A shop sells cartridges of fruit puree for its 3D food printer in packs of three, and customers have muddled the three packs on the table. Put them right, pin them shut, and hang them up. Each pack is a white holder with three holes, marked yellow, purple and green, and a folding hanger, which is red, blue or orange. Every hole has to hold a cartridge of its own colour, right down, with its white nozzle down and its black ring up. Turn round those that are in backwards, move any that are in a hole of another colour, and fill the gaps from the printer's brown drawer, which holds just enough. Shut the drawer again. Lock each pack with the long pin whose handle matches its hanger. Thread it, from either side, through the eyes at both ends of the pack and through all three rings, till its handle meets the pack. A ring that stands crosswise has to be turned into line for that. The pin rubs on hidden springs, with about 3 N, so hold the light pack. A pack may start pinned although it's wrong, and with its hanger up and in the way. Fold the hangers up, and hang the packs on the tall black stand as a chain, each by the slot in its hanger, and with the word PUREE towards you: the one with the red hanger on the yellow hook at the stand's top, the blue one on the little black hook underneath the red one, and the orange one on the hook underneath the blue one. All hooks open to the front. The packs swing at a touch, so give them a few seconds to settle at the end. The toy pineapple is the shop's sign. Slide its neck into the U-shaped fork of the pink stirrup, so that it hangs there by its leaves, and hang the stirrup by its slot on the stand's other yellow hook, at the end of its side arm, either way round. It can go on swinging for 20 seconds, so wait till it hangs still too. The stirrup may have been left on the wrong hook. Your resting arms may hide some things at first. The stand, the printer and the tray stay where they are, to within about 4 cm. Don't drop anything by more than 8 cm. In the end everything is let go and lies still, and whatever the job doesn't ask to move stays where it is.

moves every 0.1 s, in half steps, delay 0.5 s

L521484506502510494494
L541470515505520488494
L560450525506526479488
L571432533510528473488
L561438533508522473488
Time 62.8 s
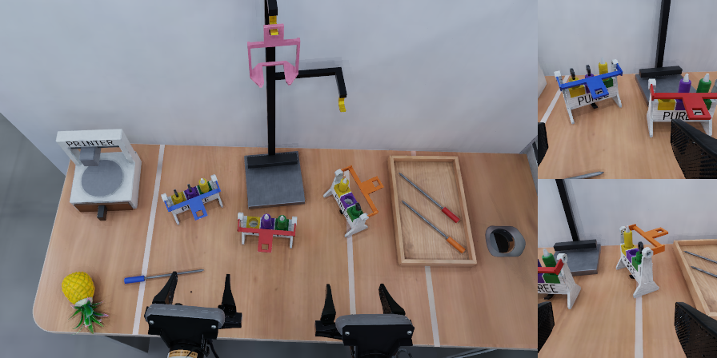C564 R537708295497535594600507501093 L468707301508529595600497492093

L549448530506516475488
L536462527502510480488
L532468526501508482488
L533472532499504484488
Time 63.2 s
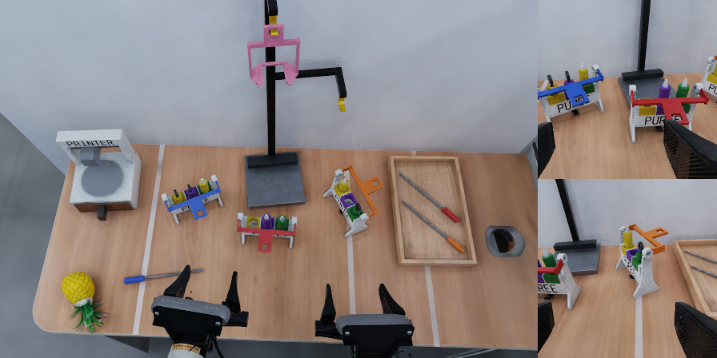C564 R537708295497535594600507501093 L474703303520529594598493481080

L535474535497504484488
L546492555489500487488
L537496541491494491488
L542508549488488497488
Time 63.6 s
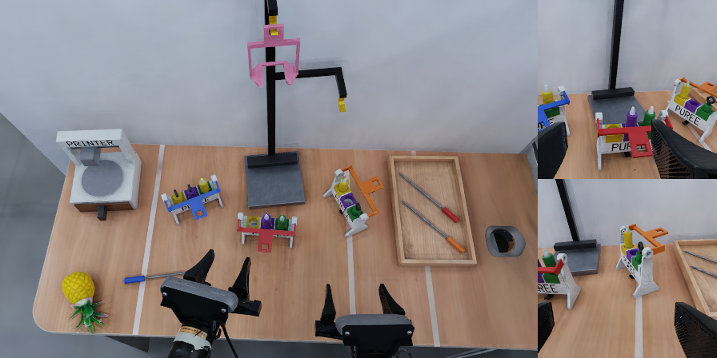C564 R537708295497535594600507501093 L482697307532524592595484472062

L540546545481476520488
L536584545471466538490
L516592525474466548495
L504578506480472546500
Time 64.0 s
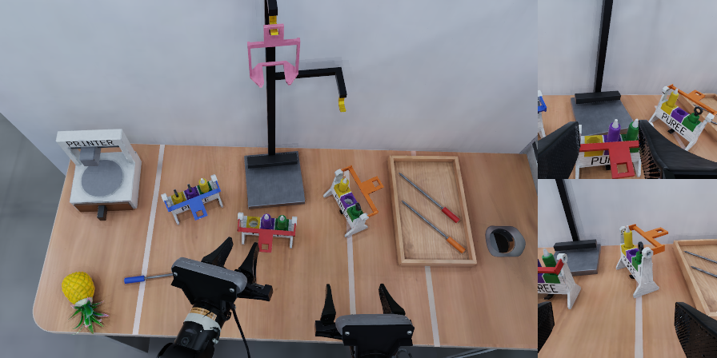C564 R537708295497535594600507501093 L488695313537527589592476469043

L498544498490484529500
L496518500497492514500
L498504502500496504500
hold
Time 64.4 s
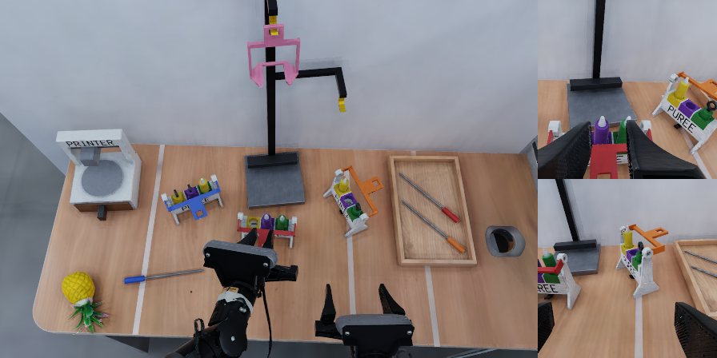C564 R537708295497535594600507501093 L496704320524541588597483481027

hold
hold
hold
hold
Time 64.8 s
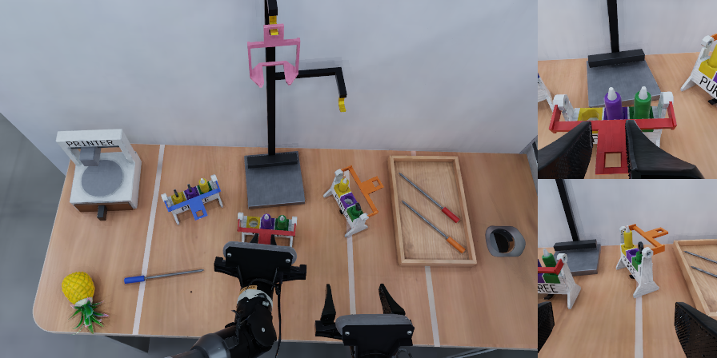C564 R537708295497535594600507501093 L496712320509549586600498490027

hold
hold
hold
L502504524
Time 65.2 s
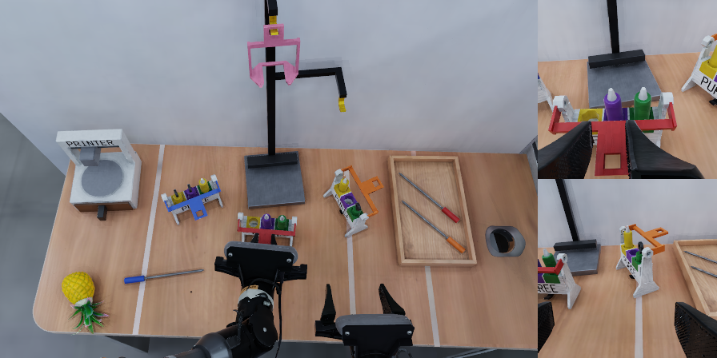C564 R537708295497535594600507501093 L497712321509549587600499490027

L504508548
L507514562
L513518563
L512522553
L511522541
L508516523
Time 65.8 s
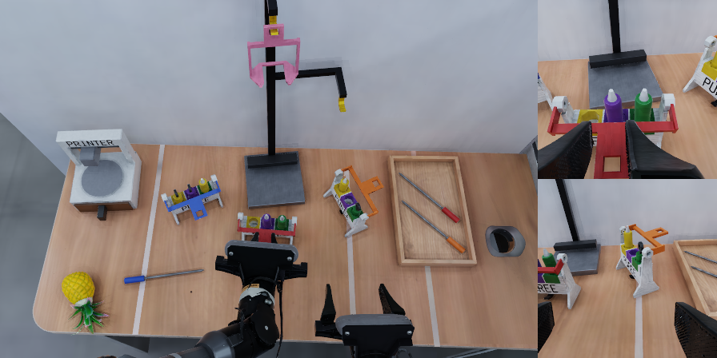C564 R537708295497535594600507501093 L496712322507549587600499492027

L505508510
L502502502
L502502502
L502502500500502502494
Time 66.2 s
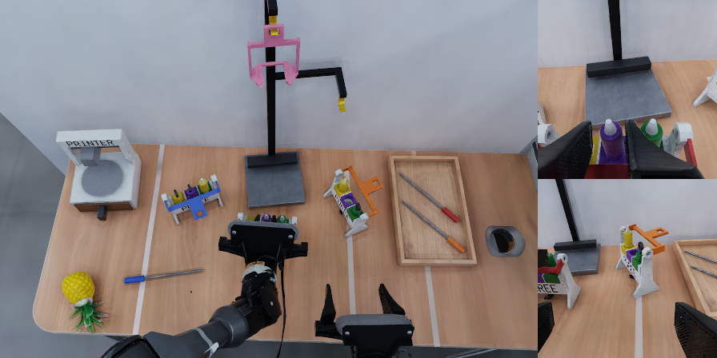C564 R537708295497535594600507501093 L497715332507549587600499492027

L502502500500502502494
L502502500500500500488
L500500500500500500488
L500500500500500500490
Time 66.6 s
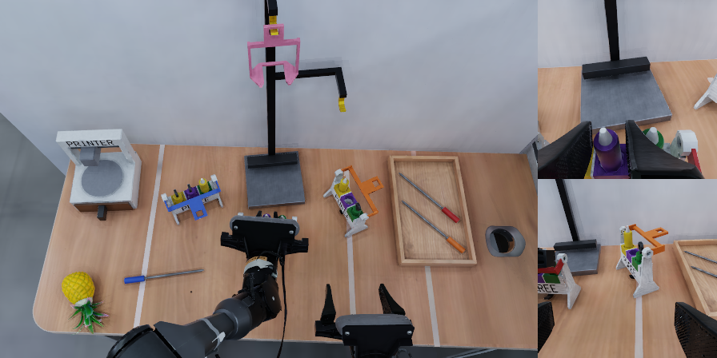C564 R537708295497535594600507501093 L498717334508549587600499492027

L500500500500500500494
L500500500500500500494
L500500500500500500494
L500500500500500500504
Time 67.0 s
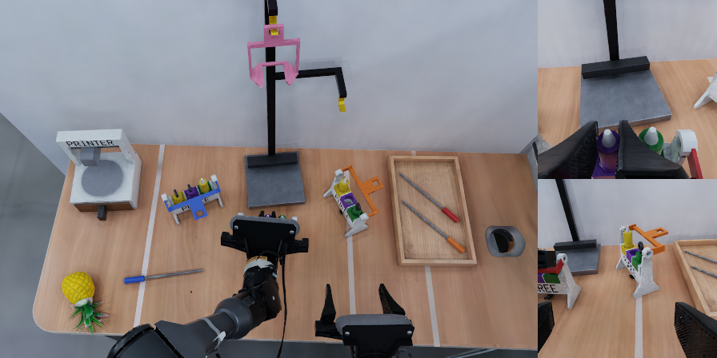C564 R537708295497535594600507501093 L498717334508549587600499491017

hold
hold
R498490502493504515494 L500478500
R494482504484510531494 L500454500
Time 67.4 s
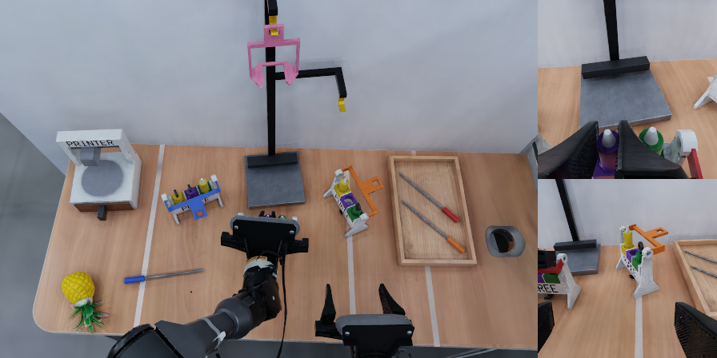C564 R537708295497535594600507501093 L498717334508549587600499491017

R491472509476516546488 L498432500498500500500
R487466511472518556488 L496422498498500496500
R487470511476516550488 L488444503492498479500
R489478511479514542488 L481466508489498461500
R491484509483512533488 L472476504481496441500
R491486509484510529488 L468476499478496429500
R489480513481512534488 L473476488479498437500
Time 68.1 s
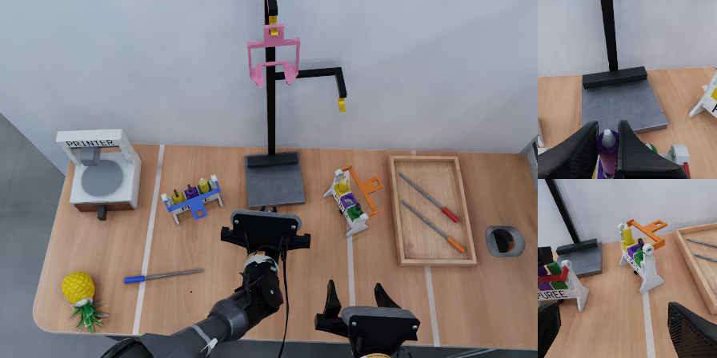C564 R536705296495542590597522495080 L498710335508549587600499491017

R485476519477516542488 L480478481482498447500
R480468528468524557488 L479484464476498446500
R475460536463528567488 L474486450467494438500
R469458545458532574488 L487492435454490429500
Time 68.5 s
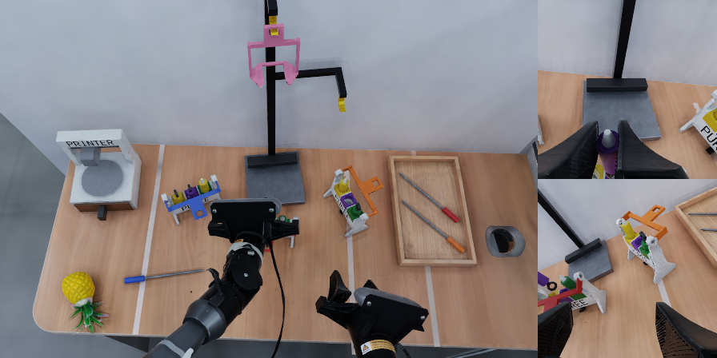C564 R535701297492551586589543484062 L493704336516553583597476496017

R466458549456530574489 L505496429448490426500
R466460553454532574494 L529492438446490422500
R466464557451534572500 L548484450448490422500
R472472548459528559500 L570476470450490420500
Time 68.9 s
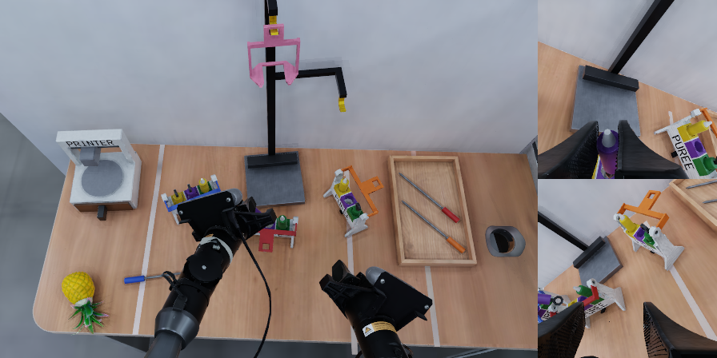C564 R532696301486559579573560468043 L487702334531555577584446506017

R479480540466522547500 L587472487449490416500
R488490521478512528500 L598472502445488416500
R493498511487506515500 L603470508443488418500
R496500502494502506500 L587474509451490432500
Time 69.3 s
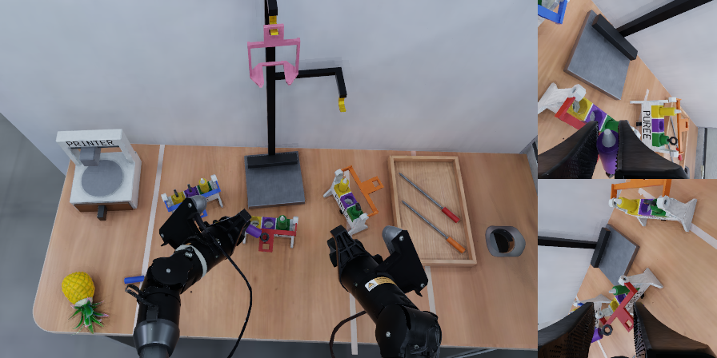C564 R527688309473569567537572441031 L487702324549560564554422532017

L569476507460492445500
L542480505477496466500
L524482502490498481500
L514484499497500490500
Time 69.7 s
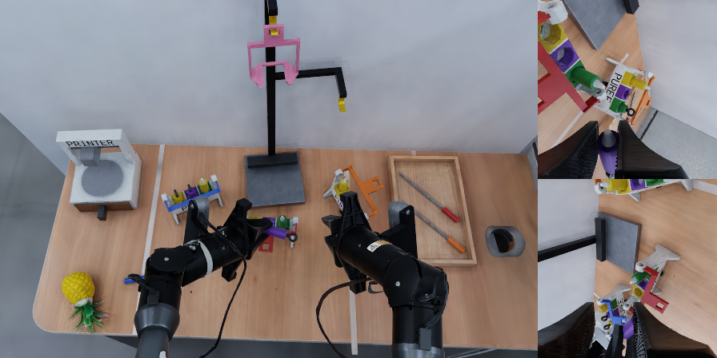C564 R524686316464573558512566425031 L499700322569552551515421560017

L510486499500502494500
L510488499502502494500
L510490497
L508492497
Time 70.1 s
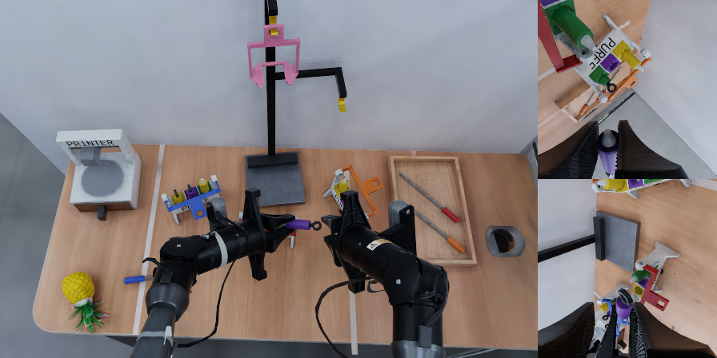C564 R524686316463573557511565425031 L509699323578543545492435575017

L506496498
hold
hold
hold
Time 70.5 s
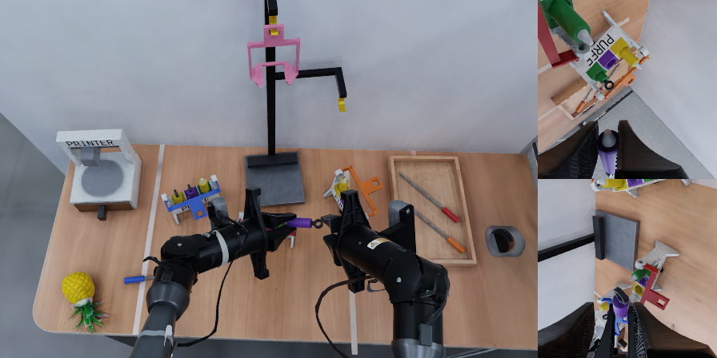C564 R524686316463573557510564424030 L509698324579542545490436576017

hold
hold
R497494518505486492500 L499498514487494493500
R497486536513474483500 L498494528477488486500
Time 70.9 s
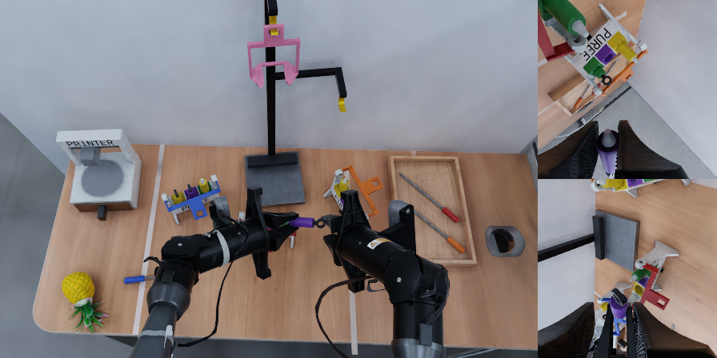C564 R524686316463573557510564424030 L510697324580540545490435576017

R497480562522454470500 L498490550462482475500
R494478579527442464500 L497486564451478468500
R494484573525446466500 L497488560455478469500
R495490559522454472500 L496490550462482475500
R495496533515472483500 L495492533477488484500
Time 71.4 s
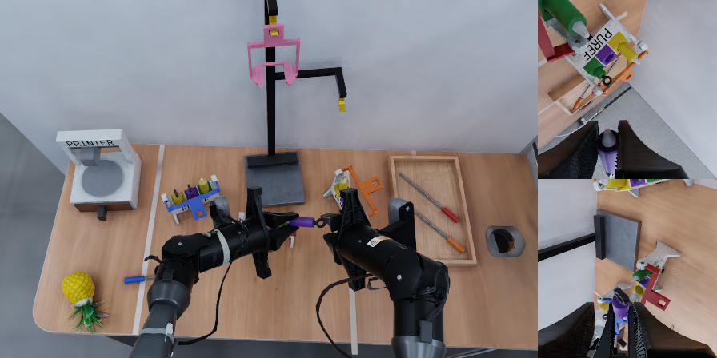C564 R524685317462573557514565425030 L510697324580540544489437577017

R495498512507484491500 L495492518489492491500
R496498502504494496500 L495494508496496496500
R496498500 L494494506
R496498500 L494494506
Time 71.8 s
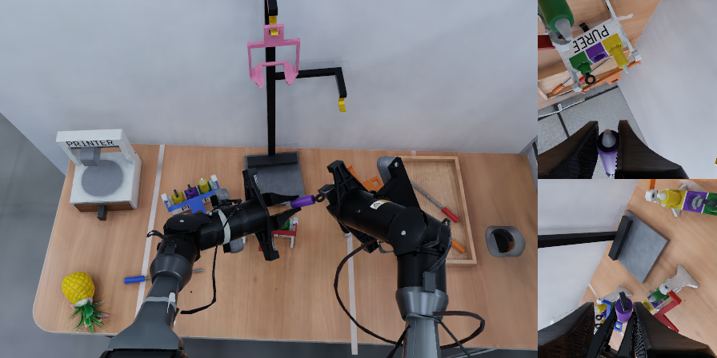C564 R524682330460573555544568442030 L511697333582539543472461588017

R496498500 L494494506
L494496504
L496498502
hold
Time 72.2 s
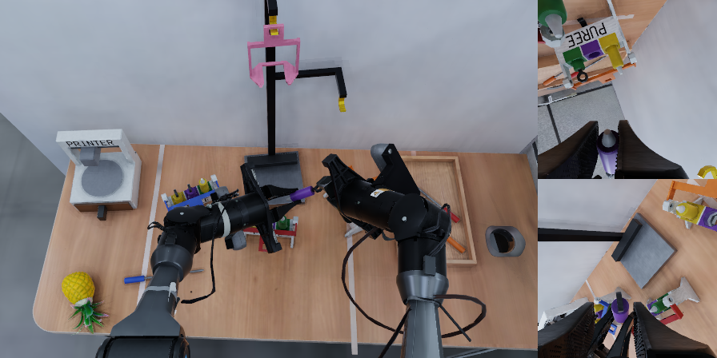C564 R524682333458573555552568448030 L511696335582538543468468589017

hold
hold
hold
R493510515
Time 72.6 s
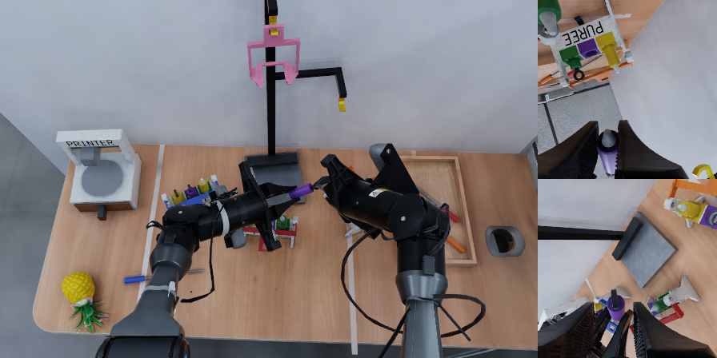C564 R524682333458573554552568449030 L511696336582537544467469589017

R484524527498502500500
R483532533
R484538531
R492526521
R497518508
R500514502496504502494
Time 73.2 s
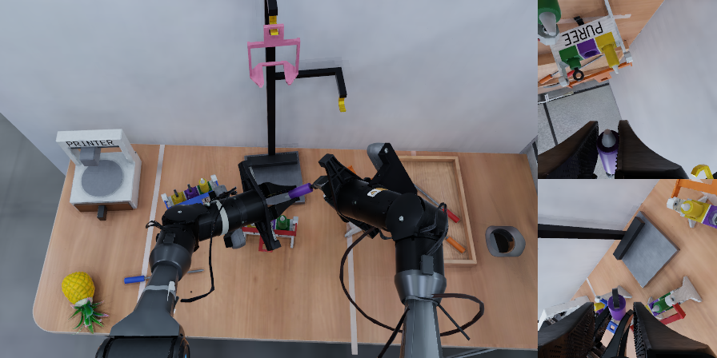C564 R522683334458572554553569450030 L511696336582537544467469589017

R502512498496504502494
R502512498496502502488
R500512498496502502488
R500510498496502500489
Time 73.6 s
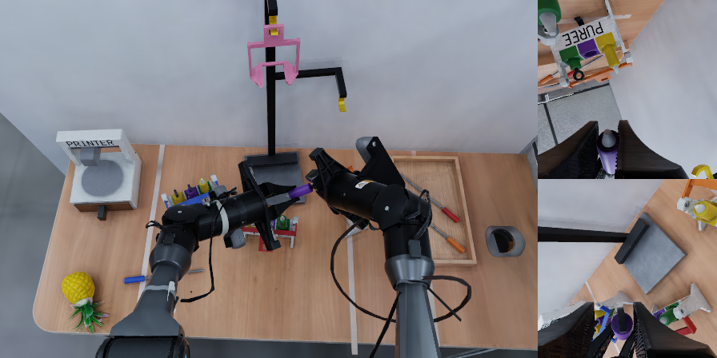C564 R520686338458573555553568450030 L511696336582537544467469589017

R500506500498502500491
R500502500498502500494
R500500500500500500495
R500500500500500500495
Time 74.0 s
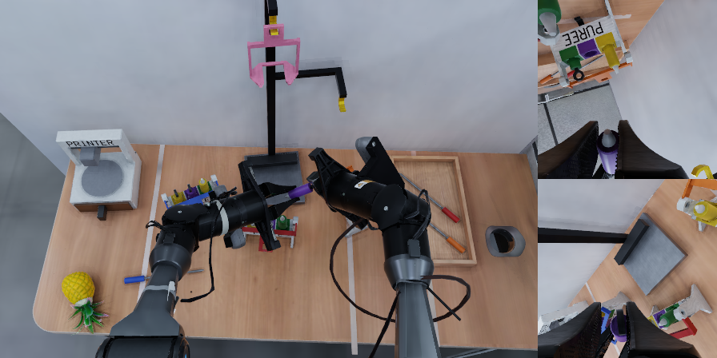C564 R520687338458573555553568450017 L511696336582537544467469589017

R500500500500500500495
R500500500500500500504
hold
hold
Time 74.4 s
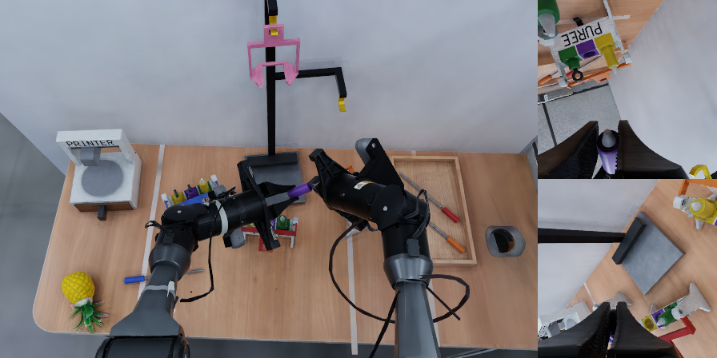C564 R520688338458573554552568448006 L510696336582537544466469589017

hold
L500500500500500500518
L500500500500500500518
L500500500500500500509
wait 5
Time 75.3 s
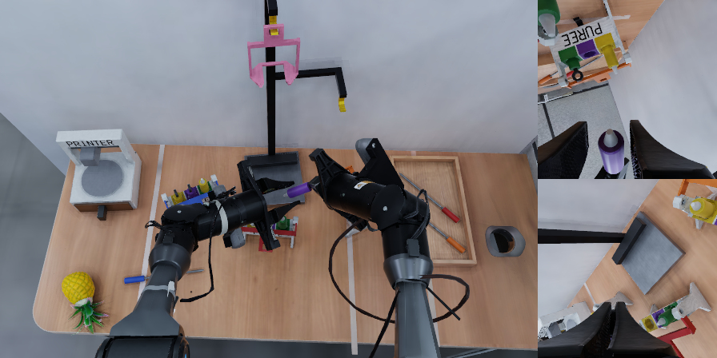C564 R520688338458573554552568448005 L510696336582537544466469589033

L475508494502500502500
L453514488
R487506489503492486500 L414514479508508531500
R472512478506486471500 L389510471512516557500
R455520463510478449500 L371502468518522581500
R446520454515472435500 L363498469521522591500
R442520450518468428500 L359496469523522594500
R444522450518468426500 L357494471524522596500
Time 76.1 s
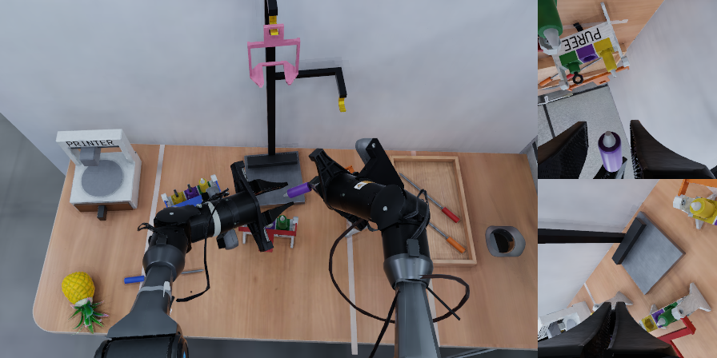C564 R519688338458573554553568449005 L505696336581538544467468589033

R446520450518468428500 L357492471524524598500
R448520452518470428500 L355490473524526598500
R463520459515478439500 L354486475526526598500
R478520470512486449500 L352484477528524598500
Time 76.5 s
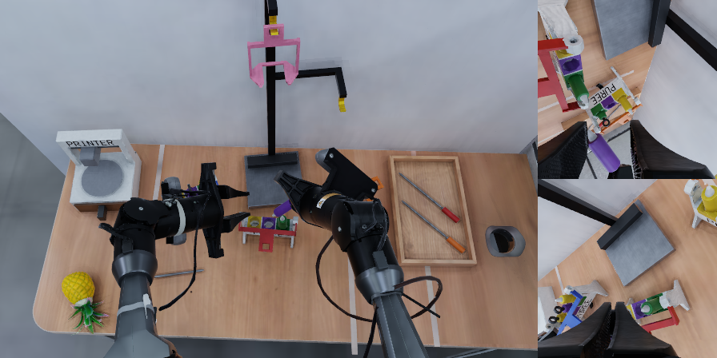C564 R510692332472581551578550462005 L484697331564565541496449586033

R495512484506496469500 L348478482530524600500
R508504493503502484500 L350480482530524600500
R514500499501506492500 L352478483528524600500
R512498501502506496500 L356476483528524598500
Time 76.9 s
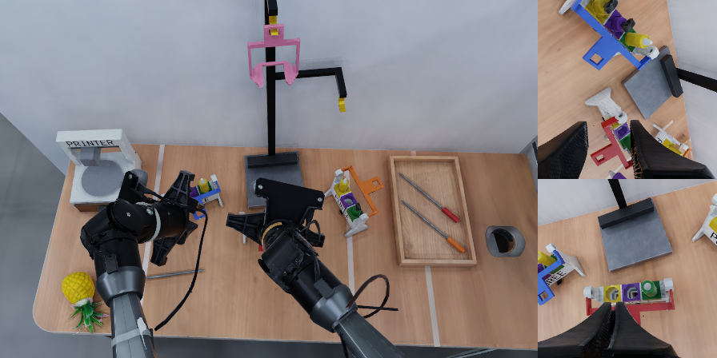C564 R498696323493582557598517486005 L462696326530586542538449577033

R512498501 L381474487524520582500
R512498501 L405474491519516569500
R510498501 L446476498515510541500
R506500500 L472480504512504521500
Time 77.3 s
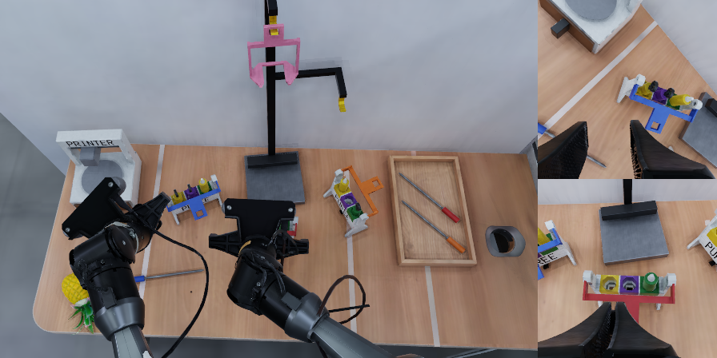C564 R495698320503580559600501493005 L438694321491584553572468562033

L488484505511500509500
L492486505508496505500
L494488502508496503500
L494486502506496504500
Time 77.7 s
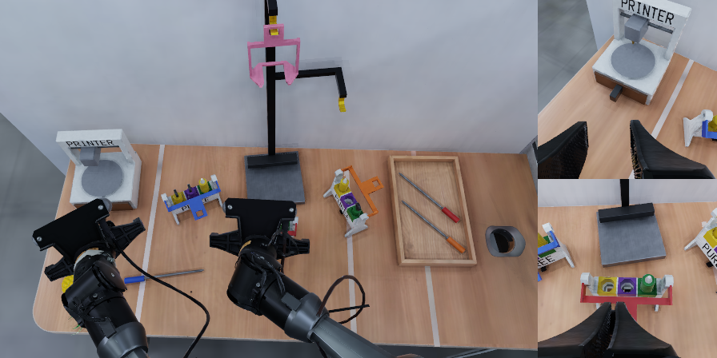C564 R495698320504580560600501492005 L420693318466569563587497550033

L494490500504496504500
L496494500
L498496500
hold
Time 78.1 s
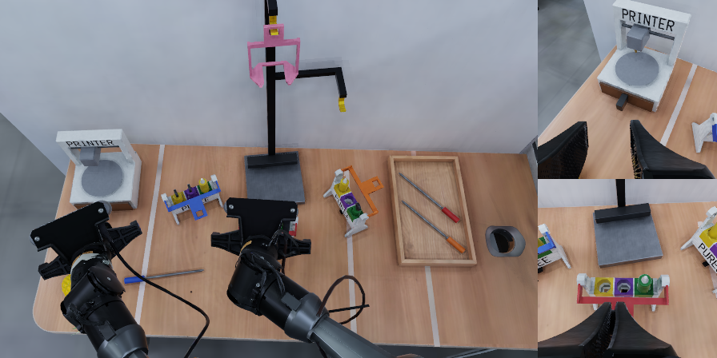C564 R496698320505580560600500491005 L419692318464566566588500548033

hold
hold
R506488522504500500500
R511478543510502499500
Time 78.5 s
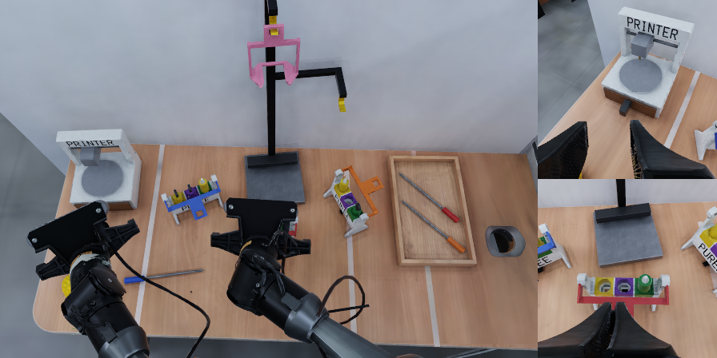C564 R496698320505580560600500491005 L418690318461564567587500550033

R513494561516502499500
R512512573520502498500
R505532566518500501500
R502546552514500501500
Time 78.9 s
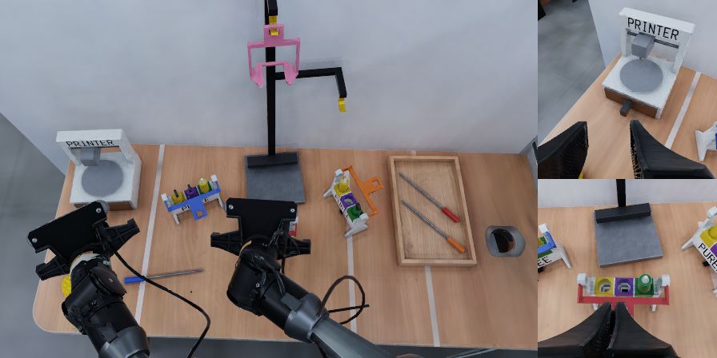C564 R496698320505580560600500491005 L418690318461564567587501550033

R500544530510498501500
R497538518506498504500
R497520510
R496508506
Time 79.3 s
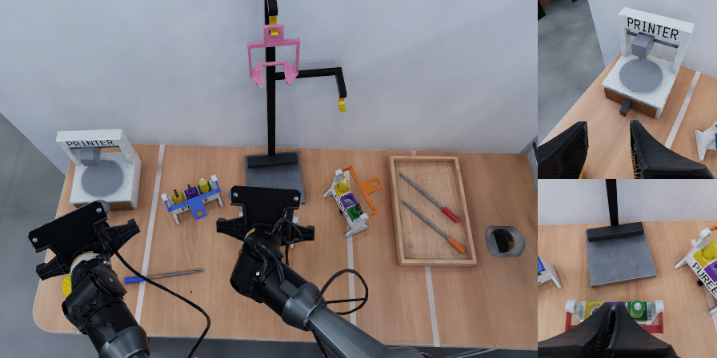C564 R499698329509575565599498489005 L418690318461564567587501550033

R496500504
R498500504
hold
hold
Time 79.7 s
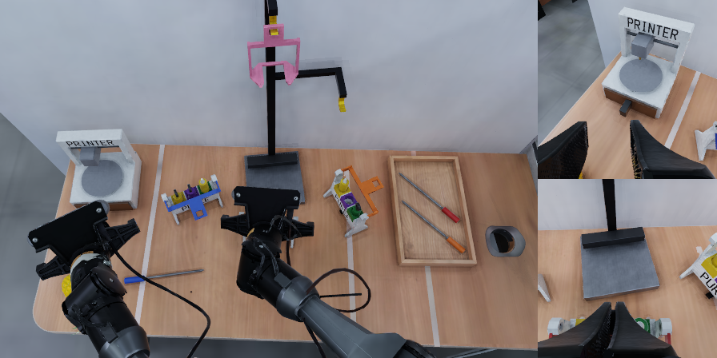C564 R499706333509572569599498489005 L418690318461564567587501550033

hold
hold
hold
hold
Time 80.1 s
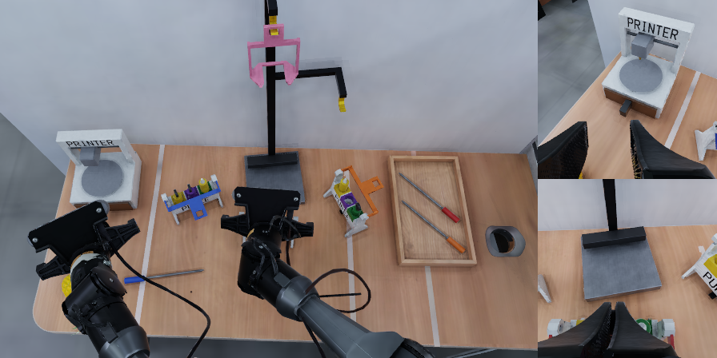C564 R499706334509571569599499489005 L418690318461564567587501550033

R500508500
R498516500
R498520500
R498520500
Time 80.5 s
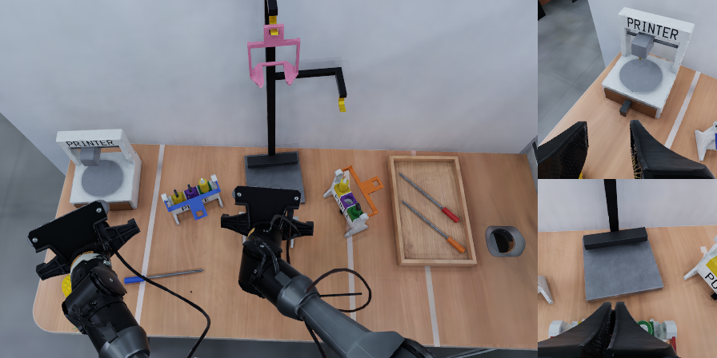C564 R499706334508571570599500489005 L418690318461564567587501550033

R498518500
R498516500
R498516500
R498518502
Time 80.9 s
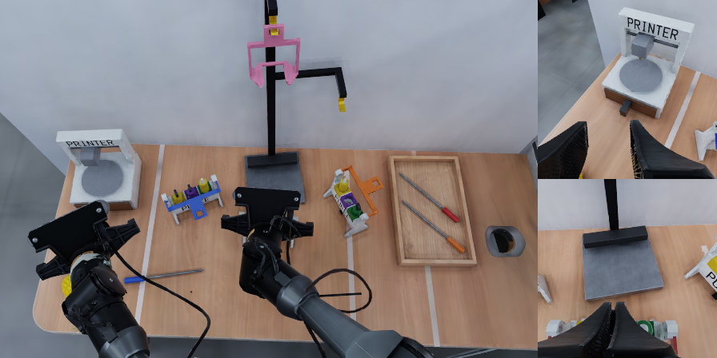C564 R499708334508571570599499490005 L418690318461564567587501550033

R498518500
R502514498
R502506500
hold
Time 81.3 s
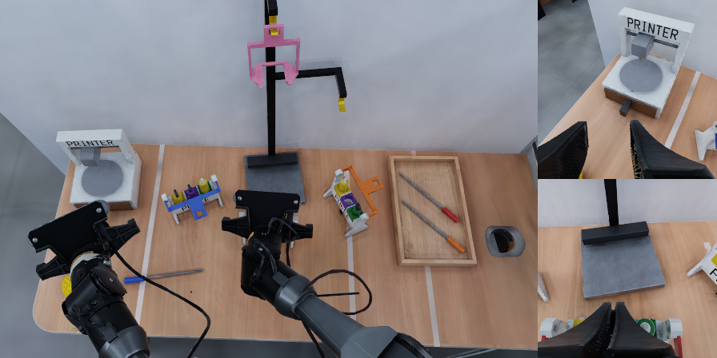C564 R499710334508571570599499490005 L418690318461564567587501550033

hold
hold
R502510500 L480480500508494503500
R500522500 L460460501515488509500
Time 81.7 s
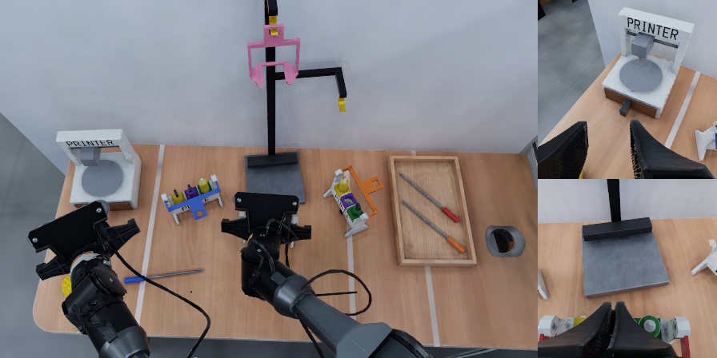C564 R498713334507571570600500490005 L418690318461564567587501550033

R500530500 L430426501525478516500
R500530500 L406400503534472523500
R500520500500500500514 L412406503532474522500
R500508500500500500514 L426426502525478518500
R498500500500500500509 L454460502515486509500
L474482502508492503500
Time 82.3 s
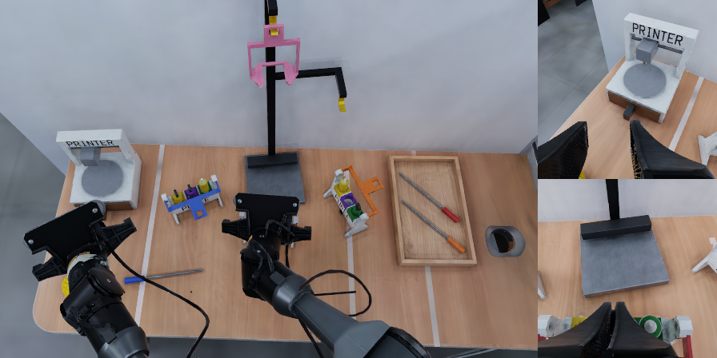C564 R499715334507571570599500490005 L415688318458561567585501553033

R498478496 L484494501
R495454492 L488498503
R483446485498496504507 L488498503
R472444480497492510507 L490498503
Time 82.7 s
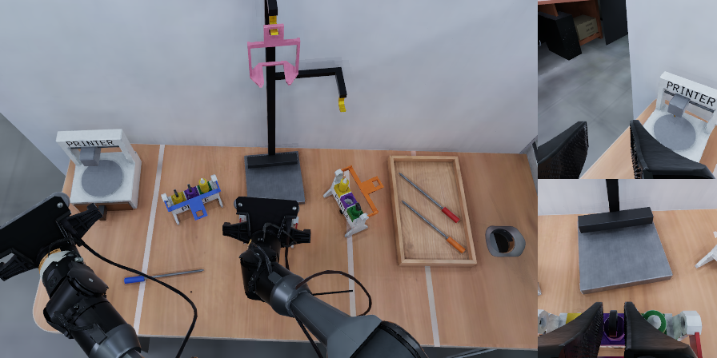C564 R499718334507571570599500490018 L403674318443544569577501563033

R437456463492480521500 L492498501
R408464449488472529500 L494498500
R378454433489462541500
R358440423492454551500
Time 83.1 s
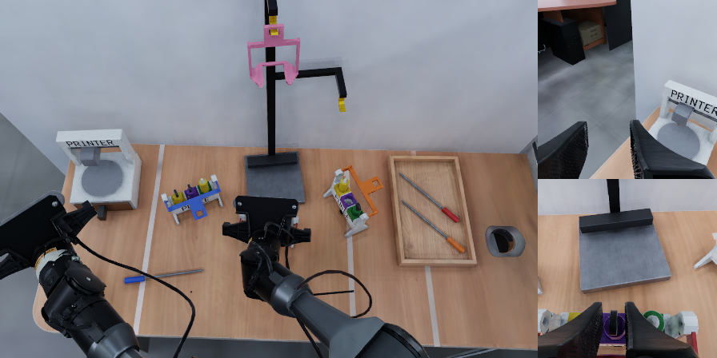C564 R498716334507572569600499490020 L402672319441542569576500564033

R355424417496452556500
R357414413499452558500
R363410410501452560500
R369412410503454562500
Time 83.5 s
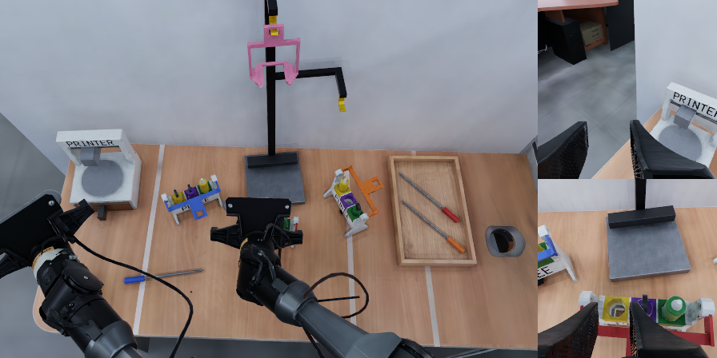C564 R490710328494576565600508500025 L400672319441541569576499565033

R390420424509464560500
R411432439512474557500
R443450468516490547500
R467458489519500539500
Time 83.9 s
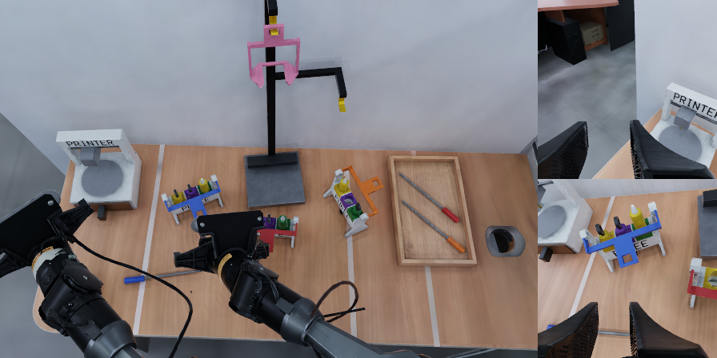C564 R468702315457571556590536523025 L400672319441541569576499565033

R506482522524522526500
R536504547527540516500
R580534568530556496500
R608552574529564480500
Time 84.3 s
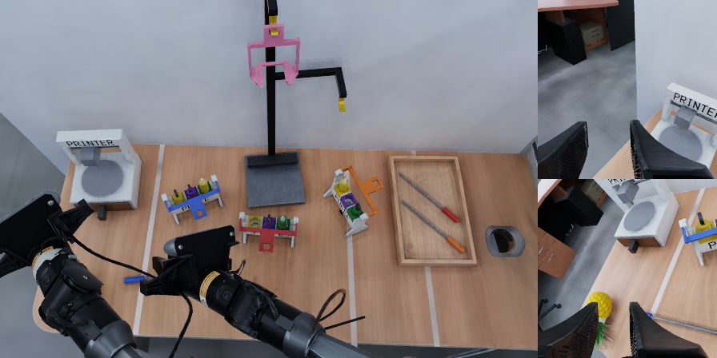C564 R451692304428552546569559541025 L400672319441541569576499565033

R633560564525564462500
R647564553520564452500
R655564534514560445500
R660564520507556439500
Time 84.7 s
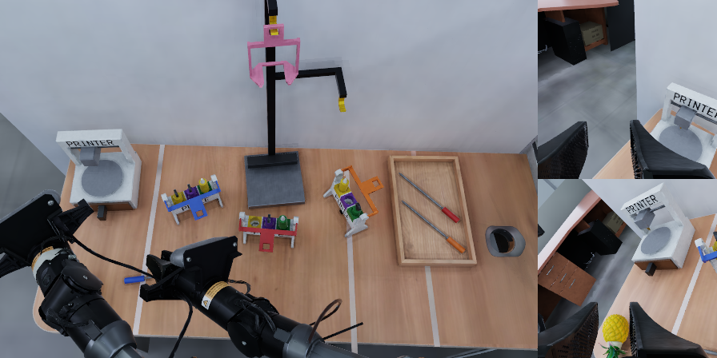C564 R451691306427536559565564541025 L400672319441541569576499565033

R653556502503550440500
R646548493499546440500
R615534487496536452500
R591524485495528462500
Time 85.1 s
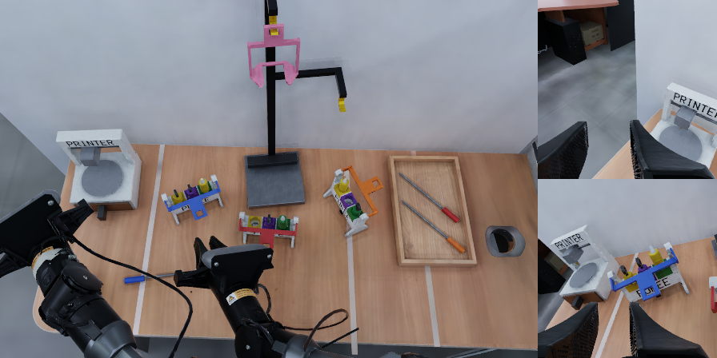C564 R472701316459537584587544523025 L400672319441541569576499565033

R551514488496516476500
R525506492499508486500
R512504495500502494500
R508502497
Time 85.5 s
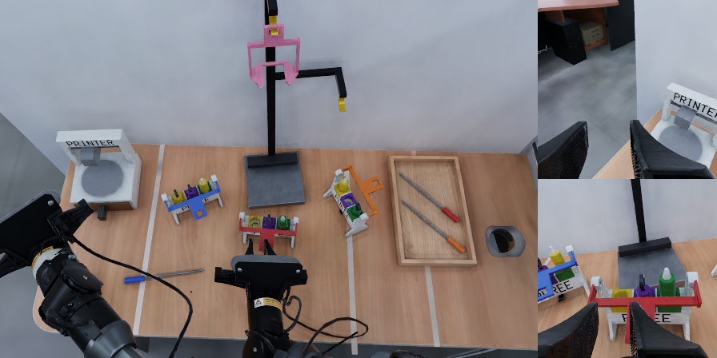C564 R496710317496542591599514498025 L400672319441541569576499565033

R506502498
R504500498
R504500498
hold
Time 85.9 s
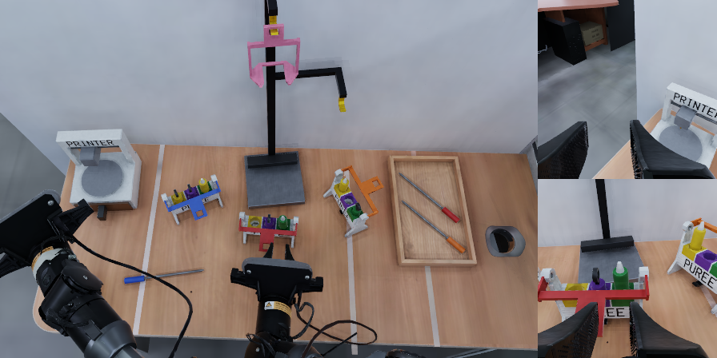C564 R503712316509543590599502489025 L400672319441541569576499565033

hold
hold
hold
hold
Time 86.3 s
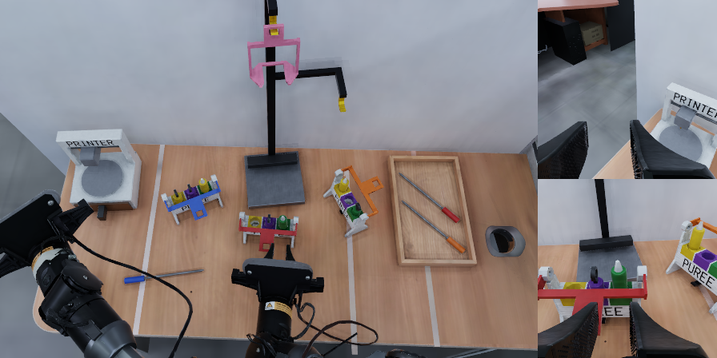C564 R504712316509543590599501489025 L400672319441541569576499565033

hold
R504502520
R505504542
R505508564
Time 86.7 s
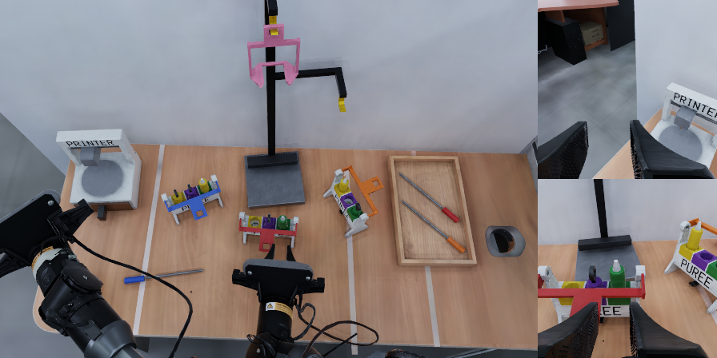C564 R504713315510543590599501489025 L400672319441541569576499565033

R496512577
R490512573500494502500
R487514565500494504500
R488516553500494504500
R487518543500496504500
R486514527
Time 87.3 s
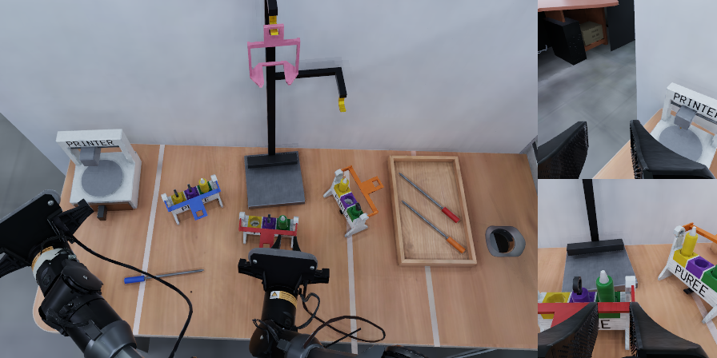C564 R508713322513543589599499487025 L400672319441541569576499565033

R487514515496496504500
R491506509
R490504507
R490504505498498504494
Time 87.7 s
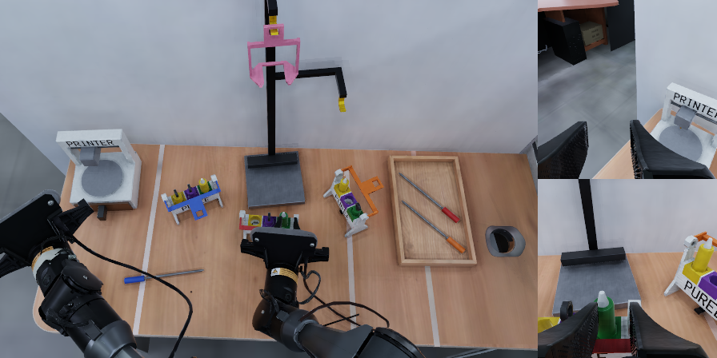C564 R508715331512542590599498488025 L400672319441541569576499565033

R490504505498498504494
R490504505498498504488
R494502504500498502489
R498500502500500500491
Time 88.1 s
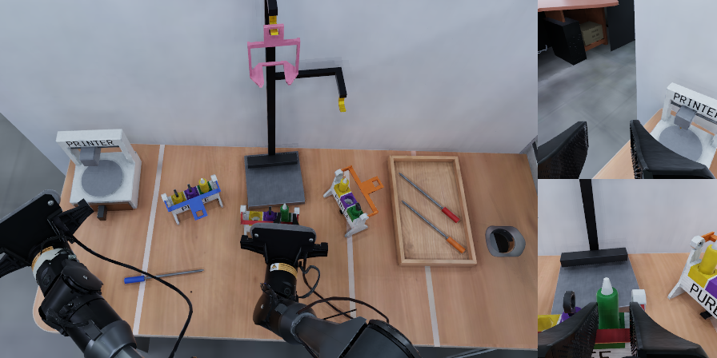C564 R508717333511542590599498489025 L400672319441541569576499565033

R500502500500500500494
R500502500500500500495
hold
hold
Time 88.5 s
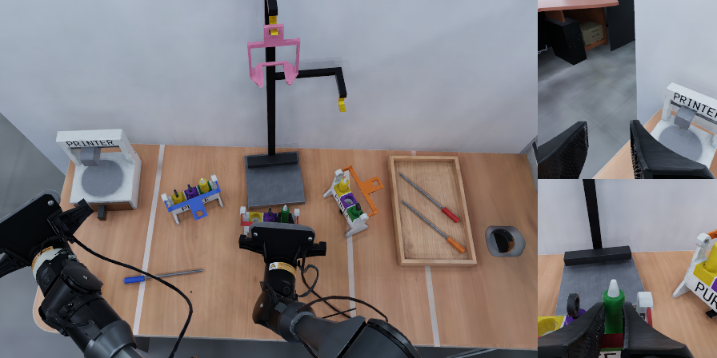C564 R506717334510543590599500490013 L400672319441541569576499565033

hold
R500500500500500500504
hold
hold
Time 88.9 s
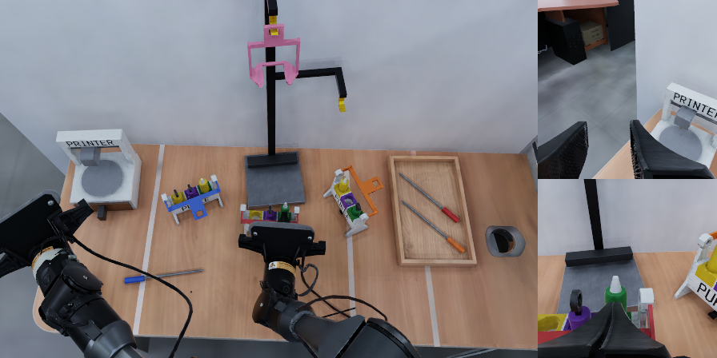C564 R506717334509543590599500490000 L400672319441541569576499565033

hold
R500500500500500500526
R500500500500500500526
R502500500500500500515
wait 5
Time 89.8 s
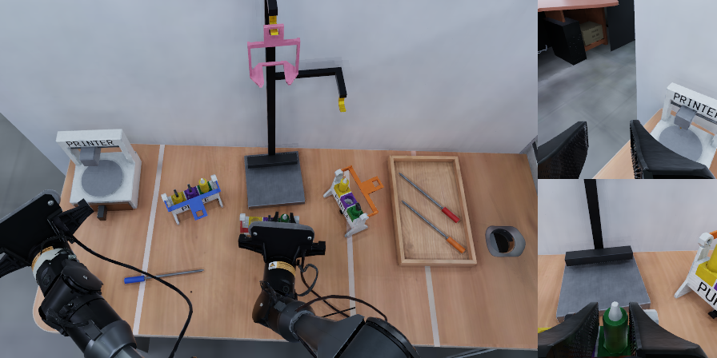C564 R506717334509543590599500490025 L400672319441541569576499565033

hold
R499494492
R497492482
R496486474
R500484468
R501476466
R503472464
R506480473
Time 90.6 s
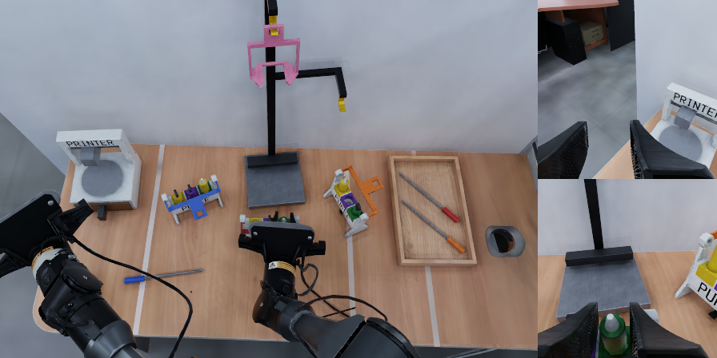C564 R506717334509543590599500490025 L400672319441541569576499565033

R509490485
R510496493
R506496496
R506496496
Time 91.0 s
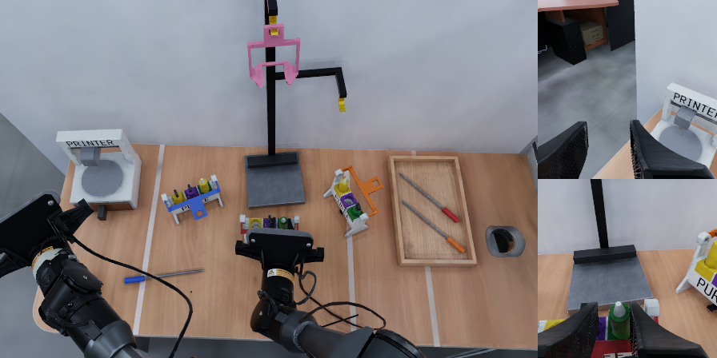C564 R505714329508543590600502491025 L400672319441541569576499565033

R506496496
R506498498
R504500498
hold
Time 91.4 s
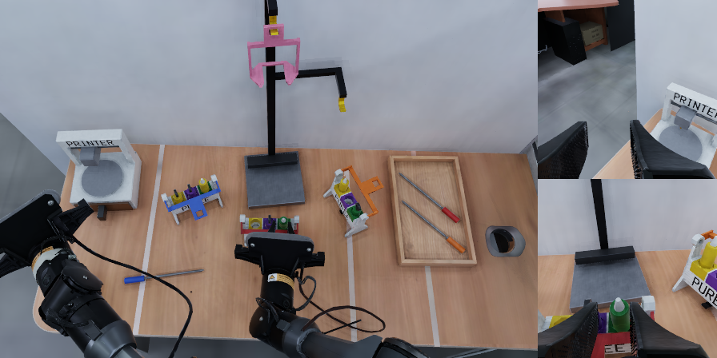C564 R505713327508543590600501490025 L400672319441541569576499565033

hold
hold
hold
R501504508
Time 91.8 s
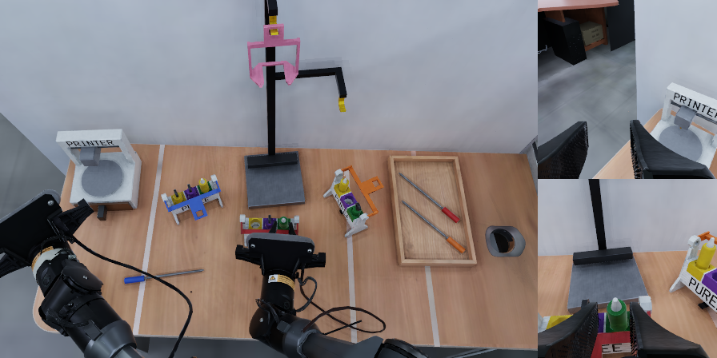C564 R505712327509543590599501489025 L400672319441541569576499565033

R503510518498500500500
R502514522
R498516522
R492516523
R490516523
R488518527
R488520529
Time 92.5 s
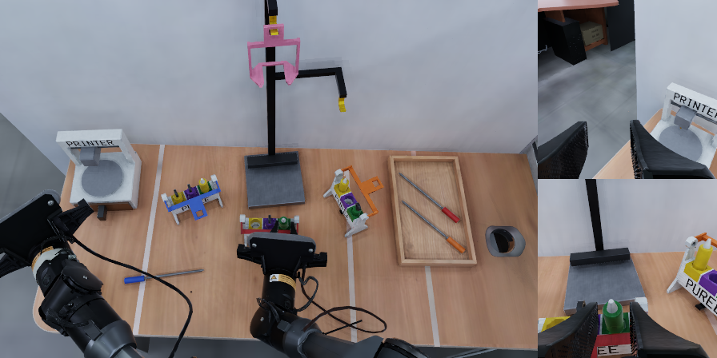C564 R507713328511542590599500488025 L400672319441541569576499565033

R490516523
R491518513
R490520505494496500494
R490522503494496500494
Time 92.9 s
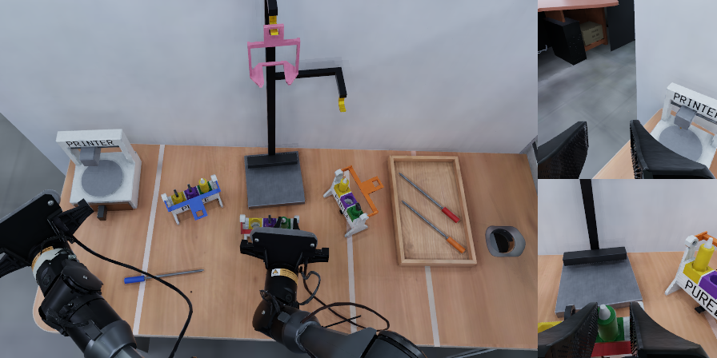C564 R508715331511543590599499488025 L400672319441541569576499565033

R490522501494496500488
R492522501492498501489
R496520498492498501491
R498520496492498499493
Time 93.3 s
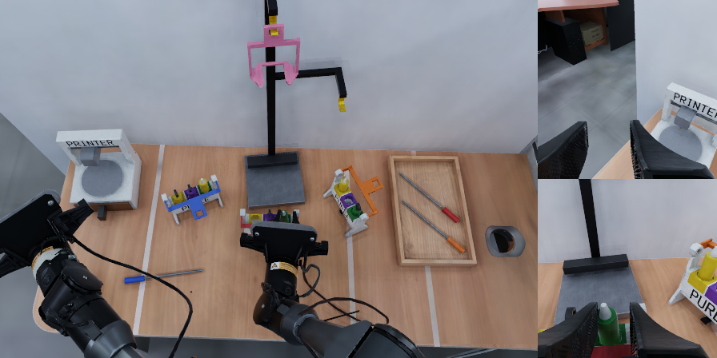C564 R507714334511540591599500488024 L400672319441541569576499565033

R498522496492498499495
R498522496492498499495
R500520496492500499495
R500518496494500498504
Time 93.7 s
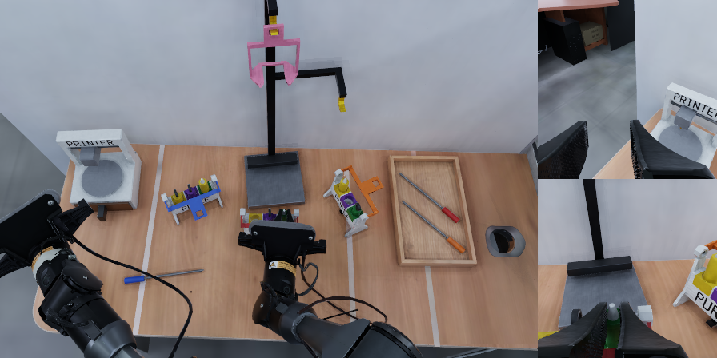C564 R506714334510539591599501489010 L400672319441541569576499565033

R500518496494500498500
R500518496494500500500
R500520496492498501500
R500520496492498501500
R500520496492500499500
R500518496494500498500
R500518496494500500500
R500518496494500500519
R500520494492500501519
R500520494492498499511
R502506498
R504492502
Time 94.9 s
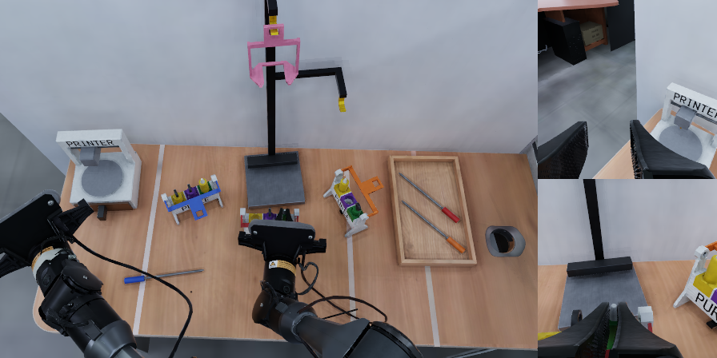C564 R506714335510539591599500489008 L400672319441541569576499565033

R504490502
R504490502
R504490502
R502488494
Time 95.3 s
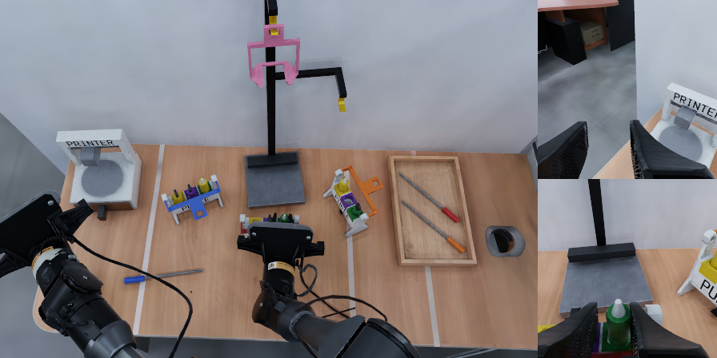C564 R506718334508545589600500491026 L400672319441541569576499565033

R499484486
R496480478
R496478472
R496474468
R495472466
R496480476
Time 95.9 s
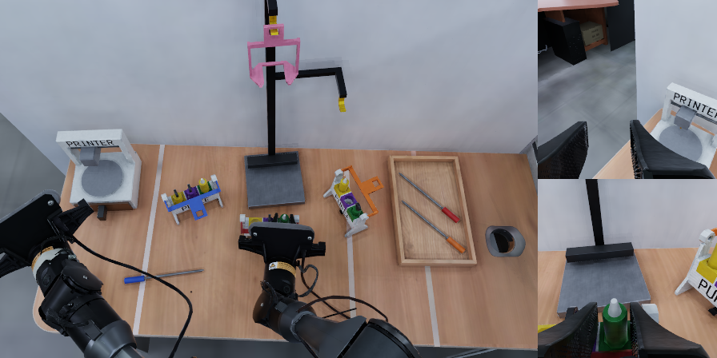C564 R506718333509544589600500490026 L400672319441541569576499565033

R499490486
R500496494
R498496496
R496496498
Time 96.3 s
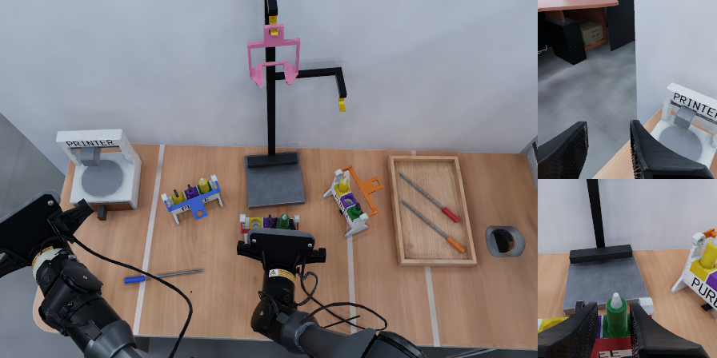C564 R506714329509544590599500490026 L400672319441541569576499565033

R496496498
R498496498
hold
hold
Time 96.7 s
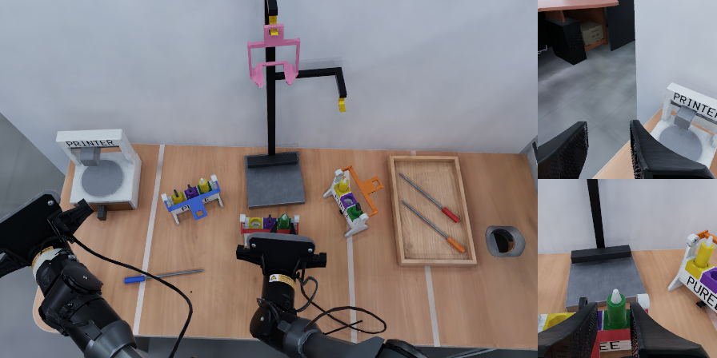C564 R506713327510544589599500489026 L400672319441541569576499565033

hold
hold
R502506506
R505510512
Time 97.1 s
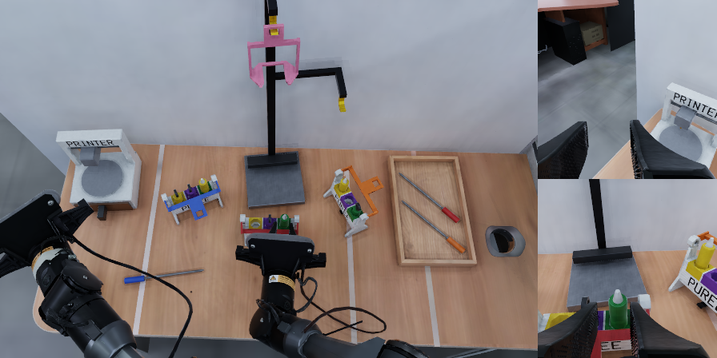C564 R505712327509543590599500490026 L400672319441541569576499565033

R505514516500498502500
R501518516
R497516510498494500500
R492514507498494500500
R494512502
R494512502
R496512502
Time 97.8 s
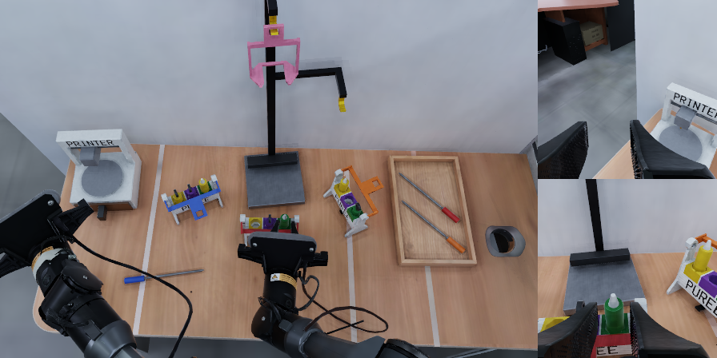C564 R507712328510542590599500489026 L400672319441541569576499565033

R496512502
R496508500
R496506500
hold
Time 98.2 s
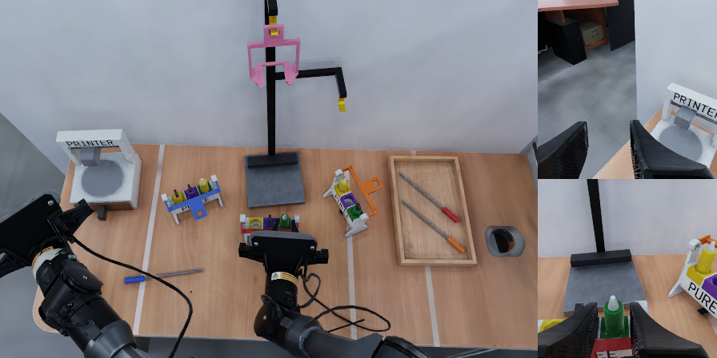C564 R507713329508541591600500491026 L400672319441541569576499565033

hold
hold
hold
R500500502
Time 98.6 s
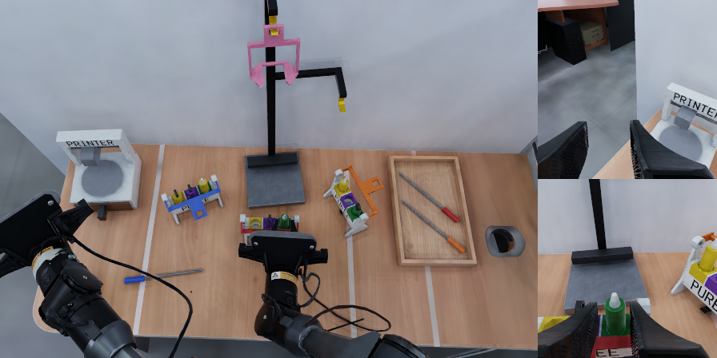C564 R506714329507542590600500492026 L400672319441541569576499565033

R500502504
R499502508
R499504508
R499502510
R497500510
R497500510
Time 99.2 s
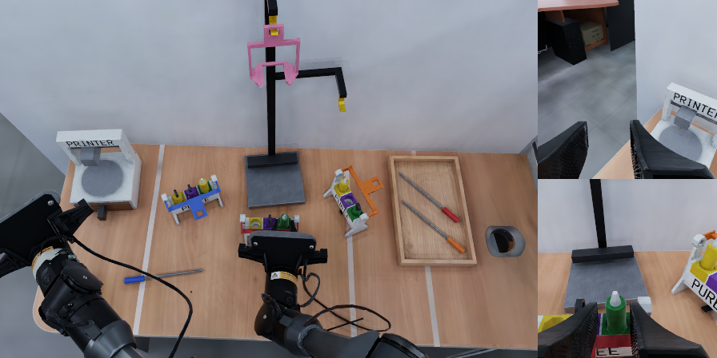C564 R506715329507543590600500492026 L400672319441541569576499565033

R495500512
R495498514
R497498514
R497498514
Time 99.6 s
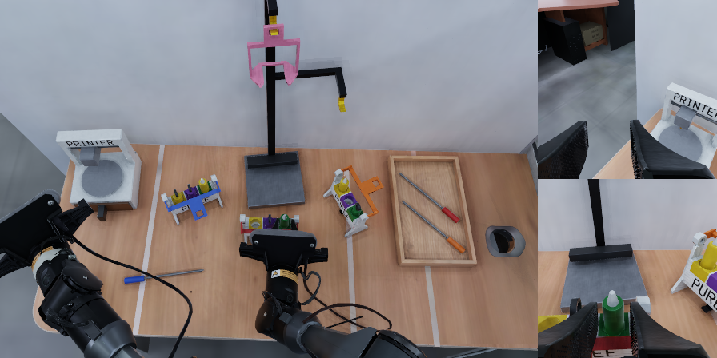C564 R507716330508543590600499492026 L400672319441541569576499565033

R497498516
R495498514
R497498512
R497496508
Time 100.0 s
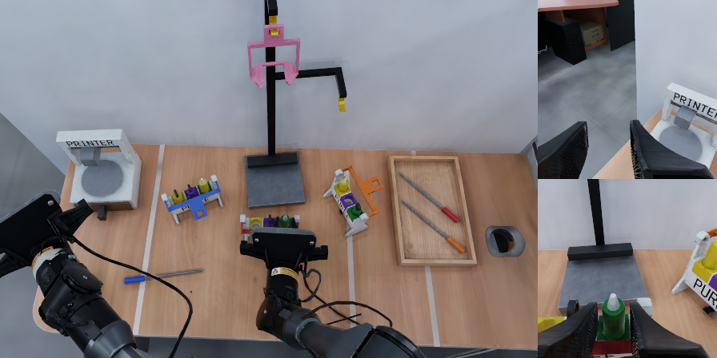C564 R507717331508544590600499492026 L400672319441541569576499565033

R496494506
R496494506
R496494506
R496494506
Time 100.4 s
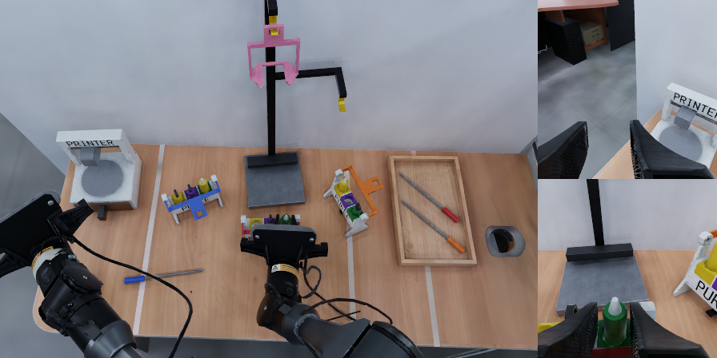C564 R507718333507544590600499492026 L400672319441541569576499565033

R496494504
R498496502
hold
hold
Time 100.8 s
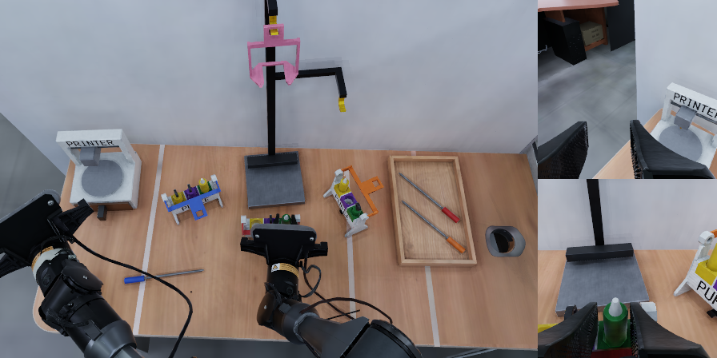C564 R507718333507544590600499492026 L400672319441541569576499565033

hold
R500498500500500500494
R500498500500500500494
R500498500500500500488
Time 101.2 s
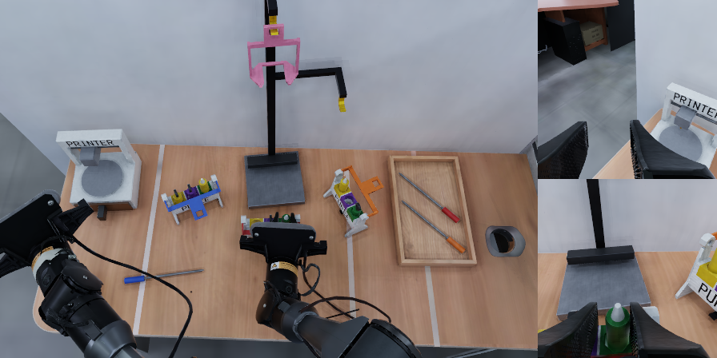C564 R506717334507543590600500492026 L400672319441541569576499565033

R500500500500500500489
R500500500500500502490
R500500500500500502494
R500500500500500500494
R500500500500500500494
R500500500500500500504
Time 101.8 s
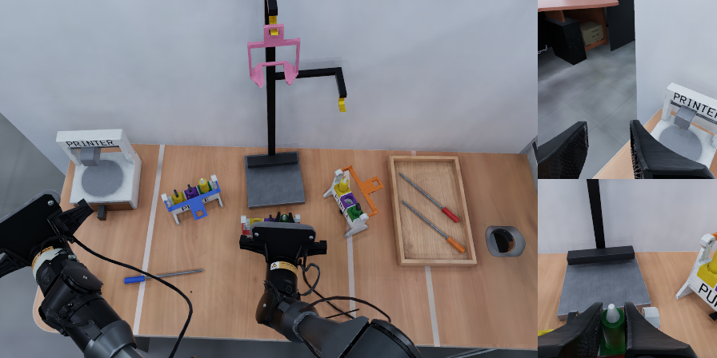C564 R506717334507543590600500492018 L400672319441541569576499565033

hold
hold
R500478498 L529496508503504486500
R500454498 L555490514506510471500
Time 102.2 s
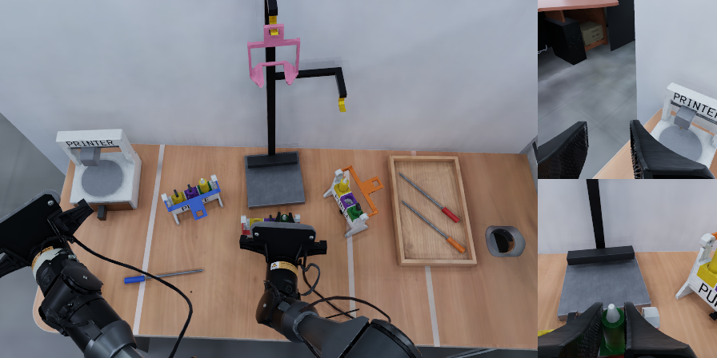C564 R506717334507543590600500492017 L400672319441541569576499565033

R502434500498500502500 L602484524510518445506
R504424500 L641476529512524429506
R510444499494506521500 L669472535517528412500
R516464499491510539500 L681470534519528404500
R520468498489514565500 L687468536520530400500
R518462499488514581500 L689466533520530400500
R508442501493512595500 L689462533520530400494
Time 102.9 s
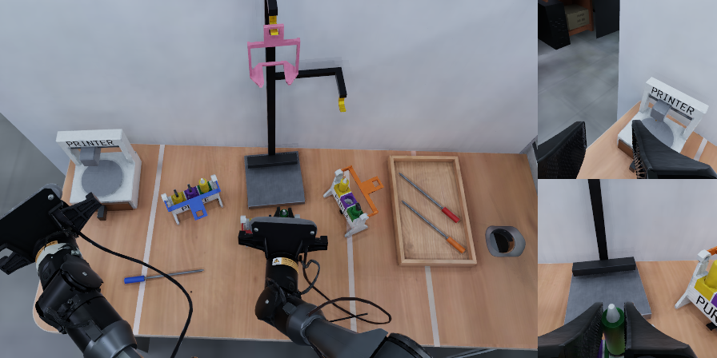C564 R506710334506543590600501492017 L409671322453549573577483561037

R496426502498510598500 L689458531520532400494
R479406510502506600500 L679460526519530404494
R467392517504504600500 L668464523517528408500
R460390523503500590500 L628470518512520429500
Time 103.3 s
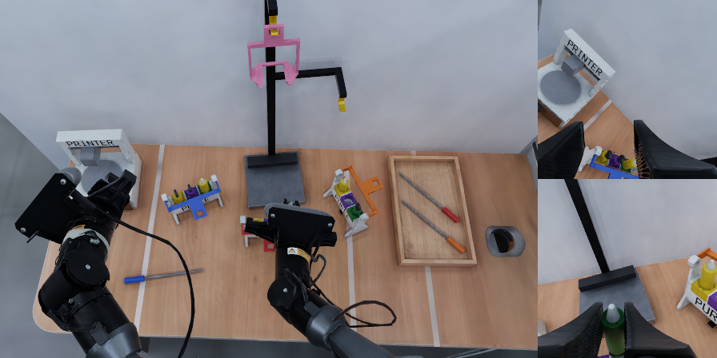C564 R509702335501547588596523486017 L436666328492555583564439546039

R456396526502498580500 L593474515510514445500
R460416521501496562500 L551486508505508467500
R467436519498496548500 L524498504503504484500
R466436521496494550500 L510506499
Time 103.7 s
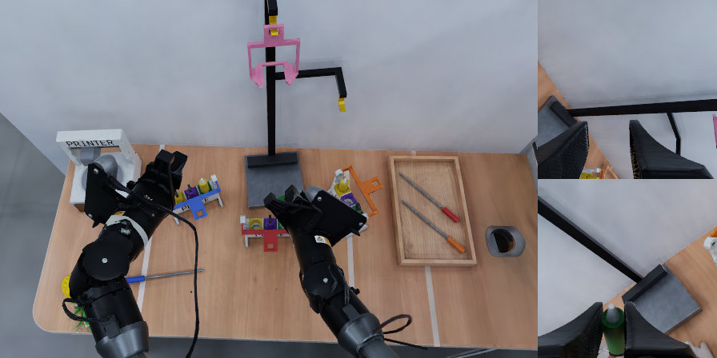C564 R510690336483544588569569479017 L466660335532538587528408529032

R460428527492492557500 L508508499
R462426523492492555500 L508508497
R465436519492490547500 L508506497
R477464510494492527500 L506506498
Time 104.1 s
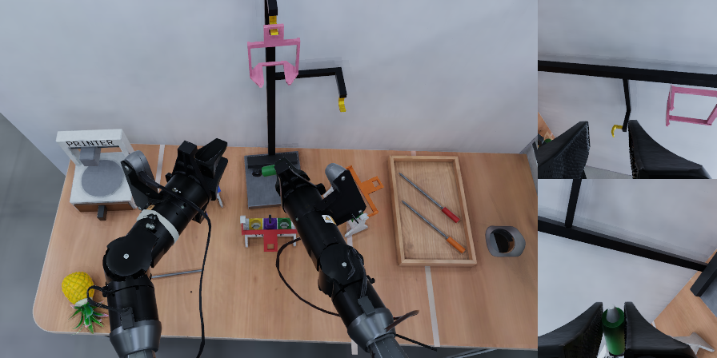C564 R505673341468531590535592481017 L480655338547520586502403522031

R486486503495494512500 L504504498
R492498501
R494502500
R494500500
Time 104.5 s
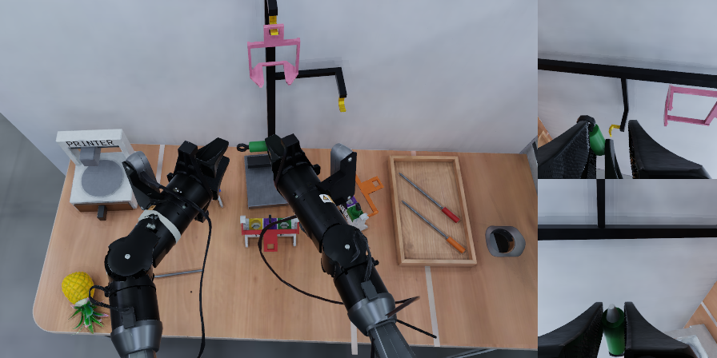C564 R500662345458522588506597479017 L481656338547519586500402522031

R494500500
R494500500
hold
hold
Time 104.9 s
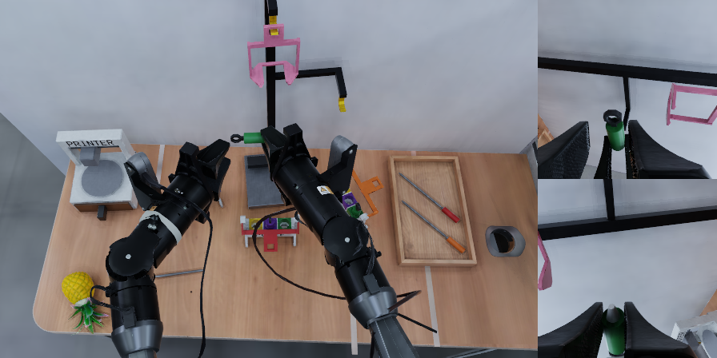C564 R498659346455521587499597476017 L481656338547520586500402522031

hold
hold
R490516507503490488500 L496522506485498487500
R483534515504482476500 L493546511472496474500
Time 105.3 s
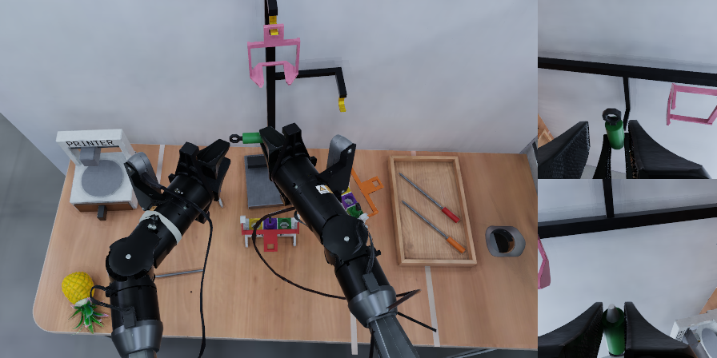C564 R498659346454521586499597476017 L481656338547520586500402522031

R474564524505466458500 L491578515450494452500
R470584528506456447500 L491602515437492439500
R472598524510444443500 L493608511430488431500
R475606516513436441500 L494606504430486429500
R484606505516430449500 L496598498430484429500
R492604497519428454500 L496594494430482429500
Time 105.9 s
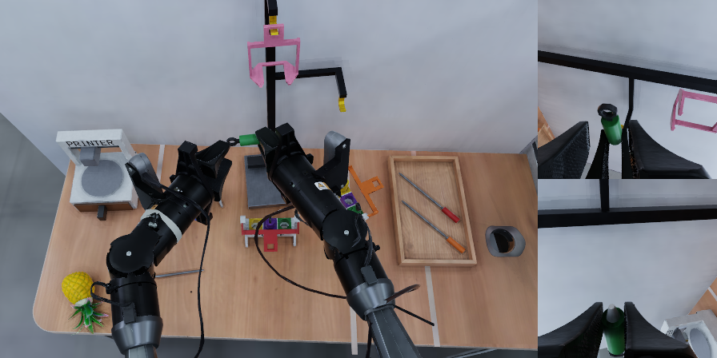C564 R496662348450524583509597478017 L481660339549523584492405530031

R497584490518438469500 L499588490430480429500
R501564488514450479500 L501582486428480429500
R501532490509470489500 L501564486439482441500
R502510494506486496500 L501548486452484452500
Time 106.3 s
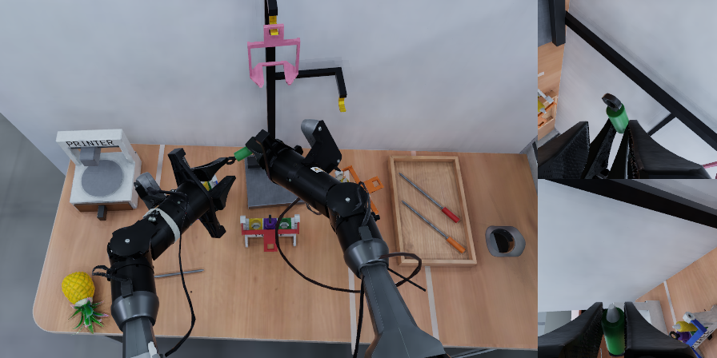C564 R492679352436539566543589490017 L480678340554535577458432560031

R502500496504494498500 L501528490472490470500
L500512494485496485500
L500502498493498492500
L500500498496498494500
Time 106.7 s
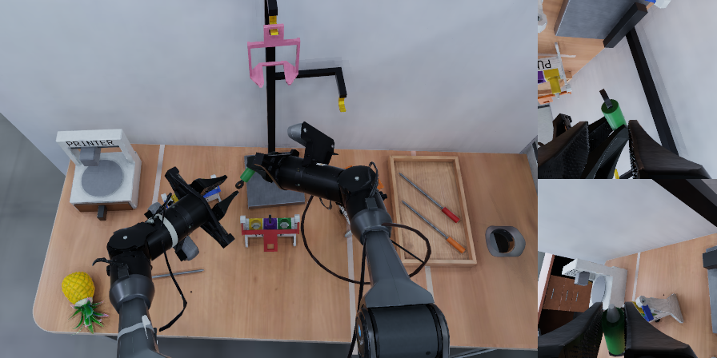C564 R491694352425547546558580513017 L480694338560542568434480572031

hold
hold
hold
hold
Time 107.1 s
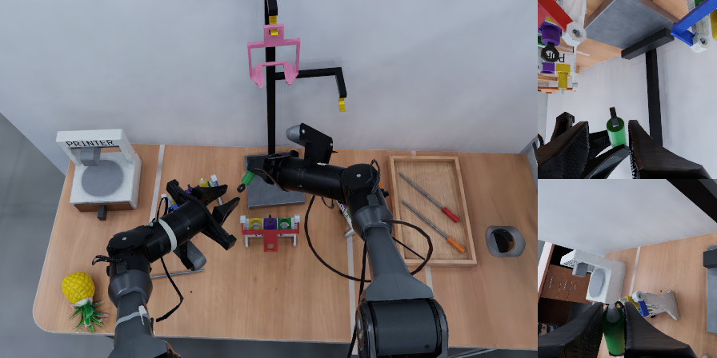C564 R491694351423547544558579517017 L480698337563543565428500570031

hold
hold
L513510513498500498500
L528520528496500496500
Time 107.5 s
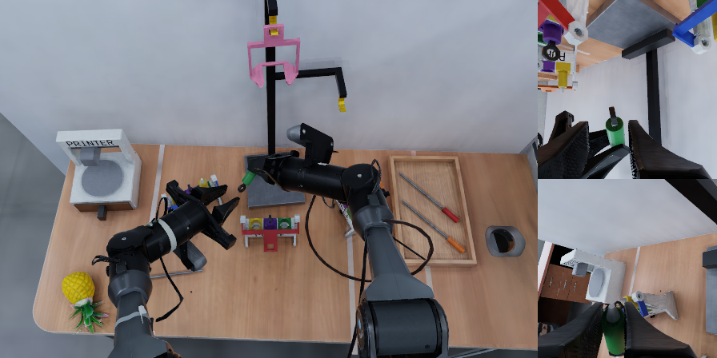C564 R491694351423547544558579517017 L480698337563543565428502569031

L533524536
L531520538
L516510529
L506500520504498504500
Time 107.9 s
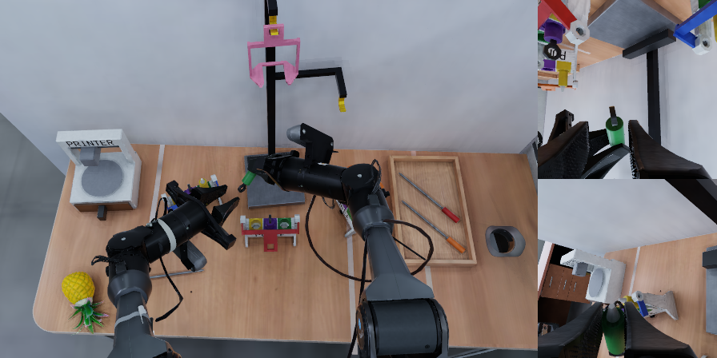C564 R491694351423547543558579518017 L481698337564543564428503569031

L499496512504500504494
L499496508504500504494
L498496506504500504488
L500496506504500504488
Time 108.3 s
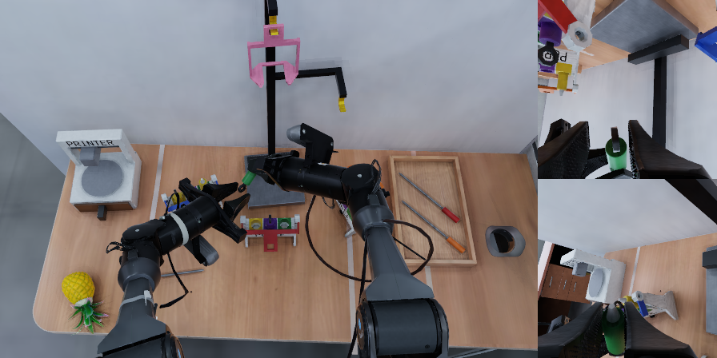C564 R491694351423547543558579518017 L486703341565543563428509569031

L500496506504500504489
L500498504502500502491
L498498502502500502493
L498500502500500500495
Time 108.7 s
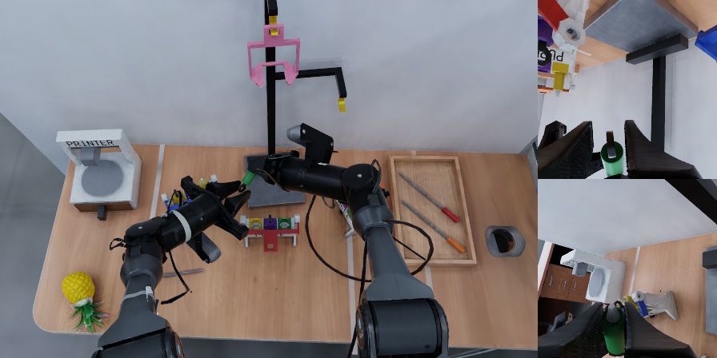C564 R491694351423547543558579518017 L486703342565543563428509569023

L498500502500500500495
L498500500500500500495
L498498500500500500504
hold
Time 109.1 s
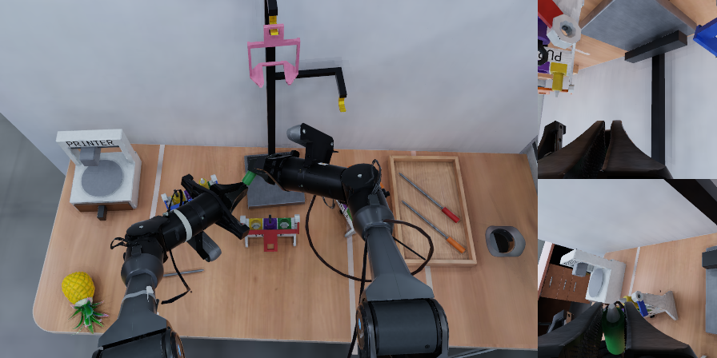C564 R492694351423547544559579518017 L486703342565543563428507569007

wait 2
R498500500498500500517
R498500500500500500517
R498500500500500500510 L500500500500500500504
L502504498
L502504496
L502504496
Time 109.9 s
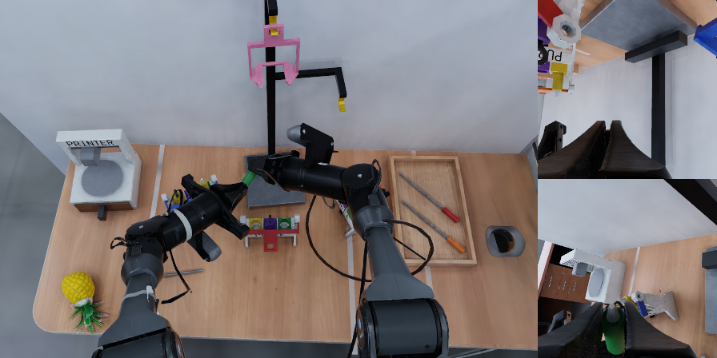C564 R492694351423547544559579518021 L486703342565543563428507569006

L500504498
L500504498
R521484506 L502504498
R543468513 L502504498
R585466505500508500500 L519514482497510510500
R616472493498516500500 L534522467494520521500
R631480486498520500500 L553538436489538543500
R633486480498522500500 L565548413489552559500
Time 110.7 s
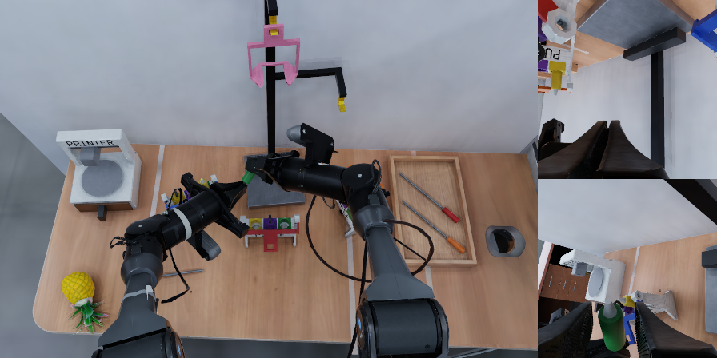C564 R492694351423547543559579517033 L486702343565542563428506569005

R594492503498520500500 L551544412498556574500
R560492525498518500500 L530536423508556580500
R514492545498514500500 L510516451520548575500
R490494557498512500500 L500500472527540566500
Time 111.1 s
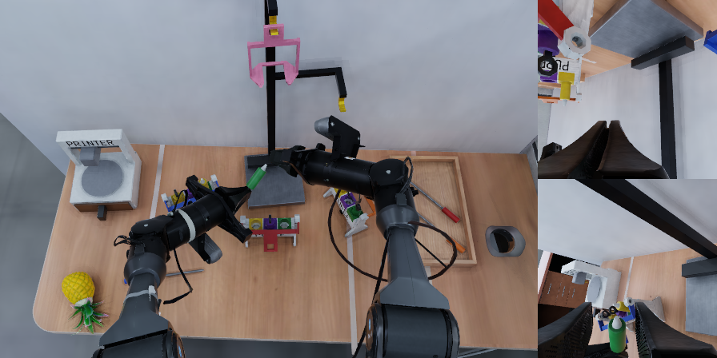C564 R506689352426547548559579515033 L489705339565549558432503574005

R489502545498510500500 L502476496541536559500
R496508526498508500500 L507458510553538556500
R503508514 L535436517566546545500
R505506510 L560420519575554534500
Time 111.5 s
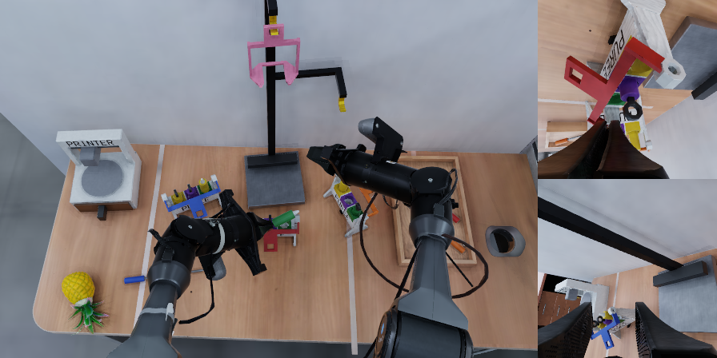C564 R521686353431546556560579509033 L498713324557575535463485592005

R505506508 L593410509580562520500
R505506508 L614404497581568508500
R504504506 L625408476580570500500
R502504504 L625412460578570496500
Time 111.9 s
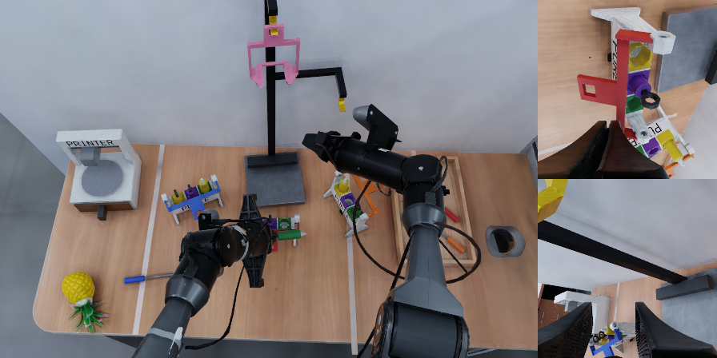C564 R519685358433547558561579507033 L500712321538584539496460591005

L605422456570556493500
L585430459562544491500
L560442467551530490500
L546448472546522492500
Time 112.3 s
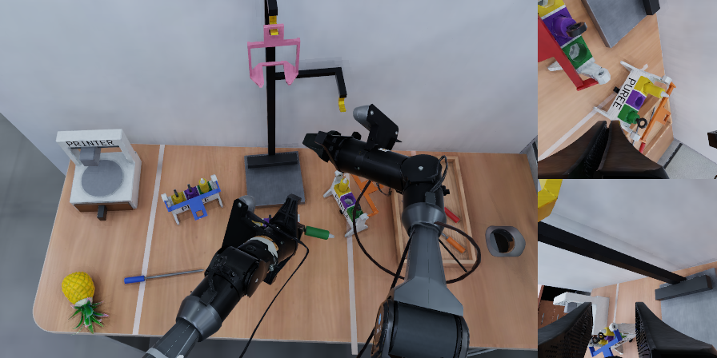C564 R519686359434547558561579506033 L515700321547569555530429563005

L532452477552516498500
L524454478558512501500
L503466488563500511500
L484478497562490519500
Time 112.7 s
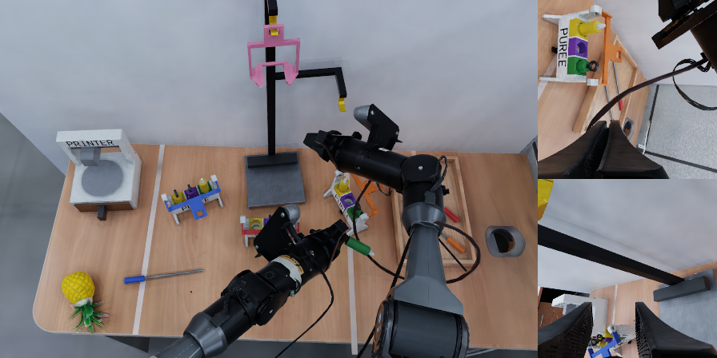C564 R519686359434547559561579505033 L531691314566548557543413524005

L448500508563478541500
L423520512563470557500
L399538514556466574500
L387546513549466582500
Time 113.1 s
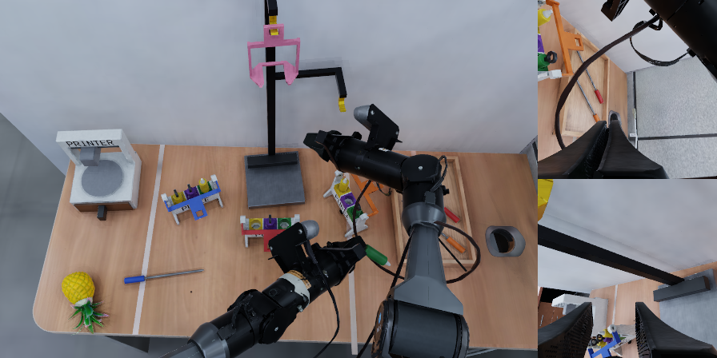C564 R519686359434547559561579505033 L537687310573534560545411496005

L380546505537468587500
L378546502529470590500
L396536498520476577500
L413526497513482563500
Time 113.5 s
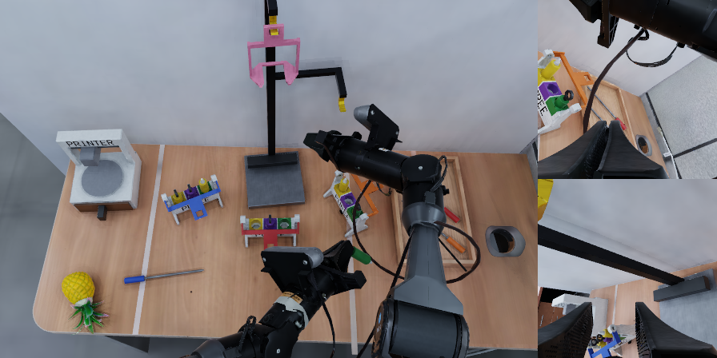C564 R519686359434547559561579505033 L530690309559528576566430474005

L450510496509490537500
L476500498505496518500
L492494501504498504500
L498492500
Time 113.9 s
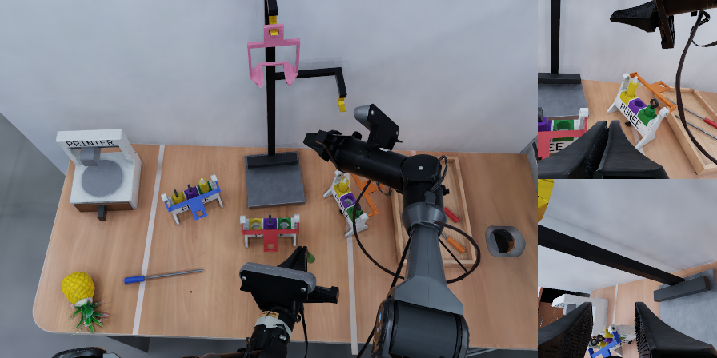C564 R519686359434547559561579505033 L512699310531533589594475477005

L498492500
L498492500
L500494500
hold
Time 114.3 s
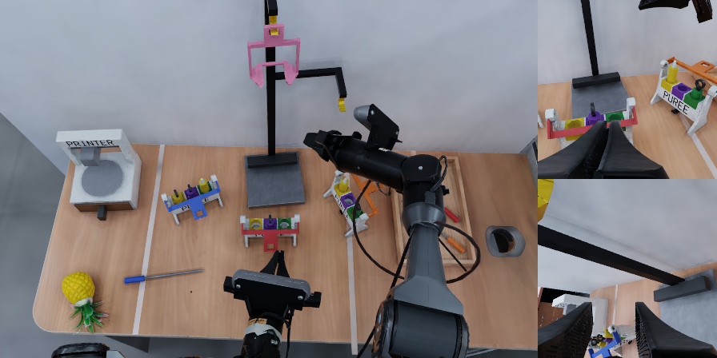C564 R519686359434547559561579505033 L503702309518536592598497482005

hold
hold
hold
L502486522496500500500
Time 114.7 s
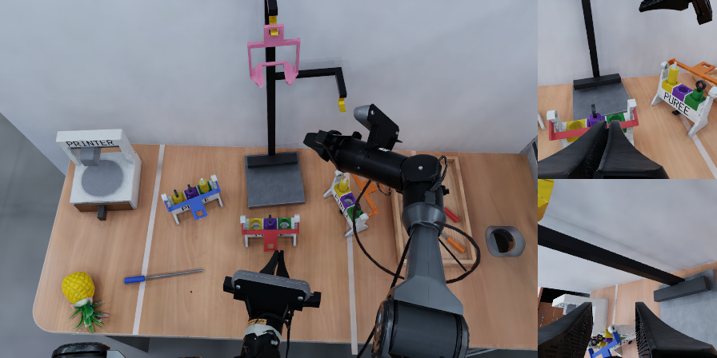C564 R519686359434547559561579505034 L503702309518535592598498482005

L503474542492498501500
L513466565488500503500
L522464577486504503500
L527484584484506505500
L529510586484506505500
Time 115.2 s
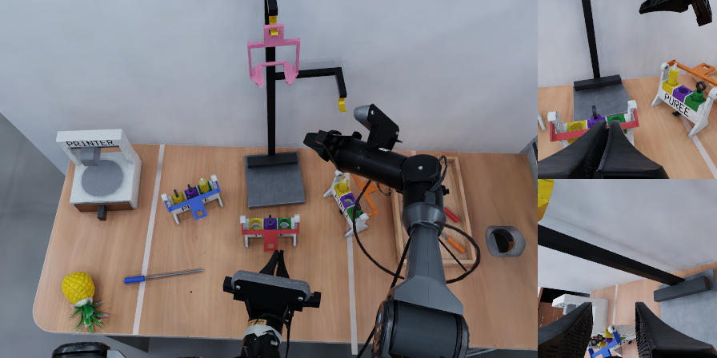C564 R519686359434547559561579505034 L503701309517534592598497483005

L528532574484506505500
L525538562486506503500
L519536541492504503500
L516532523496504500500
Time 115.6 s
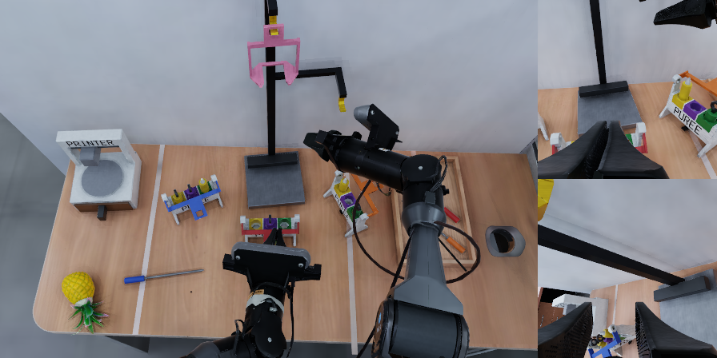C564 R519686359434547559561579505033 L503697320513541590599496487005

L513520511
L510510505
L506508502
L504508502
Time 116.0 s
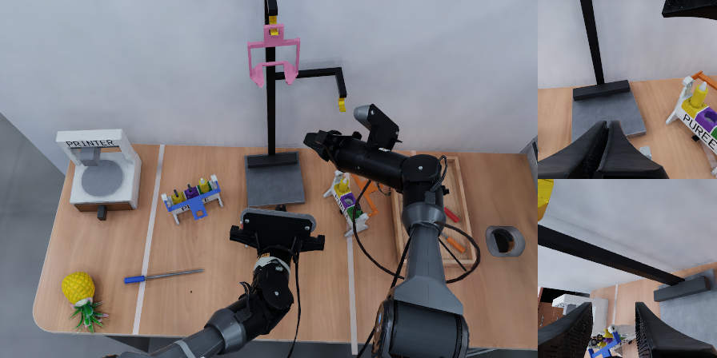C564 R519686359434547559561579505034 L505702332512549586599499488005

L504508502
L504508500
L504506500
L502504500
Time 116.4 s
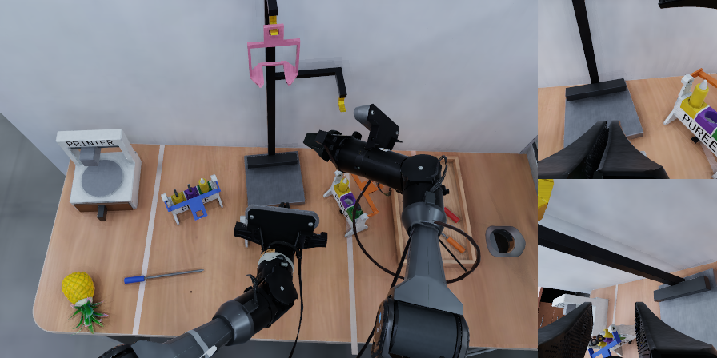C564 R519686359434547559561579505033 L506704333512549586599498487005

hold
hold
hold
L500508500
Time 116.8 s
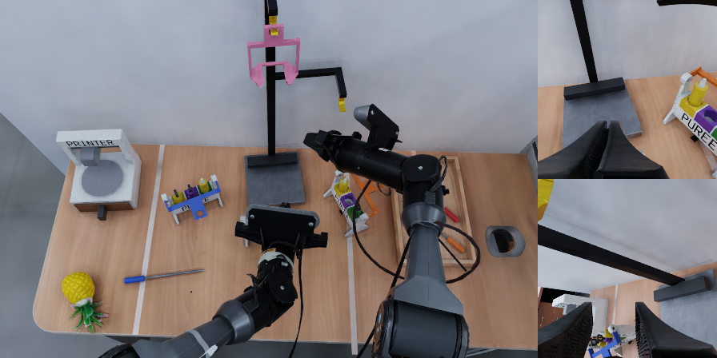C564 R519686359434547559561579505034 L507704333513550586599498486005

L500516500
L498520500
L498518502
L500516502
L500514502
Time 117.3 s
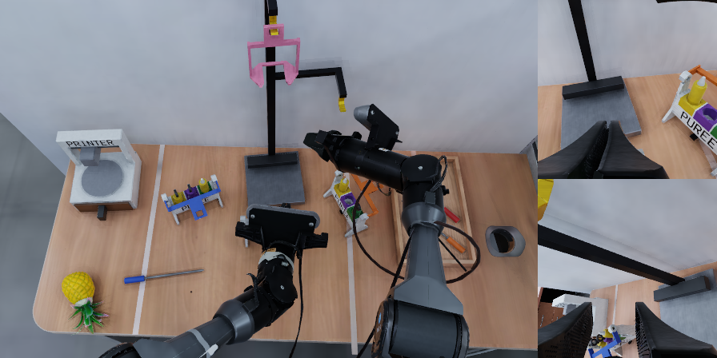C564 R519686359434547559561579505034 L507705333514550586599498486005

L500514502
L498512506
L496512504
L496512500
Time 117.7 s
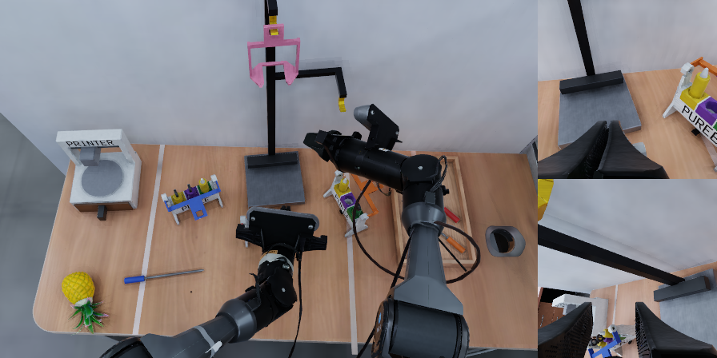C564 R519686359434547559561579505034 L507708333514550585599498485005

L496512498
L496512498
L496512496
L496512496
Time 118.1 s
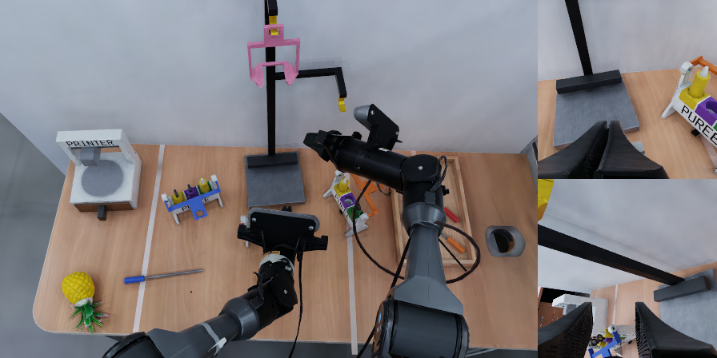C564 R519686359434547559561579505034 L508710334515549586599497485005

L496512496
L494510498
L494502498
L496492496
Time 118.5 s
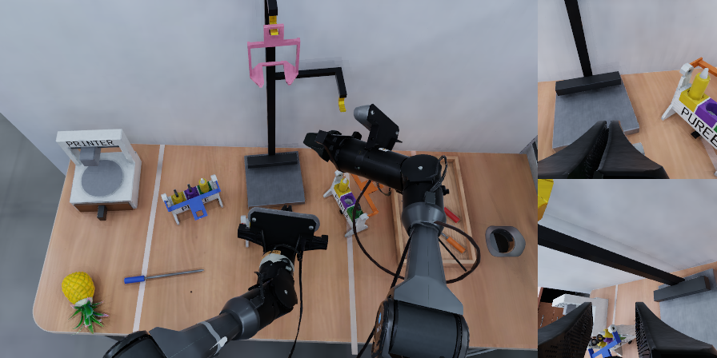C564 R519686359434547559561579505034 L508710334515549586599497485005

L494488494
L491484491
L495482492
L500478496
L500480500
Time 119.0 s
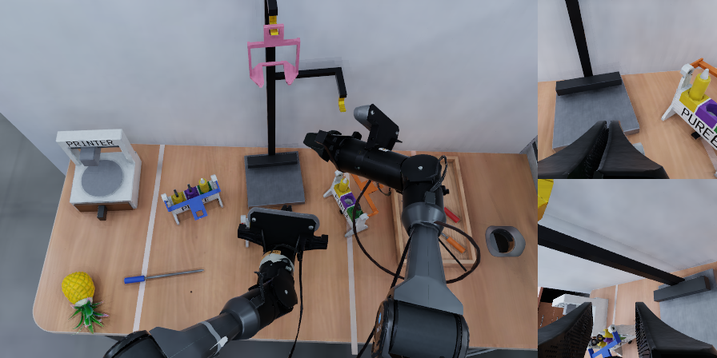C564 R519686359434547559561579505034 L508710334514549586599497485005

L500480500
L502480500
L502480500
L502484502
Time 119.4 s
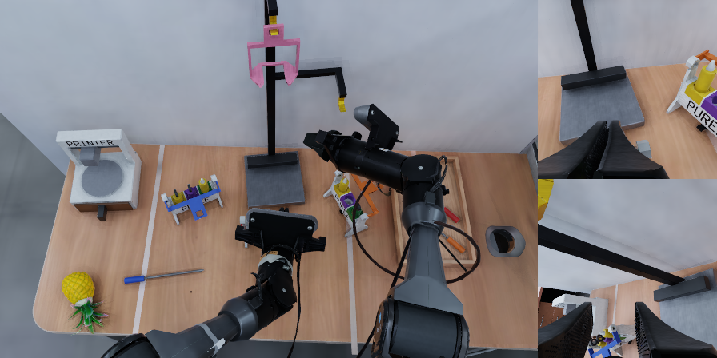C564 R519686359434547559561579505034 L506710333512551585599499486005

L502488502
L502492502
L502494502
L502496502
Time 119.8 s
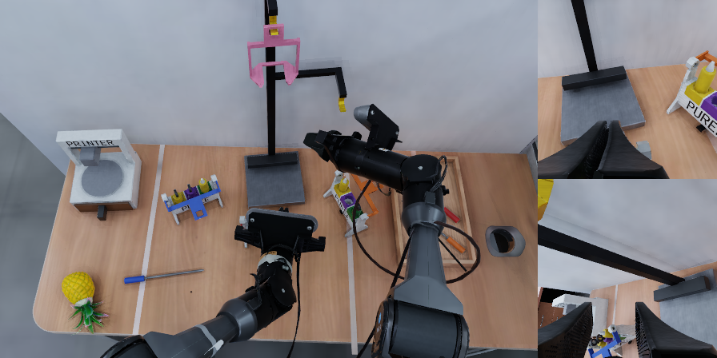C564 R519686359434547559561579505034 L506710333513551585599499486005

L502496502
hold
hold
hold
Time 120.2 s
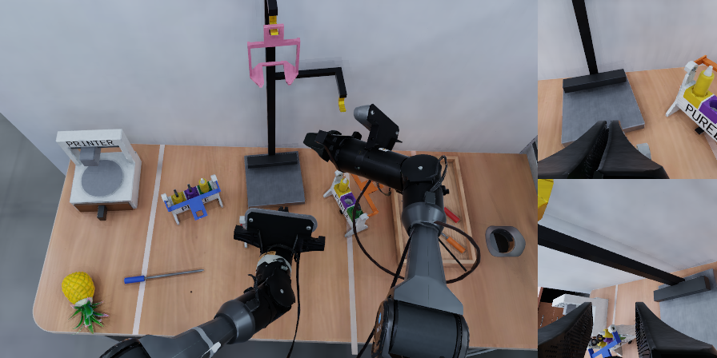C564 R519686359434547559561579505034 L506708333513550585599499486005

hold
L502502500
L502506500
L500510500
L500516502
L500522502
L498530502
L496526502
L494518500
L494514500
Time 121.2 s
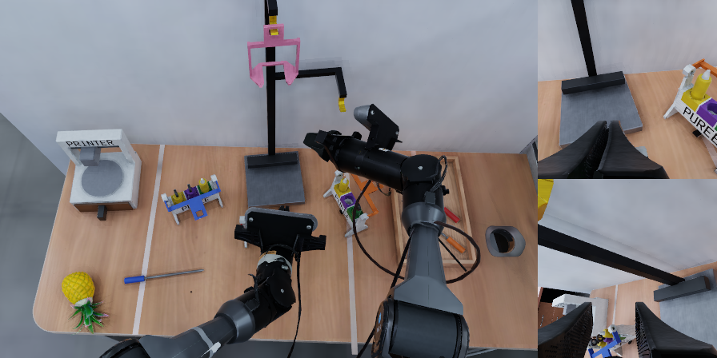C564 R519686359434547559561579505034 L506708333514550586599497486005

L492514501
L492514501
L494514498
L494514498
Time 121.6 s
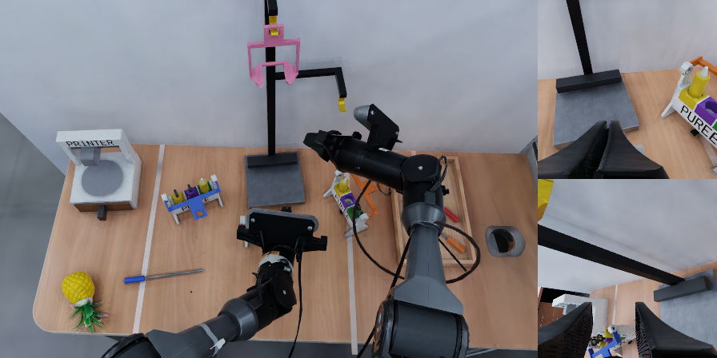C564 R519686359434547559561579505034 L507710334515549586599496485005

L494512498
L494512496
L496512496
L496512496
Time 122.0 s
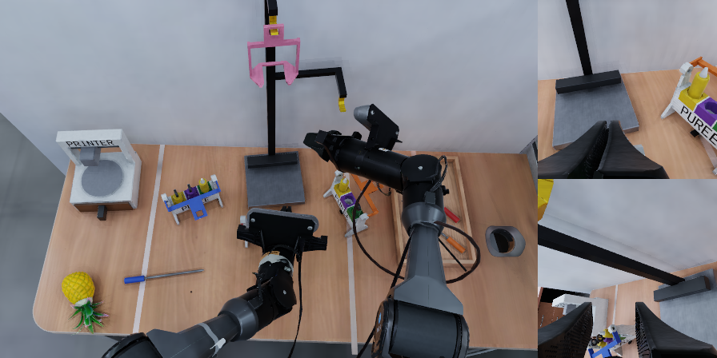C564 R519686359434547559561579505034 L507710334515549586599496485005

L496502496
L494492496
L493488492
L491484489
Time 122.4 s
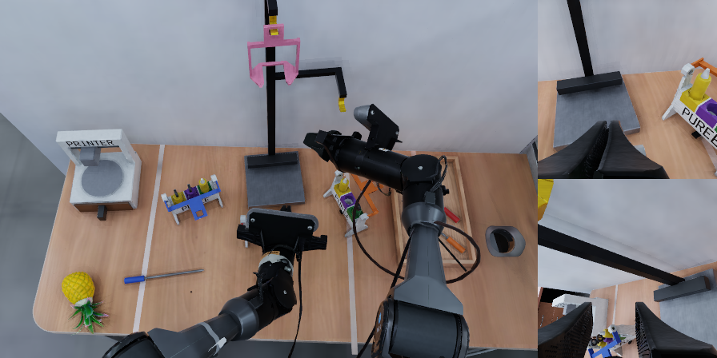C564 R519686359434547559561579505034 L507710334515549586599497485005

L497482490
L502484494
L504484498
L504484498502502494500
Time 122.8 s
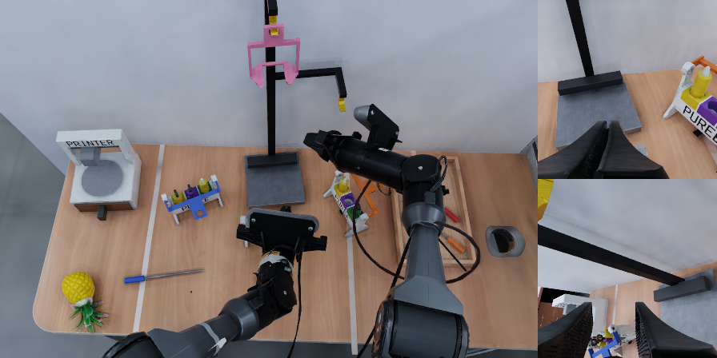C564 R519686359434547559561579505034 L507710334514549586599499485005

L506484498502502494500
L506484498502502494500
L506486500
L504488502
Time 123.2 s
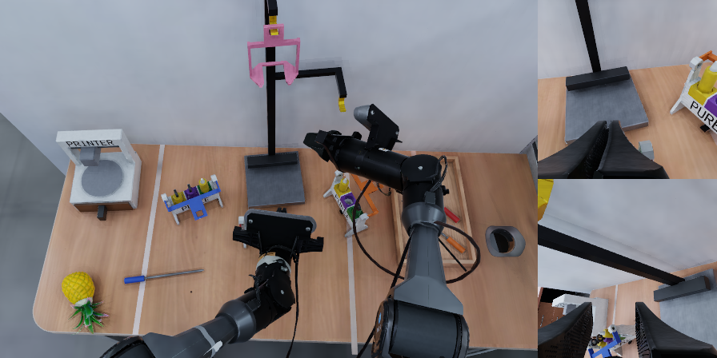C564 R519686359434547559561579505034 L505710333511551585599500486005

L504492502
L504494502
L502494502
L502494502
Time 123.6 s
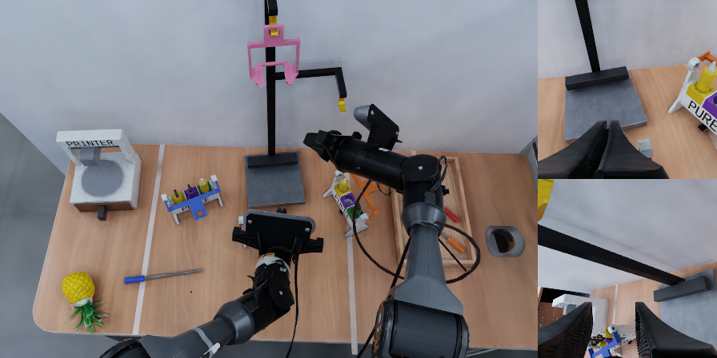C564 R519686359434547559561579505034 L505709333513551585599499486005

L502496502
hold
hold
hold
hold
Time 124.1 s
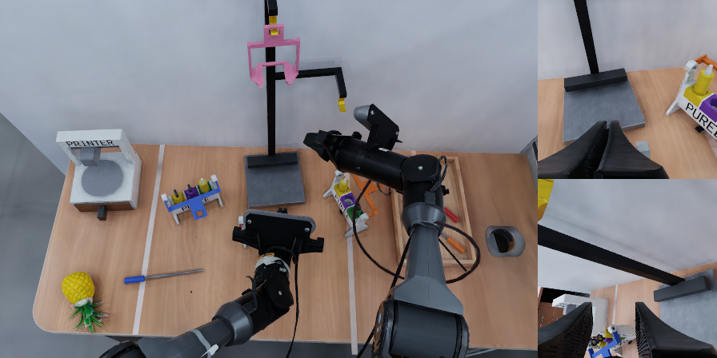C564 R519686359434547559561579505034 L505708332513550585599498486005

L500504500
L500506500
L500512500
L500518500
L498524502
L496528504
L496522502
L496516500
L494514500
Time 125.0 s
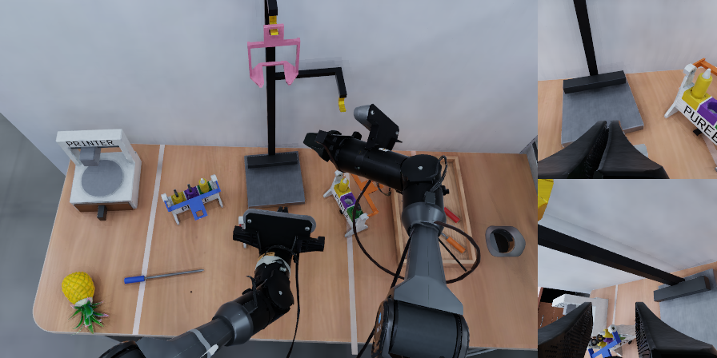C564 R519686359434547559561579505034 L506708333514550586599497486005

L494514498
L494514498
L494514498
L494514498
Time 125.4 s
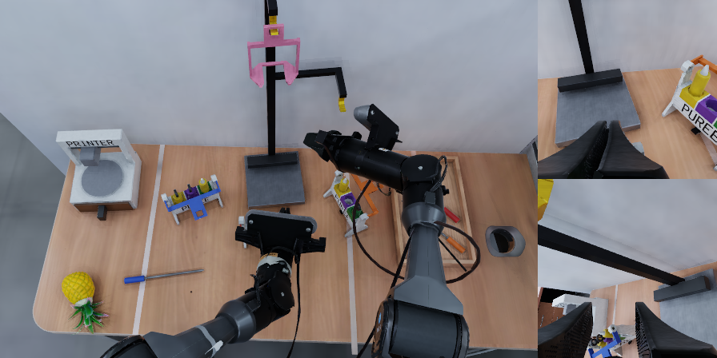C564 R519686359434547559561579505034 L507710333515549586599496485005

L494512498
L494512496
L496512496
L496510496
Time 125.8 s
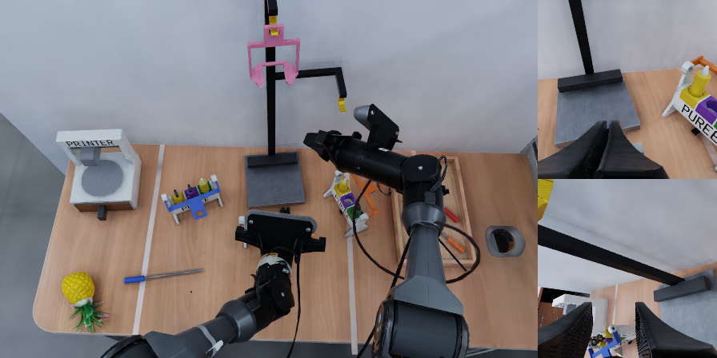C564 R519686359434547559561579505034 L507710333515549586599496485005

L494502496
L494492494
L489486493
L489482489
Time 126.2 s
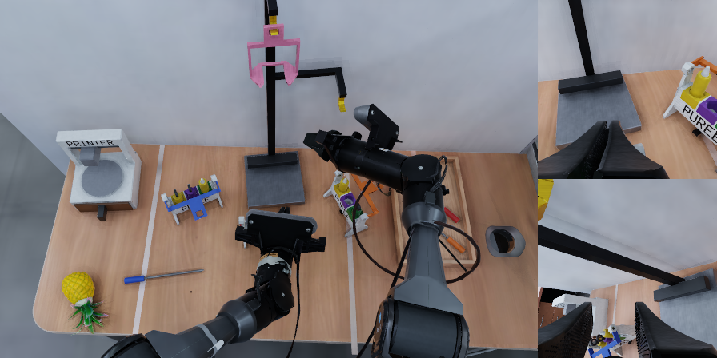C564 R519686359434547559561579505034 L507710333515548586599497485005

L495476492
L502474498504500494500
L506476502504502494500
L508476501504502494500
L508476501504502494500
L508474501506500494500
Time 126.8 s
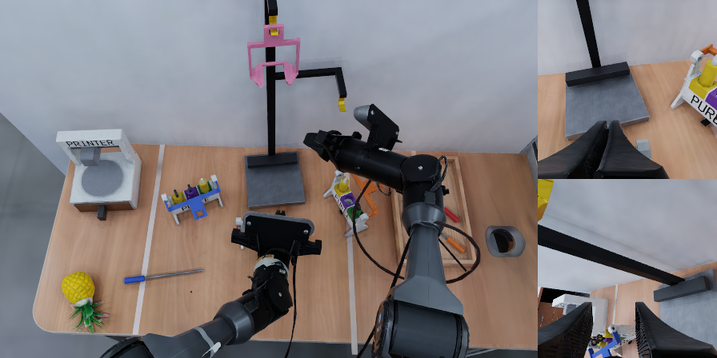C564 R519686359434547559561579505034 L504711332512552585599500486005

L508478503504500494500
L506482504
L504486504
L504494502
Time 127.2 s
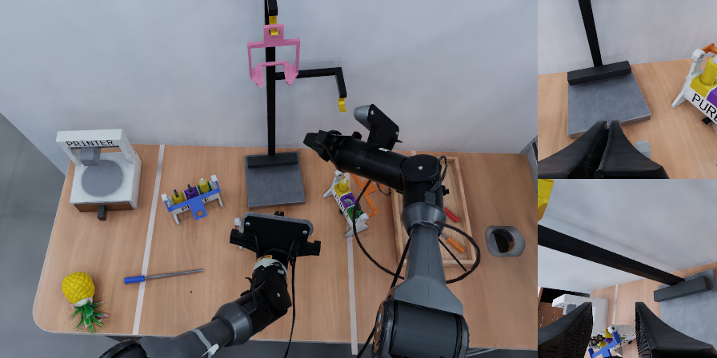C564 R519686359434547559561579505034 L504711332512552585599501486005

L502498502
hold
hold
hold
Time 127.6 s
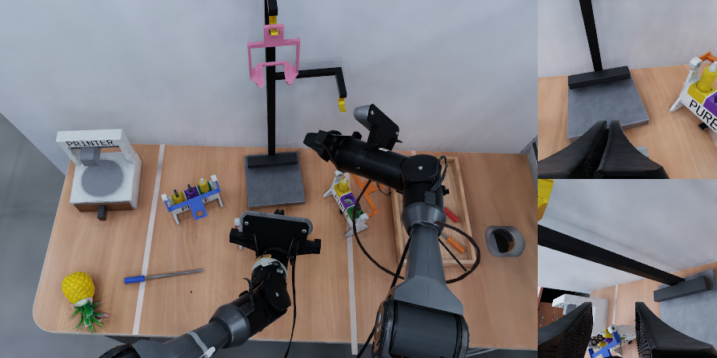C564 R519686359434547559561579505034 L504708332513551585599499486005

hold
L500504500
L500506500
L502512500
L500518500
L498524502
L496528502
L496522500
L496516500
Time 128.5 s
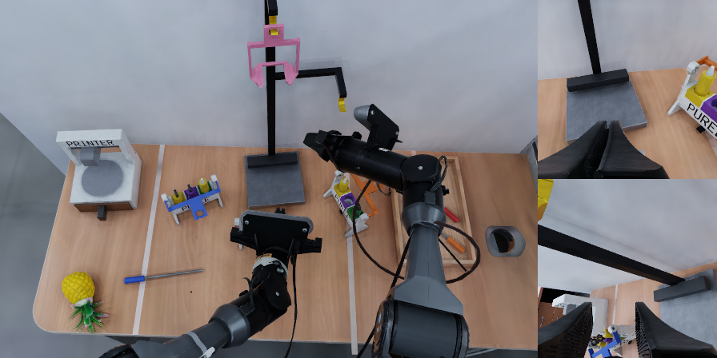C564 R519686359434547559561579505034 L504708332513550586599498486005

L494514498
L494514498
L494514498
L492514499
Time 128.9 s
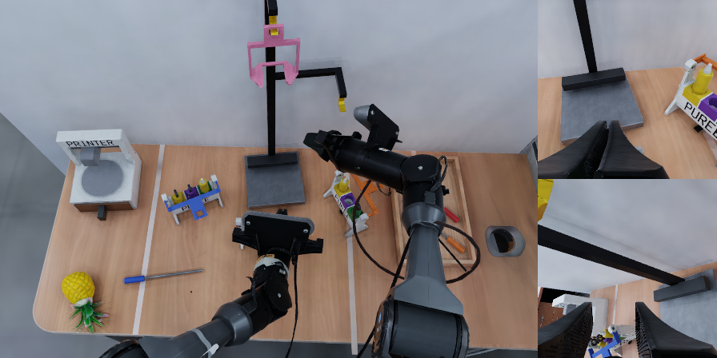C564 R519686359434547559561579505034 L505709332515550586599497485005

L492512499
L494512498
L494512496
L496498496
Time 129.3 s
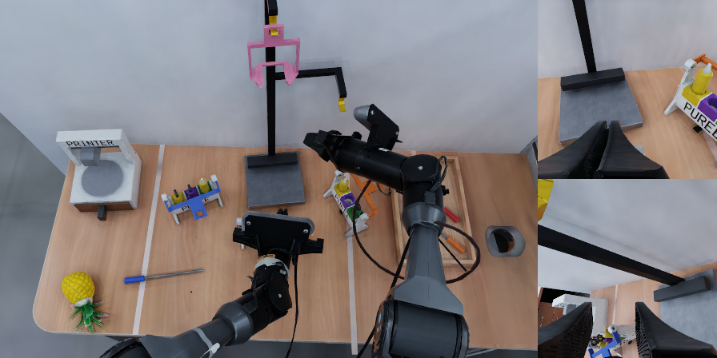C564 R519686359434547559561579505034 L506710333515549586599496485005

L494486496
L496472496
L498460498
L506446500
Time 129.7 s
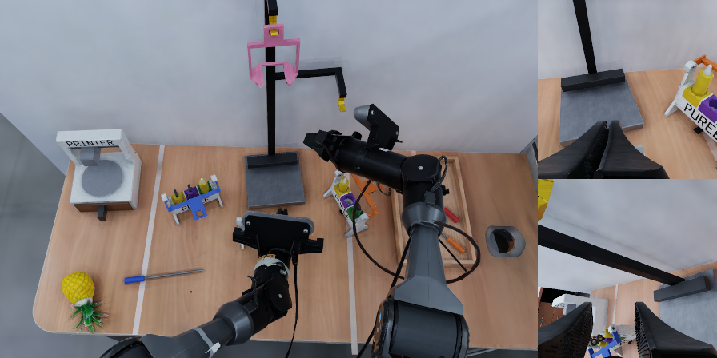C564 R519686359434547559561579505034 L506710333515549586599496485005

L508440501504502494500
L510452501504502494500
L510464501504502494500
L510472503503502492500
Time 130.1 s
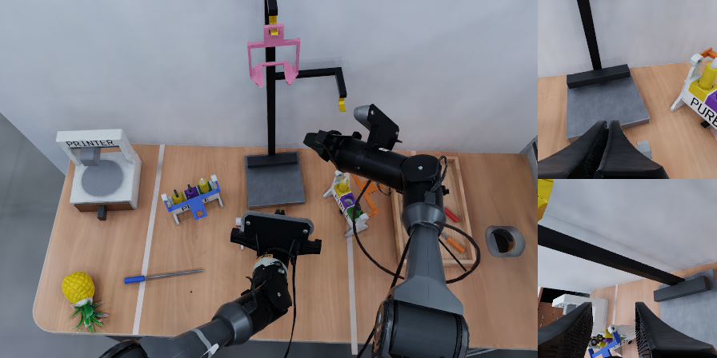C564 R519686359434547559561579505034 L504710332512551585599500486005

L510472503505502492500
L510472503505502492500
L512472503505502492500
L510476503503502492500
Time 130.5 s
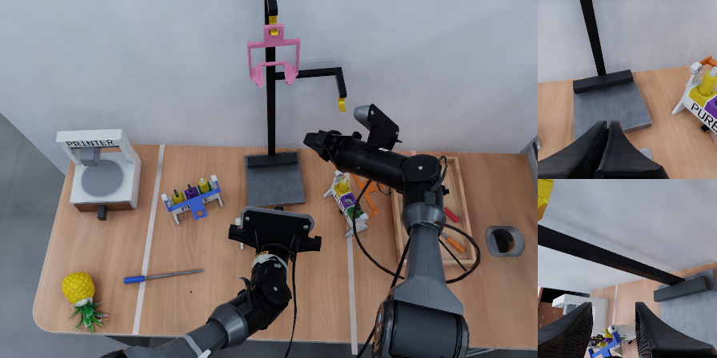C564 R519686359434547559561579505034 L503705332511552585599502486005

L506486502
L502494500
hold
hold
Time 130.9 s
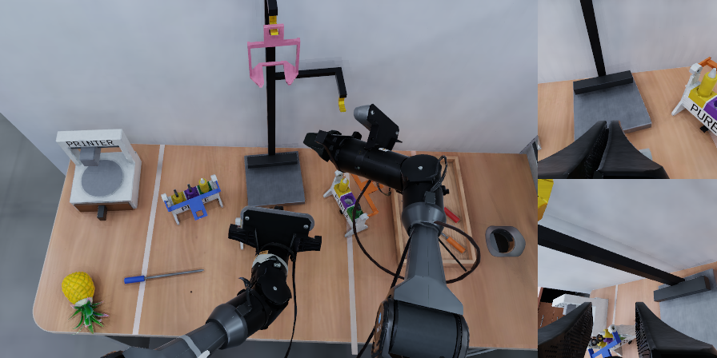C564 R519686359434547559561579505034 L504704332511551585599501486005

hold
R509510483505494492500
R519522466511488483500
R531540435520478470500
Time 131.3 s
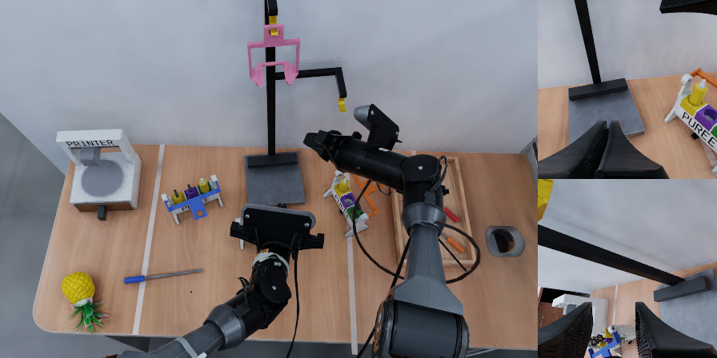C564 R519686359434547559561579505034 L505702332514550586599498485005

R541548413527470460500
R548558390534460449500
R549566378538454443500
R545564380536456445500
R541560388532458449500
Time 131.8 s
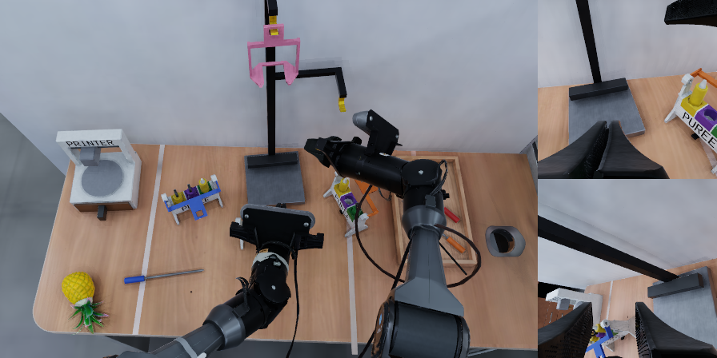C564 R521689356435549558564576509034 L505702332514550585599498485005

R531544413525466462500
R523532432520472470500
R511514459511482483500
R502504476506490494500
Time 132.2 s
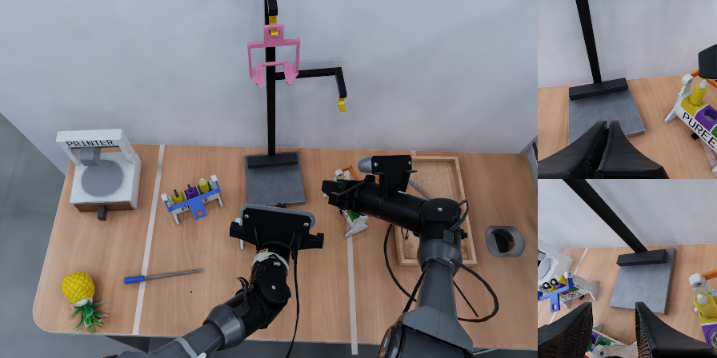C564 R529699340438556555578553535034 L505702332514550585599498485005

R497498486
R495498488
R495496490
R495496492
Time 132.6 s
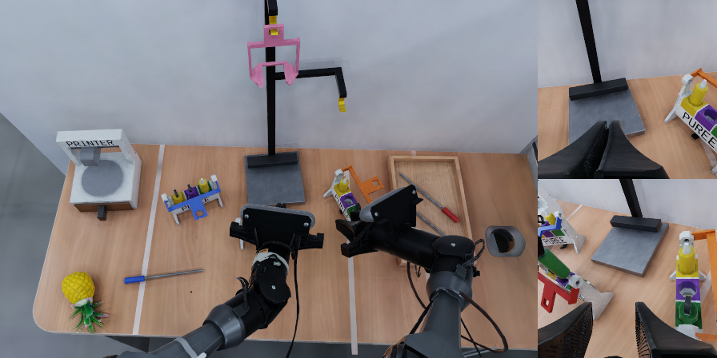C564 R535707327441561553579529554034 L505702332514550585599498485005

R495496492
R498498494
hold
hold
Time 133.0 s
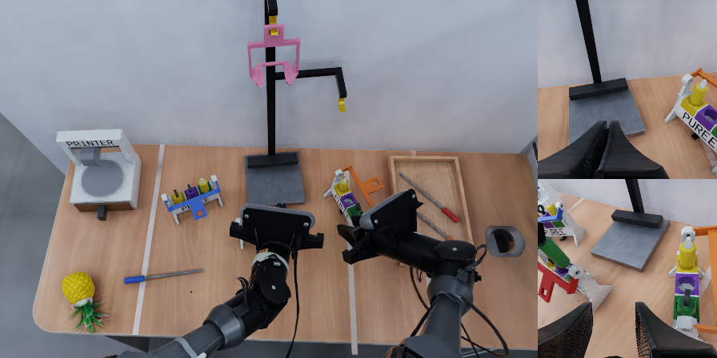C564 R536707325442562553579527556034 L505702332514550585599498485005

hold
hold
L500512500
L498522498
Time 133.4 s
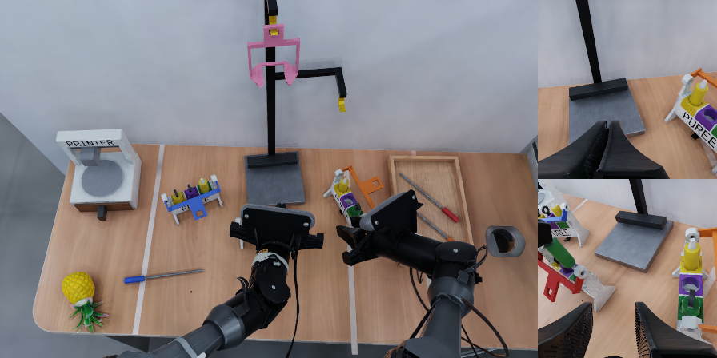C564 R535707325441561552578527557034 L505702332514550585599498485005

L496530498
L496538498
L498536500
L498534500
L498526500
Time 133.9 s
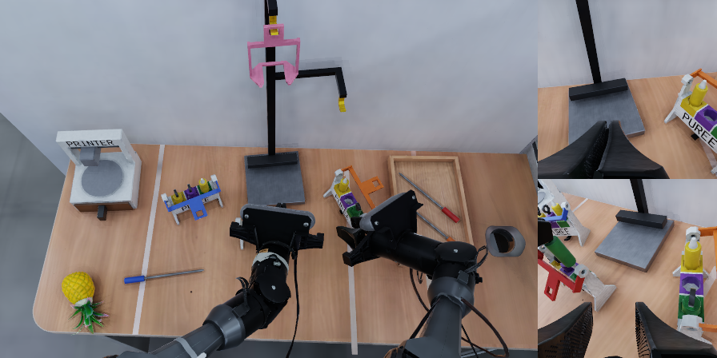C564 R535707324440561552578527557034 L505702332514550586599497486005

L496518498
L496512500
L496512500
L496512500
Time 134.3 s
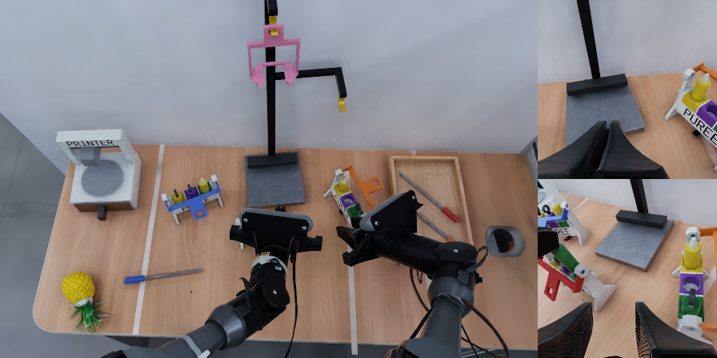C564 R535707324440561552578527557034 L505706332515550586599497485005

L496512500
L496510500
L496506500
hold
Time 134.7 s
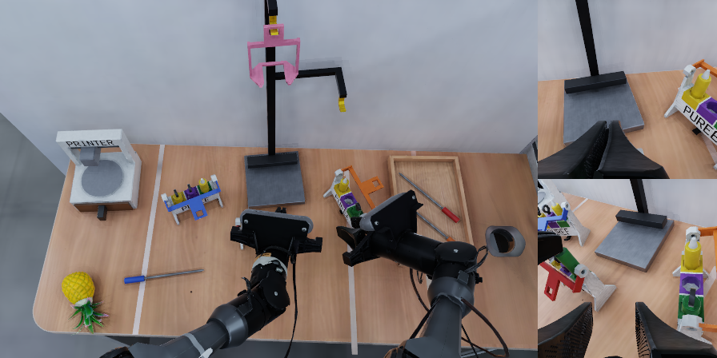C564 R535707324440561552578527557034 L505707332515550586599496485005

hold
hold
hold
hold
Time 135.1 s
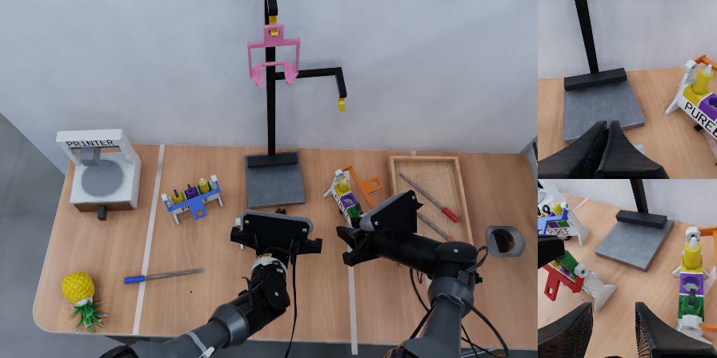C564 R535707324440561552578527557034 L505708332515550585599497485005

hold
L498502500
L498504500
L498504500
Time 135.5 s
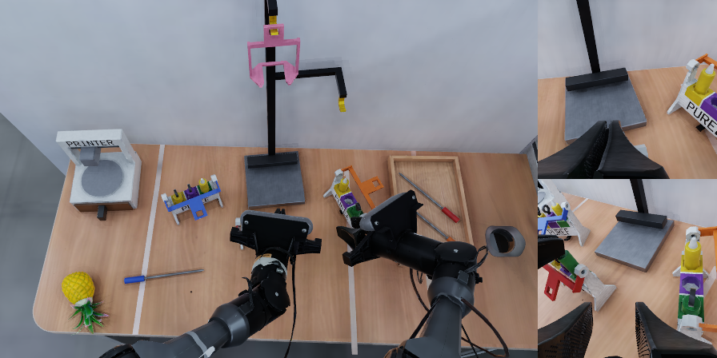C564 R535707324440561552578527557034 L504708332514550585599498485005

L500506500
L500506500
L500508500
L500508500
L500508500
L500510500
L500506500
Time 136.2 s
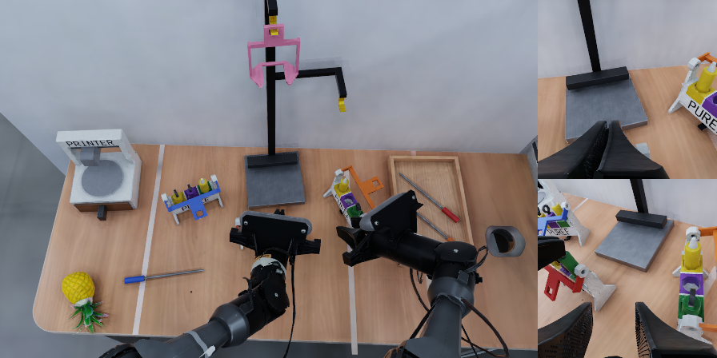C564 R535707324440561552578527557034 L504709332514550585599498485005

hold
hold
hold
R522496494500512496500 L502512500
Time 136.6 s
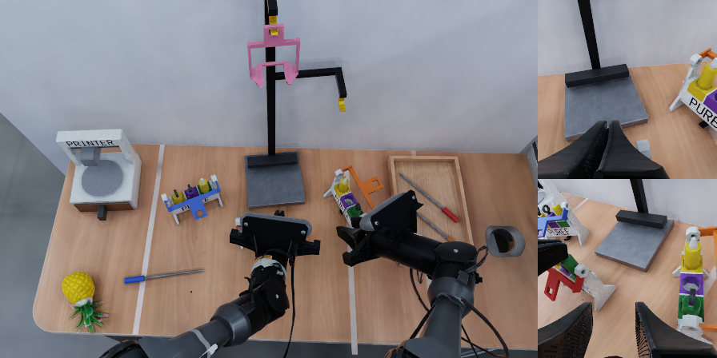C564 R535707324440561552578527557034 L504711332514550585599498485005

R543492489502524494500 L504522500
R581486480501546490500 L504528500
R610482475503562484500 L502528500
R636478469503578482500 L504518500502500500514
R650476464502586480500 L504506500502500500514
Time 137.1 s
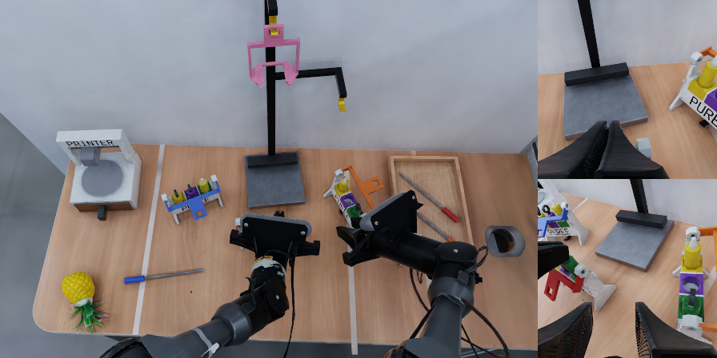C564 R535707324441561552578527556034 L504712332514550585599498485005

R657476460502588480500 L504500498500502500509
R661474457502590480500 L504500498
R663472455504590478500 L504478494
R663470453504592478500 L501454490
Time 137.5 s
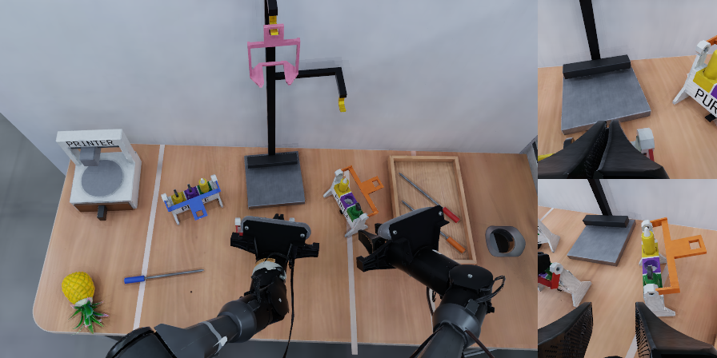C564 R548704320459563566591522535034 L504716332513551585599498486007

R653468456504586480500 L512452497500514500507
R641468457504578480500 L523458506500524498507
R614468467505562482500 L535476515502536498500
R590468477505548484500 L542484521504544498500
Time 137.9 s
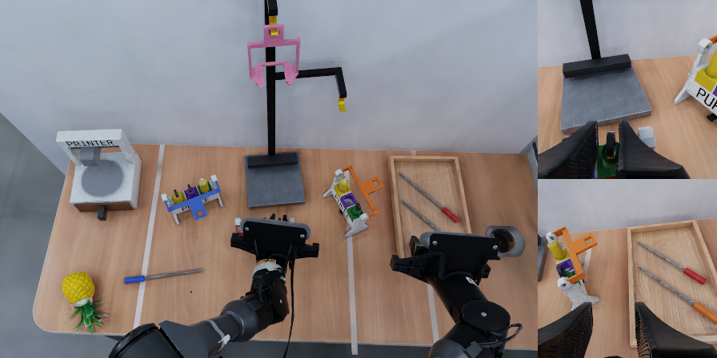C564 R572699313501564577599512488034 L504716332513550586599498486018

R558476491505528488500 L544490519504546498500
R534482499503512492500 L541494517502542498500
R518486505501504492500 L537500515500538500500
R515486507502502494500 L533500515500536500500
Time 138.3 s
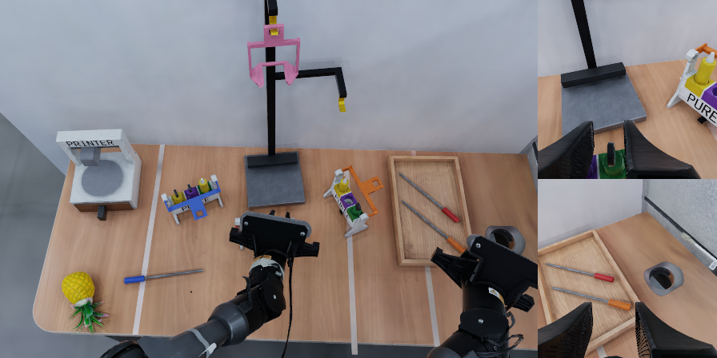C564 R594697306541562567584503445034 L505711332518550584598499479025

R515486507502502494500 L533500517500536500500
R515486507502502494500 L534500519500538500500
R512488505502502494500 L542498525502546498500
R508494503 L548496528504556498500
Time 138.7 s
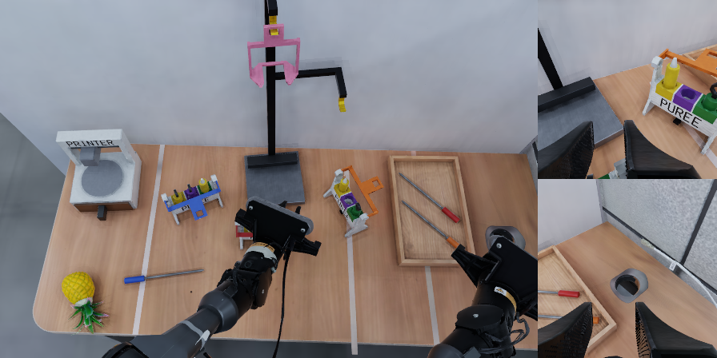C564 R601695303553560560574501433034 L511710336539548579590499456025

R504496502 L550496526504558498500
L546496522504556498500
L529494514504536498500
L515492509502516498500
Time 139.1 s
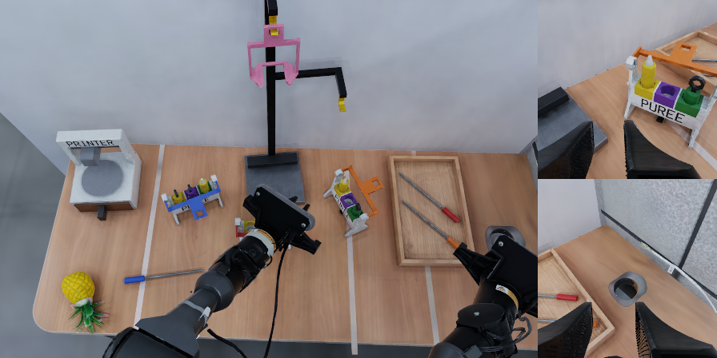C564 R602694304555559560574500432034 L516712339554549568579500438025

L504492506
L501490508
L501490508
L501490508
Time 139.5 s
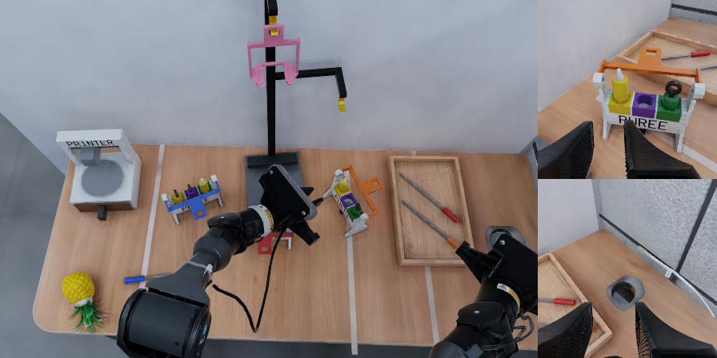C564 R603693304556558559573499432034 L523713343573548549556500417025

L498492506
L498496504
L500496502
hold
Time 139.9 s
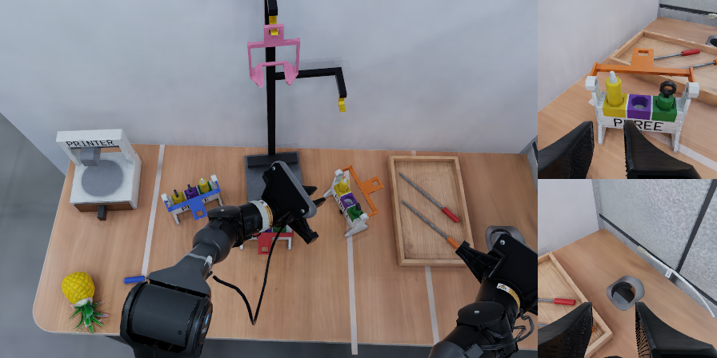C564 R603693304556558559573499432034 L524713343575548545552500414025

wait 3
L517498509503500492500
L533496515507502485500
L550500524513502481500
L562502527514502479500
L556508524511502485500
L546514519508502493500
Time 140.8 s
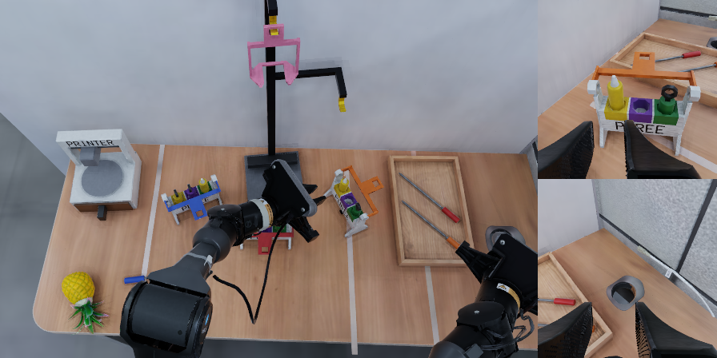C564 R603693304556558559573499432034 L524712344575547546552500415025

L527510510
L514506503
L510504499
L510506499
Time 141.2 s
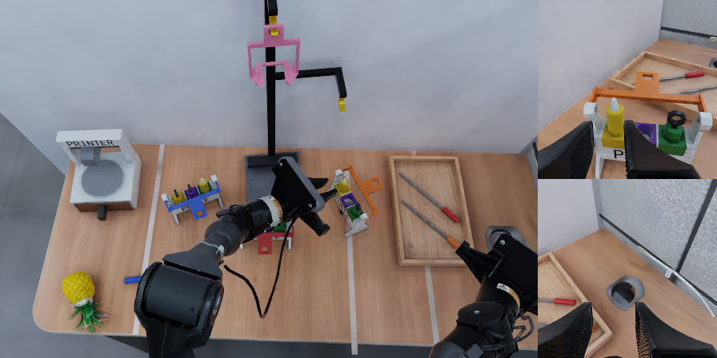C564 R603693304556558559573499432034 L531712348580537548552498415025

L512508499
L512508501
L514506501
L514506501
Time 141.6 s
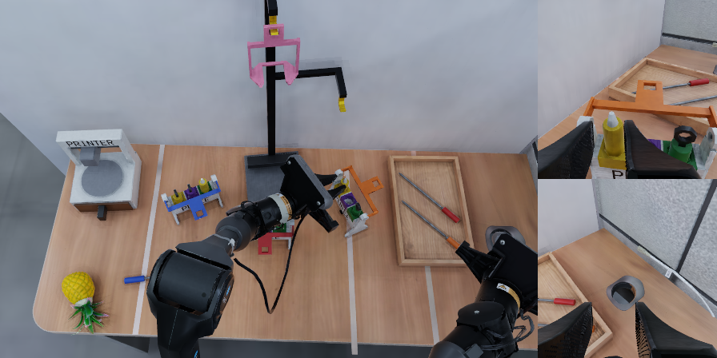C564 R603693304556558559573499432034 L535714350580534549552498415025

L514506501
L512508501
L514510503
L514512503
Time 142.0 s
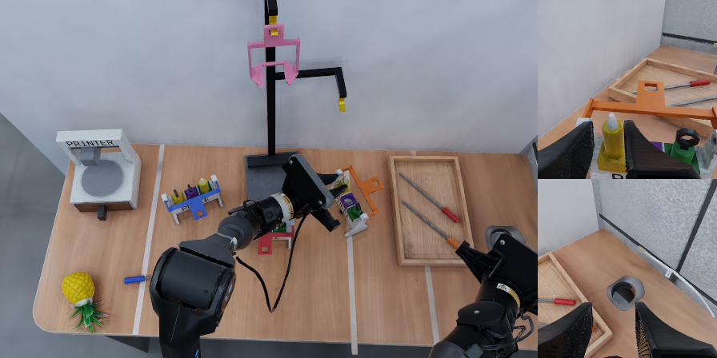C564 R603693304556558559573499432034 L536714351580534549552498415025

L516512503
L514514505
L510512503
L506510500
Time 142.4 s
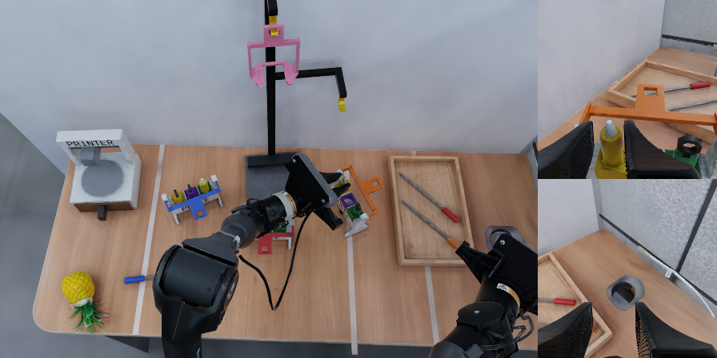C564 R603693304556558559573499432034 L538714352581533549552498415025

L504508498500500502494
L504508498500500502494
L504508498500500504488
L504508496500502504489
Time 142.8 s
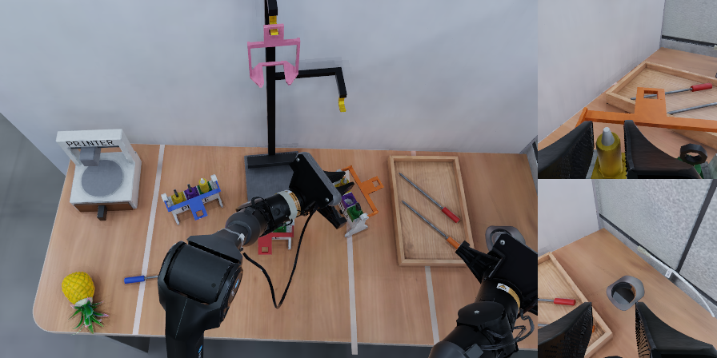C564 R603693304556558559573499432034 L540715353581533548552498414025

L502508496500502504490
L502508496500502502494
L502506496500502502494
L502506498500500502494
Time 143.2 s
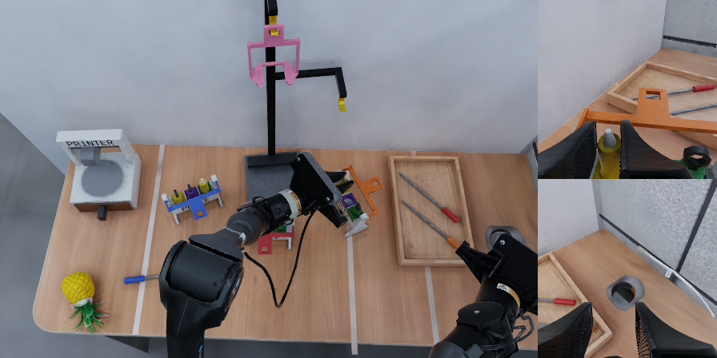C564 R603693304556558559573499432034 L540715353581533549552498415019

L502506498498500502504
L500506498
L500506498
L500504498
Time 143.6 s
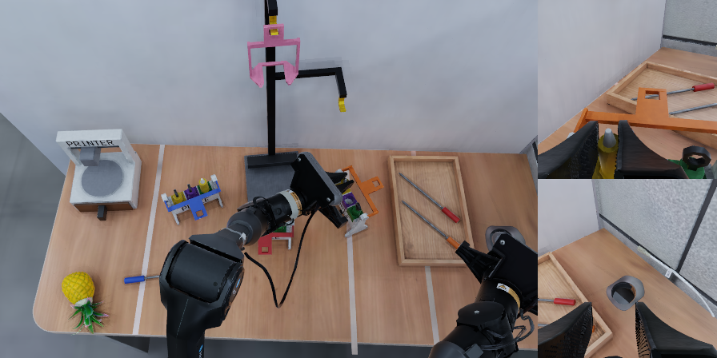C564 R603693304556558559573499432034 L540715353581533549552499415017

L500506498
L500504498
L500504498
L500504498
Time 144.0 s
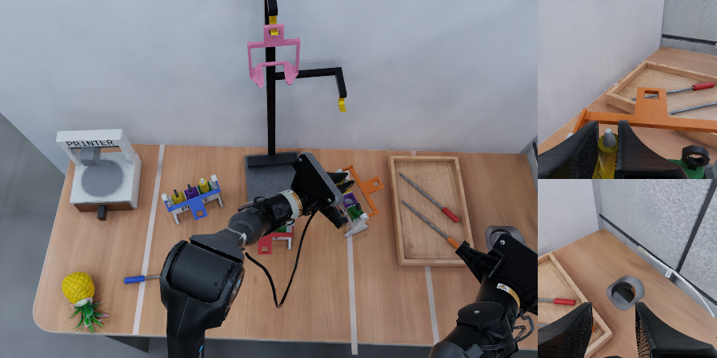C564 R603693304556558559573499432034 L541715353581533549552500414017

L500504498
L500482498
L498460498
R483496519509498511500 L496434498
R469492541518498523500 L496410500502500498500
R439482571531496544506 L479400508493482492500
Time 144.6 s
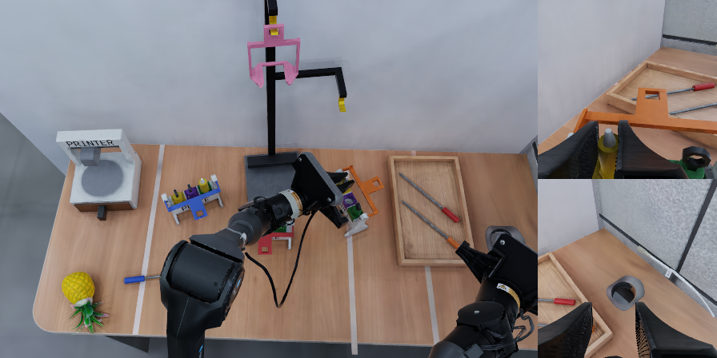C564 R603693304556558559573499432034 L541715353581533549552499415017

R413476593541494563506 L459402513483466487500
R390468603542492577500 L427404518473444482500
R374462604541490585500 L405402519468430476500
R363456597533488588500 L389398517469422466500
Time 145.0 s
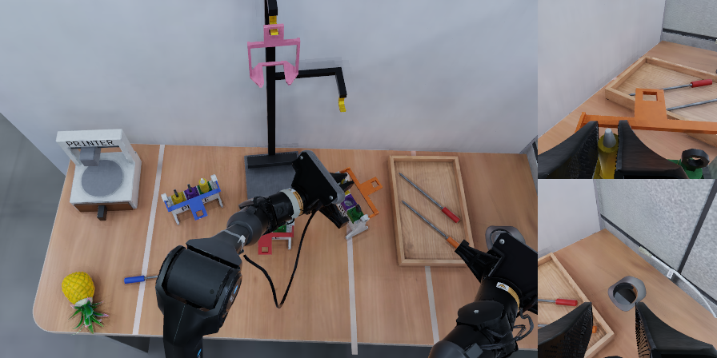C564 R602693305554558561574502432034 L540713352579538548553497415017

R356454587529486588500 L381394515475420462500
R349448574521482589500 L391402515485430461500
R345444564517480589500 L401412516493440464500
R341438551509478588500 L425430514498456472500
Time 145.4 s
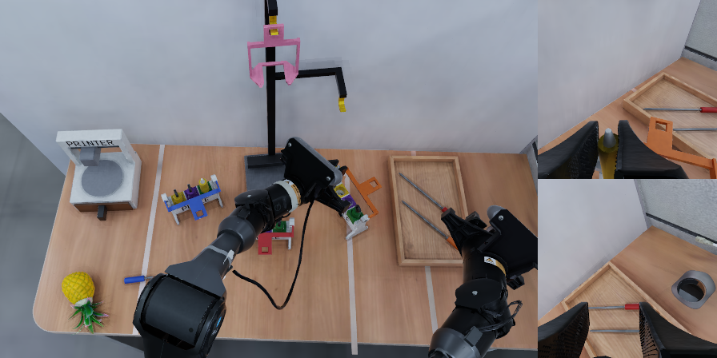C564 R589688320534558574569538439039 L533700354569542560570485430017

R339436541505476588500 L443440510500466476500
R337432525497472587494 L439434511502464472500
R337428515493468585494 L429424512501458468500
R348428500488468577493 L406414509496446454500
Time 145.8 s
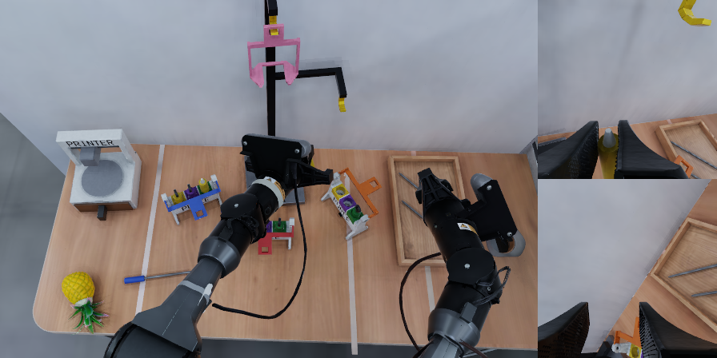C564 R566680335501553584546575452039 L515687357545542579588463469017

R357430489486468571500 L392412504490436443500
R388442485486472555500 L403422494481440437500
R415454485489478543500 L421436484475448436500
R449472488494486527500 L460448477471468438500
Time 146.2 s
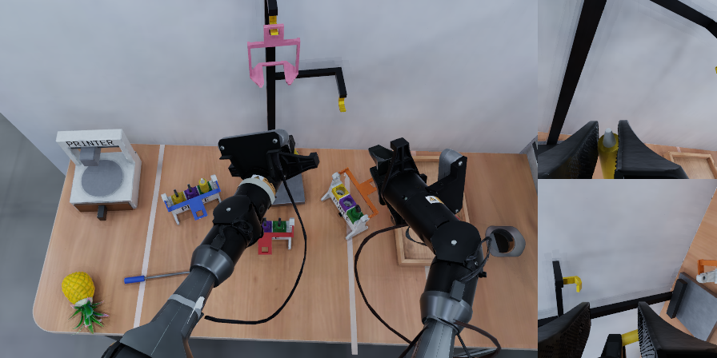C564 R541670342467544583512590457035 L506681358532541585587452490017

R473484492497492514500 L488452473471480438500
R488492495499494508500 L529438464473500434500
R490494497498494506500 L559424457476512430500
R492494495498496506500 L561420461487520441500
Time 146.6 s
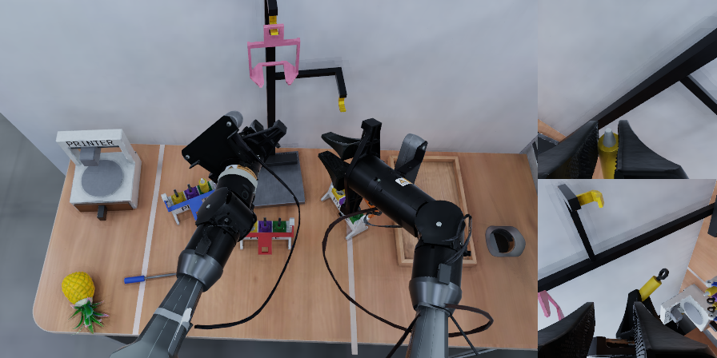C564 R520659342442533574487586451030 L491672359513544589567430525017

R492494495500496504500 L552422470496518454500
R494496496 L527438484504512474500
R496496496 L506452496509504487500
L492462503512500495500
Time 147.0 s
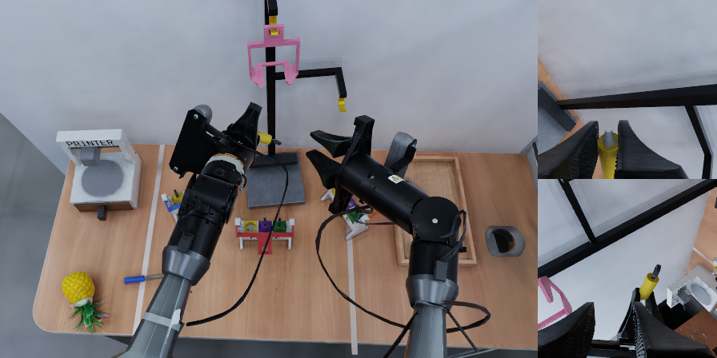C564 R517657341437530572483584449030 L490668354520558579535420549017

L488466505512498499500
L488466505512498499500
L488466505512498499500
L490472505512498499500
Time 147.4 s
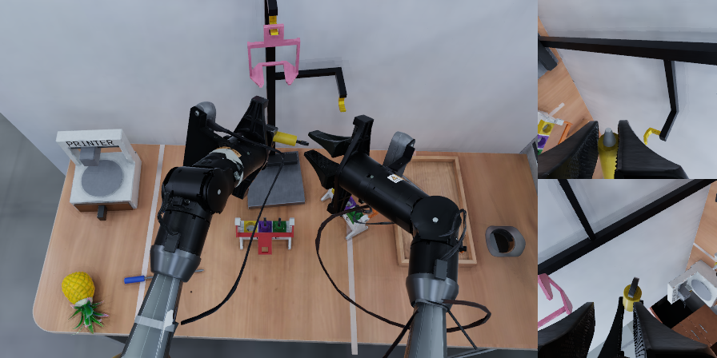C564 R516657341436530571482584448030 L500662349541558571520419554017

L494478502508498499500
L496486502506498500500
L498492502
L498498502
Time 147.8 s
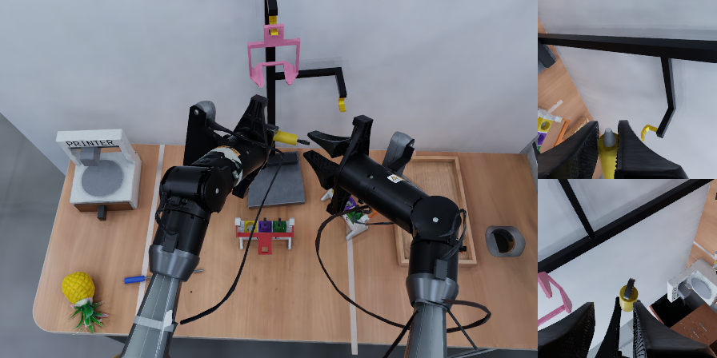C564 R515657340435529570482584448030 L499661349541557571520418554017

hold
hold
hold
hold
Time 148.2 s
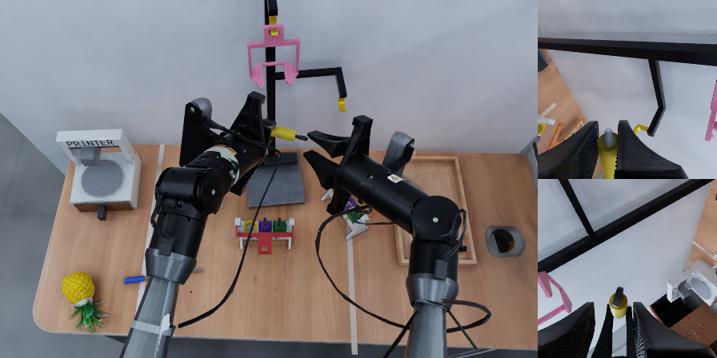C564 R515657340435529570482584449030 L499658349541554573519416551017

hold
R489506517488500505500
R476510532477498510500
R471516538477500508500
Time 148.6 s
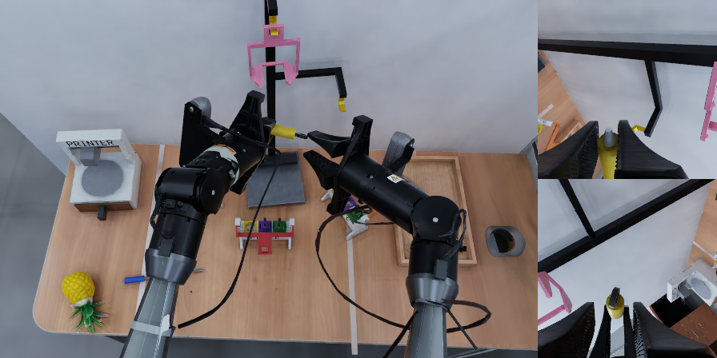C564 R515657340435529570482584449030 L499657349541553574519416550017

R473526538480500506500
R486524525488502501500
R499516518494504498500
R505510512496504498494
R507508510498504498494
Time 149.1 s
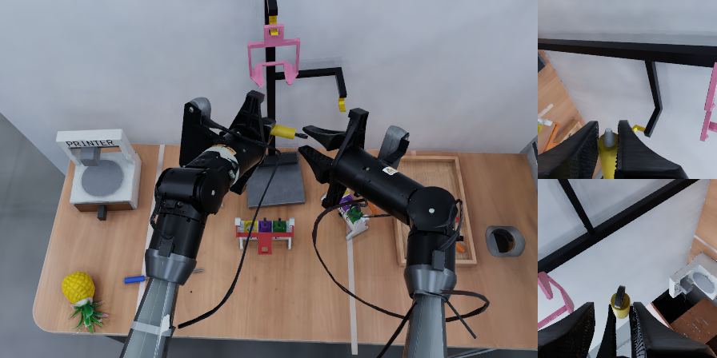C564 R513656343433530568480580444030 L499657349541553574519416550017

R507510510498504498488
R505510508498504498488
R505510508498504498489
R507508508498504498490
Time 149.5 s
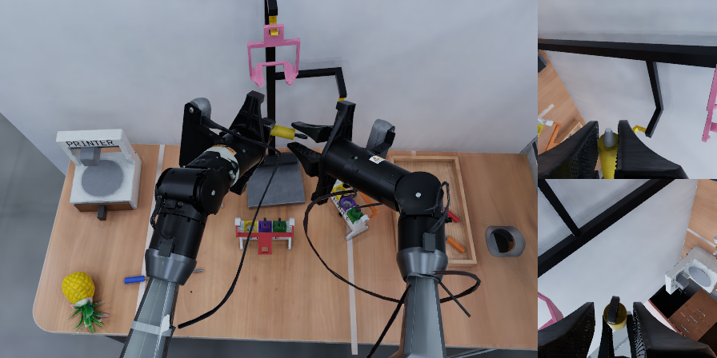C564 R509658345431533565479577439029 L498657349541553574519416551017

R506506506498504500494
R506506506498504500494
R504504506498502500494
R504504504498502500504
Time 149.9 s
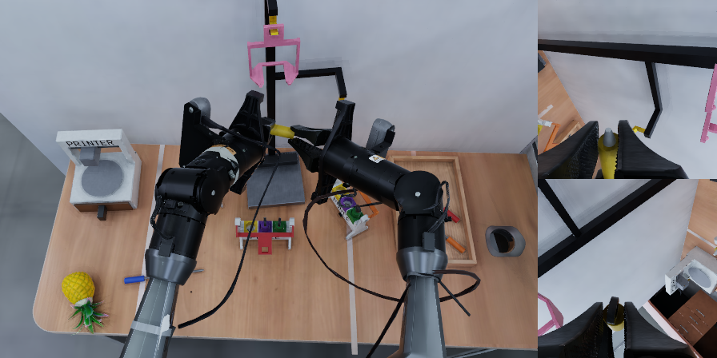C564 R509658346432534565480577439017 L498657349541553574518416550017

R504504504
R504504504
R504504504
R504504504
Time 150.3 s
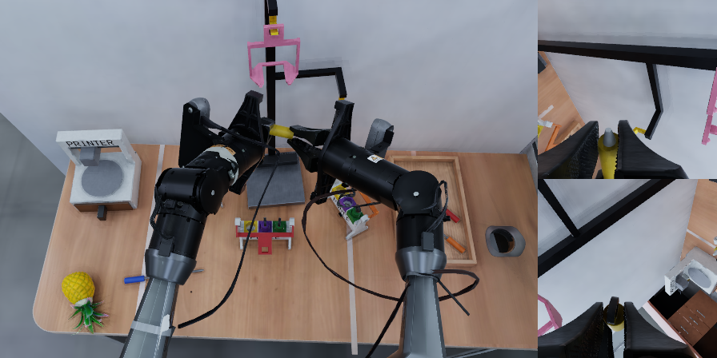C564 R509659346432534565480576439017 L498658349541553574518416551017

R504502504
R504502504
R502502502
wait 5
R502500502500502500514
R502500502500502500514
R500500500502500500508
R487492487502492500500
R483490483502490502500 L500500504
R485490483502492502500
R487490485502494502500
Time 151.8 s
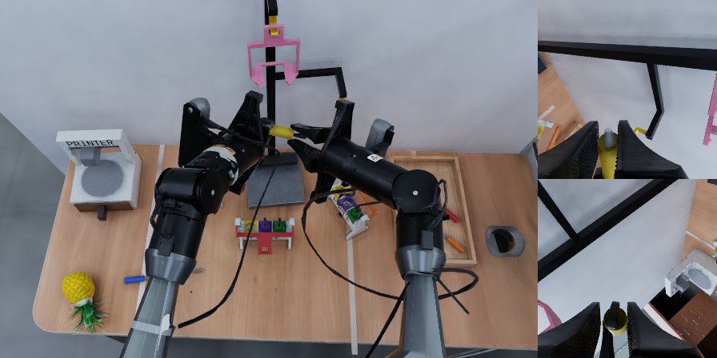C564 R510660347434535566478575438025 L498658349541554574519416551017

R489490489
R499490488
R509492487
R517488483
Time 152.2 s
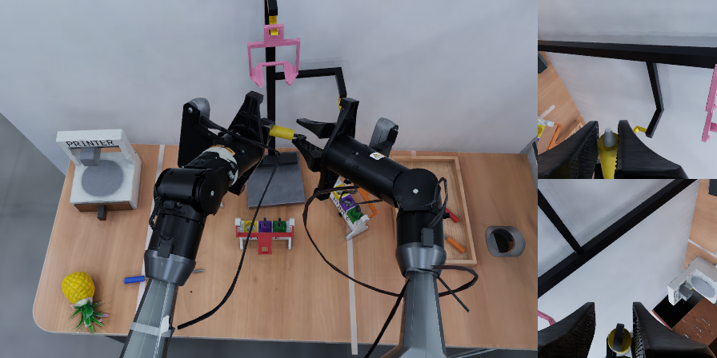C564 R511661348435536567478576439030 L498657349541554574519416550017

R523486480
R524482476
R526478474
R519484482
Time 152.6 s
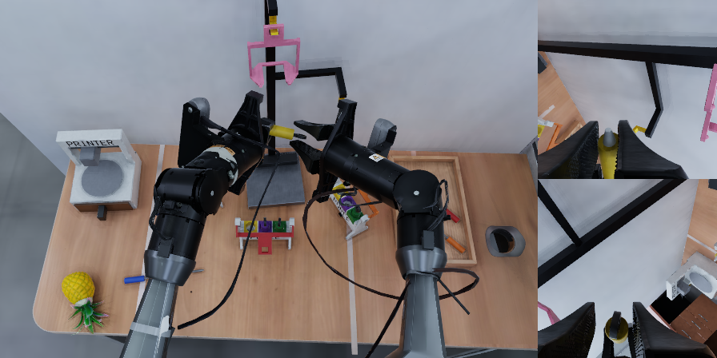C564 R510659347433535566479576439030 L498657349541553574519416550017

R511492491
R506496500
R506496502
R506496502
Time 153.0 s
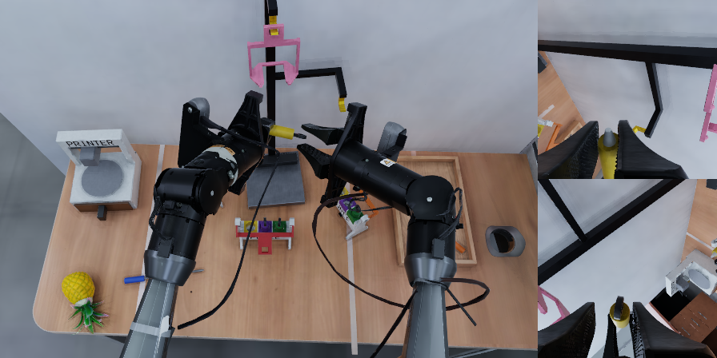C564 R514657343433534566479576439030 L498657349541553574519416550017

R506496502
R504498502
hold
hold
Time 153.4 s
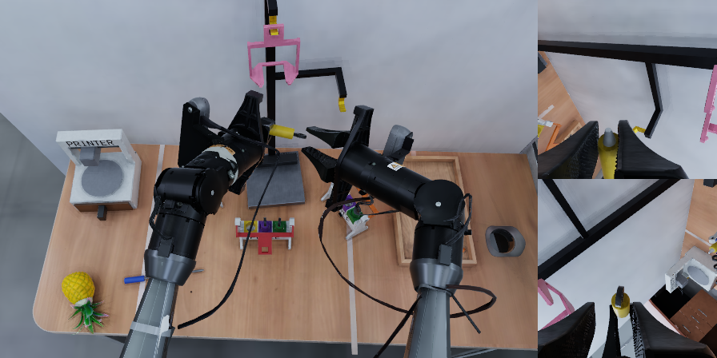C564 R515655341432534566478576439030 L498657349541553574519416551017

hold
R493512511
R483526519498502498500
R476530526
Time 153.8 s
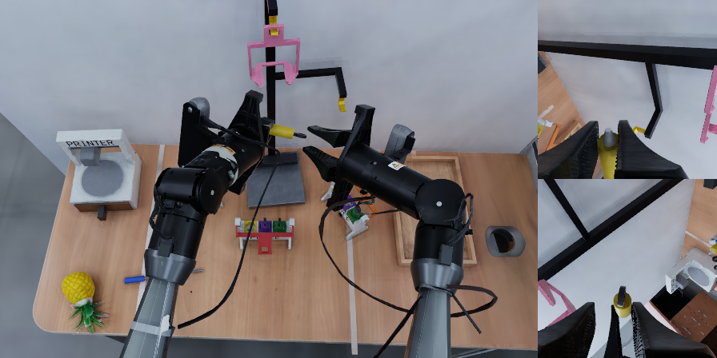C564 R515655342433534566478576439030 L498657349541553574519416550017

R474532532
R484530527
R493524519
R499518510498502500494
R501516508498502500494
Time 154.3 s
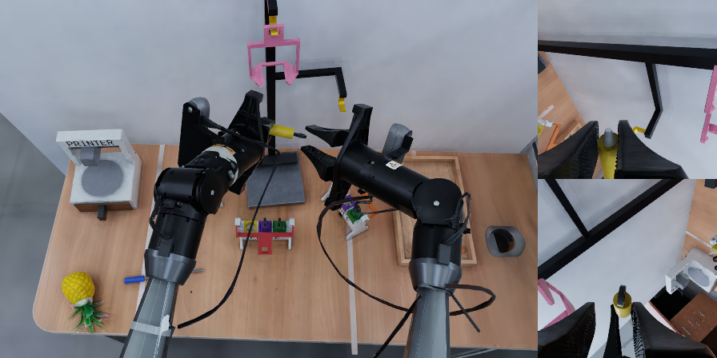C564 R514655342433534566479576439030 L498657349541553574519416550017

R499516508498502500488
R498512506498500500488
R498506504500500500489
R500502502500500502492
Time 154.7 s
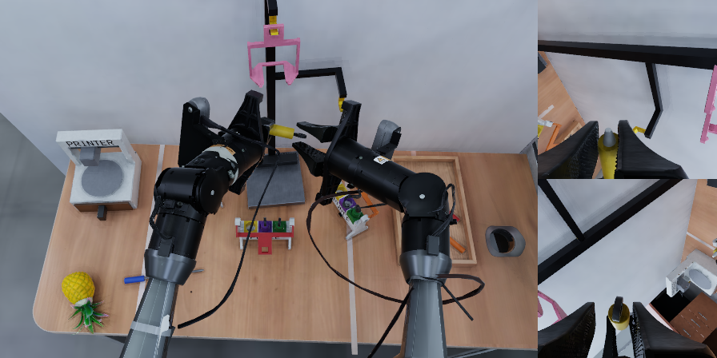C564 R511657345433535566479576439028 L498657349541553574519416550017

R500500500500500502494
R498500500500500500495
R500500498500500500495
R500500500500500500495
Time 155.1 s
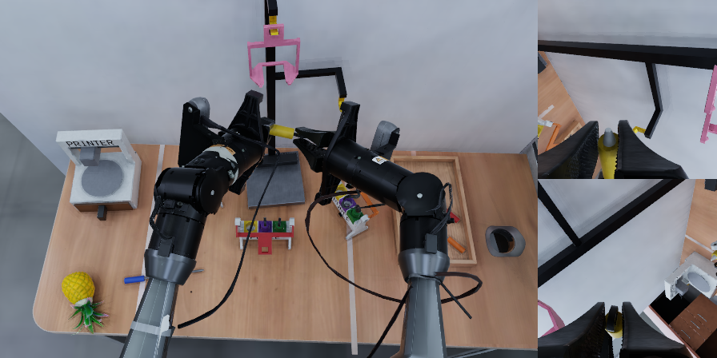C564 R511659346434536566479576438012 L498657349541553574519416550017

R500500500500500500504
hold
hold
hold
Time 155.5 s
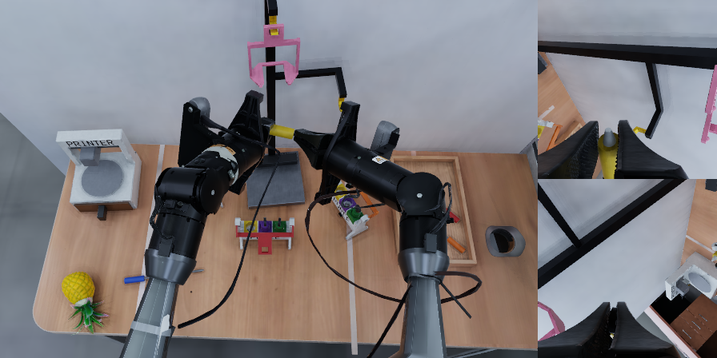C564 R511659346434535566478576438006 L498657349540554574519416550017

L500500500500500498518
L500500500500500498518
L500500500500500500510
hold
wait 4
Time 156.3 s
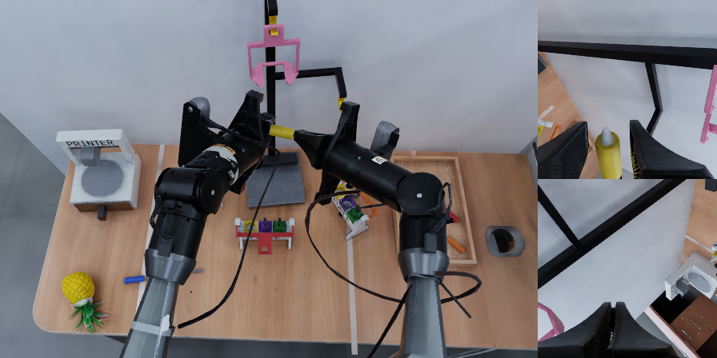C564 R511660346434535566478575438005 L498657349541553574519416550033

L476494496
L453486492
R489518489505492482500 L411482493500488500500
R480536477507482461500 L383478493500476502500
R469562460513472435500 L359476497500464502500
R464576451518466416500 L348478500500458502500
R464582445523462406500 L352482502500458502500
R466582445525460404500 L360484501500460502500
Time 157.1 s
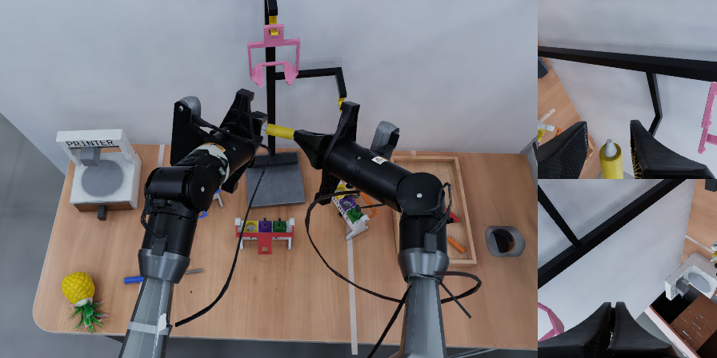C564 R511660346434536566479576438005 L493657350539554575517416551033

R468582448525460404500 L390488501500470500500
R470580450525460406500 L416496501498476500500
R472578452525462406500 L454504500496488500500
R472578454527462406500 L482506499496496500500
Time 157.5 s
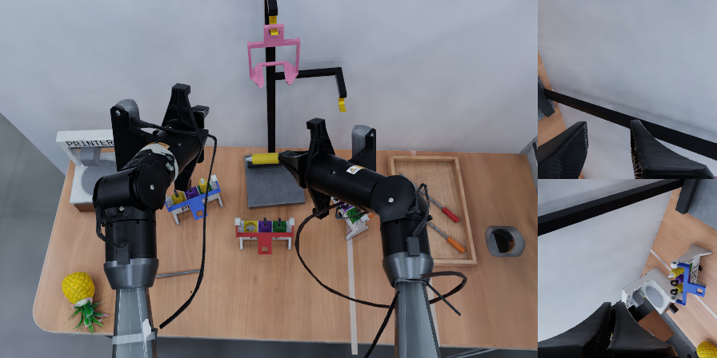C564 R504670340439554557516580442005 L469653351522553582506416553033

R472574456527464408500 L494508498
R473574458527464410500 L498508498
R481566467522470422500 L500508498
R490554475517478434500 L500508498
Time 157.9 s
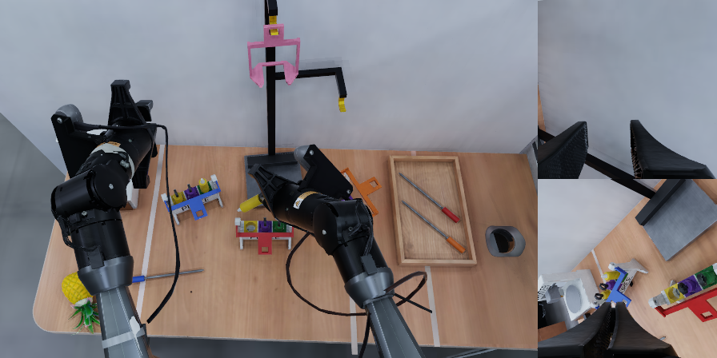C564 R496685329459576551569562462005 L450650351507551586496415552033

R501528488511490459500 L500506498
R508510497506498479500 L500504498
R510500503505502492500
R512498505504502494500
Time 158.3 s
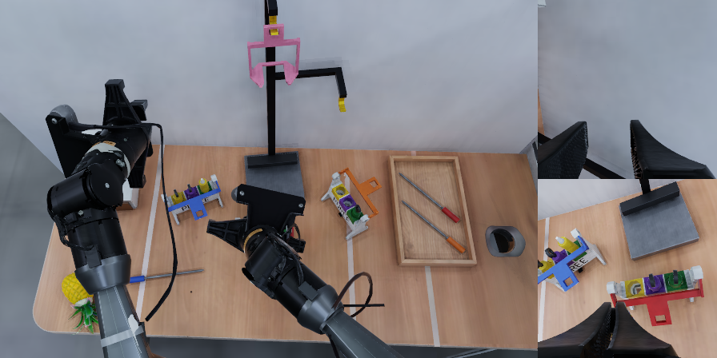C564 R489698320488582555597522490005 L449650351506552585495415552033

R512500505504502496500
R510500505
R508500505
R504498504
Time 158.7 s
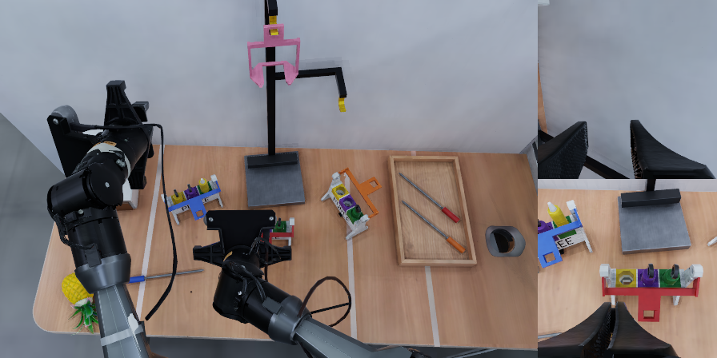C564 R487703317499581559600501499005 L449651351506553585495415553033

R504498502
hold
hold
hold
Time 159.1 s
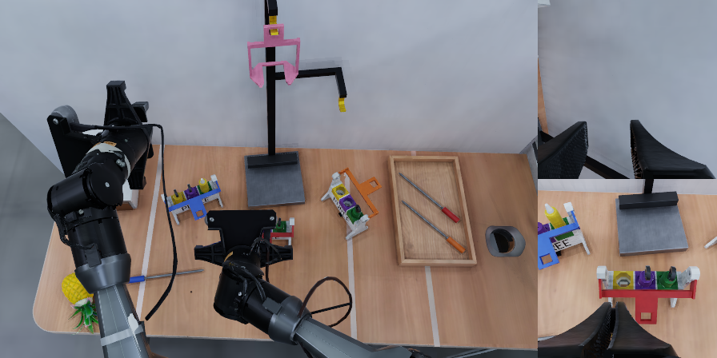C564 R488703318500580560600500499005 L449651351506553585496415553033

hold
R503482518504500500500
R505464536510502499500
R504466556516502499500
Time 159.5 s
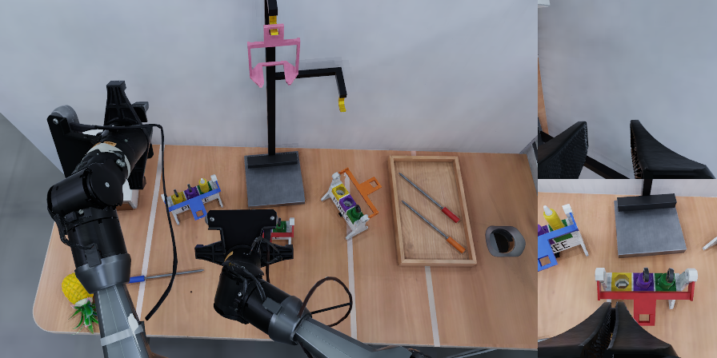C564 R488703318501580560600500499005 L449651351506553585496415553033

R503478570520500498500
R503508566518500499500
R497530560516498503500
R491538539510498503500
R492538521506498504500
R491522509
R492510505
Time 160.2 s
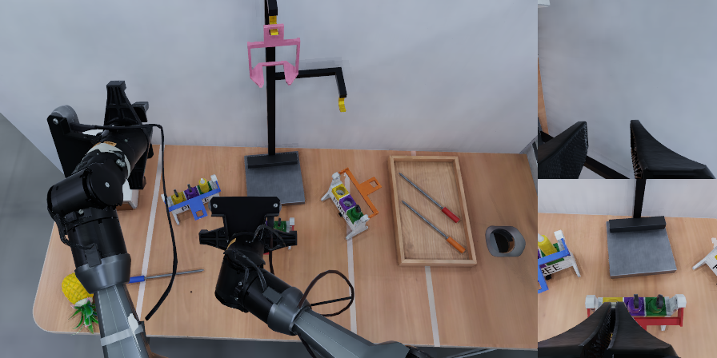C564 R491700326505575566600497496005 L449651351506553585496415553033

R492502505
R492502503
R492502503
R492502503
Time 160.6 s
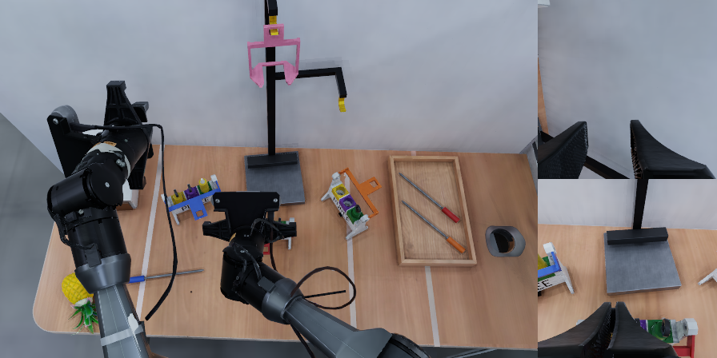C564 R491705332505571570600497496005 L449651351506553585496415553033

R494502502
hold
hold
hold
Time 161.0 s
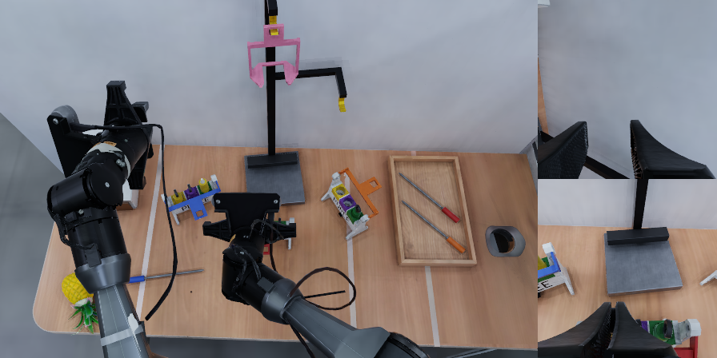C564 R491706332505571570600497496005 L449651351506553585496415553033

hold
R496506500500498500500
R490514499
R492518499
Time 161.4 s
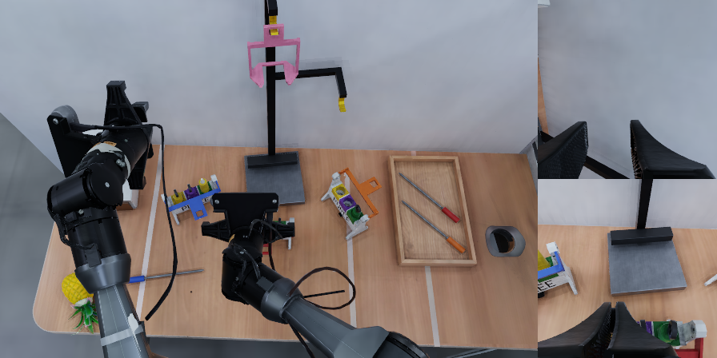C564 R490706332503571570600498497005 L449651351506553585496415553033

R494518496
R496514496
R498510496
R498508498
R498508498
R498508496
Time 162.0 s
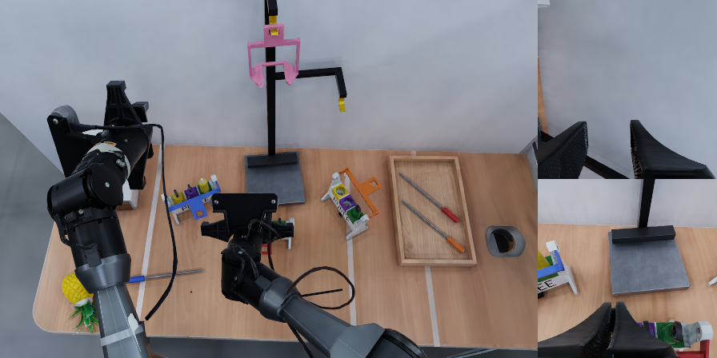C564 R489708333503571571600498497005 L449651351506553585496415553033

R498508496
R498510496
R498510496
R498512498
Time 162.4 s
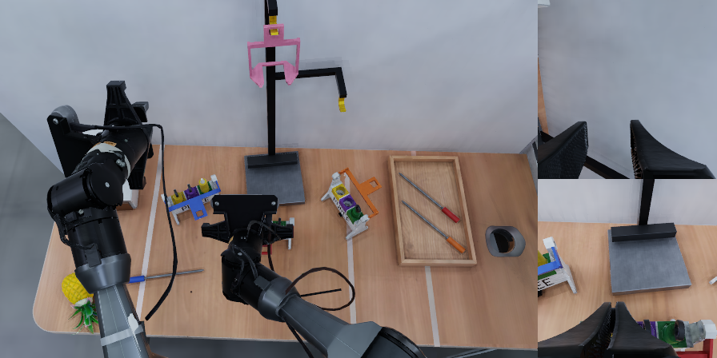C564 R489710333503571571600498497005 L449651351506553585496415553033

R498516498
R498516496
R496516494
R495516492
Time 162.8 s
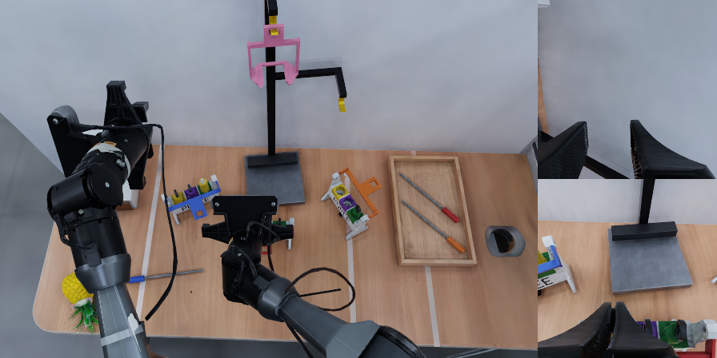C564 R489710333503570571600499497005 L449651351506553585496415553033

R497516492
R498516494
R497518492
R498516494
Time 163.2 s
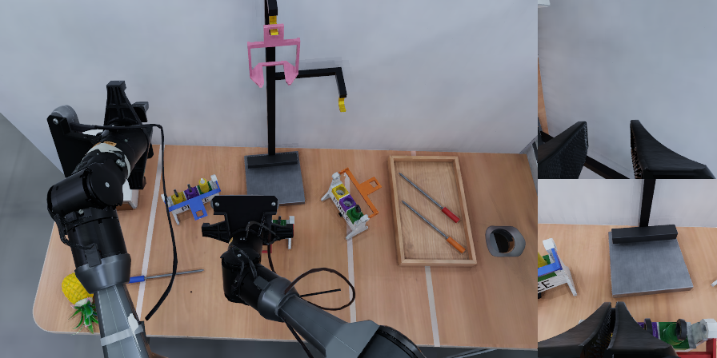C564 R489710333503569572600499497005 L449651351506553585496415553033

R498516494
R500512494
R500508494
R498506494
R498502494
R498498494
R498496494
R498494496
R498492496
R498492496
R498492498
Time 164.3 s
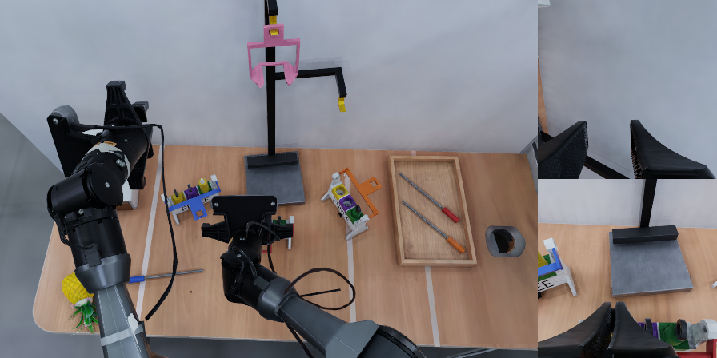C564 R489710333503569572600498498005 L449651351506553585496415553033

R496492498
R496492498
R496492498
R498492498
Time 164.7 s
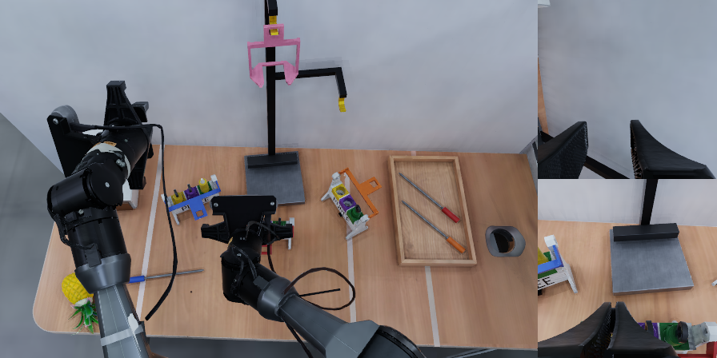C564 R489710333503570571600498498005 L449651351506553585496415553033

R500492500
R502492502
R502492502
R502494502
R502494502
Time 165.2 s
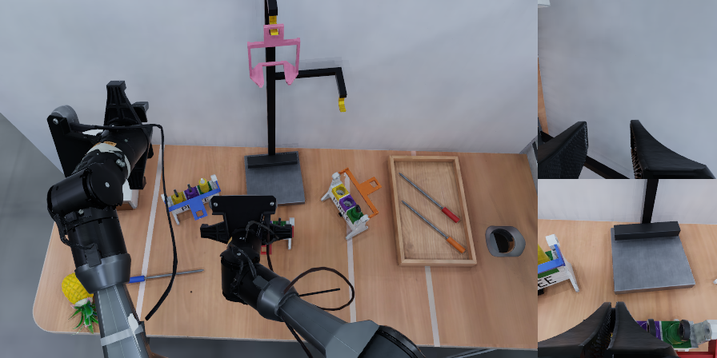C564 R488710333502571570600499498005 L449651351506553585496415553034

R502496502
hold
hold
hold
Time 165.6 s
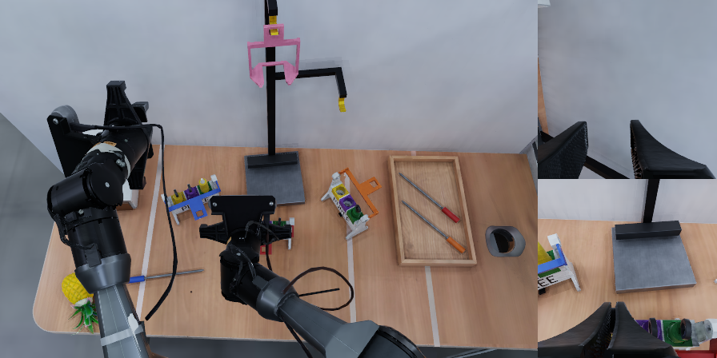C564 R488710332502571570600499498005 L449651351506553585496415553034

L503520492495494484500
L507540483489488467500
L512572471481480441500
L519592460478474423500
L523600456477472414500
L524600454477470412500
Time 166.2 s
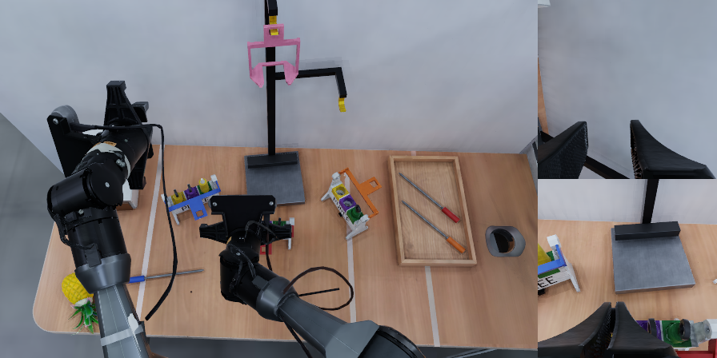C564 R488710333503571570600499498005 L449651351506553585495416553034

L527598456477470412500
L527596456477468410500
L527594456477468410500
L527594456477468410500
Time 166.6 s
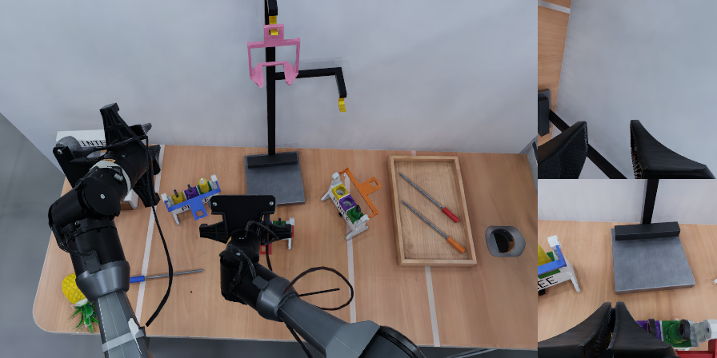C564 R488710333502571570600499498005 L450664346513559580465427559034

L527590458479470411500
L525590460479470411500
L522576468482474423500
L518560475485480439500
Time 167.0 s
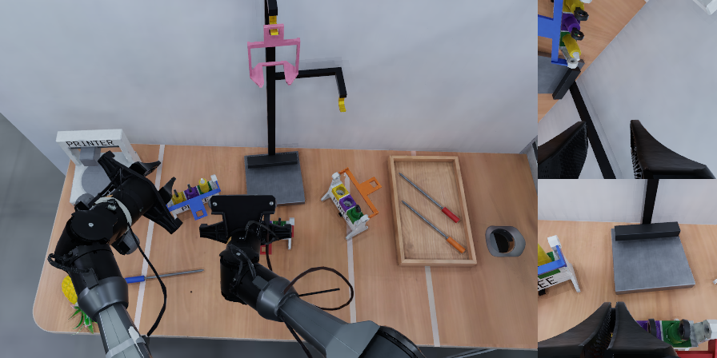C564 R488710333502571570600499498005 L452682338527561575427462557034

L513532487493488462500
L510512495498494478500
L508500499501498488500
L508500499499500490500
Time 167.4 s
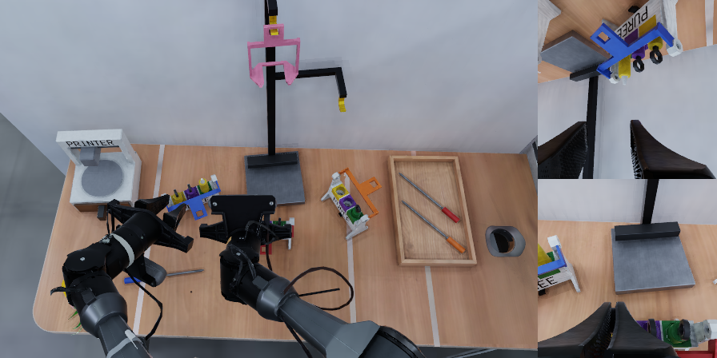C564 R488710333502571570600499498005 L455698331540554574410508543034

L510500499499500490500
L508500499499500490500
L508500499499500492500
L504500500
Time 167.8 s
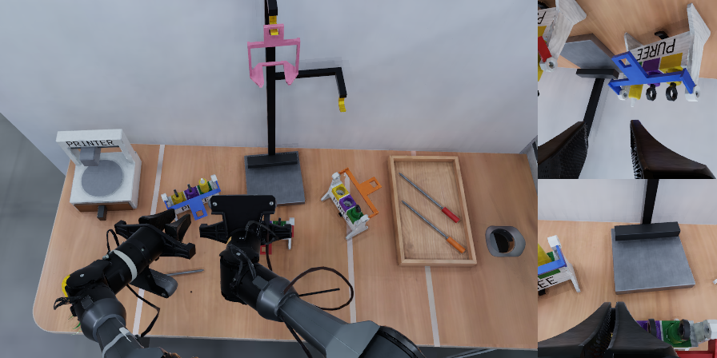C564 R488710333502571570600499498005 L456703328544550574410525536034

hold
hold
hold
R504498500494498500500
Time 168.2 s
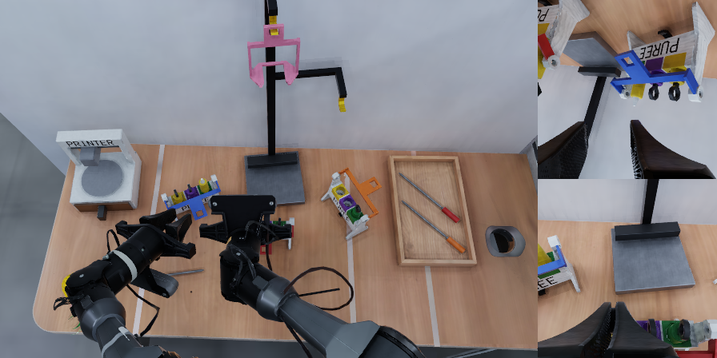C564 R488710333502571570600499498005 L457703328546549574411528536034

R508498499490498503500
R506498500492498503500
R500500500494500504500
hold
R496500500
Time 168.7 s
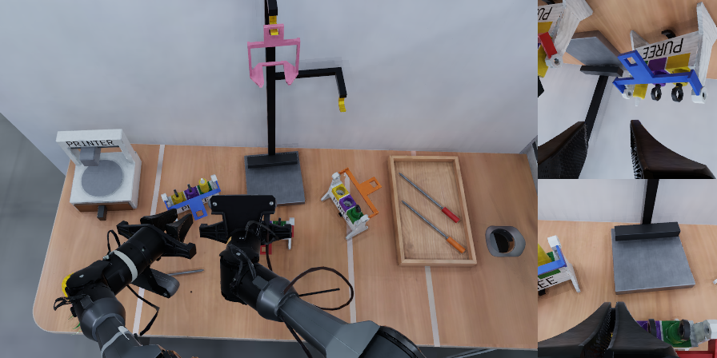C564 R488710333502571570600498498005 L457703328546549574411529537034

R496500500
hold
hold
hold
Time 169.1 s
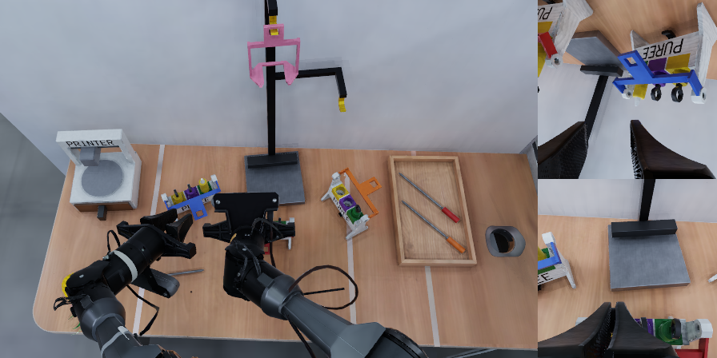C564 R490709332503573568600497499005 L457703328546549574411529536034

hold
hold
hold
hold
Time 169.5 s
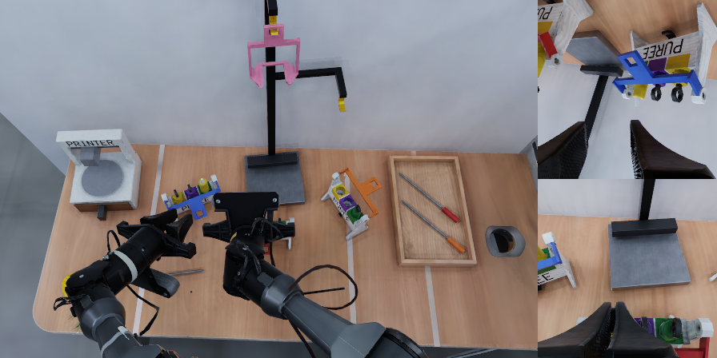C564 R490709332502574568600498498005 L457703328546549574411529536034

hold
R498500502
hold
R498502500
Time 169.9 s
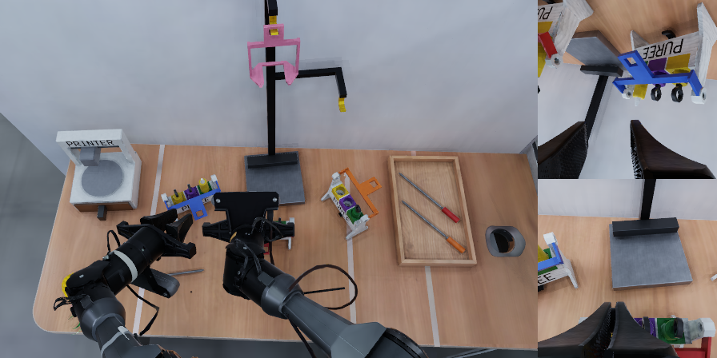C564 R489709332502574567600499499005 L457703328546549574411529536034

R498504500
R498504500
R498504500
R498504500
R498504500
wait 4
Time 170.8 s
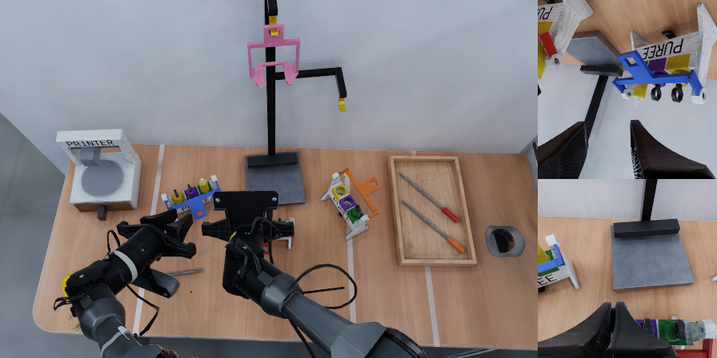C564 R489709333501574568600499499005 L457703328546549574411529536034

R498500498
R498500498
hold
R500502500
R500504500
R500506500
R500506500
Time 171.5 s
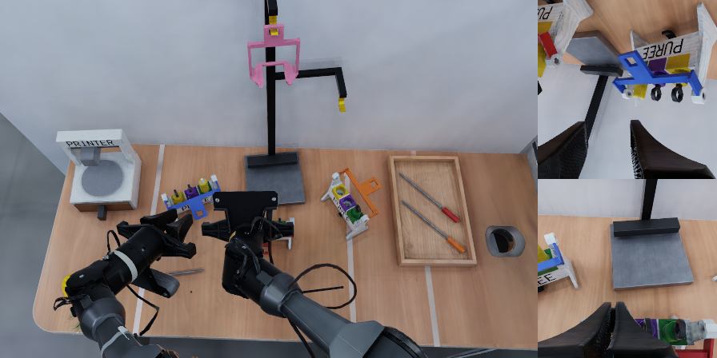C564 R489710333502574567600499498005 L457703328546549574411529536034

R500508498
R500510498
R502512498
R502514496
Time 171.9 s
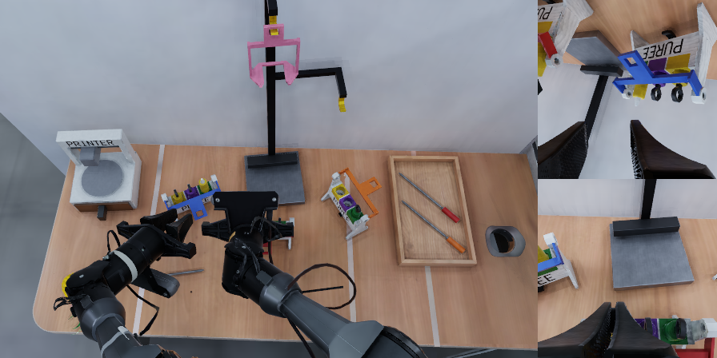C564 R489710333502574567600500498005 L457703328546549574411529536034

R504516496
R504514496
R504514496
R504514496
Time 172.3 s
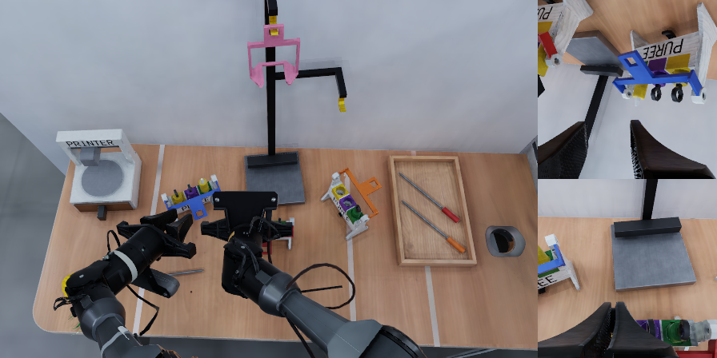C564 R489710333501574568600500498005 L457703328546549574411529536034

R504514496
R504514494
R504514494
R504512494
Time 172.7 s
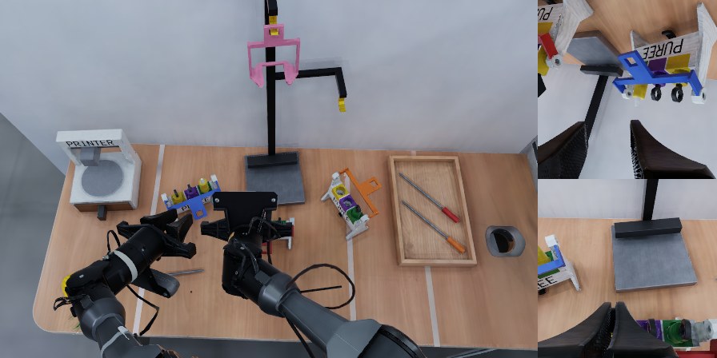C564 R488710333501573568600501497005 L457703328546549574411529536034

R504512494
R504510494
R506508494
R506508494
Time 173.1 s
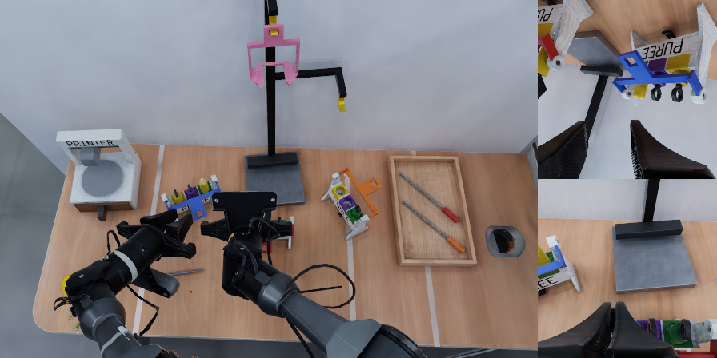C564 R488710333501573569600500498005 L457703328546549574411529536034

R506506494
R505506492
R505504492
R505504492
R505504492
R508504493
R506504494
R506504496
R506504496
R506504496
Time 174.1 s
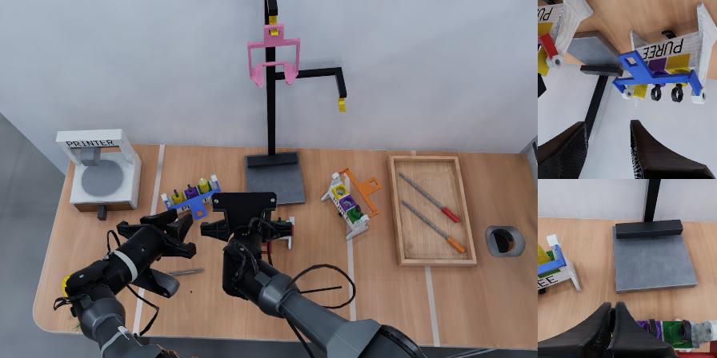C564 R488710333501573569600500499005 L457703328546549574411529536034

R504502498
R498494504
R496490506
R496490506
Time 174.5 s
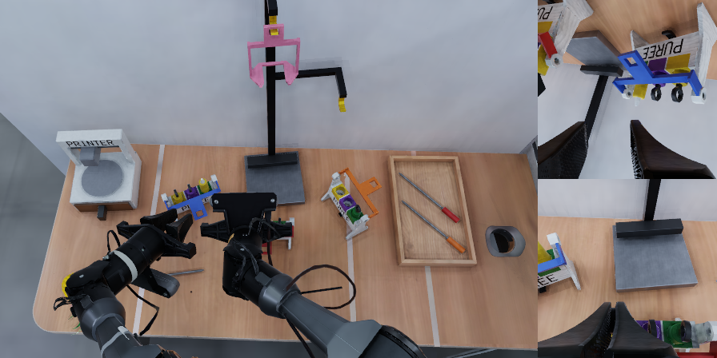C564 R488711333501573568600500499005 L457703328546549574411529536034

R496490504
R496490504
R496492504
R498492504
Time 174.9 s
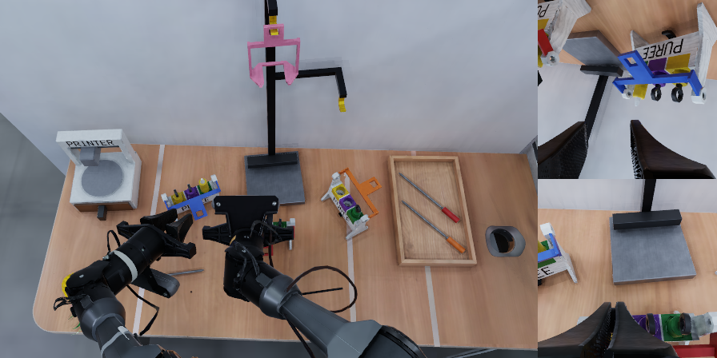C564 R489712332502575567600500498005 L457703328546549574411529536034

R498494504
R500496502
R500496502
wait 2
R500512500 L481512489500504520500
R500526500502498500500 L460524481501510538500
R502538500 L427538464499518566500
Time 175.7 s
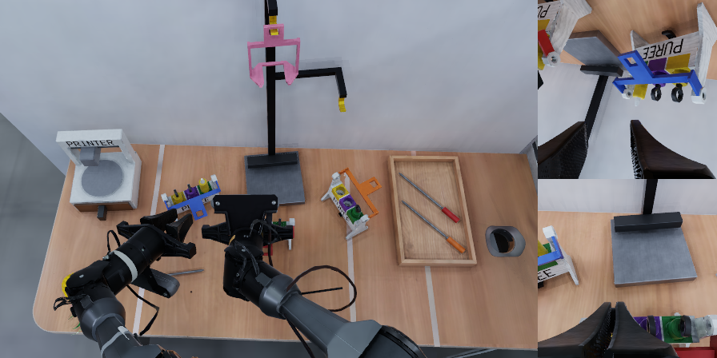C564 R489712332501574567600500498005 L457703328546549574411529536034

R502550496 L400546452497526587500
R502542494496498498514 L383546437492532597500
R502530494496500498514 L376542427488536599500
R502520494496500498508 L371536416482538598500
R504518494 L366528408478542598500
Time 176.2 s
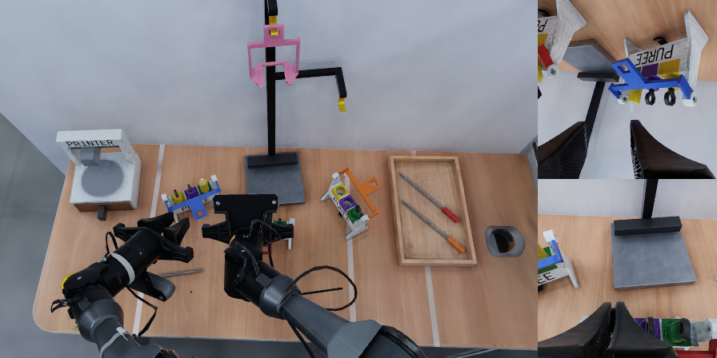C564 R489712333501573569600499499005 L454706326544553573410521538034

R503496492 L366518398469544595500
R503474490 L365508390465546593500
R494470480494496500508 L368498380457548588500
R486468475494494504508 L370488374452550584500
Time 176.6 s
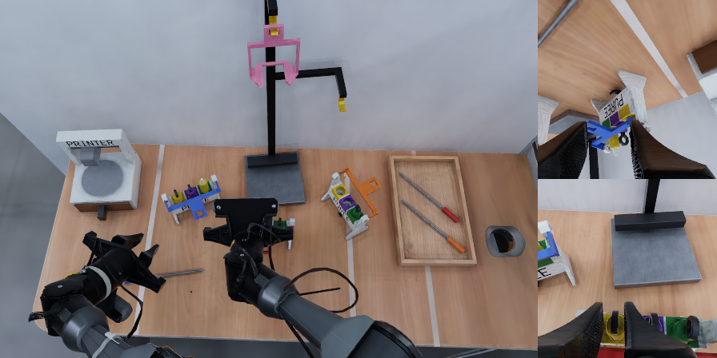C564 R489715333501572569600499500018 L437713316526573564418482554034

R468494452489486507500 L375476367446552578500
R451518434483480509500 L381466363441552573500
R425538410475468516500 L393458366441548563500
R407550391469458520500 L406452373440544557500
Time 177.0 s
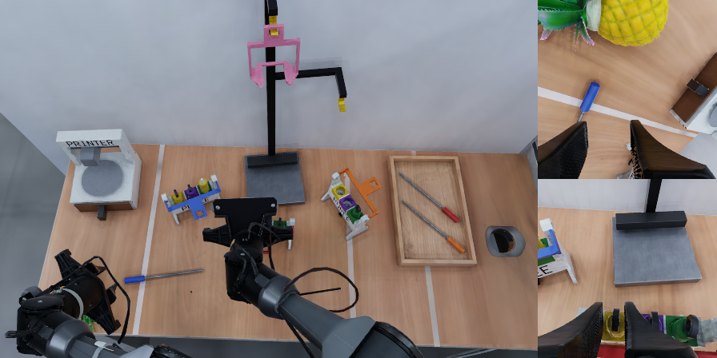C564 R488714332500573568600499501020 L417717299502588547447461575034

R387544386470450530500 L426454397451536544500
R373532390473446538500 L442458420461528535500
R367506410486448547500 L460466455474518524500
R366486430496452552500 L472472478485510517500
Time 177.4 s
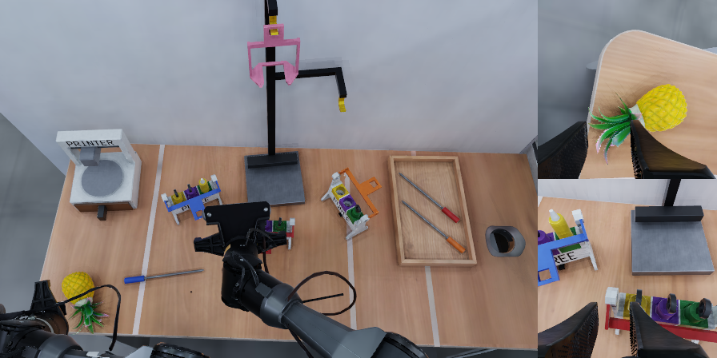C564 R483712325492576564600502510025 L400716278478594524485472595034

R391474464508468548500 L479476492493506515500
R415468491515482541500 L482478495497504512500
R447468518521498532500 L482478497497504512500
R467470535526506526500 L482478497497504512500
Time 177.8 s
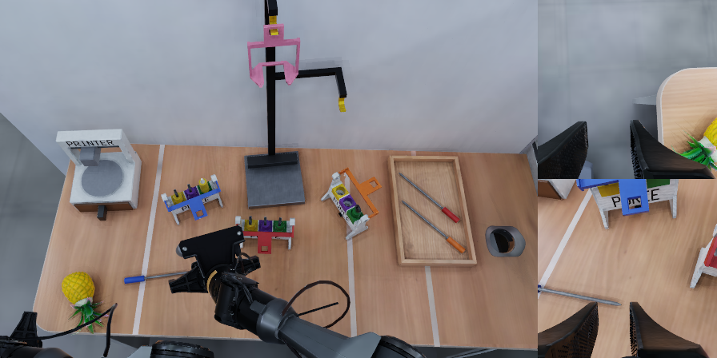C564 R465719308464581546591521535025 L391712262464593507506495600034

R497472568539524515500 L486482497497502510500
R524472600551540508500 L492488497499502508500
R568488621555554488500 L496494498
R600502627552562472500
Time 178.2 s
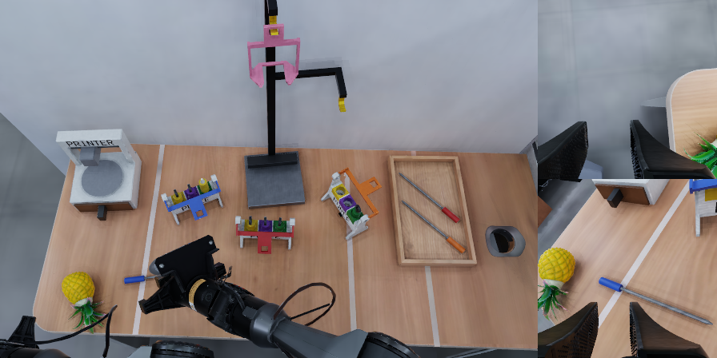C564 R447715303437567539575540553025 L390712261463593505508498600034

R615516615539558459500
R619524605527554458500
R595520581515540467500
R575512564510532475500
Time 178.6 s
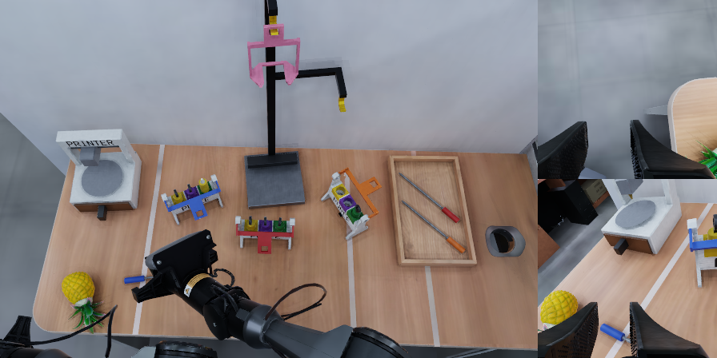C564 R445709313436550558576536554025 L388709261458591504509499600034

R545506537507520485500
R526502520503512492500
R515502511502508498500
R511502507500506500500
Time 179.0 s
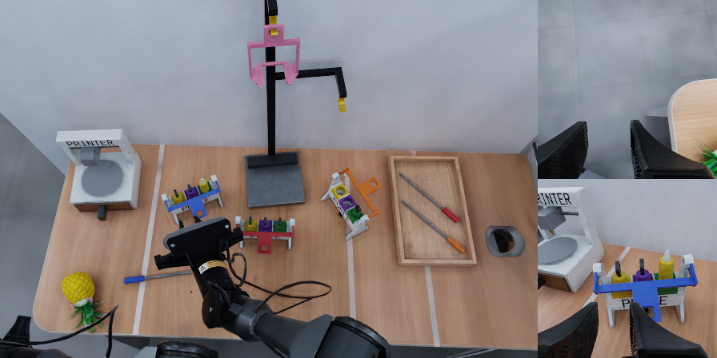C564 R461712331465544583593509535025 L387709261458590504510500600034

R511502507
R511500507
R510500505
R506500504
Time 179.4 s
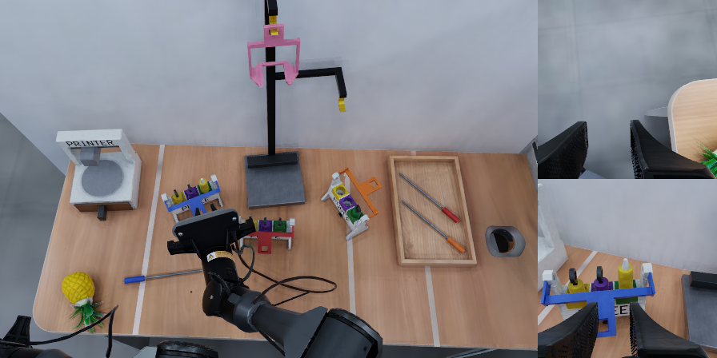C564 R466712336475543587596500527025 L387709261457590504510500600034

hold
hold
hold
hold
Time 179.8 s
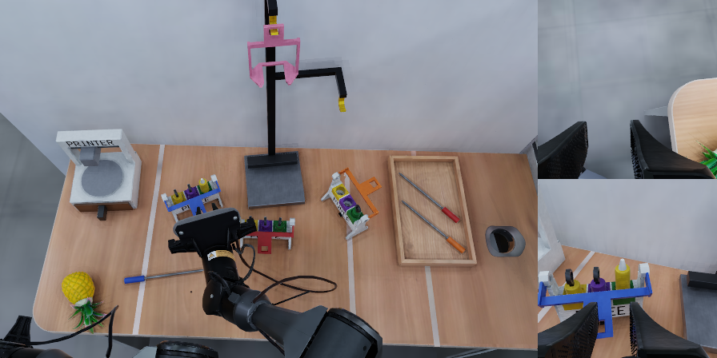C564 R467712337477543587597500526025 L387709261458591504510500600034

R495498516
R489496535
R484500551
R478504558
R478516550498494498500
R477522538498492498500
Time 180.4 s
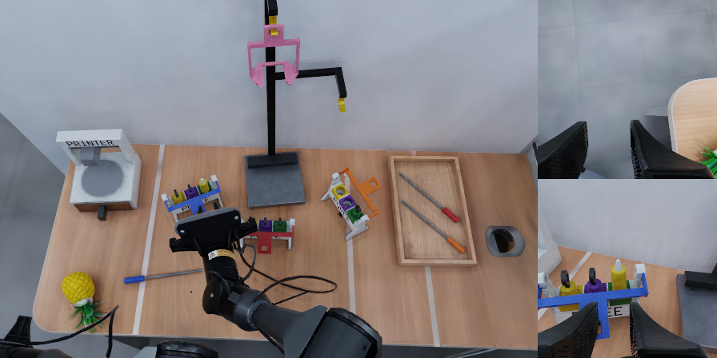C564 R468712337478543588597500525025 L387709261458591504510500600034

R481520518498492498500
R484512505498494500500
R488504499
R490502497
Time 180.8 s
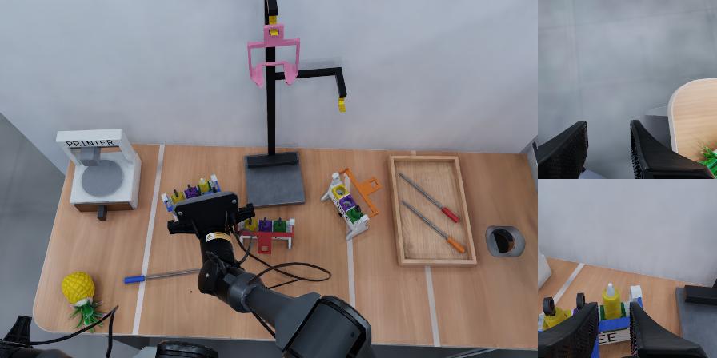C564 R467712346480542588598500522025 L387709261458591504510500600034

R492502497
R492502497
R492502497
R496502496
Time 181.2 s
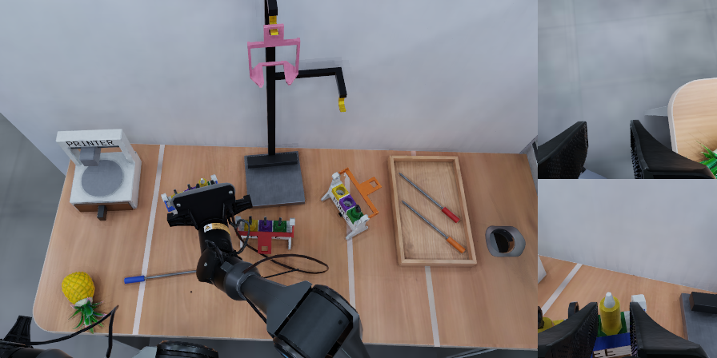C564 R465715350480543588597498523025 L387709261458591504510500600034

hold
hold
hold
hold
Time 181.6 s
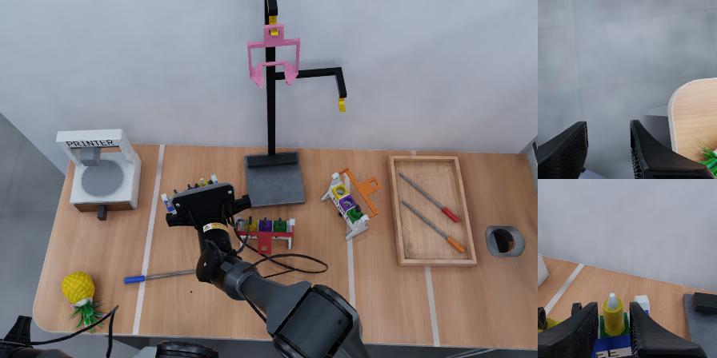C564 R465715350479543588597499524025 L387709261458591504510500600034

R500500500
R498500500500498500500
R498502504
R498504506
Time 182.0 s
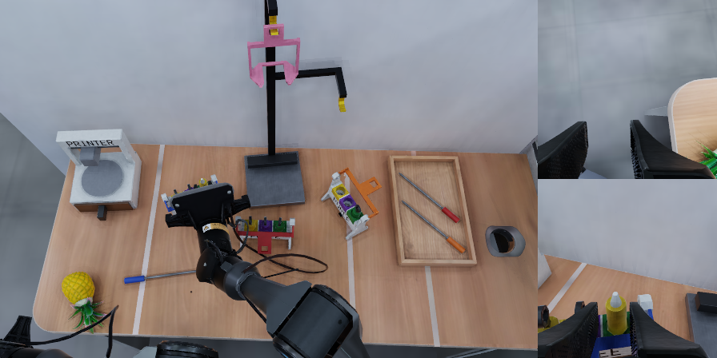C564 R464715350478543587597499525025 L387709261458591504510500600034

R499504508
R499506510
R497504512
R497504512
R497504514
R495504514
R495506514
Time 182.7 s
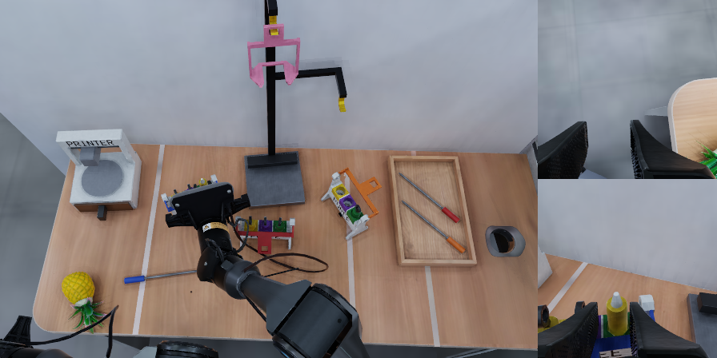C564 R464715351477543587597499526025 L387709261458591504510500600034

R495506514
R497504512
R499500508
R500498504500500500494
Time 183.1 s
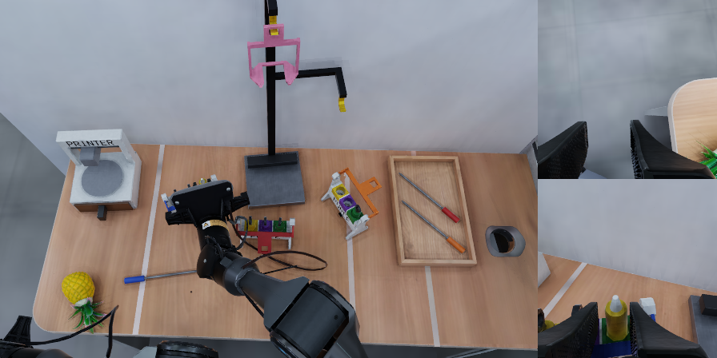C564 R463716352477543587597499526025 L387709261458591504510500600034

R500500504500500500494
R500498504500500500488
R500498504502500500489
R500498502502500500490
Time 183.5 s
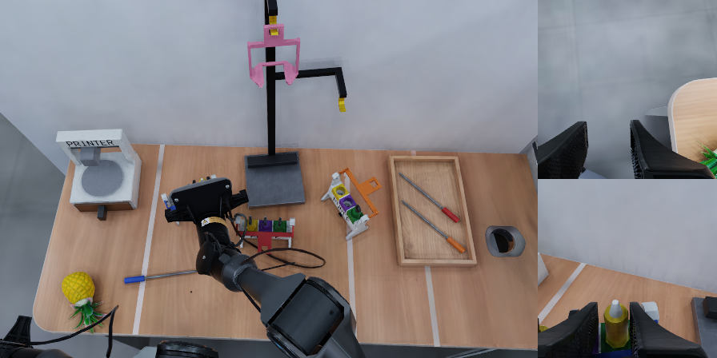C564 R463717354477544587597499526025 L387709261458591504510500600034

R500498502500500500494
R500498502500502500494
R500500502500500500494
R500500500500500500504
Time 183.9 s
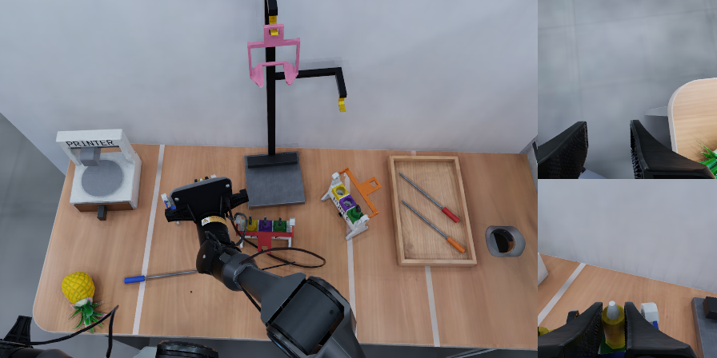C564 R463717354477544587597499526017 L387709261458591504510500600034

hold
hold
R502476498 L512504525508502495500
R502452498 L522508550513504493500
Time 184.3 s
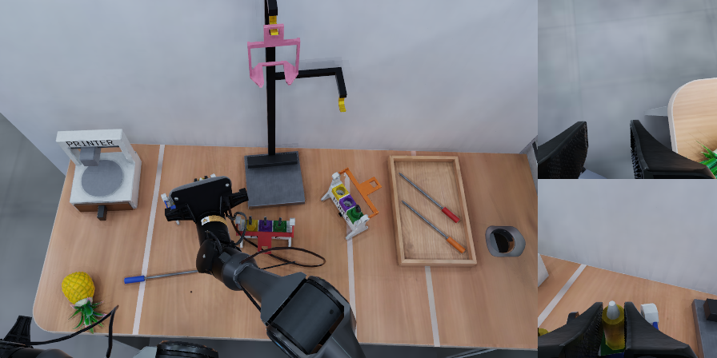C564 R463717354477543587596499526017 L387709261458591504510500600034

R504426498498502504500 L547514589527508486506
R508408497495504508500 L567518619536510479506
R522402494485508537500 L589516635544512470500
R531402490475512564500 L603512642548512466500
R531412486471514587500 L615504639549514462500
R525426482469514597500 L625498635547514460500
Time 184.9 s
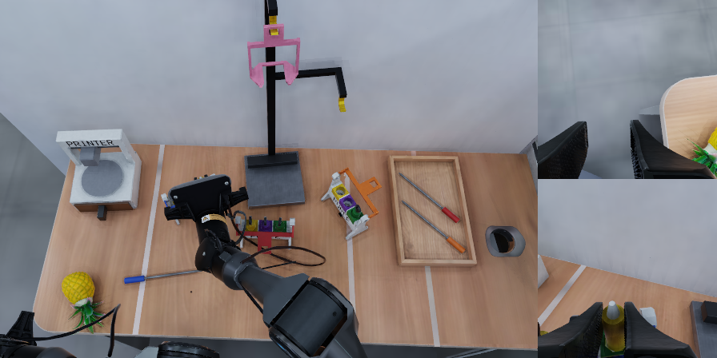C564 R463714354477544587597499526017 L389710265459591509511496599035

R522454470463512595500 L634488626547514458500
R523472460455510592500 L640482619545516454500
R523488458457508572500 L647472607544516450500
R521496460460508557500 L652464598542516449500
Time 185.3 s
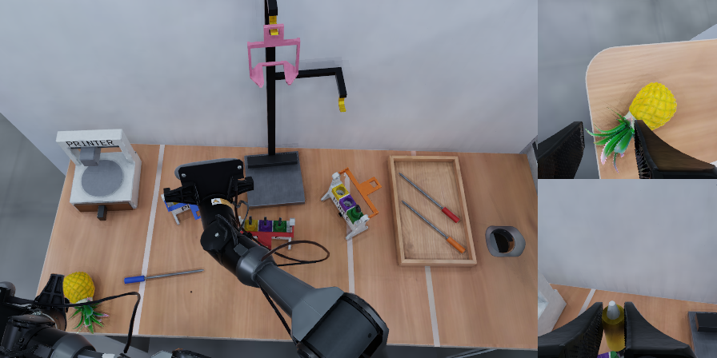C564 R466698354472545585596522520017 L402712286473590533516471594039

R525506460461510545500 L659454586540518445494
R529512460459512541500 L664448575540520443494
R538532445445518546500 L659442558538520441493
R545552432434522553500 L650436544534518441500
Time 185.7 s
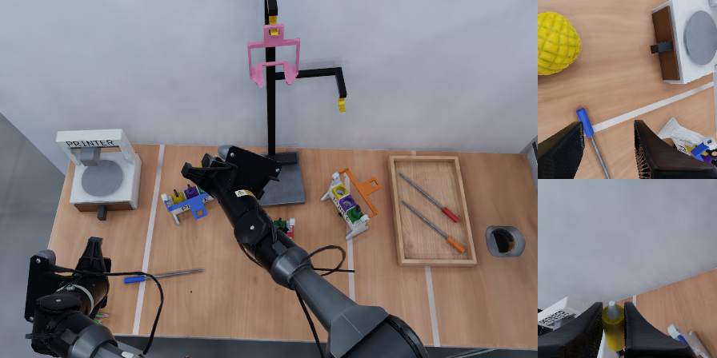C564 R471689351457543579571570500017 L422710307495582557514444582039

R539556437440520551500 L619444529526516452500
R528548448454518548500 L594452519519514462500
R512522469474512532500 L557470508512508475500
R503504484489504517500 L532482501505506486500
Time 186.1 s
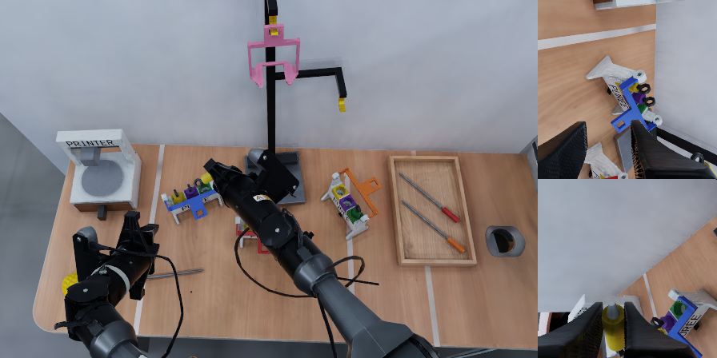C564 R476690346450546573548585479017 L447704321521565573502425566033

R499496490498500506500 L518490499501504492500
R497498490 L516492499502506494500
R497498490 L516494499502506494500
R497500492 L516494499502506496500
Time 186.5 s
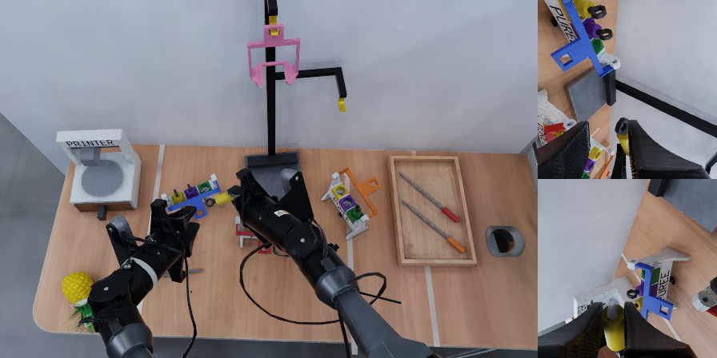C564 R483698337446554564521583448017 L464696326539547579488417555030

R497500492 L512496499502504496500
R498500494 L508498499
R498500496 L504498500
hold
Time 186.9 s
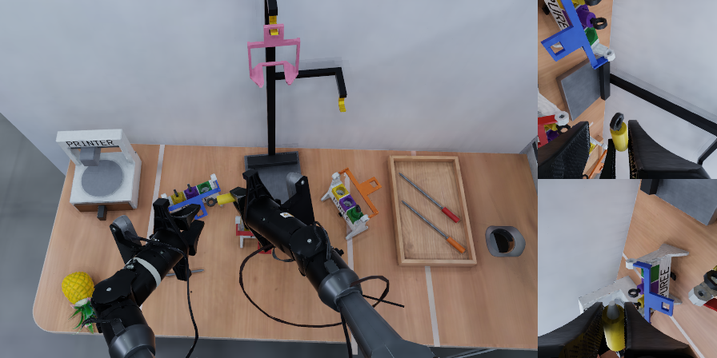C564 R483698337445553565516583446017 L465695327540545580485417554030

hold
hold
hold
R497498508485504517500 L498496506505504512500
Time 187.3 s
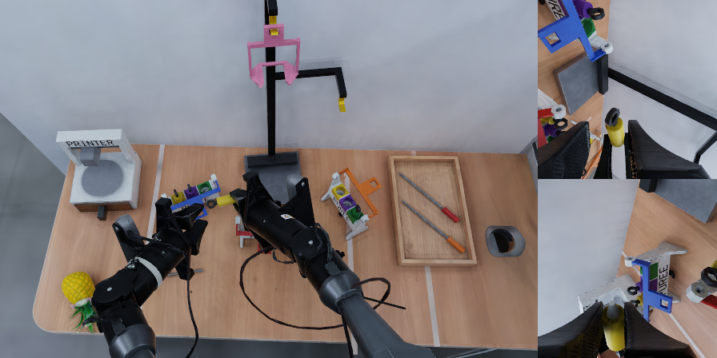C564 R483698336444553564516583446017 L467695327543543579484417554030

R495494516471508536500 L499490514512508523500
R496492522463512545500 L498480524519512539500
R496490526462512547500 L493472533526514550500
R498494520474508532500 L491470533526510546500
R497496514485506517500 L488474529521508540500
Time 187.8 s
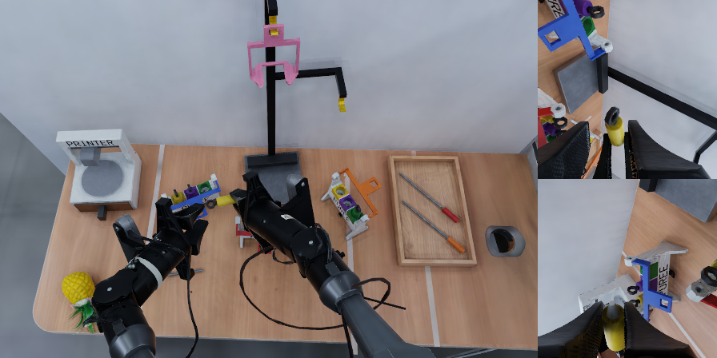C564 R483698336444553564515582446017 L467695326543543579485417554030

R499498510492504507500 L489484519514502525500
R501498510 L489490513507500513500
R501500508 L489494509503498508500
R500502506 L489494507
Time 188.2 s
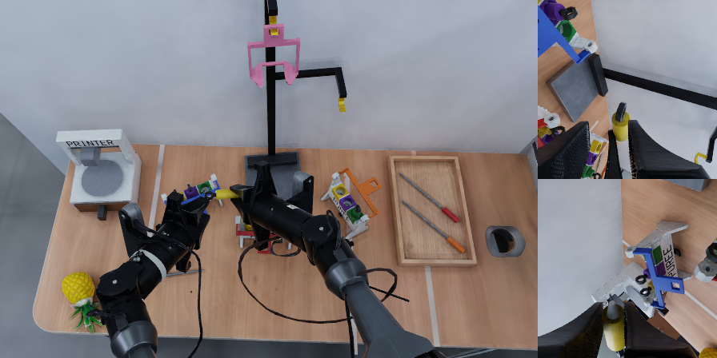C564 R483697338436550558495572431017 L469692329542543580505411546030

R500502506 L490496507
R500502504 L490496505
L492498505
L494500502
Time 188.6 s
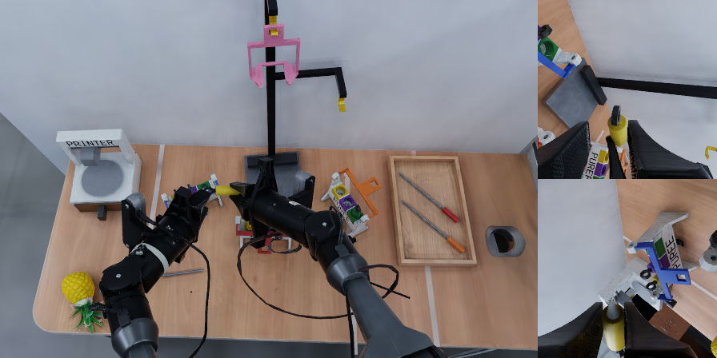C564 R482696339434549557489569428017 L469690332540543581518410539030

L496502500
hold
hold
hold
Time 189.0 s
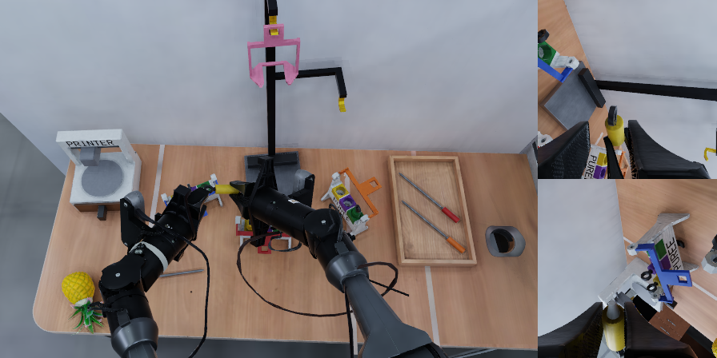C564 R482697340434550557489568428017 L468689332539543582519410538030

hold
L505508518500498496500
L513516535
L517520543
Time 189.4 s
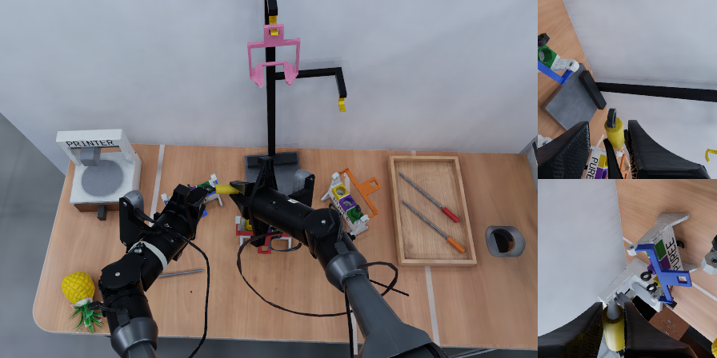C564 R482697340434550557489568428017 L468689332538543582520410538030

L517516543
L510508529
L505500516
L502498506502502498494
L504496502502502498494
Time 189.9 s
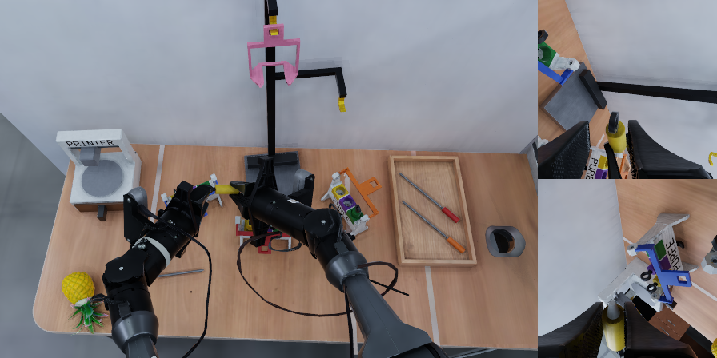C564 R482697340434550557489568428017 L469692335539544581519410540030

L504498502502502498488
L504496502502502498488
L504496500502502498489
L504498500502502500492
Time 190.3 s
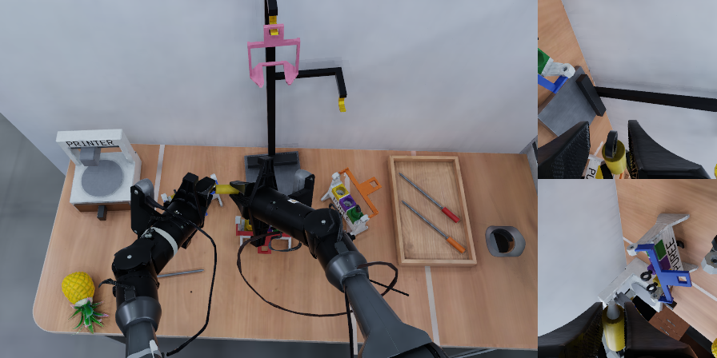C564 R482697340434550557489568428017 L470694339538544582518410540029

L502498500500502500494
L502500500500500500495
L502500500500500498495
L502500498500500498495
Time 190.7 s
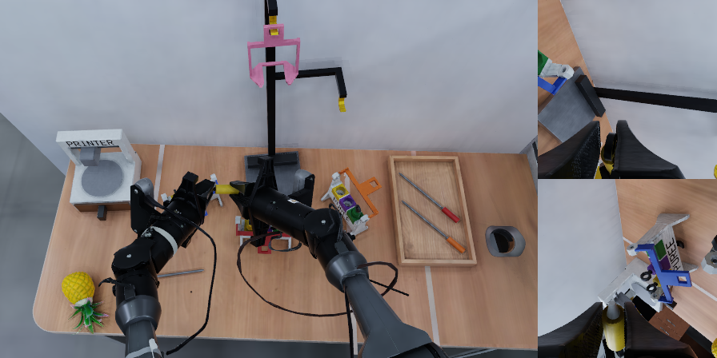C564 R482697340434550557489568428017 L470693340538543582518410539013

L502502498498500498504
L502500500
L502500500
hold
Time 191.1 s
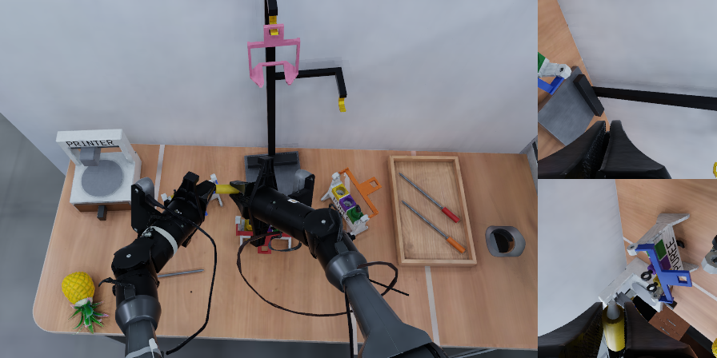C564 R482697340434550557489568428017 L470693340539543582519410538006

R500500500502498500517
R500500500502498500517
R500500500500500500510
hold
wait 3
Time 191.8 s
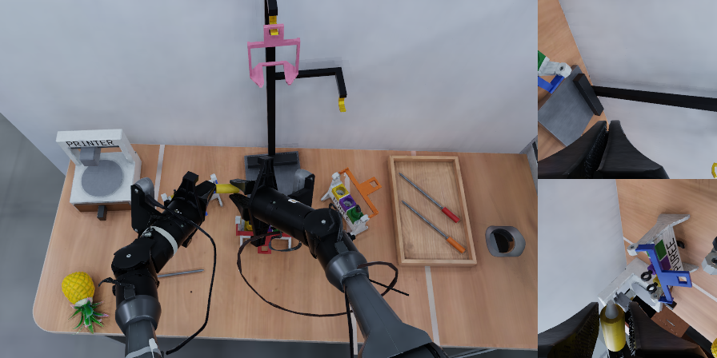C564 R482697340434550557490569428028 L471693340539543582517410539005

hold
R524500496
R548500494
R592498499500512500500 L516504501509514511500
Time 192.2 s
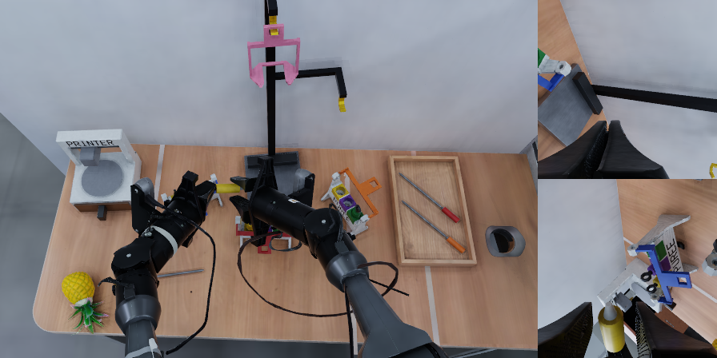C564 R482697340434550557490569428033 L471693340539543581517410539005

R623496502502522498500 L534506503518528523500
R647494509504534496500 L561508505529548538500
R657494512502540496500 L579510508536560545500
R662494515502542496500 L589510507540568551500
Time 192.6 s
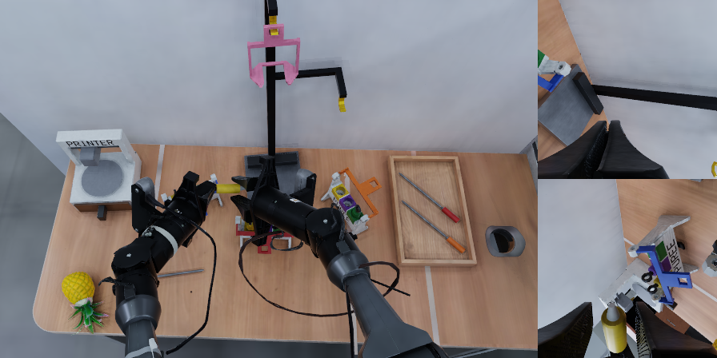C564 R484697340434549557488568428033 L471693340539543581518410539005

R662494515500544496500 L591508509544570553500
R662494513500544496500 L591506509544570553500
R660492514500544498500 L589508507544570553500
R652488516502540498500 L589510505542570553500
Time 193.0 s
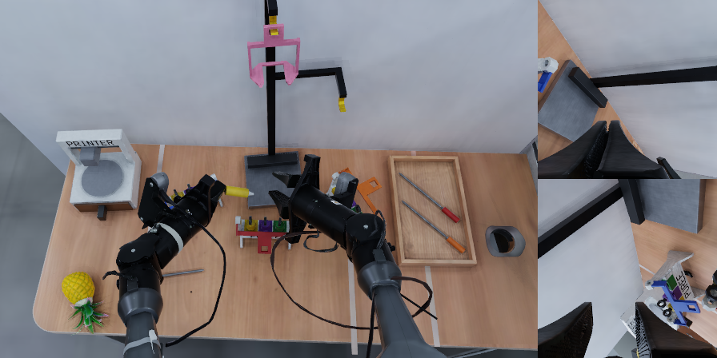C564 R505696342444549567476568430033 L477695341547542577539411525005

R642486517502538498500 L589514503540572555500
R611494513500530498500 L589516503540572555500
R585498509498522498500 L587516503540570555500
R549500506498512496500 L583518504540568555500
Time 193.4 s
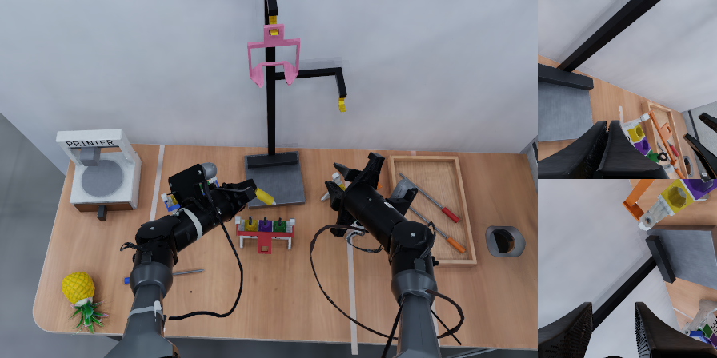C564 R533695346464549579459568439033 L492697343563543564566427483005

R526502502498508496500 L581518506540566555500
R512502501 L563516507534554548500
R510502501 L549514508527542538500
R508502499 L525508506516522523500
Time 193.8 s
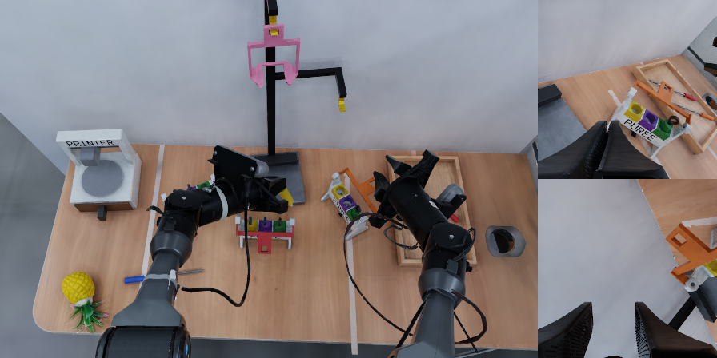C564 R555693349481548586446568450033 L507699344572552546568459440005

R508502499 L508504503507508510500
R506502500
R504500500 L498500504
L498498504
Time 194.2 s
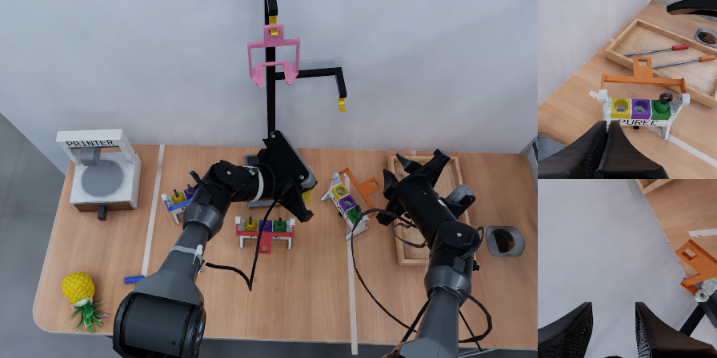C564 R558692349484549586444567451033 L521702345570565530546492412005

L498498504
L498498502
hold
hold
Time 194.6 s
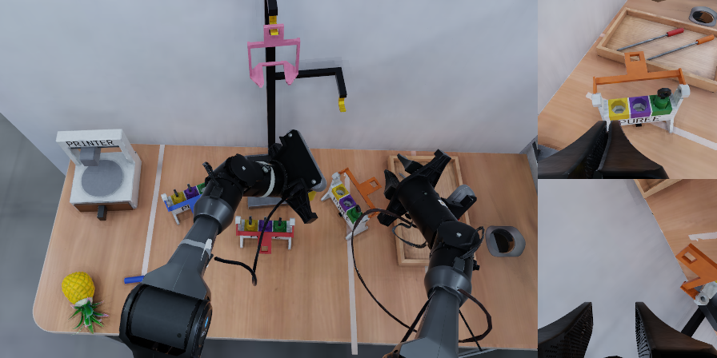C564 R559693349485549586445568451033 L524703345568568528539499408005

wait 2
L517498509502496496500
L535498515505494492500
L562496521507492485500
L578496526507490481500
L572500524507490481500
L562502523507490483500
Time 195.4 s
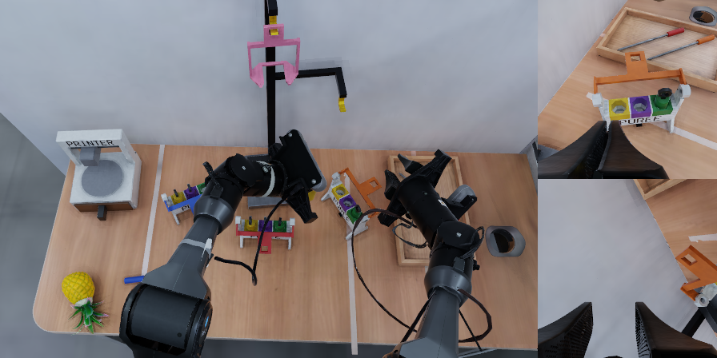C564 R559693349485550586445568451033 L524703345568568528539499408005

L537510515505494490500
L521518508
L508516501
L506514496
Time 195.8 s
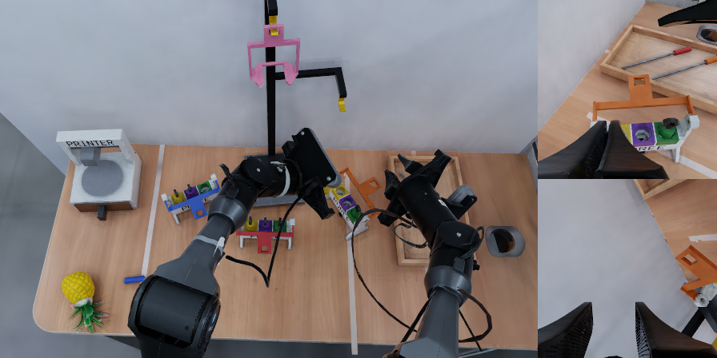C564 R559693349485550586445568451033 L533703348570562534544500410005

L506510494
L506508494
L504506494
L504506494
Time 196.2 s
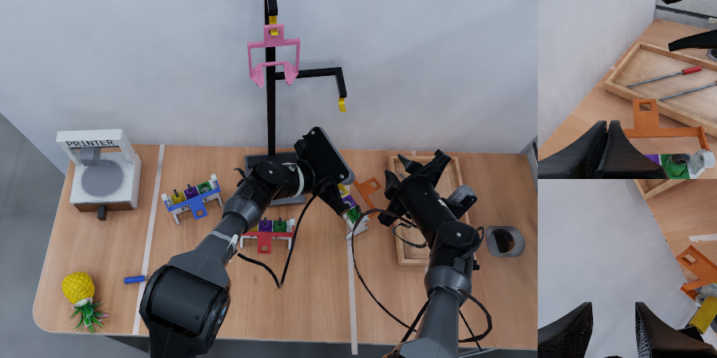C564 R559693349485550586445568451033 L538704352572557539547500412005

L504506496
L504504496
hold
hold
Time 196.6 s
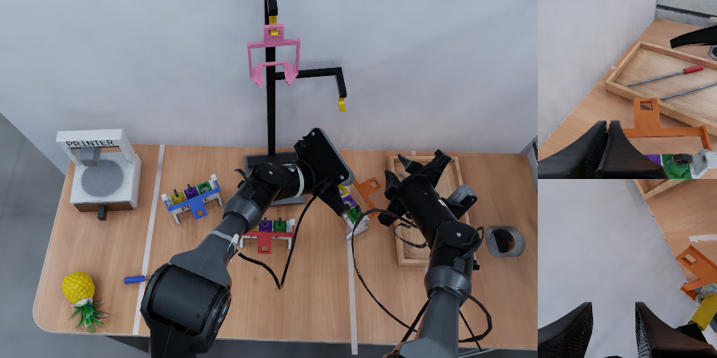C564 R559693349485550586445568451034 L538705352572557539547501412005

hold
hold
L500506498
L502514498500502500500
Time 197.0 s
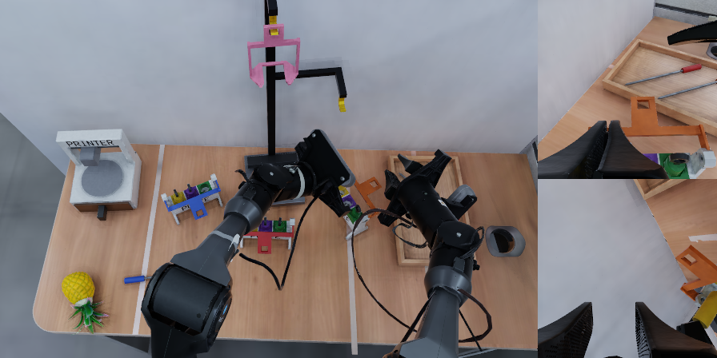C564 R559693349485550586445568451033 L539705351572557539547500412005

L502516498
L500516500
L500514500
L500512502
L500510502
L498508502
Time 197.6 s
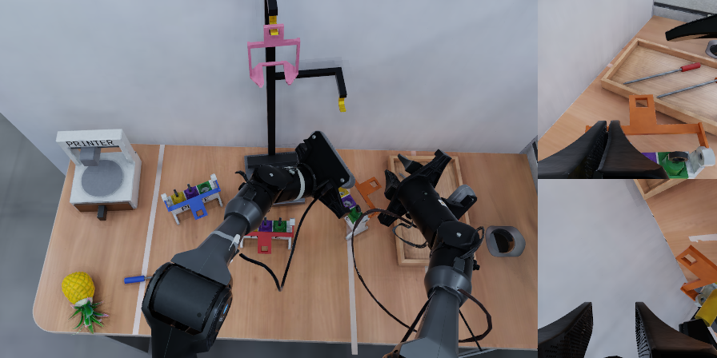C564 R559693349485550586445568451033 L539707351573557538547500412005

L498508502
L498508502
L500510504
L500510504
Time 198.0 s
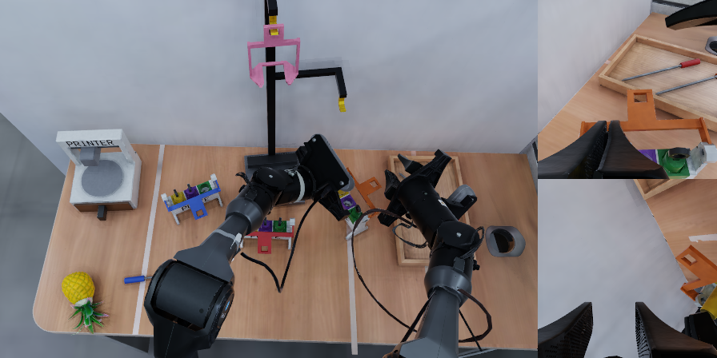C564 R559693349485550586445568451033 L539709351573557538546500411005

L500508504
L500508502
L500506500
L500504500
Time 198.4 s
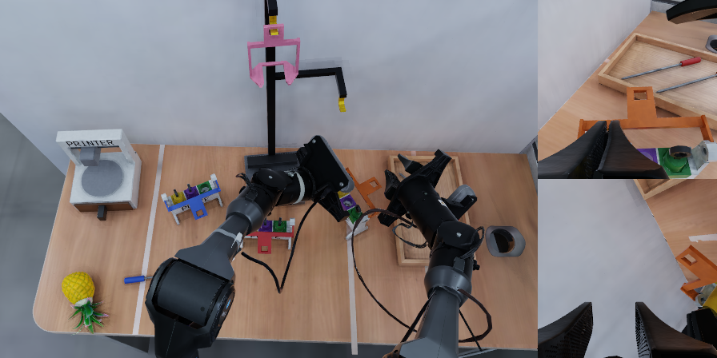C564 R559693349485550586445568451034 L539710351573557538546500411005

hold
hold
hold
hold
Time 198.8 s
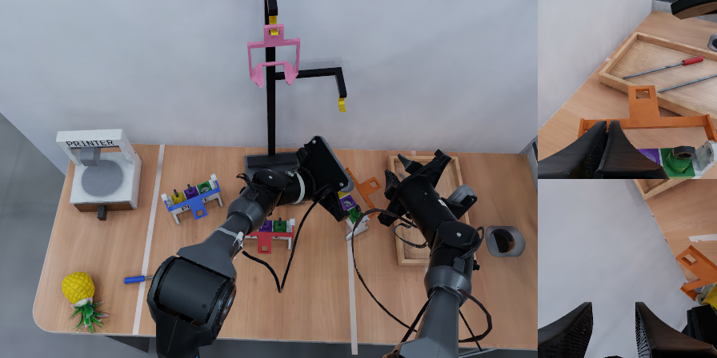C564 R559693349485550586445568451034 L539711351573557538546500411005

hold
hold
L500512500
L500524500
L500530500
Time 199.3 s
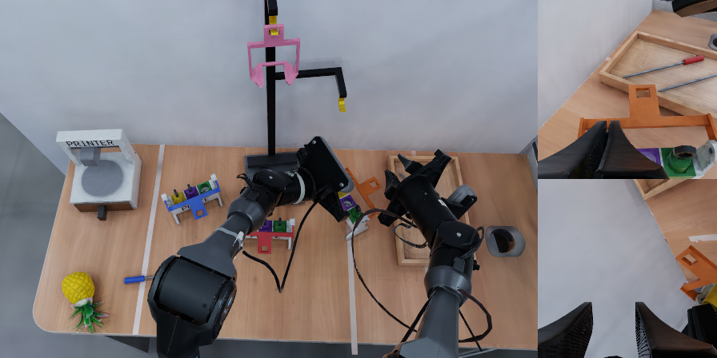C564 R559693349485550586445568451034 L539711351573557538546500411005

L500530502
L500516502500500500514
L500506502500500500514
L500498502500500498508
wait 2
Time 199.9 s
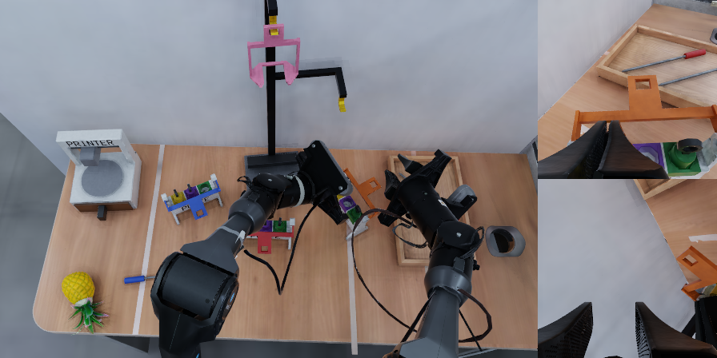C564 R559693349485550586445568451034 L539715351573558538546499411005

hold
hold
hold
L496472500
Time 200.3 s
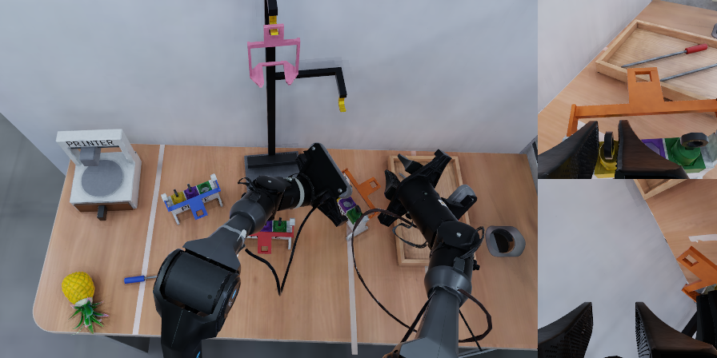C564 R559693349485550586445568451034 L539717351572558537546499411017

L490448499
L467430495500494502514
L445420492500488502514
L403420488496478504507
L370428480492470507500
L344458476489462507500
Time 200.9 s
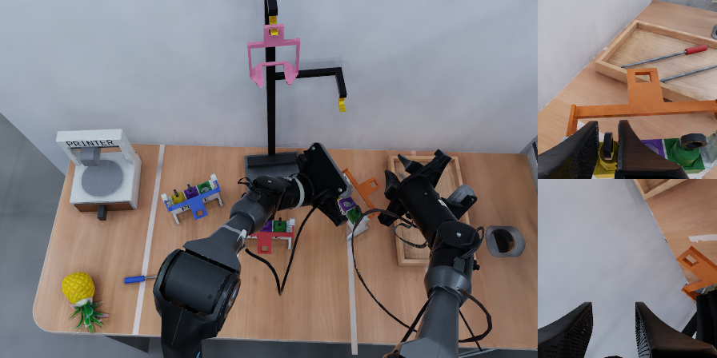C564 R559693349485550586445568451034 L539717351573558537546498411017

L333482473489460509500
L329508471487458509500
L329522471487458509500
L329528471489458509500
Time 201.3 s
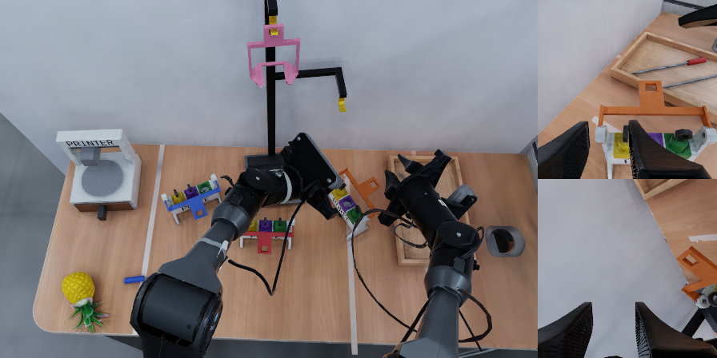C564 R559693349485550586445568451034 L529704350569559542553498415031

L329528471489460509500
L329528471489460509500
L329528469489460511500
L331528467489460511500
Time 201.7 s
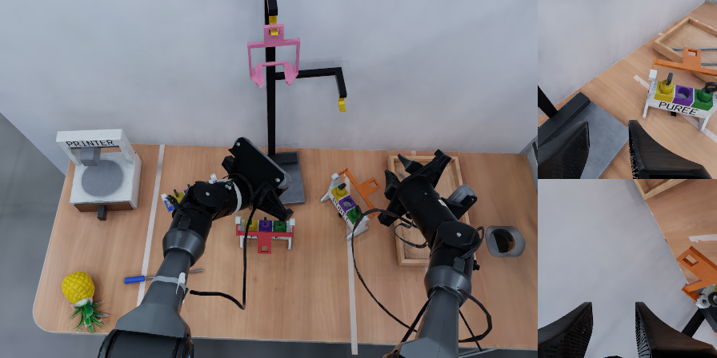C564 R559693349485550586445568451034 L501701346555565552572495431031

L331528467489462511500
L331534467489462511500
L333544469487464511500
L335558473487464511500
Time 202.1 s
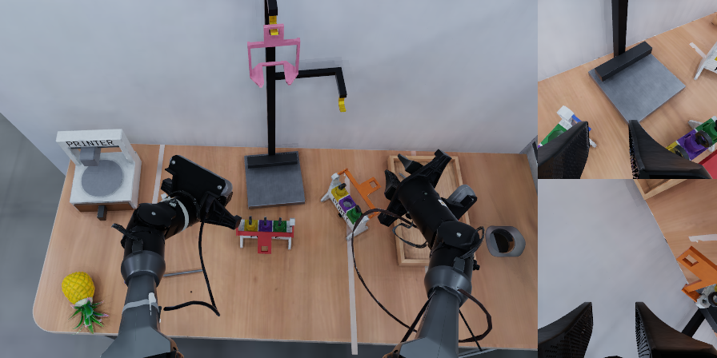C564 R559693349485550586445568451034 L472706342539570559587493452031

L338568475489464511500
L350578478491468513500
L360584481491470513500
L391568486495476510500
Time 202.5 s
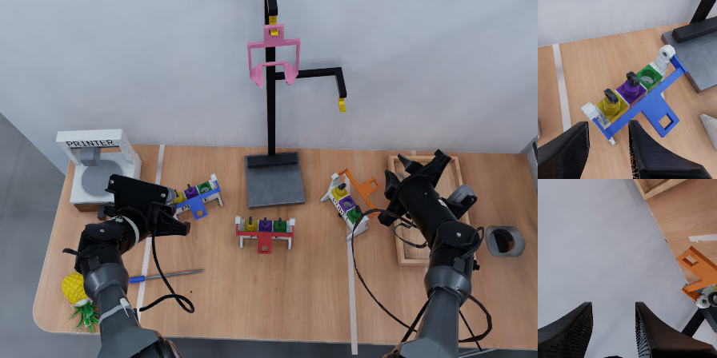C564 R559693349485550586445568451034 L444711337521576562597494475031

L415552491497480508500
L450526496498488506500
L472510500500494506500
L484500501
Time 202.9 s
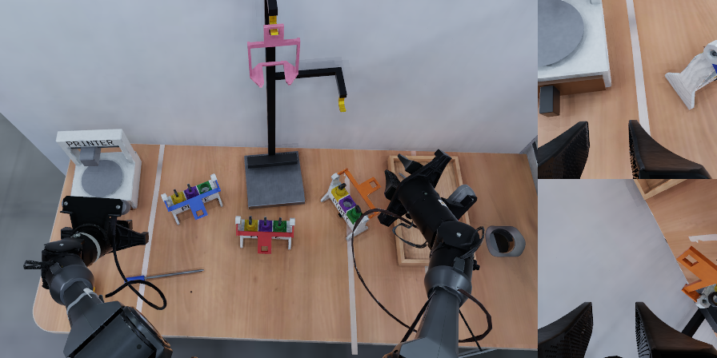C564 R559693349485550586445568451034 L419724332507581559600495494031

L486498501
L488498501
L490498501
L490498501
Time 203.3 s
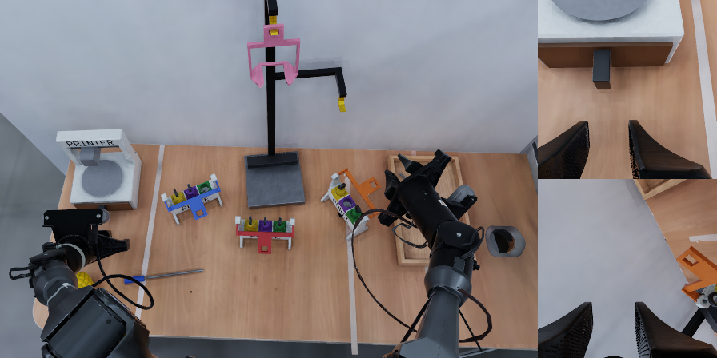C564 R559693349485550586445568451034 L408733330500582557600497504031

L494498500
hold
hold
hold
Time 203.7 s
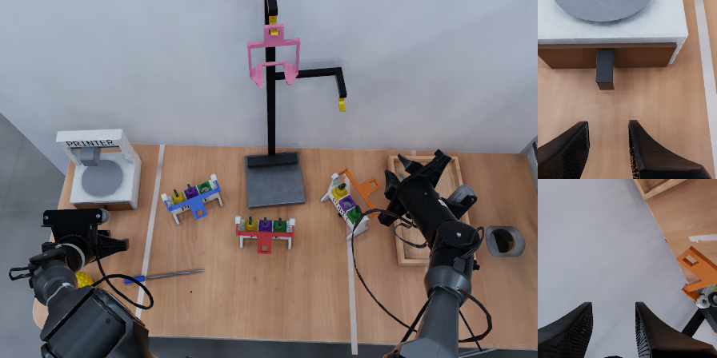C564 R559693349485550586445568451034 L407733330499582557600498504031

hold
L502504522
L501508544500504500500
L503510560
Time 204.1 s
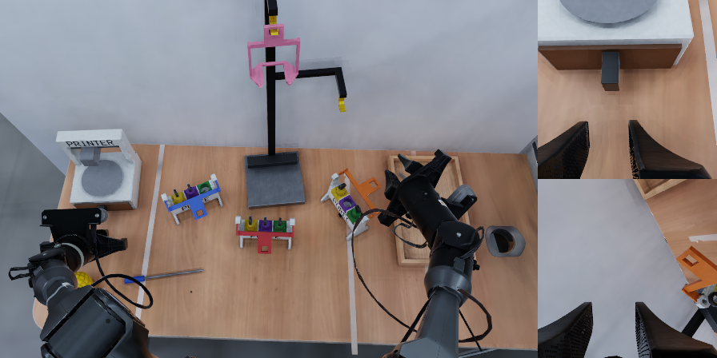C564 R559693349485550586445568451034 L406732330497582557600500505031

L505510566
L506510556
L506510546
L504506526
L503504512
L504502504498502500494
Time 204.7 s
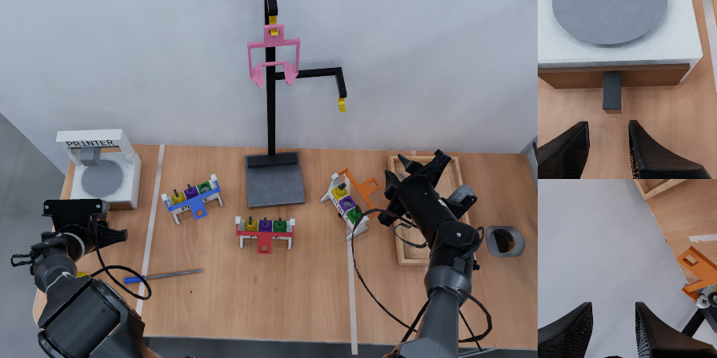C564 R559693349485550586445568451034 L406734337498582558600500504031

L504502502498502500494
L506502502498502500488
L506502502498502500488
L504502500500502500488
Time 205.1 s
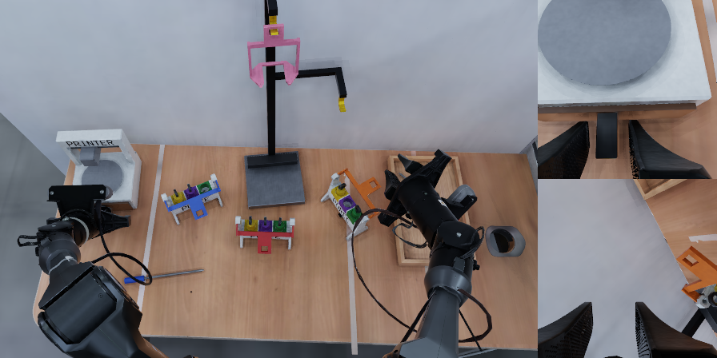C564 R559693349485550586445568451034 L406735344498582558600499504031

L502500500500500500491
L504500500500500500492
L504502500500500498495
L504502500500502498495
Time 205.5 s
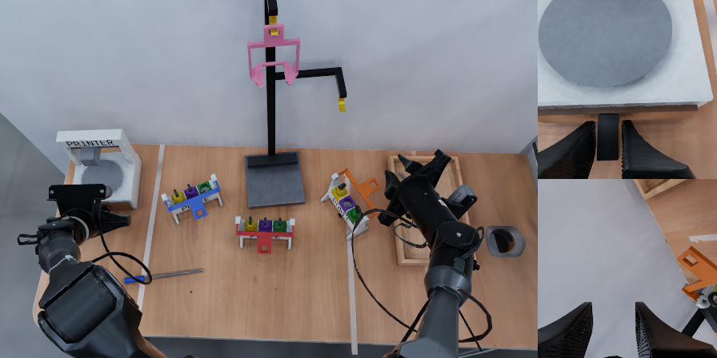C564 R559693349485550586445568451034 L406735344498582557600500503019

L504502500500500498504
hold
hold
hold
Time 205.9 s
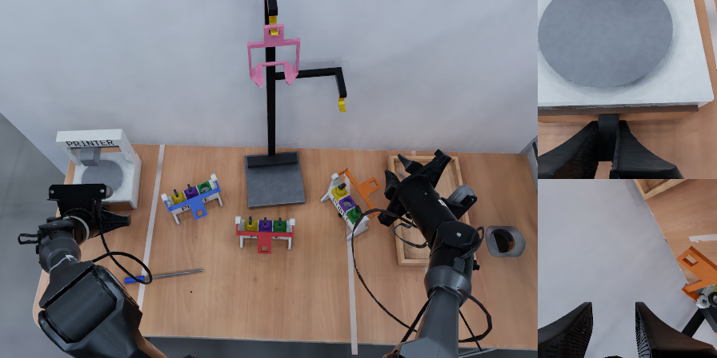C564 R559693349485550586445568451034 L406735344498582557600500504014

L502502476
L500502452
L502502426
L505502409
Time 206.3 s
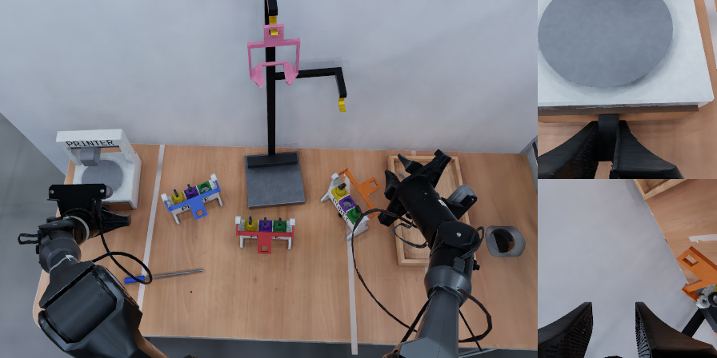C564 R559693349485550586445568451034 L406735344498582557600500504014

L504502403
L504502401
L505502413
L504502423
L504502452
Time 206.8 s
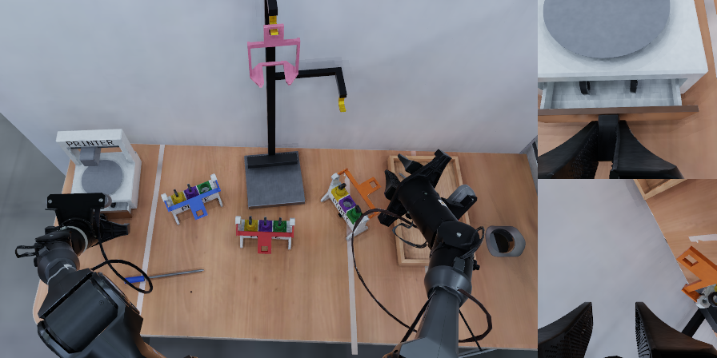C564 R559693349485550586445568451034 L406735337498582557600500504014

L502502474
L503500486500502500517
L501500490500502500517
L501500492500500500509
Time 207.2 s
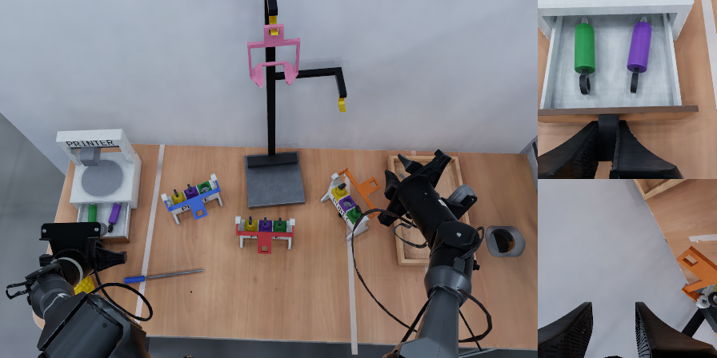C564 R559693349485550586445568451034 L406735323498582557600499504014

L502498494
L502498494
L500498496
L500478500
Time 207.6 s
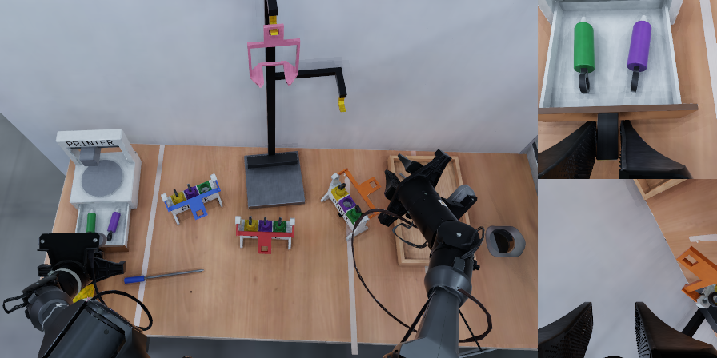C564 R559693349485550586445568451034 L407735319499582557600499503024

L502456502498500500500
L501432516488500501500
L496418530476500500500
L497424534472500500500
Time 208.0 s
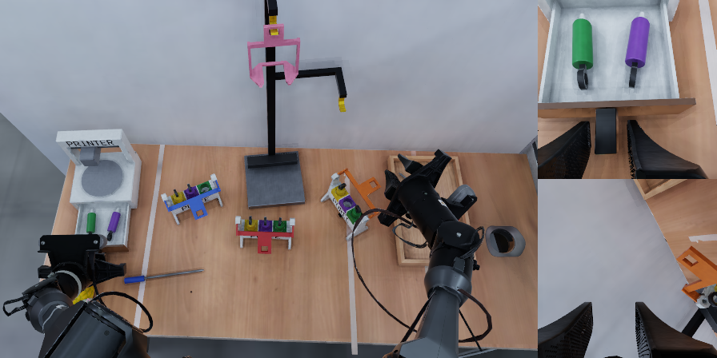C564 R559693349485550586445568451034 L407735319499582557600499503029

L500438530472498500500
L501464518482498501500
L499482510492498501500
L498492506
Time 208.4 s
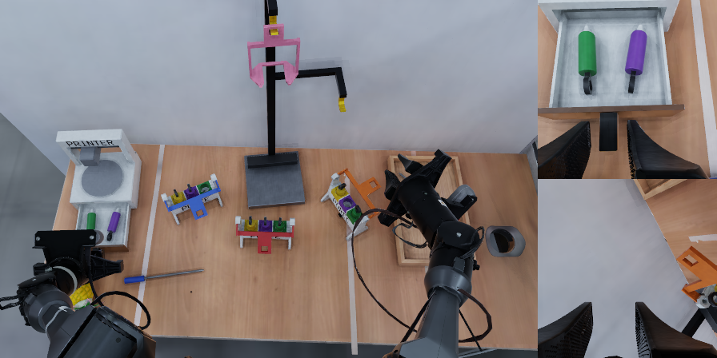C564 R559693349485550586445568451034 L407728319499584554600499503029

L497492508
L495492508
L493492511
L495494508
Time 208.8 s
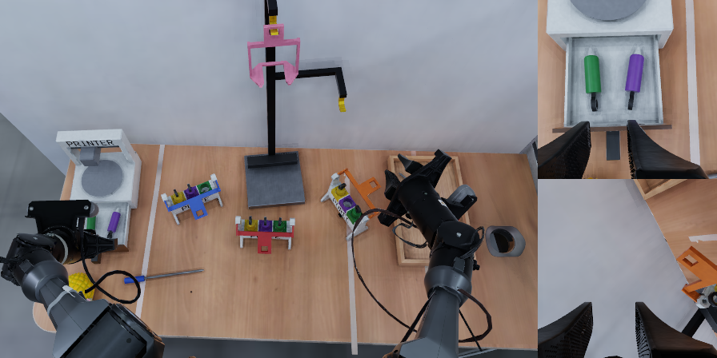C564 R559693349485550586445568451034 L407720323500591542600498503029

L498498506
hold
hold
hold
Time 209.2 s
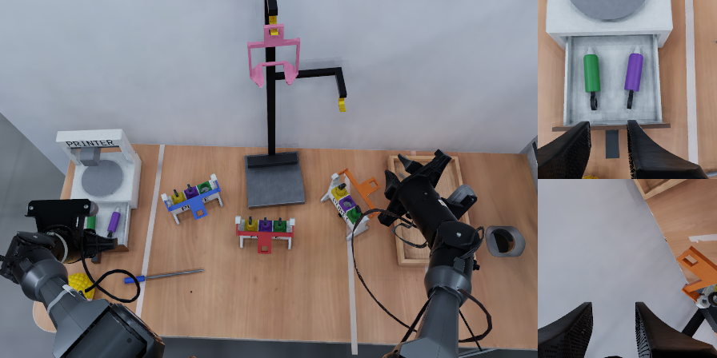C564 R559693349485550586445568451034 L407719323500591542600498503029

hold
L505512510488506501506
L512524519478512502506
L520538529464518503494
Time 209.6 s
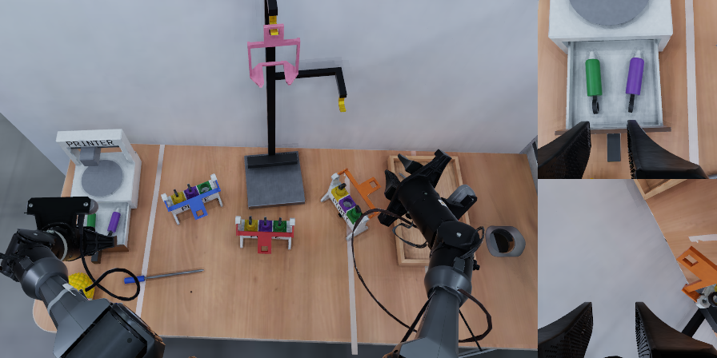C564 R559693349485550586445568451034 L407719324499591542600499503029

L527548534456522501492
L524544530458520503500
L520536521464516503500
L511520507478508502500
L504510500490502501500
L502504496
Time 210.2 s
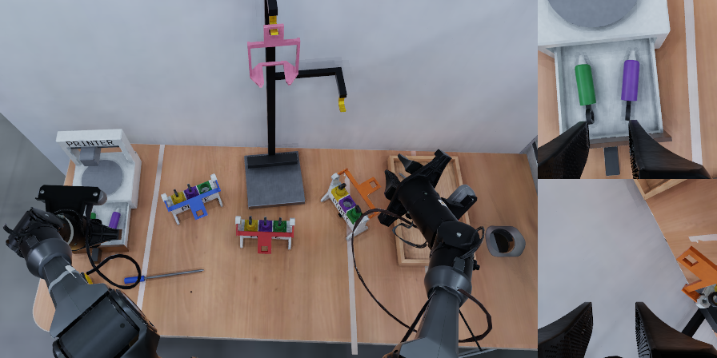C564 R559693349485550586445568451034 L409723329501595530600501495030

hold
hold
L505516516510502499500
L509528535522502500500
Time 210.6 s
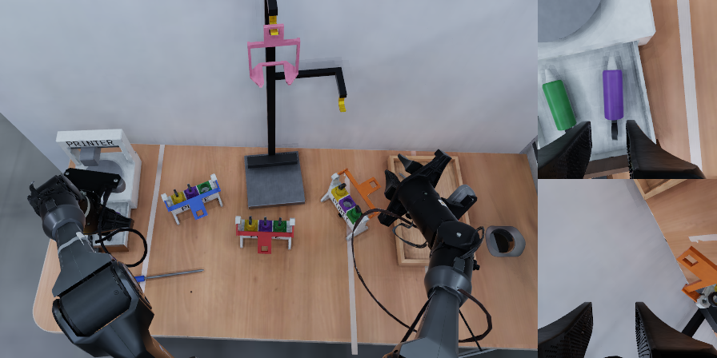C564 R559693349485550586445568451034 L412728333501599513599501486028

L510536545524502502500
L508536550522500502500
L505530542514500501500
L505524536510500499500
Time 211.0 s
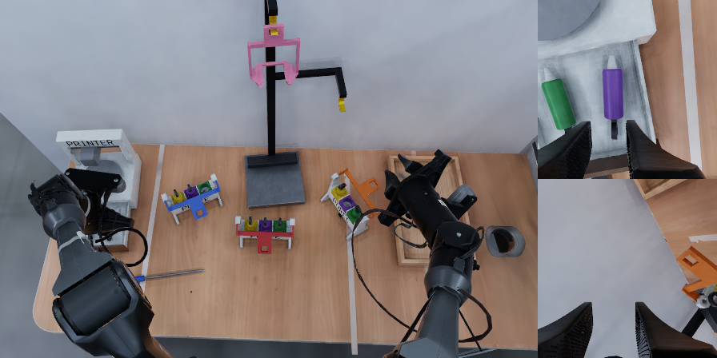C564 R559693349485550586445568451034 L412729333501599513599501487028

L504516522506500500500
L501506514
L499498510
L499498508
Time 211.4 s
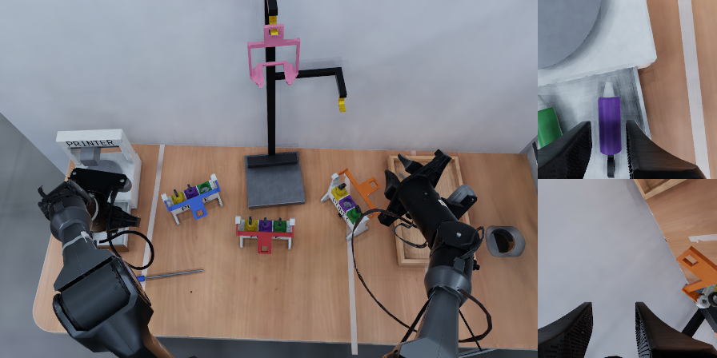C564 R559693349485550586445568451034 L413734338500598522599503486028

L499498508504500500494
L501498508504500500494
L500500504502500500488
L500500502502500500488
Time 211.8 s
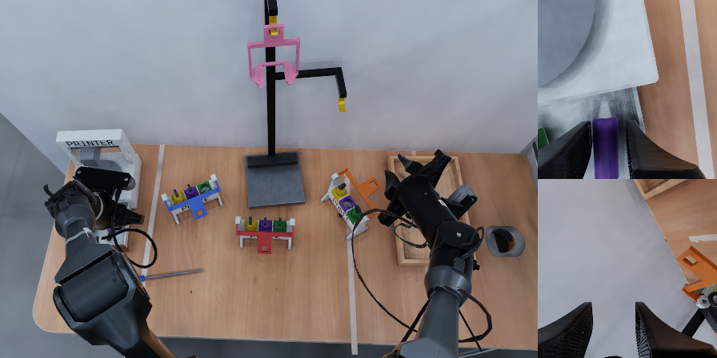C564 R559693349485550586445568451034 L414737341501597524599503486028

L500500500500500500490
L500500500500500500494
L500500498500500500494
L500500498500500500494
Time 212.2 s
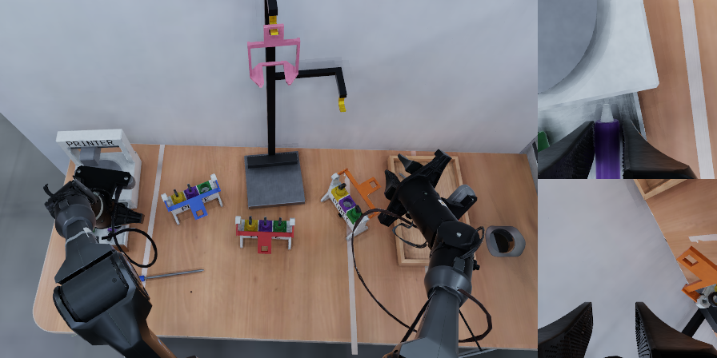C564 R559693349485550586445568451034 L414736342501597525599503487020

L500500498500500500504
hold
hold
R474498498499492488506 L500474498
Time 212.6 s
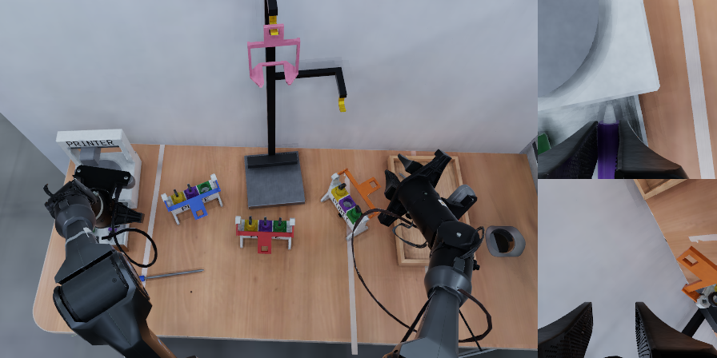C564 R559693349485550586445568451034 L414736342501597526599503486017

R447496494496484478506 L500448498
R405492485491472461500 L518418501500492494500
R374492480488464449500 L534398501501484486500
R370492478488462445500 L578396502500466470500
R378488479490464447500 L615398505500452454500
R382486481492466446494 L651414508501436440500
R382486483492466446494 L668426513501428432500
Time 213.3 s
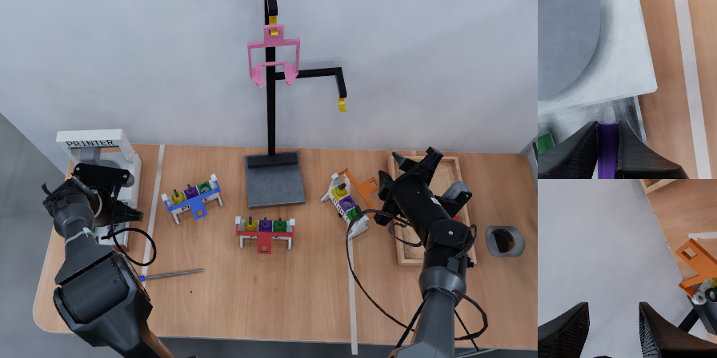C564 R554692349485551585454572448039 L414733342501597526599502487017

R405488485492472454494 L674438515500424428500
R427496486491478463500 L675446512500422424500
R461508491492490479500 L674446513500422424500
R486512495493498489500 L668444517502420426500
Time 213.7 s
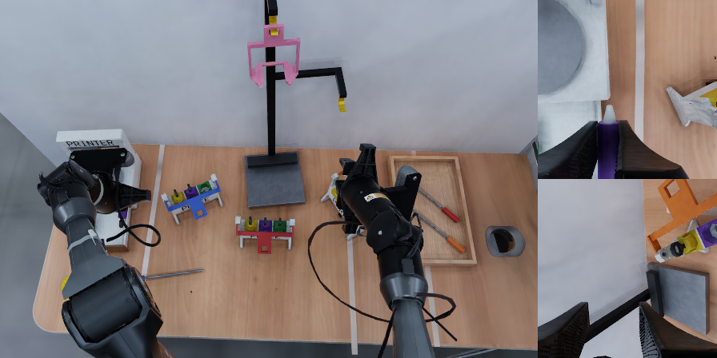C564 R531691345482563576491576435038 L426717344512595528599486506017

R498512498496500494500 L664446521502420428500
R502512500 L662448521502418428500
R502510500 L654464520501420430500
R502510500 L644478521501424432500
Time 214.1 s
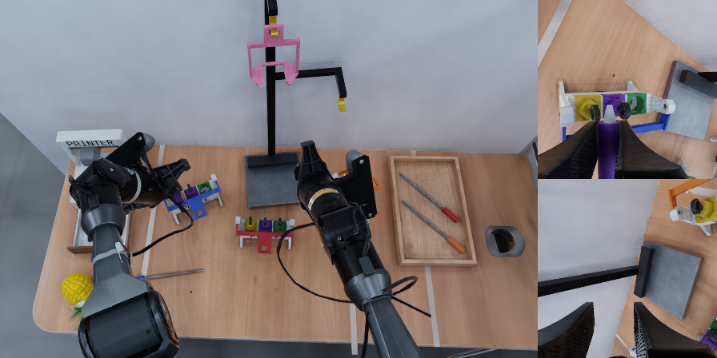C564 R515687343485568572521573435031 L454708346533586538575451544017

R502510500 L610492518502438446500
R502506500 L579500514503452458500
L541498509504470476500
L515500507501486488500
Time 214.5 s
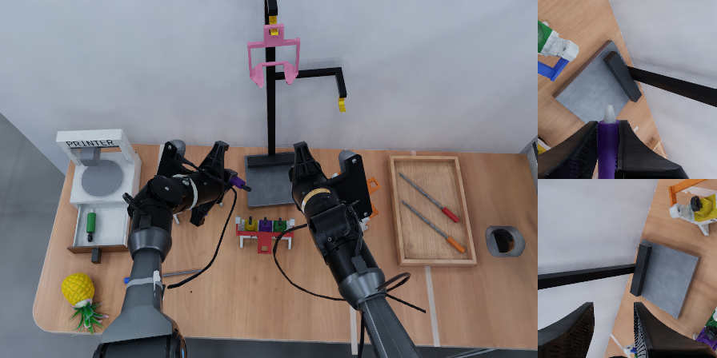C564 R514687342487569571523572434031 L483701349543570556526431567017

L502502504
hold
hold
hold
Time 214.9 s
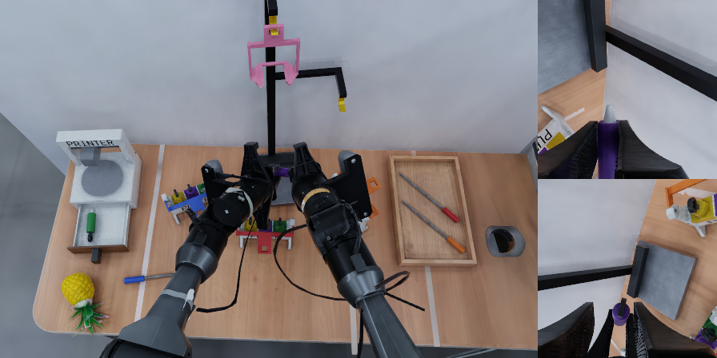C564 R514688342488570570524571434031 L502700351541558571482429568017

hold
hold
hold
hold
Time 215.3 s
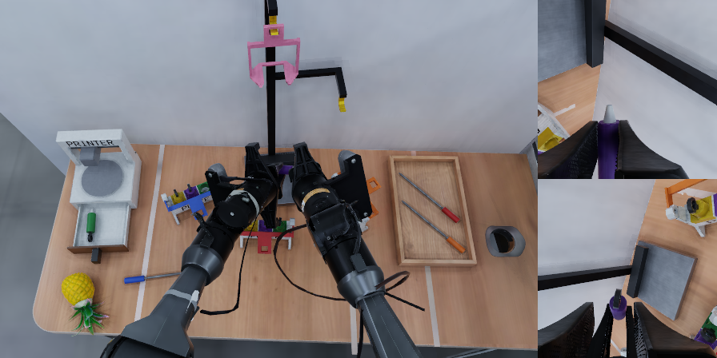C564 R514688342488570570524571434031 L503700352540556573477429567017

R497516514500502502500
R496530526498504502500
R495534535
R493530537
R494514527
R497500518506502504500
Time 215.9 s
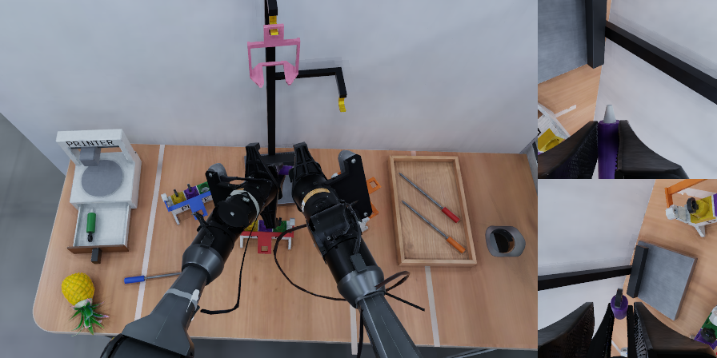C564 R514689342488570570524571433031 L503701352539556573477429567017

R501492512506502504494
R501492508506502502494
R500492506504500502488
R500494506504500502488
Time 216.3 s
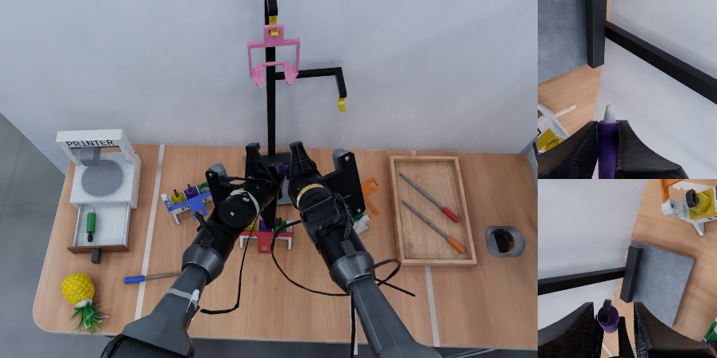C564 R513695346489572568523568431031 L503701352539556573477429567017

R498494504504500502489
R498496502502500502491
R500500500500500502493
R500500500500500500495
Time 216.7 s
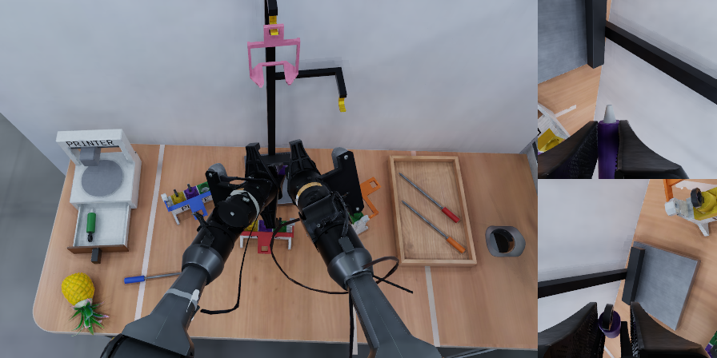C564 R513696348489572569522569432023 L503701352539556573477429567017

R500500500500500500495
R500500500500500500495
R500500500500500500504
hold
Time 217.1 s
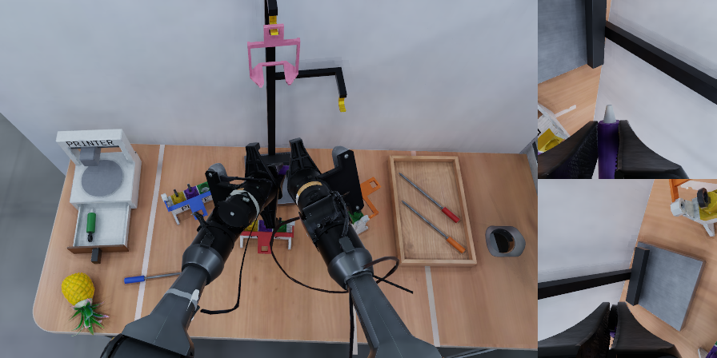C564 R513695348488570570522571433007 L503701352539556573477429567017

hold
hold
L500500500500500500518
L500500500500500500518
L500498500500500500509
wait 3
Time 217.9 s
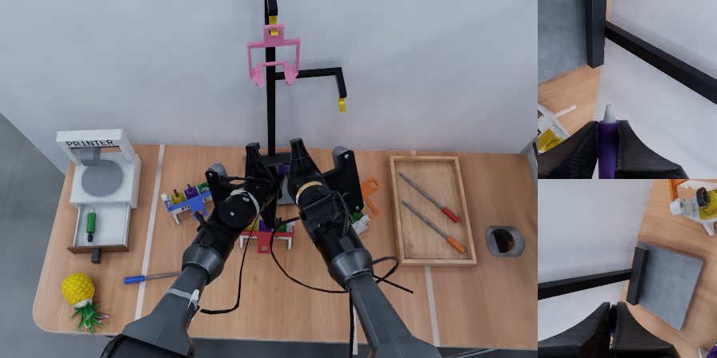C564 R512695348488570570521571433006 L503701352539556573477429567020

hold
hold
L480504500500498500500
L460508501
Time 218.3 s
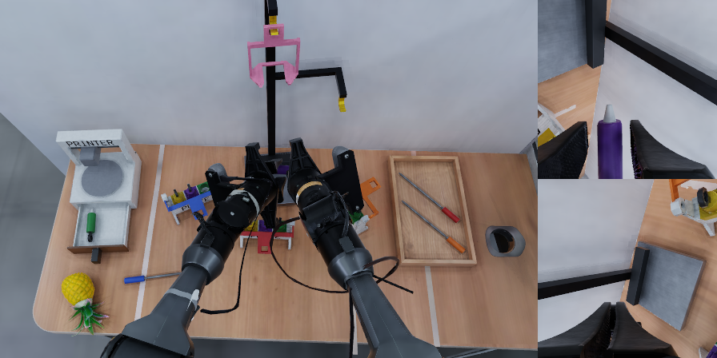C564 R512695348488570570522571433005 L503701352539556573477429567033

R520508494490498481500 L428502508500488502500
R539516487479496464500 L405496511500480500500
R567526479465492437500 L397486514500474500500
R584532471454490419500 L397484516500474500500
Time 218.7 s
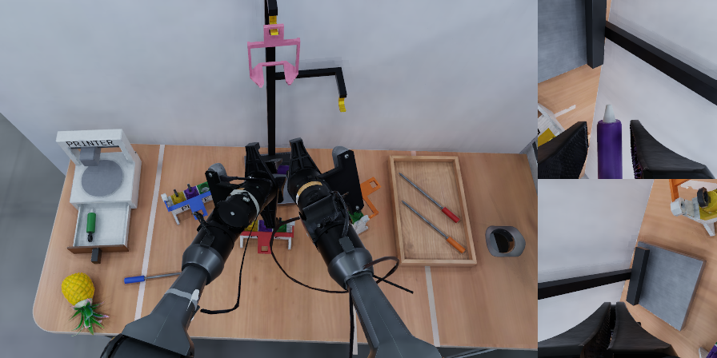C564 R512695348488570570522571433005 L503701352539556573477429567033

R594536467449490410500 L419484512500478500500
R595534462447490408500 L439482511502484500500
R582526468456490421500 L464486505502490500500
R568516473463492435500 L486488501
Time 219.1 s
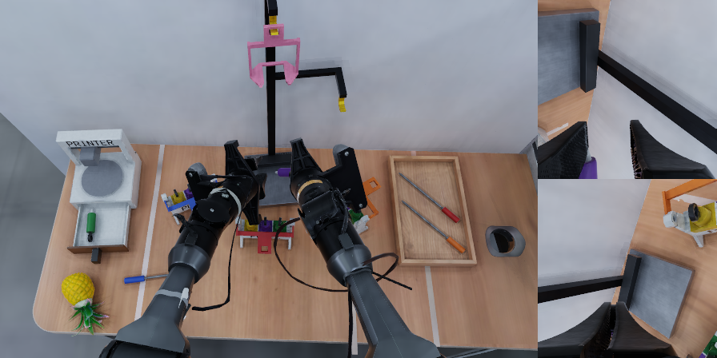C564 R516696348496575566530564429005 L491701354533556576472429565033

R541506485479496460500 L496490498
R519498492490498479500 L500490498
R510494495495500490500 L500490498
R504494496498500494500 L500490498
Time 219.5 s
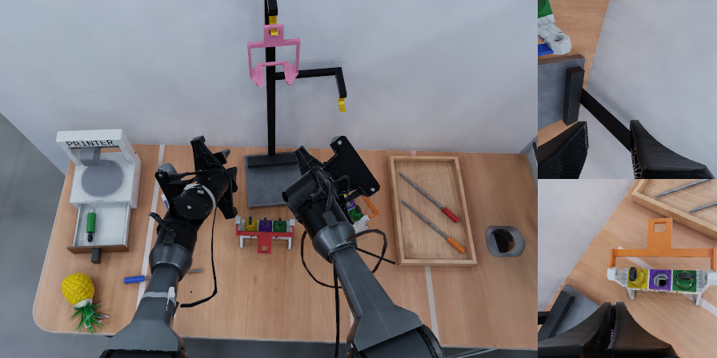C564 R530702343530584544555522420005 L477700357523557579464430561033

R504494496 L500494498
R504496496 L500496498
R504496496
hold
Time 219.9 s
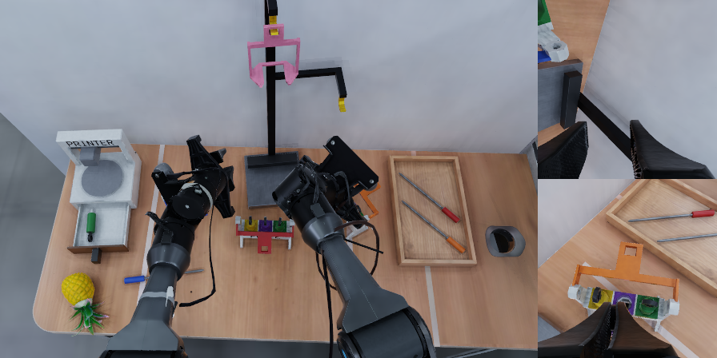C564 R536704341546581536561502420005 L476699357522557579463430561033

hold
hold
hold
hold
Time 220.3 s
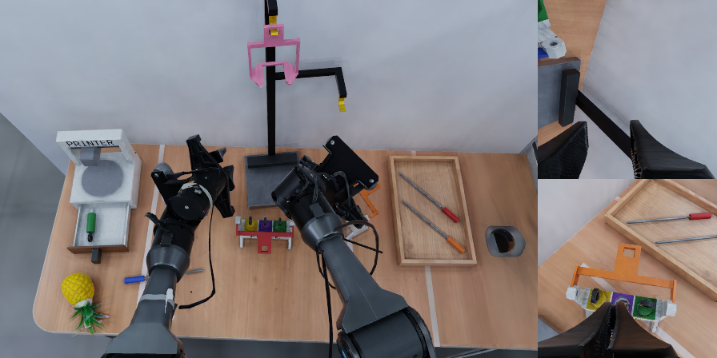C564 R537703341547581536561500420005 L476698357522556579463430561033

R517500513509498489500
R538500523518498477500
R534516521517498481500
R519530517513498489500
R505526510506498498500
R500518504
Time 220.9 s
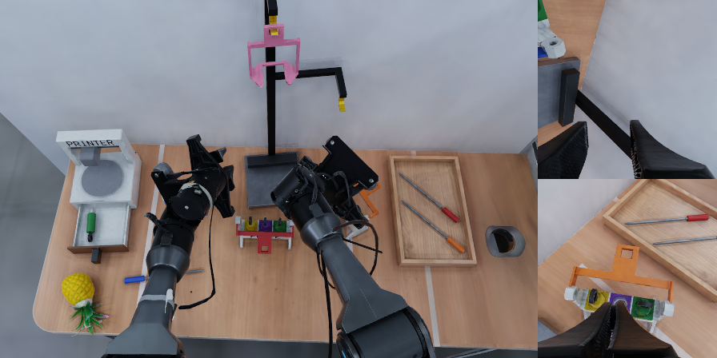C564 R537703341548580536561499421005 L476698357523556579463429561033

R500510500
R500508500
R500508500
R500508500
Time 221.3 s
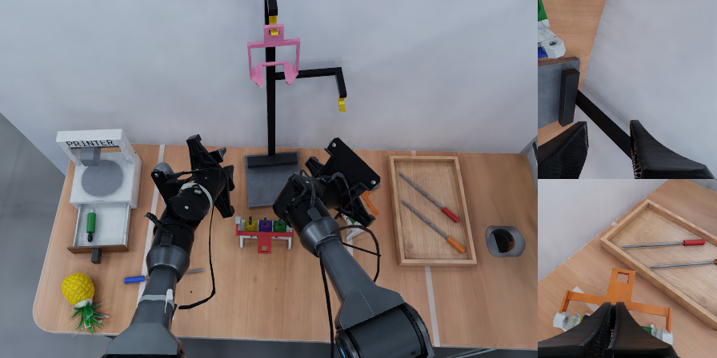C564 R542704344556571542562498421005 L476698357523556579464429561033

R500506500
R500504500
hold
hold
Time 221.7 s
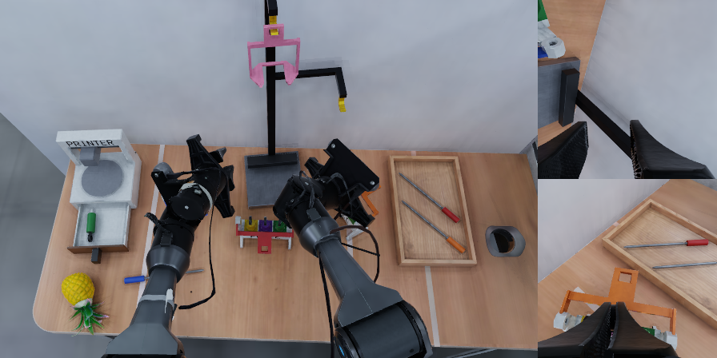C564 R542705344556571543562498421005 L476698357523556579464429561033

hold
hold
R502508500
R502514500
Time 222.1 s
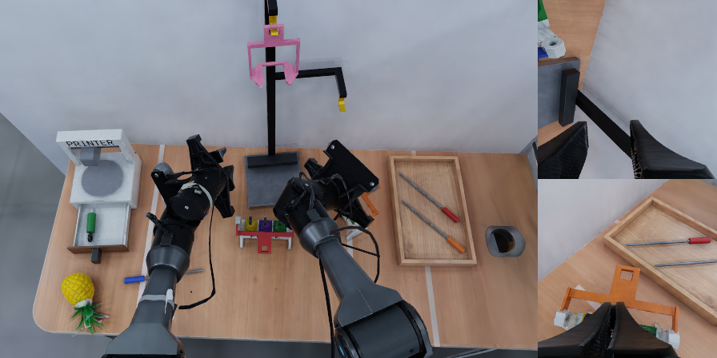C564 R541706344555571543562499422005 L476698357523556579464429561033

R502516500
R502518500
R502514500
R502512500
R502510502
R502508502
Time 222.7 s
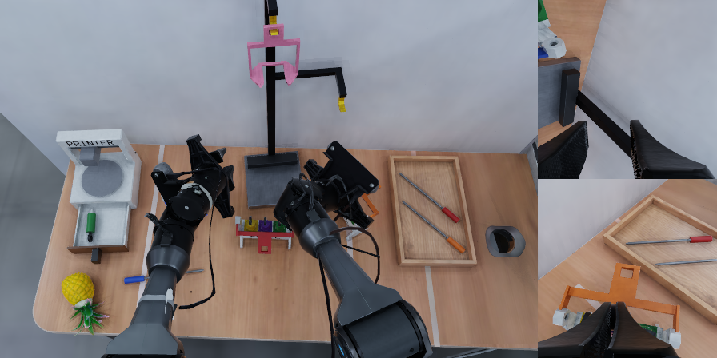C564 R541707344555572543562499422005 L476698357523556579464429561033

R502508500
R502510500
R502510502
R502510504
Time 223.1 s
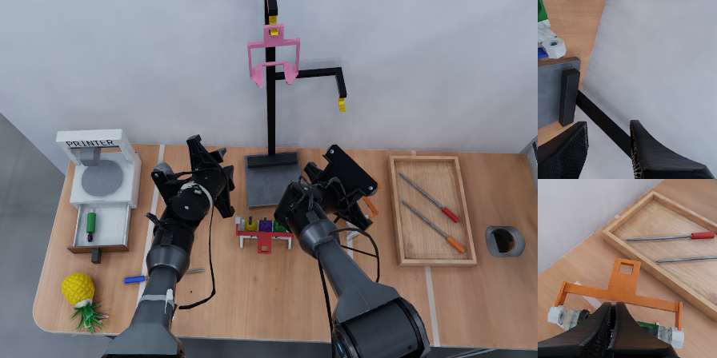C564 R542710344555572543562499422005 L476698357523556579464429561033

R502508504
R502506502
R504504502
R504502500
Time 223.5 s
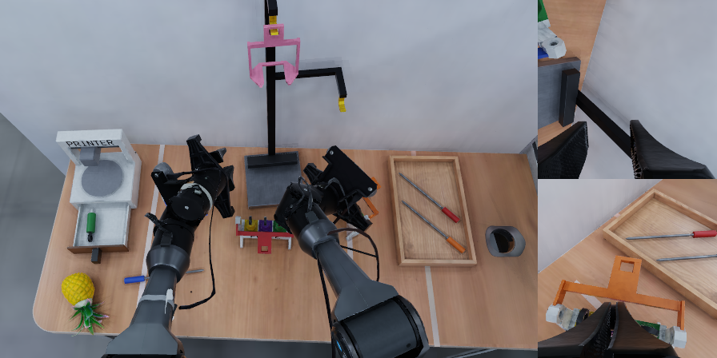C564 R541711344555571543562499422005 L476698357523556579464429561033

R504502500
hold
R502512500 L487506507501512516494
R502524502 L473512514500522532494
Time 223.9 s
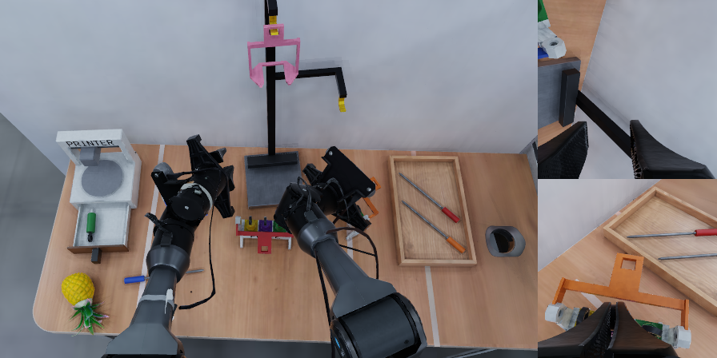C564 R541712344555572543563499422005 L476698357523556579464429561033

R502530500 L448522522500536552500
R502532500 L430534526497548566500
R502520500502502500514 L413546521492556575500
R502508500502502500514 L403552514488560577500
R500502500500502500508 L392556500484562575500
L383560491480562574500
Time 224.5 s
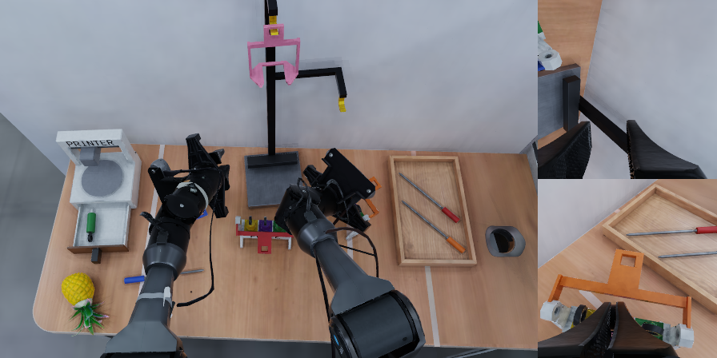C564 R542715345555572543562499422005 L474699357523558578475426562028

R498482498 L374562476475564570500
R498464496 L367564464471566566500
R496450494 L362564449467566561500
R495444492 L361562441464564555500
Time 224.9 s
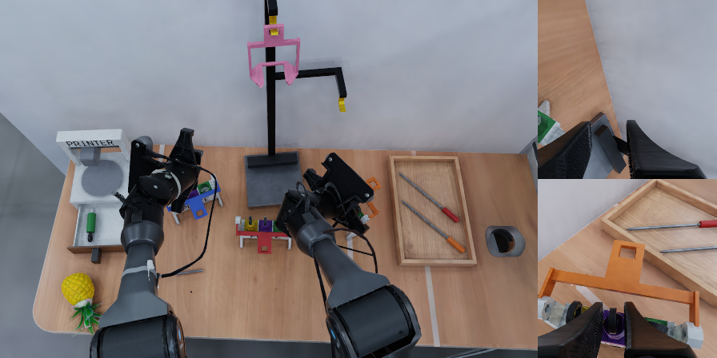C564 R542718345555571543562500422017 L459705360520570569525428565028

R497458492 L362558429462562547500
R498474494 L365556420459560541500
R498486494 L377548415458554531500
R498490494 L389542416460548525500
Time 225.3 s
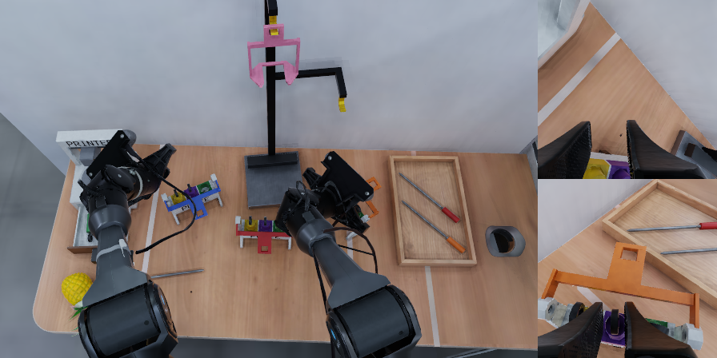C564 R542716345555571543562499422018 L438715356512584552570455555028

R498490494 L414530430469536516500
R498490494 L436522445477528512500
R498490496 L464514471487516507500
R498492498 L483510487492508503500
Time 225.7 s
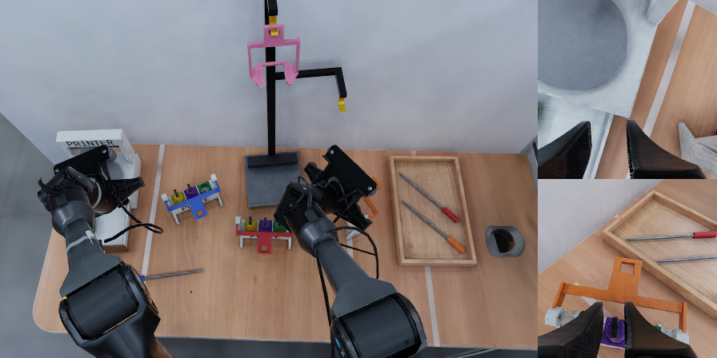C564 R542711345556571543562499421018 L416723344504595530594486532028

R498496500 L494508498
L496506500
L496506502
L496506502
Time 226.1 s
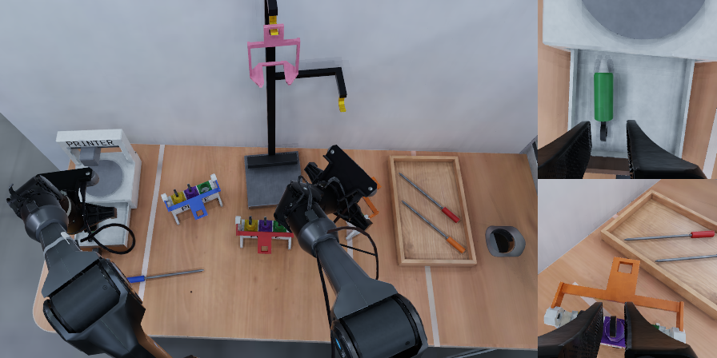C564 R542710344556571542561499421018 L402727332499599515599499514028

L496504500
hold
hold
hold
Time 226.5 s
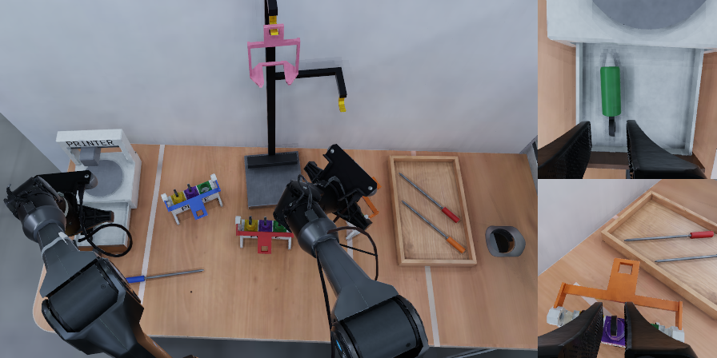C564 R542710344556571542561499421018 L401728332498599513599500511028

L500514520510500501500
L499528538522500500500
L498536550524500500500
L500538554522500500500
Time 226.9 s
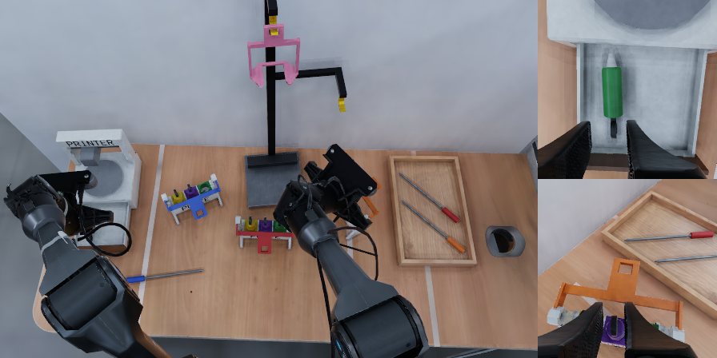C564 R542710344556571543561499421018 L400728332499599512599500511028

L502530546516498499500
L501526536510498499500
L504514526506500500500
L504504520
L503498516506500502500
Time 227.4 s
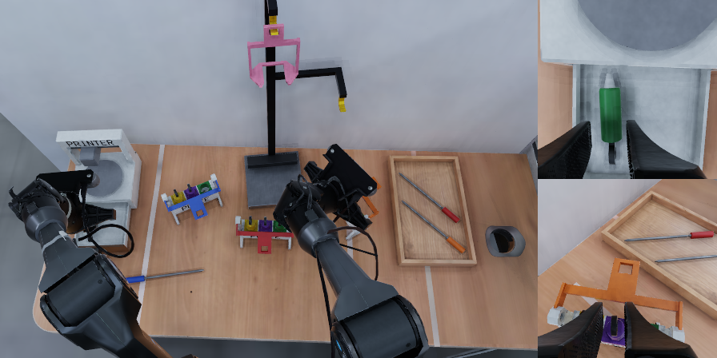C564 R542710344556571543561499421018 L400732337498598520599500510028

L503496514506498502500
L503496514506500502494
L505498510504500500494
L504498504502500500488
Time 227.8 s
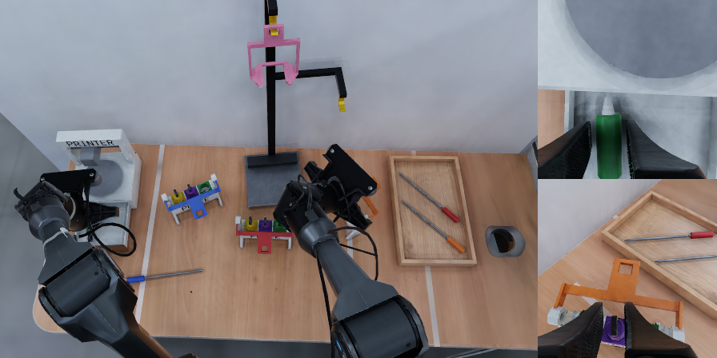C564 R542710344556571543561499421018 L400737340499597523599498511028

L502500502500500500488
L502500500500500500490
L500500498500500500494
L500500498500500500494
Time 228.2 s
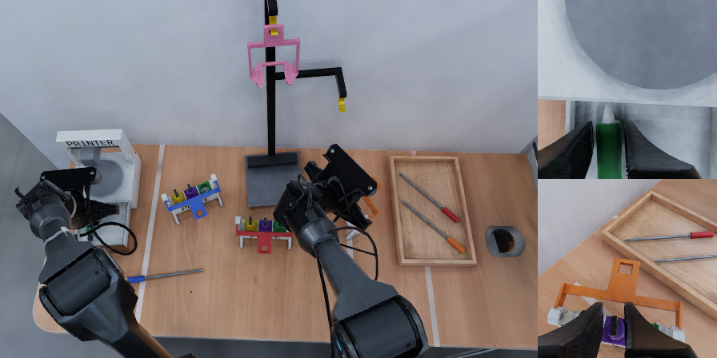C564 R542710344556571543561499421018 L400737342498597525599499511024

L500500498500500500494
L500500498500500500504
hold
hold
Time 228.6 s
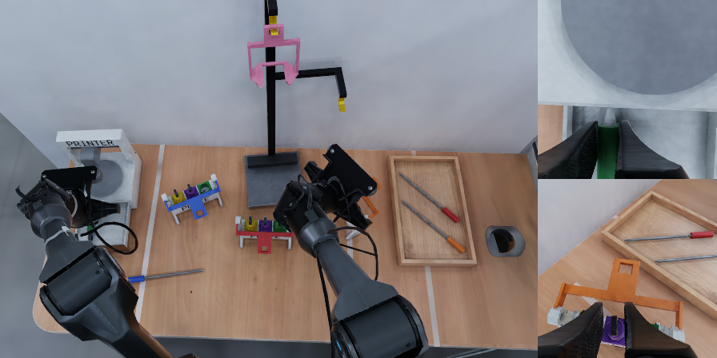C564 R542710344556571543561499421018 L400737342498597525599499511017

R476512496495482508512 L500476498
R453524492489464517512 L500452498
R415530485490436529506 L512432501502496496500
R386530481495418539500 L521418506503492492500
R370510478509408539500 L558428518506478479500
R366488478521406538500 L591440531509468467500
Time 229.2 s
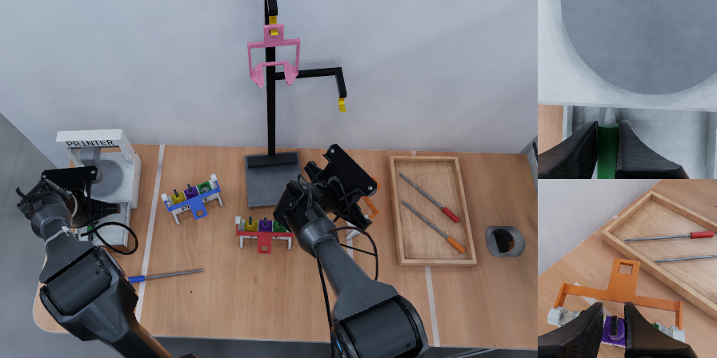C564 R541710344555572543562499421021 L400736342498597526599499511017

R378454481541412533500 L627444538510458453500
R392428482556420528500 L647442537510452445500
R423420488560442519500 L657438528505450439500
R449420492557460514500 L660436524503450436500
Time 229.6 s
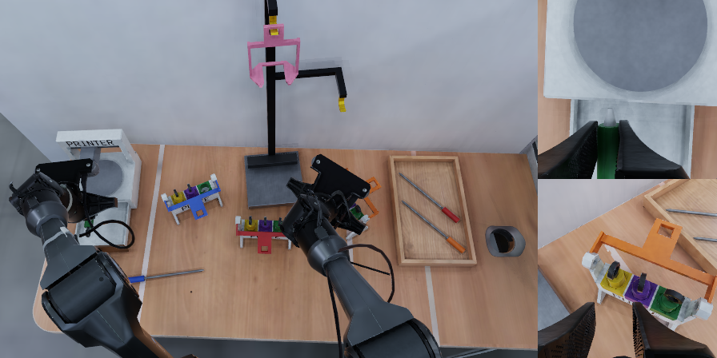C564 R529713341528580553584507446029 L402727343500596527599496513017

R473426494553474510500 L662438515497454432500
R487428493553480506500 L663440509493456430500
R497426490552488502500 L664446499486458427500
R507424491552494502500 L666452493482458423500
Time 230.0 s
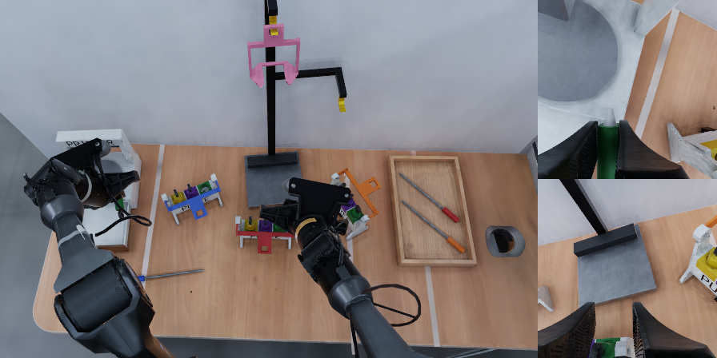C564 R510707337483569570596528496029 L421718349515593535590472534017

R510446495536498501500 L665462485476458420500
R506468498522500502500 L663466481471458416500
R504484500510500503500 L651474476466456418500
R504492502506502504500 L636480475460456421500
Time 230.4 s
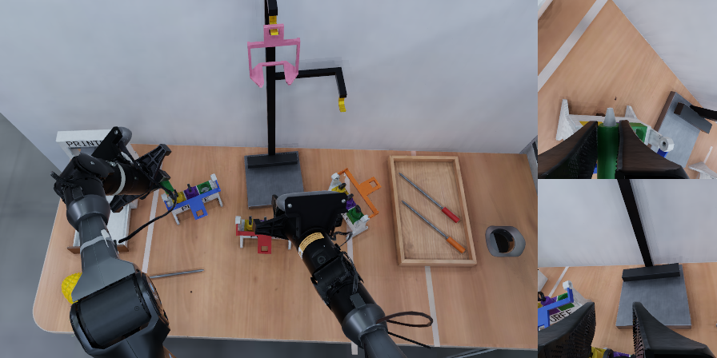C564 R505697335467547582593529521029 L447709352536583542562445556017

R504492502504502504500 L616488473456454425500
R502492502506502504500 L604492472452454428500
R502494502 L578494476459462441500
R502496500 L557494480466468454500
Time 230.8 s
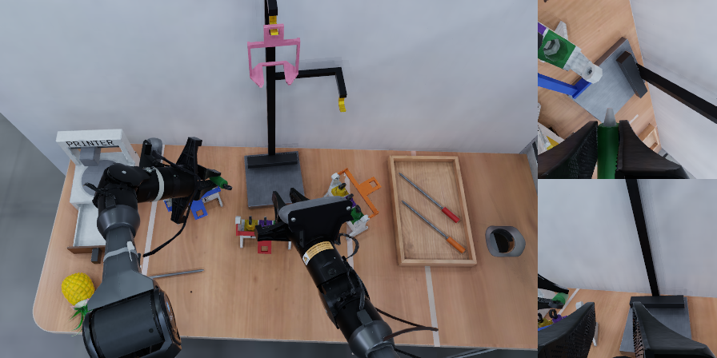C564 R505690334465533588593525528029 L475704349560568543518436575017

L529492490480482473500
L514492497491492487500
L506490502498498494500
L506492500
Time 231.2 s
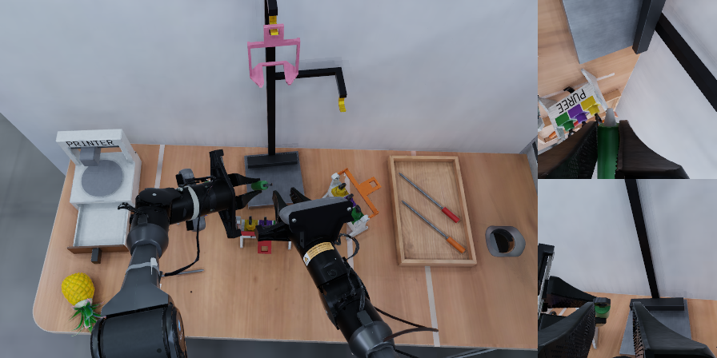C564 R505689334465531588593525528029 L494704344573551546474459587017

L506492500
L506492500
L504494500
L504494500
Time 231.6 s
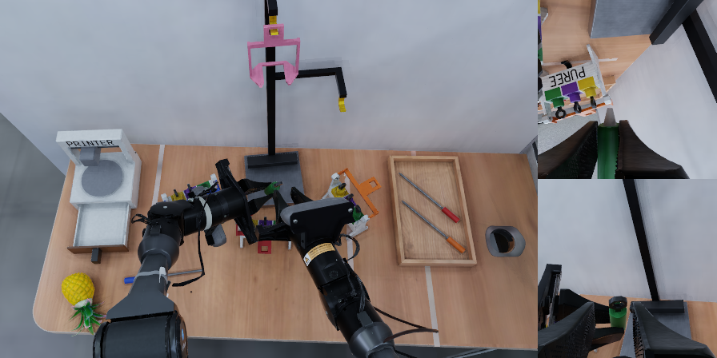C564 R506689334465530589592526528029 L499704342574546548459474588017

L502494500
L502496500
L502496500
L502496500
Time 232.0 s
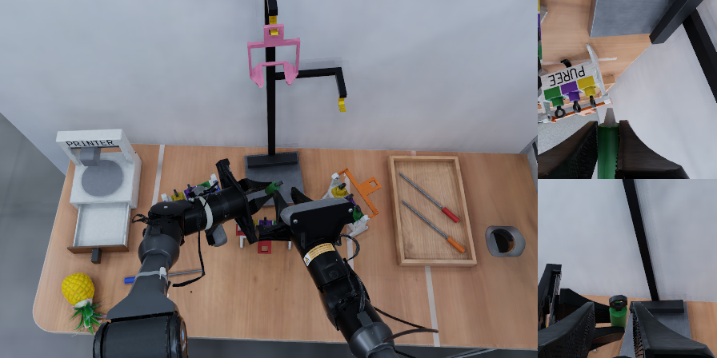C564 R506689334465530589593526528029 L499704342574546548459474588017

hold
hold
hold
hold
hold
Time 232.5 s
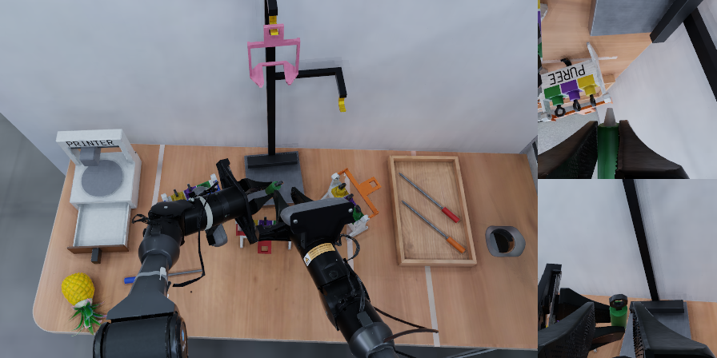C564 R506689334465530589593526528029 L500704342575546548459474588017

R493506519498500502500
R487514537496500504500
R484518547
R482514550
R489506533
R493500519
R497498510502500500494
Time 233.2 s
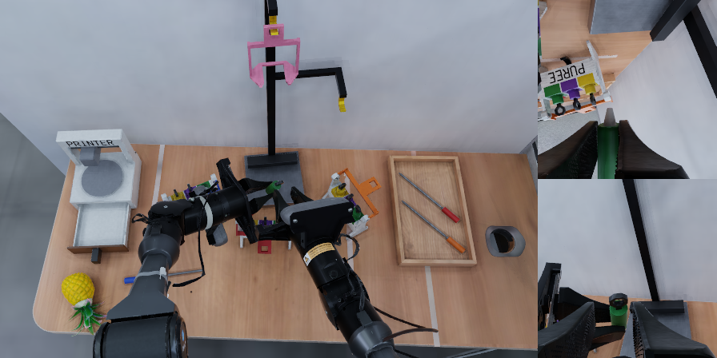C564 R505689335465530589592526528029 L500704342575546548459474588017

R499498508500500500494
R499498508500500500488
R499498508500500500488
R498500506500500500489
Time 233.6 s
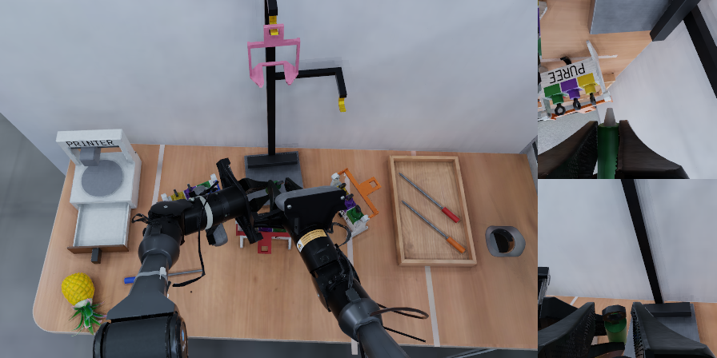C564 R503692341465531588592529527029 L500704342575546548459474588017

R498502504500500500490
R498502502500500500494
R498502502500500500494
R500502502500500500494
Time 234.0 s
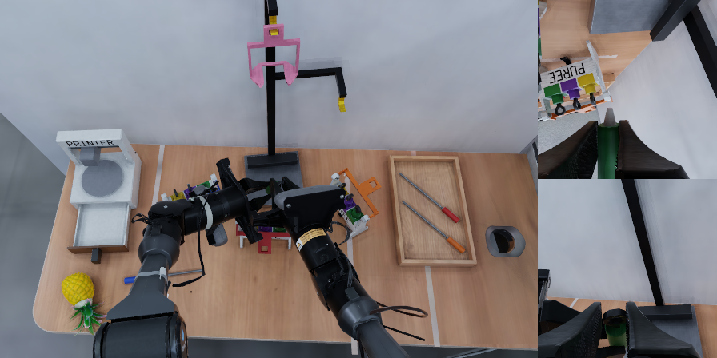C564 R503692341465530588592529527018 L500704342575546548459474588017

R500500502500500500504
hold
L502500496
L502500496
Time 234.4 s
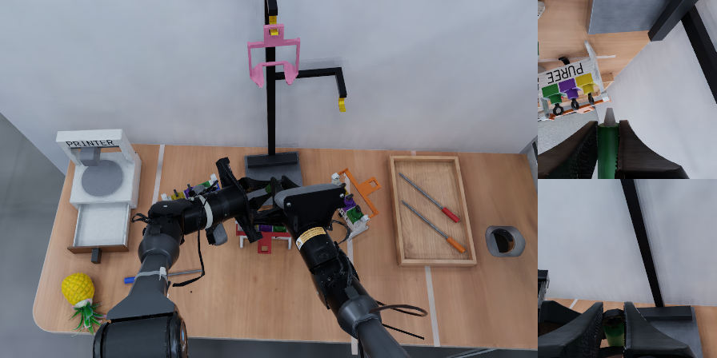C564 R503691342465530589592529527017 L499703342574546549459474587017

L502500496
L502500496
hold
L502500498500502500517
L502500498500502500517
L502502498500500500510
R500498496 L494506504
R500498496 L492506507
L493504509
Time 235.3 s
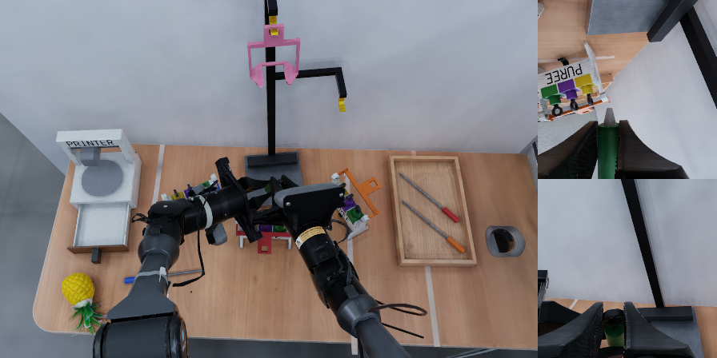C564 R503692342464530589592529527017 L499703342574546549459474587020

L493504509
L494502506
L476514502500498504500
L458524497500500506500
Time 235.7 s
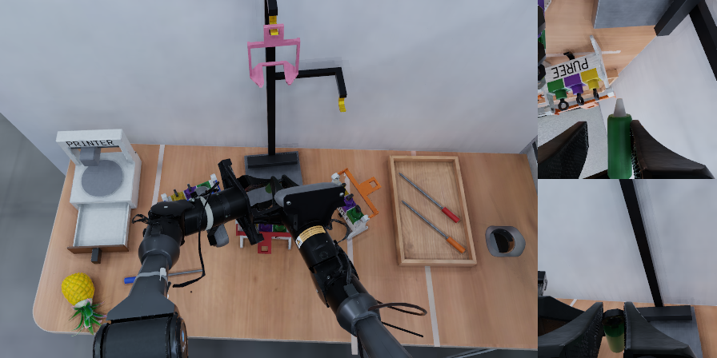C564 R503692342465530588592529527017 L501703341576544547460475588033

R479494492497492492500 L429514486504504530500
R459490485497486484500 L410500475506510550500
R430492479494476470500 L387480469510516571500
R412494475493470462500 L369464468511516585500
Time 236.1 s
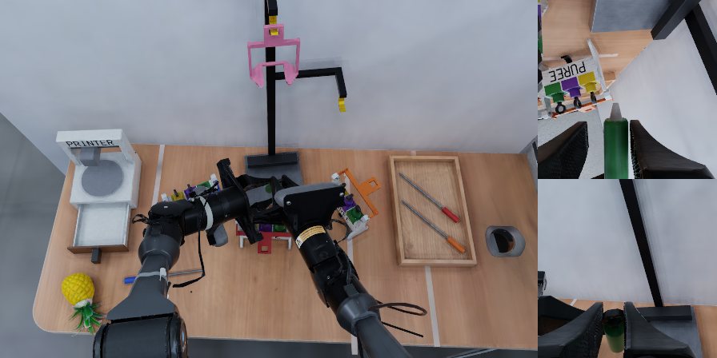C564 R503692342465530589592529527017 L500703342575545548459475588033

R420506476491474467500 L359458463511516591500
R430520477492478471500 L355460461509516596500
R440536481490480475500 L352460459509516596500
R442544482490482475500 L351458462509516596500
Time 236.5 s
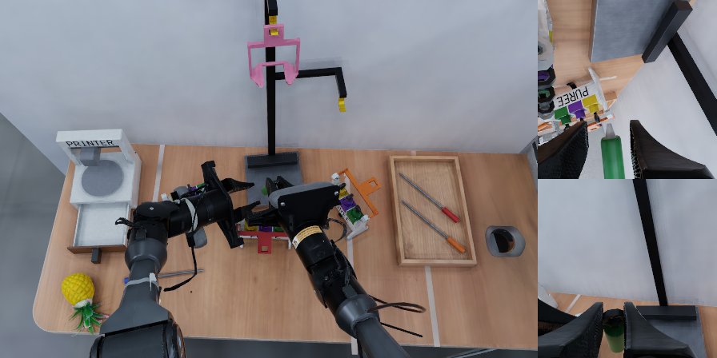C564 R499691341462533586592524531017 L488704340567557548467465588033

R447544484490484479500 L349454462510516598500
R449542484490484481500 L349450464512518597500
R465530489491490487500 L347446466514518599500
R477516492493494492500 L345442470516518601500
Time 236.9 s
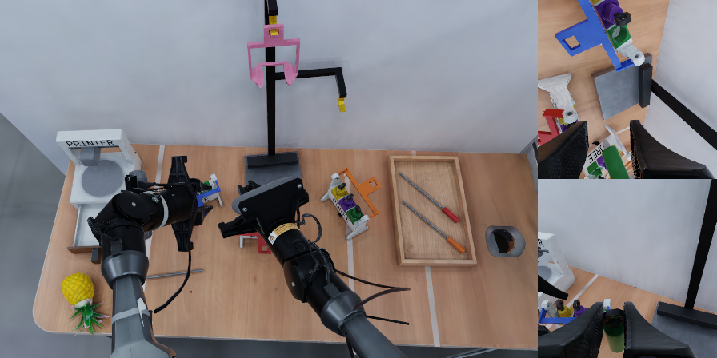C564 R487690337456541580589509545017 L466697335536579549499448586033

R486508495496496496500 L345442470514518601500
R488504497 L347442470512516601500
R488504499 L355442471512516597500
R488504499 L365440472511516593500
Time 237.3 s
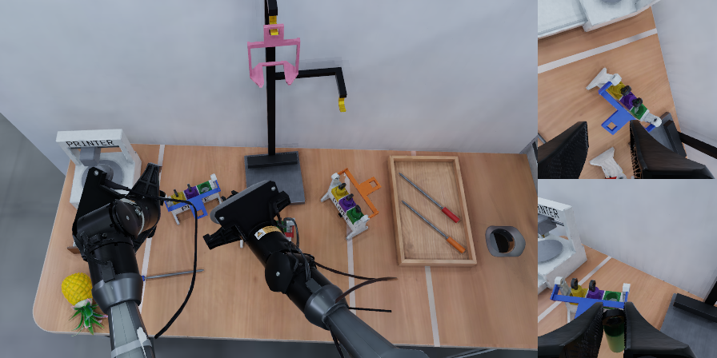C564 R479696335454548574585500553017 L443689328497585552534452581033

R490504497 L392450478510514575500
R494502496 L419456484509510560500
R496502496 L451470490507504536500
L476482496504502520500
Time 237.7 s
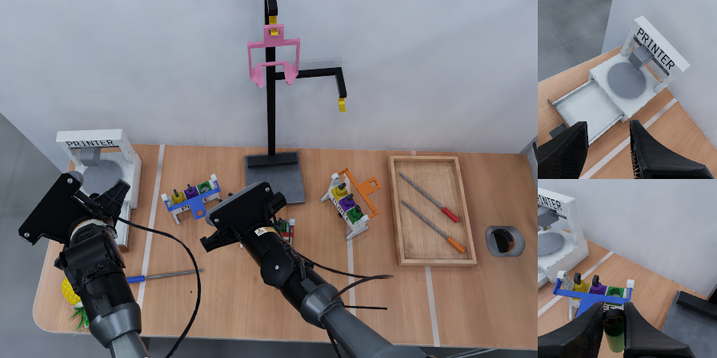C564 R478697334454550573584499554017 L419681323460569561563472573033

L488490497502498506500
L492494497
L492494499
L492496499
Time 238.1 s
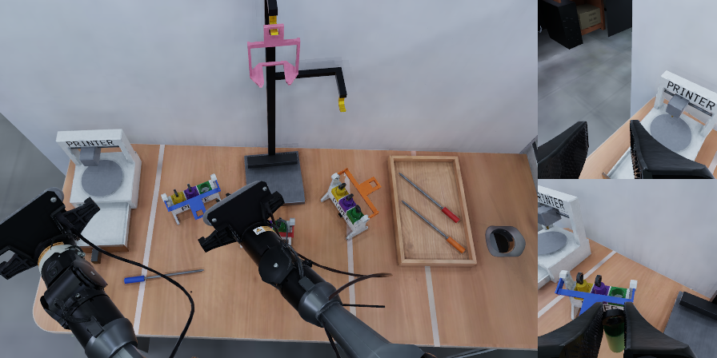C564 R477697334453551573584499555017 L402675319443547568575496566033

L492496499
L494496498
L496496500
hold
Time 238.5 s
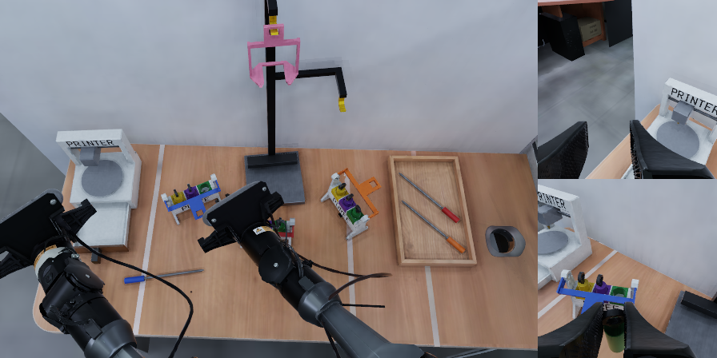C564 R477698334453551572584499555017 L401673319442544569576499565033

hold
hold
hold
hold
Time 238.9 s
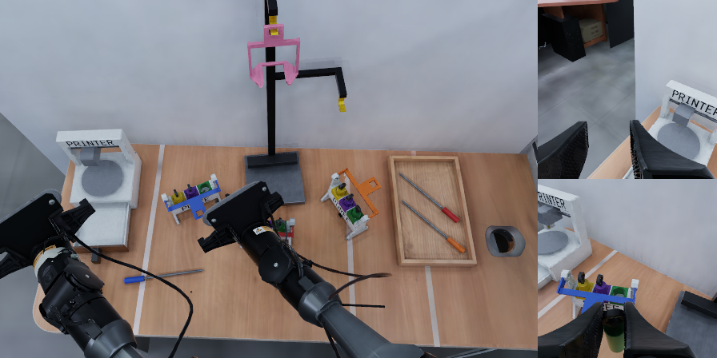C564 R477698334453551572584499555017 L401673319441543569576499566033

hold
hold
R484482503500496506500
R468466506503492510500
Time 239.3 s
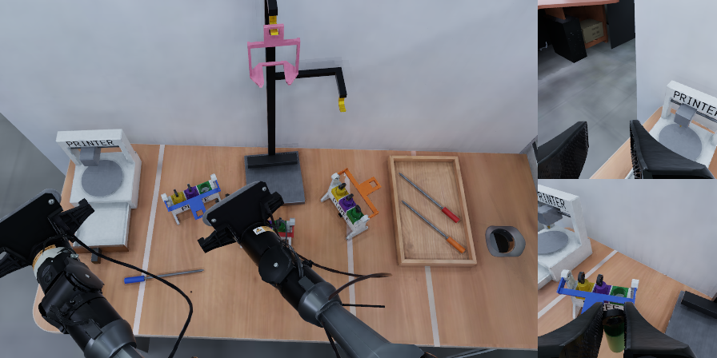C564 R477698334453551572584499555017 L401673319441543568575499566033

R460456505503488512500
R460456503501488512500
R456450503499486510500
R454444506496484506500
R463450513496488502500
R481464520496498494500
R493466537495504488500
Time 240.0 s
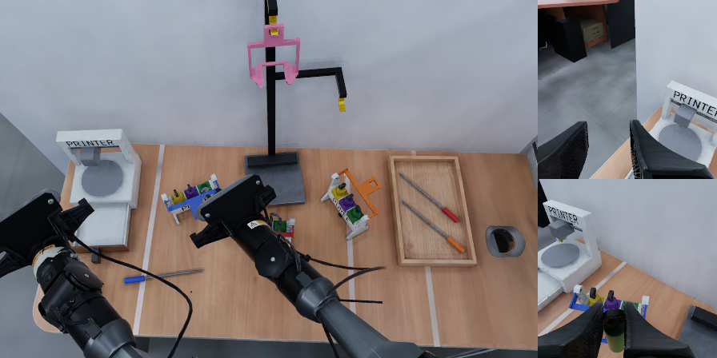C564 R472692335447547571581502559017 L400673319441543568575499566033

R490488549497506490500
R482508558498506494500
R480542556500506500500
R480564552
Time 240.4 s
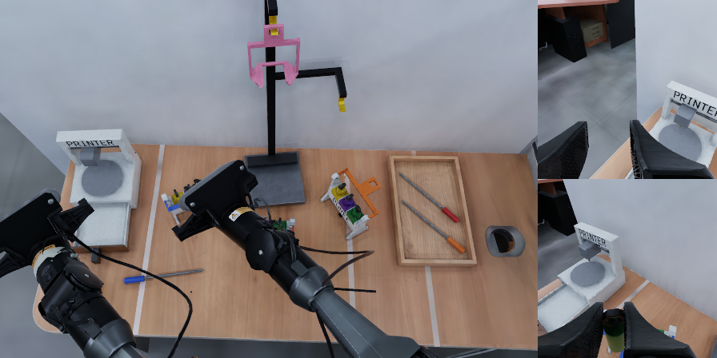C564 R464683336439545565575507566017 L400673319441543568575499566033

R492570551506508502500
R506570552508514499500
R520558545508516497500
R525548536506516496500
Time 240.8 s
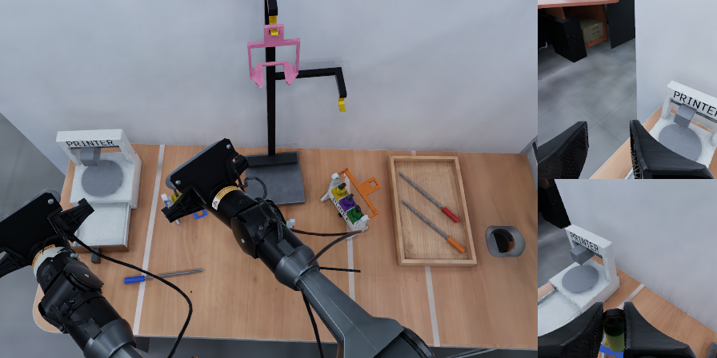C564 R460683343442550565576505565017 L400673319441543568575499566033

R528542530504514494500
R530540528504514494500
R526538522504512496500
R519534515504510498500
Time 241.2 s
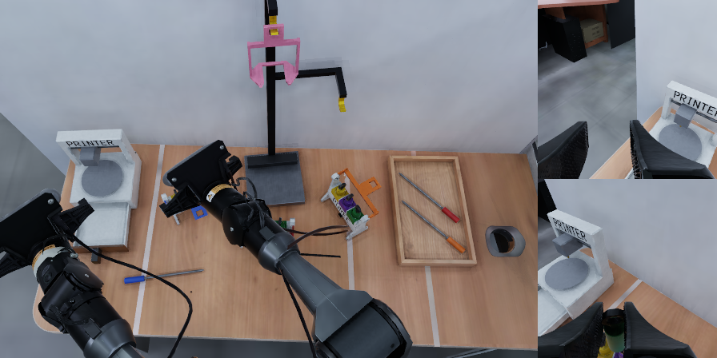C564 R457695349444551566578505562017 L400673319441543568575499566033

R515520511504508500500
R511508507504504500500
R508500505
R508498505
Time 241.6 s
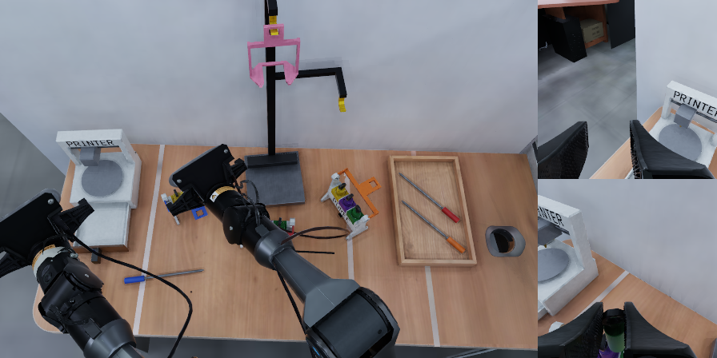C564 R460703353449552569581502559017 L400673319441543568575499566033

R508498505
R508498505
R508498505
R506498504
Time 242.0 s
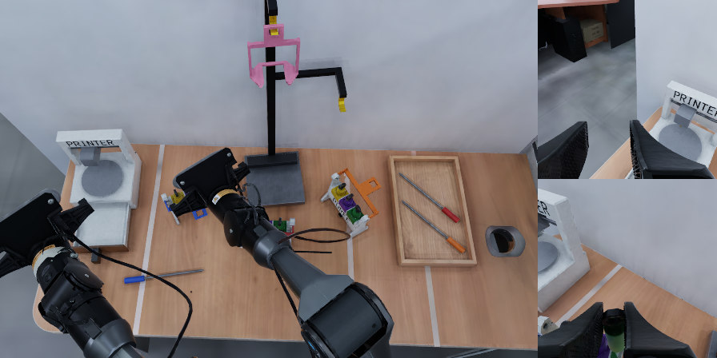C564 R461706354451552570582501557017 L400673319441543568575499566033

R504498504
R504498502
hold
hold
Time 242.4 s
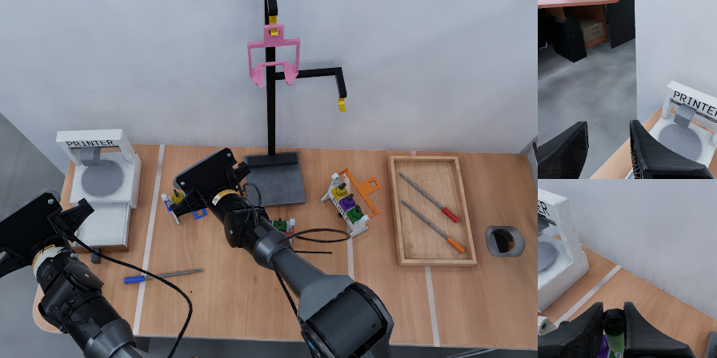C564 R461706354452552570583500556017 L400673319441543568575499566033

hold
hold
R498504500
R498510500
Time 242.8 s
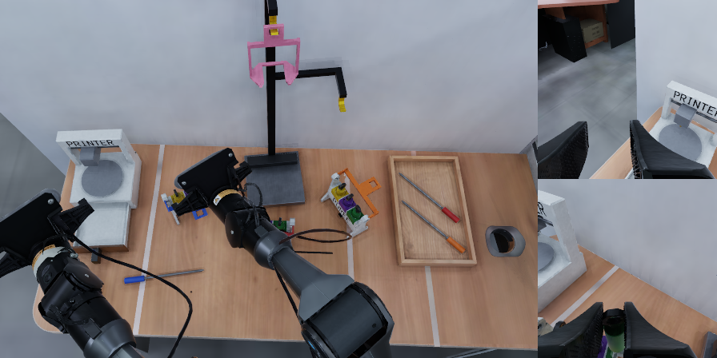C564 R462707354452552571583500556017 L400673319441543568575499566033

R498514500
R498520500
R498520500
R498520498
R498518500
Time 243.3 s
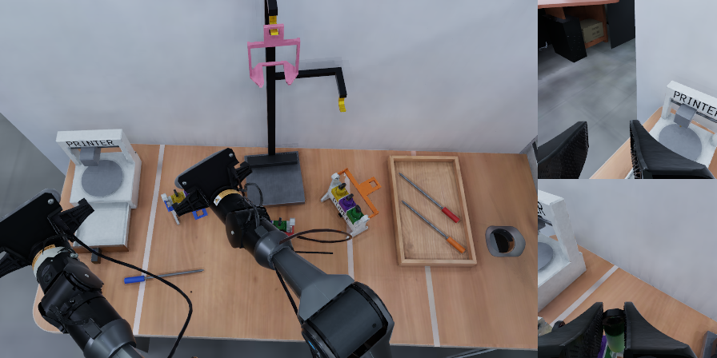C564 R462707354452551571583500556017 L400673319441543568575499566033

R498516500
R498516500
R498516500
R498516500
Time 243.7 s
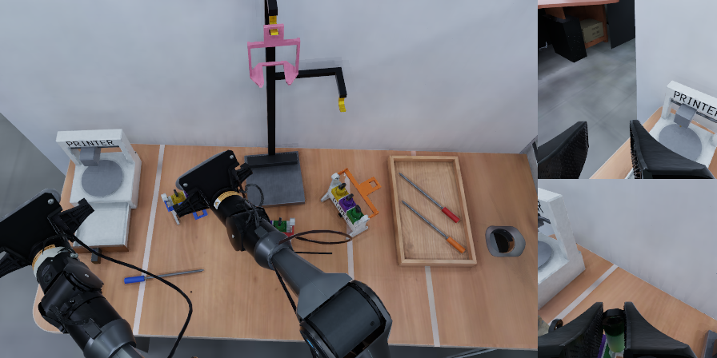C564 R462708354452551572583500556017 L400673319441543568575499566033

R496516502
R496514502
R498514500
R498514500
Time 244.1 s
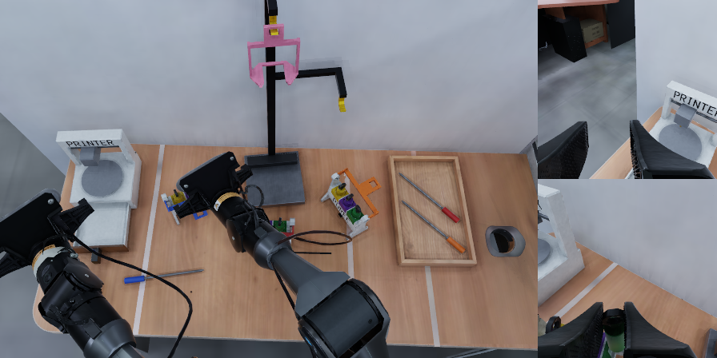C564 R462710355452551572583500556017 L400673319441543568575499566033

R498514500
R498514498
R498514498
R498514498
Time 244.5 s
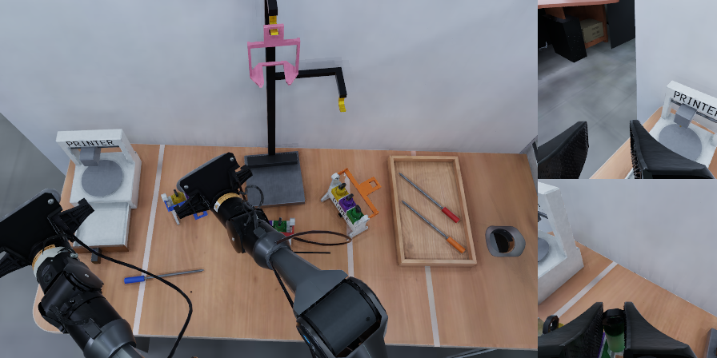C564 R462711355452551572583500555017 L400673319441543568575499566033

R500514498
R500512498
R500512498
R500512498
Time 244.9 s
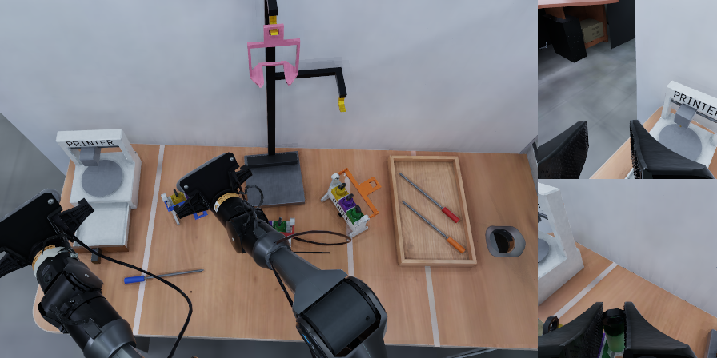C564 R462711355452550572583500556017 L400673319441543568575499566033

R500510498
R500510498
R500510498
R500510498
R500508498
R500506496
R500504496
R502504496
R502502496
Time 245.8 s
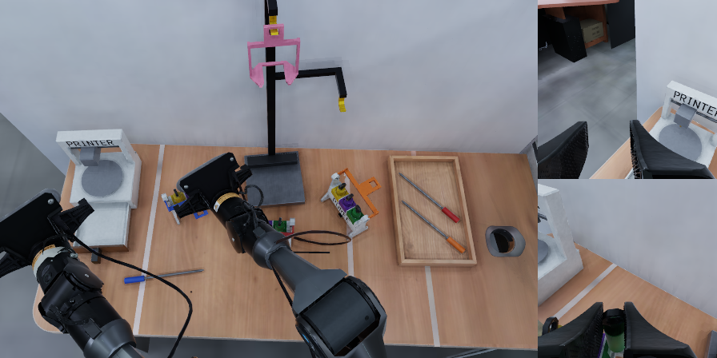C564 R462711355452550572583500555017 L400673319441543568575499566033

R502502494
R502502494
R502502494
R502502494
R502502494
R502502494
R502502494
R502502494
R502502494
R502502496
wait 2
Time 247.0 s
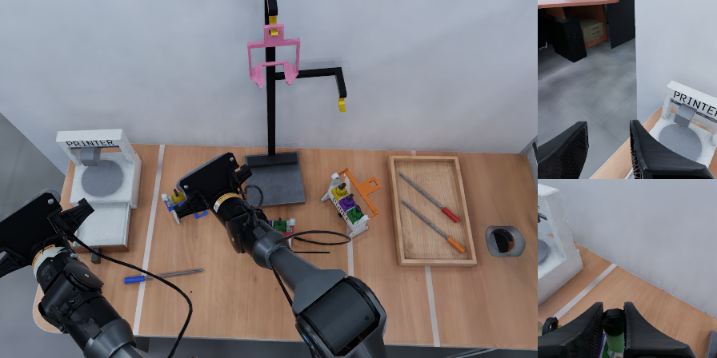C564 R462711355452550572583499555017 L400673319441543568575499566033

hold
hold
hold
R502500498
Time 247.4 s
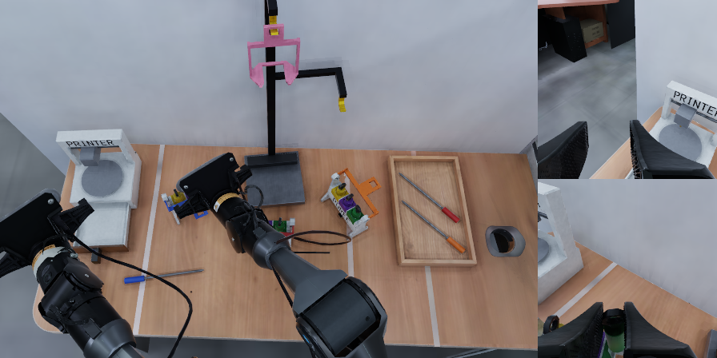C564 R462711355452550572583499556017 L400673319441543568575499566033

hold
R502502498
R500500498
R498486504504502504500
R497474510509502507500
R497474512511502507500
R497474512510502505500
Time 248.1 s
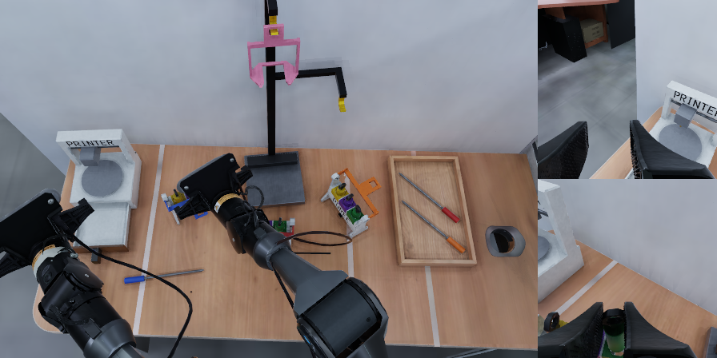C564 R462712354453552571583499556017 L400673319441543568575499566033

R495472512510500505500
R495472512510500505500
R495474512510502505500
R495476508508500503500
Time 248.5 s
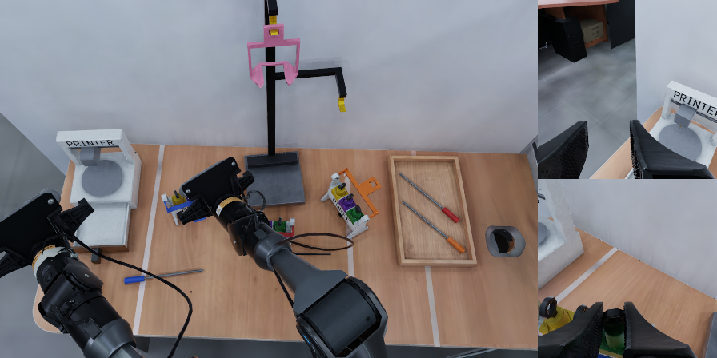C564 R463715353453555569583501556017 L400673319441543568575499566033

R498482506506500502500
R498486504
R498488504
R498490502
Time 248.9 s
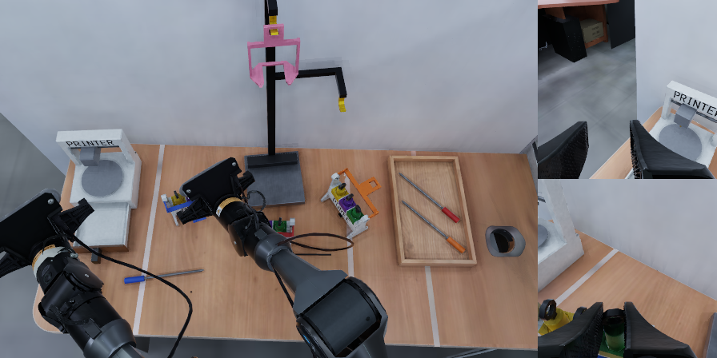C564 R463714353453554570583501555017 L400673319441543568575499566033

R500492502
hold
hold
hold
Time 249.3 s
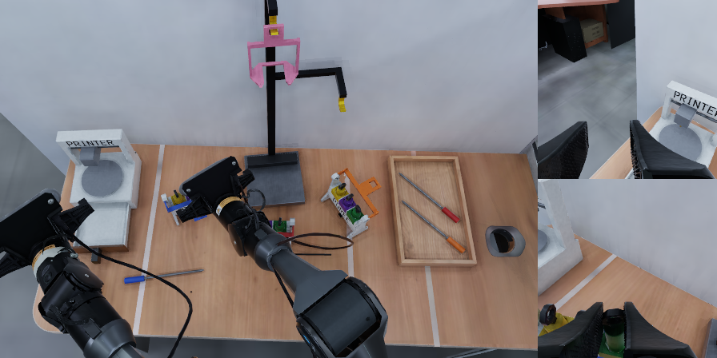C564 R463713354453552571583500555017 L400673319441543568575499566033

hold
R500504498
R500504498
R502506498
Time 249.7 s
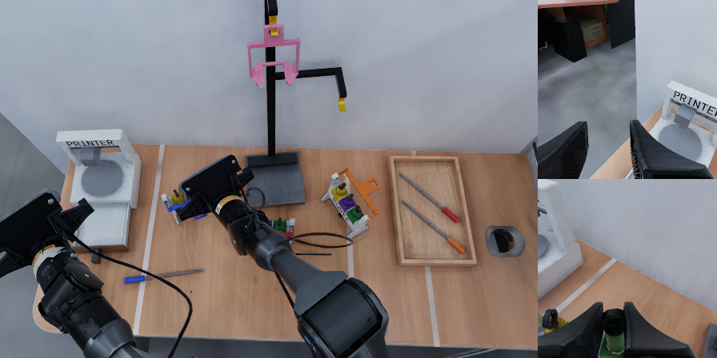C564 R463712354453551572583500555017 L400673319441543568575499566033

R502508498
R502512498
R502518498
R502518496
R502520494
R504522494
R504522494
R504522494
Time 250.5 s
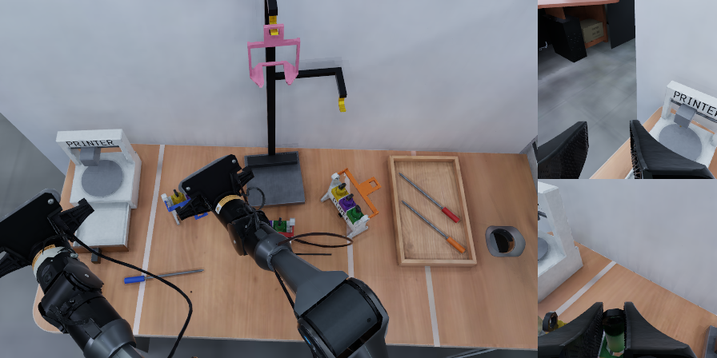C564 R463711354452550573584500555017 L400673319441543568575499566033

R502522494
R502520496
R502518496
R502516496
R502516496
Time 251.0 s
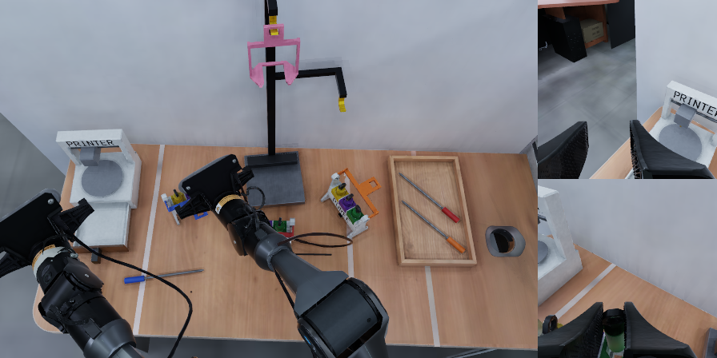C564 R463710355452549573584500555017 L400673319441543568575499566033

R502514498
R502510498
R500496500
R498490500
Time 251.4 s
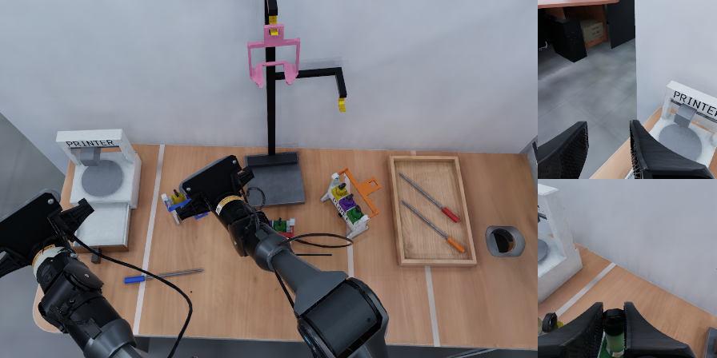C564 R463711354452549573584500555017 L400673319441543568575499566033

R498490500
R498490500
R500490500
R500490502
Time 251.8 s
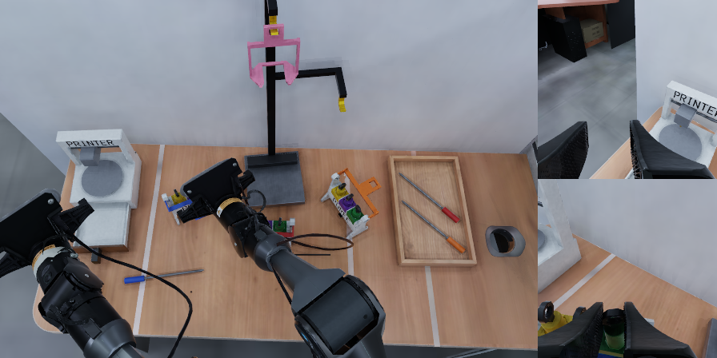C564 R463714354453551572584500555017 L400673319441543568575499566033

R498490502
R498492502
R498494502
R498494502
R498496502
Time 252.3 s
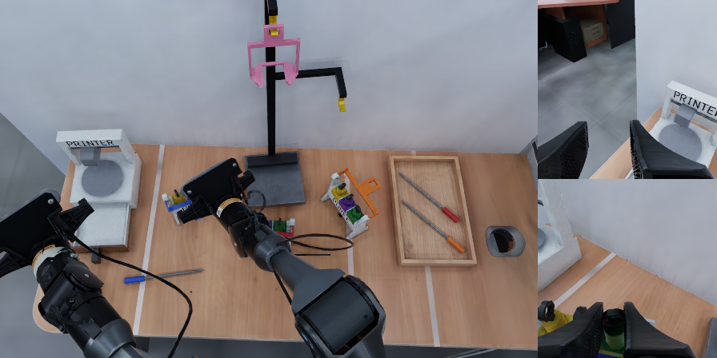C564 R463714354453552571583500555017 L400673319441543568575499566033

R500496502
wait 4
R500510500 L502528496494508498494
R498520500 L503554492486516495494
R500528502 L509602487471532490488
R502538502 L519640486463544483488
R502536498498500498514 L527666486456554481488
R504530496498500498507 L531674484454560480490
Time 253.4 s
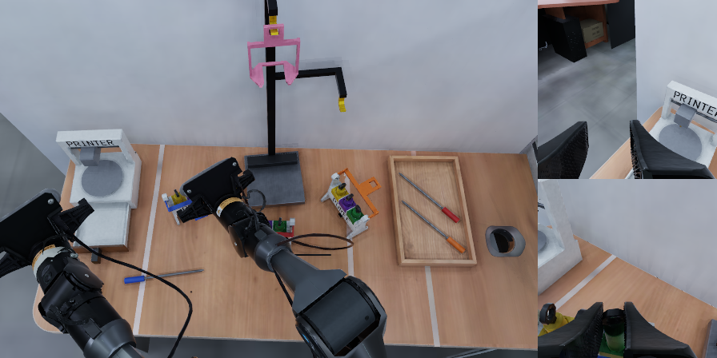C564 R463714354453551572583500555017 L400673319441543568575499566032

R504522498 L531674482454560480492
R504520498 L530674478454560478494
R506504494 L531654480460554479500
R507486491 L531636482465550483500
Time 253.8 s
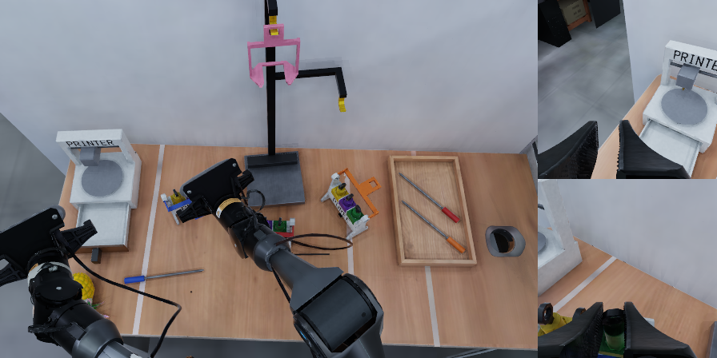C564 R462715354452550572583500555019 L400689316454556568585506553016

R507474491 L522592502477536490500
R509464491 L516558523485524493500
R506474494 L510528553494512496500
R502486498 L508516576498506498500
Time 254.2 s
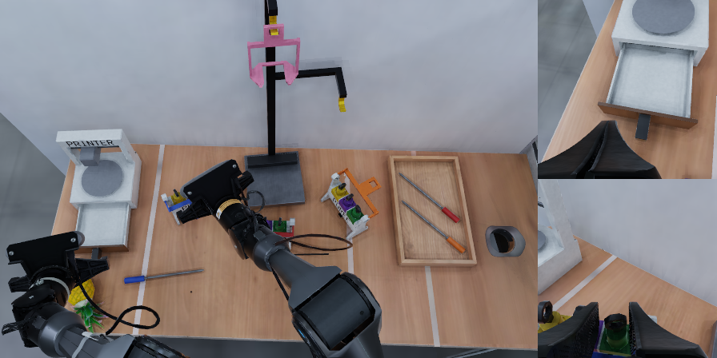C564 R462716354452550572583500555024 L402718312481578560597505523000

R502496498 L508504598
L507498612
L508496598
L508498580
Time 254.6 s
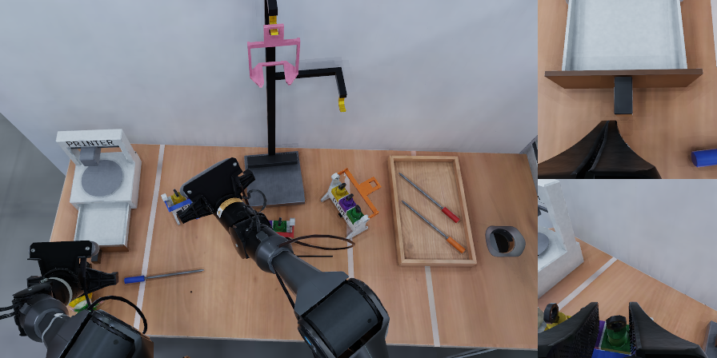C564 R463712353452550572583500556024 L404733313497586550600501505000

L511498561
L510498551
L510498531
L511500517
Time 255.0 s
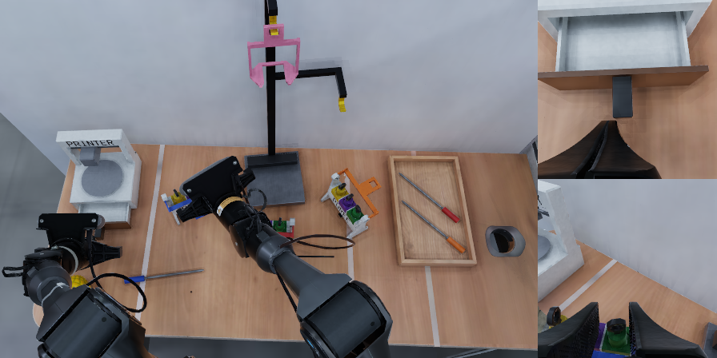C564 R463710353452550572583500555024 L404735328497587550600502503000

L512484495
L514472477
L515462463
L515460455
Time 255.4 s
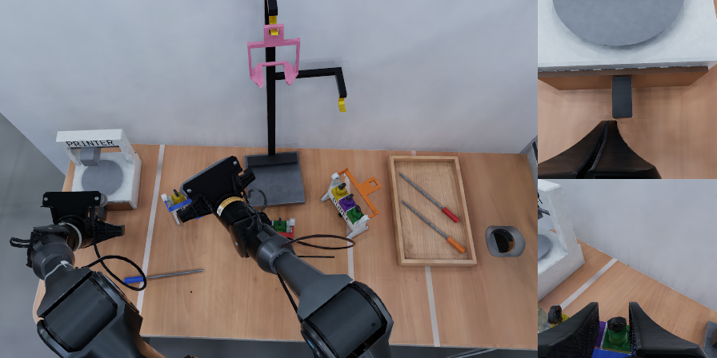C564 R463710353452551572583500555024 L403735337497587549600501504000

L515474467
L517488481
L515496489
L515498493
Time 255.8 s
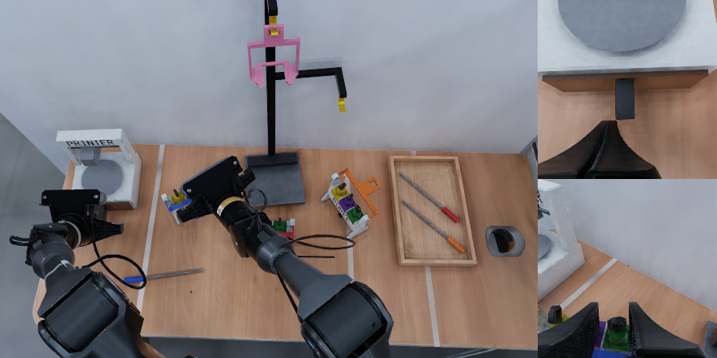C564 R463710353452551572583500555024 L403733337496587550600502504000

L515496493
L516498495
L514498495
L508498497
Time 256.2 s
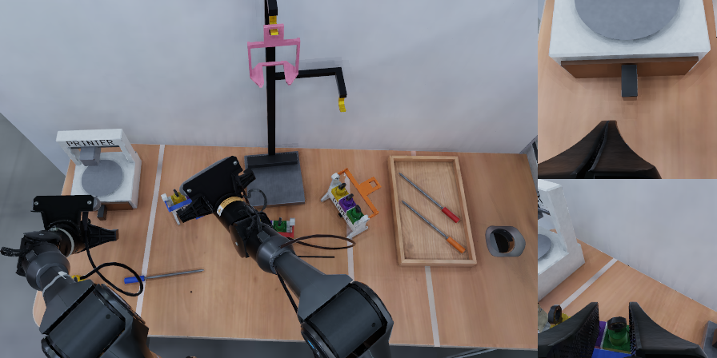C564 R463710353452551572583500555024 L403729333496586550600502504000

L504498500
hold
hold
hold
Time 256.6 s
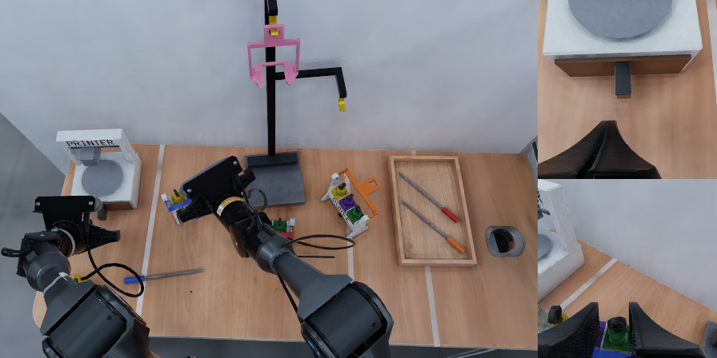C564 R463710353452551572583500555024 L404729332497587550600501503000

R519498509500506500500 L519486507500508500519
R540498519500510500500 L539474513498516500519
R575496532500518500500 L572452522496530500510
R604498544498524500500 L595436531496542502500
R626500550498530498500 L615426537494550502500
R639500553498532498500 L630426540494556502500
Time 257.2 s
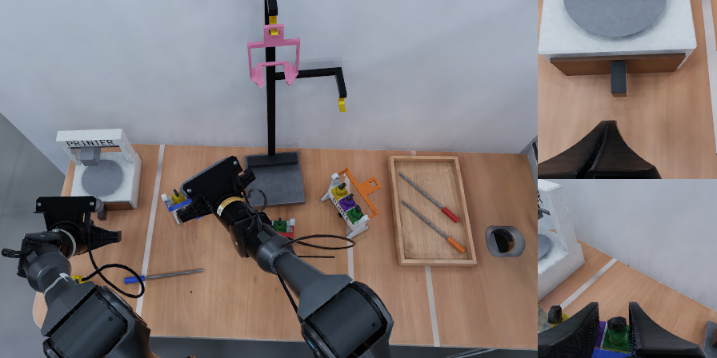C564 R464710353452551572583500555024 L405728332498587550600500503004

R643502553498532496500 L640434541492560503500
R645502555496534498500 L644442541492562503500
R632502550498532498500 L635454540492558503500
R622498547498530500500 L627464536492556503500
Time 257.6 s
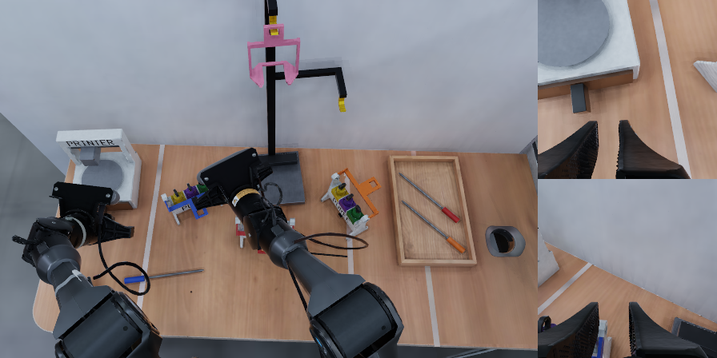C564 R475708359460550577589500546024 L416721335507588548599501484018

R593498537500522500500 L599480528492542503500
R570504529498516500500 L576494522492532501500
R537510517496508498500 L541502513494518500500
R517514507 L519504509496508500500
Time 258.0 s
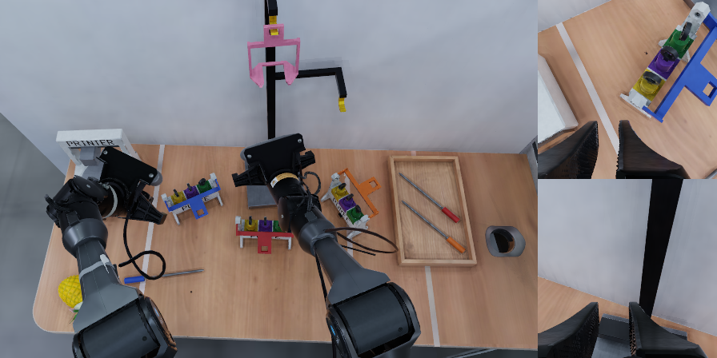C564 R498707368475551583596500529024 L439710342521590539587502451018

R506514502 L506504506
R504514502 L502506506
R504514502 L503506508
R504512502 L505506508
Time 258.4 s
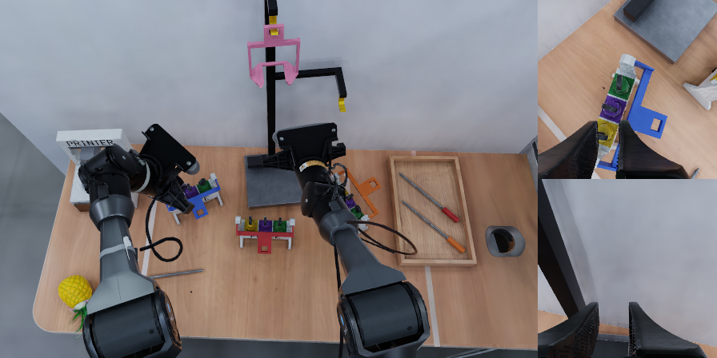C564 R513705374486549586599500516024 L455705346528591531572501431018

R504512502 L504504506
R502508502 L502502502
R502504502
hold
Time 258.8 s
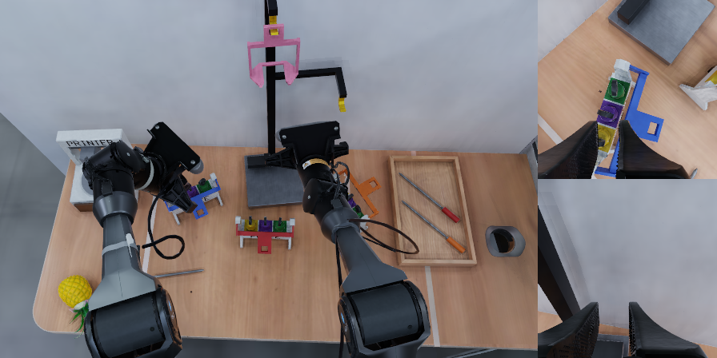C564 R514705375486550585599500516024 L456705347528591530571501430018

hold
hold
hold
L513516513
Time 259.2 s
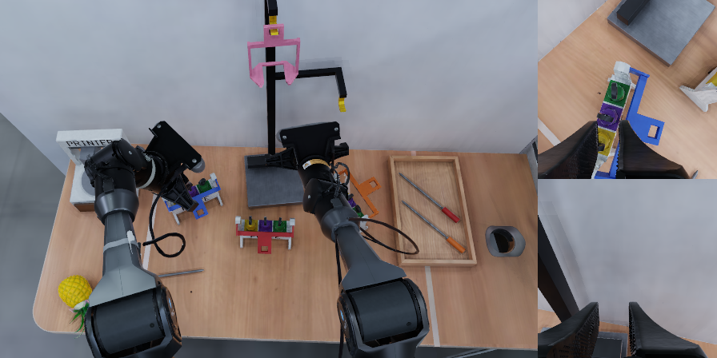C564 R514706375487551585599500515024 L457706347528591529571500429018

L526534524500498500500
L535546531
L535552535502496500500
L526548528
L520544523
L511526515
L507512510
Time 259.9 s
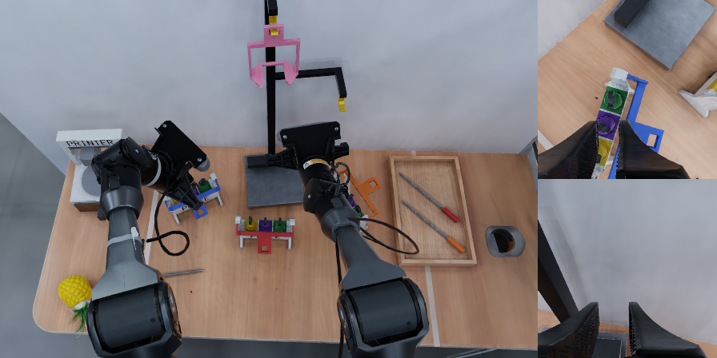C564 R515706375487551585599500515024 L460709349529592528570499429018

L504504504
L504502502
L504502502502498498494
L504500502500498498494
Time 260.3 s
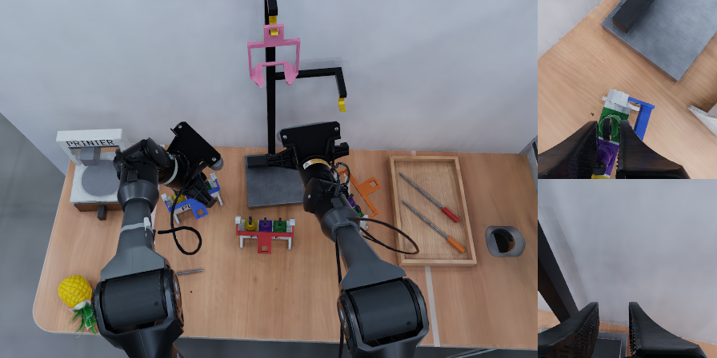C564 R515706375487551585599500515024 L464716353528592528571500429018

L502500502500498498491
L502500500500498498492
L500500500500500500495
L500500500500500500495
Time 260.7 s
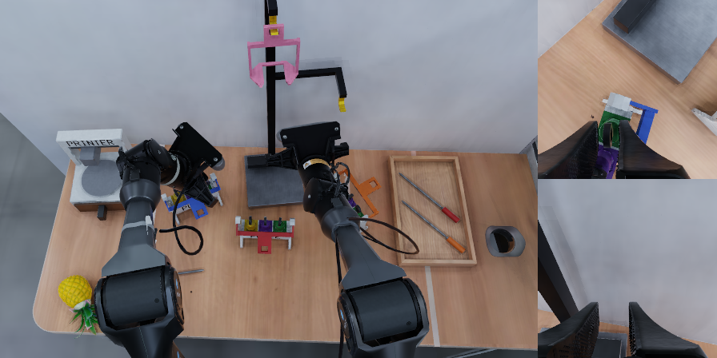C564 R515706375487551585599500515024 L464717354528592528571500430017

hold
hold
L500500500500500500504
hold
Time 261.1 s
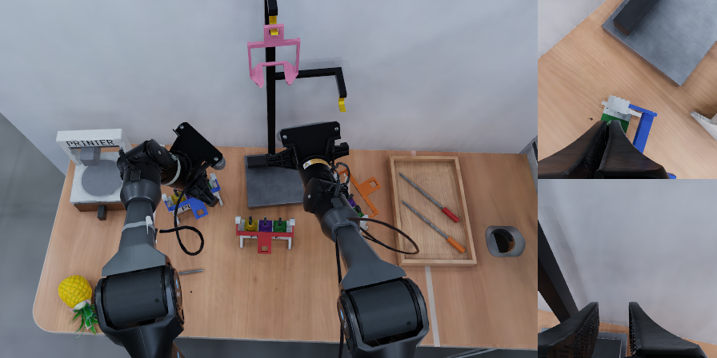C564 R515706375487551585599500515024 L464717354528592529572500430005

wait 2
L498500500500478500500
L498500500500456498500
L496500502500428498500
L496500500500410500500
L494500500500402500500
L494500500500402500500
L492500499500402500500
L492500497500402500500
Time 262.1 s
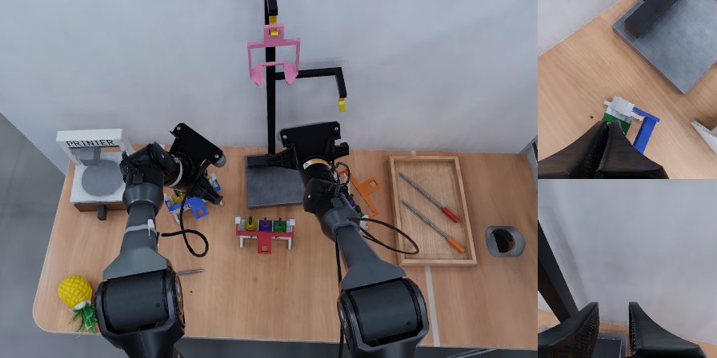C564 R515706375487551585599500515024 L464717354525591533582499443005

L492500497500416500500
L490500497500430500500
L490498499498458502500
L492498499498480504500
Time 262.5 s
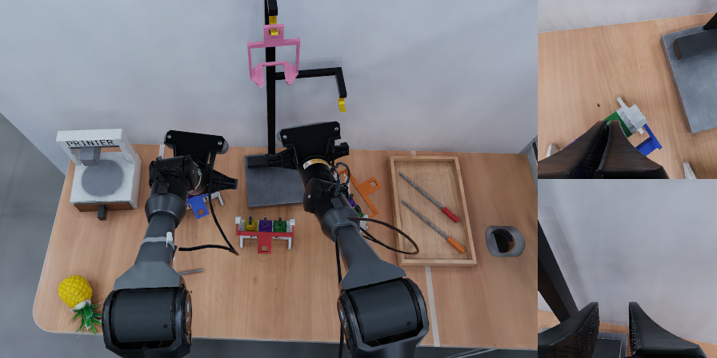C564 R515706375487551585599500515024 L464717355504592540600499493005

L492498499498496506514
L492498499498500506514
L492498499498500504509
L492498501
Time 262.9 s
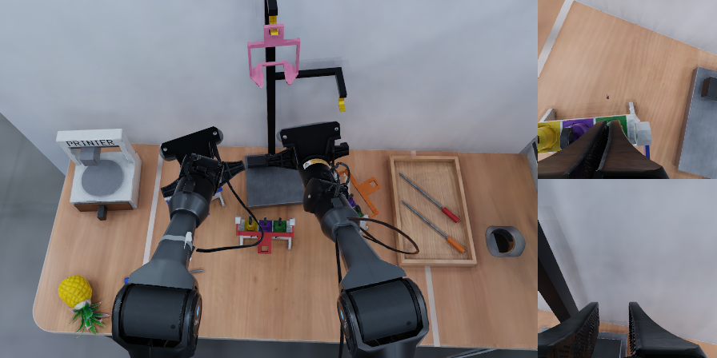C564 R515706375487551585599500515024 L464717354487591538592497539005

L494498500
L496498502
L498498502
hold
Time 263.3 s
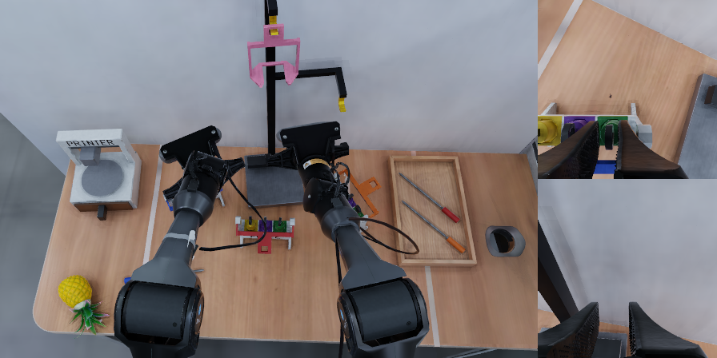C564 R515706375487551585599500515024 L464717354485592537590497544017

hold
hold
hold
R509500485494498498495 L500482498
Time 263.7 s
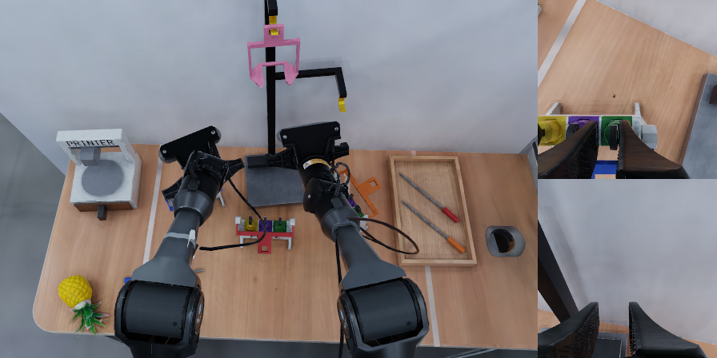C564 R515706375487551585599500515024 L463717354483592536590499544018

R516500473488496497495 L502462496
R525500464482496497509 L502450494
R529498458482496495511 L506444494
R541502439471496492505 L508460493
R554504420461494489500 L508478495
R578506390447492486500 L508490495
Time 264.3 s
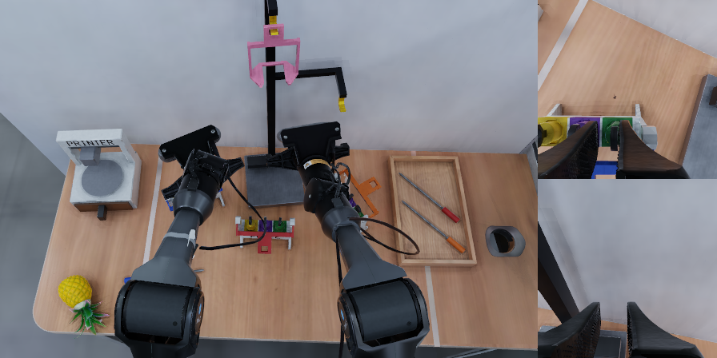C564 R515707374487553584599500516021 L463716354483592536590499544018

R592506370436488483500 L508492495
R592500364434486483494 L506492498
R588498367436484483494 L506490498
R570498390449486488492 L506492498
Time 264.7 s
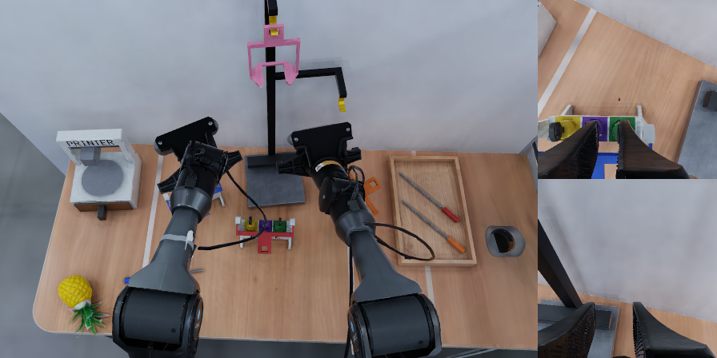C564 R521706367486563576598499519030 L462710354481591536589501545018

R551498414459488491494 L504494498
R526496450478492496500
R510494475490494497500
R501494492
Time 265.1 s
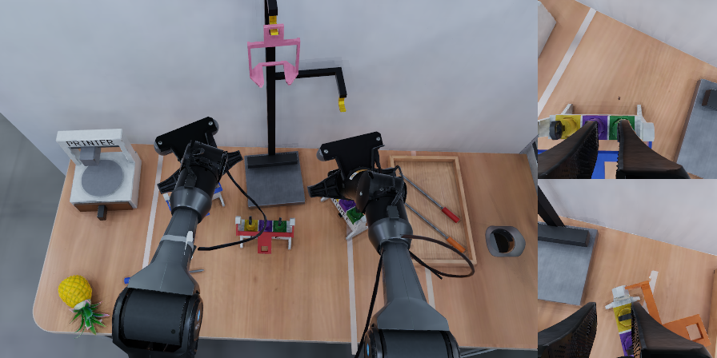C564 R536707348489586549597499523026 L463710354482592536590500545018

R498494496
R498496496
R498496496
R498496496
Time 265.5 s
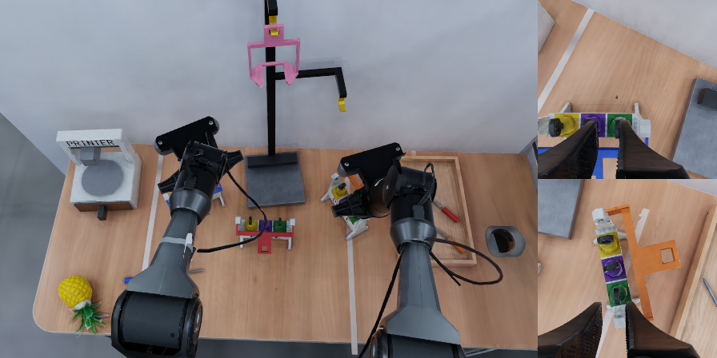C564 R545707336491595529596500528019 L463709353483591537590499544018

R498498496
hold
hold
hold
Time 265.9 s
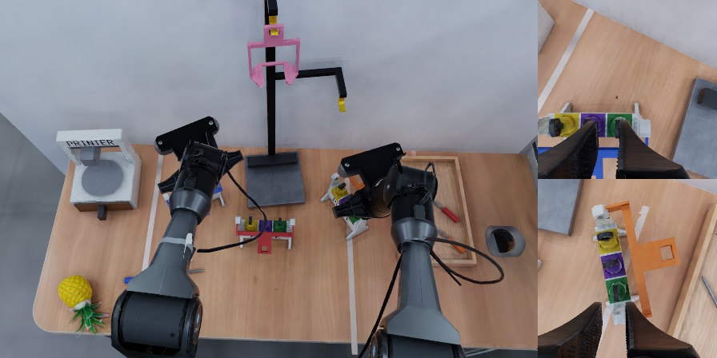C564 R545707335492596528596500529019 L463709353483591537590499544018

hold
R496518506
R493536513
R493550517
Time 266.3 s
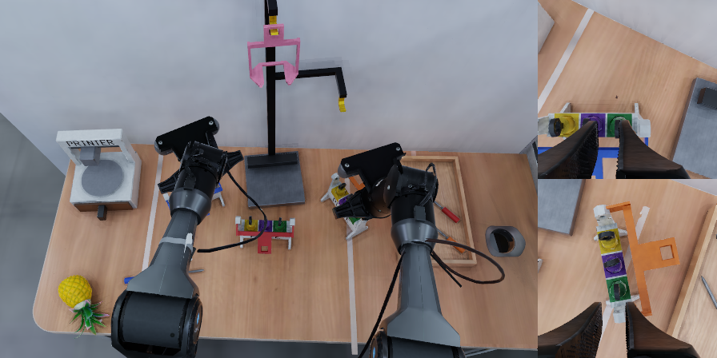C564 R545706335492596528595499530019 L463709353483591537590499544018

R496558520
R496554520
R495546518
R495532514
R497520510
R497512508
R496510506
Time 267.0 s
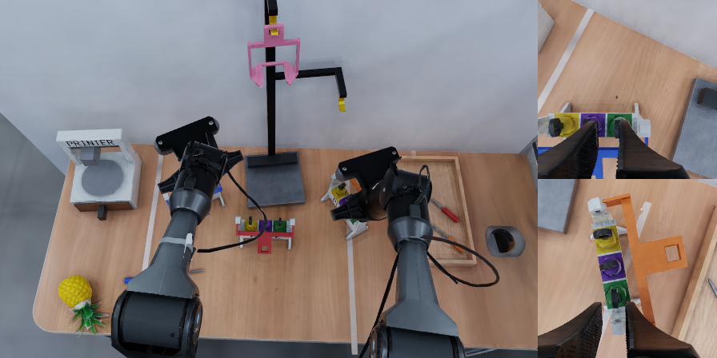C564 R545712336492596528596499530019 L463709353483591537590499544018

R496510506502502502494
R496510506502502502494
R496508504500502502491
R496504502500500502492
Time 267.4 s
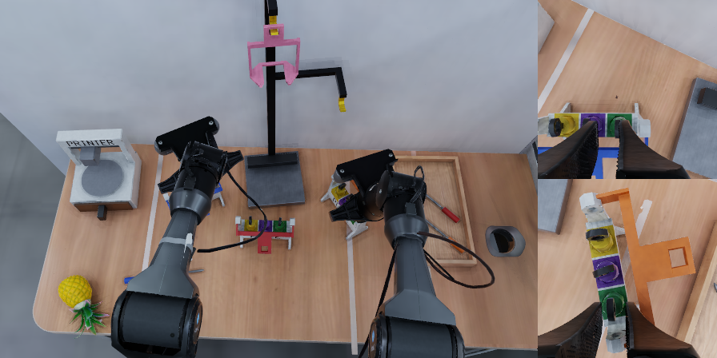C564 R545716337493596528595499530019 L463709353483591537590499544018

R496502502500500502495
R500500502500500500495
hold
hold
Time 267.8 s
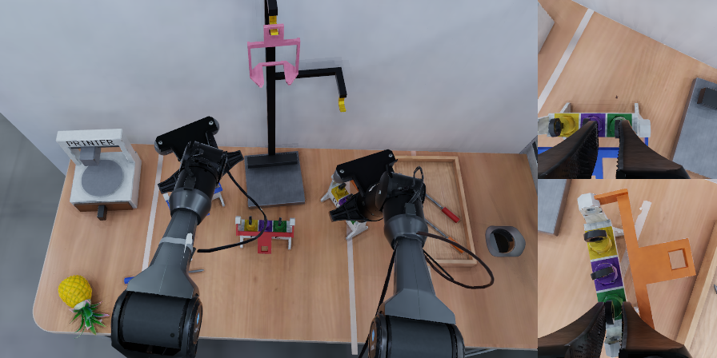C564 R545717338493596529596498530011 L463709353483591537590499544018

R500500500500500500504
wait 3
R500500502500520500500
R500500502500538502500
R502500500500564502500
R506500498500580500500
R506500498500590500500
R508500497500594500500
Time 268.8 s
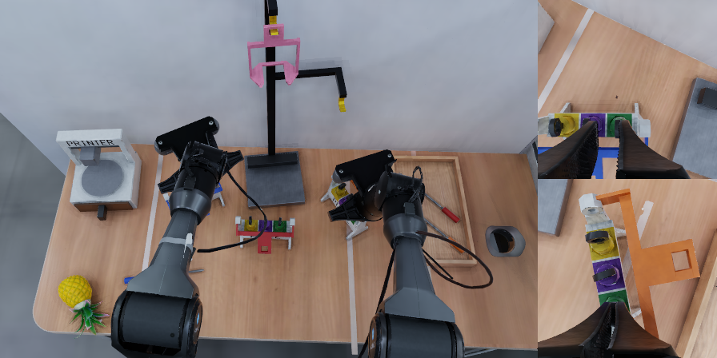C564 R544717338492596528596499529005 L463709353483591537590499544018

R508500495500596500500
R510500495500598498500
R510500495498596498500
R510500495498596498500
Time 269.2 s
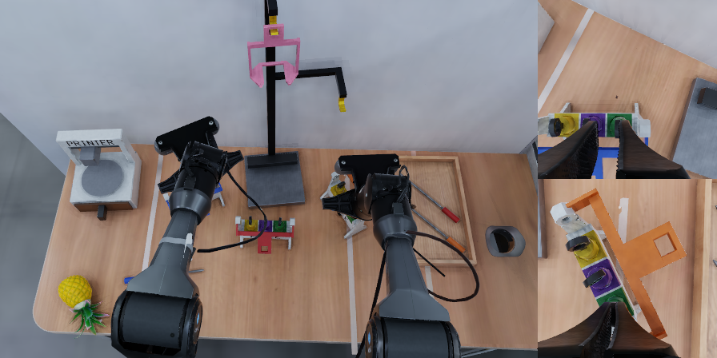C564 R544717338501596529600500495005 L463709353483591537590499544018

R510500495498580498500
R510500495498566498500
R510500495498538496500
R510500495498518496500
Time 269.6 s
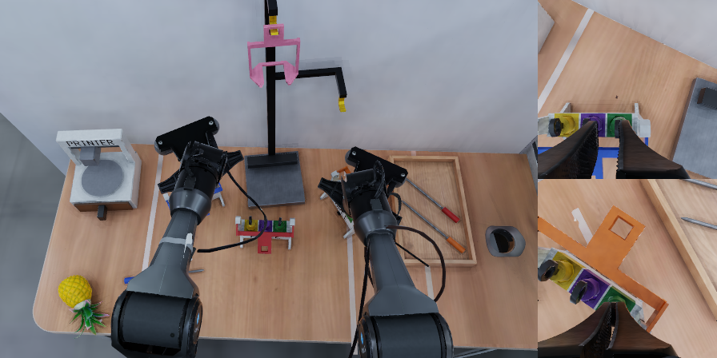C564 R544717338516596524583500444005 L463709353483591537590499544018

R510500495498506496514
R510500497498502496514
R510498497498502496509
R508494497
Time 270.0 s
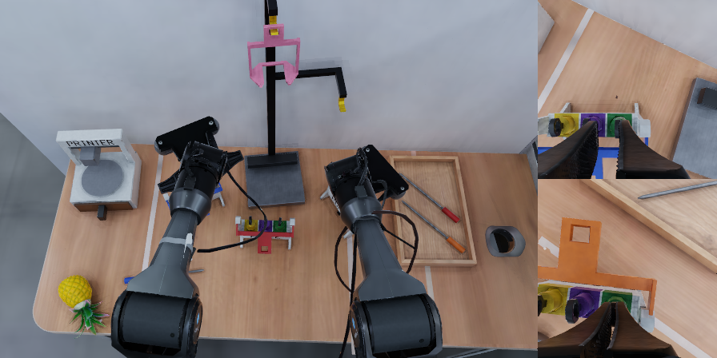C564 R544717338524596515552500414005 L463709353483591537590499544018

R508494497
R506494500
R506496500
R504496498
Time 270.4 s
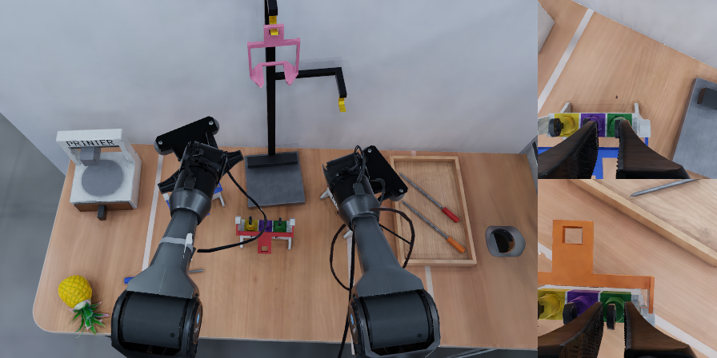C564 R544718338525596513548500412017 L463709353483591537590499544018

hold
hold
hold
hold
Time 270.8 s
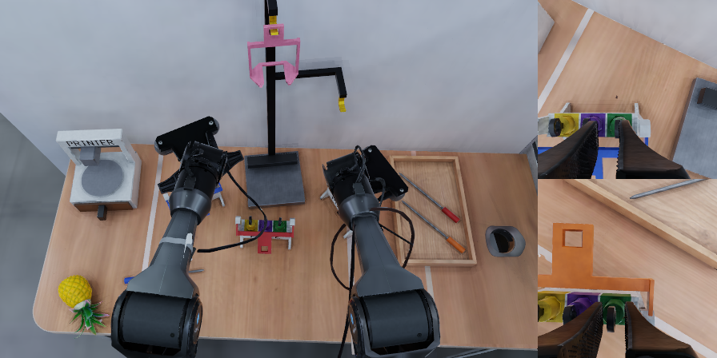C564 R544718338526596514547500412018 L463709353483591537590499544018

hold
R498474500 L524502498500516502525
R496452498 L548502494500530502525
R512440495506494496500 L592502491502556502512
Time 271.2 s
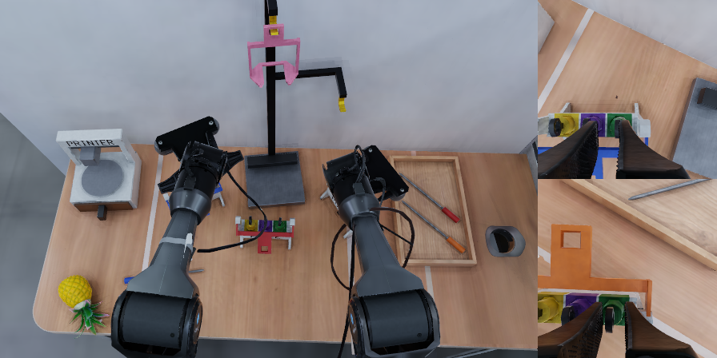C564 R545718338526596513547499412018 L463709353483591537590499544018

R525442490509488491500 L622502490504572500500
R563446483517474481500 L646500489504588500500
R596450476524464470500 L655500486504594500500
R628448474533452461500 L661500483504596500500
R641444477539446457500 L663500483504596500500
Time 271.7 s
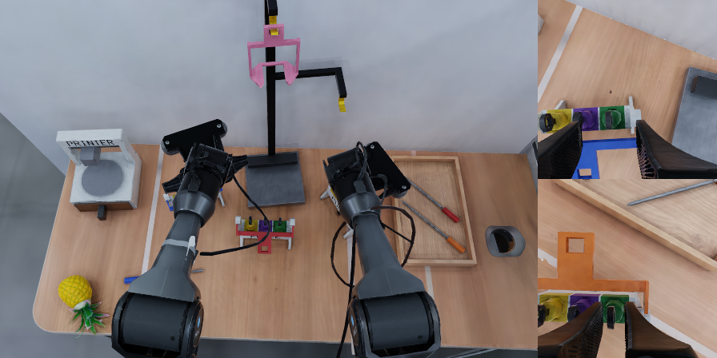C564 R545713338527595513546499411018 L468709352486592537594501535042

R637440481539444457500 L664500487504596500500
R627442484537446457500 L662502487504598500500
R596452491531456465500 L653506484504592500500
R568462497526466474500 L643508481502588500500
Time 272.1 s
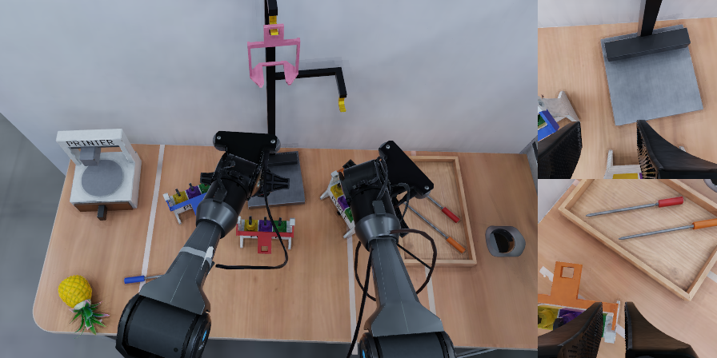C564 R556704334534590526558502418018 L491710349505592539599500487043

R534478501517480487500 L611508483500568500500
R512488505511490493500 L583506487500552500500
R504494506508496497500 L546506494498528500500
R502496504 L522506500498514500500
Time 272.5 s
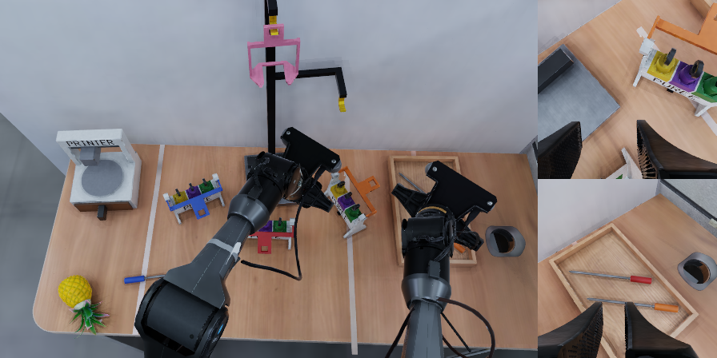C564 R580695329542574553578500438018 L518709346526591532577500436043

R502496504 L508506503
R500496506 L504506504
R500496504 L502506504
R500496502 L502506504
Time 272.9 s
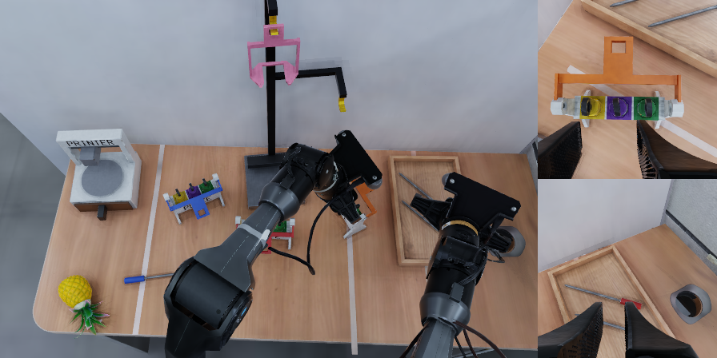C564 R585692328540567563585499448018 L536710343536591520547501412043

L502504504
hold
hold
hold
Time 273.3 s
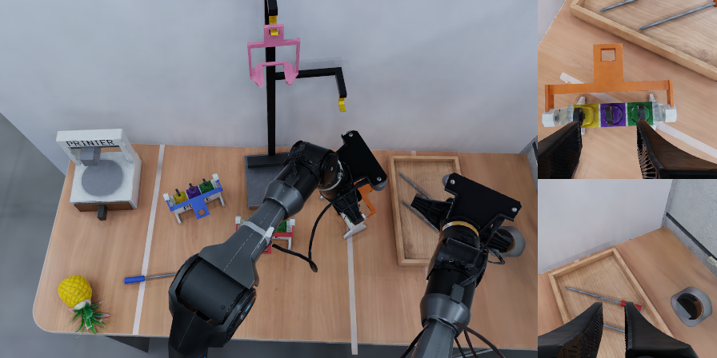C564 R586692328539566564586499448018 L538710343537591518544500410043

hold
L515504509
L533506517
L554510528500498502500
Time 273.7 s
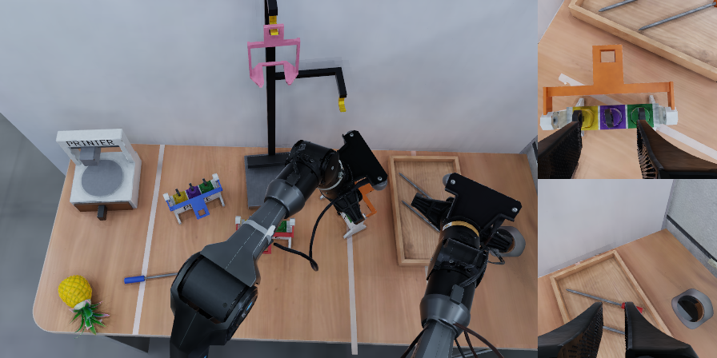C564 R586691329539565565586500448018 L538710343537591518544500410043

L567514531
L556522526
L540532519
L523534512
L515534509
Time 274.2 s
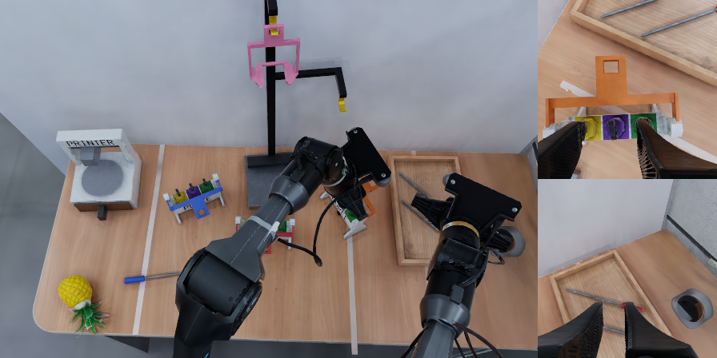C564 R586691329539565565586500448018 L542711345537591518544499410043

L511518507
L507506508
L504498506
L502496506
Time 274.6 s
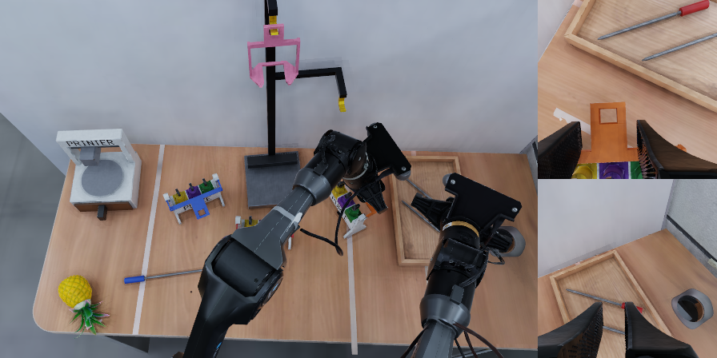C564 R586691329539565565586500448018 L551715349537591517544499410043

L502498506504498500494
L502498506504496500494
L502498504504498500488
L502498502502498500488
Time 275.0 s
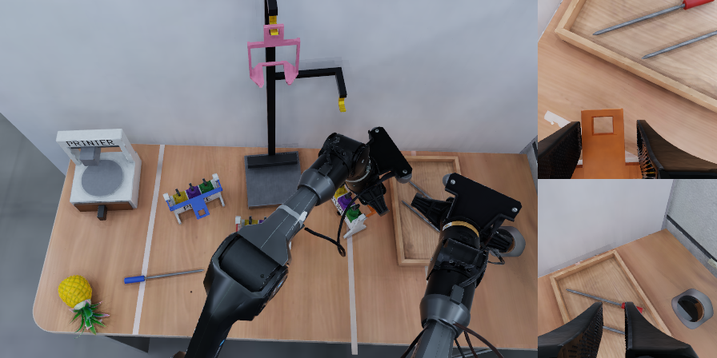C564 R586691329539565565586500448018 L552719350536592515544498410043

L500500500500500500488
L500500498500500500488
L500500498500500500494
L500500498500500500494
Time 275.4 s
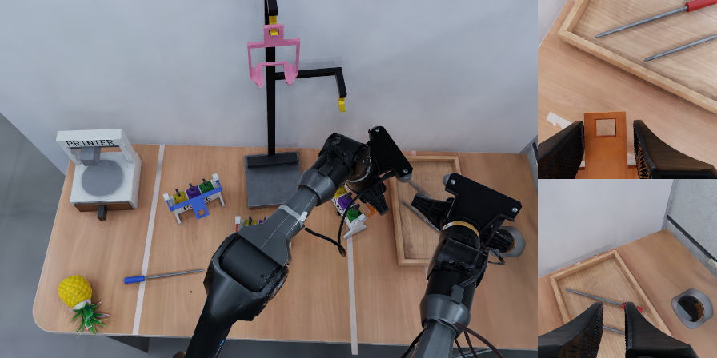C564 R586691329539565565586500448018 L552719350536592517545499411036

L500500498500500500494
L500500498500500500504
hold
hold
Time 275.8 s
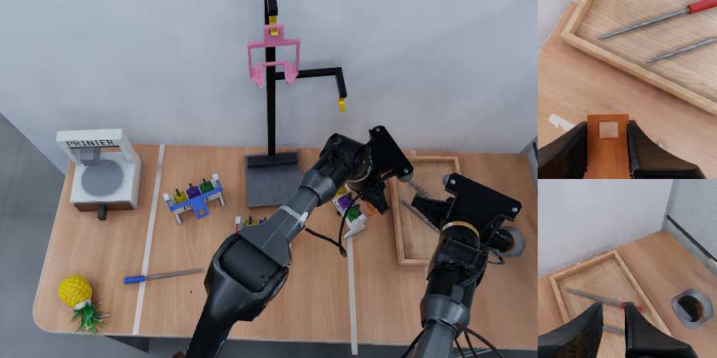C564 R586691329539565565586500448018 L552719351536592518545500411028

R520500500500508500500 L500478498
R542500501498514500500 L498456498
R570500501500524500500 L493440492500490500500
R592500501498528500500 L489428489500478498500
R584500501498526500500 L480444481502458498500
R570500503500522498500 L474462474502442498500
R542500503498512498500 L467484468502428498500
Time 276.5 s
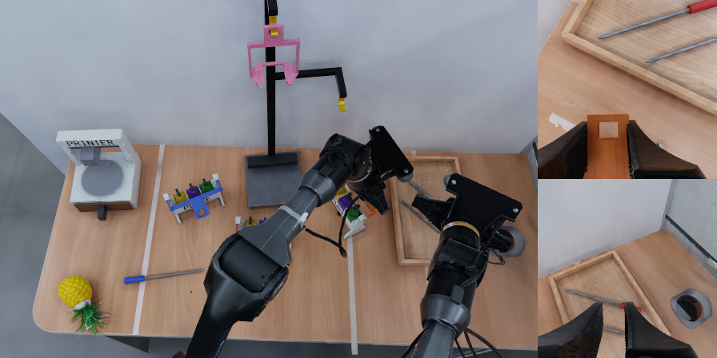C564 R587691328540565564585500447018 L552718350536592518545500411028

R522502502498506500500 L465496469504420498500
R510500503 L470506478504432496500
R506500504 L477512486506444496500
R504502504 L488522499506468496500
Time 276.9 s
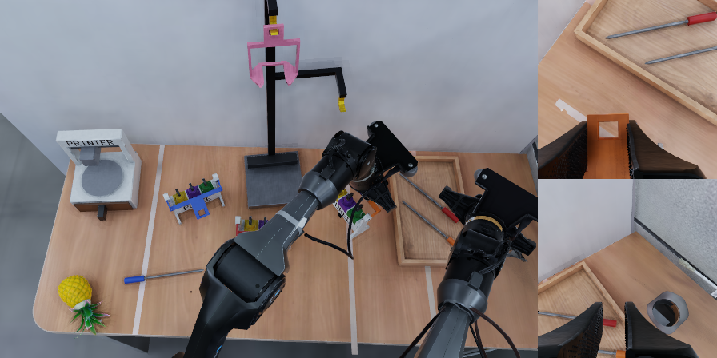C564 R599691328549565558576500435018 L550711347532592522558499419028

R504502504 L496528506506484496500
R502504502 L501522510506494496500
L503518510506498496500
L505508510
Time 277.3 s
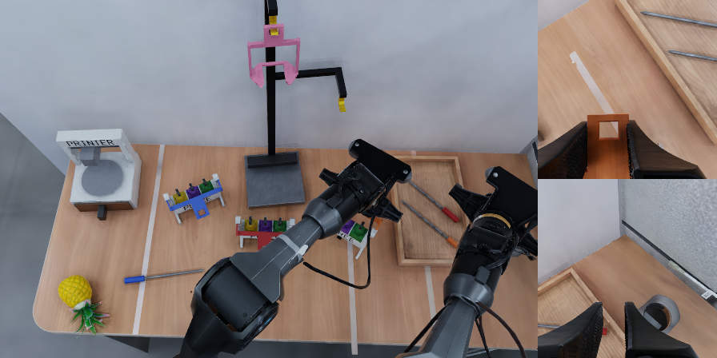C564 R603691328552565556573500432018 L545713340519593532585501448028

L505500508
L502502506502500500516
L502504504500500500516
L502502504500500500509
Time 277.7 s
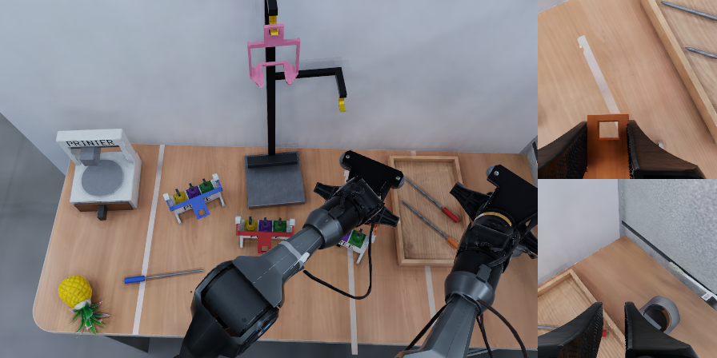C564 R603691328552565556573500432018 L543718340516592535590501457028

L502502506
L500502506
L502502504
L502498504
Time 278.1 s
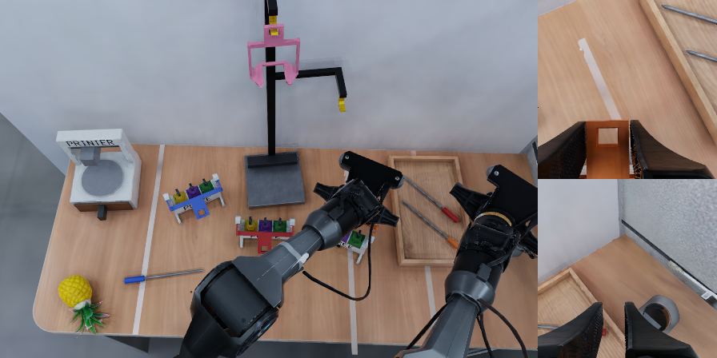C564 R603691328552565555573500432018 L543718340517592537590500457038

L500498504
L498482496
L493468489
L491460485
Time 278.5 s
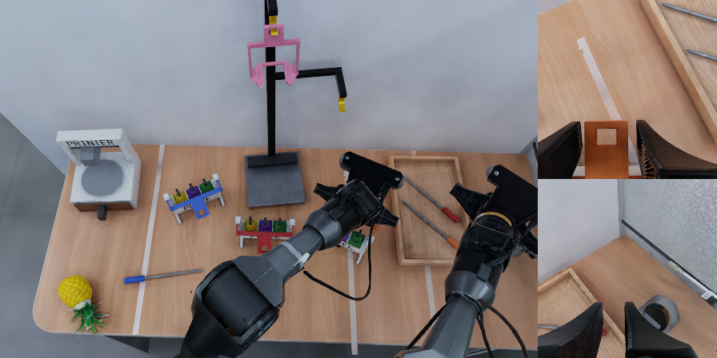C564 R603691328552565555573500432018 L543719340517592536590501457042

L488452479
L493462483
L495478486
L495488490
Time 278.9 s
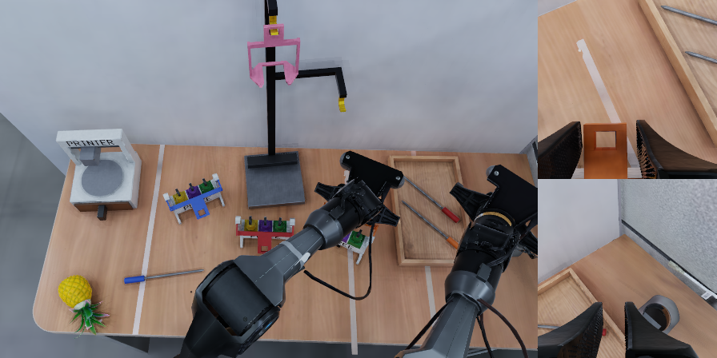C564 R603691328552565555573500432018 L544719340517592537590500457042

L497492490
L497492490
L497492490
L497494492
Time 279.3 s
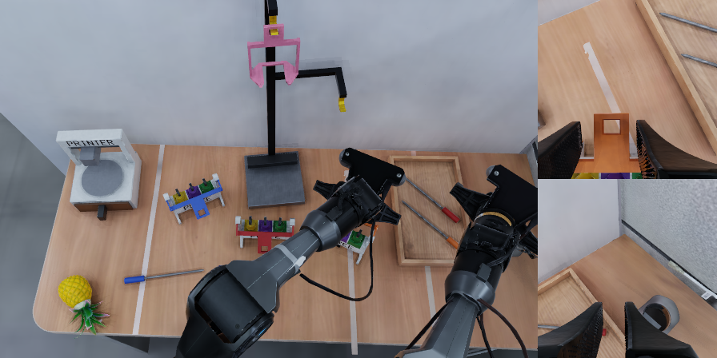C564 R603691328552565555573500432018 L543713339517591537591500458042

L500496496
hold
hold
hold
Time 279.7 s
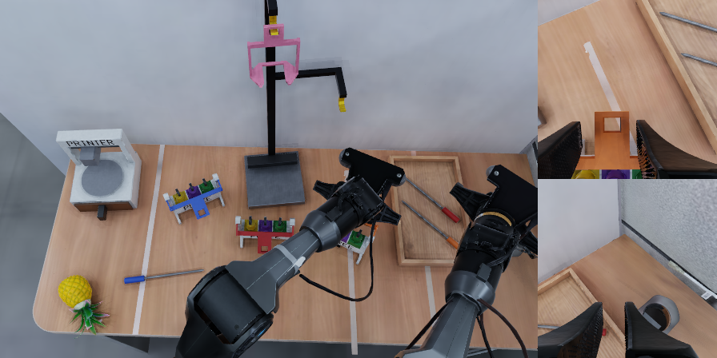C564 R603691328552565555573500432018 L542713339517591537591501458042

hold
L502510504488502503500
L505520510479502508500
L505534514481502508500
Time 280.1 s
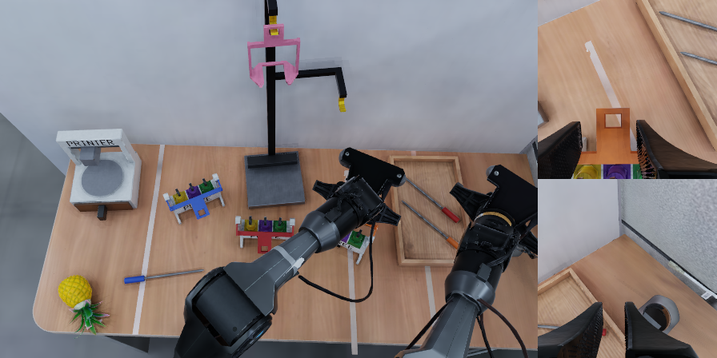C564 R603691328552565555573500432018 L542712338516591537590501457042

L499550516487500507500
L495542512494498504500
L495526508
L497514508
L497512508
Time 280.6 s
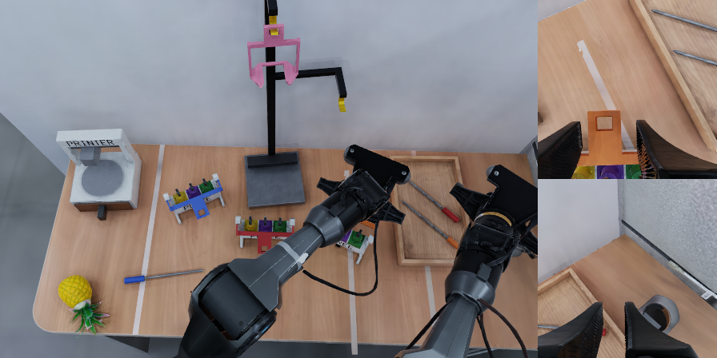C564 R603691328552565555573500432018 L544712338516593532590499455042

L497512508500498500494
L497512508500498500494
L496512506498498502488
L496510504498500502488
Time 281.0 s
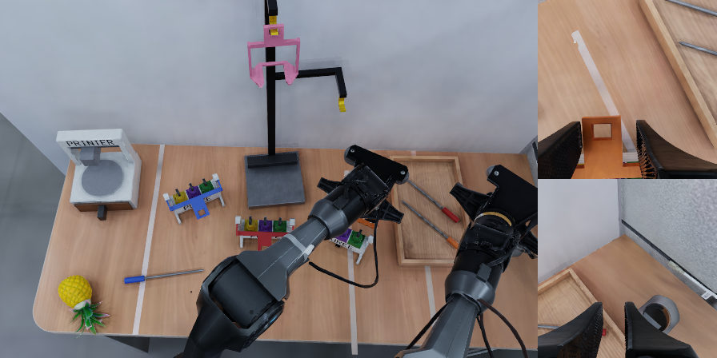C564 R603691328552565555573500432018 L544716339514595528589500455042

L498506502500500502488
L500500500500500500488
L500500500500500500494
L500500500500500500494
L502496498508500495494
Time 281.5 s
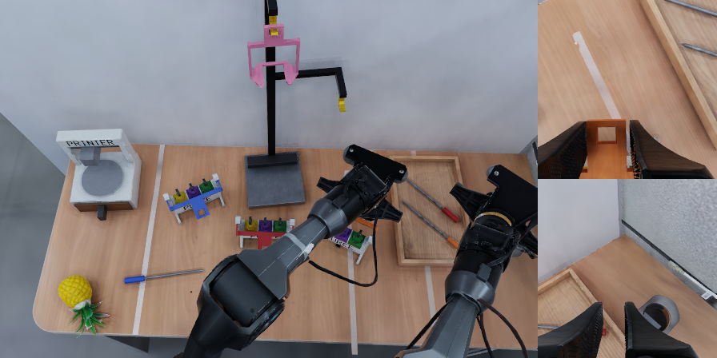C564 R603691328552565555573500432018 L544717340514595528590500456031

L504490496517502491504
L502488496523500488500
L502486498527500488500
L502486498527500488500
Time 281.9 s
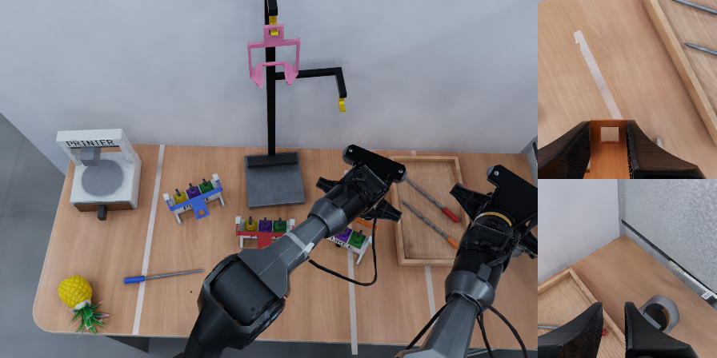C564 R603691328552565555573500432018 L544717340514595528590500456028

L500486496527500486500
L500486496527500486500
L500486496527500486500
L500486494525500488500
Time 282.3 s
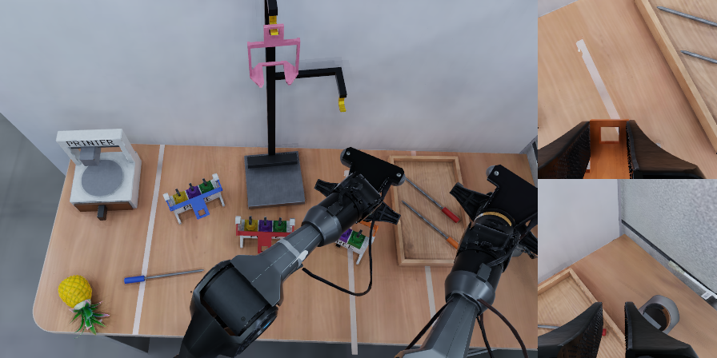C564 R603691328552565555573500432018 L544716340518592536590499456028

L500486494525500488500
L498486494527500488500
L497486492527500486500
L497486492527500488500
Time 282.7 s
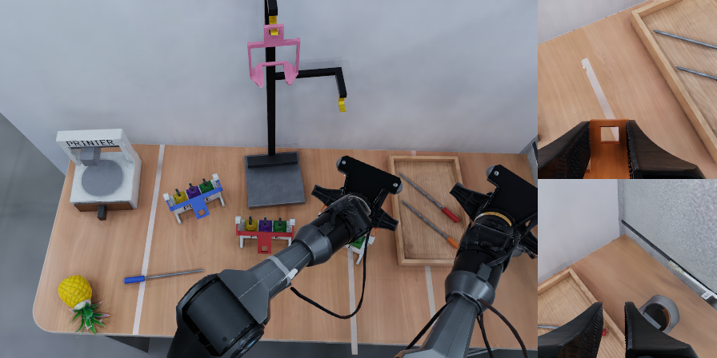C564 R603691328552565555573500432018 L543714339525583549590499455028

L496486494525500488500
L498490496517500493500
L500494496510500495500
L498498496504500500516
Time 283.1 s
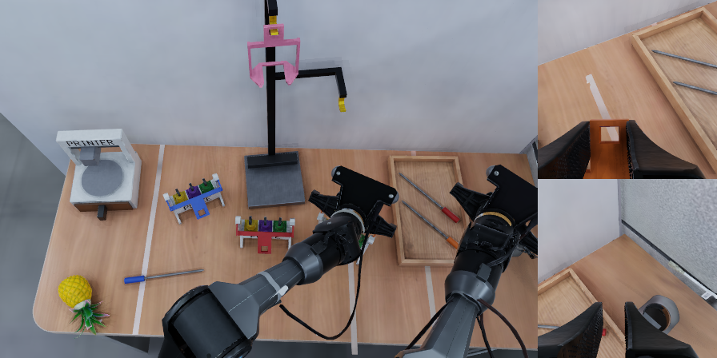C564 R603691328552565555573500432018 L543711339531573561590499456028

L498500496502500500516
L500498496502500500509
L502494498
L502494498
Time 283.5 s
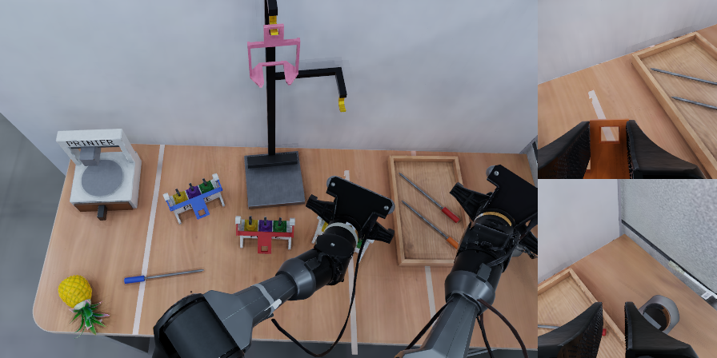C564 R603691328552565555573500432018 L543709338535563569590499456028

L500496498
L495486488
L488478479
L486474475
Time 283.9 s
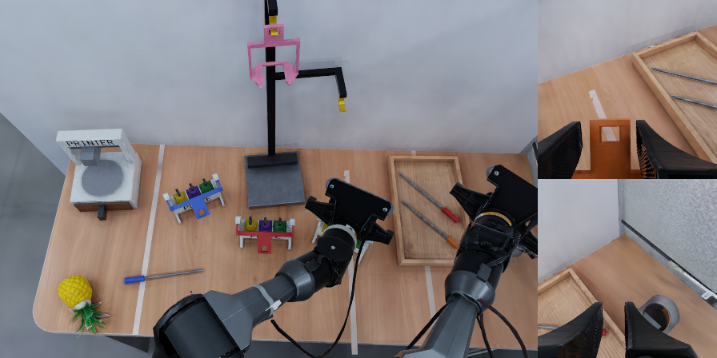C564 R603691328552565555573500432018 L543710338535563570590499456042

L482476475
L485486485
L490494495
L492500501
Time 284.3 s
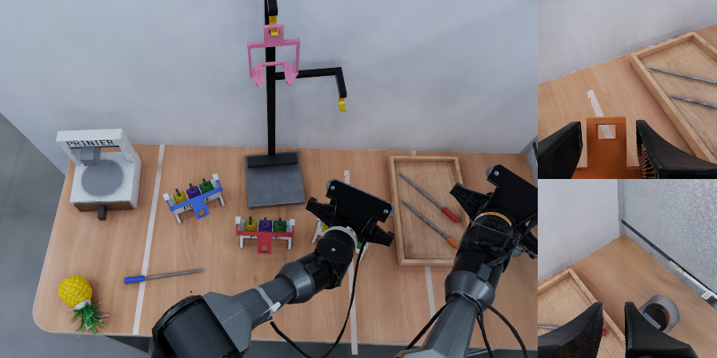C564 R603691328552565555573500432018 L543709337536562570589499455042

L492502501
L494500500
L494500500
L494500500
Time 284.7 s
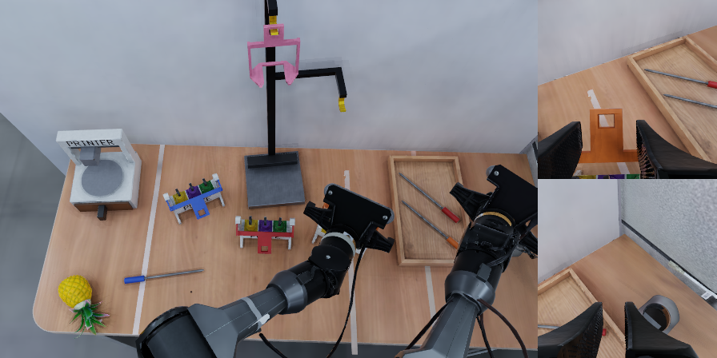C564 R603691328552565555573500432018 L542705333537561570589498455042

hold
hold
hold
hold
R478484506502496498525
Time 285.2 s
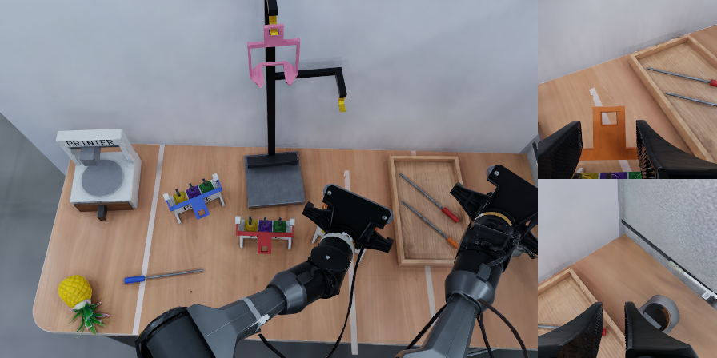C564 R603691328552565555573500432018 L541705333536562570589499455042

R457470511506490498525
R419442518510482495512
R392420525514476495500
R372408528516472495500
R364400531516470495500
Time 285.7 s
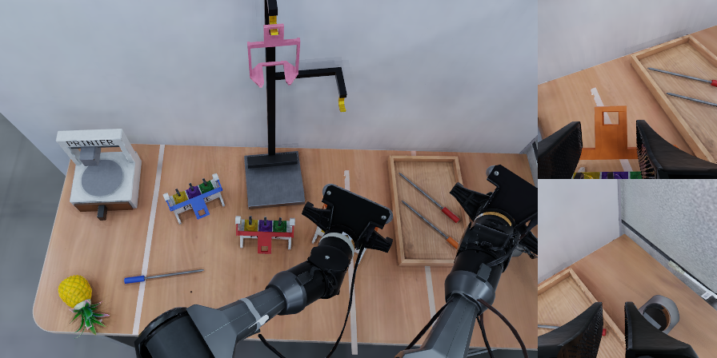C564 R603691328552566555573500432025 L541705333535562570590499456042

R362396529516468495500
R362396529516468495500
R364398527516470495500
R364398527518470495500
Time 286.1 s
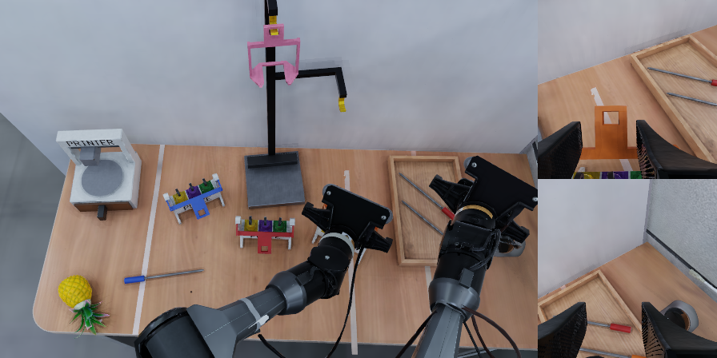C564 R590683332546562564580501440043 L541705333535562570590499456042

R366398527518470495500
R366398527518470495500
R366400529515470493500
R366406531513470493500
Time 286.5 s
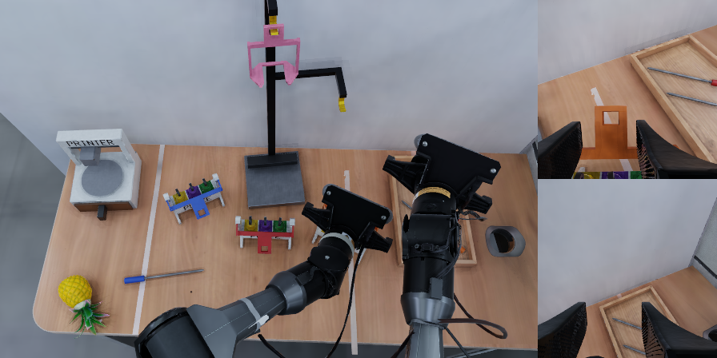C564 R566666339534555577590503457043 L541705333535562570590499456042

R366408531513470493500
R366408531513470493500
R372412530513472493500
R380416527513474491500
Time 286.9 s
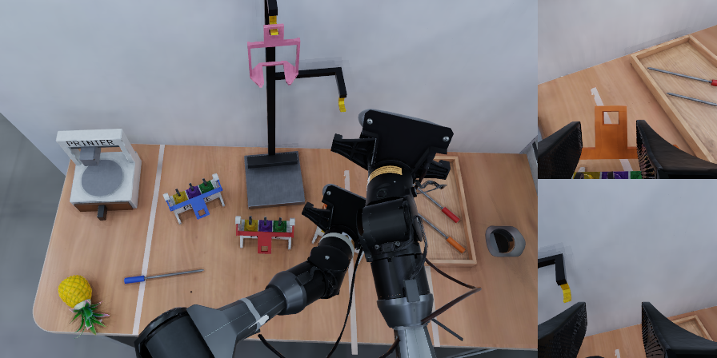C564 R543648344520545587597505475043 L541705333535562570590499456042

R407436521509478491500
R431454515508484493500
R462476507504490494500
R480492502
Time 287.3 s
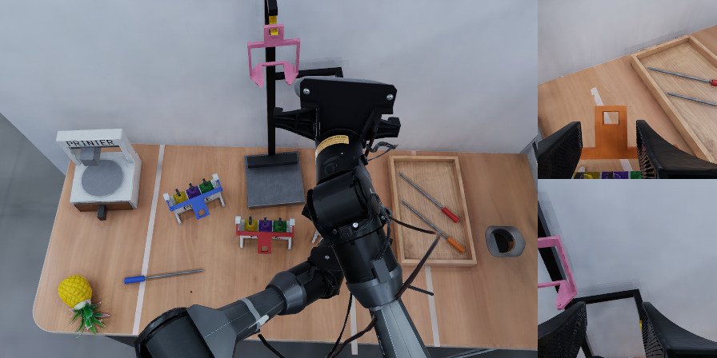C564 R519632350504536593600504494043 L541705333535562570590499456042

R490502499
R494504498
R494502498
R494502498
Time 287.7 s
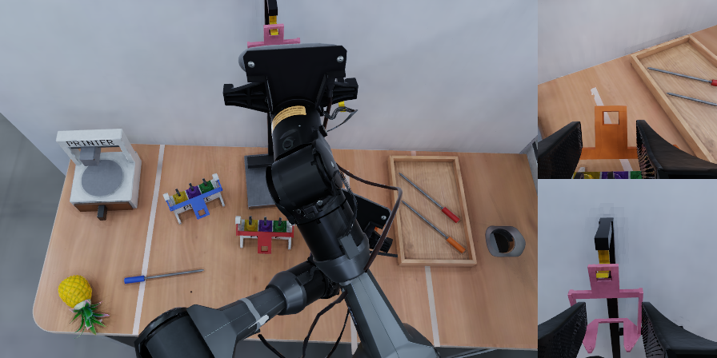C564 R504621354495530595600501505043 L541705333535562570590499456042

R496502498
R496502498
hold
hold
hold
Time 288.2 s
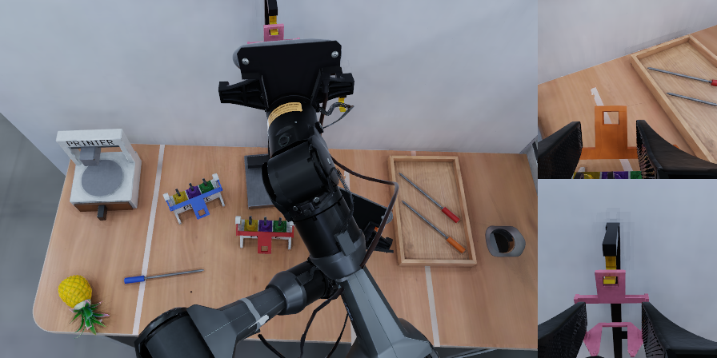C564 R503620355494530595600499507043 L541705333535562570590499456042

hold
R497498518502500502500
R495498537506500502500
R492498551506498502500
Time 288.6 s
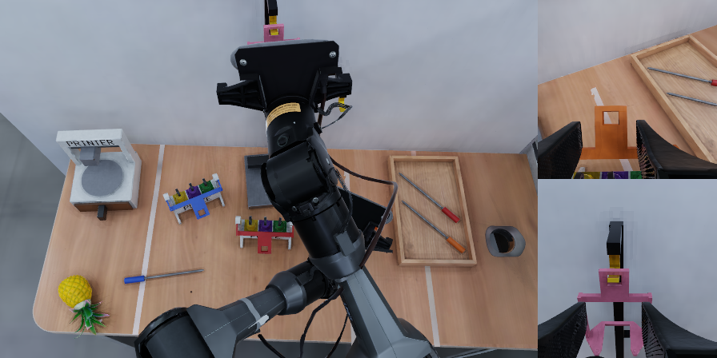C564 R502620354493530595600499507043 L541705333535562570590499456042

R493496559508498501500
R494496551506498502500
R497498540506500502500
R500494524
R501490512
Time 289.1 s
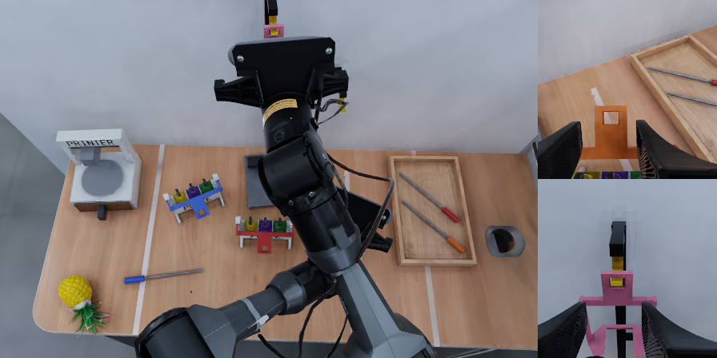C564 R501621357493530595600500508043 L541705333535562570590499456042

R504486506506500502494
R504486504506500502494
R504488504506500502488
R504488504504500502488
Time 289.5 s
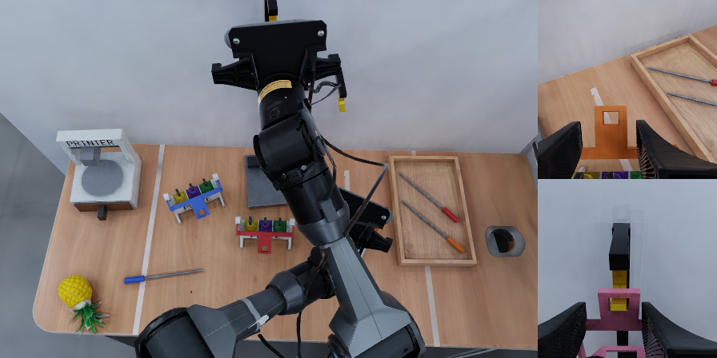C564 R500623365493530595600499508043 L541705333535562570590499456042

R502490502504500502488
R498492500504498500488
R498494500502498500494
R498496500502498500494
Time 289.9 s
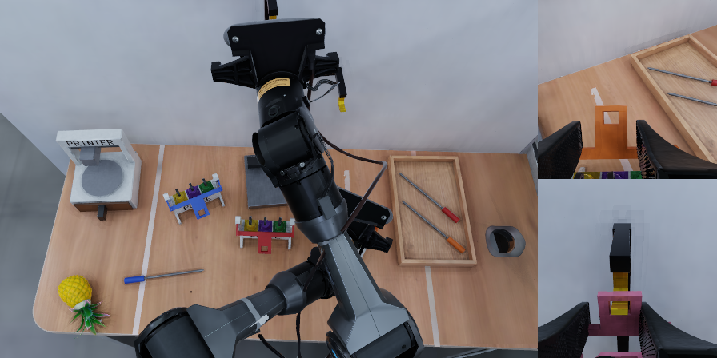C564 R500623366493529595600499508035 L541705333535562570590499456042

R498498498500500500494
R498498498500500500504
hold
hold
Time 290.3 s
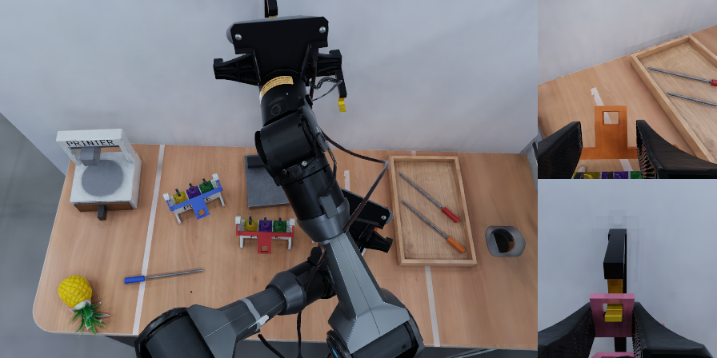C564 R500622366493528596600500508028 L541705333535562570590499456042

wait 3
R502504500
R502504500
R502504502
R502506500 L477494512500494504537
R504506498 L452488522500486506537
R502506496 L408480535499476514522
R504502494 L375476544497466518500
R503498488 L347484544494462525500
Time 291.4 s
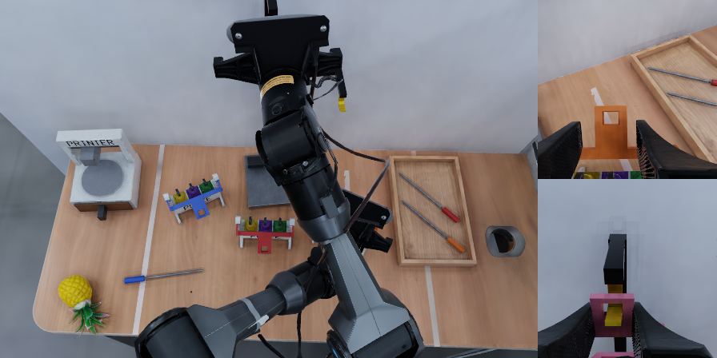C564 R500621366492527596600500508028 L541705333535562570590499456042

R505494486 L335490539490460525500
R505494482 L330500531484462527500
R504492480 L329510523480462526500
R504494472 L329518515476464524500
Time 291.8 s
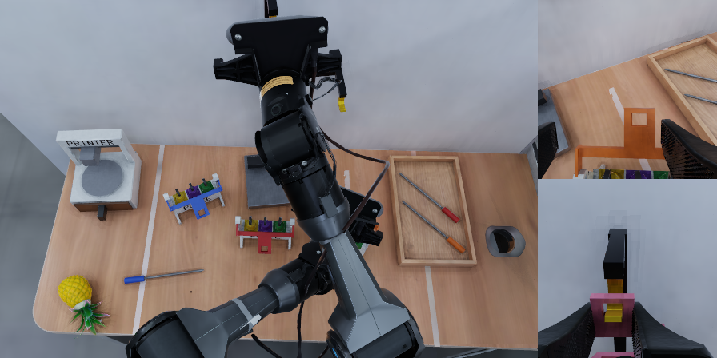C564 R500623367493528596600499508028 L532703336527563573593503462079

R503496466 L330520511475464520500
R504500454 L333522499473466518500
R506498445 L335522491473466516500
R507510459498500500500 L338522479471466512500
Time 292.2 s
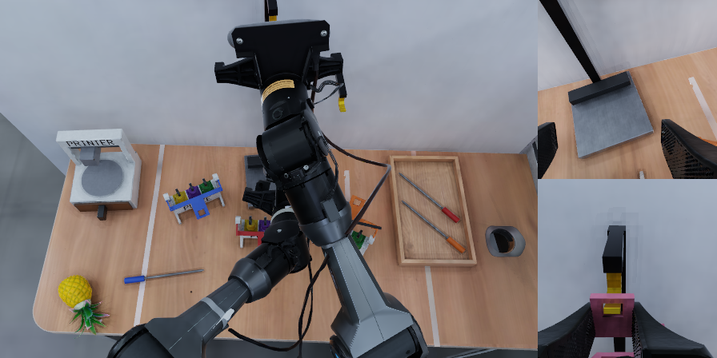C564 R501623365493528596600499508028 L505701343501569572597516484079

R506522475496498500500 L339522468471466508500
R502552506492496499500 L344524452468468502500
R496574528490494497500 L349526440468468500500
R495570535492494499500 L358526423465468495500
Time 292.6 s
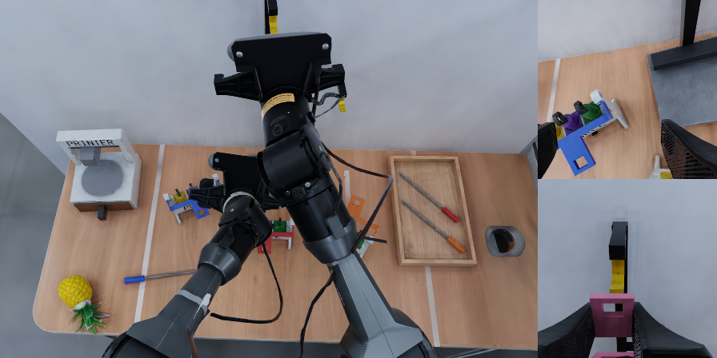C564 R501623359492528596600499508028 L476705344477578558596527501079

R495560533492494501500 L363526412465468491500
R496536522496496500500 L374528398467468485500
R497518512 L385528389468470478500
R498506504 L400530377472470472500
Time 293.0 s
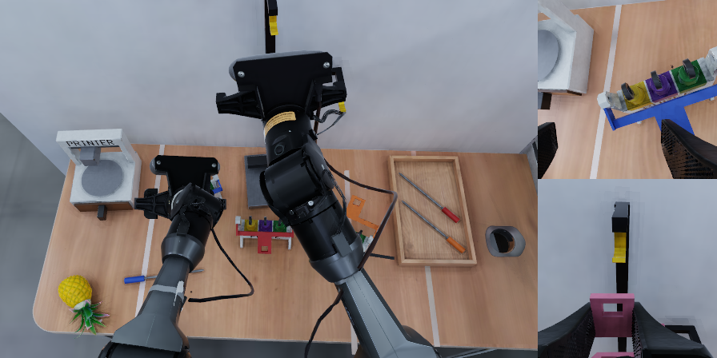C564 R501628356491531595600499510028 L448709337464585538593533515079

L412530370475472466500
R500504502 L431548385483472457500
L444568402490472451500
L461572437499476456500
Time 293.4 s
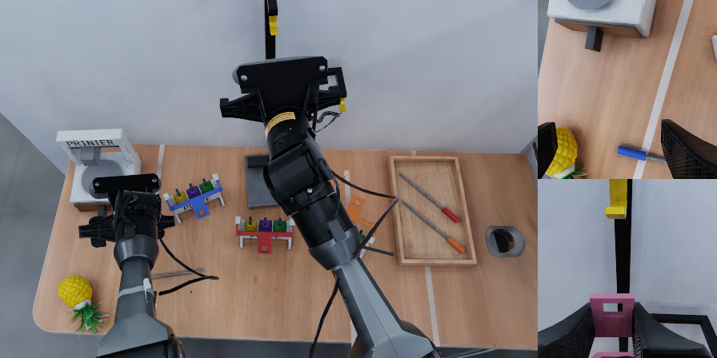C564 R501637360489535593599499512028 L425713321463592514591532527079

L473566462503482464500
L485540487504490478500
L490520499503496490500
L492506505
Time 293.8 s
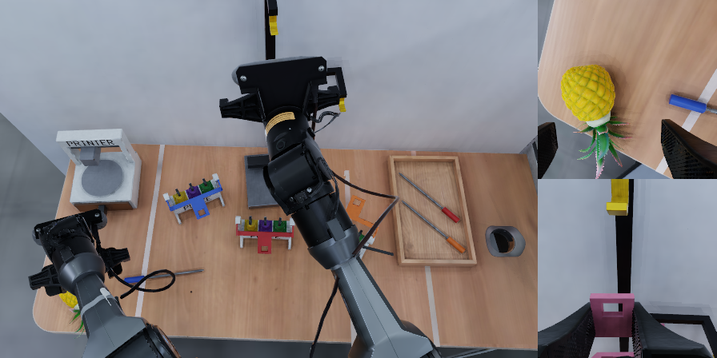C564 R500637361489535593599499512028 L410719300482598496589518541079

L494504504
L494504504
L494504504
L496504504
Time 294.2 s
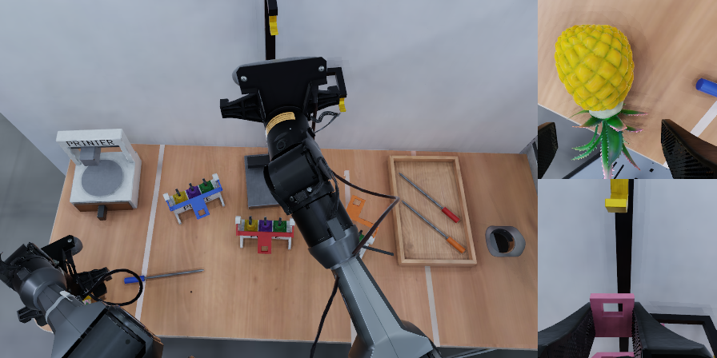C564 R500637361489535593599499512028 L406728292501600494587502550079

L498502502
hold
hold
hold
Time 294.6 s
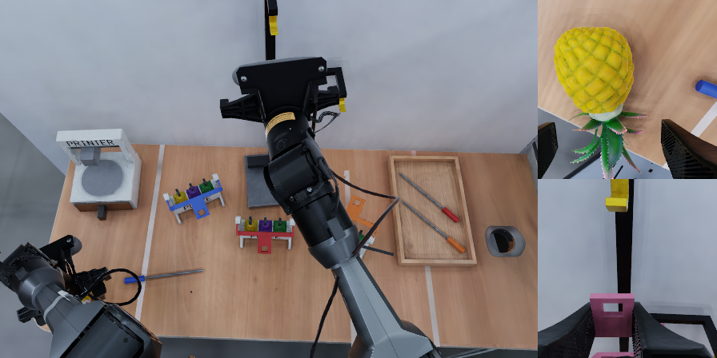C564 R500638361489535593599499512028 L406728292502600495587501550079

L485500517506494504500
L472498532510488505500
L459498545515484509500
L456498552515480511500
L467516539511484507500
L480532526506488504500
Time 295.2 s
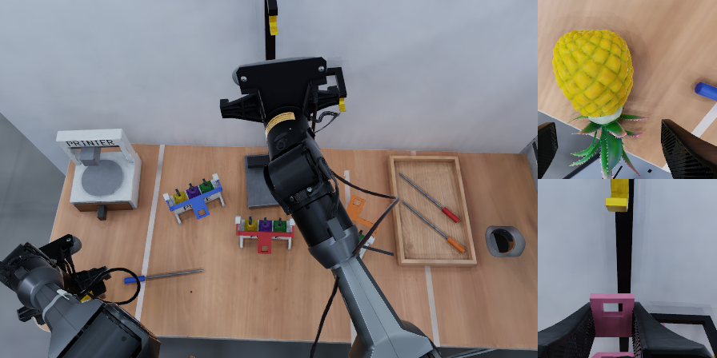C564 R500638361489535593599499512028 L406728293502600495587500550079

L491540513504494502500
L496542506
L502530502
L504516500
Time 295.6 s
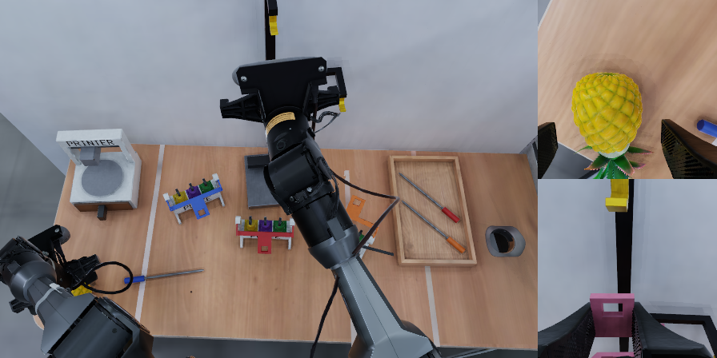C564 R500638361489535593599499512028 L400729300498600502583500556079

L504506498500498500460
L506504498500498500460
L506504498498498498460
L506504498498498498460
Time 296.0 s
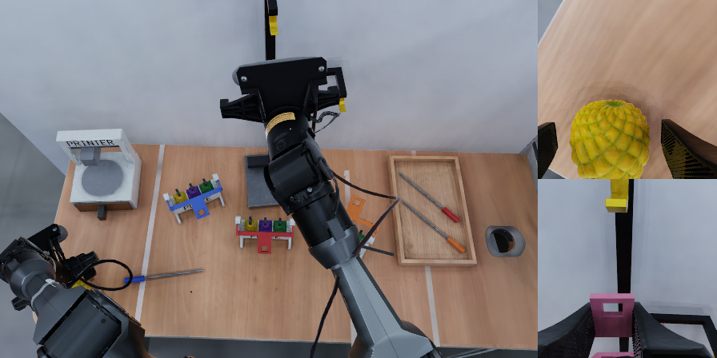C564 R500637361489535593599499512028 L397734302496600505581500558079

L506504498500498498460
L506504498500500498460
L506504498498500500460
L506502498
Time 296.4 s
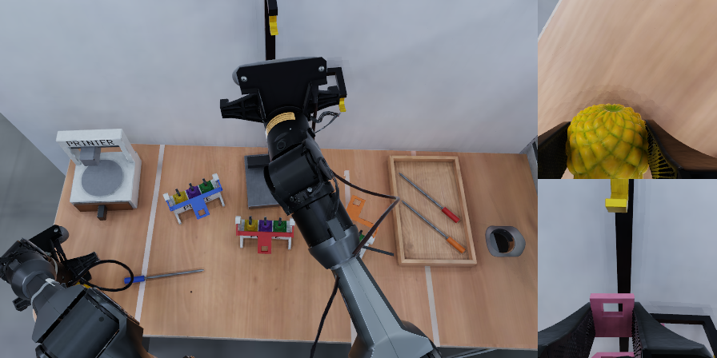C564 R500637361489535593599499512028 L397735302496600505581500559054

L504502498
L504502498
L504502498
L504502498
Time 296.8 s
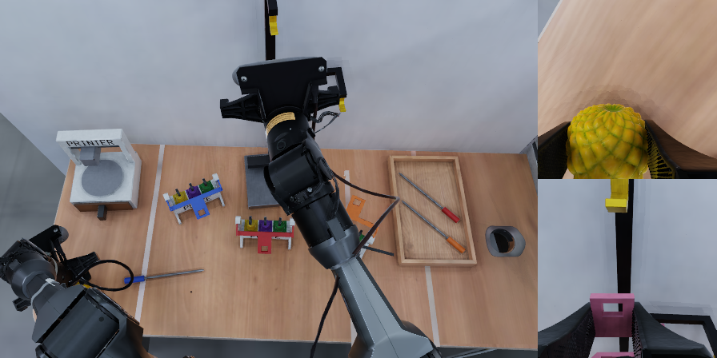C564 R500637361489535593599499512028 L397735302496600505581500559053

L504502498
L504502498
L504502498
R524508502498506498490 L504476498
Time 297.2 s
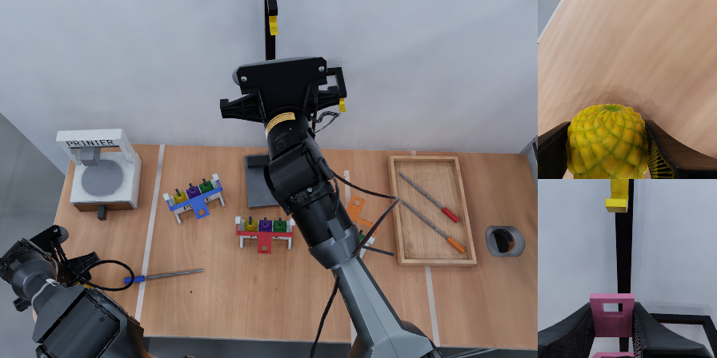C564 R500637361489535593599499512028 L397735302496600505580501560053

R550516502496512498490 L504450498
R564520503494518498490 L497424514503512508490
R568520501494518498490 L481400536508522521490
R546512500496514498490 L468402573516546545490
R528508500496508498490 L464412599521562559490
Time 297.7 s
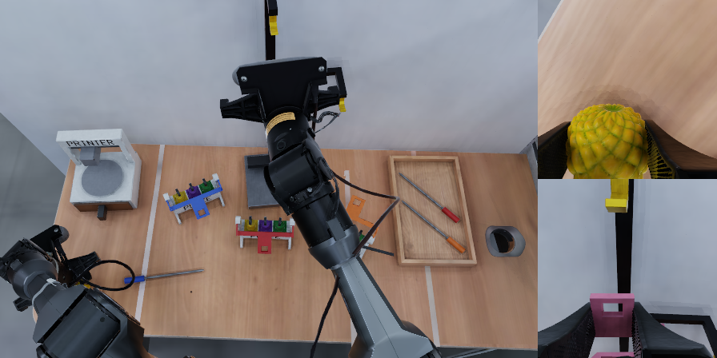C564 R501638361489535593599499512028 L397735302495600505580501560053

R512504499 L469416617521576569490
R508504497 L477416622522580571490
R506504498 L493418611515582569490
R506504498 L504420602509584567490
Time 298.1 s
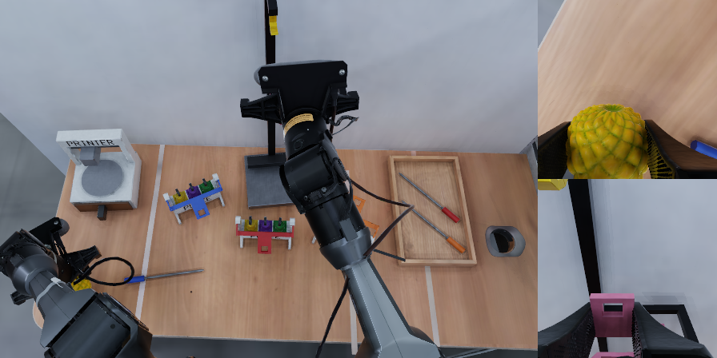C564 R510640361496538593600499505028 L399727305493600505584502555053

R506502498 L517422593503584568490
L527424588499586568490
L541424587501586568490
L553424586501586568490
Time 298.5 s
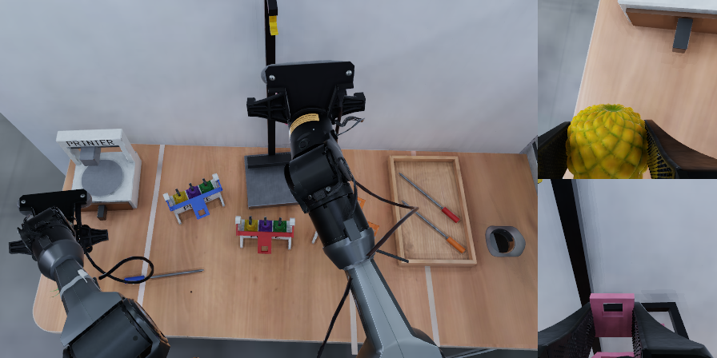C564 R511641361498538592600499503028 L397717322468592523594528519053

L567422585503586566490
L579422584505586566490
L592422577507586566490
L604424572509586565490
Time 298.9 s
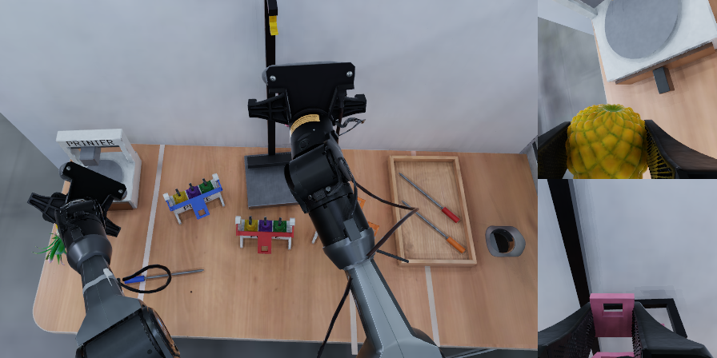C564 R512641361498539592600498502028 L402710336456580541579556475053

L615426563511584563490
L621430555513584561490
L603438540514568549490
L585446530513556541490
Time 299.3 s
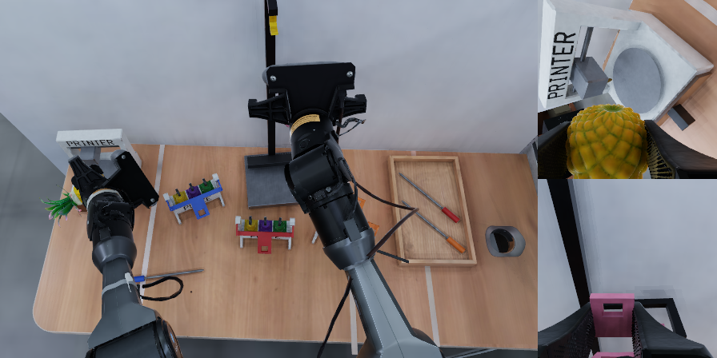C564 R512641361499539592600498502028 L415704348458566562537575445053

L574452520513546535490
L573454516513544533490
L601452510517556539490
L627450506520570547490
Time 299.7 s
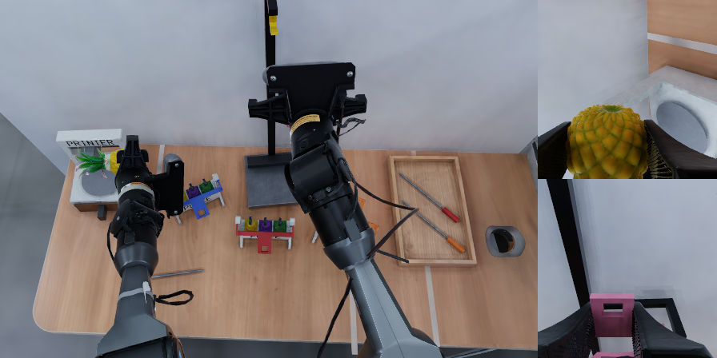C564 R512641361499539592600498502028 L434698357473554580485579441053

L650452494524582552490
L661456483526586554490
L664462465528588554490
L663466451530588552490
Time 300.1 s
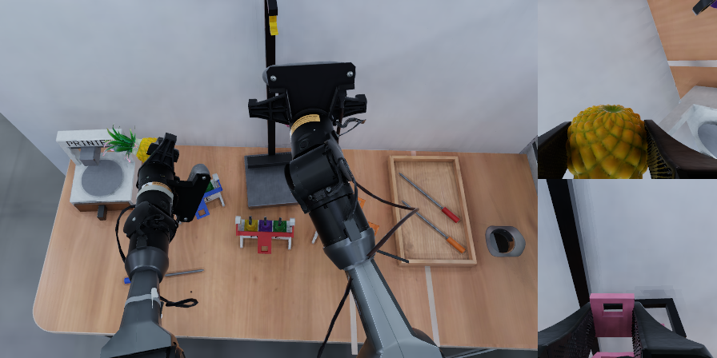C564 R512641361499539592600498502028 L447695359487549586456575451053

L657472434532588550490
L652478422534590548490
L640478413535586543490
L627476408537584537490
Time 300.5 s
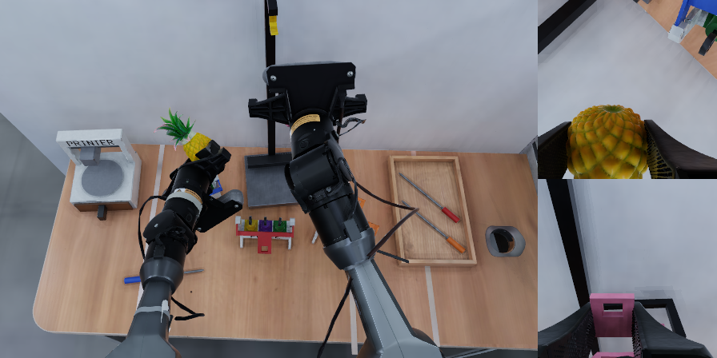C564 R512641361499539592600498502028 L472693357516543589423562484053

L595452432540568523490
L569428457541554511490
L539390489544536497490
L523358512549524488490
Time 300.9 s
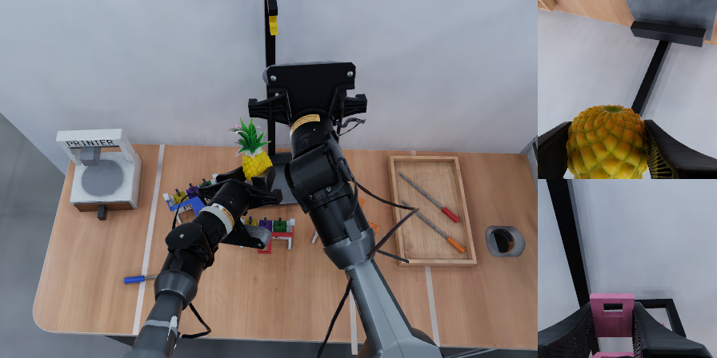C564 R512641361499539592600498502028 L497694345548541578414540533053

L510360519545516486490
L499376518539510487490
L497414510527506490490
L496440506520502494490
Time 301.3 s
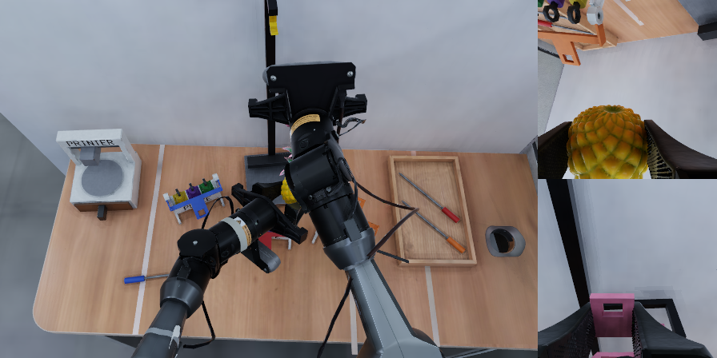C564 R512641361499539592600498502028 L513690334570537561429523567053

L496456506516500497490
L494460506514500497490
L494460506514500497490
L496460506514500497490
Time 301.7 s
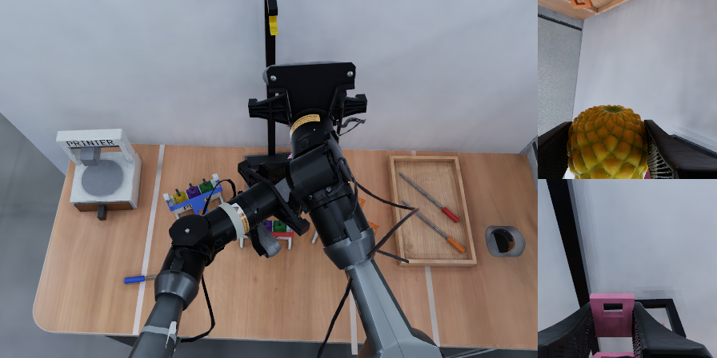C564 R512641361499539592600498502028 L516675336578522559438515577053

L496468504512500499490
L498480502508500499490
L498490500
hold
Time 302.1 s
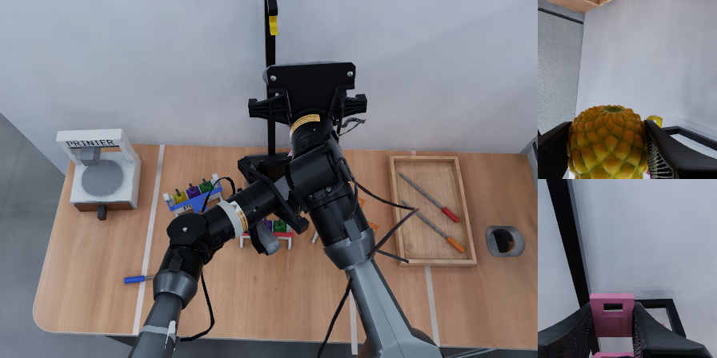C564 R512641361499539592600498502028 L516673336579519558439514578053

hold
hold
hold
R500498496 L498502506500500498490
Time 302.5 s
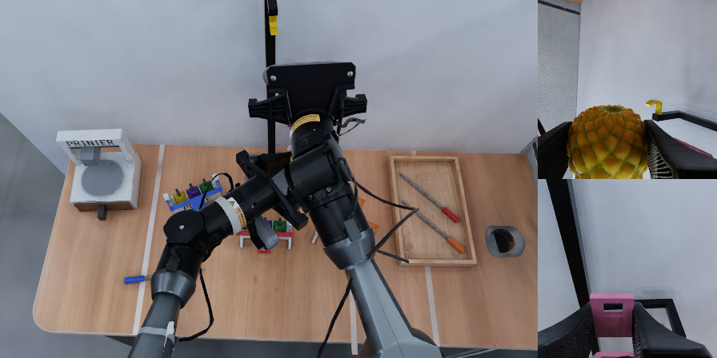C564 R512641361499539592600498502028 L515669337579516559439511578053

R501498490 L497504510498498496490
R501496484 L497508514
R501498482 L497512518498498494490
R499506482 L498514520
R497512486 L500514520
R495516490 L499514514
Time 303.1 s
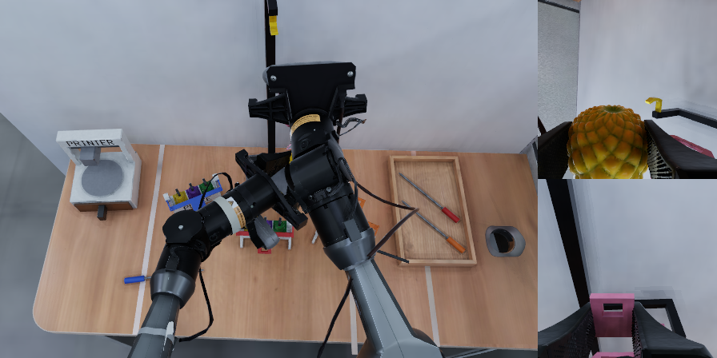C564 R512641361499539592600498502028 L515668337579514560439510579053

R494516494 L501512508
R494516496 L500510506
R494514498 L500510504
R494514498 L500510504
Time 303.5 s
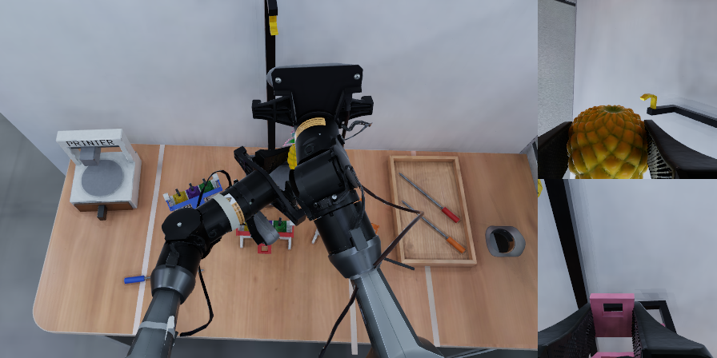C564 R514638358499537593600498501028 L515668339579512560438511578053

R494514498 L500512504
R496512498 L500510504
R498506498 L500506502
hold
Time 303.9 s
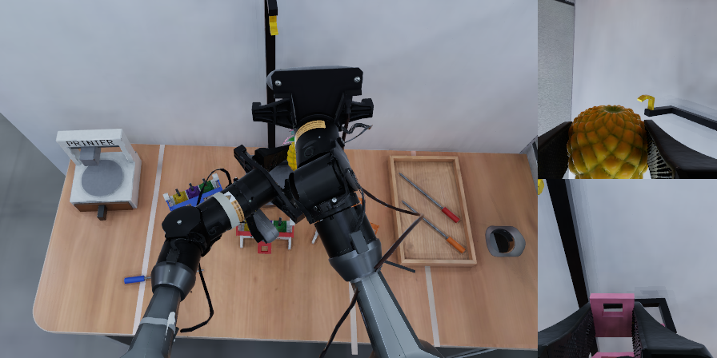C564 R514638358499537593600498501028 L514668340579512561438511578053

hold
hold
hold
R500500496 L500502506
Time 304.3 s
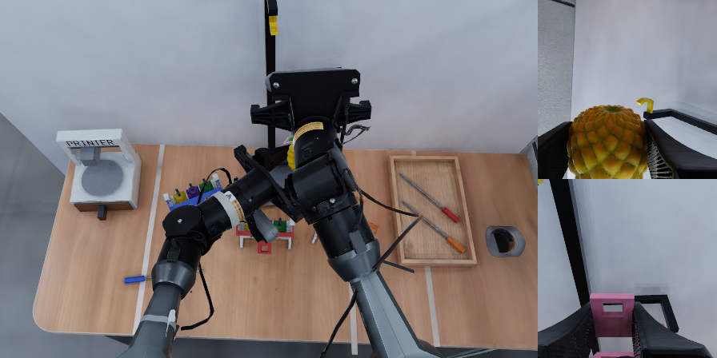C564 R513640357499539592600498502028 L514669340579512560438512578053

R499500490 L501502510
R501498486 L499502514
R501498486 L499500514
R501498486 L499498514
R501500486 L501498514
R501500486 L501498516
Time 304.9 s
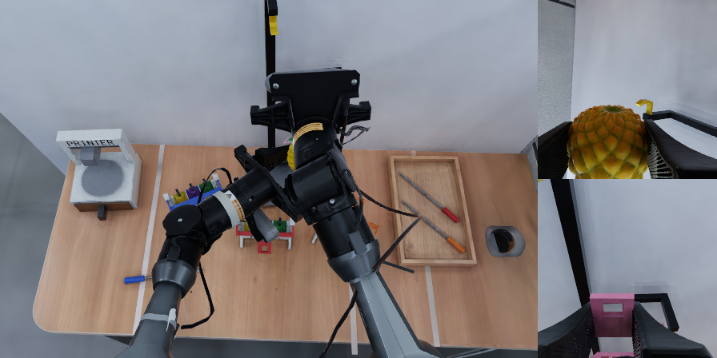C564 R513640357499539592600498502028 L514670341579513560438513578053

R501500486 L499498516
R501498488 L499498514
R499498490 L501496510
R500500494 L500496506
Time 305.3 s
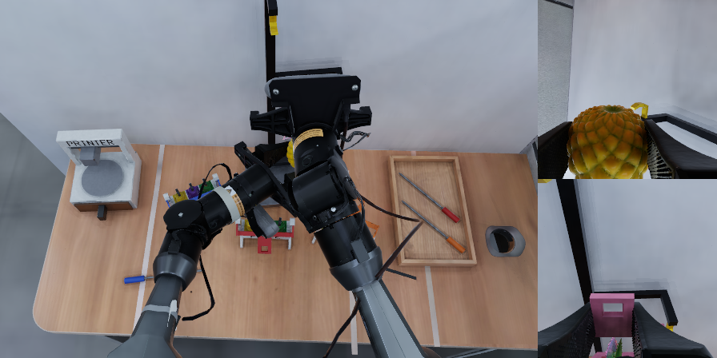C564 R513640354499539592600498502028 L514671343579513560438513578053

L500496502
hold
hold
hold
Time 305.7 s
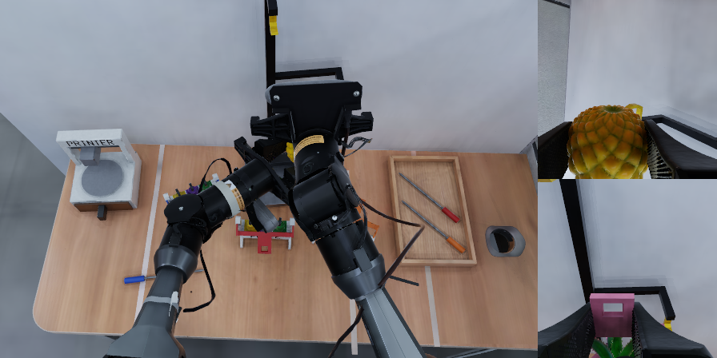C564 R513639352499539592600498502028 L514671346579513560438514578053

hold
R500502500500500500504 L500498500500502500528
L500498500500502500528
L500498500500500500522
L502504500
L500506500
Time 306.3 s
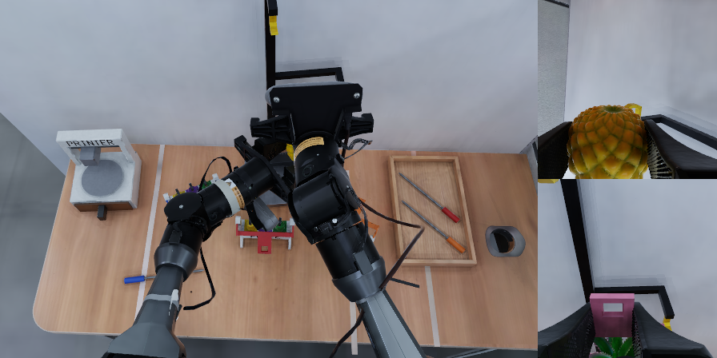C564 R513639351499539592600498502028 L514671346579513560438513578053

L500506500
L498504500
L500504500
L498504500
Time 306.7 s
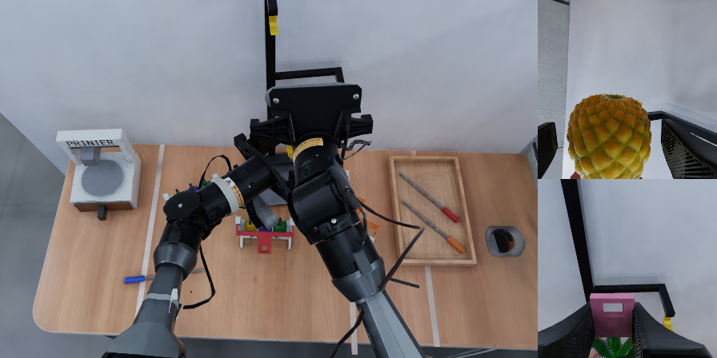C564 R513640351499539592600498502028 L514670346579512560439513578079

L479502486
L457498469
L435490461500496502500
L422480458502496500500
L406474483502484500500
L396472508500474500500
R512518503502500500500 L409476517500474500500
R522538504504498500500 L427476518502478498500
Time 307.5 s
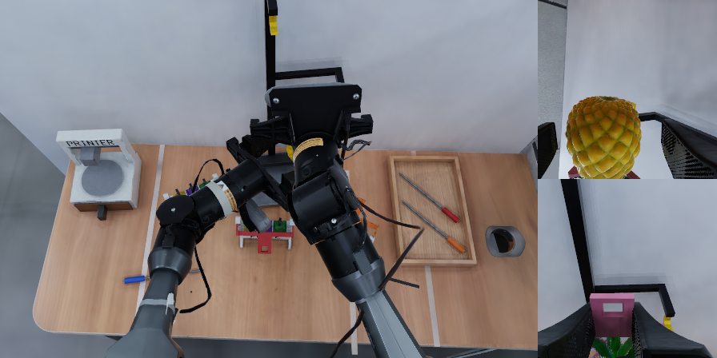C564 R513640351499539592600498502028 L509671345578513562437513577079

R543574509508496501500 L460480507502488500500
R557600514510496501500 L486484499
R564612517512494503500 L500486496
R564612517514494503500 L502488496
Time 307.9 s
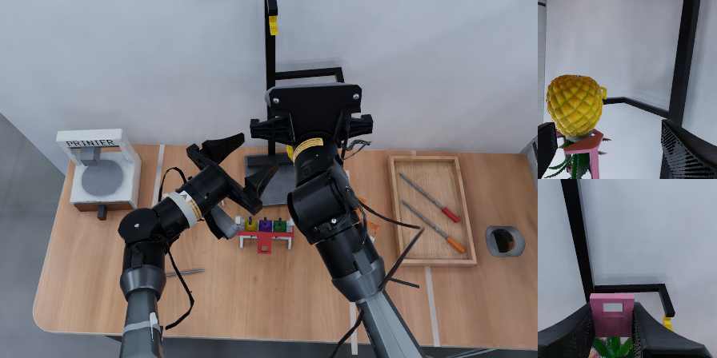C564 R513640351499539592600498502028 L493668344570514570428513568079

R547588512512492503500 L502488496
R531566508510490503500 L502490496
R521542508508492503500 L502494498
R519534511508496503500 L502496498
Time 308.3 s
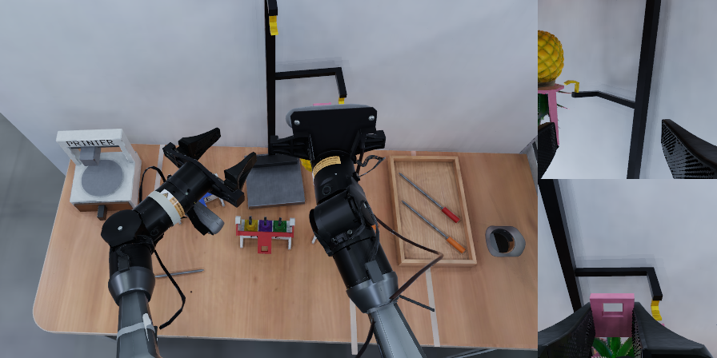C564 R521653352498536593600498503028 L485667346564514576423514562079

R514524529
R512520545502502500500
R505514542
R503504534
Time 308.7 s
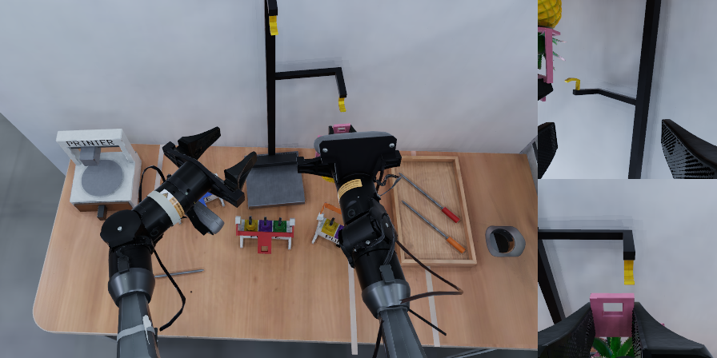C564 R530668354495531595600499506028 L485665346564514576423513563079

R500498526
R500498524
R499500518
R499500514
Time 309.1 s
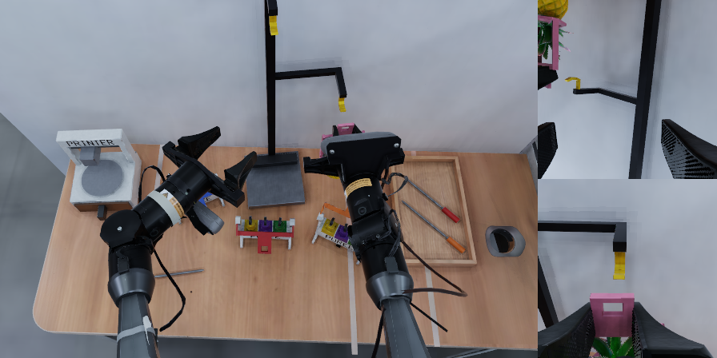C564 R532672358493529595600498508028 L485665346564514576423513563079

R499500510
R499500508
R498500506
R498500506
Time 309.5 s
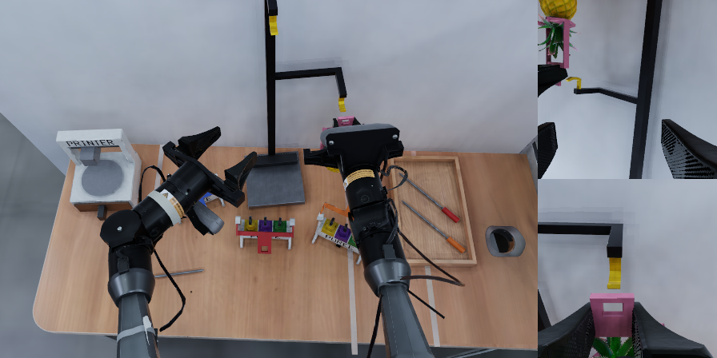C564 R532672361494529595600498507028 L485665345564513575423513563079

R498500506
R498500504
hold
hold
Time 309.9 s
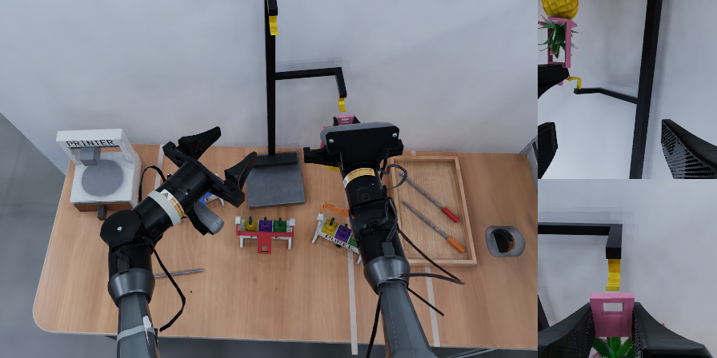C564 R532672362494529595600498507028 L486665345564513575423513563079

hold
hold
hold
R498500504
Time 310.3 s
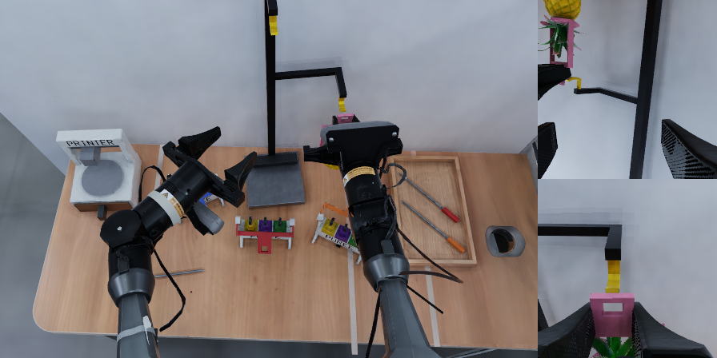C564 R532672362494529596600499507028 L486665345564513575423513563079

R497502508
R497502512
R497502514
R497500510
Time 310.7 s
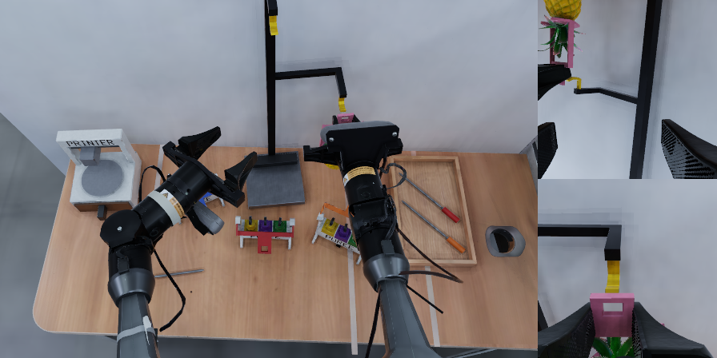C564 R532672362494529596600499507028 L486665345564513575423513563079

R497500510
R495500510
R497500512
R497502512
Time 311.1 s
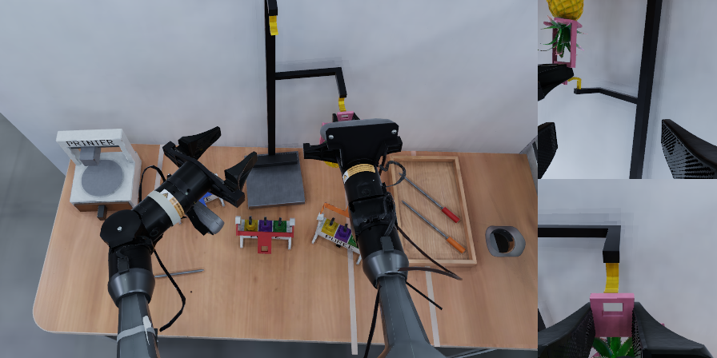C564 R532672364494529596600499507028 L486665345564513575423513563079

R497502510
R497504512
R497504508
R498502504
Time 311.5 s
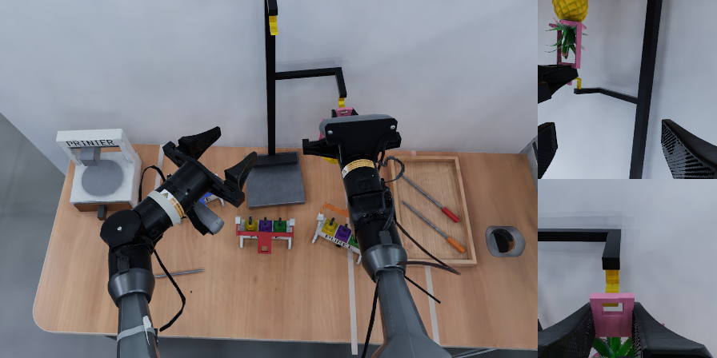C564 R532672366494528596600499507028 L486665345564513575423513563079

hold
hold
hold
hold
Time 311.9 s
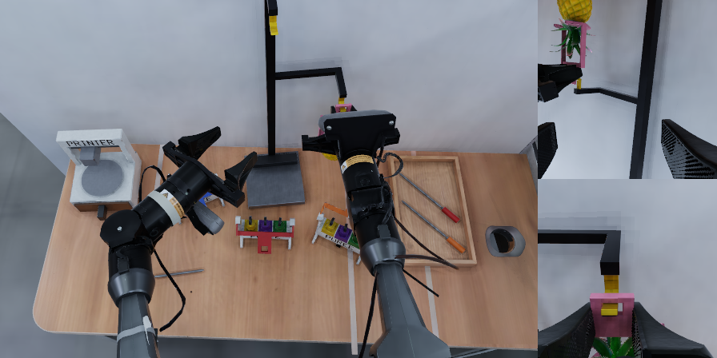C564 R532673368494529596600499507028 L486665345564513575423513563079

R498500502 L478496504500494500500
R500500506 L456492507500488500500
R501502510 L425486510500478500500
R499504512 L405482511500470500500
R501506508 L413484511500472500500
R500508504 L429488510500478500500
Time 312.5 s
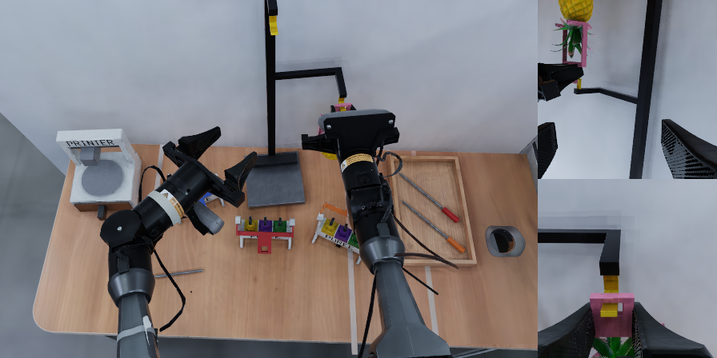C564 R532673368494529596600499507028 L485665345564513576423513563079

R502510502 L456494507500486500500
R502510500 L478500504500494500500
R502510500500502498516 L490504503
R502510500500502498516 L494504502
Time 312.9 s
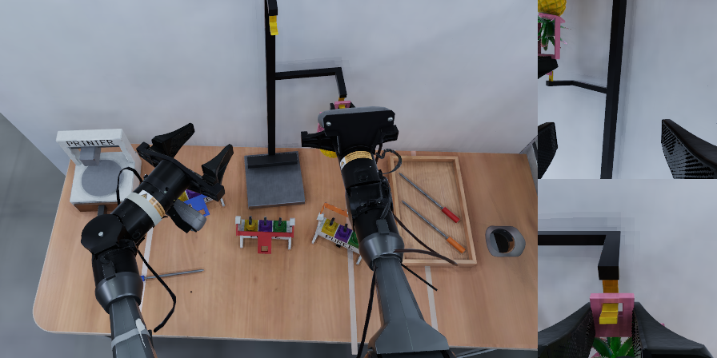C564 R532673370494528596600500507028 L473662347554513583416512553079

R502512498498500500509 L496504502
R500516498 L496504502
R500516498 L498504502
R502512498 L498504502
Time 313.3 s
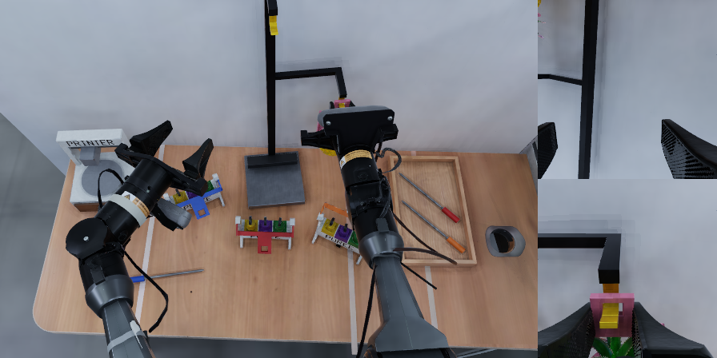C564 R531673370494528596600499507031 L466661348548513587413512547079

R502508498 L498504502
R502504498 L500504502
R502496476
R504490452
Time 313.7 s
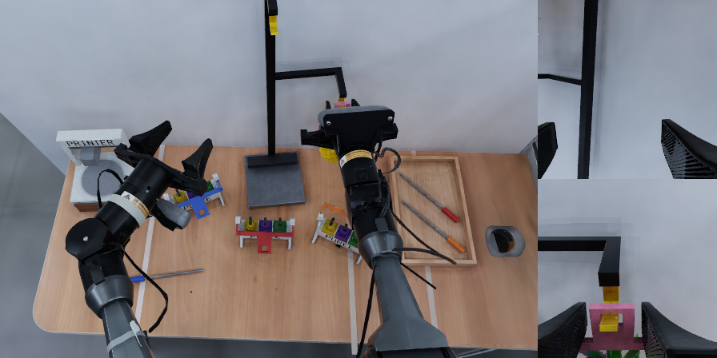C564 R531672371494527596600500507042 L466661348548512587412512547079

R501482440498502498500
R497472440496502498500
R488466449494502498500
R480466455490502501500
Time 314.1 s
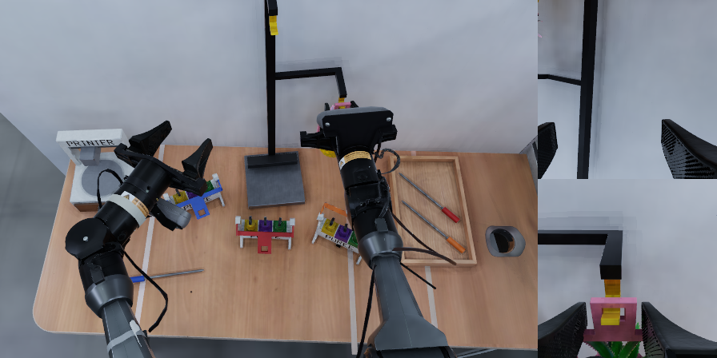C564 R531673370493528596600499507042 L466661348548513587412512547079

R468474450484504501500
R459474443480506500500
R452508429476506498500
R448544422472506498500
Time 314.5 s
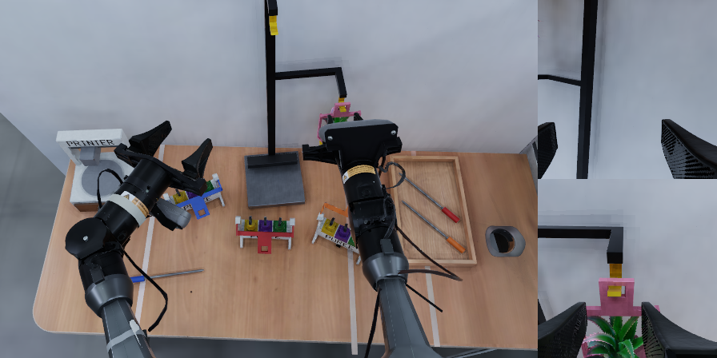C564 R532671362494529595600499507042 L466661348548513587412512547079

R439580412468508499500
R438600405464510499500
R438608403464510497500
R440608404464510499500
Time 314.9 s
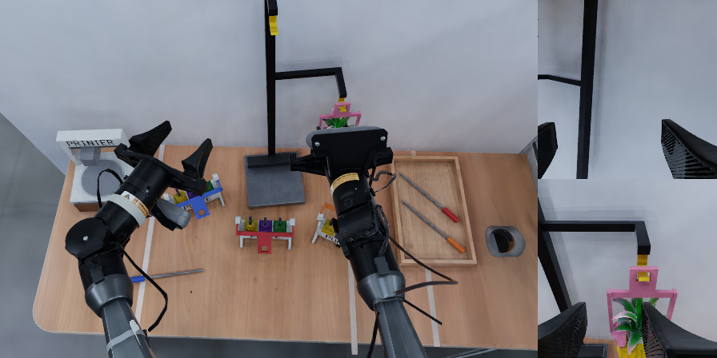C564 R525669353494539592600499507042 L466661348548513587412512547079

R447616412468510499500
R450626420468510497500
R461630433474510496500
R468626444478510496500
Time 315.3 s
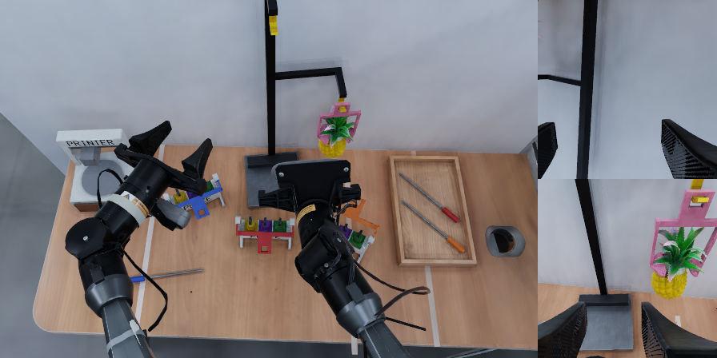C564 R512682339495556583600500506042 L466661348548513587412512547079

R479600464486508497500
R484574477492506499500
R489538489
R496514496
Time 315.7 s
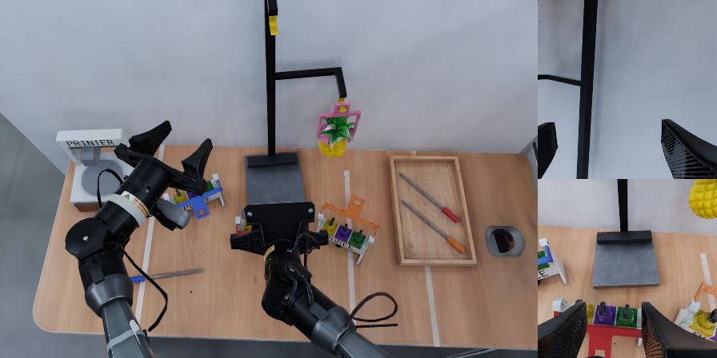C564 R501702324497571570600501504042 L466661348548513587412512547079

hold
hold
hold
hold
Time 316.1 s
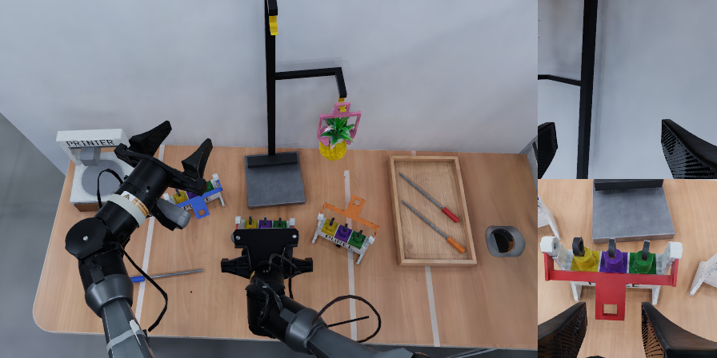C564 R497719317501577564600499499042 L466661348548513587412512547079

hold
hold
hold
hold
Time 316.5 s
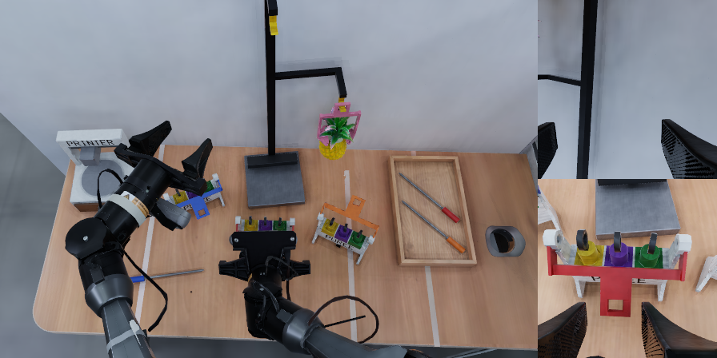C564 R496720317500577563600500500042 L466661348548513587412512547079

hold
hold
hold
hold
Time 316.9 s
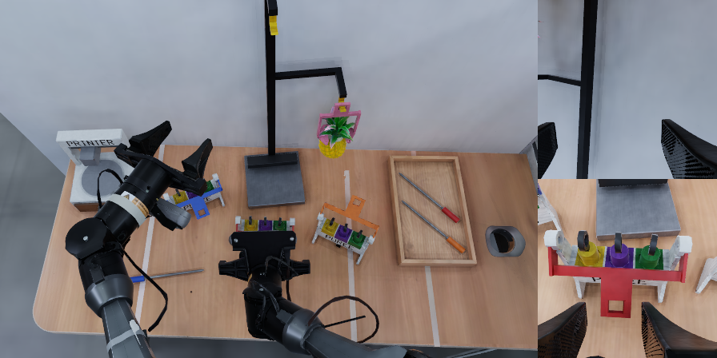C564 R496719317500577564600500500042 L466661348548513587412512547079

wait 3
R497518510500506500500
R496538520500510500500
R496540526500510500500
R492534529
R492518521
R489504515500498506500
R489496509500498506500
R490496507
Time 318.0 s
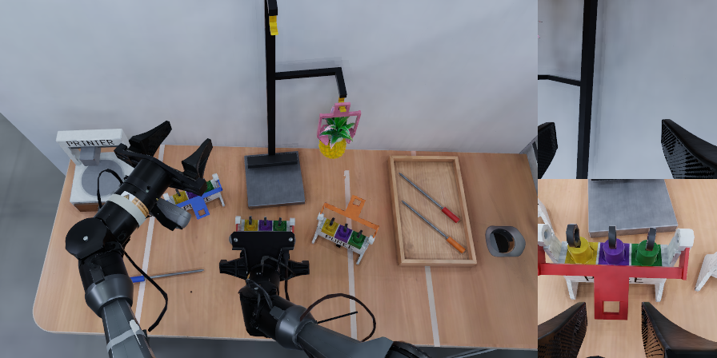C564 R497724318505577563600497496042 L466661348548513587412512547079

R490496507500500506494
R490496507500500506494
R492496505500500504488
R494496502500498502488
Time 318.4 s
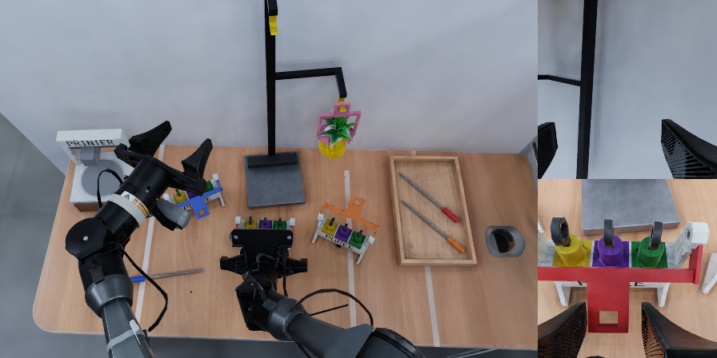C564 R497727320506577563600496495042 L466661348548513587412512547079

R496498502500500502488
R498498500500500502488
R498498500500500502494
R498500500500500500494
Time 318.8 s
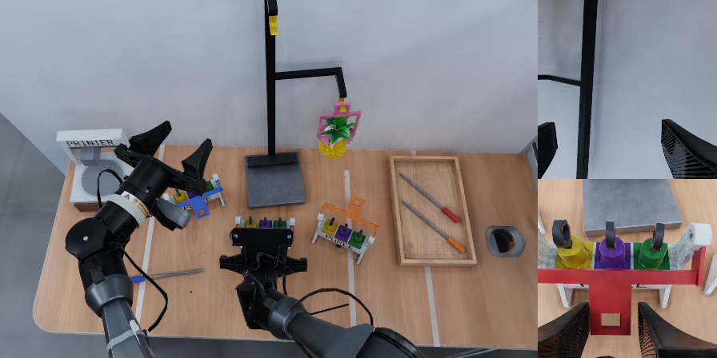C564 R496727321505577563600498495035 L466661348548513587412512547079

R498496498490500501494
R498492494480500502504
R497488490474498502500
R499488486470498502500
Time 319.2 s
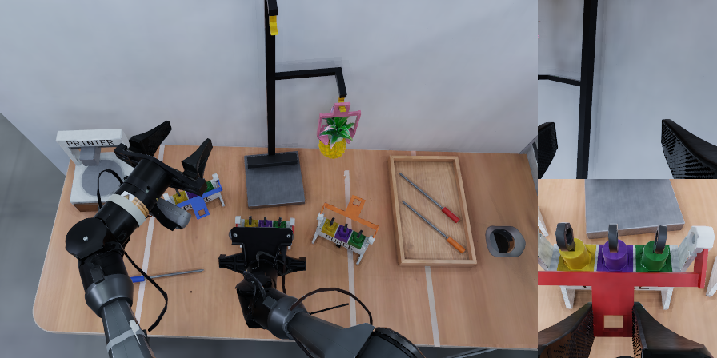C564 R496727321504577563600499495028 L466661348548513587412512547079

R499488484468498502500
R499488484468500502500
R499488482468500502500
R501488482468500500500
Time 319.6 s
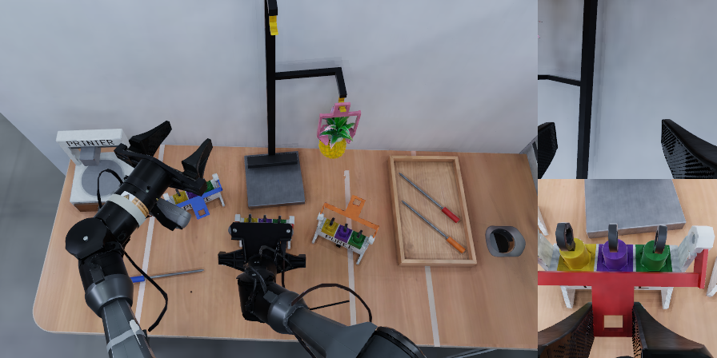C564 R496726322504581559600498495028 L466661348548513587412512547079

R503488484466498499500
R503488484466498499500
R503488484466498501500
R503488484466500501500
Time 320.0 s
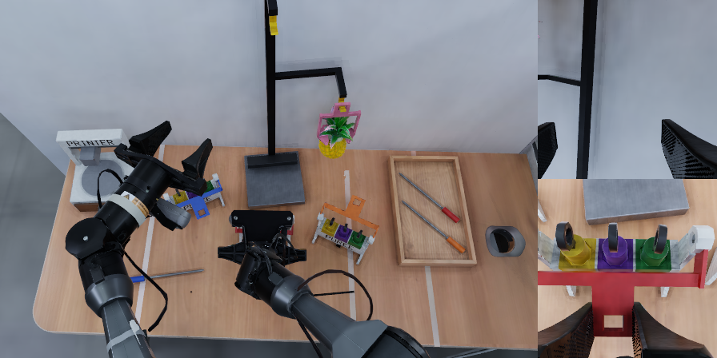C564 R496724320503589545600499495028 L466661348548513587412512547079

R503494486476500500500
R501498486486500499500
R501500488492498499516
R501502490494500498516
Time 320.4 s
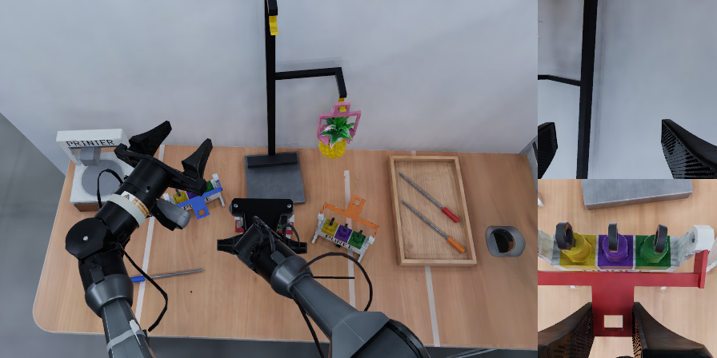C564 R496722319502596529600499495028 L466661348548513587412512547079

R501502490496500498509
R501504490
R501504490
R499502492
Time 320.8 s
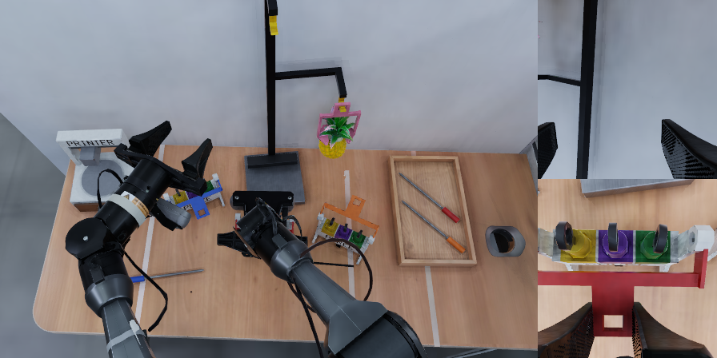C564 R496720319502598519600499495031 L466661348548513587412512547079

R499490492
R501478490
R499470492
R498464496
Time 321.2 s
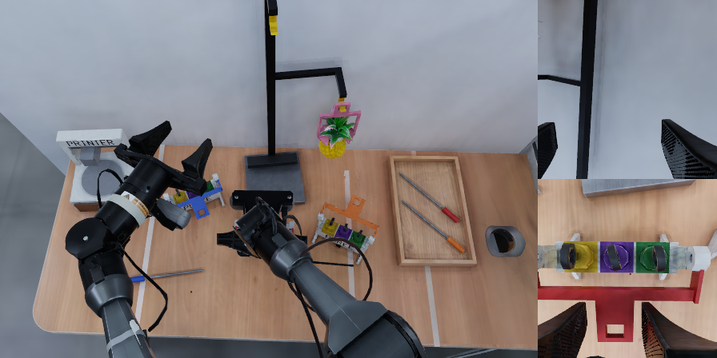C564 R495720319502598518600499496042 L466661348548513587412512547079

R496470498
R496480498
R496488498
R496490500
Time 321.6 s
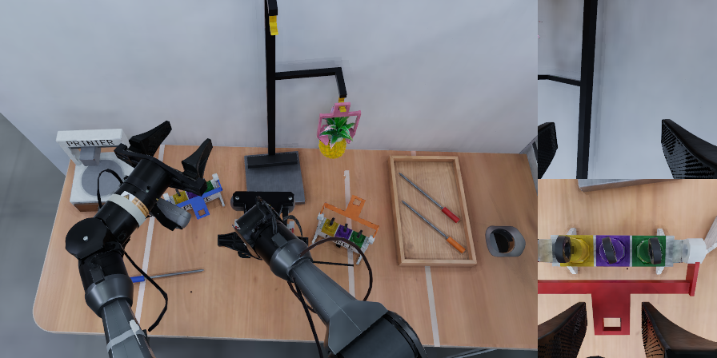C564 R496720318503599516600498495042 L466661348548513587412512547079

R496490500
R496490500
R498492500
R498494502
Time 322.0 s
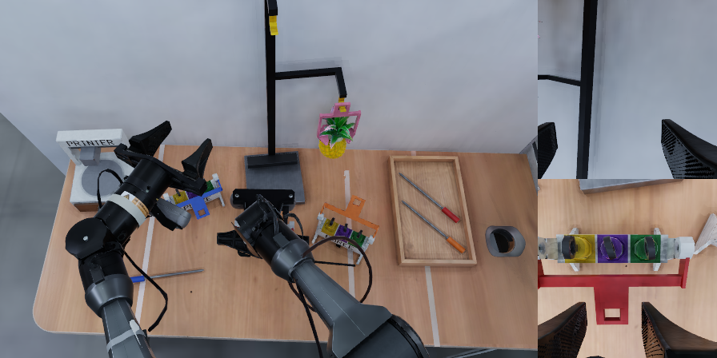C564 R496717317503599516600497494042 L466661348548513587412512547079

hold
hold
hold
hold
R521492492500496500495 L521490508498506480494
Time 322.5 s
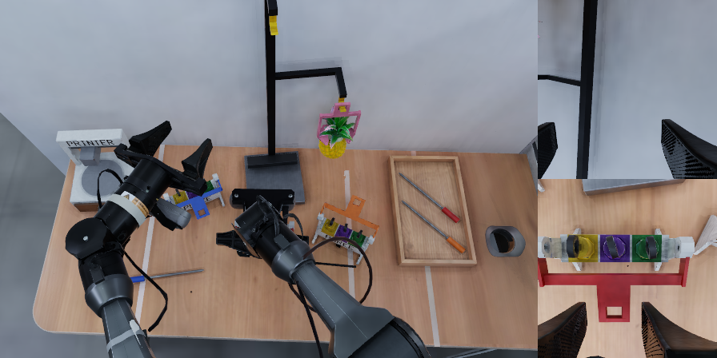C564 R496716317503599517600498495043 L466661348548513587412512547079

R541482483502490500495 L543482517495510460494
R580472474502482498500 L572470522491518433488
R612470471504478496500 L592462523487524413488
R639478481504472494500 L600464518480528403488
R652488492506468494500 L599466514476530400488
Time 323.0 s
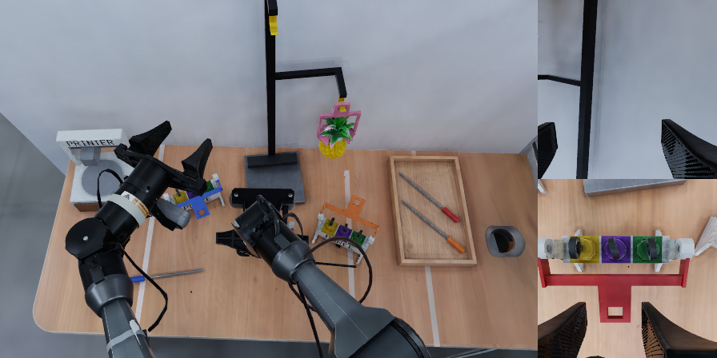C564 R496715317502598517600499495042 L466661348548512587412513547078

R657504508506466494500 L597472506470528400488
R656514520508464495500 L594478501466528402488
R653518530510462495500 L590490495462526405488
R653518534512462495500 L586498491459526407488
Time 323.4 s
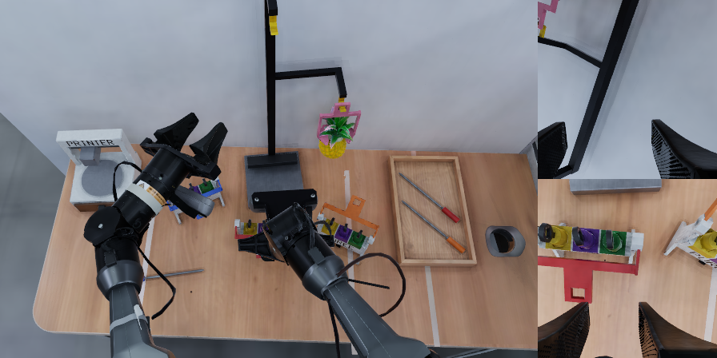C564 R509709314500598520600499505038 L477658352556499583426544551062

R653522536510462495500 L581510488453524409488
R656522540510462495500 L579520486449524410488
R654522546512464495500 L575534480445522412488
R654524550512466495500 L571544478441520414488
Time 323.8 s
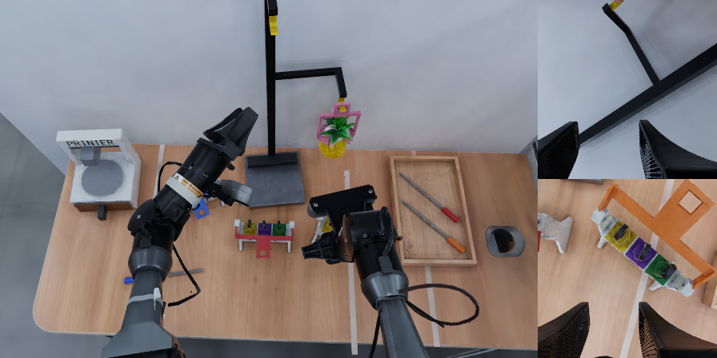C564 R536708315499598522597496523038 L493656355561480577468583546044

R649536559510466495500 L566558471437516417493
R645546563510468497500 L566568467433512419500
R627554564508472497500 L559584455430508423500
R611558564506476500500 L554596448428504425500
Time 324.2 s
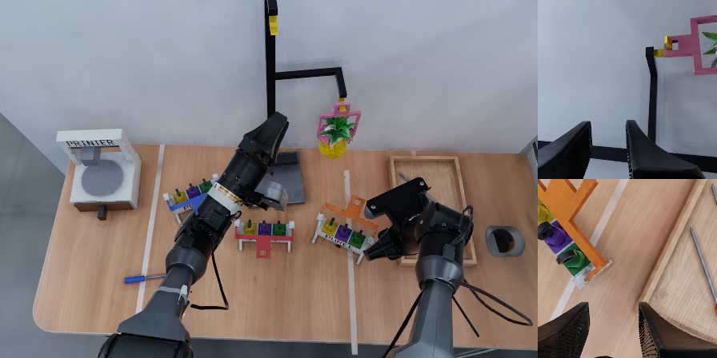C564 R561711319495597525590494542038 L507660353557473577517596521025

R580550552504482500500 L543614436424496430500
R555542540502488502500 L534624427425492434500
R528528520500494502500 L513626415427484441500
R513516507 L499626408430480447500
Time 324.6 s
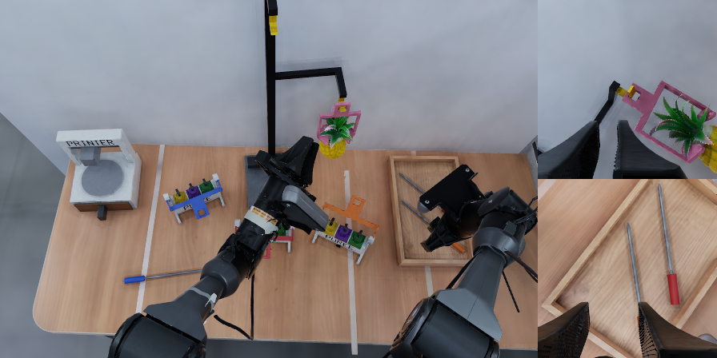C564 R586716330492595530580489558038 L519672348552480583557580483016

R504510500 L476622404436472455500
R502508498 L462618401441468462500
R502508498 L428604405452460472500
R502508498 L403592411460454479500
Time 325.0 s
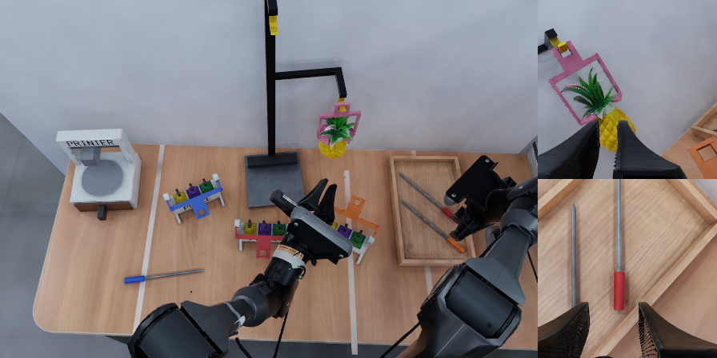C564 R599724339490594531574486566038 L527693337546502589580541457016

R502508498 L379564435473452488500
R502504498 L366542454484452497500
L386518477494464502500
L413502489500474502500
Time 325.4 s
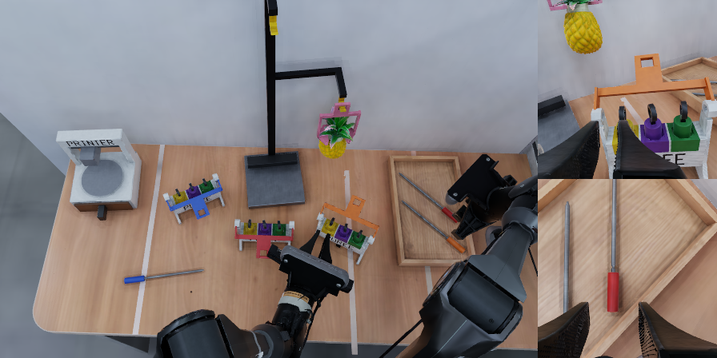C564 R600724339490594531573486567038 L523715320535528589592506462016

L454490498504486498500
L482486501506494496500
L498486504506498496500
L502486504506500496500
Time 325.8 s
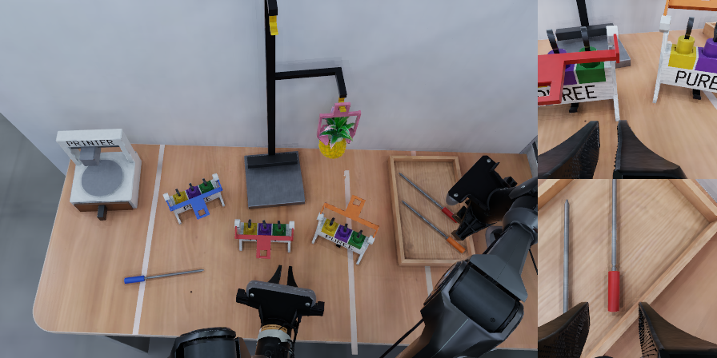C564 R600725339489594531574487566038 L504728308512543589599499487016

L502486504506500496500
L502486504506500496500
L502488504
L502492502
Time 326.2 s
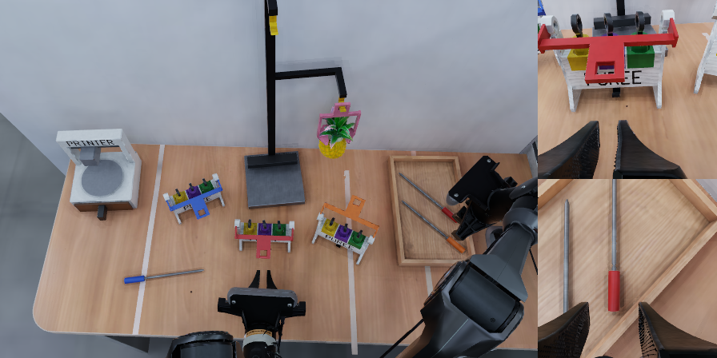C564 R600725339489594531574487566038 L495729307504545589600501495016

L502496500
hold
hold
hold
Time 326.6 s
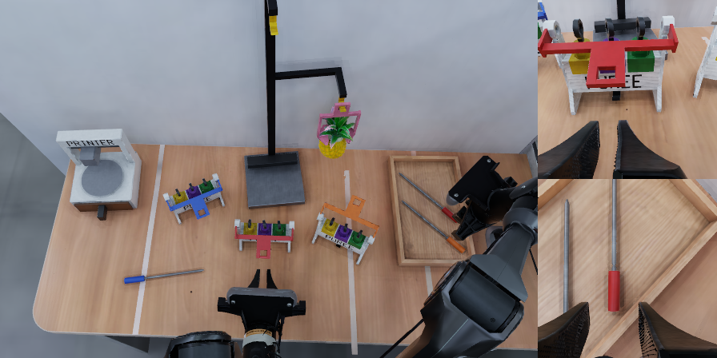C564 R600725339489594531574487566038 L495728308504544590600500496016

hold
R496524502500500500494 L497500514
R492548505500500500494 L496502528
R492562507500500500491 L499504532
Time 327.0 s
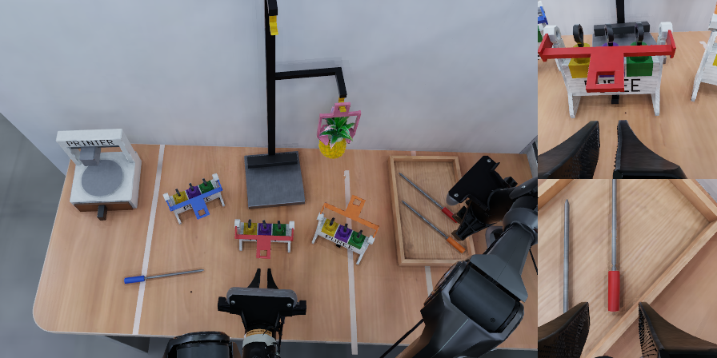C564 R600725339489594531574487566038 L496727308505543590600499495016

R495566510502500500493 L504508526
R499554510 L506514522
R499542510 L506518520
R499526508 L506520520
R496514506 L508520519
R496508504 L509518513
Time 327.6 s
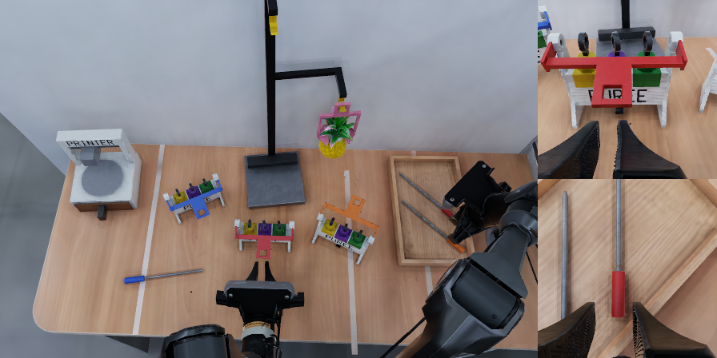C564 R600732339487594530574489566028 L495726312504541591600498497016

R496508502 L511514507
R496510502500500498494 L510496501
R496510502500500498494 L510482499
R498508502500500498488 L508474497
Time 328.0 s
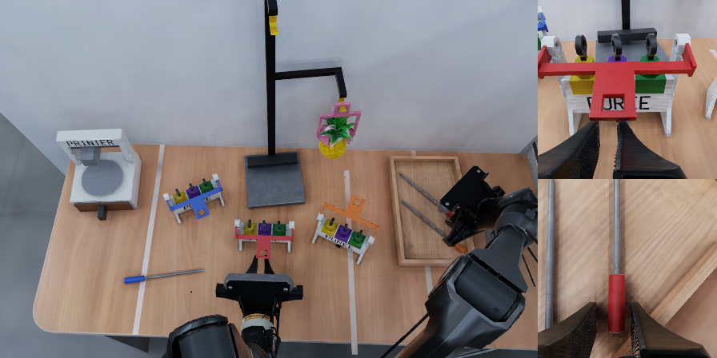C564 R600737340487594531574488566027 L494728315504541591600499497016

R498508502498500498488 L504472496
R500508500498500500491 L504472494
R500506498498500500493 L505472492
R500506498498500500495 L505472492
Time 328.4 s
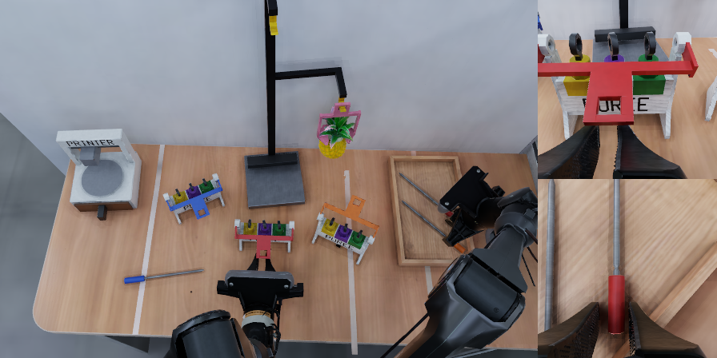C564 R600737340487594531574488566022 L495728316505542591600498496016

R500506498498500500495 L508472493
R500506498498500500504 L508468495
R500506498 L508462497
R500504498 L509454507
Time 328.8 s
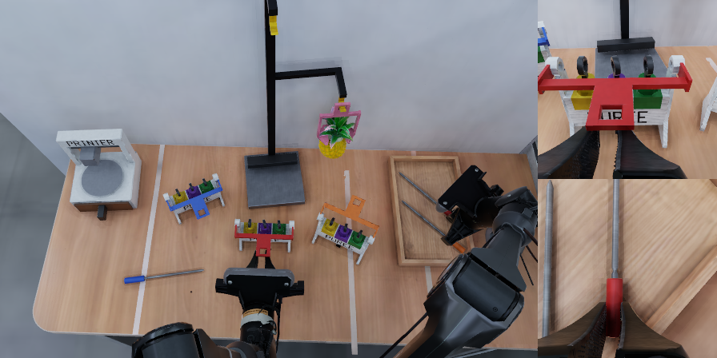C564 R599737341488594532574487566012 L495722316504542591600498496016

R500504498 L509448515
R500504498 L510454525
R500504498 L508462529
R500504498 L510472531
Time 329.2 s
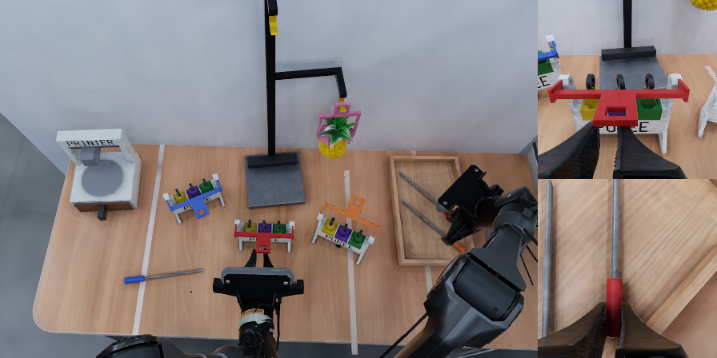C564 R599737341488594532574487566012 L494716315503542591600498498016

R500504498 L513476533
R500504498 L513480533
R500504498 L515482533502506502500
R500504498 L517484533502506502500
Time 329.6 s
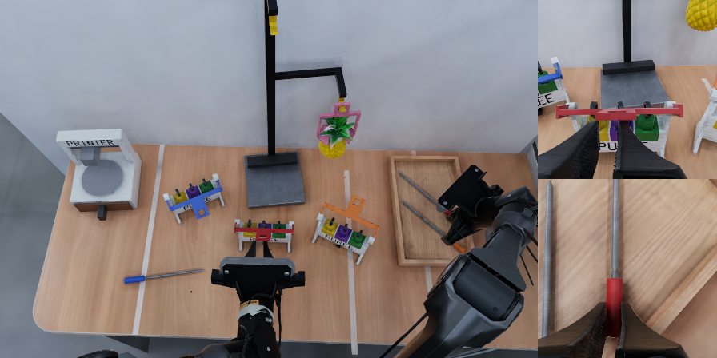C564 R599737341488594532574487566012 L494709317503542591600499497016

R500504498 L517486533502506502500
R500504498 L517492535500508502500
R500504498 L517496535500508504500
R500504498 L517498535500508504500
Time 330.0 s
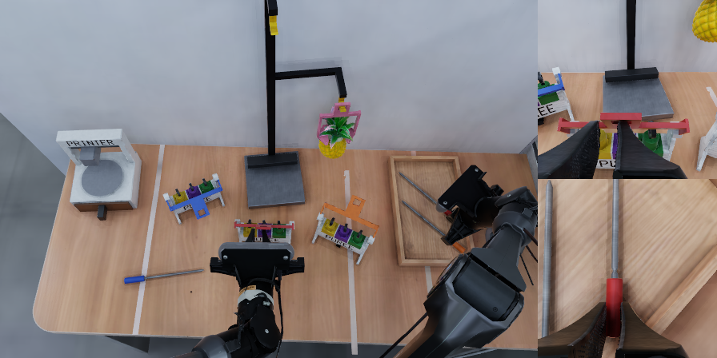C564 R599737341488594532574487566012 L494706322502543590600498499016

R500504498 L517500535500506504500
R500504498 L516500525
R500504498 L515500515
R500504498 L513500509500506500527
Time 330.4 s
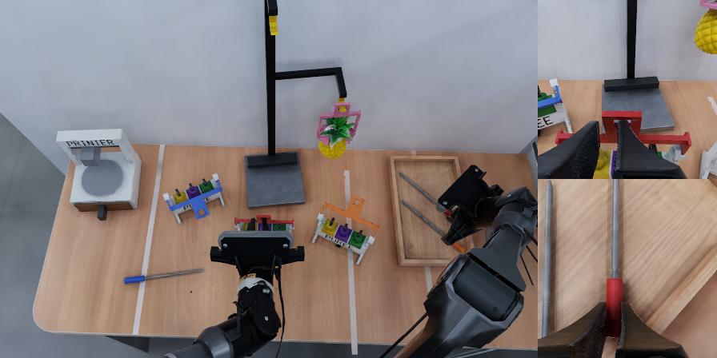C564 R599737341488594532574487566012 L494704327502543590600497499016

R500504498 L513500507500506500527
R500504498 L513502507500506500514
R500504498 L512502505
R500504498 L508502503
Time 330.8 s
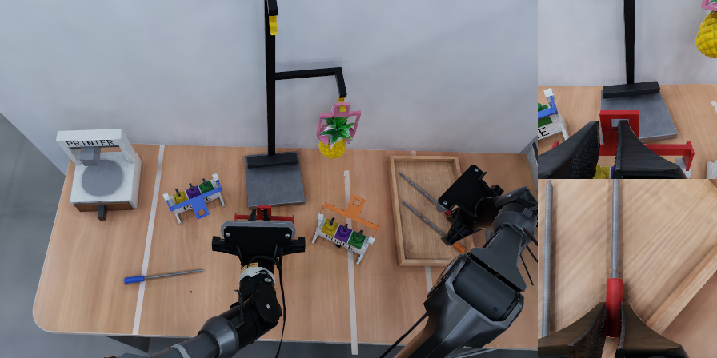C564 R599737341488594532574487566012 L494704330502542591600499498016

R500504498 L504500502
R500504498
R500504498 L498504502
R500504498 L498508502
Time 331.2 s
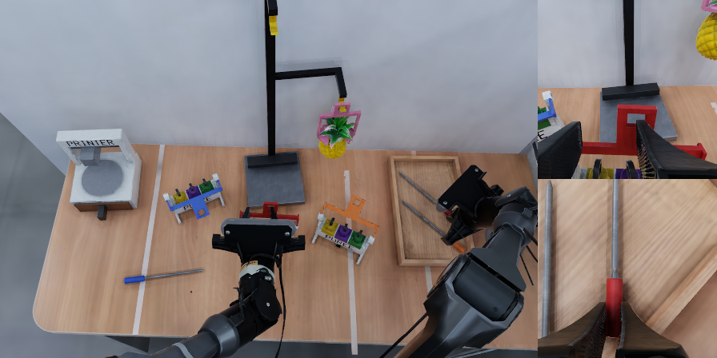C564 R599737341488594532574487566012 L495704331503542591600499497042

R500504498 L499510510
R500504498 L497512514
R500504498 L495512518
R500504498 L498510520
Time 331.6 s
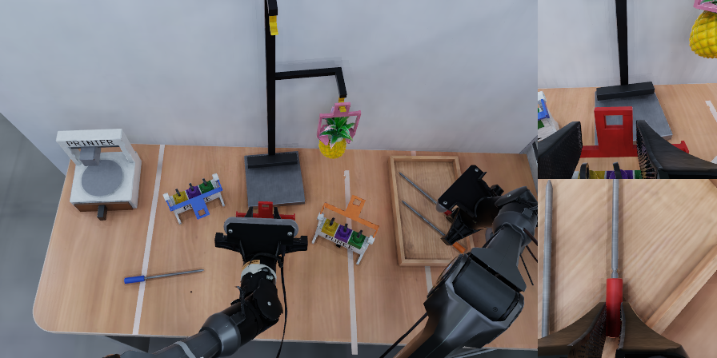C564 R599737341488594532574487566012 L496704332505543590600499495042

R500504498 L499504514500498500494
R500504498 L501500508500500500494
R500504498 L498500502500498500488
R500504498 L498500500500498500488
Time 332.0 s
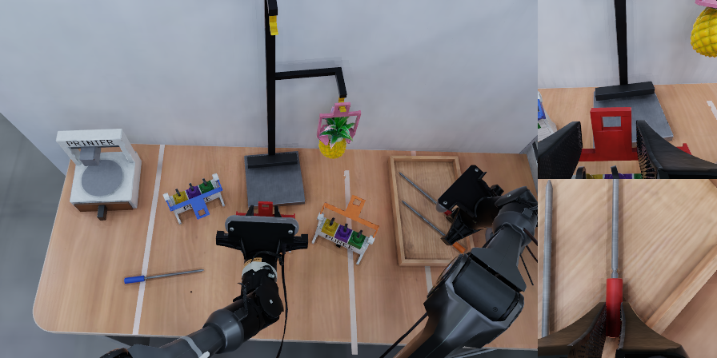C564 R599737341488594532574487566012 L496706333504542590600499495042

R500504498 L496500500500500500488
R500504498 L494500500500498500488
R500504498 L496500500500498500494
R500504498 L496500500500498500494
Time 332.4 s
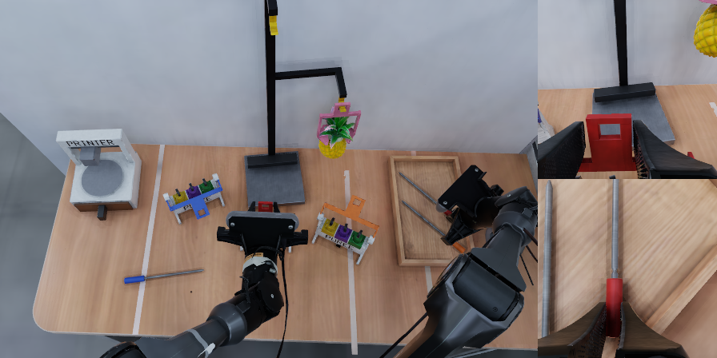C564 R599737341488594532574487566012 L496707335504543590600499495035

R500504498 L496500500500500500494
R500504498 L498500500500500500504
R500504498
R500504498
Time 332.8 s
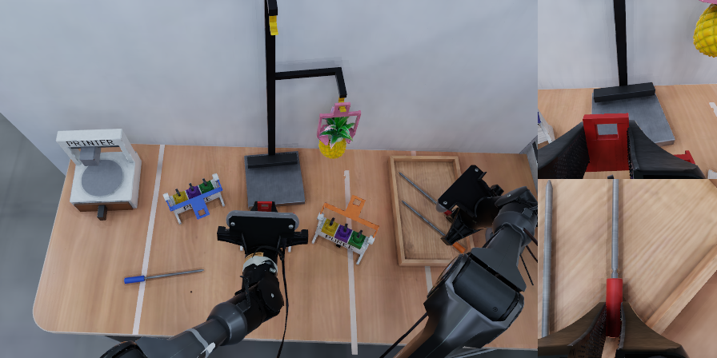C564 R599737341488594532574487566012 L497707336505543590600499495028

R500504498
R500504498
R500504498
R500504498
R500480498500500500490 L500474498500500500490
R500456496 L500448498
R500430478502498496490 L507410513505506490490
R503404460505498490490 L514382531510512479490
R502400422512496479490 L518366545516524471490
R501414388516494471490 L518360551518532469490
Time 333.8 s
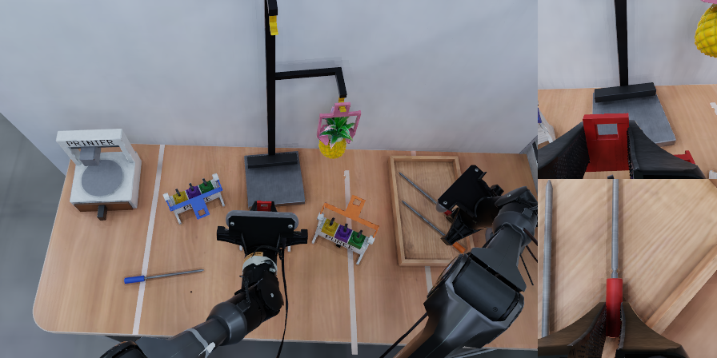C564 R599737341488594532574487566012 L496707336504543590600499496028

R497432382515492455490 L507376538514534475490
R498438396515494441490 L498392524511532485490
R496430444519494432490 L486414505506526494490
R495422484523492430490 L480428496502522498490
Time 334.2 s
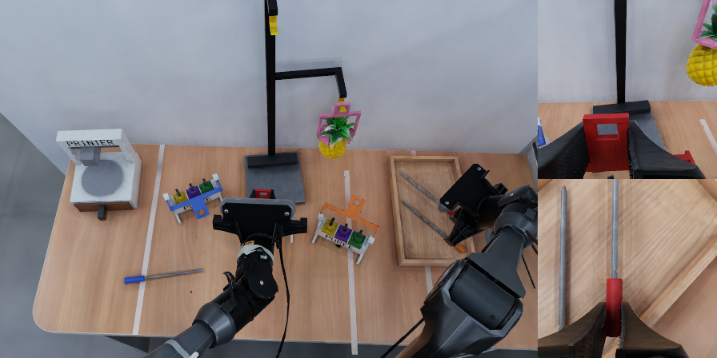C564 R599730337491594532573485567012 L496695339510541591599493493028

R474396530539484429490 L458446477487514509490
R454374556553478428490 L437460463473506518490
R435370561559472439490 L407476459466482525490
R424376556561468453490 L389486461466462529490
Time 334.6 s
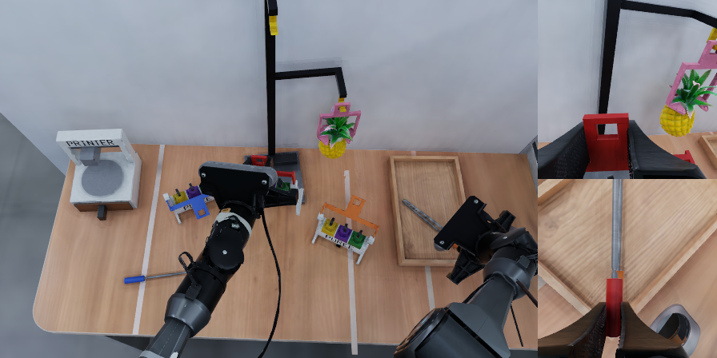C564 R596722318510592538565465568012 L495678346529534590595480477028

R431400540548472468490 L400478474480456522490
R444420526539478481490 L415470487493458517490
R457436517529484488490 L452468496503474510490
R465444511525488490490 L482470499506488504490
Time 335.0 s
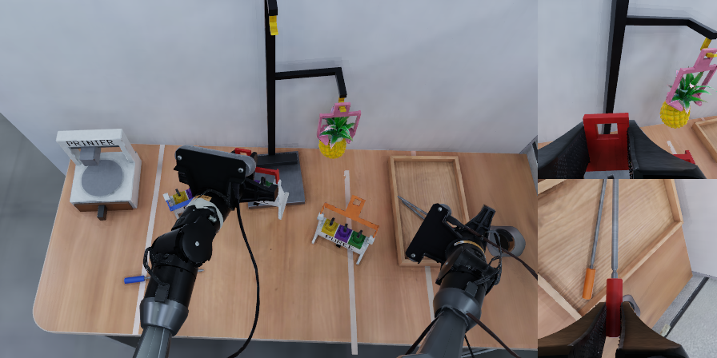C564 R590709322538574556537433564012 L487671343533544584595483472028

R457442509527484490490 L502472500508498499490
R445438510529480492490 L508474501508502497490
R413428513537468491490 L510474501508502497490
R387418517544456493490 L508474501508502497490
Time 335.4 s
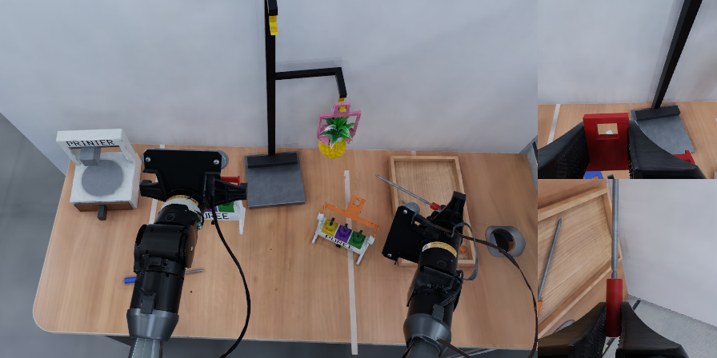C564 R579698328538552577515415550012 L471671339507559580600494496028

R363414519550446494490 L508478501508502499490
R347414520550440498490 L504486500
R343416522550438502490 L502494502
R343418524548440504490 L500496502
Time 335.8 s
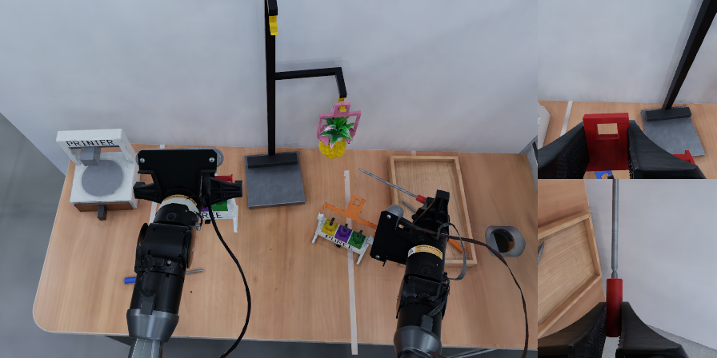C564 R570693331531541585506409542012 L469670338503560580600496500028

R359430539547446506490 L500496502
R376440552542456505490
R416450553539472505490
R448450550535486505490
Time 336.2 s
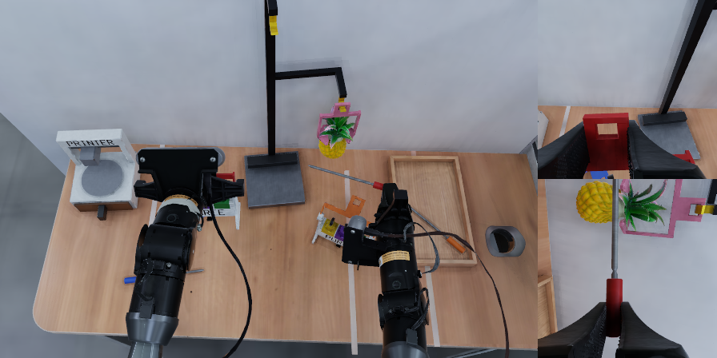C564 R548684335503520598494402520012 L470668338504558582600495499028

R478456532524496504490
R497460516516500503490
R504464506512502503490
R506466502510502503490
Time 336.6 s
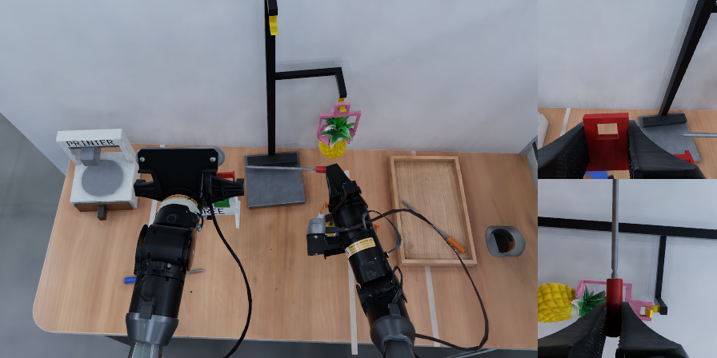C564 R523678342471501596493400499012 L470667338504557582600495499028

R506468502510502503490
R508468501508504503490
R506472502508504501490
R506478500506502502490
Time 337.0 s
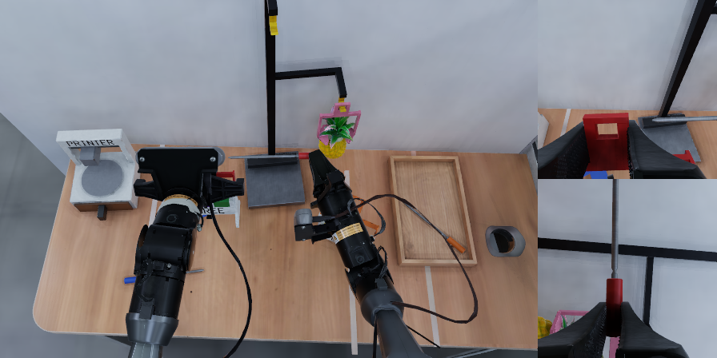C564 R518677347466492594495401490012 L470667338504557582600495499028

R502486498
R502492498
R500496498
hold
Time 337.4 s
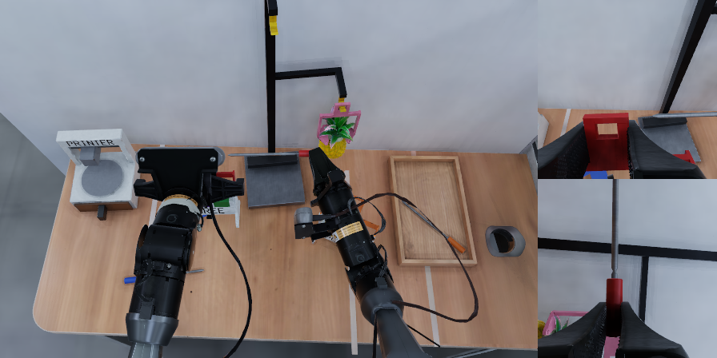C564 R518675347466490594495401488012 L470667338504557582600495499028

hold
hold
hold
hold
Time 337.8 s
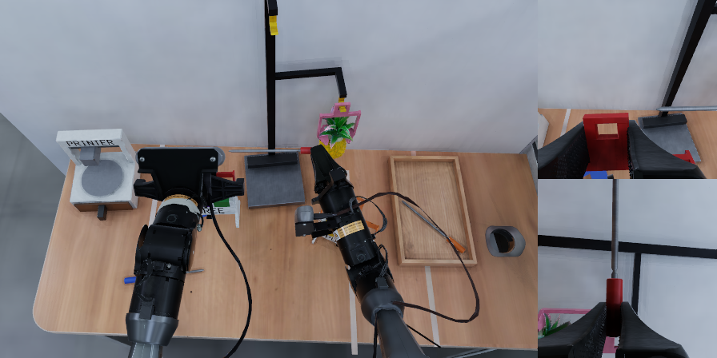C564 R518673347467488594496401486012 L470667338504557582600495499028

R504502494 L492500507
R509504487 L485500513
R515506481 L479498520
R518512477 L480498526
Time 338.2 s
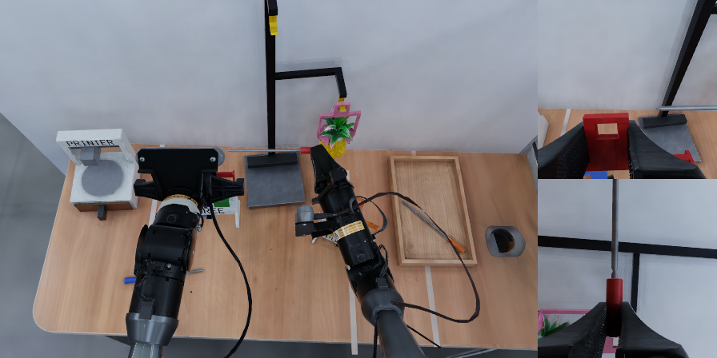C564 R518673347467488594496401486012 L470667338504557582600495499028

R513514481 L488498523
R509514481 L492496523
R505514482496498498490 L494496523
R504516480 L494496525
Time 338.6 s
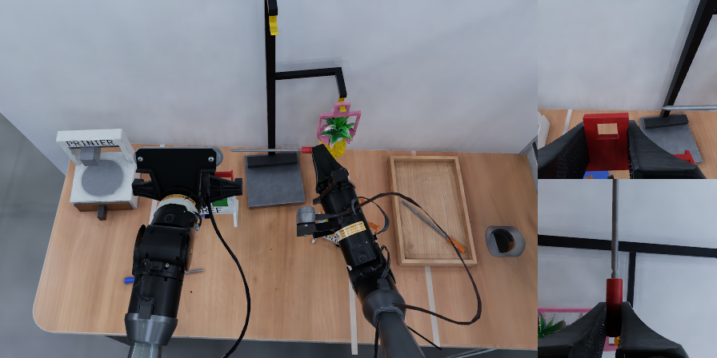C564 R519672346467486593497401484012 L469667339504556582600496499028

R502516480 L496498524
R502516480 L500498524
R503514486 L500498520
R501512490 L501498516
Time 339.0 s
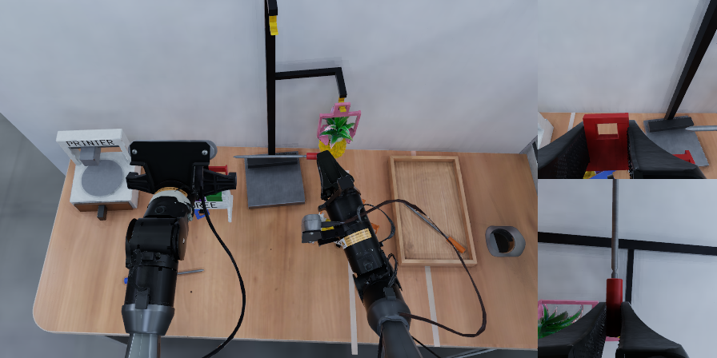C564 R521672343466486593496401484012 L467667342504557582600496498028

R499512492 L501498514
R500514494 L501500512
R500516496 L501500510
R502514498 L501500510
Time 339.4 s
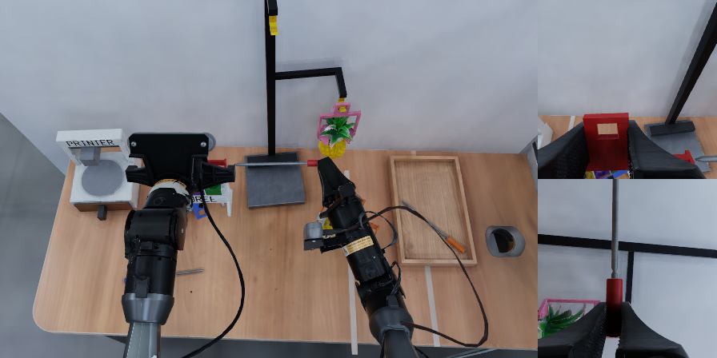C564 R521672340465487593496401484012 L466667344504557582600496498028

R502514498 L501500508
R502514498 L501500508
R502512498 L500500506
R502510500 L500498504
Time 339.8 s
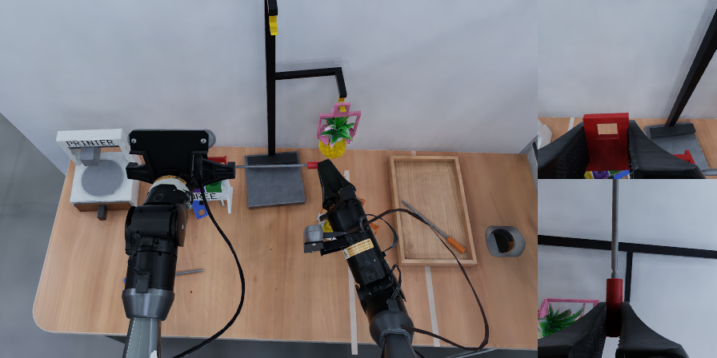C564 R521672339465486593496401484012 L466666345504557582600495498028

R502506500
R502504500
R502504500
hold
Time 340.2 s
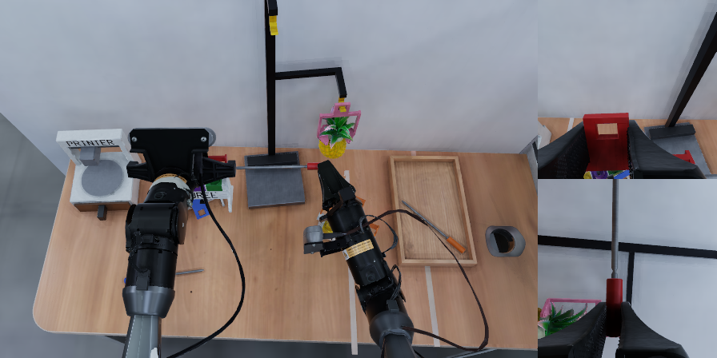C564 R521673339465487593496401485012 L466667346504557582600495498028

hold
R498502500 L502502500
R496502500 L504502500
R494502500 L508500499
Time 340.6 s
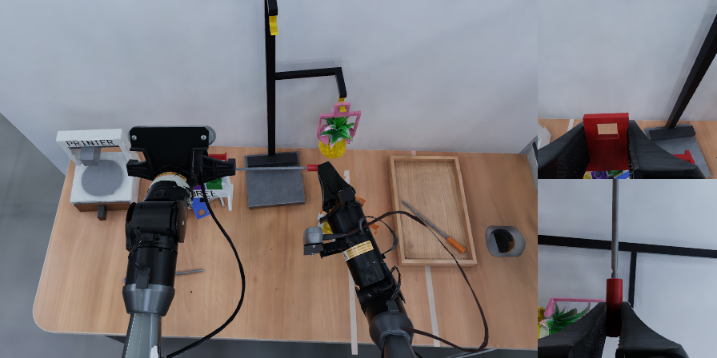C564 R521673339465488593496401485012 L466666347504557582600495498028

R492502501 L510500499
R488502501 L512500499
R486502501 L514500499
R484502501 L516500499
R484504501 L518500499
R488504501 L514500499
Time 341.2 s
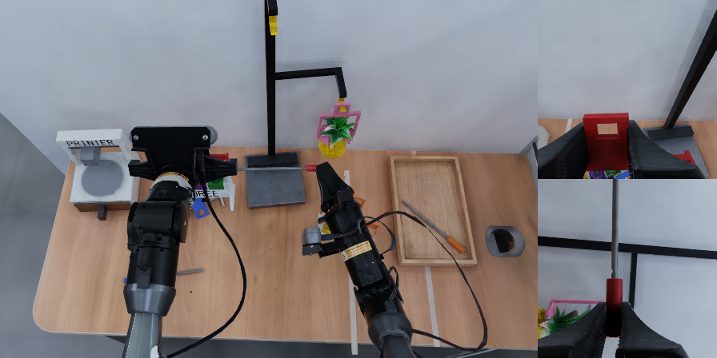C564 R520674339465488593496401485012 L467666347504557582600495498028

R494504500 L508500497
R496504500 L504500498
R496504500 L504502498
R496504500 L504500498
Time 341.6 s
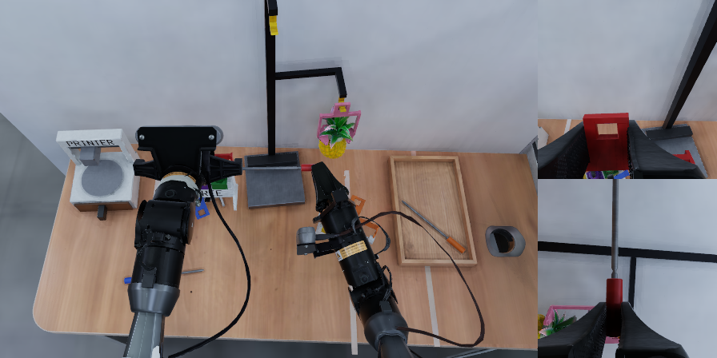C564 R518673339466487593496401485012 L469666347504557582600496499028

R496504500
R498504500
hold
hold
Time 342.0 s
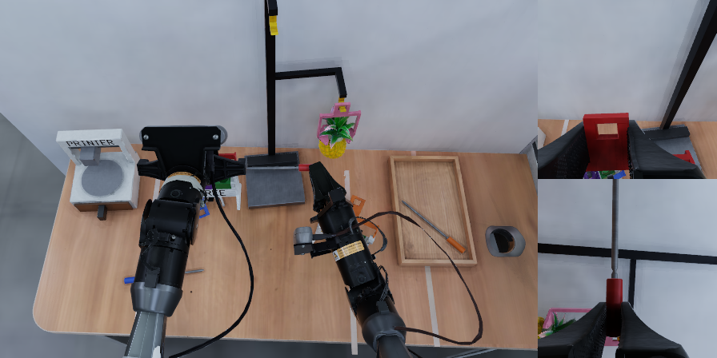C564 R517673339466487593496401485012 L470666347504556583600495499028

hold
R494502500 L506500500
R486502501 L512500499
R486502501 L512500499
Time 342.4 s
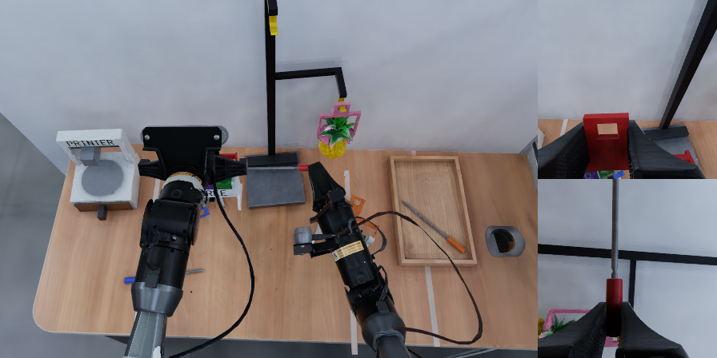C564 R517673339466487593496401485012 L471666347504557582600495499028

R488502503 L512498501
R488500503 L514498501
R488500503 L512498501
R486502505 L512498503
R486502505 L514498503
R486500505 L514496503
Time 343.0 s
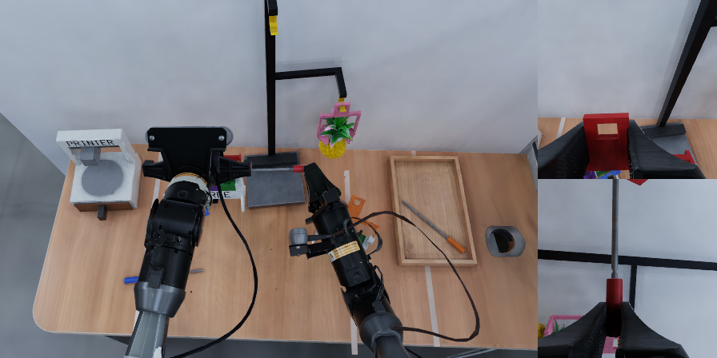C564 R515674339465488593496401485012 L473666346504557582600495498028

R486500505 L512496503
R484500505 L514496503
R486498505 L512496503
R487498507 L512496503
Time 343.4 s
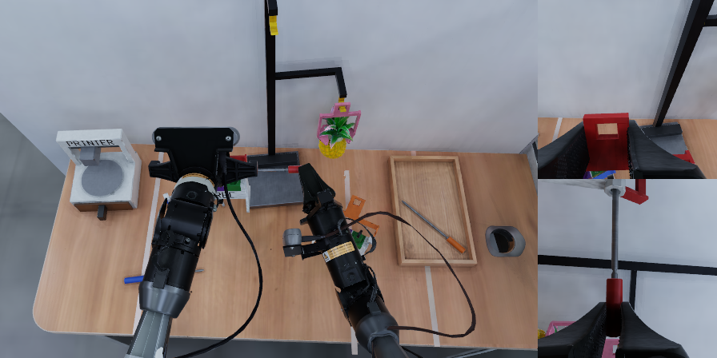C564 R513674338465488593495401485012 L475667346504557582600495498028

R485498507 L514496503
R484498505 L512496503
R484498505 L512496503
R485498507 L514496503
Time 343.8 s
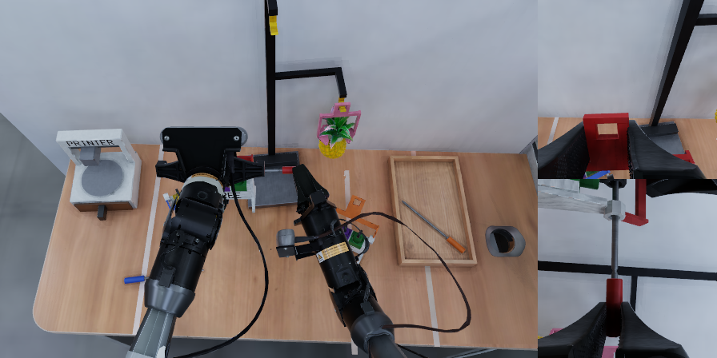C564 R510674338465488593495401485012 L478667346504557582600496498028

R487498507 L512494503
R486498505 L514494503
R484498505 L514494503502500498490
R482498505 L516496503
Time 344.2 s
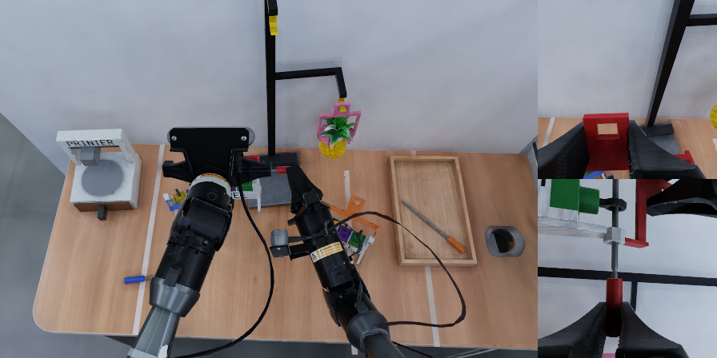C564 R508674338465488593495401486012 L480666346504557582600496498028

R480496506 L518496503
R476496504 L524496500
R474496504 L528498500502502494490
R478496504 L522498500
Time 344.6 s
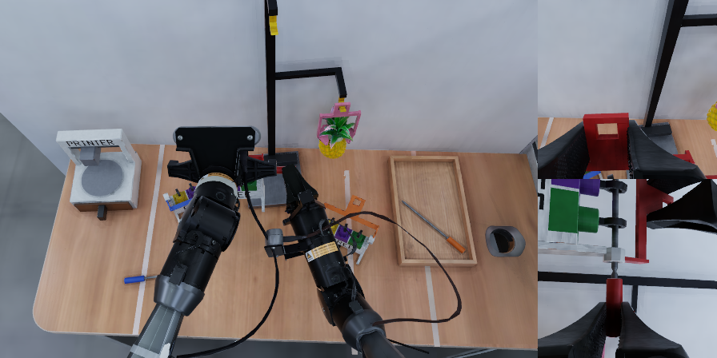C564 R506674338466488593496401486012 L482666346503557582600496499028

R482494503 L518496501
R482494503506498496490 L518498501500502494490
R482496501506496496490 L518498501500502494490
R484496501506496494490 L518498501502502494490
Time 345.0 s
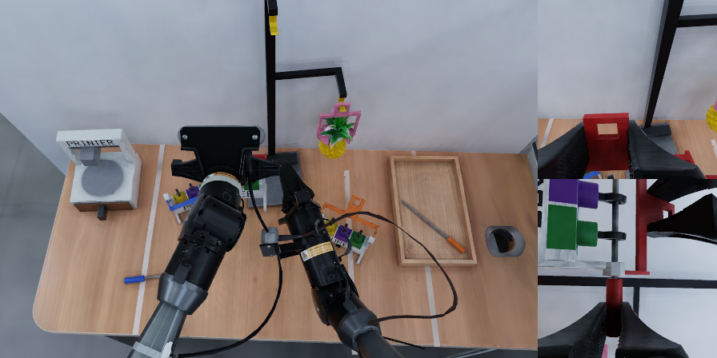C564 R504675339467489594498401487012 L483666346502557582600497499028

R484494501504496494490 L518498499501502492490
R484496501504496494490 L520498498501504492490
R484496501504496494490 L520498498501504492490
R484496501504496494490 L518498499502504494490
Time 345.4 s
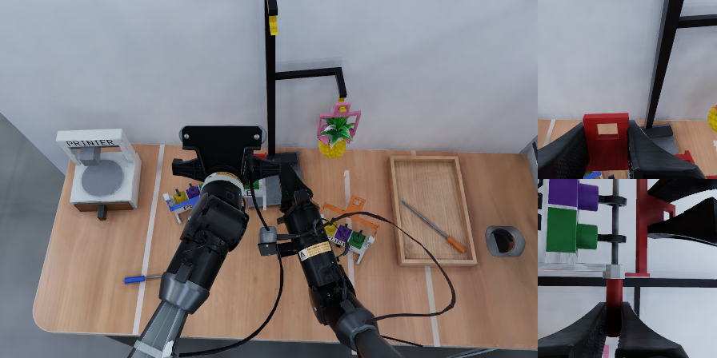C564 R504675339468488594499401488011 L483666346501557582600499500028

R484496501504496494490 L518498499502504494490
R492496501504496494504 L510498499502502494504
R498496500504496494500 L500498500502502494500
R504496500504496496500 L494500500502502494500
R510496499 L490500501
R510496499502498498521 L490496501
R506498500500498502521 L490496499
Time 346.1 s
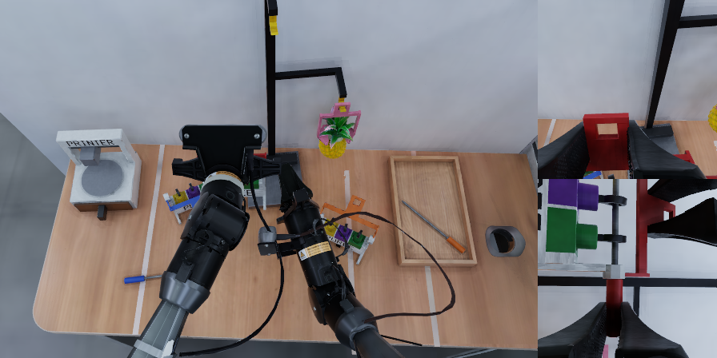C564 R504675339468488594499401487011 L483666346501557582600499500028

R506498500500500502512 L490494499
R510496499 L488496499
R510496499 L488498499
R510496501 L488496499
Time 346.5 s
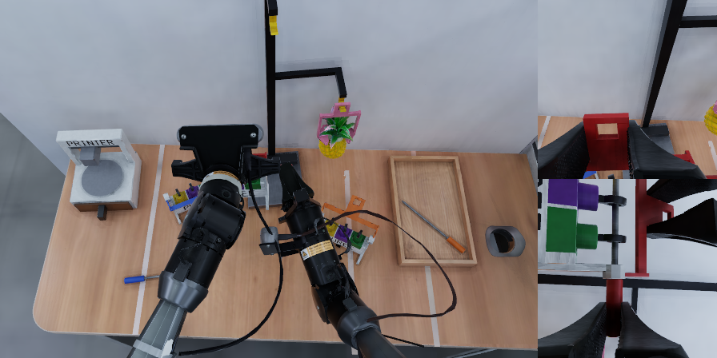C564 R504675339466488593495401485016 L483667347503558581600494500028

R508496499 L492498499
R506498500 L494500498
R521500484 L508480501508500501500
R536502469 L518460505516498503500
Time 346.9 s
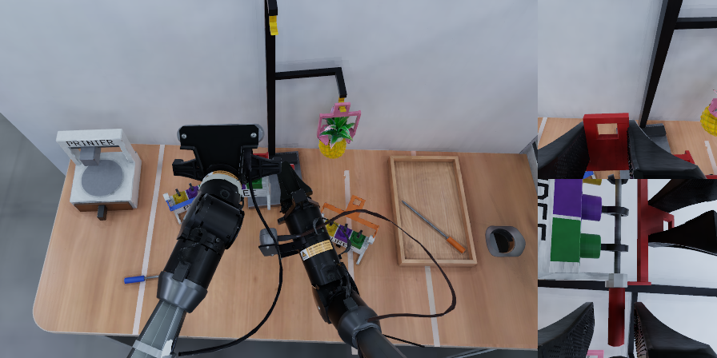C564 R504675339465488593494401485031 L484666347505557582600494499028

R541504461 L533420509530494502500
R537506461 L543388515540492503500
R520504474 L550364518548488502500
R507502487 L550358522552486504500
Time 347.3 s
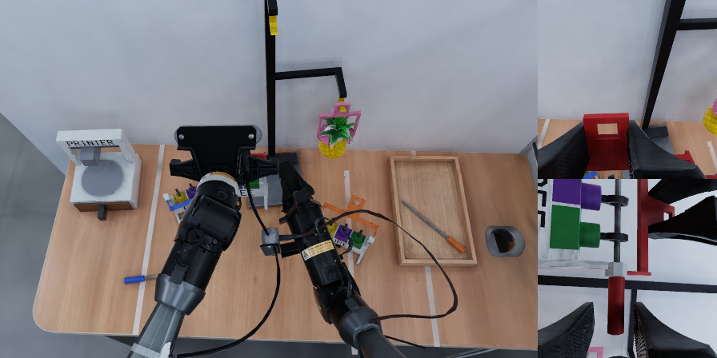C564 R505674339466488593495401485031 L483666346504557582600495499028

R500502496 L550364522553484506500
L548368522551484506500
L540388521541484505500
L530408520532486503500
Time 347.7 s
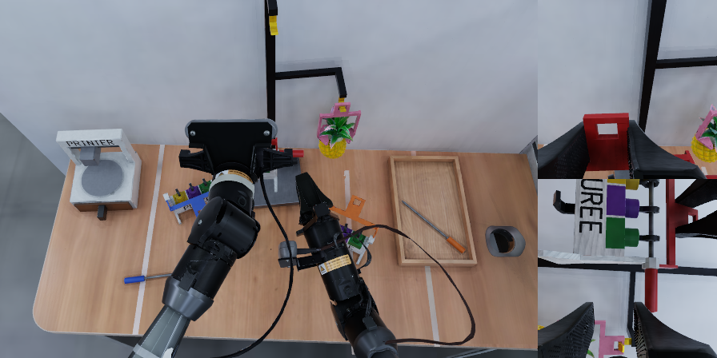C564 R512675333467487593496401485031 L489653348503542591600496499028

L512446531512488503500
L499474542494490502500
L493492539488492503500
L490506531486494503500
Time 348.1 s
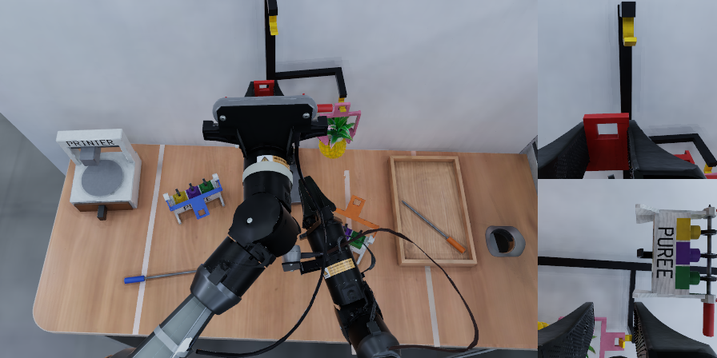C564 R513675332466487593496401485031 L499630351498514599600498503028

L492510525488494503500
L494510521490494501500
L493510515494494502500
L495508510496496502500
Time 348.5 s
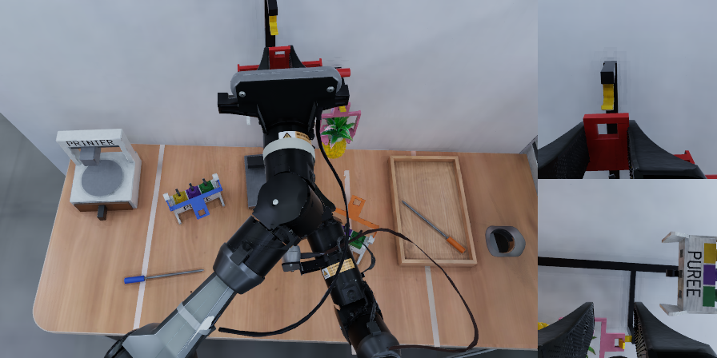C564 R513675332466487593496401485031 L503620356495506600600497505028

L494506506
L494506506
L496506504
L498504504
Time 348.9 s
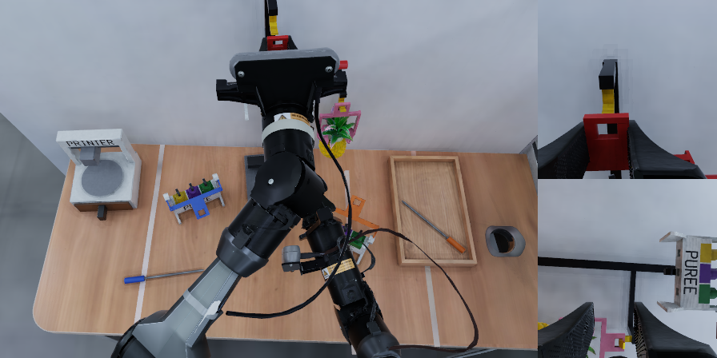C564 R513675332466487593496401485031 L502620359495511599600498506028

L498504504
L496502502
L496502500
hold
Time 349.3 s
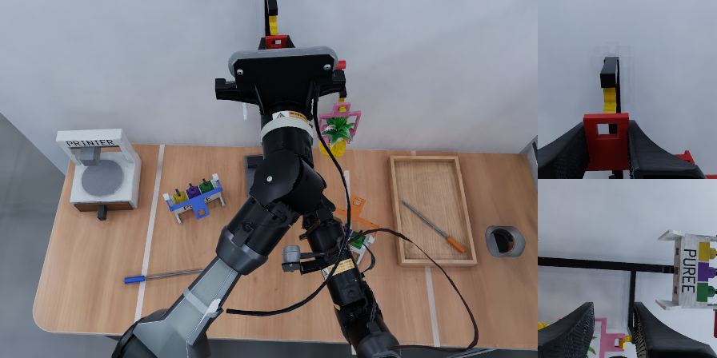C564 R513675332466487593496401485031 L502620360494512599600498506028

hold
hold
hold
hold
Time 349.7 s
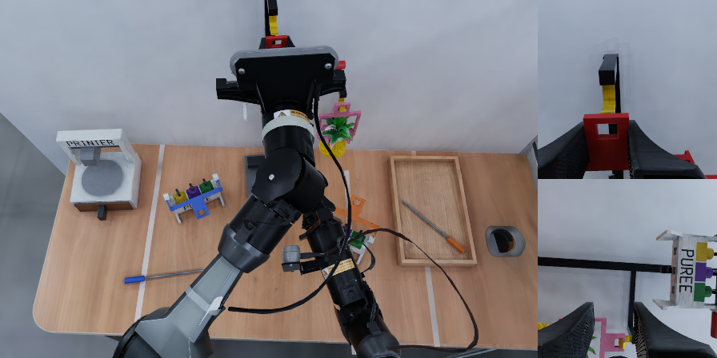C564 R513675332466487593496401485031 L502621360493513599600499507028

hold
hold
L500498504
L501498508
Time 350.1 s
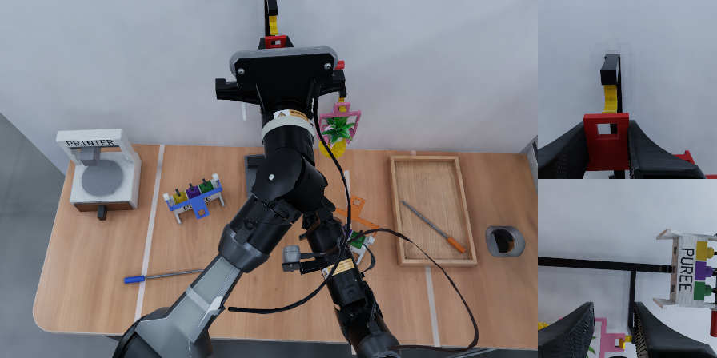C564 R513675332466487593496401485031 L502621360493513599600499507028

L501498514
L499500518
L501500516
L505500514
L509500513
L509502515
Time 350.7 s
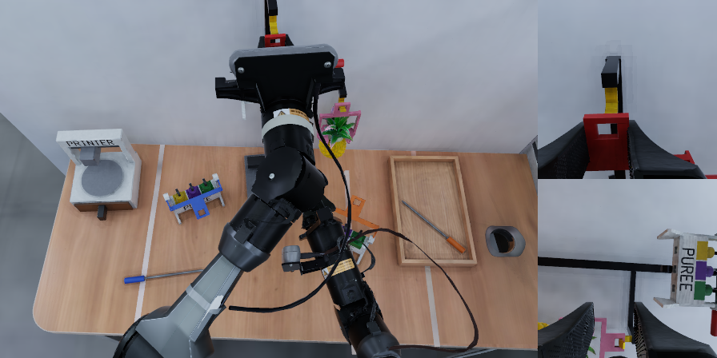C564 R513675332466487593496401485031 L501621361492512599600499508028

L508504519
L500500500500500500500
L500500500
hold
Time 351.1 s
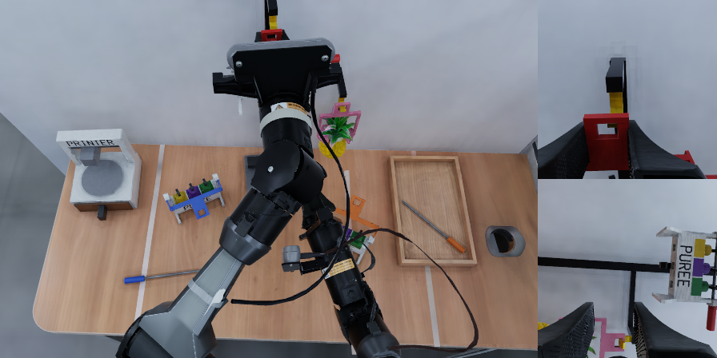C564 R513675332466487593496401485031 L500621363491513599600500509028

hold
hold
hold
L508502497
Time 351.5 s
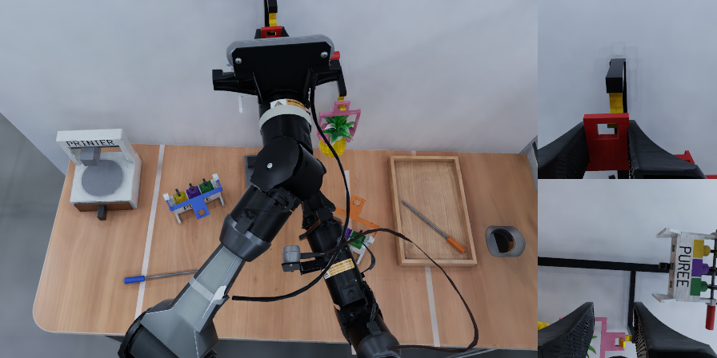C564 R513675332466487593496401485031 L500620364491512599600499509028

L514502495
L512502495
L510500497
L510500497
L510500495
L511500491
L510502493
L504502498
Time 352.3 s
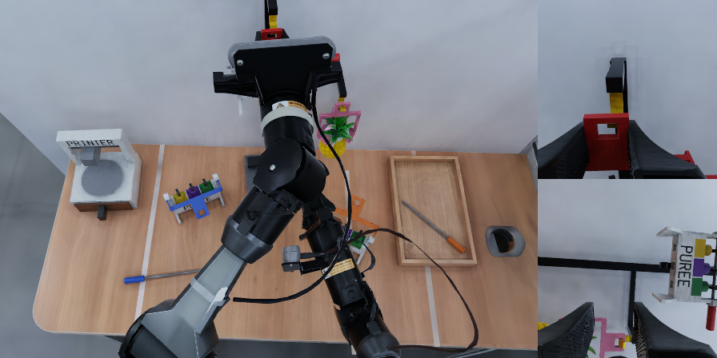C564 R513675332466487593496401485031 L500621363490513599599500510028

hold
hold
hold
hold
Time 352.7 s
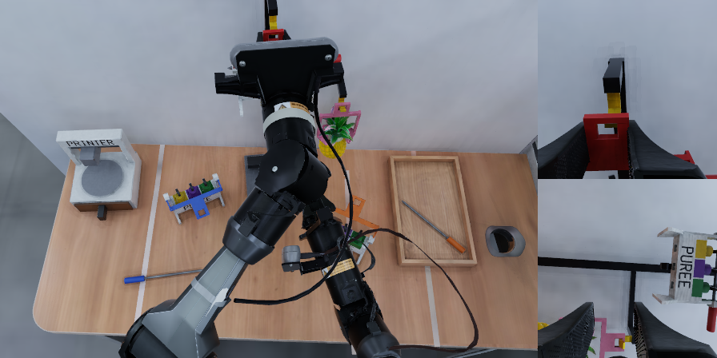C564 R513675332466487593496401485031 L501621362490513599599501510028

hold
L500496498
L500496498
L502496498
L502496498
hold
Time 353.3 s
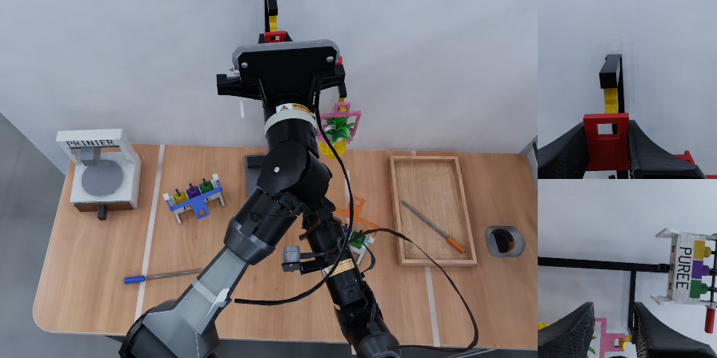C564 R513675332466487593496401485031 L501621362490514599599501510028

hold
L500498504
L501498510
L501498512
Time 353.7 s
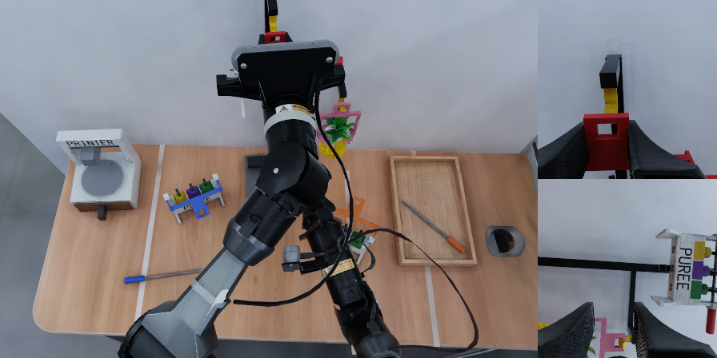C564 R513675332466487593496401485031 L501621362490513599600500510028

L503498516
L504506520
L506510522
L505512518
L505512516
L507514513
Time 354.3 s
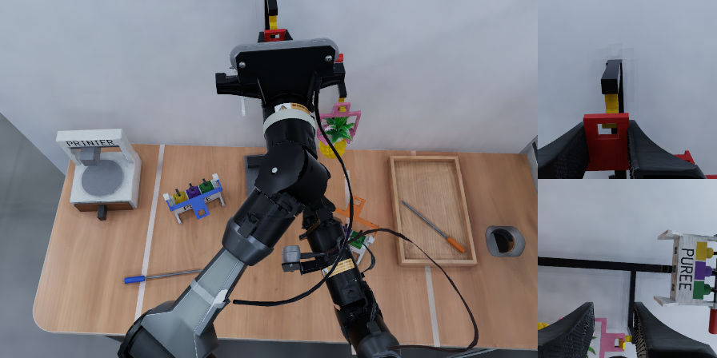C564 R513675332466487593496401485031 L501620362491512599600499509028

L507514513
L500500500500500500500
L500500500
hold
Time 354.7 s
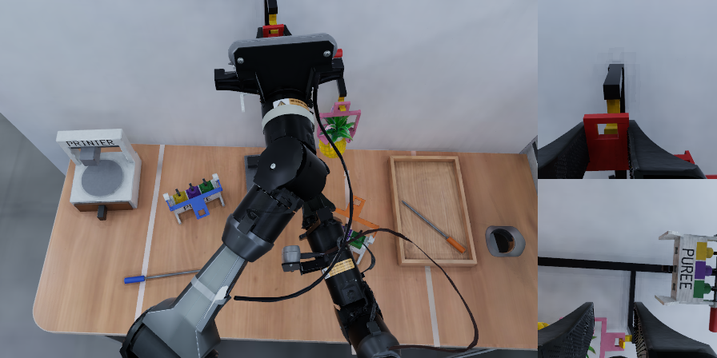C564 R513675332466487593496401485031 L501619363491511599600499510028

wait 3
L504504496
L508508493
L510506493
L505500492
L505498490
L505498486
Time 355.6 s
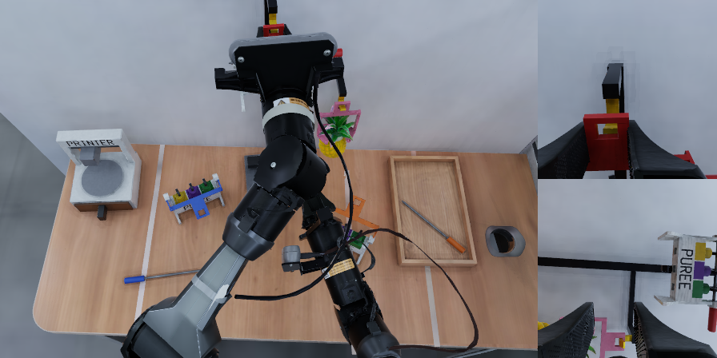C564 R513675332466487593496401485031 L501620364491512599600499510028

L502496480
L501496484
L497496488
L497496492
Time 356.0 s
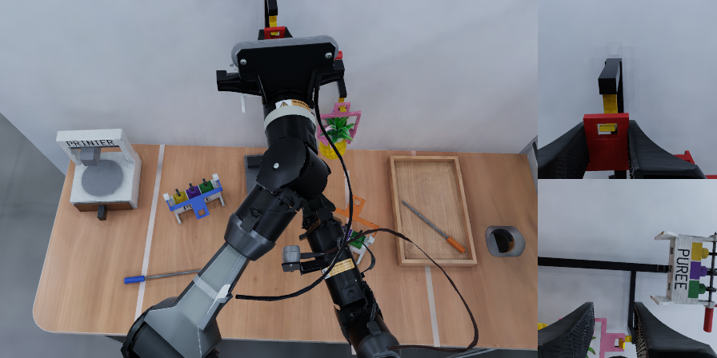C564 R513675332466487593496401485031 L501621364490512599599500510028

L497496492
L497496492
L497496492
L497496492
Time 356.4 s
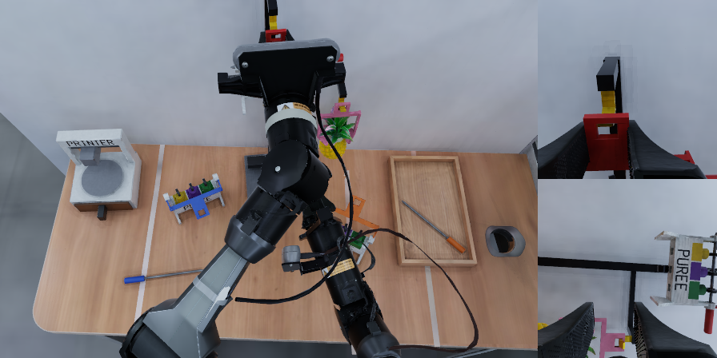C564 R513675332466487593496401485031 L502621363490512599600500510028

L497496492
L497494492
L500496494
L500498496
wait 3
L498502502
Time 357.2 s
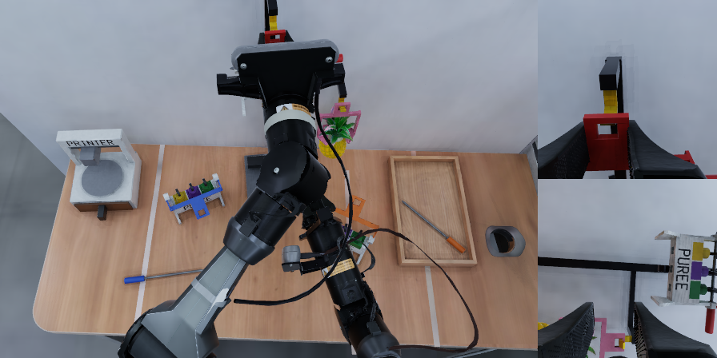C564 R513675332466487593496401485031 L501621363490512599600499510028

L498502506
L499500510
L497502514
L497502518
L502506520
L504506520
L505506516
L505506514
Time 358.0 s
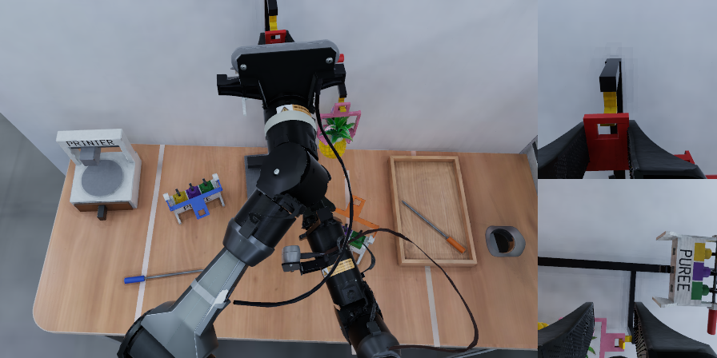C564 R513675332466487593496401485031 L502620362491511599600499509028

L505504512
L505504510
L505504510
L505504508
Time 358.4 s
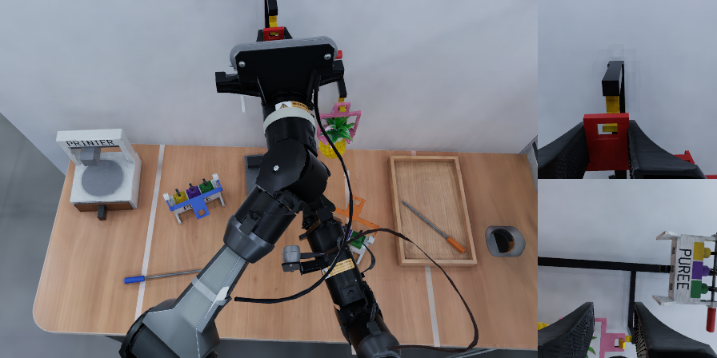C564 R513675332466487593496401485031 L501620363490511599599498510028

L504504506
L504502502
hold
hold
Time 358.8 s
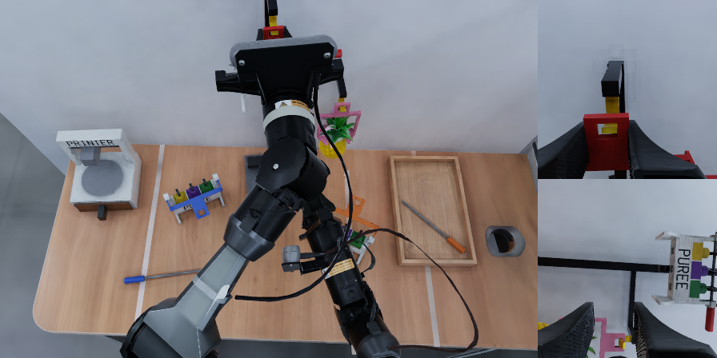C564 R513675332466487593496401485031 L501620364490511599599498510028

hold
R482518501489500515494 L494502504
R466536501480500530494 L489504511
R444568502466502553488 L491506513
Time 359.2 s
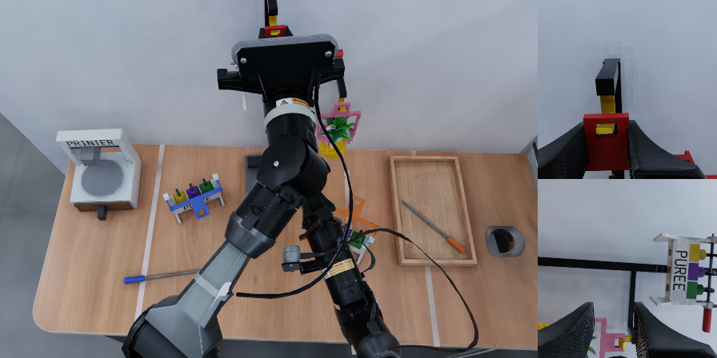C564 R513675332466487593496401485031 L502621365491511599600499510028

R432590505455506568489 L493508513
R424602506448510580494 L495512510
R420604504444510585500 L496514506
R416598507447510586500 L496514502
R412594505449510588500 L496512502
R408594505449508588500 L496506500498498500516
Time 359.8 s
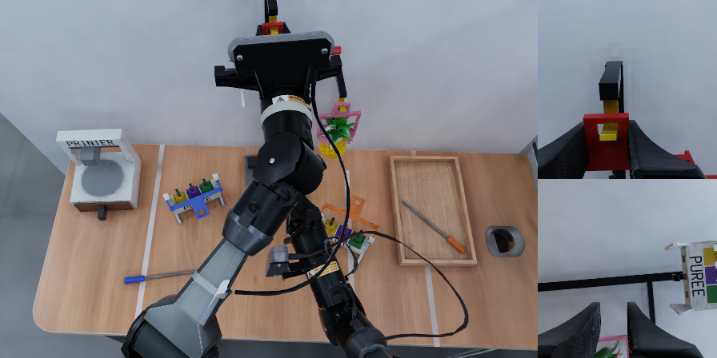C564 R504682332466493594514401498019 L501621366491511599600498509028

R406596503447508588500 L496504500500498500516
R406594503449506586500 L496504500500498500509
R406596501448506582500 L494506500
R424582500455504568500 L498504476
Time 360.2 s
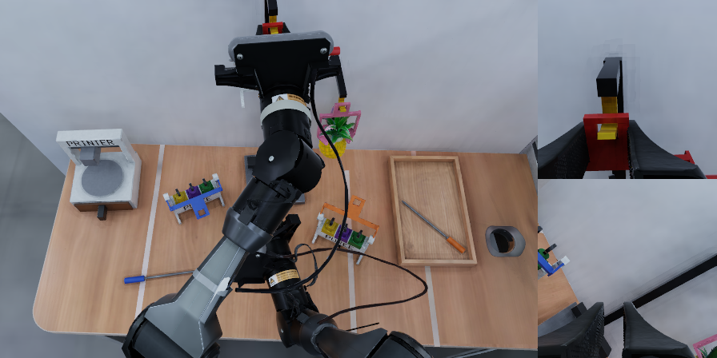C564 R490700332470509595556421525016 L501622367492511599600499509028

R438566497464502553500 L504504452
R460538497478498530500 L489514435494496498495
R474518496489496513500 L476526428488492497495
R484506495496496504500 L442560430478482496500
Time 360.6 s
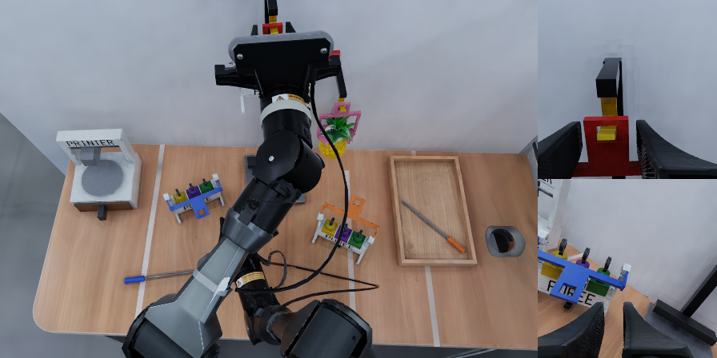C564 R476716333467521592586466538016 L501622367492511599600499509042

R488504497 L419588436471476494500
R490504497 L401614444463470493500
R490502497 L394628450459468491500
R490502499 L385634461457464491500
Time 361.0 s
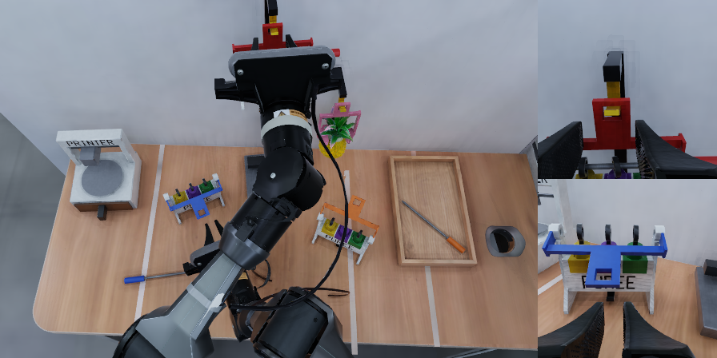C564 R468726333463528589592499538016 L500623360491512599600499509040

R494502498 L383634469455462491500
R496502498 L382632473455462489500
L384632473455462487500
L385630465455462485500
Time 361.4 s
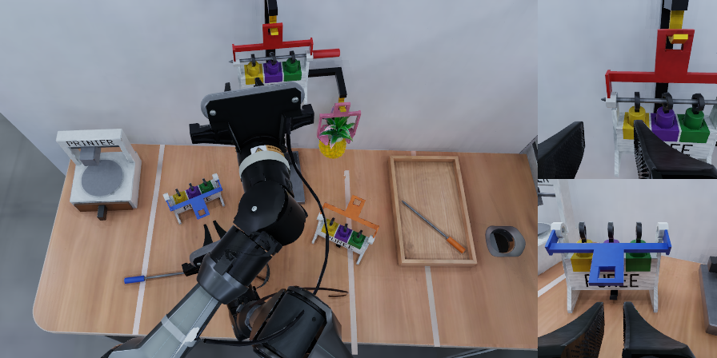C564 R467727333463528588592500539016 L488635350480526594598499521038

L386628459456462481500
L391628446458462477500
L399630440458460473500
L410630429461460469500
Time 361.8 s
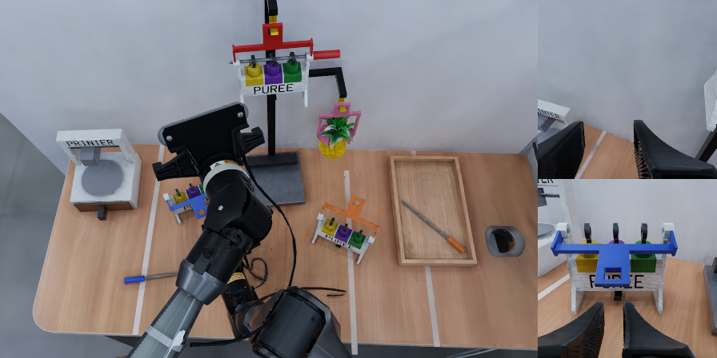C564 R466727332462528588592500540016 L468656346463548580591501542038

L416628420463458465500
L427628407465456459500
L436626401468452454500
L451624391474448448500
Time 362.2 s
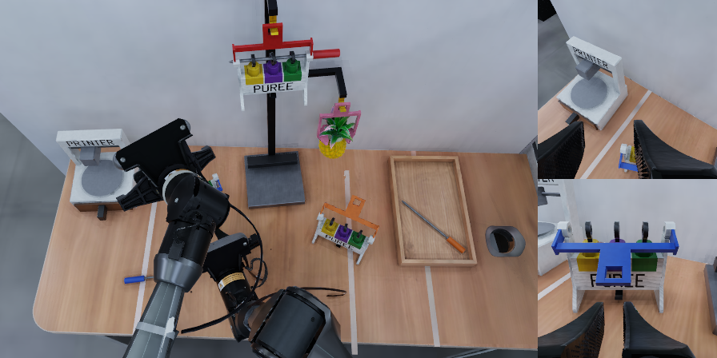C564 R466727332462528588592500540016 L447676339453568556579504562038

L463622385478442444500
L482610397485440441500
L499600412491438440500
L513588457495436440500
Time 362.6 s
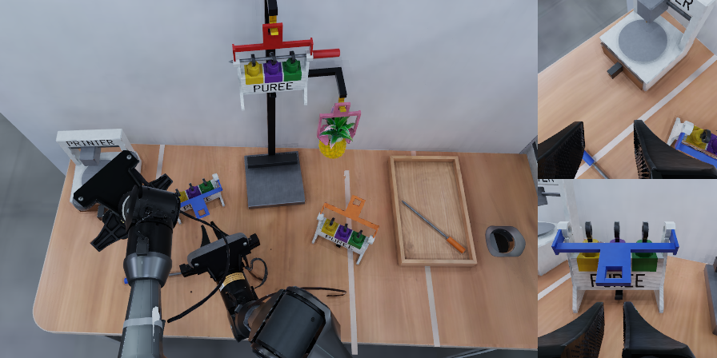C564 R466727332462528588592500540016 L431695325456585529560503580038

L522580494497434440500
L526564520498444446500
L523548532496450454500
L518526525498468470500
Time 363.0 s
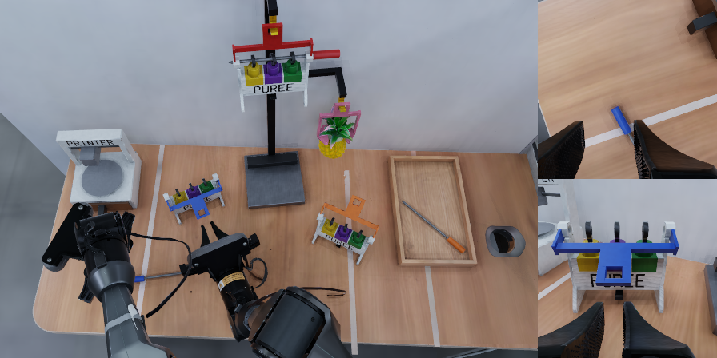C564 R466727332462528588592500540016 L422713306478597507528500596038

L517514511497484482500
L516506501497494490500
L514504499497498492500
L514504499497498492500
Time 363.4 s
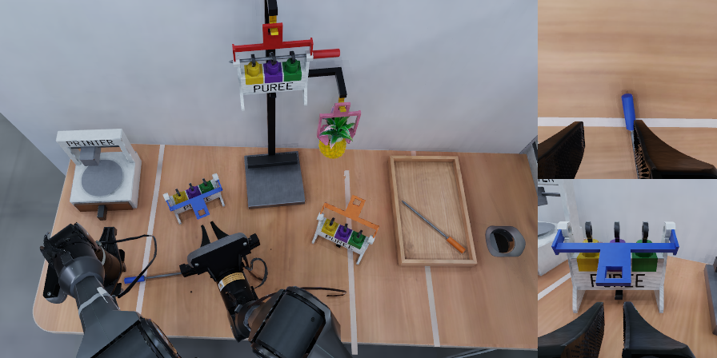C564 R466727332462528588592500540016 L423726304505600503493498600038

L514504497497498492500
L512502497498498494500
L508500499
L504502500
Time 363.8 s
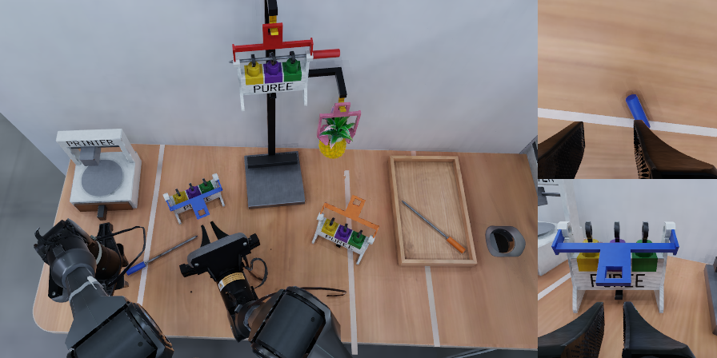C564 R466727332462528588592500540016 L424728306511599504484498599038

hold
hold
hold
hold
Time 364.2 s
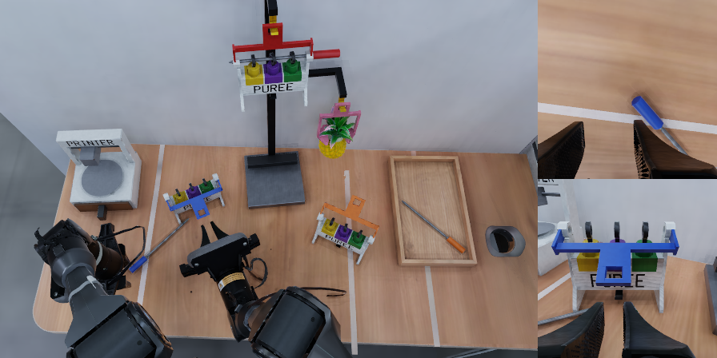C564 R466727332462528588592500540016 L425728306514599503483499599038

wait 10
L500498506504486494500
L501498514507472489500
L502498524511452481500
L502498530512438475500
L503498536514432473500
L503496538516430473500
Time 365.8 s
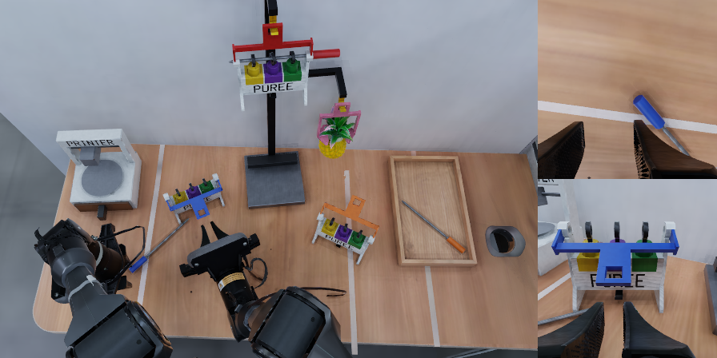C564 R466727332462528588592500540016 L426729306515599503482500598038

L500496532514442479500
L500500524511452483500
L501502512505472490500
L502504504502486494500
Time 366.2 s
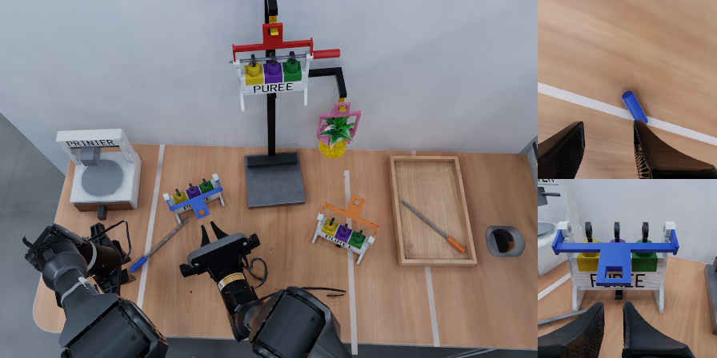C564 R466727332462528588592500540016 L426728309523596513457499590038

L502504500
L502504498
L502504498
L502504498
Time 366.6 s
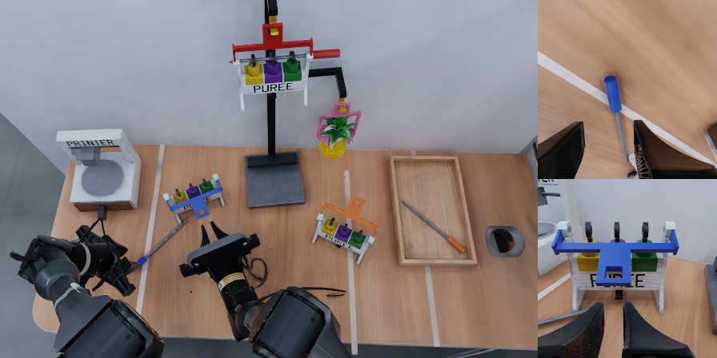C564 R466727332462528588592500540016 L426728314528592528431499572038

L504504498
L502504500
hold
hold
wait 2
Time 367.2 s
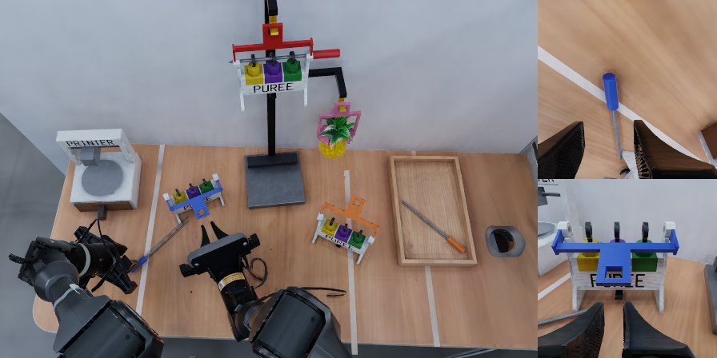C564 R466727332462528588592500540016 L426728315528591529428500569038

R493512517 L500524498500500502494
R484522531502500500500 L498548498500498502494
R477524542 L498558498500498502491
R480520548 L496556500502500502493
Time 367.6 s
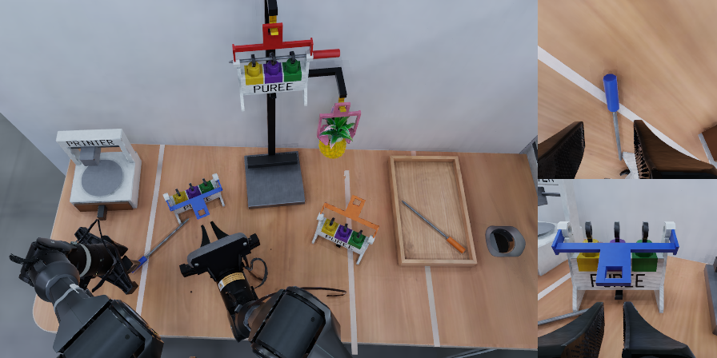C564 R466727332462528588592500540016 L426728315528591529428500569038

R487510533 L494544500
R493506517 L496536500
R500486500 L496520500
R506466494 L498510500
R507448487 L500508500
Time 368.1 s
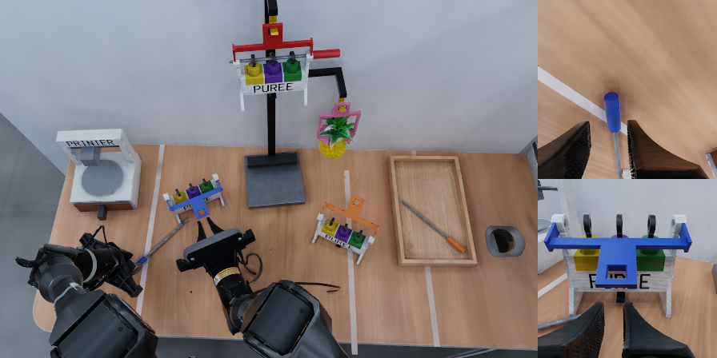C564 R463730337462528588592500540016 L427735314528592529426501567028

R513440483 L500508498
R517438483 L500508498498502500494
R515438485 L500506498498502500494
R508438497 L502506496498502500488
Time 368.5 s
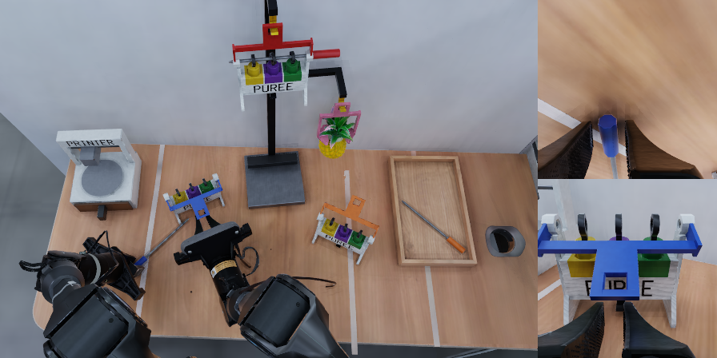C564 R462730339461528588592501540016 L426740314528591530426500567026

R503440508 L502506494498502500488
R494444523 L504506494498502500491
R487444535 L504506494496502498493
R486452547 L506506494496502498495
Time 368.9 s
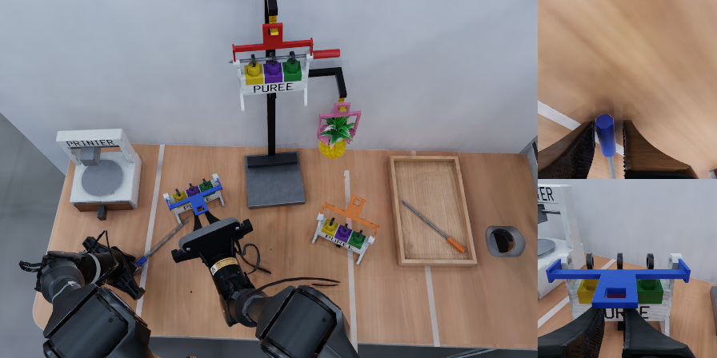C564 R463720338461527588592501540016 L426740315527591531426499567022

R486460553 L506506494496502498495
R486472553 L504506494498502498504
R484486553 L504506494
R493500535 L504506494
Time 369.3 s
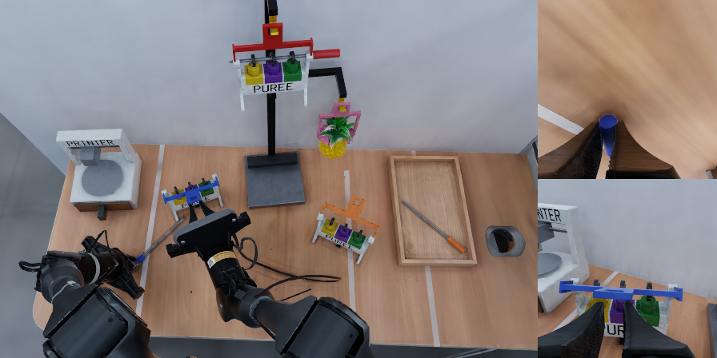C564 R461711339460528587591500541016 L425740315526591532426498567012

R499504518 L506506494
R503506508500502498527 L506506494
R504504506500502498527 L506506494
R504502506500502498514 L506506494
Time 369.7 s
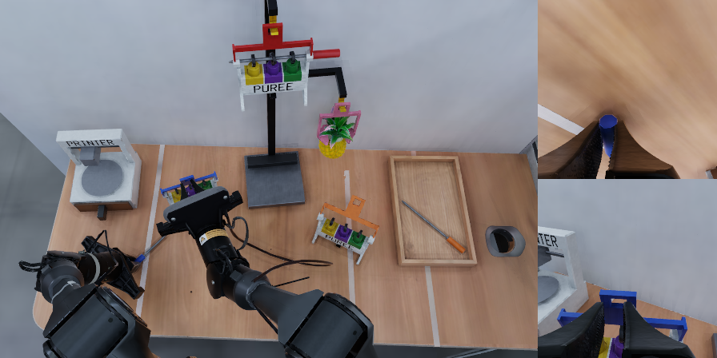C564 R458704347460527588591501541016 L425740315526591532426498567012

R504500506 L504506494
R504500504 L504506494
R502502504 L504506494
L506506494
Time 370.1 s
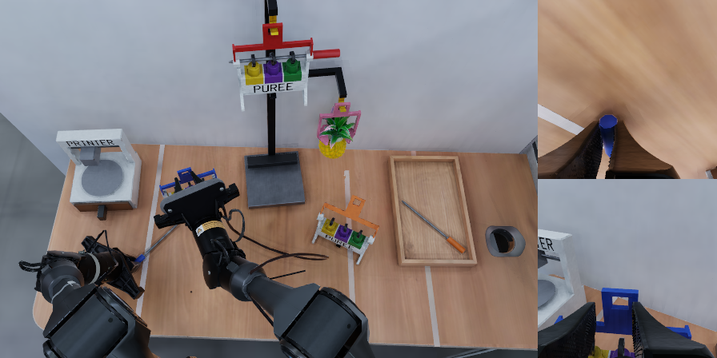C564 R456704350460527588591501541035 L425740315526591532426498567012

R500506504 L506506494
R498508504 L506506494
R495510510 L504506494
R491506515 L504506494
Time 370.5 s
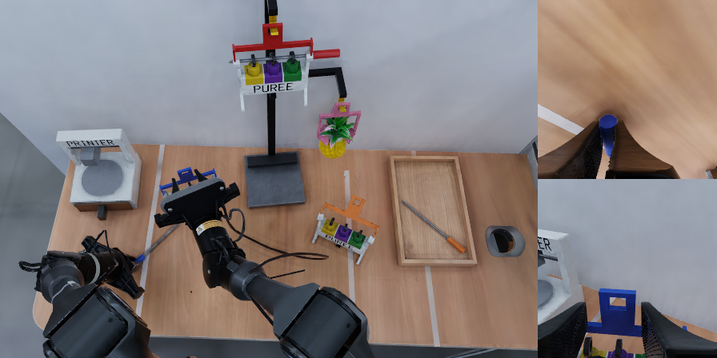C564 R457704350461527588591500541042 L425740315526591532426498567012

R489502519 L504506494
R489502519 L506506494
R491502511502498500494 L506506494
R492500505502498500494 L504506494
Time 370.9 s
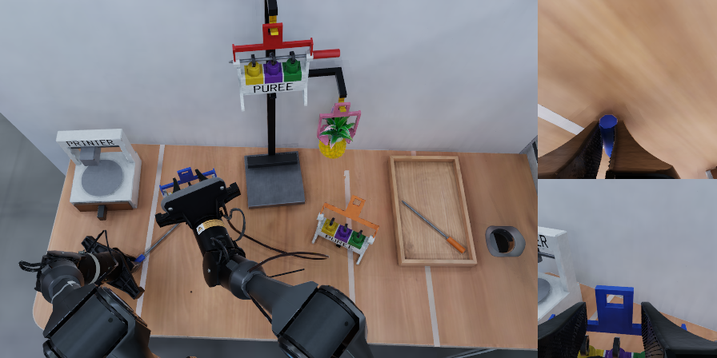C564 R457706351462528588592499540042 L425740315526591532426498567012

R494498500502498500488 L504506494
R496496498502498502488 L506506494
R496496498502498502488 L506506494
R496496498502498502488 L506506494
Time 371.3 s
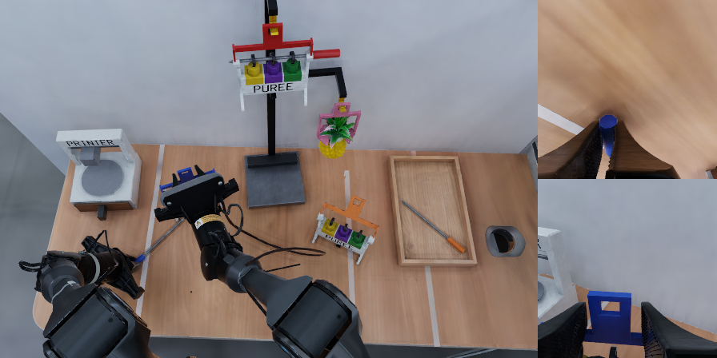C564 R456707354462528588592499539041 L425740315526591532426498567012

R498496498500498502494 L506506494
R500496498500500502494 L504506494
R500498500500500500494 L504506494
R500498500500500500504 L506506494
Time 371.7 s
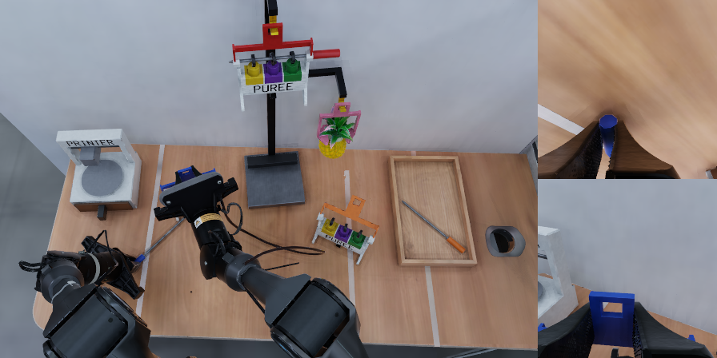C564 R456707355462528588592499539028 L425740315526591532426498567012

L504506494
L504506494
L506506494
L506506494
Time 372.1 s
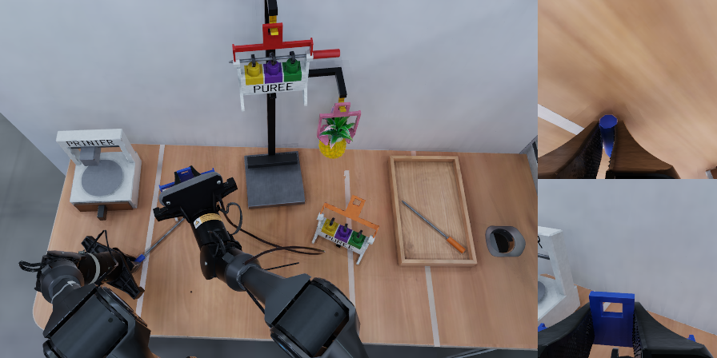C564 R455707354461528588592500540028 L425740315526591532426498567012

L504506494
L504506494
R500498500500500500490 L505484490496502498490
L507462483
L491440465498504500490
L474420450
R500472500 L457408431504510524490
R502448498 L453402415505516542490
R517414491500504500490 L458412425503522558490
R531384484502508502490 L467430438499524562490
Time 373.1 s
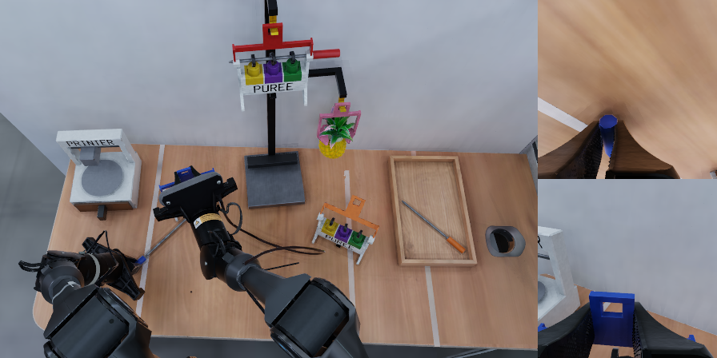C564 R455707354461528588592500540028 L426739313528591530426501567012

R559374463498510504490 L471446486499524566490
R578378444494510506490 L464452527504524572490
R595380452497504514490 L474436578520528579490
R604384468498498520490 L484416610535530584490
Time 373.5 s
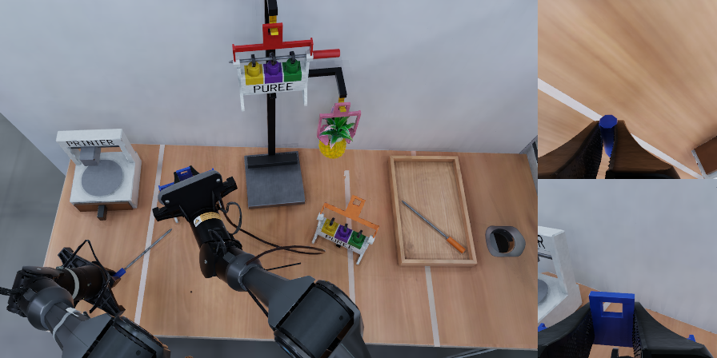C564 R456704354461530587591500541028 L419726302516594531429489569012

R610396493502494524490 L512396627548536576490
R613402509506494522490 L536382632557540566490
R593430507503494516490 L566376623560544551490
R574452500501494508490 L587376612561546541490
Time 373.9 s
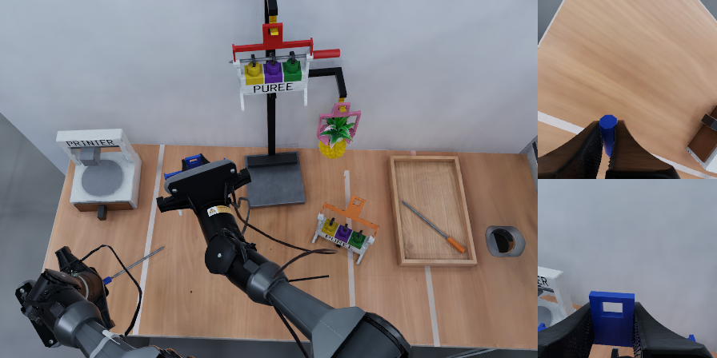C564 R465683348465529589593504536028 L415718300487594530448467579012

R556470496 L601382590559546532490
R548476492 L608388574556546524490
R573476484494502498490 L592406551545538517490
R598474474490506499490 L577420534537530511490
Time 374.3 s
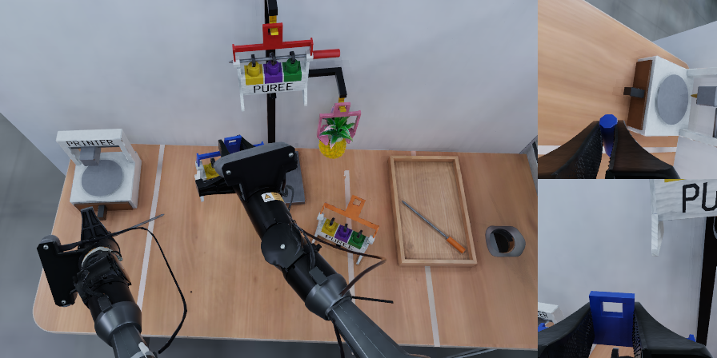C564 R485664348461522589592517536028 L418706320463574556483435575012

R629484458482514495490 L560436523529524508490
R644492447477518490490 L553442516525520506490
R650512444471526492490 L572436518529528506490
R650532446467532491490 L592428521535536505490
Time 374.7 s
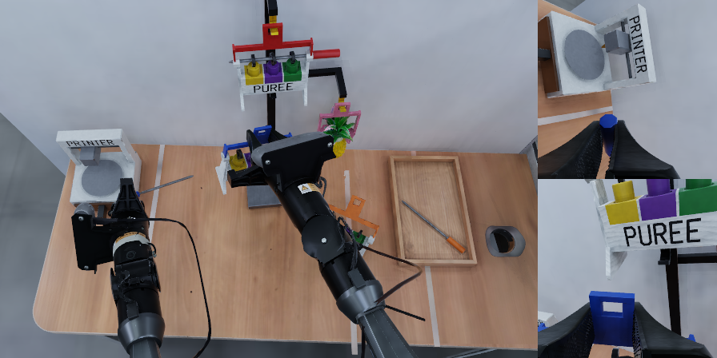C564 R496658347459521589591520537028 L434692335471549582512416554012

R636554473467534495490 L626418522542548503490
R624568498472532496490 L650412522548558500490
R590560519482522499490 L666412517550564498490
R564556529488514501490 L672418513550564496490
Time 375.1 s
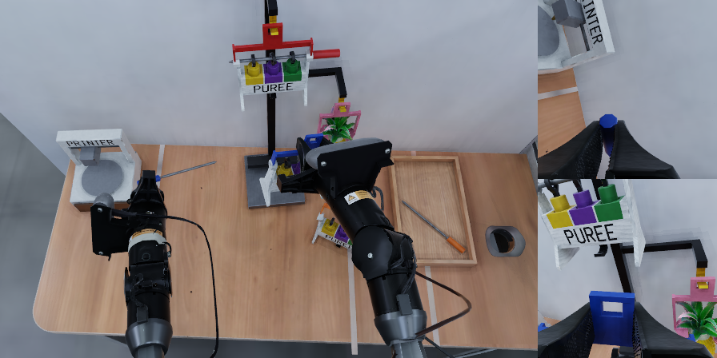C564 R518657341468532589594520527028 L444686339481537591520411541012

R532538524492506501490 L665436511548560492490
R515518515 L655446508548556492490
R507504510 L617456507541542491490
R507500508 L589462507537530491490
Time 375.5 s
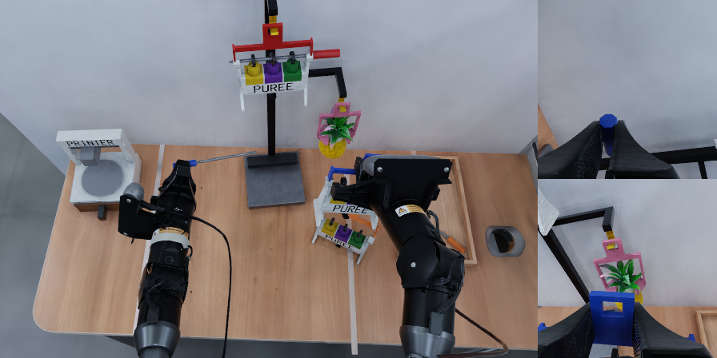C564 R541664336486548587598519505028 L463677344505519598528406517012

R507500508 L548466502526516494490
R505500508 L522466500518508495490
R505500508 L508466497512502497490
R504500506 L506468498510502497490
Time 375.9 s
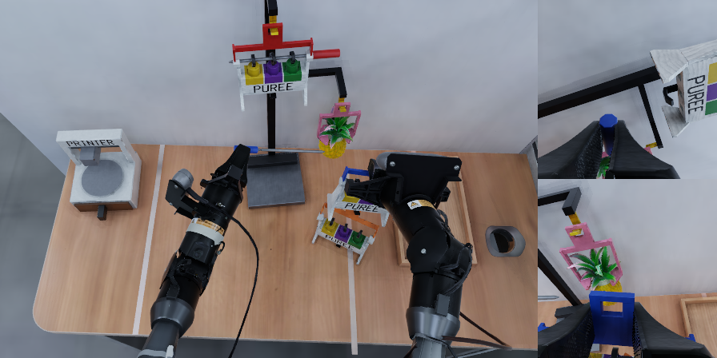C564 R546670338489552584598519501028 L490671347539497592525404486012

L506468498510502497490
L504470498510502497490
L504474498508500497490
L502482498
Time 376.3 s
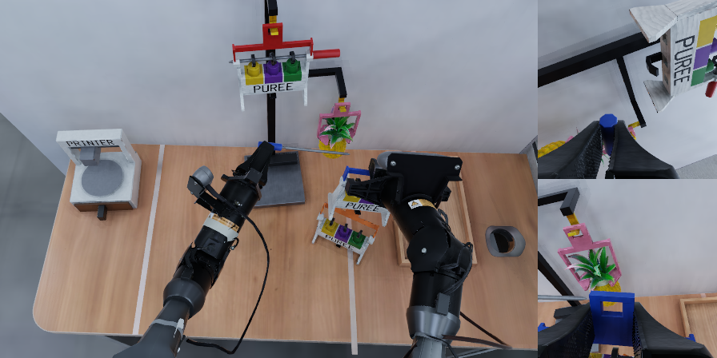C564 R546671339489552585598519501028 L498671348547487587521405475012

L502488498
L500492498
L500496498
hold
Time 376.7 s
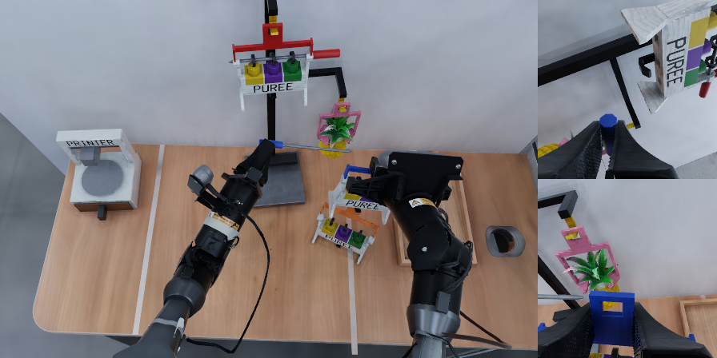C564 R547670339489552585598520500028 L498669348548485587520406473012

hold
hold
hold
hold
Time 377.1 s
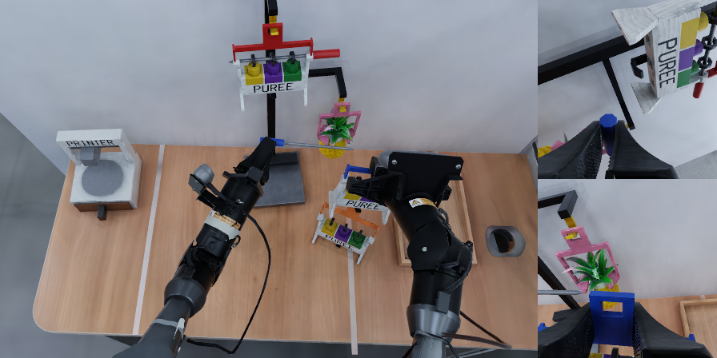C564 R547670339489552585598520500028 L499667348547483586519406471012

R504500504 L492502495
R511500507500496502490 L483502487
R515500515 L476504480
R515496517502492502490 L478510476
R505492512502492502490 L486512481
R501492510502492502490 L490510481
R497490510500492502490 L492508481
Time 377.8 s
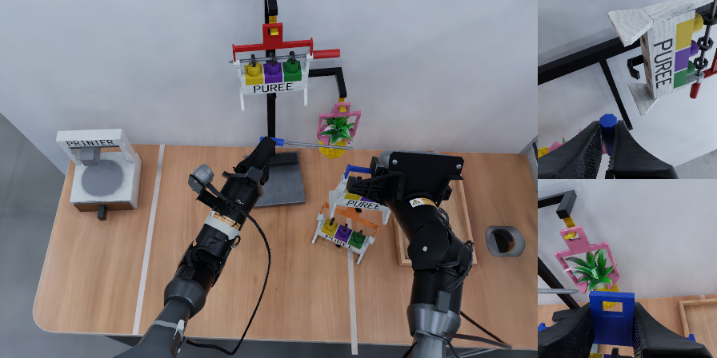C564 R547671340489552585598520500028 L498666348547482586519406470012

R495492512500492502490 L494508480
R493492513500494502490 L498510480
R491492513 L500510480
R491492509 L503510484
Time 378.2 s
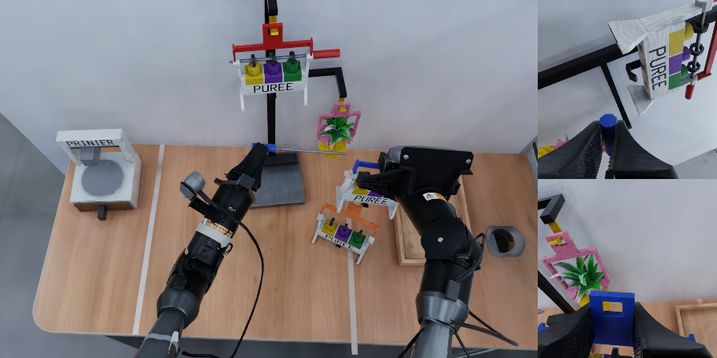C564 R551671342488551585598521502028 L495666345547482587520406471012

R489490507 L501508490
R488492505 L501508492
R488492505 L502508494
R488492503 L504508494
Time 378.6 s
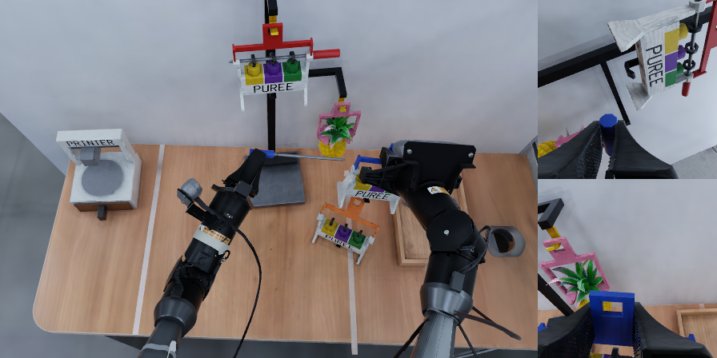C564 R552671345486550585598521503028 L494667342547482587519406470012

R490492501 L502508496
R492494501 L500508498
R492494501 L500508498
R492494501 L500508498
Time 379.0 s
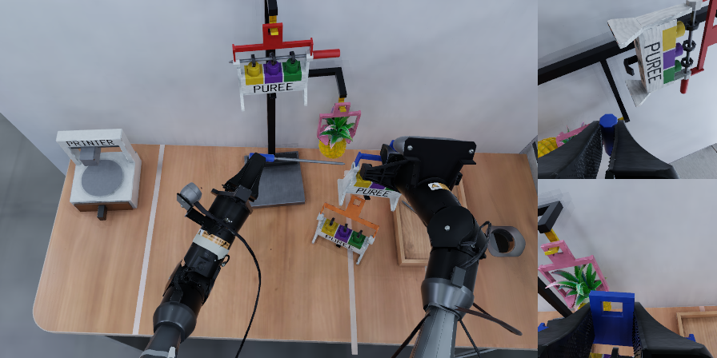C564 R552671346486550585598521504028 L494667340547482586519406470012

R494496498 L500506498
R496498498
hold
hold
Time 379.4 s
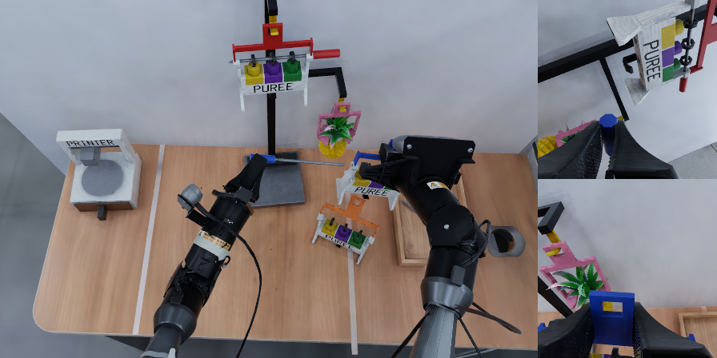C564 R551671346485550585597522504028 L495667340547482586519406470012

hold
hold
hold
R498498500 L502500500
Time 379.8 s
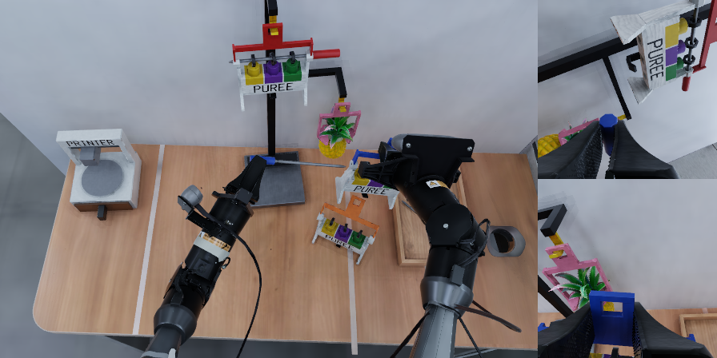C564 R551670346485550585598522504028 L495668340547483587519406471012

R496498500 L504500500
R492498501 L508502501
R492498499 L510502501
R490496499 L512504501
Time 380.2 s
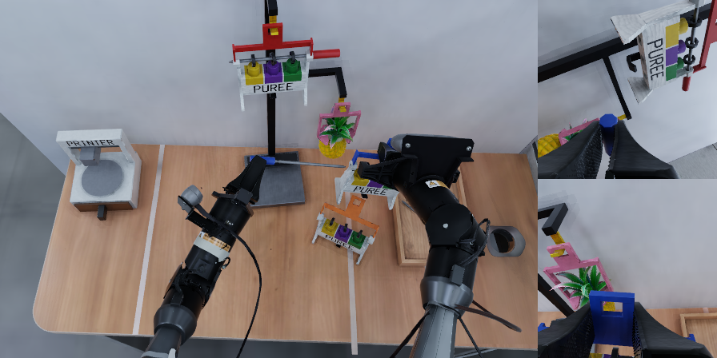C564 R551670346485550585597522505028 L495668340547483587519406471012

R488492499 L514506503
R482490499 L518510503
R478490500 L522512502
R478490498 L522514502
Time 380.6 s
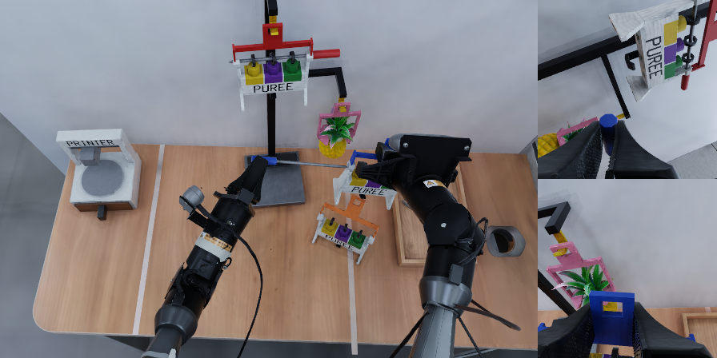C564 R550670346484551585597522505028 L495668339547482586519406471012

R478492496 L520514502496504502490
R478494496 L518514501496506502490
R478494496500494504490 L518514501496506502490
R477494494500494504490 L516514501496506502490
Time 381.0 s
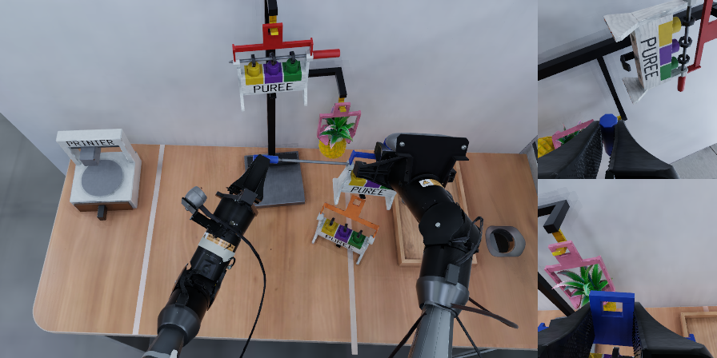C564 R549670347486551585598520503028 L496667339545481587519407469012

R475496494500494504490 L516514501496506502490
R500500500500500500490 L500500500500500500490
hold
hold
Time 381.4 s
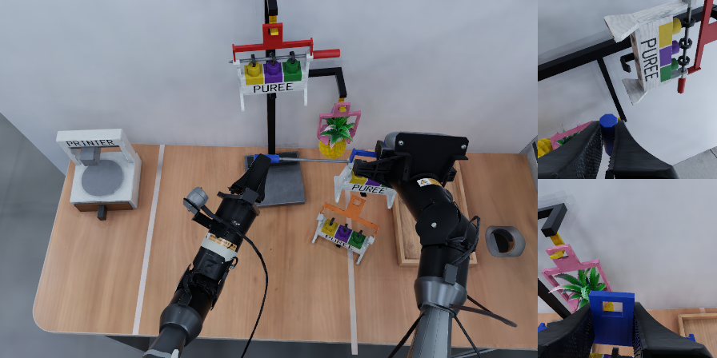C564 R550670347488551585598519502028 L496667340544480588518407470012

hold
R504502498 L492502501
R512504497500498502490 L482502501498502502490
R520506496500496502490 L474502502
R526506498 L474502500498504502490
R527506492500500504490 L479500508498504502490
R521508486500500502490 L485496513498504502490
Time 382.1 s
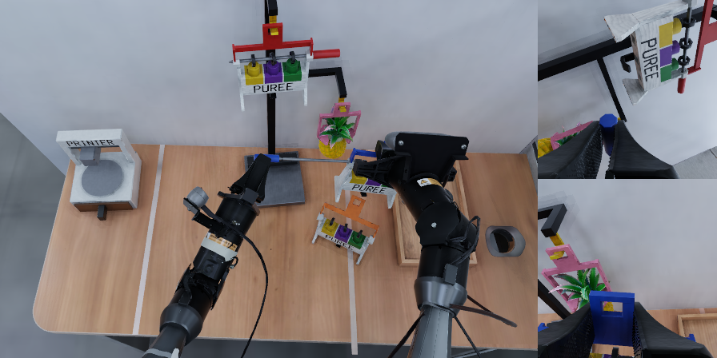C564 R550670347488551585598519502028 L496667340544480588518407470012

R506508475 L502494526
R493508464 L513494539
R481504461 L523498542
R473502466 L531498540
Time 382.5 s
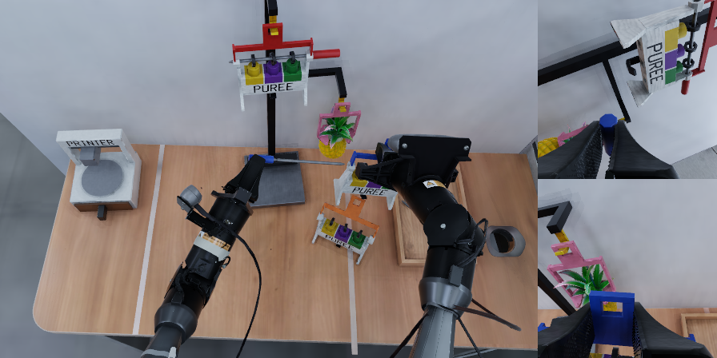C564 R550670346484551585598521506028 L494668340546482587519406471012

R484504479 L516498529
R501506490 L501500518
R514506499500506498490 L493500513
R518506501502506498490 L491500511
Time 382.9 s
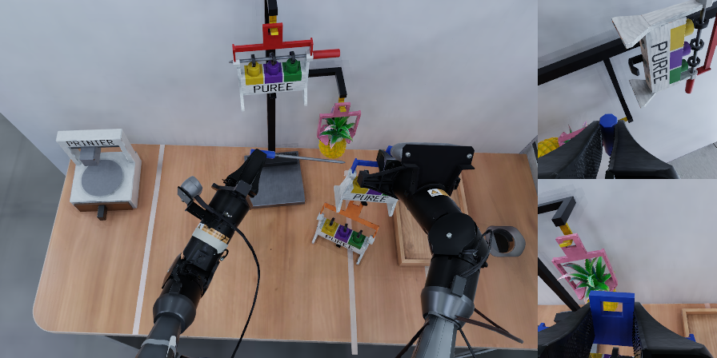C564 R549670342483550585597522507028 L496668343549483585519406471012

R518506501502506498490 L491502511
R516506501502506498490 L491502511
R514502503 L491500509
R512498503 L492500507
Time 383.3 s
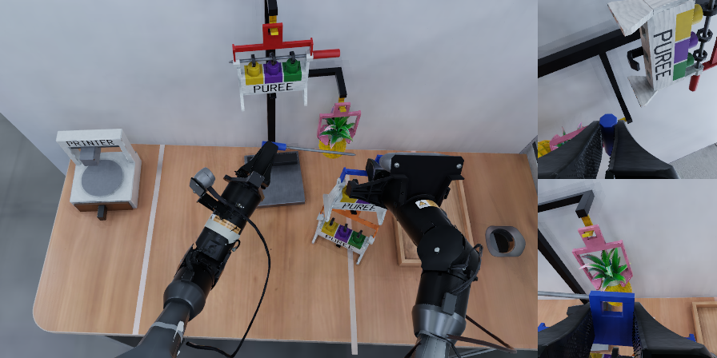C564 R545669338481550584597523508028 L500667346549482585519407470012

R508498501 L494500504
hold
hold
hold
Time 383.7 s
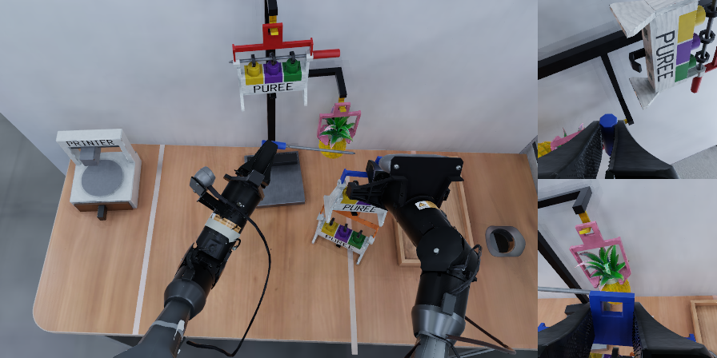C564 R545670338482551584597522507028 L499668347549483586519406470012

hold
hold
hold
R506500506 L492500495
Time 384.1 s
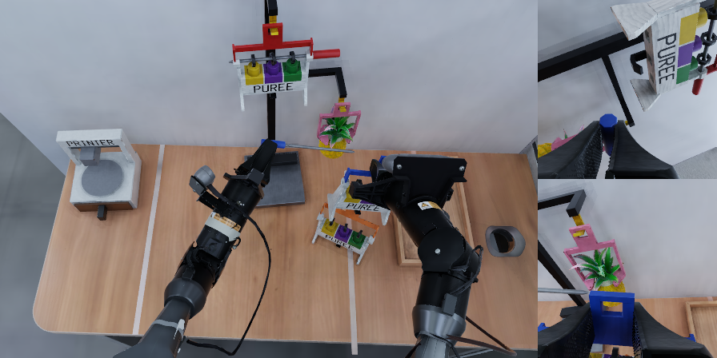C564 R546670338484550585597522506028 L499668347548483586519406471012

R511502511 L483500489500500498490
R516502519500498500490 L480500479
R518502525 L484498469
R514500519 L492494473
R505500518 L496494472504504498490
R501500518 L500494472504504496490
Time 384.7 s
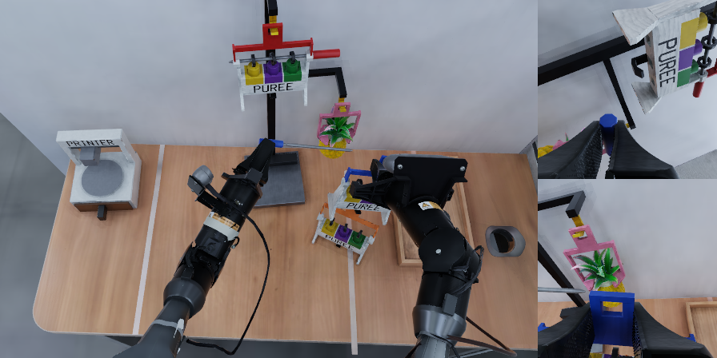C564 R547670338484550585597522506028 L498668348547483587520406471012

R500500520498494500490 L500494470504504496490
R498500520498494500490 L504494472
R495498518 L506494471
R493500515 L508494475
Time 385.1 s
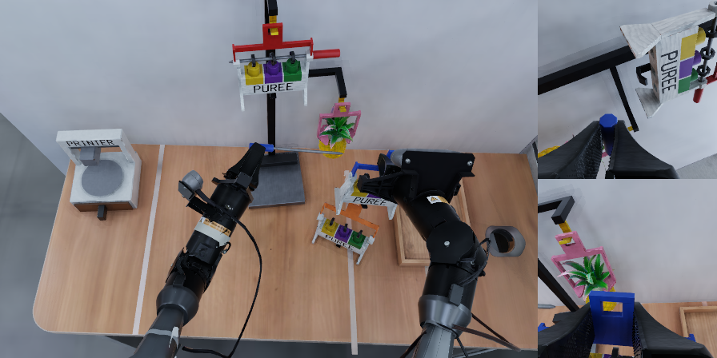C564 R550670341485549586598521505028 L494668346546484587520406473012

R491500511 L508496479
R491500511 L509496481
R491500509 L509496483
R490500507 L509494485
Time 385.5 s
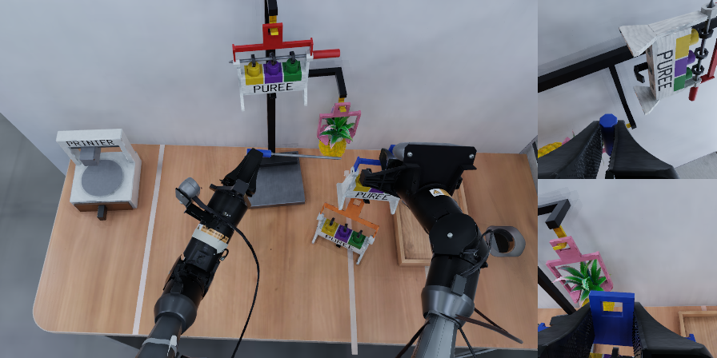C564 R551670344484549586598521506028 L493669343546483587519406472012

R492502505 L507494487
R492502505 L507494487
R492502505 L507494487
R494502504 L507494489
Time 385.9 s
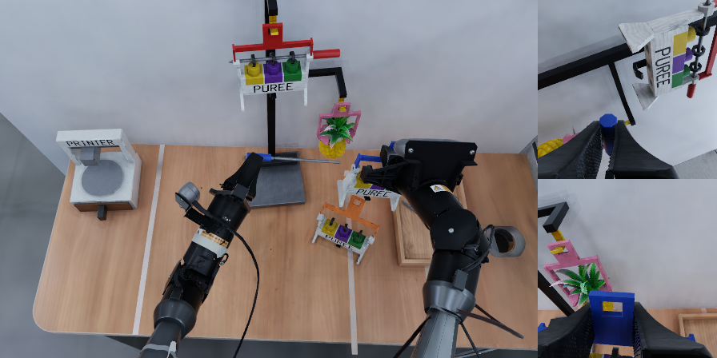C564 R551670345484549586598521506028 L493669341546483587519406472012

R496502504 L505494492
R496504502 L504496494
R496504500 L502496496
R498502498
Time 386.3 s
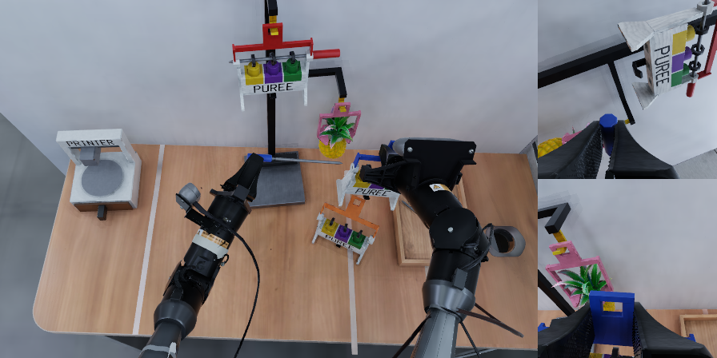C564 R551670345484549586598521506028 L493669341546483587518406472012

hold
hold
hold
hold
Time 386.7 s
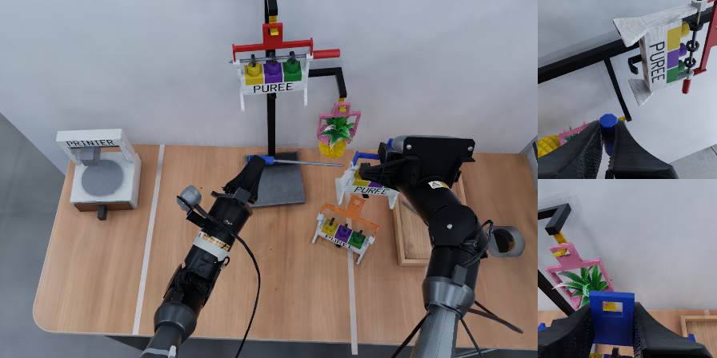C564 R551670346483549585597521507028 L494668340547482587518406471012

R498500500 L502502500
R496498500 L504502502
R494498500 L508502501
R490496501 L508502501
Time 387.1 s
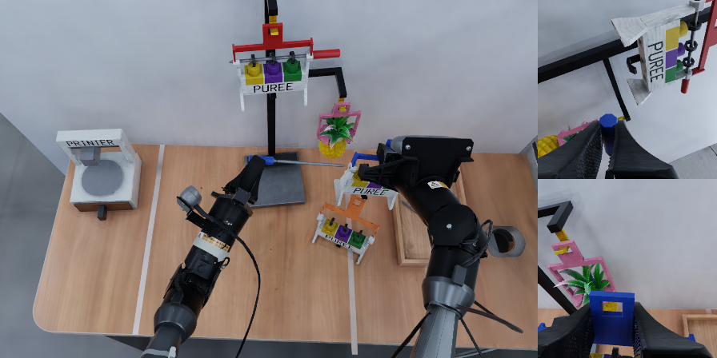C564 R550670346482550585597522507028 L494668340547482587518406471012

R488494501 L510504503
R488492501 L512508503
R484490499 L516510503
R480488500 L520512504
R480488498 L518514503
R480490496 L516516503494504502490
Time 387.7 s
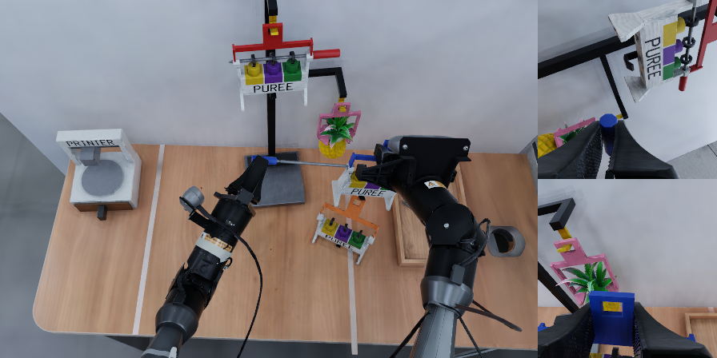C564 R549671346482551584597522508028 L496667339547481586517406470012

R477490494 L516516503494506502490
R477490494502496504490 L516516501494506504490
R477490494502496504490 L516516501494506504490
R477492494502496504490 L514516501494506504490
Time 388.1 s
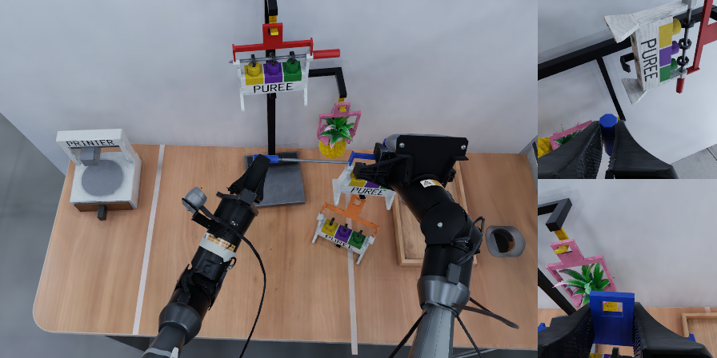C564 R549671347485551585598520505028 L496667340545479587517406469012

R500500500500500500490 L500500500500500500490
R500500500
hold
hold
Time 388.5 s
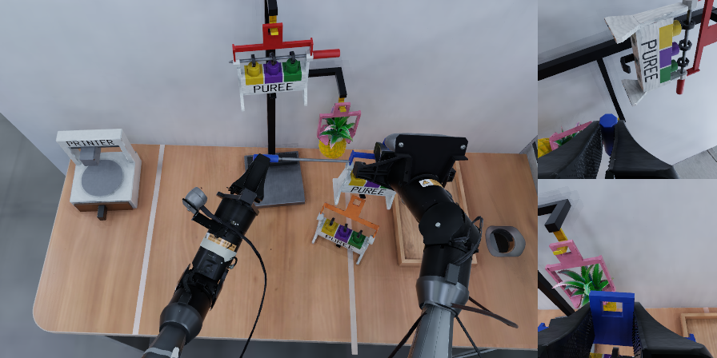C564 R549670347486551585598520505028 L496667340544479587517406469012

R506502500 L492502501
R516504499500498502490 L480502502498502504490
R524506498 L472502500
R532506501502498502490 L470500500498502504490
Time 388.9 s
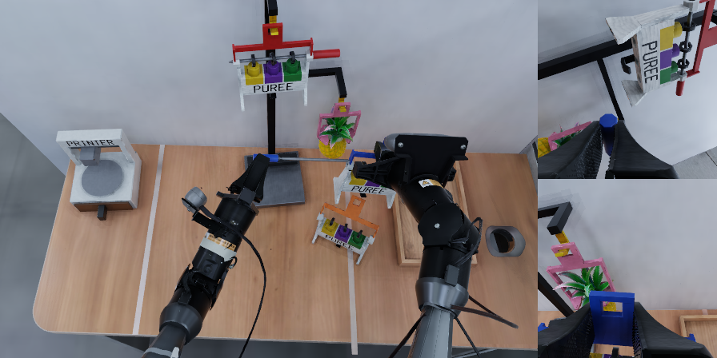C564 R549670347486550585598519505028 L496667340544479587515406470012

R532506496 L475498508
R525506488502502502490 L481492516500500502490
R510508475 L496488528
R497510464 L509488537
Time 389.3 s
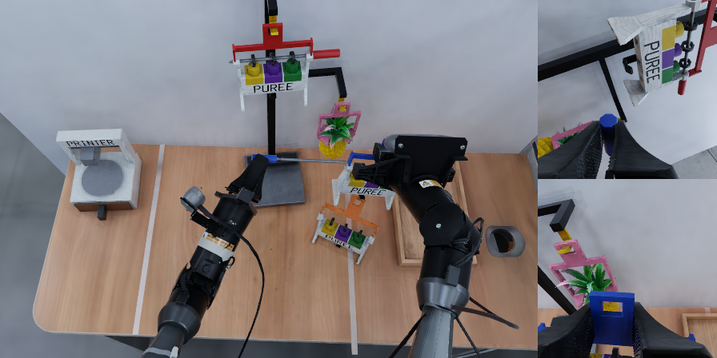C564 R548670346484551584598520507028 L495667340546480587516406470012

R485504461 L517494541
R477502466 L525496538502496496490
R488504479 L512496527500494496490
R503506490 L497496518500492496490
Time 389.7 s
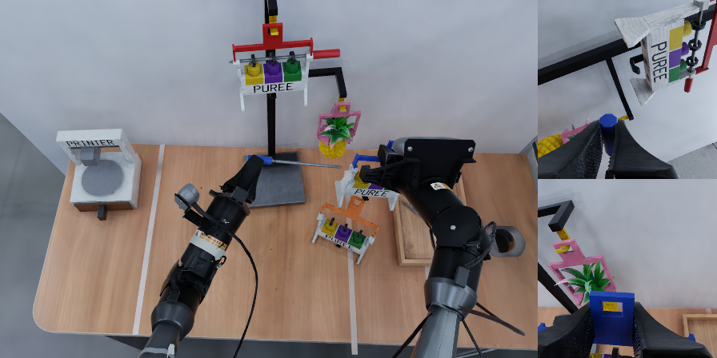C564 R550670345481550585597522509028 L494668341548483586519406471012

R516508499500506496490 L487494511500492498490
R520508502500506496490 L485494509500494498490
R520506502502506496490 L485494509
R520506502502506496490 L485494509502494496490
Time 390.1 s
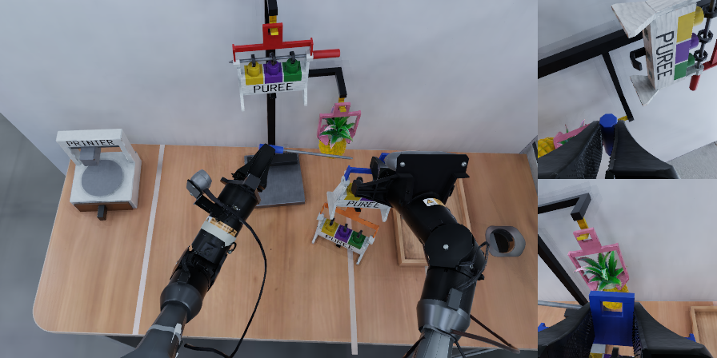C564 R546670339480549585597523510028 L499668346550483585519406470012

R516506503502506496490 L487494507
R512502501 L490496505
R510500501 L494496502
R506500500 L496496500
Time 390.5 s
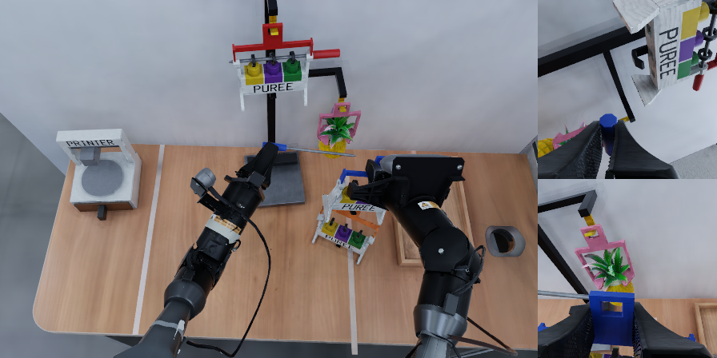C564 R544670338479550584597524510028 L500668346549483585519406471012

hold
hold
hold
hold
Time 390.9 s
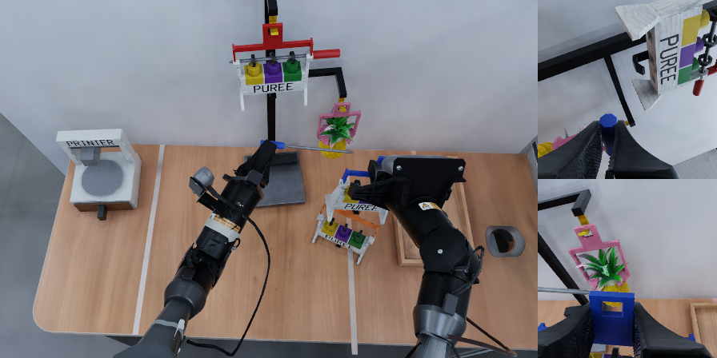C564 R546670338482549585597522508028 L499668347548483586518406471012

hold
hold
R506500506 L492502497
R511500511 L483502491
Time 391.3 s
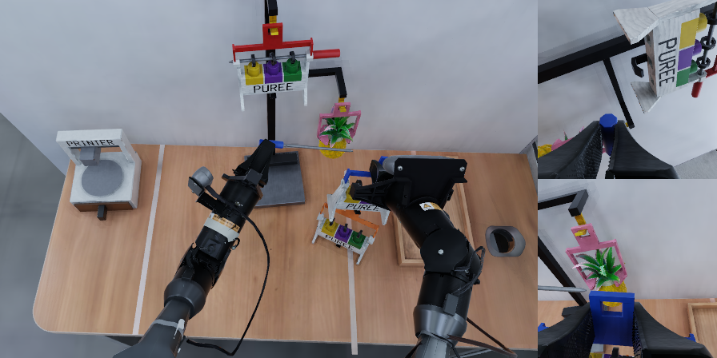C564 R546671338482549585597522508028 L498668347547482586518406471012

R518500519 L480502481
R518500527 L484502473
R512498523 L492500475
R504496522 L496498476
R502494522 L498500476
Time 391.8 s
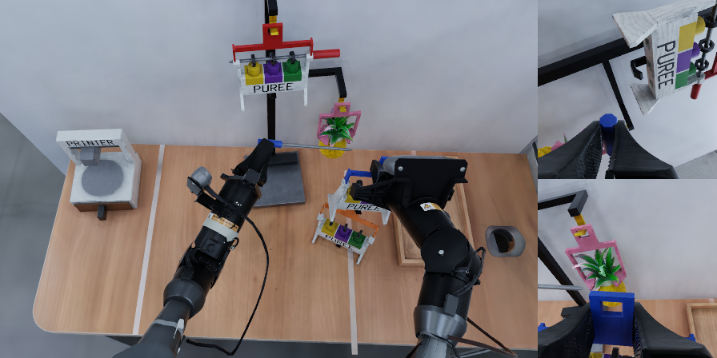C564 R547671338483549585597521507028 L497667348546482587518406470012

R502494522 L500500476
R498494522 L504502474
R496492522 L506502473
R495492518 L506502479
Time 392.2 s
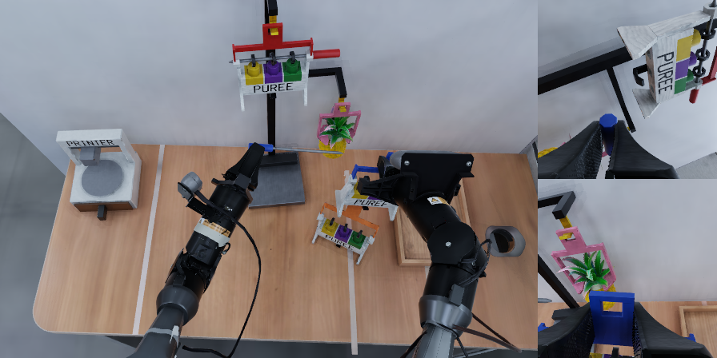C564 R550671341484550585598520507028 L494668345546482587518406471012

R493494517 L507502483
R493496515 L507502485
R493496513 L507500485
R493496511 L507500487
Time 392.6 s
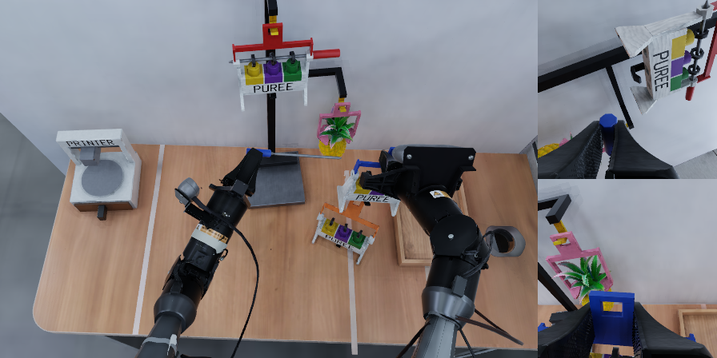C564 R551671343484550585598520507028 L493668343546482587518406471012

R495496508 L507500491
R495496508 L505502492
R497496508 L505502492
R496498506 L503502492
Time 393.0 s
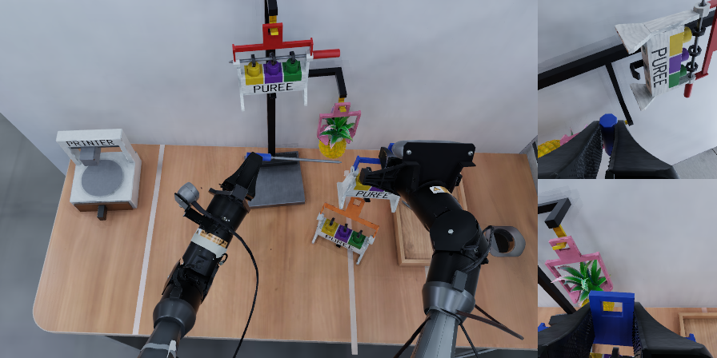C564 R551671345484550585598520507028 L493668341546482587518406471012

L504502496
hold
hold
hold
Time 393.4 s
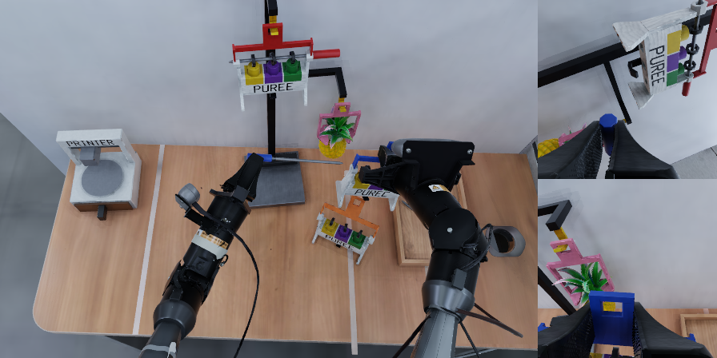C564 R551670345483549585598521507028 L494668341546482587518406470012

hold
hold
hold
hold
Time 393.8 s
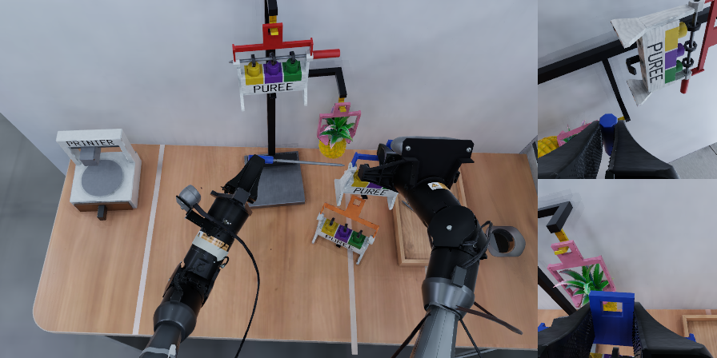C564 R550670346483549585597522507028 L494668340547481586518406470012

R498498500 L502500500
R496498500 L504500500
R492498501 L508502499
R492498499 L508502499
R490496499 L510504501
R488496497 L512504501
R484494497 L516506501
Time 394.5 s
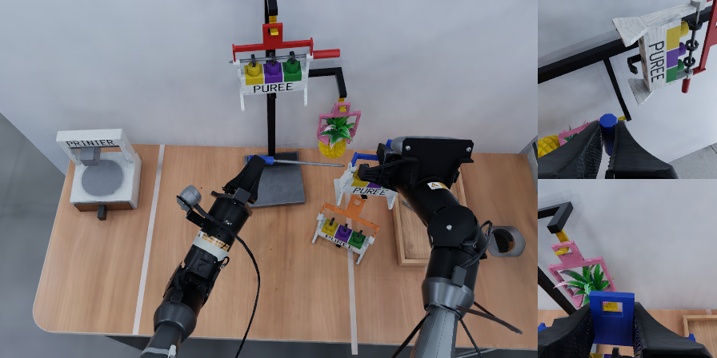C564 R550670346483549585597522507028 L494668340547482586518406471012

R480492496 L520506500
R482492495 L518504501
R490494495 L514502501
R494496494 L510502501
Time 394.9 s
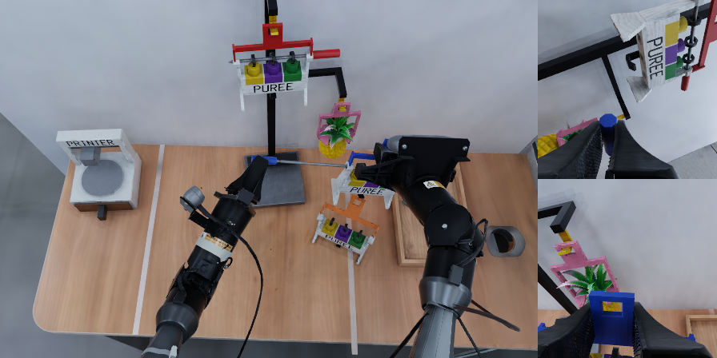C564 R549670346483550585597522507028 L495668340547482587519406470012

R496494494 L508502501
R496494494 L508500501
R496496494 L508500501
R496496496 L506500502
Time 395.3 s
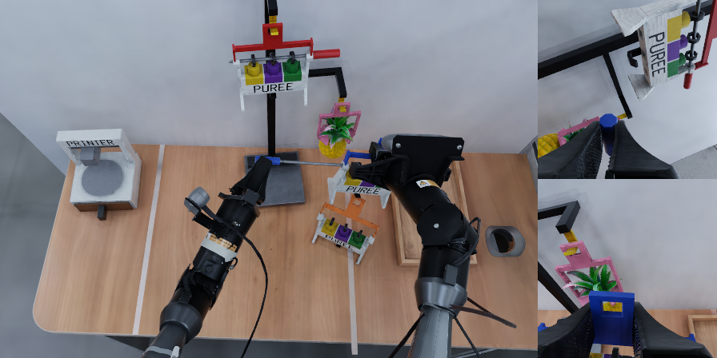C564 R547670347483550585597522507028 L497669340546482587520406471012

R498498496 L504500502
hold
hold
hold
hold
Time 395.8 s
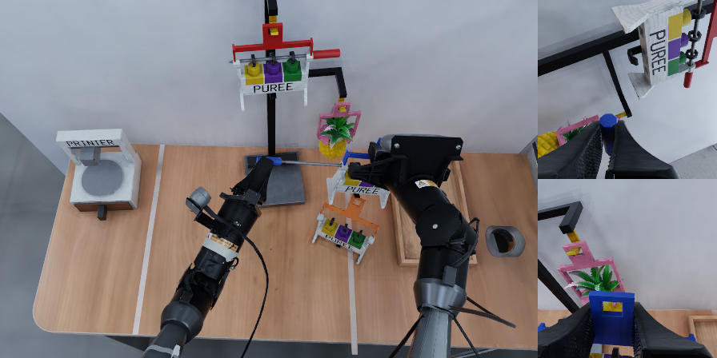C564 R546669346483550585597521507028 L498669340546482587518406471012

hold
hold
hold
R494500500 L504500500
R488498501 L510502499
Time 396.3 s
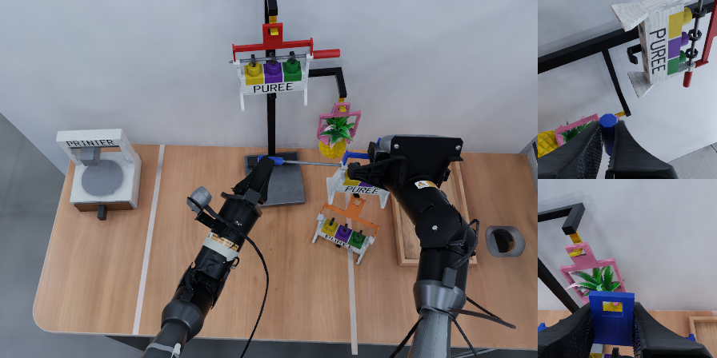C564 R546669346483549585597521507028 L498669340547482587518406471012

R486498501 L514504499
R486496501 L514504501
R486494501 L514504501
R488494501 L512502501
R488494501 L512502501
R488494503 L512502501
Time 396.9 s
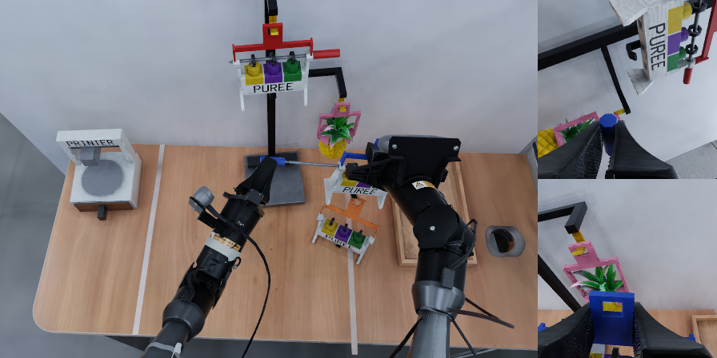C564 R545669346482550585597522507028 L499669340547482586518406470012

R488494503 L512502501
R488494503 L512502501
R486492501 L512502501
R488492501 L512502499
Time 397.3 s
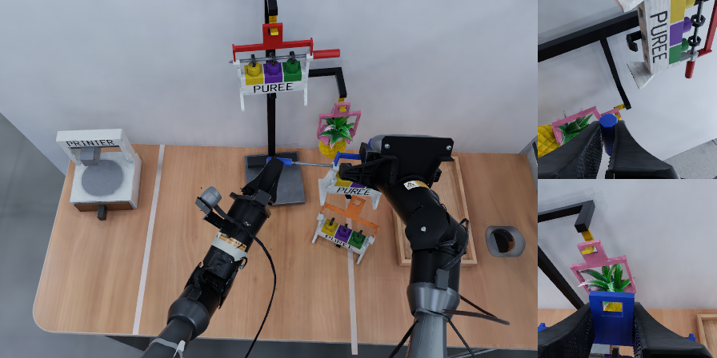C564 R542669346482550585597522507028 L502670340548482586518406470012

R488492503 L512502499
R486492503 L512502501
R488492503 L510500501
R488490503 L510500501500500498490
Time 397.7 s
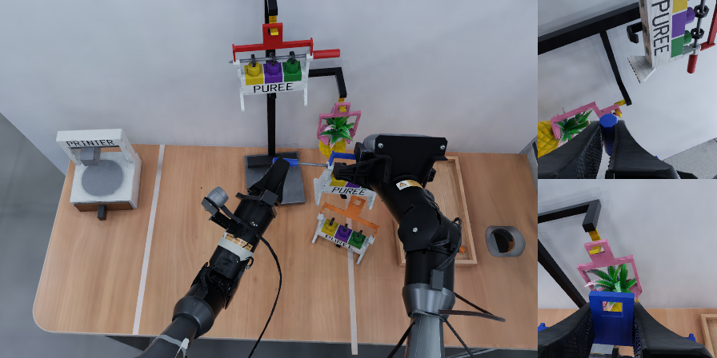C564 R540669346482550585597522507028 L505670340548482586519406471012

R486488503 L512500501
R486488503504500500490 L512500499
R486488503 L512498499
R486486503 L512498501
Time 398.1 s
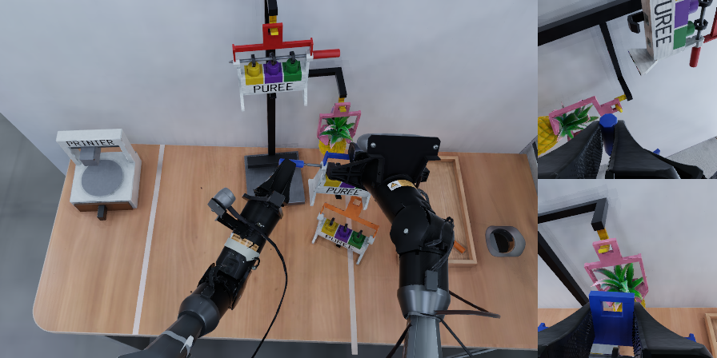C564 R537668346482551584597522507028 L507671340548483586519406471012

R486488503 L512498501
R484488501 L514500499
R482488501 L514500499
R480488502 L514500499
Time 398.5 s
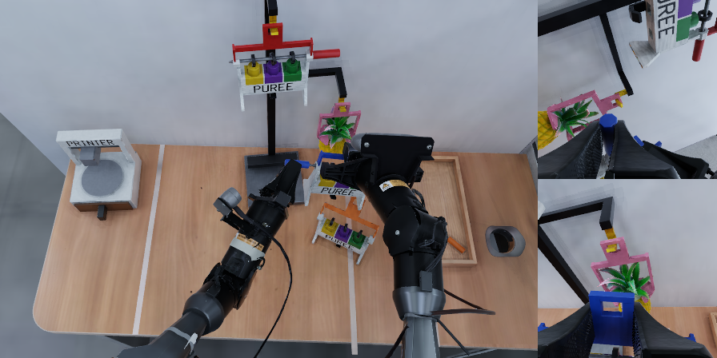C564 R535668345482551584597523507028 L510672340549483586519406471012

R480490500 L512498499
R480490500 L512496497
R482492499500496506490 L514498497
R482492499500496506490 L514498495504502504490
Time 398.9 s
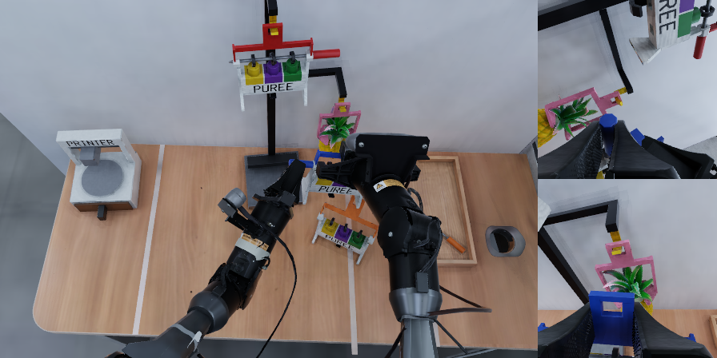C564 R534667346484550585598521506028 L511672340547483586518406472012

R482492499500496504490 L514498495504502506490
R482494499498496506490 L514498495502502506490
R482494497498496506490 L514498495502502506490
R482494497498496506490 L514498495502502506490
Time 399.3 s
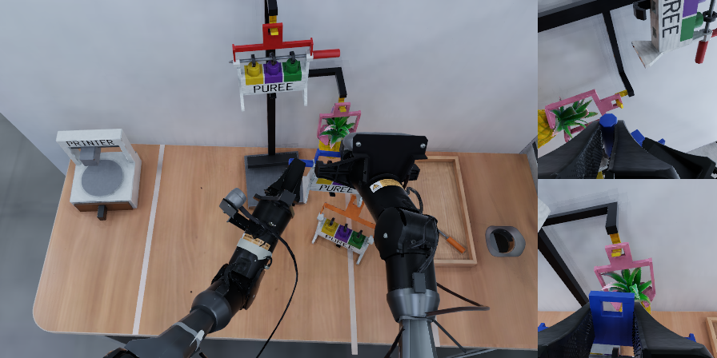C564 R534667346486550586598519506028 L511672340546483587516405473011

R482494497498496506490 L512500495502502506490
R482494497498496506490 L512500495502504506490
R488496499498496506504 L504498496502502506504
R496498498498496506500 L496496496502502506500
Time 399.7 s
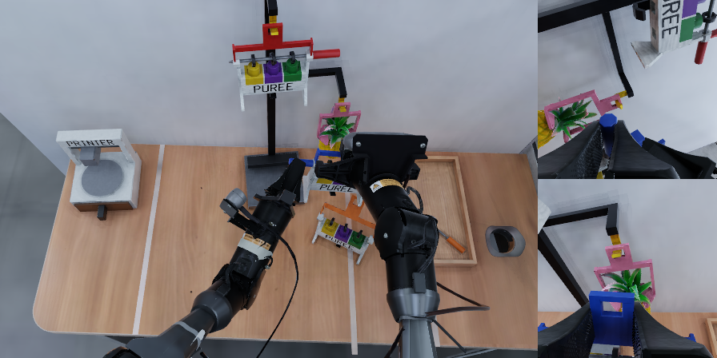C564 R534667346486549586598519506028 L511672341545482587516405472011

R502500498498496506500 L490496497502502506500
R508502499 L484498497
R506502500 L486500497498502502521
R506502502 L488502497496500498521
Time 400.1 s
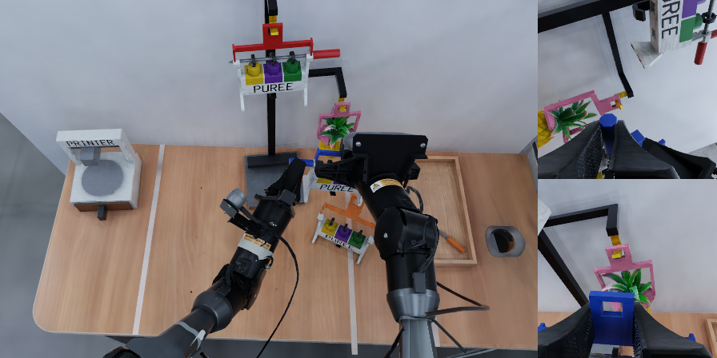C564 R534667346485549586598519506028 L511672341545482587516405472011

R506502502 L490504497496500498512
R508500503 L488502499
R510500503 L488502499
R510500503 L490502497
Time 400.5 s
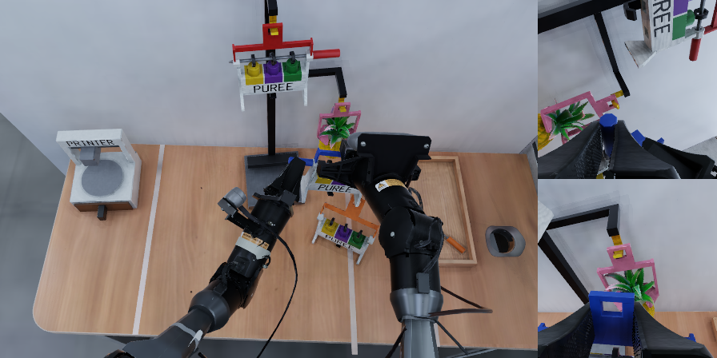C564 R534667346482549585597523507028 L511671340547481586519407469016

R508500503 L492502497
R506500504 L494502498
R504500504 L496502500
R483492493508498497500 L477502486
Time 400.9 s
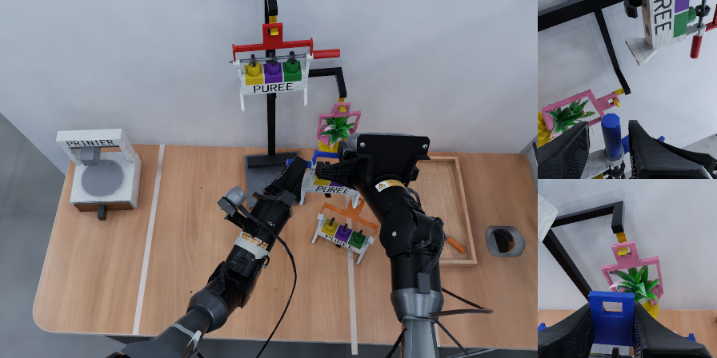C564 R533667345480549585597524508028 L511671340548482586519407470031

R463482483516494497500 L457502469
R428464482532486498500 L429500467500492500500
R402448484546480496500 L414498475500486500500
R400442498550484496500 L384492501500470500500
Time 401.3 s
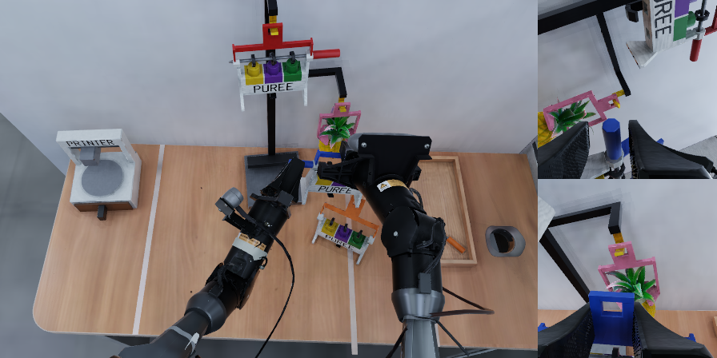C564 R534667345481549585597523508028 L510671340548482586518406471031

R406442507550490498500 L363488521500458500500
R430454507540498499500 L354490531498452500500
R450466508532504498500 L350496536496450500500
R465482509524514494500 L376502534494458498500
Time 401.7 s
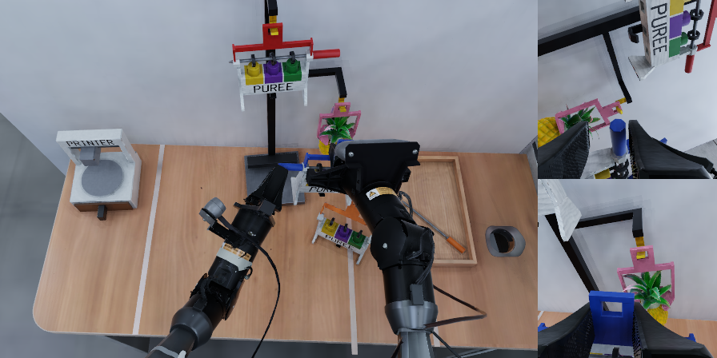C564 R526664344477541588597520516028 L501671336544482588519406471031

R477500508513514493500 L431496519498476500500
R472524506507520485500 L451492516500484500500
R474534530505520484500 L469496514500490500500
R474532554504520480500 L479498512500494500500
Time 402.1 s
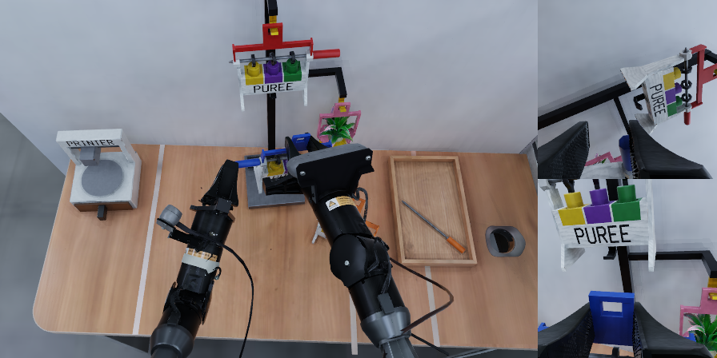C564 R509657344469520593595512529028 L479668338524480595525407474032

R479520566495512484500 L493500509
R483502564489504489500 L499500508
R489494545488500495500 L501500508
R490496529490498497500 L501498508
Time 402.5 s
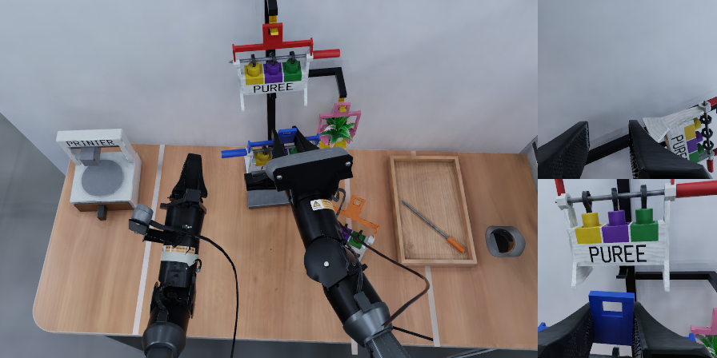C564 R504656346477511597597507522028 L465668341508481598528406480032

R489500519492496497500 L500498506
R487500515494494498500 L502496504
R489498509496494498500 L502498502
R488498503498494500500
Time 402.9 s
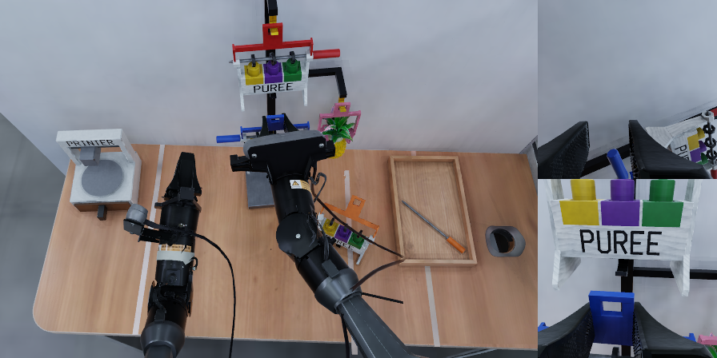C564 R501660356486517598599500515028 L464668341506482598528406481032

R488496499500494500500
R486496499502494500500
R486494499502494498500
R488494499502494500500
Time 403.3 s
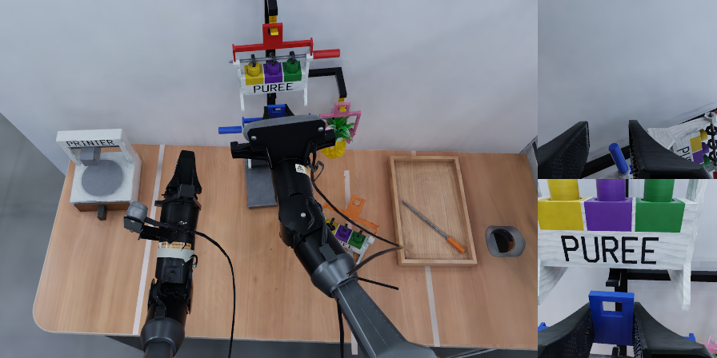C564 R502660360488522597599500513028 L463668342506482598528406481032

R488494499502494498500
R490498499
R494498500
hold
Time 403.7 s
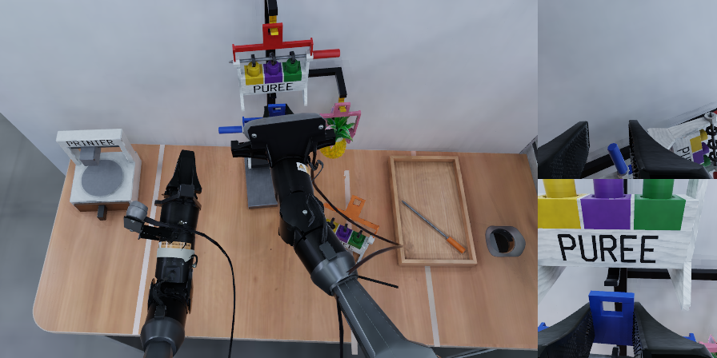C564 R502661360488523596599500513028 L463668342506482598528406481032

hold
hold
hold
R502498506
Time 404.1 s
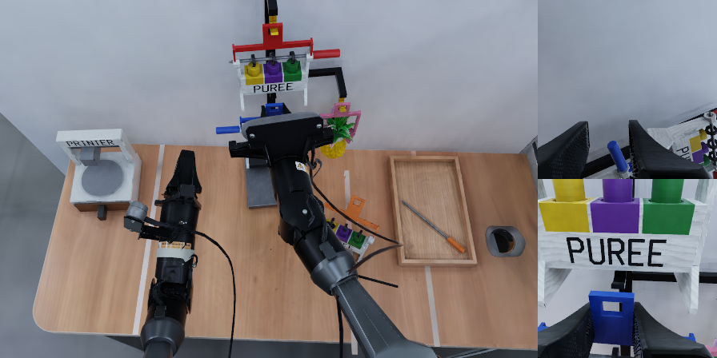C564 R501660360486523596599500515028 L464668342506482598529406481032

R503496510
R503496508
R503498512
R503502514
R505502512
R504502506
R504502502
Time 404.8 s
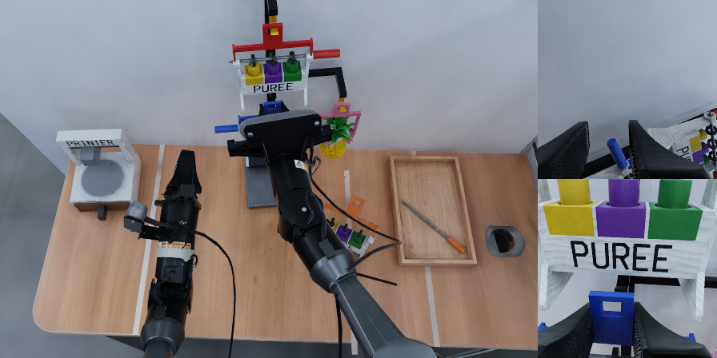C564 R500659361485522596599498516028 L464668342506482598529406481032

R504502502
R504502502
R504502500
R504500500
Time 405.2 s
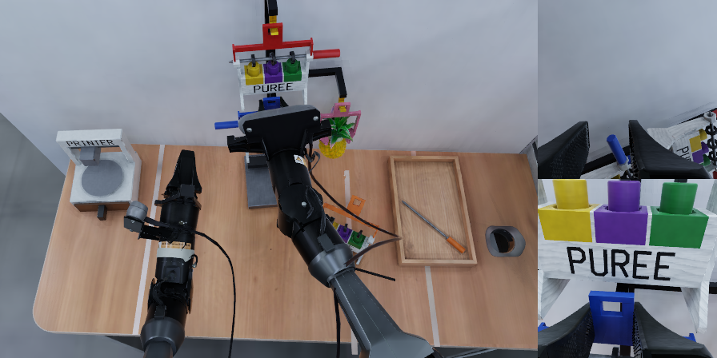C564 R500659363485522596599497516028 L464668342506482598529406481032

hold
hold
hold
hold
hold
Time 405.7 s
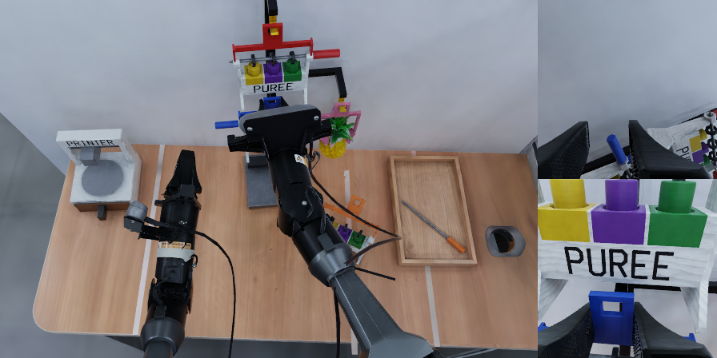C564 R500659363485522596599498516028 L464668342506482598529406481032

R502498500
R504498502
R502498502
hold
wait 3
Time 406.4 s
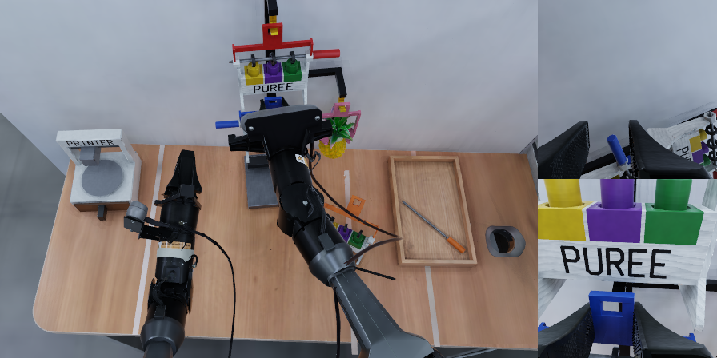C564 R500660363485523596599499515028 L464668342506482598529406481032

hold
R498500502
R498500504
R498502506
R501504508
R501504508
R501504508
R499504508
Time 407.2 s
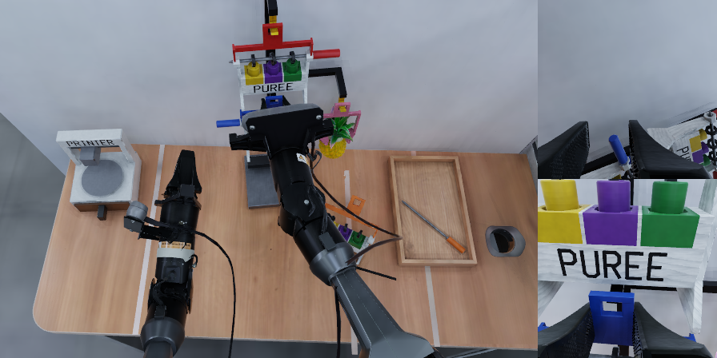C564 R501659363485522596599499515028 L464668342506482598529406481032

R499504508
R499506510
R501506510
R500504506
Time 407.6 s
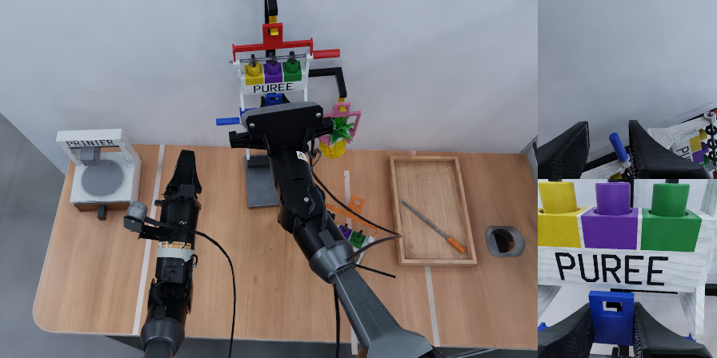C564 R501659364485522596599499515028 L464668342506482598529406481032

R500504504
hold
hold
hold
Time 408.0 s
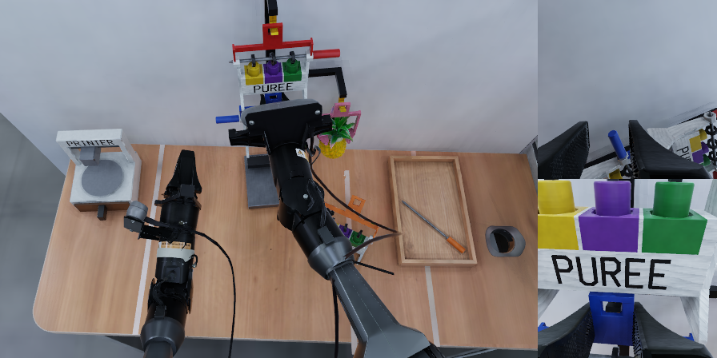C564 R500659365485522596599499515028 L464668342506482598529406481032

hold
hold
hold
hold
R498500502
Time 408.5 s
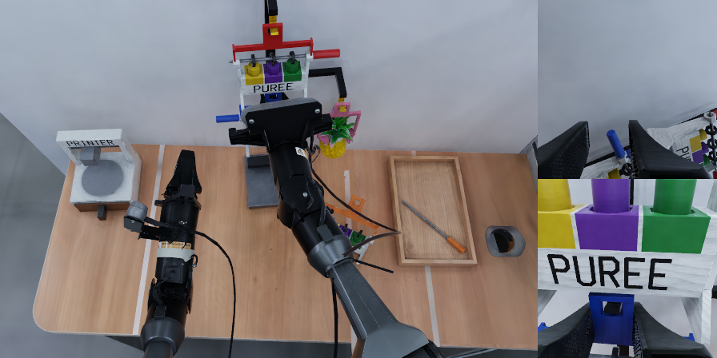C564 R500660366485523596599499515028 L464668342506482598529406481032

R494502506
R495502510
R495502512
R497504508
R498506502
R500506500
R500504500
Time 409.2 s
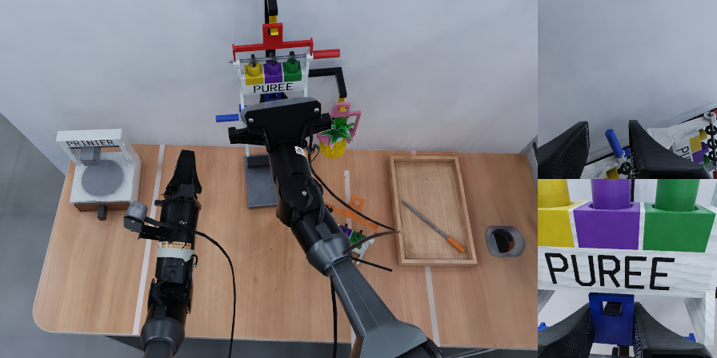C564 R500660367485523596599499515028 L464668342506482598529406481032

R500506498500500500516
R502508498500500500516
R502508498500500500509
R502510498
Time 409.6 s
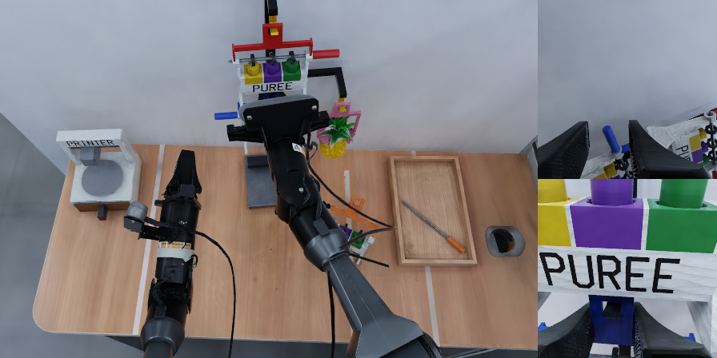C564 R499660368485522596599499515028 L464668342506482598529406481032

R502514498
R502512498
R502506498
hold
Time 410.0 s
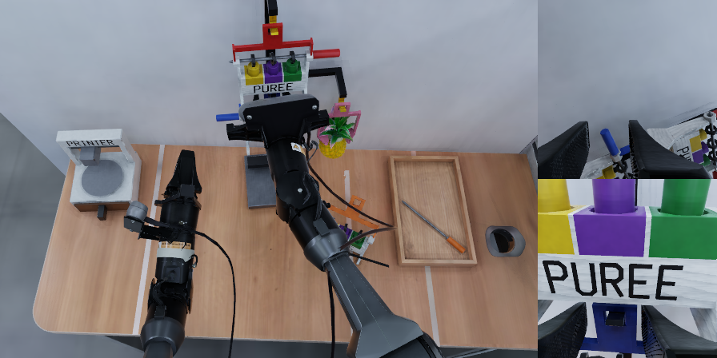C564 R499660368485521597599500516042 L464668342506482598529406481032

R504496476
R508490451
R492484418505484490495
R472482400509468481495
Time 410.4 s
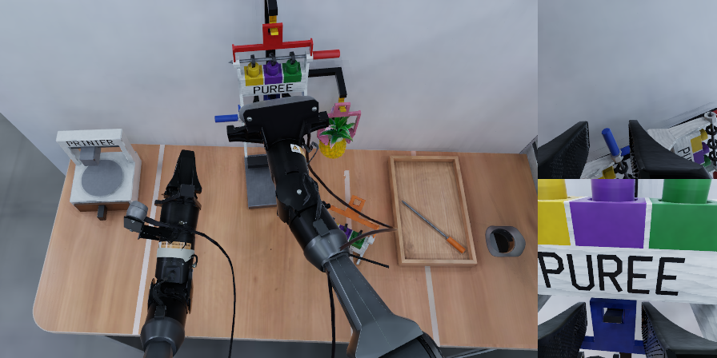C564 R499661368485522596599499516043 L464668342506482598529406481032

R465486408512460475500
R460490423516454471500
R482488455516466473500
R505482482514480477500
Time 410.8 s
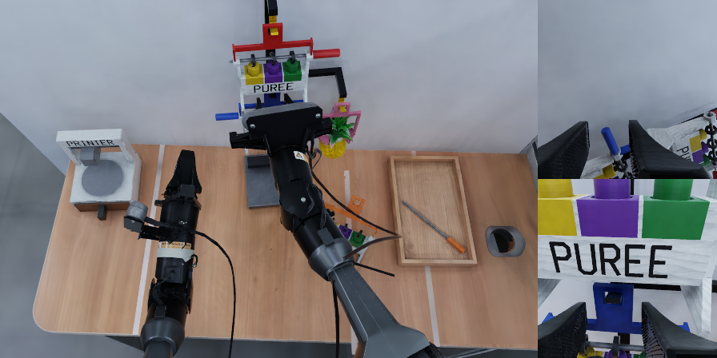C564 R501660363484522596599499517042 L464668342506482598529406481032

R525476506513492483500
R533472515511500487500
R554456528517504483500
R575440536522506478500
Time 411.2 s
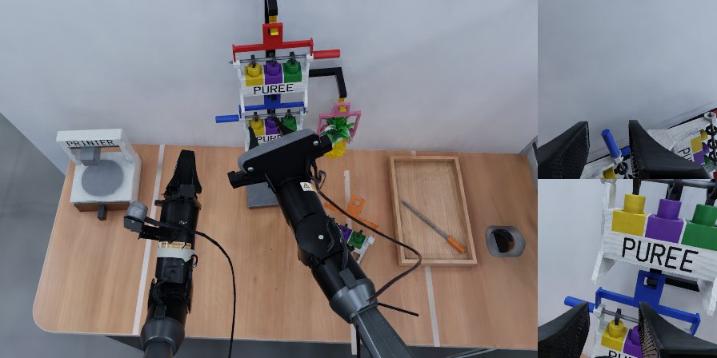C564 R496657349467518592592485536038 L464668342506482598529406481032

R607430540525510466500
R628426542525512460500
R642456541513512457500
R648488541502512452500
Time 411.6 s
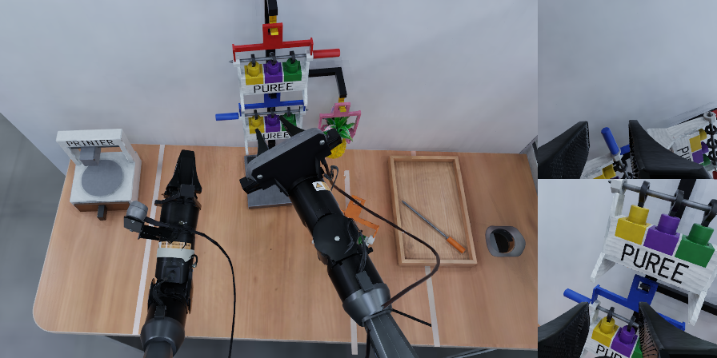C564 R500655349464517592588474540038 L464668342506482598529406481032

R635546540484510455500
R624588541473508462500
R609618536464506473500
R603632528460504481500
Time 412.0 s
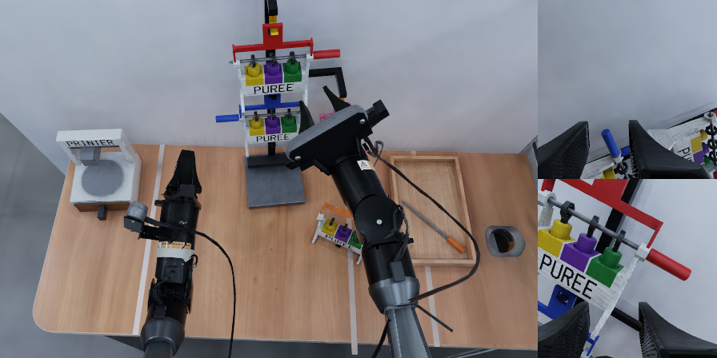C564 R520643355472510596584454529038 L464668342506482598529406481032

R599636514457504487500
R600634502457504489500
R599634488457504493500
R601632478456504497500
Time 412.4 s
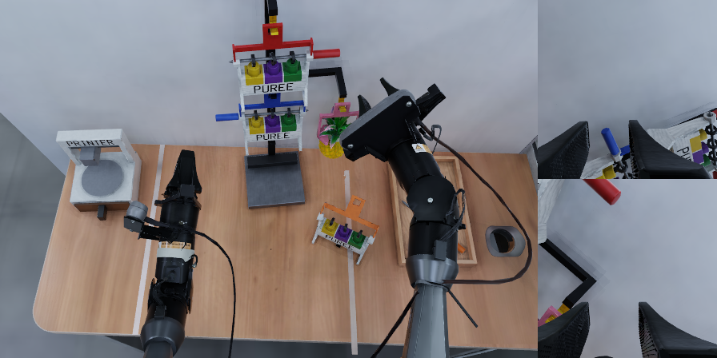C564 R543651361482524595572437529038 L464668342506482598529406481032

R598630464456504499500
R597628452456504501500
R593622435454504502500
R590618423454504504500
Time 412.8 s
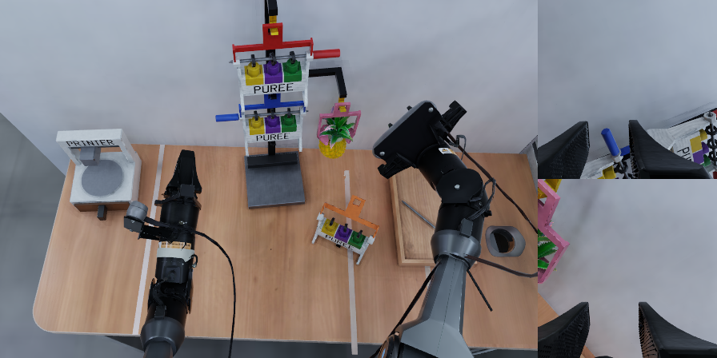C564 R560675362487549586568441543038 L464668342506482598529406481032

R585608407454504504500
R580602395454504504500
R572590390454502506500
R564582389456502507500
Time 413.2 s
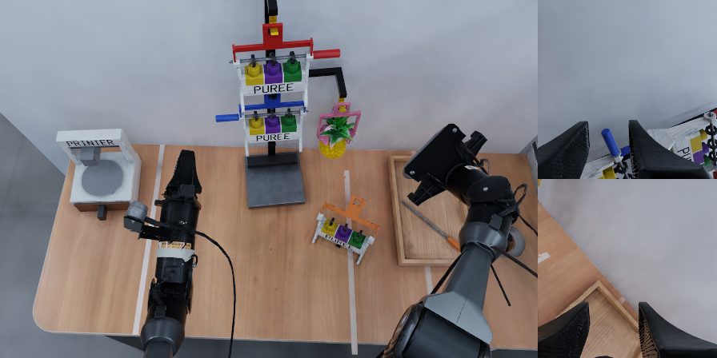C564 R577697354490570571568453556038 L464668342506482598529406481032

R545562408466502507500
R533544431474502506500
R515524465486502503500 L523512508490506505511
R505512488494502502500 L548522518483514509511
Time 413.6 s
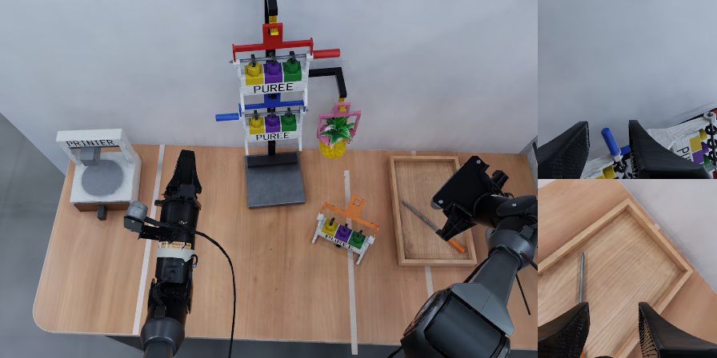C564 R591715338490586550570470565038 L464668342506482598529406481032

R502506500 L586548527468526521505
R500504504 L615568533454536530500
R500504504 L636588523445542546500
R500504504 L641600513440542557500
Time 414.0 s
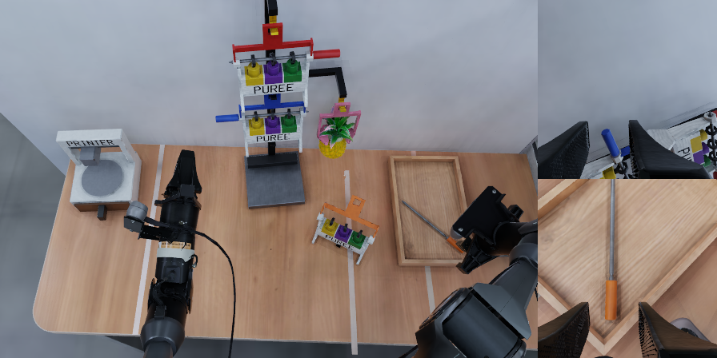C564 R599724323488594533572485568038 L464668342507482598529406481034

R500504504 L623596502447536564500
R500502504 L598586496453528568500
L564564495466520559500
L540546495476514548500
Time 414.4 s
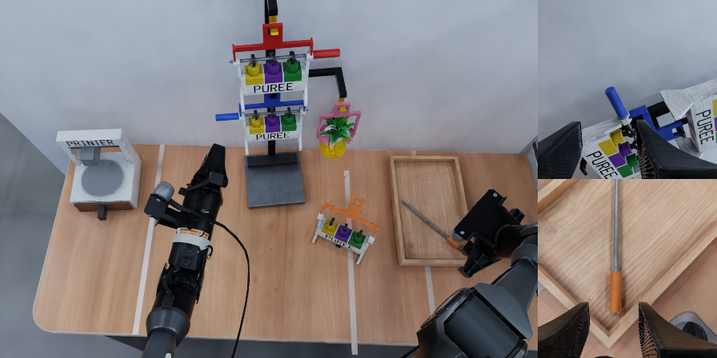C564 R600725321488594531572486568038 L478674347523500597537407491042

L536540493480514550500
L544540493478516556500
L561548481471528570500
L572554470466536579500
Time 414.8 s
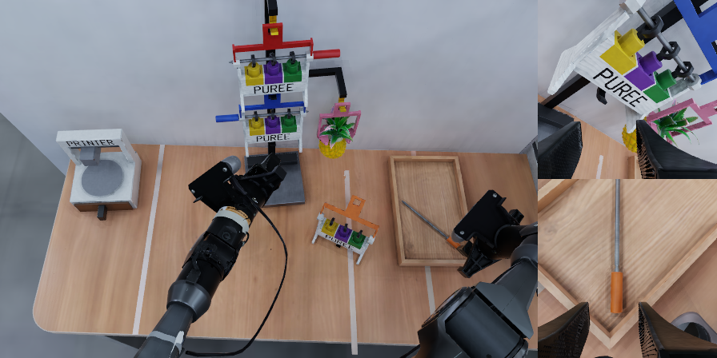C564 R599726321488594531572487568038 L499687348537536586565424505042

L584558445458548580500
L590560425453554572500
L587556405451562562500
L584550393450566554500
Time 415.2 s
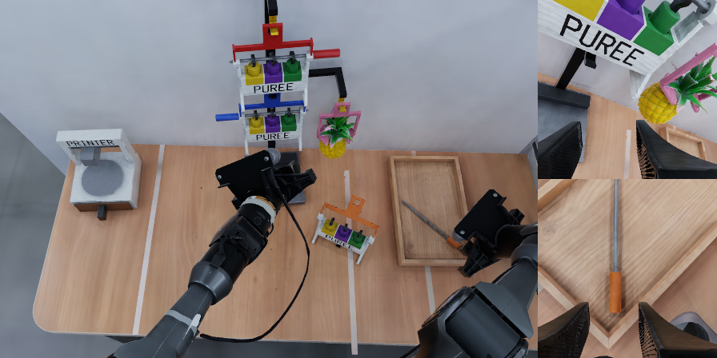C564 R600725322488594531572487568038 L508693348532556577584446505042

L563538403459556541500
L544526418468544531500
L518514448481524518500
L504506474489510509500
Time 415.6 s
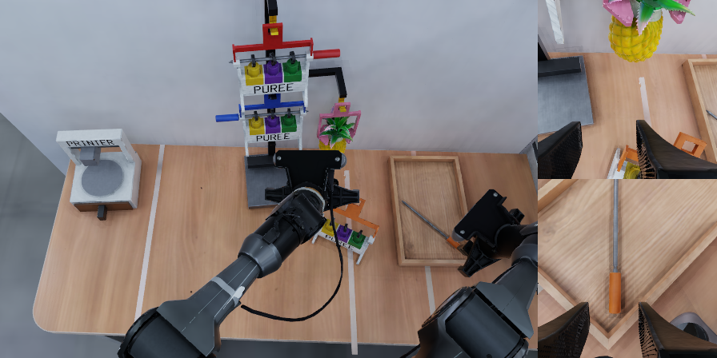C564 R600725322488594531572487568038 L524701341521581555598485485042

L495504486494502504500
L493502490
L493502492
L493502492
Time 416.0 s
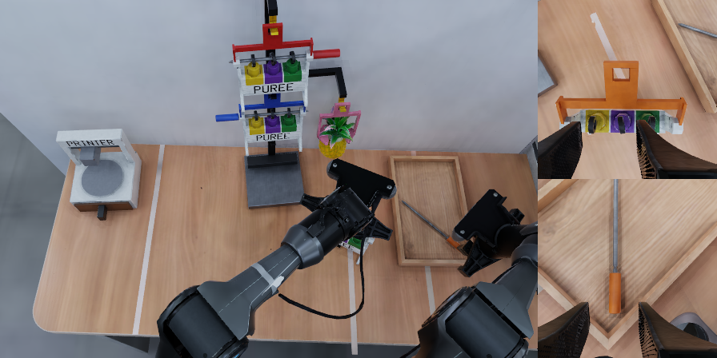C564 R600725322488594531572487568038 L536707327515594531590500457042

L495502492
L498500494
hold
hold
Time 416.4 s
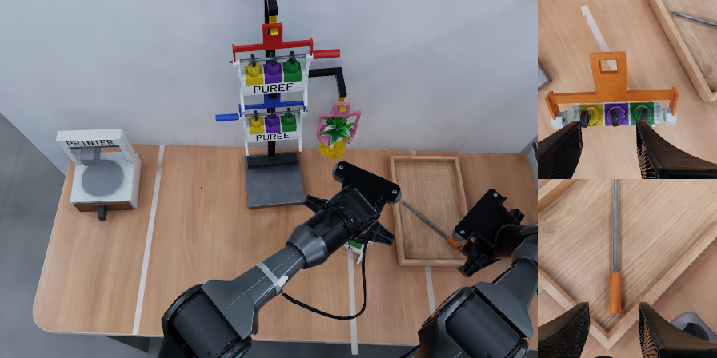C564 R600725322488594531572487568038 L536707326514595528589500454042

hold
hold
hold
hold
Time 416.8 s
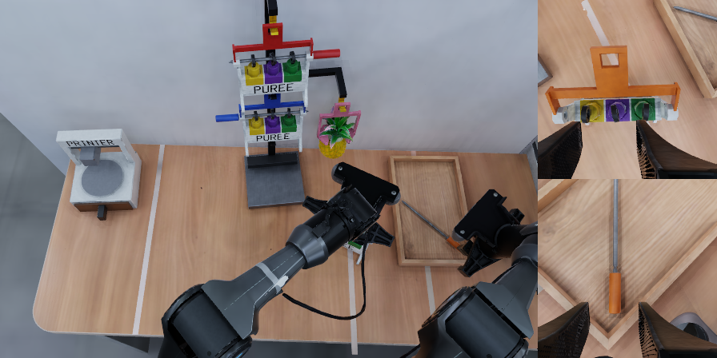C564 R600725322488594531572487568038 L536707325513595527589501455042

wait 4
R496524502500500500494 L512498525508498495500
R490548507500500500494 L524498550517498489500
R491562509500500500491 L531506564521498486500
R493566511500500500493 L534516570521496488500
R495552510 L523526558515496493500
R497542510 L516534545510498495500
R496526506 L506524532506498498500
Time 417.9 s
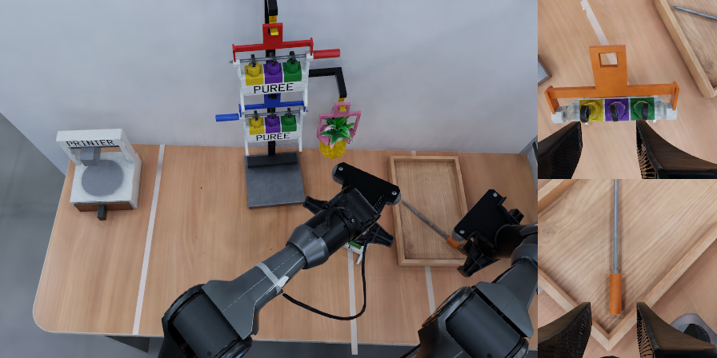C564 R599727322487594531573487567034 L537707325514595528589500454042

R496516502 L500516522
R498510498 L497510514
R498510498 L495508514
R496510498498498498494 L495508514502498502494
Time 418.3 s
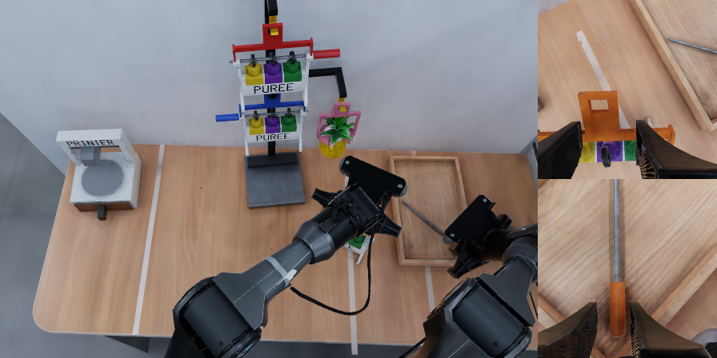C564 R598736323486594531574489567027 L542710333519592535589499454042

R496510498498498498494 L495508514502498502494
R498508498498498498488 L497506510502498500488
R500508496498498498488 L499502508502498500488
R500508496498500498491 L500500504502500500488
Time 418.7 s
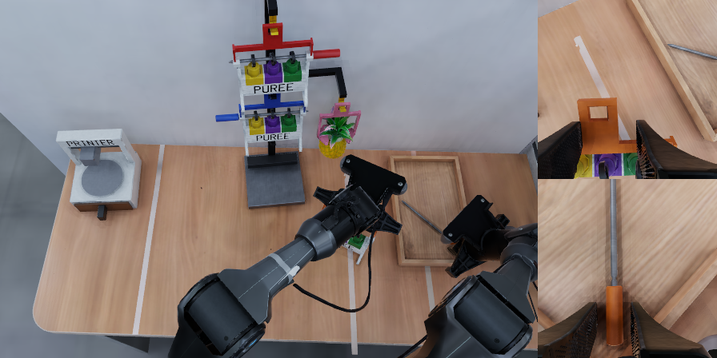C564 R598737324487594532574488566027 L543711334520591536589498454042

R502506496500500498493 L500500500500500500488
R502506496500500498495 L500500498500500500488
R502506496498500498495 L500500498500500500490
R502506496498500500504 L500500498500500500492
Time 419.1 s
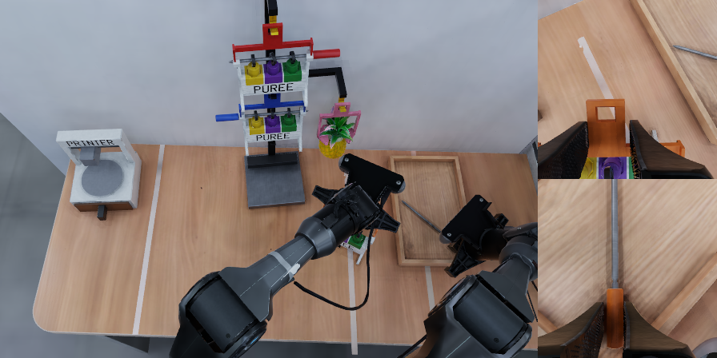C564 R598737325487594532573488567014 L542712336519591537589499455030

R502506496 L500500500500500500495
R502506496
R502506496
R502506496
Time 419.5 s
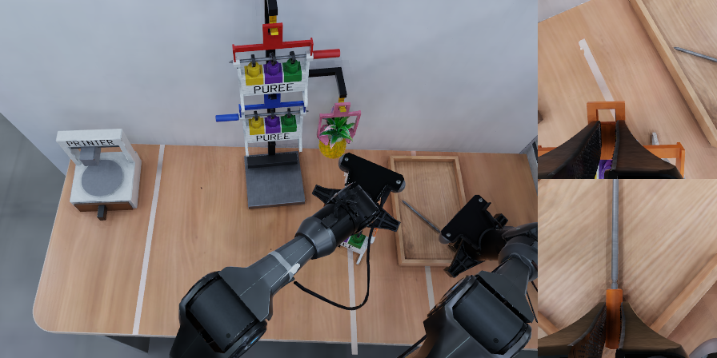C564 R598737325487594532573487567012 L542712336520591538589499455011

R502506496
R502506496
R502506496
R502506496
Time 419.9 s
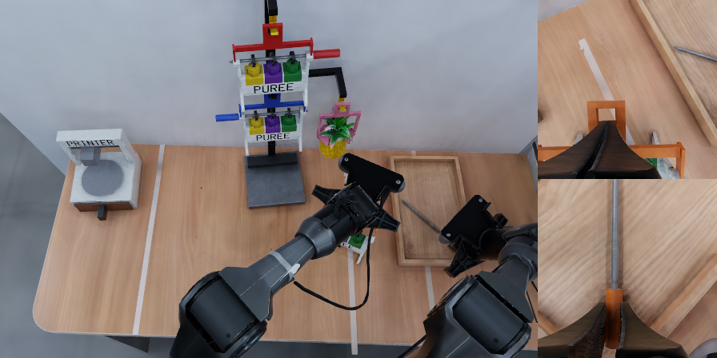C564 R598737325487594532573487567012 L542712336519591537589499455000

R502506496
R502506496
R502506496
R502506496
R502506496
R500482496 L500500500500500500540
R500458496 L500500500500500500540
R500440496 L500500500500500500529
R502422498 L500500500500500500509
R502436500 L500492494
R500458498 L499484490
R500476498 L495474486
R500480498 L493462485
R500480498 L493450483
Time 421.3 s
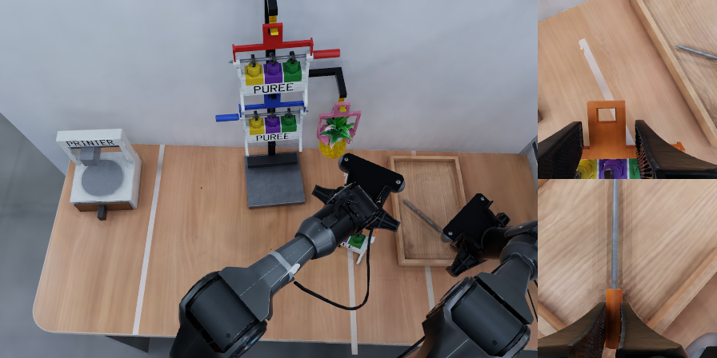C564 R598734324487594531574488567012 L542712336519591537589499455041

R500480498 L494446480
R500482500 L497458484
R502488500 L499474486
R502494500 L499486490
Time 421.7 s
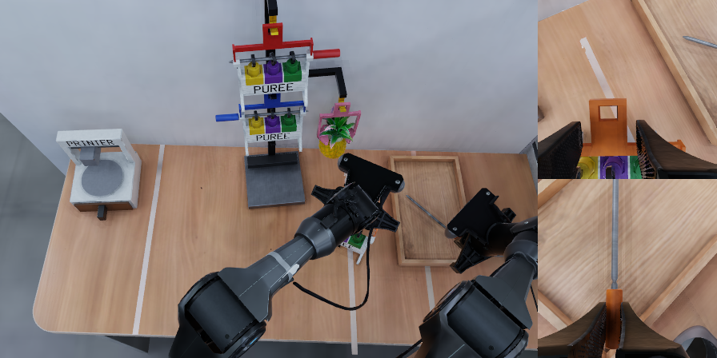C564 R598730324487594531574488567012 L542711336519591537590499456042

L501490490
L501490490
L501488492
L501490492
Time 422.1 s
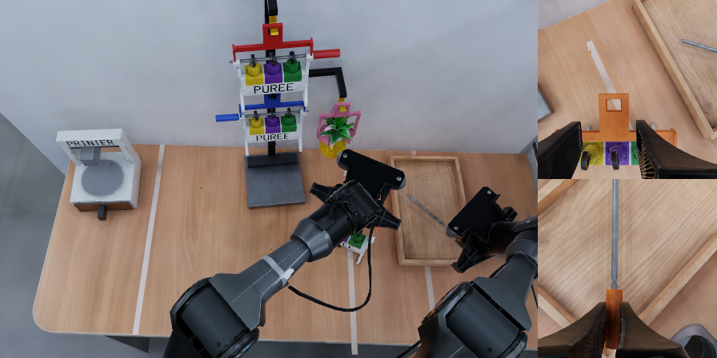C564 R598728324487594531573488567012 L541705334519591538590500456042

L502494496
L502496498
hold
hold
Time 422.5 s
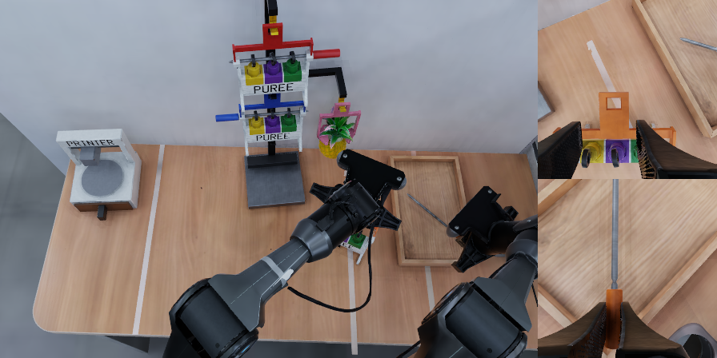C564 R598727324487594531573488567012 L540705334519591538590500456042

hold
hold
L507514510508502495500
L512528519513504493500
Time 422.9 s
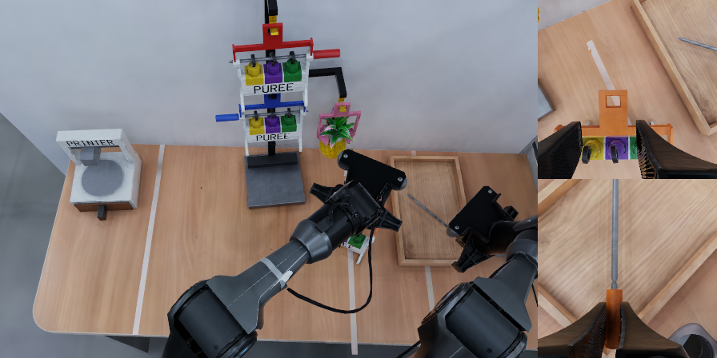C564 R598727324487594531573488567012 L540704333519591538590500456042

L516538525517504491500
L514540529517502491500
L510534529514500495500
L508532527508498497500
L506536524
L504538522
L501532516
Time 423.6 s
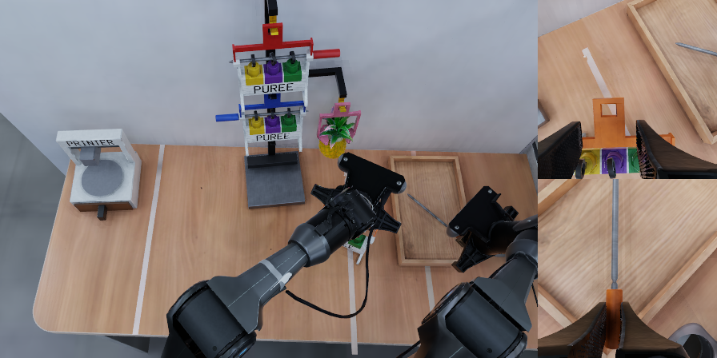C564 R598727324487594531573488567012 L542707335523588542589499454042

L499524512
L497516508
L497516508
L495514508500500502494
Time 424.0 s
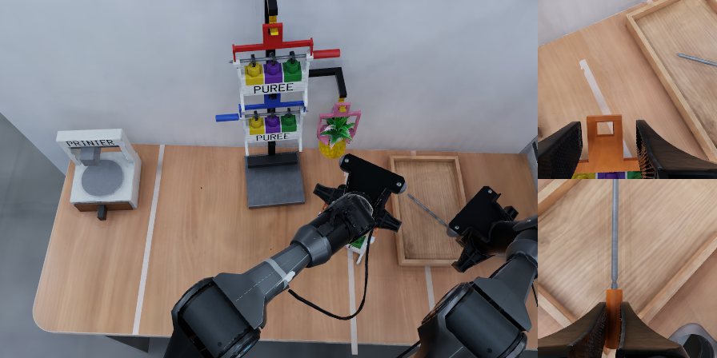C564 R598727324487594531573488567012 L544710338525585546589499454042

L495514508500500502494
L496514506500500502488
L498510504500500500488
L498506502500500500488
L500502500500500500488
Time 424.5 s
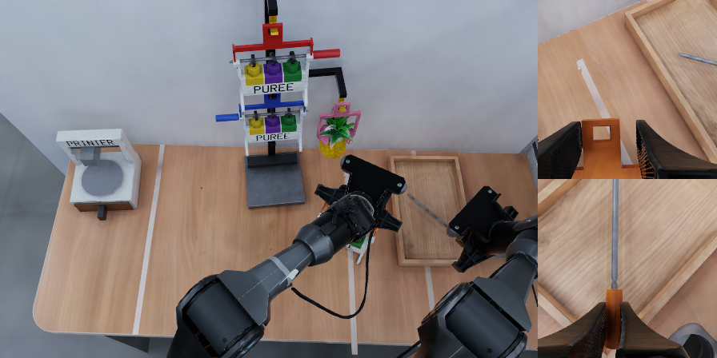C564 R598727324487594531573488567012 L545712339525585546589499454041

L500502498500500500494
L500502498500500500494
L500498496506500496494
L502496494511500493504
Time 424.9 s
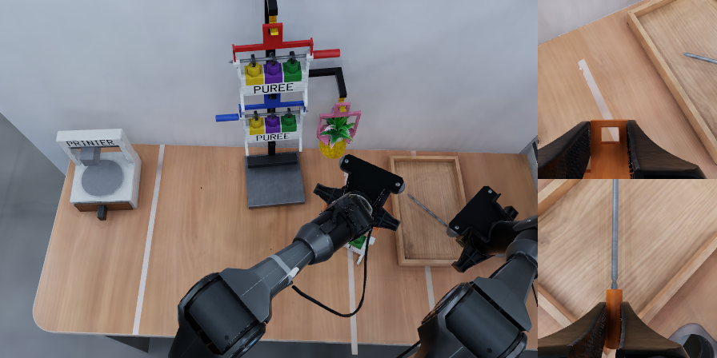C564 R598727324487594531573488567012 L544714340525585547589500454028

L500492494517500491500
L500492496519500490500
L498490494519500490500
L498490494519498490500
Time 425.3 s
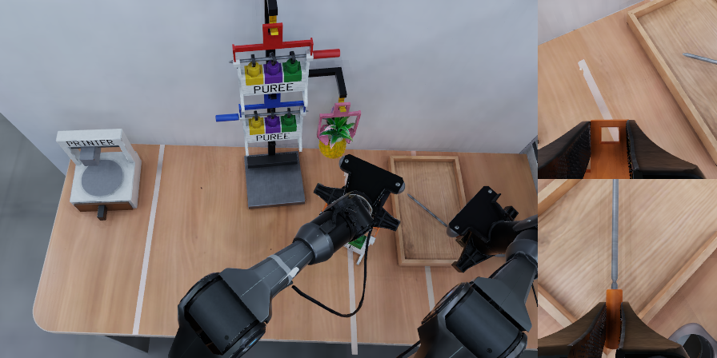C564 R598727324487594531573488567012 L544714340525585547589499454028

L498490494519498488500
L496490494519498488500
L496490494519498488500
L496490494519498490500
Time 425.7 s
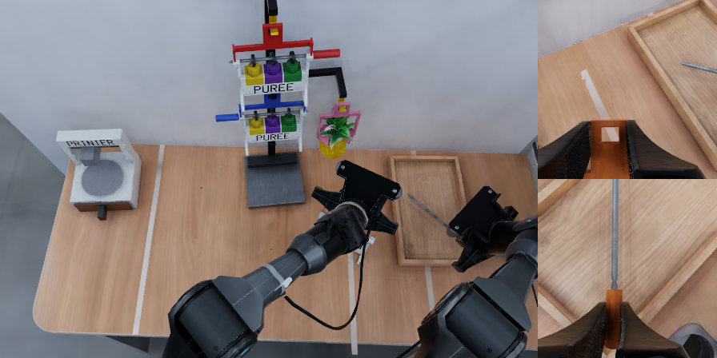C564 R598727324487594531573488567012 L544712339530578555588499453028

L496490494519498490500
L494490496519496490500
L496492496513496493500
L496494498508498495500
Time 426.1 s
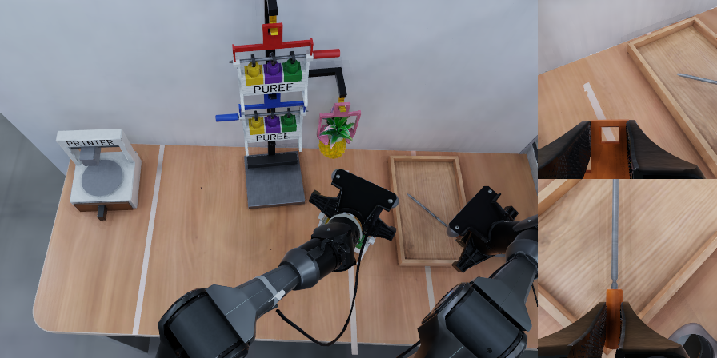C564 R598727324487594531573488567012 L544710339534569564588499453028

L498496498
L498496498
hold
hold
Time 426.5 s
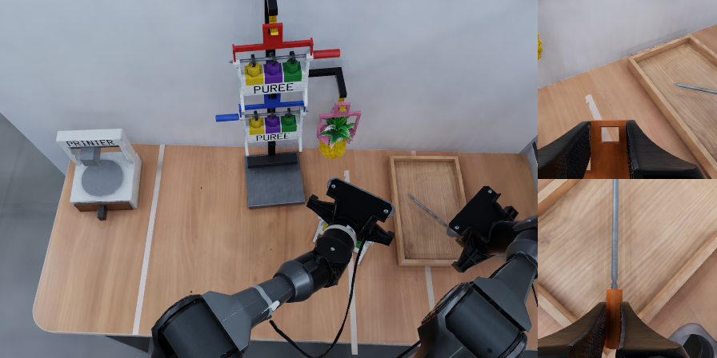C564 R598727324487594531573488567012 L543709338538560570588500453028

hold
hold
L500498498500496498516
L500498500500498498516
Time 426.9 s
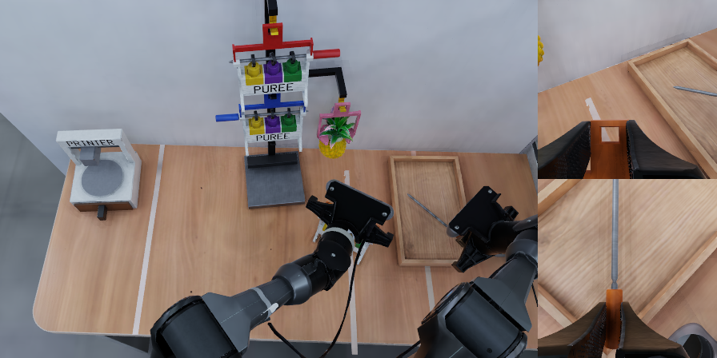C564 R598727324487594531573488567012 L543709338539558571588500452028

L500496500500498500509
L498494504
L498492506
L500492506
L495482492
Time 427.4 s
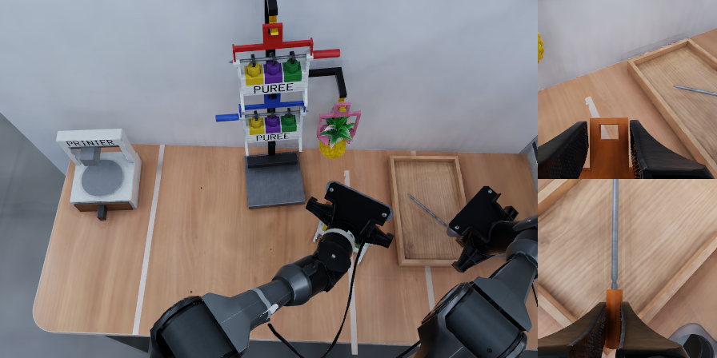C564 R598727324487594531573488567012 L543709337539559571588499453037

L488474479
L486474475492500503500
L484484479485500507500
L491492487475502514500
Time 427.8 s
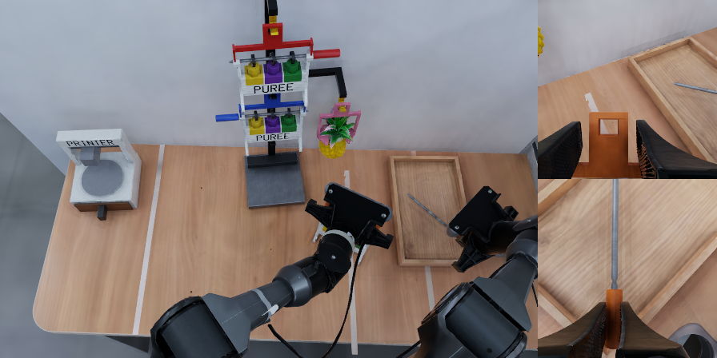C564 R598727324487594531573488567012 L543710337538559571589498454042

L495494492471500514500
L498494496461500519500
L496500498452500524500
L498506496450502524500
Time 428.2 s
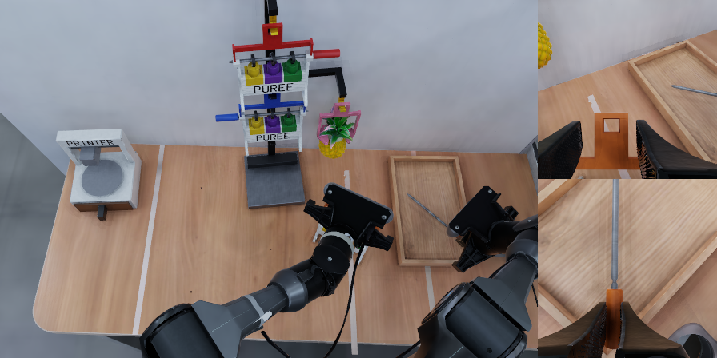C564 R598727324487594531573488567012 L542706334537560571589499454042

L497510492454504522500
L498510494471502514500
L498510498485500507500
L498508502
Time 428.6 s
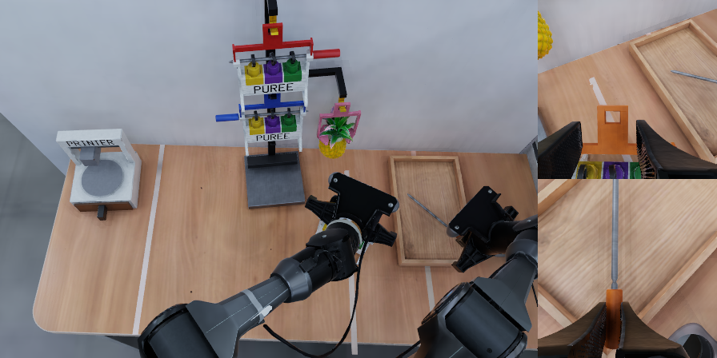C564 R598727324487594531573488567012 L541703333530574560589499455042

L500506506
L501504508
L501504508
L502504506
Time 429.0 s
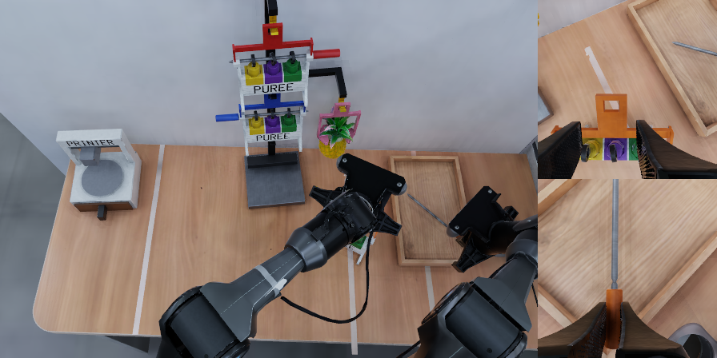C564 R598727324487594531573488567012 L541703332522589541589499455042

L502502504
L502500504
L502498504
L502498502
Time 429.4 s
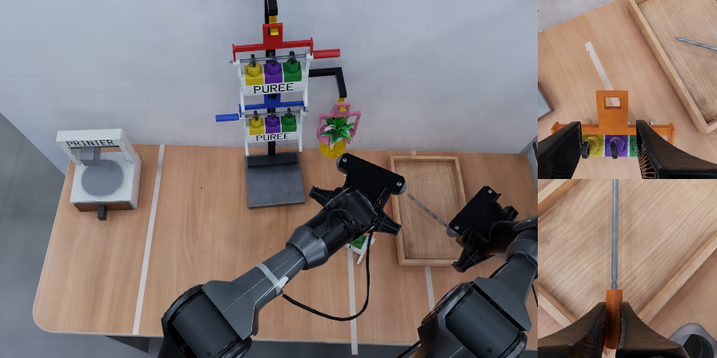C564 R598727324487594531573488567012 L540704332521589540589499455042

hold
hold
hold
hold
hold
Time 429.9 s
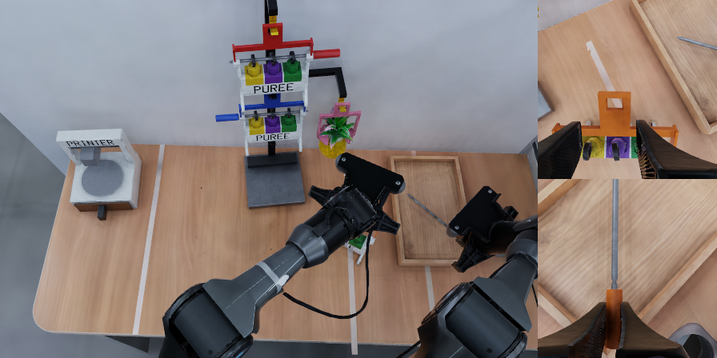C564 R598727324487594531573488567012 L540705333520590539590499455042

L504510506498504502500
L509518511496508504500
L511524513496508504500
L509524511496506502500
L507522510
L507520510
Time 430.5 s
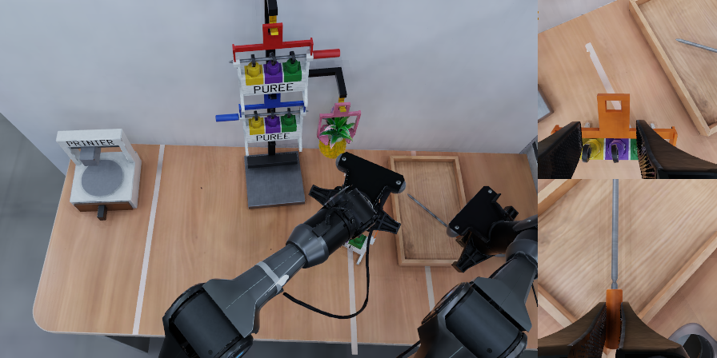C564 R598727324487594531573488567012 L541704333521589540589499455042

L507520511
L505520510
L502514506
L500508504
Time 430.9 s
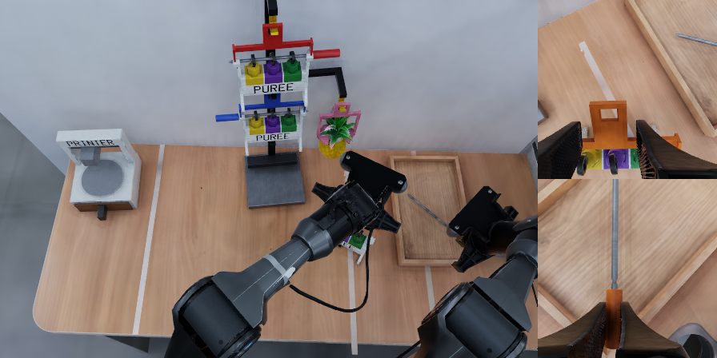C564 R598727324487594531573488567012 L542708335521591537588500452042

L498506500
L498506500
L498504500500500502494
L498504500500498502494
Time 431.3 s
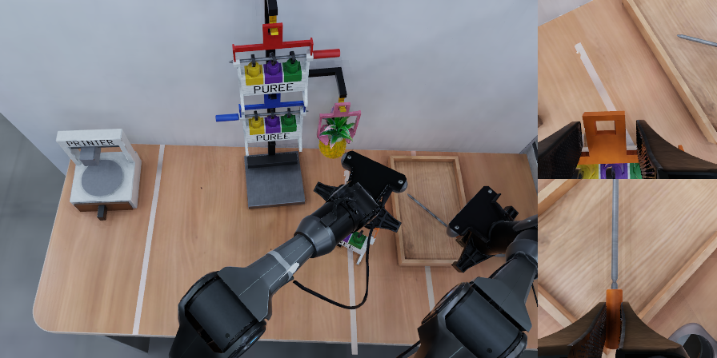C564 R598727324487594531573488567012 L543711336521591537587499451042

L498504500500498502488
L498504498500500502488
L498502500500500500488
L496502500500500500488
L498502500500500500494
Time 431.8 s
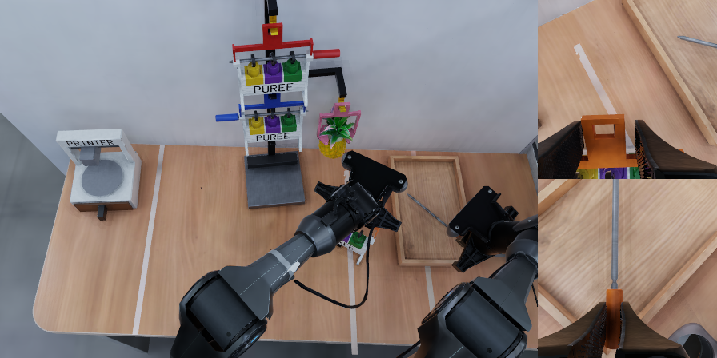C564 R598727324487594531573488567012 L543712336521590537587499451039

L498502498500500500494
L500502498500500500494
L498502498500500500504
hold
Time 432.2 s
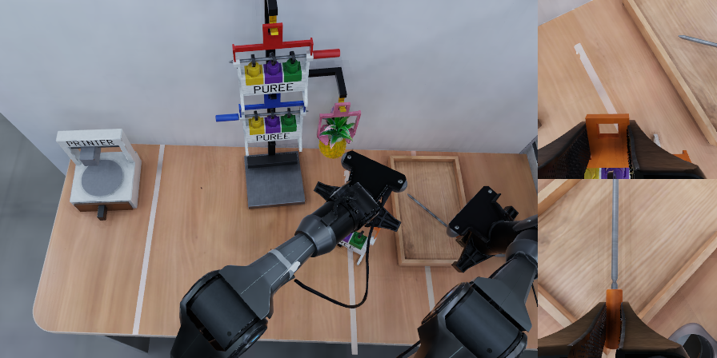C564 R598727324487594531573488567012 L543712337521591537587499452028

hold
hold
hold
R507484517507498485490 L500478494500500502490
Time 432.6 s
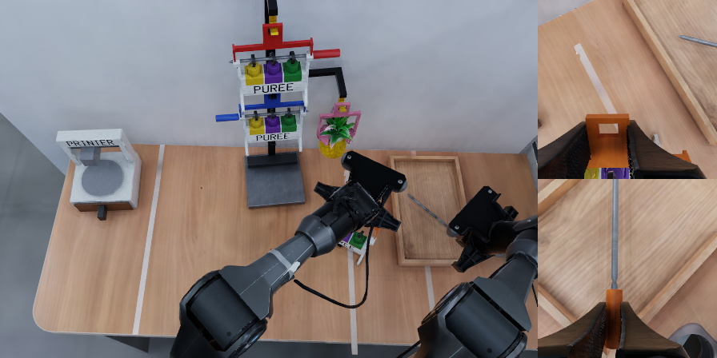C564 R598727324487594531573488567012 L543712337521590537587499451028

R515468535514498471490 L501452488
R519434563528496448490 L477426490502496500490
R522410581537496435490 L461402493510492493490
R517382587546494426490 L422394504521484486490
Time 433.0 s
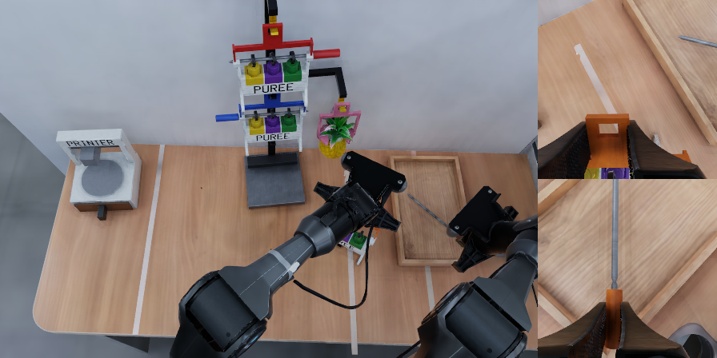C564 R598727324487594531573488567012 L543712337522590537587499451028

R511364585552492424490 L387400513529478482490
R495354569556488423490 L359410521533472481490
R482352556556486423490 L354410525537472481490
R473372538549484434490 L356406525539472481490
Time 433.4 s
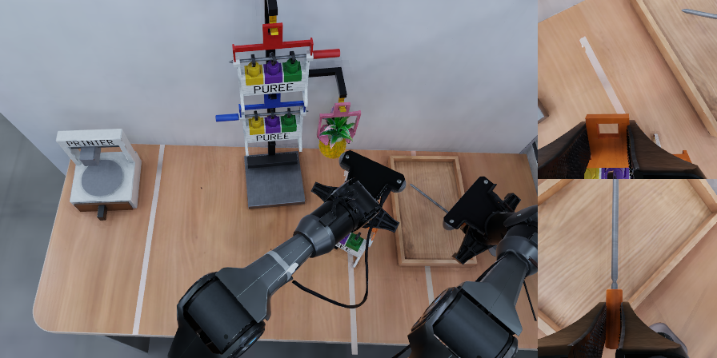C564 R600720331503592540567469567012 L541708335519591536588501453028

R468390529542484447490 L355404523540472479490
R471420518531486463490 L355402523541474481490
R475442512524490474490 L355402521541474481490
R473446508522490476490 L367406518539476481490
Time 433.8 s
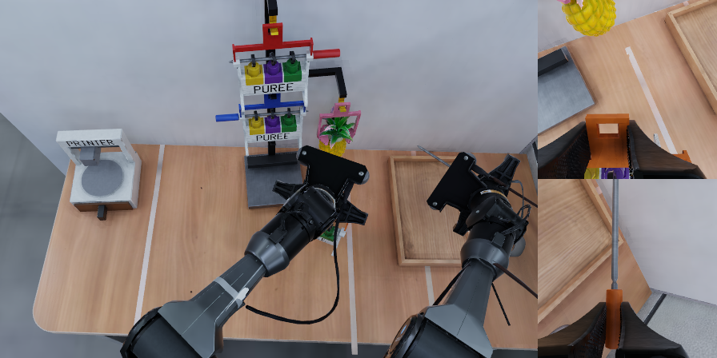C564 R600698344535568565540427555012 L521696335520585549593499464028

R466442507524488474490 L377410516537478483490
R442418505535480465490 L407422513531486488490
R422396502543474459490 L431432511527490490490
R397382492551468456490 L467448509520496494490
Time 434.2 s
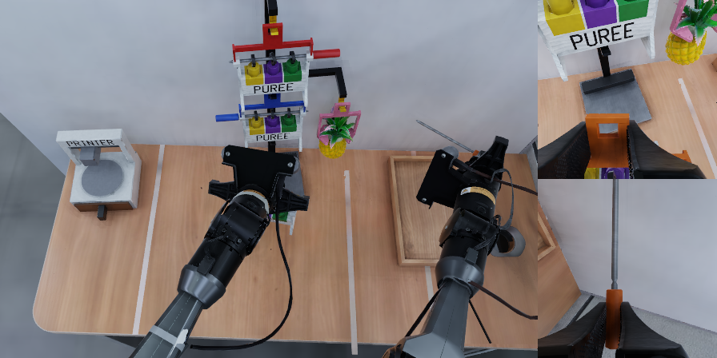C564 R595681348544541580513409540012 L495684338516573567598495482028

R382376483555466456490 L489460507516500497490
R373382468557462459490 L500464504512500497490
R366390458555460462490 L502466504512500499490
R361404445553458466490 L502466504512500499490
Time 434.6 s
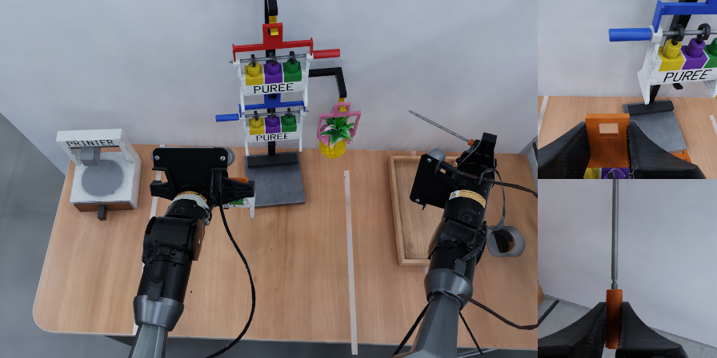C564 R589671349542523588496404528012 L474675340511562578599489495028

R357416437552456470490 L500466504512500499490
R359444439544452478490 L498470504510500499490
R359470447535450485490 L500476504508500499490
R378516477514452499490 L502484502
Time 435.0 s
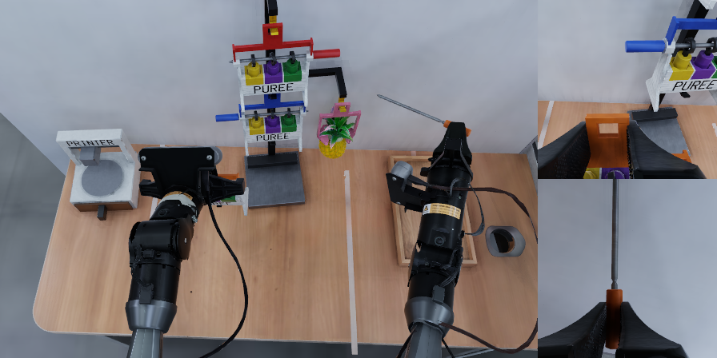C564 R570652346526488596470405496012 L471674341511560579599487495028

R396550506499456508490 L502492502
R415590539477464518490
R422622560464468521490
R430630560458474521490
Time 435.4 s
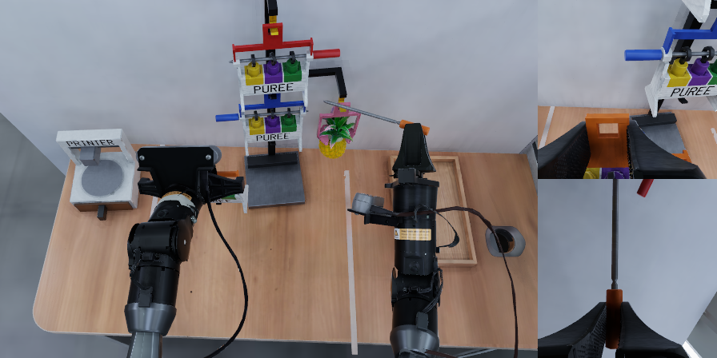C564 R548640337498461592459416464012 L471671341511557581599487495028

R436628553458478521490
R451602536467484519490
R464582525473490514490
R481550514483494509490
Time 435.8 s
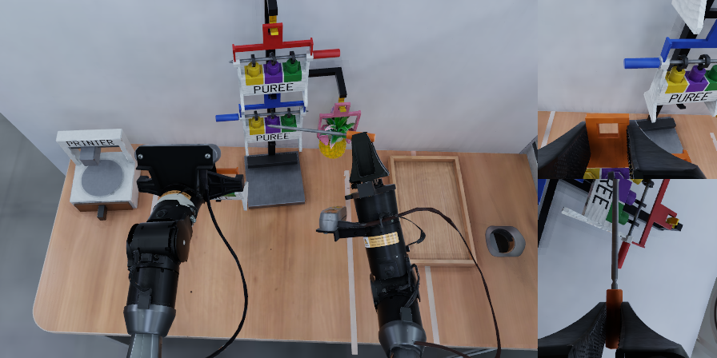C564 R530648338477463590471414458012 L471669341511555583599487495028

R492528507490498507490
R500516504494500506490
R500514502496500504490
R500514502496500504490
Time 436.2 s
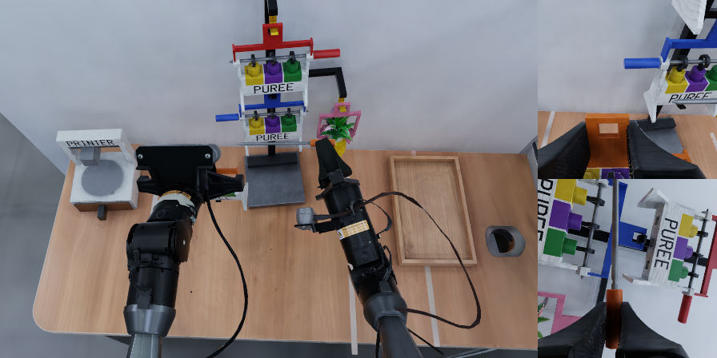C564 R519666346468480593483405474012 L471669341511555583599487495028

R500512502496500504490
R500510502
R500504500
hold
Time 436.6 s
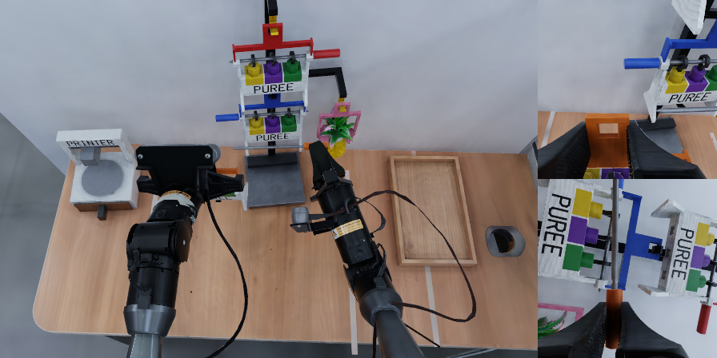C564 R518670347467484593485404478012 L471669341511555583599487495028

hold
hold
hold
hold
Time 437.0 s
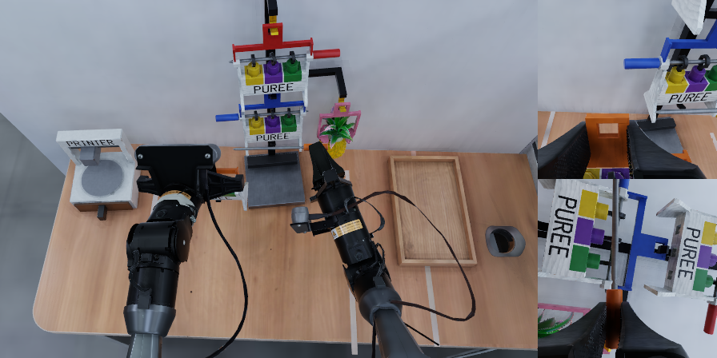C564 R518671348468485593486403480012 L471669341511555583599487495028

hold
hold
hold
R508500493 L492500505
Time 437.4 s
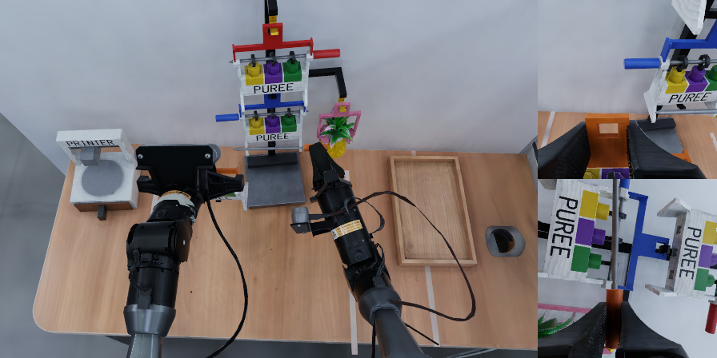C564 R518671347468485593486403480012 L471669341511555583599487495028

R513502489 L487498511
R517502481 L483498517
R520498476 L482502521498500498490
R512494479 L487504517
R508492479 L493504517
R504494480504498500490 L497504514
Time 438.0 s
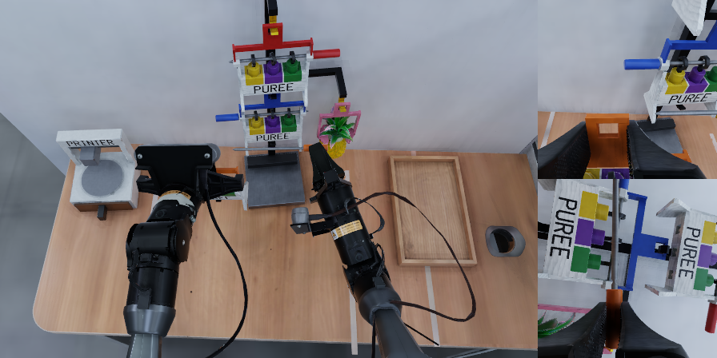C564 R518672347468485593487403480012 L471669342511555583599487495028

R506494479 L497506514496500500490
R502496480 L501506514
R500496480 L505506514
R499494486 L505506510
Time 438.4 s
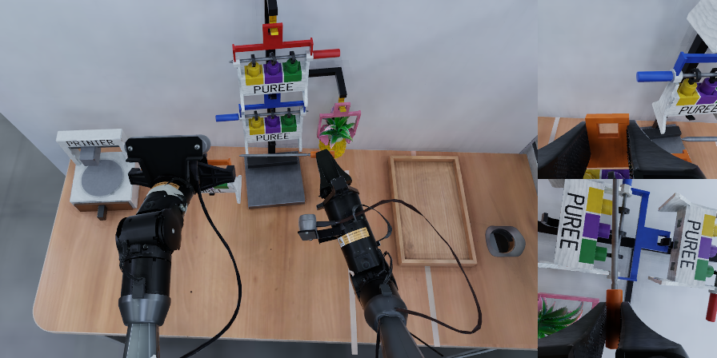C564 R521673344468486594488403481012 L467668345511554583599486496028

R499494490 L505508508
R497494490 L506508506
R497494492 L506506504
R497494492 L506506502
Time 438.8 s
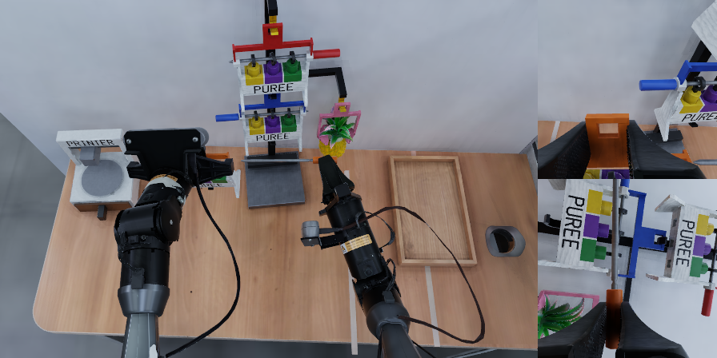C564 R522673342468485593489403480012 L467667347511554584599486496028

R498494494 L506506502
R500494496 L506508502
R500494496 L504508500
R500494496 L504506500
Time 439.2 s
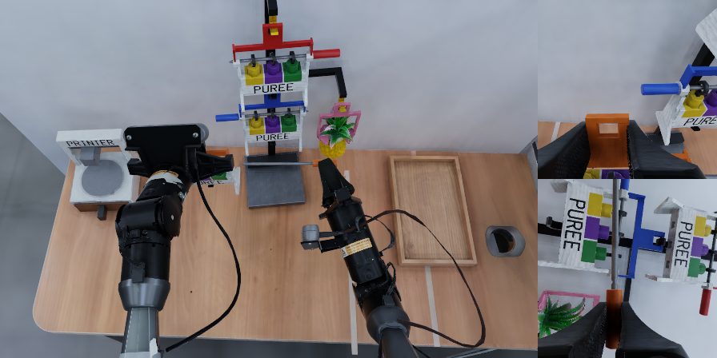C564 R522673340468485593489403480012 L467667349510554583599486497028

R500494496 L502506500
R500496498 L502504500
hold
hold
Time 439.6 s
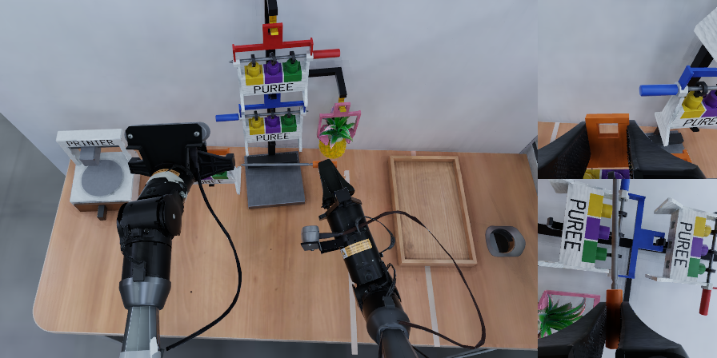C564 R522673340468485593489403480012 L467667349510554583599486497028

hold
L500502498
R498500502
hold
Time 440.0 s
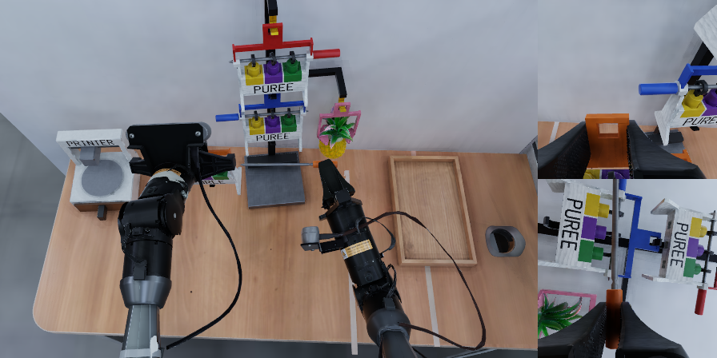C564 R522672340468484593488403479012 L467668349510555583599486496028

L502500498
hold
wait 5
R498500502
R496500500 L504500498
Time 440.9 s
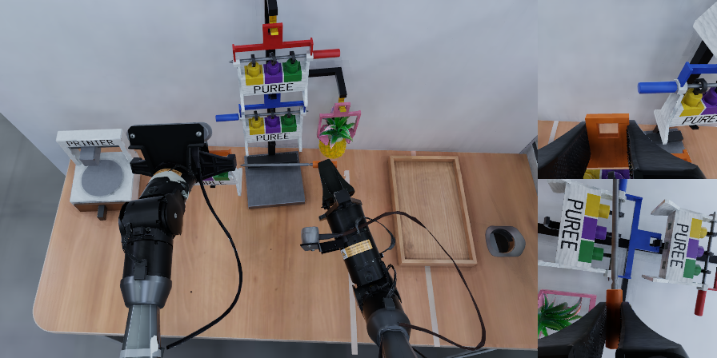C564 R521672340467484593488403479012 L468668349511555583599486496028

R494500500 L506500498
R492502503 L508500499
R492502503 L512498499
R490504503 L514496499
R488504505 L516496499
R486504503 L516494499
R490504503 L512494499
R494502502 L510492499
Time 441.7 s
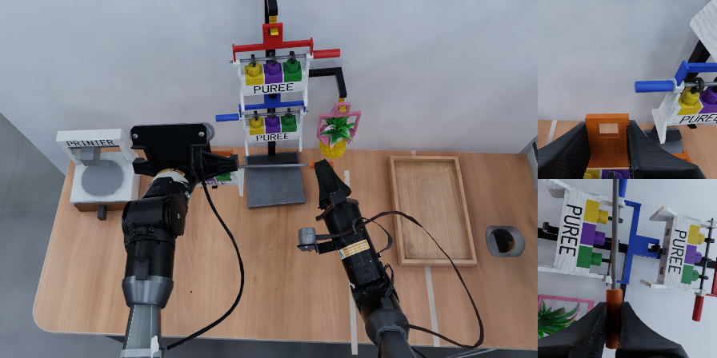C564 R520672339466483593487403478012 L469668349511556582599486496028

L506492500
L506494500
L504492500
L504492500
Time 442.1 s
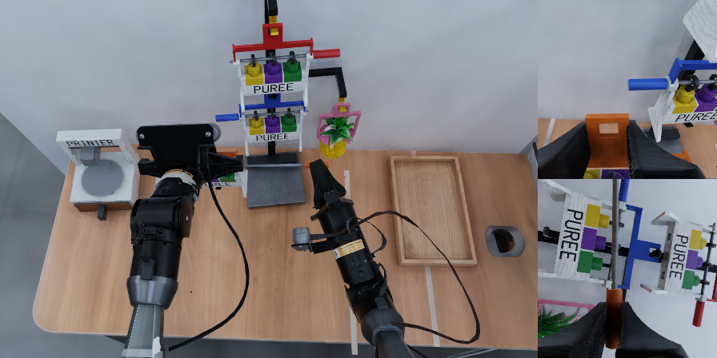C564 R518673340467484593486403478012 L471669349510556582599487497028

L504494500
L504494500
L502496500
hold
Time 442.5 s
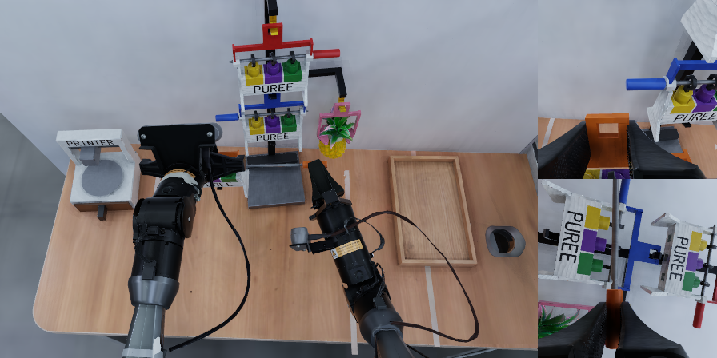C564 R517673340467484593486403478012 L471669349510556582599487497028

hold
hold
R496500500 L506496502
R490502501 L512496501
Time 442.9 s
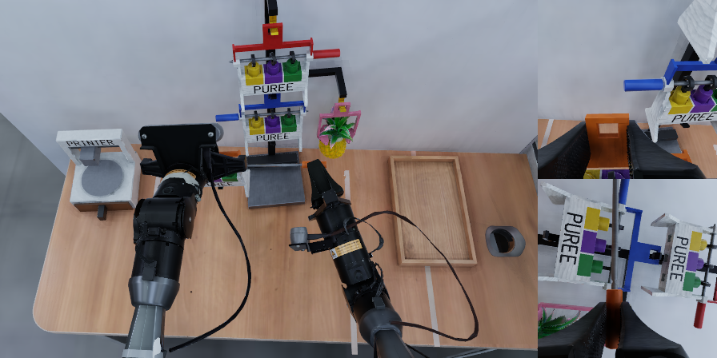C564 R517673340467484593487403479012 L472668349510556582599487497028

R488502499 L514496501
R486502499 L512498501
R484502499 L512498501
R486504499 L510498501
R484504499 L512498501
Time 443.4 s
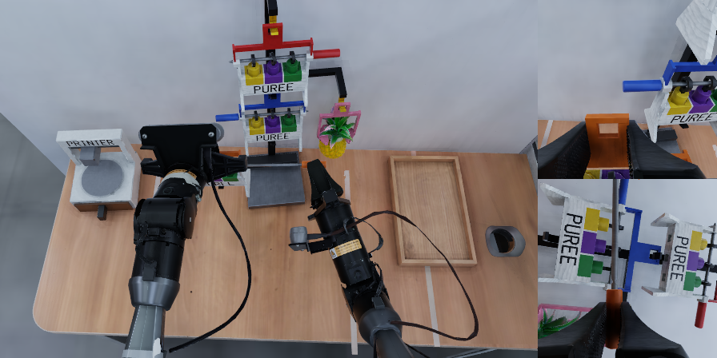C564 R517673340467484593488403479012 L472668349511556582599487496028

R484504499 L512498501
R484504499 L510498501
R484504499 L508500503
R484506499 L510500503
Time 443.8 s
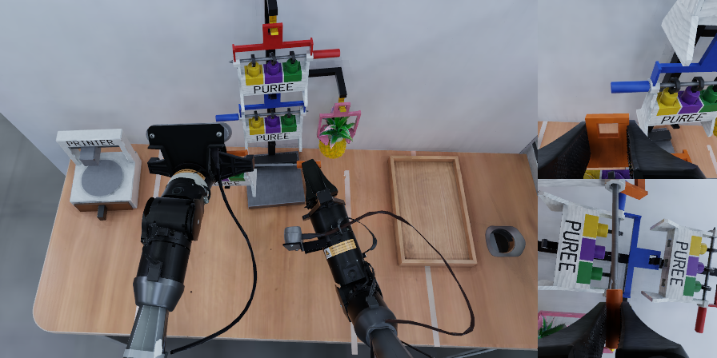C564 R514673340468484593489403479012 L475667348511555583599487496028

R486506501 L510500503
R486506501 L510500503
R484506501 L510502503498498500490
R484508499 L510502505
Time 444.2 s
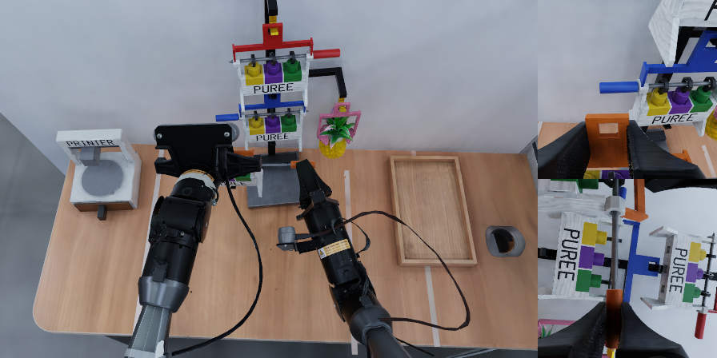C564 R512673340468483593489403479012 L478667348511555583599486495028

R484508501 L512504505
R484508501 L512504505
R486508501 L512502505
R486508501 L512502503
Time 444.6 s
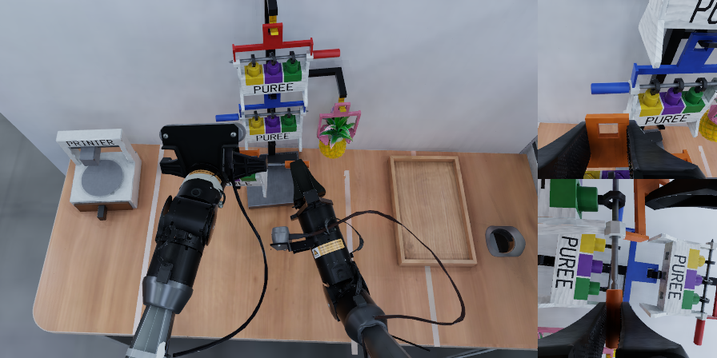C564 R509673340467483593489403478012 L480666348511555583599486495028

R484508501 L512502503
R484508499 L514502503
R482508499 L516504503
R480508500 L518502505
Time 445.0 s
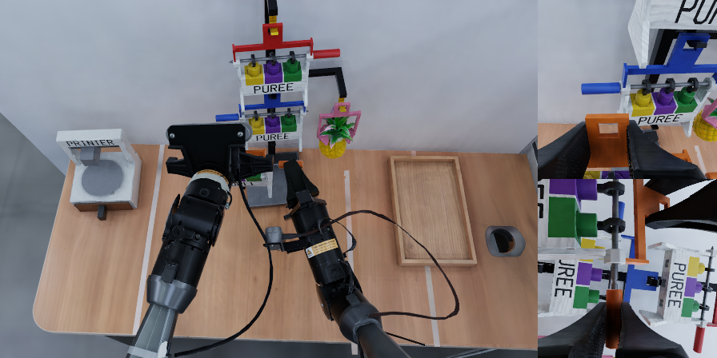C564 R507673340467483593489403478012 L483666348512555583599486495028

R480508502 L516502505
R484508499 L514504503
R486508499499496492490 L514506503497498492490
R486508499499496492490 L514506501497498490490
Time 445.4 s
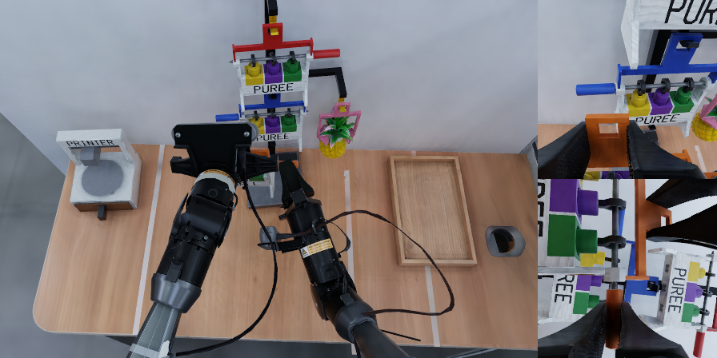C564 R505673340468483593489403478012 L484665348511555583599488495028

R486508499499496492490 L514506501497498490490
R486508497499496490490 L514506503497498490490
R486508497499496490490 L514506503497498490490
R486508499499496492490 L514506501497498490490
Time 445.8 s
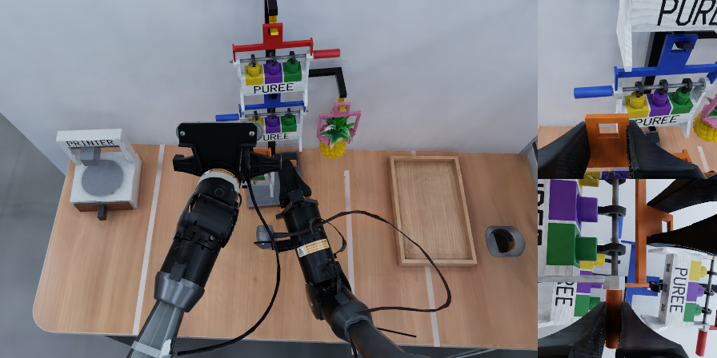C564 R504674341470482594491403479012 L485665348509554583599491495028

R486508497499496492490 L514506501497498492490
R486508497499496492490 L512506501497500492490
R484508497499496492490 L512506501497500492490
R484508497499494492490 L512506501497500492490
R492508497499494492504 L504506502497500492504
R498506496499494492500 L494508504497498492500
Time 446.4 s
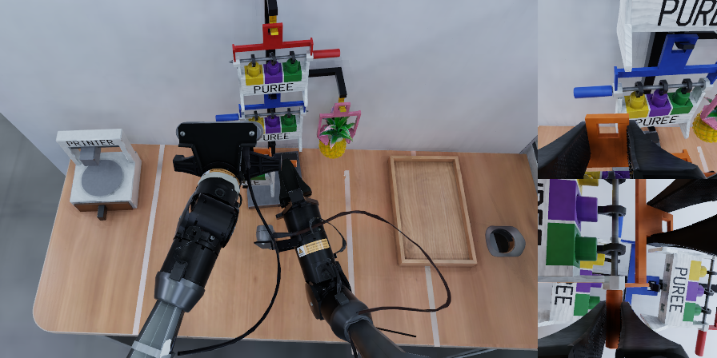C564 R504673341470482594491403479012 L485665348509554583599490496028

R504506496497496492500 L490508503498500494500
R508508495498496494500 L484508503
R506506496498496496521 L486506503
R506506494498496498521 L488502503
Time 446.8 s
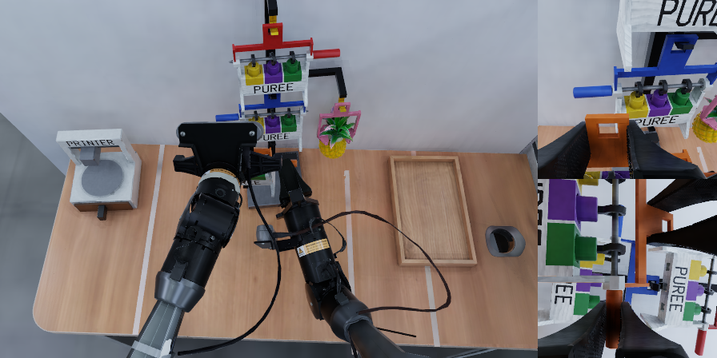C564 R504673341470482594490403479012 L485665348509554583599490496028

R504506494496498500512 L488500503
R502506494 L486500503
R502506494 L486500503
R502506494 L486500505
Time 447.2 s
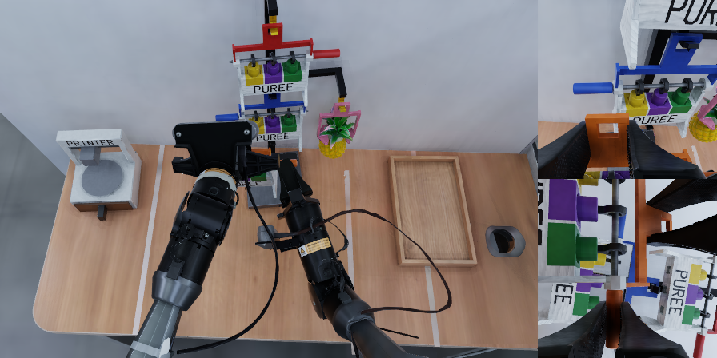C564 R505674341468483593488403478016 L485666348512556582599485496028

R502506494 L488500503
R500506496 L492500503
R517504483 L522504500502508498500
R534504467 L552506500504518494500
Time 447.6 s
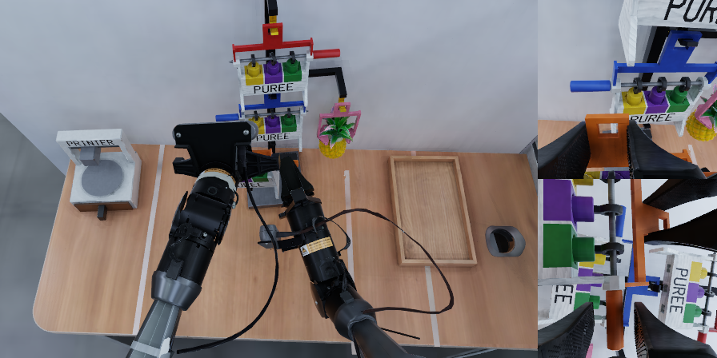C564 R505674341468483593489403478032 L485666348513556582599484496028

R561504459500506498500 L596508497511532485500
R579502458500512498500 L634510492514542479500
R610498471500526500500 L649510486520544472500
R631496482500538500500 L649506482524540468500
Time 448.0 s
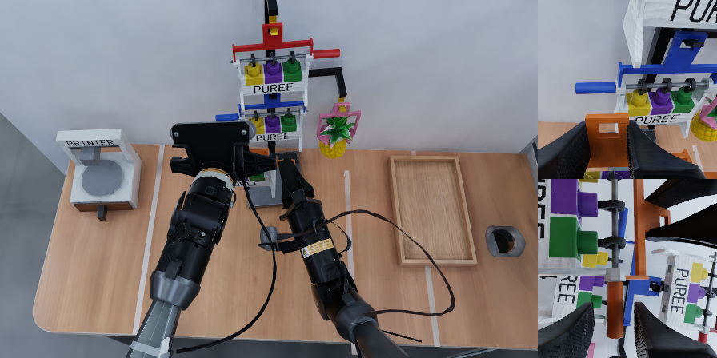C564 R506674340467484593488403479032 L484666348512555582599486495028

R646494489500548500500 L619510489522526470500
R654492492500550500500 L592512497520514474500
R656492492500552502500 L557526510520496478500
R656492492500550502500 L537540517521482484500
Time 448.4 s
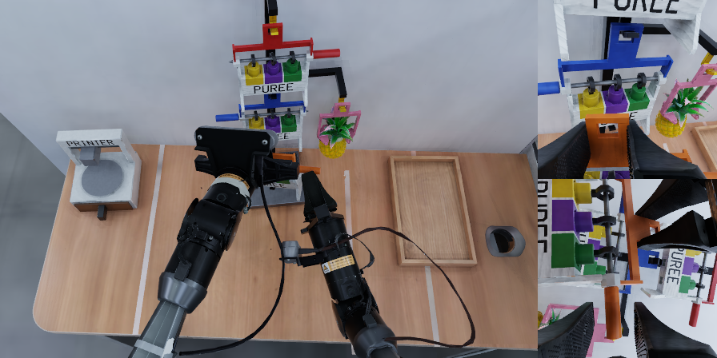C564 R517674334473484595486403480032 L499667347530548582595479477028

R646488491500548500500 L492574527518458501500
R636484493500544500500 L454600534515440515500
R606488500500534500500 L420610526514430531500
R582494502500526500500 L403608514515428541500
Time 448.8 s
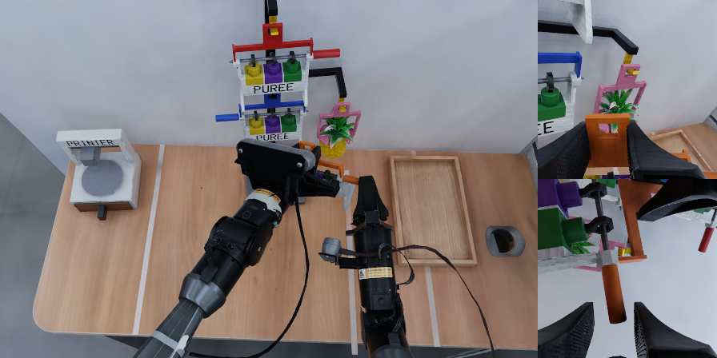C564 R542673332500484599481403484032 L518669345549531581586469460028

R546496504500514500500 L414578499513440541500
R526496504502508500500 L429554491511454537500
R512494503 L460528505496476522500
R510494503 L484516521483490511500
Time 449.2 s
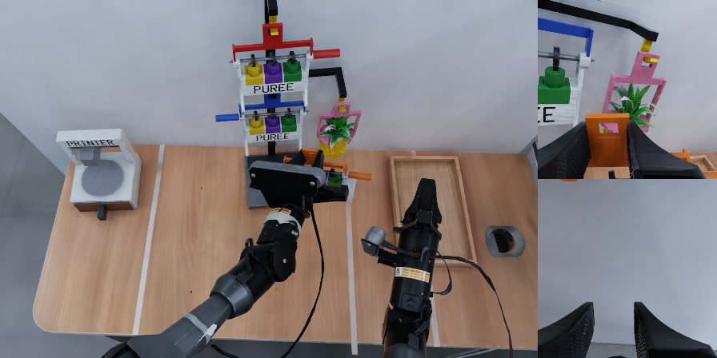C564 R566671330526484595478403490032 L517680349530521593593473476028

R508492503 L499512534474500504500
R508492503 L505510540472504500500
R506492504 L509510535472506498500
R504492502 L511508533474506498500
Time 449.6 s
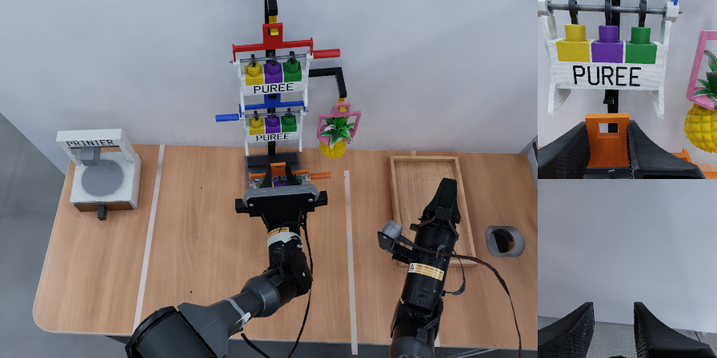C564 R572672329533485593477403492032 L502692349493516598600494508028

R500496502 L512506527482506497500
L512506521490506499500
L513508513494506498500
L515510507496506498500
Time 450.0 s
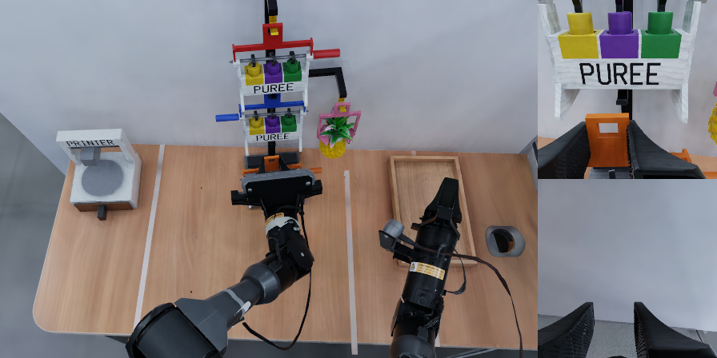C564 R573672330534485593477403492032 L500694354489528595599498512028

L516512505496506498500
L516512505496506498500
L516510505496506498500
L516510505498506498500
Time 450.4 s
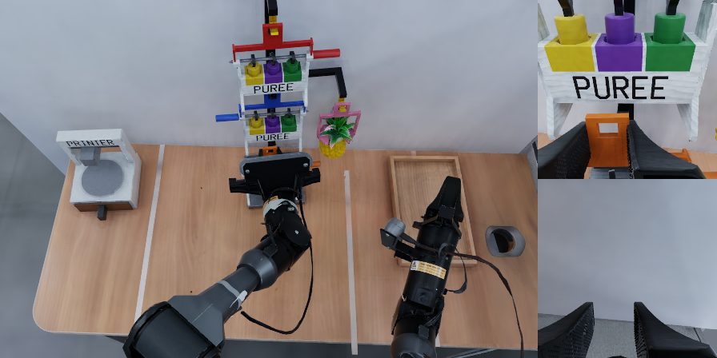C564 R574671330535484592477403492032 L499693358489535593599499513028

L512508503
L508504501
L506500502
hold
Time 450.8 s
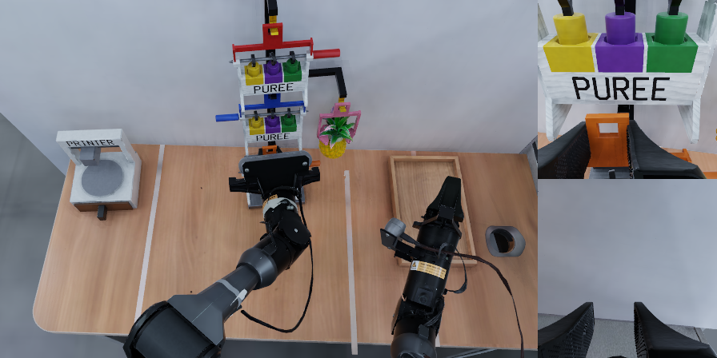C564 R574671330535484592477403492032 L499694359489536593599498512028

hold
hold
hold
hold
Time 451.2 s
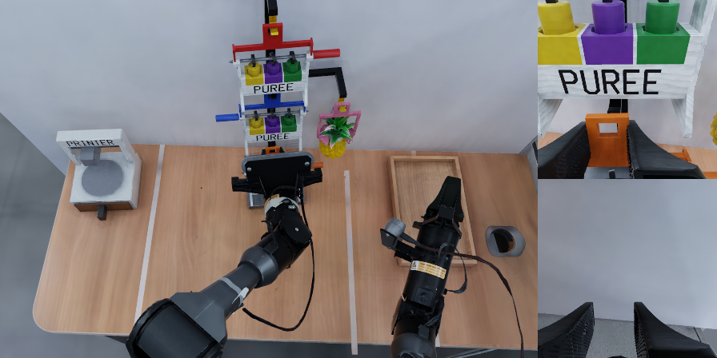C564 R574671330535484592477403492032 L501695359491538592599498510028

hold
L500502502
L500504506
L501502508
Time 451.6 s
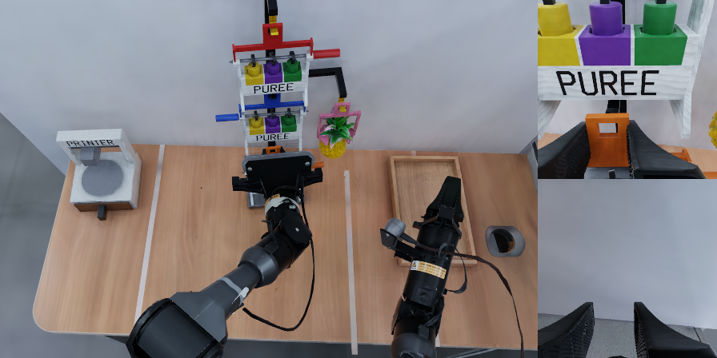C564 R574671330535484592477403492032 L501695359491537592599498510028

L501500510
L498500506
hold
hold
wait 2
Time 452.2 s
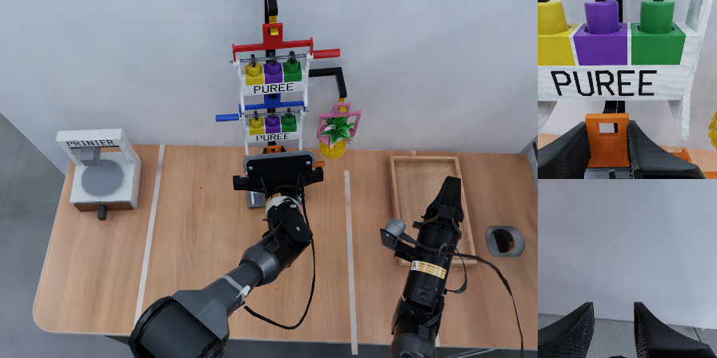C564 R574671330535484592477403492032 L501695360492537593599498510028

hold
L498502504
L499502508
L499502510
L499500508
L500498506
L500498506
L501498508
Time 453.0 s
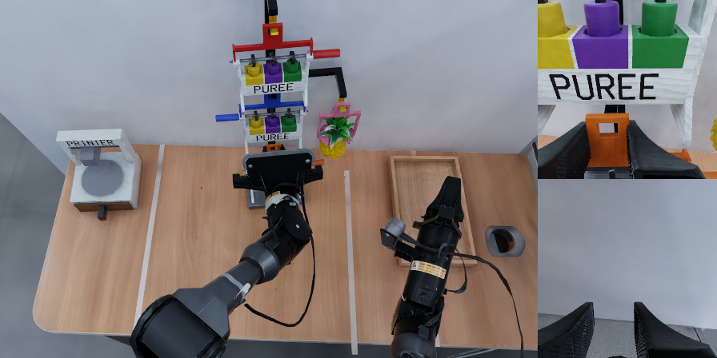C564 R574671330535484592477403492032 L501695361492537592599498510028

L499500508
L499500508
L499500508
L500498506
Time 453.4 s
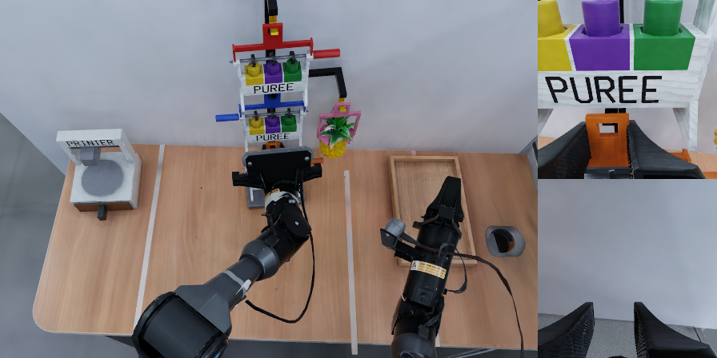C564 R574671330535484592477403492032 L501696362492537592599498510028

hold
hold
hold
hold
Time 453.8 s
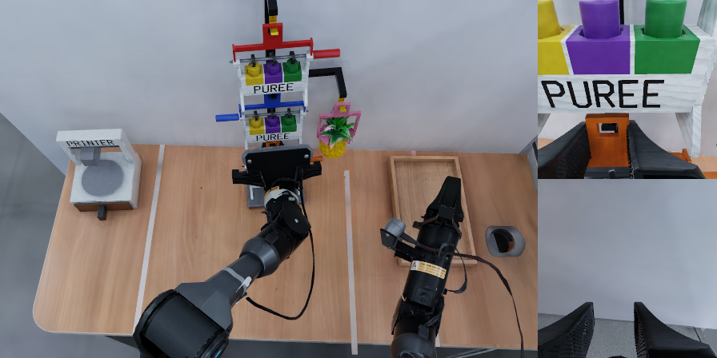C564 R574671330535484592477403492032 L501696363491537592599498510028

hold
L496500502
L494502506
L495502508
L497504512
L499506508
L500508504
L500506500
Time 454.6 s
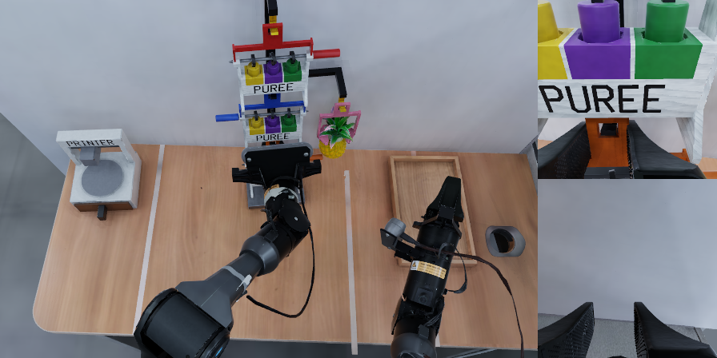C564 R574671330535484592477403492032 L500696364492537592599498510028

hold
hold
hold
hold
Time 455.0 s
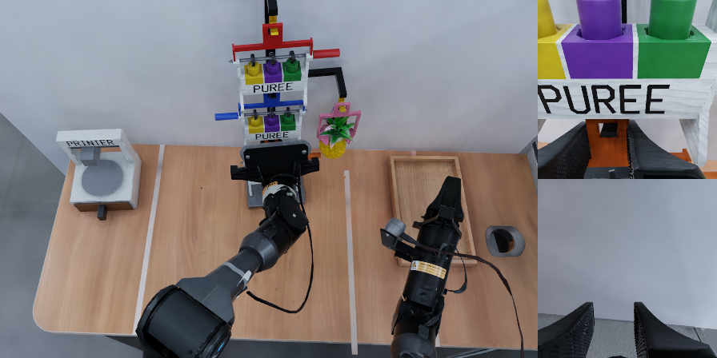C564 R574671330535484592477403492032 L500697366492537592599498510028

hold
hold
hold
hold
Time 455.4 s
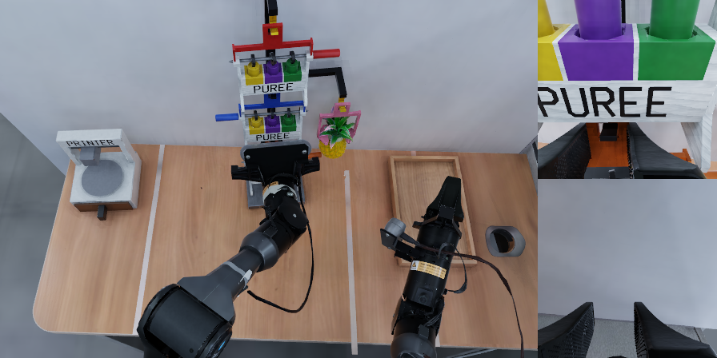C564 R574671330535484592477403492032 L500697366492537593599497510028

hold
hold
L500500500500500502516
L500500500500500502516
L498500500500500500509
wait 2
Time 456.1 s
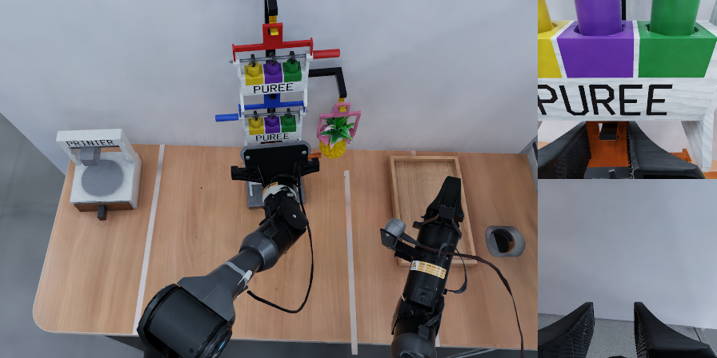C564 R574671330535484592477403492032 L500697366492537592599498510028

hold
hold
hold
L506492475
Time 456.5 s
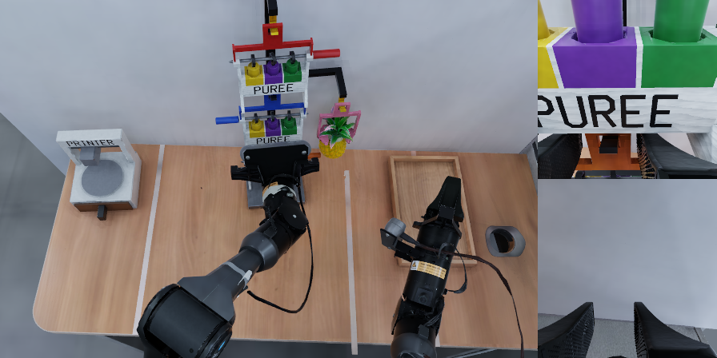C564 R574671330535484592477403492032 L500697366492537593600498510042

L510484451
L508476417
L508474391
L504480399
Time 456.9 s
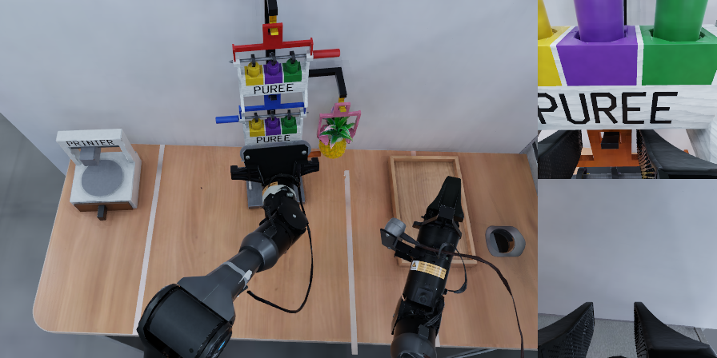C564 R574671330535484592477403492032 L500697366492537593599498510042

L500488418
L498496452
L498500476
L499500490
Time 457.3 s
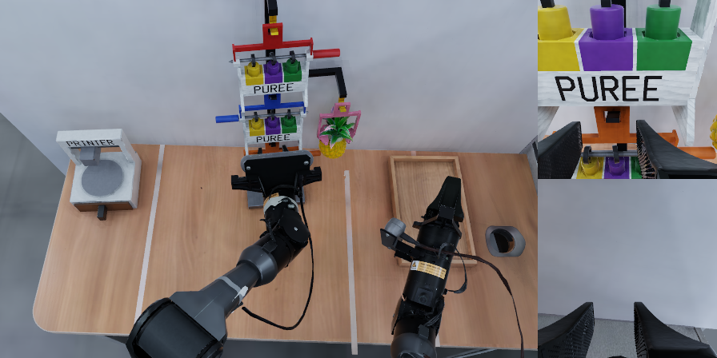C564 R574671330535484592477403492032 L501694357492536593600497509042

L499500492
L500502494
L500502496
hold
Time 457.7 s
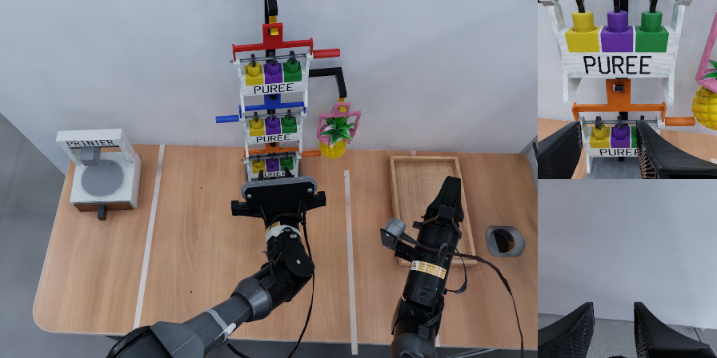C564 R574671330535484592477403492032 L501691346492536593599497510042

hold
hold
hold
hold
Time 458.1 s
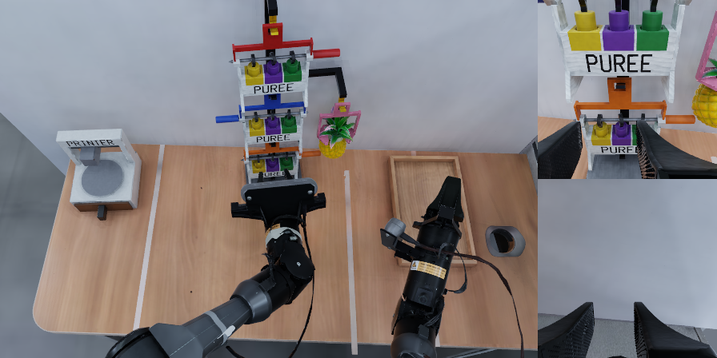C564 R574671330535484592477403492032 L501691345491536593599497510042

hold
hold
hold
hold
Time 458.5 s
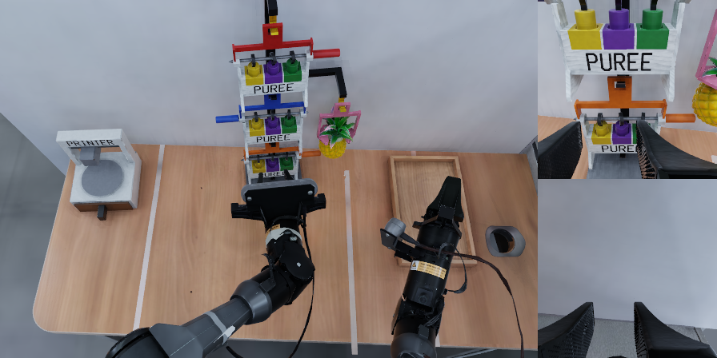C564 R574671330535484592477403492032 L501692344491536593599498510042

hold
hold
hold
hold
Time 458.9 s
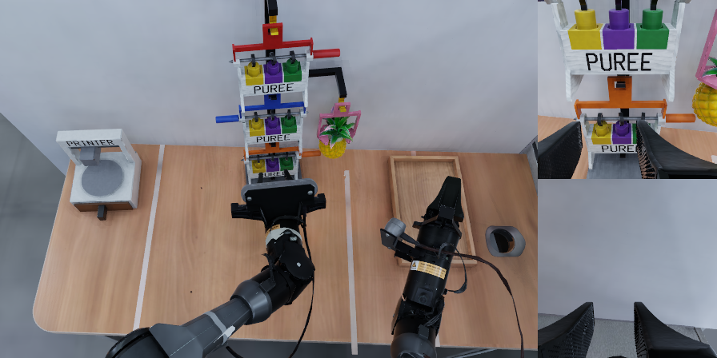C564 R574671330535484592477403492032 L501692344491536593599498510042

hold
hold
hold
hold
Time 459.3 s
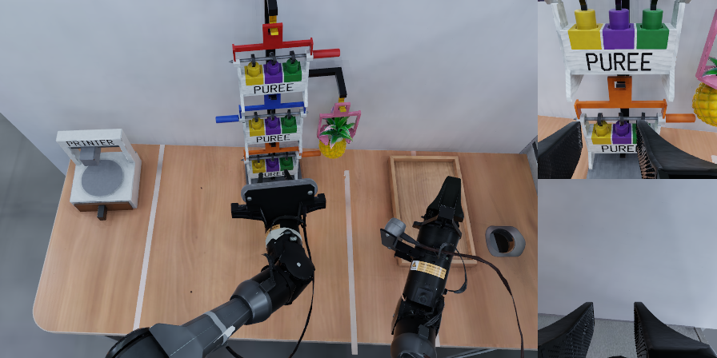C564 R574671330535484592477403492032 L501692344491536593599498510042

hold
hold
hold
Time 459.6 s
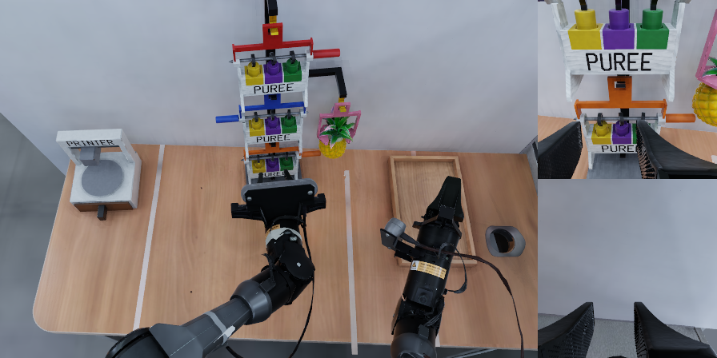C564 R574671330535484592477403492032 L501692344491536593599498510042

hold
hold
hold
hold
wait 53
done
